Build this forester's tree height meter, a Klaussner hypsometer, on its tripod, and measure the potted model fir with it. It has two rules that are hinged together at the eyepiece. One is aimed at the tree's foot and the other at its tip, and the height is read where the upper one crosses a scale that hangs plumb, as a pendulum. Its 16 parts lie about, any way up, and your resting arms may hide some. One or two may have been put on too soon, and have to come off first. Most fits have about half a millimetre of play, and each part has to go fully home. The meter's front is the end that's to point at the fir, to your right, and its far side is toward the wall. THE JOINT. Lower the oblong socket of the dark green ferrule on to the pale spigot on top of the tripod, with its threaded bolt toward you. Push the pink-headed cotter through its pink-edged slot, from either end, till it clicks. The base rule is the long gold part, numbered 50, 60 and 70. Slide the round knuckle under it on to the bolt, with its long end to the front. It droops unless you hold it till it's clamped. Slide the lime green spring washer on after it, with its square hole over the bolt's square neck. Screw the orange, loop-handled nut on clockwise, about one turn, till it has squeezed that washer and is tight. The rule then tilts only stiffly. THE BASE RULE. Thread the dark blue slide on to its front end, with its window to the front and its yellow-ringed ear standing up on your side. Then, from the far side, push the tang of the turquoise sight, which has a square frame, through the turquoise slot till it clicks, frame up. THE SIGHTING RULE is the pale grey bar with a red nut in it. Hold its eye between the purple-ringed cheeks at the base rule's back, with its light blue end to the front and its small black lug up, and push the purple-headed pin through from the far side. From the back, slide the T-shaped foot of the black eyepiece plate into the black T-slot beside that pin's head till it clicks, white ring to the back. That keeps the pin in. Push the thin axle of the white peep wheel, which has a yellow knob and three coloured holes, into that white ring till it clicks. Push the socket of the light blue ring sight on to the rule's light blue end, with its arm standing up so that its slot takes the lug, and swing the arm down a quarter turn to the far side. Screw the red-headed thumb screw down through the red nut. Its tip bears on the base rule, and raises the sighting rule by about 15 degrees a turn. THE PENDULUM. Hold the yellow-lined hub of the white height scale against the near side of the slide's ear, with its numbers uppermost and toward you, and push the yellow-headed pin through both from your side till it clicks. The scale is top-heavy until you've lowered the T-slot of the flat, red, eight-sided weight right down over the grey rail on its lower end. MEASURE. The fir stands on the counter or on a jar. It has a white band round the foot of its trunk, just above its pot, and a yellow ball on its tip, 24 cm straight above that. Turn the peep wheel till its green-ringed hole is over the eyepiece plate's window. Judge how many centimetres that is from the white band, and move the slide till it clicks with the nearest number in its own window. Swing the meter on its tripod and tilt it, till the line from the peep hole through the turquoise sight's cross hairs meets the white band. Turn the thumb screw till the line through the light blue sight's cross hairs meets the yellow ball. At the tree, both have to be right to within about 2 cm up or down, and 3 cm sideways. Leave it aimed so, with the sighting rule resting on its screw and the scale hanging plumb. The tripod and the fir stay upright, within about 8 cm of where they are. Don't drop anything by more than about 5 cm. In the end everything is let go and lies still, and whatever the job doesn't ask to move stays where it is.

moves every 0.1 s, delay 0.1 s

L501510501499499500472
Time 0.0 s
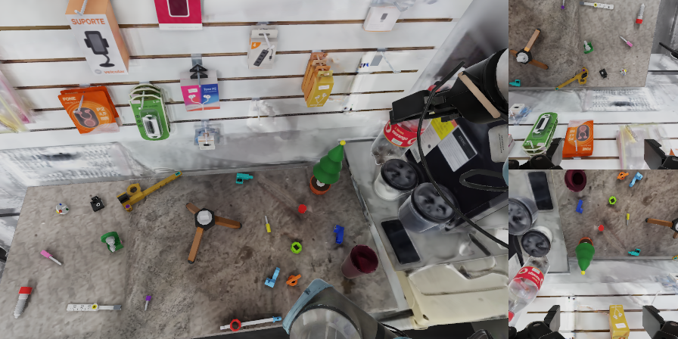C558 R572593332494588547401500487088 L395593308496588548401502489088

L502519501499499499472
L504545503497497499472
L507567504496495498490
L509588505495493497478
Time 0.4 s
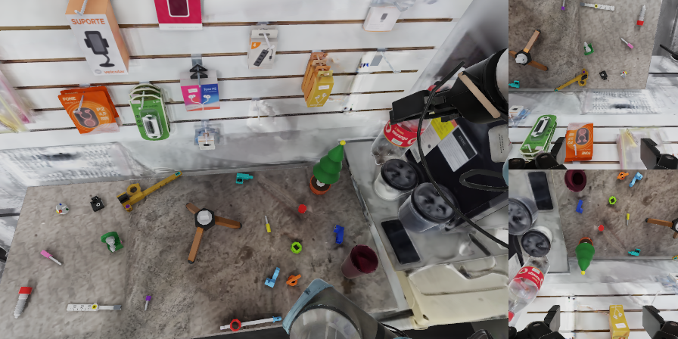C558 R572593332494588547401500487088 L396598308496588547401502488074

L510601506495492497493
L510609506494492497500
L511614506494492498500
L511616505494491498500
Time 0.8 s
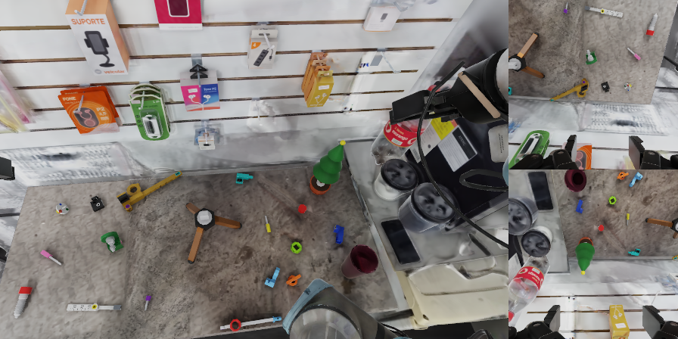C558 R572593332494588547401500487088 L398621310495590543402504481060

L511616505494491498500
L511617505494491498500
L511616504494491498500
L511616504494491499500
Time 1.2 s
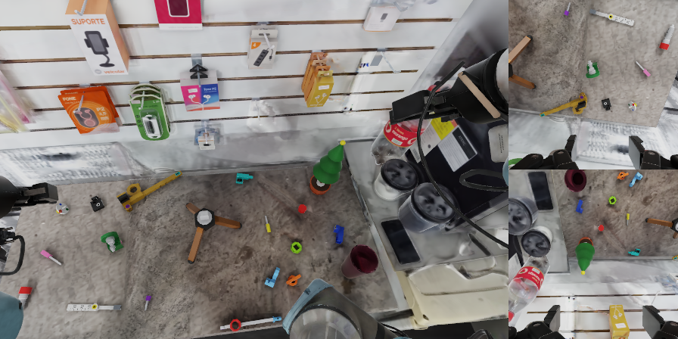C558 R572593332494588547401500487088 L401649311494592538404504474060

L511616504494491499500
L510616504494491499500
L510616504494491499500
L510616503494491500500
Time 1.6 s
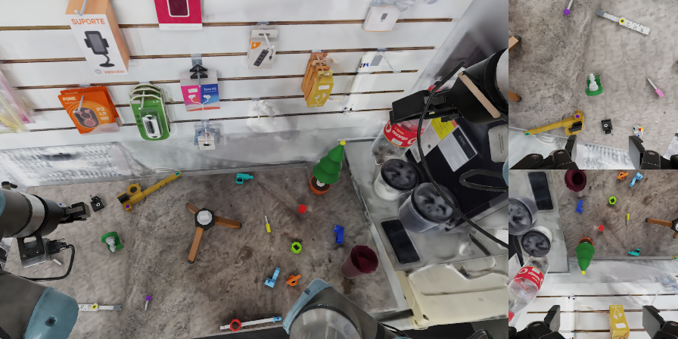C558 R572593332494588547401500487088 L404681313492594532406504466060

L510616503494491500500
L510614503494491500500
L510613503495491500500
L508595502496492500500
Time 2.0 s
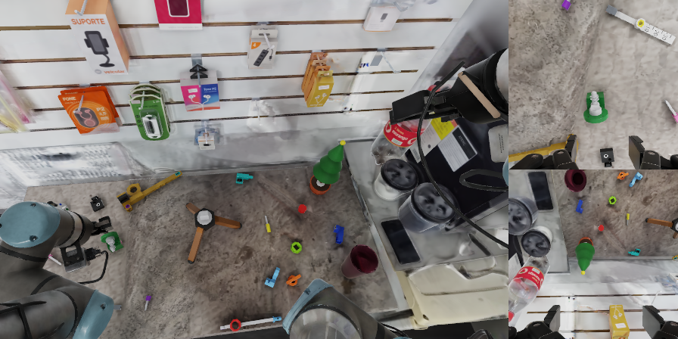C558 R572593332494588547401500487088 L407708315490596526409502459060

L507577501497494501500
L504551501498496501500
L503531501
L501517501
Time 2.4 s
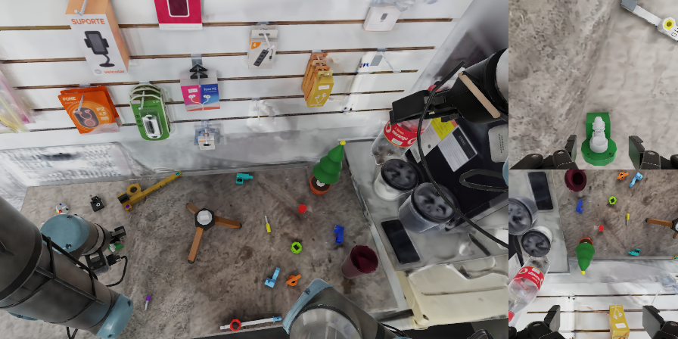C558 R572593332494588547401500487088 L408724315488596524411500454060

L501508501
L501504501
L501502501
hold
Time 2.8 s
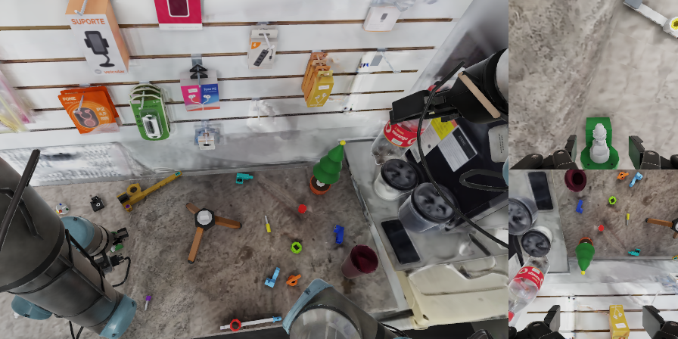C558 R572593332494588547401500487088 L408727315487597523411500454060

hold
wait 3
L499505502
L498510503
L497522507500499499500
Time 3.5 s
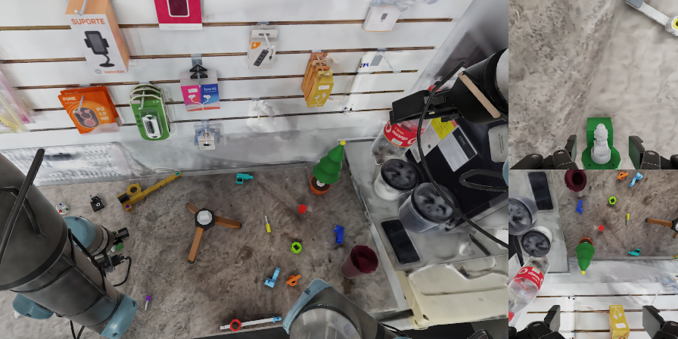C558 R572593332494588547401500487088 L409728315487596523411500454060

L495531510
L495535511
L495536510
L496530508
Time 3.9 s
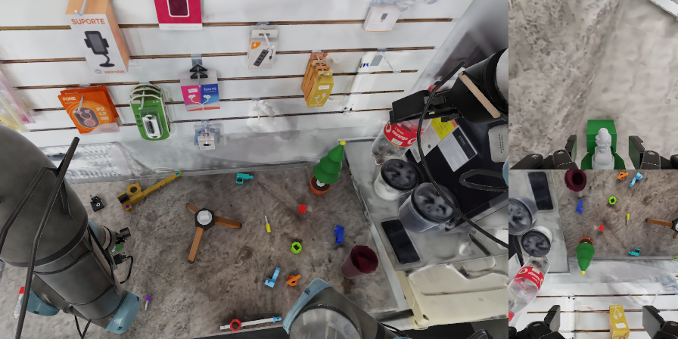C558 R572593332494588547401500487088 L408735318488597523412500453060

L497523505
L498515503
L499509502
L499505501
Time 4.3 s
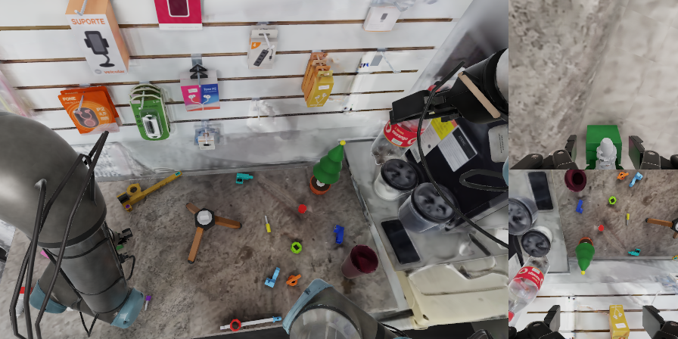C558 R572593332494588547401500487088 L407740319488597523412500453060

L499503500
hold
hold
hold
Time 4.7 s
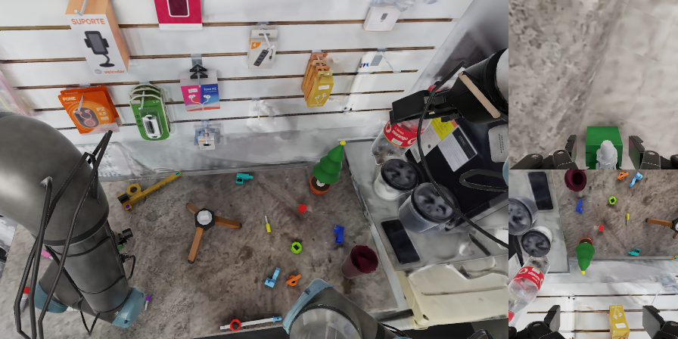C558 R572593332494588547401500487088 L407741319488597523412500453060

hold
L500500500500500500460
L500499500500500500460
L500499500500500500460
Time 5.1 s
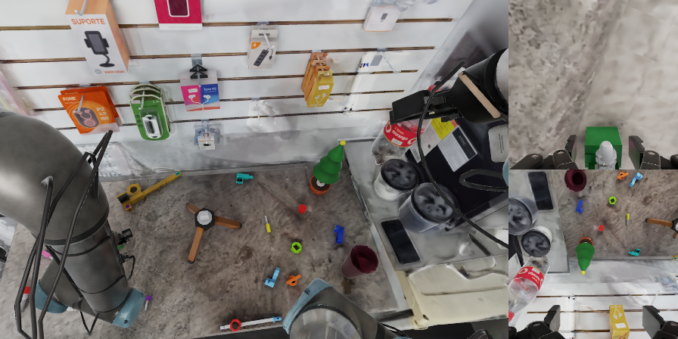C558 R572593332494588547401500487088 L407741319488597523412500453060

hold
L500499500500500500460
L500499500500500500462
L500499500501500500461
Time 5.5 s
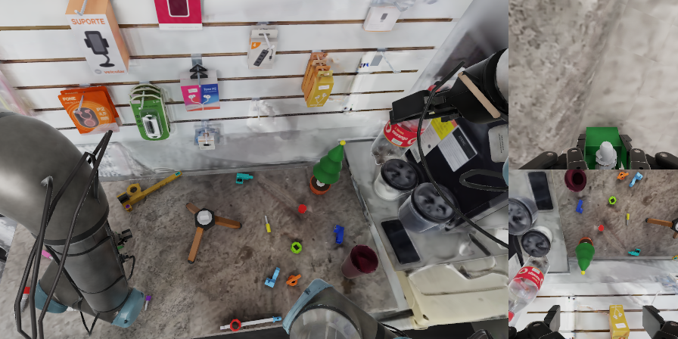C558 R572593332494588547401500487088 L407741319488597523412500453039

L500500500500500500461
hold
L501492499
L502483499
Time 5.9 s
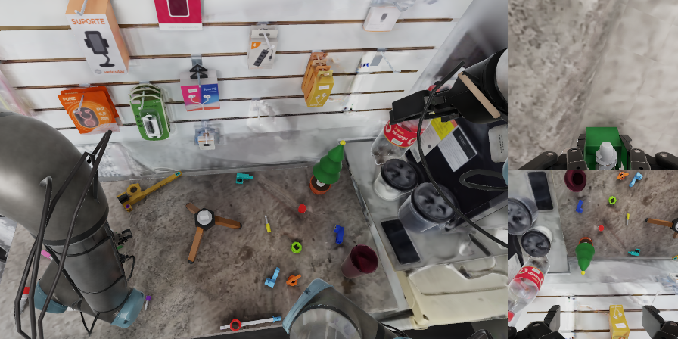C558 R572593332494588547401500487088 L407741319488597523412500453039

L513466500500501500490
L525451502500503500490
L546444507500506500490
L563441511500509500490
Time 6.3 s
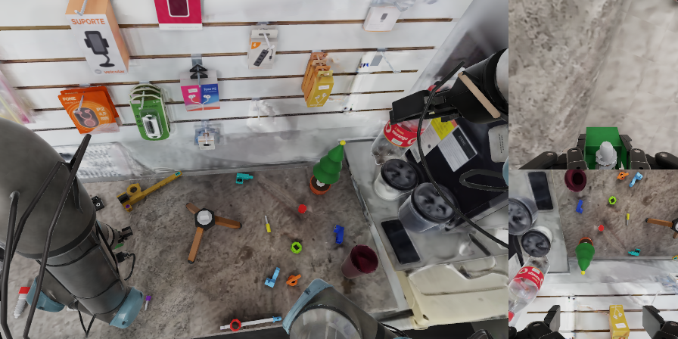C558 R572593332494588547401500487088 L411732320489597523411500454039

L577442514500511500490
L585443516500512500490
L590444519500513500490
L593444519500513500490
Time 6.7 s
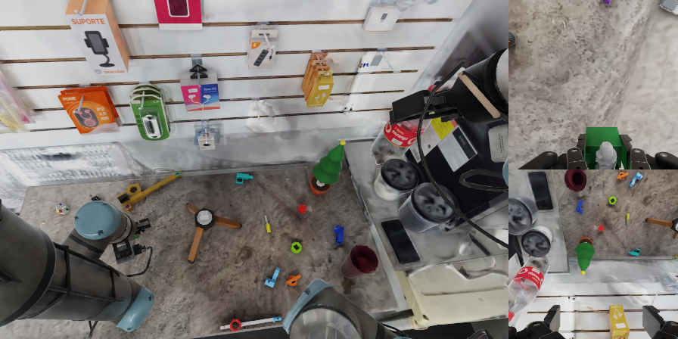C558 R572593332494588547401500487088 L429718323491597524407500463039

L594444520500513500490
L595444519500513500490
L595443520500513500490
L595443519500513500490
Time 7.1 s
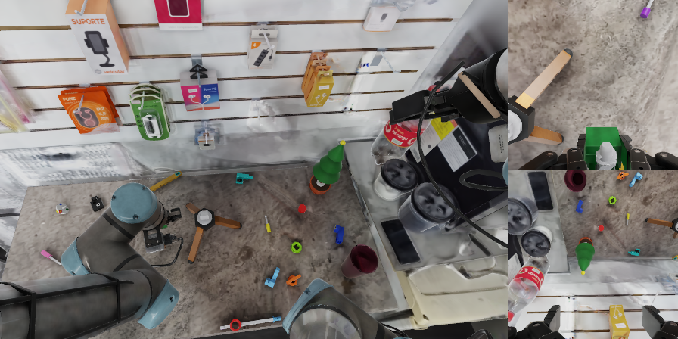C558 R572593332494588547401500487088 L452705327493597525404500473039

L586454518500512500490
L576466517500511500490
L555490514500508500490
L536510512500505500490
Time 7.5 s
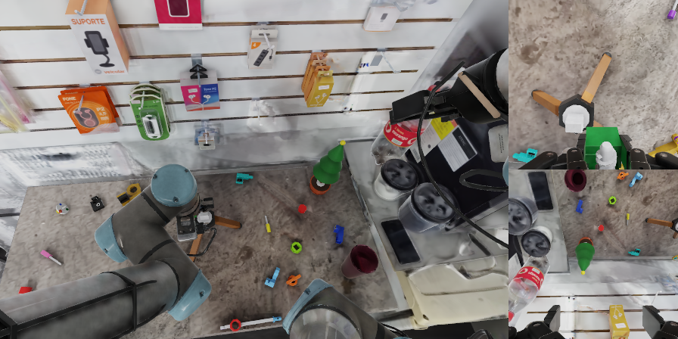C558 R572593332494588547401500487088 L470696330495597525402500482039

L521521509
L511524507
L506518505
L503512503
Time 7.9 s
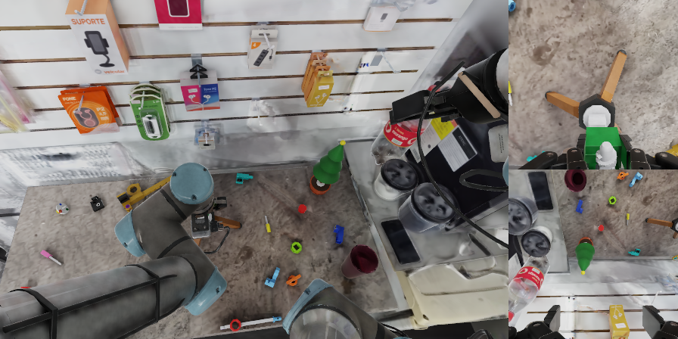C558 R572593332494588547401500487088 L476700333496597525401500485039

L502507502
L501504501
L501502501
hold
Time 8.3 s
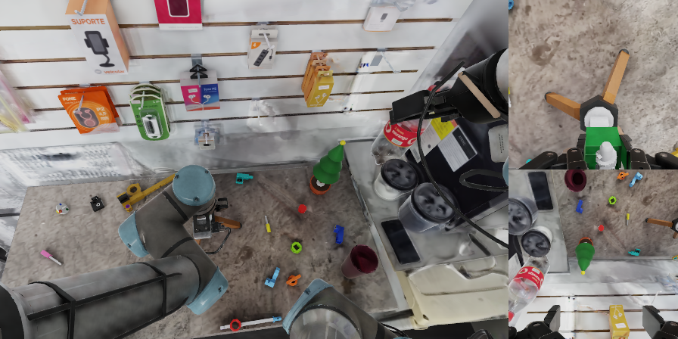C558 R572593332494588547401500487088 L477701333496597525401500485039

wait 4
L500501500
L501502501501500500490
L501504501
L501506501
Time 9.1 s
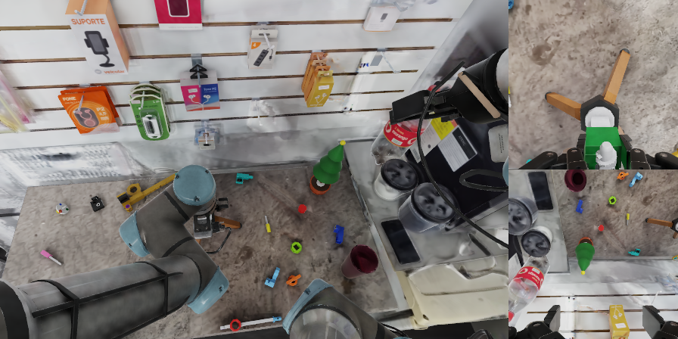C558 R572593332494588547401500487088 L477702334496597526401500485039

L500507500
L499509499
L499508499
L499508499
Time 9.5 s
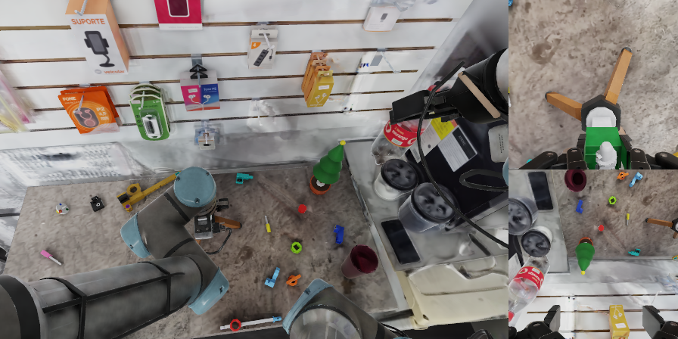C558 R572593332494588547401500487088 L477703334497596526401500485039

L500506499
L500504499
L500502499
hold
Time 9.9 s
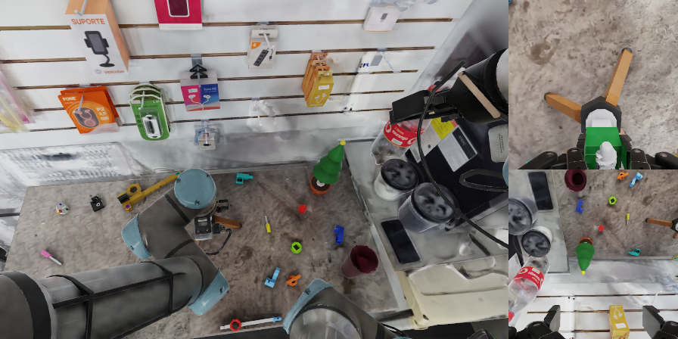C558 R572593332494588547401500487088 L477704334497596526401501485039

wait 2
L499501499
L499501500
L500504500
L500507500
L500510500
L500512500
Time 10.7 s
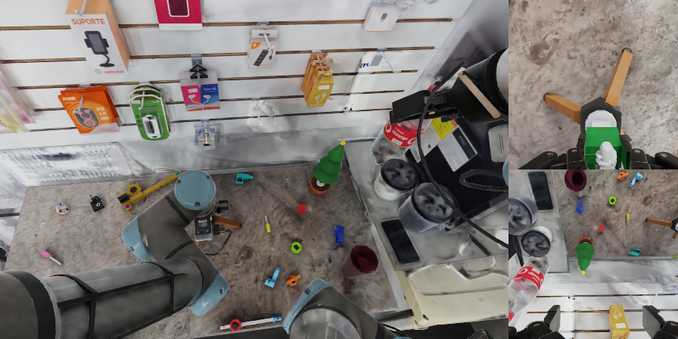C558 R572593332494588547401500487088 L477706334496596526401500485039

L500513500
L500513500
L500511500
L500509500
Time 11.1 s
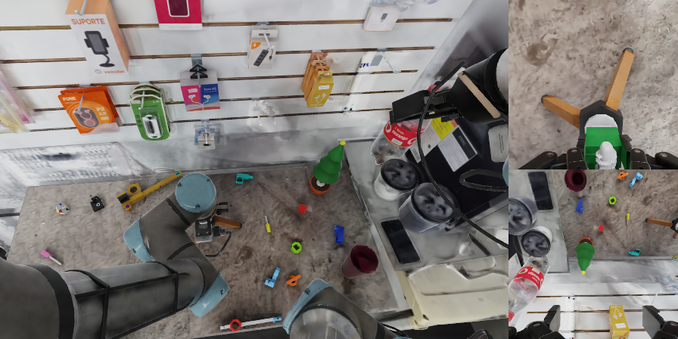C558 R572593332494588547401500487088 L477708334496596526401500485039

L500506500
L500504500
L500502500
hold
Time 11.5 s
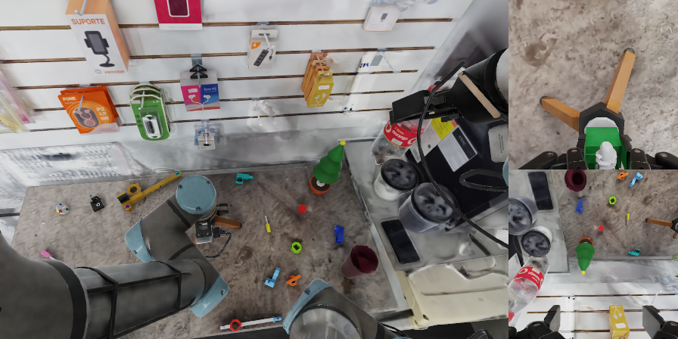C558 R572593332494588547401500487088 L477710334496596526401500485039

hold
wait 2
L501500500500483500490
L502500500499467500490
L502500501499452500490
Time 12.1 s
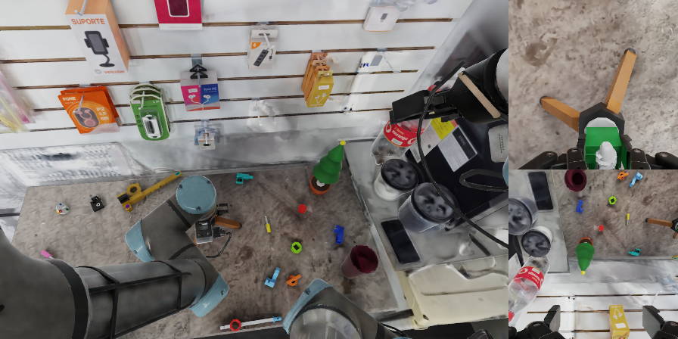C558 R572593332494588547401500487088 L477710334496596526402501481039

L503500501500443500490
L503500502500438500490
L503499502500436500490
L503499503500435500490
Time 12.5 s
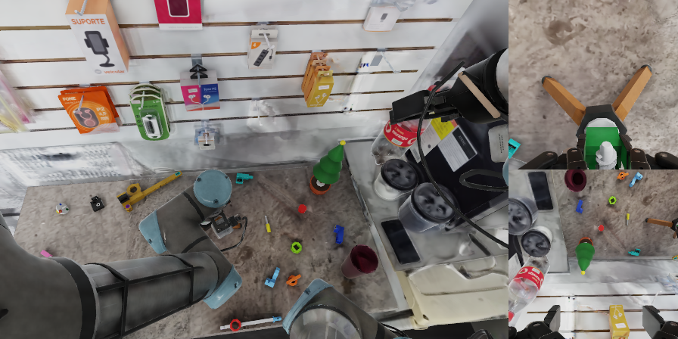C558 R572593332494588547401500487088 L478710334485597521419500441039

L503499503500434500490
L503499503500450500490
L503499502500466500490
L502499502501481501490
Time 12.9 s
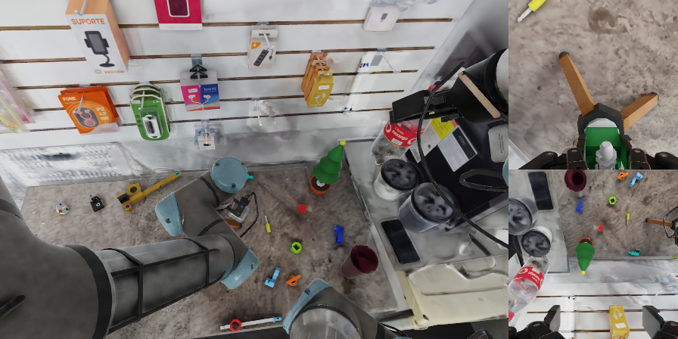C558 R572593332494588547401500487088 L478710334476597509463500407039

L502499502501490500490
L502499501501496500490
L502499501
L502499501
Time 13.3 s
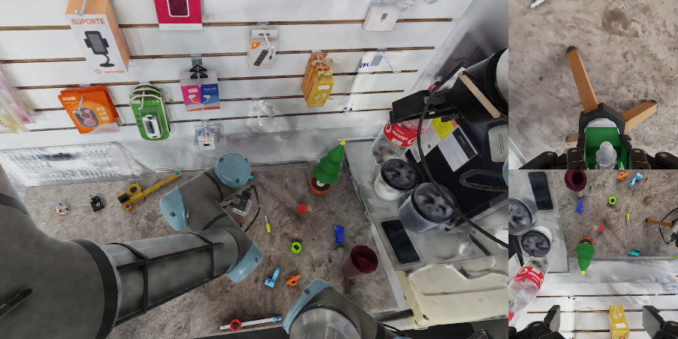C558 R572593332494588547401500487088 L478711334475597508470500405039

L502499501
L502499501500500500514
L502498501500500500509
L502498501500500500509
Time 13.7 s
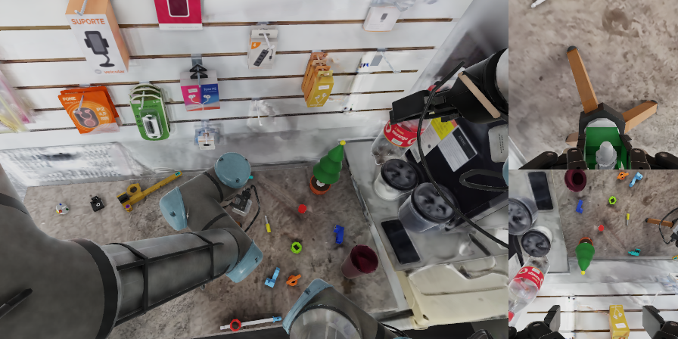C558 R572593332494588547401500487088 L478711334475597508470500405039

L502498501500500500509
L502499501500500500509
L501499501
hold
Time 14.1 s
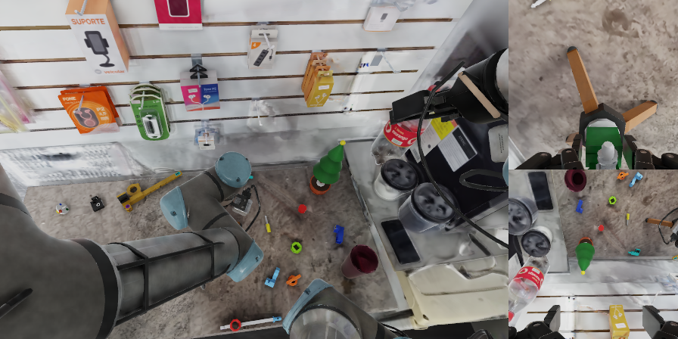C558 R572593332494588547401500487088 L478710334475597507470500405048

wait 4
L502491499
L504483498
L510459493498501497500
L515438489496502494500
L522422480492506487500
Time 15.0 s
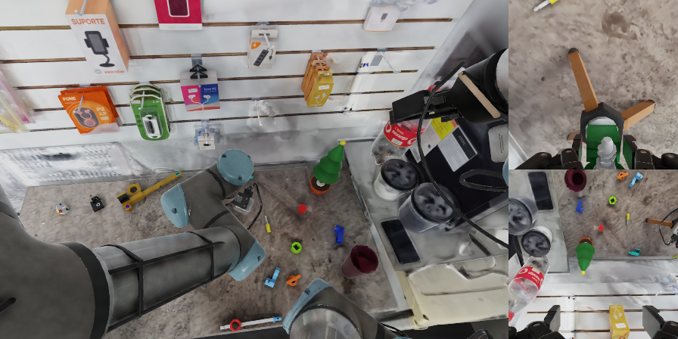C558 R572593332494588547401500487088 L479706334475597507470499405048

L527413472488509481500
L514427468487511478500
L499443467486512477500
L467470472489509482500
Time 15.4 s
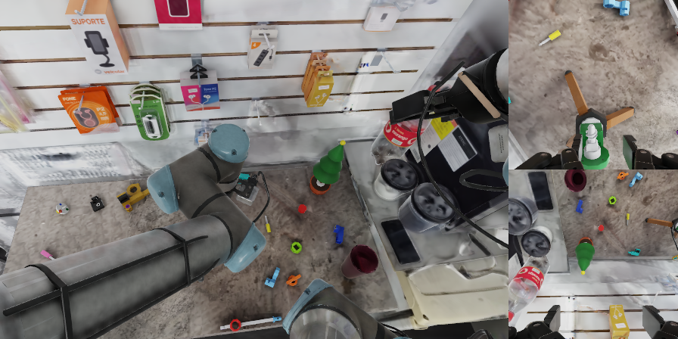C558 R572593332494588547401500487088 L484688328488599499464495407048

L439494477492507487500
L418511482495504491500
L405523485497503494500
L399529486498502495500
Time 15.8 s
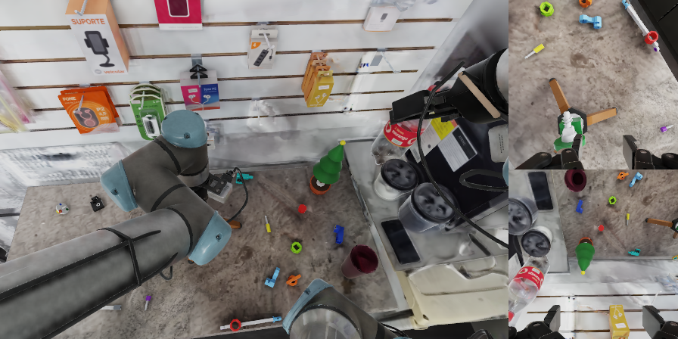C558 R572593332494588547401500487088 L472684323500600492457492410048

L396532487498502496500
L395535487498502496500
L395536487498502496500
L395537487499501496500
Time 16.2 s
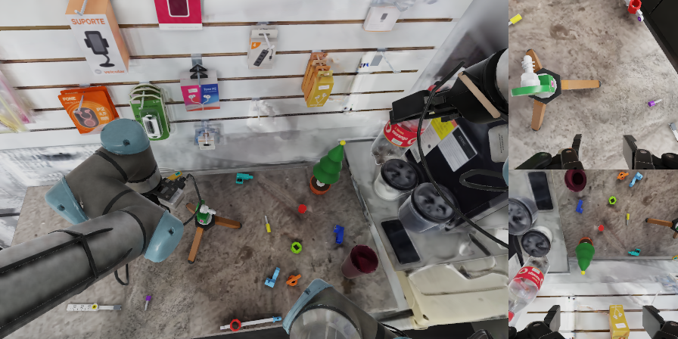C558 R572593332494588547401500487088 L444692321504599490455492411048

L395539487499501496500
L395540487499501496500
L396540487499501496500
L396541486500501496500
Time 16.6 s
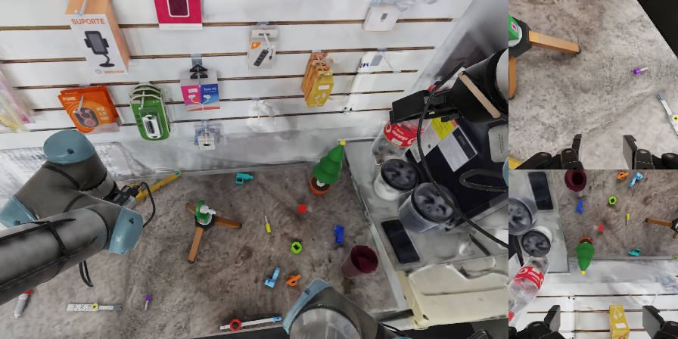C558 R572593332494588547401500487088 L419702319507599489454493412048

L396542486500501495500
L397543486501501495500
L397544487501501495500
L397545488501501495500
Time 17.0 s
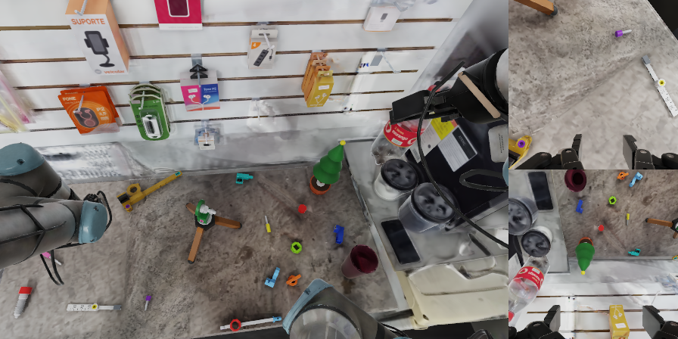C558 R572593332494588547401500487088 L397711317510599488453494412048

L398546488502501495500
L400546488502501495500
L402546489502501495500
L419539490502501496500
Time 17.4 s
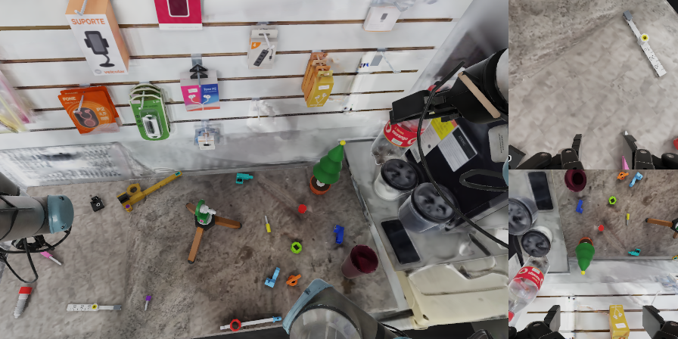C558 R572593332494588547401500487088 L373721315514598489452497412048

L434532492502501497500
L456521494
L474513496
L486507498
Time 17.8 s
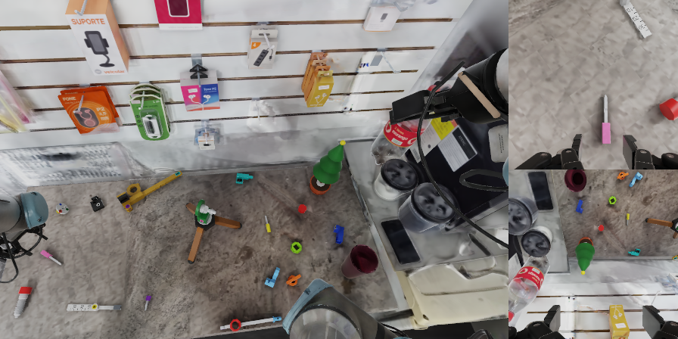C558 R572593332494588547401500487088 L356729314517598490451500413048

L493503499
L497502499
hold
hold
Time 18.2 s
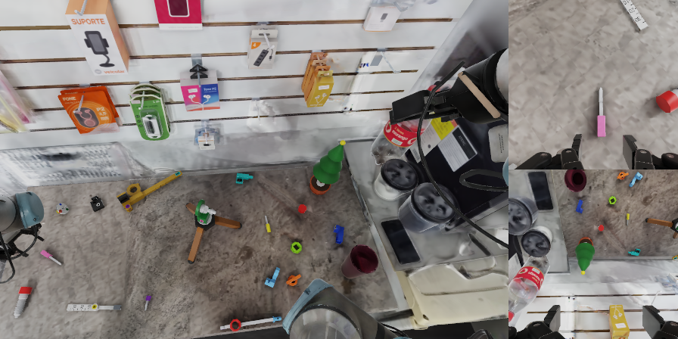C558 R572593332494588547401500487088 L353731313517598491451500413048

hold
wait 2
L502505499500500500485
L502511498499499500485
L505523497499499500485
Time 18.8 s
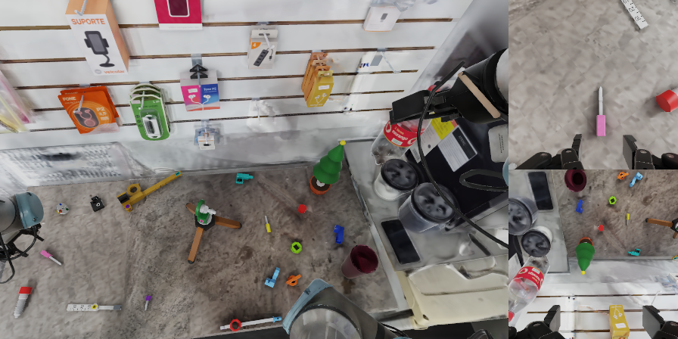C558 R572593332494588547401500487088 L353731313517598491451501413048

L506533496
L507536495500499500491
L507537495
L506530496
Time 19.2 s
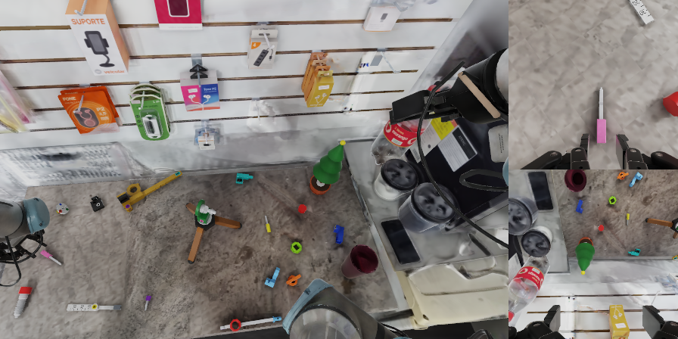C558 R572593332494588547401500487088 L354739312517598491452500412033

L505524497
L504515498
L503509499
L502505499
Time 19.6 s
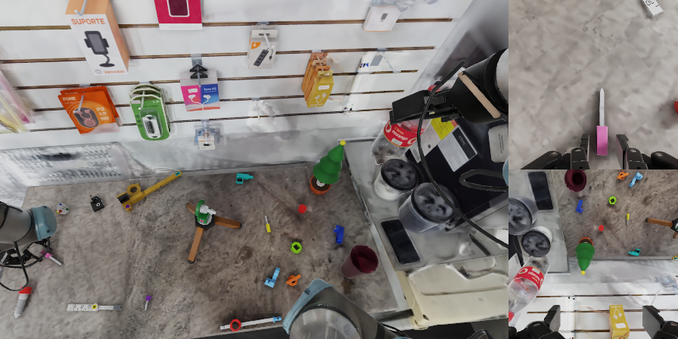C558 R572593332494588547401500487087 L355744312517598491452501412033

L501502500
hold
hold
hold
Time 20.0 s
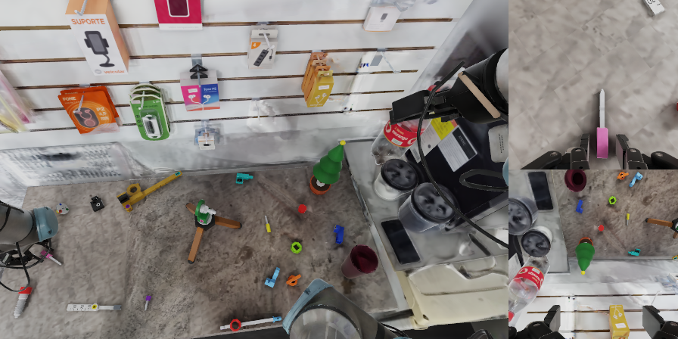C558 R572593332494588547401500487087 L356745312517598491452500412033

hold
L500500500500500500468
L500500500500500500468
L500500500500500500468
hold
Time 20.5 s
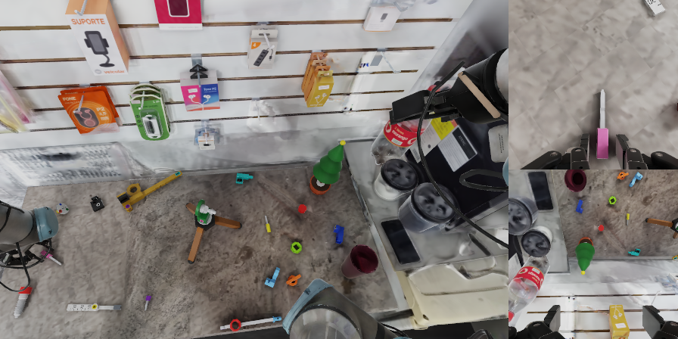C558 R572593332494588547401500487087 L356745312517598491452500412029

L500500500500500500475
L500500500500500500488
L500500500500500500489
L500491500500500500489
L500483500
L513468500499494502490
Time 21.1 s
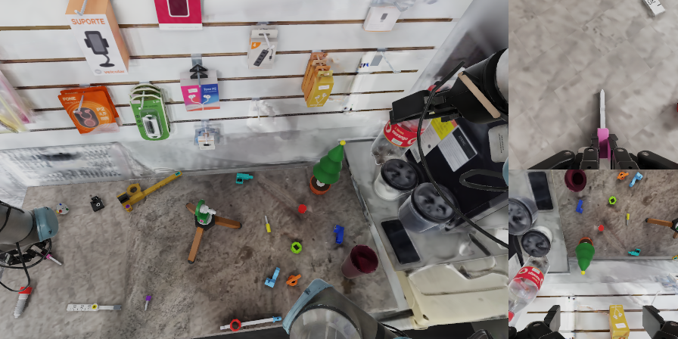C558 R572593332494588547401500487087 L356744312517598491452500412012

L526456501499488504490
L551456500498477508490
L571459500498468511490
L588464499499461513490
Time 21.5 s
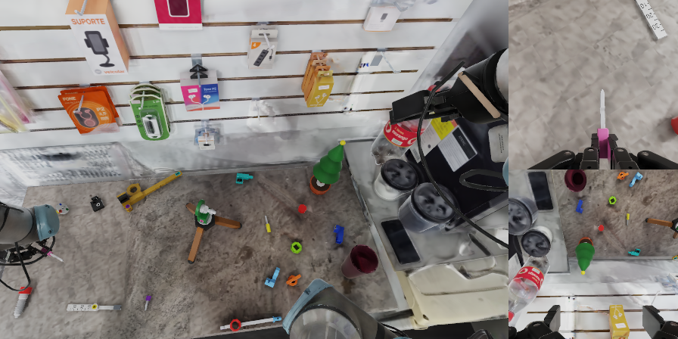C558 R572593332494588547401500487087 L362736312515598491461498408012

L598468498501457513490
L603470498503454512490
L606471497505453511490
L607472497507452508490
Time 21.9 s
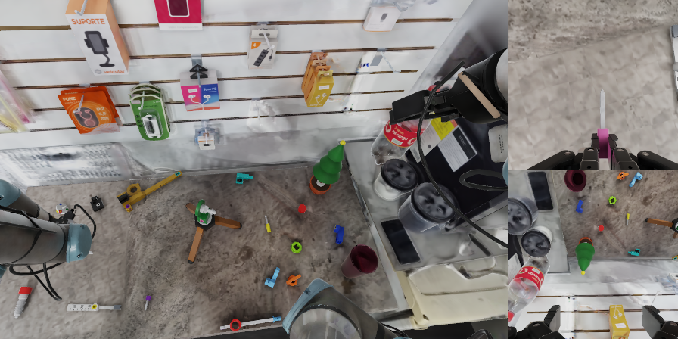C558 R572593332494588547401500487087 L384728311507600495495495400012

L607472497509452506490
L608472497511451503490
L609472497512451501490
L611472497512450497490
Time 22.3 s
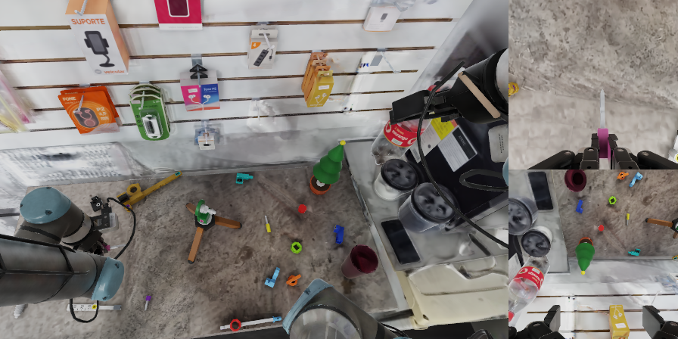C558 R572593332494588547401500487087 L410721310501600503534502406012

L612471497513450494490
L614471497512449491490
L615471497512449488490
L612474499511451485490
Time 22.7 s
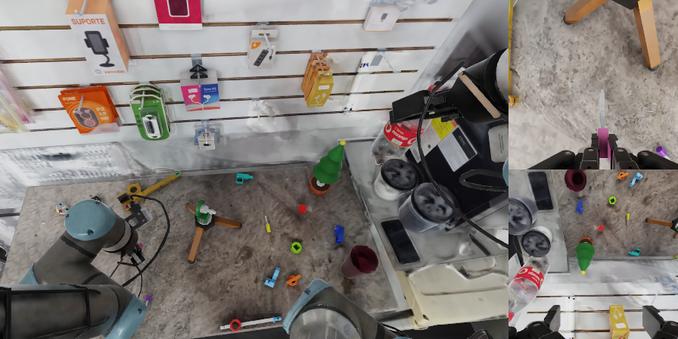C558 R572593332494588547401500487087 L435715309501599513567509427012

L608476501510453484490
L589489508508463486490
L569500516505472488490
L546508518503483492490
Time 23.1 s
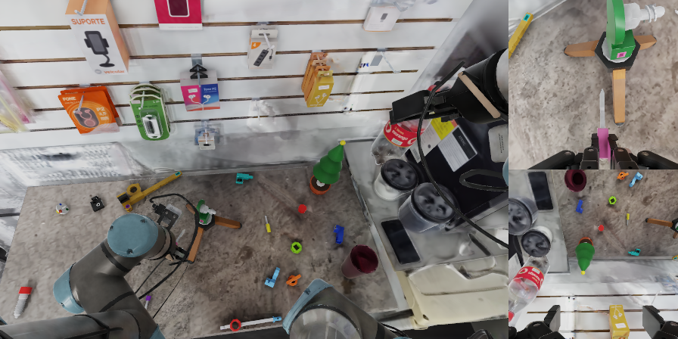C558 R572593332494588547401500487087 L460710309505597522590504458012

L528512518502490495490
L516510514501495498490
L509507509
L505504506
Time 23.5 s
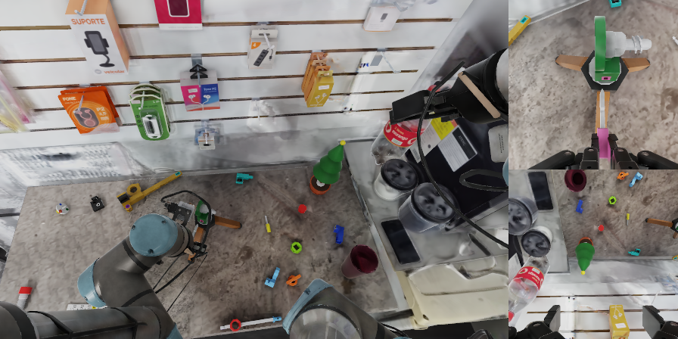C558 R572593332494588547401500487087 L468712313508597524595500468012

L502502503
L501500502
hold
hold
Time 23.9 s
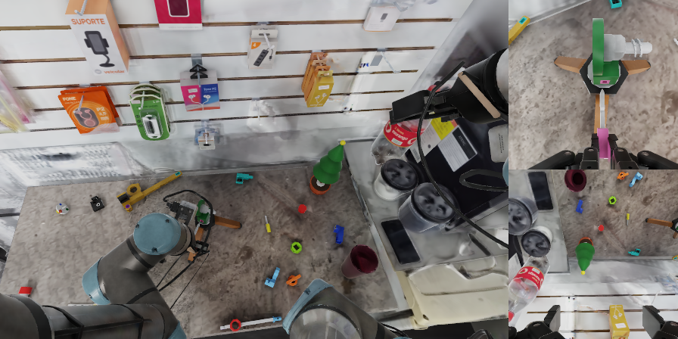C558 R572593332494588547401500487087 L469713314508597525595500469012

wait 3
L502500500500500498490
L504499501500500497490
L505499503500500497490
L504500504
L504500506
L503500507
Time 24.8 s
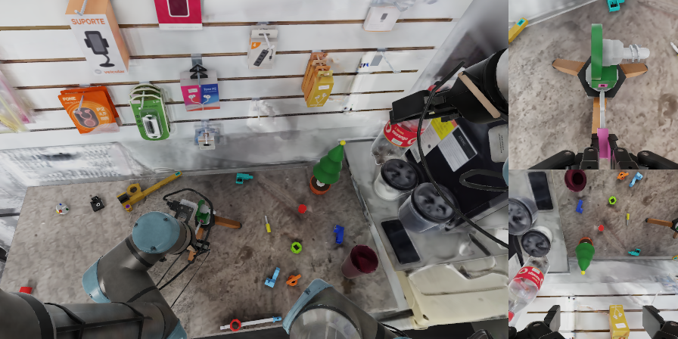C558 R572593332494588547401500487087 L470713314510596525595498469012

L503500508
L503501508
L502501508
L502501507
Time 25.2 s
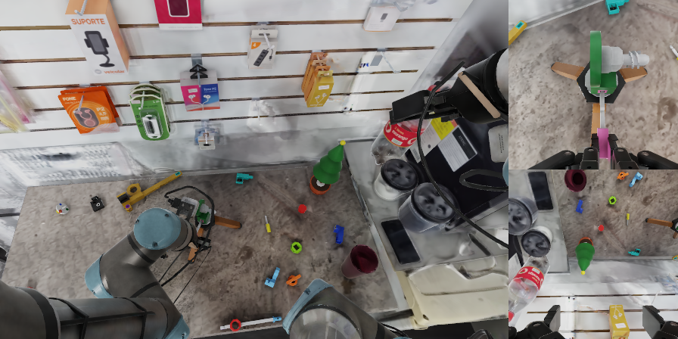C558 R572593332494588547401500487087 L471713317510596525595498469012

L502501505
L501500503
hold
hold
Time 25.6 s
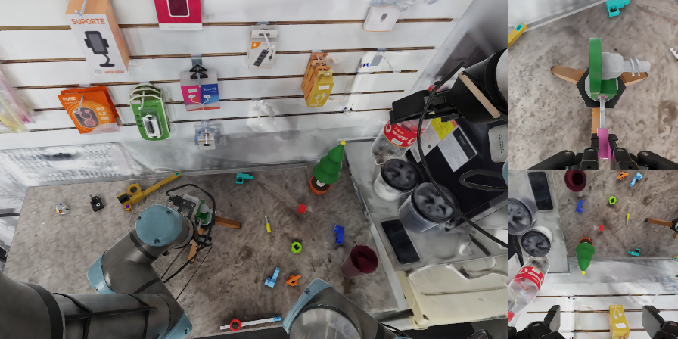C558 R572593332494588547401500487087 L471713318510596525595498469012

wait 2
L501500501500499498490
L502500502501499497490
L503500506501499497490
L504500509
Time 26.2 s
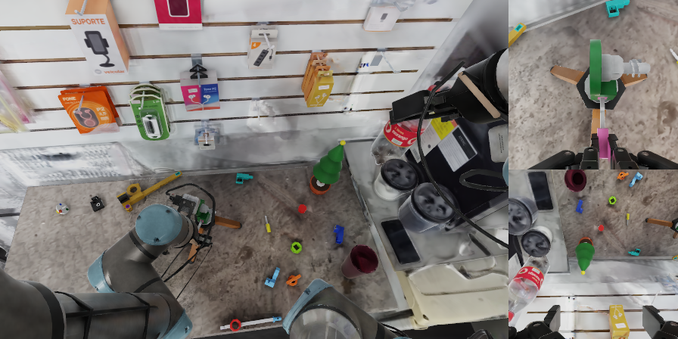C558 R572593332494588547401500487087 L472713318511596525595497469012

L503501511
L504501513
L504500514
L504500514
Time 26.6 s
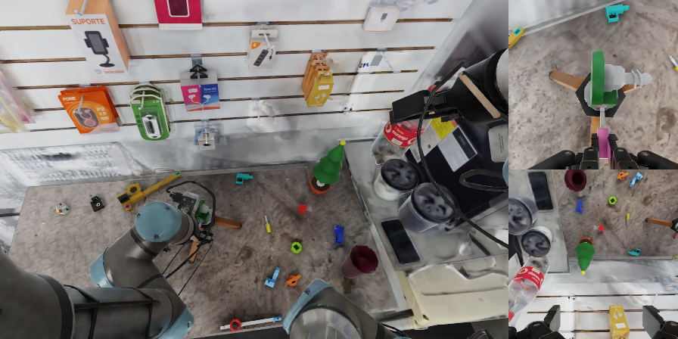C558 R572593332494588547401500487087 L473713321513596525595496470012

L504500514
L504500514
L503501512
L503501510
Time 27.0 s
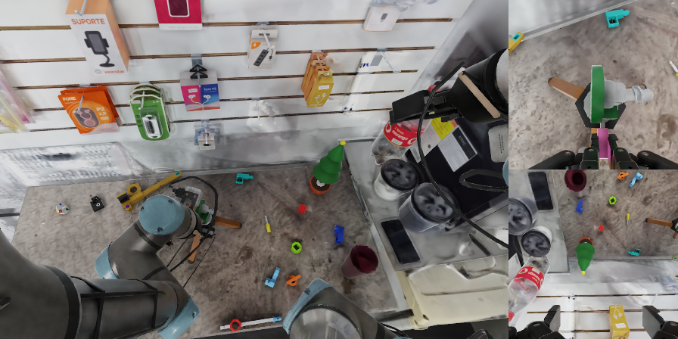C558 R572593332494588547401500487087 L474713324513596526595495470012

L502500506
L501500503
hold
hold
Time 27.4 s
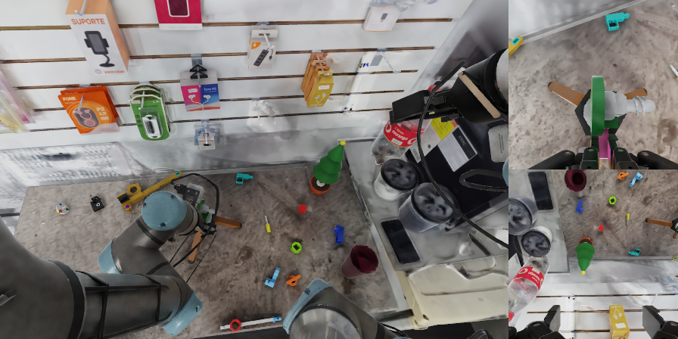C558 R572593332494588547401500487087 L474713326513596526595495470012

hold
hold
L500500500500500500514
L500500500500500500509
L500500500500500500509
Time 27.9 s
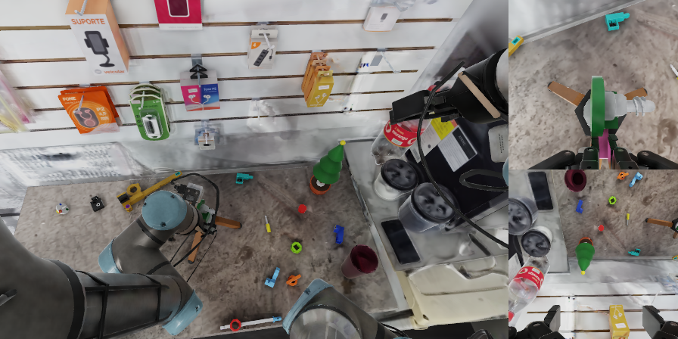C558 R572593332494588547401500487087 L474713326513596525595496470012

L500500500500500500509
L500500500500500500508
hold
hold
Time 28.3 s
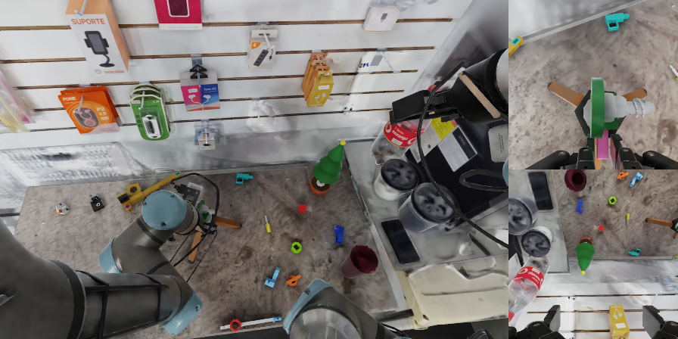C558 R572593332494588547401500487087 L474713326513596525595495470021

hold
L498491497500500500517
L497482495500500500517
L483474496499503497517
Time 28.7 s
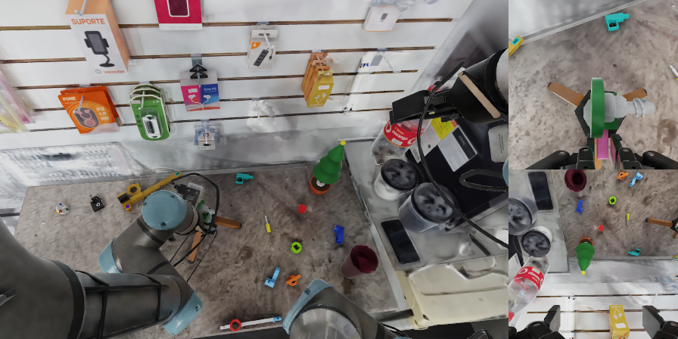C558 R572593332494588547401500487087 L474712326513596525595495470021

L469469497498505494517
L446483507498511488511
L427499515499515483500
L412514524504519478500
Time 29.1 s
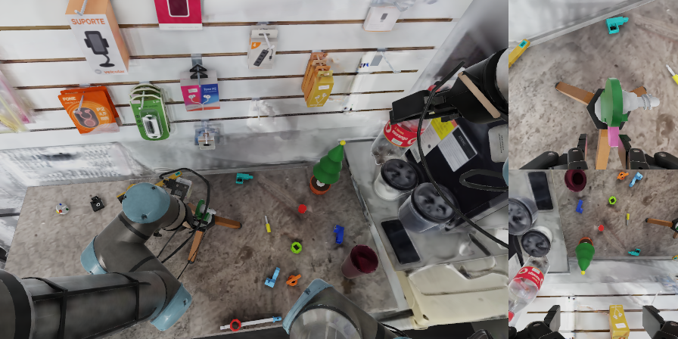C558 R572593332494588547401500487087 L467707326518596523593491466038

L403525528509521475500
L398530532517521475500
L395532534523521475500
L394533534531520477500
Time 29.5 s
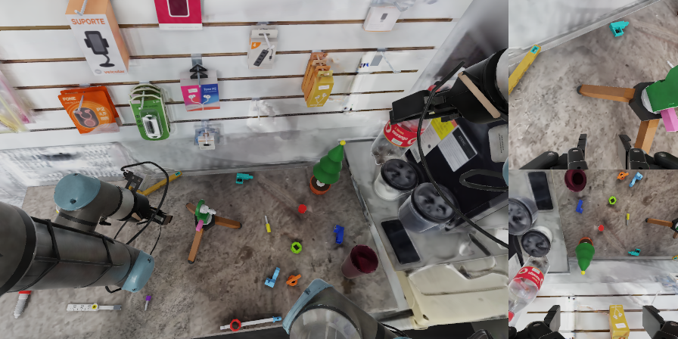C558 R572593332494588547401500487087 L443713335543587523581474448038

L392534534537518480500
L393534534543516484500
L394533533548514487500
L410528527543510492500
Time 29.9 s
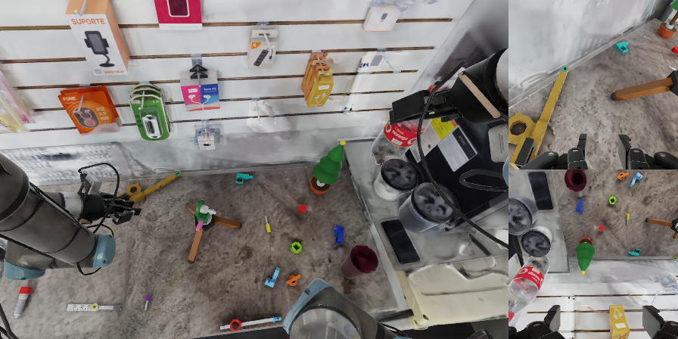C558 R572593332494588547401500487087 L421720343560571536569477431038

L426523521537507495500
L450516512525504498500
L470510506516502499500
L484505503508501499500
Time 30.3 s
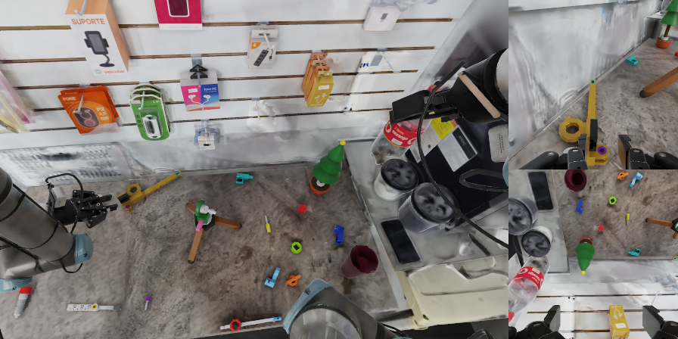C558 R572593332494588547401500487087 L402726350567553552563496422038

L493502501504500500500
L497501501
hold
hold
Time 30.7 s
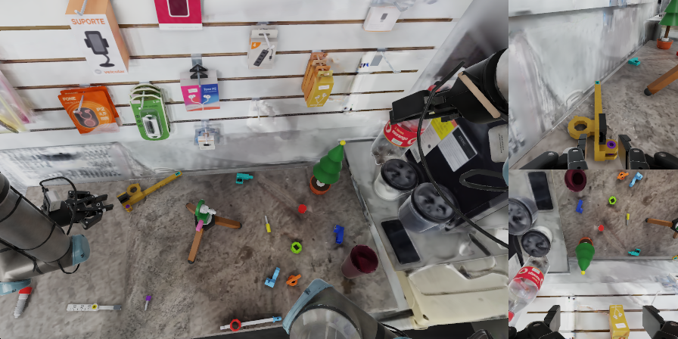C558 R572593332494588547401500487087 L400727350568550554562500422038

hold
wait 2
L504503503
L508505506
L516511512
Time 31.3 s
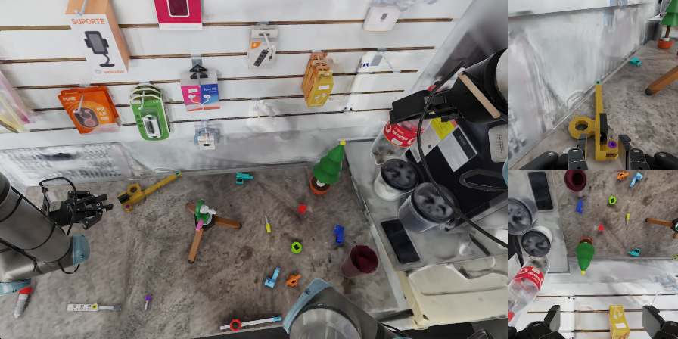C558 R572593332494588547401500487087 L400727350567550554563500422038

L522516518
L525518520
L525518520
L521515517
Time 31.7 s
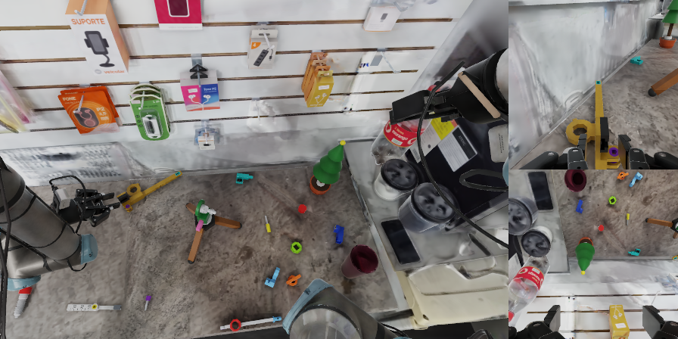C558 R572593332494588547401500487087 L404730354567550554563500422038

L516512513
L511508508
L506505505
L503503503
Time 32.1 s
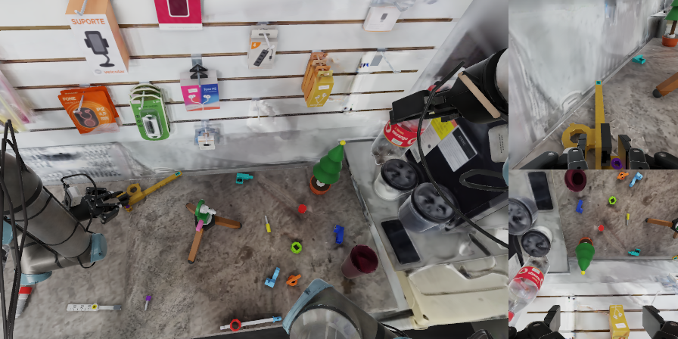C558 R572593332494588547401500487087 L408733357567550554563500422038

L502501501
hold
hold
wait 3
L500500500499501500463
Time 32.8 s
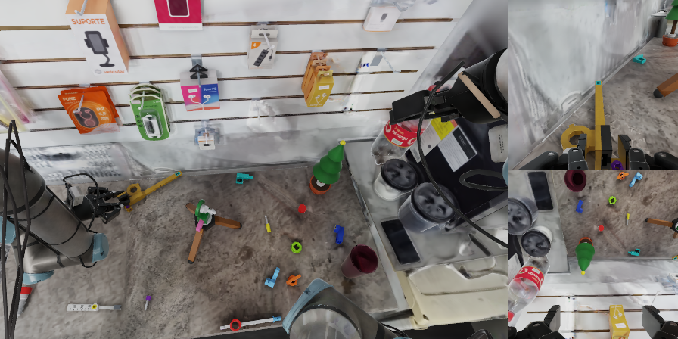C558 R572593332494588547401500487087 L409733358567550554563500422038

L500500500499501500463
L500500500499501500463
hold
L499498501500500500470
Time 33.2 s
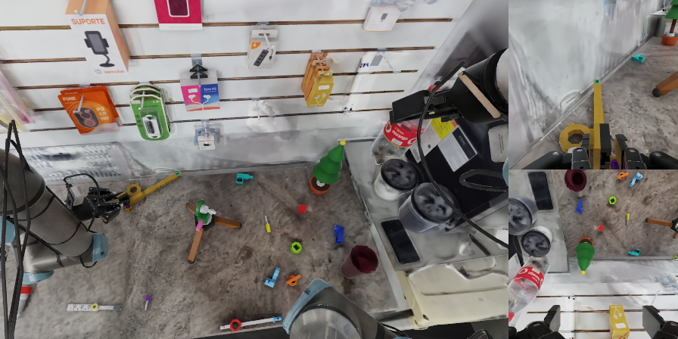C558 R572593332494588547401500487087 L409734357568551553562499422024

L499499501501500500484
L499499500501500500484
L499499500501500500484
hold
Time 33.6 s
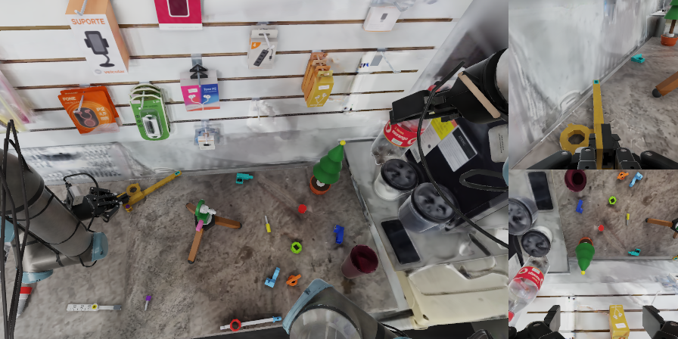C558 R572593332494588547401500487087 L409733358568550553562500421017

hold
hold
hold
hold
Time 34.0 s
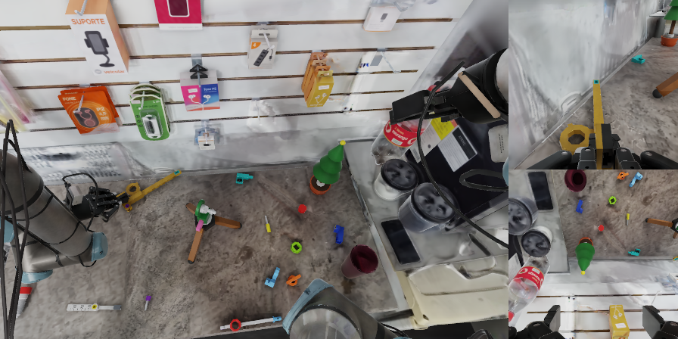C558 R572593332494588547401500487087 L409733358568550554562500421017

L499494498
L498487496
L499468488497499499490
L501451481496498498490
L509437471493496496490
L517429462490494495490
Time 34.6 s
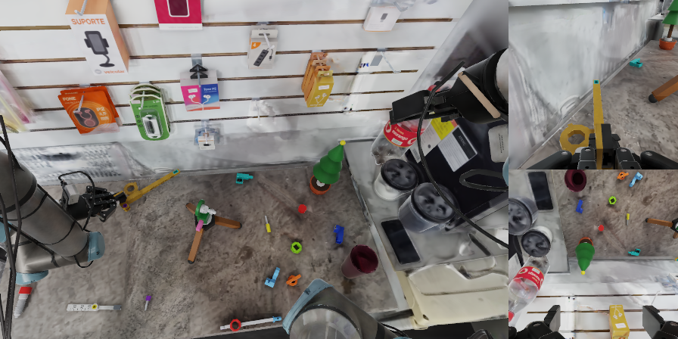C558 R572593332494588547401500487087 L409727355568550553562498422017

L525425456488492493490
L532423451486491492490
L538423449484489491490
L542424448483488490490
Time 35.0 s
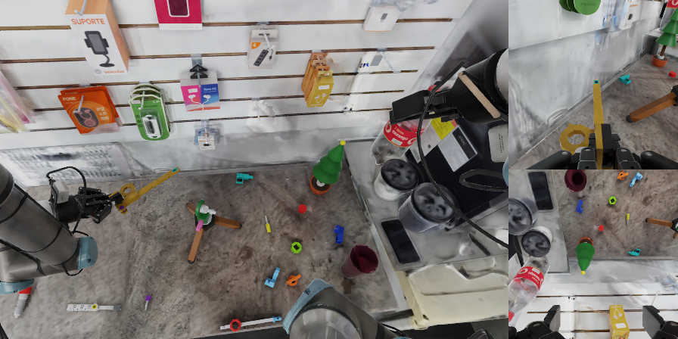C558 R572593332494588547401500487087 L414710346567552552567488426017

L546425448481486488490
L549427449480485487490
L553429450479482485490
L556431451478481483490
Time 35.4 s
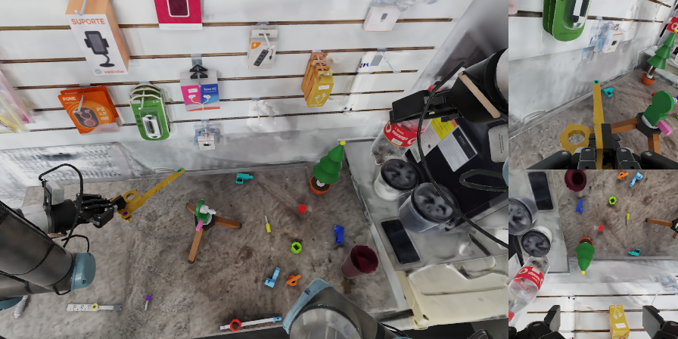C558 R572593332494588547401500487087 L424692333566554551572471437017

L561436453476478479490
L566439455474476477490
L571449461472473472490
L574457466470471469490
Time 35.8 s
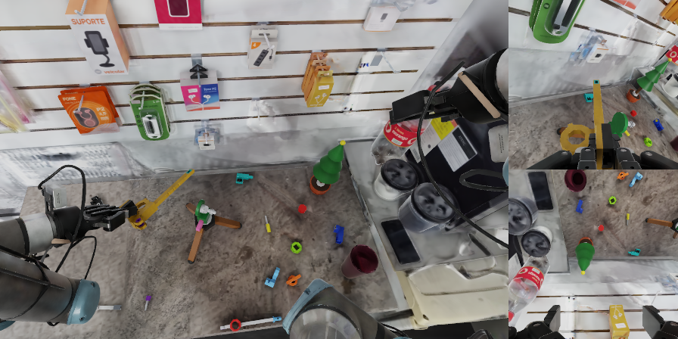C558 R572593332494588547401500487087 L441674321566554552575445463017

L577473476468470464490
L579485485467469461490
L579505498466469458490
L578522509465470455490
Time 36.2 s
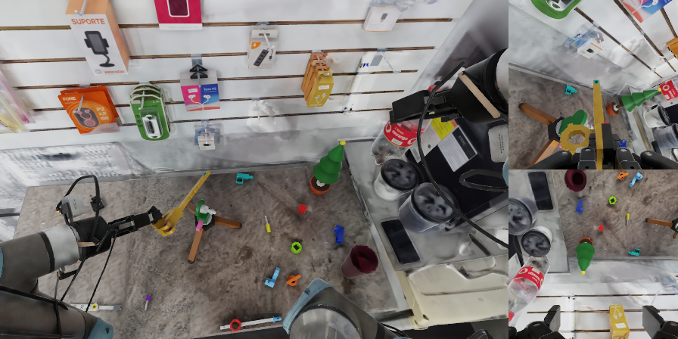C558 R572593332494588547401500487087 L459668315567550555561421498017

L569539521467473457490
L561552531470477460490
L545554536476482468490
L533553539482487476490
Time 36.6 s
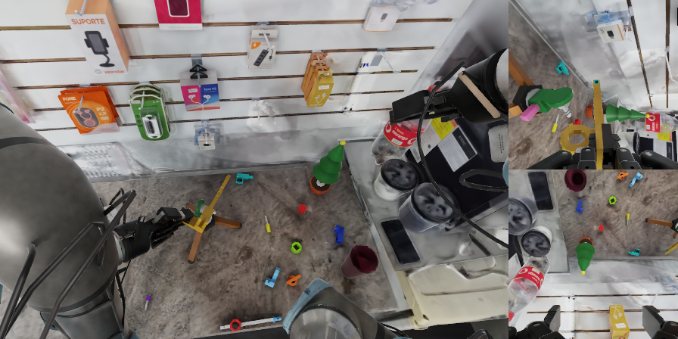C558 R572593332494588547401500487087 L475678321570542557528409532017

L520541533488492484490
L511530528493495491490
L505518518496498495490
L502510511498499498490
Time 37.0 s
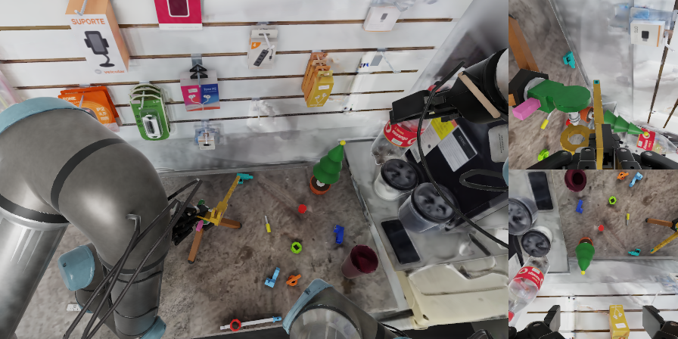C558 R572593332494588547401500487087 L480686328572539558515410542017

L500505506
L500502503
hold
hold
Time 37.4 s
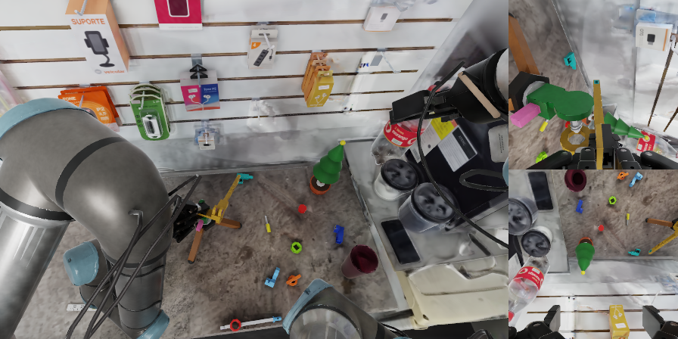C558 R572593332494588547401500487087 L480688330572539558513411543017

hold
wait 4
L499499500502500499490
L498499501503500499490
L495500502503500499490
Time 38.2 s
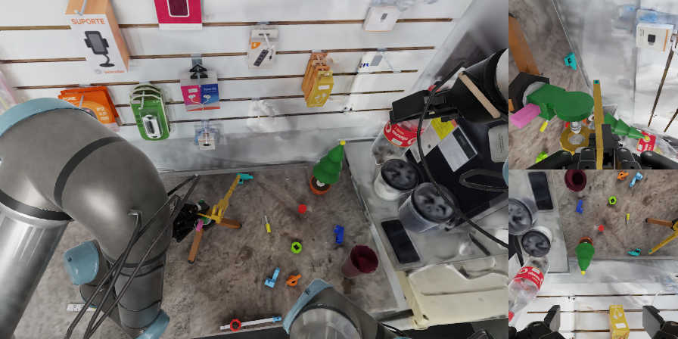C558 R572593332494588547401500487087 L480688330572538558513411543017

L492501502
L490501503
L488501503
L488502503
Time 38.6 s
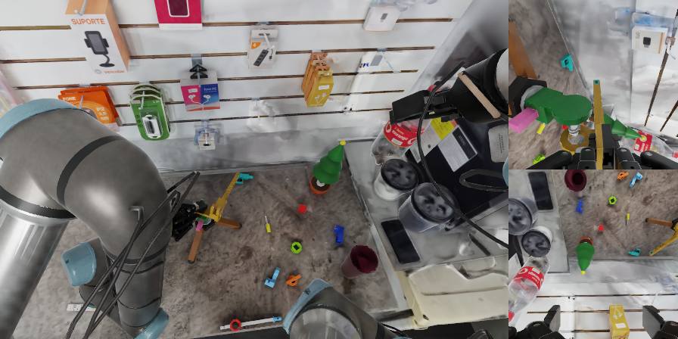C558 R572593332494588547401500487087 L479688330572536559512410541017

L488502503
L488502503
L488502503
L487502504
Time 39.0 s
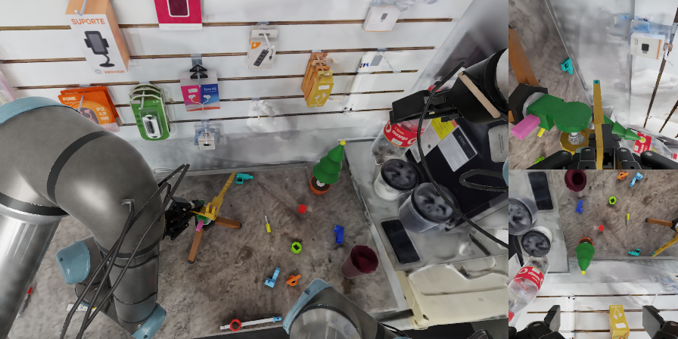C558 R572593332494588547401500487087 L476688331572536559512409541017

L487501504
L487501504
L488500504
L490500503
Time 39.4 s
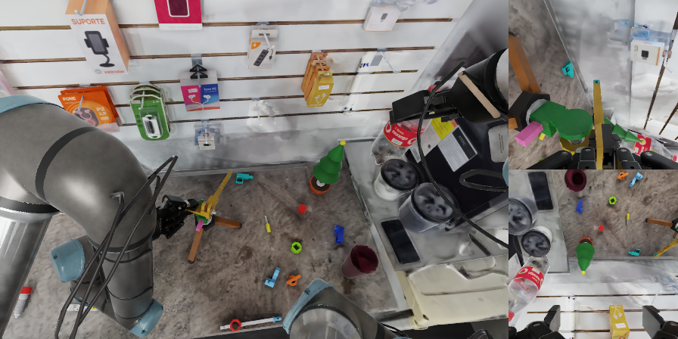C558 R572593332494588547401500487087 L473688332572537559512410541017

L492500503
L494500502
L496501501
L498501501
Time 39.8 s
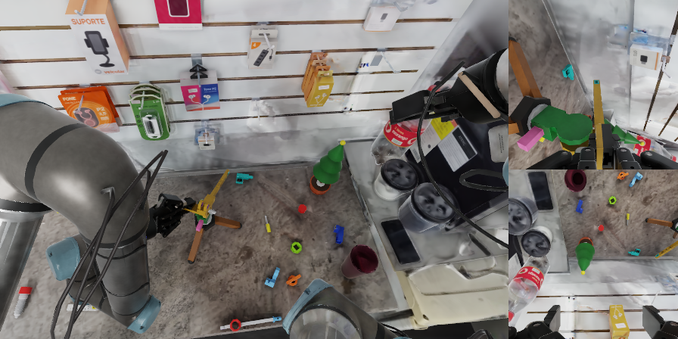C558 R572593332494588547401500487087 L471688333572537559512410541017

hold
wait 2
L499501500499500499490
L497500501
L494500502
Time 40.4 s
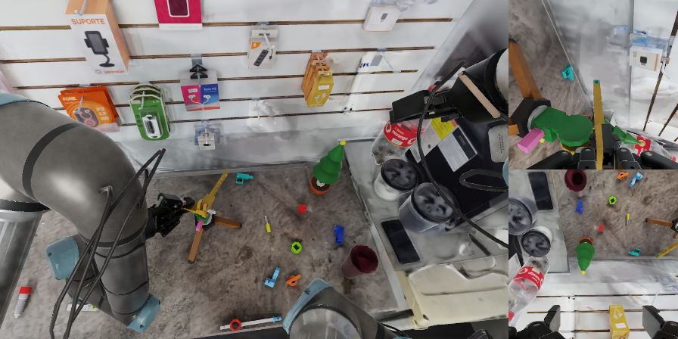C558 R572593332494588547401500487087 L470688333572536559512410541017

L492500502
L492500502
L492500502
L495499502
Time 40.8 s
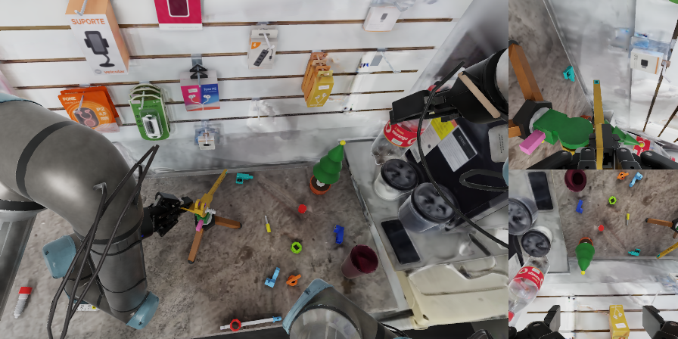C558 R572593332494588547401500487087 L469688334572537559512410542017

L497499501
L498499501
hold
hold
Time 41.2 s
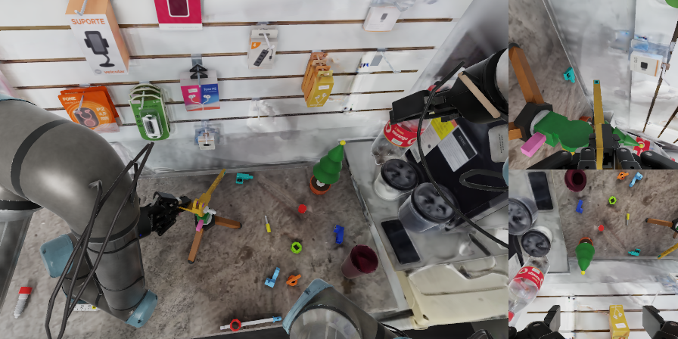C558 R572593332494588547401500487087 L468688334572537559512410542017

hold
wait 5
L500500500500500500514
L500500500500500500509
L500500500500500500509
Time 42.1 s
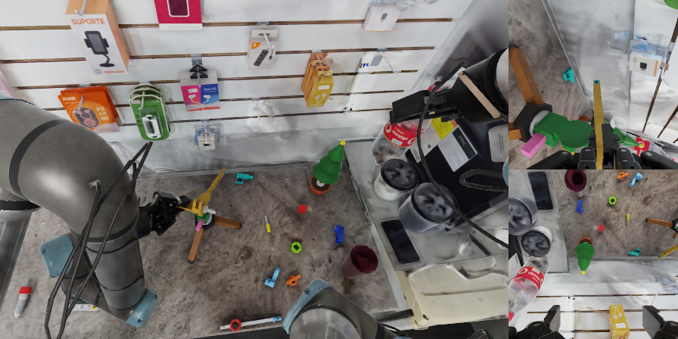C558 R572593332494588547401500487087 L467688334572536559512410542017

L500500500500500500509
L500500500500500500509
hold
hold
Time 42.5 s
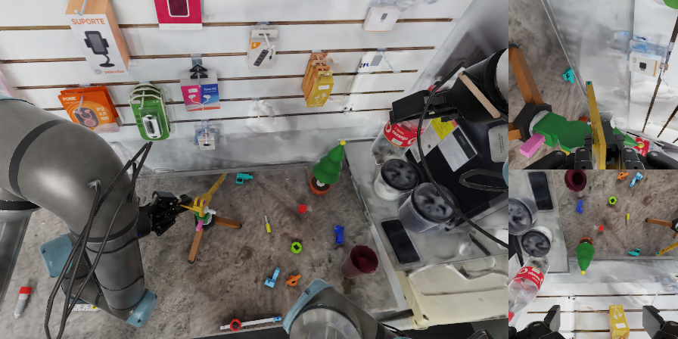C558 R572593332494588547401500487087 L467688334572536559512410541026

hold
hold
hold
hold
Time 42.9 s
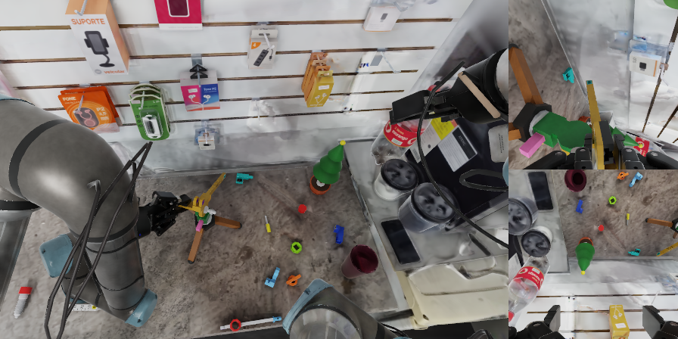C558 R572593332494588547401500487087 L467688334572536559512410541026

hold
R499509499499494498471 L492496493
R497517499498489495471 L484492486
R493541497496473488471 L477488479
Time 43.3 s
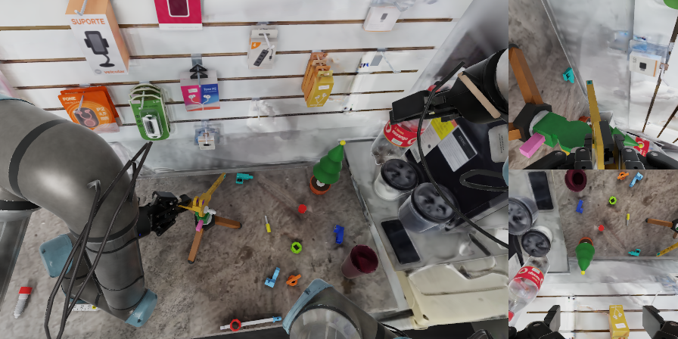C558 R572593332494588547401501486087 L467688334572536559512410542026

R490562496494459482490 L472485475
R487582495492445478481 L477488480
R485595494491435475500 L484491486
R483603493491429475500 L491494492
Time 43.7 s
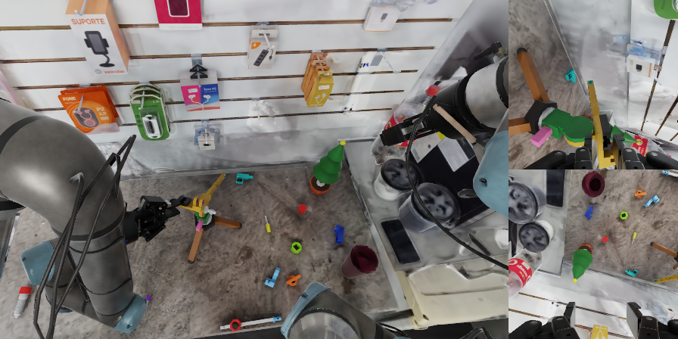C558 R570606331492591541410512457058 L461685329572537559512410542026

R482607492490425475500 L495497495
R482609492490423477500 L498498497
R482610492490422478500 L499499498
R482610492490420481500
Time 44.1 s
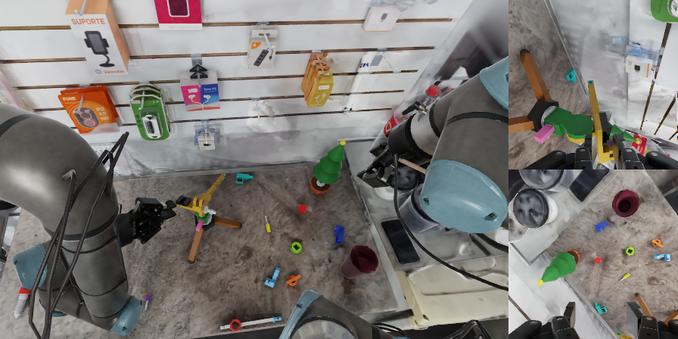C558 R566631330491596527455521413058 L460684328572536559512410542026

R482610491490419482500
R482610491490418485500
R482610491489418486500
R482610490489418488500
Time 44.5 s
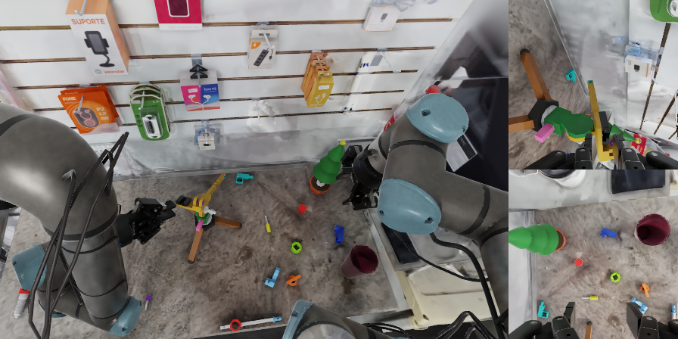C558 R562658328493599513523514404058 L459684327572536559512410542026

R482609490488417490500
R482609490487417492500
R483609490486416493500
R483609490484416495500
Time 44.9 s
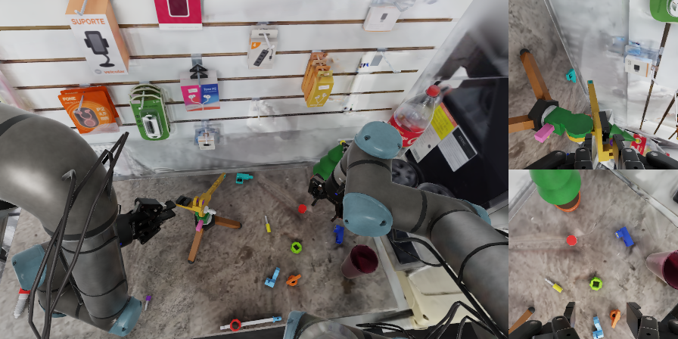C558 R558684327498600499580501440058 L459684327572536559512410542026

R483610490483416497500
R483607491482417498500
R484605491482419500500
R487587493484433500500
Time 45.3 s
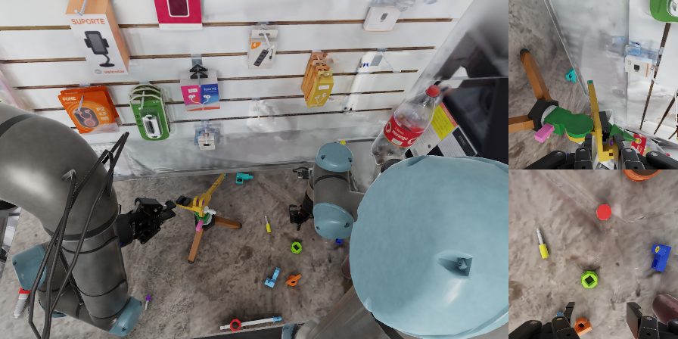C558 R553713325508599485599495515058 L460684327572536559512410541026

R489571494487446501500
R493547496491464501500
R496529497494478500500
R498516499497489500500
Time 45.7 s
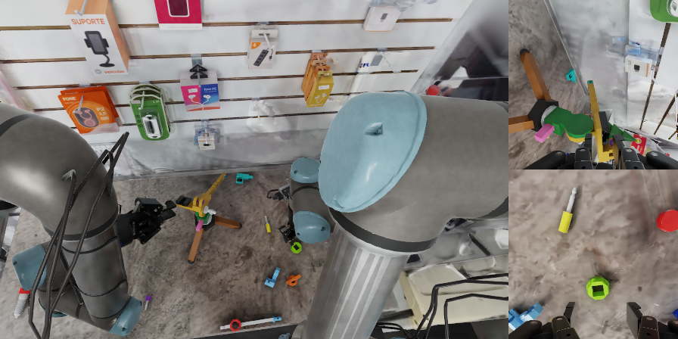C558 R551728324514597480585499553058 L460684327572536559512410542026

R499508500499495500500
R500504500
hold
hold
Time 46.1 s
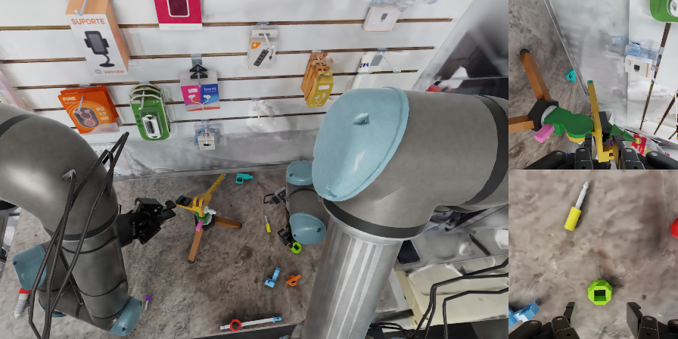C558 R550731323515597479581500559058 L460684327572536559512410542026

hold
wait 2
R501504499
R502510498500501500500
R504521497500502500500
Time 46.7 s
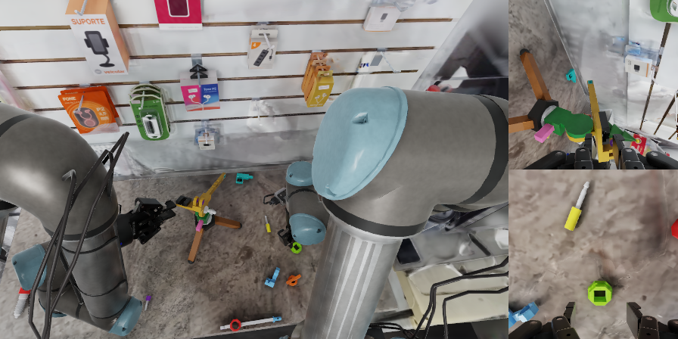C558 R550732323515597480581500559058 L460684327572536559512410542026

R505530495500503500500
R506534494
R505534494
R504528495
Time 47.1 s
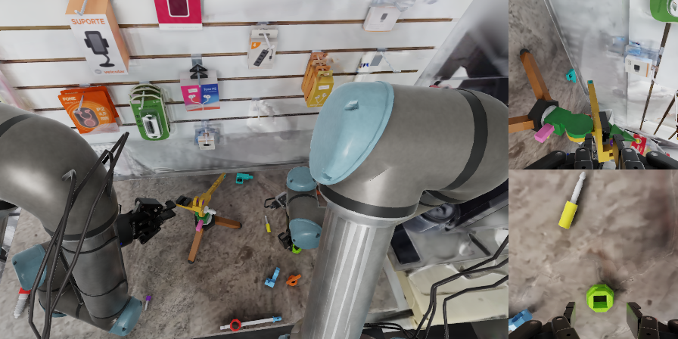C558 R552739322515597479582500557058 L460684327572536559512410542026

R503522496
R502514497
R501508498
R501504499
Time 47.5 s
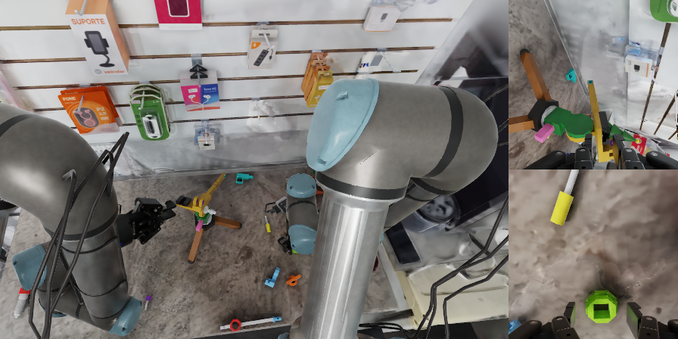C558 R552744321515597479582500557058 L460684327572536559512410542026

R501502500
hold
hold
hold
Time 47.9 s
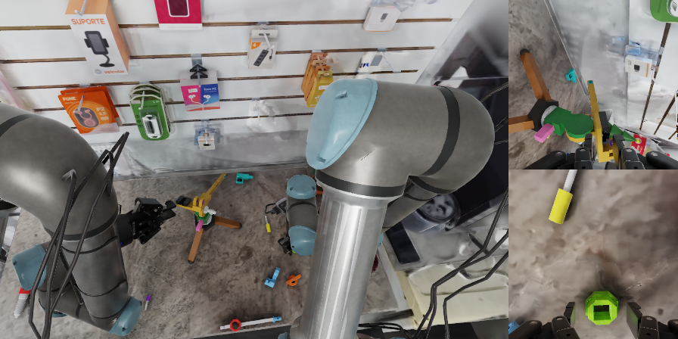C558 R553744321515597479582500557058 L460684327572536559512410542026

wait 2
R500500500500500500460
R499500500500500500460
R499500500500500500460
R499500500
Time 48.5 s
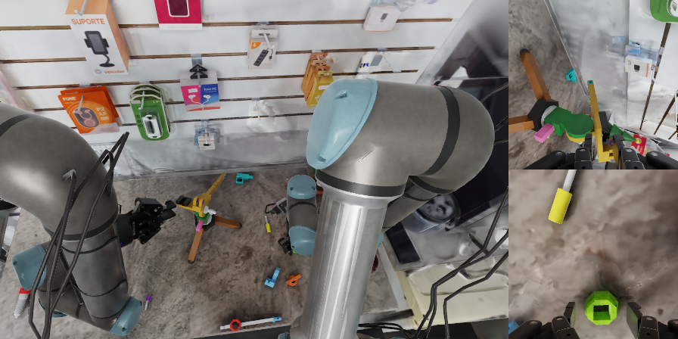C558 R553744321515597479582500557048 L460684327572536559512410542026

R500500500500500500460
R500500500500500500465
R500500500500500500465
R499491501500500501465
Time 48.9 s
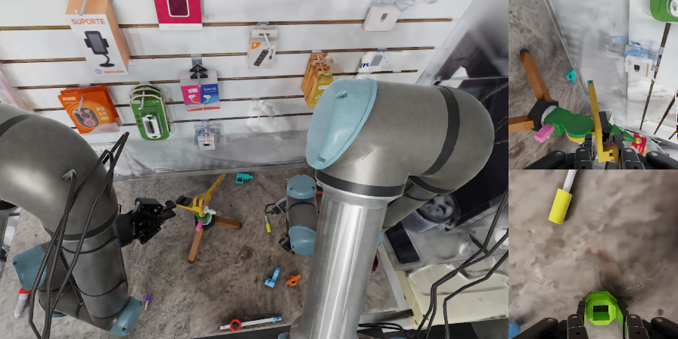C558 R553744321515597479582500557035 L460684327572536559512410542026

R498482501
R487465503500497510490
R476451504500494519490
R459445504503489535490
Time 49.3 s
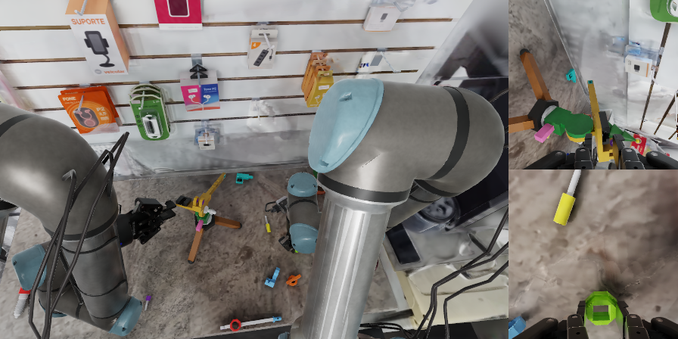C558 R551739322511597479582503558035 L460684327572536559512410542026

R445442505506485548490
R434443505513482557490
R427444506519481562490
R424444508528482563490
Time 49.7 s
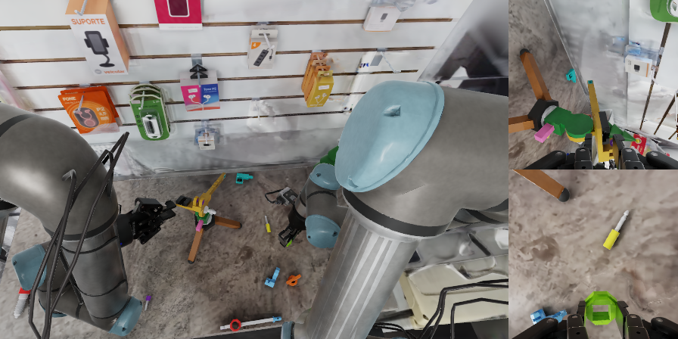C558 R539728322479596483570527566035 L460684327572536559512410542026

R423443509535484562490
R424443510543488559490
R426442511549492556490
R431448510549496549490
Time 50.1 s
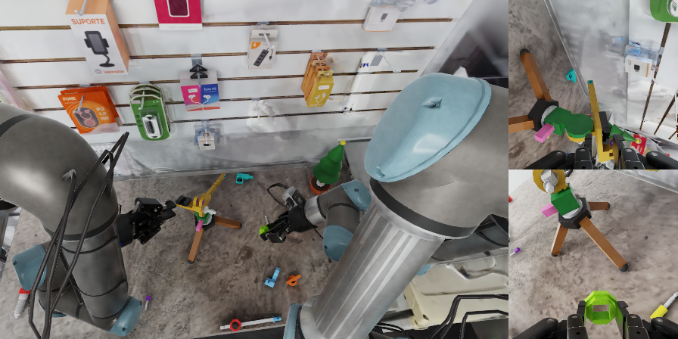C558 R520715324435576500542536584035 L460684327572536559512410542026

R436452510547500542490
R443460509540502533490
R449468508533503526490
R452478507524502518490
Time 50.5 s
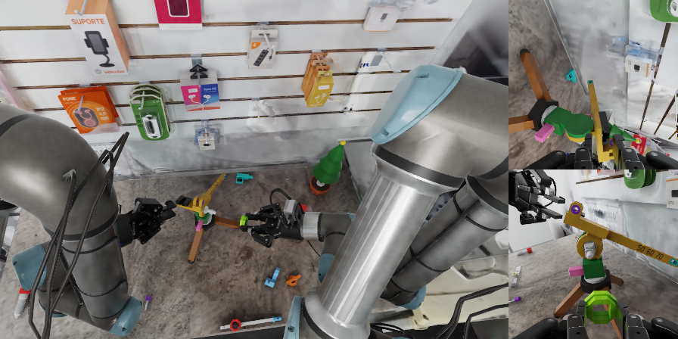C558 R504704328413543523531513594035 L460684327572536559512410542026

R454487506516501512490
R461493505510501507490
R466498503505500504490
R477499501503500503490
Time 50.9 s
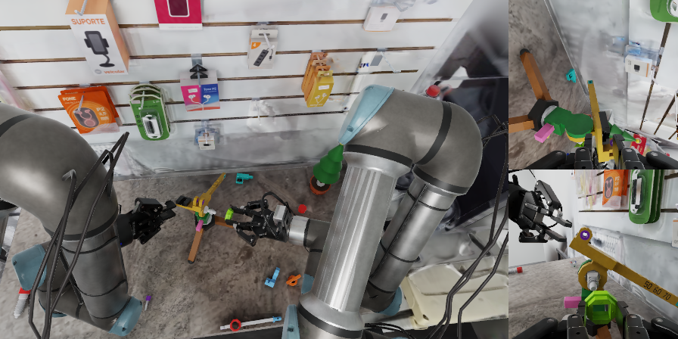C558 R494701331409528530532501595035 L460684327572536559512410542026

R485500500
R492500500
R496500500
hold
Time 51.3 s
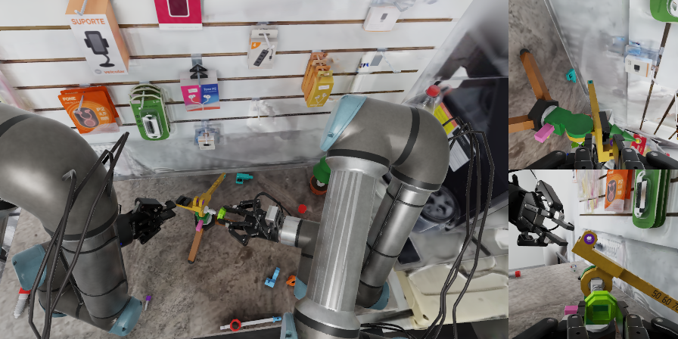C558 R489700331408526531532500595035 L460684327572536559512410542026

hold
hold
hold
hold
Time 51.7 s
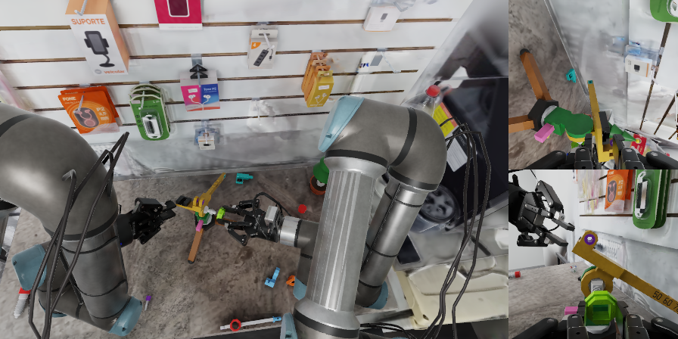C558 R489700331408526531532500595035 L460684327572536559512410542026

hold
R499500500499501501490
R497499499
R494499500
R492500501
R490500502
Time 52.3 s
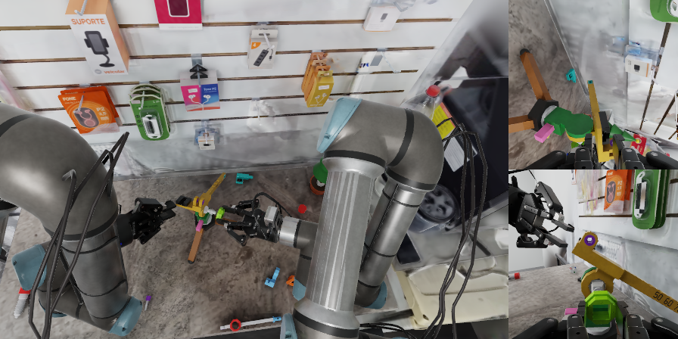C558 R488700331408525531533501595035 L460684327572536559512410542026

R489500503
R488500504
R487500504
R487500504
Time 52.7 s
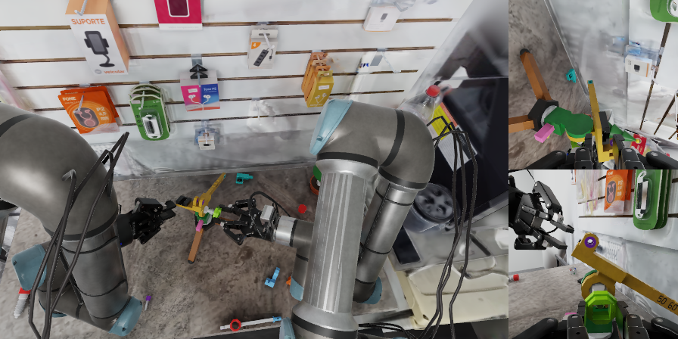C558 R486700331408525531533501595035 L460684327572536559512410542026

R487501504
R487501504
R488501504
R489500503
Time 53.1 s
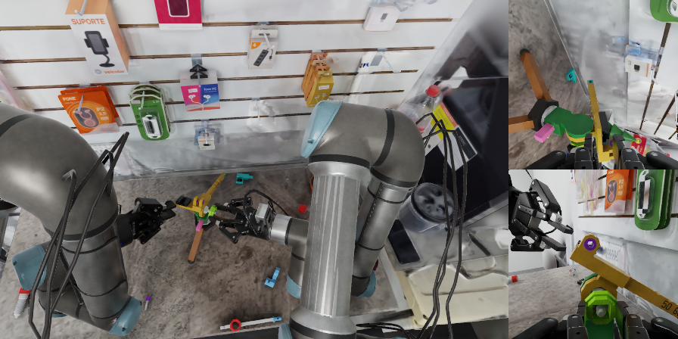C558 R483700332408525531533501595035 L460684327572536559512410542026

R491500503
R494500502
R496500502
R498500501
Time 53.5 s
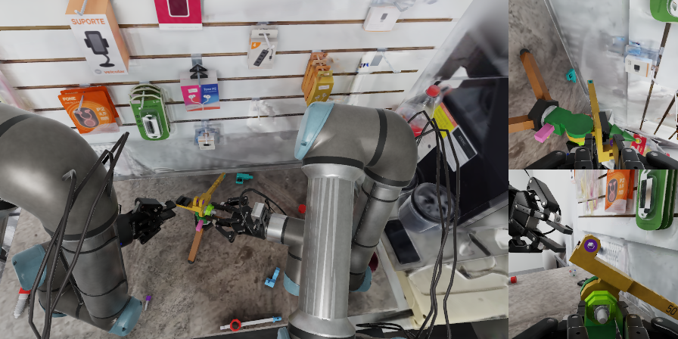C558 R480700333408525531533501595035 L460684327572536559512410542026

hold
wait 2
R499499501
R498499501499500501490
R497499502
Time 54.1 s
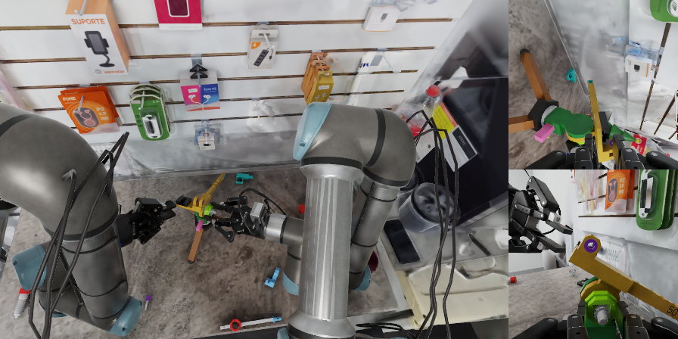C558 R480700333408525531533501595035 L460684327572536559512410542026

R496499502
R497499502
R498499501
hold
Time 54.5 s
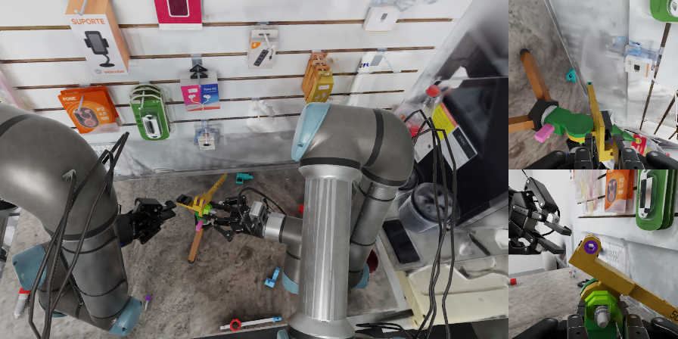C558 R479700334408525531533502595035 L460684327572536559512410542026

hold
hold
hold
hold
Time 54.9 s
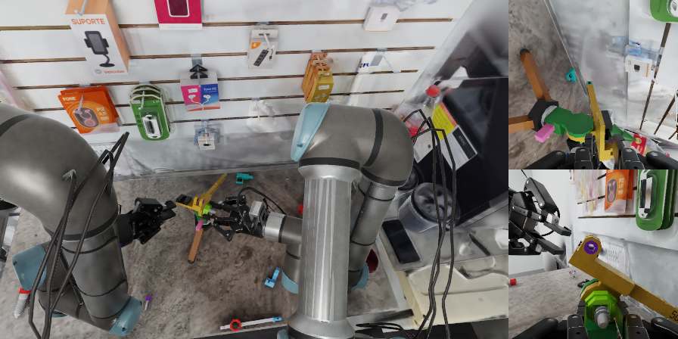C558 R479700334408525531533502595035 L460684327572536559512410542026

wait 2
R500500500501500500514
R500500500500500500510
R500500500500500500510
R500501500500500500510
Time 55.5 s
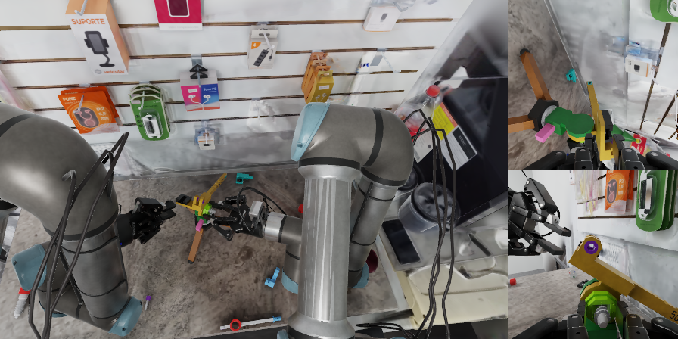C558 R479700334408524531533502595035 L460684327572536559512410542026

R500501500500500500510
hold
hold
hold
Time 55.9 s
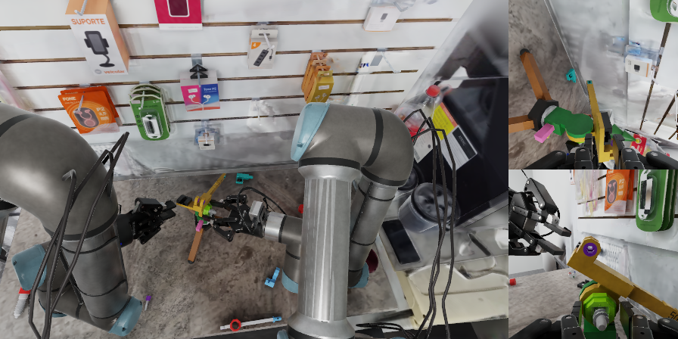C558 R479700334408524531533502595045 L460684327572536559512410542026

hold
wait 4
R508498498
R515496495
R528497489498499495500
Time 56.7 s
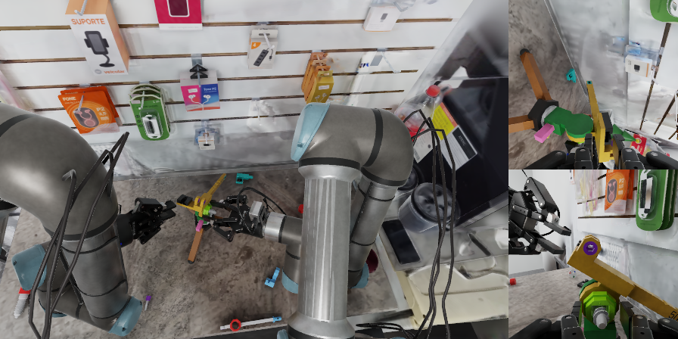C558 R480700333408525531533502595045 L460684327572536559512410542026

R538498484497499490500
R546504476496497481500
R550510469494495474500
R554520461493491463500
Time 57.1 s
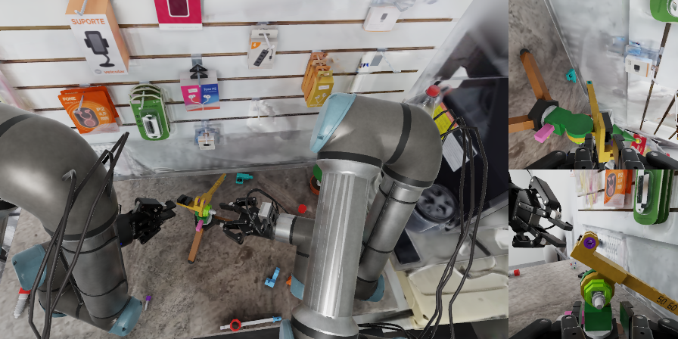C558 R488700331410533530532502595045 L460684327572536559512410542026

R556527453492488454500
R557533448493485447500
R558535446494482442500
R559536447496479439500
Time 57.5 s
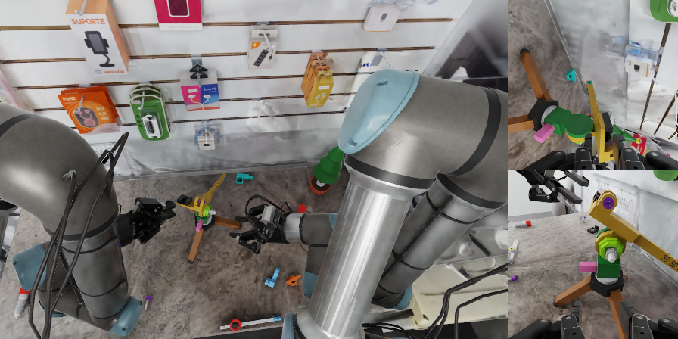C558 R500707322426564520525498597045 L460684327572536559512410542026

R560535450499477438500
R561533453502475438500
R561531456505474438500
R560529459508472439500
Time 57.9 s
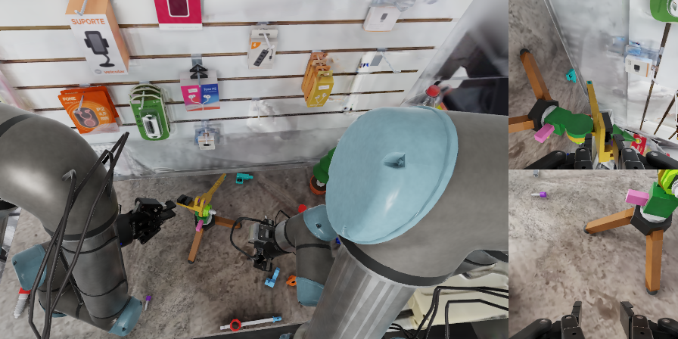C558 R515718306471595505500495600045 L460684327572536559512410542026

R558528461510471440500
R555526464511470443500
R552525466512469446500
R543519473511474455500
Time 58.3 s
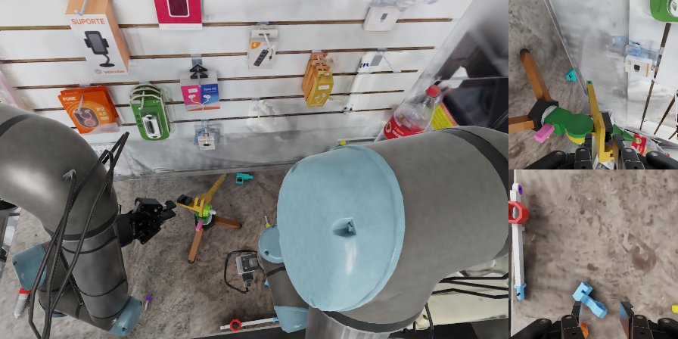C558 R528724297513599508477495597045 L460684327572536559512410542026

R534515478510478464500
R522509486507485476500
R513505492505491486500
R506502496503495493500
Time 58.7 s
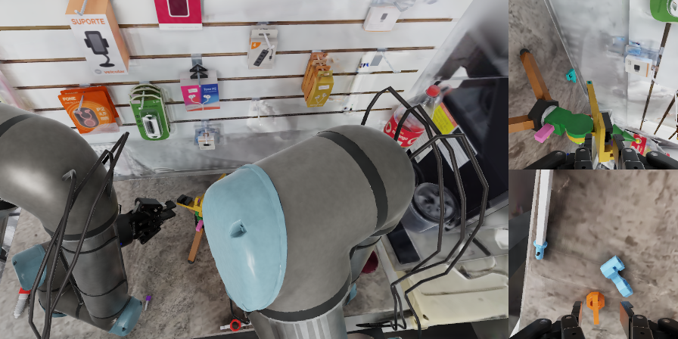C558 R537729290542588521456500590045 L460684327572536559512410542026

R503501499502498497500
hold
hold
hold
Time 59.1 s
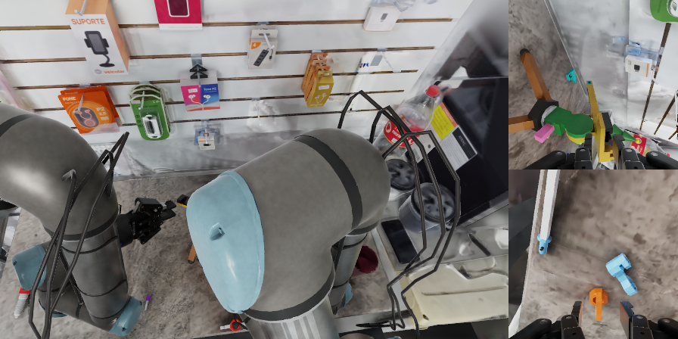C558 R537729290544587523455500589045 L460684327572536559512410542026

hold
hold
R503504501499500500484
R505509503499500500484
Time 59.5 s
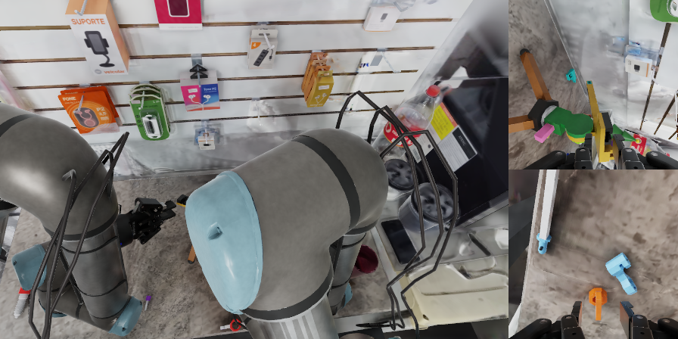C558 R537729290544586523455499589045 L460684327572536559512410542026

R511519506499500500484
R515528509
R517531510500500500493
R517531510
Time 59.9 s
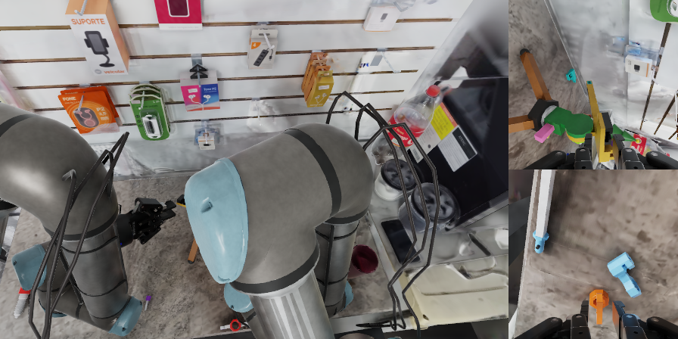C558 R540734292545587523455500589029 L460684327572536559512410542026

R514526508
R511520506
R507513504
R504508503
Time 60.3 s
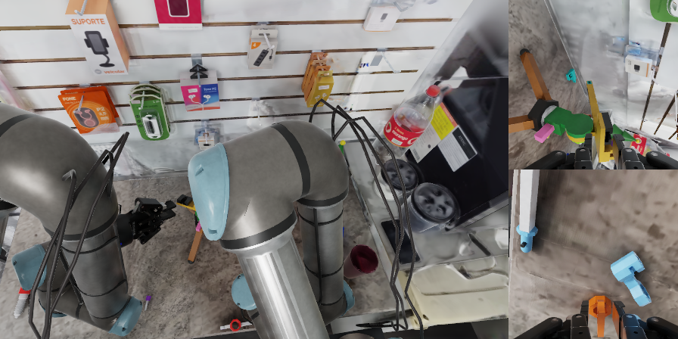C558 R543739293545587523455500589029 L460684327572536559512410542026

R502504502
R501502502
hold
hold
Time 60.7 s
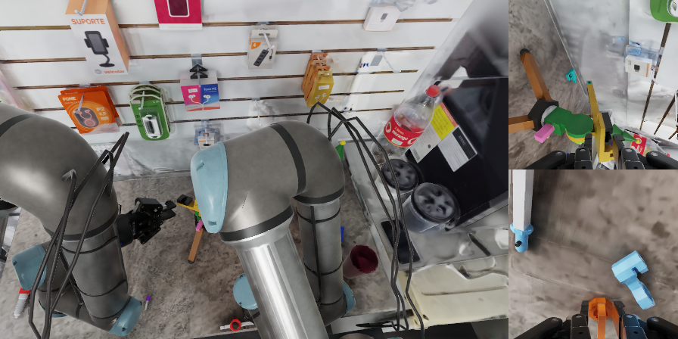C558 R544741294545587523455500589029 L460684327572536559512410542026

hold
hold
hold
R499499499500500500471
R499499500500500500471
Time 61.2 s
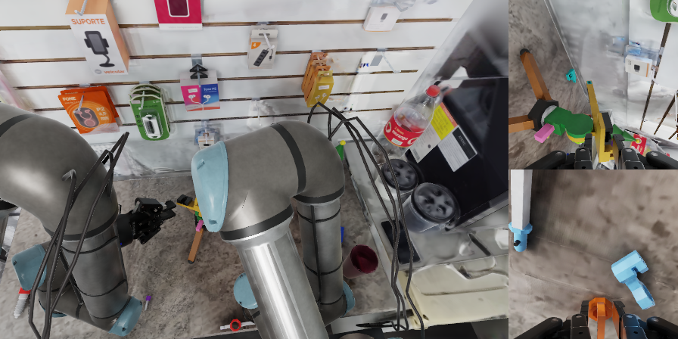C558 R544741294545587523455500589029 L460684327572536559512410542026

R499499500500500500471
hold
R500500500500500500481
R500500500500500500492
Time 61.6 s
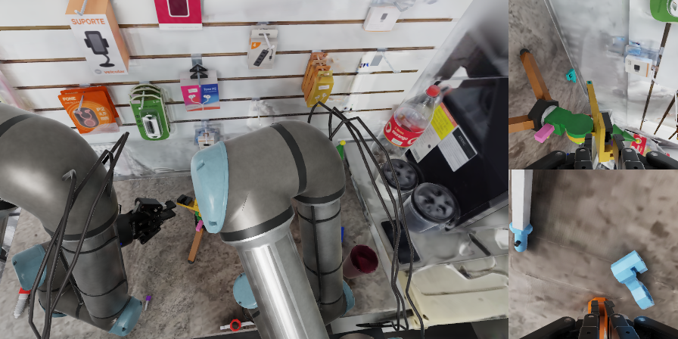C558 R544741294545587523455500589009 L460684327572536559512410542026

R500500500500500500492
R500500500500500500492
R498492499 L502494501499502505513
R497484499 L504489502498504510513
R488468503497504508492 L509480503497508520513
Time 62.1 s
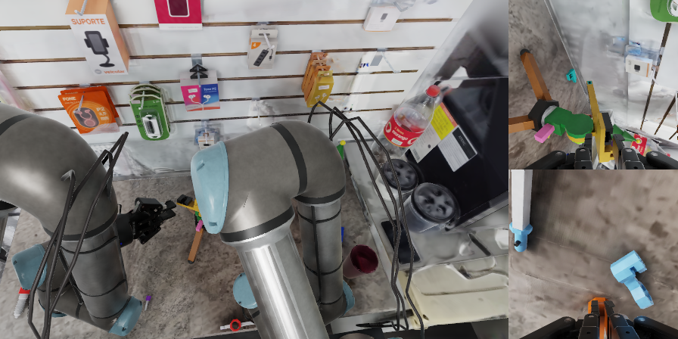C558 R544740294545587523455500589009 L460684328572537558513410542026

R481455507495508515492 L513474504496512527513
R469449515491514528492 L515471504496517534508
R460446522489519539492 L516471503495520537500
R452446529489523549492 L517472502495524540500
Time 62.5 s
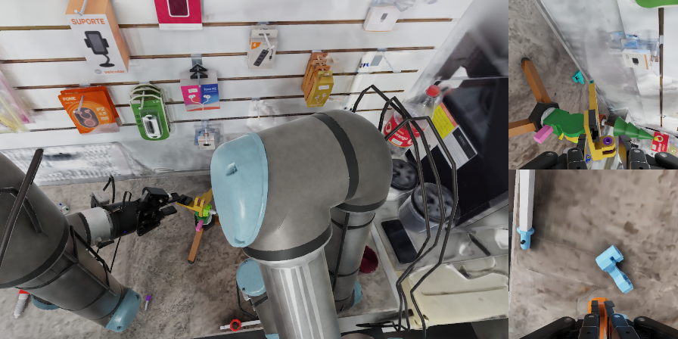C558 R539731296535592517460498592009 L463679329568553551534416542039

R447445535490525556492 L518472503494528542500
R443444540494525561492 L519474503493534546500
R442443543498525563492 L520475503492540549500
R441442546503524564492 L522478503490548552500
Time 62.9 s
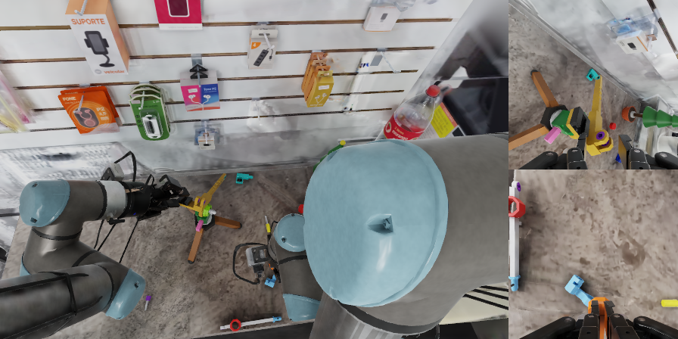C558 R527719303494600506482493598009 L467674331557573538564432536039

R441441547507524564492 L523480503488555555500
R443443547511522561492 L523486503485561554500
R445446546513520557492 L522491502483565553500
R449454540514517549492 L519494501484558545500
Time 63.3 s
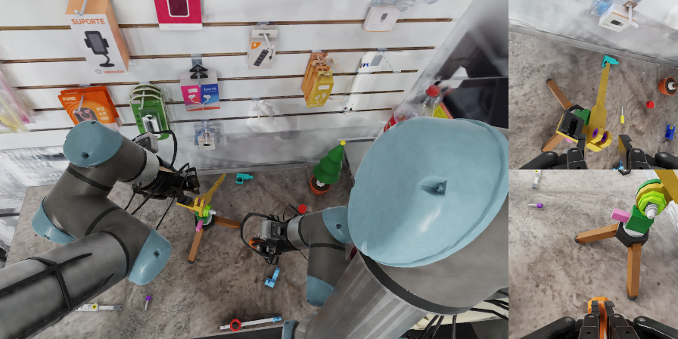C558 R513706315447583517508485599009 L472672332535592516592463512039

R452461535513514542492 L515498500485550537500
R455475528510510530492 L510498500489535525500
R455487522507507521492 L506499500493521515500
R462496516504504512492 L503499500496511508500
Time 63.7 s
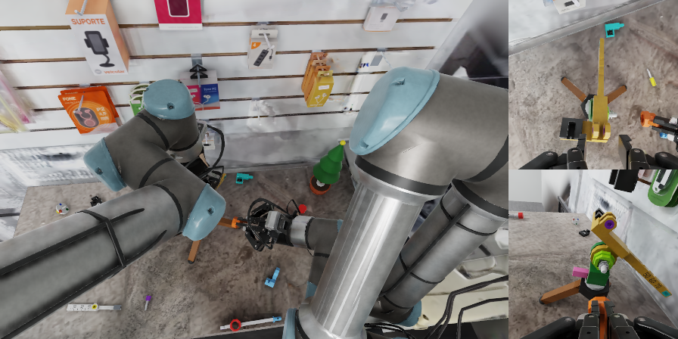C558 R500696326424554535528479594009 L476671333503600496596496472039

R468502511502502507492 L502500500498505504500
R478503506501501503492 L501500500499503502500
R486503503
R493502502
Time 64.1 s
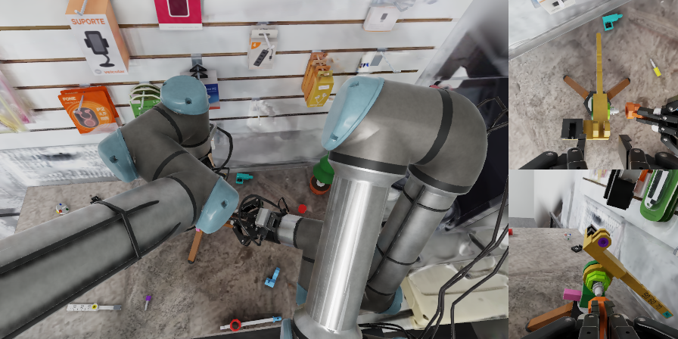C558 R493696328421549537531479593009 L476671333500600494594499467039

R497502501
hold
hold
hold
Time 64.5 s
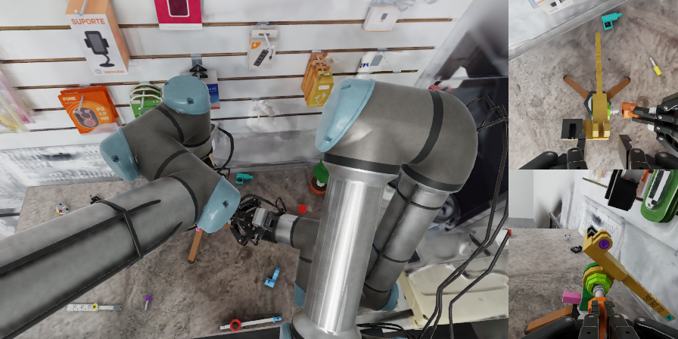C558 R492696329421549538531479593009 L476671333499600494594499466039

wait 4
R499499500500499501492
R497498501
R495498501
R494498502
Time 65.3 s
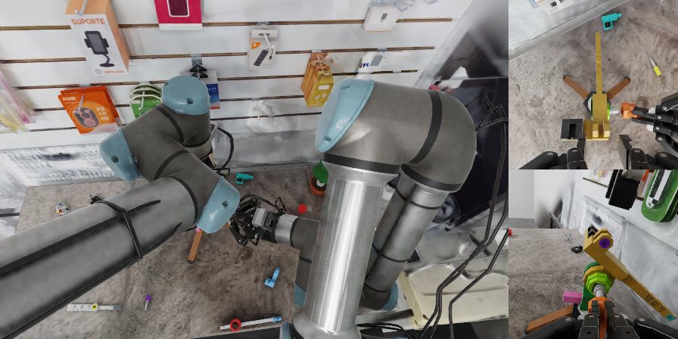C558 R492697329421549537531479593009 L476671333500600494594499467039

R493498502
R492498503
R493499503
R493499503
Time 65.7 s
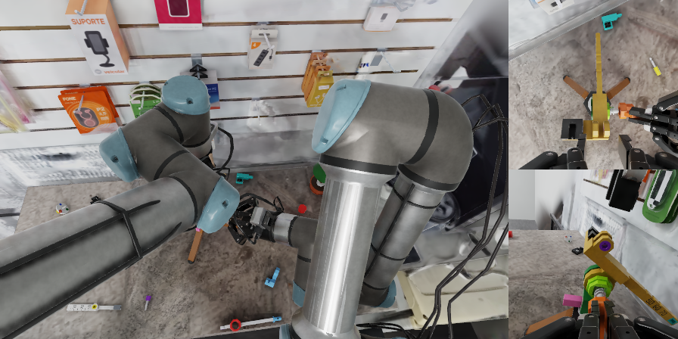C558 R490697329421549537530480593009 L476671333500600494594499467039

R495499502
R497499501
R498499501
hold
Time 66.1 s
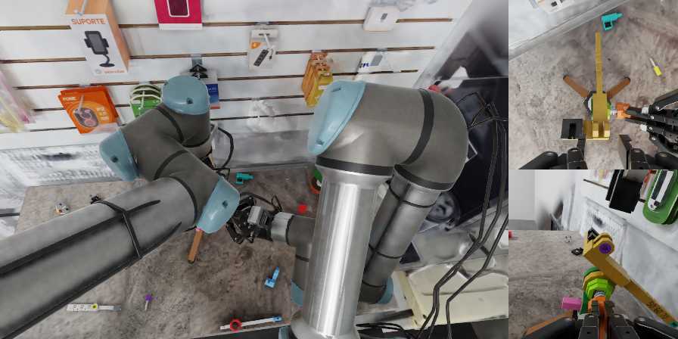C558 R489697329421549537530479593009 L476671333500600494594499467039

hold
hold
hold
hold
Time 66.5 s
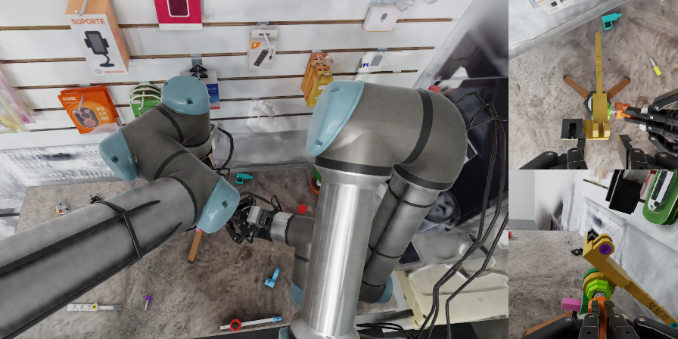C558 R488696330421549537530479593009 L476671333500600494594499467039

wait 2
R499500500499499500492
R498500500
R496500501
R493500502
R492500502
R493500502
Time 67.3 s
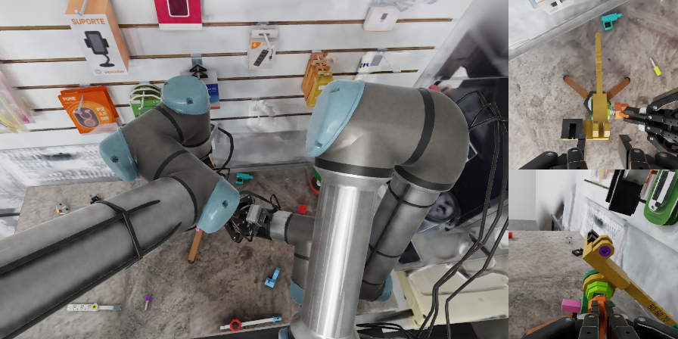C558 R488696330420549536530480593009 L476671333500600494594499467039

R495500501
R497500501
R498500501
hold
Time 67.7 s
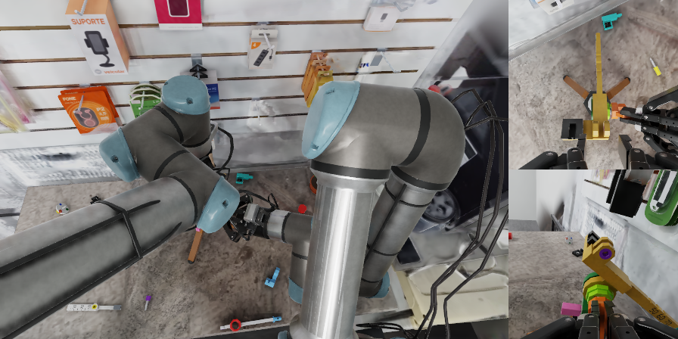C558 R486696330420549536530480593009 L476671333500600494594499467039

hold
hold
hold
hold
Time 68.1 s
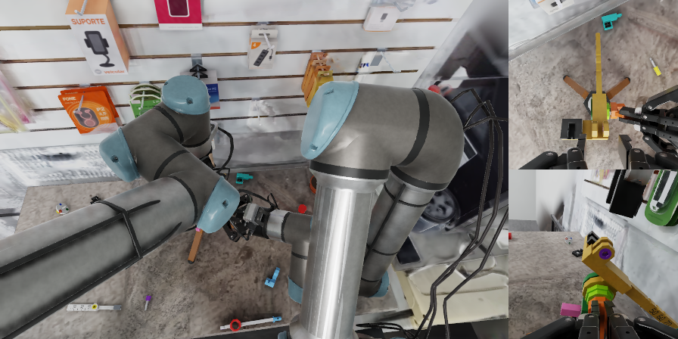C558 R486696331420549536530480593009 L476671333500600494594499467039

hold
R500500500495500502492
R500500500490500503492
R500500501485500505492
R501500502482500505492
R501500502481500506492
R501500502480500506492
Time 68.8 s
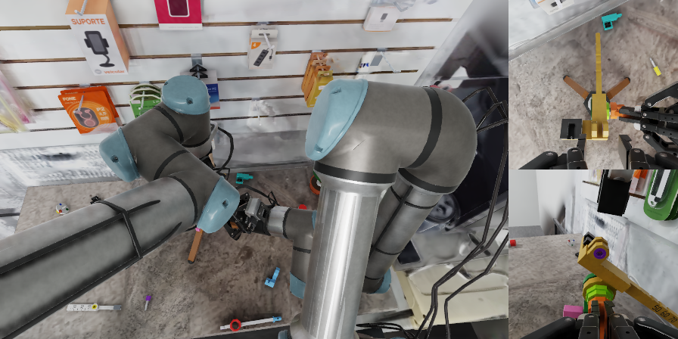C558 R486696331419549531530491595009 L476671333500600494594499467039

R501500502480500506492
R501500502479500506492
R501500502479500506492
R501500502479500506492
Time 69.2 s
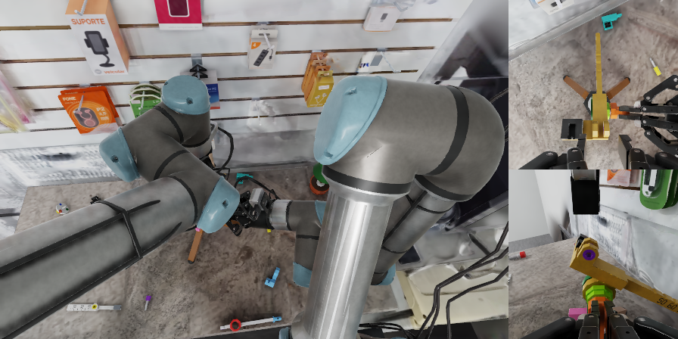C558 R486696331416549522530508595009 L476671333500600494594499467039

R501500502479500506492
R501500503479500506492
R501500503479500506492 L500503500
R501500503479500506492 L500506500
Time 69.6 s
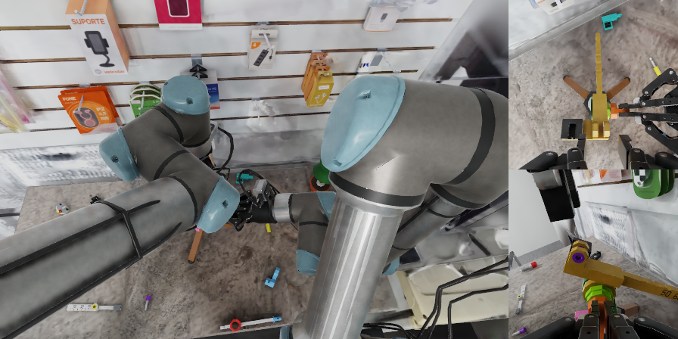C558 R486696332413548514529526592009 L476671333500600494594499467039

R501500502479500506492 L500514499
R501500502480500506492 L499522499500499500500
R501500502480500506492 L499526498
R501500502480500506492 L499528498
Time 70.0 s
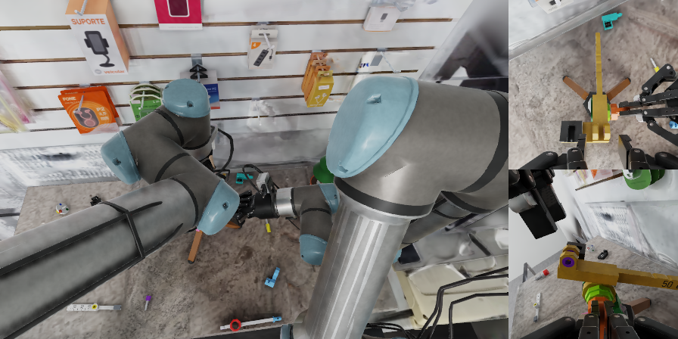C558 R487697333411545506527543586009 L476673333500600495594498467039

R501501502479500506492 L500527498
R500501502479500506492 L500526498
R500501502479500506492 L500521498
R500501502479500506492 L500517498
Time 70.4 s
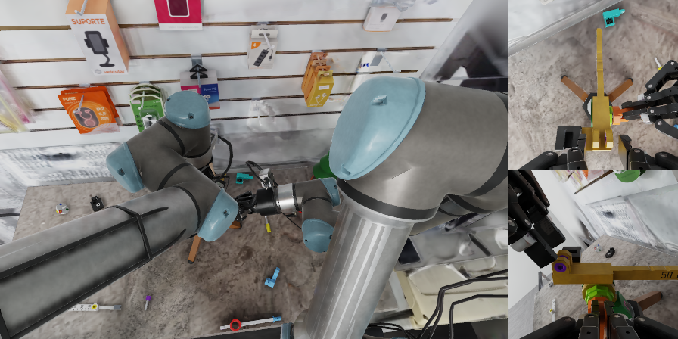C558 R487697333408540498524559577009 L476680333500600495595498468039

R501500502484500504492 L500511498
R501500501489501503492 L499507499
R501500501494501502492 L499504499
R500500500497501501492 L499503499
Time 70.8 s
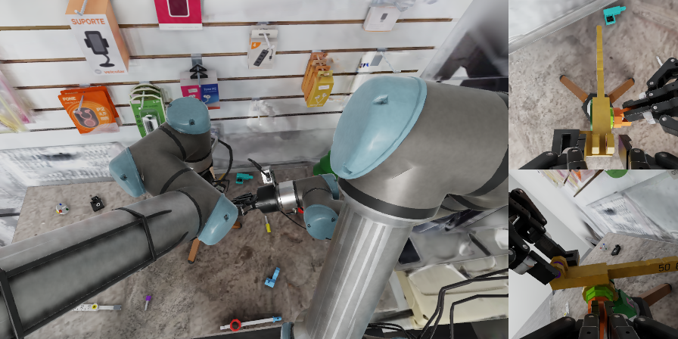C558 R487697333407536493522570568009 L476683332500600495595498468039

L499502499
hold
hold
hold
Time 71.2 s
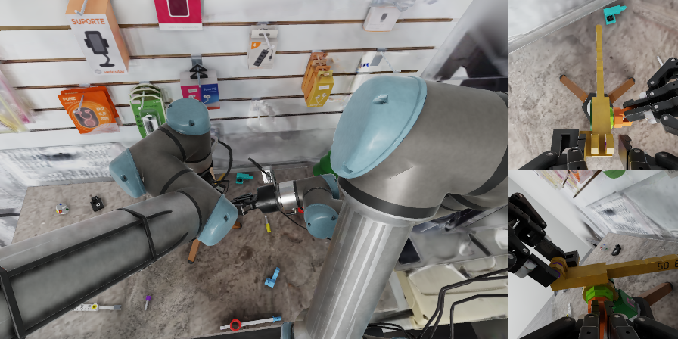C558 R487697334407535493522571567009 L476683332500600495595498468039

hold
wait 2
R501500500500500500514 L501499500500500500462
R501500500500500500505 L501499500500500500462
R501500500500499500505 L501499500500500500462
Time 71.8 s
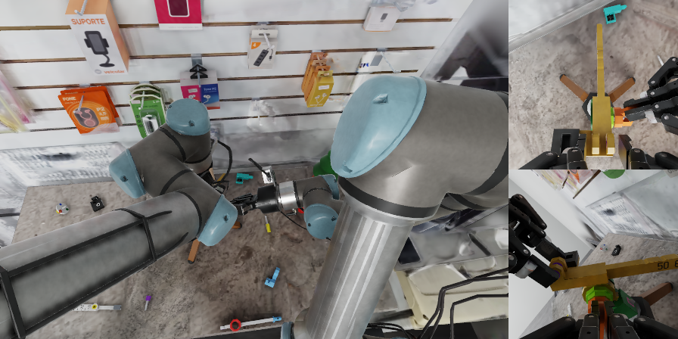C558 R487697334407535493522571567009 L476683332500600495595498468039

R500500500500499500505 L501499500
L501499501500500500469
L501499501500500500476
L500499501500500500476
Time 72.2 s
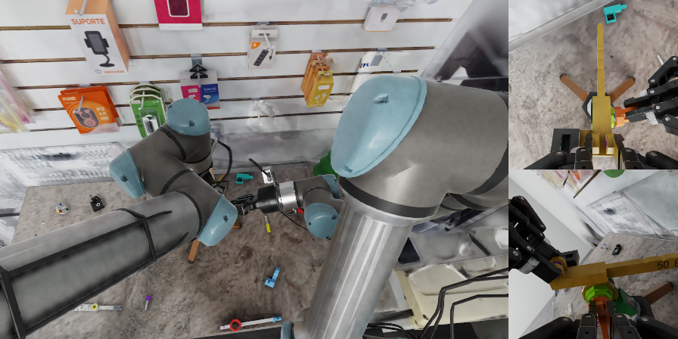C558 R487697333407535492521571567013 L476683332500600494595499468025

L500500501500500500476
hold
R501505495 L499501498504499499490
R502510490 L498501496507499498490
R502510490500503502500 L498502494511499497490
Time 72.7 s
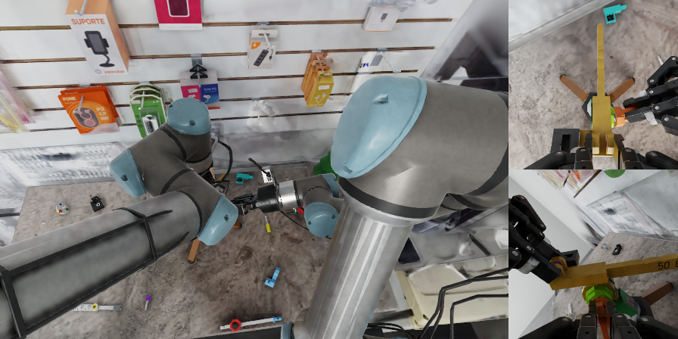C558 R487697333407535492521571567013 L476683332500600495595499468025

R502509492500507503500 L497502492513499497490
R501506495500510505500 L496502492514499497490
R500504497499512506500 L496502491515498496490
R499502498498512506500 L497502493511499497490
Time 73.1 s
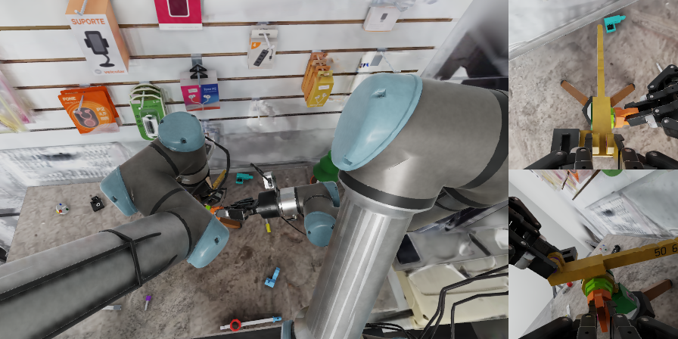C558 R487699332406533497523571567013 L476684331503600505595499468025

R499501499498512506500 L497501495508499498490
R499500499496512506500 L498501497504499499490
R499500499494513506500 L498500498
R499500499490513506500
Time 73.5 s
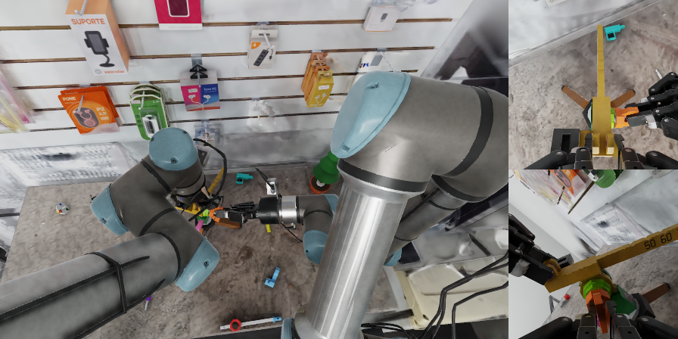C558 R487700332404529506526573563013 L475684329505599512595499469025

R499500499486514506500
R499500499470516507500
R499500499456517509500
R499500499442519510500
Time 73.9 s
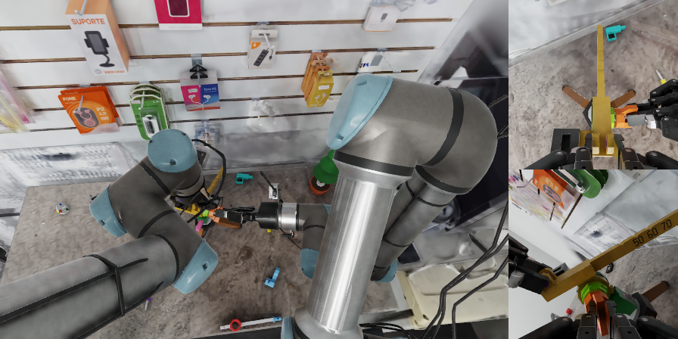C558 R487700332404525514528582550013 L475684329505599513595499470025

R500500499432519511500
R500500499427519511500
R500500499424519511500
R499500499423519511500
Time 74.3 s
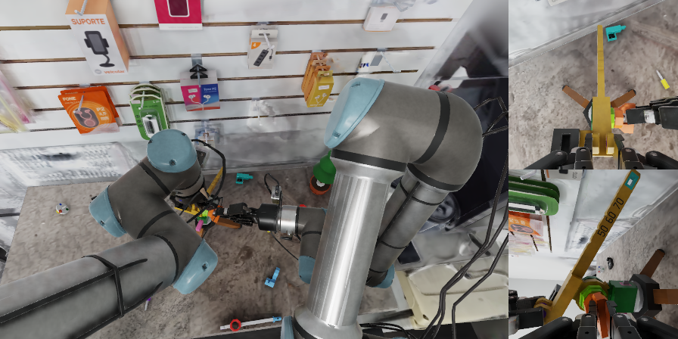C558 R486699332404523516522597490013 L475684329505599513595499470025

R499501499422519511500
R499501499422519511500
R499501499422519511500
R499501499422519511500
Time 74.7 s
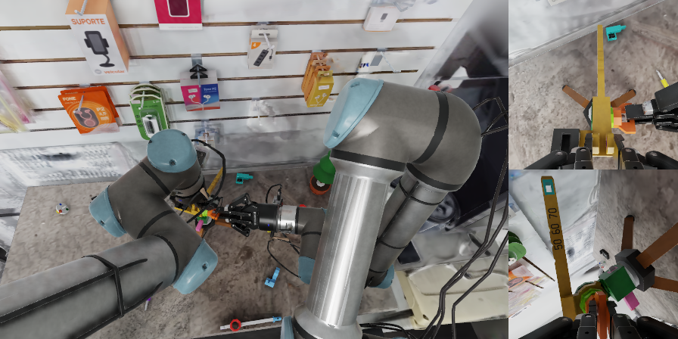C558 R486699332404523516508577437013 L475684329505599513595499470025

R499501499422519511500
R499501500441515509500
R499500500460510506500
R500500500477506504500
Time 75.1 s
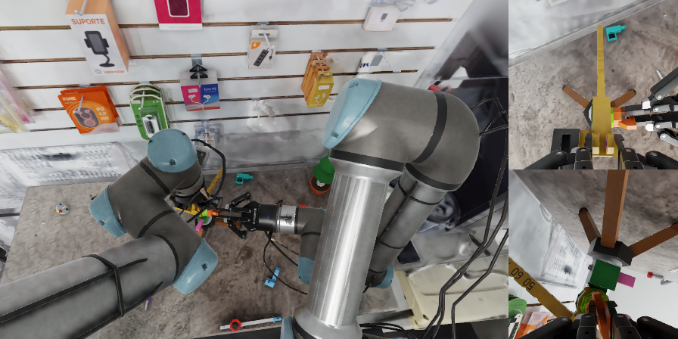C558 R486700332404524516490527404014 L475684329505599513595499470025

R500500500488503502500
R500500500494502501500
hold
hold
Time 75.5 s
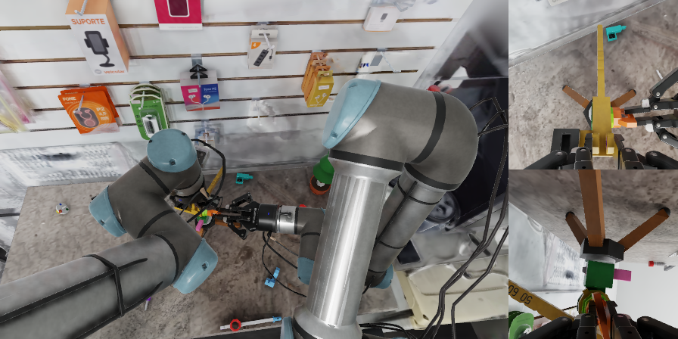C558 R486700332404524516486512402014 L475684329505599513595499470025

hold
hold
hold
hold
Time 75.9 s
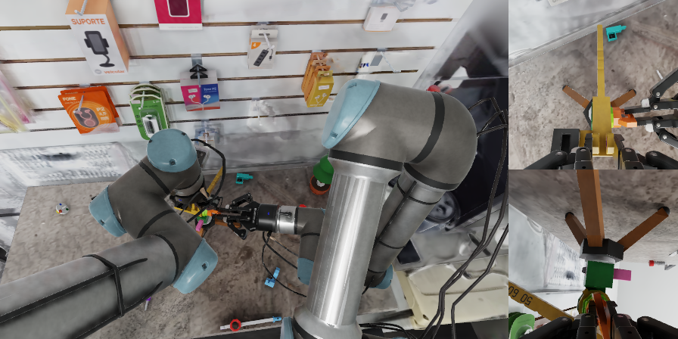C558 R486700332404524516486512402014 L474684329505599513595500470025

R499499500487503502500 L500501499501500499490
R499499499475506503500
R499499499458510505500
R499499500445514507500
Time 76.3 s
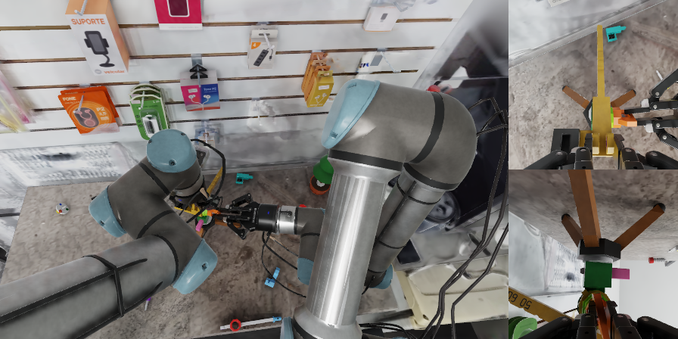C558 R486700332404524516484503401014 L475684329505599513595499470025

R499499500435516509500
R499499500430518510500
R499499500428519511500
R499499500426519511500
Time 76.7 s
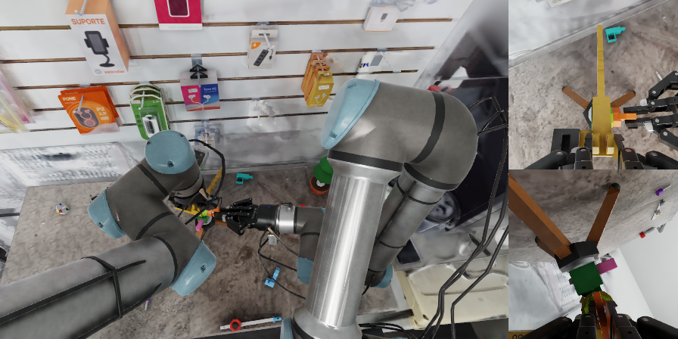C558 R486700332404525516473447420014 L475684329505599514595499470025

R499500500426519511500
R500500500425519511500
R500500500425519511500
R500500500425519511500
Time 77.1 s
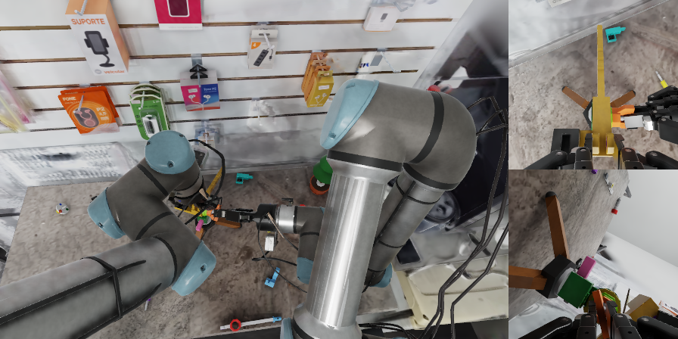C558 R485699332404524516471412463014 L475684329506599514595499470025

R500500500425519511500
R500500500425519510500
R500500500439516509500
R500500500452512507500
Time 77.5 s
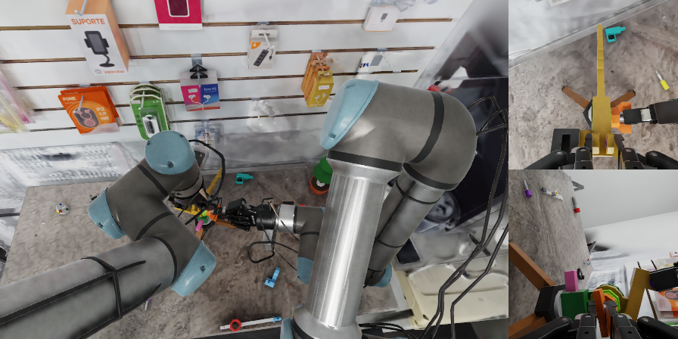C558 R485699332404524516482407533014 L475684329505599514595499470025

R500500500464509505500
R500500500472507504500
R500500500476506503500
R501500500478506503500
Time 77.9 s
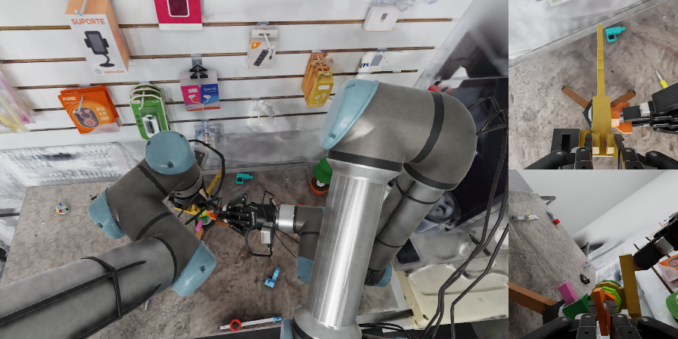C558 R485699332404524516490421560014 L474684329505599514595499470025

R501500500479505503500
R501500500480505503500
R501500500480505503500
R500500500480506503500
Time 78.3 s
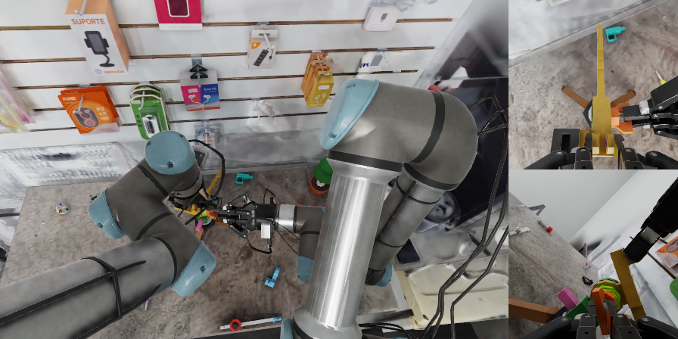C558 R485699332404525516494430572015 L474684329505599514595499470025

R500500500500500500500
R500500500500500500500
R500500499503499500500 L500500501
R501501498
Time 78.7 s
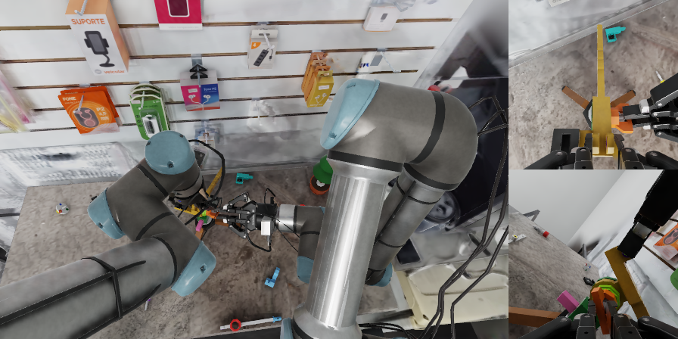C558 R485699332404525516496436577015 L474684329505599514595499470025

R502500498
R502500498
R502500498
hold
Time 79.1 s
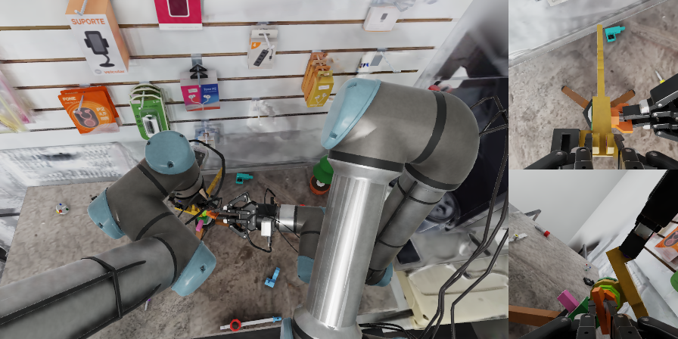C558 R485699331404524515496435576015 L475684329506599514595499470025

hold
hold
hold
R502500499506499499508
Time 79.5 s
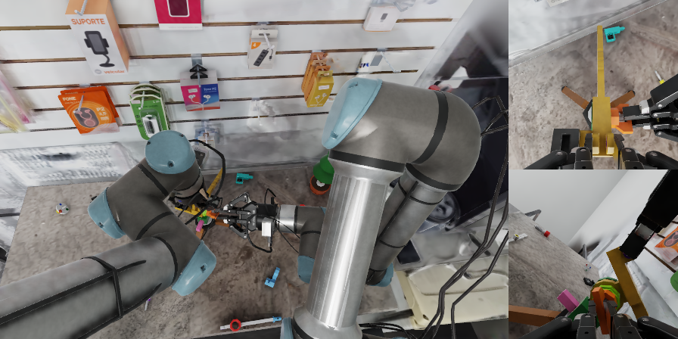C558 R486699331404524515496435576014 L475684329506599514595499470025

R503500499512497498508
R511497498518495496508
R519494497521494494509
R525486496516494484500
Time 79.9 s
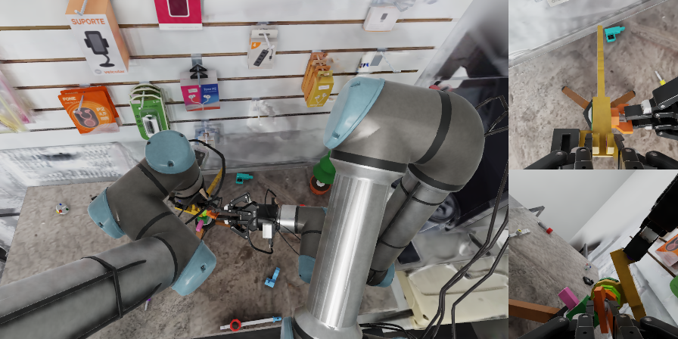C558 R487699331404525515493429570020 L475684329506599514595499470025

R528479495509496473500
R526471494501497459500 L497500502500511500490
R525466494496499448500 L495500502500521500490
R520468495494500450500 L494500504500532500490
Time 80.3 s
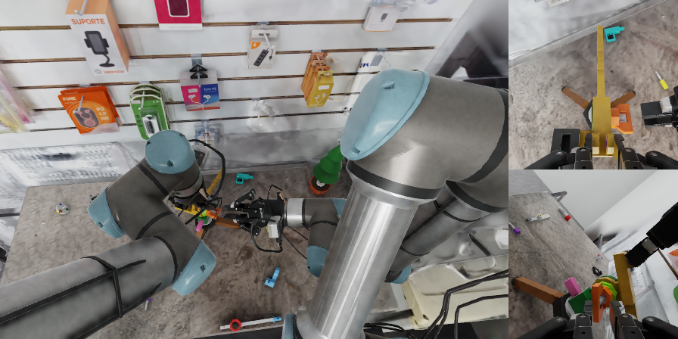C558 R493694330413547513470428563022 L474684329506599513594499466025

R517471497495501456500 L493500504500538500490
R512478499497501470500 L493500505500542500490
R508485499499501482500 L493500506500543500490
R504491499499501491500 L494500507501544500490
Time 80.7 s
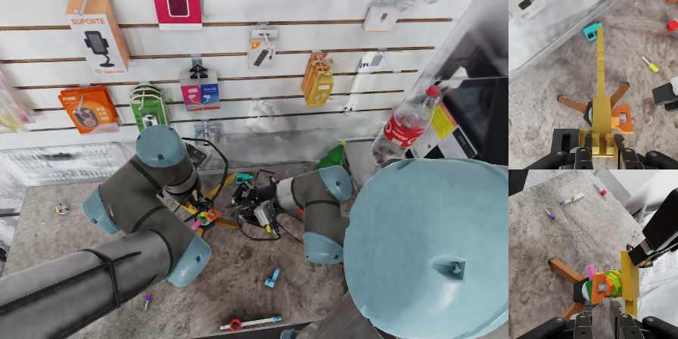C558 R496688329432573510450444566022 L473684330510599511581499441025

R502496499500501496500 L494500507501544500490
R501498500 L495500508501545500490
L496500508500545500490
L497500507500534500490
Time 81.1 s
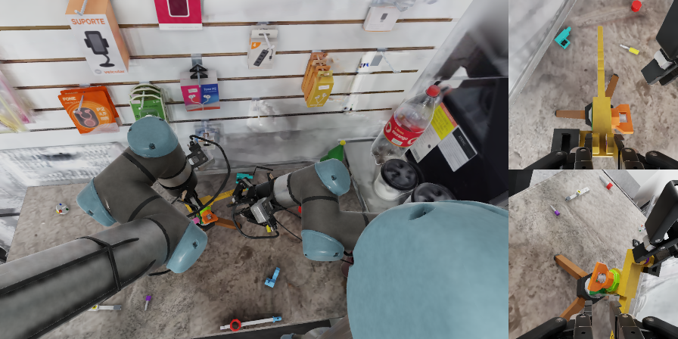C558 R497687329437577510447447566022 L472684332513599506550499413025

L498501505500523500490
L499501503500513500490
L499501501500506500490
hold
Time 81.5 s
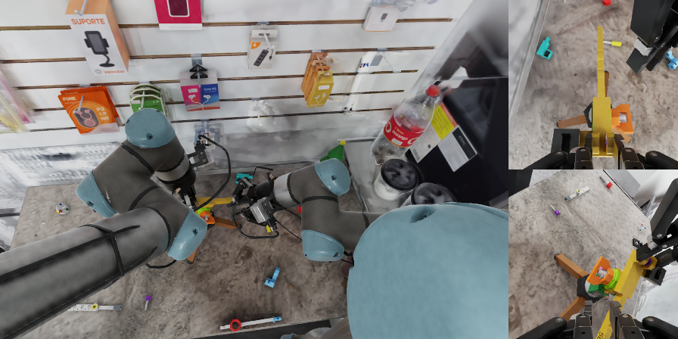C558 R497687329437577511447447567022 L471684333514599504533499406025

hold
hold
hold
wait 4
L499500500500500500514
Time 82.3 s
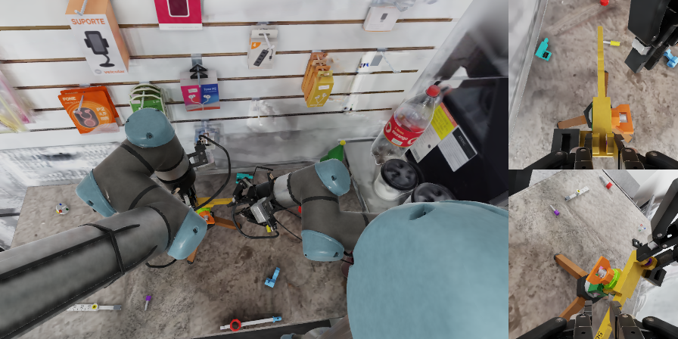C558 R497687329437577511447447567022 L471684333515599504532499405025

L499500500500500500513
L499500500500500500513
L499500500500500500513
L500500500500500500513
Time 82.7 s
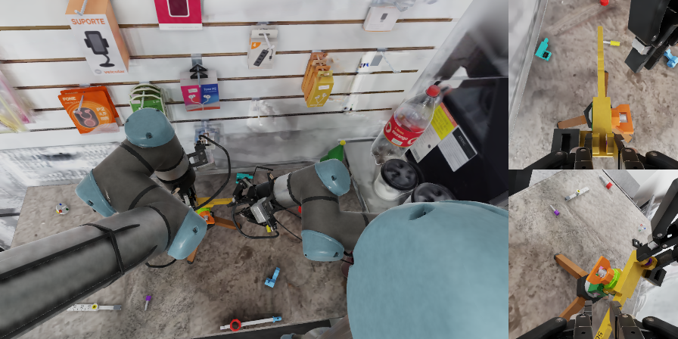C558 R497687329437577511447447567022 L471684333514599504532499405038

hold
hold
R508504501503496497518 L499489500
R515507502507492495518 L497478500
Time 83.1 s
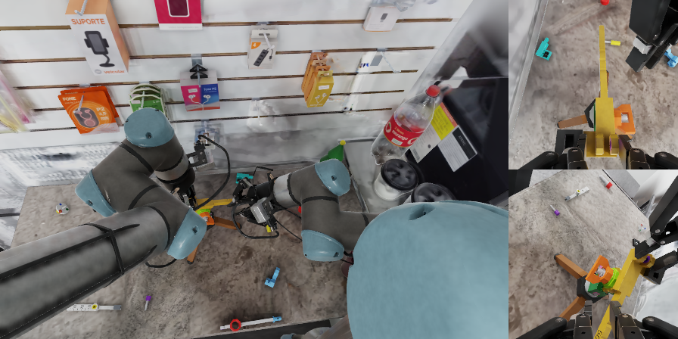C558 R497687329437577510447447567022 L471684333514599504532499405038

R536517504516482489518 L495467500
R555526507524472483518 L494459500
R573535508529462478508 L495466500
R585540510532455474500 L496476500
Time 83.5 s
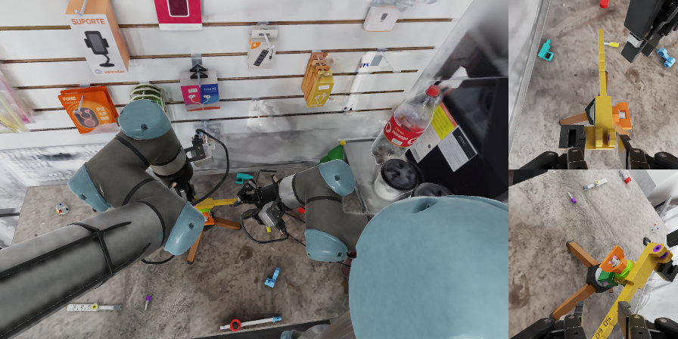C558 R504691330442581511435445553040 L470678333514599503532499405038

R593544510531449472500 L498485500
R596546510529446471500 L499492500
R598547510526443471500 L499496500
R599547510522441470500 L500497500
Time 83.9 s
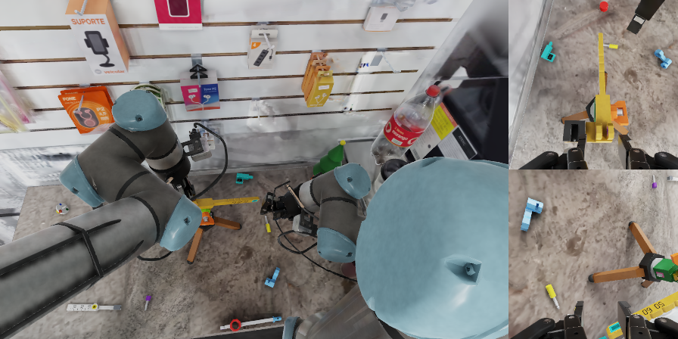C558 R526701332457589513411456508040 L469673333514599503532499405038

R599547510518439471500
R599546510514438471500
R600546510510436473500
R600546510506435474500
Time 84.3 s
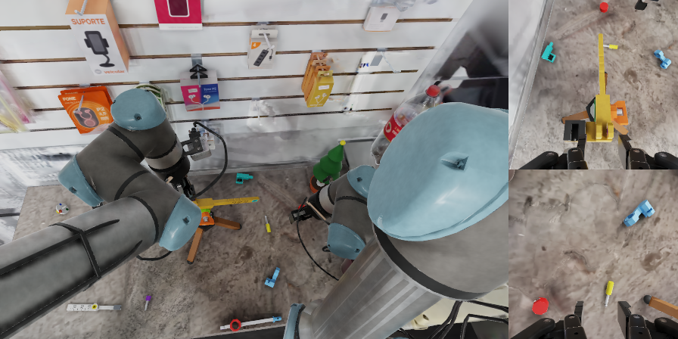C558 R550712334475596511412482456040 L469673333515599504532499405038

R597545510502436476500
R595544509499437478500
R579537508497448483500
R564530506496458486500
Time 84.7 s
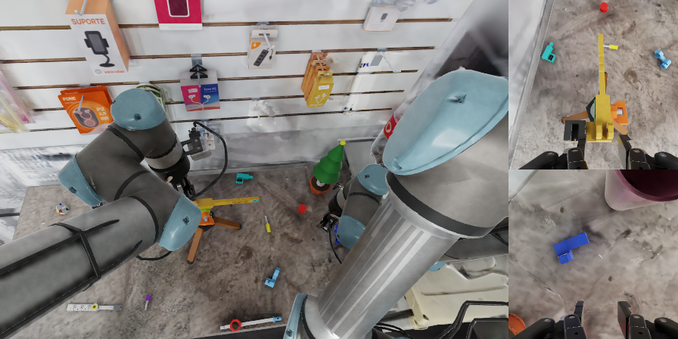C558 R573723336491599505445499417040 L469673333515599504532499405038

R542520504497472491500
R526512502498483495500
R514507502499491497500
R507503501499496499500
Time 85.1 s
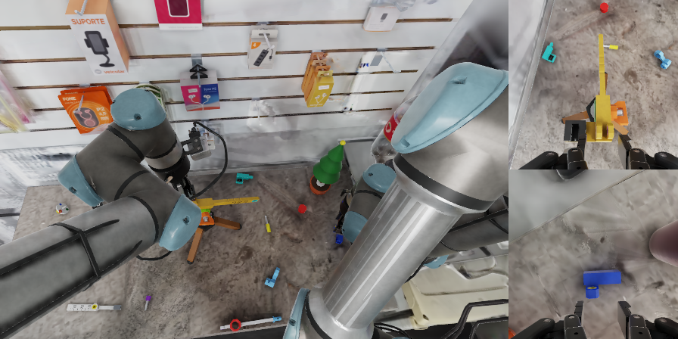C558 R586729337500600500471500404040 L469673333515599504532499405038

R503502501
hold
hold
hold
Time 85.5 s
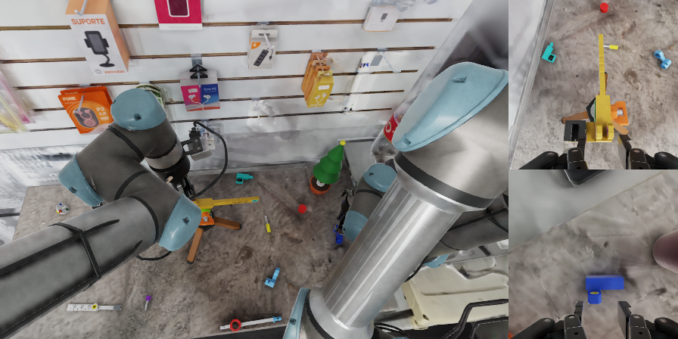C558 R586729337500600500472500404040 L469673333515599504532499405038

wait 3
R500505501
R499511502500499500500
R500522504
R499532506
R499536505
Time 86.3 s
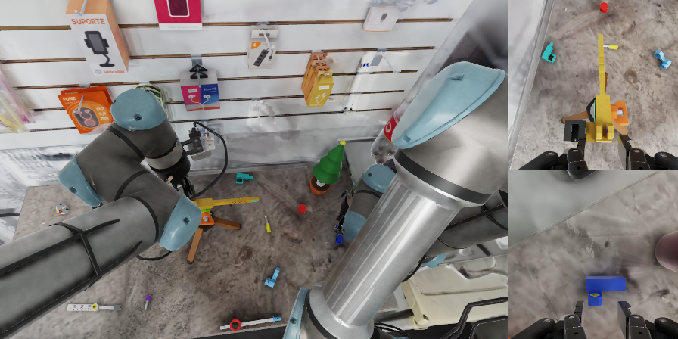C558 R586733337500600500473500404040 L469673333515599504532499405038

R499536504
R500530503
R500523502
R500515501
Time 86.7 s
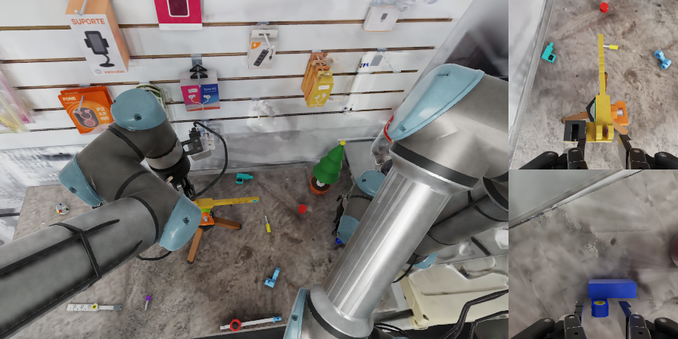C558 R586741338500600500473500404040 L469673333515599504532499405038

R500509501
R500505501
R500502501
hold
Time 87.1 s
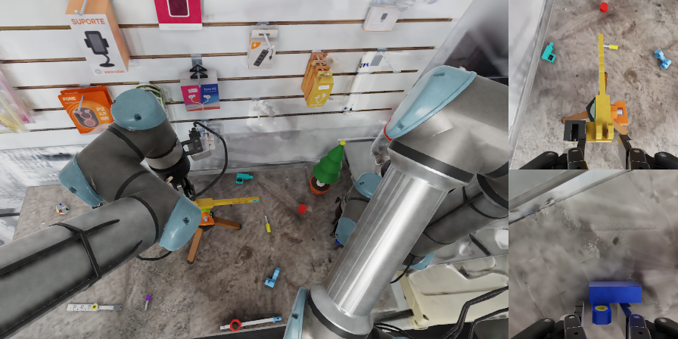C558 R586743338500600500473500404040 L469673333515599504532499405038

hold
hold
R500500500501499500460
R500500500501499500460
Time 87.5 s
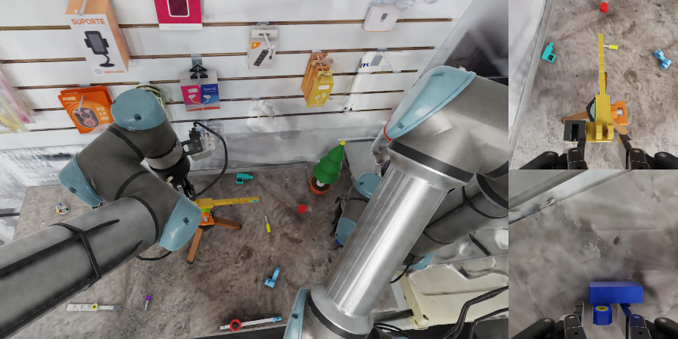C558 R586743338500600500473500404040 L469673333515599504532499405038

R499500500501499500460
hold
R500500499500500500471
R500500499500500500481
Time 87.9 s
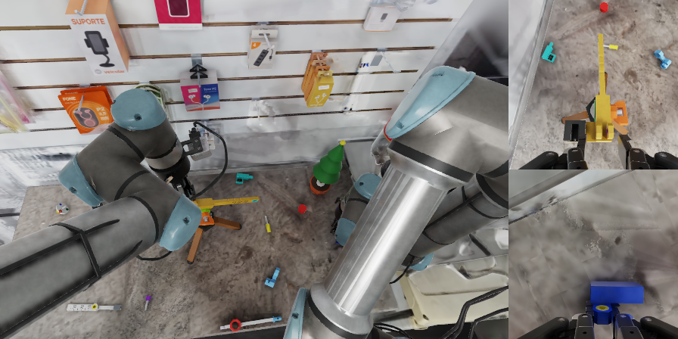C558 R586743339500600501474501403019 L469673333515599504532499405038

R500500499499500500481
R500500500499500500481
R500491500
R499482500500499500490
R489466502501487502490
R478453504502475504490
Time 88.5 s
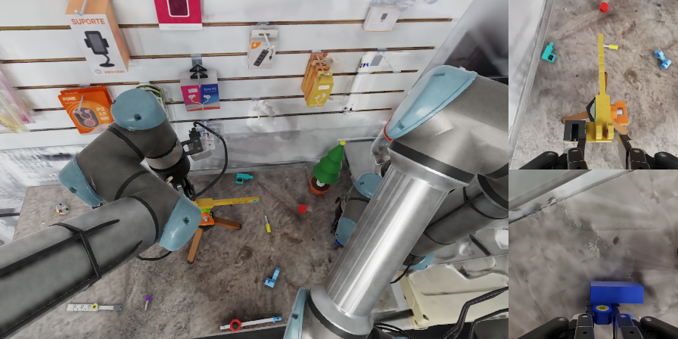C558 R586742338500600500475500403019 L469673333515599504532499405038

R459450506502455508490
R444452507503438510490
R432455507504426513490
R424458508506418514490
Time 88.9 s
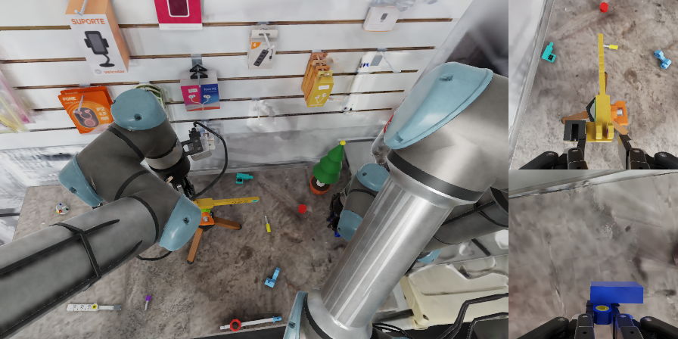C558 R578731340494600500507501400019 L469673333515599504532499405038

R421459509508414516490
R419459509510413517490
R418459509512412518490
R417459509514413519490
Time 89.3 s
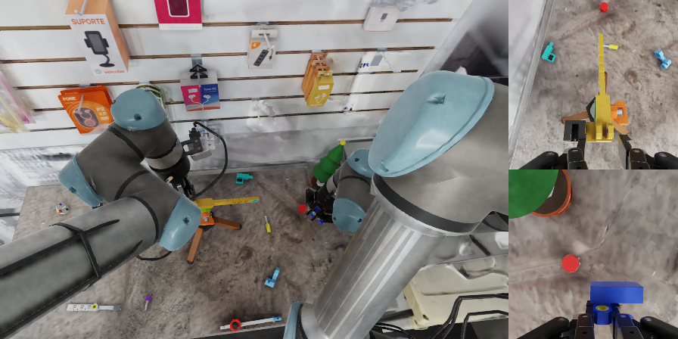C558 R557720342480598497575513435019 L469673333515599504532499405038

R417461508516415519490
R418463507517418520490
R425474503515433517490
R431485499512448514490
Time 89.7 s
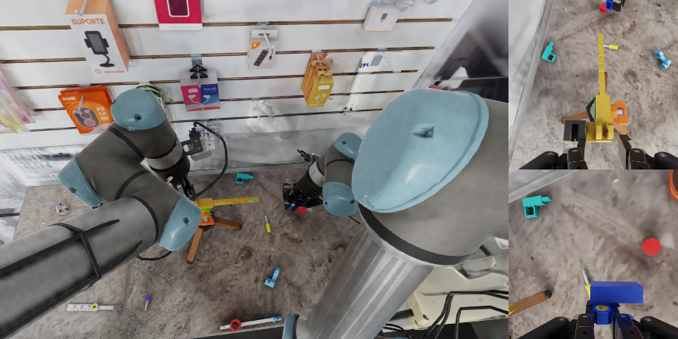C558 R540713344470595492595530493019 L469673333515599504532499405038

R446494496508466509490
R459501495505480505490
R474504495502490503490
R485503497501495501490
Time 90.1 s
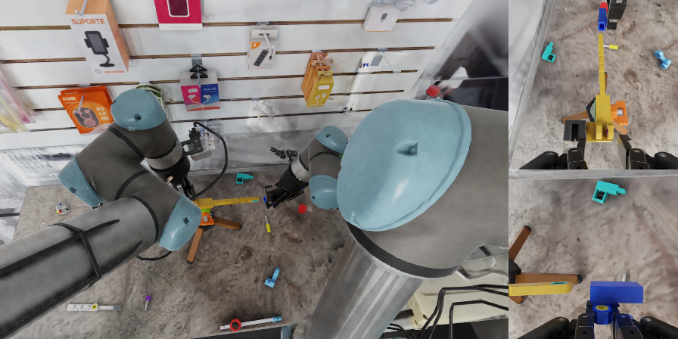C558 R526710344465593488589537527019 L469673333515599504532499405038

R492502499
R496501500
R498500501
hold
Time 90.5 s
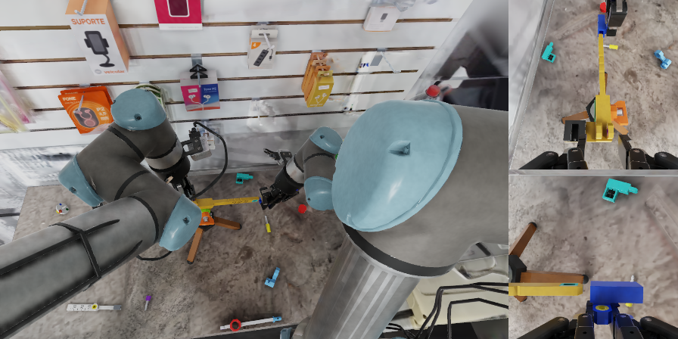C558 R523711343465593488588538530019 L469673333515599504532499405038

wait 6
R499499500500499500490
R498498500499498500490
R497497499
R495497498
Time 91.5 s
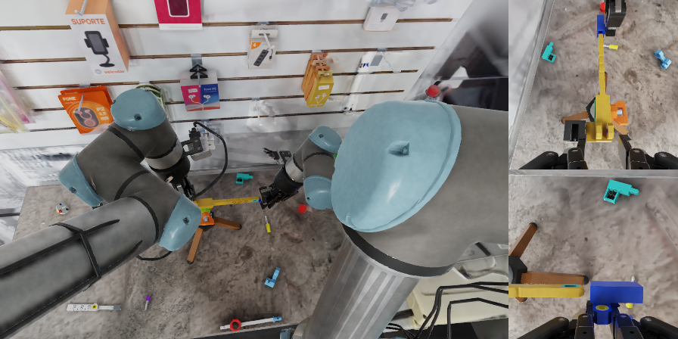C558 R523711344465593487587537531019 L469673333515599504532499405038

R494497498
R494496498
R494496498
R494496498
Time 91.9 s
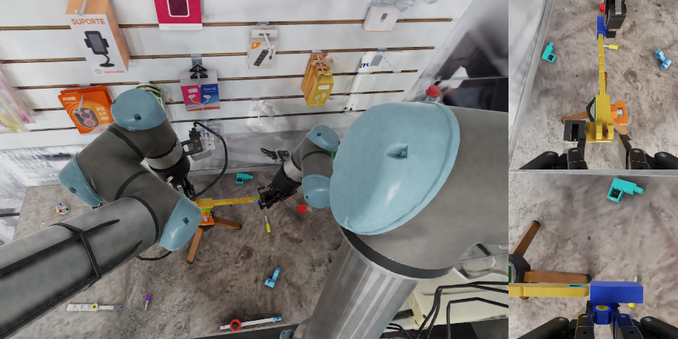C558 R521710343465593486587538532019 L469673333515599504532499405038

R495497499
R497497499
R498498500
R499498500
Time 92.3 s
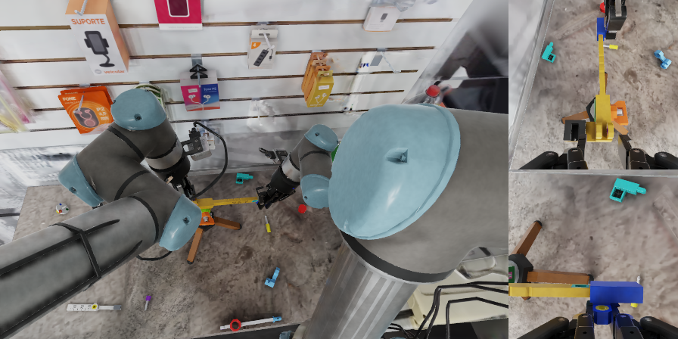C558 R520710343465593486587538532019 L469673333515599504532499405038

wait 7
R495499498
R490497496
R486495494
R483493493
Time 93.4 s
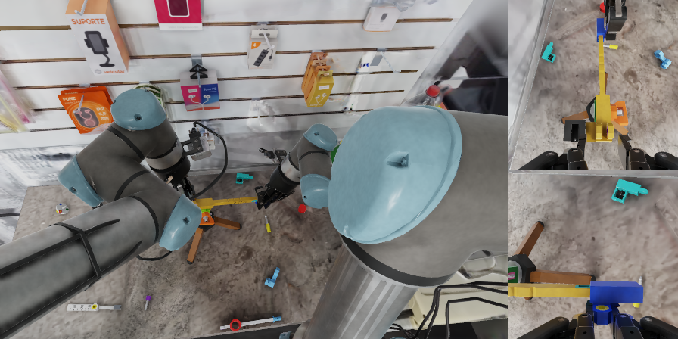C558 R519709343465593486587538532019 L469673333515599504532499405038

R481492492
R481492492
R480492492
R480492492
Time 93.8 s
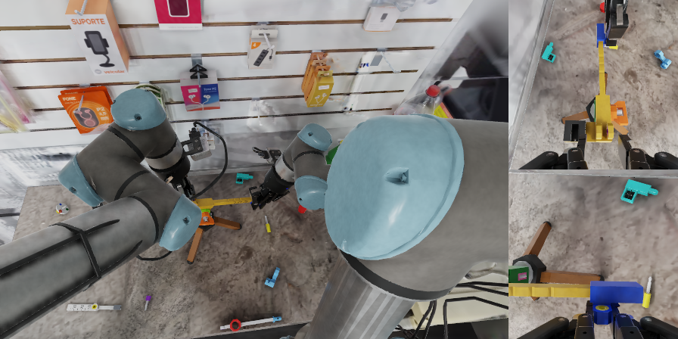C558 R514707341465593486587538532019 L469673333515599504532499405038

R480492492
R480492492
R480491492
R480491492
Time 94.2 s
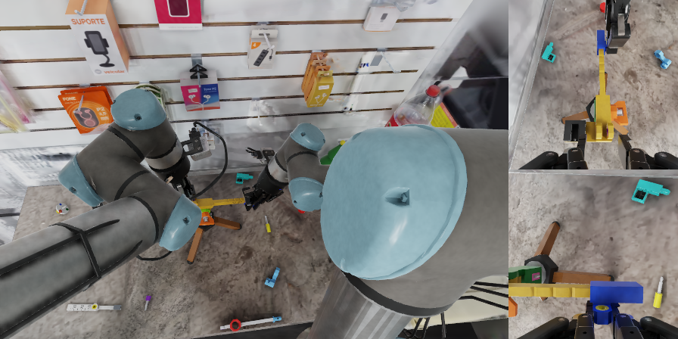C558 R509705339465593486587538532019 L469673333515599504532499405038

R480491492
R480491492
R480491492
R479491492
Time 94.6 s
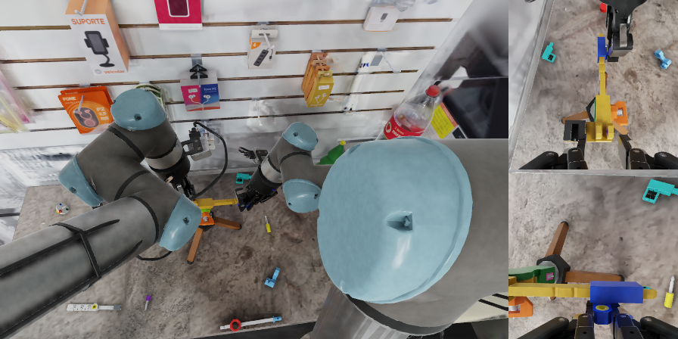C558 R505703337465593486587538532019 L469673333515599504532499405038

R479491493
R479492493
R480492493
R480492493
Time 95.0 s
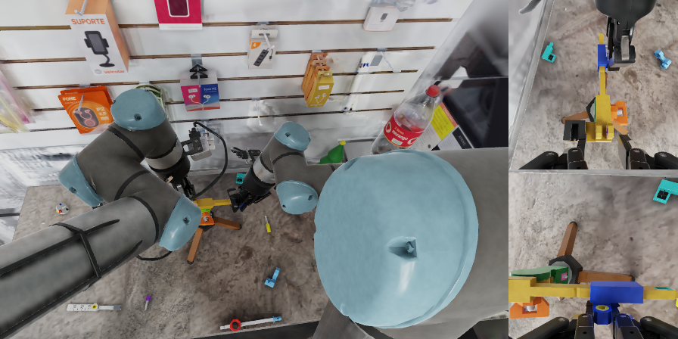C558 R500701336465593486587538532019 L469673333515599504532499405038

R480491492
R480491492
R484493494
R487495495
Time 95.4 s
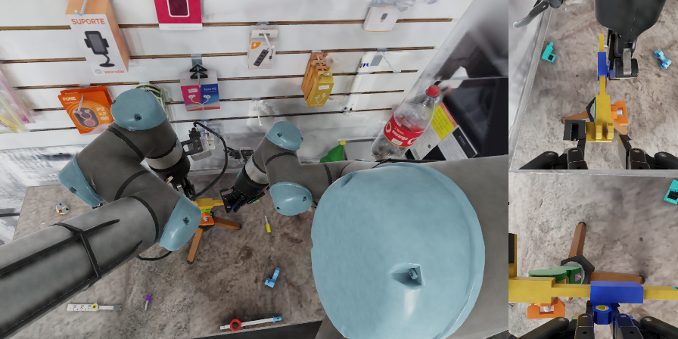C558 R495699334465593486587538532019 L469673333515599504532499405038

R492497497
R495498498
R497499499
hold
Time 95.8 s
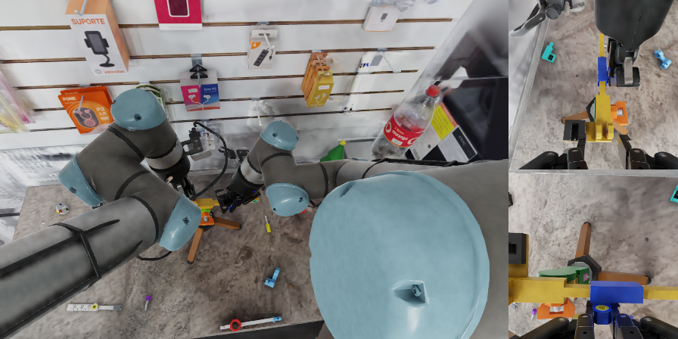C558 R493698333465593486587538532019 L469673333515599504532499405038

hold
hold
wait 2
R500500500500500500514
R500500500500500500508
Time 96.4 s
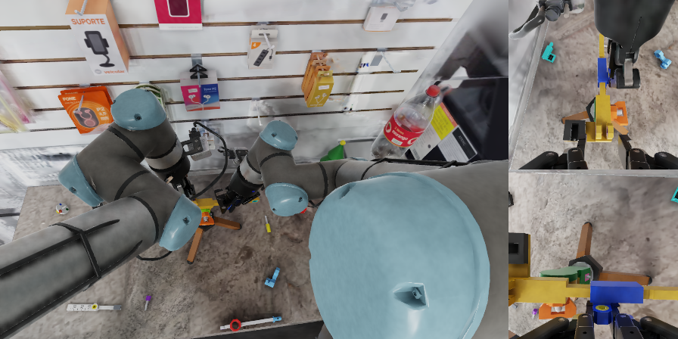C558 R493698333465593486587538532019 L469673333515599504532499405038

R500500500500500500509
R500500500500500500508
R501500500500500500507
hold
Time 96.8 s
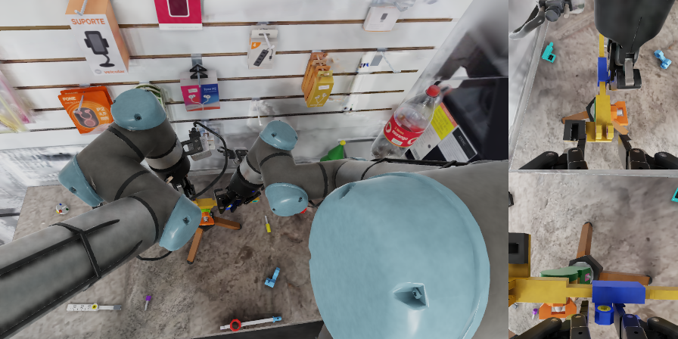C558 R493698333465593486587538532027 L469673333515599504532499405038

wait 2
R504492501
R507483502
R517470507499510498500
R526460512497519496500
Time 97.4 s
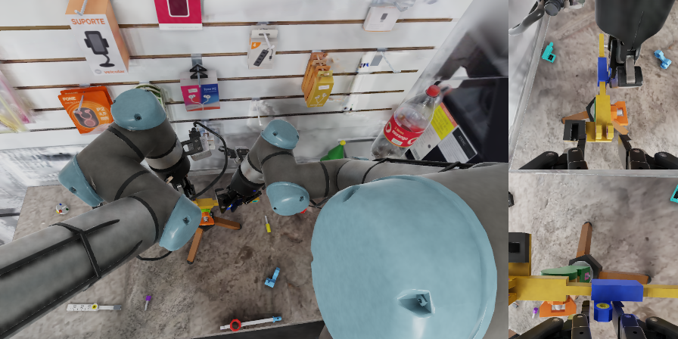C558 R494695333465593486587538531027 L469673333515599504532499405038

R536463518493538492500
R543469522490555489500
R548479525488569487500
R551488527487578487500
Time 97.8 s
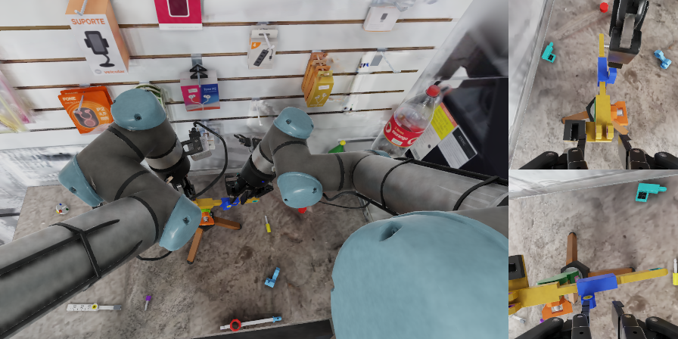C558 R501688337467594491594534505027 L469673333515599504532499405038

R552496527488583488500
R553501528489586489500
R553506528490587492500
R553510528491588493500
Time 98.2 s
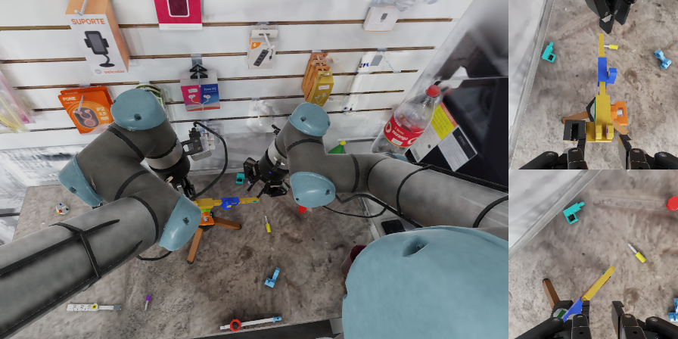C558 R515686344476597502573520434027 L469673333515599504532499405038

R545517531493588496500
R537524534495589497500
R516535542496589500500
R497544549498589501500
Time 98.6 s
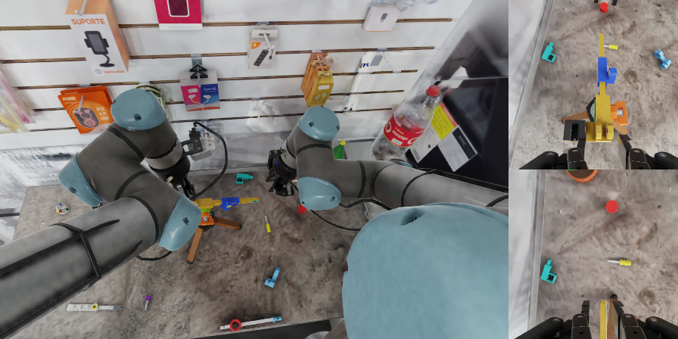C558 R525689350483598510519513403027 L469673333515599504532499405038

R479556557501590504500
R466565563503592507500
R458575567505594510500
R452583570507596513500
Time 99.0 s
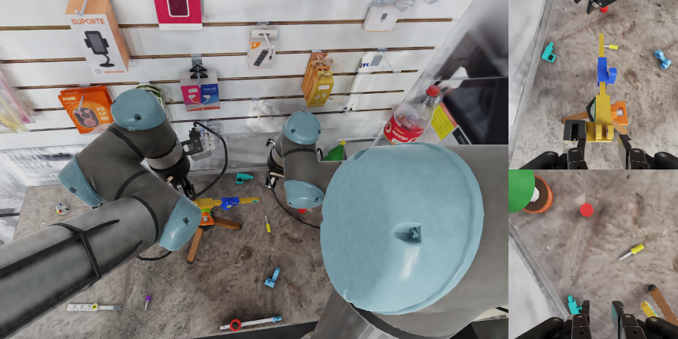C558 R524699361491598518456512411027 L469673333515599504532499405038

R450590570509596516500
R449596570511596518500
R454588561511584518500
R460579552510572516500
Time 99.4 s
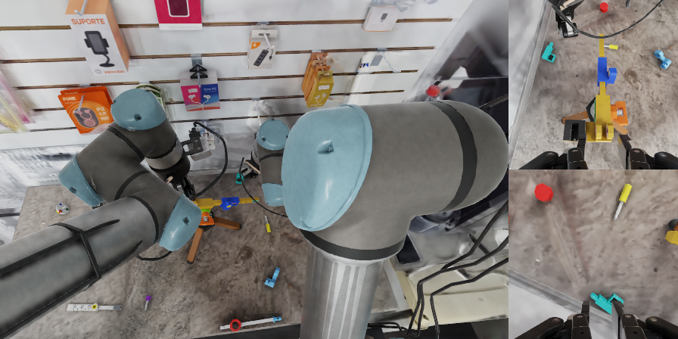C558 R516714375498596526412510454027 L469673333515599504532499405038

R470562538509554513500
R479544525506537509500
R488526513504520506500
R494514506502510503500
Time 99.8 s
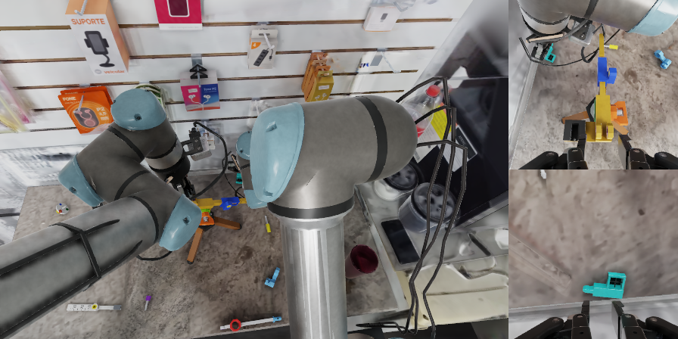C558 R508730386502594534400501504027 L469673333515599504532499405038

R497507503501505501500
R498504501
R499502500
hold
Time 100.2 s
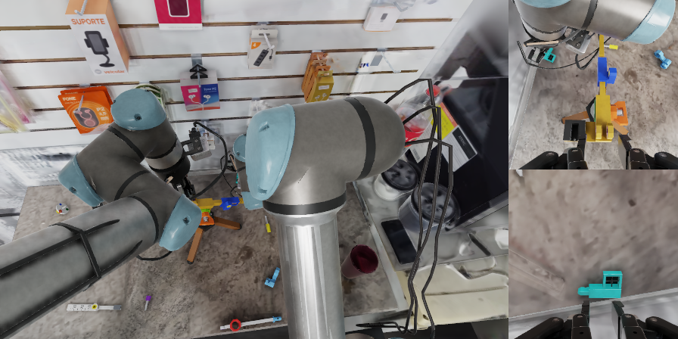C558 R507732386503594535400500508027 L469673333515599504532499405038

hold
hold
hold
hold
R500499500500499500540
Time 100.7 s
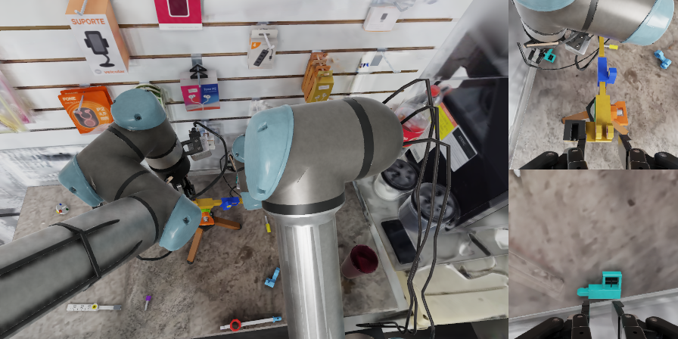C558 R507732386503594535400500508027 L469673333515599504532499405038

R500499500500499500540
R500499500500500501540
R500499501500500501540
R500499501500500501540
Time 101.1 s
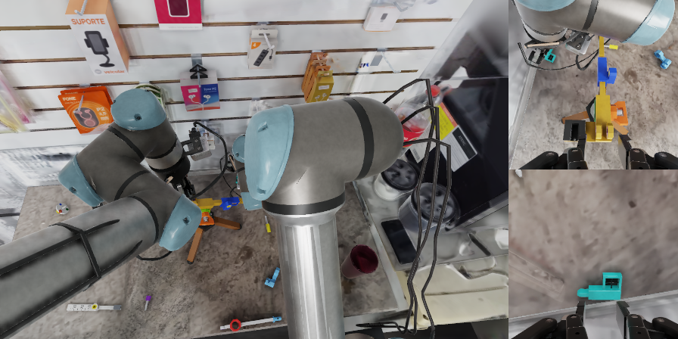C558 R507732386503594535400500507045 L469673333515599504532499405038

R500499501500500500526
R500499501500500500512
R500500500500500500513
R500500500500500500507
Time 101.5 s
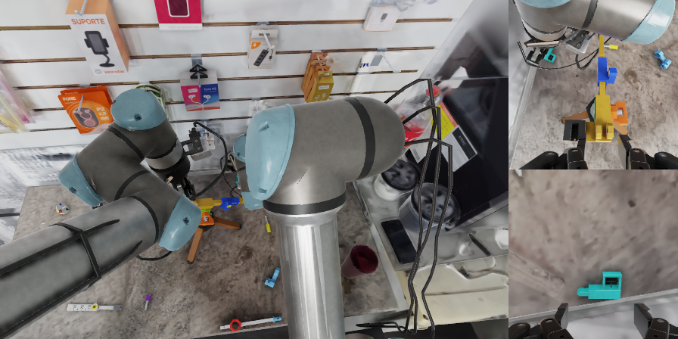C558 R507731386502594535400500507076 L469673333515599504532499405038

hold
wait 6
R500506502
R500511504
R500522508
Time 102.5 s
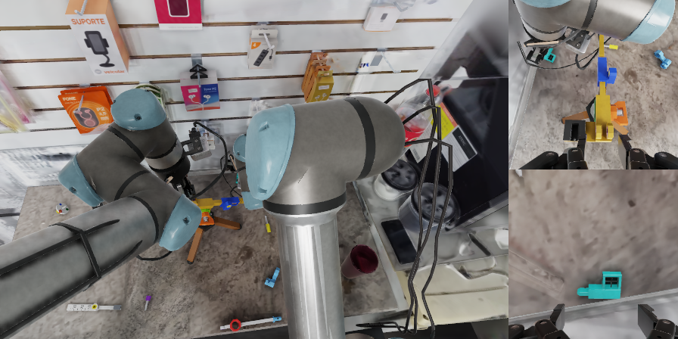C558 R507731387502594535400500507080 L469673333515599504532499405038

R501532510
R501535511
R501536511
R501530509
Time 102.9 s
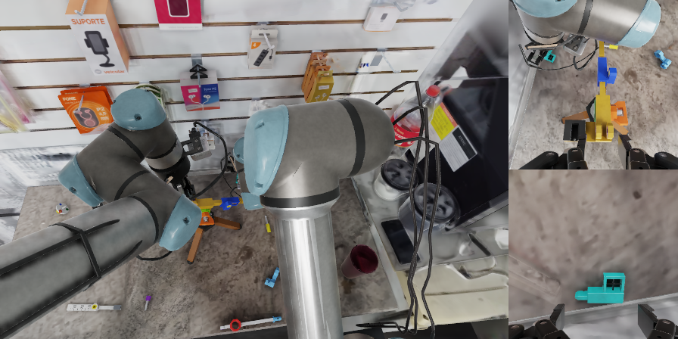C558 R507737389502594535400500508080 L469673333515599504532499405038

R501524507
R501516504
R500511502
R500507501
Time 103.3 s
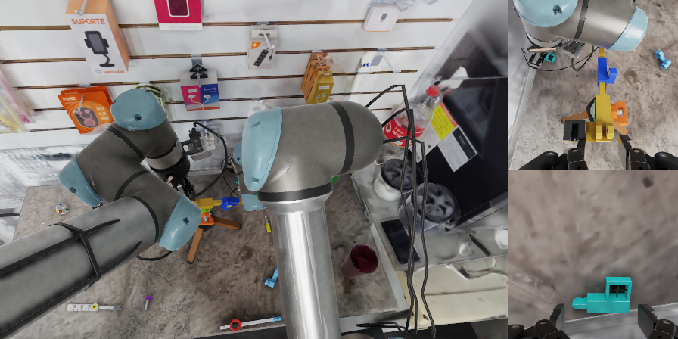C558 R508743391502594535400500508080 L469673333515599504532499405038

R500504500
R500503500
R500502499
R500502499
R500502499
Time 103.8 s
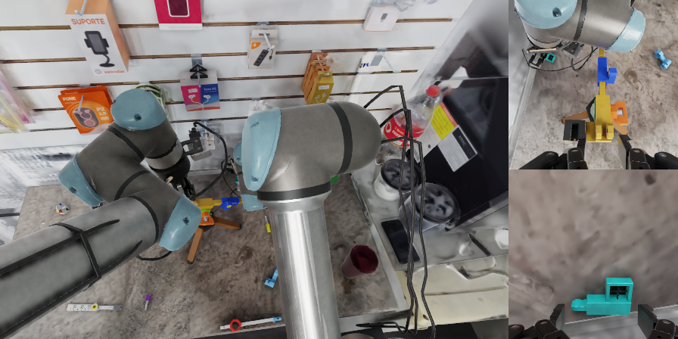C558 R508744391502594535400500508080 L469673333515599504532499405038

hold
hold
hold
hold
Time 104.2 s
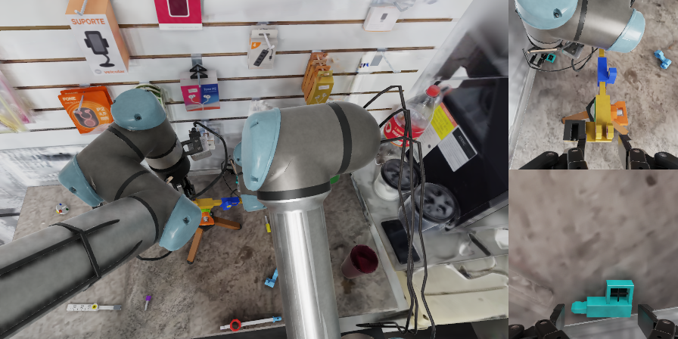C558 R508745391502594534400500508080 L469673333515599504532499405038

R500499500500500500460
R500499500500500500460
R500499500500500500460
hold
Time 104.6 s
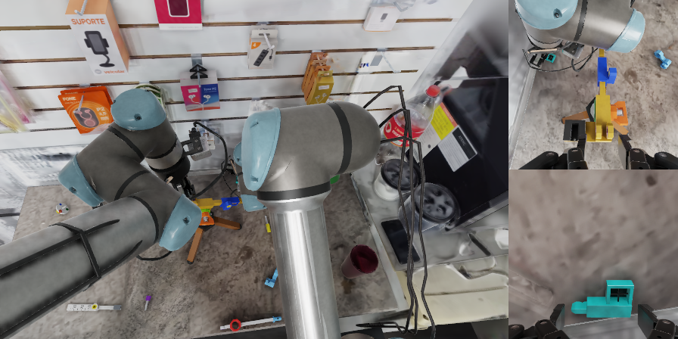C558 R508745391502594534400500508070 L469673333515599504532499405038

R500499500499500500460
R500499500499500500460
R500499500499500500460
R500499500500500500460
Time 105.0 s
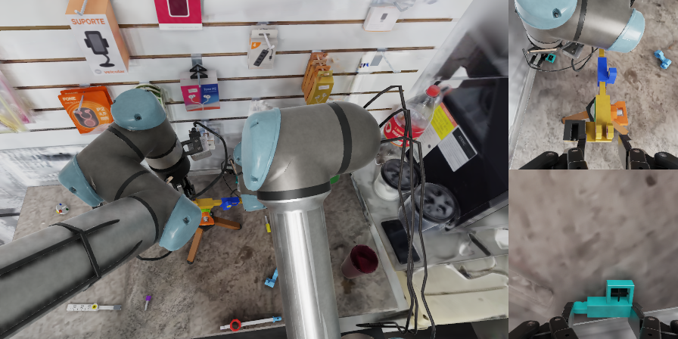C558 R508745391502594534400500507062 L469673333515599504532499405038

hold
hold
R501490499 L501498500501508500505
R501481497 L502495500501515499505
R511462487498502500490 L506489500503536497505
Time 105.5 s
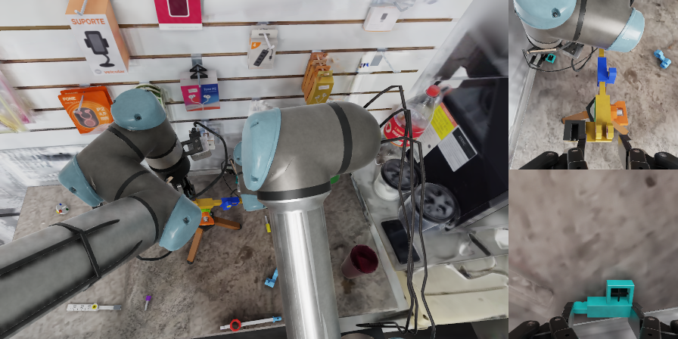C558 R508744391502594534400500507062 L469673333515599504530499405038

R520446477496504500490 L509482500504554494505
R537438462492508501490 L512477500507570492500
R550436450489511501490 L514473499509580489500
R562438440487513502490 L515471499513586487500
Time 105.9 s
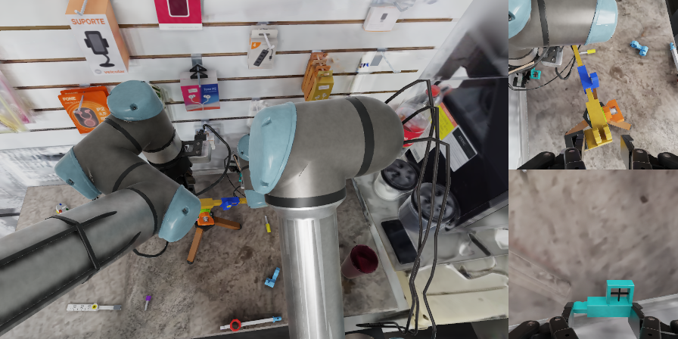C558 R513731385503595530401500512062 L472669333520598499483502401043

R569442434485515502490 L516470499515589485500
R573446429485516503490 L516469499518591483500
R575449427484516503490 L517468499521593481500
R576454425483517504490 L517467499524595479500
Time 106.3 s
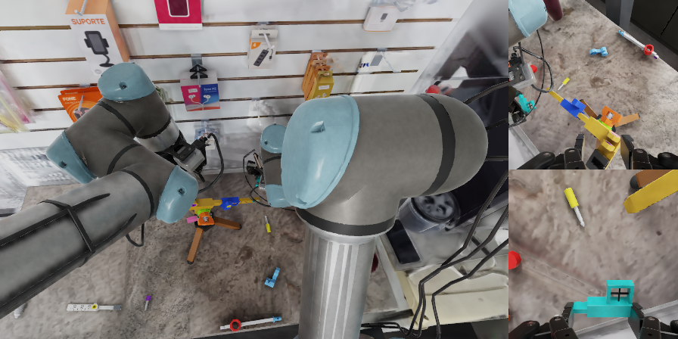C558 R530717368504598518403500524062 L475662332528596492427516433043

R576457424483517505490 L517467499527597477500
R555456428478517510490 L518466500530598475500
R534454432473516515490 L518465500533599472500
R496446440464516524490 L519464500537599470500
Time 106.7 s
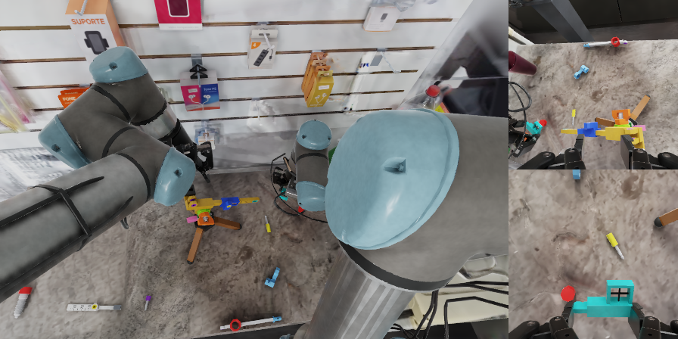C558 R546706351500600501407499537062 L479656332536592487407536493043

R464438447456517531490 L519463500540600468500
R439432454450520536490 L517467500537588470500
R424427458445523538490 L515471500533577473500
R416426460442527537490 L512478500527559478500
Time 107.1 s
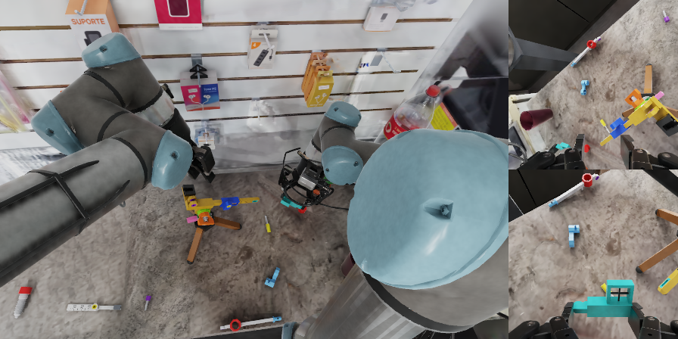C558 R536693338471590468415491552062 L482649332545587481431547555043

R412427462440530535490 L508484500519542484500
R410430464438534531490 L505490500512526490500
R410433466436536528490 L502495500507514495500
R411439469436538522490 L501498501503507498500
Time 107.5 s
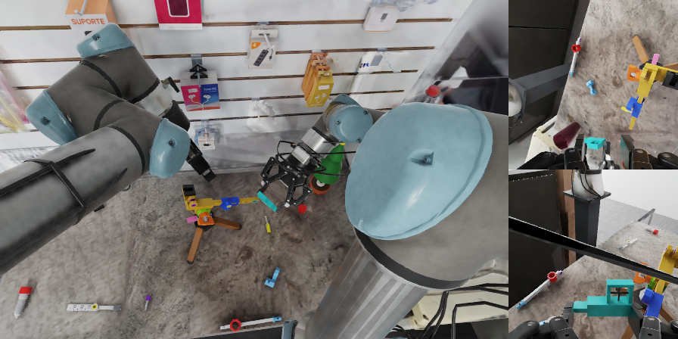C558 R517678329440558445430497572062 L484646331549584479459544580043

R412443470435539518490 L501499501501503499500
R427455477445533512490
R441466481454527508490
R461479489469518505490
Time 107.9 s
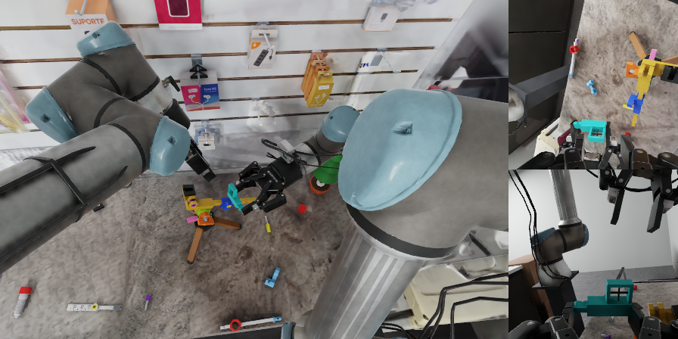C558 R496664322416516448453527584061 L484645332549584478463543582043

R477489493481511503490
R488495496490506501490
R494498498495503500490
R497499499497502500490
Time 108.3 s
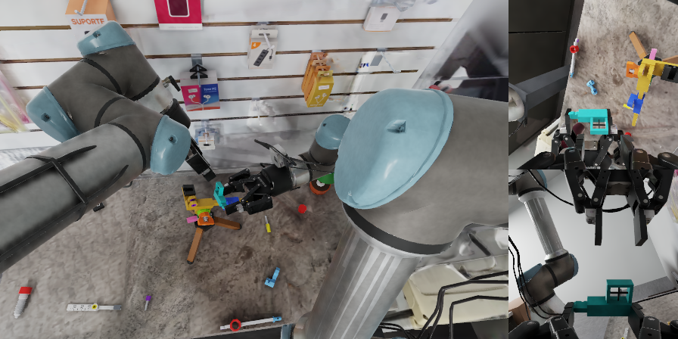C558 R489660320410503457462542582061 L484645332550584478463543582043

hold
hold
hold
hold
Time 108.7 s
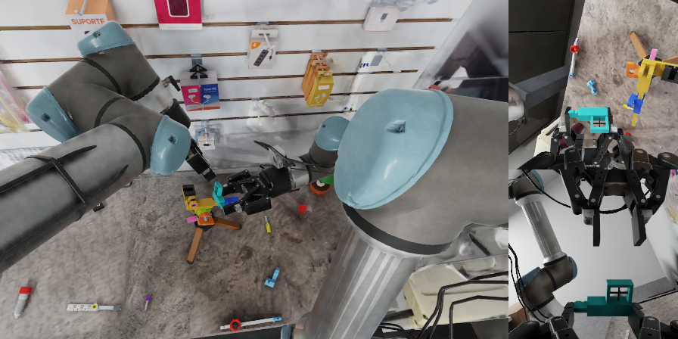C558 R488660320409503458463544582061 L484645332550584478463544582043

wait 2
L502505498
L505509497
L511519494
L517528492
L519532491
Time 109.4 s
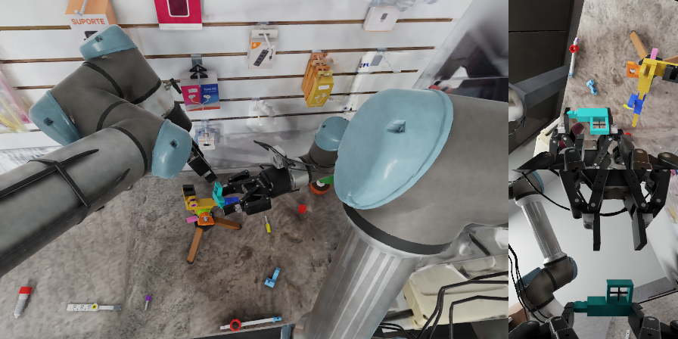C558 R488660320409502458463544582061 L485647331550584478463543582043

L520534491
L517528492
L514523494
L509515496
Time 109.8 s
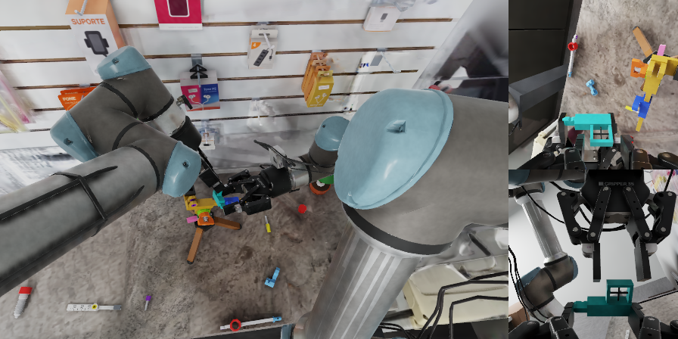C558 R488660320410503457463543582061 L490655329550584478463543582043

L506509498
L503505499
L502503499
L501502499
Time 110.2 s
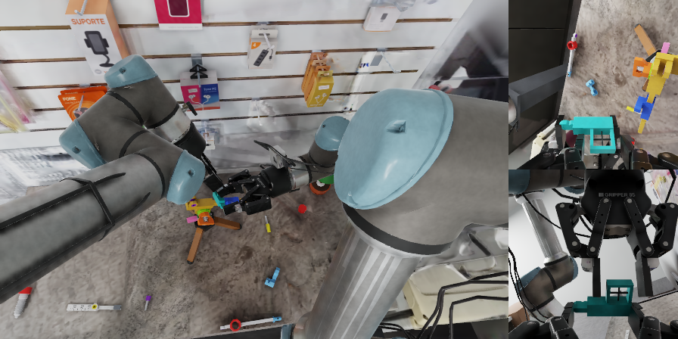C558 R488660320410503457463543582061 L491657328550584478463543582043

hold
L500501500500499500460
L500500500500499500460
L500500500500499500460
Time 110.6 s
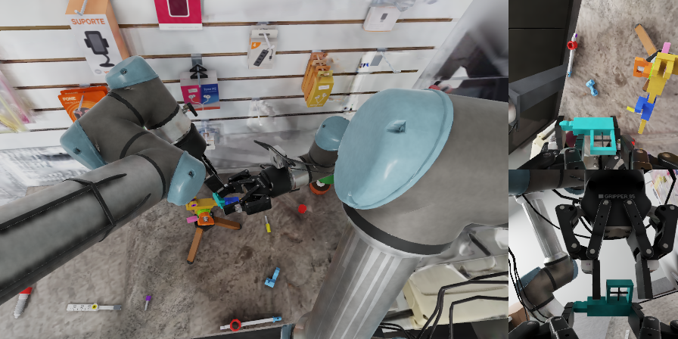C558 R488660320410503458463543582061 L491658328550584478463543582043

hold
L500499500500500500464
L500499500500500500474
L500499500500500500474
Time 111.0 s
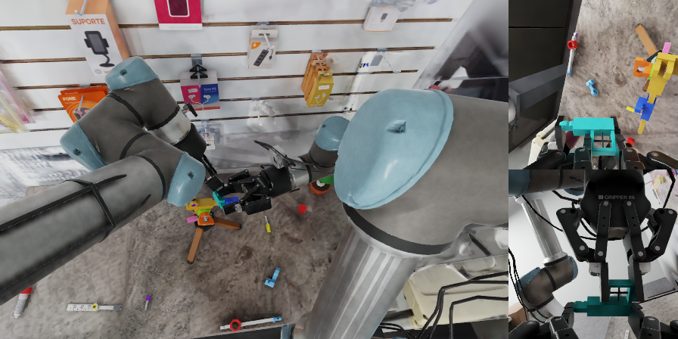C558 R488660320409503458463543582061 L491658328550584478462544582027

R500500499500499500514 L499499500500500500474
R500500499500499500513
R500500500500499500513
R500500500500500500513
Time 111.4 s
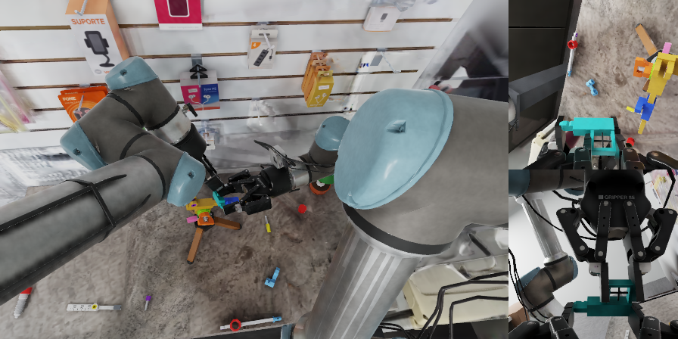C558 R489660320410503457463543582061 L491658328550584478462544582027

R500501500500500500513
hold
hold
hold
hold
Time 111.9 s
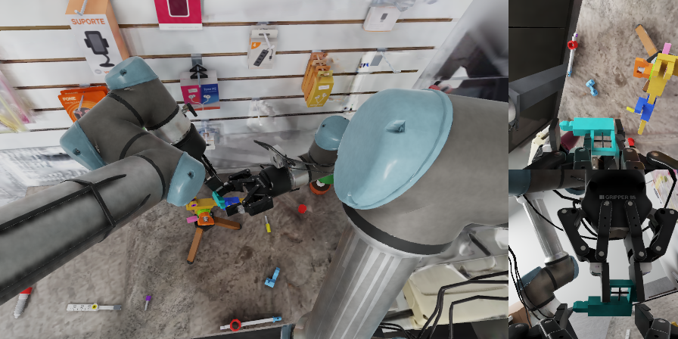C558 R488660320410503457462543582074 L491658328550584478462544582027

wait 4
R508499504
R516498508
R530503514500497494500
R542508520501494487500
R541521519502491472500
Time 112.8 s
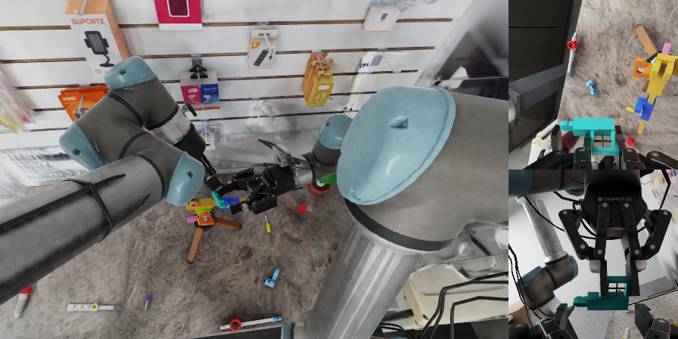C558 R492660322410504457463544582074 L491658328550584478462544582027

R537532518504489458500
R529542515508495446500
R524547514511501438500
R520550514515513437500 L499506495506503504490
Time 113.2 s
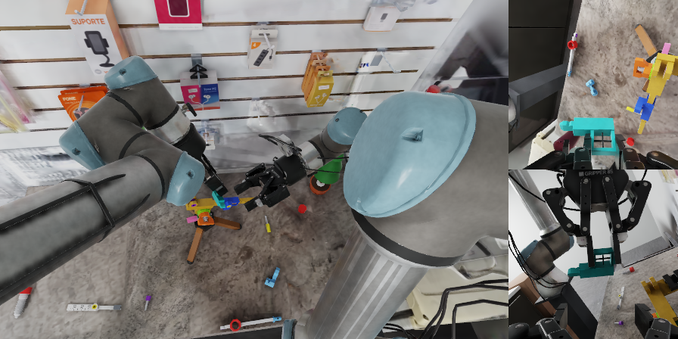C558 R502669325422536450473554580074 L491657328550584478462543582027

R518549515519523438500 L498511489512505508490
R516547515524535446500 L498529485522508513490
R515544515528543453500 L498545483530510518490
R513539514530548465500 L508551506529509516490
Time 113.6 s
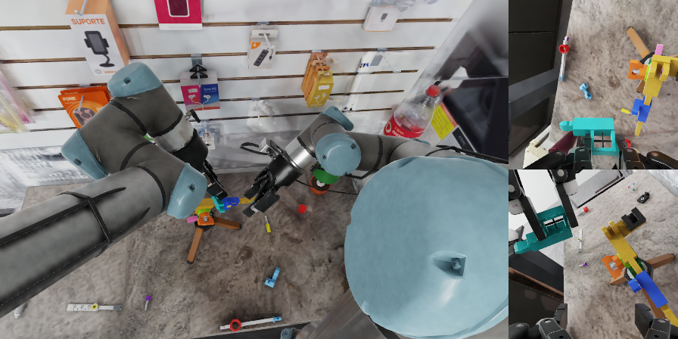C558 R505680327441573466509548587074 L491660326544588485464534587027

R512535513531550474500 L517551529525508514490
R511530512531549484500 L527549555519505510490
R510527510531548491500 L535548573513504507490
R509523509530546498500 L540551584509503505490
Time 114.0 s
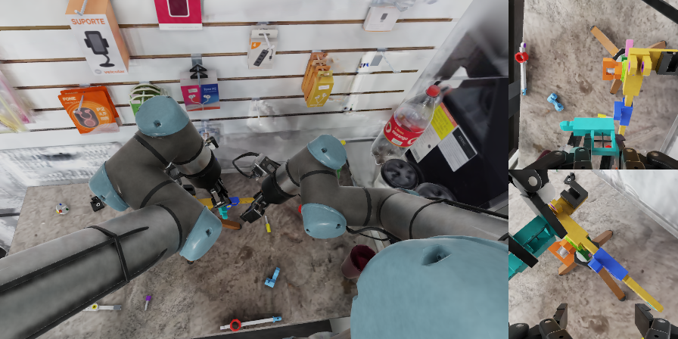C558 R508690331457590504550520584074 L494672331533594502467510594027

R508522507529544503500 L542555589507502504490
R508520506528541508500 L539559580506501503490
R507519505527539511500 L535563571505501503490
R507519505527538514500 L529562552503501502490
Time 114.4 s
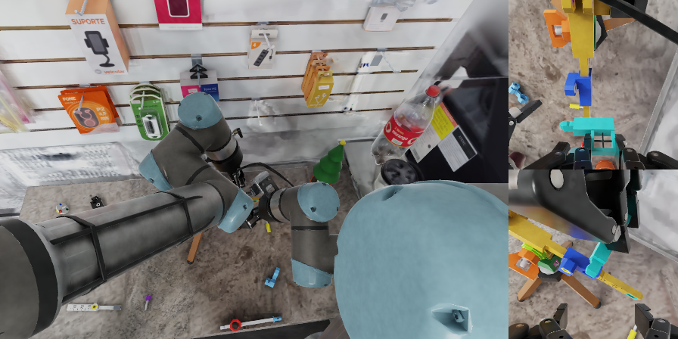C558 R510696333465587535575503566074 L505685351530595508469502595027

R506519506527537517500 L524561536
R503522510525533517500 L518551522
R501525515523530517500 L513541512
R498524515519523515500 L508528506
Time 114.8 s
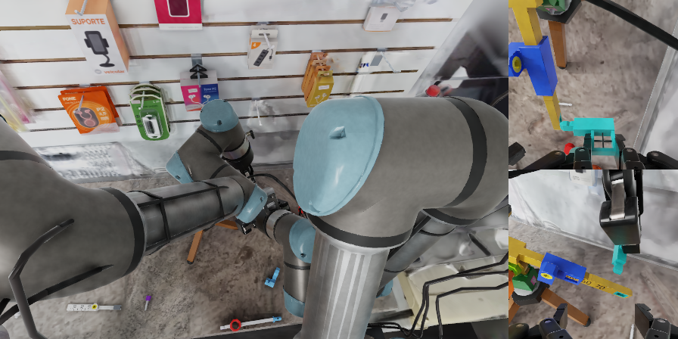C558 R511701336471575560590500544074 L512700362529595510469499595027

R497522515514517511500 L505518503
R497516510509510508500 L502510501
R498510506505505504500 L501506500
R498505504502502502500 L500504500
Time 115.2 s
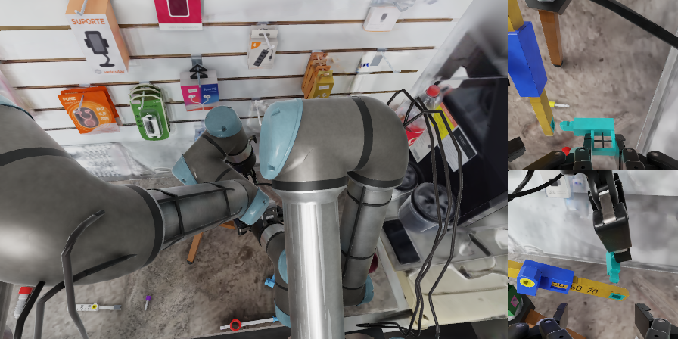C558 R511706339473565571594503533074 L513703363529595510470499595027

R499503502 L500503500
L500502500
hold
hold
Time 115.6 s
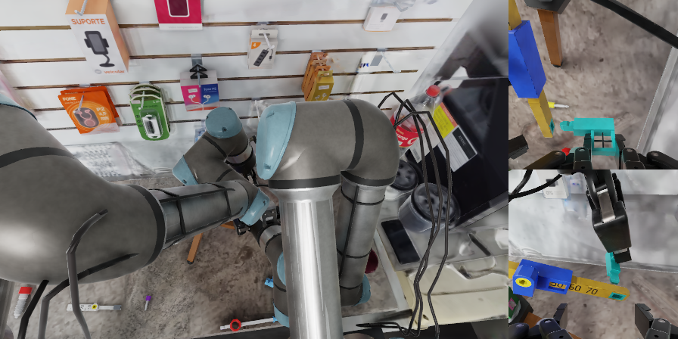C558 R511707340473564572595504532074 L513704363529595510470499595027

hold
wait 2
R500499501500500500460 L500499499
R499499502500500500460 L500499498500499501490
R499499503500500500460
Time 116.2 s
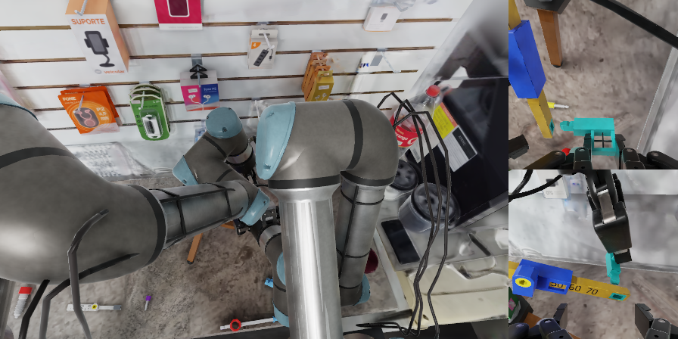C558 R511707340473564572595504532074 L513704363529595510470499595027

R499499504
R498499505501501500460
R498499505501501500460
R498499506501501500466
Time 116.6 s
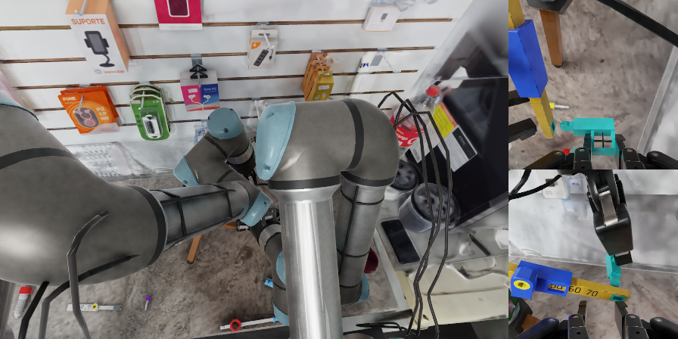C558 R510707341473564572595504531034 L513704362528595510469499595027

R498499506500500500466
R498499505500500500472
R498499505500500500485
R498499504
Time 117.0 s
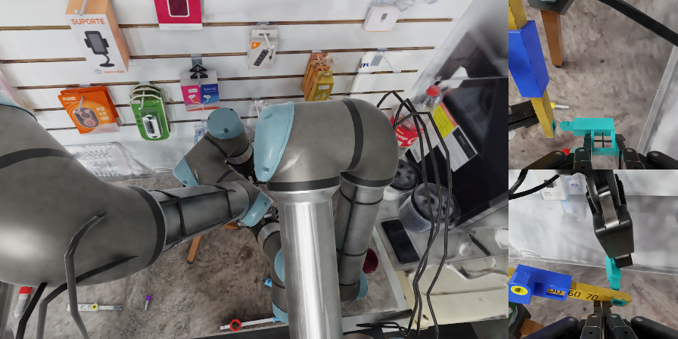C558 R510707342474564573595504531000 L513704362528595510469499595027

R499499503
R499499502
hold
hold
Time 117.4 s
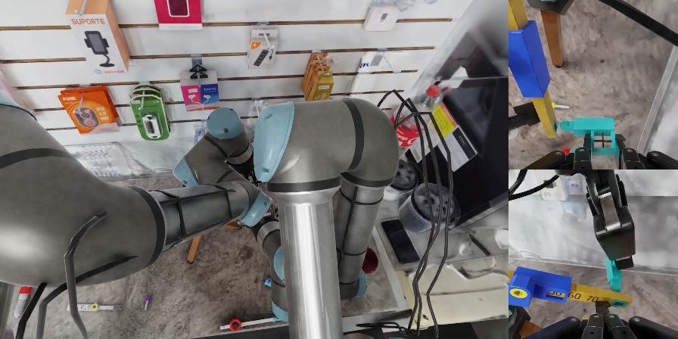C558 R510707343474564573595504531000 L513704362528595510469499595027

hold
L501501499
L501501498500498500490
L502501495
L502501493
L502501492
L502500493
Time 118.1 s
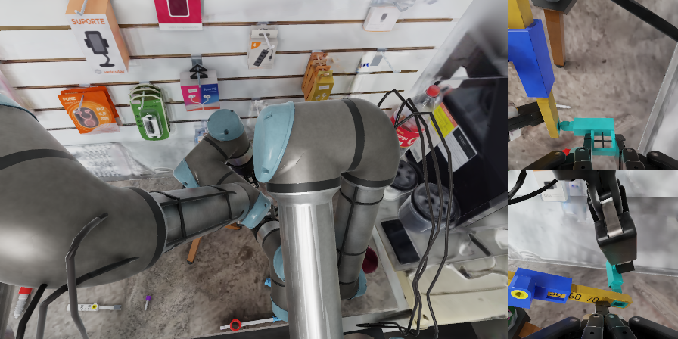C558 R509707343474564573595504531000 L514704361528595510468499595027

L502500495
L501500497
L501499498
hold
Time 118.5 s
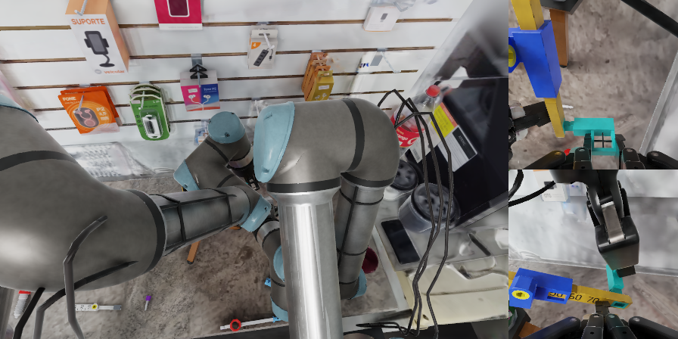C558 R509707343474564573595504531000 L514704360528595511467499594027

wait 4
L500501498
L501501496500499500490
L502501494
L502501492
L502501493
L502501493
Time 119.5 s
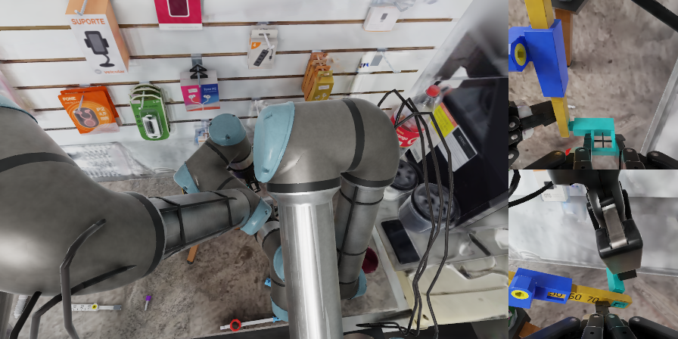C558 R509707343474564573595504531000 L515704358528595511466499594027

L502501495
L501501497
L500500499
L500500500
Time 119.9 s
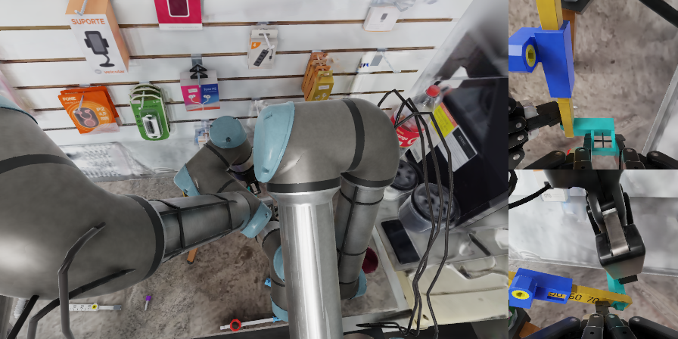C558 R509707343474564573595504531000 L515704357528595511466499594027

hold
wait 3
L500500500500500500514
L500500500500500500509
L500500500500500500509
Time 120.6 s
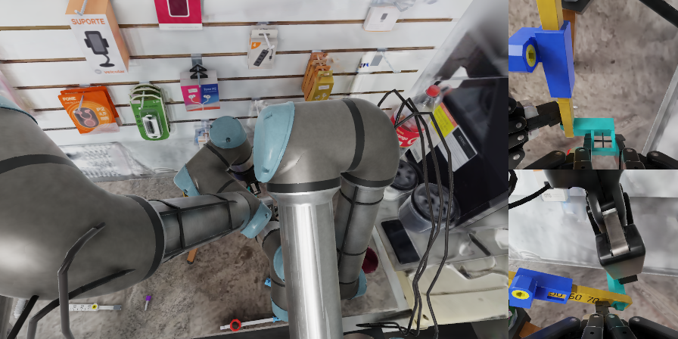C558 R509707343474564573595504531000 L515704357528595511466499594027

L500500500500500500509
L500500500500500500509
hold
hold
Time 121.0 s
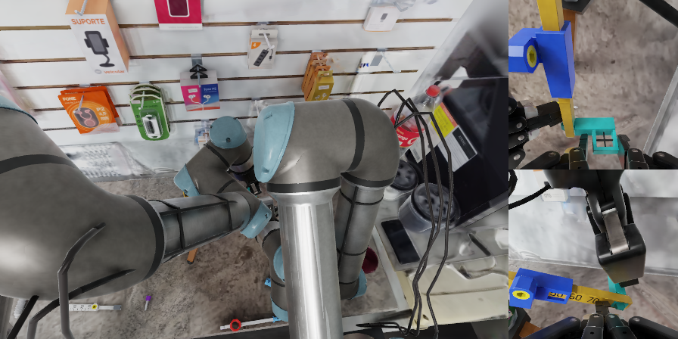C558 R509707343474564573595504531000 L515704357528595511466499594036

hold
R503495493500500500529 L497491499
R506491486500500500529 L495483498
R507482477497495495529 L486460491499498500500
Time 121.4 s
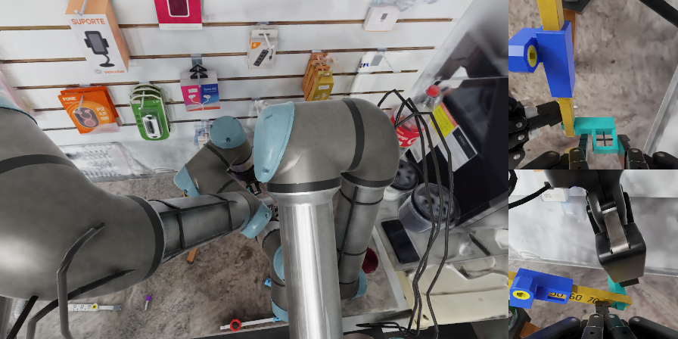C558 R510706342474564573595504531000 L515703357528595511466499594036

R507474471494490491529 L478441485498496501500
R504475468490482483519 L469426474497491501500
R500480467486475477500 L462417465495487502500
R497490461483468472500 L454419454494482503500
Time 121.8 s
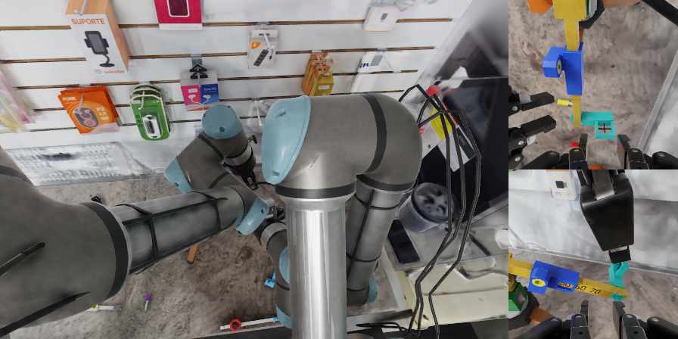C558 R511701336473570566592497540029 L509689353527596511462500592036

R496499456481462468500 L447424445492478503500
R496511442479457465500 L439438436492474504500
R497520430478452463500 L434450429491472504500
R499529418478451463500 L429469424491470505500
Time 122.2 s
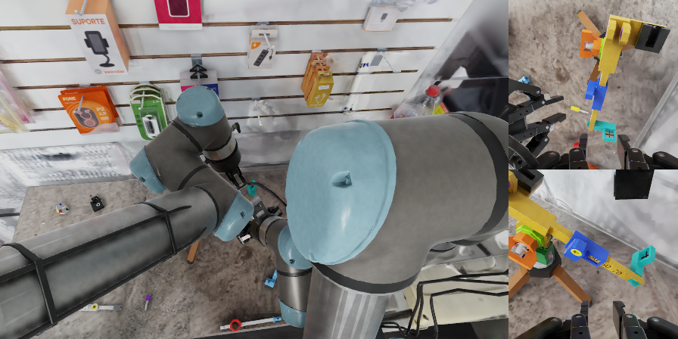C558 R509702324477587544571484568029 L496671340522597510445504583036

R502535410479451465500 L426485421491468505500
R504539405481453468500 L426507421492468505500
R506542403482456470500 L427523422492468506500
R507544404484459473500 L430541425493469506500
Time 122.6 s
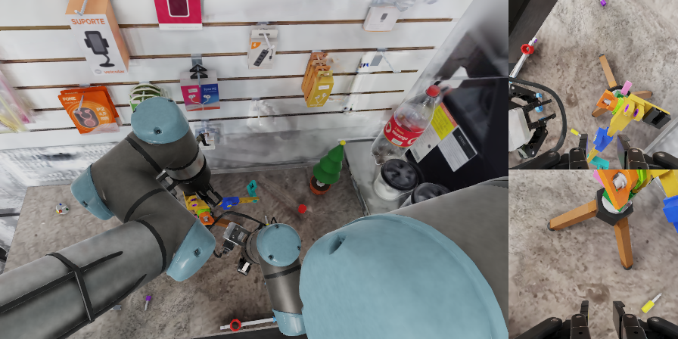C558 R509710306489597523538483591029 L480667324517598508427507568036

R509546403485462476500 L433554429494471506500
R510547406487466479500 L438566434495473505500
R511546409488470481500 L441574438496474505500
R510539425491476485500 L445581442496476505500
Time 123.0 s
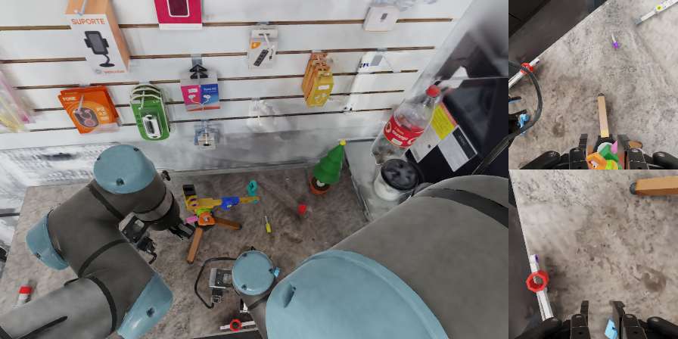C558 R509721283504600508504491600029 L464679307510599506412506548036

R508532439493481488500 L448585445497478505500
R506521460496488492500 L452590449497480504500
R504513475497493496500 L456594452497481504500
R503507487499496498500 L460595457498483504500
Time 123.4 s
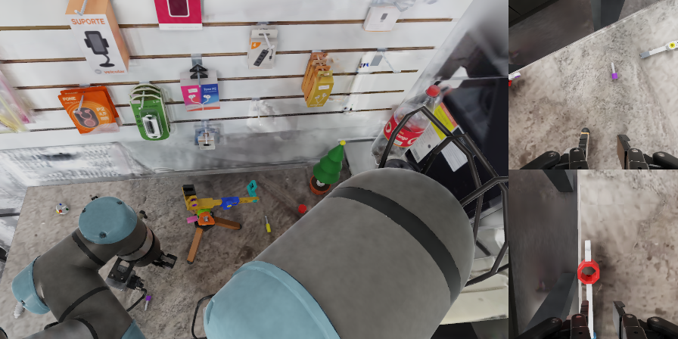C558 R511729267513599503487499599029 L451700294505600505405504530036

R501503494 L463595461498485503500
R501501497 L470580468499488503500
L476564474499491502500
L483542482499494502500
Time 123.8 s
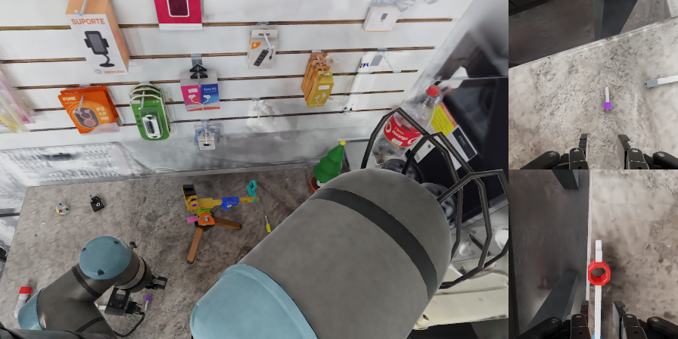C558 R511730265514599503484499599029 L442722286502600504402501517036

L489525489499496501500
L494514494
L497507497
L498504498
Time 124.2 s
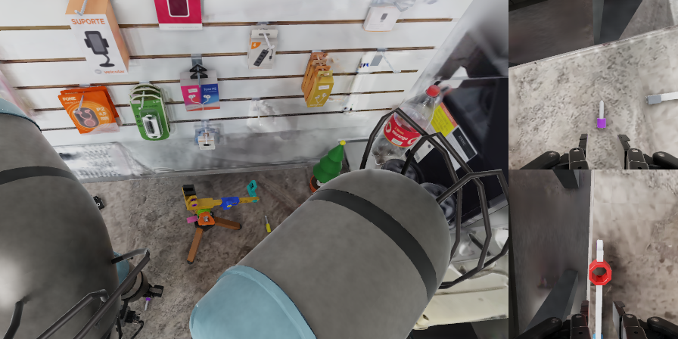C558 R511730264514599503484499599029 L439730283501600503401501513036

L499502499
hold
hold
hold
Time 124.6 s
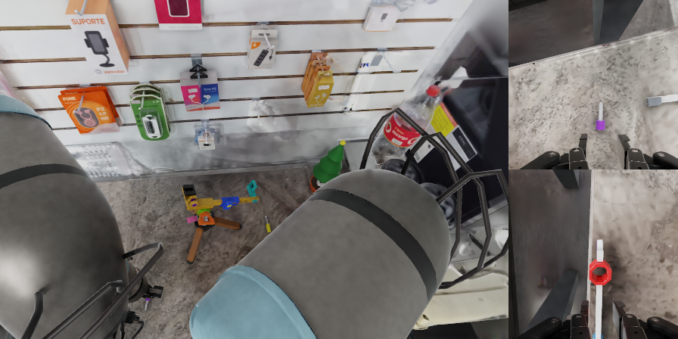C558 R511730264514599503484499599029 L439731282501600503401500513036

hold
R501506500
R502511501
R504523501
R506533501
R506536501
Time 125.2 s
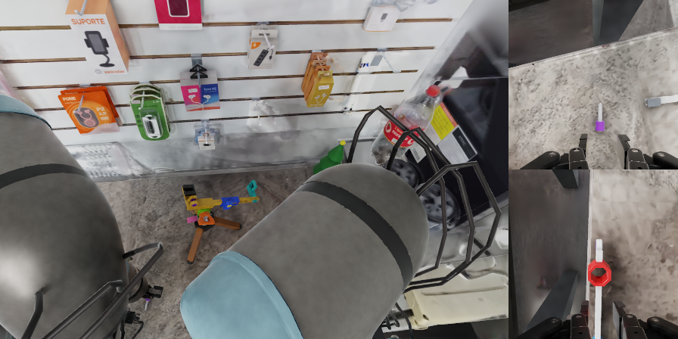C558 R512732265514599503484499599029 L439731282501600503401500513036

R506536501
R505530500
R504523500
R503516500
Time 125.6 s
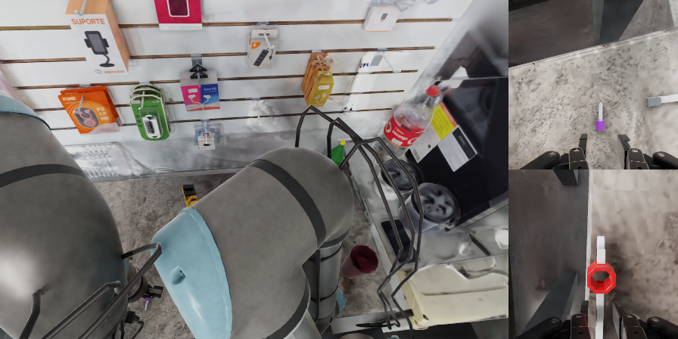C558 R513741265514599503484499599029 L439731282501600503401500513036

R501510500
R501505500
R500503500
hold
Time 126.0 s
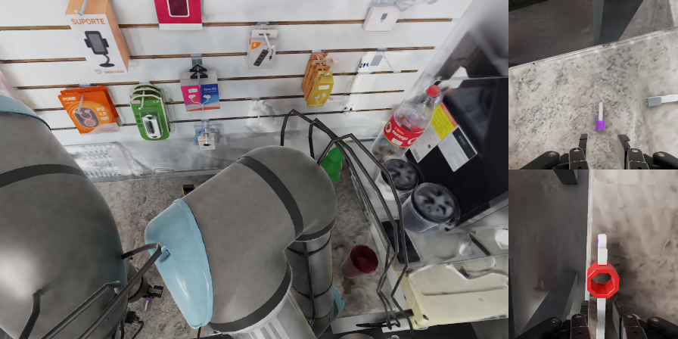C558 R513743265514599503484499599029 L439731282501600503401500513036

hold
hold
hold
R500500500499500500471
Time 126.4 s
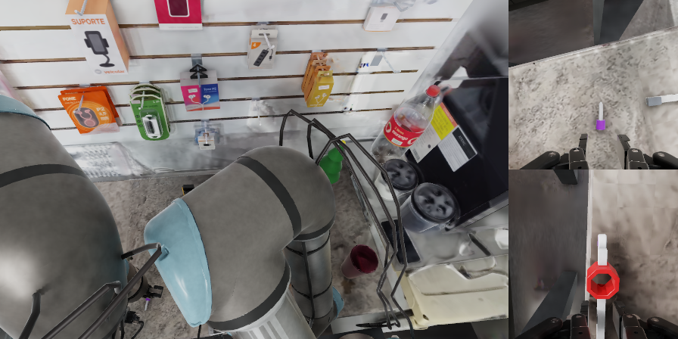C558 R513744265514599503484499599029 L439731282501600503401501513036

R500500500499500500471
R500500500499500500471
R500499500
R500499500500500500481
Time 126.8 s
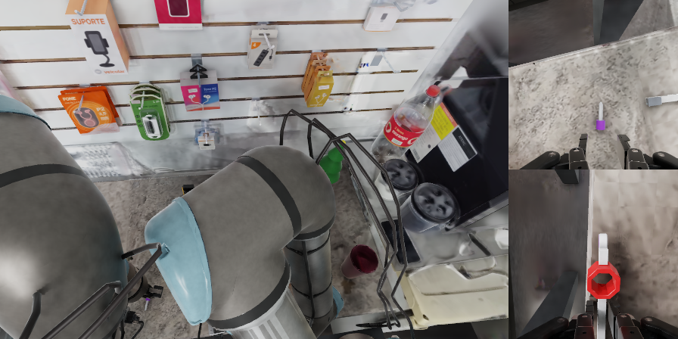C558 R514744265515599502484500599009 L439731282501600503401500513036

R500499500500500500492
R500499500500500500492
R500500500500500500492
hold
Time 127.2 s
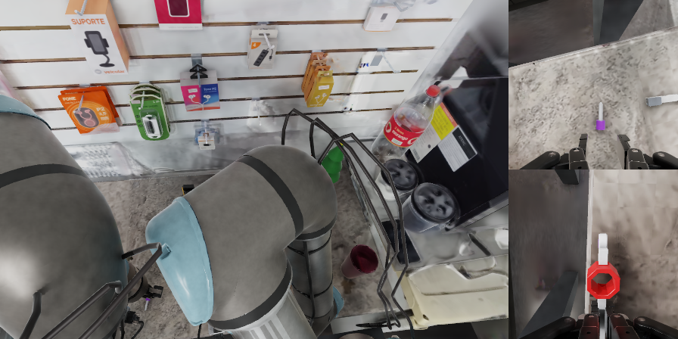C558 R514744265514599502484500599009 L439731282501600503401500513036

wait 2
R499492502500499500492 L499494504498494498500
R497483504500497500492 L498488508495487495500
R486469519500488500492 L496472520488470487500
R476458534500479500492 L494458531482455481500
R463467554500468500492 L492445541477442475500
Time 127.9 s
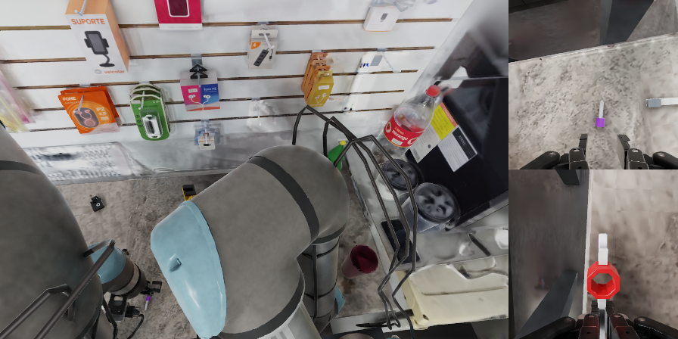C558 R512740267514599502481500598009 L439728284505600498400505502036

R453479568501459499492 L491434548473434471500
R454503567501460499492 L490428552471430468500
R458523561501463499492 L489424555470428466500
R470530544501474499492 L488422557469428463500
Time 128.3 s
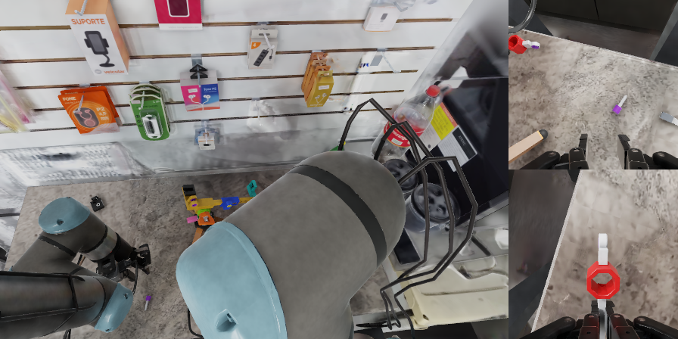C558 R503735281513599507453500588009 L437715294531594486416520450036

R481532528500483499492 L487422558469429462500
R490524516500490499492 L487423559469431460500
R495516508500495499492 L486424559470434458500
R498509504 L488436549475446464500
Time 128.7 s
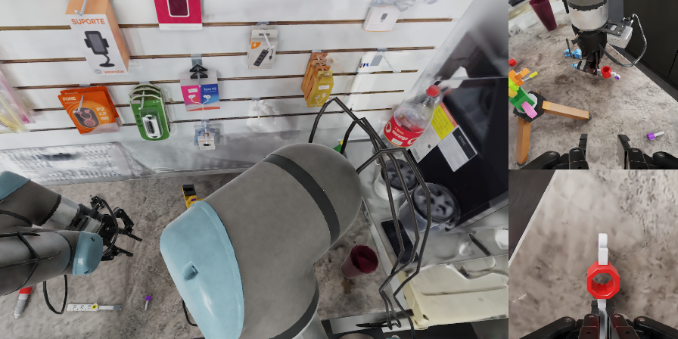C558 R497742289512599509438500578009 L436697308565576492467518407036

R499505502 L489448540480457469500
R499502501 L492465527487472479500
L494478516492483487500
L497488509496491493500
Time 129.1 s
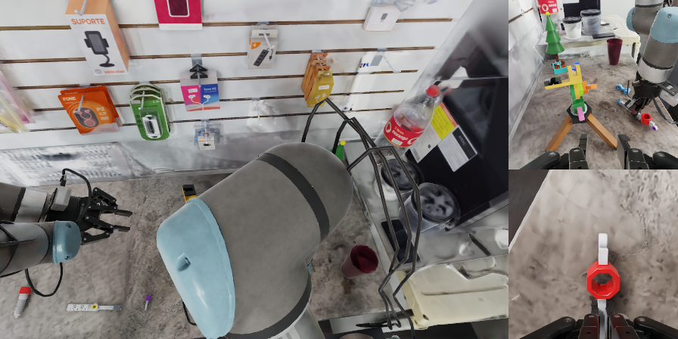C558 R497743290513599510437500578009 L433683318583555510510502401036

L498494504498496497500
L499497502
L499498501
hold
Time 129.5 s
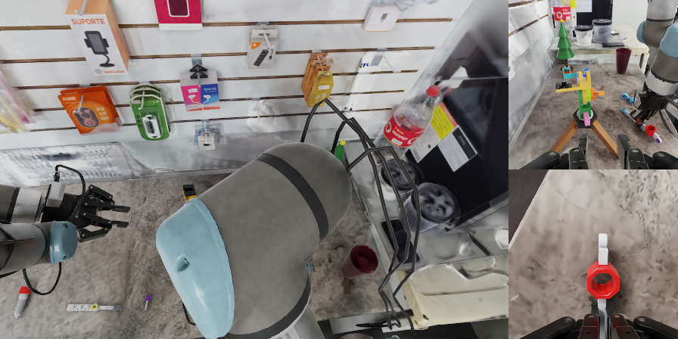C558 R497743290513599510437501577009 L433682319584553512514500401036

hold
R501500500500500500514
R501500500500500500510
R500500500500500500510
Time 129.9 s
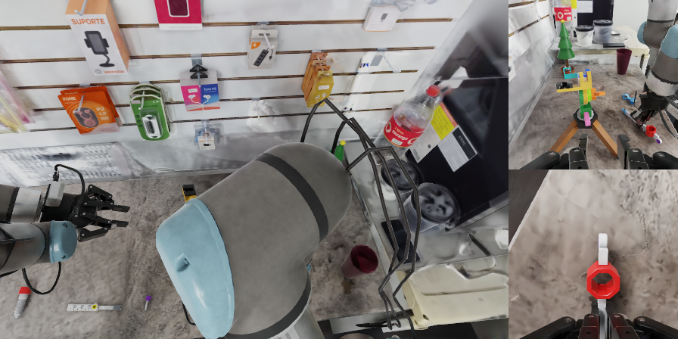C558 R497743290513599510437501577009 L433682319584553512514500401036

R500500500500500500510
R500500500500500501507
hold
hold
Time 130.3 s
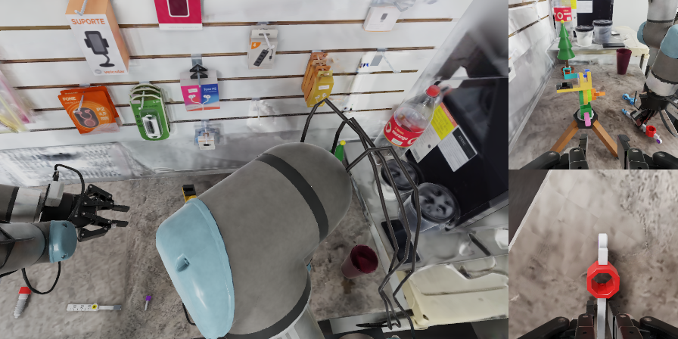C558 R497743290513599510437500577018 L433682319584553512514500401036

hold
hold
hold
hold
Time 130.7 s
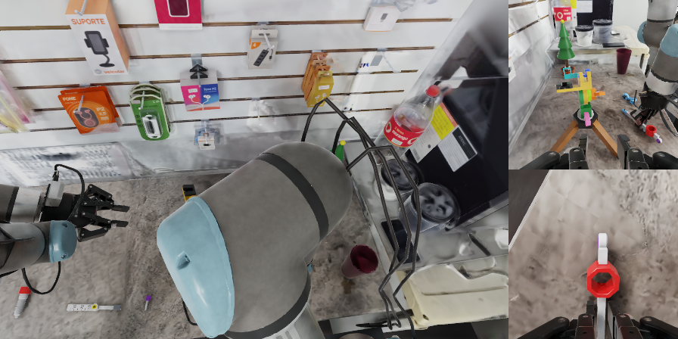C558 R497743290512599510437500577018 L433682319584553512514500401036

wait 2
R500500500498500502500
R500499500495500505500
R499498499488500513500
R498497499483500520500
R497496499478501527500
R496496500475501531500
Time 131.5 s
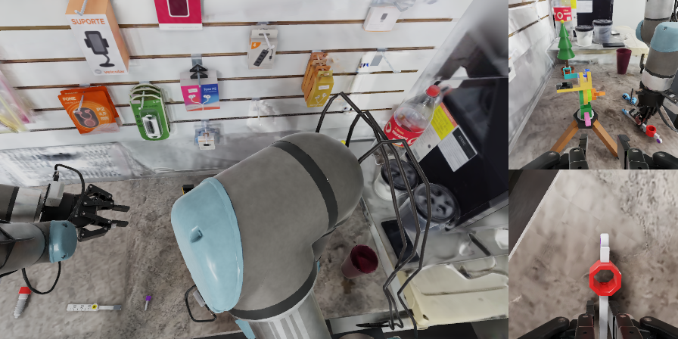C558 R497744289501600499437502577018 L433682319584553512514500401036

R495497500474501533500
R495498500473501534500
R496499499477501529500
R497499500481501524500
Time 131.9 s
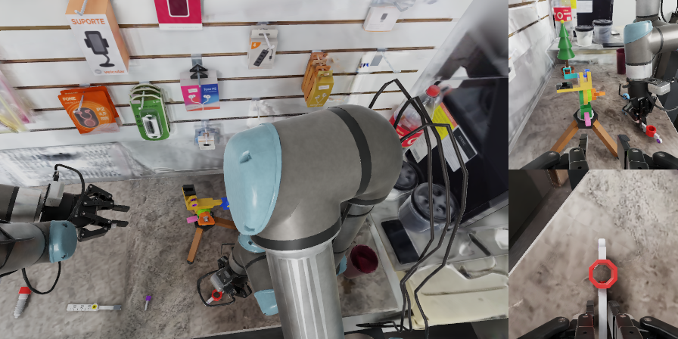C558 R496743289477595480437501577018 L433682319584553512514500401036

R498499501488501517500
R499499501493500510500
R499499501496500506500
R500500501498500503500
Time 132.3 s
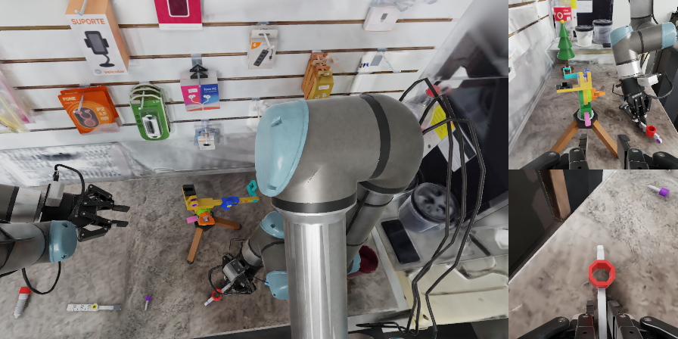C558 R496743289462587469437500578018 L433682319584553512514500401036

R500500501
hold
hold
hold
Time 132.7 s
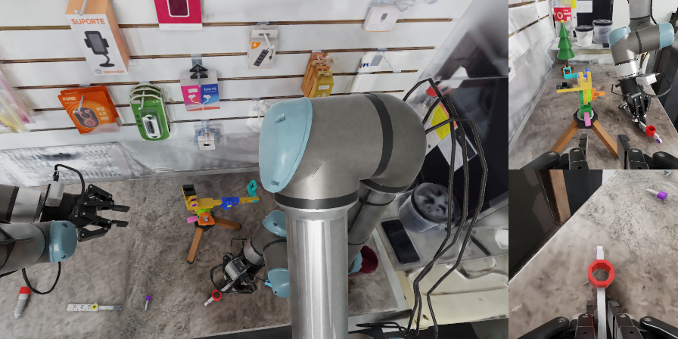C558 R496743289460586468437500578018 L433682319584553512514500401036

hold
hold
R500500500501500499482
R500500500501500499482
R500500500501500499482
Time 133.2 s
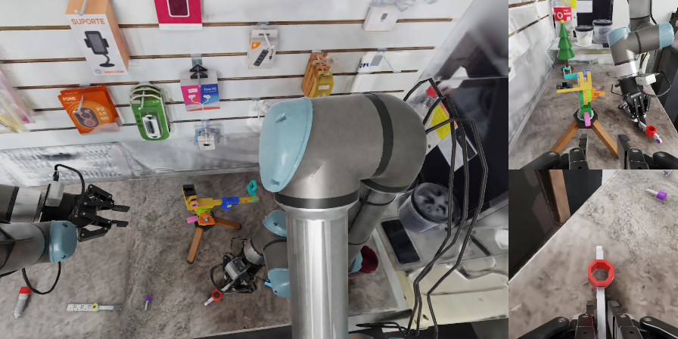C558 R496743289460586468437500578018 L433682319584553512514500401036

hold
R500499499500500500492
R500499499500500500492
R500499500500500500492
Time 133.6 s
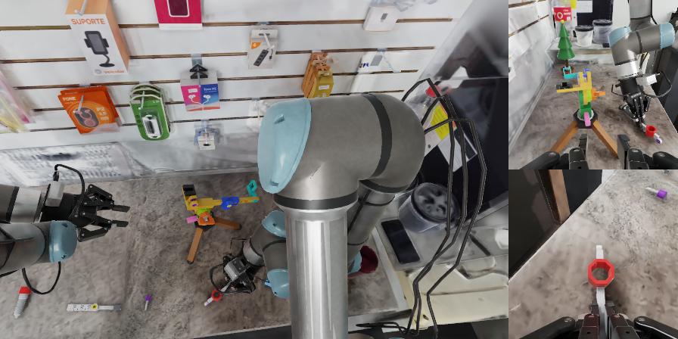C558 R496743289461586468437500578009 L433682319584553512514500401036

hold
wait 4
R500492500 L501507495503505504500
R500484501 L502513490505510508500
R500463507499501501492 L505530477512525518500
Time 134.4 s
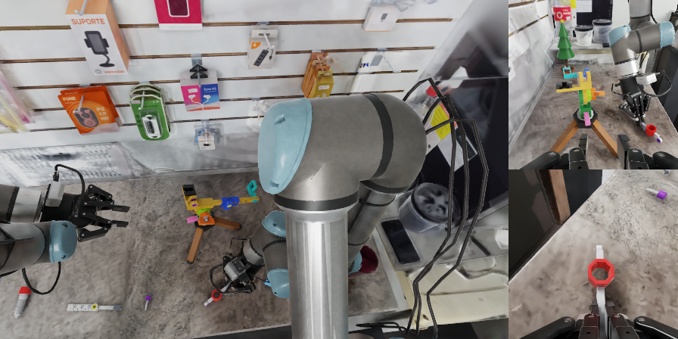C558 R496742289461586468437500578009 L433682319584554511513501401036

R500444512499503502492 L507543466518538527500
R499428525498505503492 L508556456523551533500
R499418536497507505492 L509564450527560537500
R499414546496509506492 L508568447530566538500
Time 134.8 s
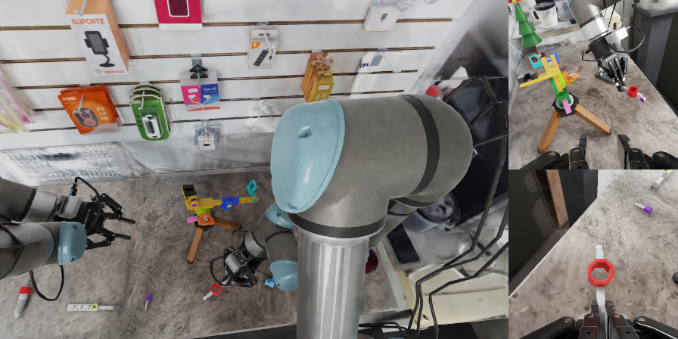C558 R496731292459586468439500579009 L434692312573568498484514402036

R499412554495510507492 L508569446531569538500
R499412559495511508492 L507569447532572536500
R499413563495512508492 L507569448532573535500
R499415566495513509492 L507568450531573534500
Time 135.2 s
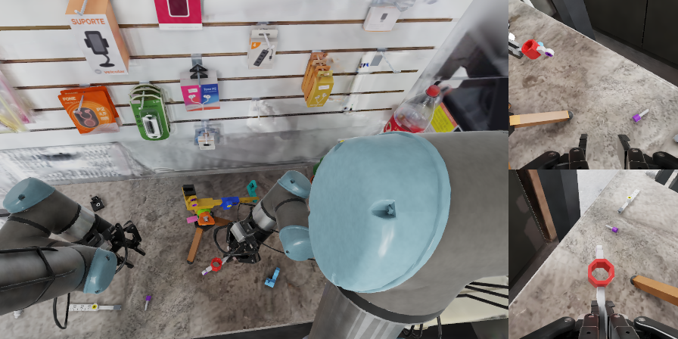C558 R496710305452582469445500584009 L437709298542589486430523433036

R499417569495514509492 L507566451531573533500
R499421573495515510492 L505554460526562527500
R498425577495515510492 L504542468521551521500
R495441570495514510492 L502525480514534514500
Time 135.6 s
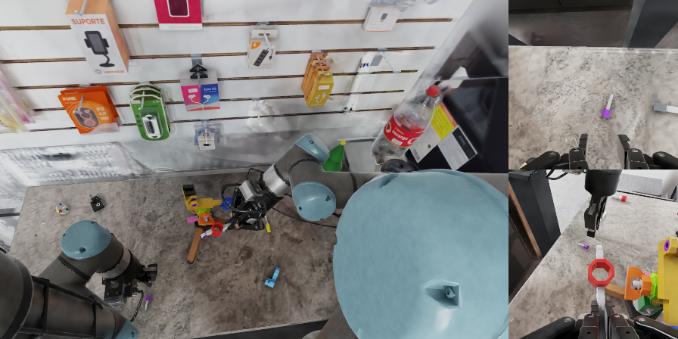C558 R496691321442576472455499589009 L438726286510599494401510489036

R492457563496513509492 L501514488508520508500
R487482543497509507492 L501506494505511504500
R482504526497506504492 L500503497502505502500
R483515512498504502492
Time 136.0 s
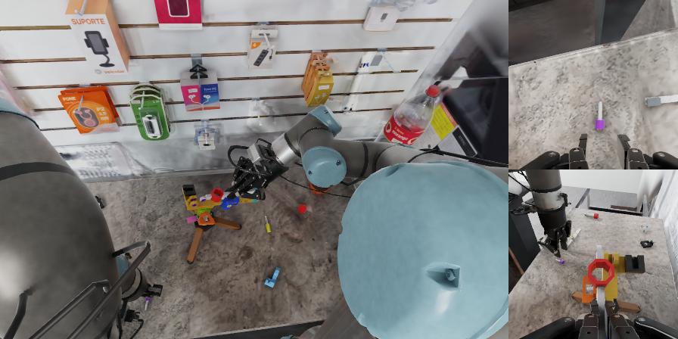C558 R494679336434571476465499594009 L439731282501600502401501512036

R484519504
R489515501
R493511499
R496507499
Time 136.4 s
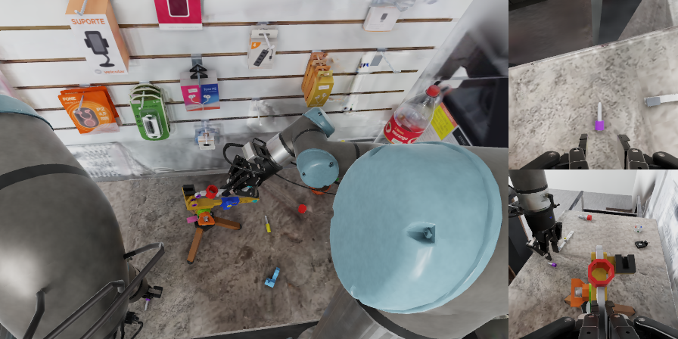C558 R491682339432570477467499595009 L439731282501600503401500514036

R498504499
R498503499
R499502499
R499502499
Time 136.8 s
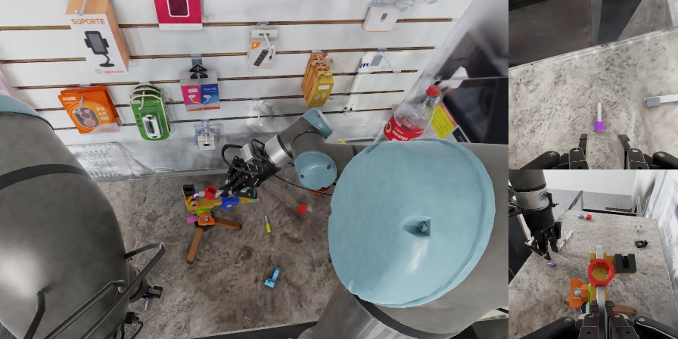C558 R490683339432570477468500595009 L439731282500600503401500514036

hold
hold
hold
hold
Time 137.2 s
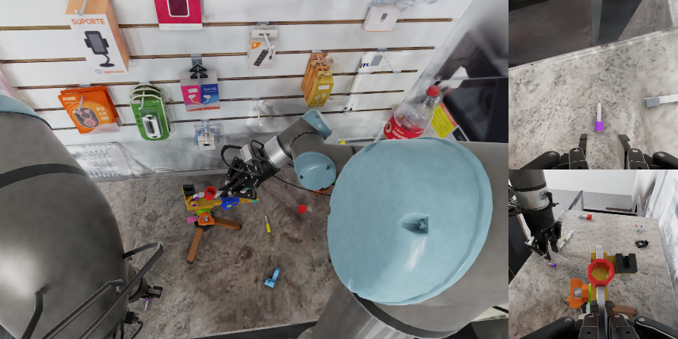C558 R490684338432570477468500595009 L439731282501600503401500513036

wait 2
R500501501502501501492
R499502501503502501492
R499503501503501501492
R498505501
R498506500
R498507500
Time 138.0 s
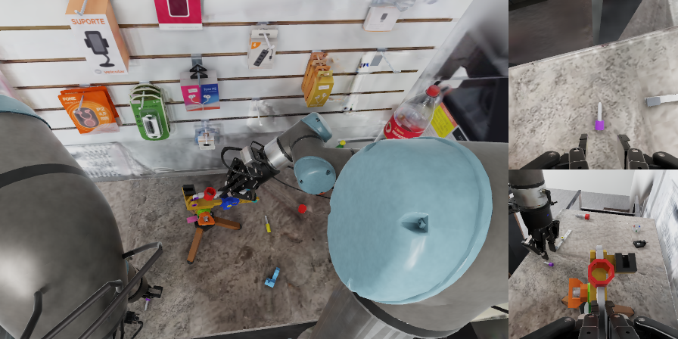C558 R489685338432570479468498595009 L439731282501600503401500513036

R497507499
R497507499
R498505499
R499503500
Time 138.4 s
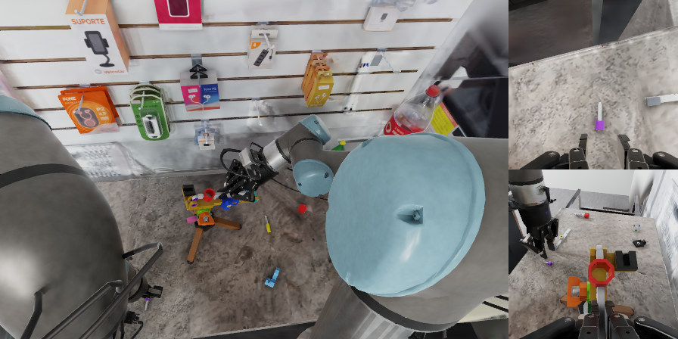C558 R489686338431570479468497595009 L439731282501600503401500513036

hold
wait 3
R499501500
R499501499501501500492
R498503499
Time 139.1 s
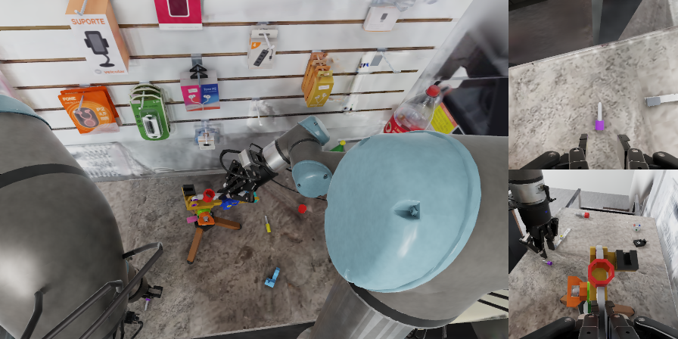C558 R489687338431570479468497595009 L439731282501600503401500513036

R498504499
R497506499
R497507498
R497507498
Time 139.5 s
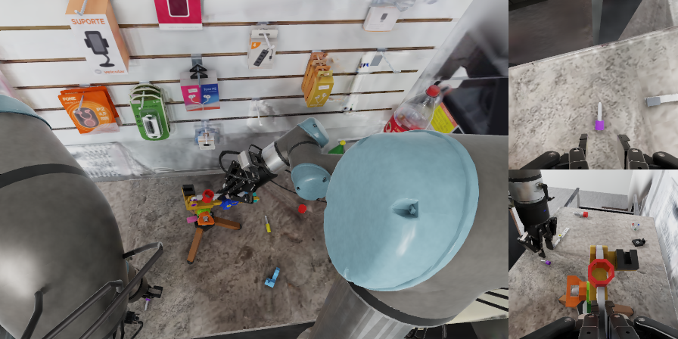C558 R488688338431570480469496595009 L439731282501600503401500513036

R498506498
R498505499
R499503499
hold
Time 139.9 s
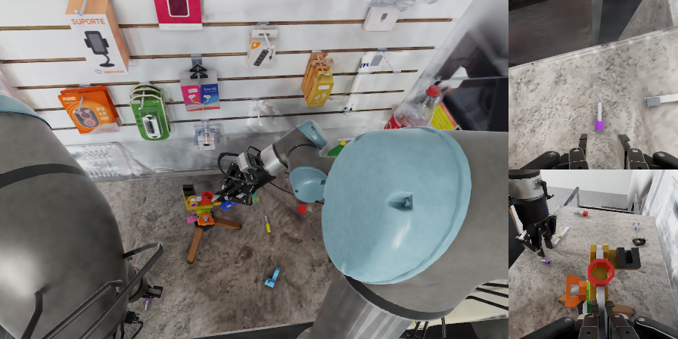C558 R487689338431570481469496595009 L439731282501600503401500513036

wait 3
L501505500
L501511501
L501522501
L502532502501501499500
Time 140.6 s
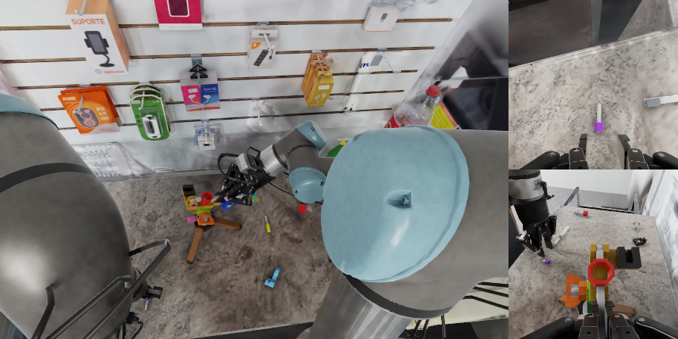C558 R487690338431570480469496595009 L438732282500600503401500513036

L502535502
L502536502
L502529502
L501523502
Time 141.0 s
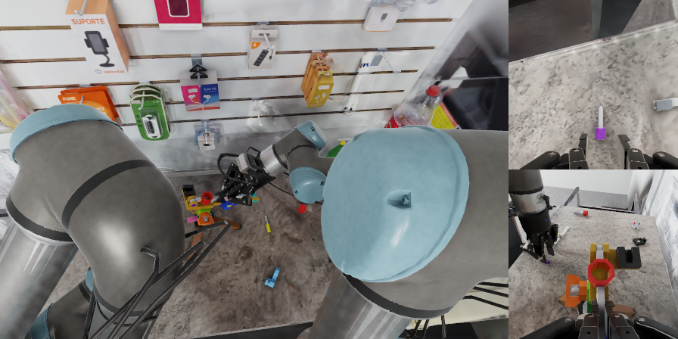C558 R487690338431570480469496595009 L439741282501600503401500514036

L501515501
L501509501
L501505501
L501502501
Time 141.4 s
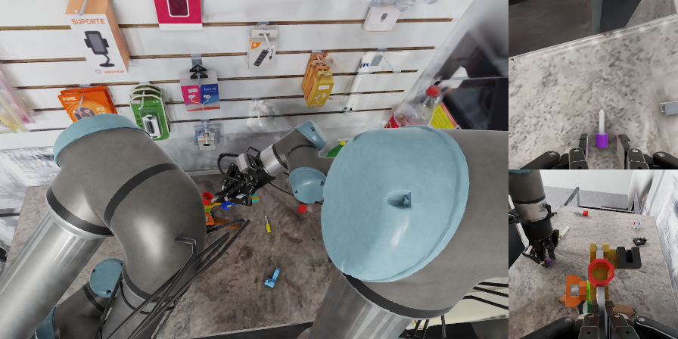C558 R487690338431570480469496595009 L439744282501600503401501514036

hold
hold
hold
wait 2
L500500500500500500465
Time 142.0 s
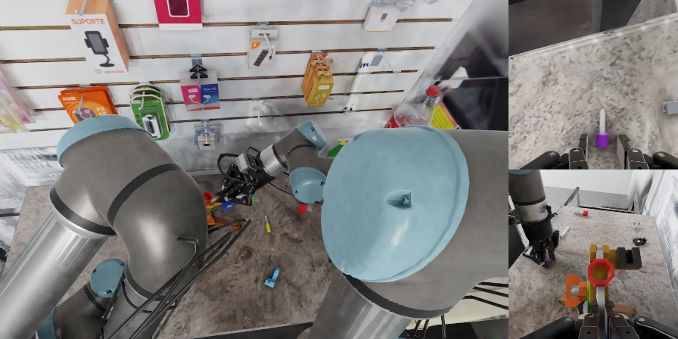C558 R487690338431570480469496595009 L439744283501600504401501514036

L500500500500500500465
L500500500499500501464
hold
L500500500500500501472
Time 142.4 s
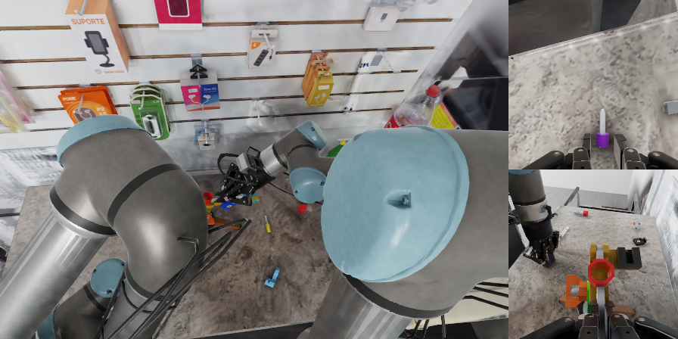C558 R487690338431570480469496595009 L439744283501600503401500514014

L500499500500500500486
L500499500500500500488
L500499500500500500488
L500499500500500500488
hold
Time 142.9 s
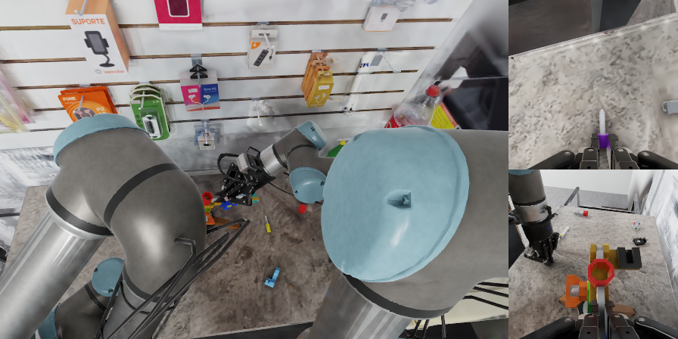C558 R487690338431570480469496595009 L439744283501600503401500514012

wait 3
L500491500
L500481501
L503457507499498500490
L506436514499497501490
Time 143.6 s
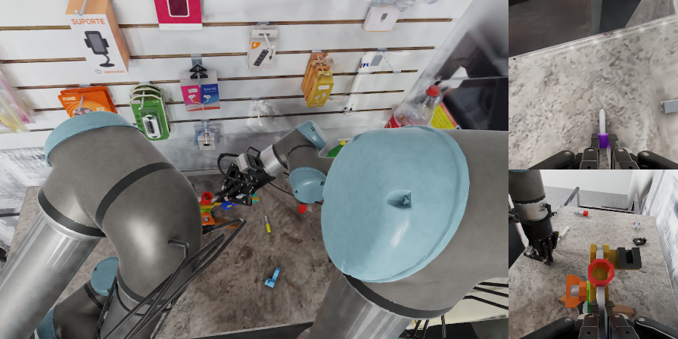C558 R487690338431570480469496595009 L439742283500600503401500514012

L510419526498494501490
L514408536497492502490
L518404547497490503490
L521401554496489503490
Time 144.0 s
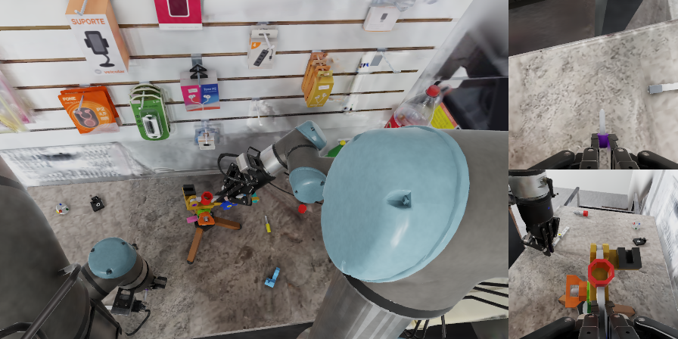C558 R487690338431570480469496595009 L442726288499600501401499510012

L523401561495487504490
L525402565495486504490
L526406570495485504490
L528410573495485504490
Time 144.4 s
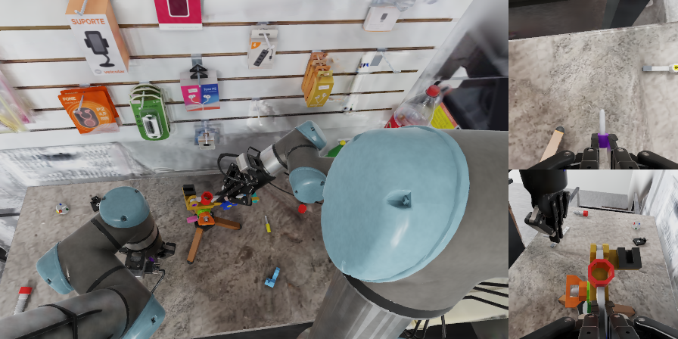C558 R487690338431570480469496595009 L449700304495600497400495499012

L530417579494484504490
L532423583494483505490
L535436589493482505490
L537447593493481506490
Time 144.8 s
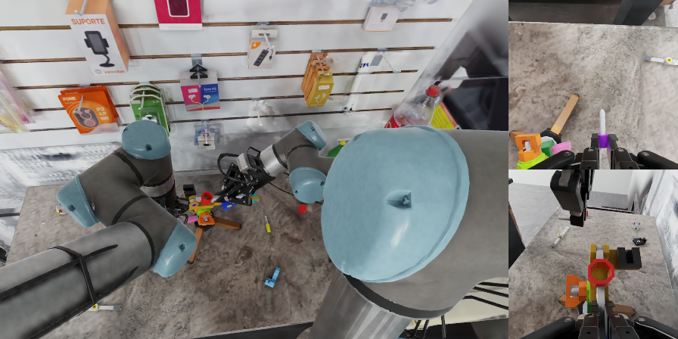C558 R487690338431570480469496595009 L456683321493599492401492487012

L533471585493482505490
L529492576494484505490
L519515552496488503490
L511533532497492502490
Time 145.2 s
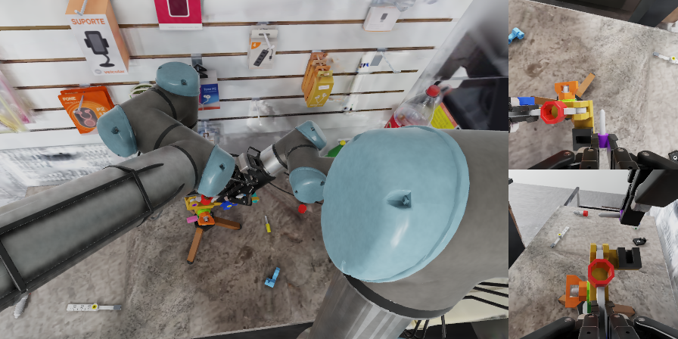C558 R487690338431570480469496595009 L464674341490598485405486473012

L505536515498495501490
L501534506
L500524502
L499516500
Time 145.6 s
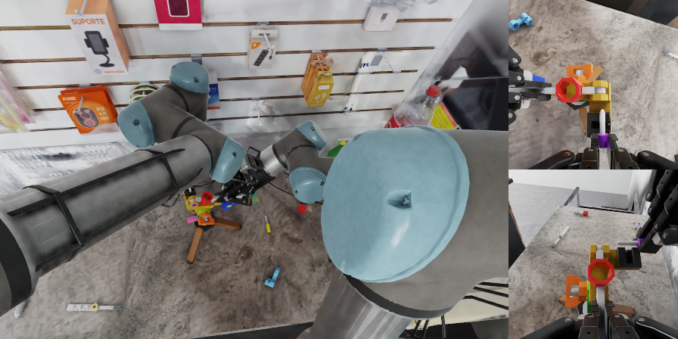C558 R487690338431570480469496595009 L466681346489598483406484469012

L499509500
L500505500
L500503500
hold
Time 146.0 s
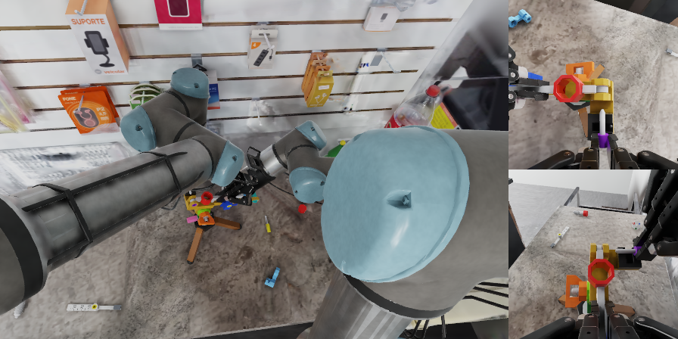C558 R487690338431570480469496595009 L466685346489598483406484468012

hold
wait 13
L501499499502501501490
L502498498503501501490
L503498495503501501490
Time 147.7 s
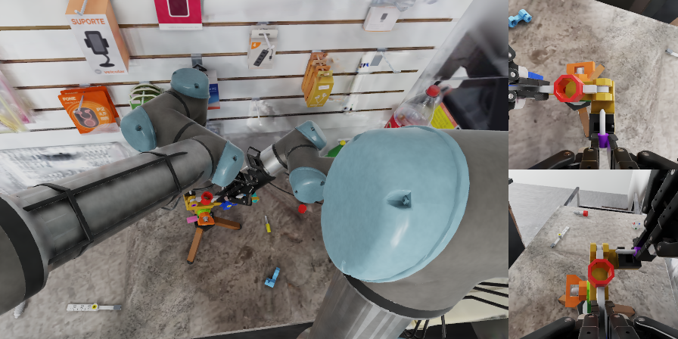C558 R487690338431570480469496595009 L466684347489598484406484468012

L503499492
L503500490
L503501489
L503501489
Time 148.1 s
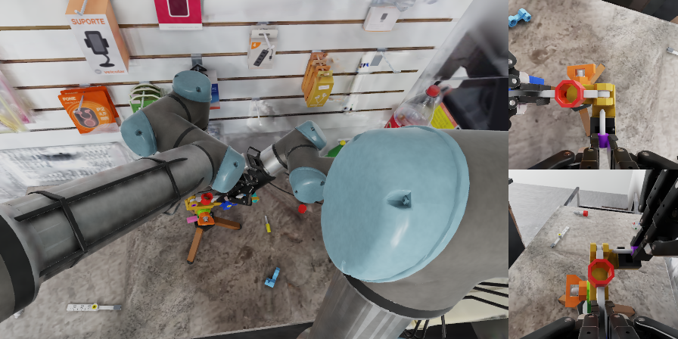C558 R487690338431570480469496595009 L467684345489598485406485469012

L504501488
L503501490
L503501491
L502501493
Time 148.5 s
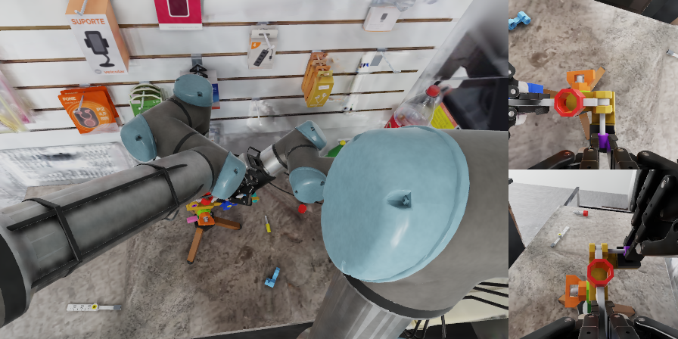C558 R487690338431570480469496595009 L468684343489598486406485469012

L501501495
L501501497
L500501498
hold
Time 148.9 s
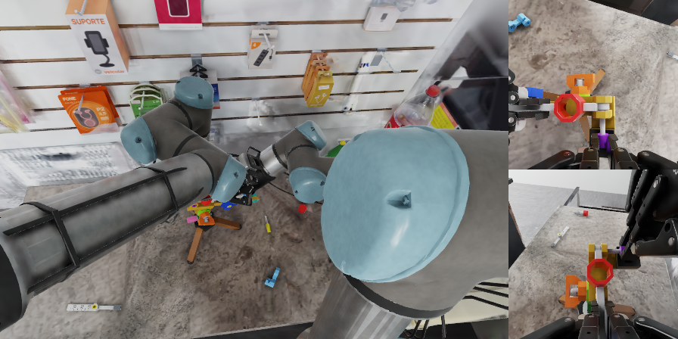C558 R487690338431570480469496595009 L468684342489598486406485469012

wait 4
L502499497501500501490
L503499494502500502490
L505499490
L505499487
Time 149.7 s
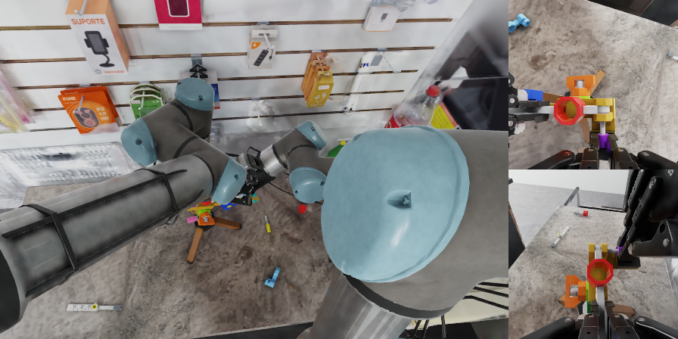C558 R487690338431570480469496595009 L469684340488598486406484468012

L505499489
L504500491
L502500494
L501500496
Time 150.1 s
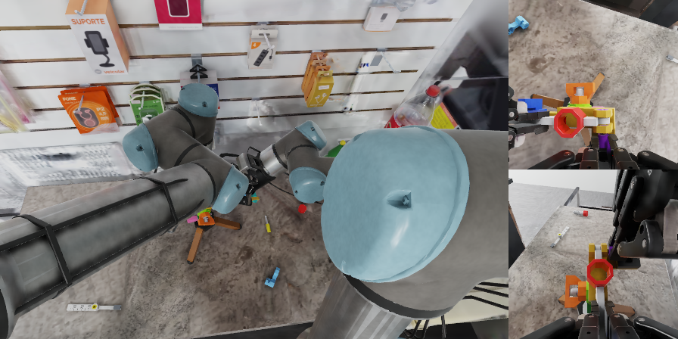C558 R487690338431570480469496595009 L470684338487598487407483468012

L501500498
hold
hold
hold
R500500500500500500514 L500500500500500500514
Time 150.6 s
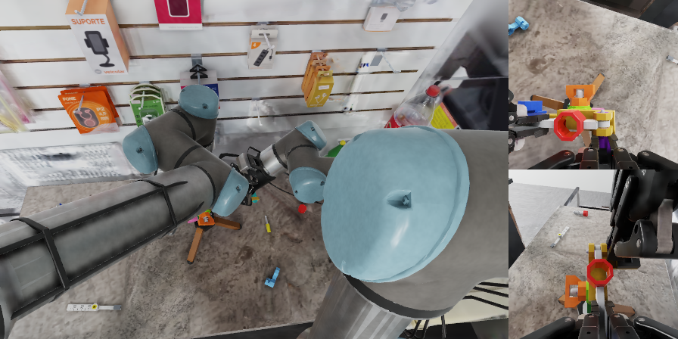C558 R487690338431570480469496595009 L470684337487598487407483468012

R500500500500500500509 L500500500500500500510
R500500500500500500509 L500500500500500500510
R500500500500500500509 L500499500500500500510
R500500500500500500506 L500499500500500500510
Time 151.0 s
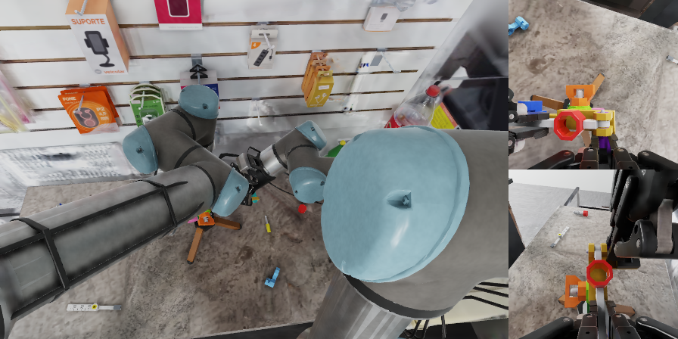C558 R487690338431570480469496595016 L470684337487598487407483468019

hold
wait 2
R508492503 L501491501
R516484505 L502482503
R523477507 L492478507502499499500
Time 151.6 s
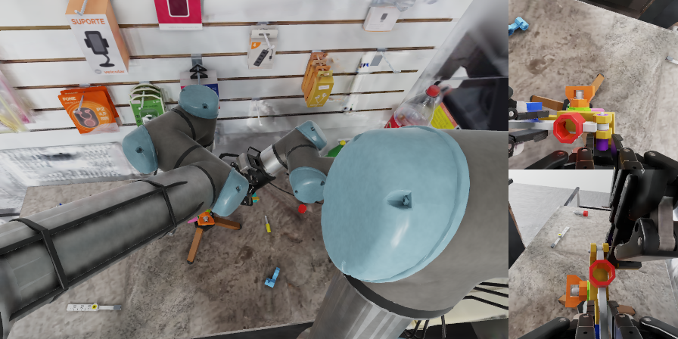C558 R488689338431570480469496595017 L470683337487598487407483468022

R528472509 L482476511503499499500
R522477507 L458496514505497498500
R516483505 L439516517507496497500
R509490503 L422536518509495496500
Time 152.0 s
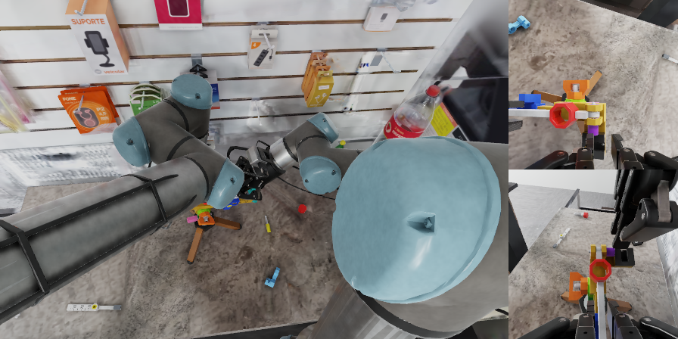C558 R493684339431570480469496595017 L466679340488599489407485467022

R505495502 L412549518510494496500
R502498501 L406556518511494497500
L403561518511494498500
L402563517512494499500
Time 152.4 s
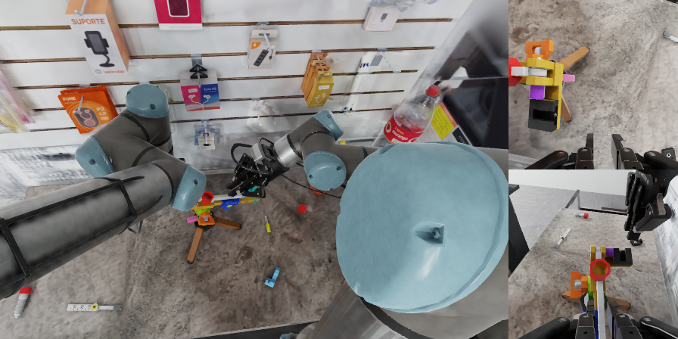C558 R495682340431570480469496595017 L446689345492600497408491462022

L401563517512494500500
L401563517512493501500
L401563517511493501500
L401563517511493502500
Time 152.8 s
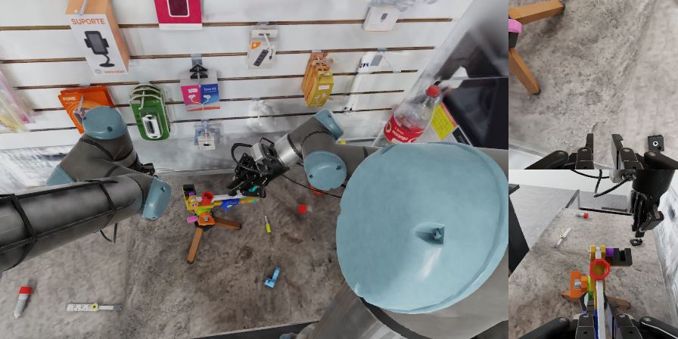C558 R495682340431570480469496595017 L423704350493600506410496456022

L400564516511493503500
L402563516511493504500
L403562515511493504500
L418552512509494504500
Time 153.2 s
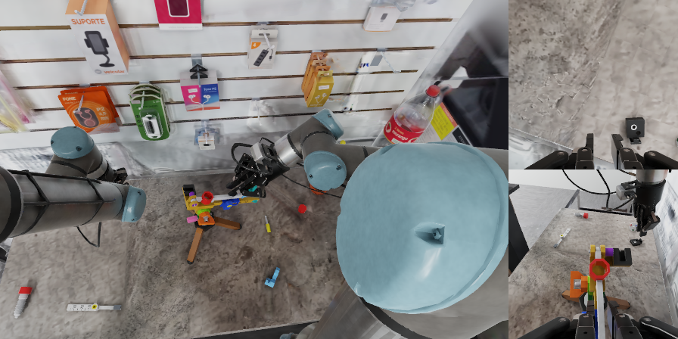C558 R495682340431570481469496595017 L400719356490598515413499451022

L434542511507495503500
L455529507505497503500
L473518504503498502500
L485510502
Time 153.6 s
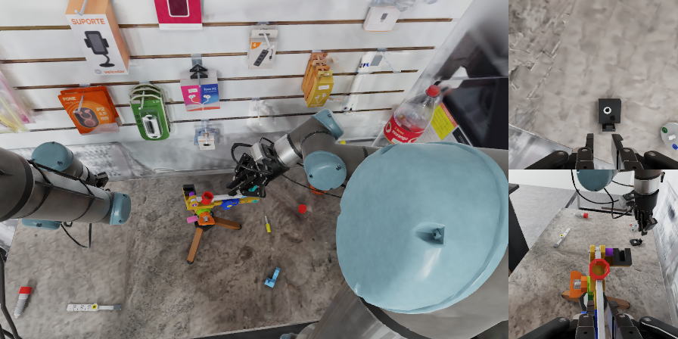C558 R495682340431570481469496595017 L383729359487597521415500447022

L493506500
L496504500
L498503500
L499502500
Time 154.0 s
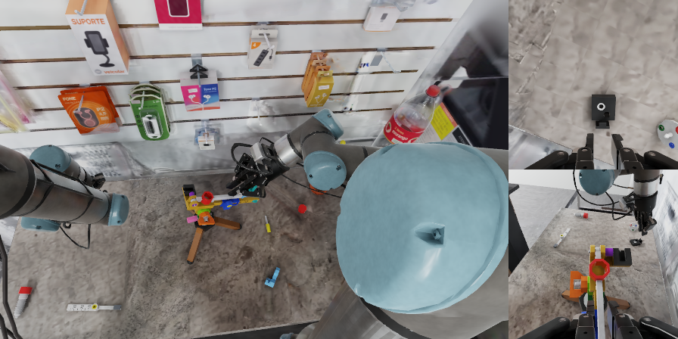C558 R495682340431570481469496595017 L380731359486596522416500446022

hold
hold
hold
hold
L499505501499500500519
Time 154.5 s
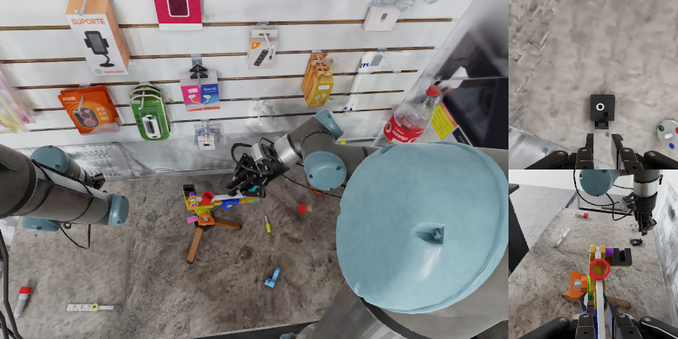C558 R495682340431570480469496595017 L380731359486596522416500446022

L498510502499500500519
L497522504499500500519
L495531506500500500519
L495534507500500499512
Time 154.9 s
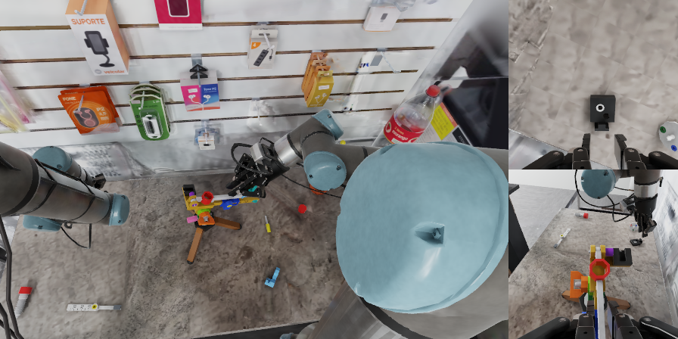C558 R495682340431570480469496595017 L380735360486597522416500446042

L495535507
L496529506
L497523505
L498515503
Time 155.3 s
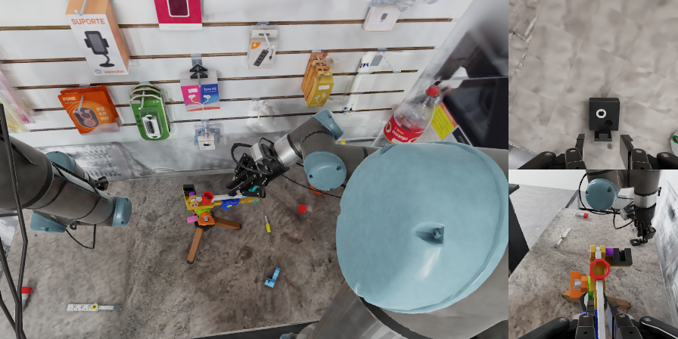C558 R495682340431570480469496595017 L379742361487597522416500446041

L499509502
L499504501
hold
hold
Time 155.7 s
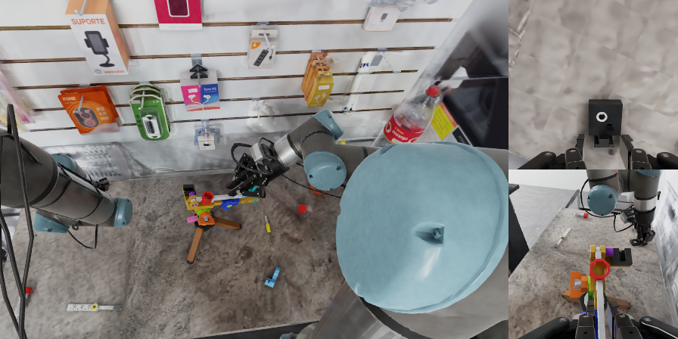C558 R495682340431570480469496595017 L378745362487597522416501446041

hold
hold
hold
L501499500500500500460
L500499500500500501460
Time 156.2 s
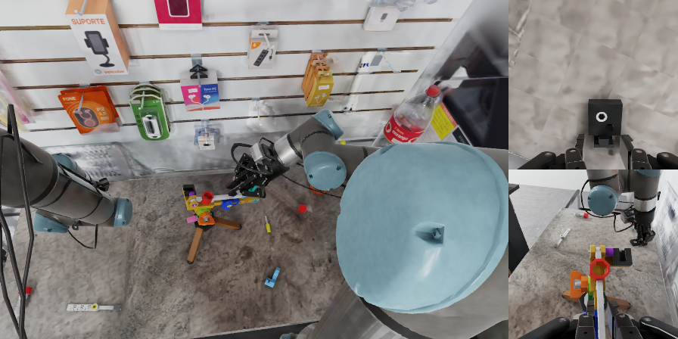C558 R495682340431570480469496595017 L378745362487597522416501446041

L500499500500500501460
L500499500
L501499499500500500466
L501499500500500500480
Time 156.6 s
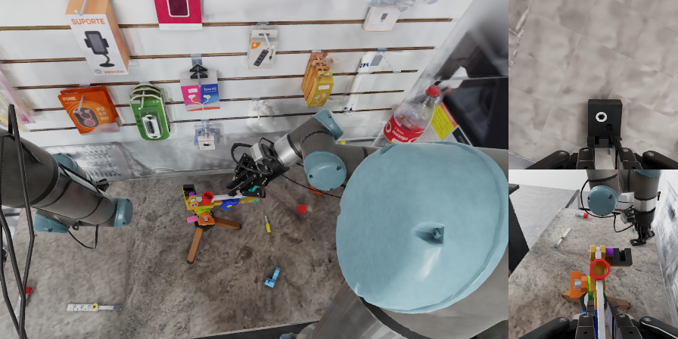C558 R495682340431570480469496595017 L378745362486597522416500446020

L500500500500500500481
L500500500500500500481
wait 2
R502493497505497500512 L501491499
R503486493510494500512 L502482498
R506467484525485500512 L512462494500498497490
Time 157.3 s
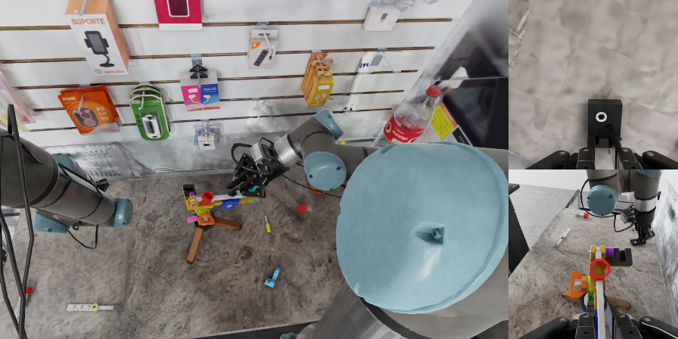C558 R495681339431570481468495595017 L378743362486597522416500446020

R509450475538478500512 L523444491500497494490
R512434467551470498505 L542433486500494489490
R514423461559465497500 L558427481500492485490
R515420459562462494500 L571427477499489481490
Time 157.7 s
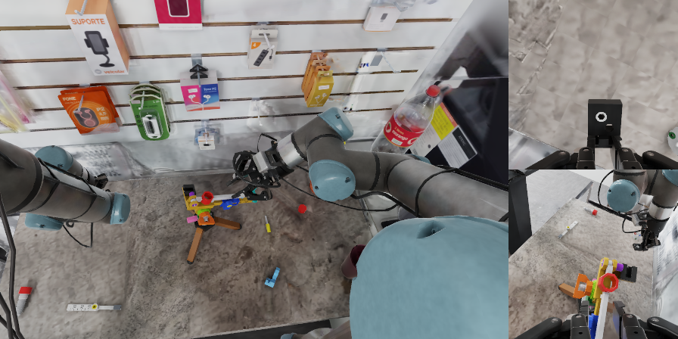C558 R497671335434575490454471584029 L383732360490597521417504444020

R515419458562461492500 L580428475498488479490
R513432464552468492500 L585429473497487478490
R510445471542474492500 L588431472495487478490
R507464480527483494500 L590432472493486478490
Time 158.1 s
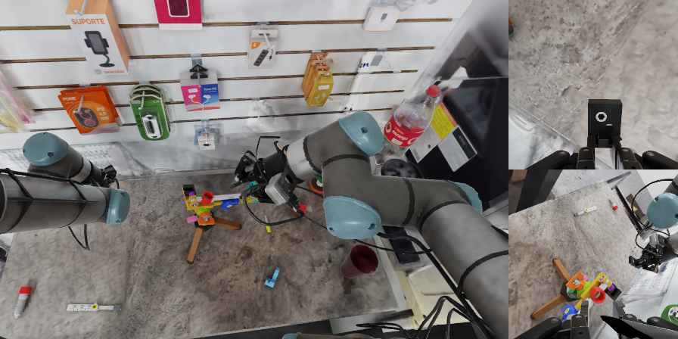C558 R500652325439579509431442543029 L401715354504598520424516436020

R504479488516490496500 L591434471492486478490
R502489493509495498500 L592435471490486478490
R501495496504497499500 L593436470488486478490
R501498498 L594438470486486478490
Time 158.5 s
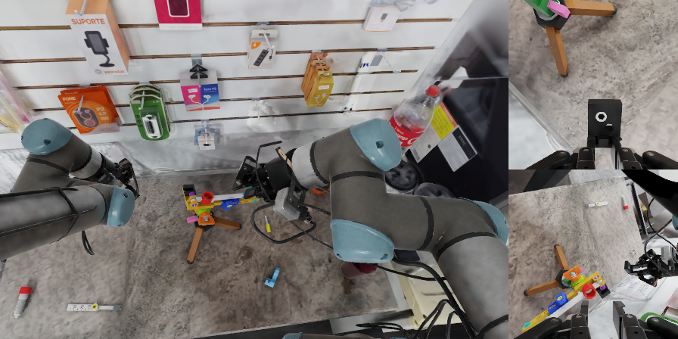C558 R501645321441579517425439524029 L423699347520597515436524427020

L594439469485486479490
L595441470483486479490
L596441470481486480490
L598444470479487481490
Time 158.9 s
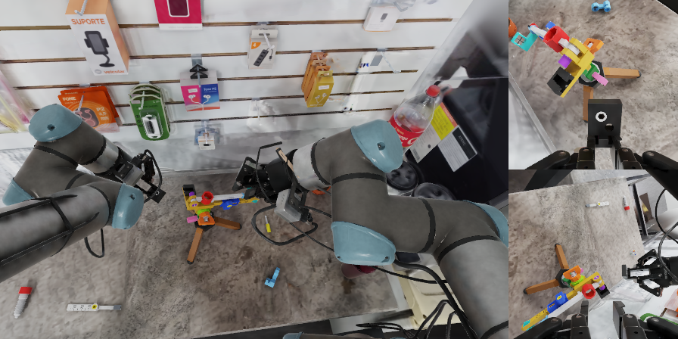C558 R501645321442579517424439522029 L449682338538592505452524416020

L599445469478487482490
L598449469476488484490
L598452469475488485490
L582462474478490488490
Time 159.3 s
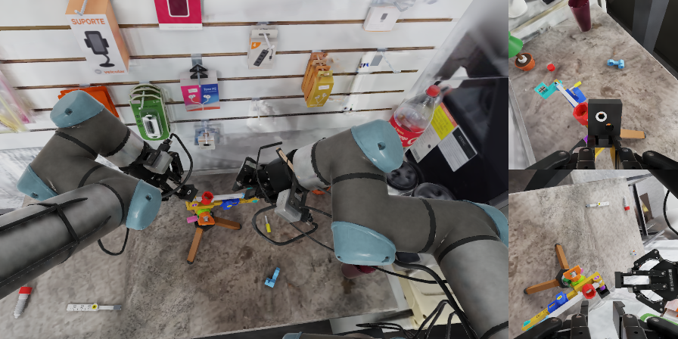C558 R501645321442579517424439522029 L469671331549587494463515408020

L567470479482492490490
L545480486488495494490
L527488492492497496490
L515494496496499498490
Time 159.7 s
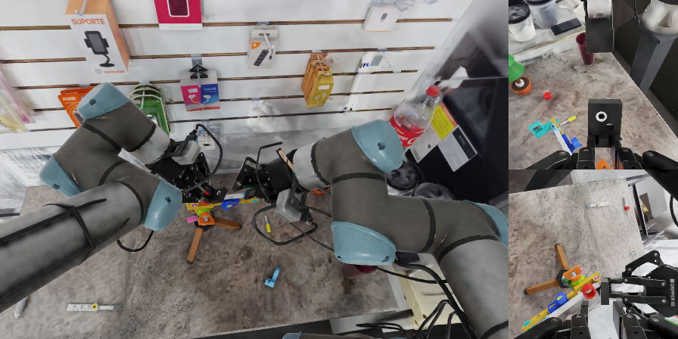C558 R501645321442579517424439523029 L486663326557581484470503405020

L507498498
L504499499
L502500500
hold
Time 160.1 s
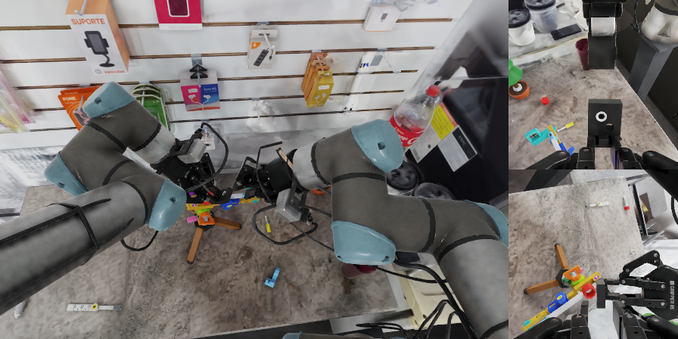C558 R501645321442579517424439523029 L488662325558579483471501404020

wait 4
R496504500
R493508501
R486518503501501500500
R480527504
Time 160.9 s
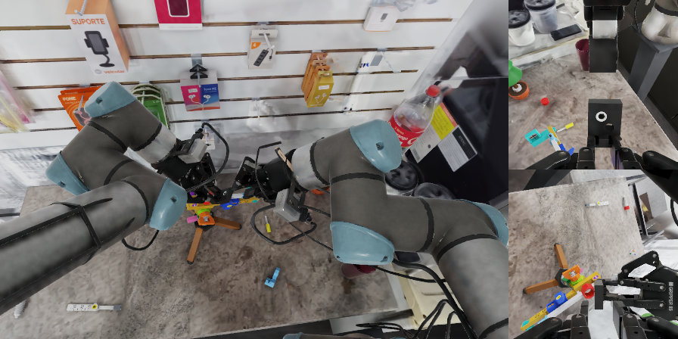C558 R500646321441579518424439522029 L489662325558579482471500404020

R477530505
R476532505
R480527504
R485521503
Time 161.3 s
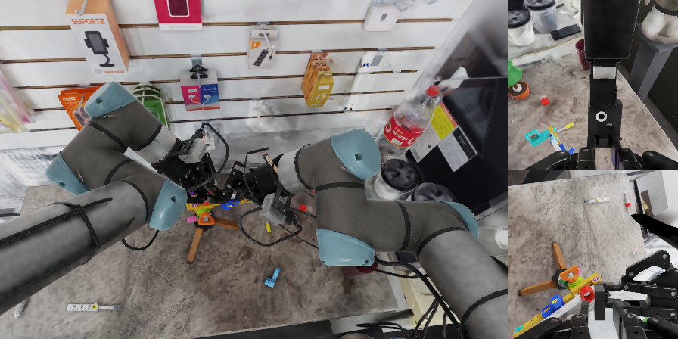C558 R495652323442579519424439522029 L489662325558579483471501404020

R490514501
R494509500
R497505500
R499503500
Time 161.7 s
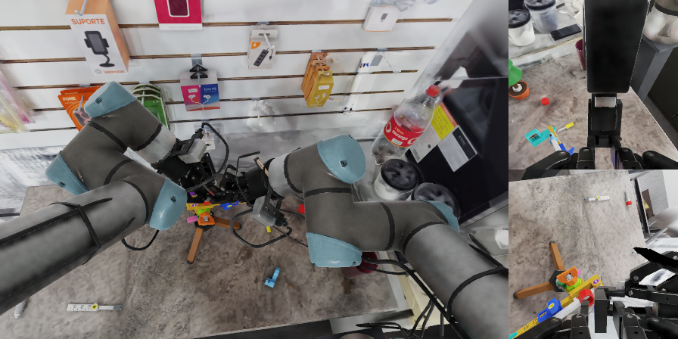C558 R492655323442579519424439522029 L489662325558579483471501404020

R500502500
hold
hold
R500501499500500499471
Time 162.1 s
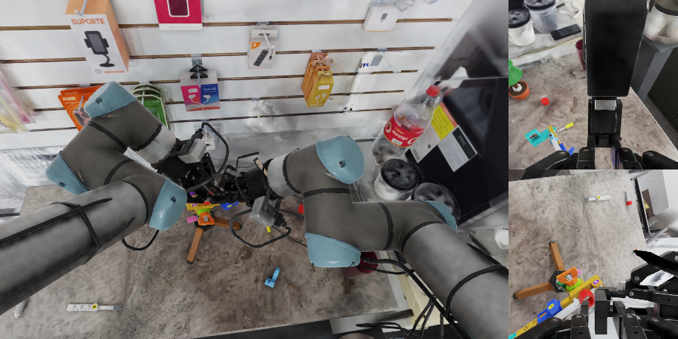C558 R492656324442579519424439522029 L489662325558579483471501404020

R500501499500500500471
R500500500500500500471
hold
R500500500500500500481
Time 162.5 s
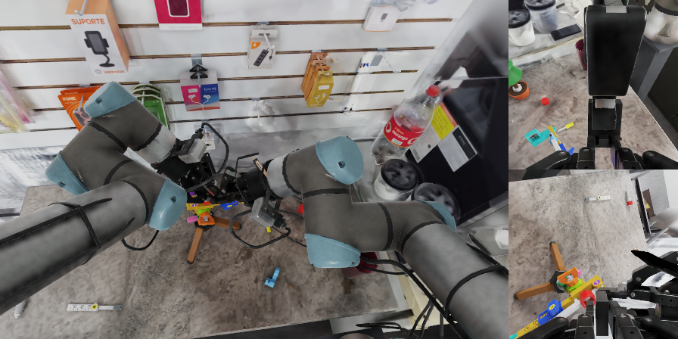C558 R492656323442579518424439523016 L489662325558579483471501404020

R500499500500500500488
R500499500500500500488
R500499500500500500488 L500500500500500500514
L500500500500500500513
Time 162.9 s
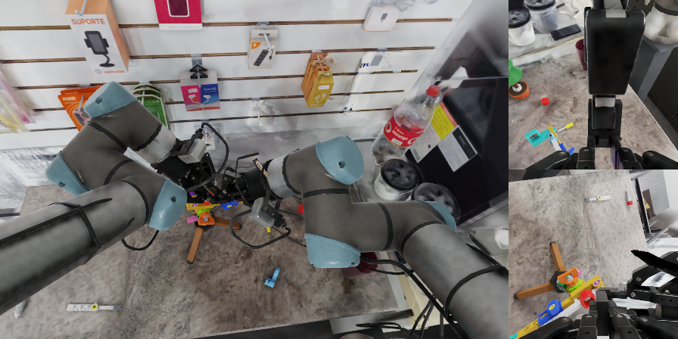C558 R492656323442579518424439523013 L489662325558579483471501404020

L500500500500500500513
L500500500500500500513
L500500500500500500513
hold
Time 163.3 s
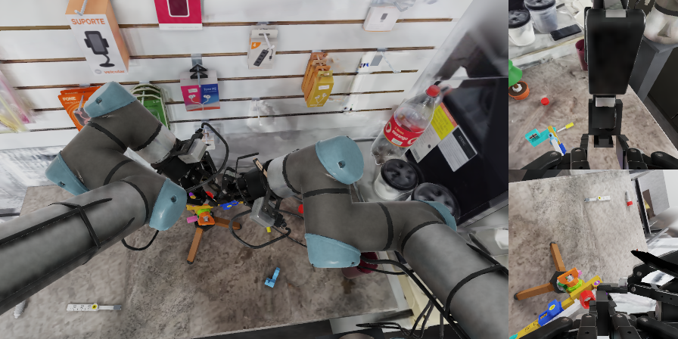C558 R492656323442579518424439523013 L489662325558579483471501404033

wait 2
L495493501
L490487503
L475480504499498499500
L461475505499496497500
R495503503500497499490 L445489500498492493500
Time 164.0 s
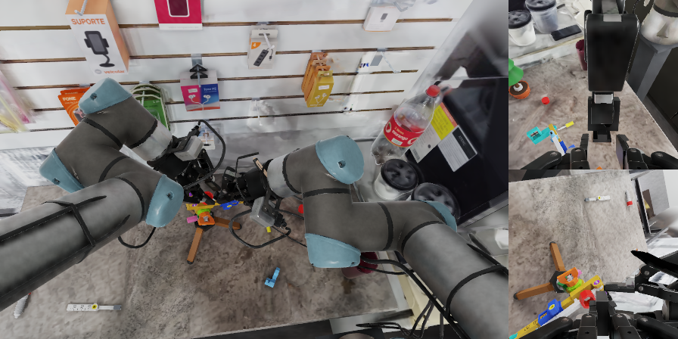C558 R492656323442579518424439523013 L485659325559579483471500404033

R489506505500494497490 L432506495497488489500
R471515514500485493490 L422525489497484486500
R455523521500477489490 L417538485497481484500
R439531529500468485490 L414546483498479482500
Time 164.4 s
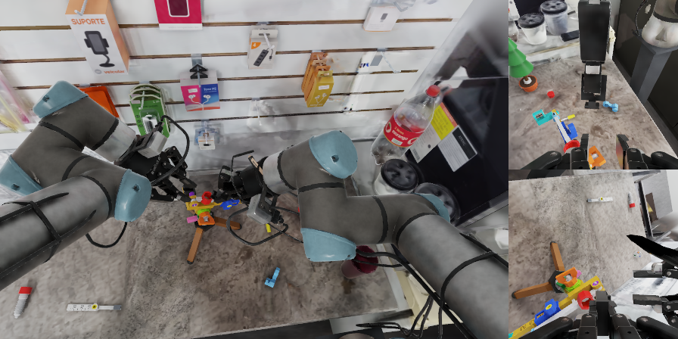C558 R490657325443581515421441518013 L471660325566574486480500402033

R427537534500461483490 L413551482498477482500
R424542535500459482490 L414552482500477481500
R424545535500458483490 L416551482501477482500
R441547528500466486490 L430542484501481485500
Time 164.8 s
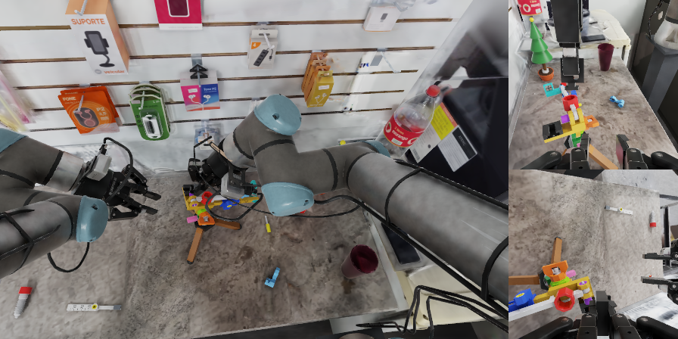C558 R474665333452588500412452494013 L450672322577563498498500400033

R458549522500473489490 L444534487501484488500
R476542514500483493490 L463522490501490492500
R489535509499490496490 L478514494501494495500
R496524505499495498490 L488508496501497497500
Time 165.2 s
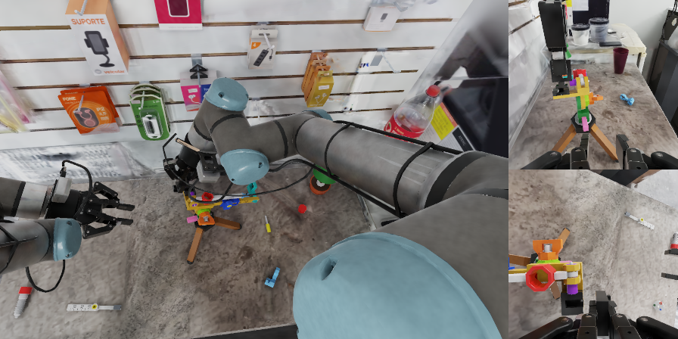C558 R462676340463592489412461471013 L435681319583554511513500401033

R499515502 L495504498
R500508501 L498502499
R500504500
R500503500
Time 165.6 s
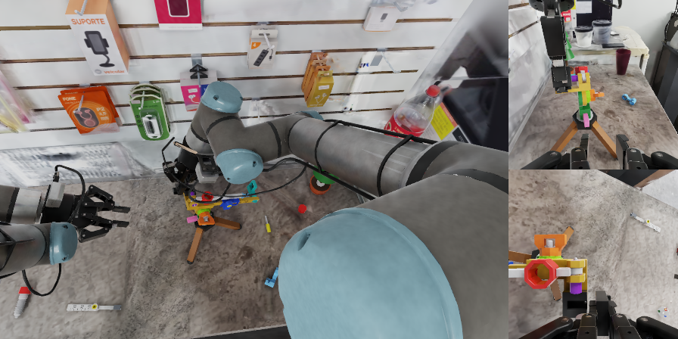C558 R462680341463592488413461470013 L433682319584553512514501401033

hold
hold
hold
hold
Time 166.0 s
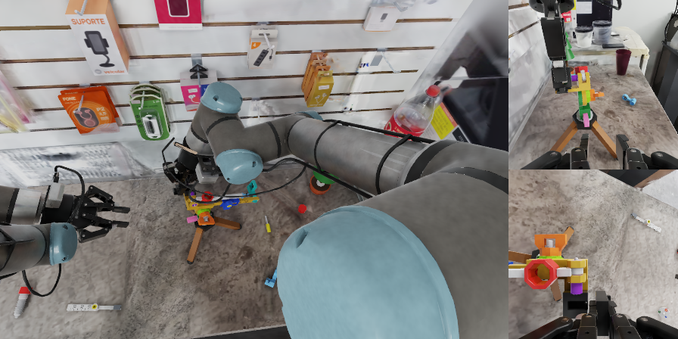C558 R462680341464592488413462470013 L433682319584553512514500401033

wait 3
R501498500501500499490
R503497501502500498490
R505498501
R507499502
R508500503
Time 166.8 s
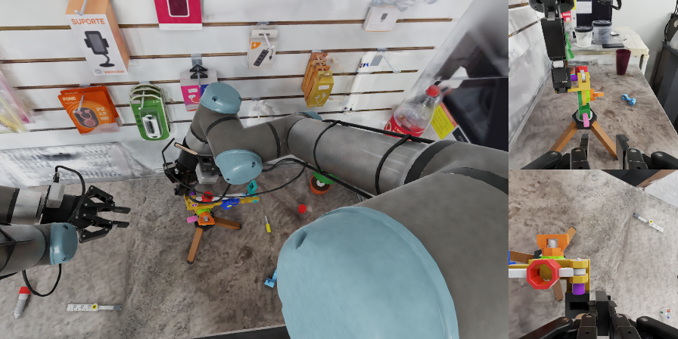C558 R463680341465593488412463470013 L433682319584553512514500401033

R509502503
R508502503
R507502503
R505501502
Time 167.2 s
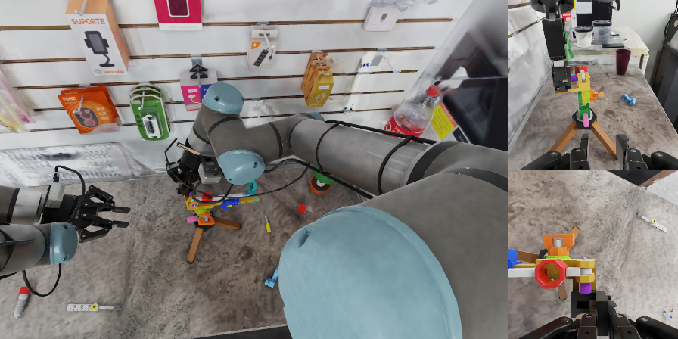C558 R465681342465593489412464469013 L433682319584553512514500401033

R504500501
R502499500
hold
hold
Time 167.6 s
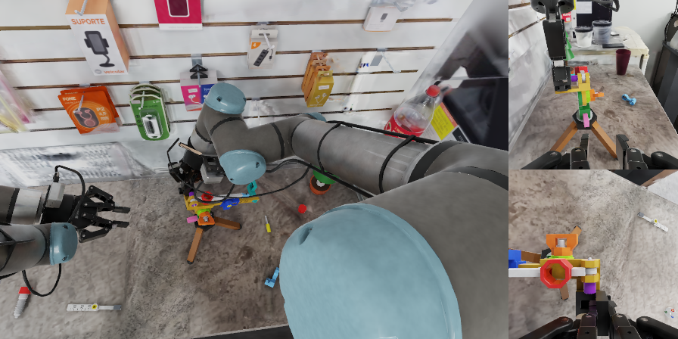C558 R465681342465593489412464469013 L433682319584553512514500401033

hold
R503501501
R505503502
R507505503
R509505504
R510506504
R510506504
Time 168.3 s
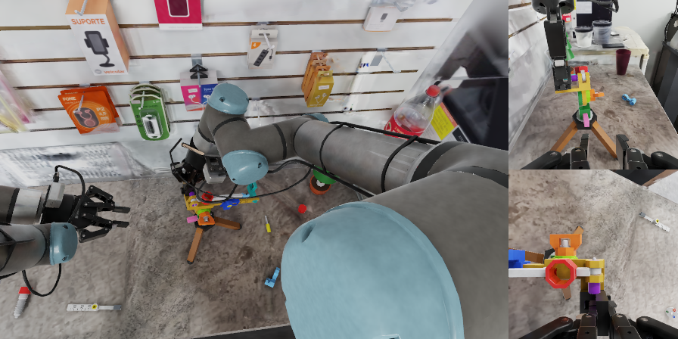C558 R467682342465593489412464469013 L433682319584553512514500401033

R509505503
R507504503
R505503502
R503502501
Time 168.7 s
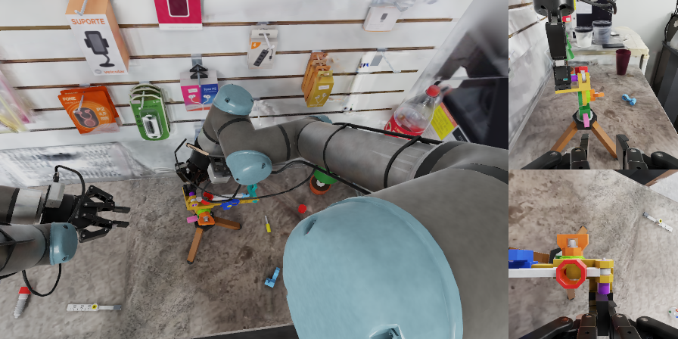C558 R469683343465593489412464469013 L433682319584553512514500401033

hold
R499501500
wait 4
R500501500500500500514
R500500500500500500509
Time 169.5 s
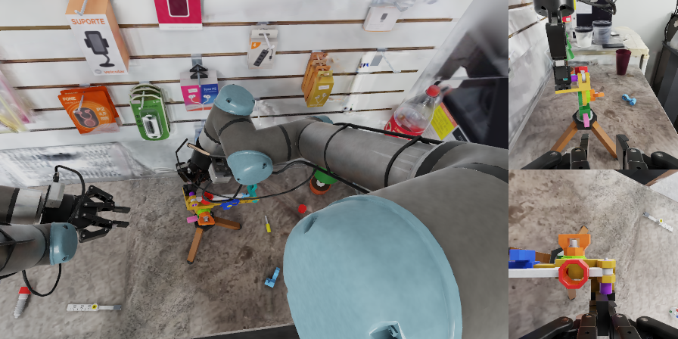C558 R469683343465593489412464469013 L433682319584553512514500401033

R500500500500500500509
R500500500500500500509
R500500500500500500507
hold
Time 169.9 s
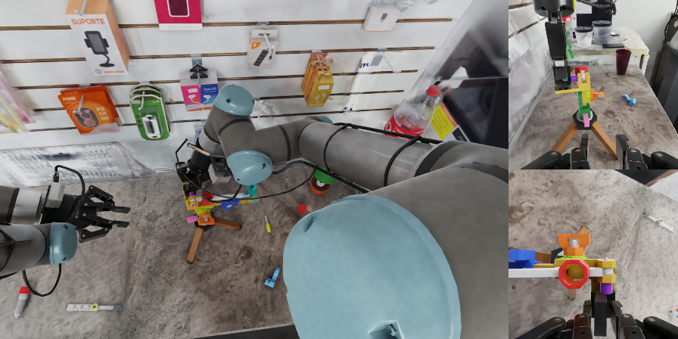C558 R469683343465593489412464469022 L433682319584553512514500401033

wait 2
R503492501 L492505502499499501500
R506483502 L484509504499498502500
R522469502498504500500 L463522510499496505500
R538455503497509499500 L444532516499495508500
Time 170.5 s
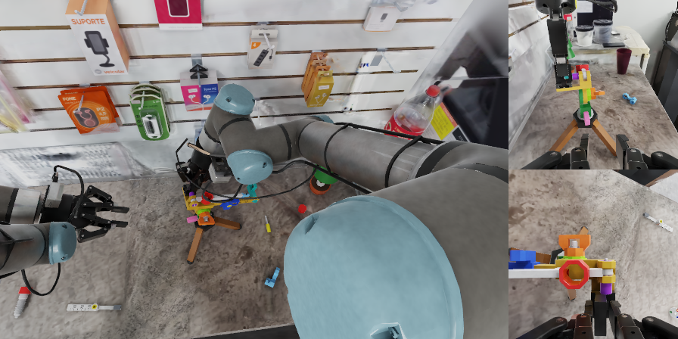C558 R470682343465593489412464469022 L432683319584553512515500401033

R560457501493518499500 L428542521499493511500
R578461499490526498500 L416549523499493512500
R593473495487533498500 L410553525498492513500
R601482493485537498500 L406555525498492513500
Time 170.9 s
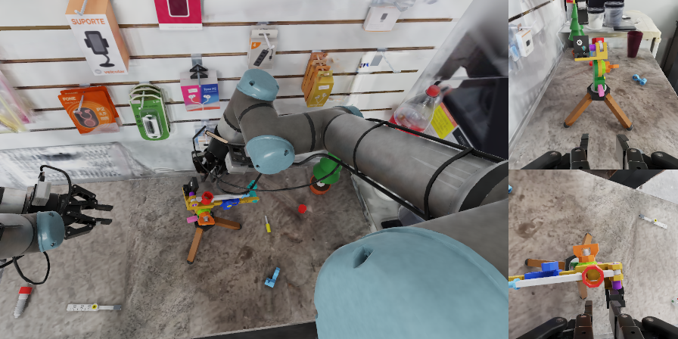C558 R483672344465593489409463483022 L416692324578560516520501402033

R606491492484539498500 L404556525497492513500
R608497492483540499500 L403556525497493513500
R609503491483541500500 L403556525496493513500
R609508491483541501500 L403556525495493513500
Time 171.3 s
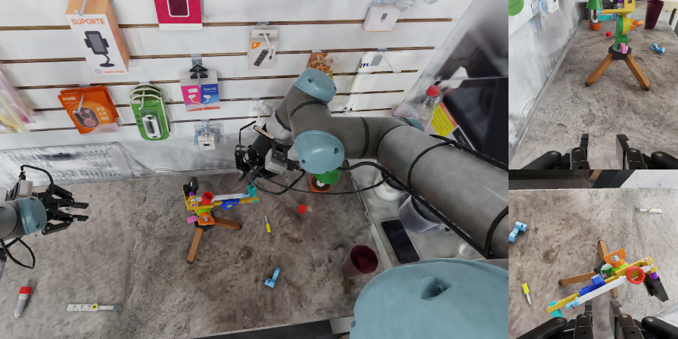C558 R511669342462592488409465521022 L391706332569569520527502404033

R608514491483541502500 L403556525495493512500
R607518491483541502500 L403556525494493512500
R604523491484540503500 L405556525494494511500
R600527492485538504500 L407555525494494511500
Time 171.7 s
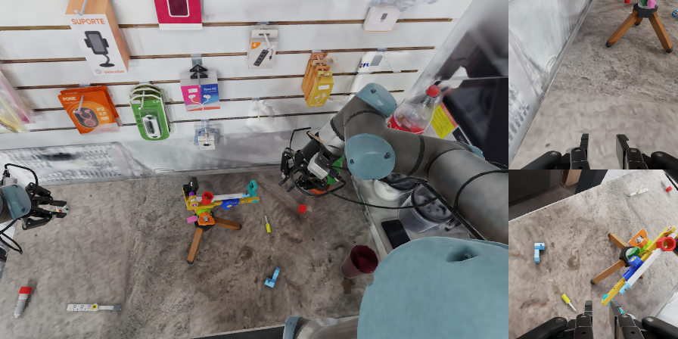C558 R534672340457590489420469552022 L371718338561576521531501405033

R583525493487532503500 L422546520495495509500
R566523494490525503500 L437537516496496507500
R543517495493517502500 L458525510497498505500
R526511496496510501500 L475515506498499503500
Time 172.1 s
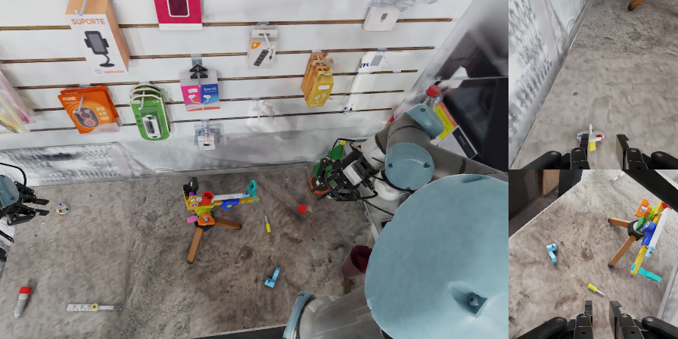C558 R555678338452587492439473575022 L351730344554582521535500406033

R513506497498505501500 L487508503
R507503499 L494504501
R503502499 L497502500
L498501500
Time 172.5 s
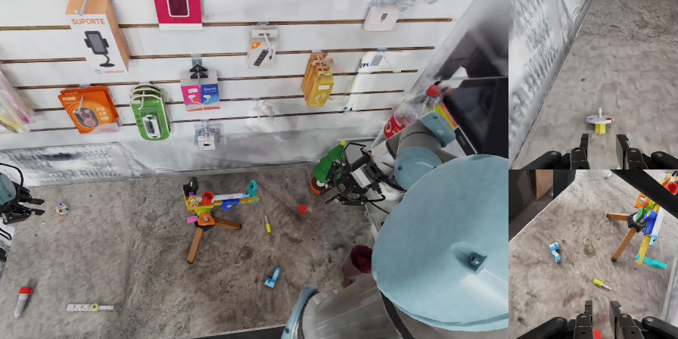C558 R560680337451587493444475579022 L347732345552583520536500407033

hold
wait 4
L504505501
L507509502500499501500
L512519505
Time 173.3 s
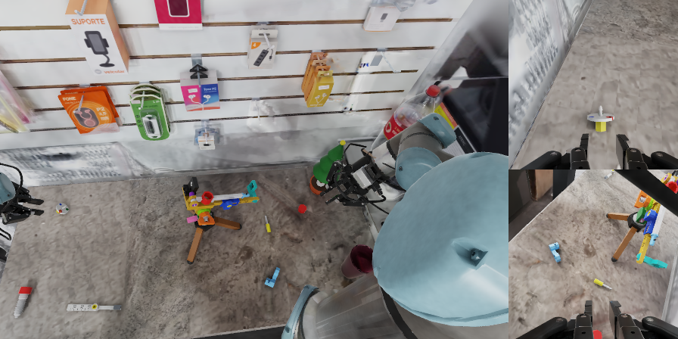C558 R560680337451587493444475579022 L346733346552583520536500407033

L518527506500498502500
L519530507
L519530507
L516525506
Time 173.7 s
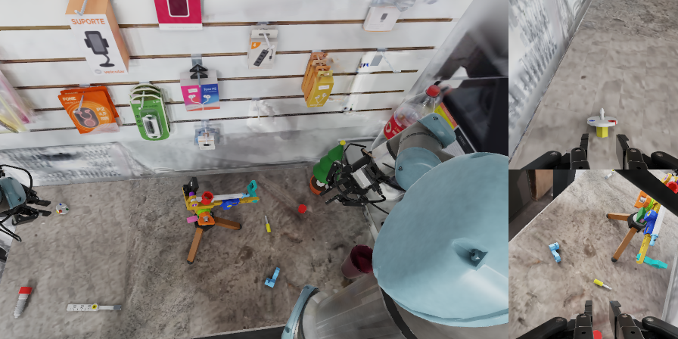C558 R560680337451587493444475579022 L350738347551584521537500407033

L513519504
L509513503
L506508501
L504504500
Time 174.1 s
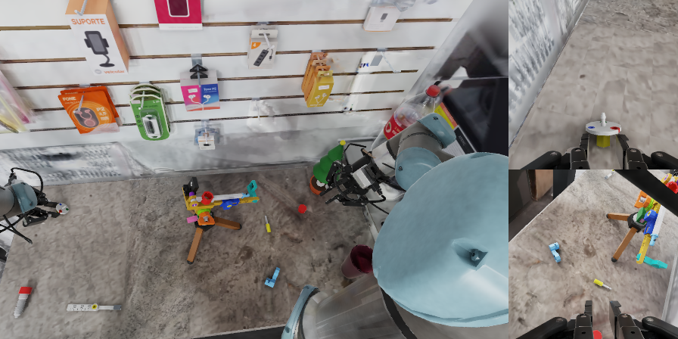C558 R560680337451587493444475579022 L353743348550584521538501407033

L502502500
L502501500
hold
hold
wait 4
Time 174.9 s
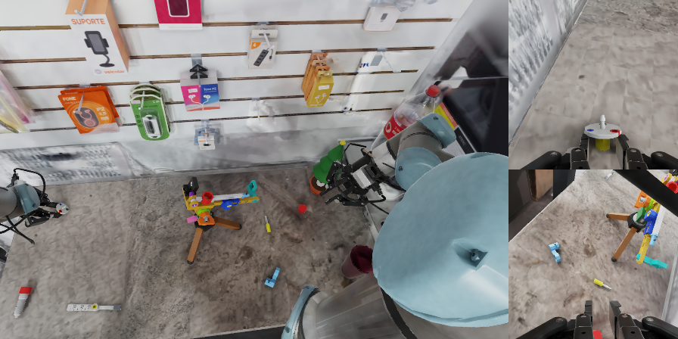C558 R560680337451587493444475579022 L354744348550584521538500407033

L499500500500500500468
L499500500500500500468
L499500500500500500468
hold
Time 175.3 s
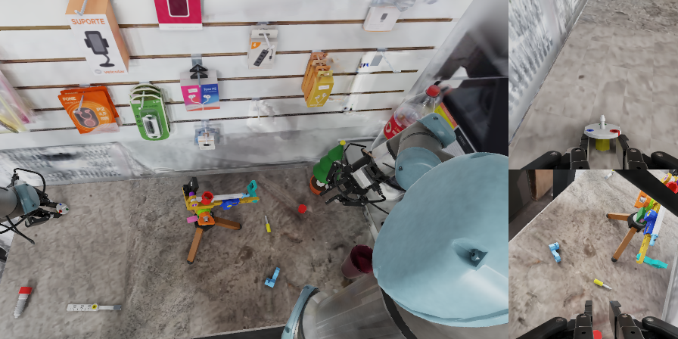C558 R560680337451587493444475579022 L354744348550584521538500407026

L499500500500500500475
L499500500500500500486
L499500500500500500486
L500500500500500500486
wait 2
L499491499
L499482498
L507464490497501501490
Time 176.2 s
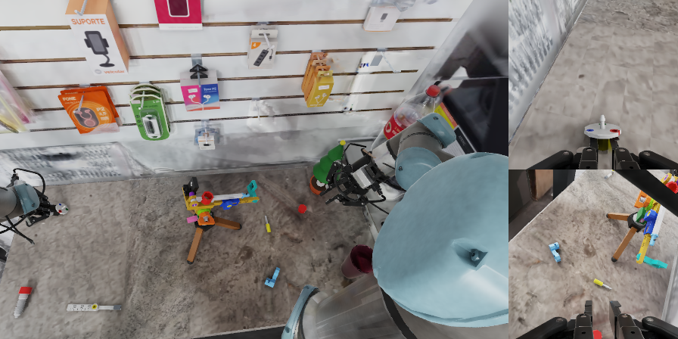C558 R560680337451587493444475579022 L354744348550584521538500407014

L515448482494501502490
L535440472489502504490
L553437464484503506490
L569437461481504508490
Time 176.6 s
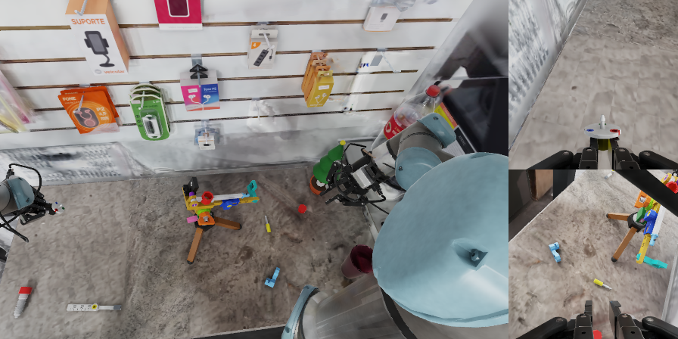C558 R560680337451587493444475579022 L358731343549586515537495407014

L579438460479504510490
L585439462479504513490
L588439465479504515490
L590439470480504518490
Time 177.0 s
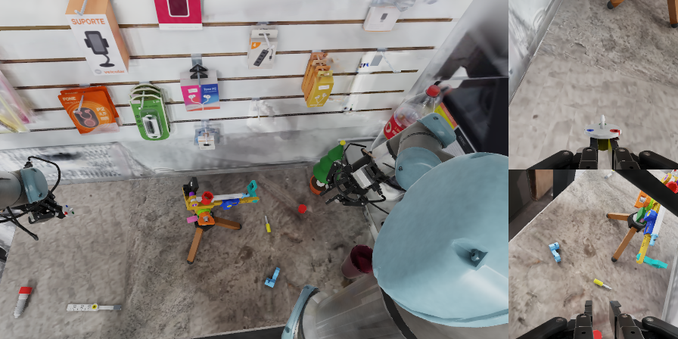C558 R560680337451587493444475579022 L375718335542591500535484408014

L591439474481504520490
L592440480484505522490
L593440484486505524490
L594441491489505525490
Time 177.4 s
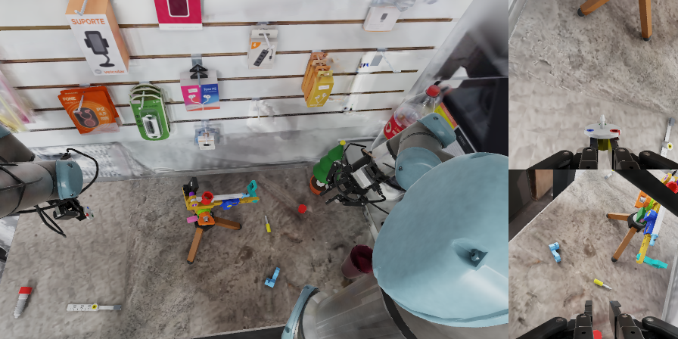C558 R560680337451587493444475579022 L397704328527595483535475410014

L594441496491505527490
L595442503494505528490
L595442510497506529490
L595443518501506529490
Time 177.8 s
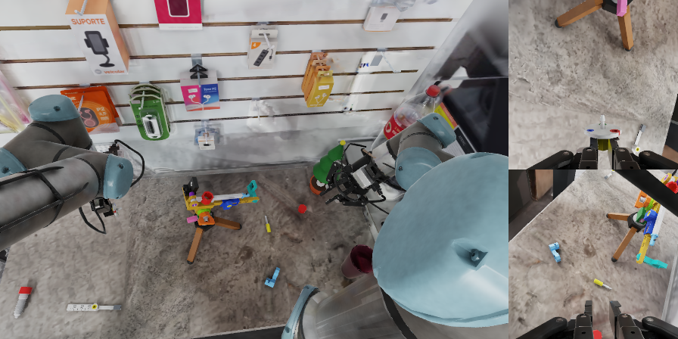C558 R560680337451587493444475579022 L422689327501597474537475410014

L594444524504507529490
L591450532507507527490
L587455539509507526490
L573476536508506521490
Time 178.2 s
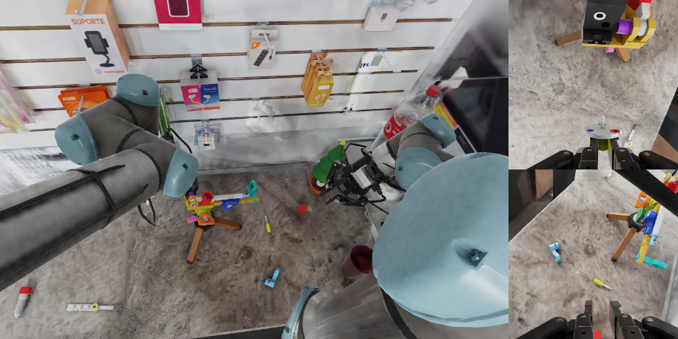C558 R560680337451587493444475579022 L444676333477595478536488407014

L560493532507505516490
L542506522505503510490
L527514514503502506490
L516513508502501503490
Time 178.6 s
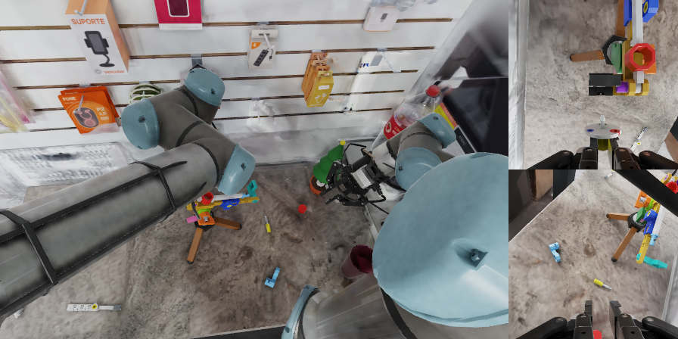C558 R560680337451587493444475579022 L457674340464592485533497406014

L509509504
L505505502
L503502501
L502501501
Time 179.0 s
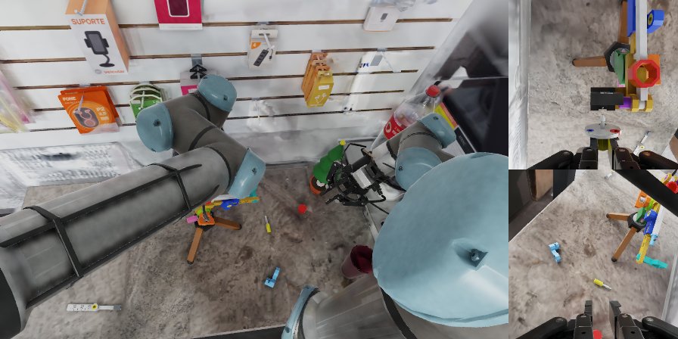C558 R560680337451587493444475579022 L459676340463592486533498406014

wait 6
L501499500501500502490
L503499500501501503490
L505500501501501503490
L506501502
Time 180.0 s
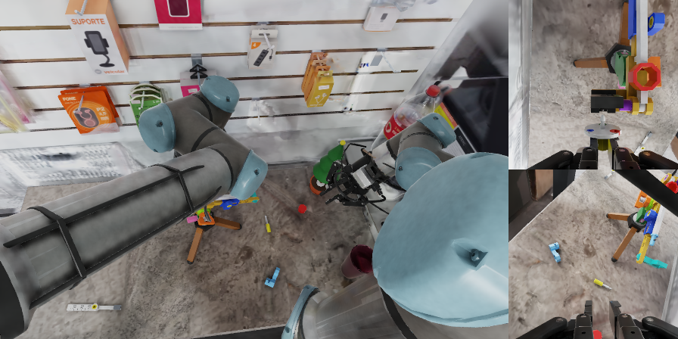C558 R560680337451587493444475579022 L460676341462591487533500405014

L507503502
L508503503
L507504502
L506503502
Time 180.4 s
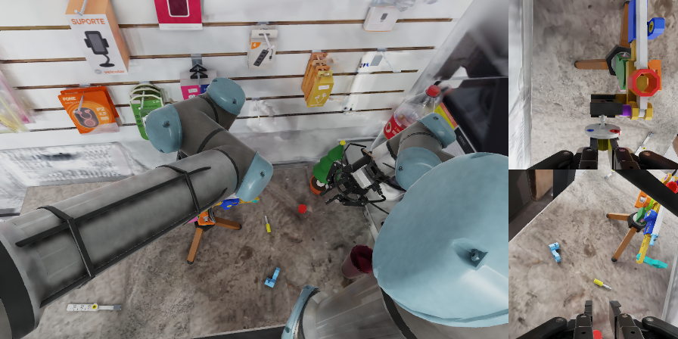C558 R560680337451587493444475579022 L462677341461591487532501405014

L504502501
L503501501
L502501501
hold
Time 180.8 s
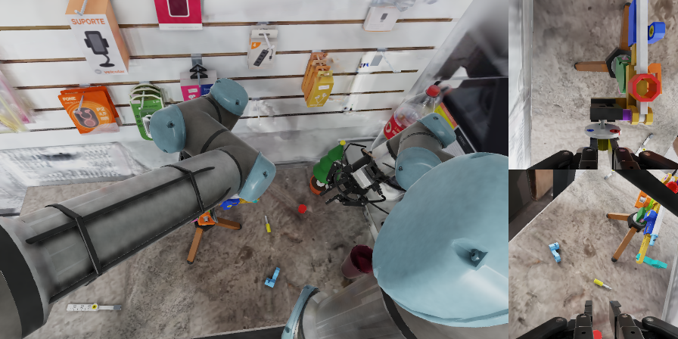C558 R560680337451587493444475579022 L463677342461591487532501405015

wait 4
L501500500501501501490
L501501501501502502490
L503502502501502502490
L504503502
L505504502
L506504502
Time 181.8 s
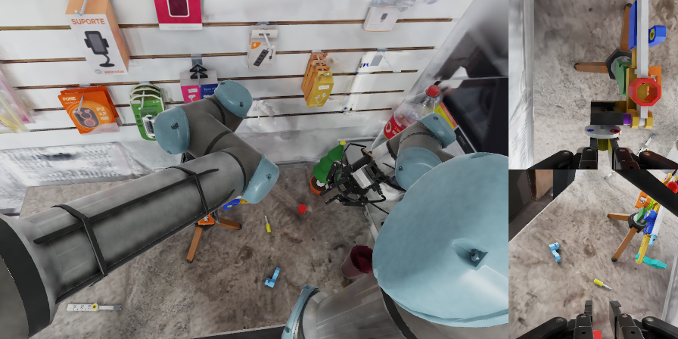C558 R560680337451587493444475579022 L464678342459591489531502405015

L505503502
L505503502
L503502501
L502502501
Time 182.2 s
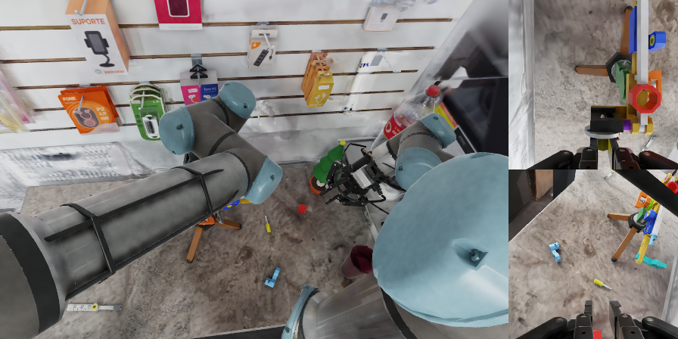C558 R560680337451587493444475579022 L466679343459590489530502405015

L500501500
L499500499
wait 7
L499500499500500500514
L499500499500500500512
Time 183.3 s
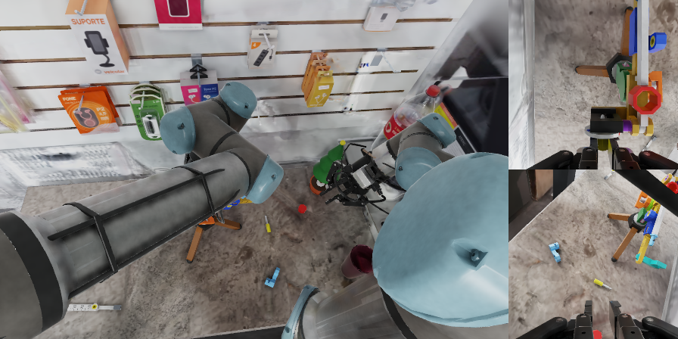C558 R560680337451587493444475579022 L466679343459590489530502405015

L499500499500500500512
L499500499500500500512
L499500499500500500512
L498500499
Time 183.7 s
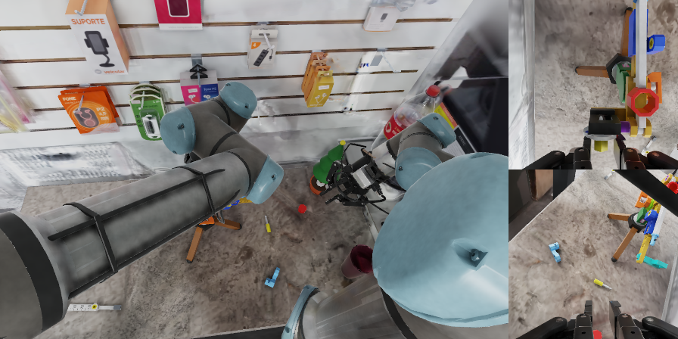C558 R560680337451587493444475579022 L466679343459591489530502405027

L498500499
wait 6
L501497501501500498500
L501493502502500496500
L502491501510504494500
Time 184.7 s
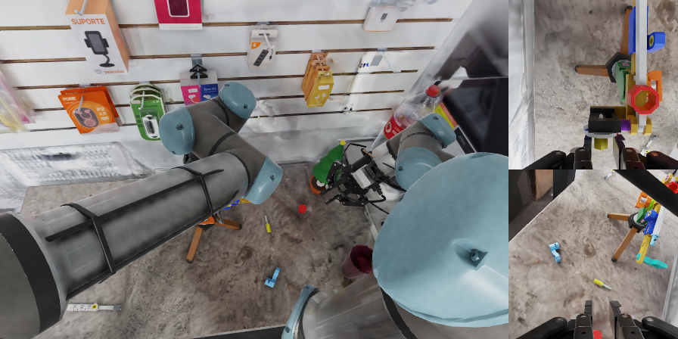C558 R560680337451587493444475579022 L465678343459591489530502405026

L503490500517507494500
L502491498526512493500
L503492497532516493500
L501494495537521493500
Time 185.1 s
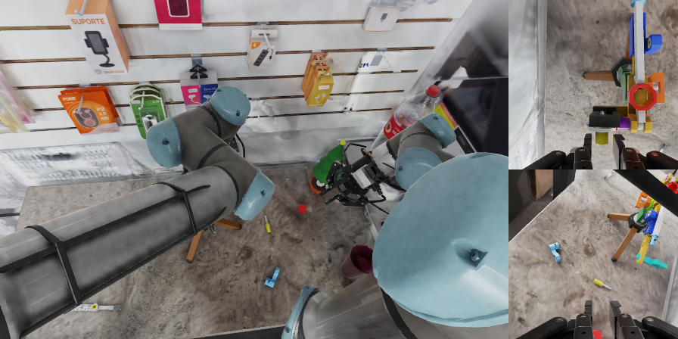C558 R560680337451587493444475579022 L466676343465593506524515404026

L500496494540524493500
L499498494541527493500
L498499494541528494500
L497500495538529495500
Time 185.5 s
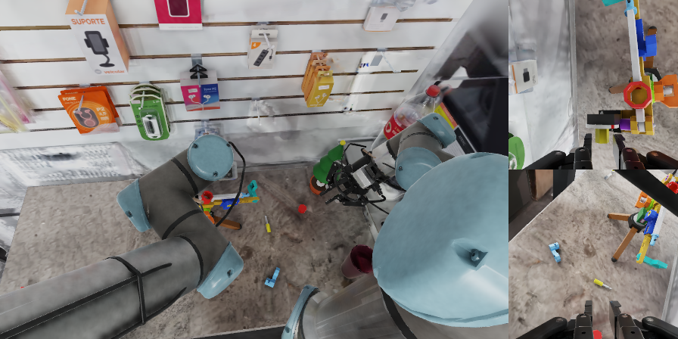C558 R560680337451587493444475579022 L466676342474589538509541409026

L496501496536529496500
L496502498532526497500
L495504500528524498500
L496505503520518499500
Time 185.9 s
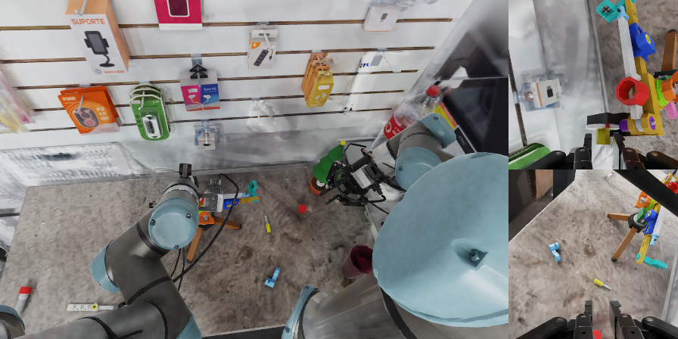C558 R560680337451587493444475579022 L466677342491573567492567426026

L496506505514513499500
L497505505508508500500
L498504504504504500500
L499503502
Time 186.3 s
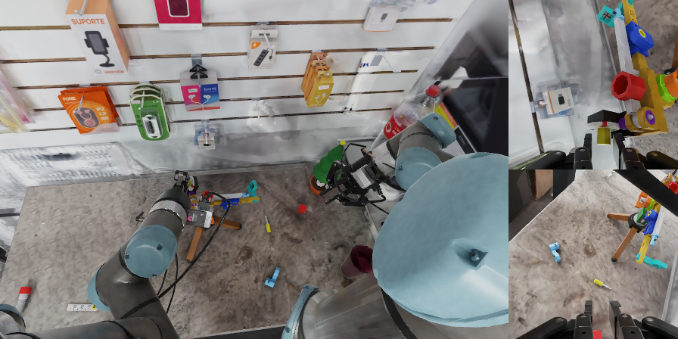C558 R560680337451587493444475579022 L465678343501563578484577438026

L500502501
hold
hold
hold
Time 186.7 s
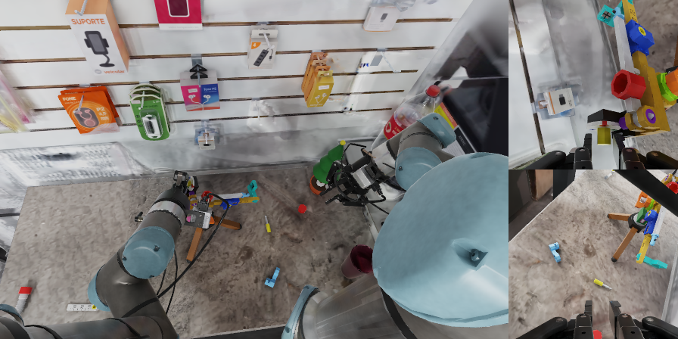C558 R560680337451587493444475579022 L465678343502562578484577439026

hold
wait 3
L501500500501500500474
L501500500502499499474
L501500500502499499474
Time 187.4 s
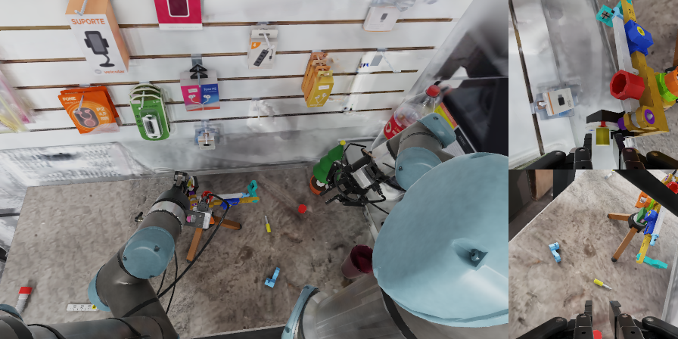C558 R560680337451587493444475579022 L465678343502563578483577439026

hold
L500500500501499500481
L499500500500500500486
L499500500500500500486
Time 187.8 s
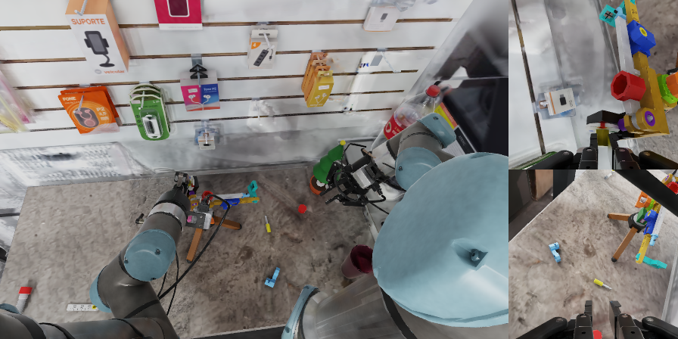C558 R560680337451587493444475579022 L465678343501561579485578440014

L499500500500500500486
hold
L500500500497499499490
L500500500494497498490
L500500500491496497490
L501499500489495496490
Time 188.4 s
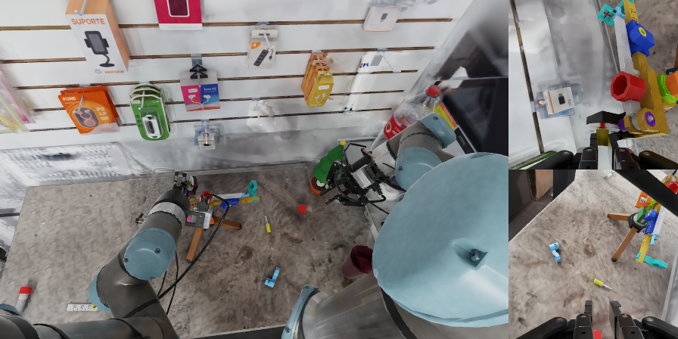C558 R560680337451587493444475579022 L465679343501563577486577437014

L501499500488494496490
L501499500487494496490
L501499500487494495490
L501499500487494495490
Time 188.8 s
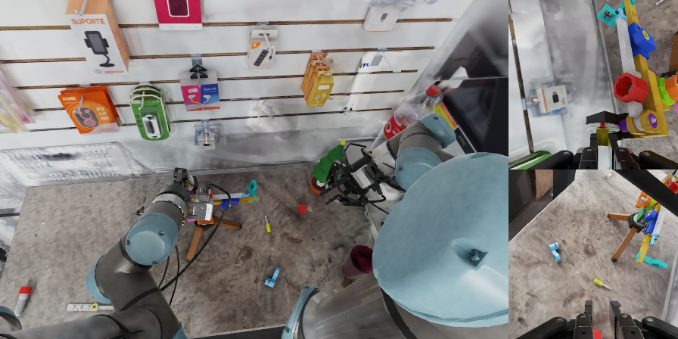C558 R560680337451587493444475579022 L465679343499571570491570429014

L500499499488494495490
L500499499488494495490
L500499499488494495490
L501499500487494496490
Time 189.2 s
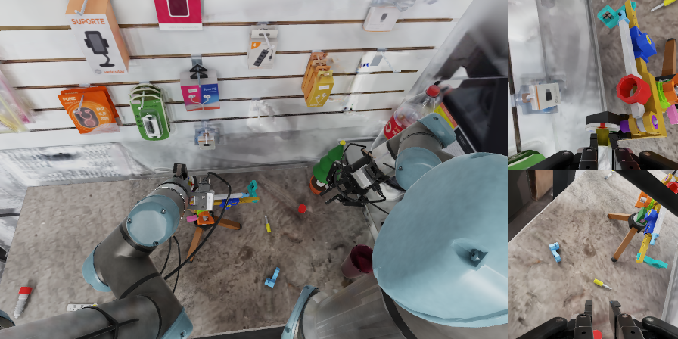C558 R560680337451587493444475579022 L465679343499577564497563423014

L501498500487493496490
L501498500487493496490
L501498500487493495490
L501498500488494495490
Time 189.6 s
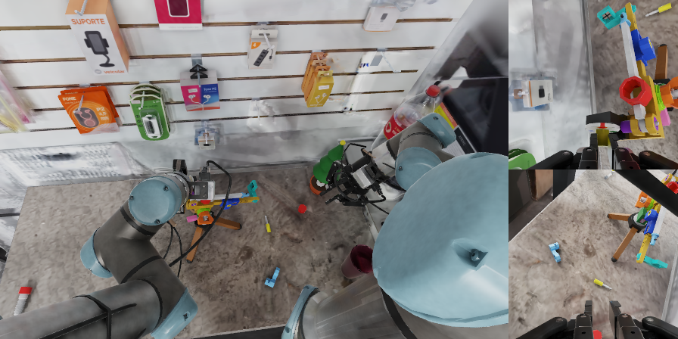C558 R560680337451587493444475579022 L465679343498584555503555416014

L500498500491495496490
L500498500494497497490
L500498500496498498490
hold
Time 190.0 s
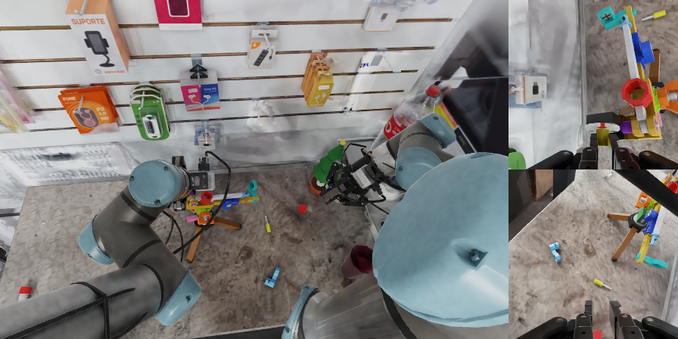C558 R560680337451587493444475579022 L465679343499588547508547412014

hold
hold
hold
hold
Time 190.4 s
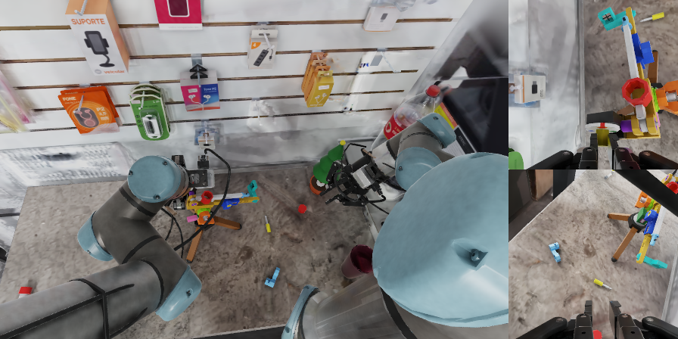C558 R560680337451587493444475579022 L465678343499589546509546411014

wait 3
L501501500503501501490
L502501500505501501490
L501501500505501501490
L501501500504500501490
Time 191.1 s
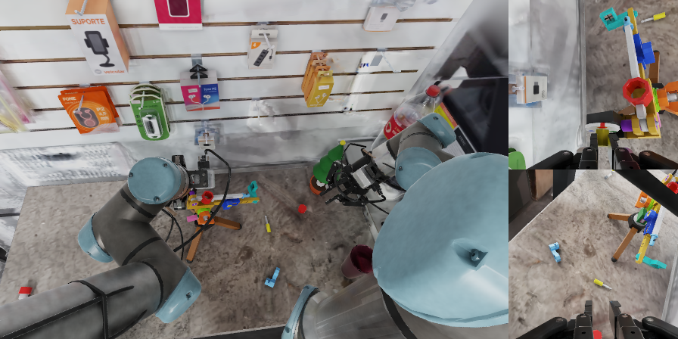C558 R560680337451587493444475579022 L465678343499588548509548413014

hold
hold
hold
hold
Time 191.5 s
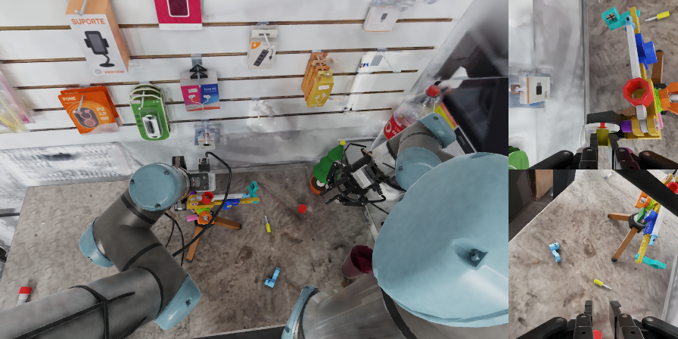C558 R560680337451587493444475579022 L465678343498587550509550414014

hold
hold
hold
L500500500500500500514
L500500500500500500509
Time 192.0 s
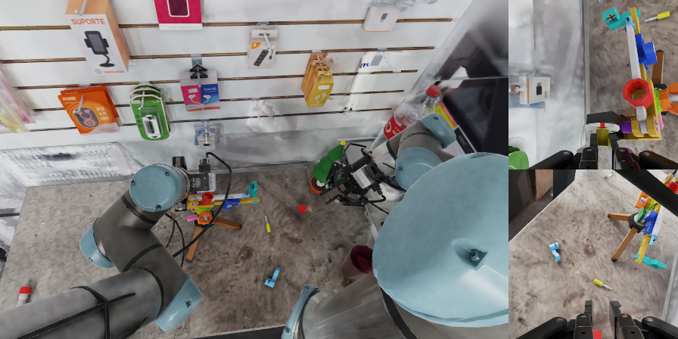C558 R560680337451587493444475579022 L465678343498586550509550414014

L500500500500500500509
L500500500500500500509
L500500500500500500509
hold
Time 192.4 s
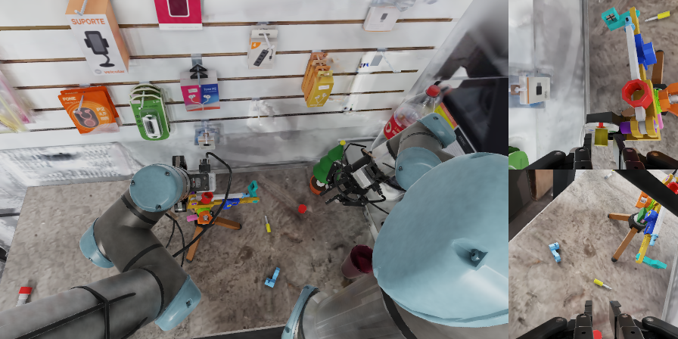C558 R560680337451587493444475579022 L465678343498586550509550414025

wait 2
L500492496
L500484492
L491478481497504503500
L482474472496507506500
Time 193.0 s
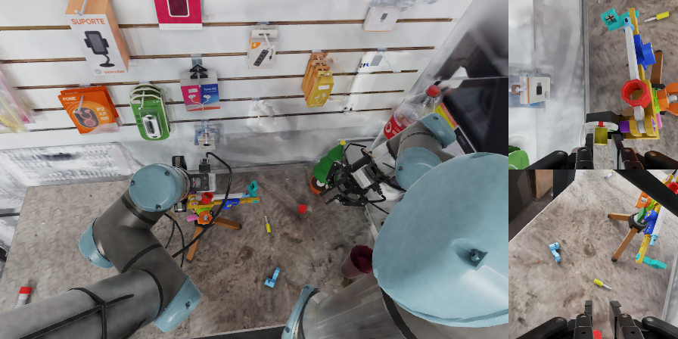C558 R560680337451587493444475579022 L465677342498587550509550414023

L461490464491515511500
L444506459488521516500
L429523457485527518500
L420534456483531519500
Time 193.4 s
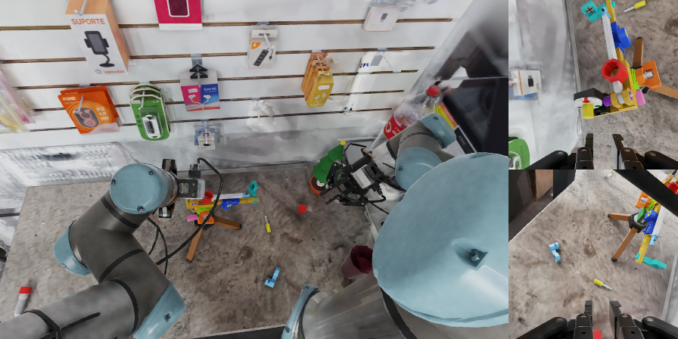C558 R560680337451587493444475579022 L457674335496589545495545411023

L415541455482533518500
L413544455481535516500
L412546454481536513500
L411547454481536510500
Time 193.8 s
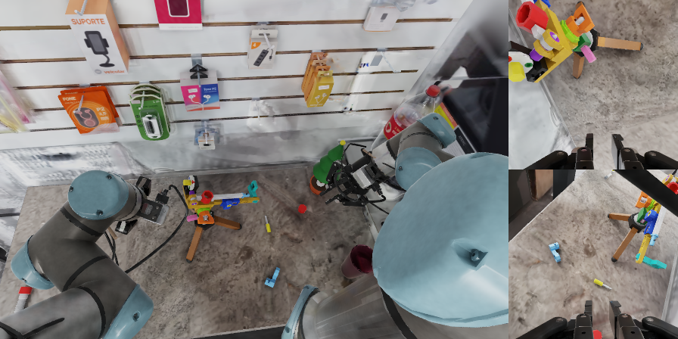C558 R560680337451587493444475579022 L437683325492594533465528411023

L411547454482537507500
L411548454483537504500
L412547454485537502500
L412547454487537499500
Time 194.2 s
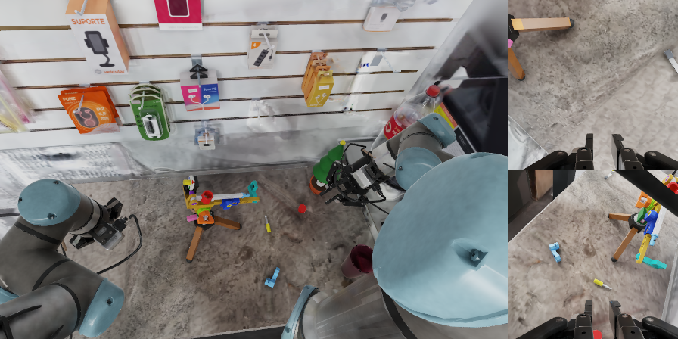C558 R560680337451587493444475579022 L412696314493598519435510425023

L412547454489537497500
L412547454491537495500
L412548455494537494500
L413548455496537492500
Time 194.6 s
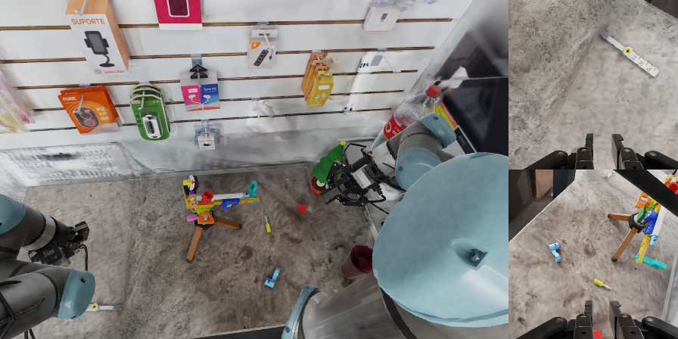C558 R560680337451587493444475579022 L393706305499599511417505445023

L413547456500537491500
L412547456502537491500
L414546457505536491500
L415546458507535491500
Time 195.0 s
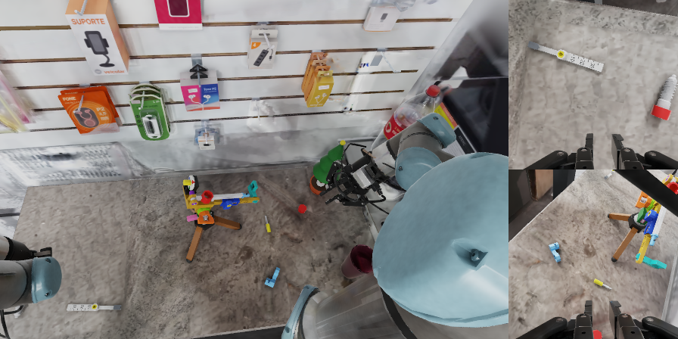C558 R560680337451587493444475579022 L369719293510599508404512476023

L429538465507529492500
L443531471507523494500
L462520480505515496500
L477512488503509498500
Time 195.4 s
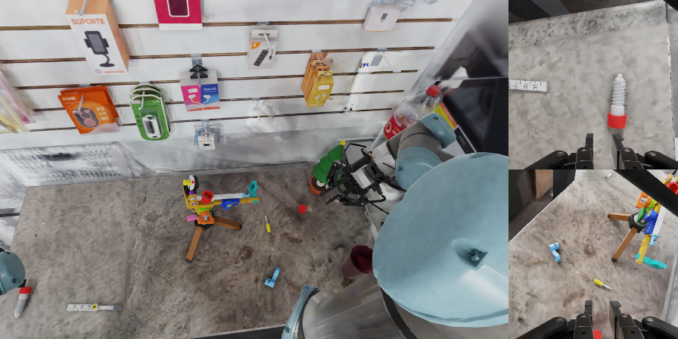C558 R560680337451587493444475579022 L353728286519598510402519500023

L488506494502504499500
L494503498
L497501499
hold
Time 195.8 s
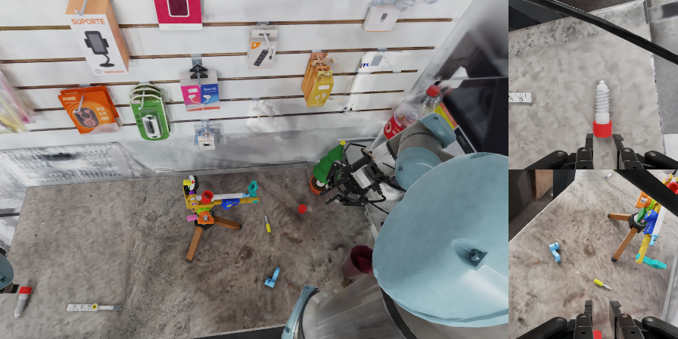C558 R560680337451587493444475579022 L350730284520597510402520504023

hold
hold
hold
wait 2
L502506501499500504527
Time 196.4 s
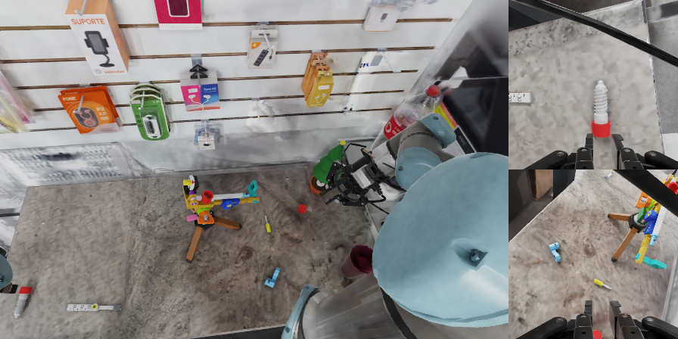C558 R560680337451587493444475579022 L350730284520597511402520504023

L504511502499499508527
L507523502498498514527
L509533502497497519527
L508536502498497517519
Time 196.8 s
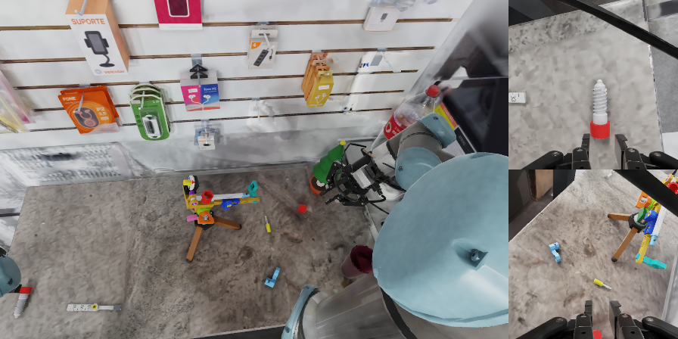C558 R560680337451587493444475579022 L350732285514598510401514503038

L506536502498498513505
L504529502499498508500
L503523501499499504500
L502515500
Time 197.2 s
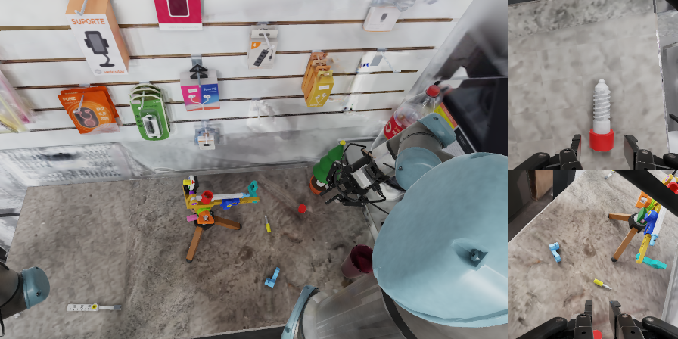C558 R560680337451587493444475579022 L352741286501600509400501501050

L501509499
L501505500
L500503500
hold
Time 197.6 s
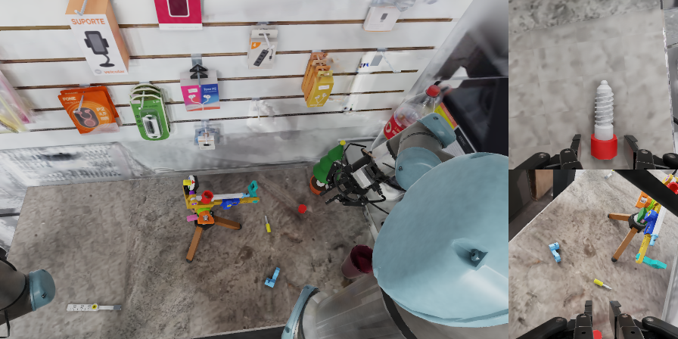C558 R560680337451587493444475579022 L352743285501600509400501500050

hold
hold
L500500500500500500460
L500499500500500500460
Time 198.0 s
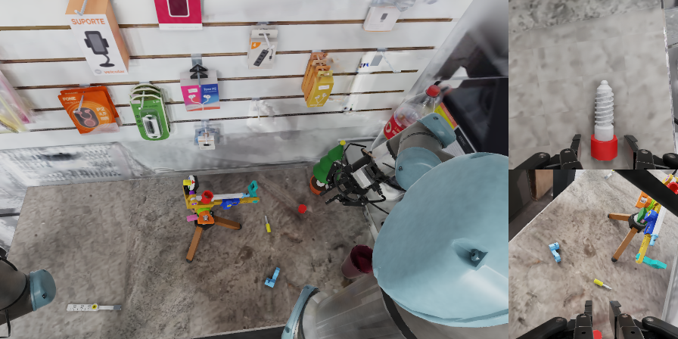C558 R560680337451587493444475579022 L352744285501600509400501500050

L500499500500500500460
hold
L500499500500500500460
L500499500500500500472
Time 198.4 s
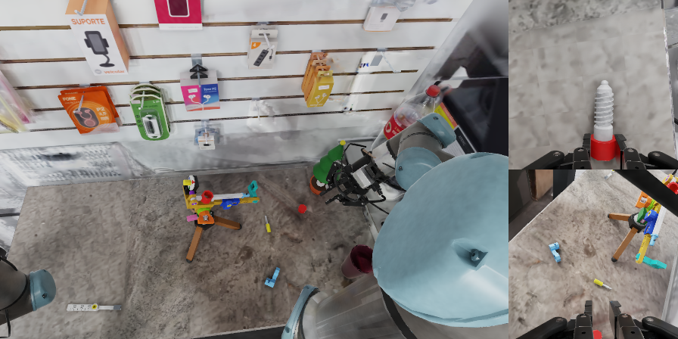C558 R560680337451587493444475579022 L352744285501600508400501500028

L500499500500500500472
L501491500500500500472
L501482500
L513465505503503499490
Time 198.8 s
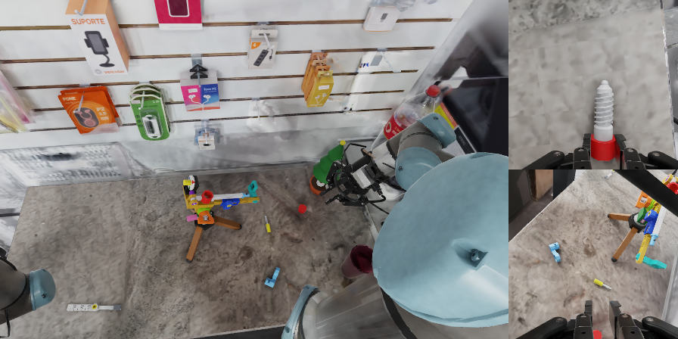C558 R560680337451587493444475579022 L352742286501600509400501500028

L524451510506505499490
L546444519511509497490
L564443527516512496490
L578444533519515494490
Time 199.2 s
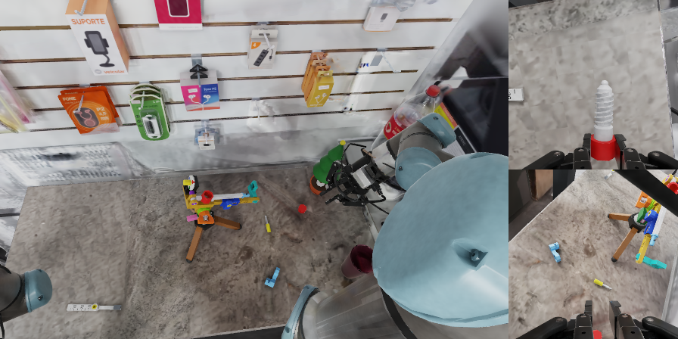C558 R560680337451587493444475579022 L359731289503599514400502506028

L586445537521518493490
L591445538521519492490
L593445539522520492490
L594445539521521491490
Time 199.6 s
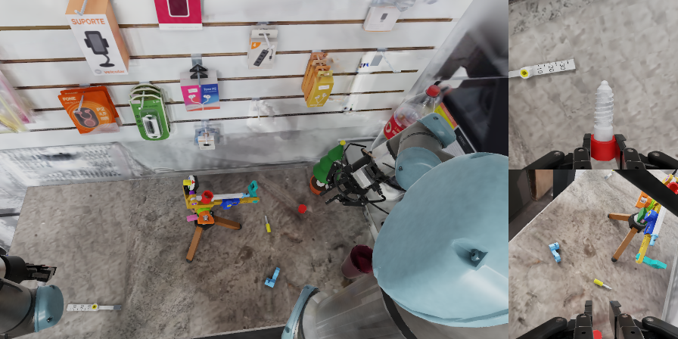C558 R560680337451587493444475579022 L377719296511595528402505519028

L595446539521521491490
L595446539521522490490
L595446539521523489490
L595445539520523489490
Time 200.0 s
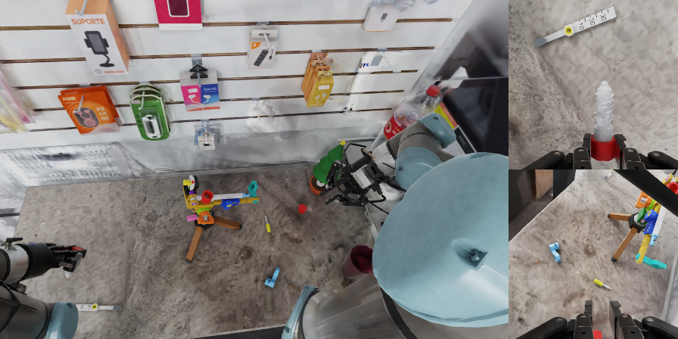C558 R560680337451587493444475579022 L403704307526587543408508539028

L596445538520524488490
L596445538519524488490
L596445539519525487490
L596445539518525487490
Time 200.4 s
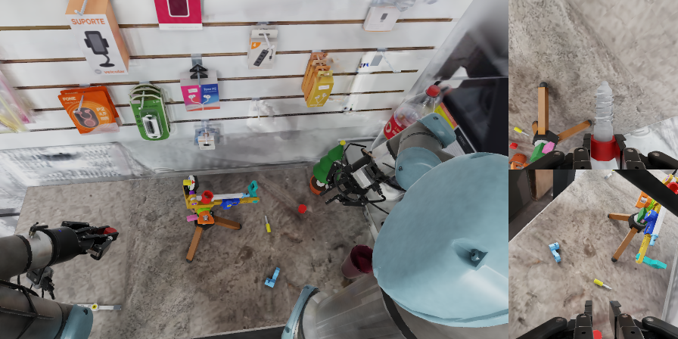C558 R560680337451587493444475579022 L423693315541577549417509556028

L595445539518526487490
L595444538517526487490
L595444538517527486490
L595444538516527486490
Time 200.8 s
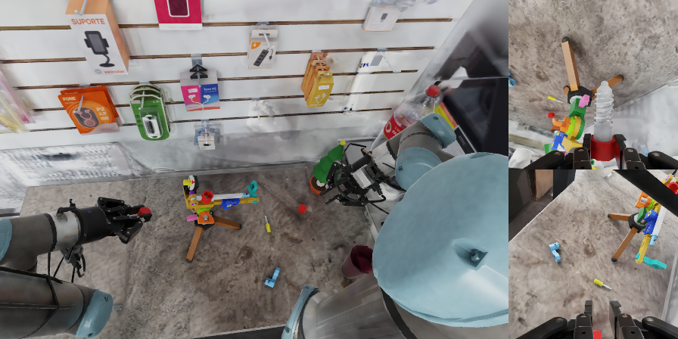C558 R560680337451587493444475579022 L446680324560564548432508573028

L595445538516528486490
L593449536515527486490
L591452535514527487490
L578470530511522489490
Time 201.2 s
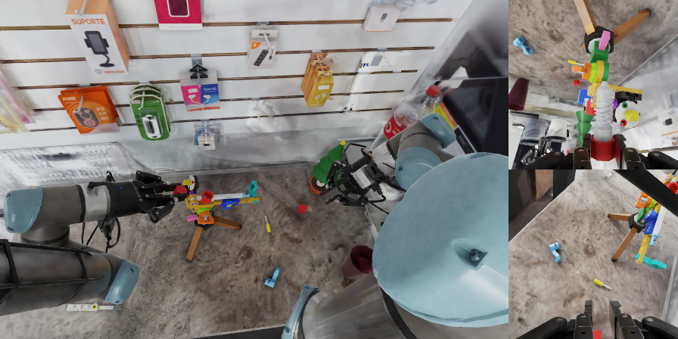C558 R560680337451587493444475579022 L469666332577550540451505587028

L566487525509517492490
L548502518506511495490
L533511512504506497490
L520511507502503498490
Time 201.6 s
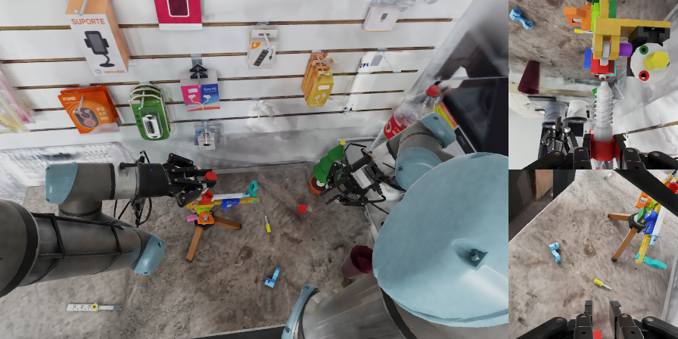C558 R560680337451587493444475579022 L487662339586540531466500594028

L511509504
L506506502
L503504501
L501503501
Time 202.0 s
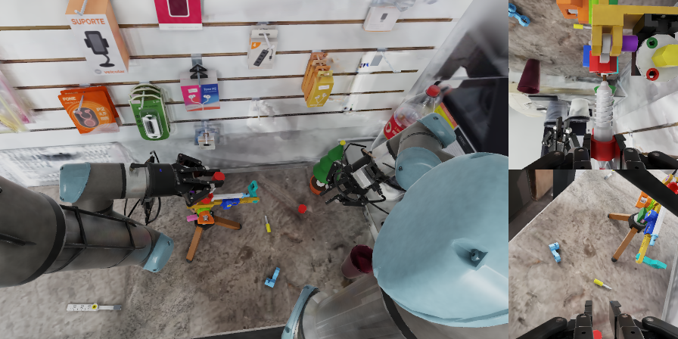C558 R560680337451587493444475579022 L490663340587539530467500595028

hold
hold
hold
hold
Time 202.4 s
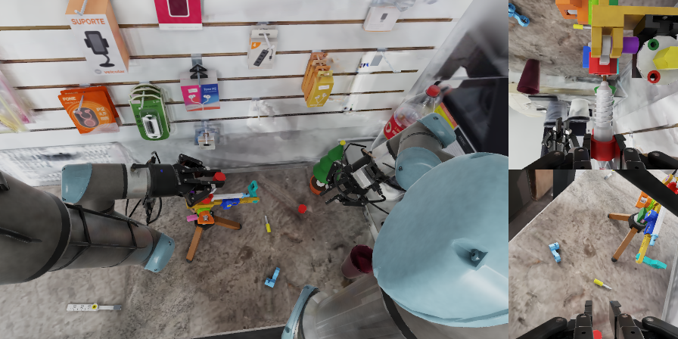C558 R560680337451587493444475579022 L490664340587539530467500595028

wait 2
L499500499500499499490
L498501498499498498490
L498504498
L497507498
L496509498
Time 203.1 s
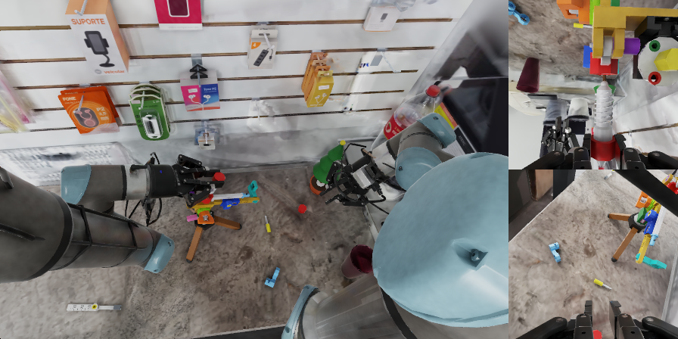C558 R560680337451587493444475579022 L490664340587538531466501594028

L496510498
L496510498
L496510498
L497509498
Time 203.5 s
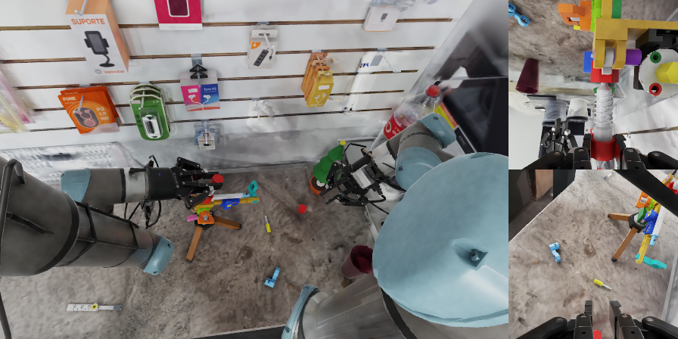C558 R560680337451587493444475579022 L489666339587538531466501594028

L497508499
L498506499
L499504499
L500503499
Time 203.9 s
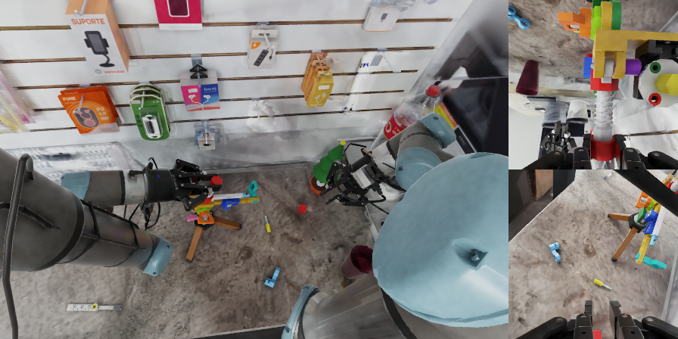C558 R560680337451587493444475579022 L488668339587538531466501594028

L500502499
hold
hold
hold
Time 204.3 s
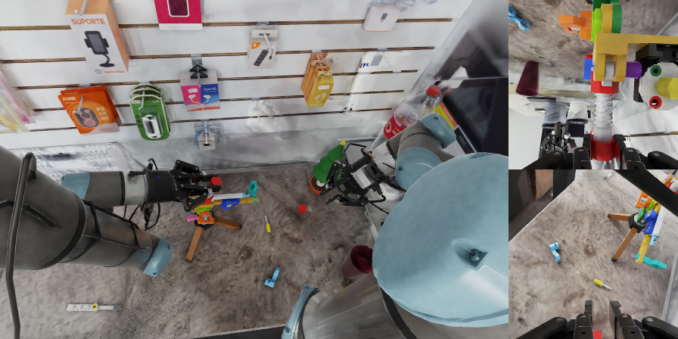C558 R560680337451587493444475579022 L488669339587538531466501594028

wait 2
L499502500
L498505499501499499490
L497506499
L497506499
L497505500
L498503500
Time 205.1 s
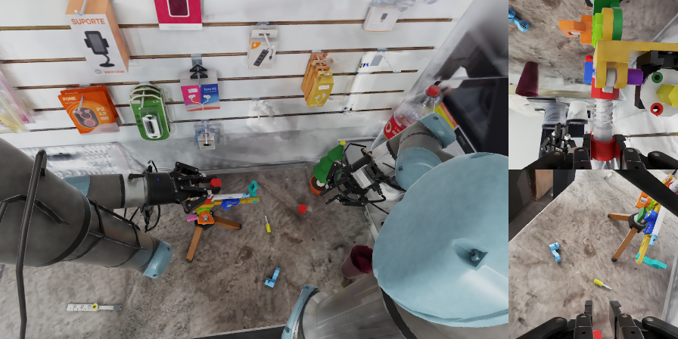C558 R560680337451587493444475579022 L488670338587537532465501594028

L498502500
hold
hold
hold
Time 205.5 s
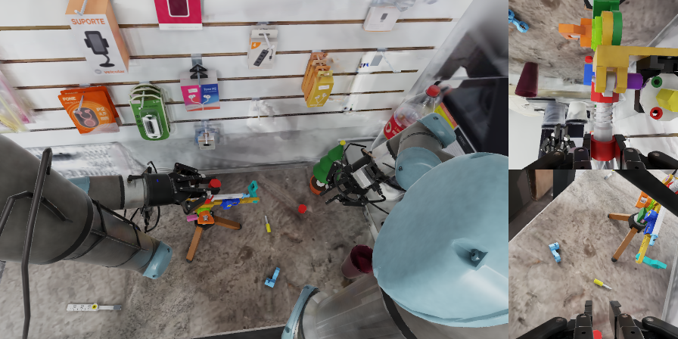C558 R560680337451587493444475579022 L487670338587537532465501594028

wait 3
L500500500500500500514
L500500500500500500509
L500500500500500500509
L500500500500500500509
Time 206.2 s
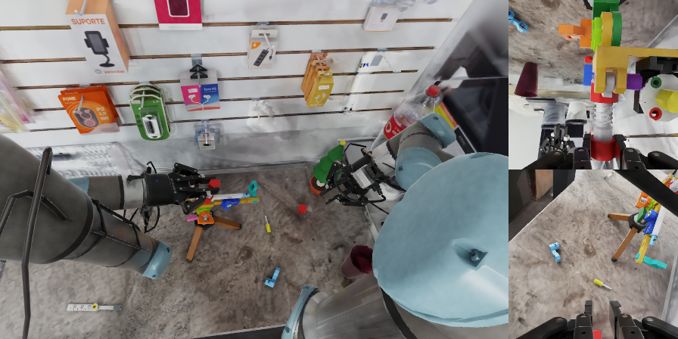C558 R560680337451587493444475579022 L487671338587537532465501594028

L500500500500500500509
hold
hold
hold
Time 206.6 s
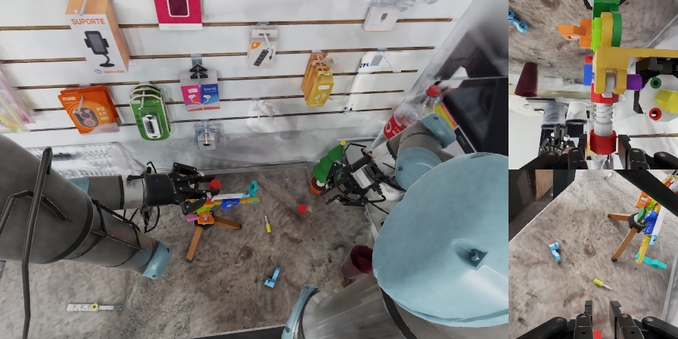C558 R560680337451587493444475579022 L487671338587537532465501594037

L493496497500500500507
L485492494499500500507
L476484490490496500507
L469477487480492499507
L476475490462482499505
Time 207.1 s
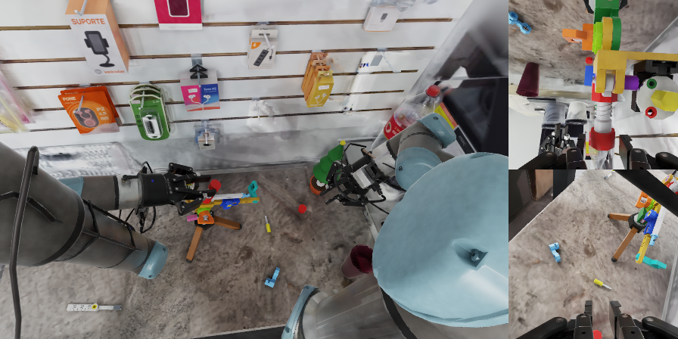C558 R560680337451587493444475579022 L484669337587538532464504593042

L485475493446474499500
L495478497435466500500
L502481499429460502500
L506484499428455504500
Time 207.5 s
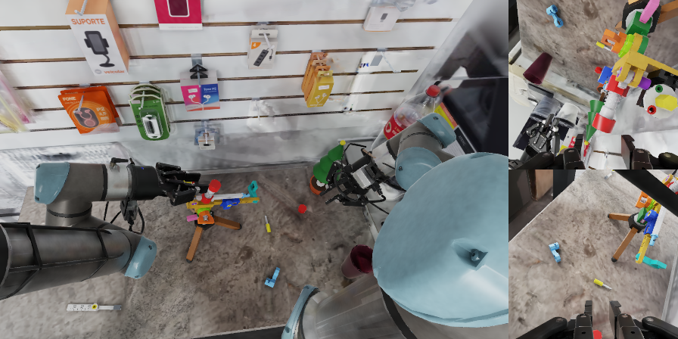C558 R560680337451587493444475579022 L480664336581551530448538576044

L507485500429451507500
L508487500432447511500
L508488500434444514500
L508490501439440518500
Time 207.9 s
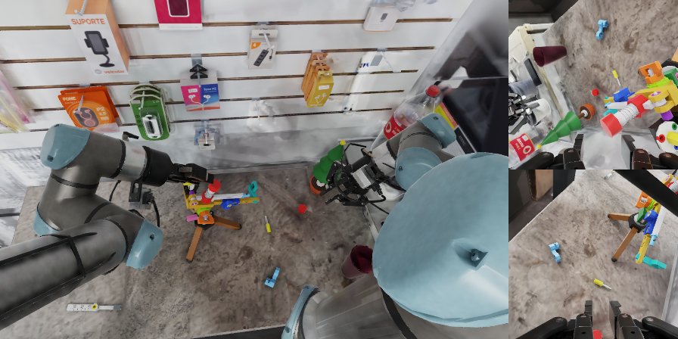C558 R560680337451587493444475579022 L482661337564575520423563509045

L508491501443438521500
L508493501450435526500
L508495501455433529500
L508497501462431534500
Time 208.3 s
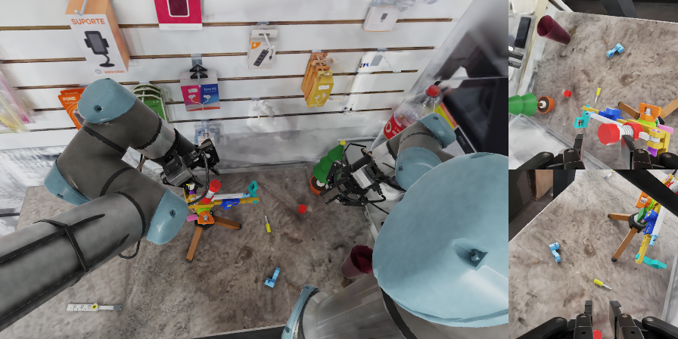C558 R560680337451587493444475579022 L483660337543590509424541449045

L508500501468429537500
L508503502477429541500
L509505503484429544500
L509509503494431546500
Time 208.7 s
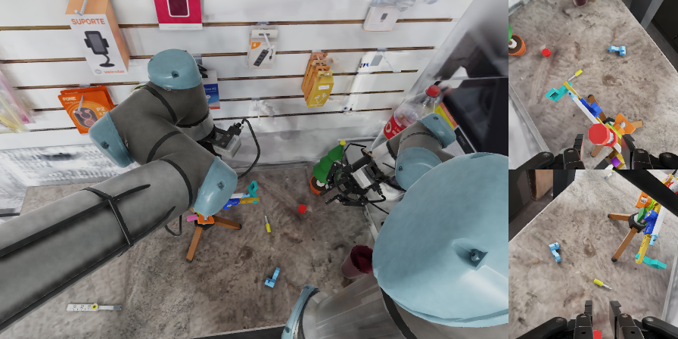C558 R560680337451587493444475579022 L485660337511599496462501408045

L509511504501433548500
L508511503505446542500
L507510503507457536500
L505507502506472524500
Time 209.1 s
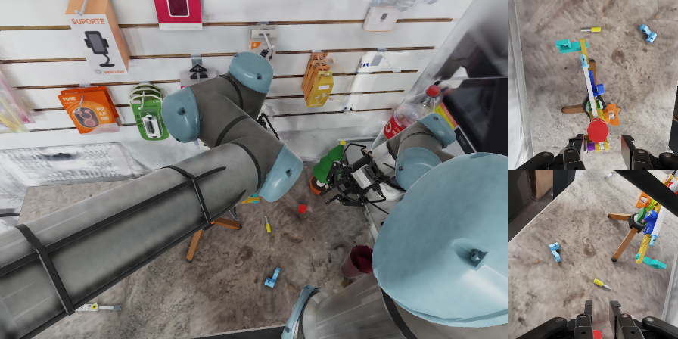C558 R560680337451587493444475579022 L487663338473596489522495403045

L503504502504483515500
L502502501503491508500
L501501501502496504500
hold
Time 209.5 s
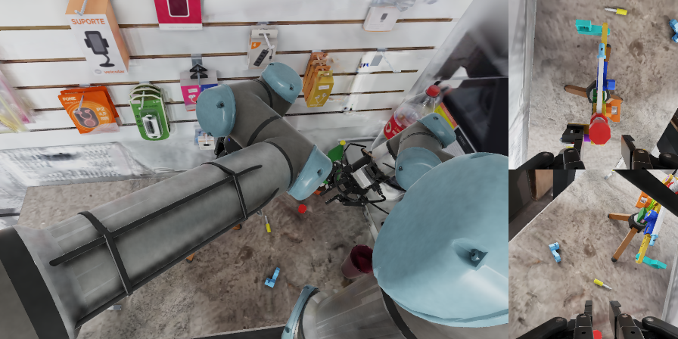C558 R560680337451587493444475579022 L488664338463592488535502406045

hold
hold
hold
hold
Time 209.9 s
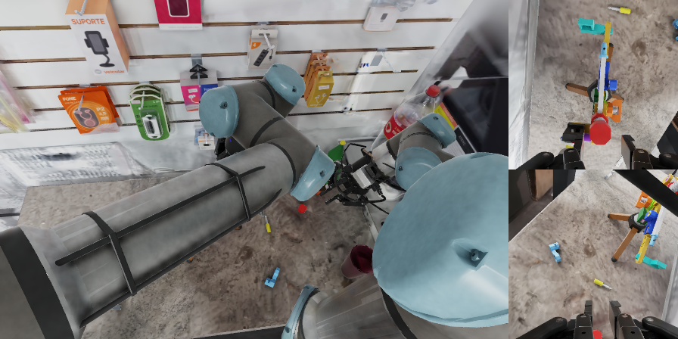C558 R560680337451587493444475579022 L488664339462592489536504407045

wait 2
L499503499
L498507499
L494516497
L490524496499501500500
L489525496
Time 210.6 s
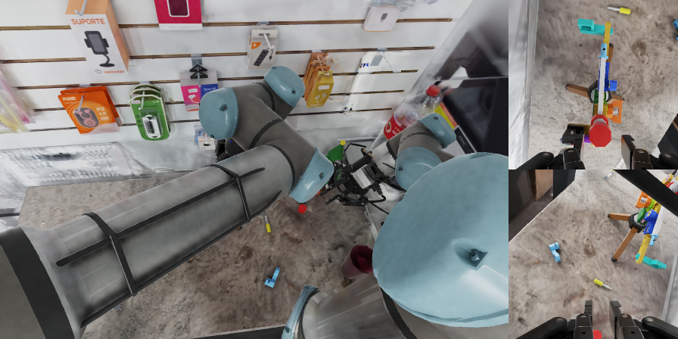C558 R560680337451587493444475579022 L488666338462592489536504407045

L489524496
L492517497
L494511498
L496507499
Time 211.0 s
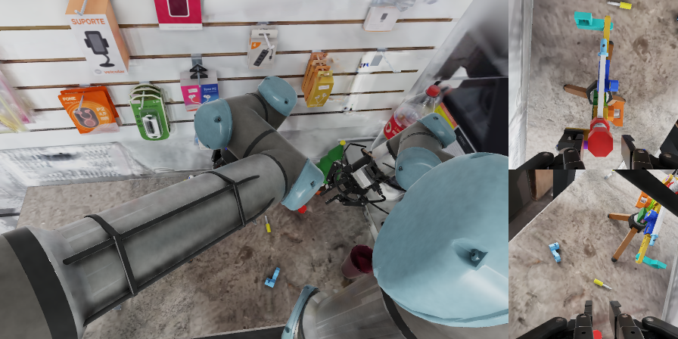C558 R560680337451587493444475579022 L486671338462592489535503406045

L498504500
L498503500
hold
hold
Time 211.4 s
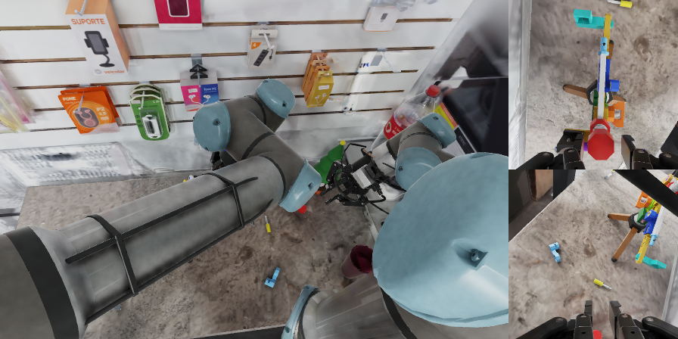C558 R560680337451587493444475579022 L485672338462592489535503406045

hold
hold
hold
L501499500500500500460
L501499500500500500460
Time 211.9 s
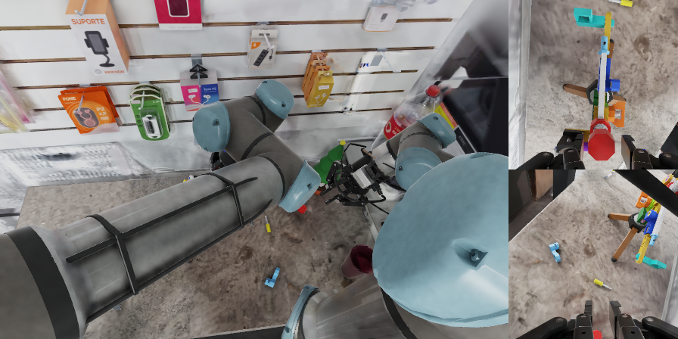C558 R560680337451587493444475579022 L485673338462592489535503406045

L501499500500500500460
hold
L501499500500500499463
L501499500500500499472
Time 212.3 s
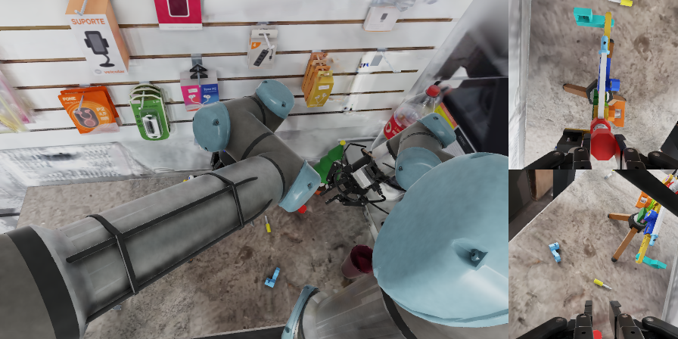C558 R560680337451587493444475579022 L485672338462592488535503406028

L501499500500500499472
L500499500500500500472
L500500500491522497490
L500500500482545494490
L499500500474566491490
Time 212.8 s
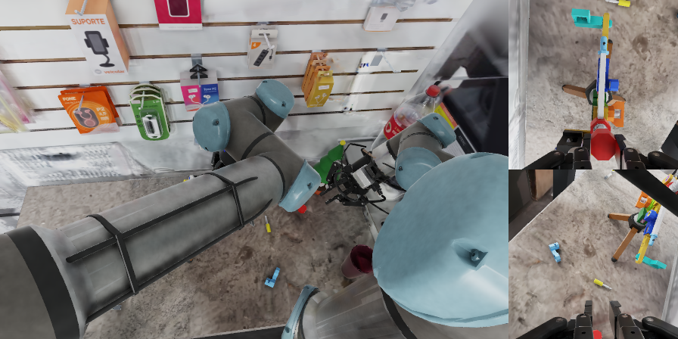C558 R560680337451587493444475579022 L485672337462592488531500405028

L499500500468579489490
L499501500465586488490
L499501500463590488490
L499501500462594487490
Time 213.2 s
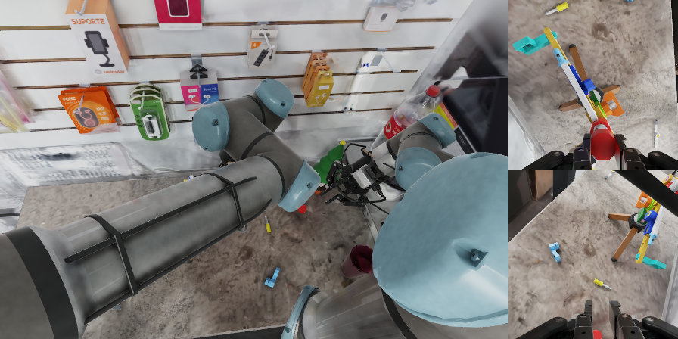C558 R560680337451587493444475579022 L485672338462592489474478406028

L499502500461598487490
L499502500459601486490
L499502500458605486490
L499502500456608486490
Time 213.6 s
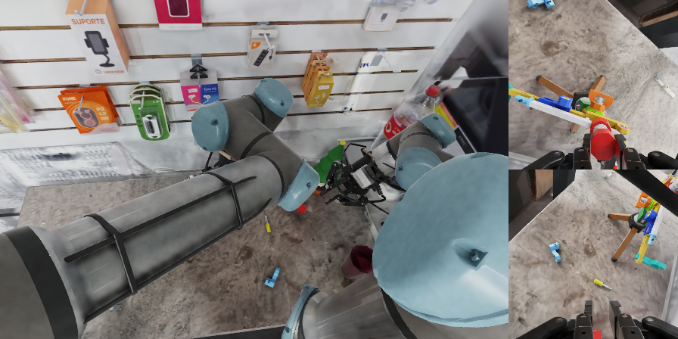C558 R560680337451587493444475579022 L485672337463592489422462450028

L499503499455612485490
L499503499454616485490
L499503499452619484490
L498503499451623484490
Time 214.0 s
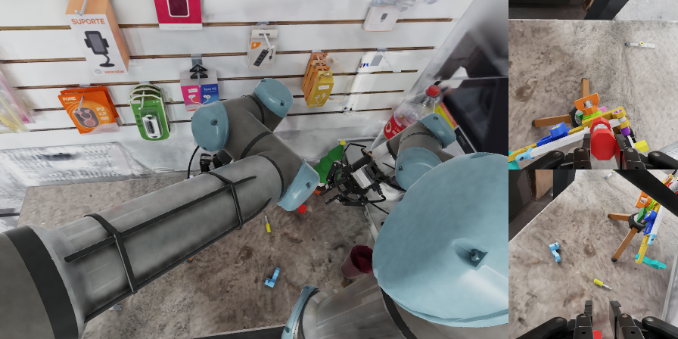C558 R560680337451587493444475579022 L485672337463592489408465519028

L498503499450626483490
L498503499449630482490
L497502499449634481490
L497502499448638480490
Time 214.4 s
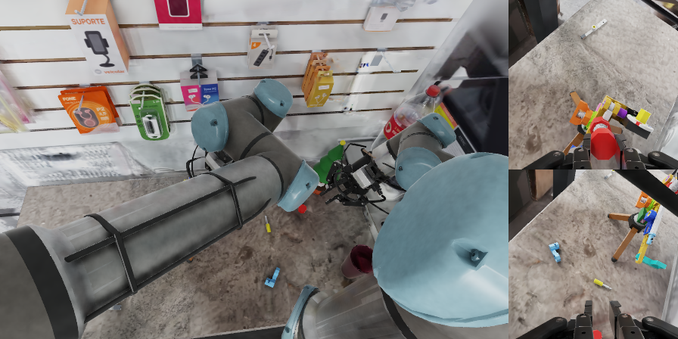C558 R560680337451587493444475579022 L485673337463592489439485578028

L496501499448642479490
L496501498447646479490
L496501499447650478490
L496500499447654478490
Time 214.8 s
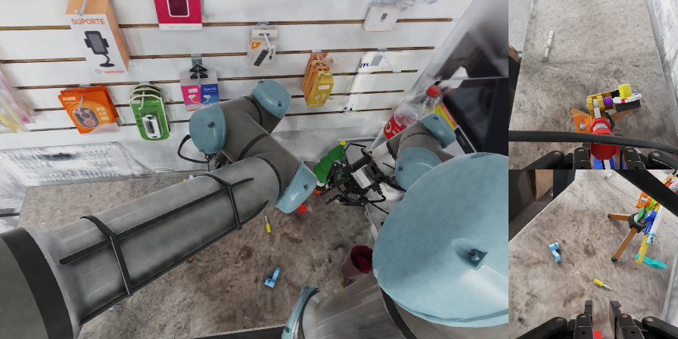C558 R560680337451587493444475579022 L485673337465593489500511599028

L496500498446658477490
L495500499446662477490
L496500499446666477490
L496500499446671477490
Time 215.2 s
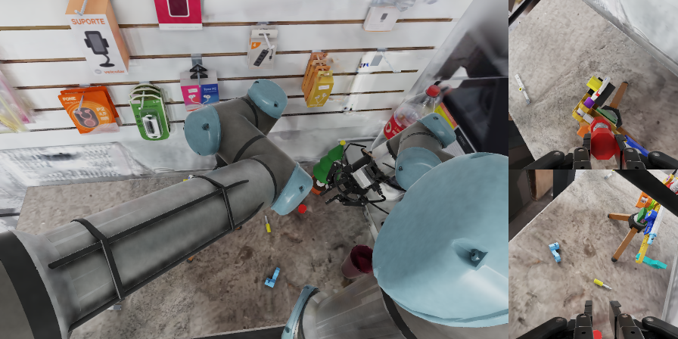C558 R560680337451587493444475579022 L484673337467594490561530573028

L496500499446675477490
L496499499446679477490
L496499498446684477490
L496499498447688477490
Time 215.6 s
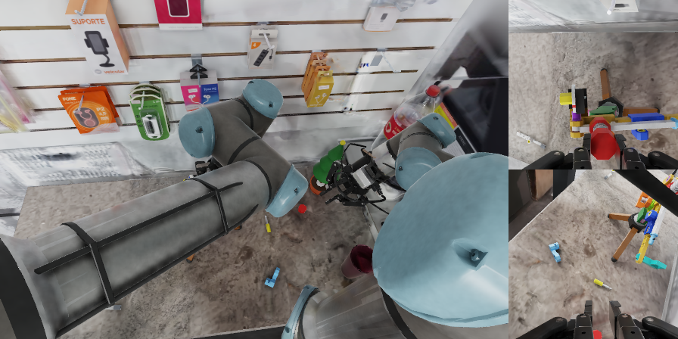C558 R560680337451587493444475579022 L484673337469595491594532513028

L495499498447692477490
L495499498447697477490
L495499498447701477490
L495499498448705477490
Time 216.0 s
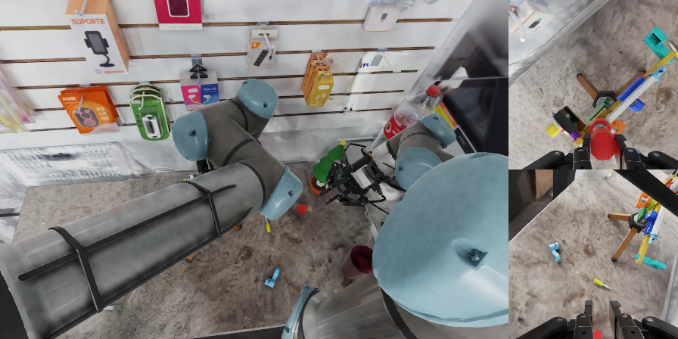C558 R560680337451587493444475579022 L484673337471595492582520446028

L495499498448710478490
L495499498448714478490
L495499498449719478490
L495499498450723479490
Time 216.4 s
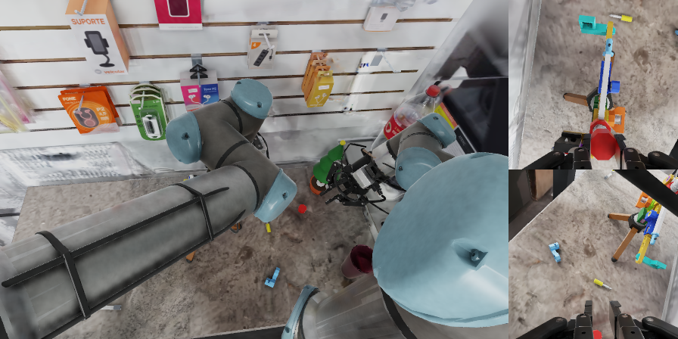C558 R560680337451587493444475579022 L483673337474596493530502405028

L495499498450728479490
L495499498451732480490
L495499498452736480490
L495500499456717481490
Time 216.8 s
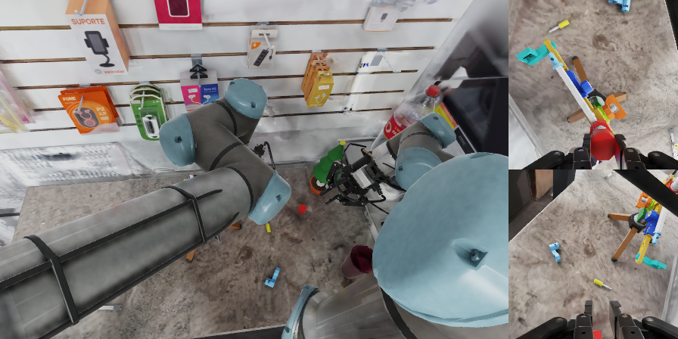C558 R560680337451587493444475579022 L483673337477597495455484412028

L496500499461697483490
L496500499465678485490
L496500499469658486490
L497500499473638488490
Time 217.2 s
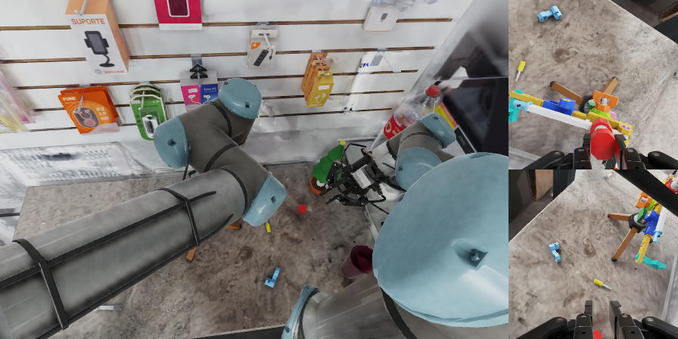C558 R560680337451587493444475579022 L483672337479598496413479455028

L497500499477619490490
L497500499481599491490
L498500499485580493490
L498500499489560495490
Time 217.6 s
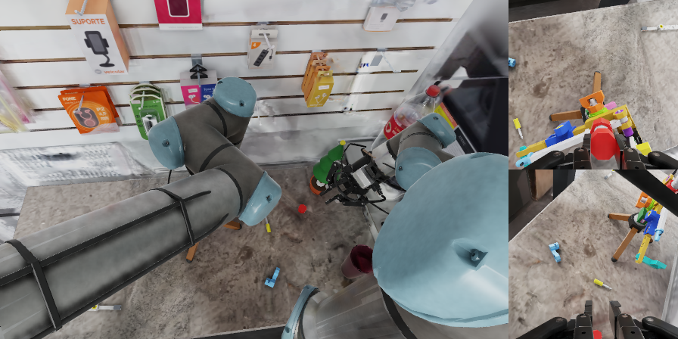C558 R560680337451587493444475579022 L482672337482598495404483523028

L498500499493540497490
L498500499496523498490
L498500499498511499490
L499501500499505500490
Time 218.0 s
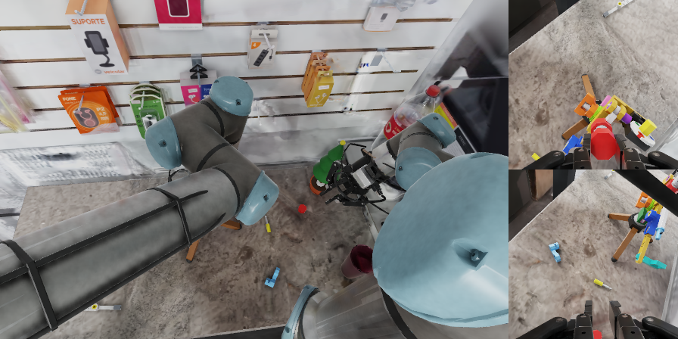C558 R560680337451587493444475579022 L482672336483598495421490560028

L499501500
hold
L499501500500500500514
L499501500500499500512
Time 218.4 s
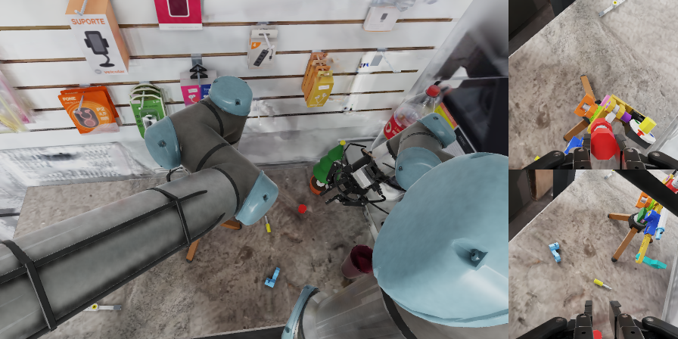C558 R560680337451587493444475579022 L482672336484599495423490563028

L499501500500499500512
L499501500500499500512
L500500500500499500512
hold
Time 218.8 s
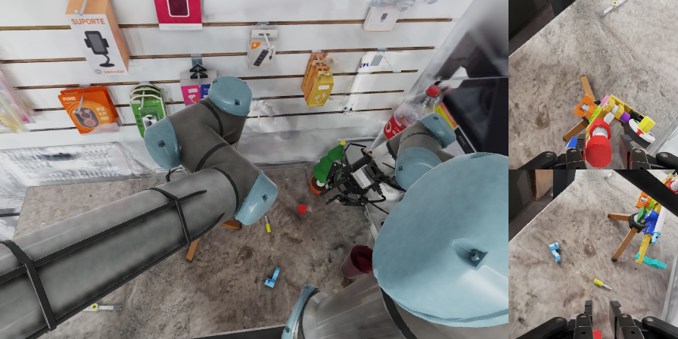C558 R560680337451587493444475579022 L482672336484599495423490563040

hold
hold
L501500500504476501500
L500500500508453503500
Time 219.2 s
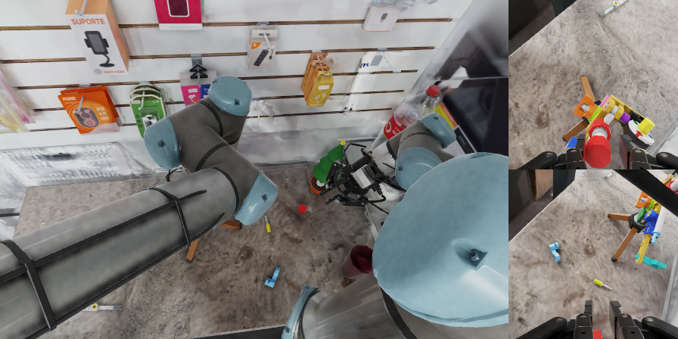C558 R560680337451587493444475579022 L482672336484599495421490561040

L500500500512430504500
L500500500514415505500
L500500500515407505500
L500500500516403505500
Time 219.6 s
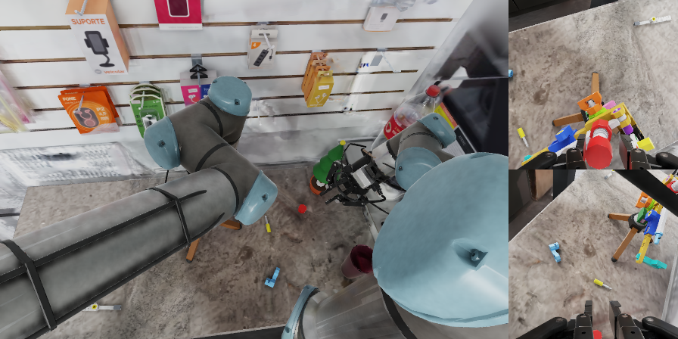C558 R560680337451587493444475579022 L482672336483598495403484517040

L500500500517399506500
L500500500518396506500
L500499500518392506500
L500499500519388506500
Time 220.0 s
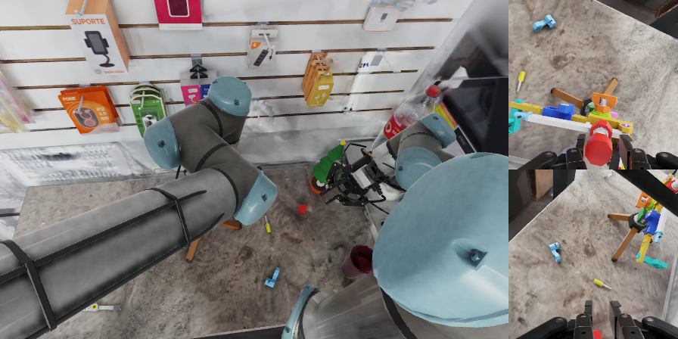C558 R560680337451587493444475579022 L482673336483598495421483441040

L500499500520384507500
L500499500520381507500
L501499500521377507500
L500499500522373507500
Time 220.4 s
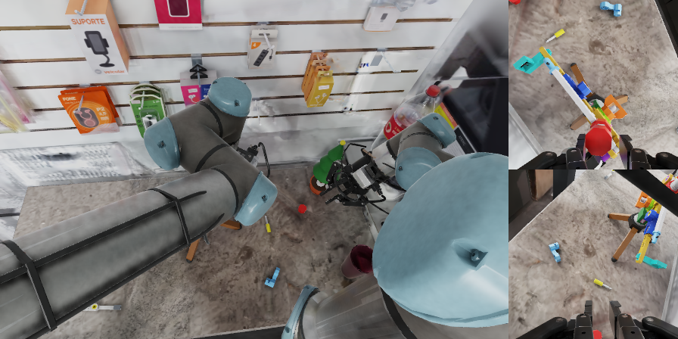C558 R560680337451587493444475579022 L482673337483598495471490405040

L500499500522369507500
L500499500523365508500
L500499500523362508500
L500499500524358508500
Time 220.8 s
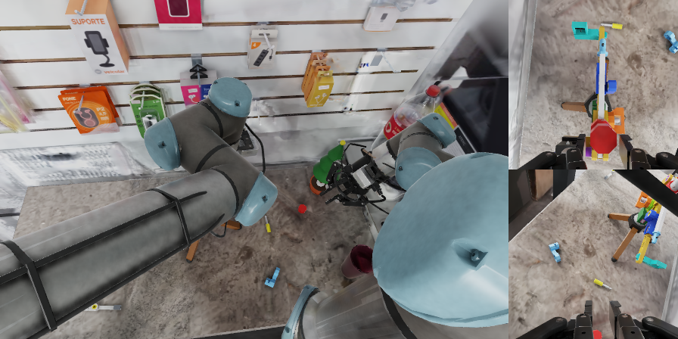C558 R560680337451587493444475579022 L482673337483598495548503412040

L500499500525354508500
L500499500525350508500
L501498500526347509500
L501498500526343509500
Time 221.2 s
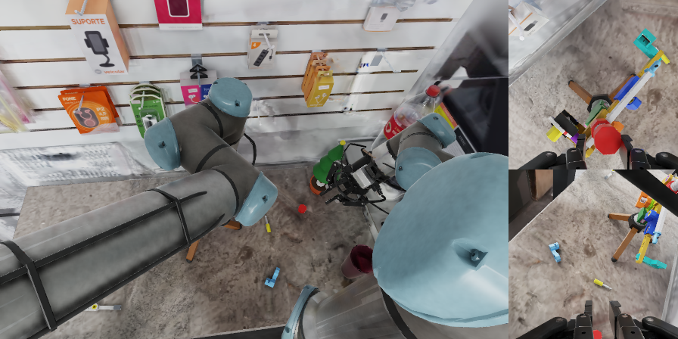C558 R560680337451587493444475579022 L481673336483598495589513457040

L501499500527339509500
L501499500528335509500
L501499500528331510500
L501499500529328510500
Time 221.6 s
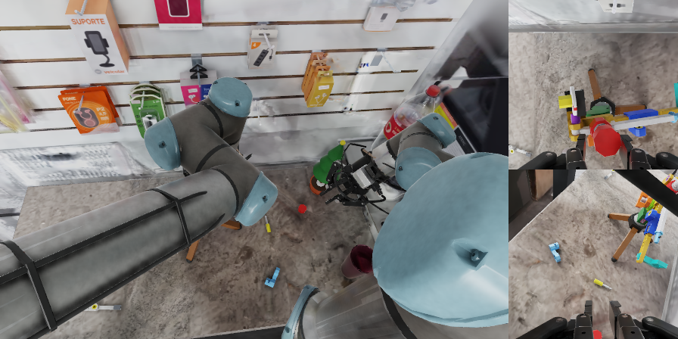C558 R560680337451587493444475579022 L481673336483598495595518527040

L501499500525348509500
L501499500522368507500
L501499500519389506500
L501499500515409505500
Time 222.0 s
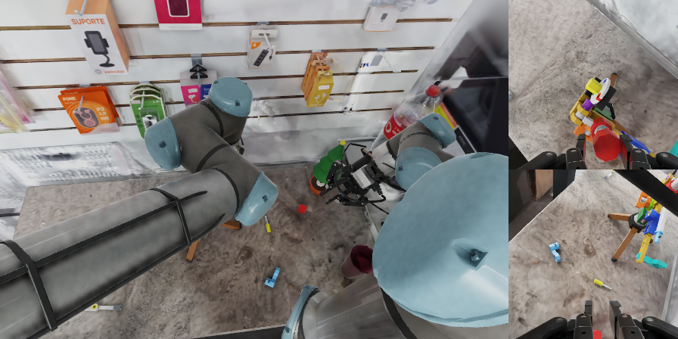C558 R560680337451587493444475579022 L482673336483598495553514584040

L501499500516405505500
L501499501517401506500
L501499501517398506500
L500499501518394506500
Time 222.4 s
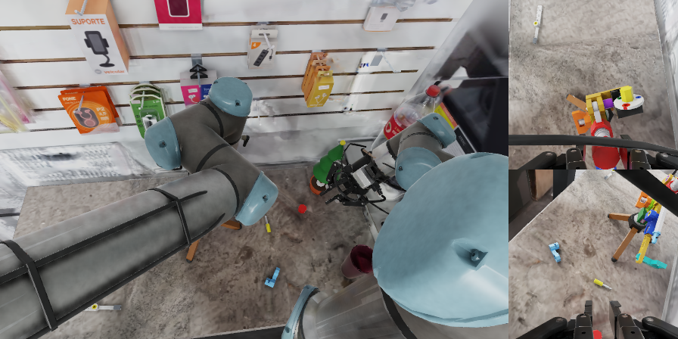C558 R560680337451587493444475579022 L482673336483598495486503599040

L500499501519390506500
L500499501519386506500
L500499501520383507500
L500499501520379507500
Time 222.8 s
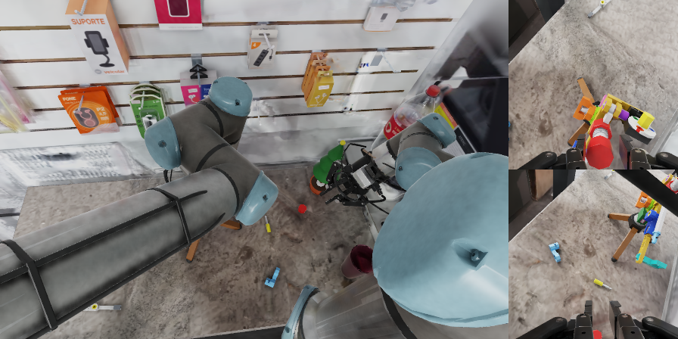C558 R560680337451587493444475579022 L482673336483598495425491566040

L500499501521375507500
L500499500522371507500
L500499500522368507500
L500499500523364508500
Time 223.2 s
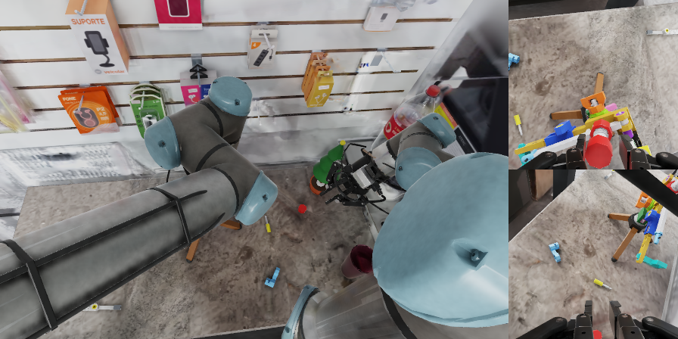C558 R560680337451587493444475579022 L482673336483598495402483491040

L500499500524360508500
L500499500524356508500
L500499500525353508500
L500499500526349509500
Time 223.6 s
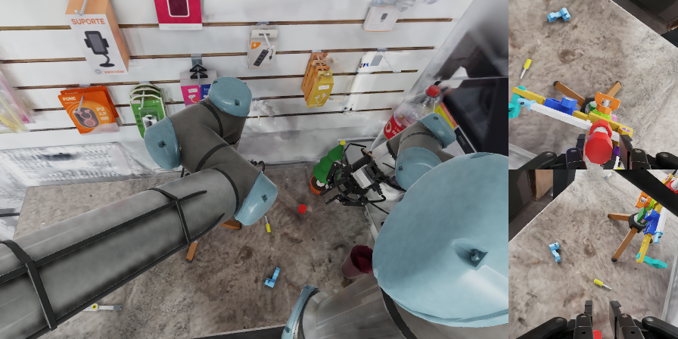C558 R560680337451587493444475579022 L482673336483598495426484434040

L500499500526345509500
L500499500527341509500
L500499500528338509500
L500499500528334509500
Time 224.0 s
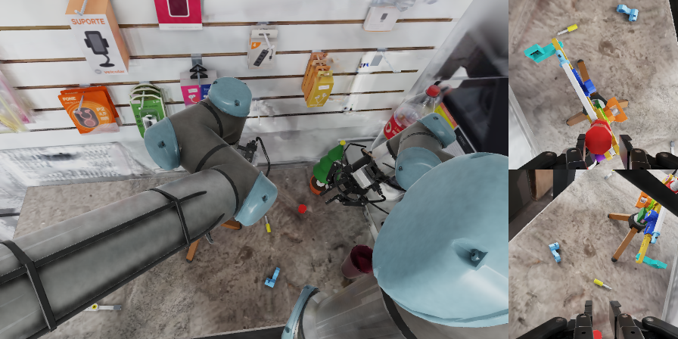C558 R560680337451587493444475579022 L482673336483598495488492401040

L500499500529330510500
L500499500529326510500
L500499500530322510500
L500499500531319510500
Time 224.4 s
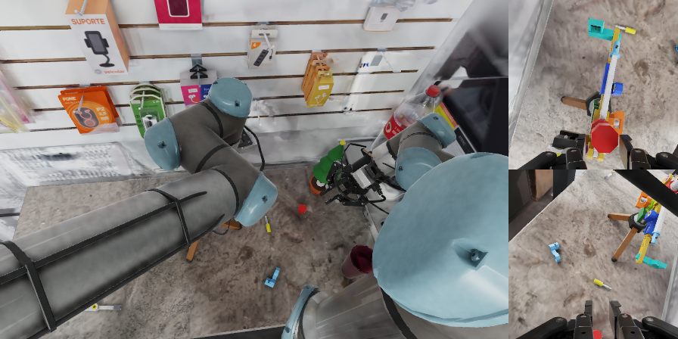C558 R560680337451587493444475579022 L482673336483598495555505417040

L500499500531315511500
L500499500532311511500
L501499500528331510500
L501499500525352508500
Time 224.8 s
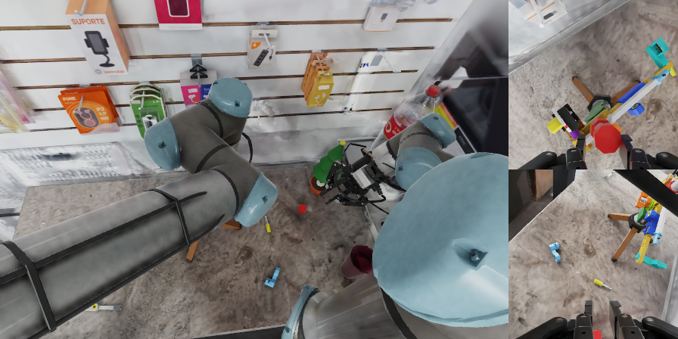C558 R560680337451587493444475579022 L481673336483598495595515473040

L501499500522372507500
L501499501518392506500
L501499501515412505500
L501499501511433504500
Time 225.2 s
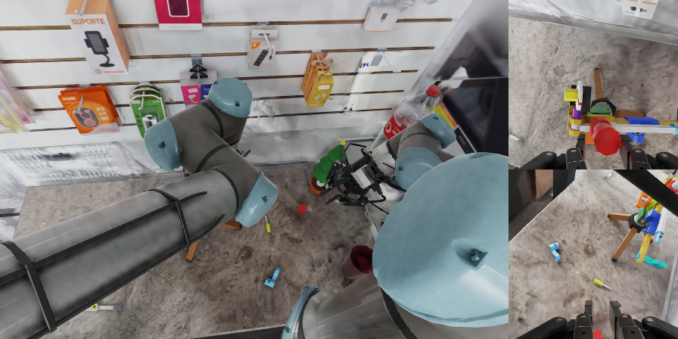C558 R560680337451587493444475579022 L481673336483598495589517543040

L501499501508453503500
L501499500505472502460
L500499500503486501460
L500499500501493500460
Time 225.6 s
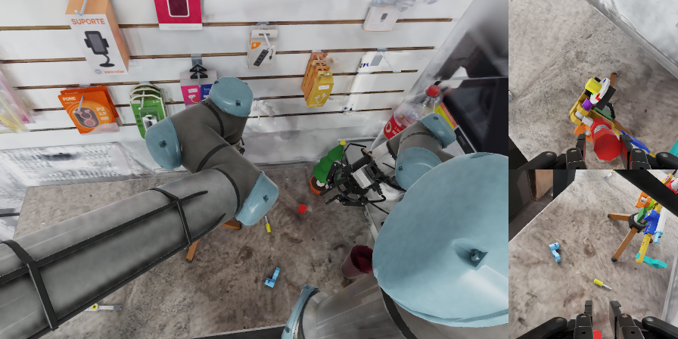C558 R560680337451587493444475579022 L482673336483598495560515579040

hold
L500499500500499500467
L500499500500500500470
L500499500500500500471
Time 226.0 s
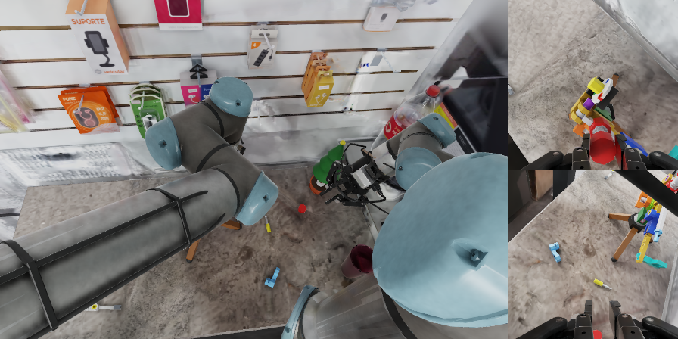C558 R560680337451587493444475579022 L482673336483598494556514582030

L502499501496513502471
L503500502493526504490
L505501502489538506490
L506502502486546508490
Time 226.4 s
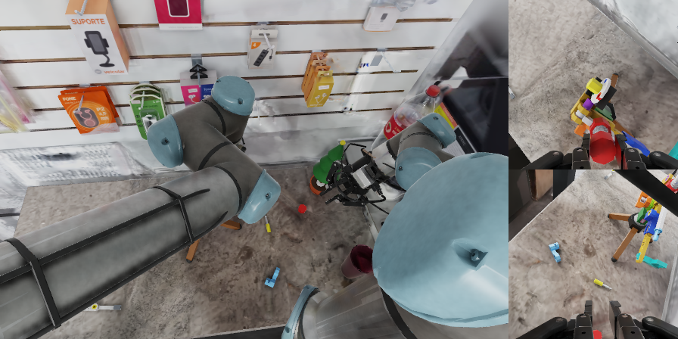C558 R560680337451587493444475579022 L482672336481598494563517576030

L505502502484561503490
L503501501482573499490
L501501501480583494490
L500500501478589491490
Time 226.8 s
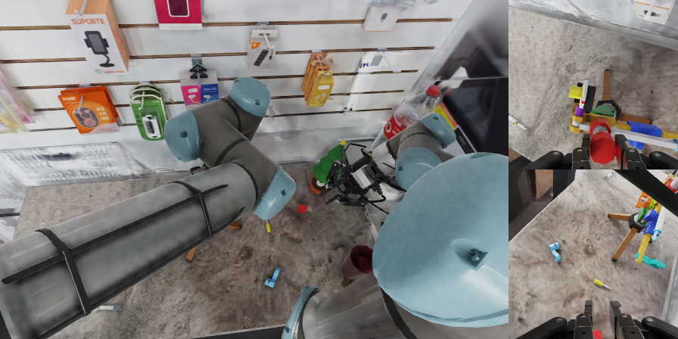C558 R560680337451587493444475579022 L483672337474596492589527537030

L499500500478593490490
L499500500478596489490
L498500499478600488490
L498500499477604488490
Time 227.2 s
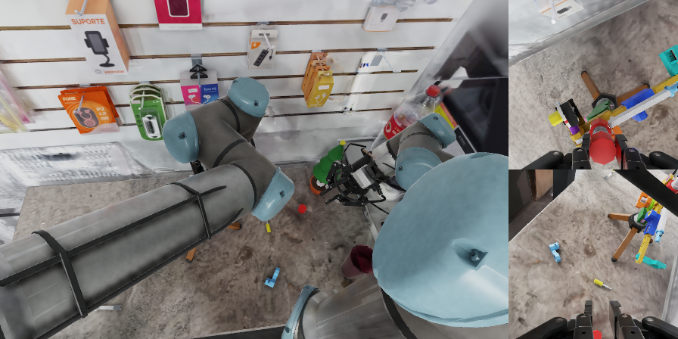C558 R560680337451587493444475579022 L483673337476597493590519460030

L498500499478607488490
L498500499477611488490
L498500499478615488490
L498500499478619488490
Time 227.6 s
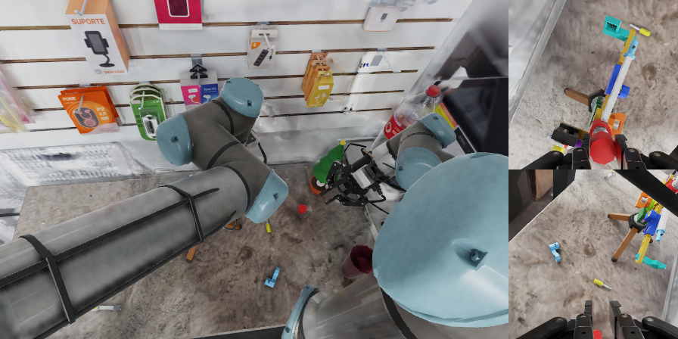C558 R560680337451587493444475579022 L482673337478597493553506415030

L498499499478623488490
L498499499478627487490
L498499499479631488490
L498499499479635488490
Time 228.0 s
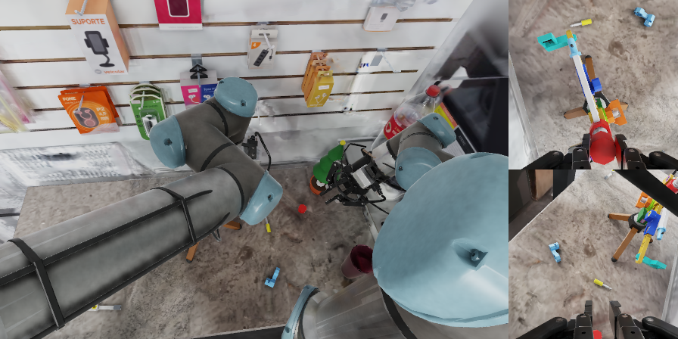C558 R560680337451587493444475579022 L482672337481598494488492401030

L498500499480639488490
L498500499480642488490
L498500499481646488490
L498500499481650488490
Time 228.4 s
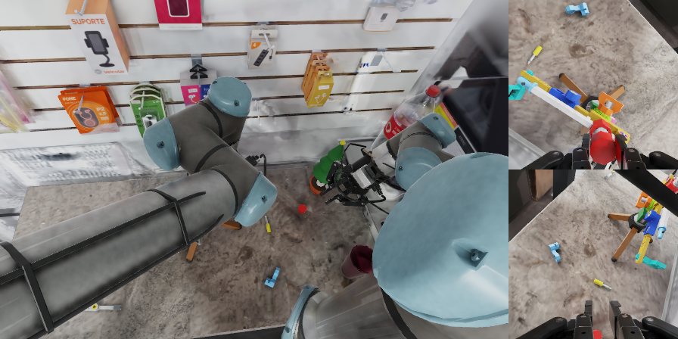C558 R560680337451587493444475579022 L482672336484599495428485433030

L498500499482654488490
L498500499482658488490
L498500500485638490490
L499500500488618491490
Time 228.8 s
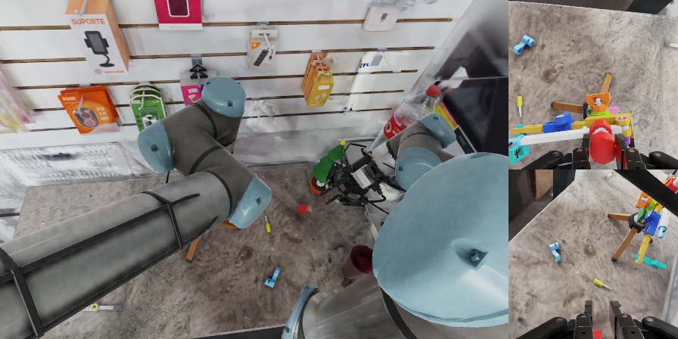C558 R560680337451587493444475579022 L481672336486599496401486496030

L499500500490598493490
L500500500492579494490
L500500500494559496490
L500500500495563495490
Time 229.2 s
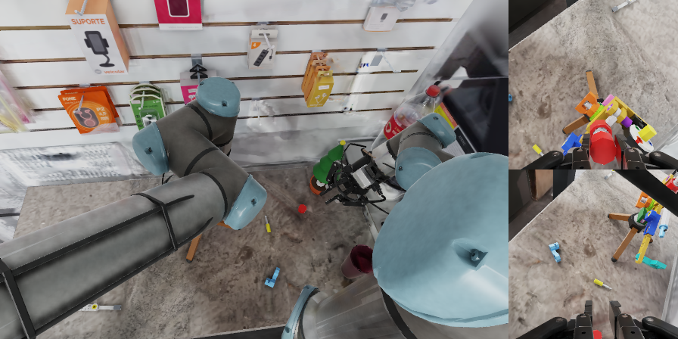C558 R560680337451587493444475579022 L481672336489599497425494566030

L500500500495569495490
L499500499494580495490
L499500499494589494490
L499500499495594494490
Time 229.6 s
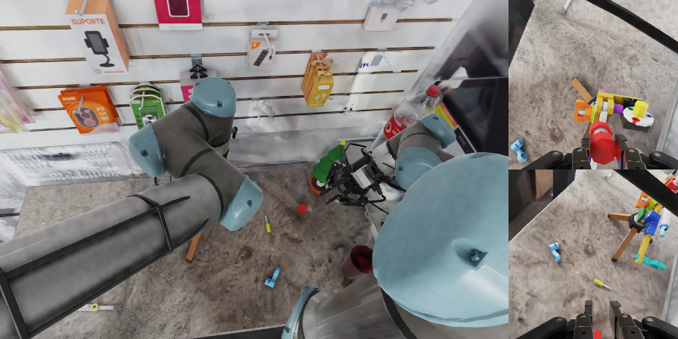C558 R560680337451587493444475579022 L481672336492600498472500596030

L499500499495598494490
L499500499496602495490
L499500500496605495490
L499500500497609495490
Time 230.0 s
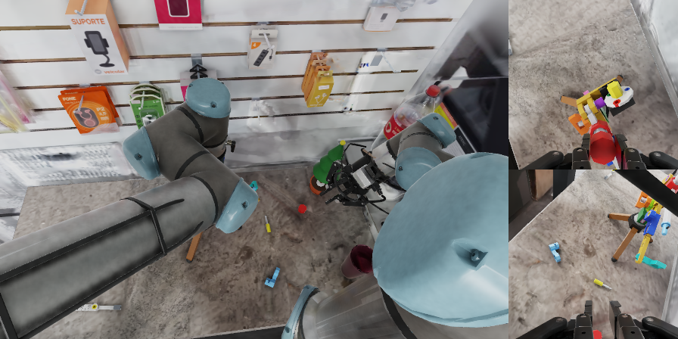C558 R560680337451587493444475579022 L481672336495600498541504591030

L499500500497613495490
L499500500498616495490
L498500499499620496490
L498500499500624496490
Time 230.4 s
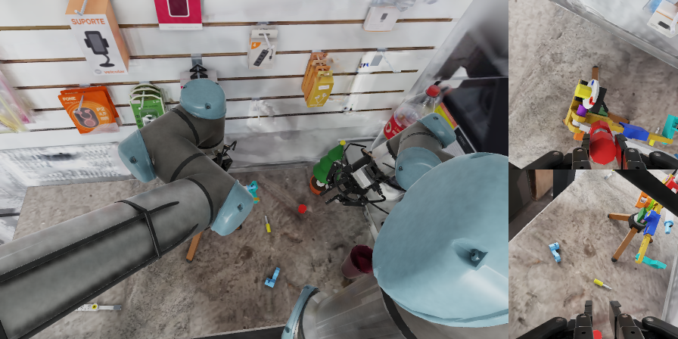C558 R560680337451587493444475579022 L480672336497600499586503551030

L498500499500627496490
L498500499501631496490
L498500499502635497490
L498501499503638497490
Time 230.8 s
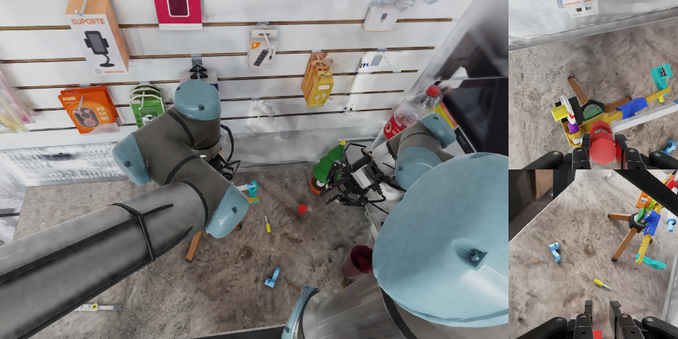C558 R560680337451587493444475579022 L480672336499600500597501476030

L498501499504642497490
L498501499505646497490
L498501499506649498490
L498501499507653498490
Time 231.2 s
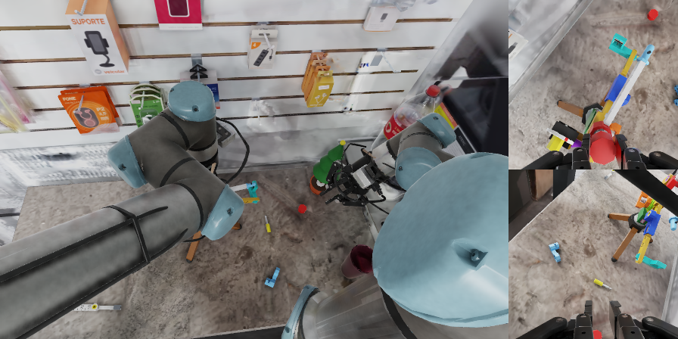C558 R560680337451587493444475579022 L480672336501600501566500424030

L498501499508657498490
L498501499509660499490
L498500499511664499490
L498501499512668500490
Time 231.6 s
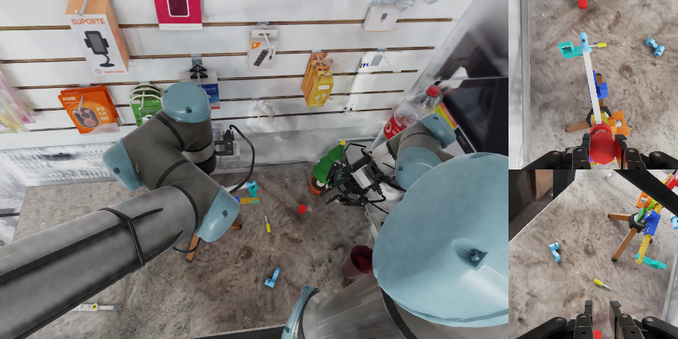C558 R560680337451587493444475579022 L480673336504600502502501400030

L498500499513671500490
L498500500512651500490
L499500500511631500490
L499500500509611500490
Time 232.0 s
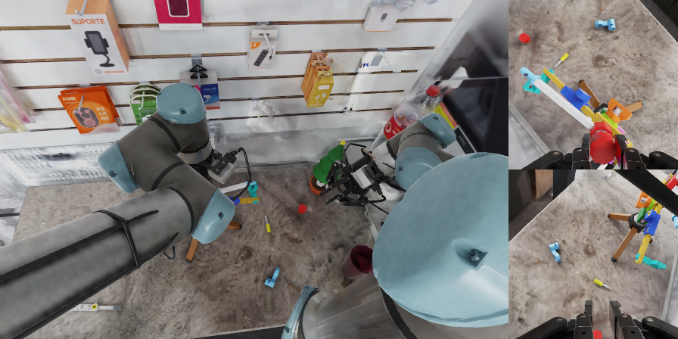C558 R560680337451587493444475579022 L479673336506600503431506428030

L499500500508591500490
L500500500506571500490
L500500500505551500514
L500500500503532499511
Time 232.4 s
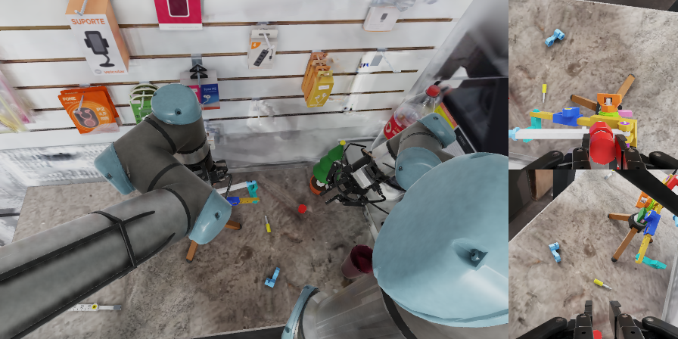C558 R560680337451587493444475579022 L479673336508600503403508478030

L501500500502518499511
L501500500501509499511
L501500500501504500511
hold
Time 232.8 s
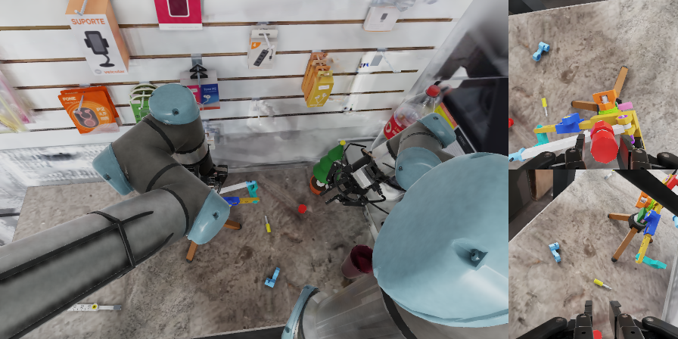C558 R560680337451587493444475579022 L479673336509600503400509499041

hold
hold
hold
hold
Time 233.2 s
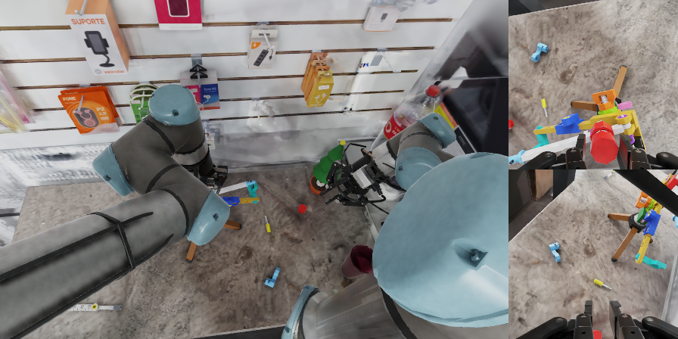C558 R560680337451587493444475579022 L479673335509600503400509500041

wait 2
R496507495500498497512 L499492500
R493514489501495495512 L498485499500499499500
R485531476502490489512 L495473498499489495500
R477546465504485484512 L492463497498480491500
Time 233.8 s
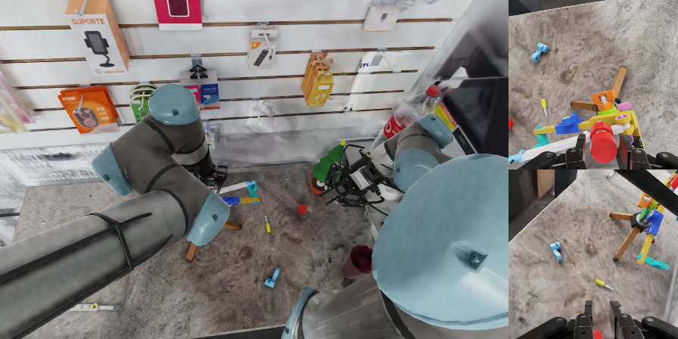C558 R559682336452588492442476578025 L479672335509600504400509499041

R471559455506482479505 L486464496494463484500
R466569448508479476500 L482468495492450478500
R464574444511479474500 L479473493488439473500
R462577441513479474500 L477478493485433470500
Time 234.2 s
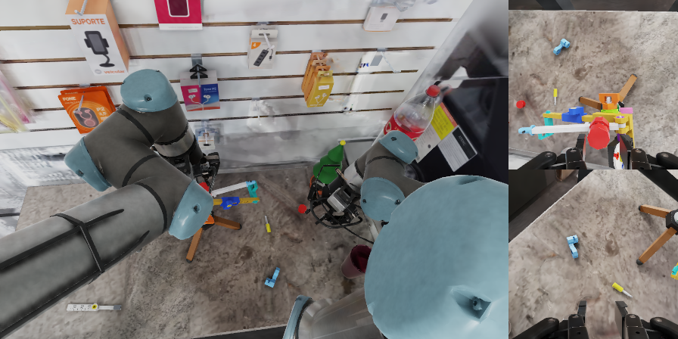C558 R552695326468594490429483568034 L476663334519598504406520473041

R463575442515480476500 L476479493481431468500
R464572443516481477500 L475480493479431466500
R466567446517483480500 L474480492476432464500
R468562449517484482500 L473480492473433462500
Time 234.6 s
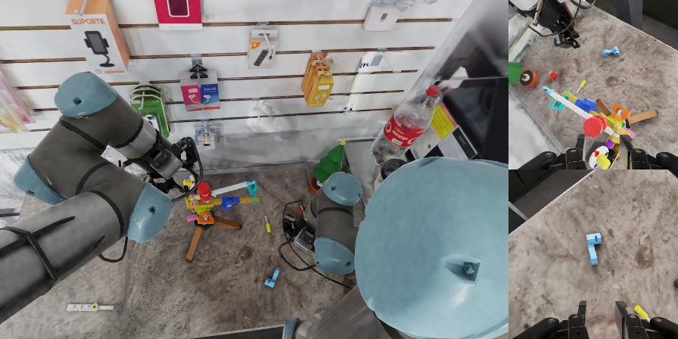C558 R542716312492600499414494551034 L470658333544589508451532419041

R473552456515487486500 L473480492471437462500
R477542463513490489500 L473480492470441461500
R485528474509493493500 L477483493474452467500
R491517483506496496500 L481486494479463473500
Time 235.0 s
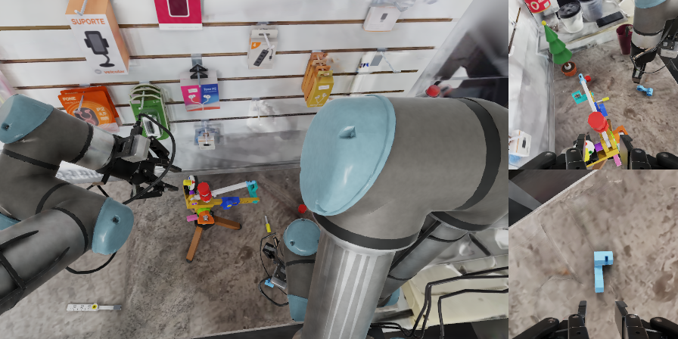C558 R536728303503600509409499542034 L464654332562577516501519402041

R495509490503498498500 L487492496485476482500
R498504495 L492496497491486489500
R499502497 L496498498495492494500
L498500499498496497500
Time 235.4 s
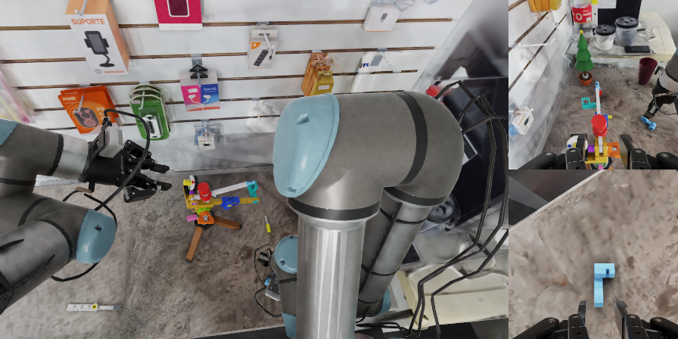C558 R534731300505599513408500540034 L461651331570568521527502404041

hold
hold
hold
hold
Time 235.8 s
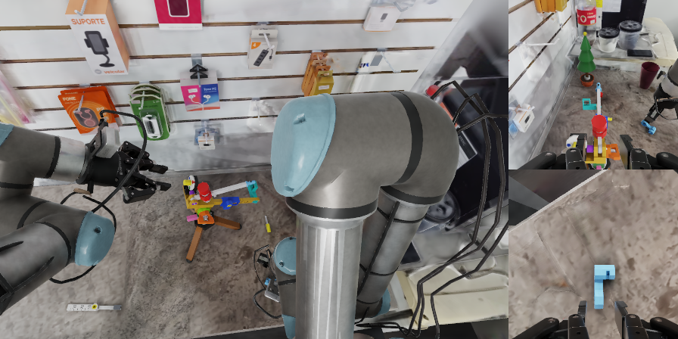C558 R534731300505599513408500540034 L460651330571567523530500405041

hold
hold
hold
R500505502
R501510503
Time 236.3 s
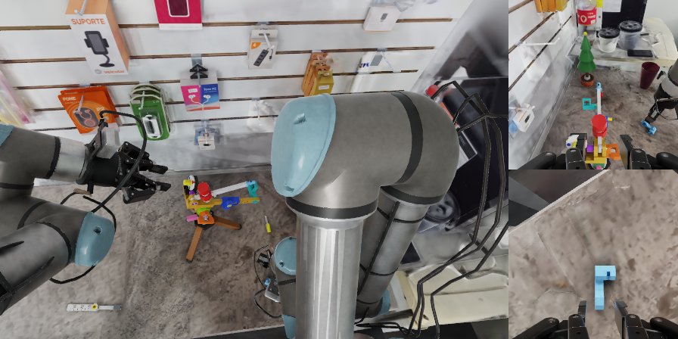C558 R534731299506599513408500540034 L460651330571567523530500405041

R501522505
R502532505
R502536505
R502537505
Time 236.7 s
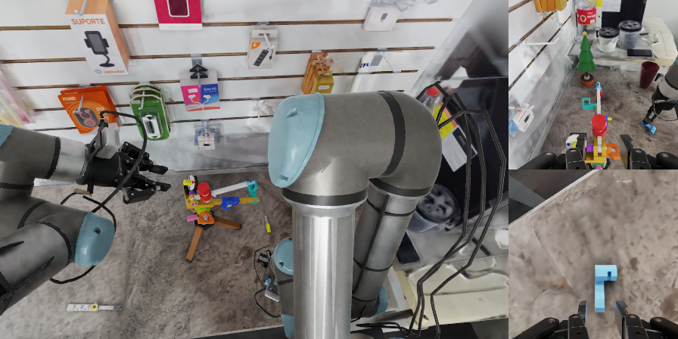C558 R534735300506599513408500540034 L460651330571567522530500405041

R501530504
R501524503
R501516502
R500510501
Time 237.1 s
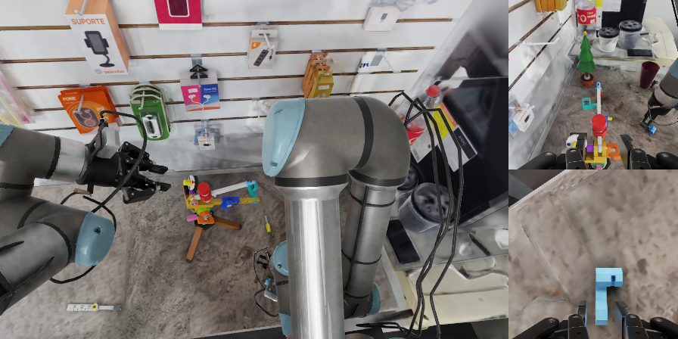C558 R535743301506599513408500540034 L460651330571567522530500405041

R500505501
R500503500
hold
hold
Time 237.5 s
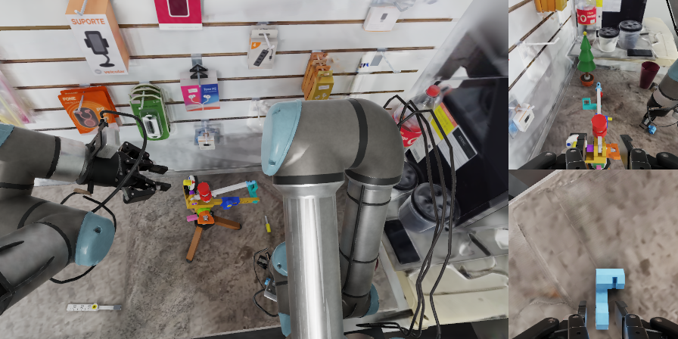C558 R535744302506599513408500540034 L460651330571567522530500405041

hold
R500500500500500500466
R500500500500500500466
R500500500500500500466
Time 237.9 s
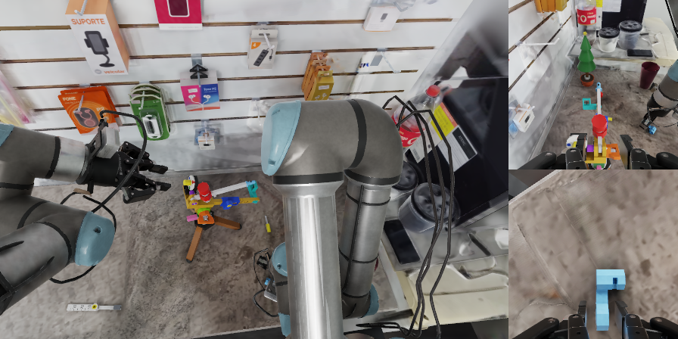C558 R535745301505599513408500540034 L460651330571567522530501405041

hold
R500500500500500500477
R500500500500500500488
R500500500500500500488
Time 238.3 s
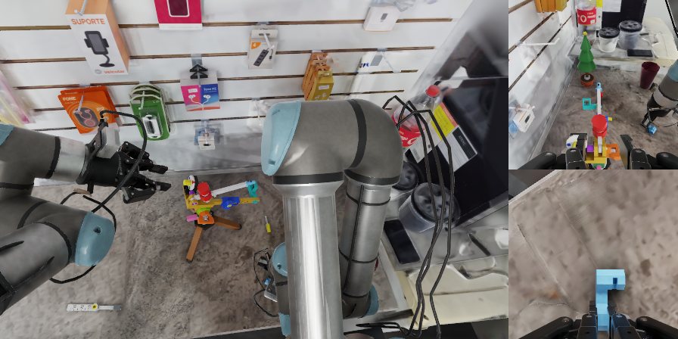C558 R535745302505599513408500540012 L460651330571567522530501405041

R499491500500500500488
R499482501
R497463510503498501490
R495446520506497502490
R491435537511495504490
R489428551515494506490
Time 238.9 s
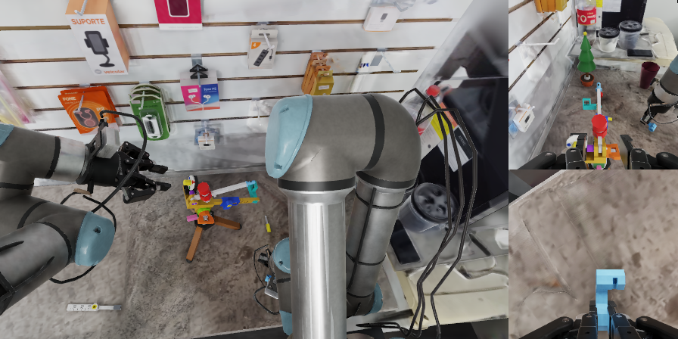C558 R534737304505599515408498539012 L460651330571567522530501405041

R487424562520491507490
R485422569523490508490
R484420572527487508490
R484418574531486507490
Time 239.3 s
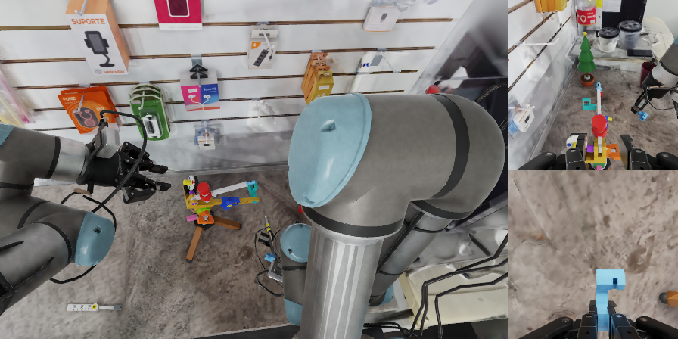C558 R531720318498595530406488532012 L460651330571567522530501405041

R484415573536484505490
R484413572540482504490
R485412566545480500490
R485411560549479497490
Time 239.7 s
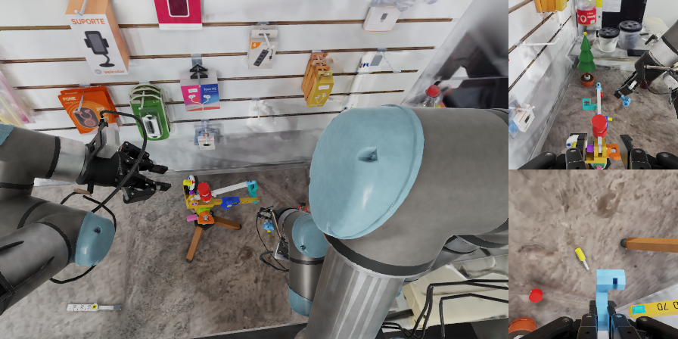C558 R528700336488583555404477514012 L460651330571567522530501405041

R487417548552479493490
R488423536554479490490
R489435521553481487490
R489444509552482485490
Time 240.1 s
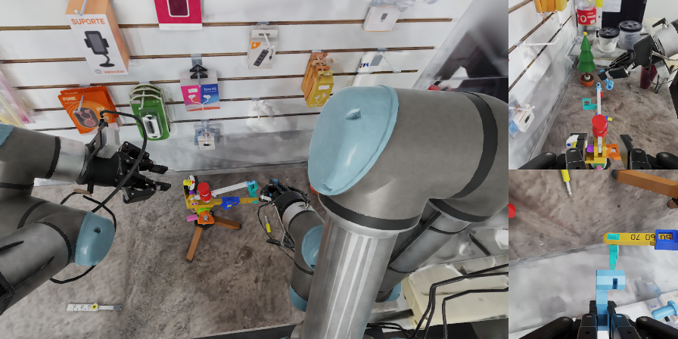C558 R525678350478550584403484485012 L460651330571567522530501405041

R485461502543486486490
R480475500535489487490
R479487501524493491490
R479495504514496494490
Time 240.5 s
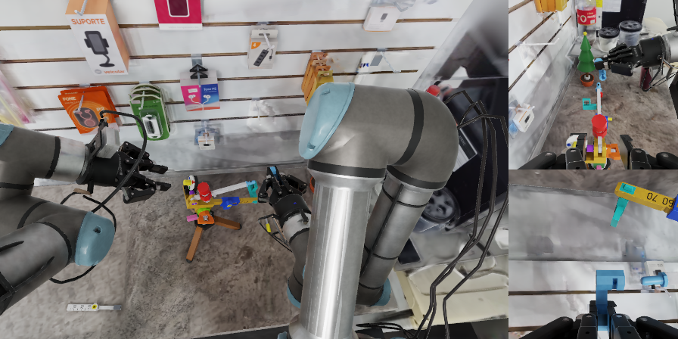C558 R522669352473524593404501472012 L460651330571567522530501405041

R485499504508498497490
R490500503504499499490
R495500502
R497500501
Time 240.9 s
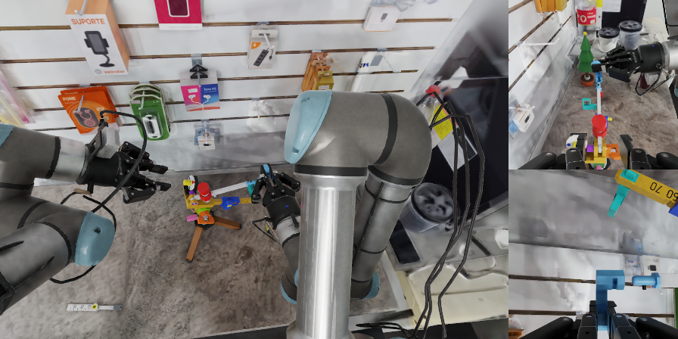C558 R518669353471517594405508470012 L460651330571567522530501405041

hold
hold
hold
hold
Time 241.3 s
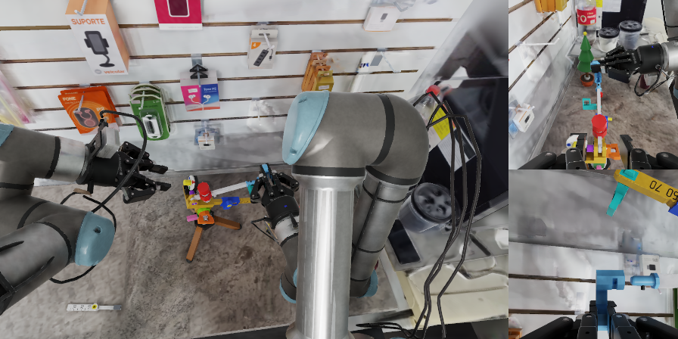C558 R517669353471516594405508470012 L460651330571567522530501405041

hold
R499499499501501500490
R498499498
R496499497
R494500496
R492500496
R491500497
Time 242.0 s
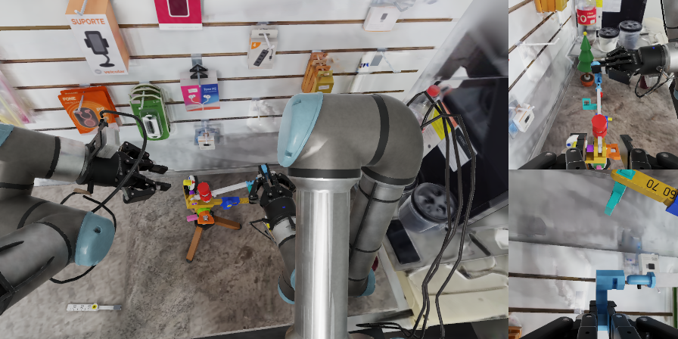C558 R516668352472515595405508470012 L460651330571567522530501405041

R492501497
R493501498
R495500499
R497500499
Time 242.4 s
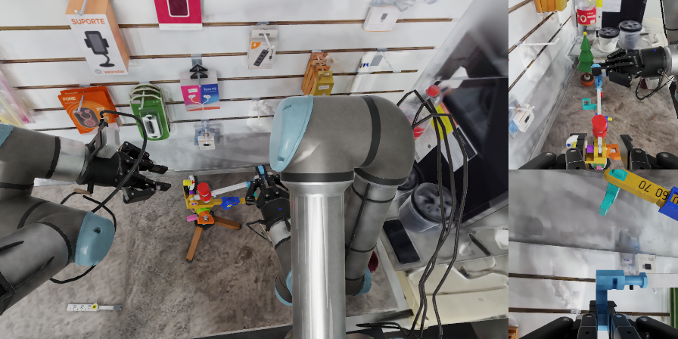C558 R514669351472515595405508471012 L460651330571567522530501405041

R498500499
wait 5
R501500501
R503500502
R505500503
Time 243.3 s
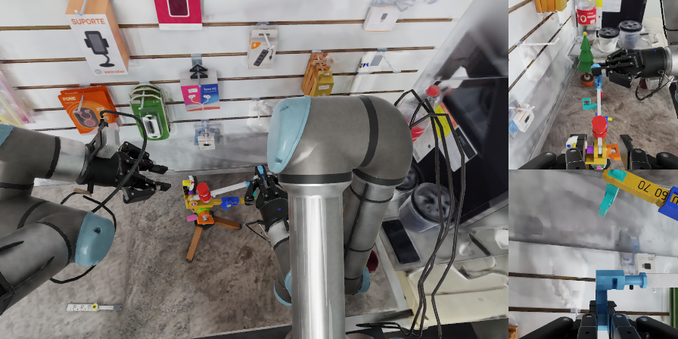C558 R514669351472515595405508471012 L460651330571567522530501405041

R508500503
R509500504499499500490
R510500504
R508501503
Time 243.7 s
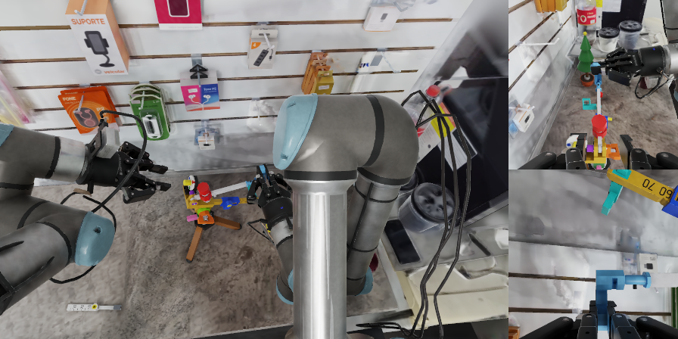C558 R516669352472515595405508470012 L460651330571567522530501405041

R505501502
R503500501
hold
hold
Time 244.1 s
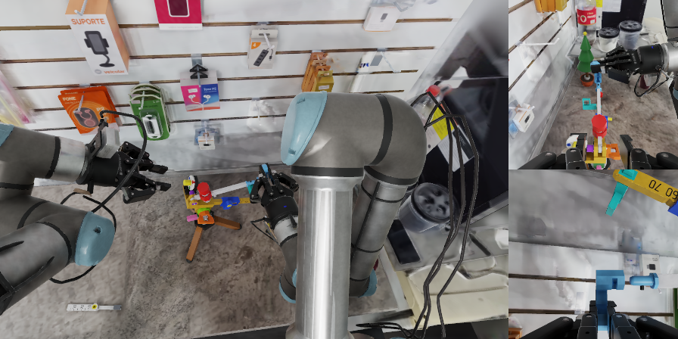C558 R517669353471515594405508470012 L460651330571567522530501405041

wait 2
R499499499
R497498498502500501490
R495498497
R492498497
R491500497
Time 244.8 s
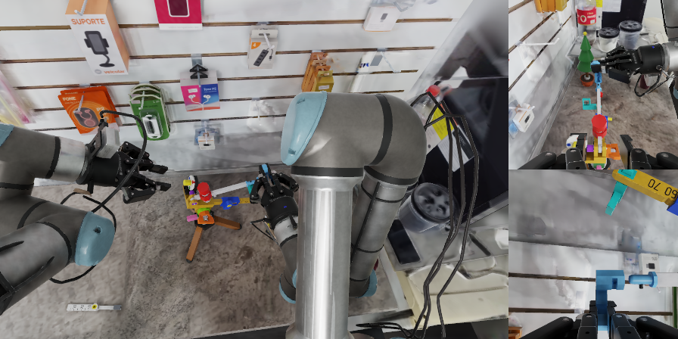C558 R517668352471515595405508470012 L460651330571567522530501405041

R490501497
R491501497
R492502497
R495501498
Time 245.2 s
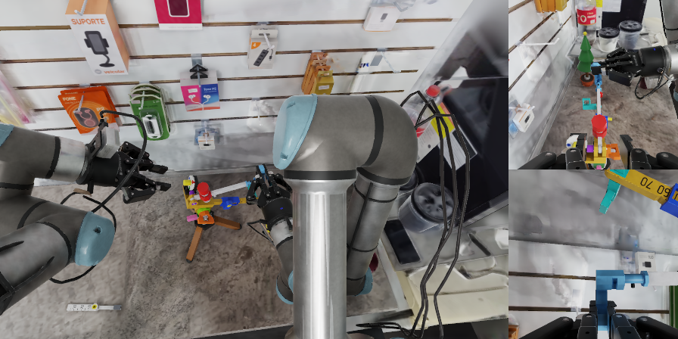C558 R514668352471514595405508470012 L460651330571567522530501405041

R497501499
R498501500
hold
hold
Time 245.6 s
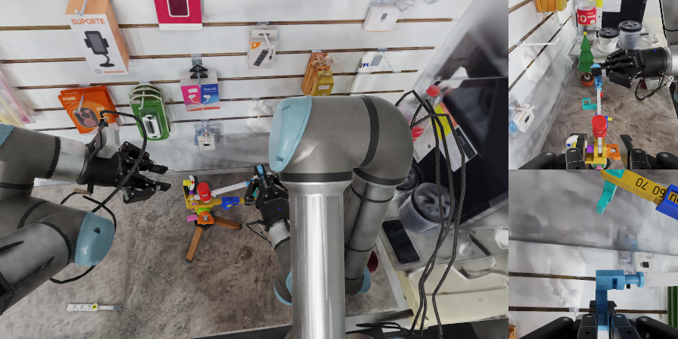C558 R513668351471514595405508470012 L460651330571567522530501405041

hold
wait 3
R497500499
R495500498499500499490
R492500497
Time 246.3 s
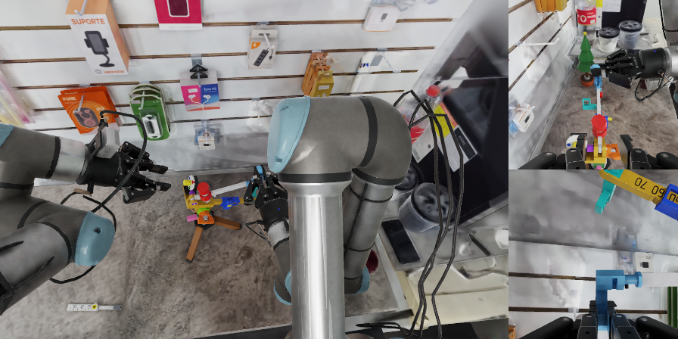C558 R513669351471514595405507470012 L460651330571567522530501405041

R490500496
R490499497
R491499497
R494499498
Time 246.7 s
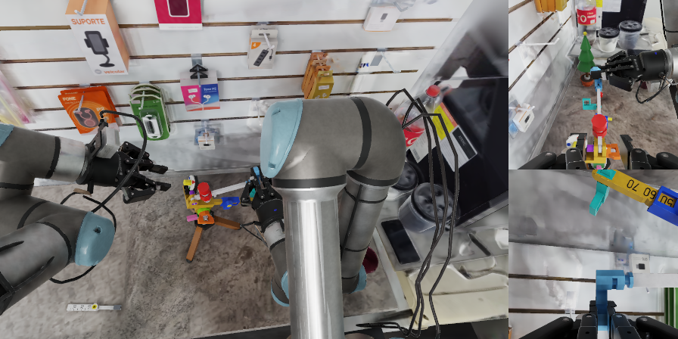C558 R511669350471515595405508470012 L460651330571567522530501405041

R496499499
R498499499
hold
hold
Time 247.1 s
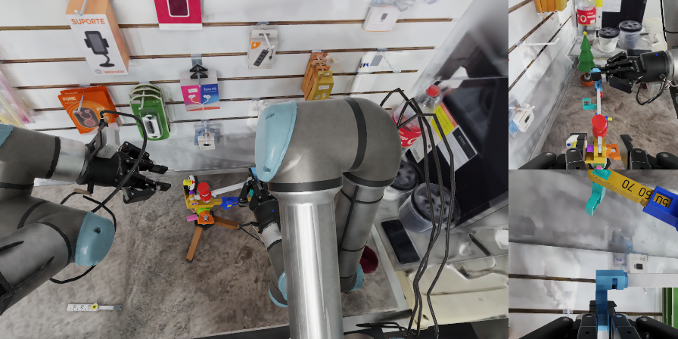C558 R510669350471515595405508470012 L460651330571567522530501405041

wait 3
R499499501496501498490
R499500503491501497490
R499501504487501496490
R498502504485501495490
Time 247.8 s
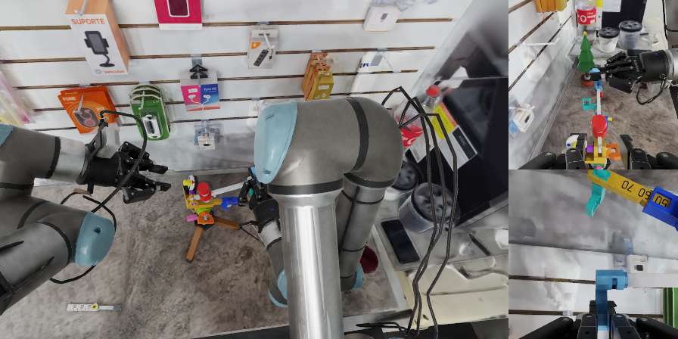C558 R510669351472519594405508470012 L460651330571567522530501405041

R498502504484501494490
R498502504483501494490
R499503504483501494490
R499503504482501494490
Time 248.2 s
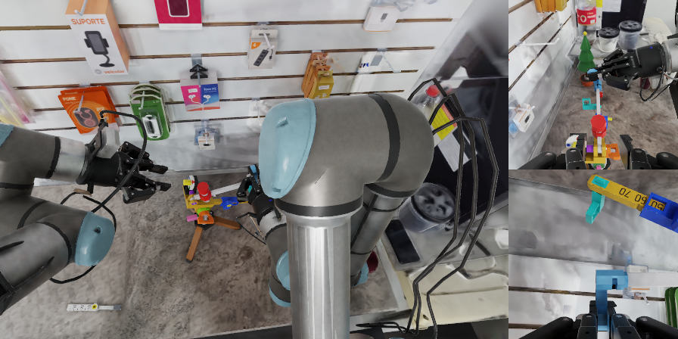C558 R509670352474532591405508470012 L460651330571567522530501405041

R499503503482501494490
R499503503482501494490
R499504503483501493490
R499504503483502493490
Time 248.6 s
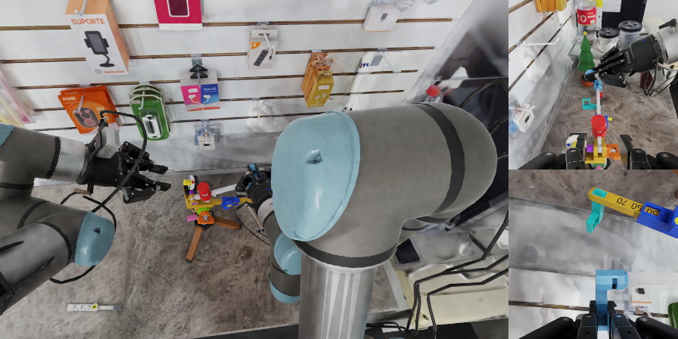C558 R509671353477546585405508470012 L460651330571567522530501405041

R499504503483502493490
R499504503483502494490
R499504502482501494490
R499504502482501494490
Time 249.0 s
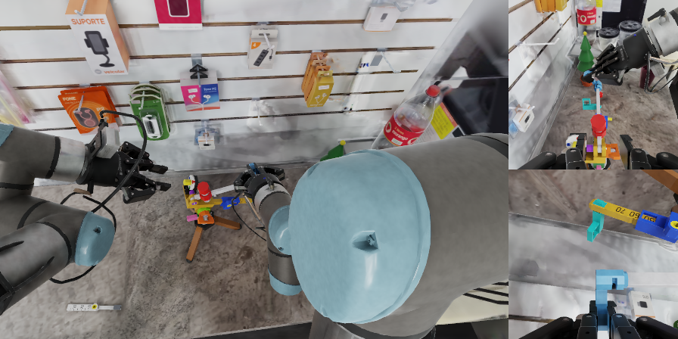C558 R509673354481561577405508470012 L460651330571567522530501405041

R499504502482501494490
R499504502482501494490
R499504502483501494490
R499504502483501494490
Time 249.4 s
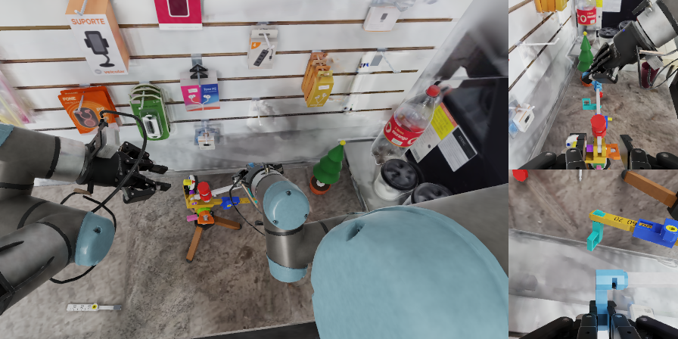C558 R509674355485572568405508470012 L460651330571567522530501405041

R499504501483501494490
R500505501483502494490
R500505501482502494490
R500505501482502494490
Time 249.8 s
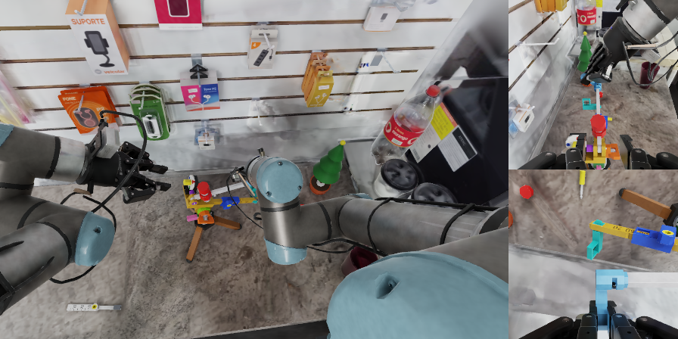C558 R509675356489581557405509470012 L460651330571567522530501405041

R500505500482501494490
R500505500482501494490
R500505500483501494490
R500505500483501494490
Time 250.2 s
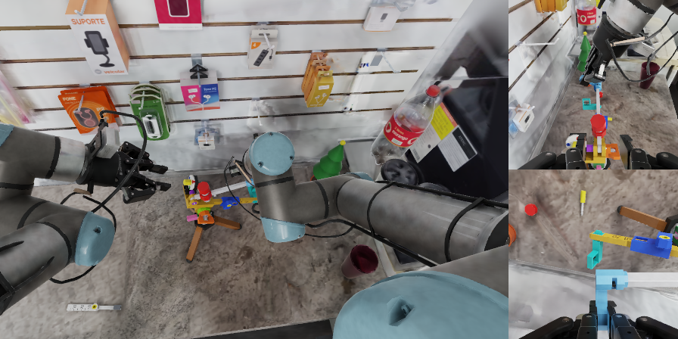C558 R509677356495590542405508470012 L460651330571567522530501405041

R500505500483501494490
R500506500482502494490
R501506499482502494490
R501506499482502494490
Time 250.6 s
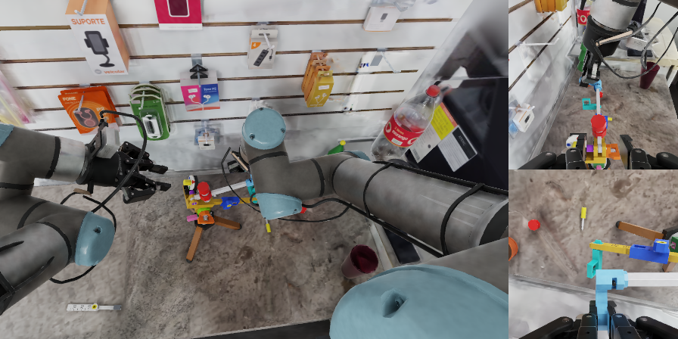C558 R509678356499596529405508470012 L460651330571567522530501405041

R501506499482502494490
R501506499482501494490
R501506499483501494490
R501506498483501494490
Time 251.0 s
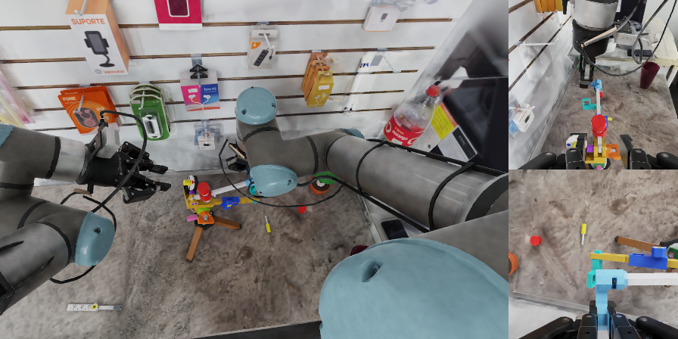C558 R509680356504599514405508470012 L460651330571567522530501405041

R501506498483501494490
R501506498482502494490
R501506498482502494490
R501506497482502494490
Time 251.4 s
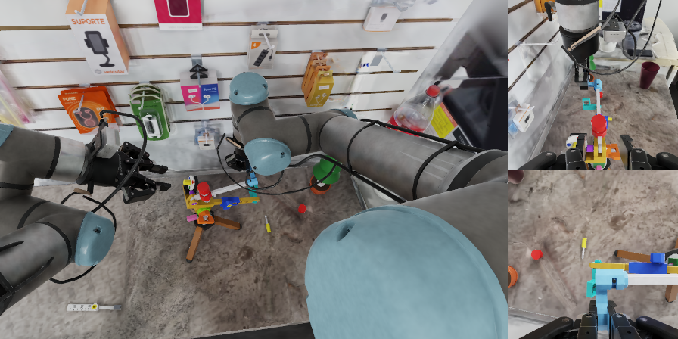C558 R509681355509600499405508470012 L460651330571567522530501405041

R501504498487501495490
R501503498491501497490
R500501499495500498490
hold
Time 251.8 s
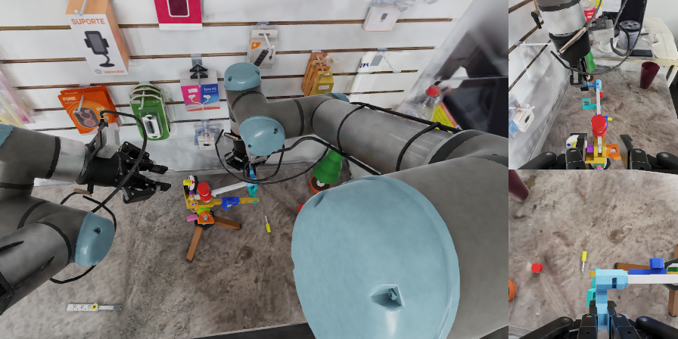C558 R509682355512599489405509470012 L460651330571567522530501405041

hold
hold
hold
hold
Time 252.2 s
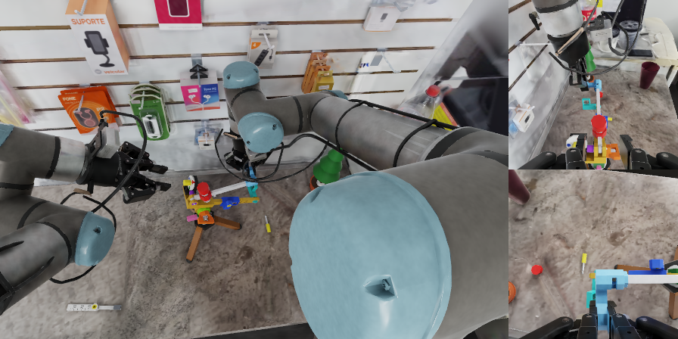C558 R509682355513598487405509469012 L460651330571567522530501405041

hold
hold
R500500500500500500514
R500500500500500500509
R500500500500500500509
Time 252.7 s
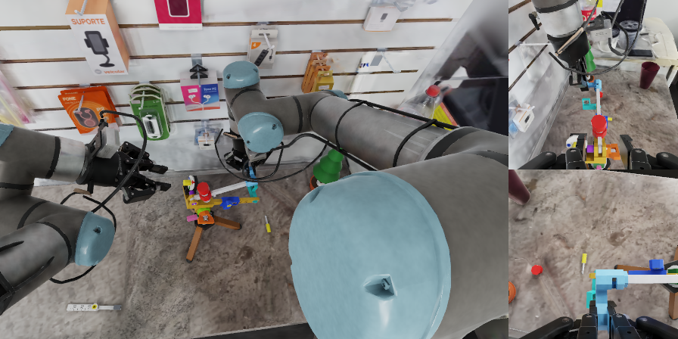C558 R509682355513598487405509469012 L460651330571567522530501405041

R500500500500500500509
R500500500500500500507
hold
hold
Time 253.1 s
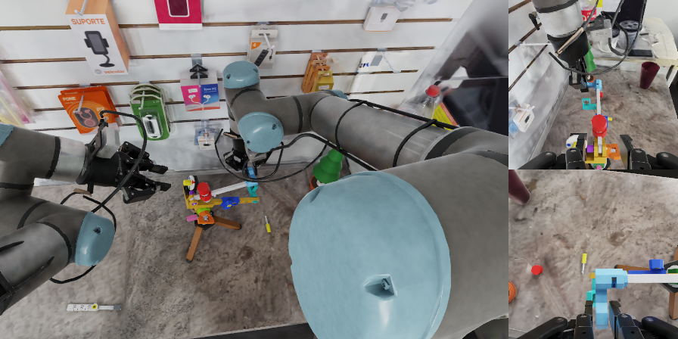C558 R509682355513598487405509469021 L460651330571567522530501405041

hold
R500491498500500500518
R500483497500500500518
R507466487502495503518
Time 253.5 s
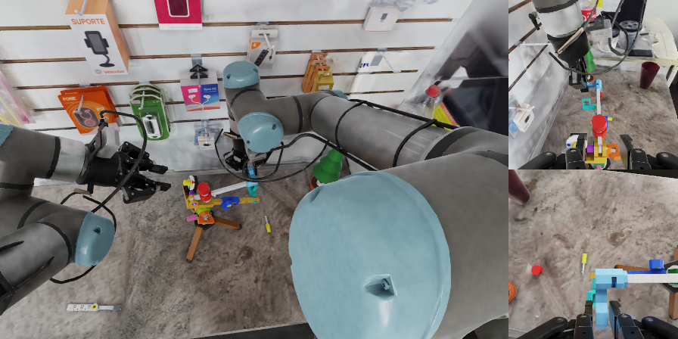C558 R509682355513598487405509469021 L460651330571567522530501405041

R513451478504489505518
R512455457508478511508
R510463440511469515500
R491484427512463518500
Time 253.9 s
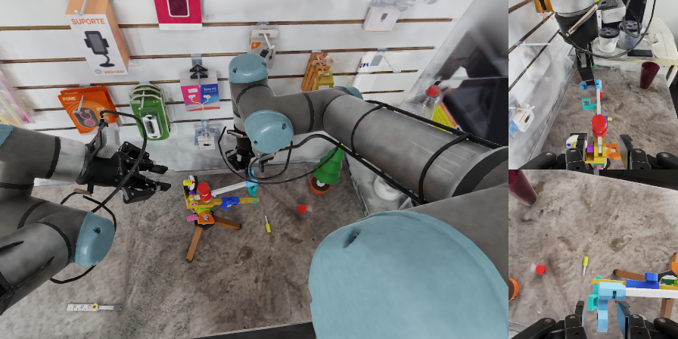C558 R511673350510599491408506461039 L460651330571567522530501405041

R473502419513460520500
R455519419512461519500
R441530421511462519500
R432538426510466517500
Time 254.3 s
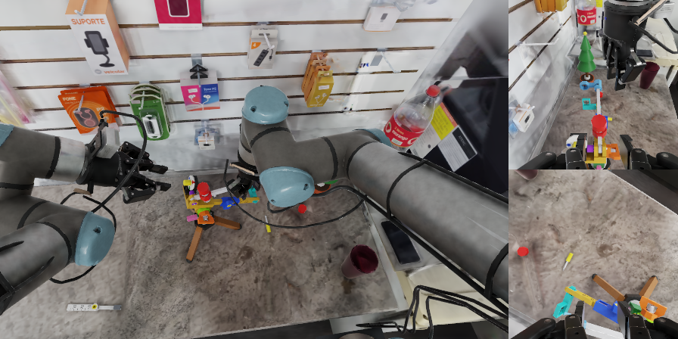C558 R506672332495600503424498435039 L460651330571567522530501405041

R426542430509468516500
R422545434508471514500
R420548437507473513500
R418550440506476512500
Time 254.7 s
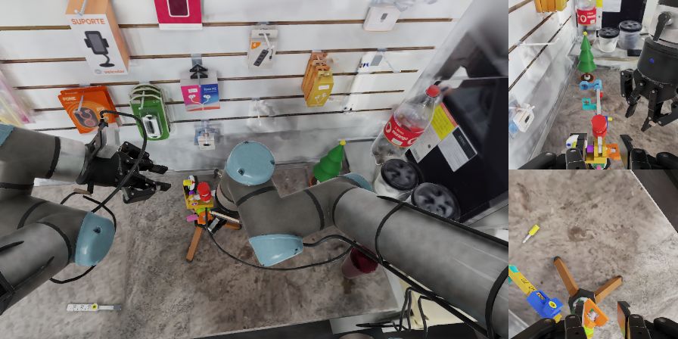C558 R488682316481598508445496416039 L460651330571567522530501405041

R417552442505477512500
R416553444505478511500
R416554446505479511500
R415555447504480510500
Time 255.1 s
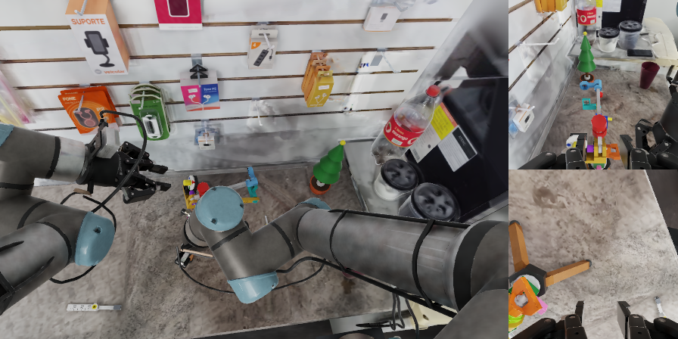C558 R465696301468595507466496406039 L460651330571567522530501405041

R414555449504481510500
R413556451504482509500
R413556452504483509500
R412557455503484508500
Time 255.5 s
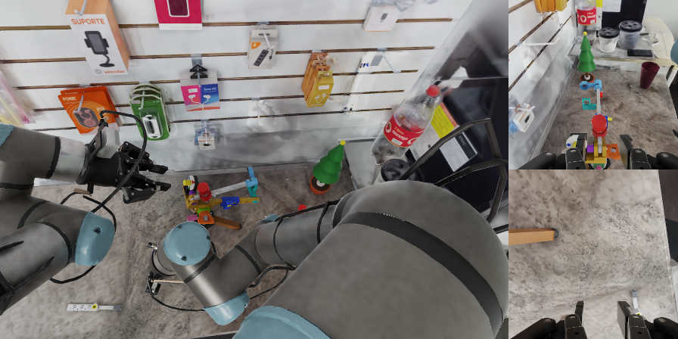C558 R444709290460591505481498402039 L460651330571567522530501405041

R412558456503485508500
R413557459502486507500
R415557460502487507500
R429548467502490506500
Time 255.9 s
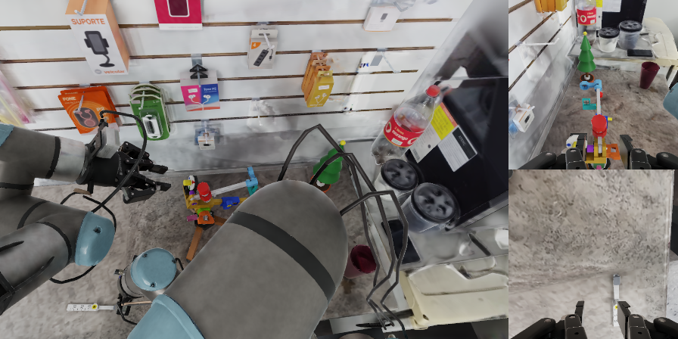C558 R425721282454589503492499400039 L460651330571567522530501405041

R443539473502492505500
R462526482501495503500
R477516489501497502500
R488509494
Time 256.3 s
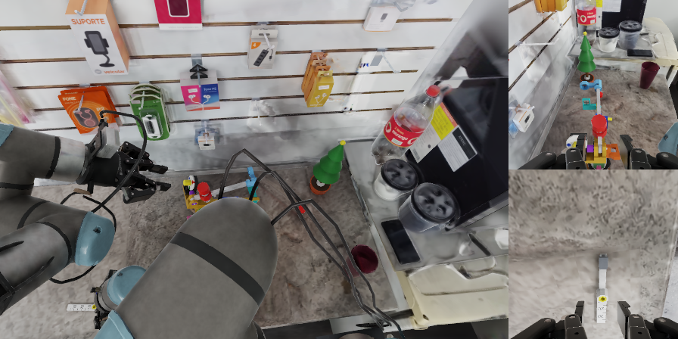C558 R409731275450587501500501400039 L460651330571567522530501405041

R494505497
R497502498
R499501499
hold
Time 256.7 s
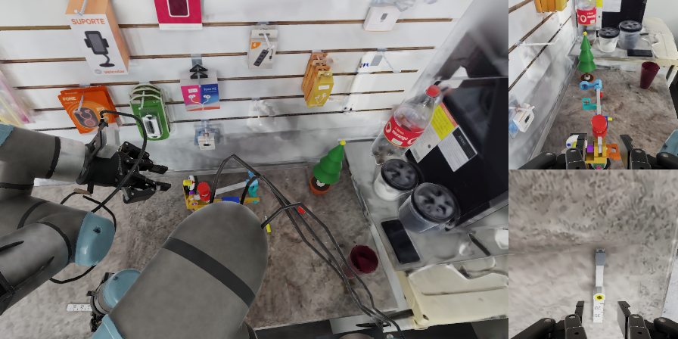C558 R407732274450587501501501400039 L460651330571567522530501405041

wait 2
R498505500
R495509500
R489519500
R484528500
R482531500
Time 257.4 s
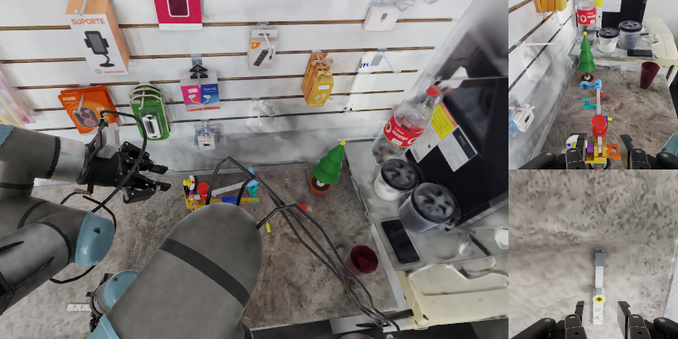C558 R406734274450587501501501400039 L460651330571567522530501405041

R482531500
R486525500
R489520500
R493513500
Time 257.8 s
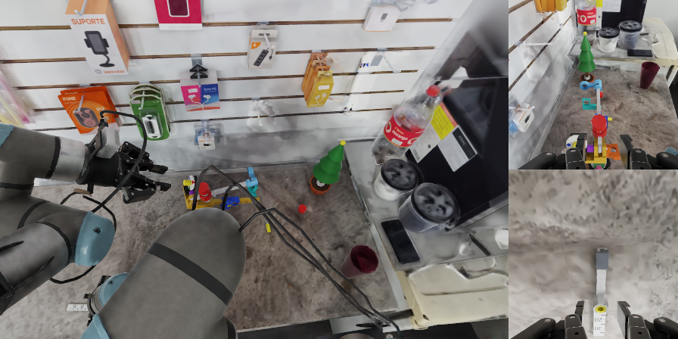C558 R402741274450587501501501400039 L460651330571567522530501405041

R496508500
R498504500
R499502500
hold
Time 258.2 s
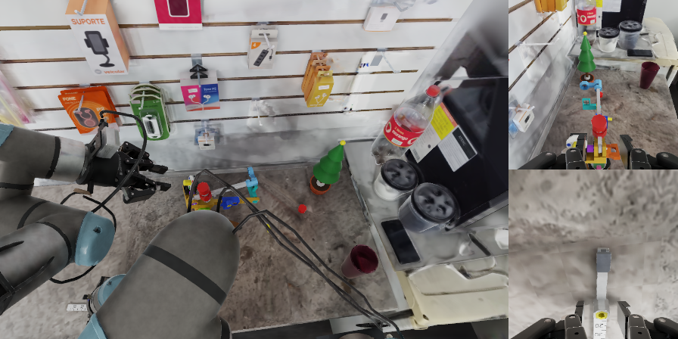C558 R401744274450587501501501400039 L460651330571567522530501405041

hold
hold
hold
R500499500499500500461
R500499500499500500461
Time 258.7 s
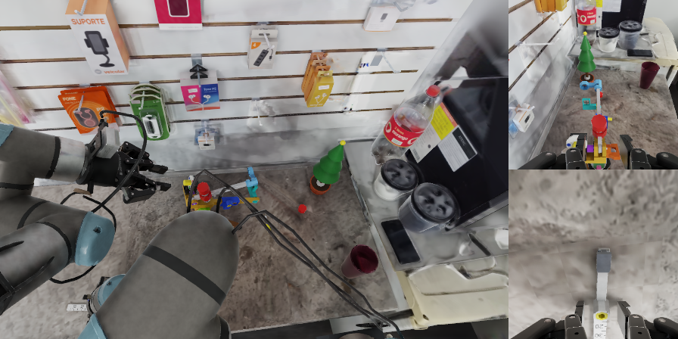C558 R401744274450587501501501400039 L460651330571567522530501405041

R500499500499500500461
hold
R500498501500500500471
R500498501500500500483
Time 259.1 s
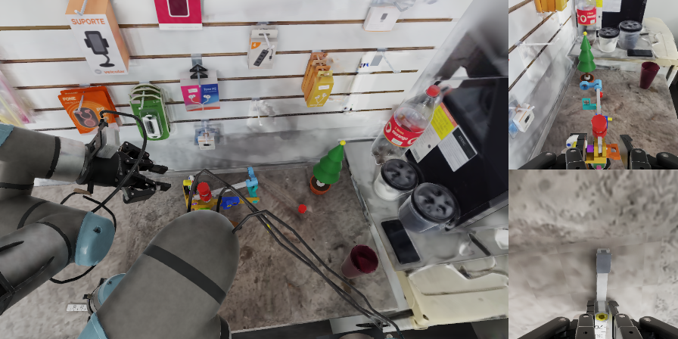C558 R401744274450587500501500400017 L460651330571567522530501405041

R500498501500500500483
R500499500501500500483
hold
hold
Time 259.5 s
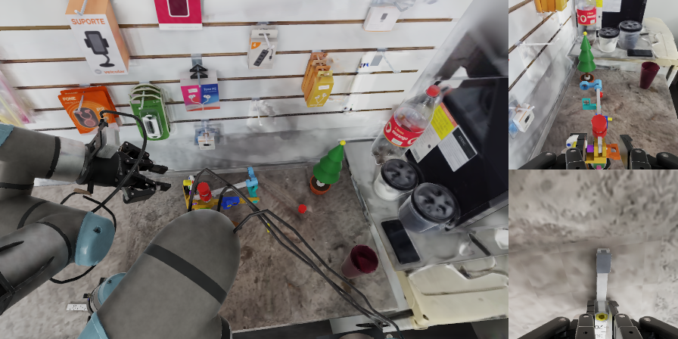C558 R401744274450587500501500400017 L460651330571567522530501405041

hold
hold
hold
hold
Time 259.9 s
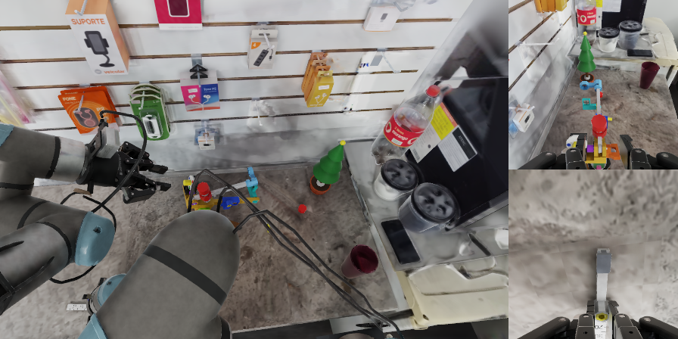C558 R401744274450587501501501400017 L460651330571567522530501405041

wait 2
R502492501 L500500500500500500481
R504484501 L500500500500500500481
R516464507498498499490 L502494498497496498481
R527446513497497499490 L504488497494492495490
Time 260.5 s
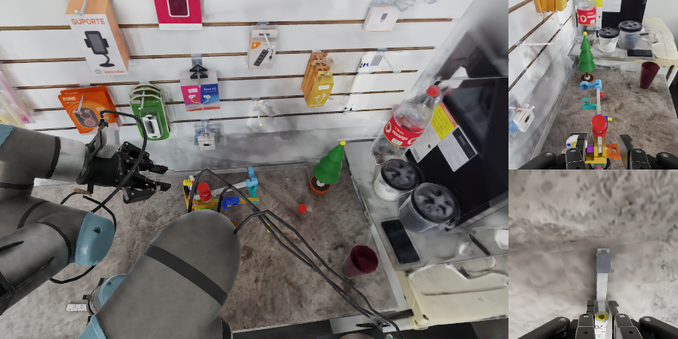C558 R402742274450587500501501400017 L460651330571567522530500405034

R544436523496495499490 L510477492486482489487
R557431531496493500490 L515468488479474484500
R566429536495492502490 L520465484472467478500
R572429540495491503490 L523464481467463474500
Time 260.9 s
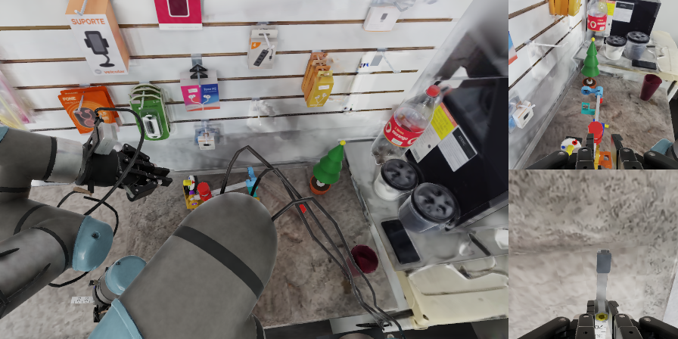C558 R412726280451587495506498400017 L463646328573564526544485412022

R575429542495491506490 L524470480464461470500
R576429542495492508490 L525476479462461468500
R577429543496493510490 L524486479462463467500
R577429543497494512490 L523494479462465466500
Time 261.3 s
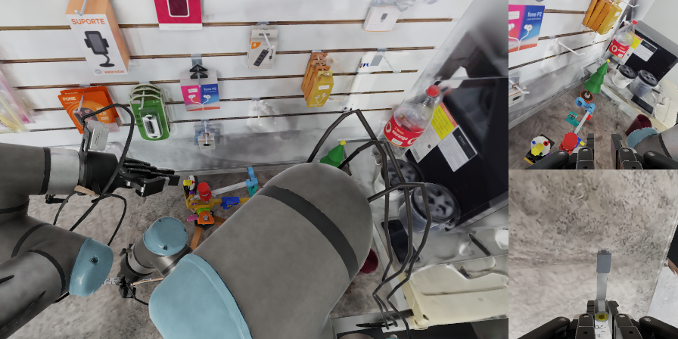C558 R428711289448585489512495401017 L468639324577556531560453435021

R577429543498496515490 L519501482468472471500
R577430543500497517490 L516506485473478475500
R576430544502499519490 L510506490482485483500
R576430544504500520490 L506504494488491490500
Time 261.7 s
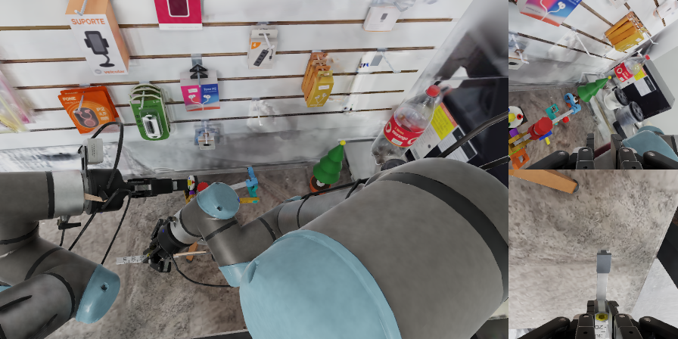C558 R447694299439578485517495402017 L473639320581546537558425468021

R576429544506502521490 L503503497494495495500
R576429544508504522490 L502501498497498497500
R576429545511506522490
R576429545513508523490
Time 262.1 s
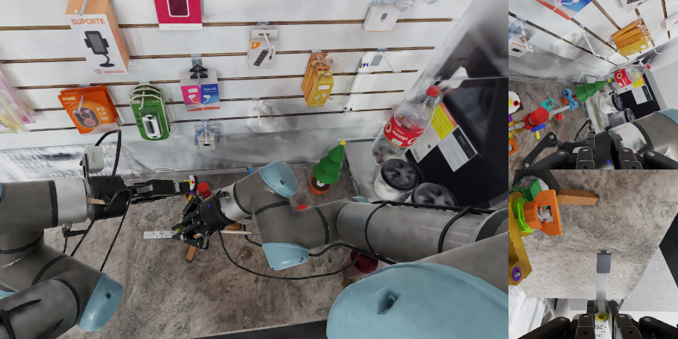C558 R466677309427567489517502401017 L474639319581544538554419477021

R575430545515510522490
R573431544517512521490
R561442537515511517490
R550453530513510514490
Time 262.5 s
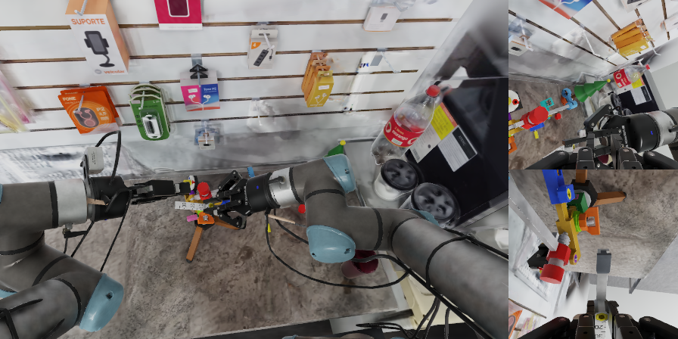C558 R484660320416553502508516402017 L474639319582543538554419478021

R533469520509507509490
R520481512505504506490
R511490506503502503490
R505495503
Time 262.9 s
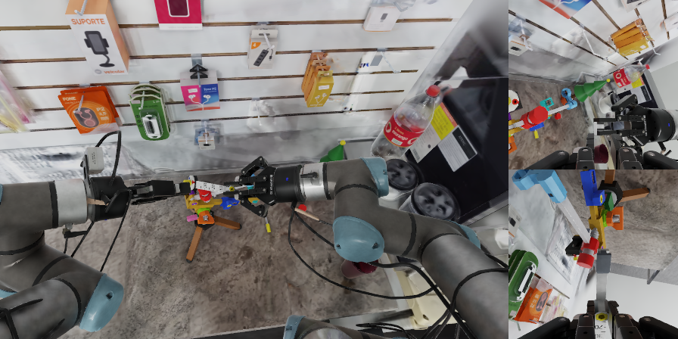C558 R494651325411545512500525403017 L474639318582543538554419477021

R503497502
R501498501
hold
hold
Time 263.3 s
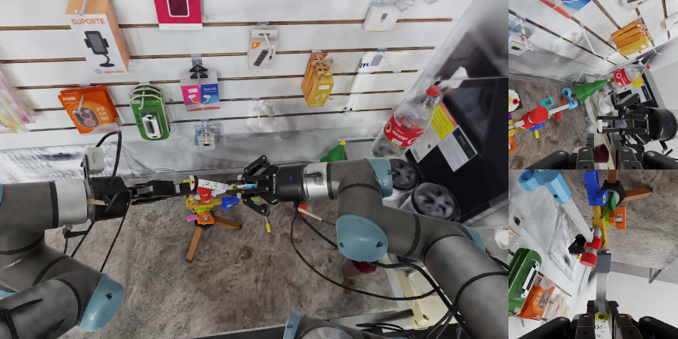C558 R495651326411544513499526403017 L474640318582543538554419477021

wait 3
L504502503
L508504505
L518510510
L527515514
L531518516
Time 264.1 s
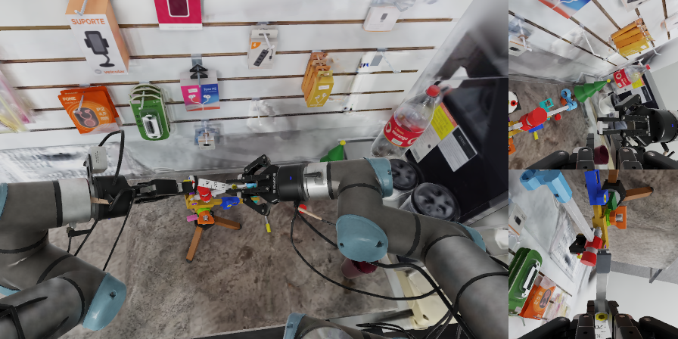C558 R494650326411544513499526404017 L476641320582543538554419477021

L533518516
L528516513
L522513510
L515509507
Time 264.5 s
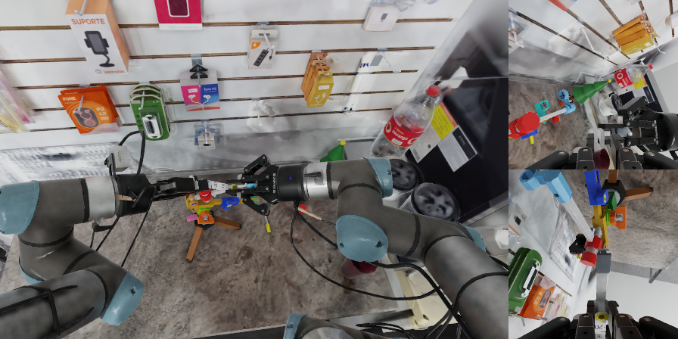C558 R494651326411544513499526404017 L483644323582543538554419477021

L509506504
L505503502
L503502501
L502501500
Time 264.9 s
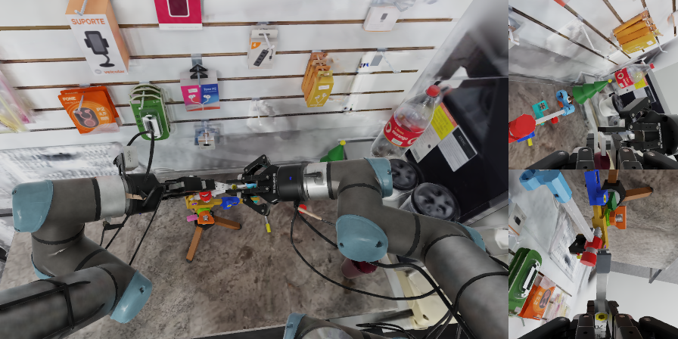C558 R494651326411544513499526404017 L486646325582543538554419477021

hold
hold
hold
L499500500500500500479
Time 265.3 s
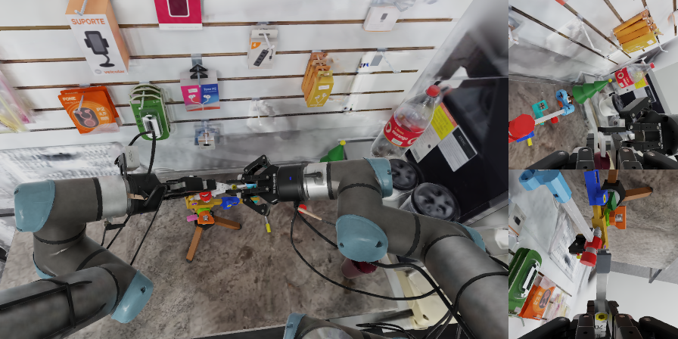C558 R494651326411544513499526403017 L486646325582543538554419477021

L499500500500500500479
L499500500500500500479
hold
L499500500500500500486
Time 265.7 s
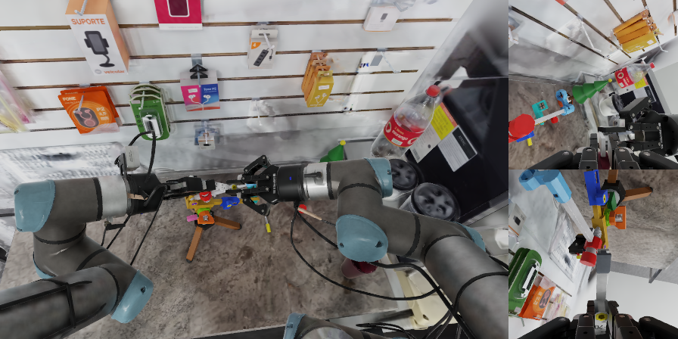C558 R494651326411544513499526403017 L486646325582543538554419477010

hold
hold
R501500501500500500514
R501500501500500500513
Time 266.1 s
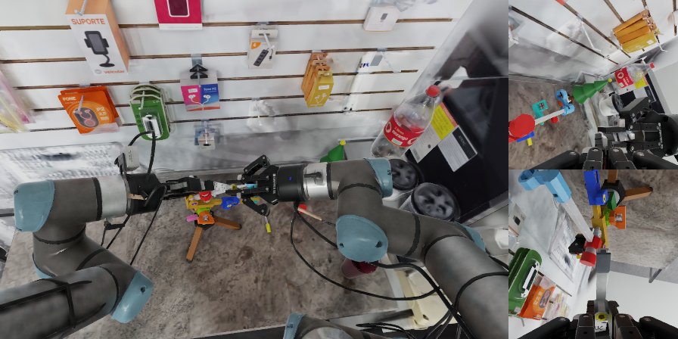C558 R494651326411544513499526403017 L486646324582543538554419477005

R501500501500500500513
R501500501500501500513
R501500501500501500512
hold
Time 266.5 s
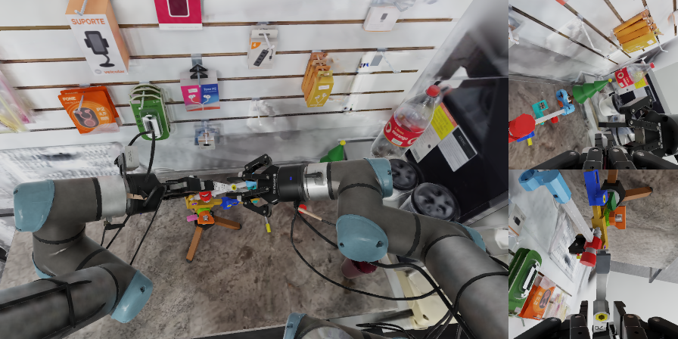C558 R495651326411544513499526403030 L486646325582543538554419477004

hold
hold
hold
hold
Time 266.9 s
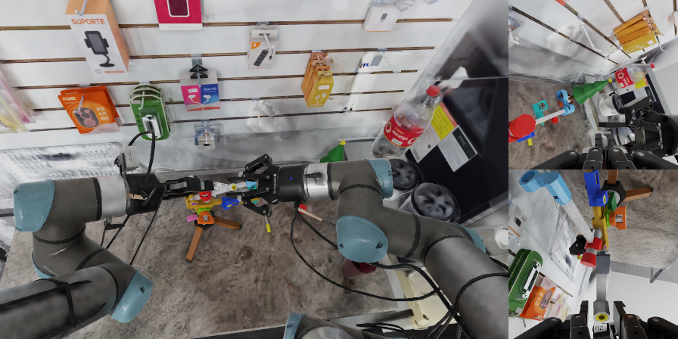C558 R495651326411544513498526403030 L486646325582543538554419477005

R508495499500499500511
R517491498500500500511
R535495500498501498511
R552501503497503497511
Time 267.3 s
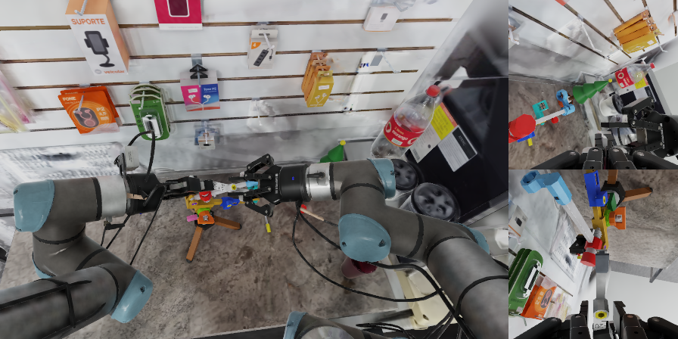C558 R497650326411544513498526403036 L486646325582543538554419477004

R561524510494506494505 L500499500497499502496
R565546517491509491500 L500499500494498503496
R566566522489512489500 L499497501486497507496
R565580526488514488500 L498494502479495511496
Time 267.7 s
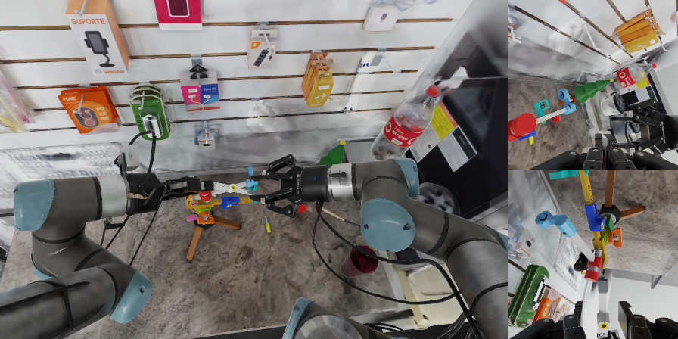C558 R510654328414549515495522403041 L486646324581545538555419480004

R565588528487517487500 L497492502471494516496
R564591530487518487500 L495491502465492519496
R564593530487520487500 L494489501462491522496
R564594530487521487500 L493488500460490524496
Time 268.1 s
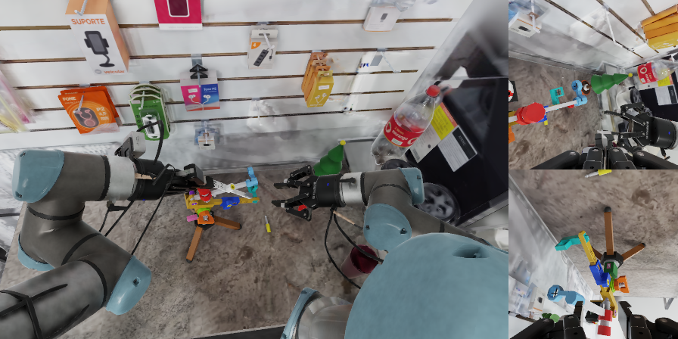C558 R526674334422559521484513402041 L486645326573562530565424500004

R564594530487522487500 L493488499465492522496
R564594530488523487500 L494489498470493519496
R564594530488524488500 L495491498480495513496
R564594530489525488500 L497494498488497508496
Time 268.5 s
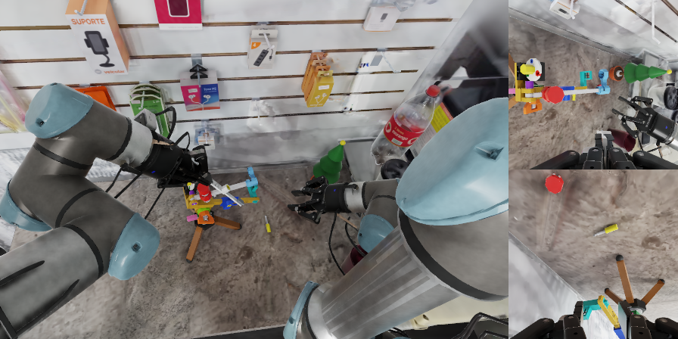C558 R541697342433569527467505406041 L484643326557581513577441525004

R563593530490525489500 L498496499493498504496
R563592530491526489500 L499498500497499502496
R552577525492522491500
R543563519494518492500
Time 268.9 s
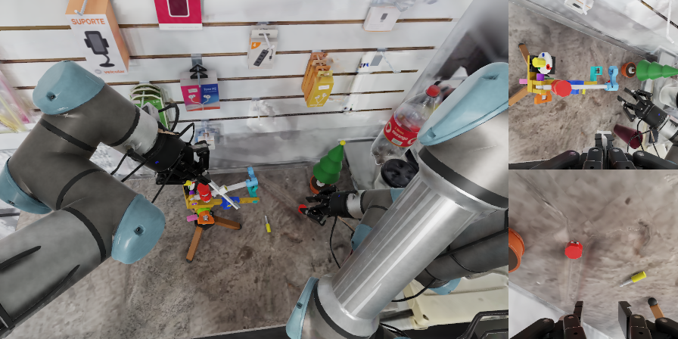C558 R557719349446578533449501414041 L484642325553585508579448531004

R528543512496512495500
R517527507497507497500
R509515504499504498500
R504508502
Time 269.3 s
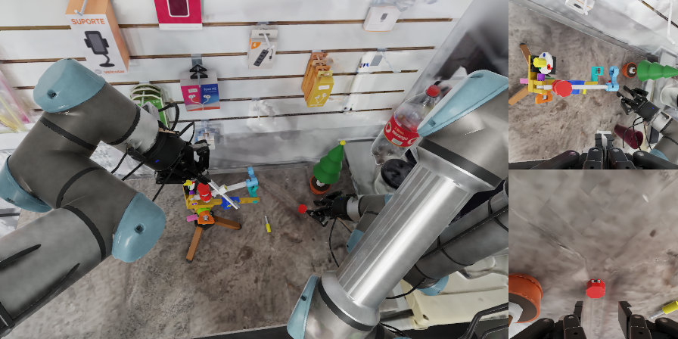C558 R565731353455582536438500421041 L483641326552585508580448531004

R502504501
R501503500
hold
hold
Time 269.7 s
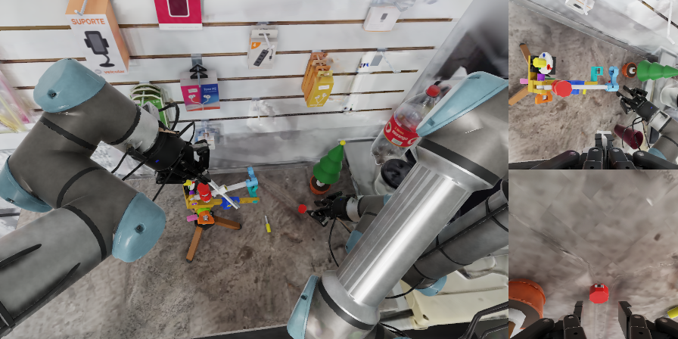C558 R566732353456582536438501422041 L484641326552585508580448531004

hold
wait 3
R497504502
R495508504500501501500
R489518508500502501500
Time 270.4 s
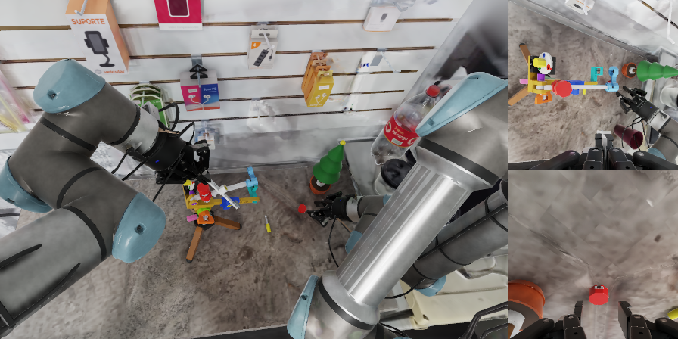C558 R566732353456582536438501422041 L483642326553585508580448531004

R485526511500503500500
R483529513
R483529513
R486524510
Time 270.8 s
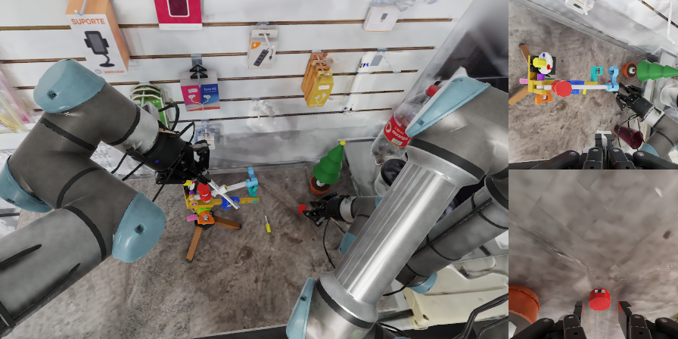C558 R562739356456582537436500423041 L483642326553585508580448531004

R489519508
R493512505
R496507503
R498504502
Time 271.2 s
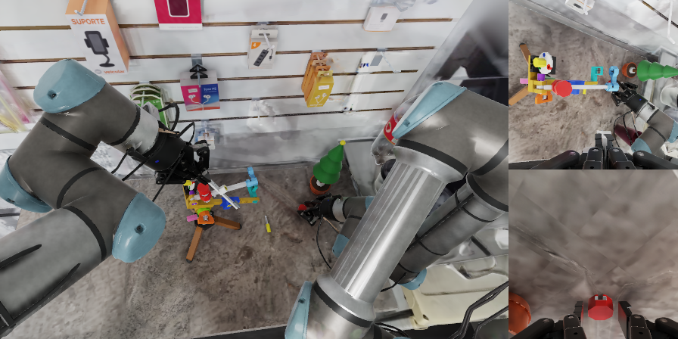C558 R560743357456582537436500423041 L483642326552585508580448531004

R499502501
hold
hold
hold
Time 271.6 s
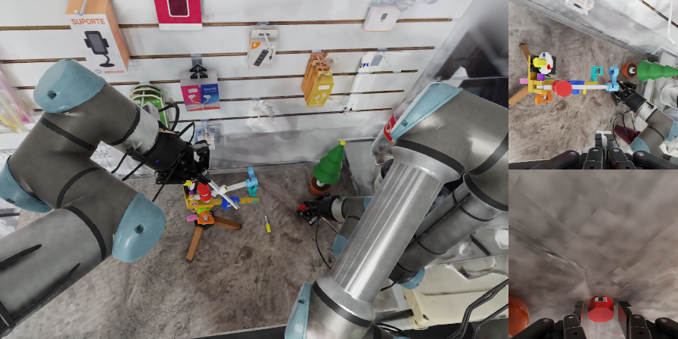C558 R560743358456582537436500423041 L483642326552585508580448531004

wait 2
R500500500500500500460
R500500500500500500460
R500500500500500500460
hold
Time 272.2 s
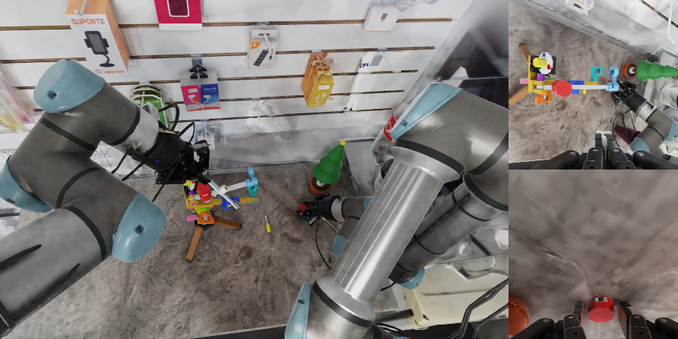C558 R560743358456582537436501423036 L483642326552585508580448531004

R500500500500500500470
R500500500500500501472
R500500500500500501472
R503492497500500501472
R507485494
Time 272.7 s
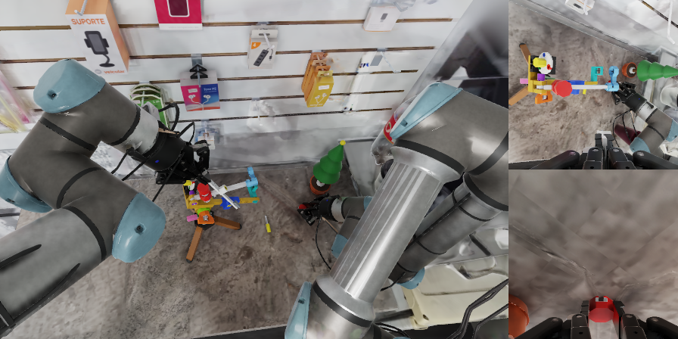C558 R560743358456582537436500423029 L483642326552585508580448531004

R504466486498495503490
R500448479497490506490
R482434474495481512490
R465424470493474518490
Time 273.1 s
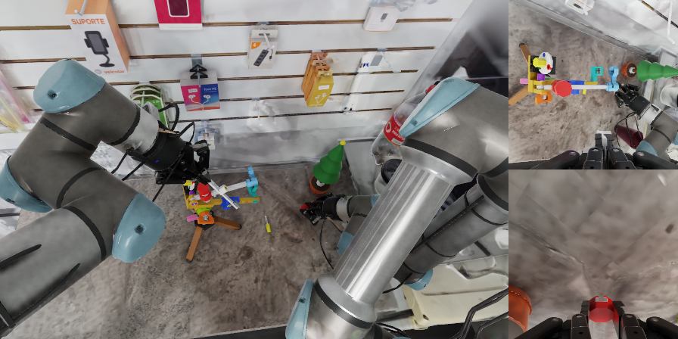C558 R560735354451581533440496420029 L483642326553585508580448531004

R451418468493469524490
R442413467493467528490
R436410466494468531490
R433406466494470533490
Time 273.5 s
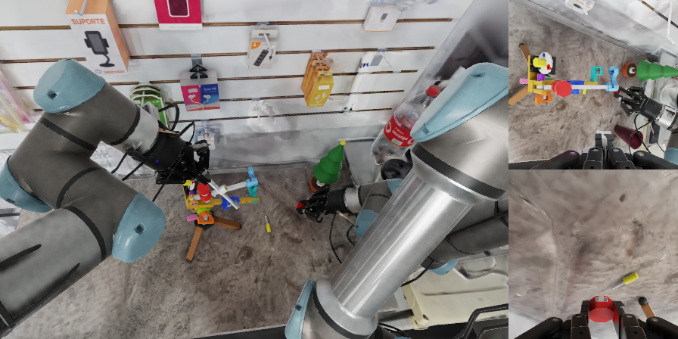C558 R551720348434573517460484410029 L483642326553585508580448531004

R431404465495473535490
R430402466495476536490
R431403466496480536490
R432405468496484535490
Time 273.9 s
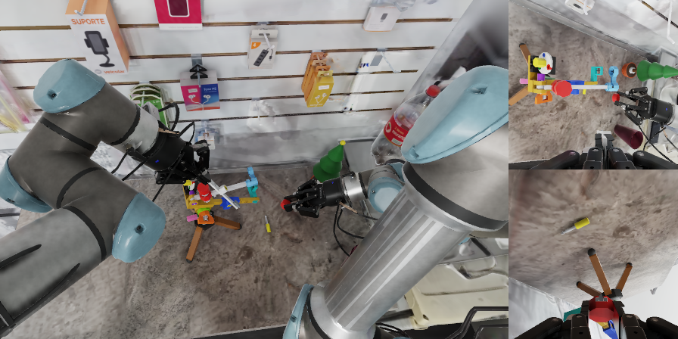C558 R534699340414552496488472405029 L483641326553585508580448531004

R434407469496489534490
R435408469496492533490
R436410470495496530490
R436412470495499528490
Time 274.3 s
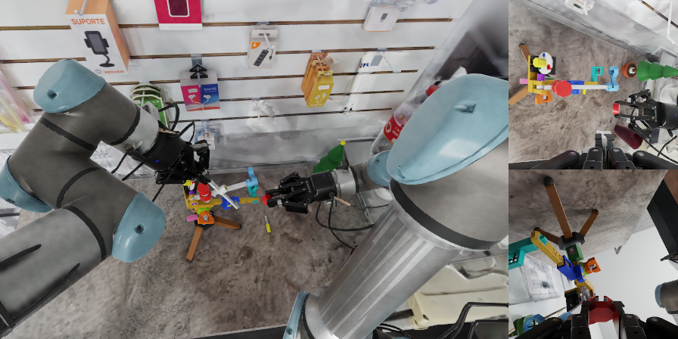C558 R516673332404521484509469405029 L483642326553585508580448531004

R441428472495500523490
R445444474496502519490
R457466479497502513490
R468484484498501508490
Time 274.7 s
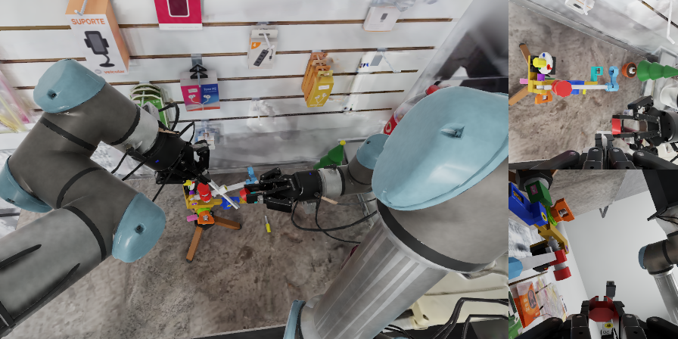C558 R502657326401501484515468406029 L483641326553585508580448531004

R480494489499501504490
R488499493
R494500496
R497500498
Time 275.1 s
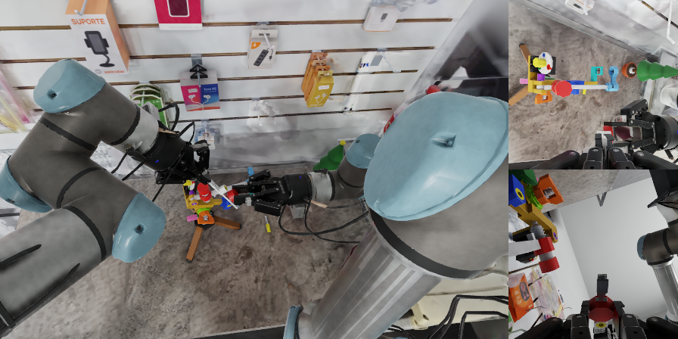C558 R497655324401498485515468406029 L483641326553585508580448531004

R498500498
hold
hold
hold
hold
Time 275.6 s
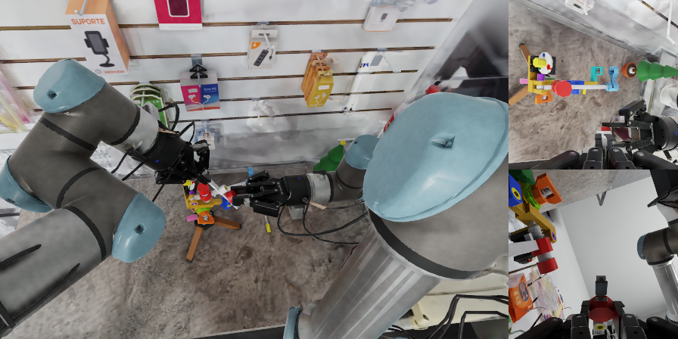C558 R496655323401498485515468407029 L483641326553585508580448531004

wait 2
R501501500501500501490
R501502500501500502490
R502504499
R504506499
R504507500
R505507500
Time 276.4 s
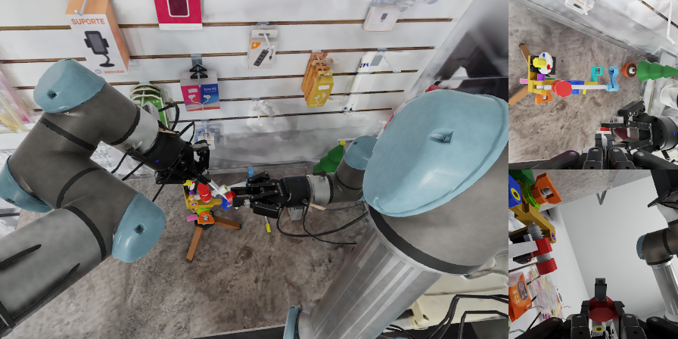C558 R497656323401496485516469406029 L483641326553585508580448531004

R503505500
R503504500
R502502500
R501502500
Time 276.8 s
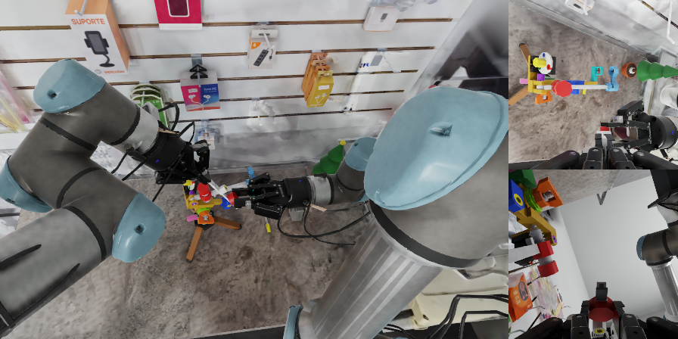C558 R497657323401496485516469406029 L483641326553585508580448531004

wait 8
R502502499
R504505498
R506508498
R508510497
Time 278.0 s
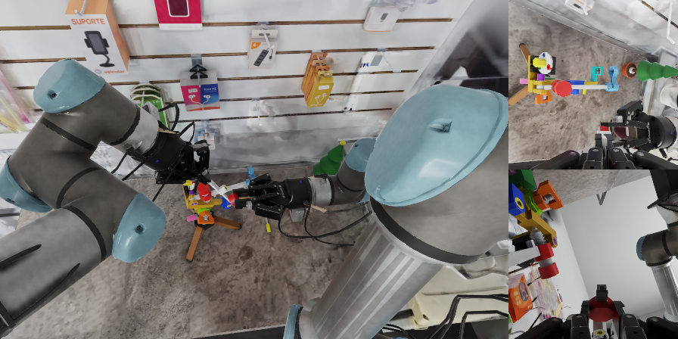C558 R498658323401496485516469406029 L483641326553585508580448531004

R507509498
R506508498
R504505499
R502503499
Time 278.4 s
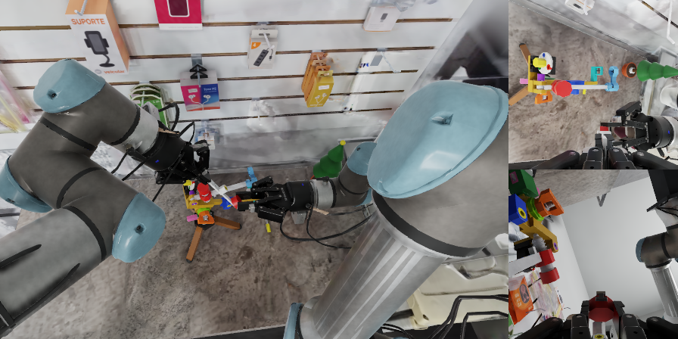C558 R500660322401496485516469406029 L483641326553585508580448531004

R501502499
hold
hold
hold
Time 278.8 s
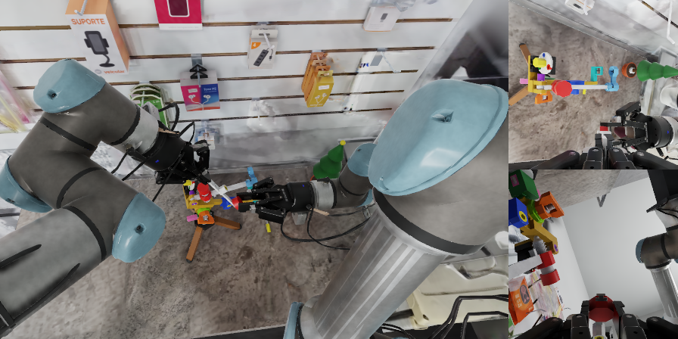C558 R500661322401496485516469406029 L483642326552585508580448531004

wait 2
R500500500501500500514
R501500500501500500509
R501500500501500500509
R501500500501500500509
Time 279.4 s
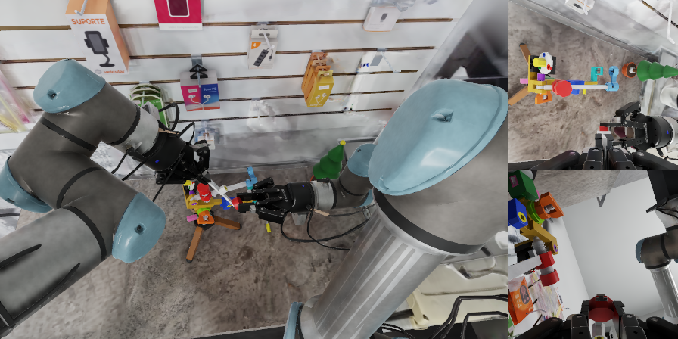C558 R500661322401496485516469406029 L484642326552585508580448531004

R500500501500500500509
hold
hold
hold
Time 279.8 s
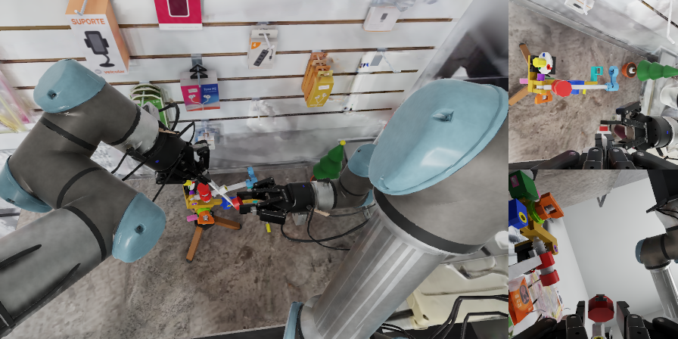C558 R500661322401496485516469406037 L484641326553585508580448531004

R508500502
R517500503
R532506498506495498500
R545512492513490496500
R546526481526479492500 L502505499503506502496
R544538472537470489500 L504511499506512504496
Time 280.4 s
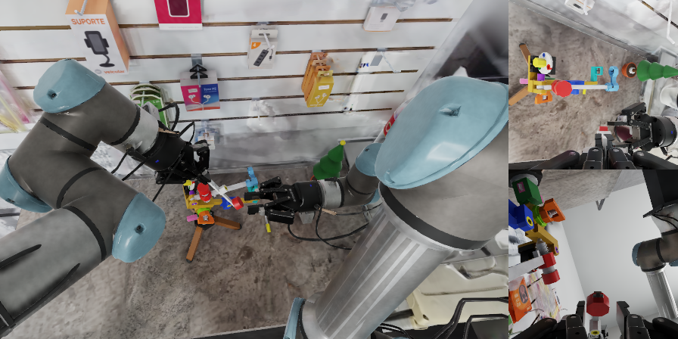C558 R506662321402498481519473406037 L483641326552585508580448531004

R538550470546462486500 L510525498515529509496
R534558473551457484500 L515539497522544514496
R530565481554454482500 L519550496529558517496
R528569489555453481500 L522558495532567520496
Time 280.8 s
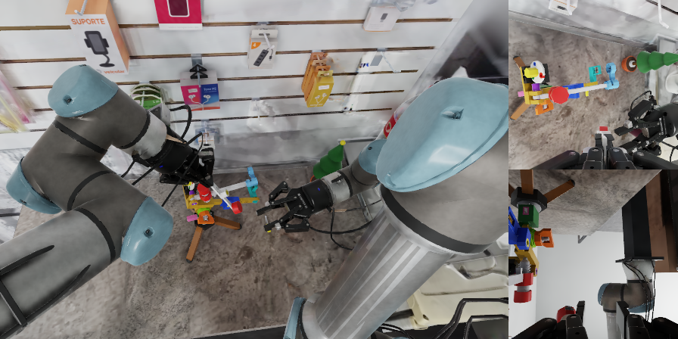C558 R516675313415524454549506413037 L486648325548588507588452502004

R526573500555452479500 L524562495533573521496
R524576509555453479500 L525564495533577522496
R522579520555454477500 L524564496530576521496
R520580529556455477500 L523563497528575521496
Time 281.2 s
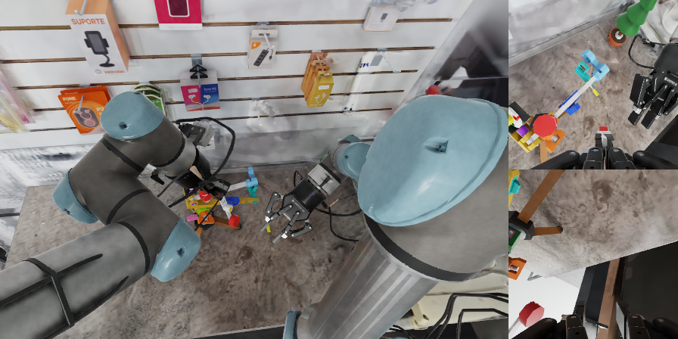C558 R521691312439557444577525442037 L491660324538592507579472446004

R518582541556457475500 L519559504522561517496
R516583549556458475500 L514554511516548514496
R513581558553463476500 L509543514510531509496
R510578563550467477500 L505534515506519505496
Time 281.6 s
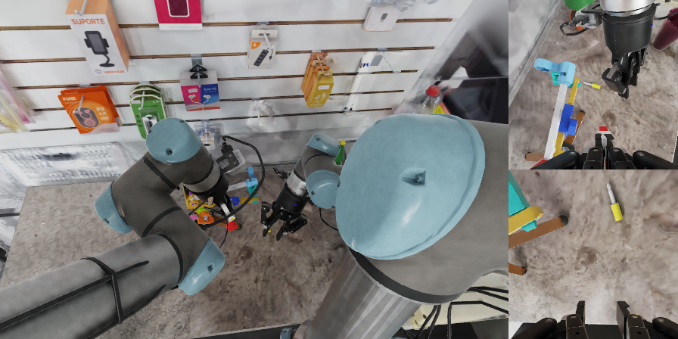C558 R527714322477591466597521492037 L496676325527596508538497408004

R507563556540475481500 L504521512503510503496
R505549547531481485500 L502513508502505501496
R503531531520488490500 L501507504
R502518518512493494500 L501504502
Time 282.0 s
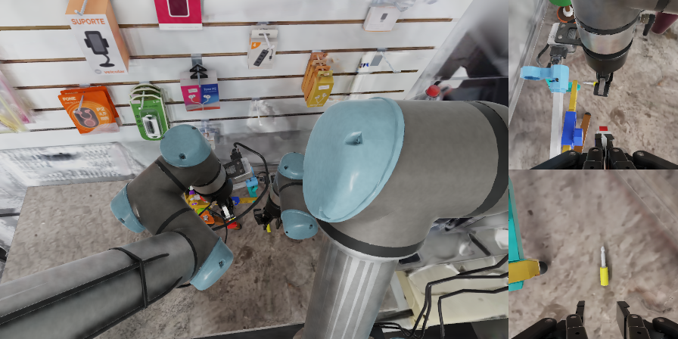C558 R529728334496600492599506515037 L497681328526596509531500405004

R501510509506496497500 L500502501
R501505504503498499500
R500502501
R500501500
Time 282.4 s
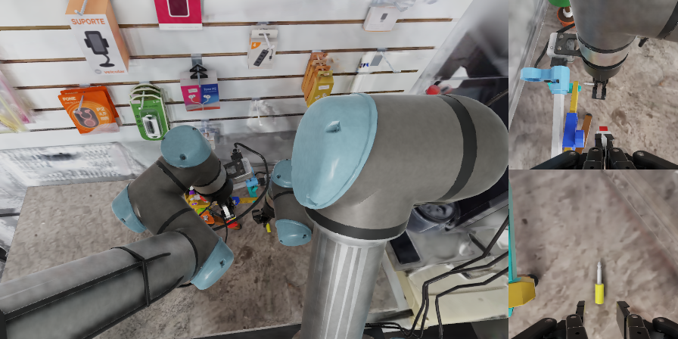C558 R529731337500600500598501520037 L497681329526596509530501405004

hold
hold
hold
hold
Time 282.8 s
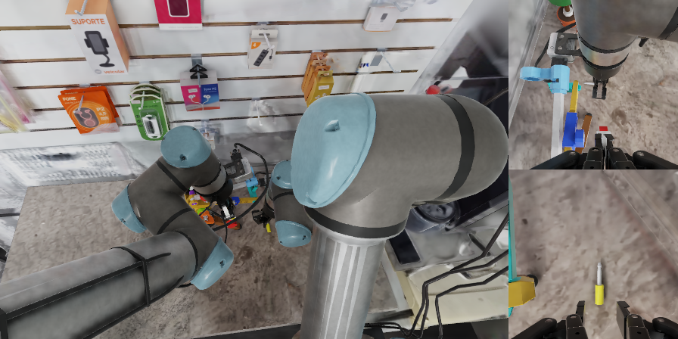C558 R529731337500600500598500521037 L497681328526596509530501405004

hold
R500505500
R500511500
R501522501
R500532502
R500535502
R500536502
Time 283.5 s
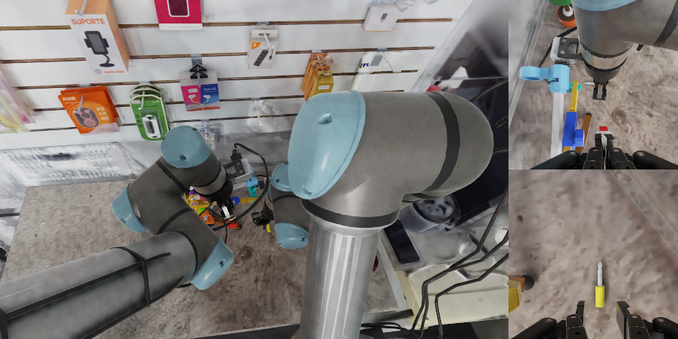C558 R529737337500600500598500521037 L497682328526596509530501405004

R500530501
R500523501
R500515501
R500510500
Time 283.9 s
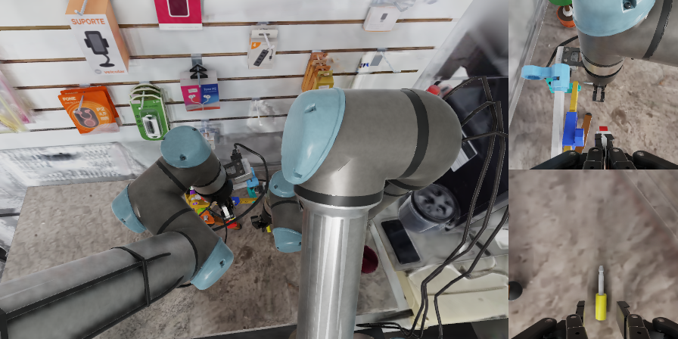C558 R529744338500600500598500521037 L497682328526596509530501405004

R500505500
R500503500
hold
hold
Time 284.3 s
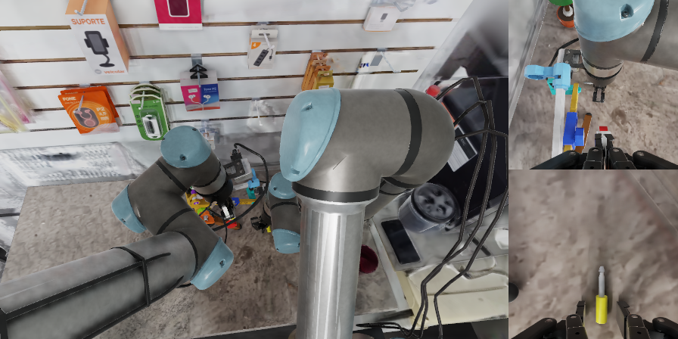C558 R529745337500600500598500521037 L497681328526596509530501405004

hold
R500501501500501500463
R500500501500501500463
R500500501500501500463
hold
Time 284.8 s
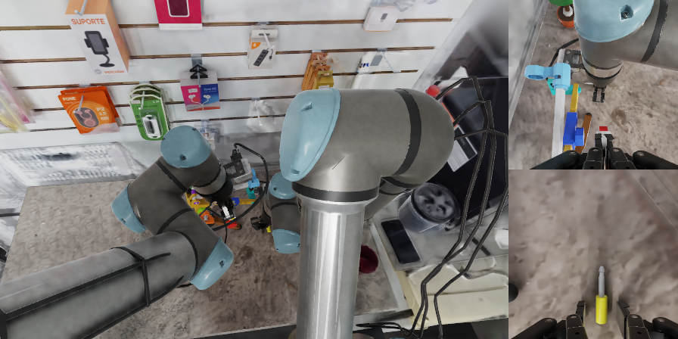C558 R529745338500600500598500520032 L497681328526596509530501405004

R500500500500500500473
R500500500500500500489
R500500500500500500489
R500492500500500500489
R500484500
R496464493494497505490
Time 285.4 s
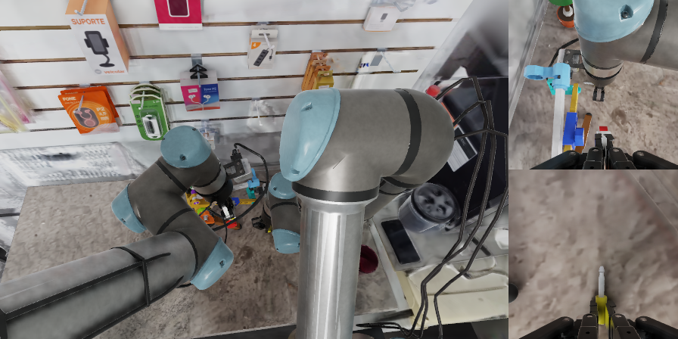C558 R529745337500600500598500520011 L497681328526596509530501405004

R492447487489494510490
R484434474479490522490
R477427462472486532490
R471423454470487544490
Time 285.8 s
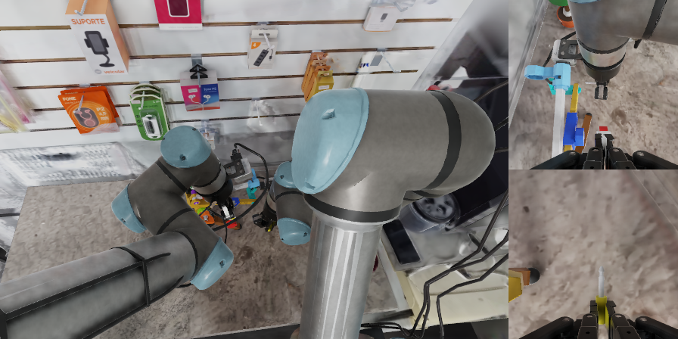C558 R527732333489599487596514525011 L497681328526596509530501405004

R467420449471489552490
R464417447477495559490
R463416447482502563490
R462419452490509562490
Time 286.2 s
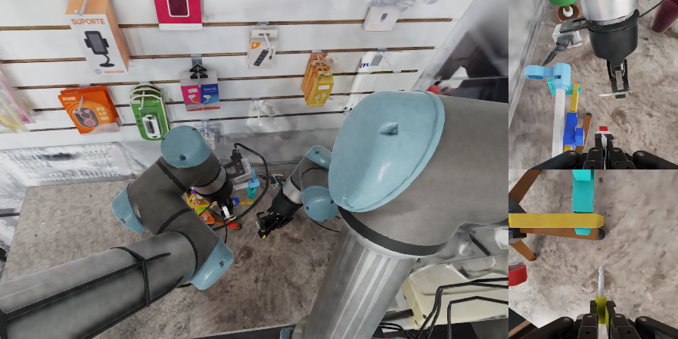C558 R519716322456583465581554526011 L497681328526596509530501405004

R461423456495516560490
R460441471498517547490
R460458484500515535490
R466476495501511522490
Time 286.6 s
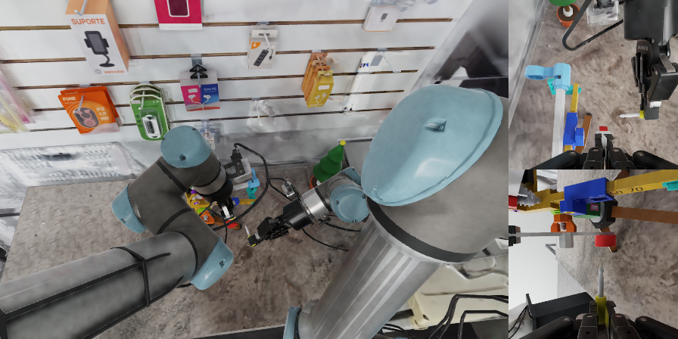C558 R508697310417546468544589514011 L497681328526596509530501405004

R472489501501507512490
R481496502501504506490
R488499502500502503490
R493500501
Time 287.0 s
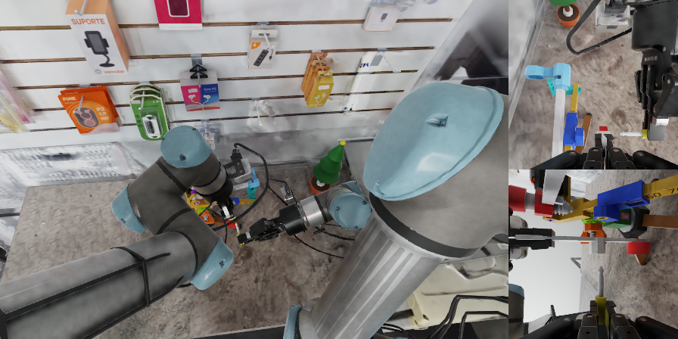C558 R502694310411538473535593513011 L497681328526596509530501405004

R497500501
hold
hold
hold
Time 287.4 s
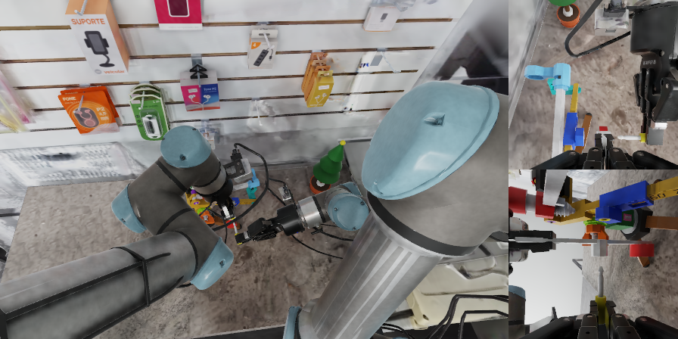C558 R501695310411537474535593513011 L497681328526596509530501405004

hold
R500499502500499504490
R500499503499498508490
R499499505499498507490
R499499508499498506490
R498499510500499503490
R497499511
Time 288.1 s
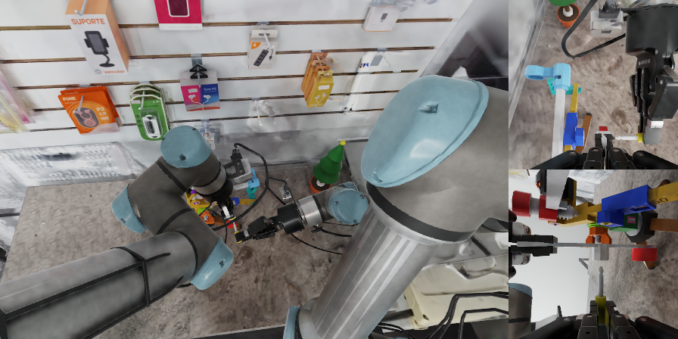C558 R501694312409532472529595513011 L497681328526596509530501405004

R497499510
R497499508
R498499506
R499500503
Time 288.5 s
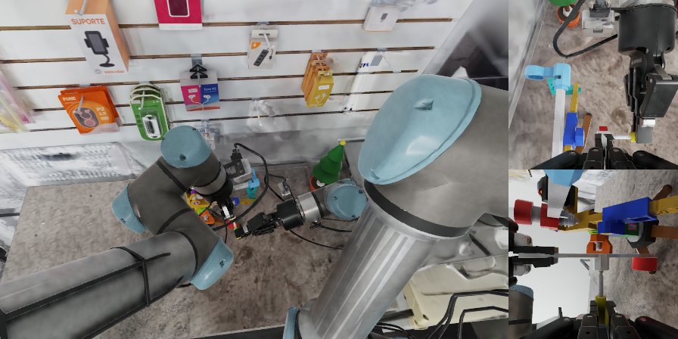C558 R501694314409531472529595513011 L497681328526596509530501405004

R499500502
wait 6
R499500503
R498499507
R497499510
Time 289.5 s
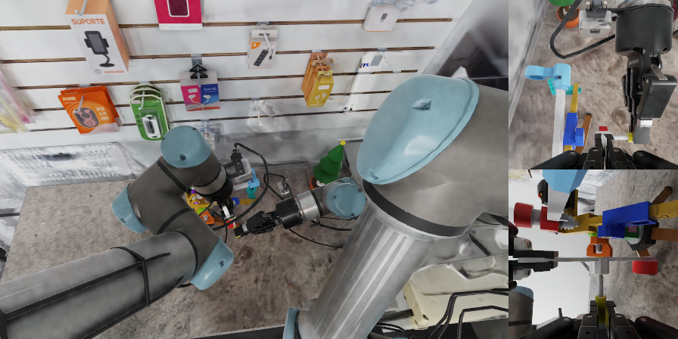C558 R500694315409531472529595513011 L497681328526596509530501405004

R496499512
R495499513
R495499514
R495499513
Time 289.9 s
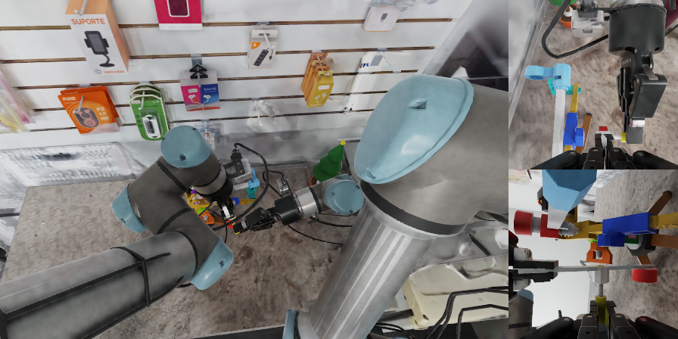C558 R499694317409531472529595513011 L497681328526596509530501405004

R496499510
R498500507
R499500504
R499500503
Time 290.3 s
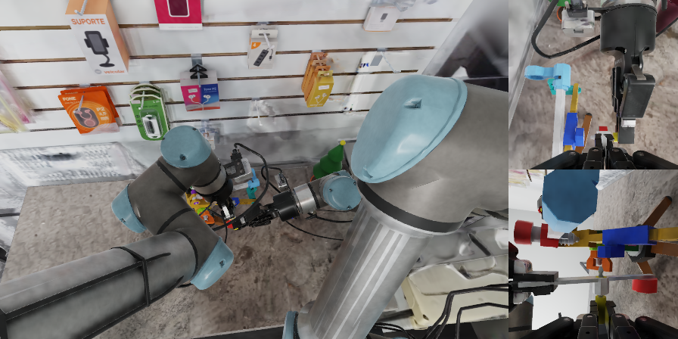C558 R499694320409531472529595513011 L497681328526596509530501405004

hold
hold
hold
hold
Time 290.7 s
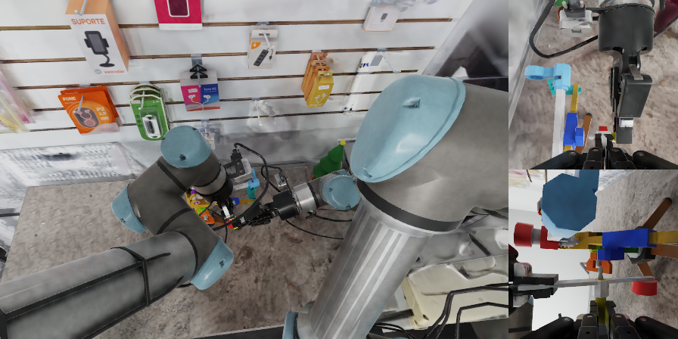C558 R498694321409531472529595513011 L497681328526596509530501405004

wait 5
L500500500500500500518
L500500500500500500518
L500499500500500500518
L500498500500500500518
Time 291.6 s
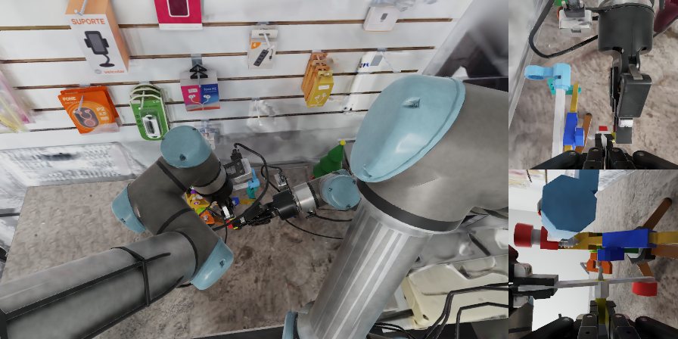C558 R498694321409531472529595513011 L497681328526596509530501405006

L498492499500500500515
L497485499
R500501500500501500490 L495476498
R501502501 L493469498
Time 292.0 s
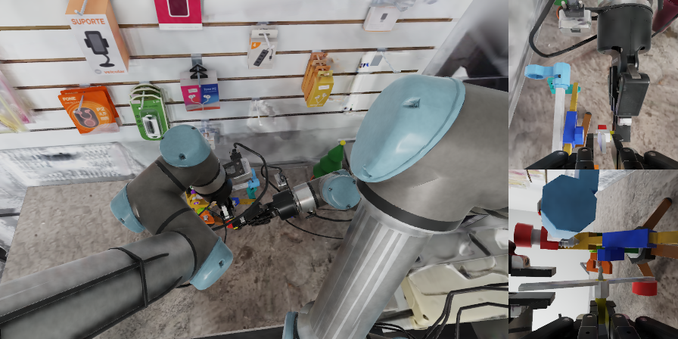C558 R498694321409531472529595513011 L496680328526596509530501405022

R501503502499502500490 L493469498
R501504504 L493471498
R500503503 L495478499
R500502502 L497485500
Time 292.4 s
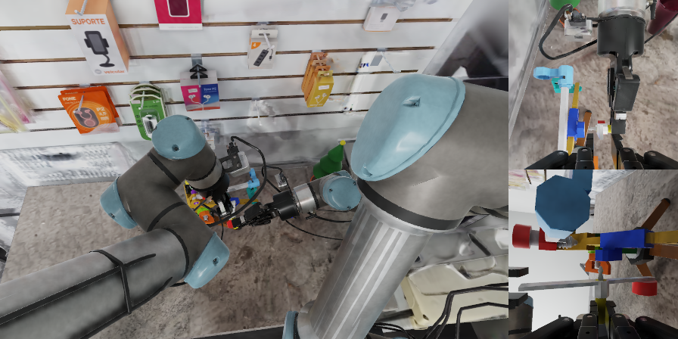C558 R499694321409531473529595512011 L494674327526596509530501405022

R500501502 L499491500
L500495501
L500497501
L500498501
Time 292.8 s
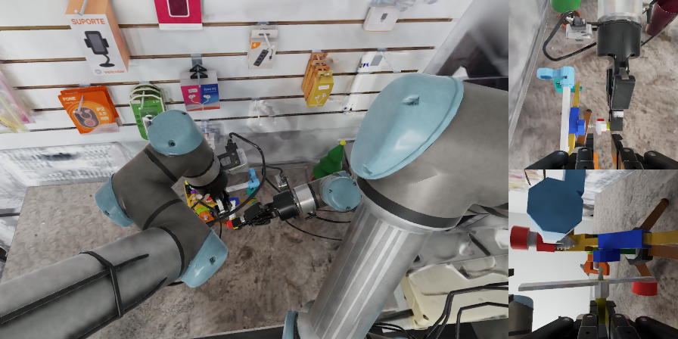C558 R498695321409531473529595512011 L494671327526596509530501405022

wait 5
R500500501
R499501502
R498500505
R497500507
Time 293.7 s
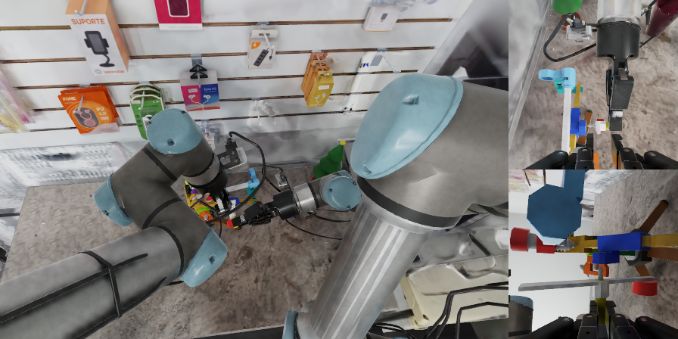C558 R499695322409531473529595512011 L494670327526596509530501405022

R497500507
R497500506
R498500504
R499500503
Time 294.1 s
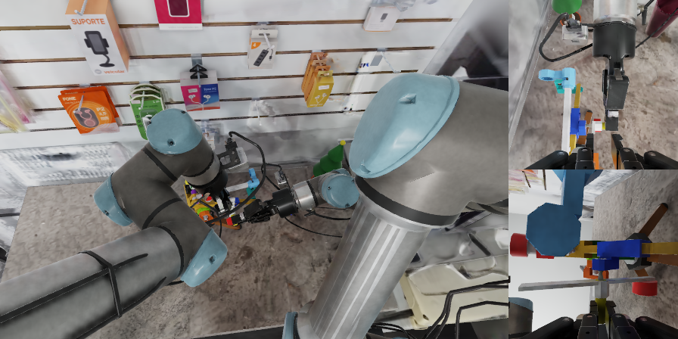C558 R498695324409531473529595512011 L494670327526596509530501405022

hold
hold
hold
hold
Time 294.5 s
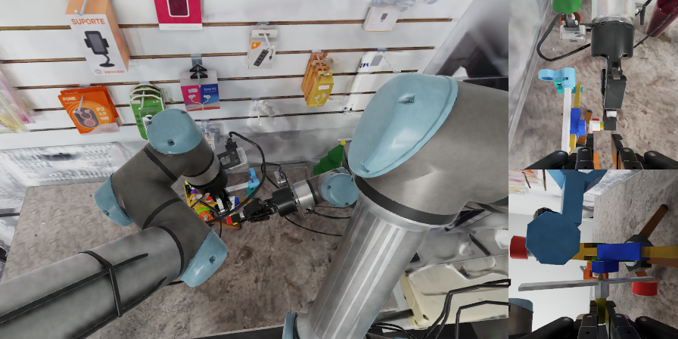C558 R498695324409531473529595512011 L494671327526596509530501405022

hold
R500499501498499500490
R500498502497498499490
R499498505497498499490
R499499507
R498500507
R498500507
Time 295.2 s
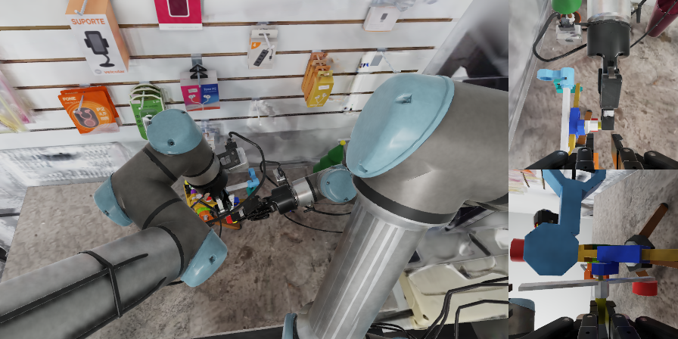C558 R498694325409531471529595510011 L494671327526596509530501405022

R499500505
R499500503
R500500501
R500500499
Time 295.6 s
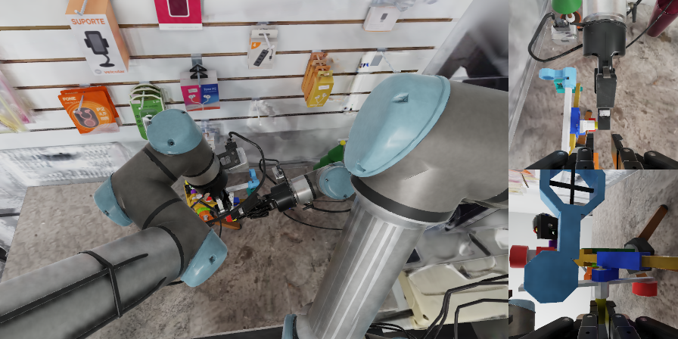C558 R497694327410531471529595510011 L494671327526596509530501405022

hold
hold
hold
hold
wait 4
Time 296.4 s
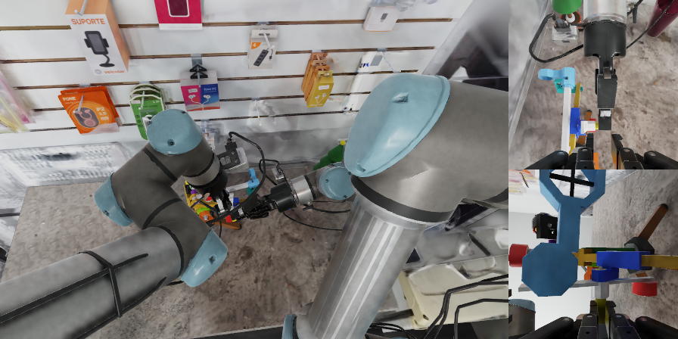C558 R497695326410531471529595510011 L494671327526596509530501405022

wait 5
R500500500500500500514
R501500500500500500510
R501500500500500500510
R501500500500500500510
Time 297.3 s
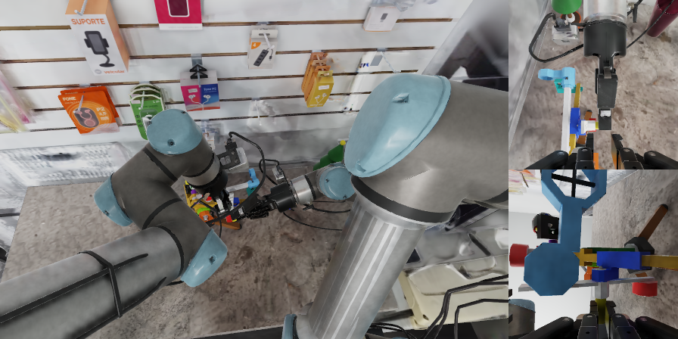C558 R497695326410531471529595510014 L494671327526596509530501405022

R500500500500500500508
hold
hold
hold
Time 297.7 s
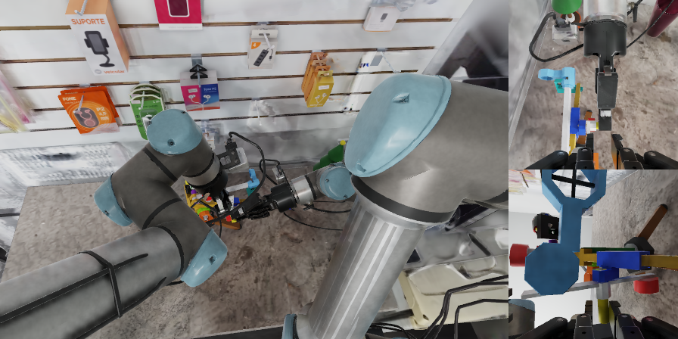C558 R498695326410531471529595510021 L494671327526596509530501405022

R510496503 L495491501500500498540
R521492507500501500500 L490482502500500496540
R546483504502510499500 L471468507500499488540
R568474500505518499500 L453457512501499481540
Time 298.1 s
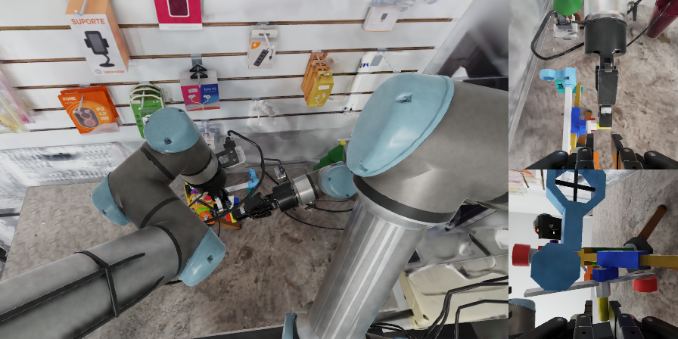C558 R501693327409531471529595510021 L492668328528596509530500405029

R585467488509530497500 L435474516505500474540
R595462476512540496500 L422493519508500469540
R585467473511539495500 L422525519512500470528
R570473473510536495500 L426551517514500472525
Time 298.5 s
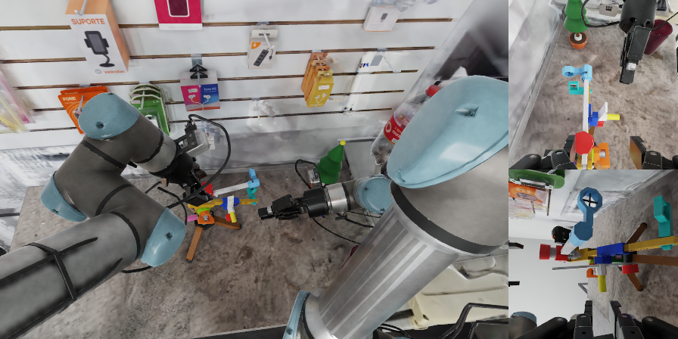C558 R522684324406534498534594509021 L477663333548587512530496405065

R546483480506525496500 L442558512512500479522
R526491487504516498500 L456556508510500484511
R513496493502509499500 L472540503506500490500
R506498496501504499500 L483526501504500494500
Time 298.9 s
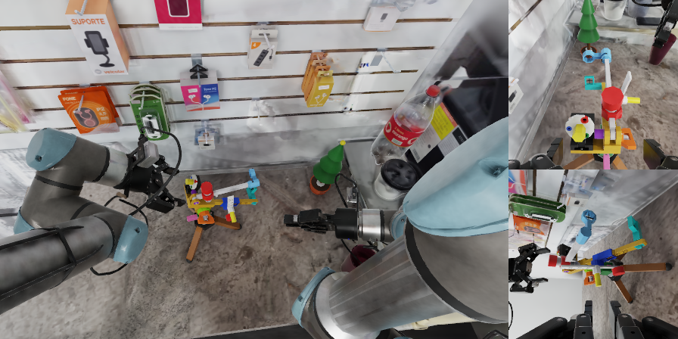C558 R532681319409537518538592506021 L465675336562576519530499405087

R502499498 L491514500502500497500
L495508500
L498504500
L499503500
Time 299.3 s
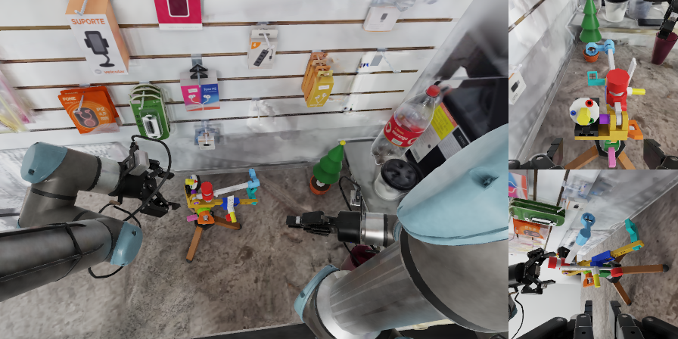C558 R533680319410537520539592506021 L462679337565573521530501405087

L499502499
hold
hold
hold
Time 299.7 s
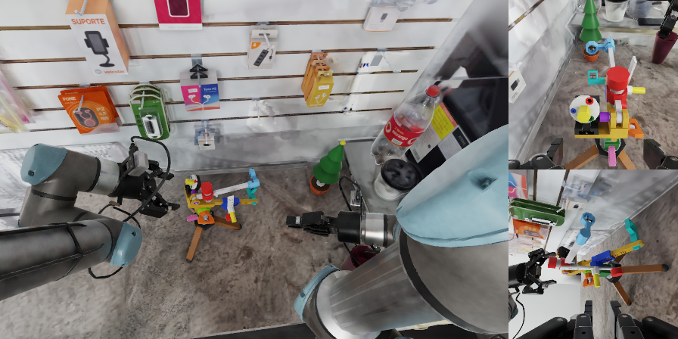C558 R533680319409537520539592506021 L462680336565573521530500405087

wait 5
L504503502
L508507504
L515515506
L520521508
L522523508
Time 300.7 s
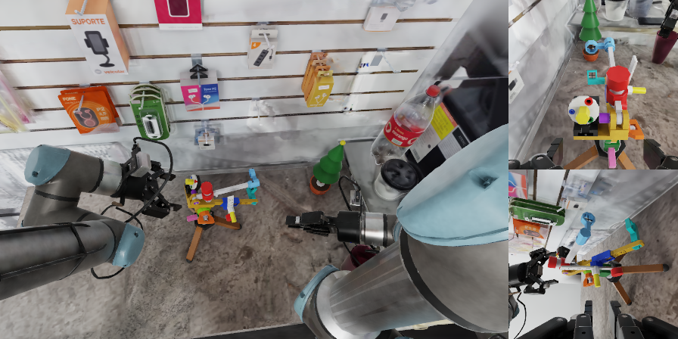C558 R533680319410537520539592506021 L463681337565573521530501405087

L521524508
L517520507
L514516505
L509511504
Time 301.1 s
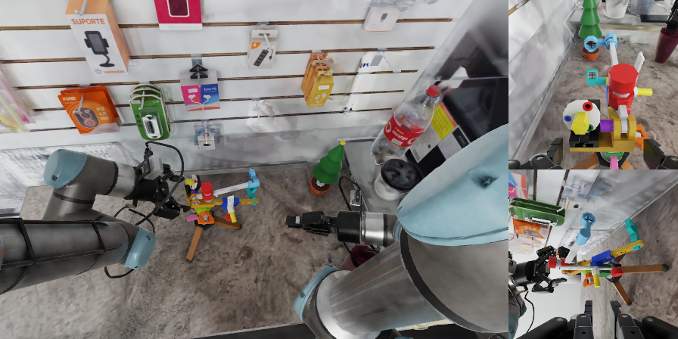C558 R533680319410537520539592506021 L468687338565573521530501405087

L506507502
L503504502
L502502501
hold
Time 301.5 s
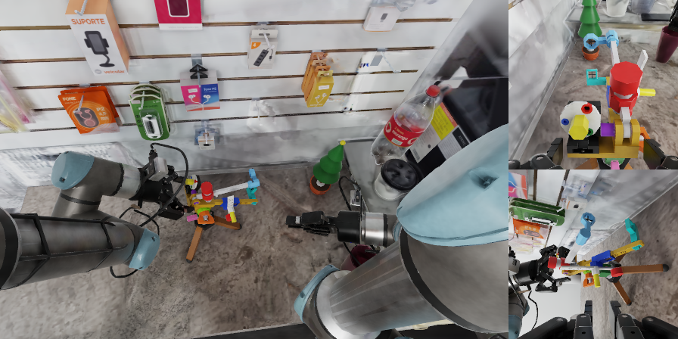C558 R533680319410537520539592506021 L470689339565573521530501405087

hold
L500501501499500500460
L500500501499500500460
L500500500499500500460
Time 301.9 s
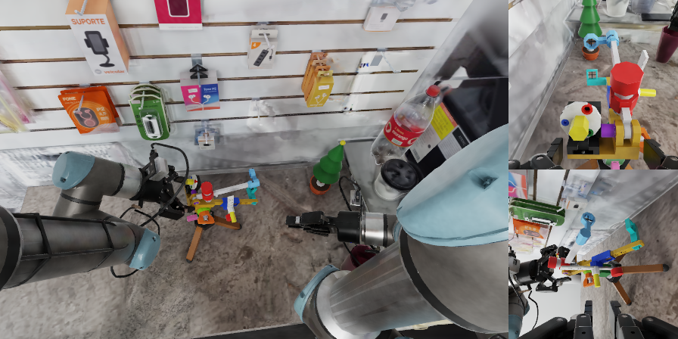C558 R533680319410537520539592506021 L470689339565573521530501405087

hold
L499500500500500500460
L499500500500500500460
L499500500500500500460
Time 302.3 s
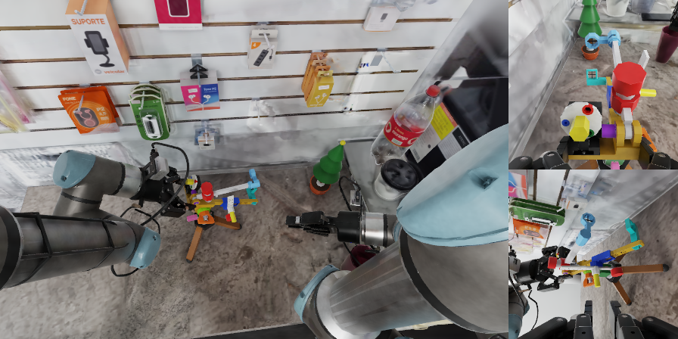C558 R533680319410537520539592506021 L470689339565574520530500405073

L499500500500500500460
L499500499501499498490
L498500499502499496490
L498501499503498495490
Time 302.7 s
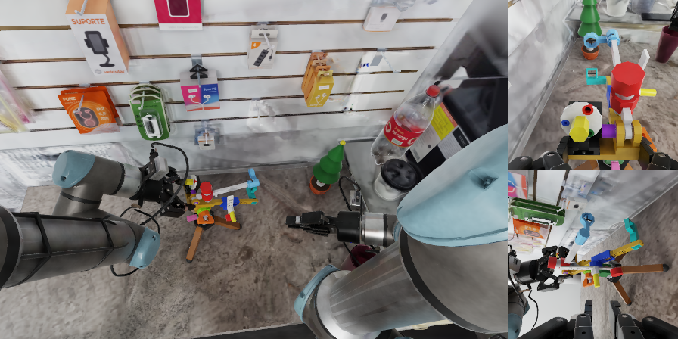C558 R533680319410538520539592506021 L470689339565573521530500405073

L498501499503498493490
L497501499503498493490
L497502498503498493490
L497502499502499495490
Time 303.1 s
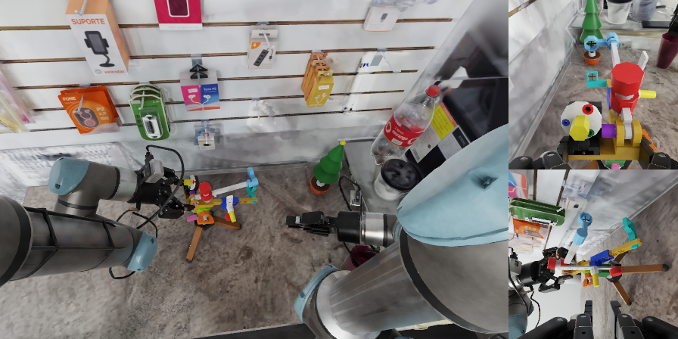C558 R533680319410538520539592506021 L469689339569568523532500405073

L498502499501499496490
L498502499
L499503499
L499503499
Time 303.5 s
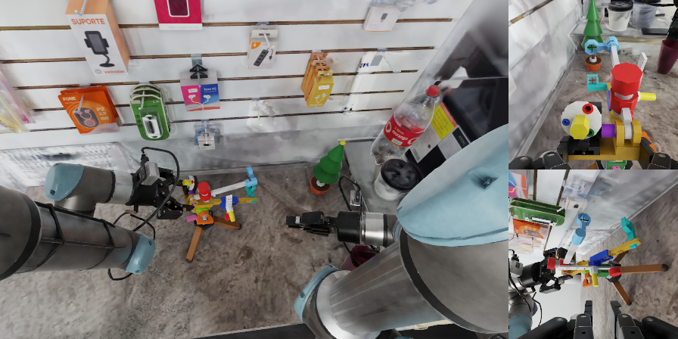C558 R533680319410537520539592506021 L469689339571566525532501405073

L499503499
L499503499
L499503499
L500502499498500503515
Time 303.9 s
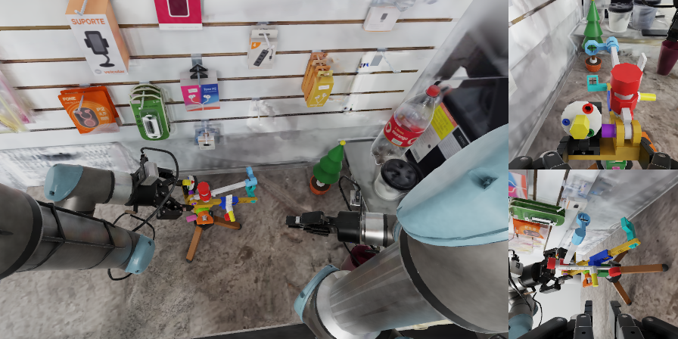C558 R533680319410537520539592506021 L469689339572565525532501405073

L501502499498500505515
L501502499498500505515
L501502499498500504515
L501501499499500502515
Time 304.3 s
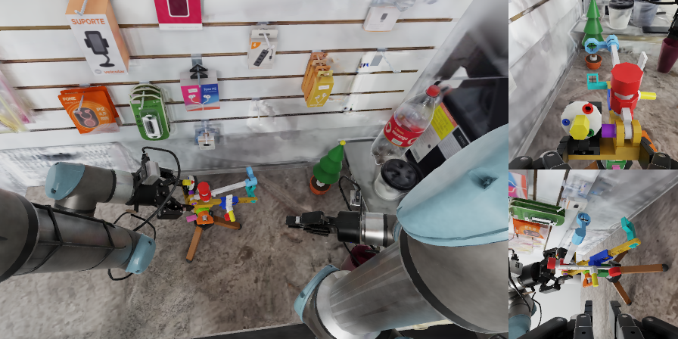C558 R533680319410537520539592506021 L469689339569568524533500405085

L501500500
hold
hold
hold
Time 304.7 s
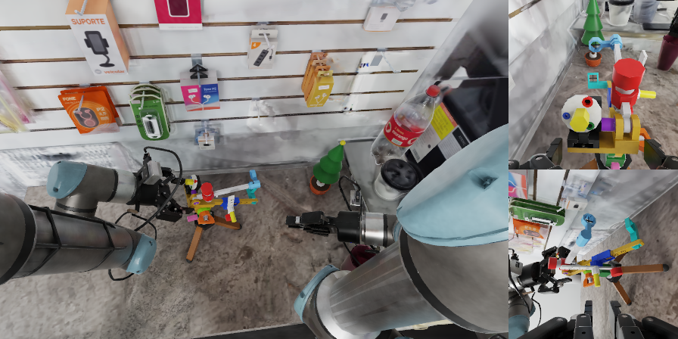C558 R533680319410538520539592506021 L469689339569569524532500405087

hold
R498503503506498497510
R495506506512495494510
R488514513528488486510
R481521520542482479510
R475527526555476474500
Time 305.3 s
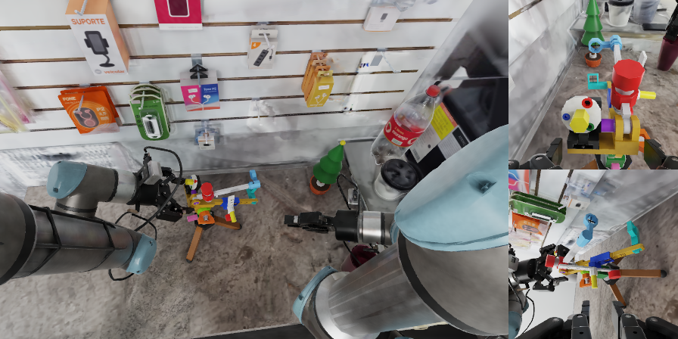C558 R532682320411541520544588517029 L469689339569568524532500405087

R470530531564472470500
R468531533570468470500
R466532534573466470500
R465531534574464471500
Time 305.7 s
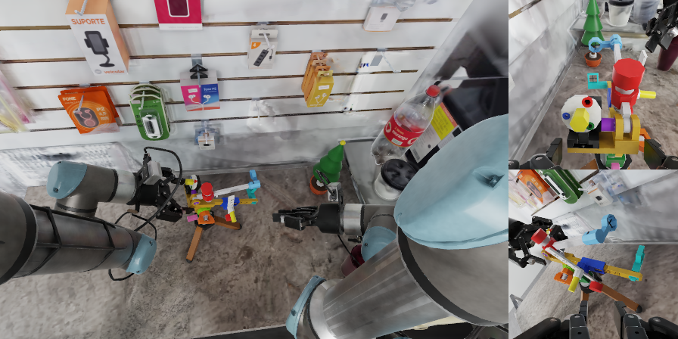C558 R526689327418551524553555564032 L469689339569568524532500405087

R464531534575462471500
R464531533576462472500
R464532533577461473500
R468527528567466477500
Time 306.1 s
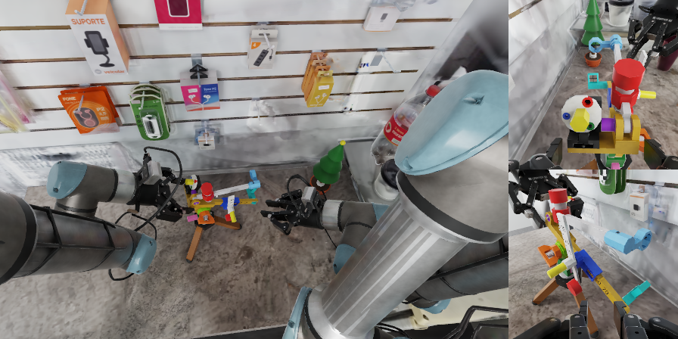C558 R518698337423555533533490594032 L469689339569568524532500405087

R473523523557471481500
R480516515540480487500
R488510508524487492500
R493505504513493496500
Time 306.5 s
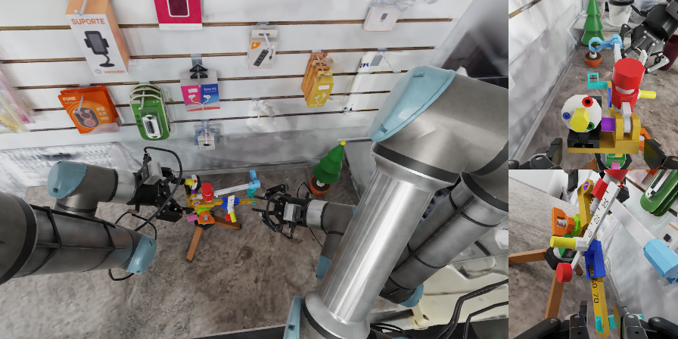C558 R513702342423551539510450586032 L469689339569568524532500405087

R497502502506497498500
R498501501503499499500
hold
hold
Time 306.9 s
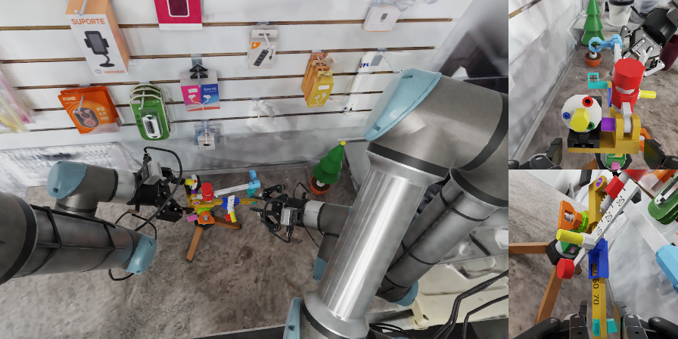C558 R512703343423550540504442582032 L469689339569568524532500405087

hold
hold
hold
hold
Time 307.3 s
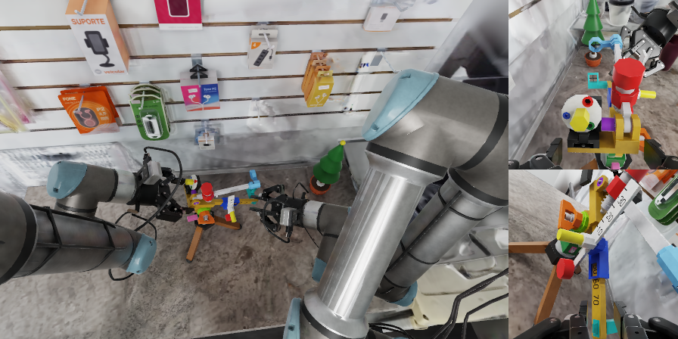C558 R512703343423550540504442581032 L469689339569568524532500405087

R498502501
R495504502
R489507505
R484511507
R482512508
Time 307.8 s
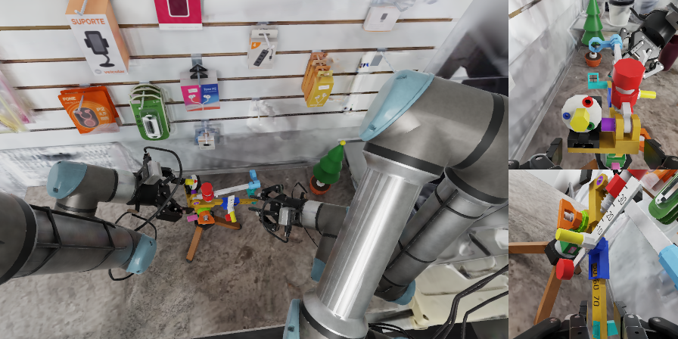C558 R511704343423550540505443582032 L469689339569568524532500405087

R481512508
R485510507
R488507505
R492505504
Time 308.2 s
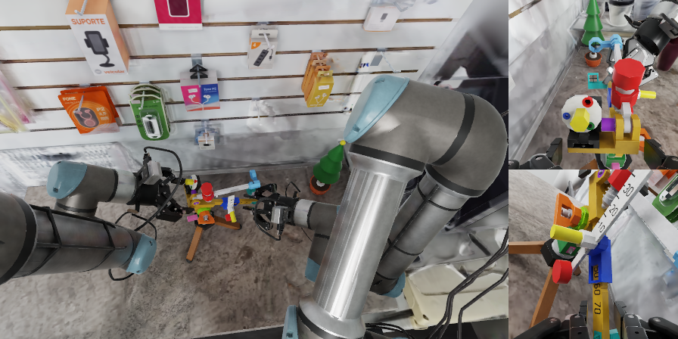C558 R506707345423550540505443582032 L469689339569568524532500405087

R495503502
R498502501
hold
hold
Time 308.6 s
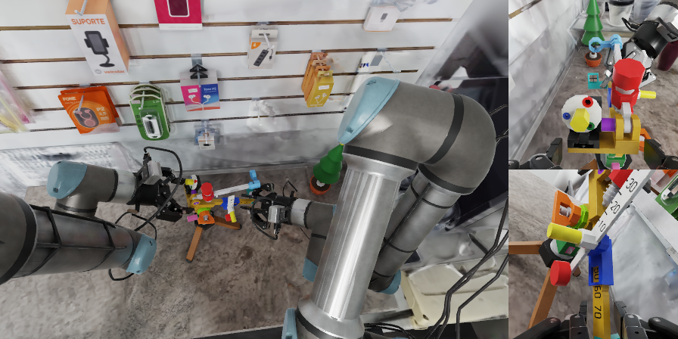C558 R505708346423550540505443582032 L469689339569568524532500405087

hold
R500500500500500501469
R500500500500500501469
R500500500500500501469
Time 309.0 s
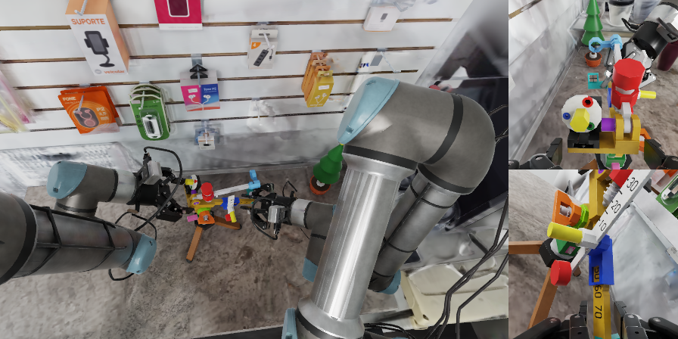C558 R505708346423550540505443582032 L469689339569568524532500405087

hold
R500499500500500500479
R500499500500500500482
R500499500500500500482
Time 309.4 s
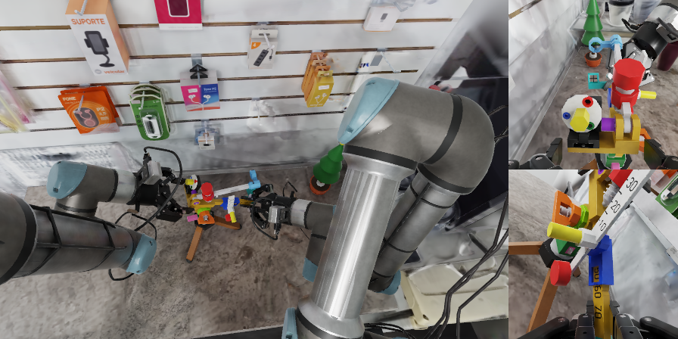C558 R505708346423550540505443582018 L469689339569568524532500405087

R500498501501499498482
R501496501501499497490
R501495502502499496490
R501494502502499495490
R501494503502499494490
R501493503503498494490
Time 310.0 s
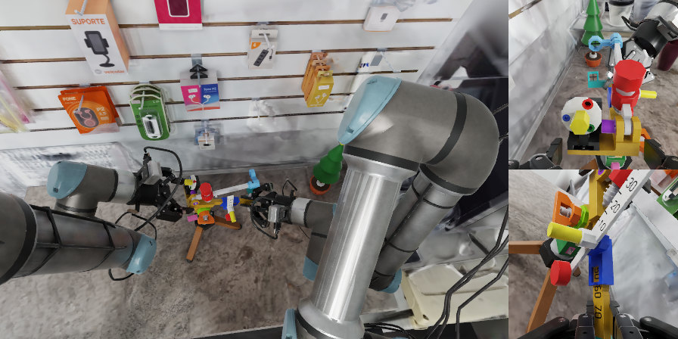C558 R505707346424551539503442581018 L469689339569568524532500405087

R501493503503498493490
R501492503503498494490
R500493502502499495490
R500495501502499497490
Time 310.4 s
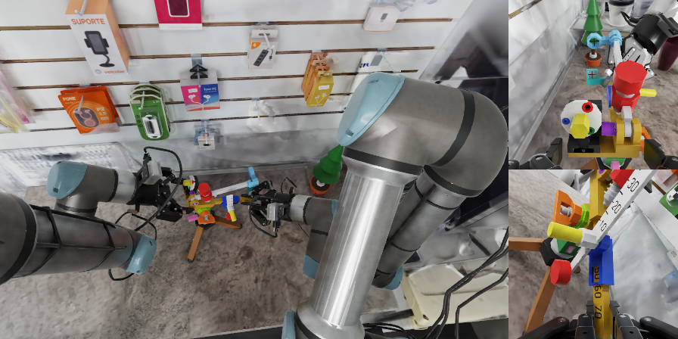C558 R505706347426555539499440580018 L469689339569568524532500405087

R500497501
R500498501
hold
hold
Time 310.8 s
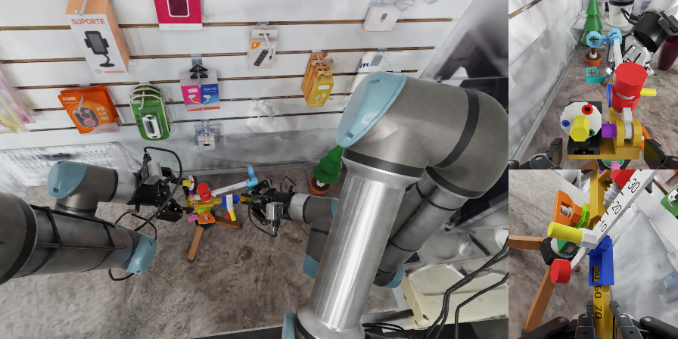C558 R505705347427556539497440580018 L469689339569568524532500405087

R500498500500500499490
R500497501501500498490
R500496500
R500496500501500497490
R500497500
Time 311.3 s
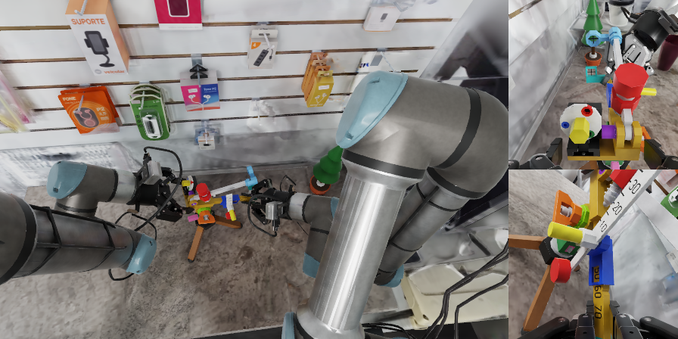C558 R505704347428556540496439579018 L469689339569568524532500405087

hold
R500501500499500501490
R500504500499500503490
R500505500498500504490
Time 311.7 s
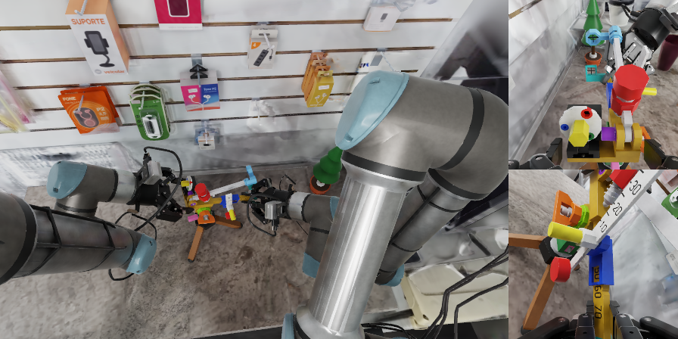C558 R505704347428557540495439579018 L469689339569568524532500405087

R499506500498500505490
R499505499498500504490
R499504499
R499503499
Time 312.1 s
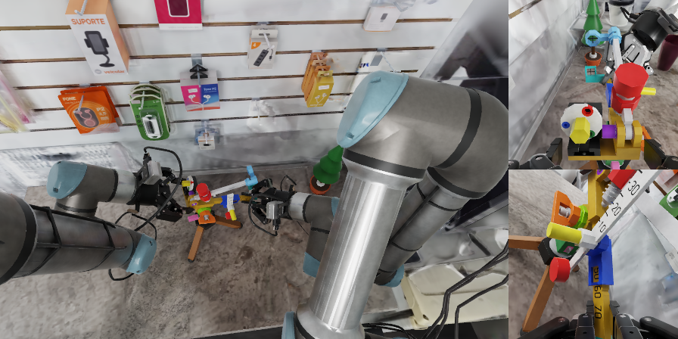C558 R505704347427555539497439580018 L469689339569568524532500405087

R499503499
R499502499
R499502498
R499502498
R499502498
R500503499499500500514
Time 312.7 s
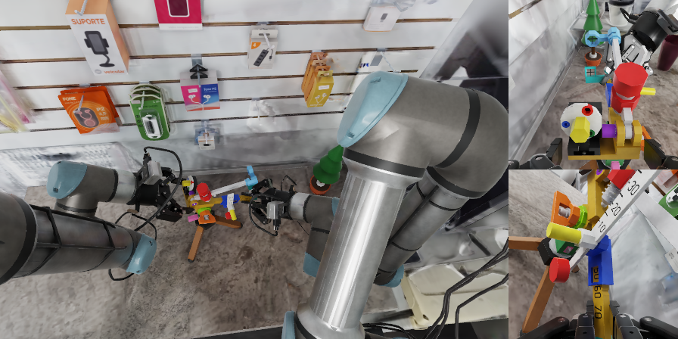C558 R505704347426555539498440580018 L469689339569568524532500405087

R501503499499500500514
R501503499499500500514
R501503499499500500514
R500503499500500500513
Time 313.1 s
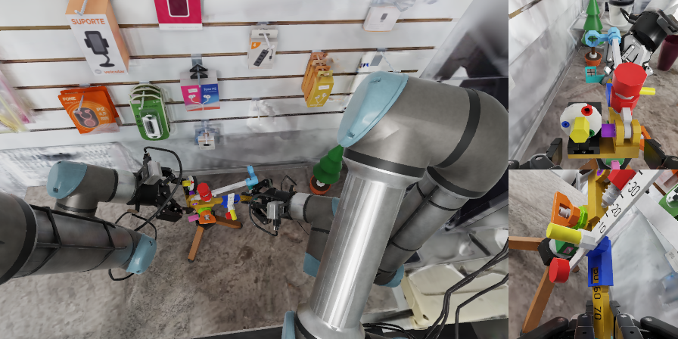C558 R505705347426555539497440580026 L469689339569568524532500405087

R500503499
R500502499
R500502499
hold
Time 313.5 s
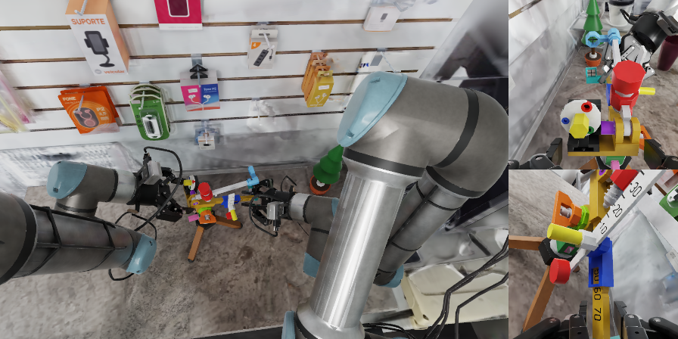C558 R505705347426555539497440580032 L469689339569568524532500405087

hold
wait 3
R506495497 L494494498
R512491494 L488487495
R520485490 L479478492
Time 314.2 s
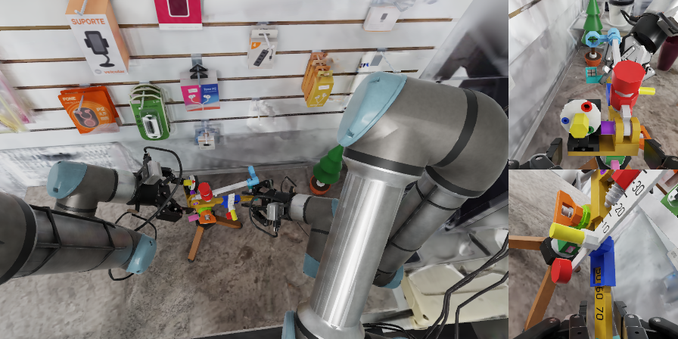C558 R506705347426555539498440580032 L469689339569568524532500405087

R526480488 L472472490
R534478489 L468467488
R540478491 L465465487
R543480496 L468467487
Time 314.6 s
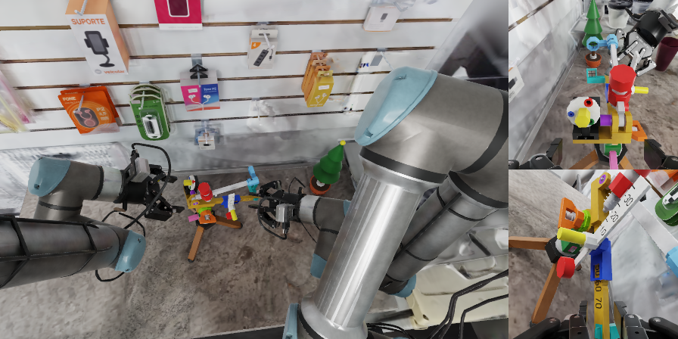C558 R513701344426555539498440580032 L462682336569568524532500405087

R544483500 L471471488
R533487501 L479479492
R522492501 L487487495
R512495501 L493492497
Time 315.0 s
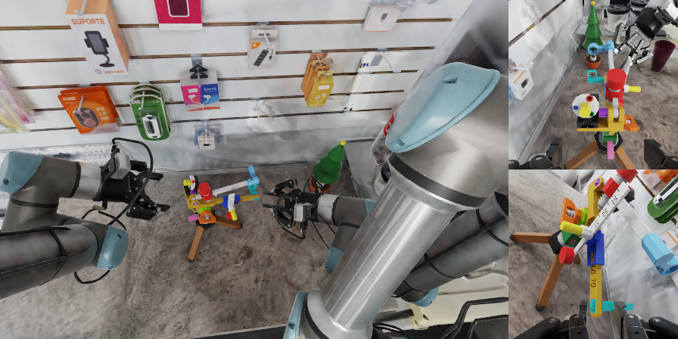C558 R522697343426555539498440580032 L455676334569568524532500405087

R506497501 L496496498
R503498501 L498498499
R502499501
R501499501
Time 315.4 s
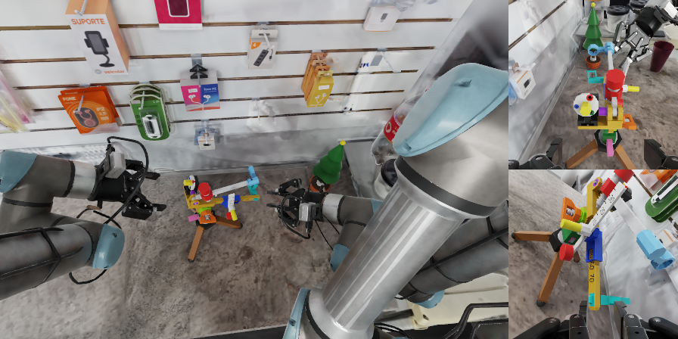C558 R524697343426555539498440580032 L455675334569568524532500405087

hold
hold
hold
hold
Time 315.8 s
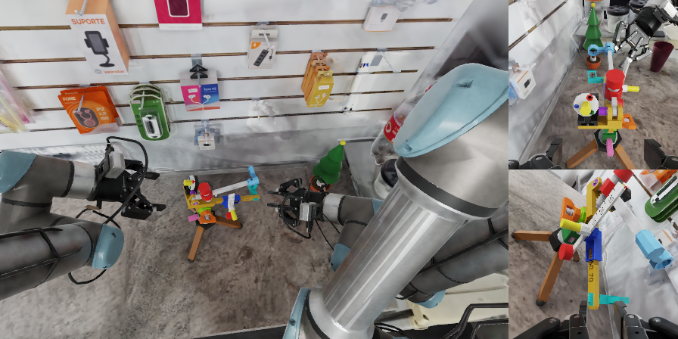C558 R524696343426555539498440580032 L454675334569568524532500405087

hold
hold
hold
hold
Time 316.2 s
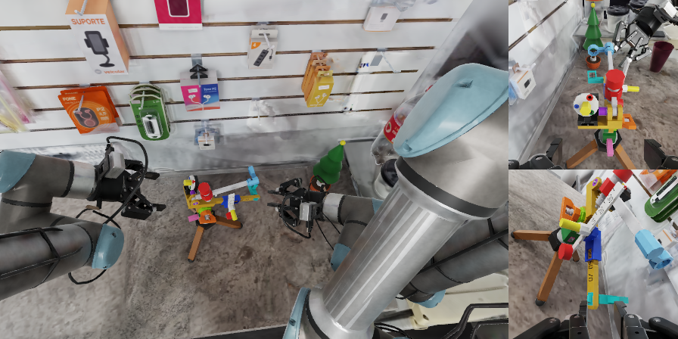C558 R524696344426555539498439580032 L454675334569568524532500405087

hold
hold
hold
hold
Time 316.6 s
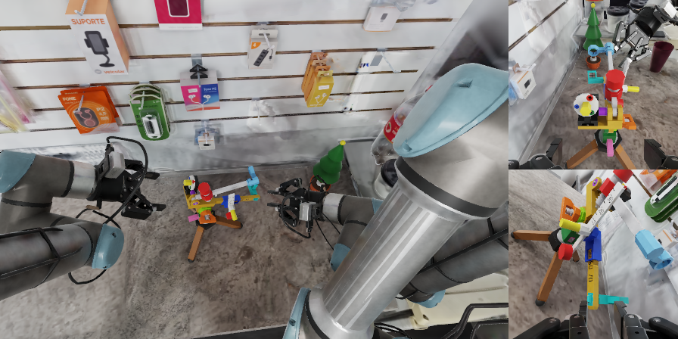C558 R524696344426555539498440580032 L454675334569568524532500405087

hold
hold
hold
hold
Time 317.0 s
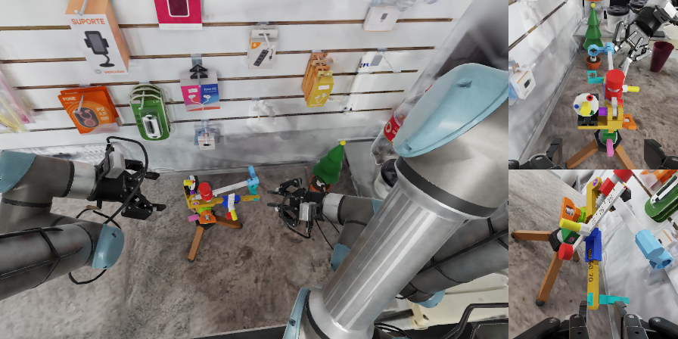C558 R524696344426555539498440580032 L454675334569568524532500405087

done
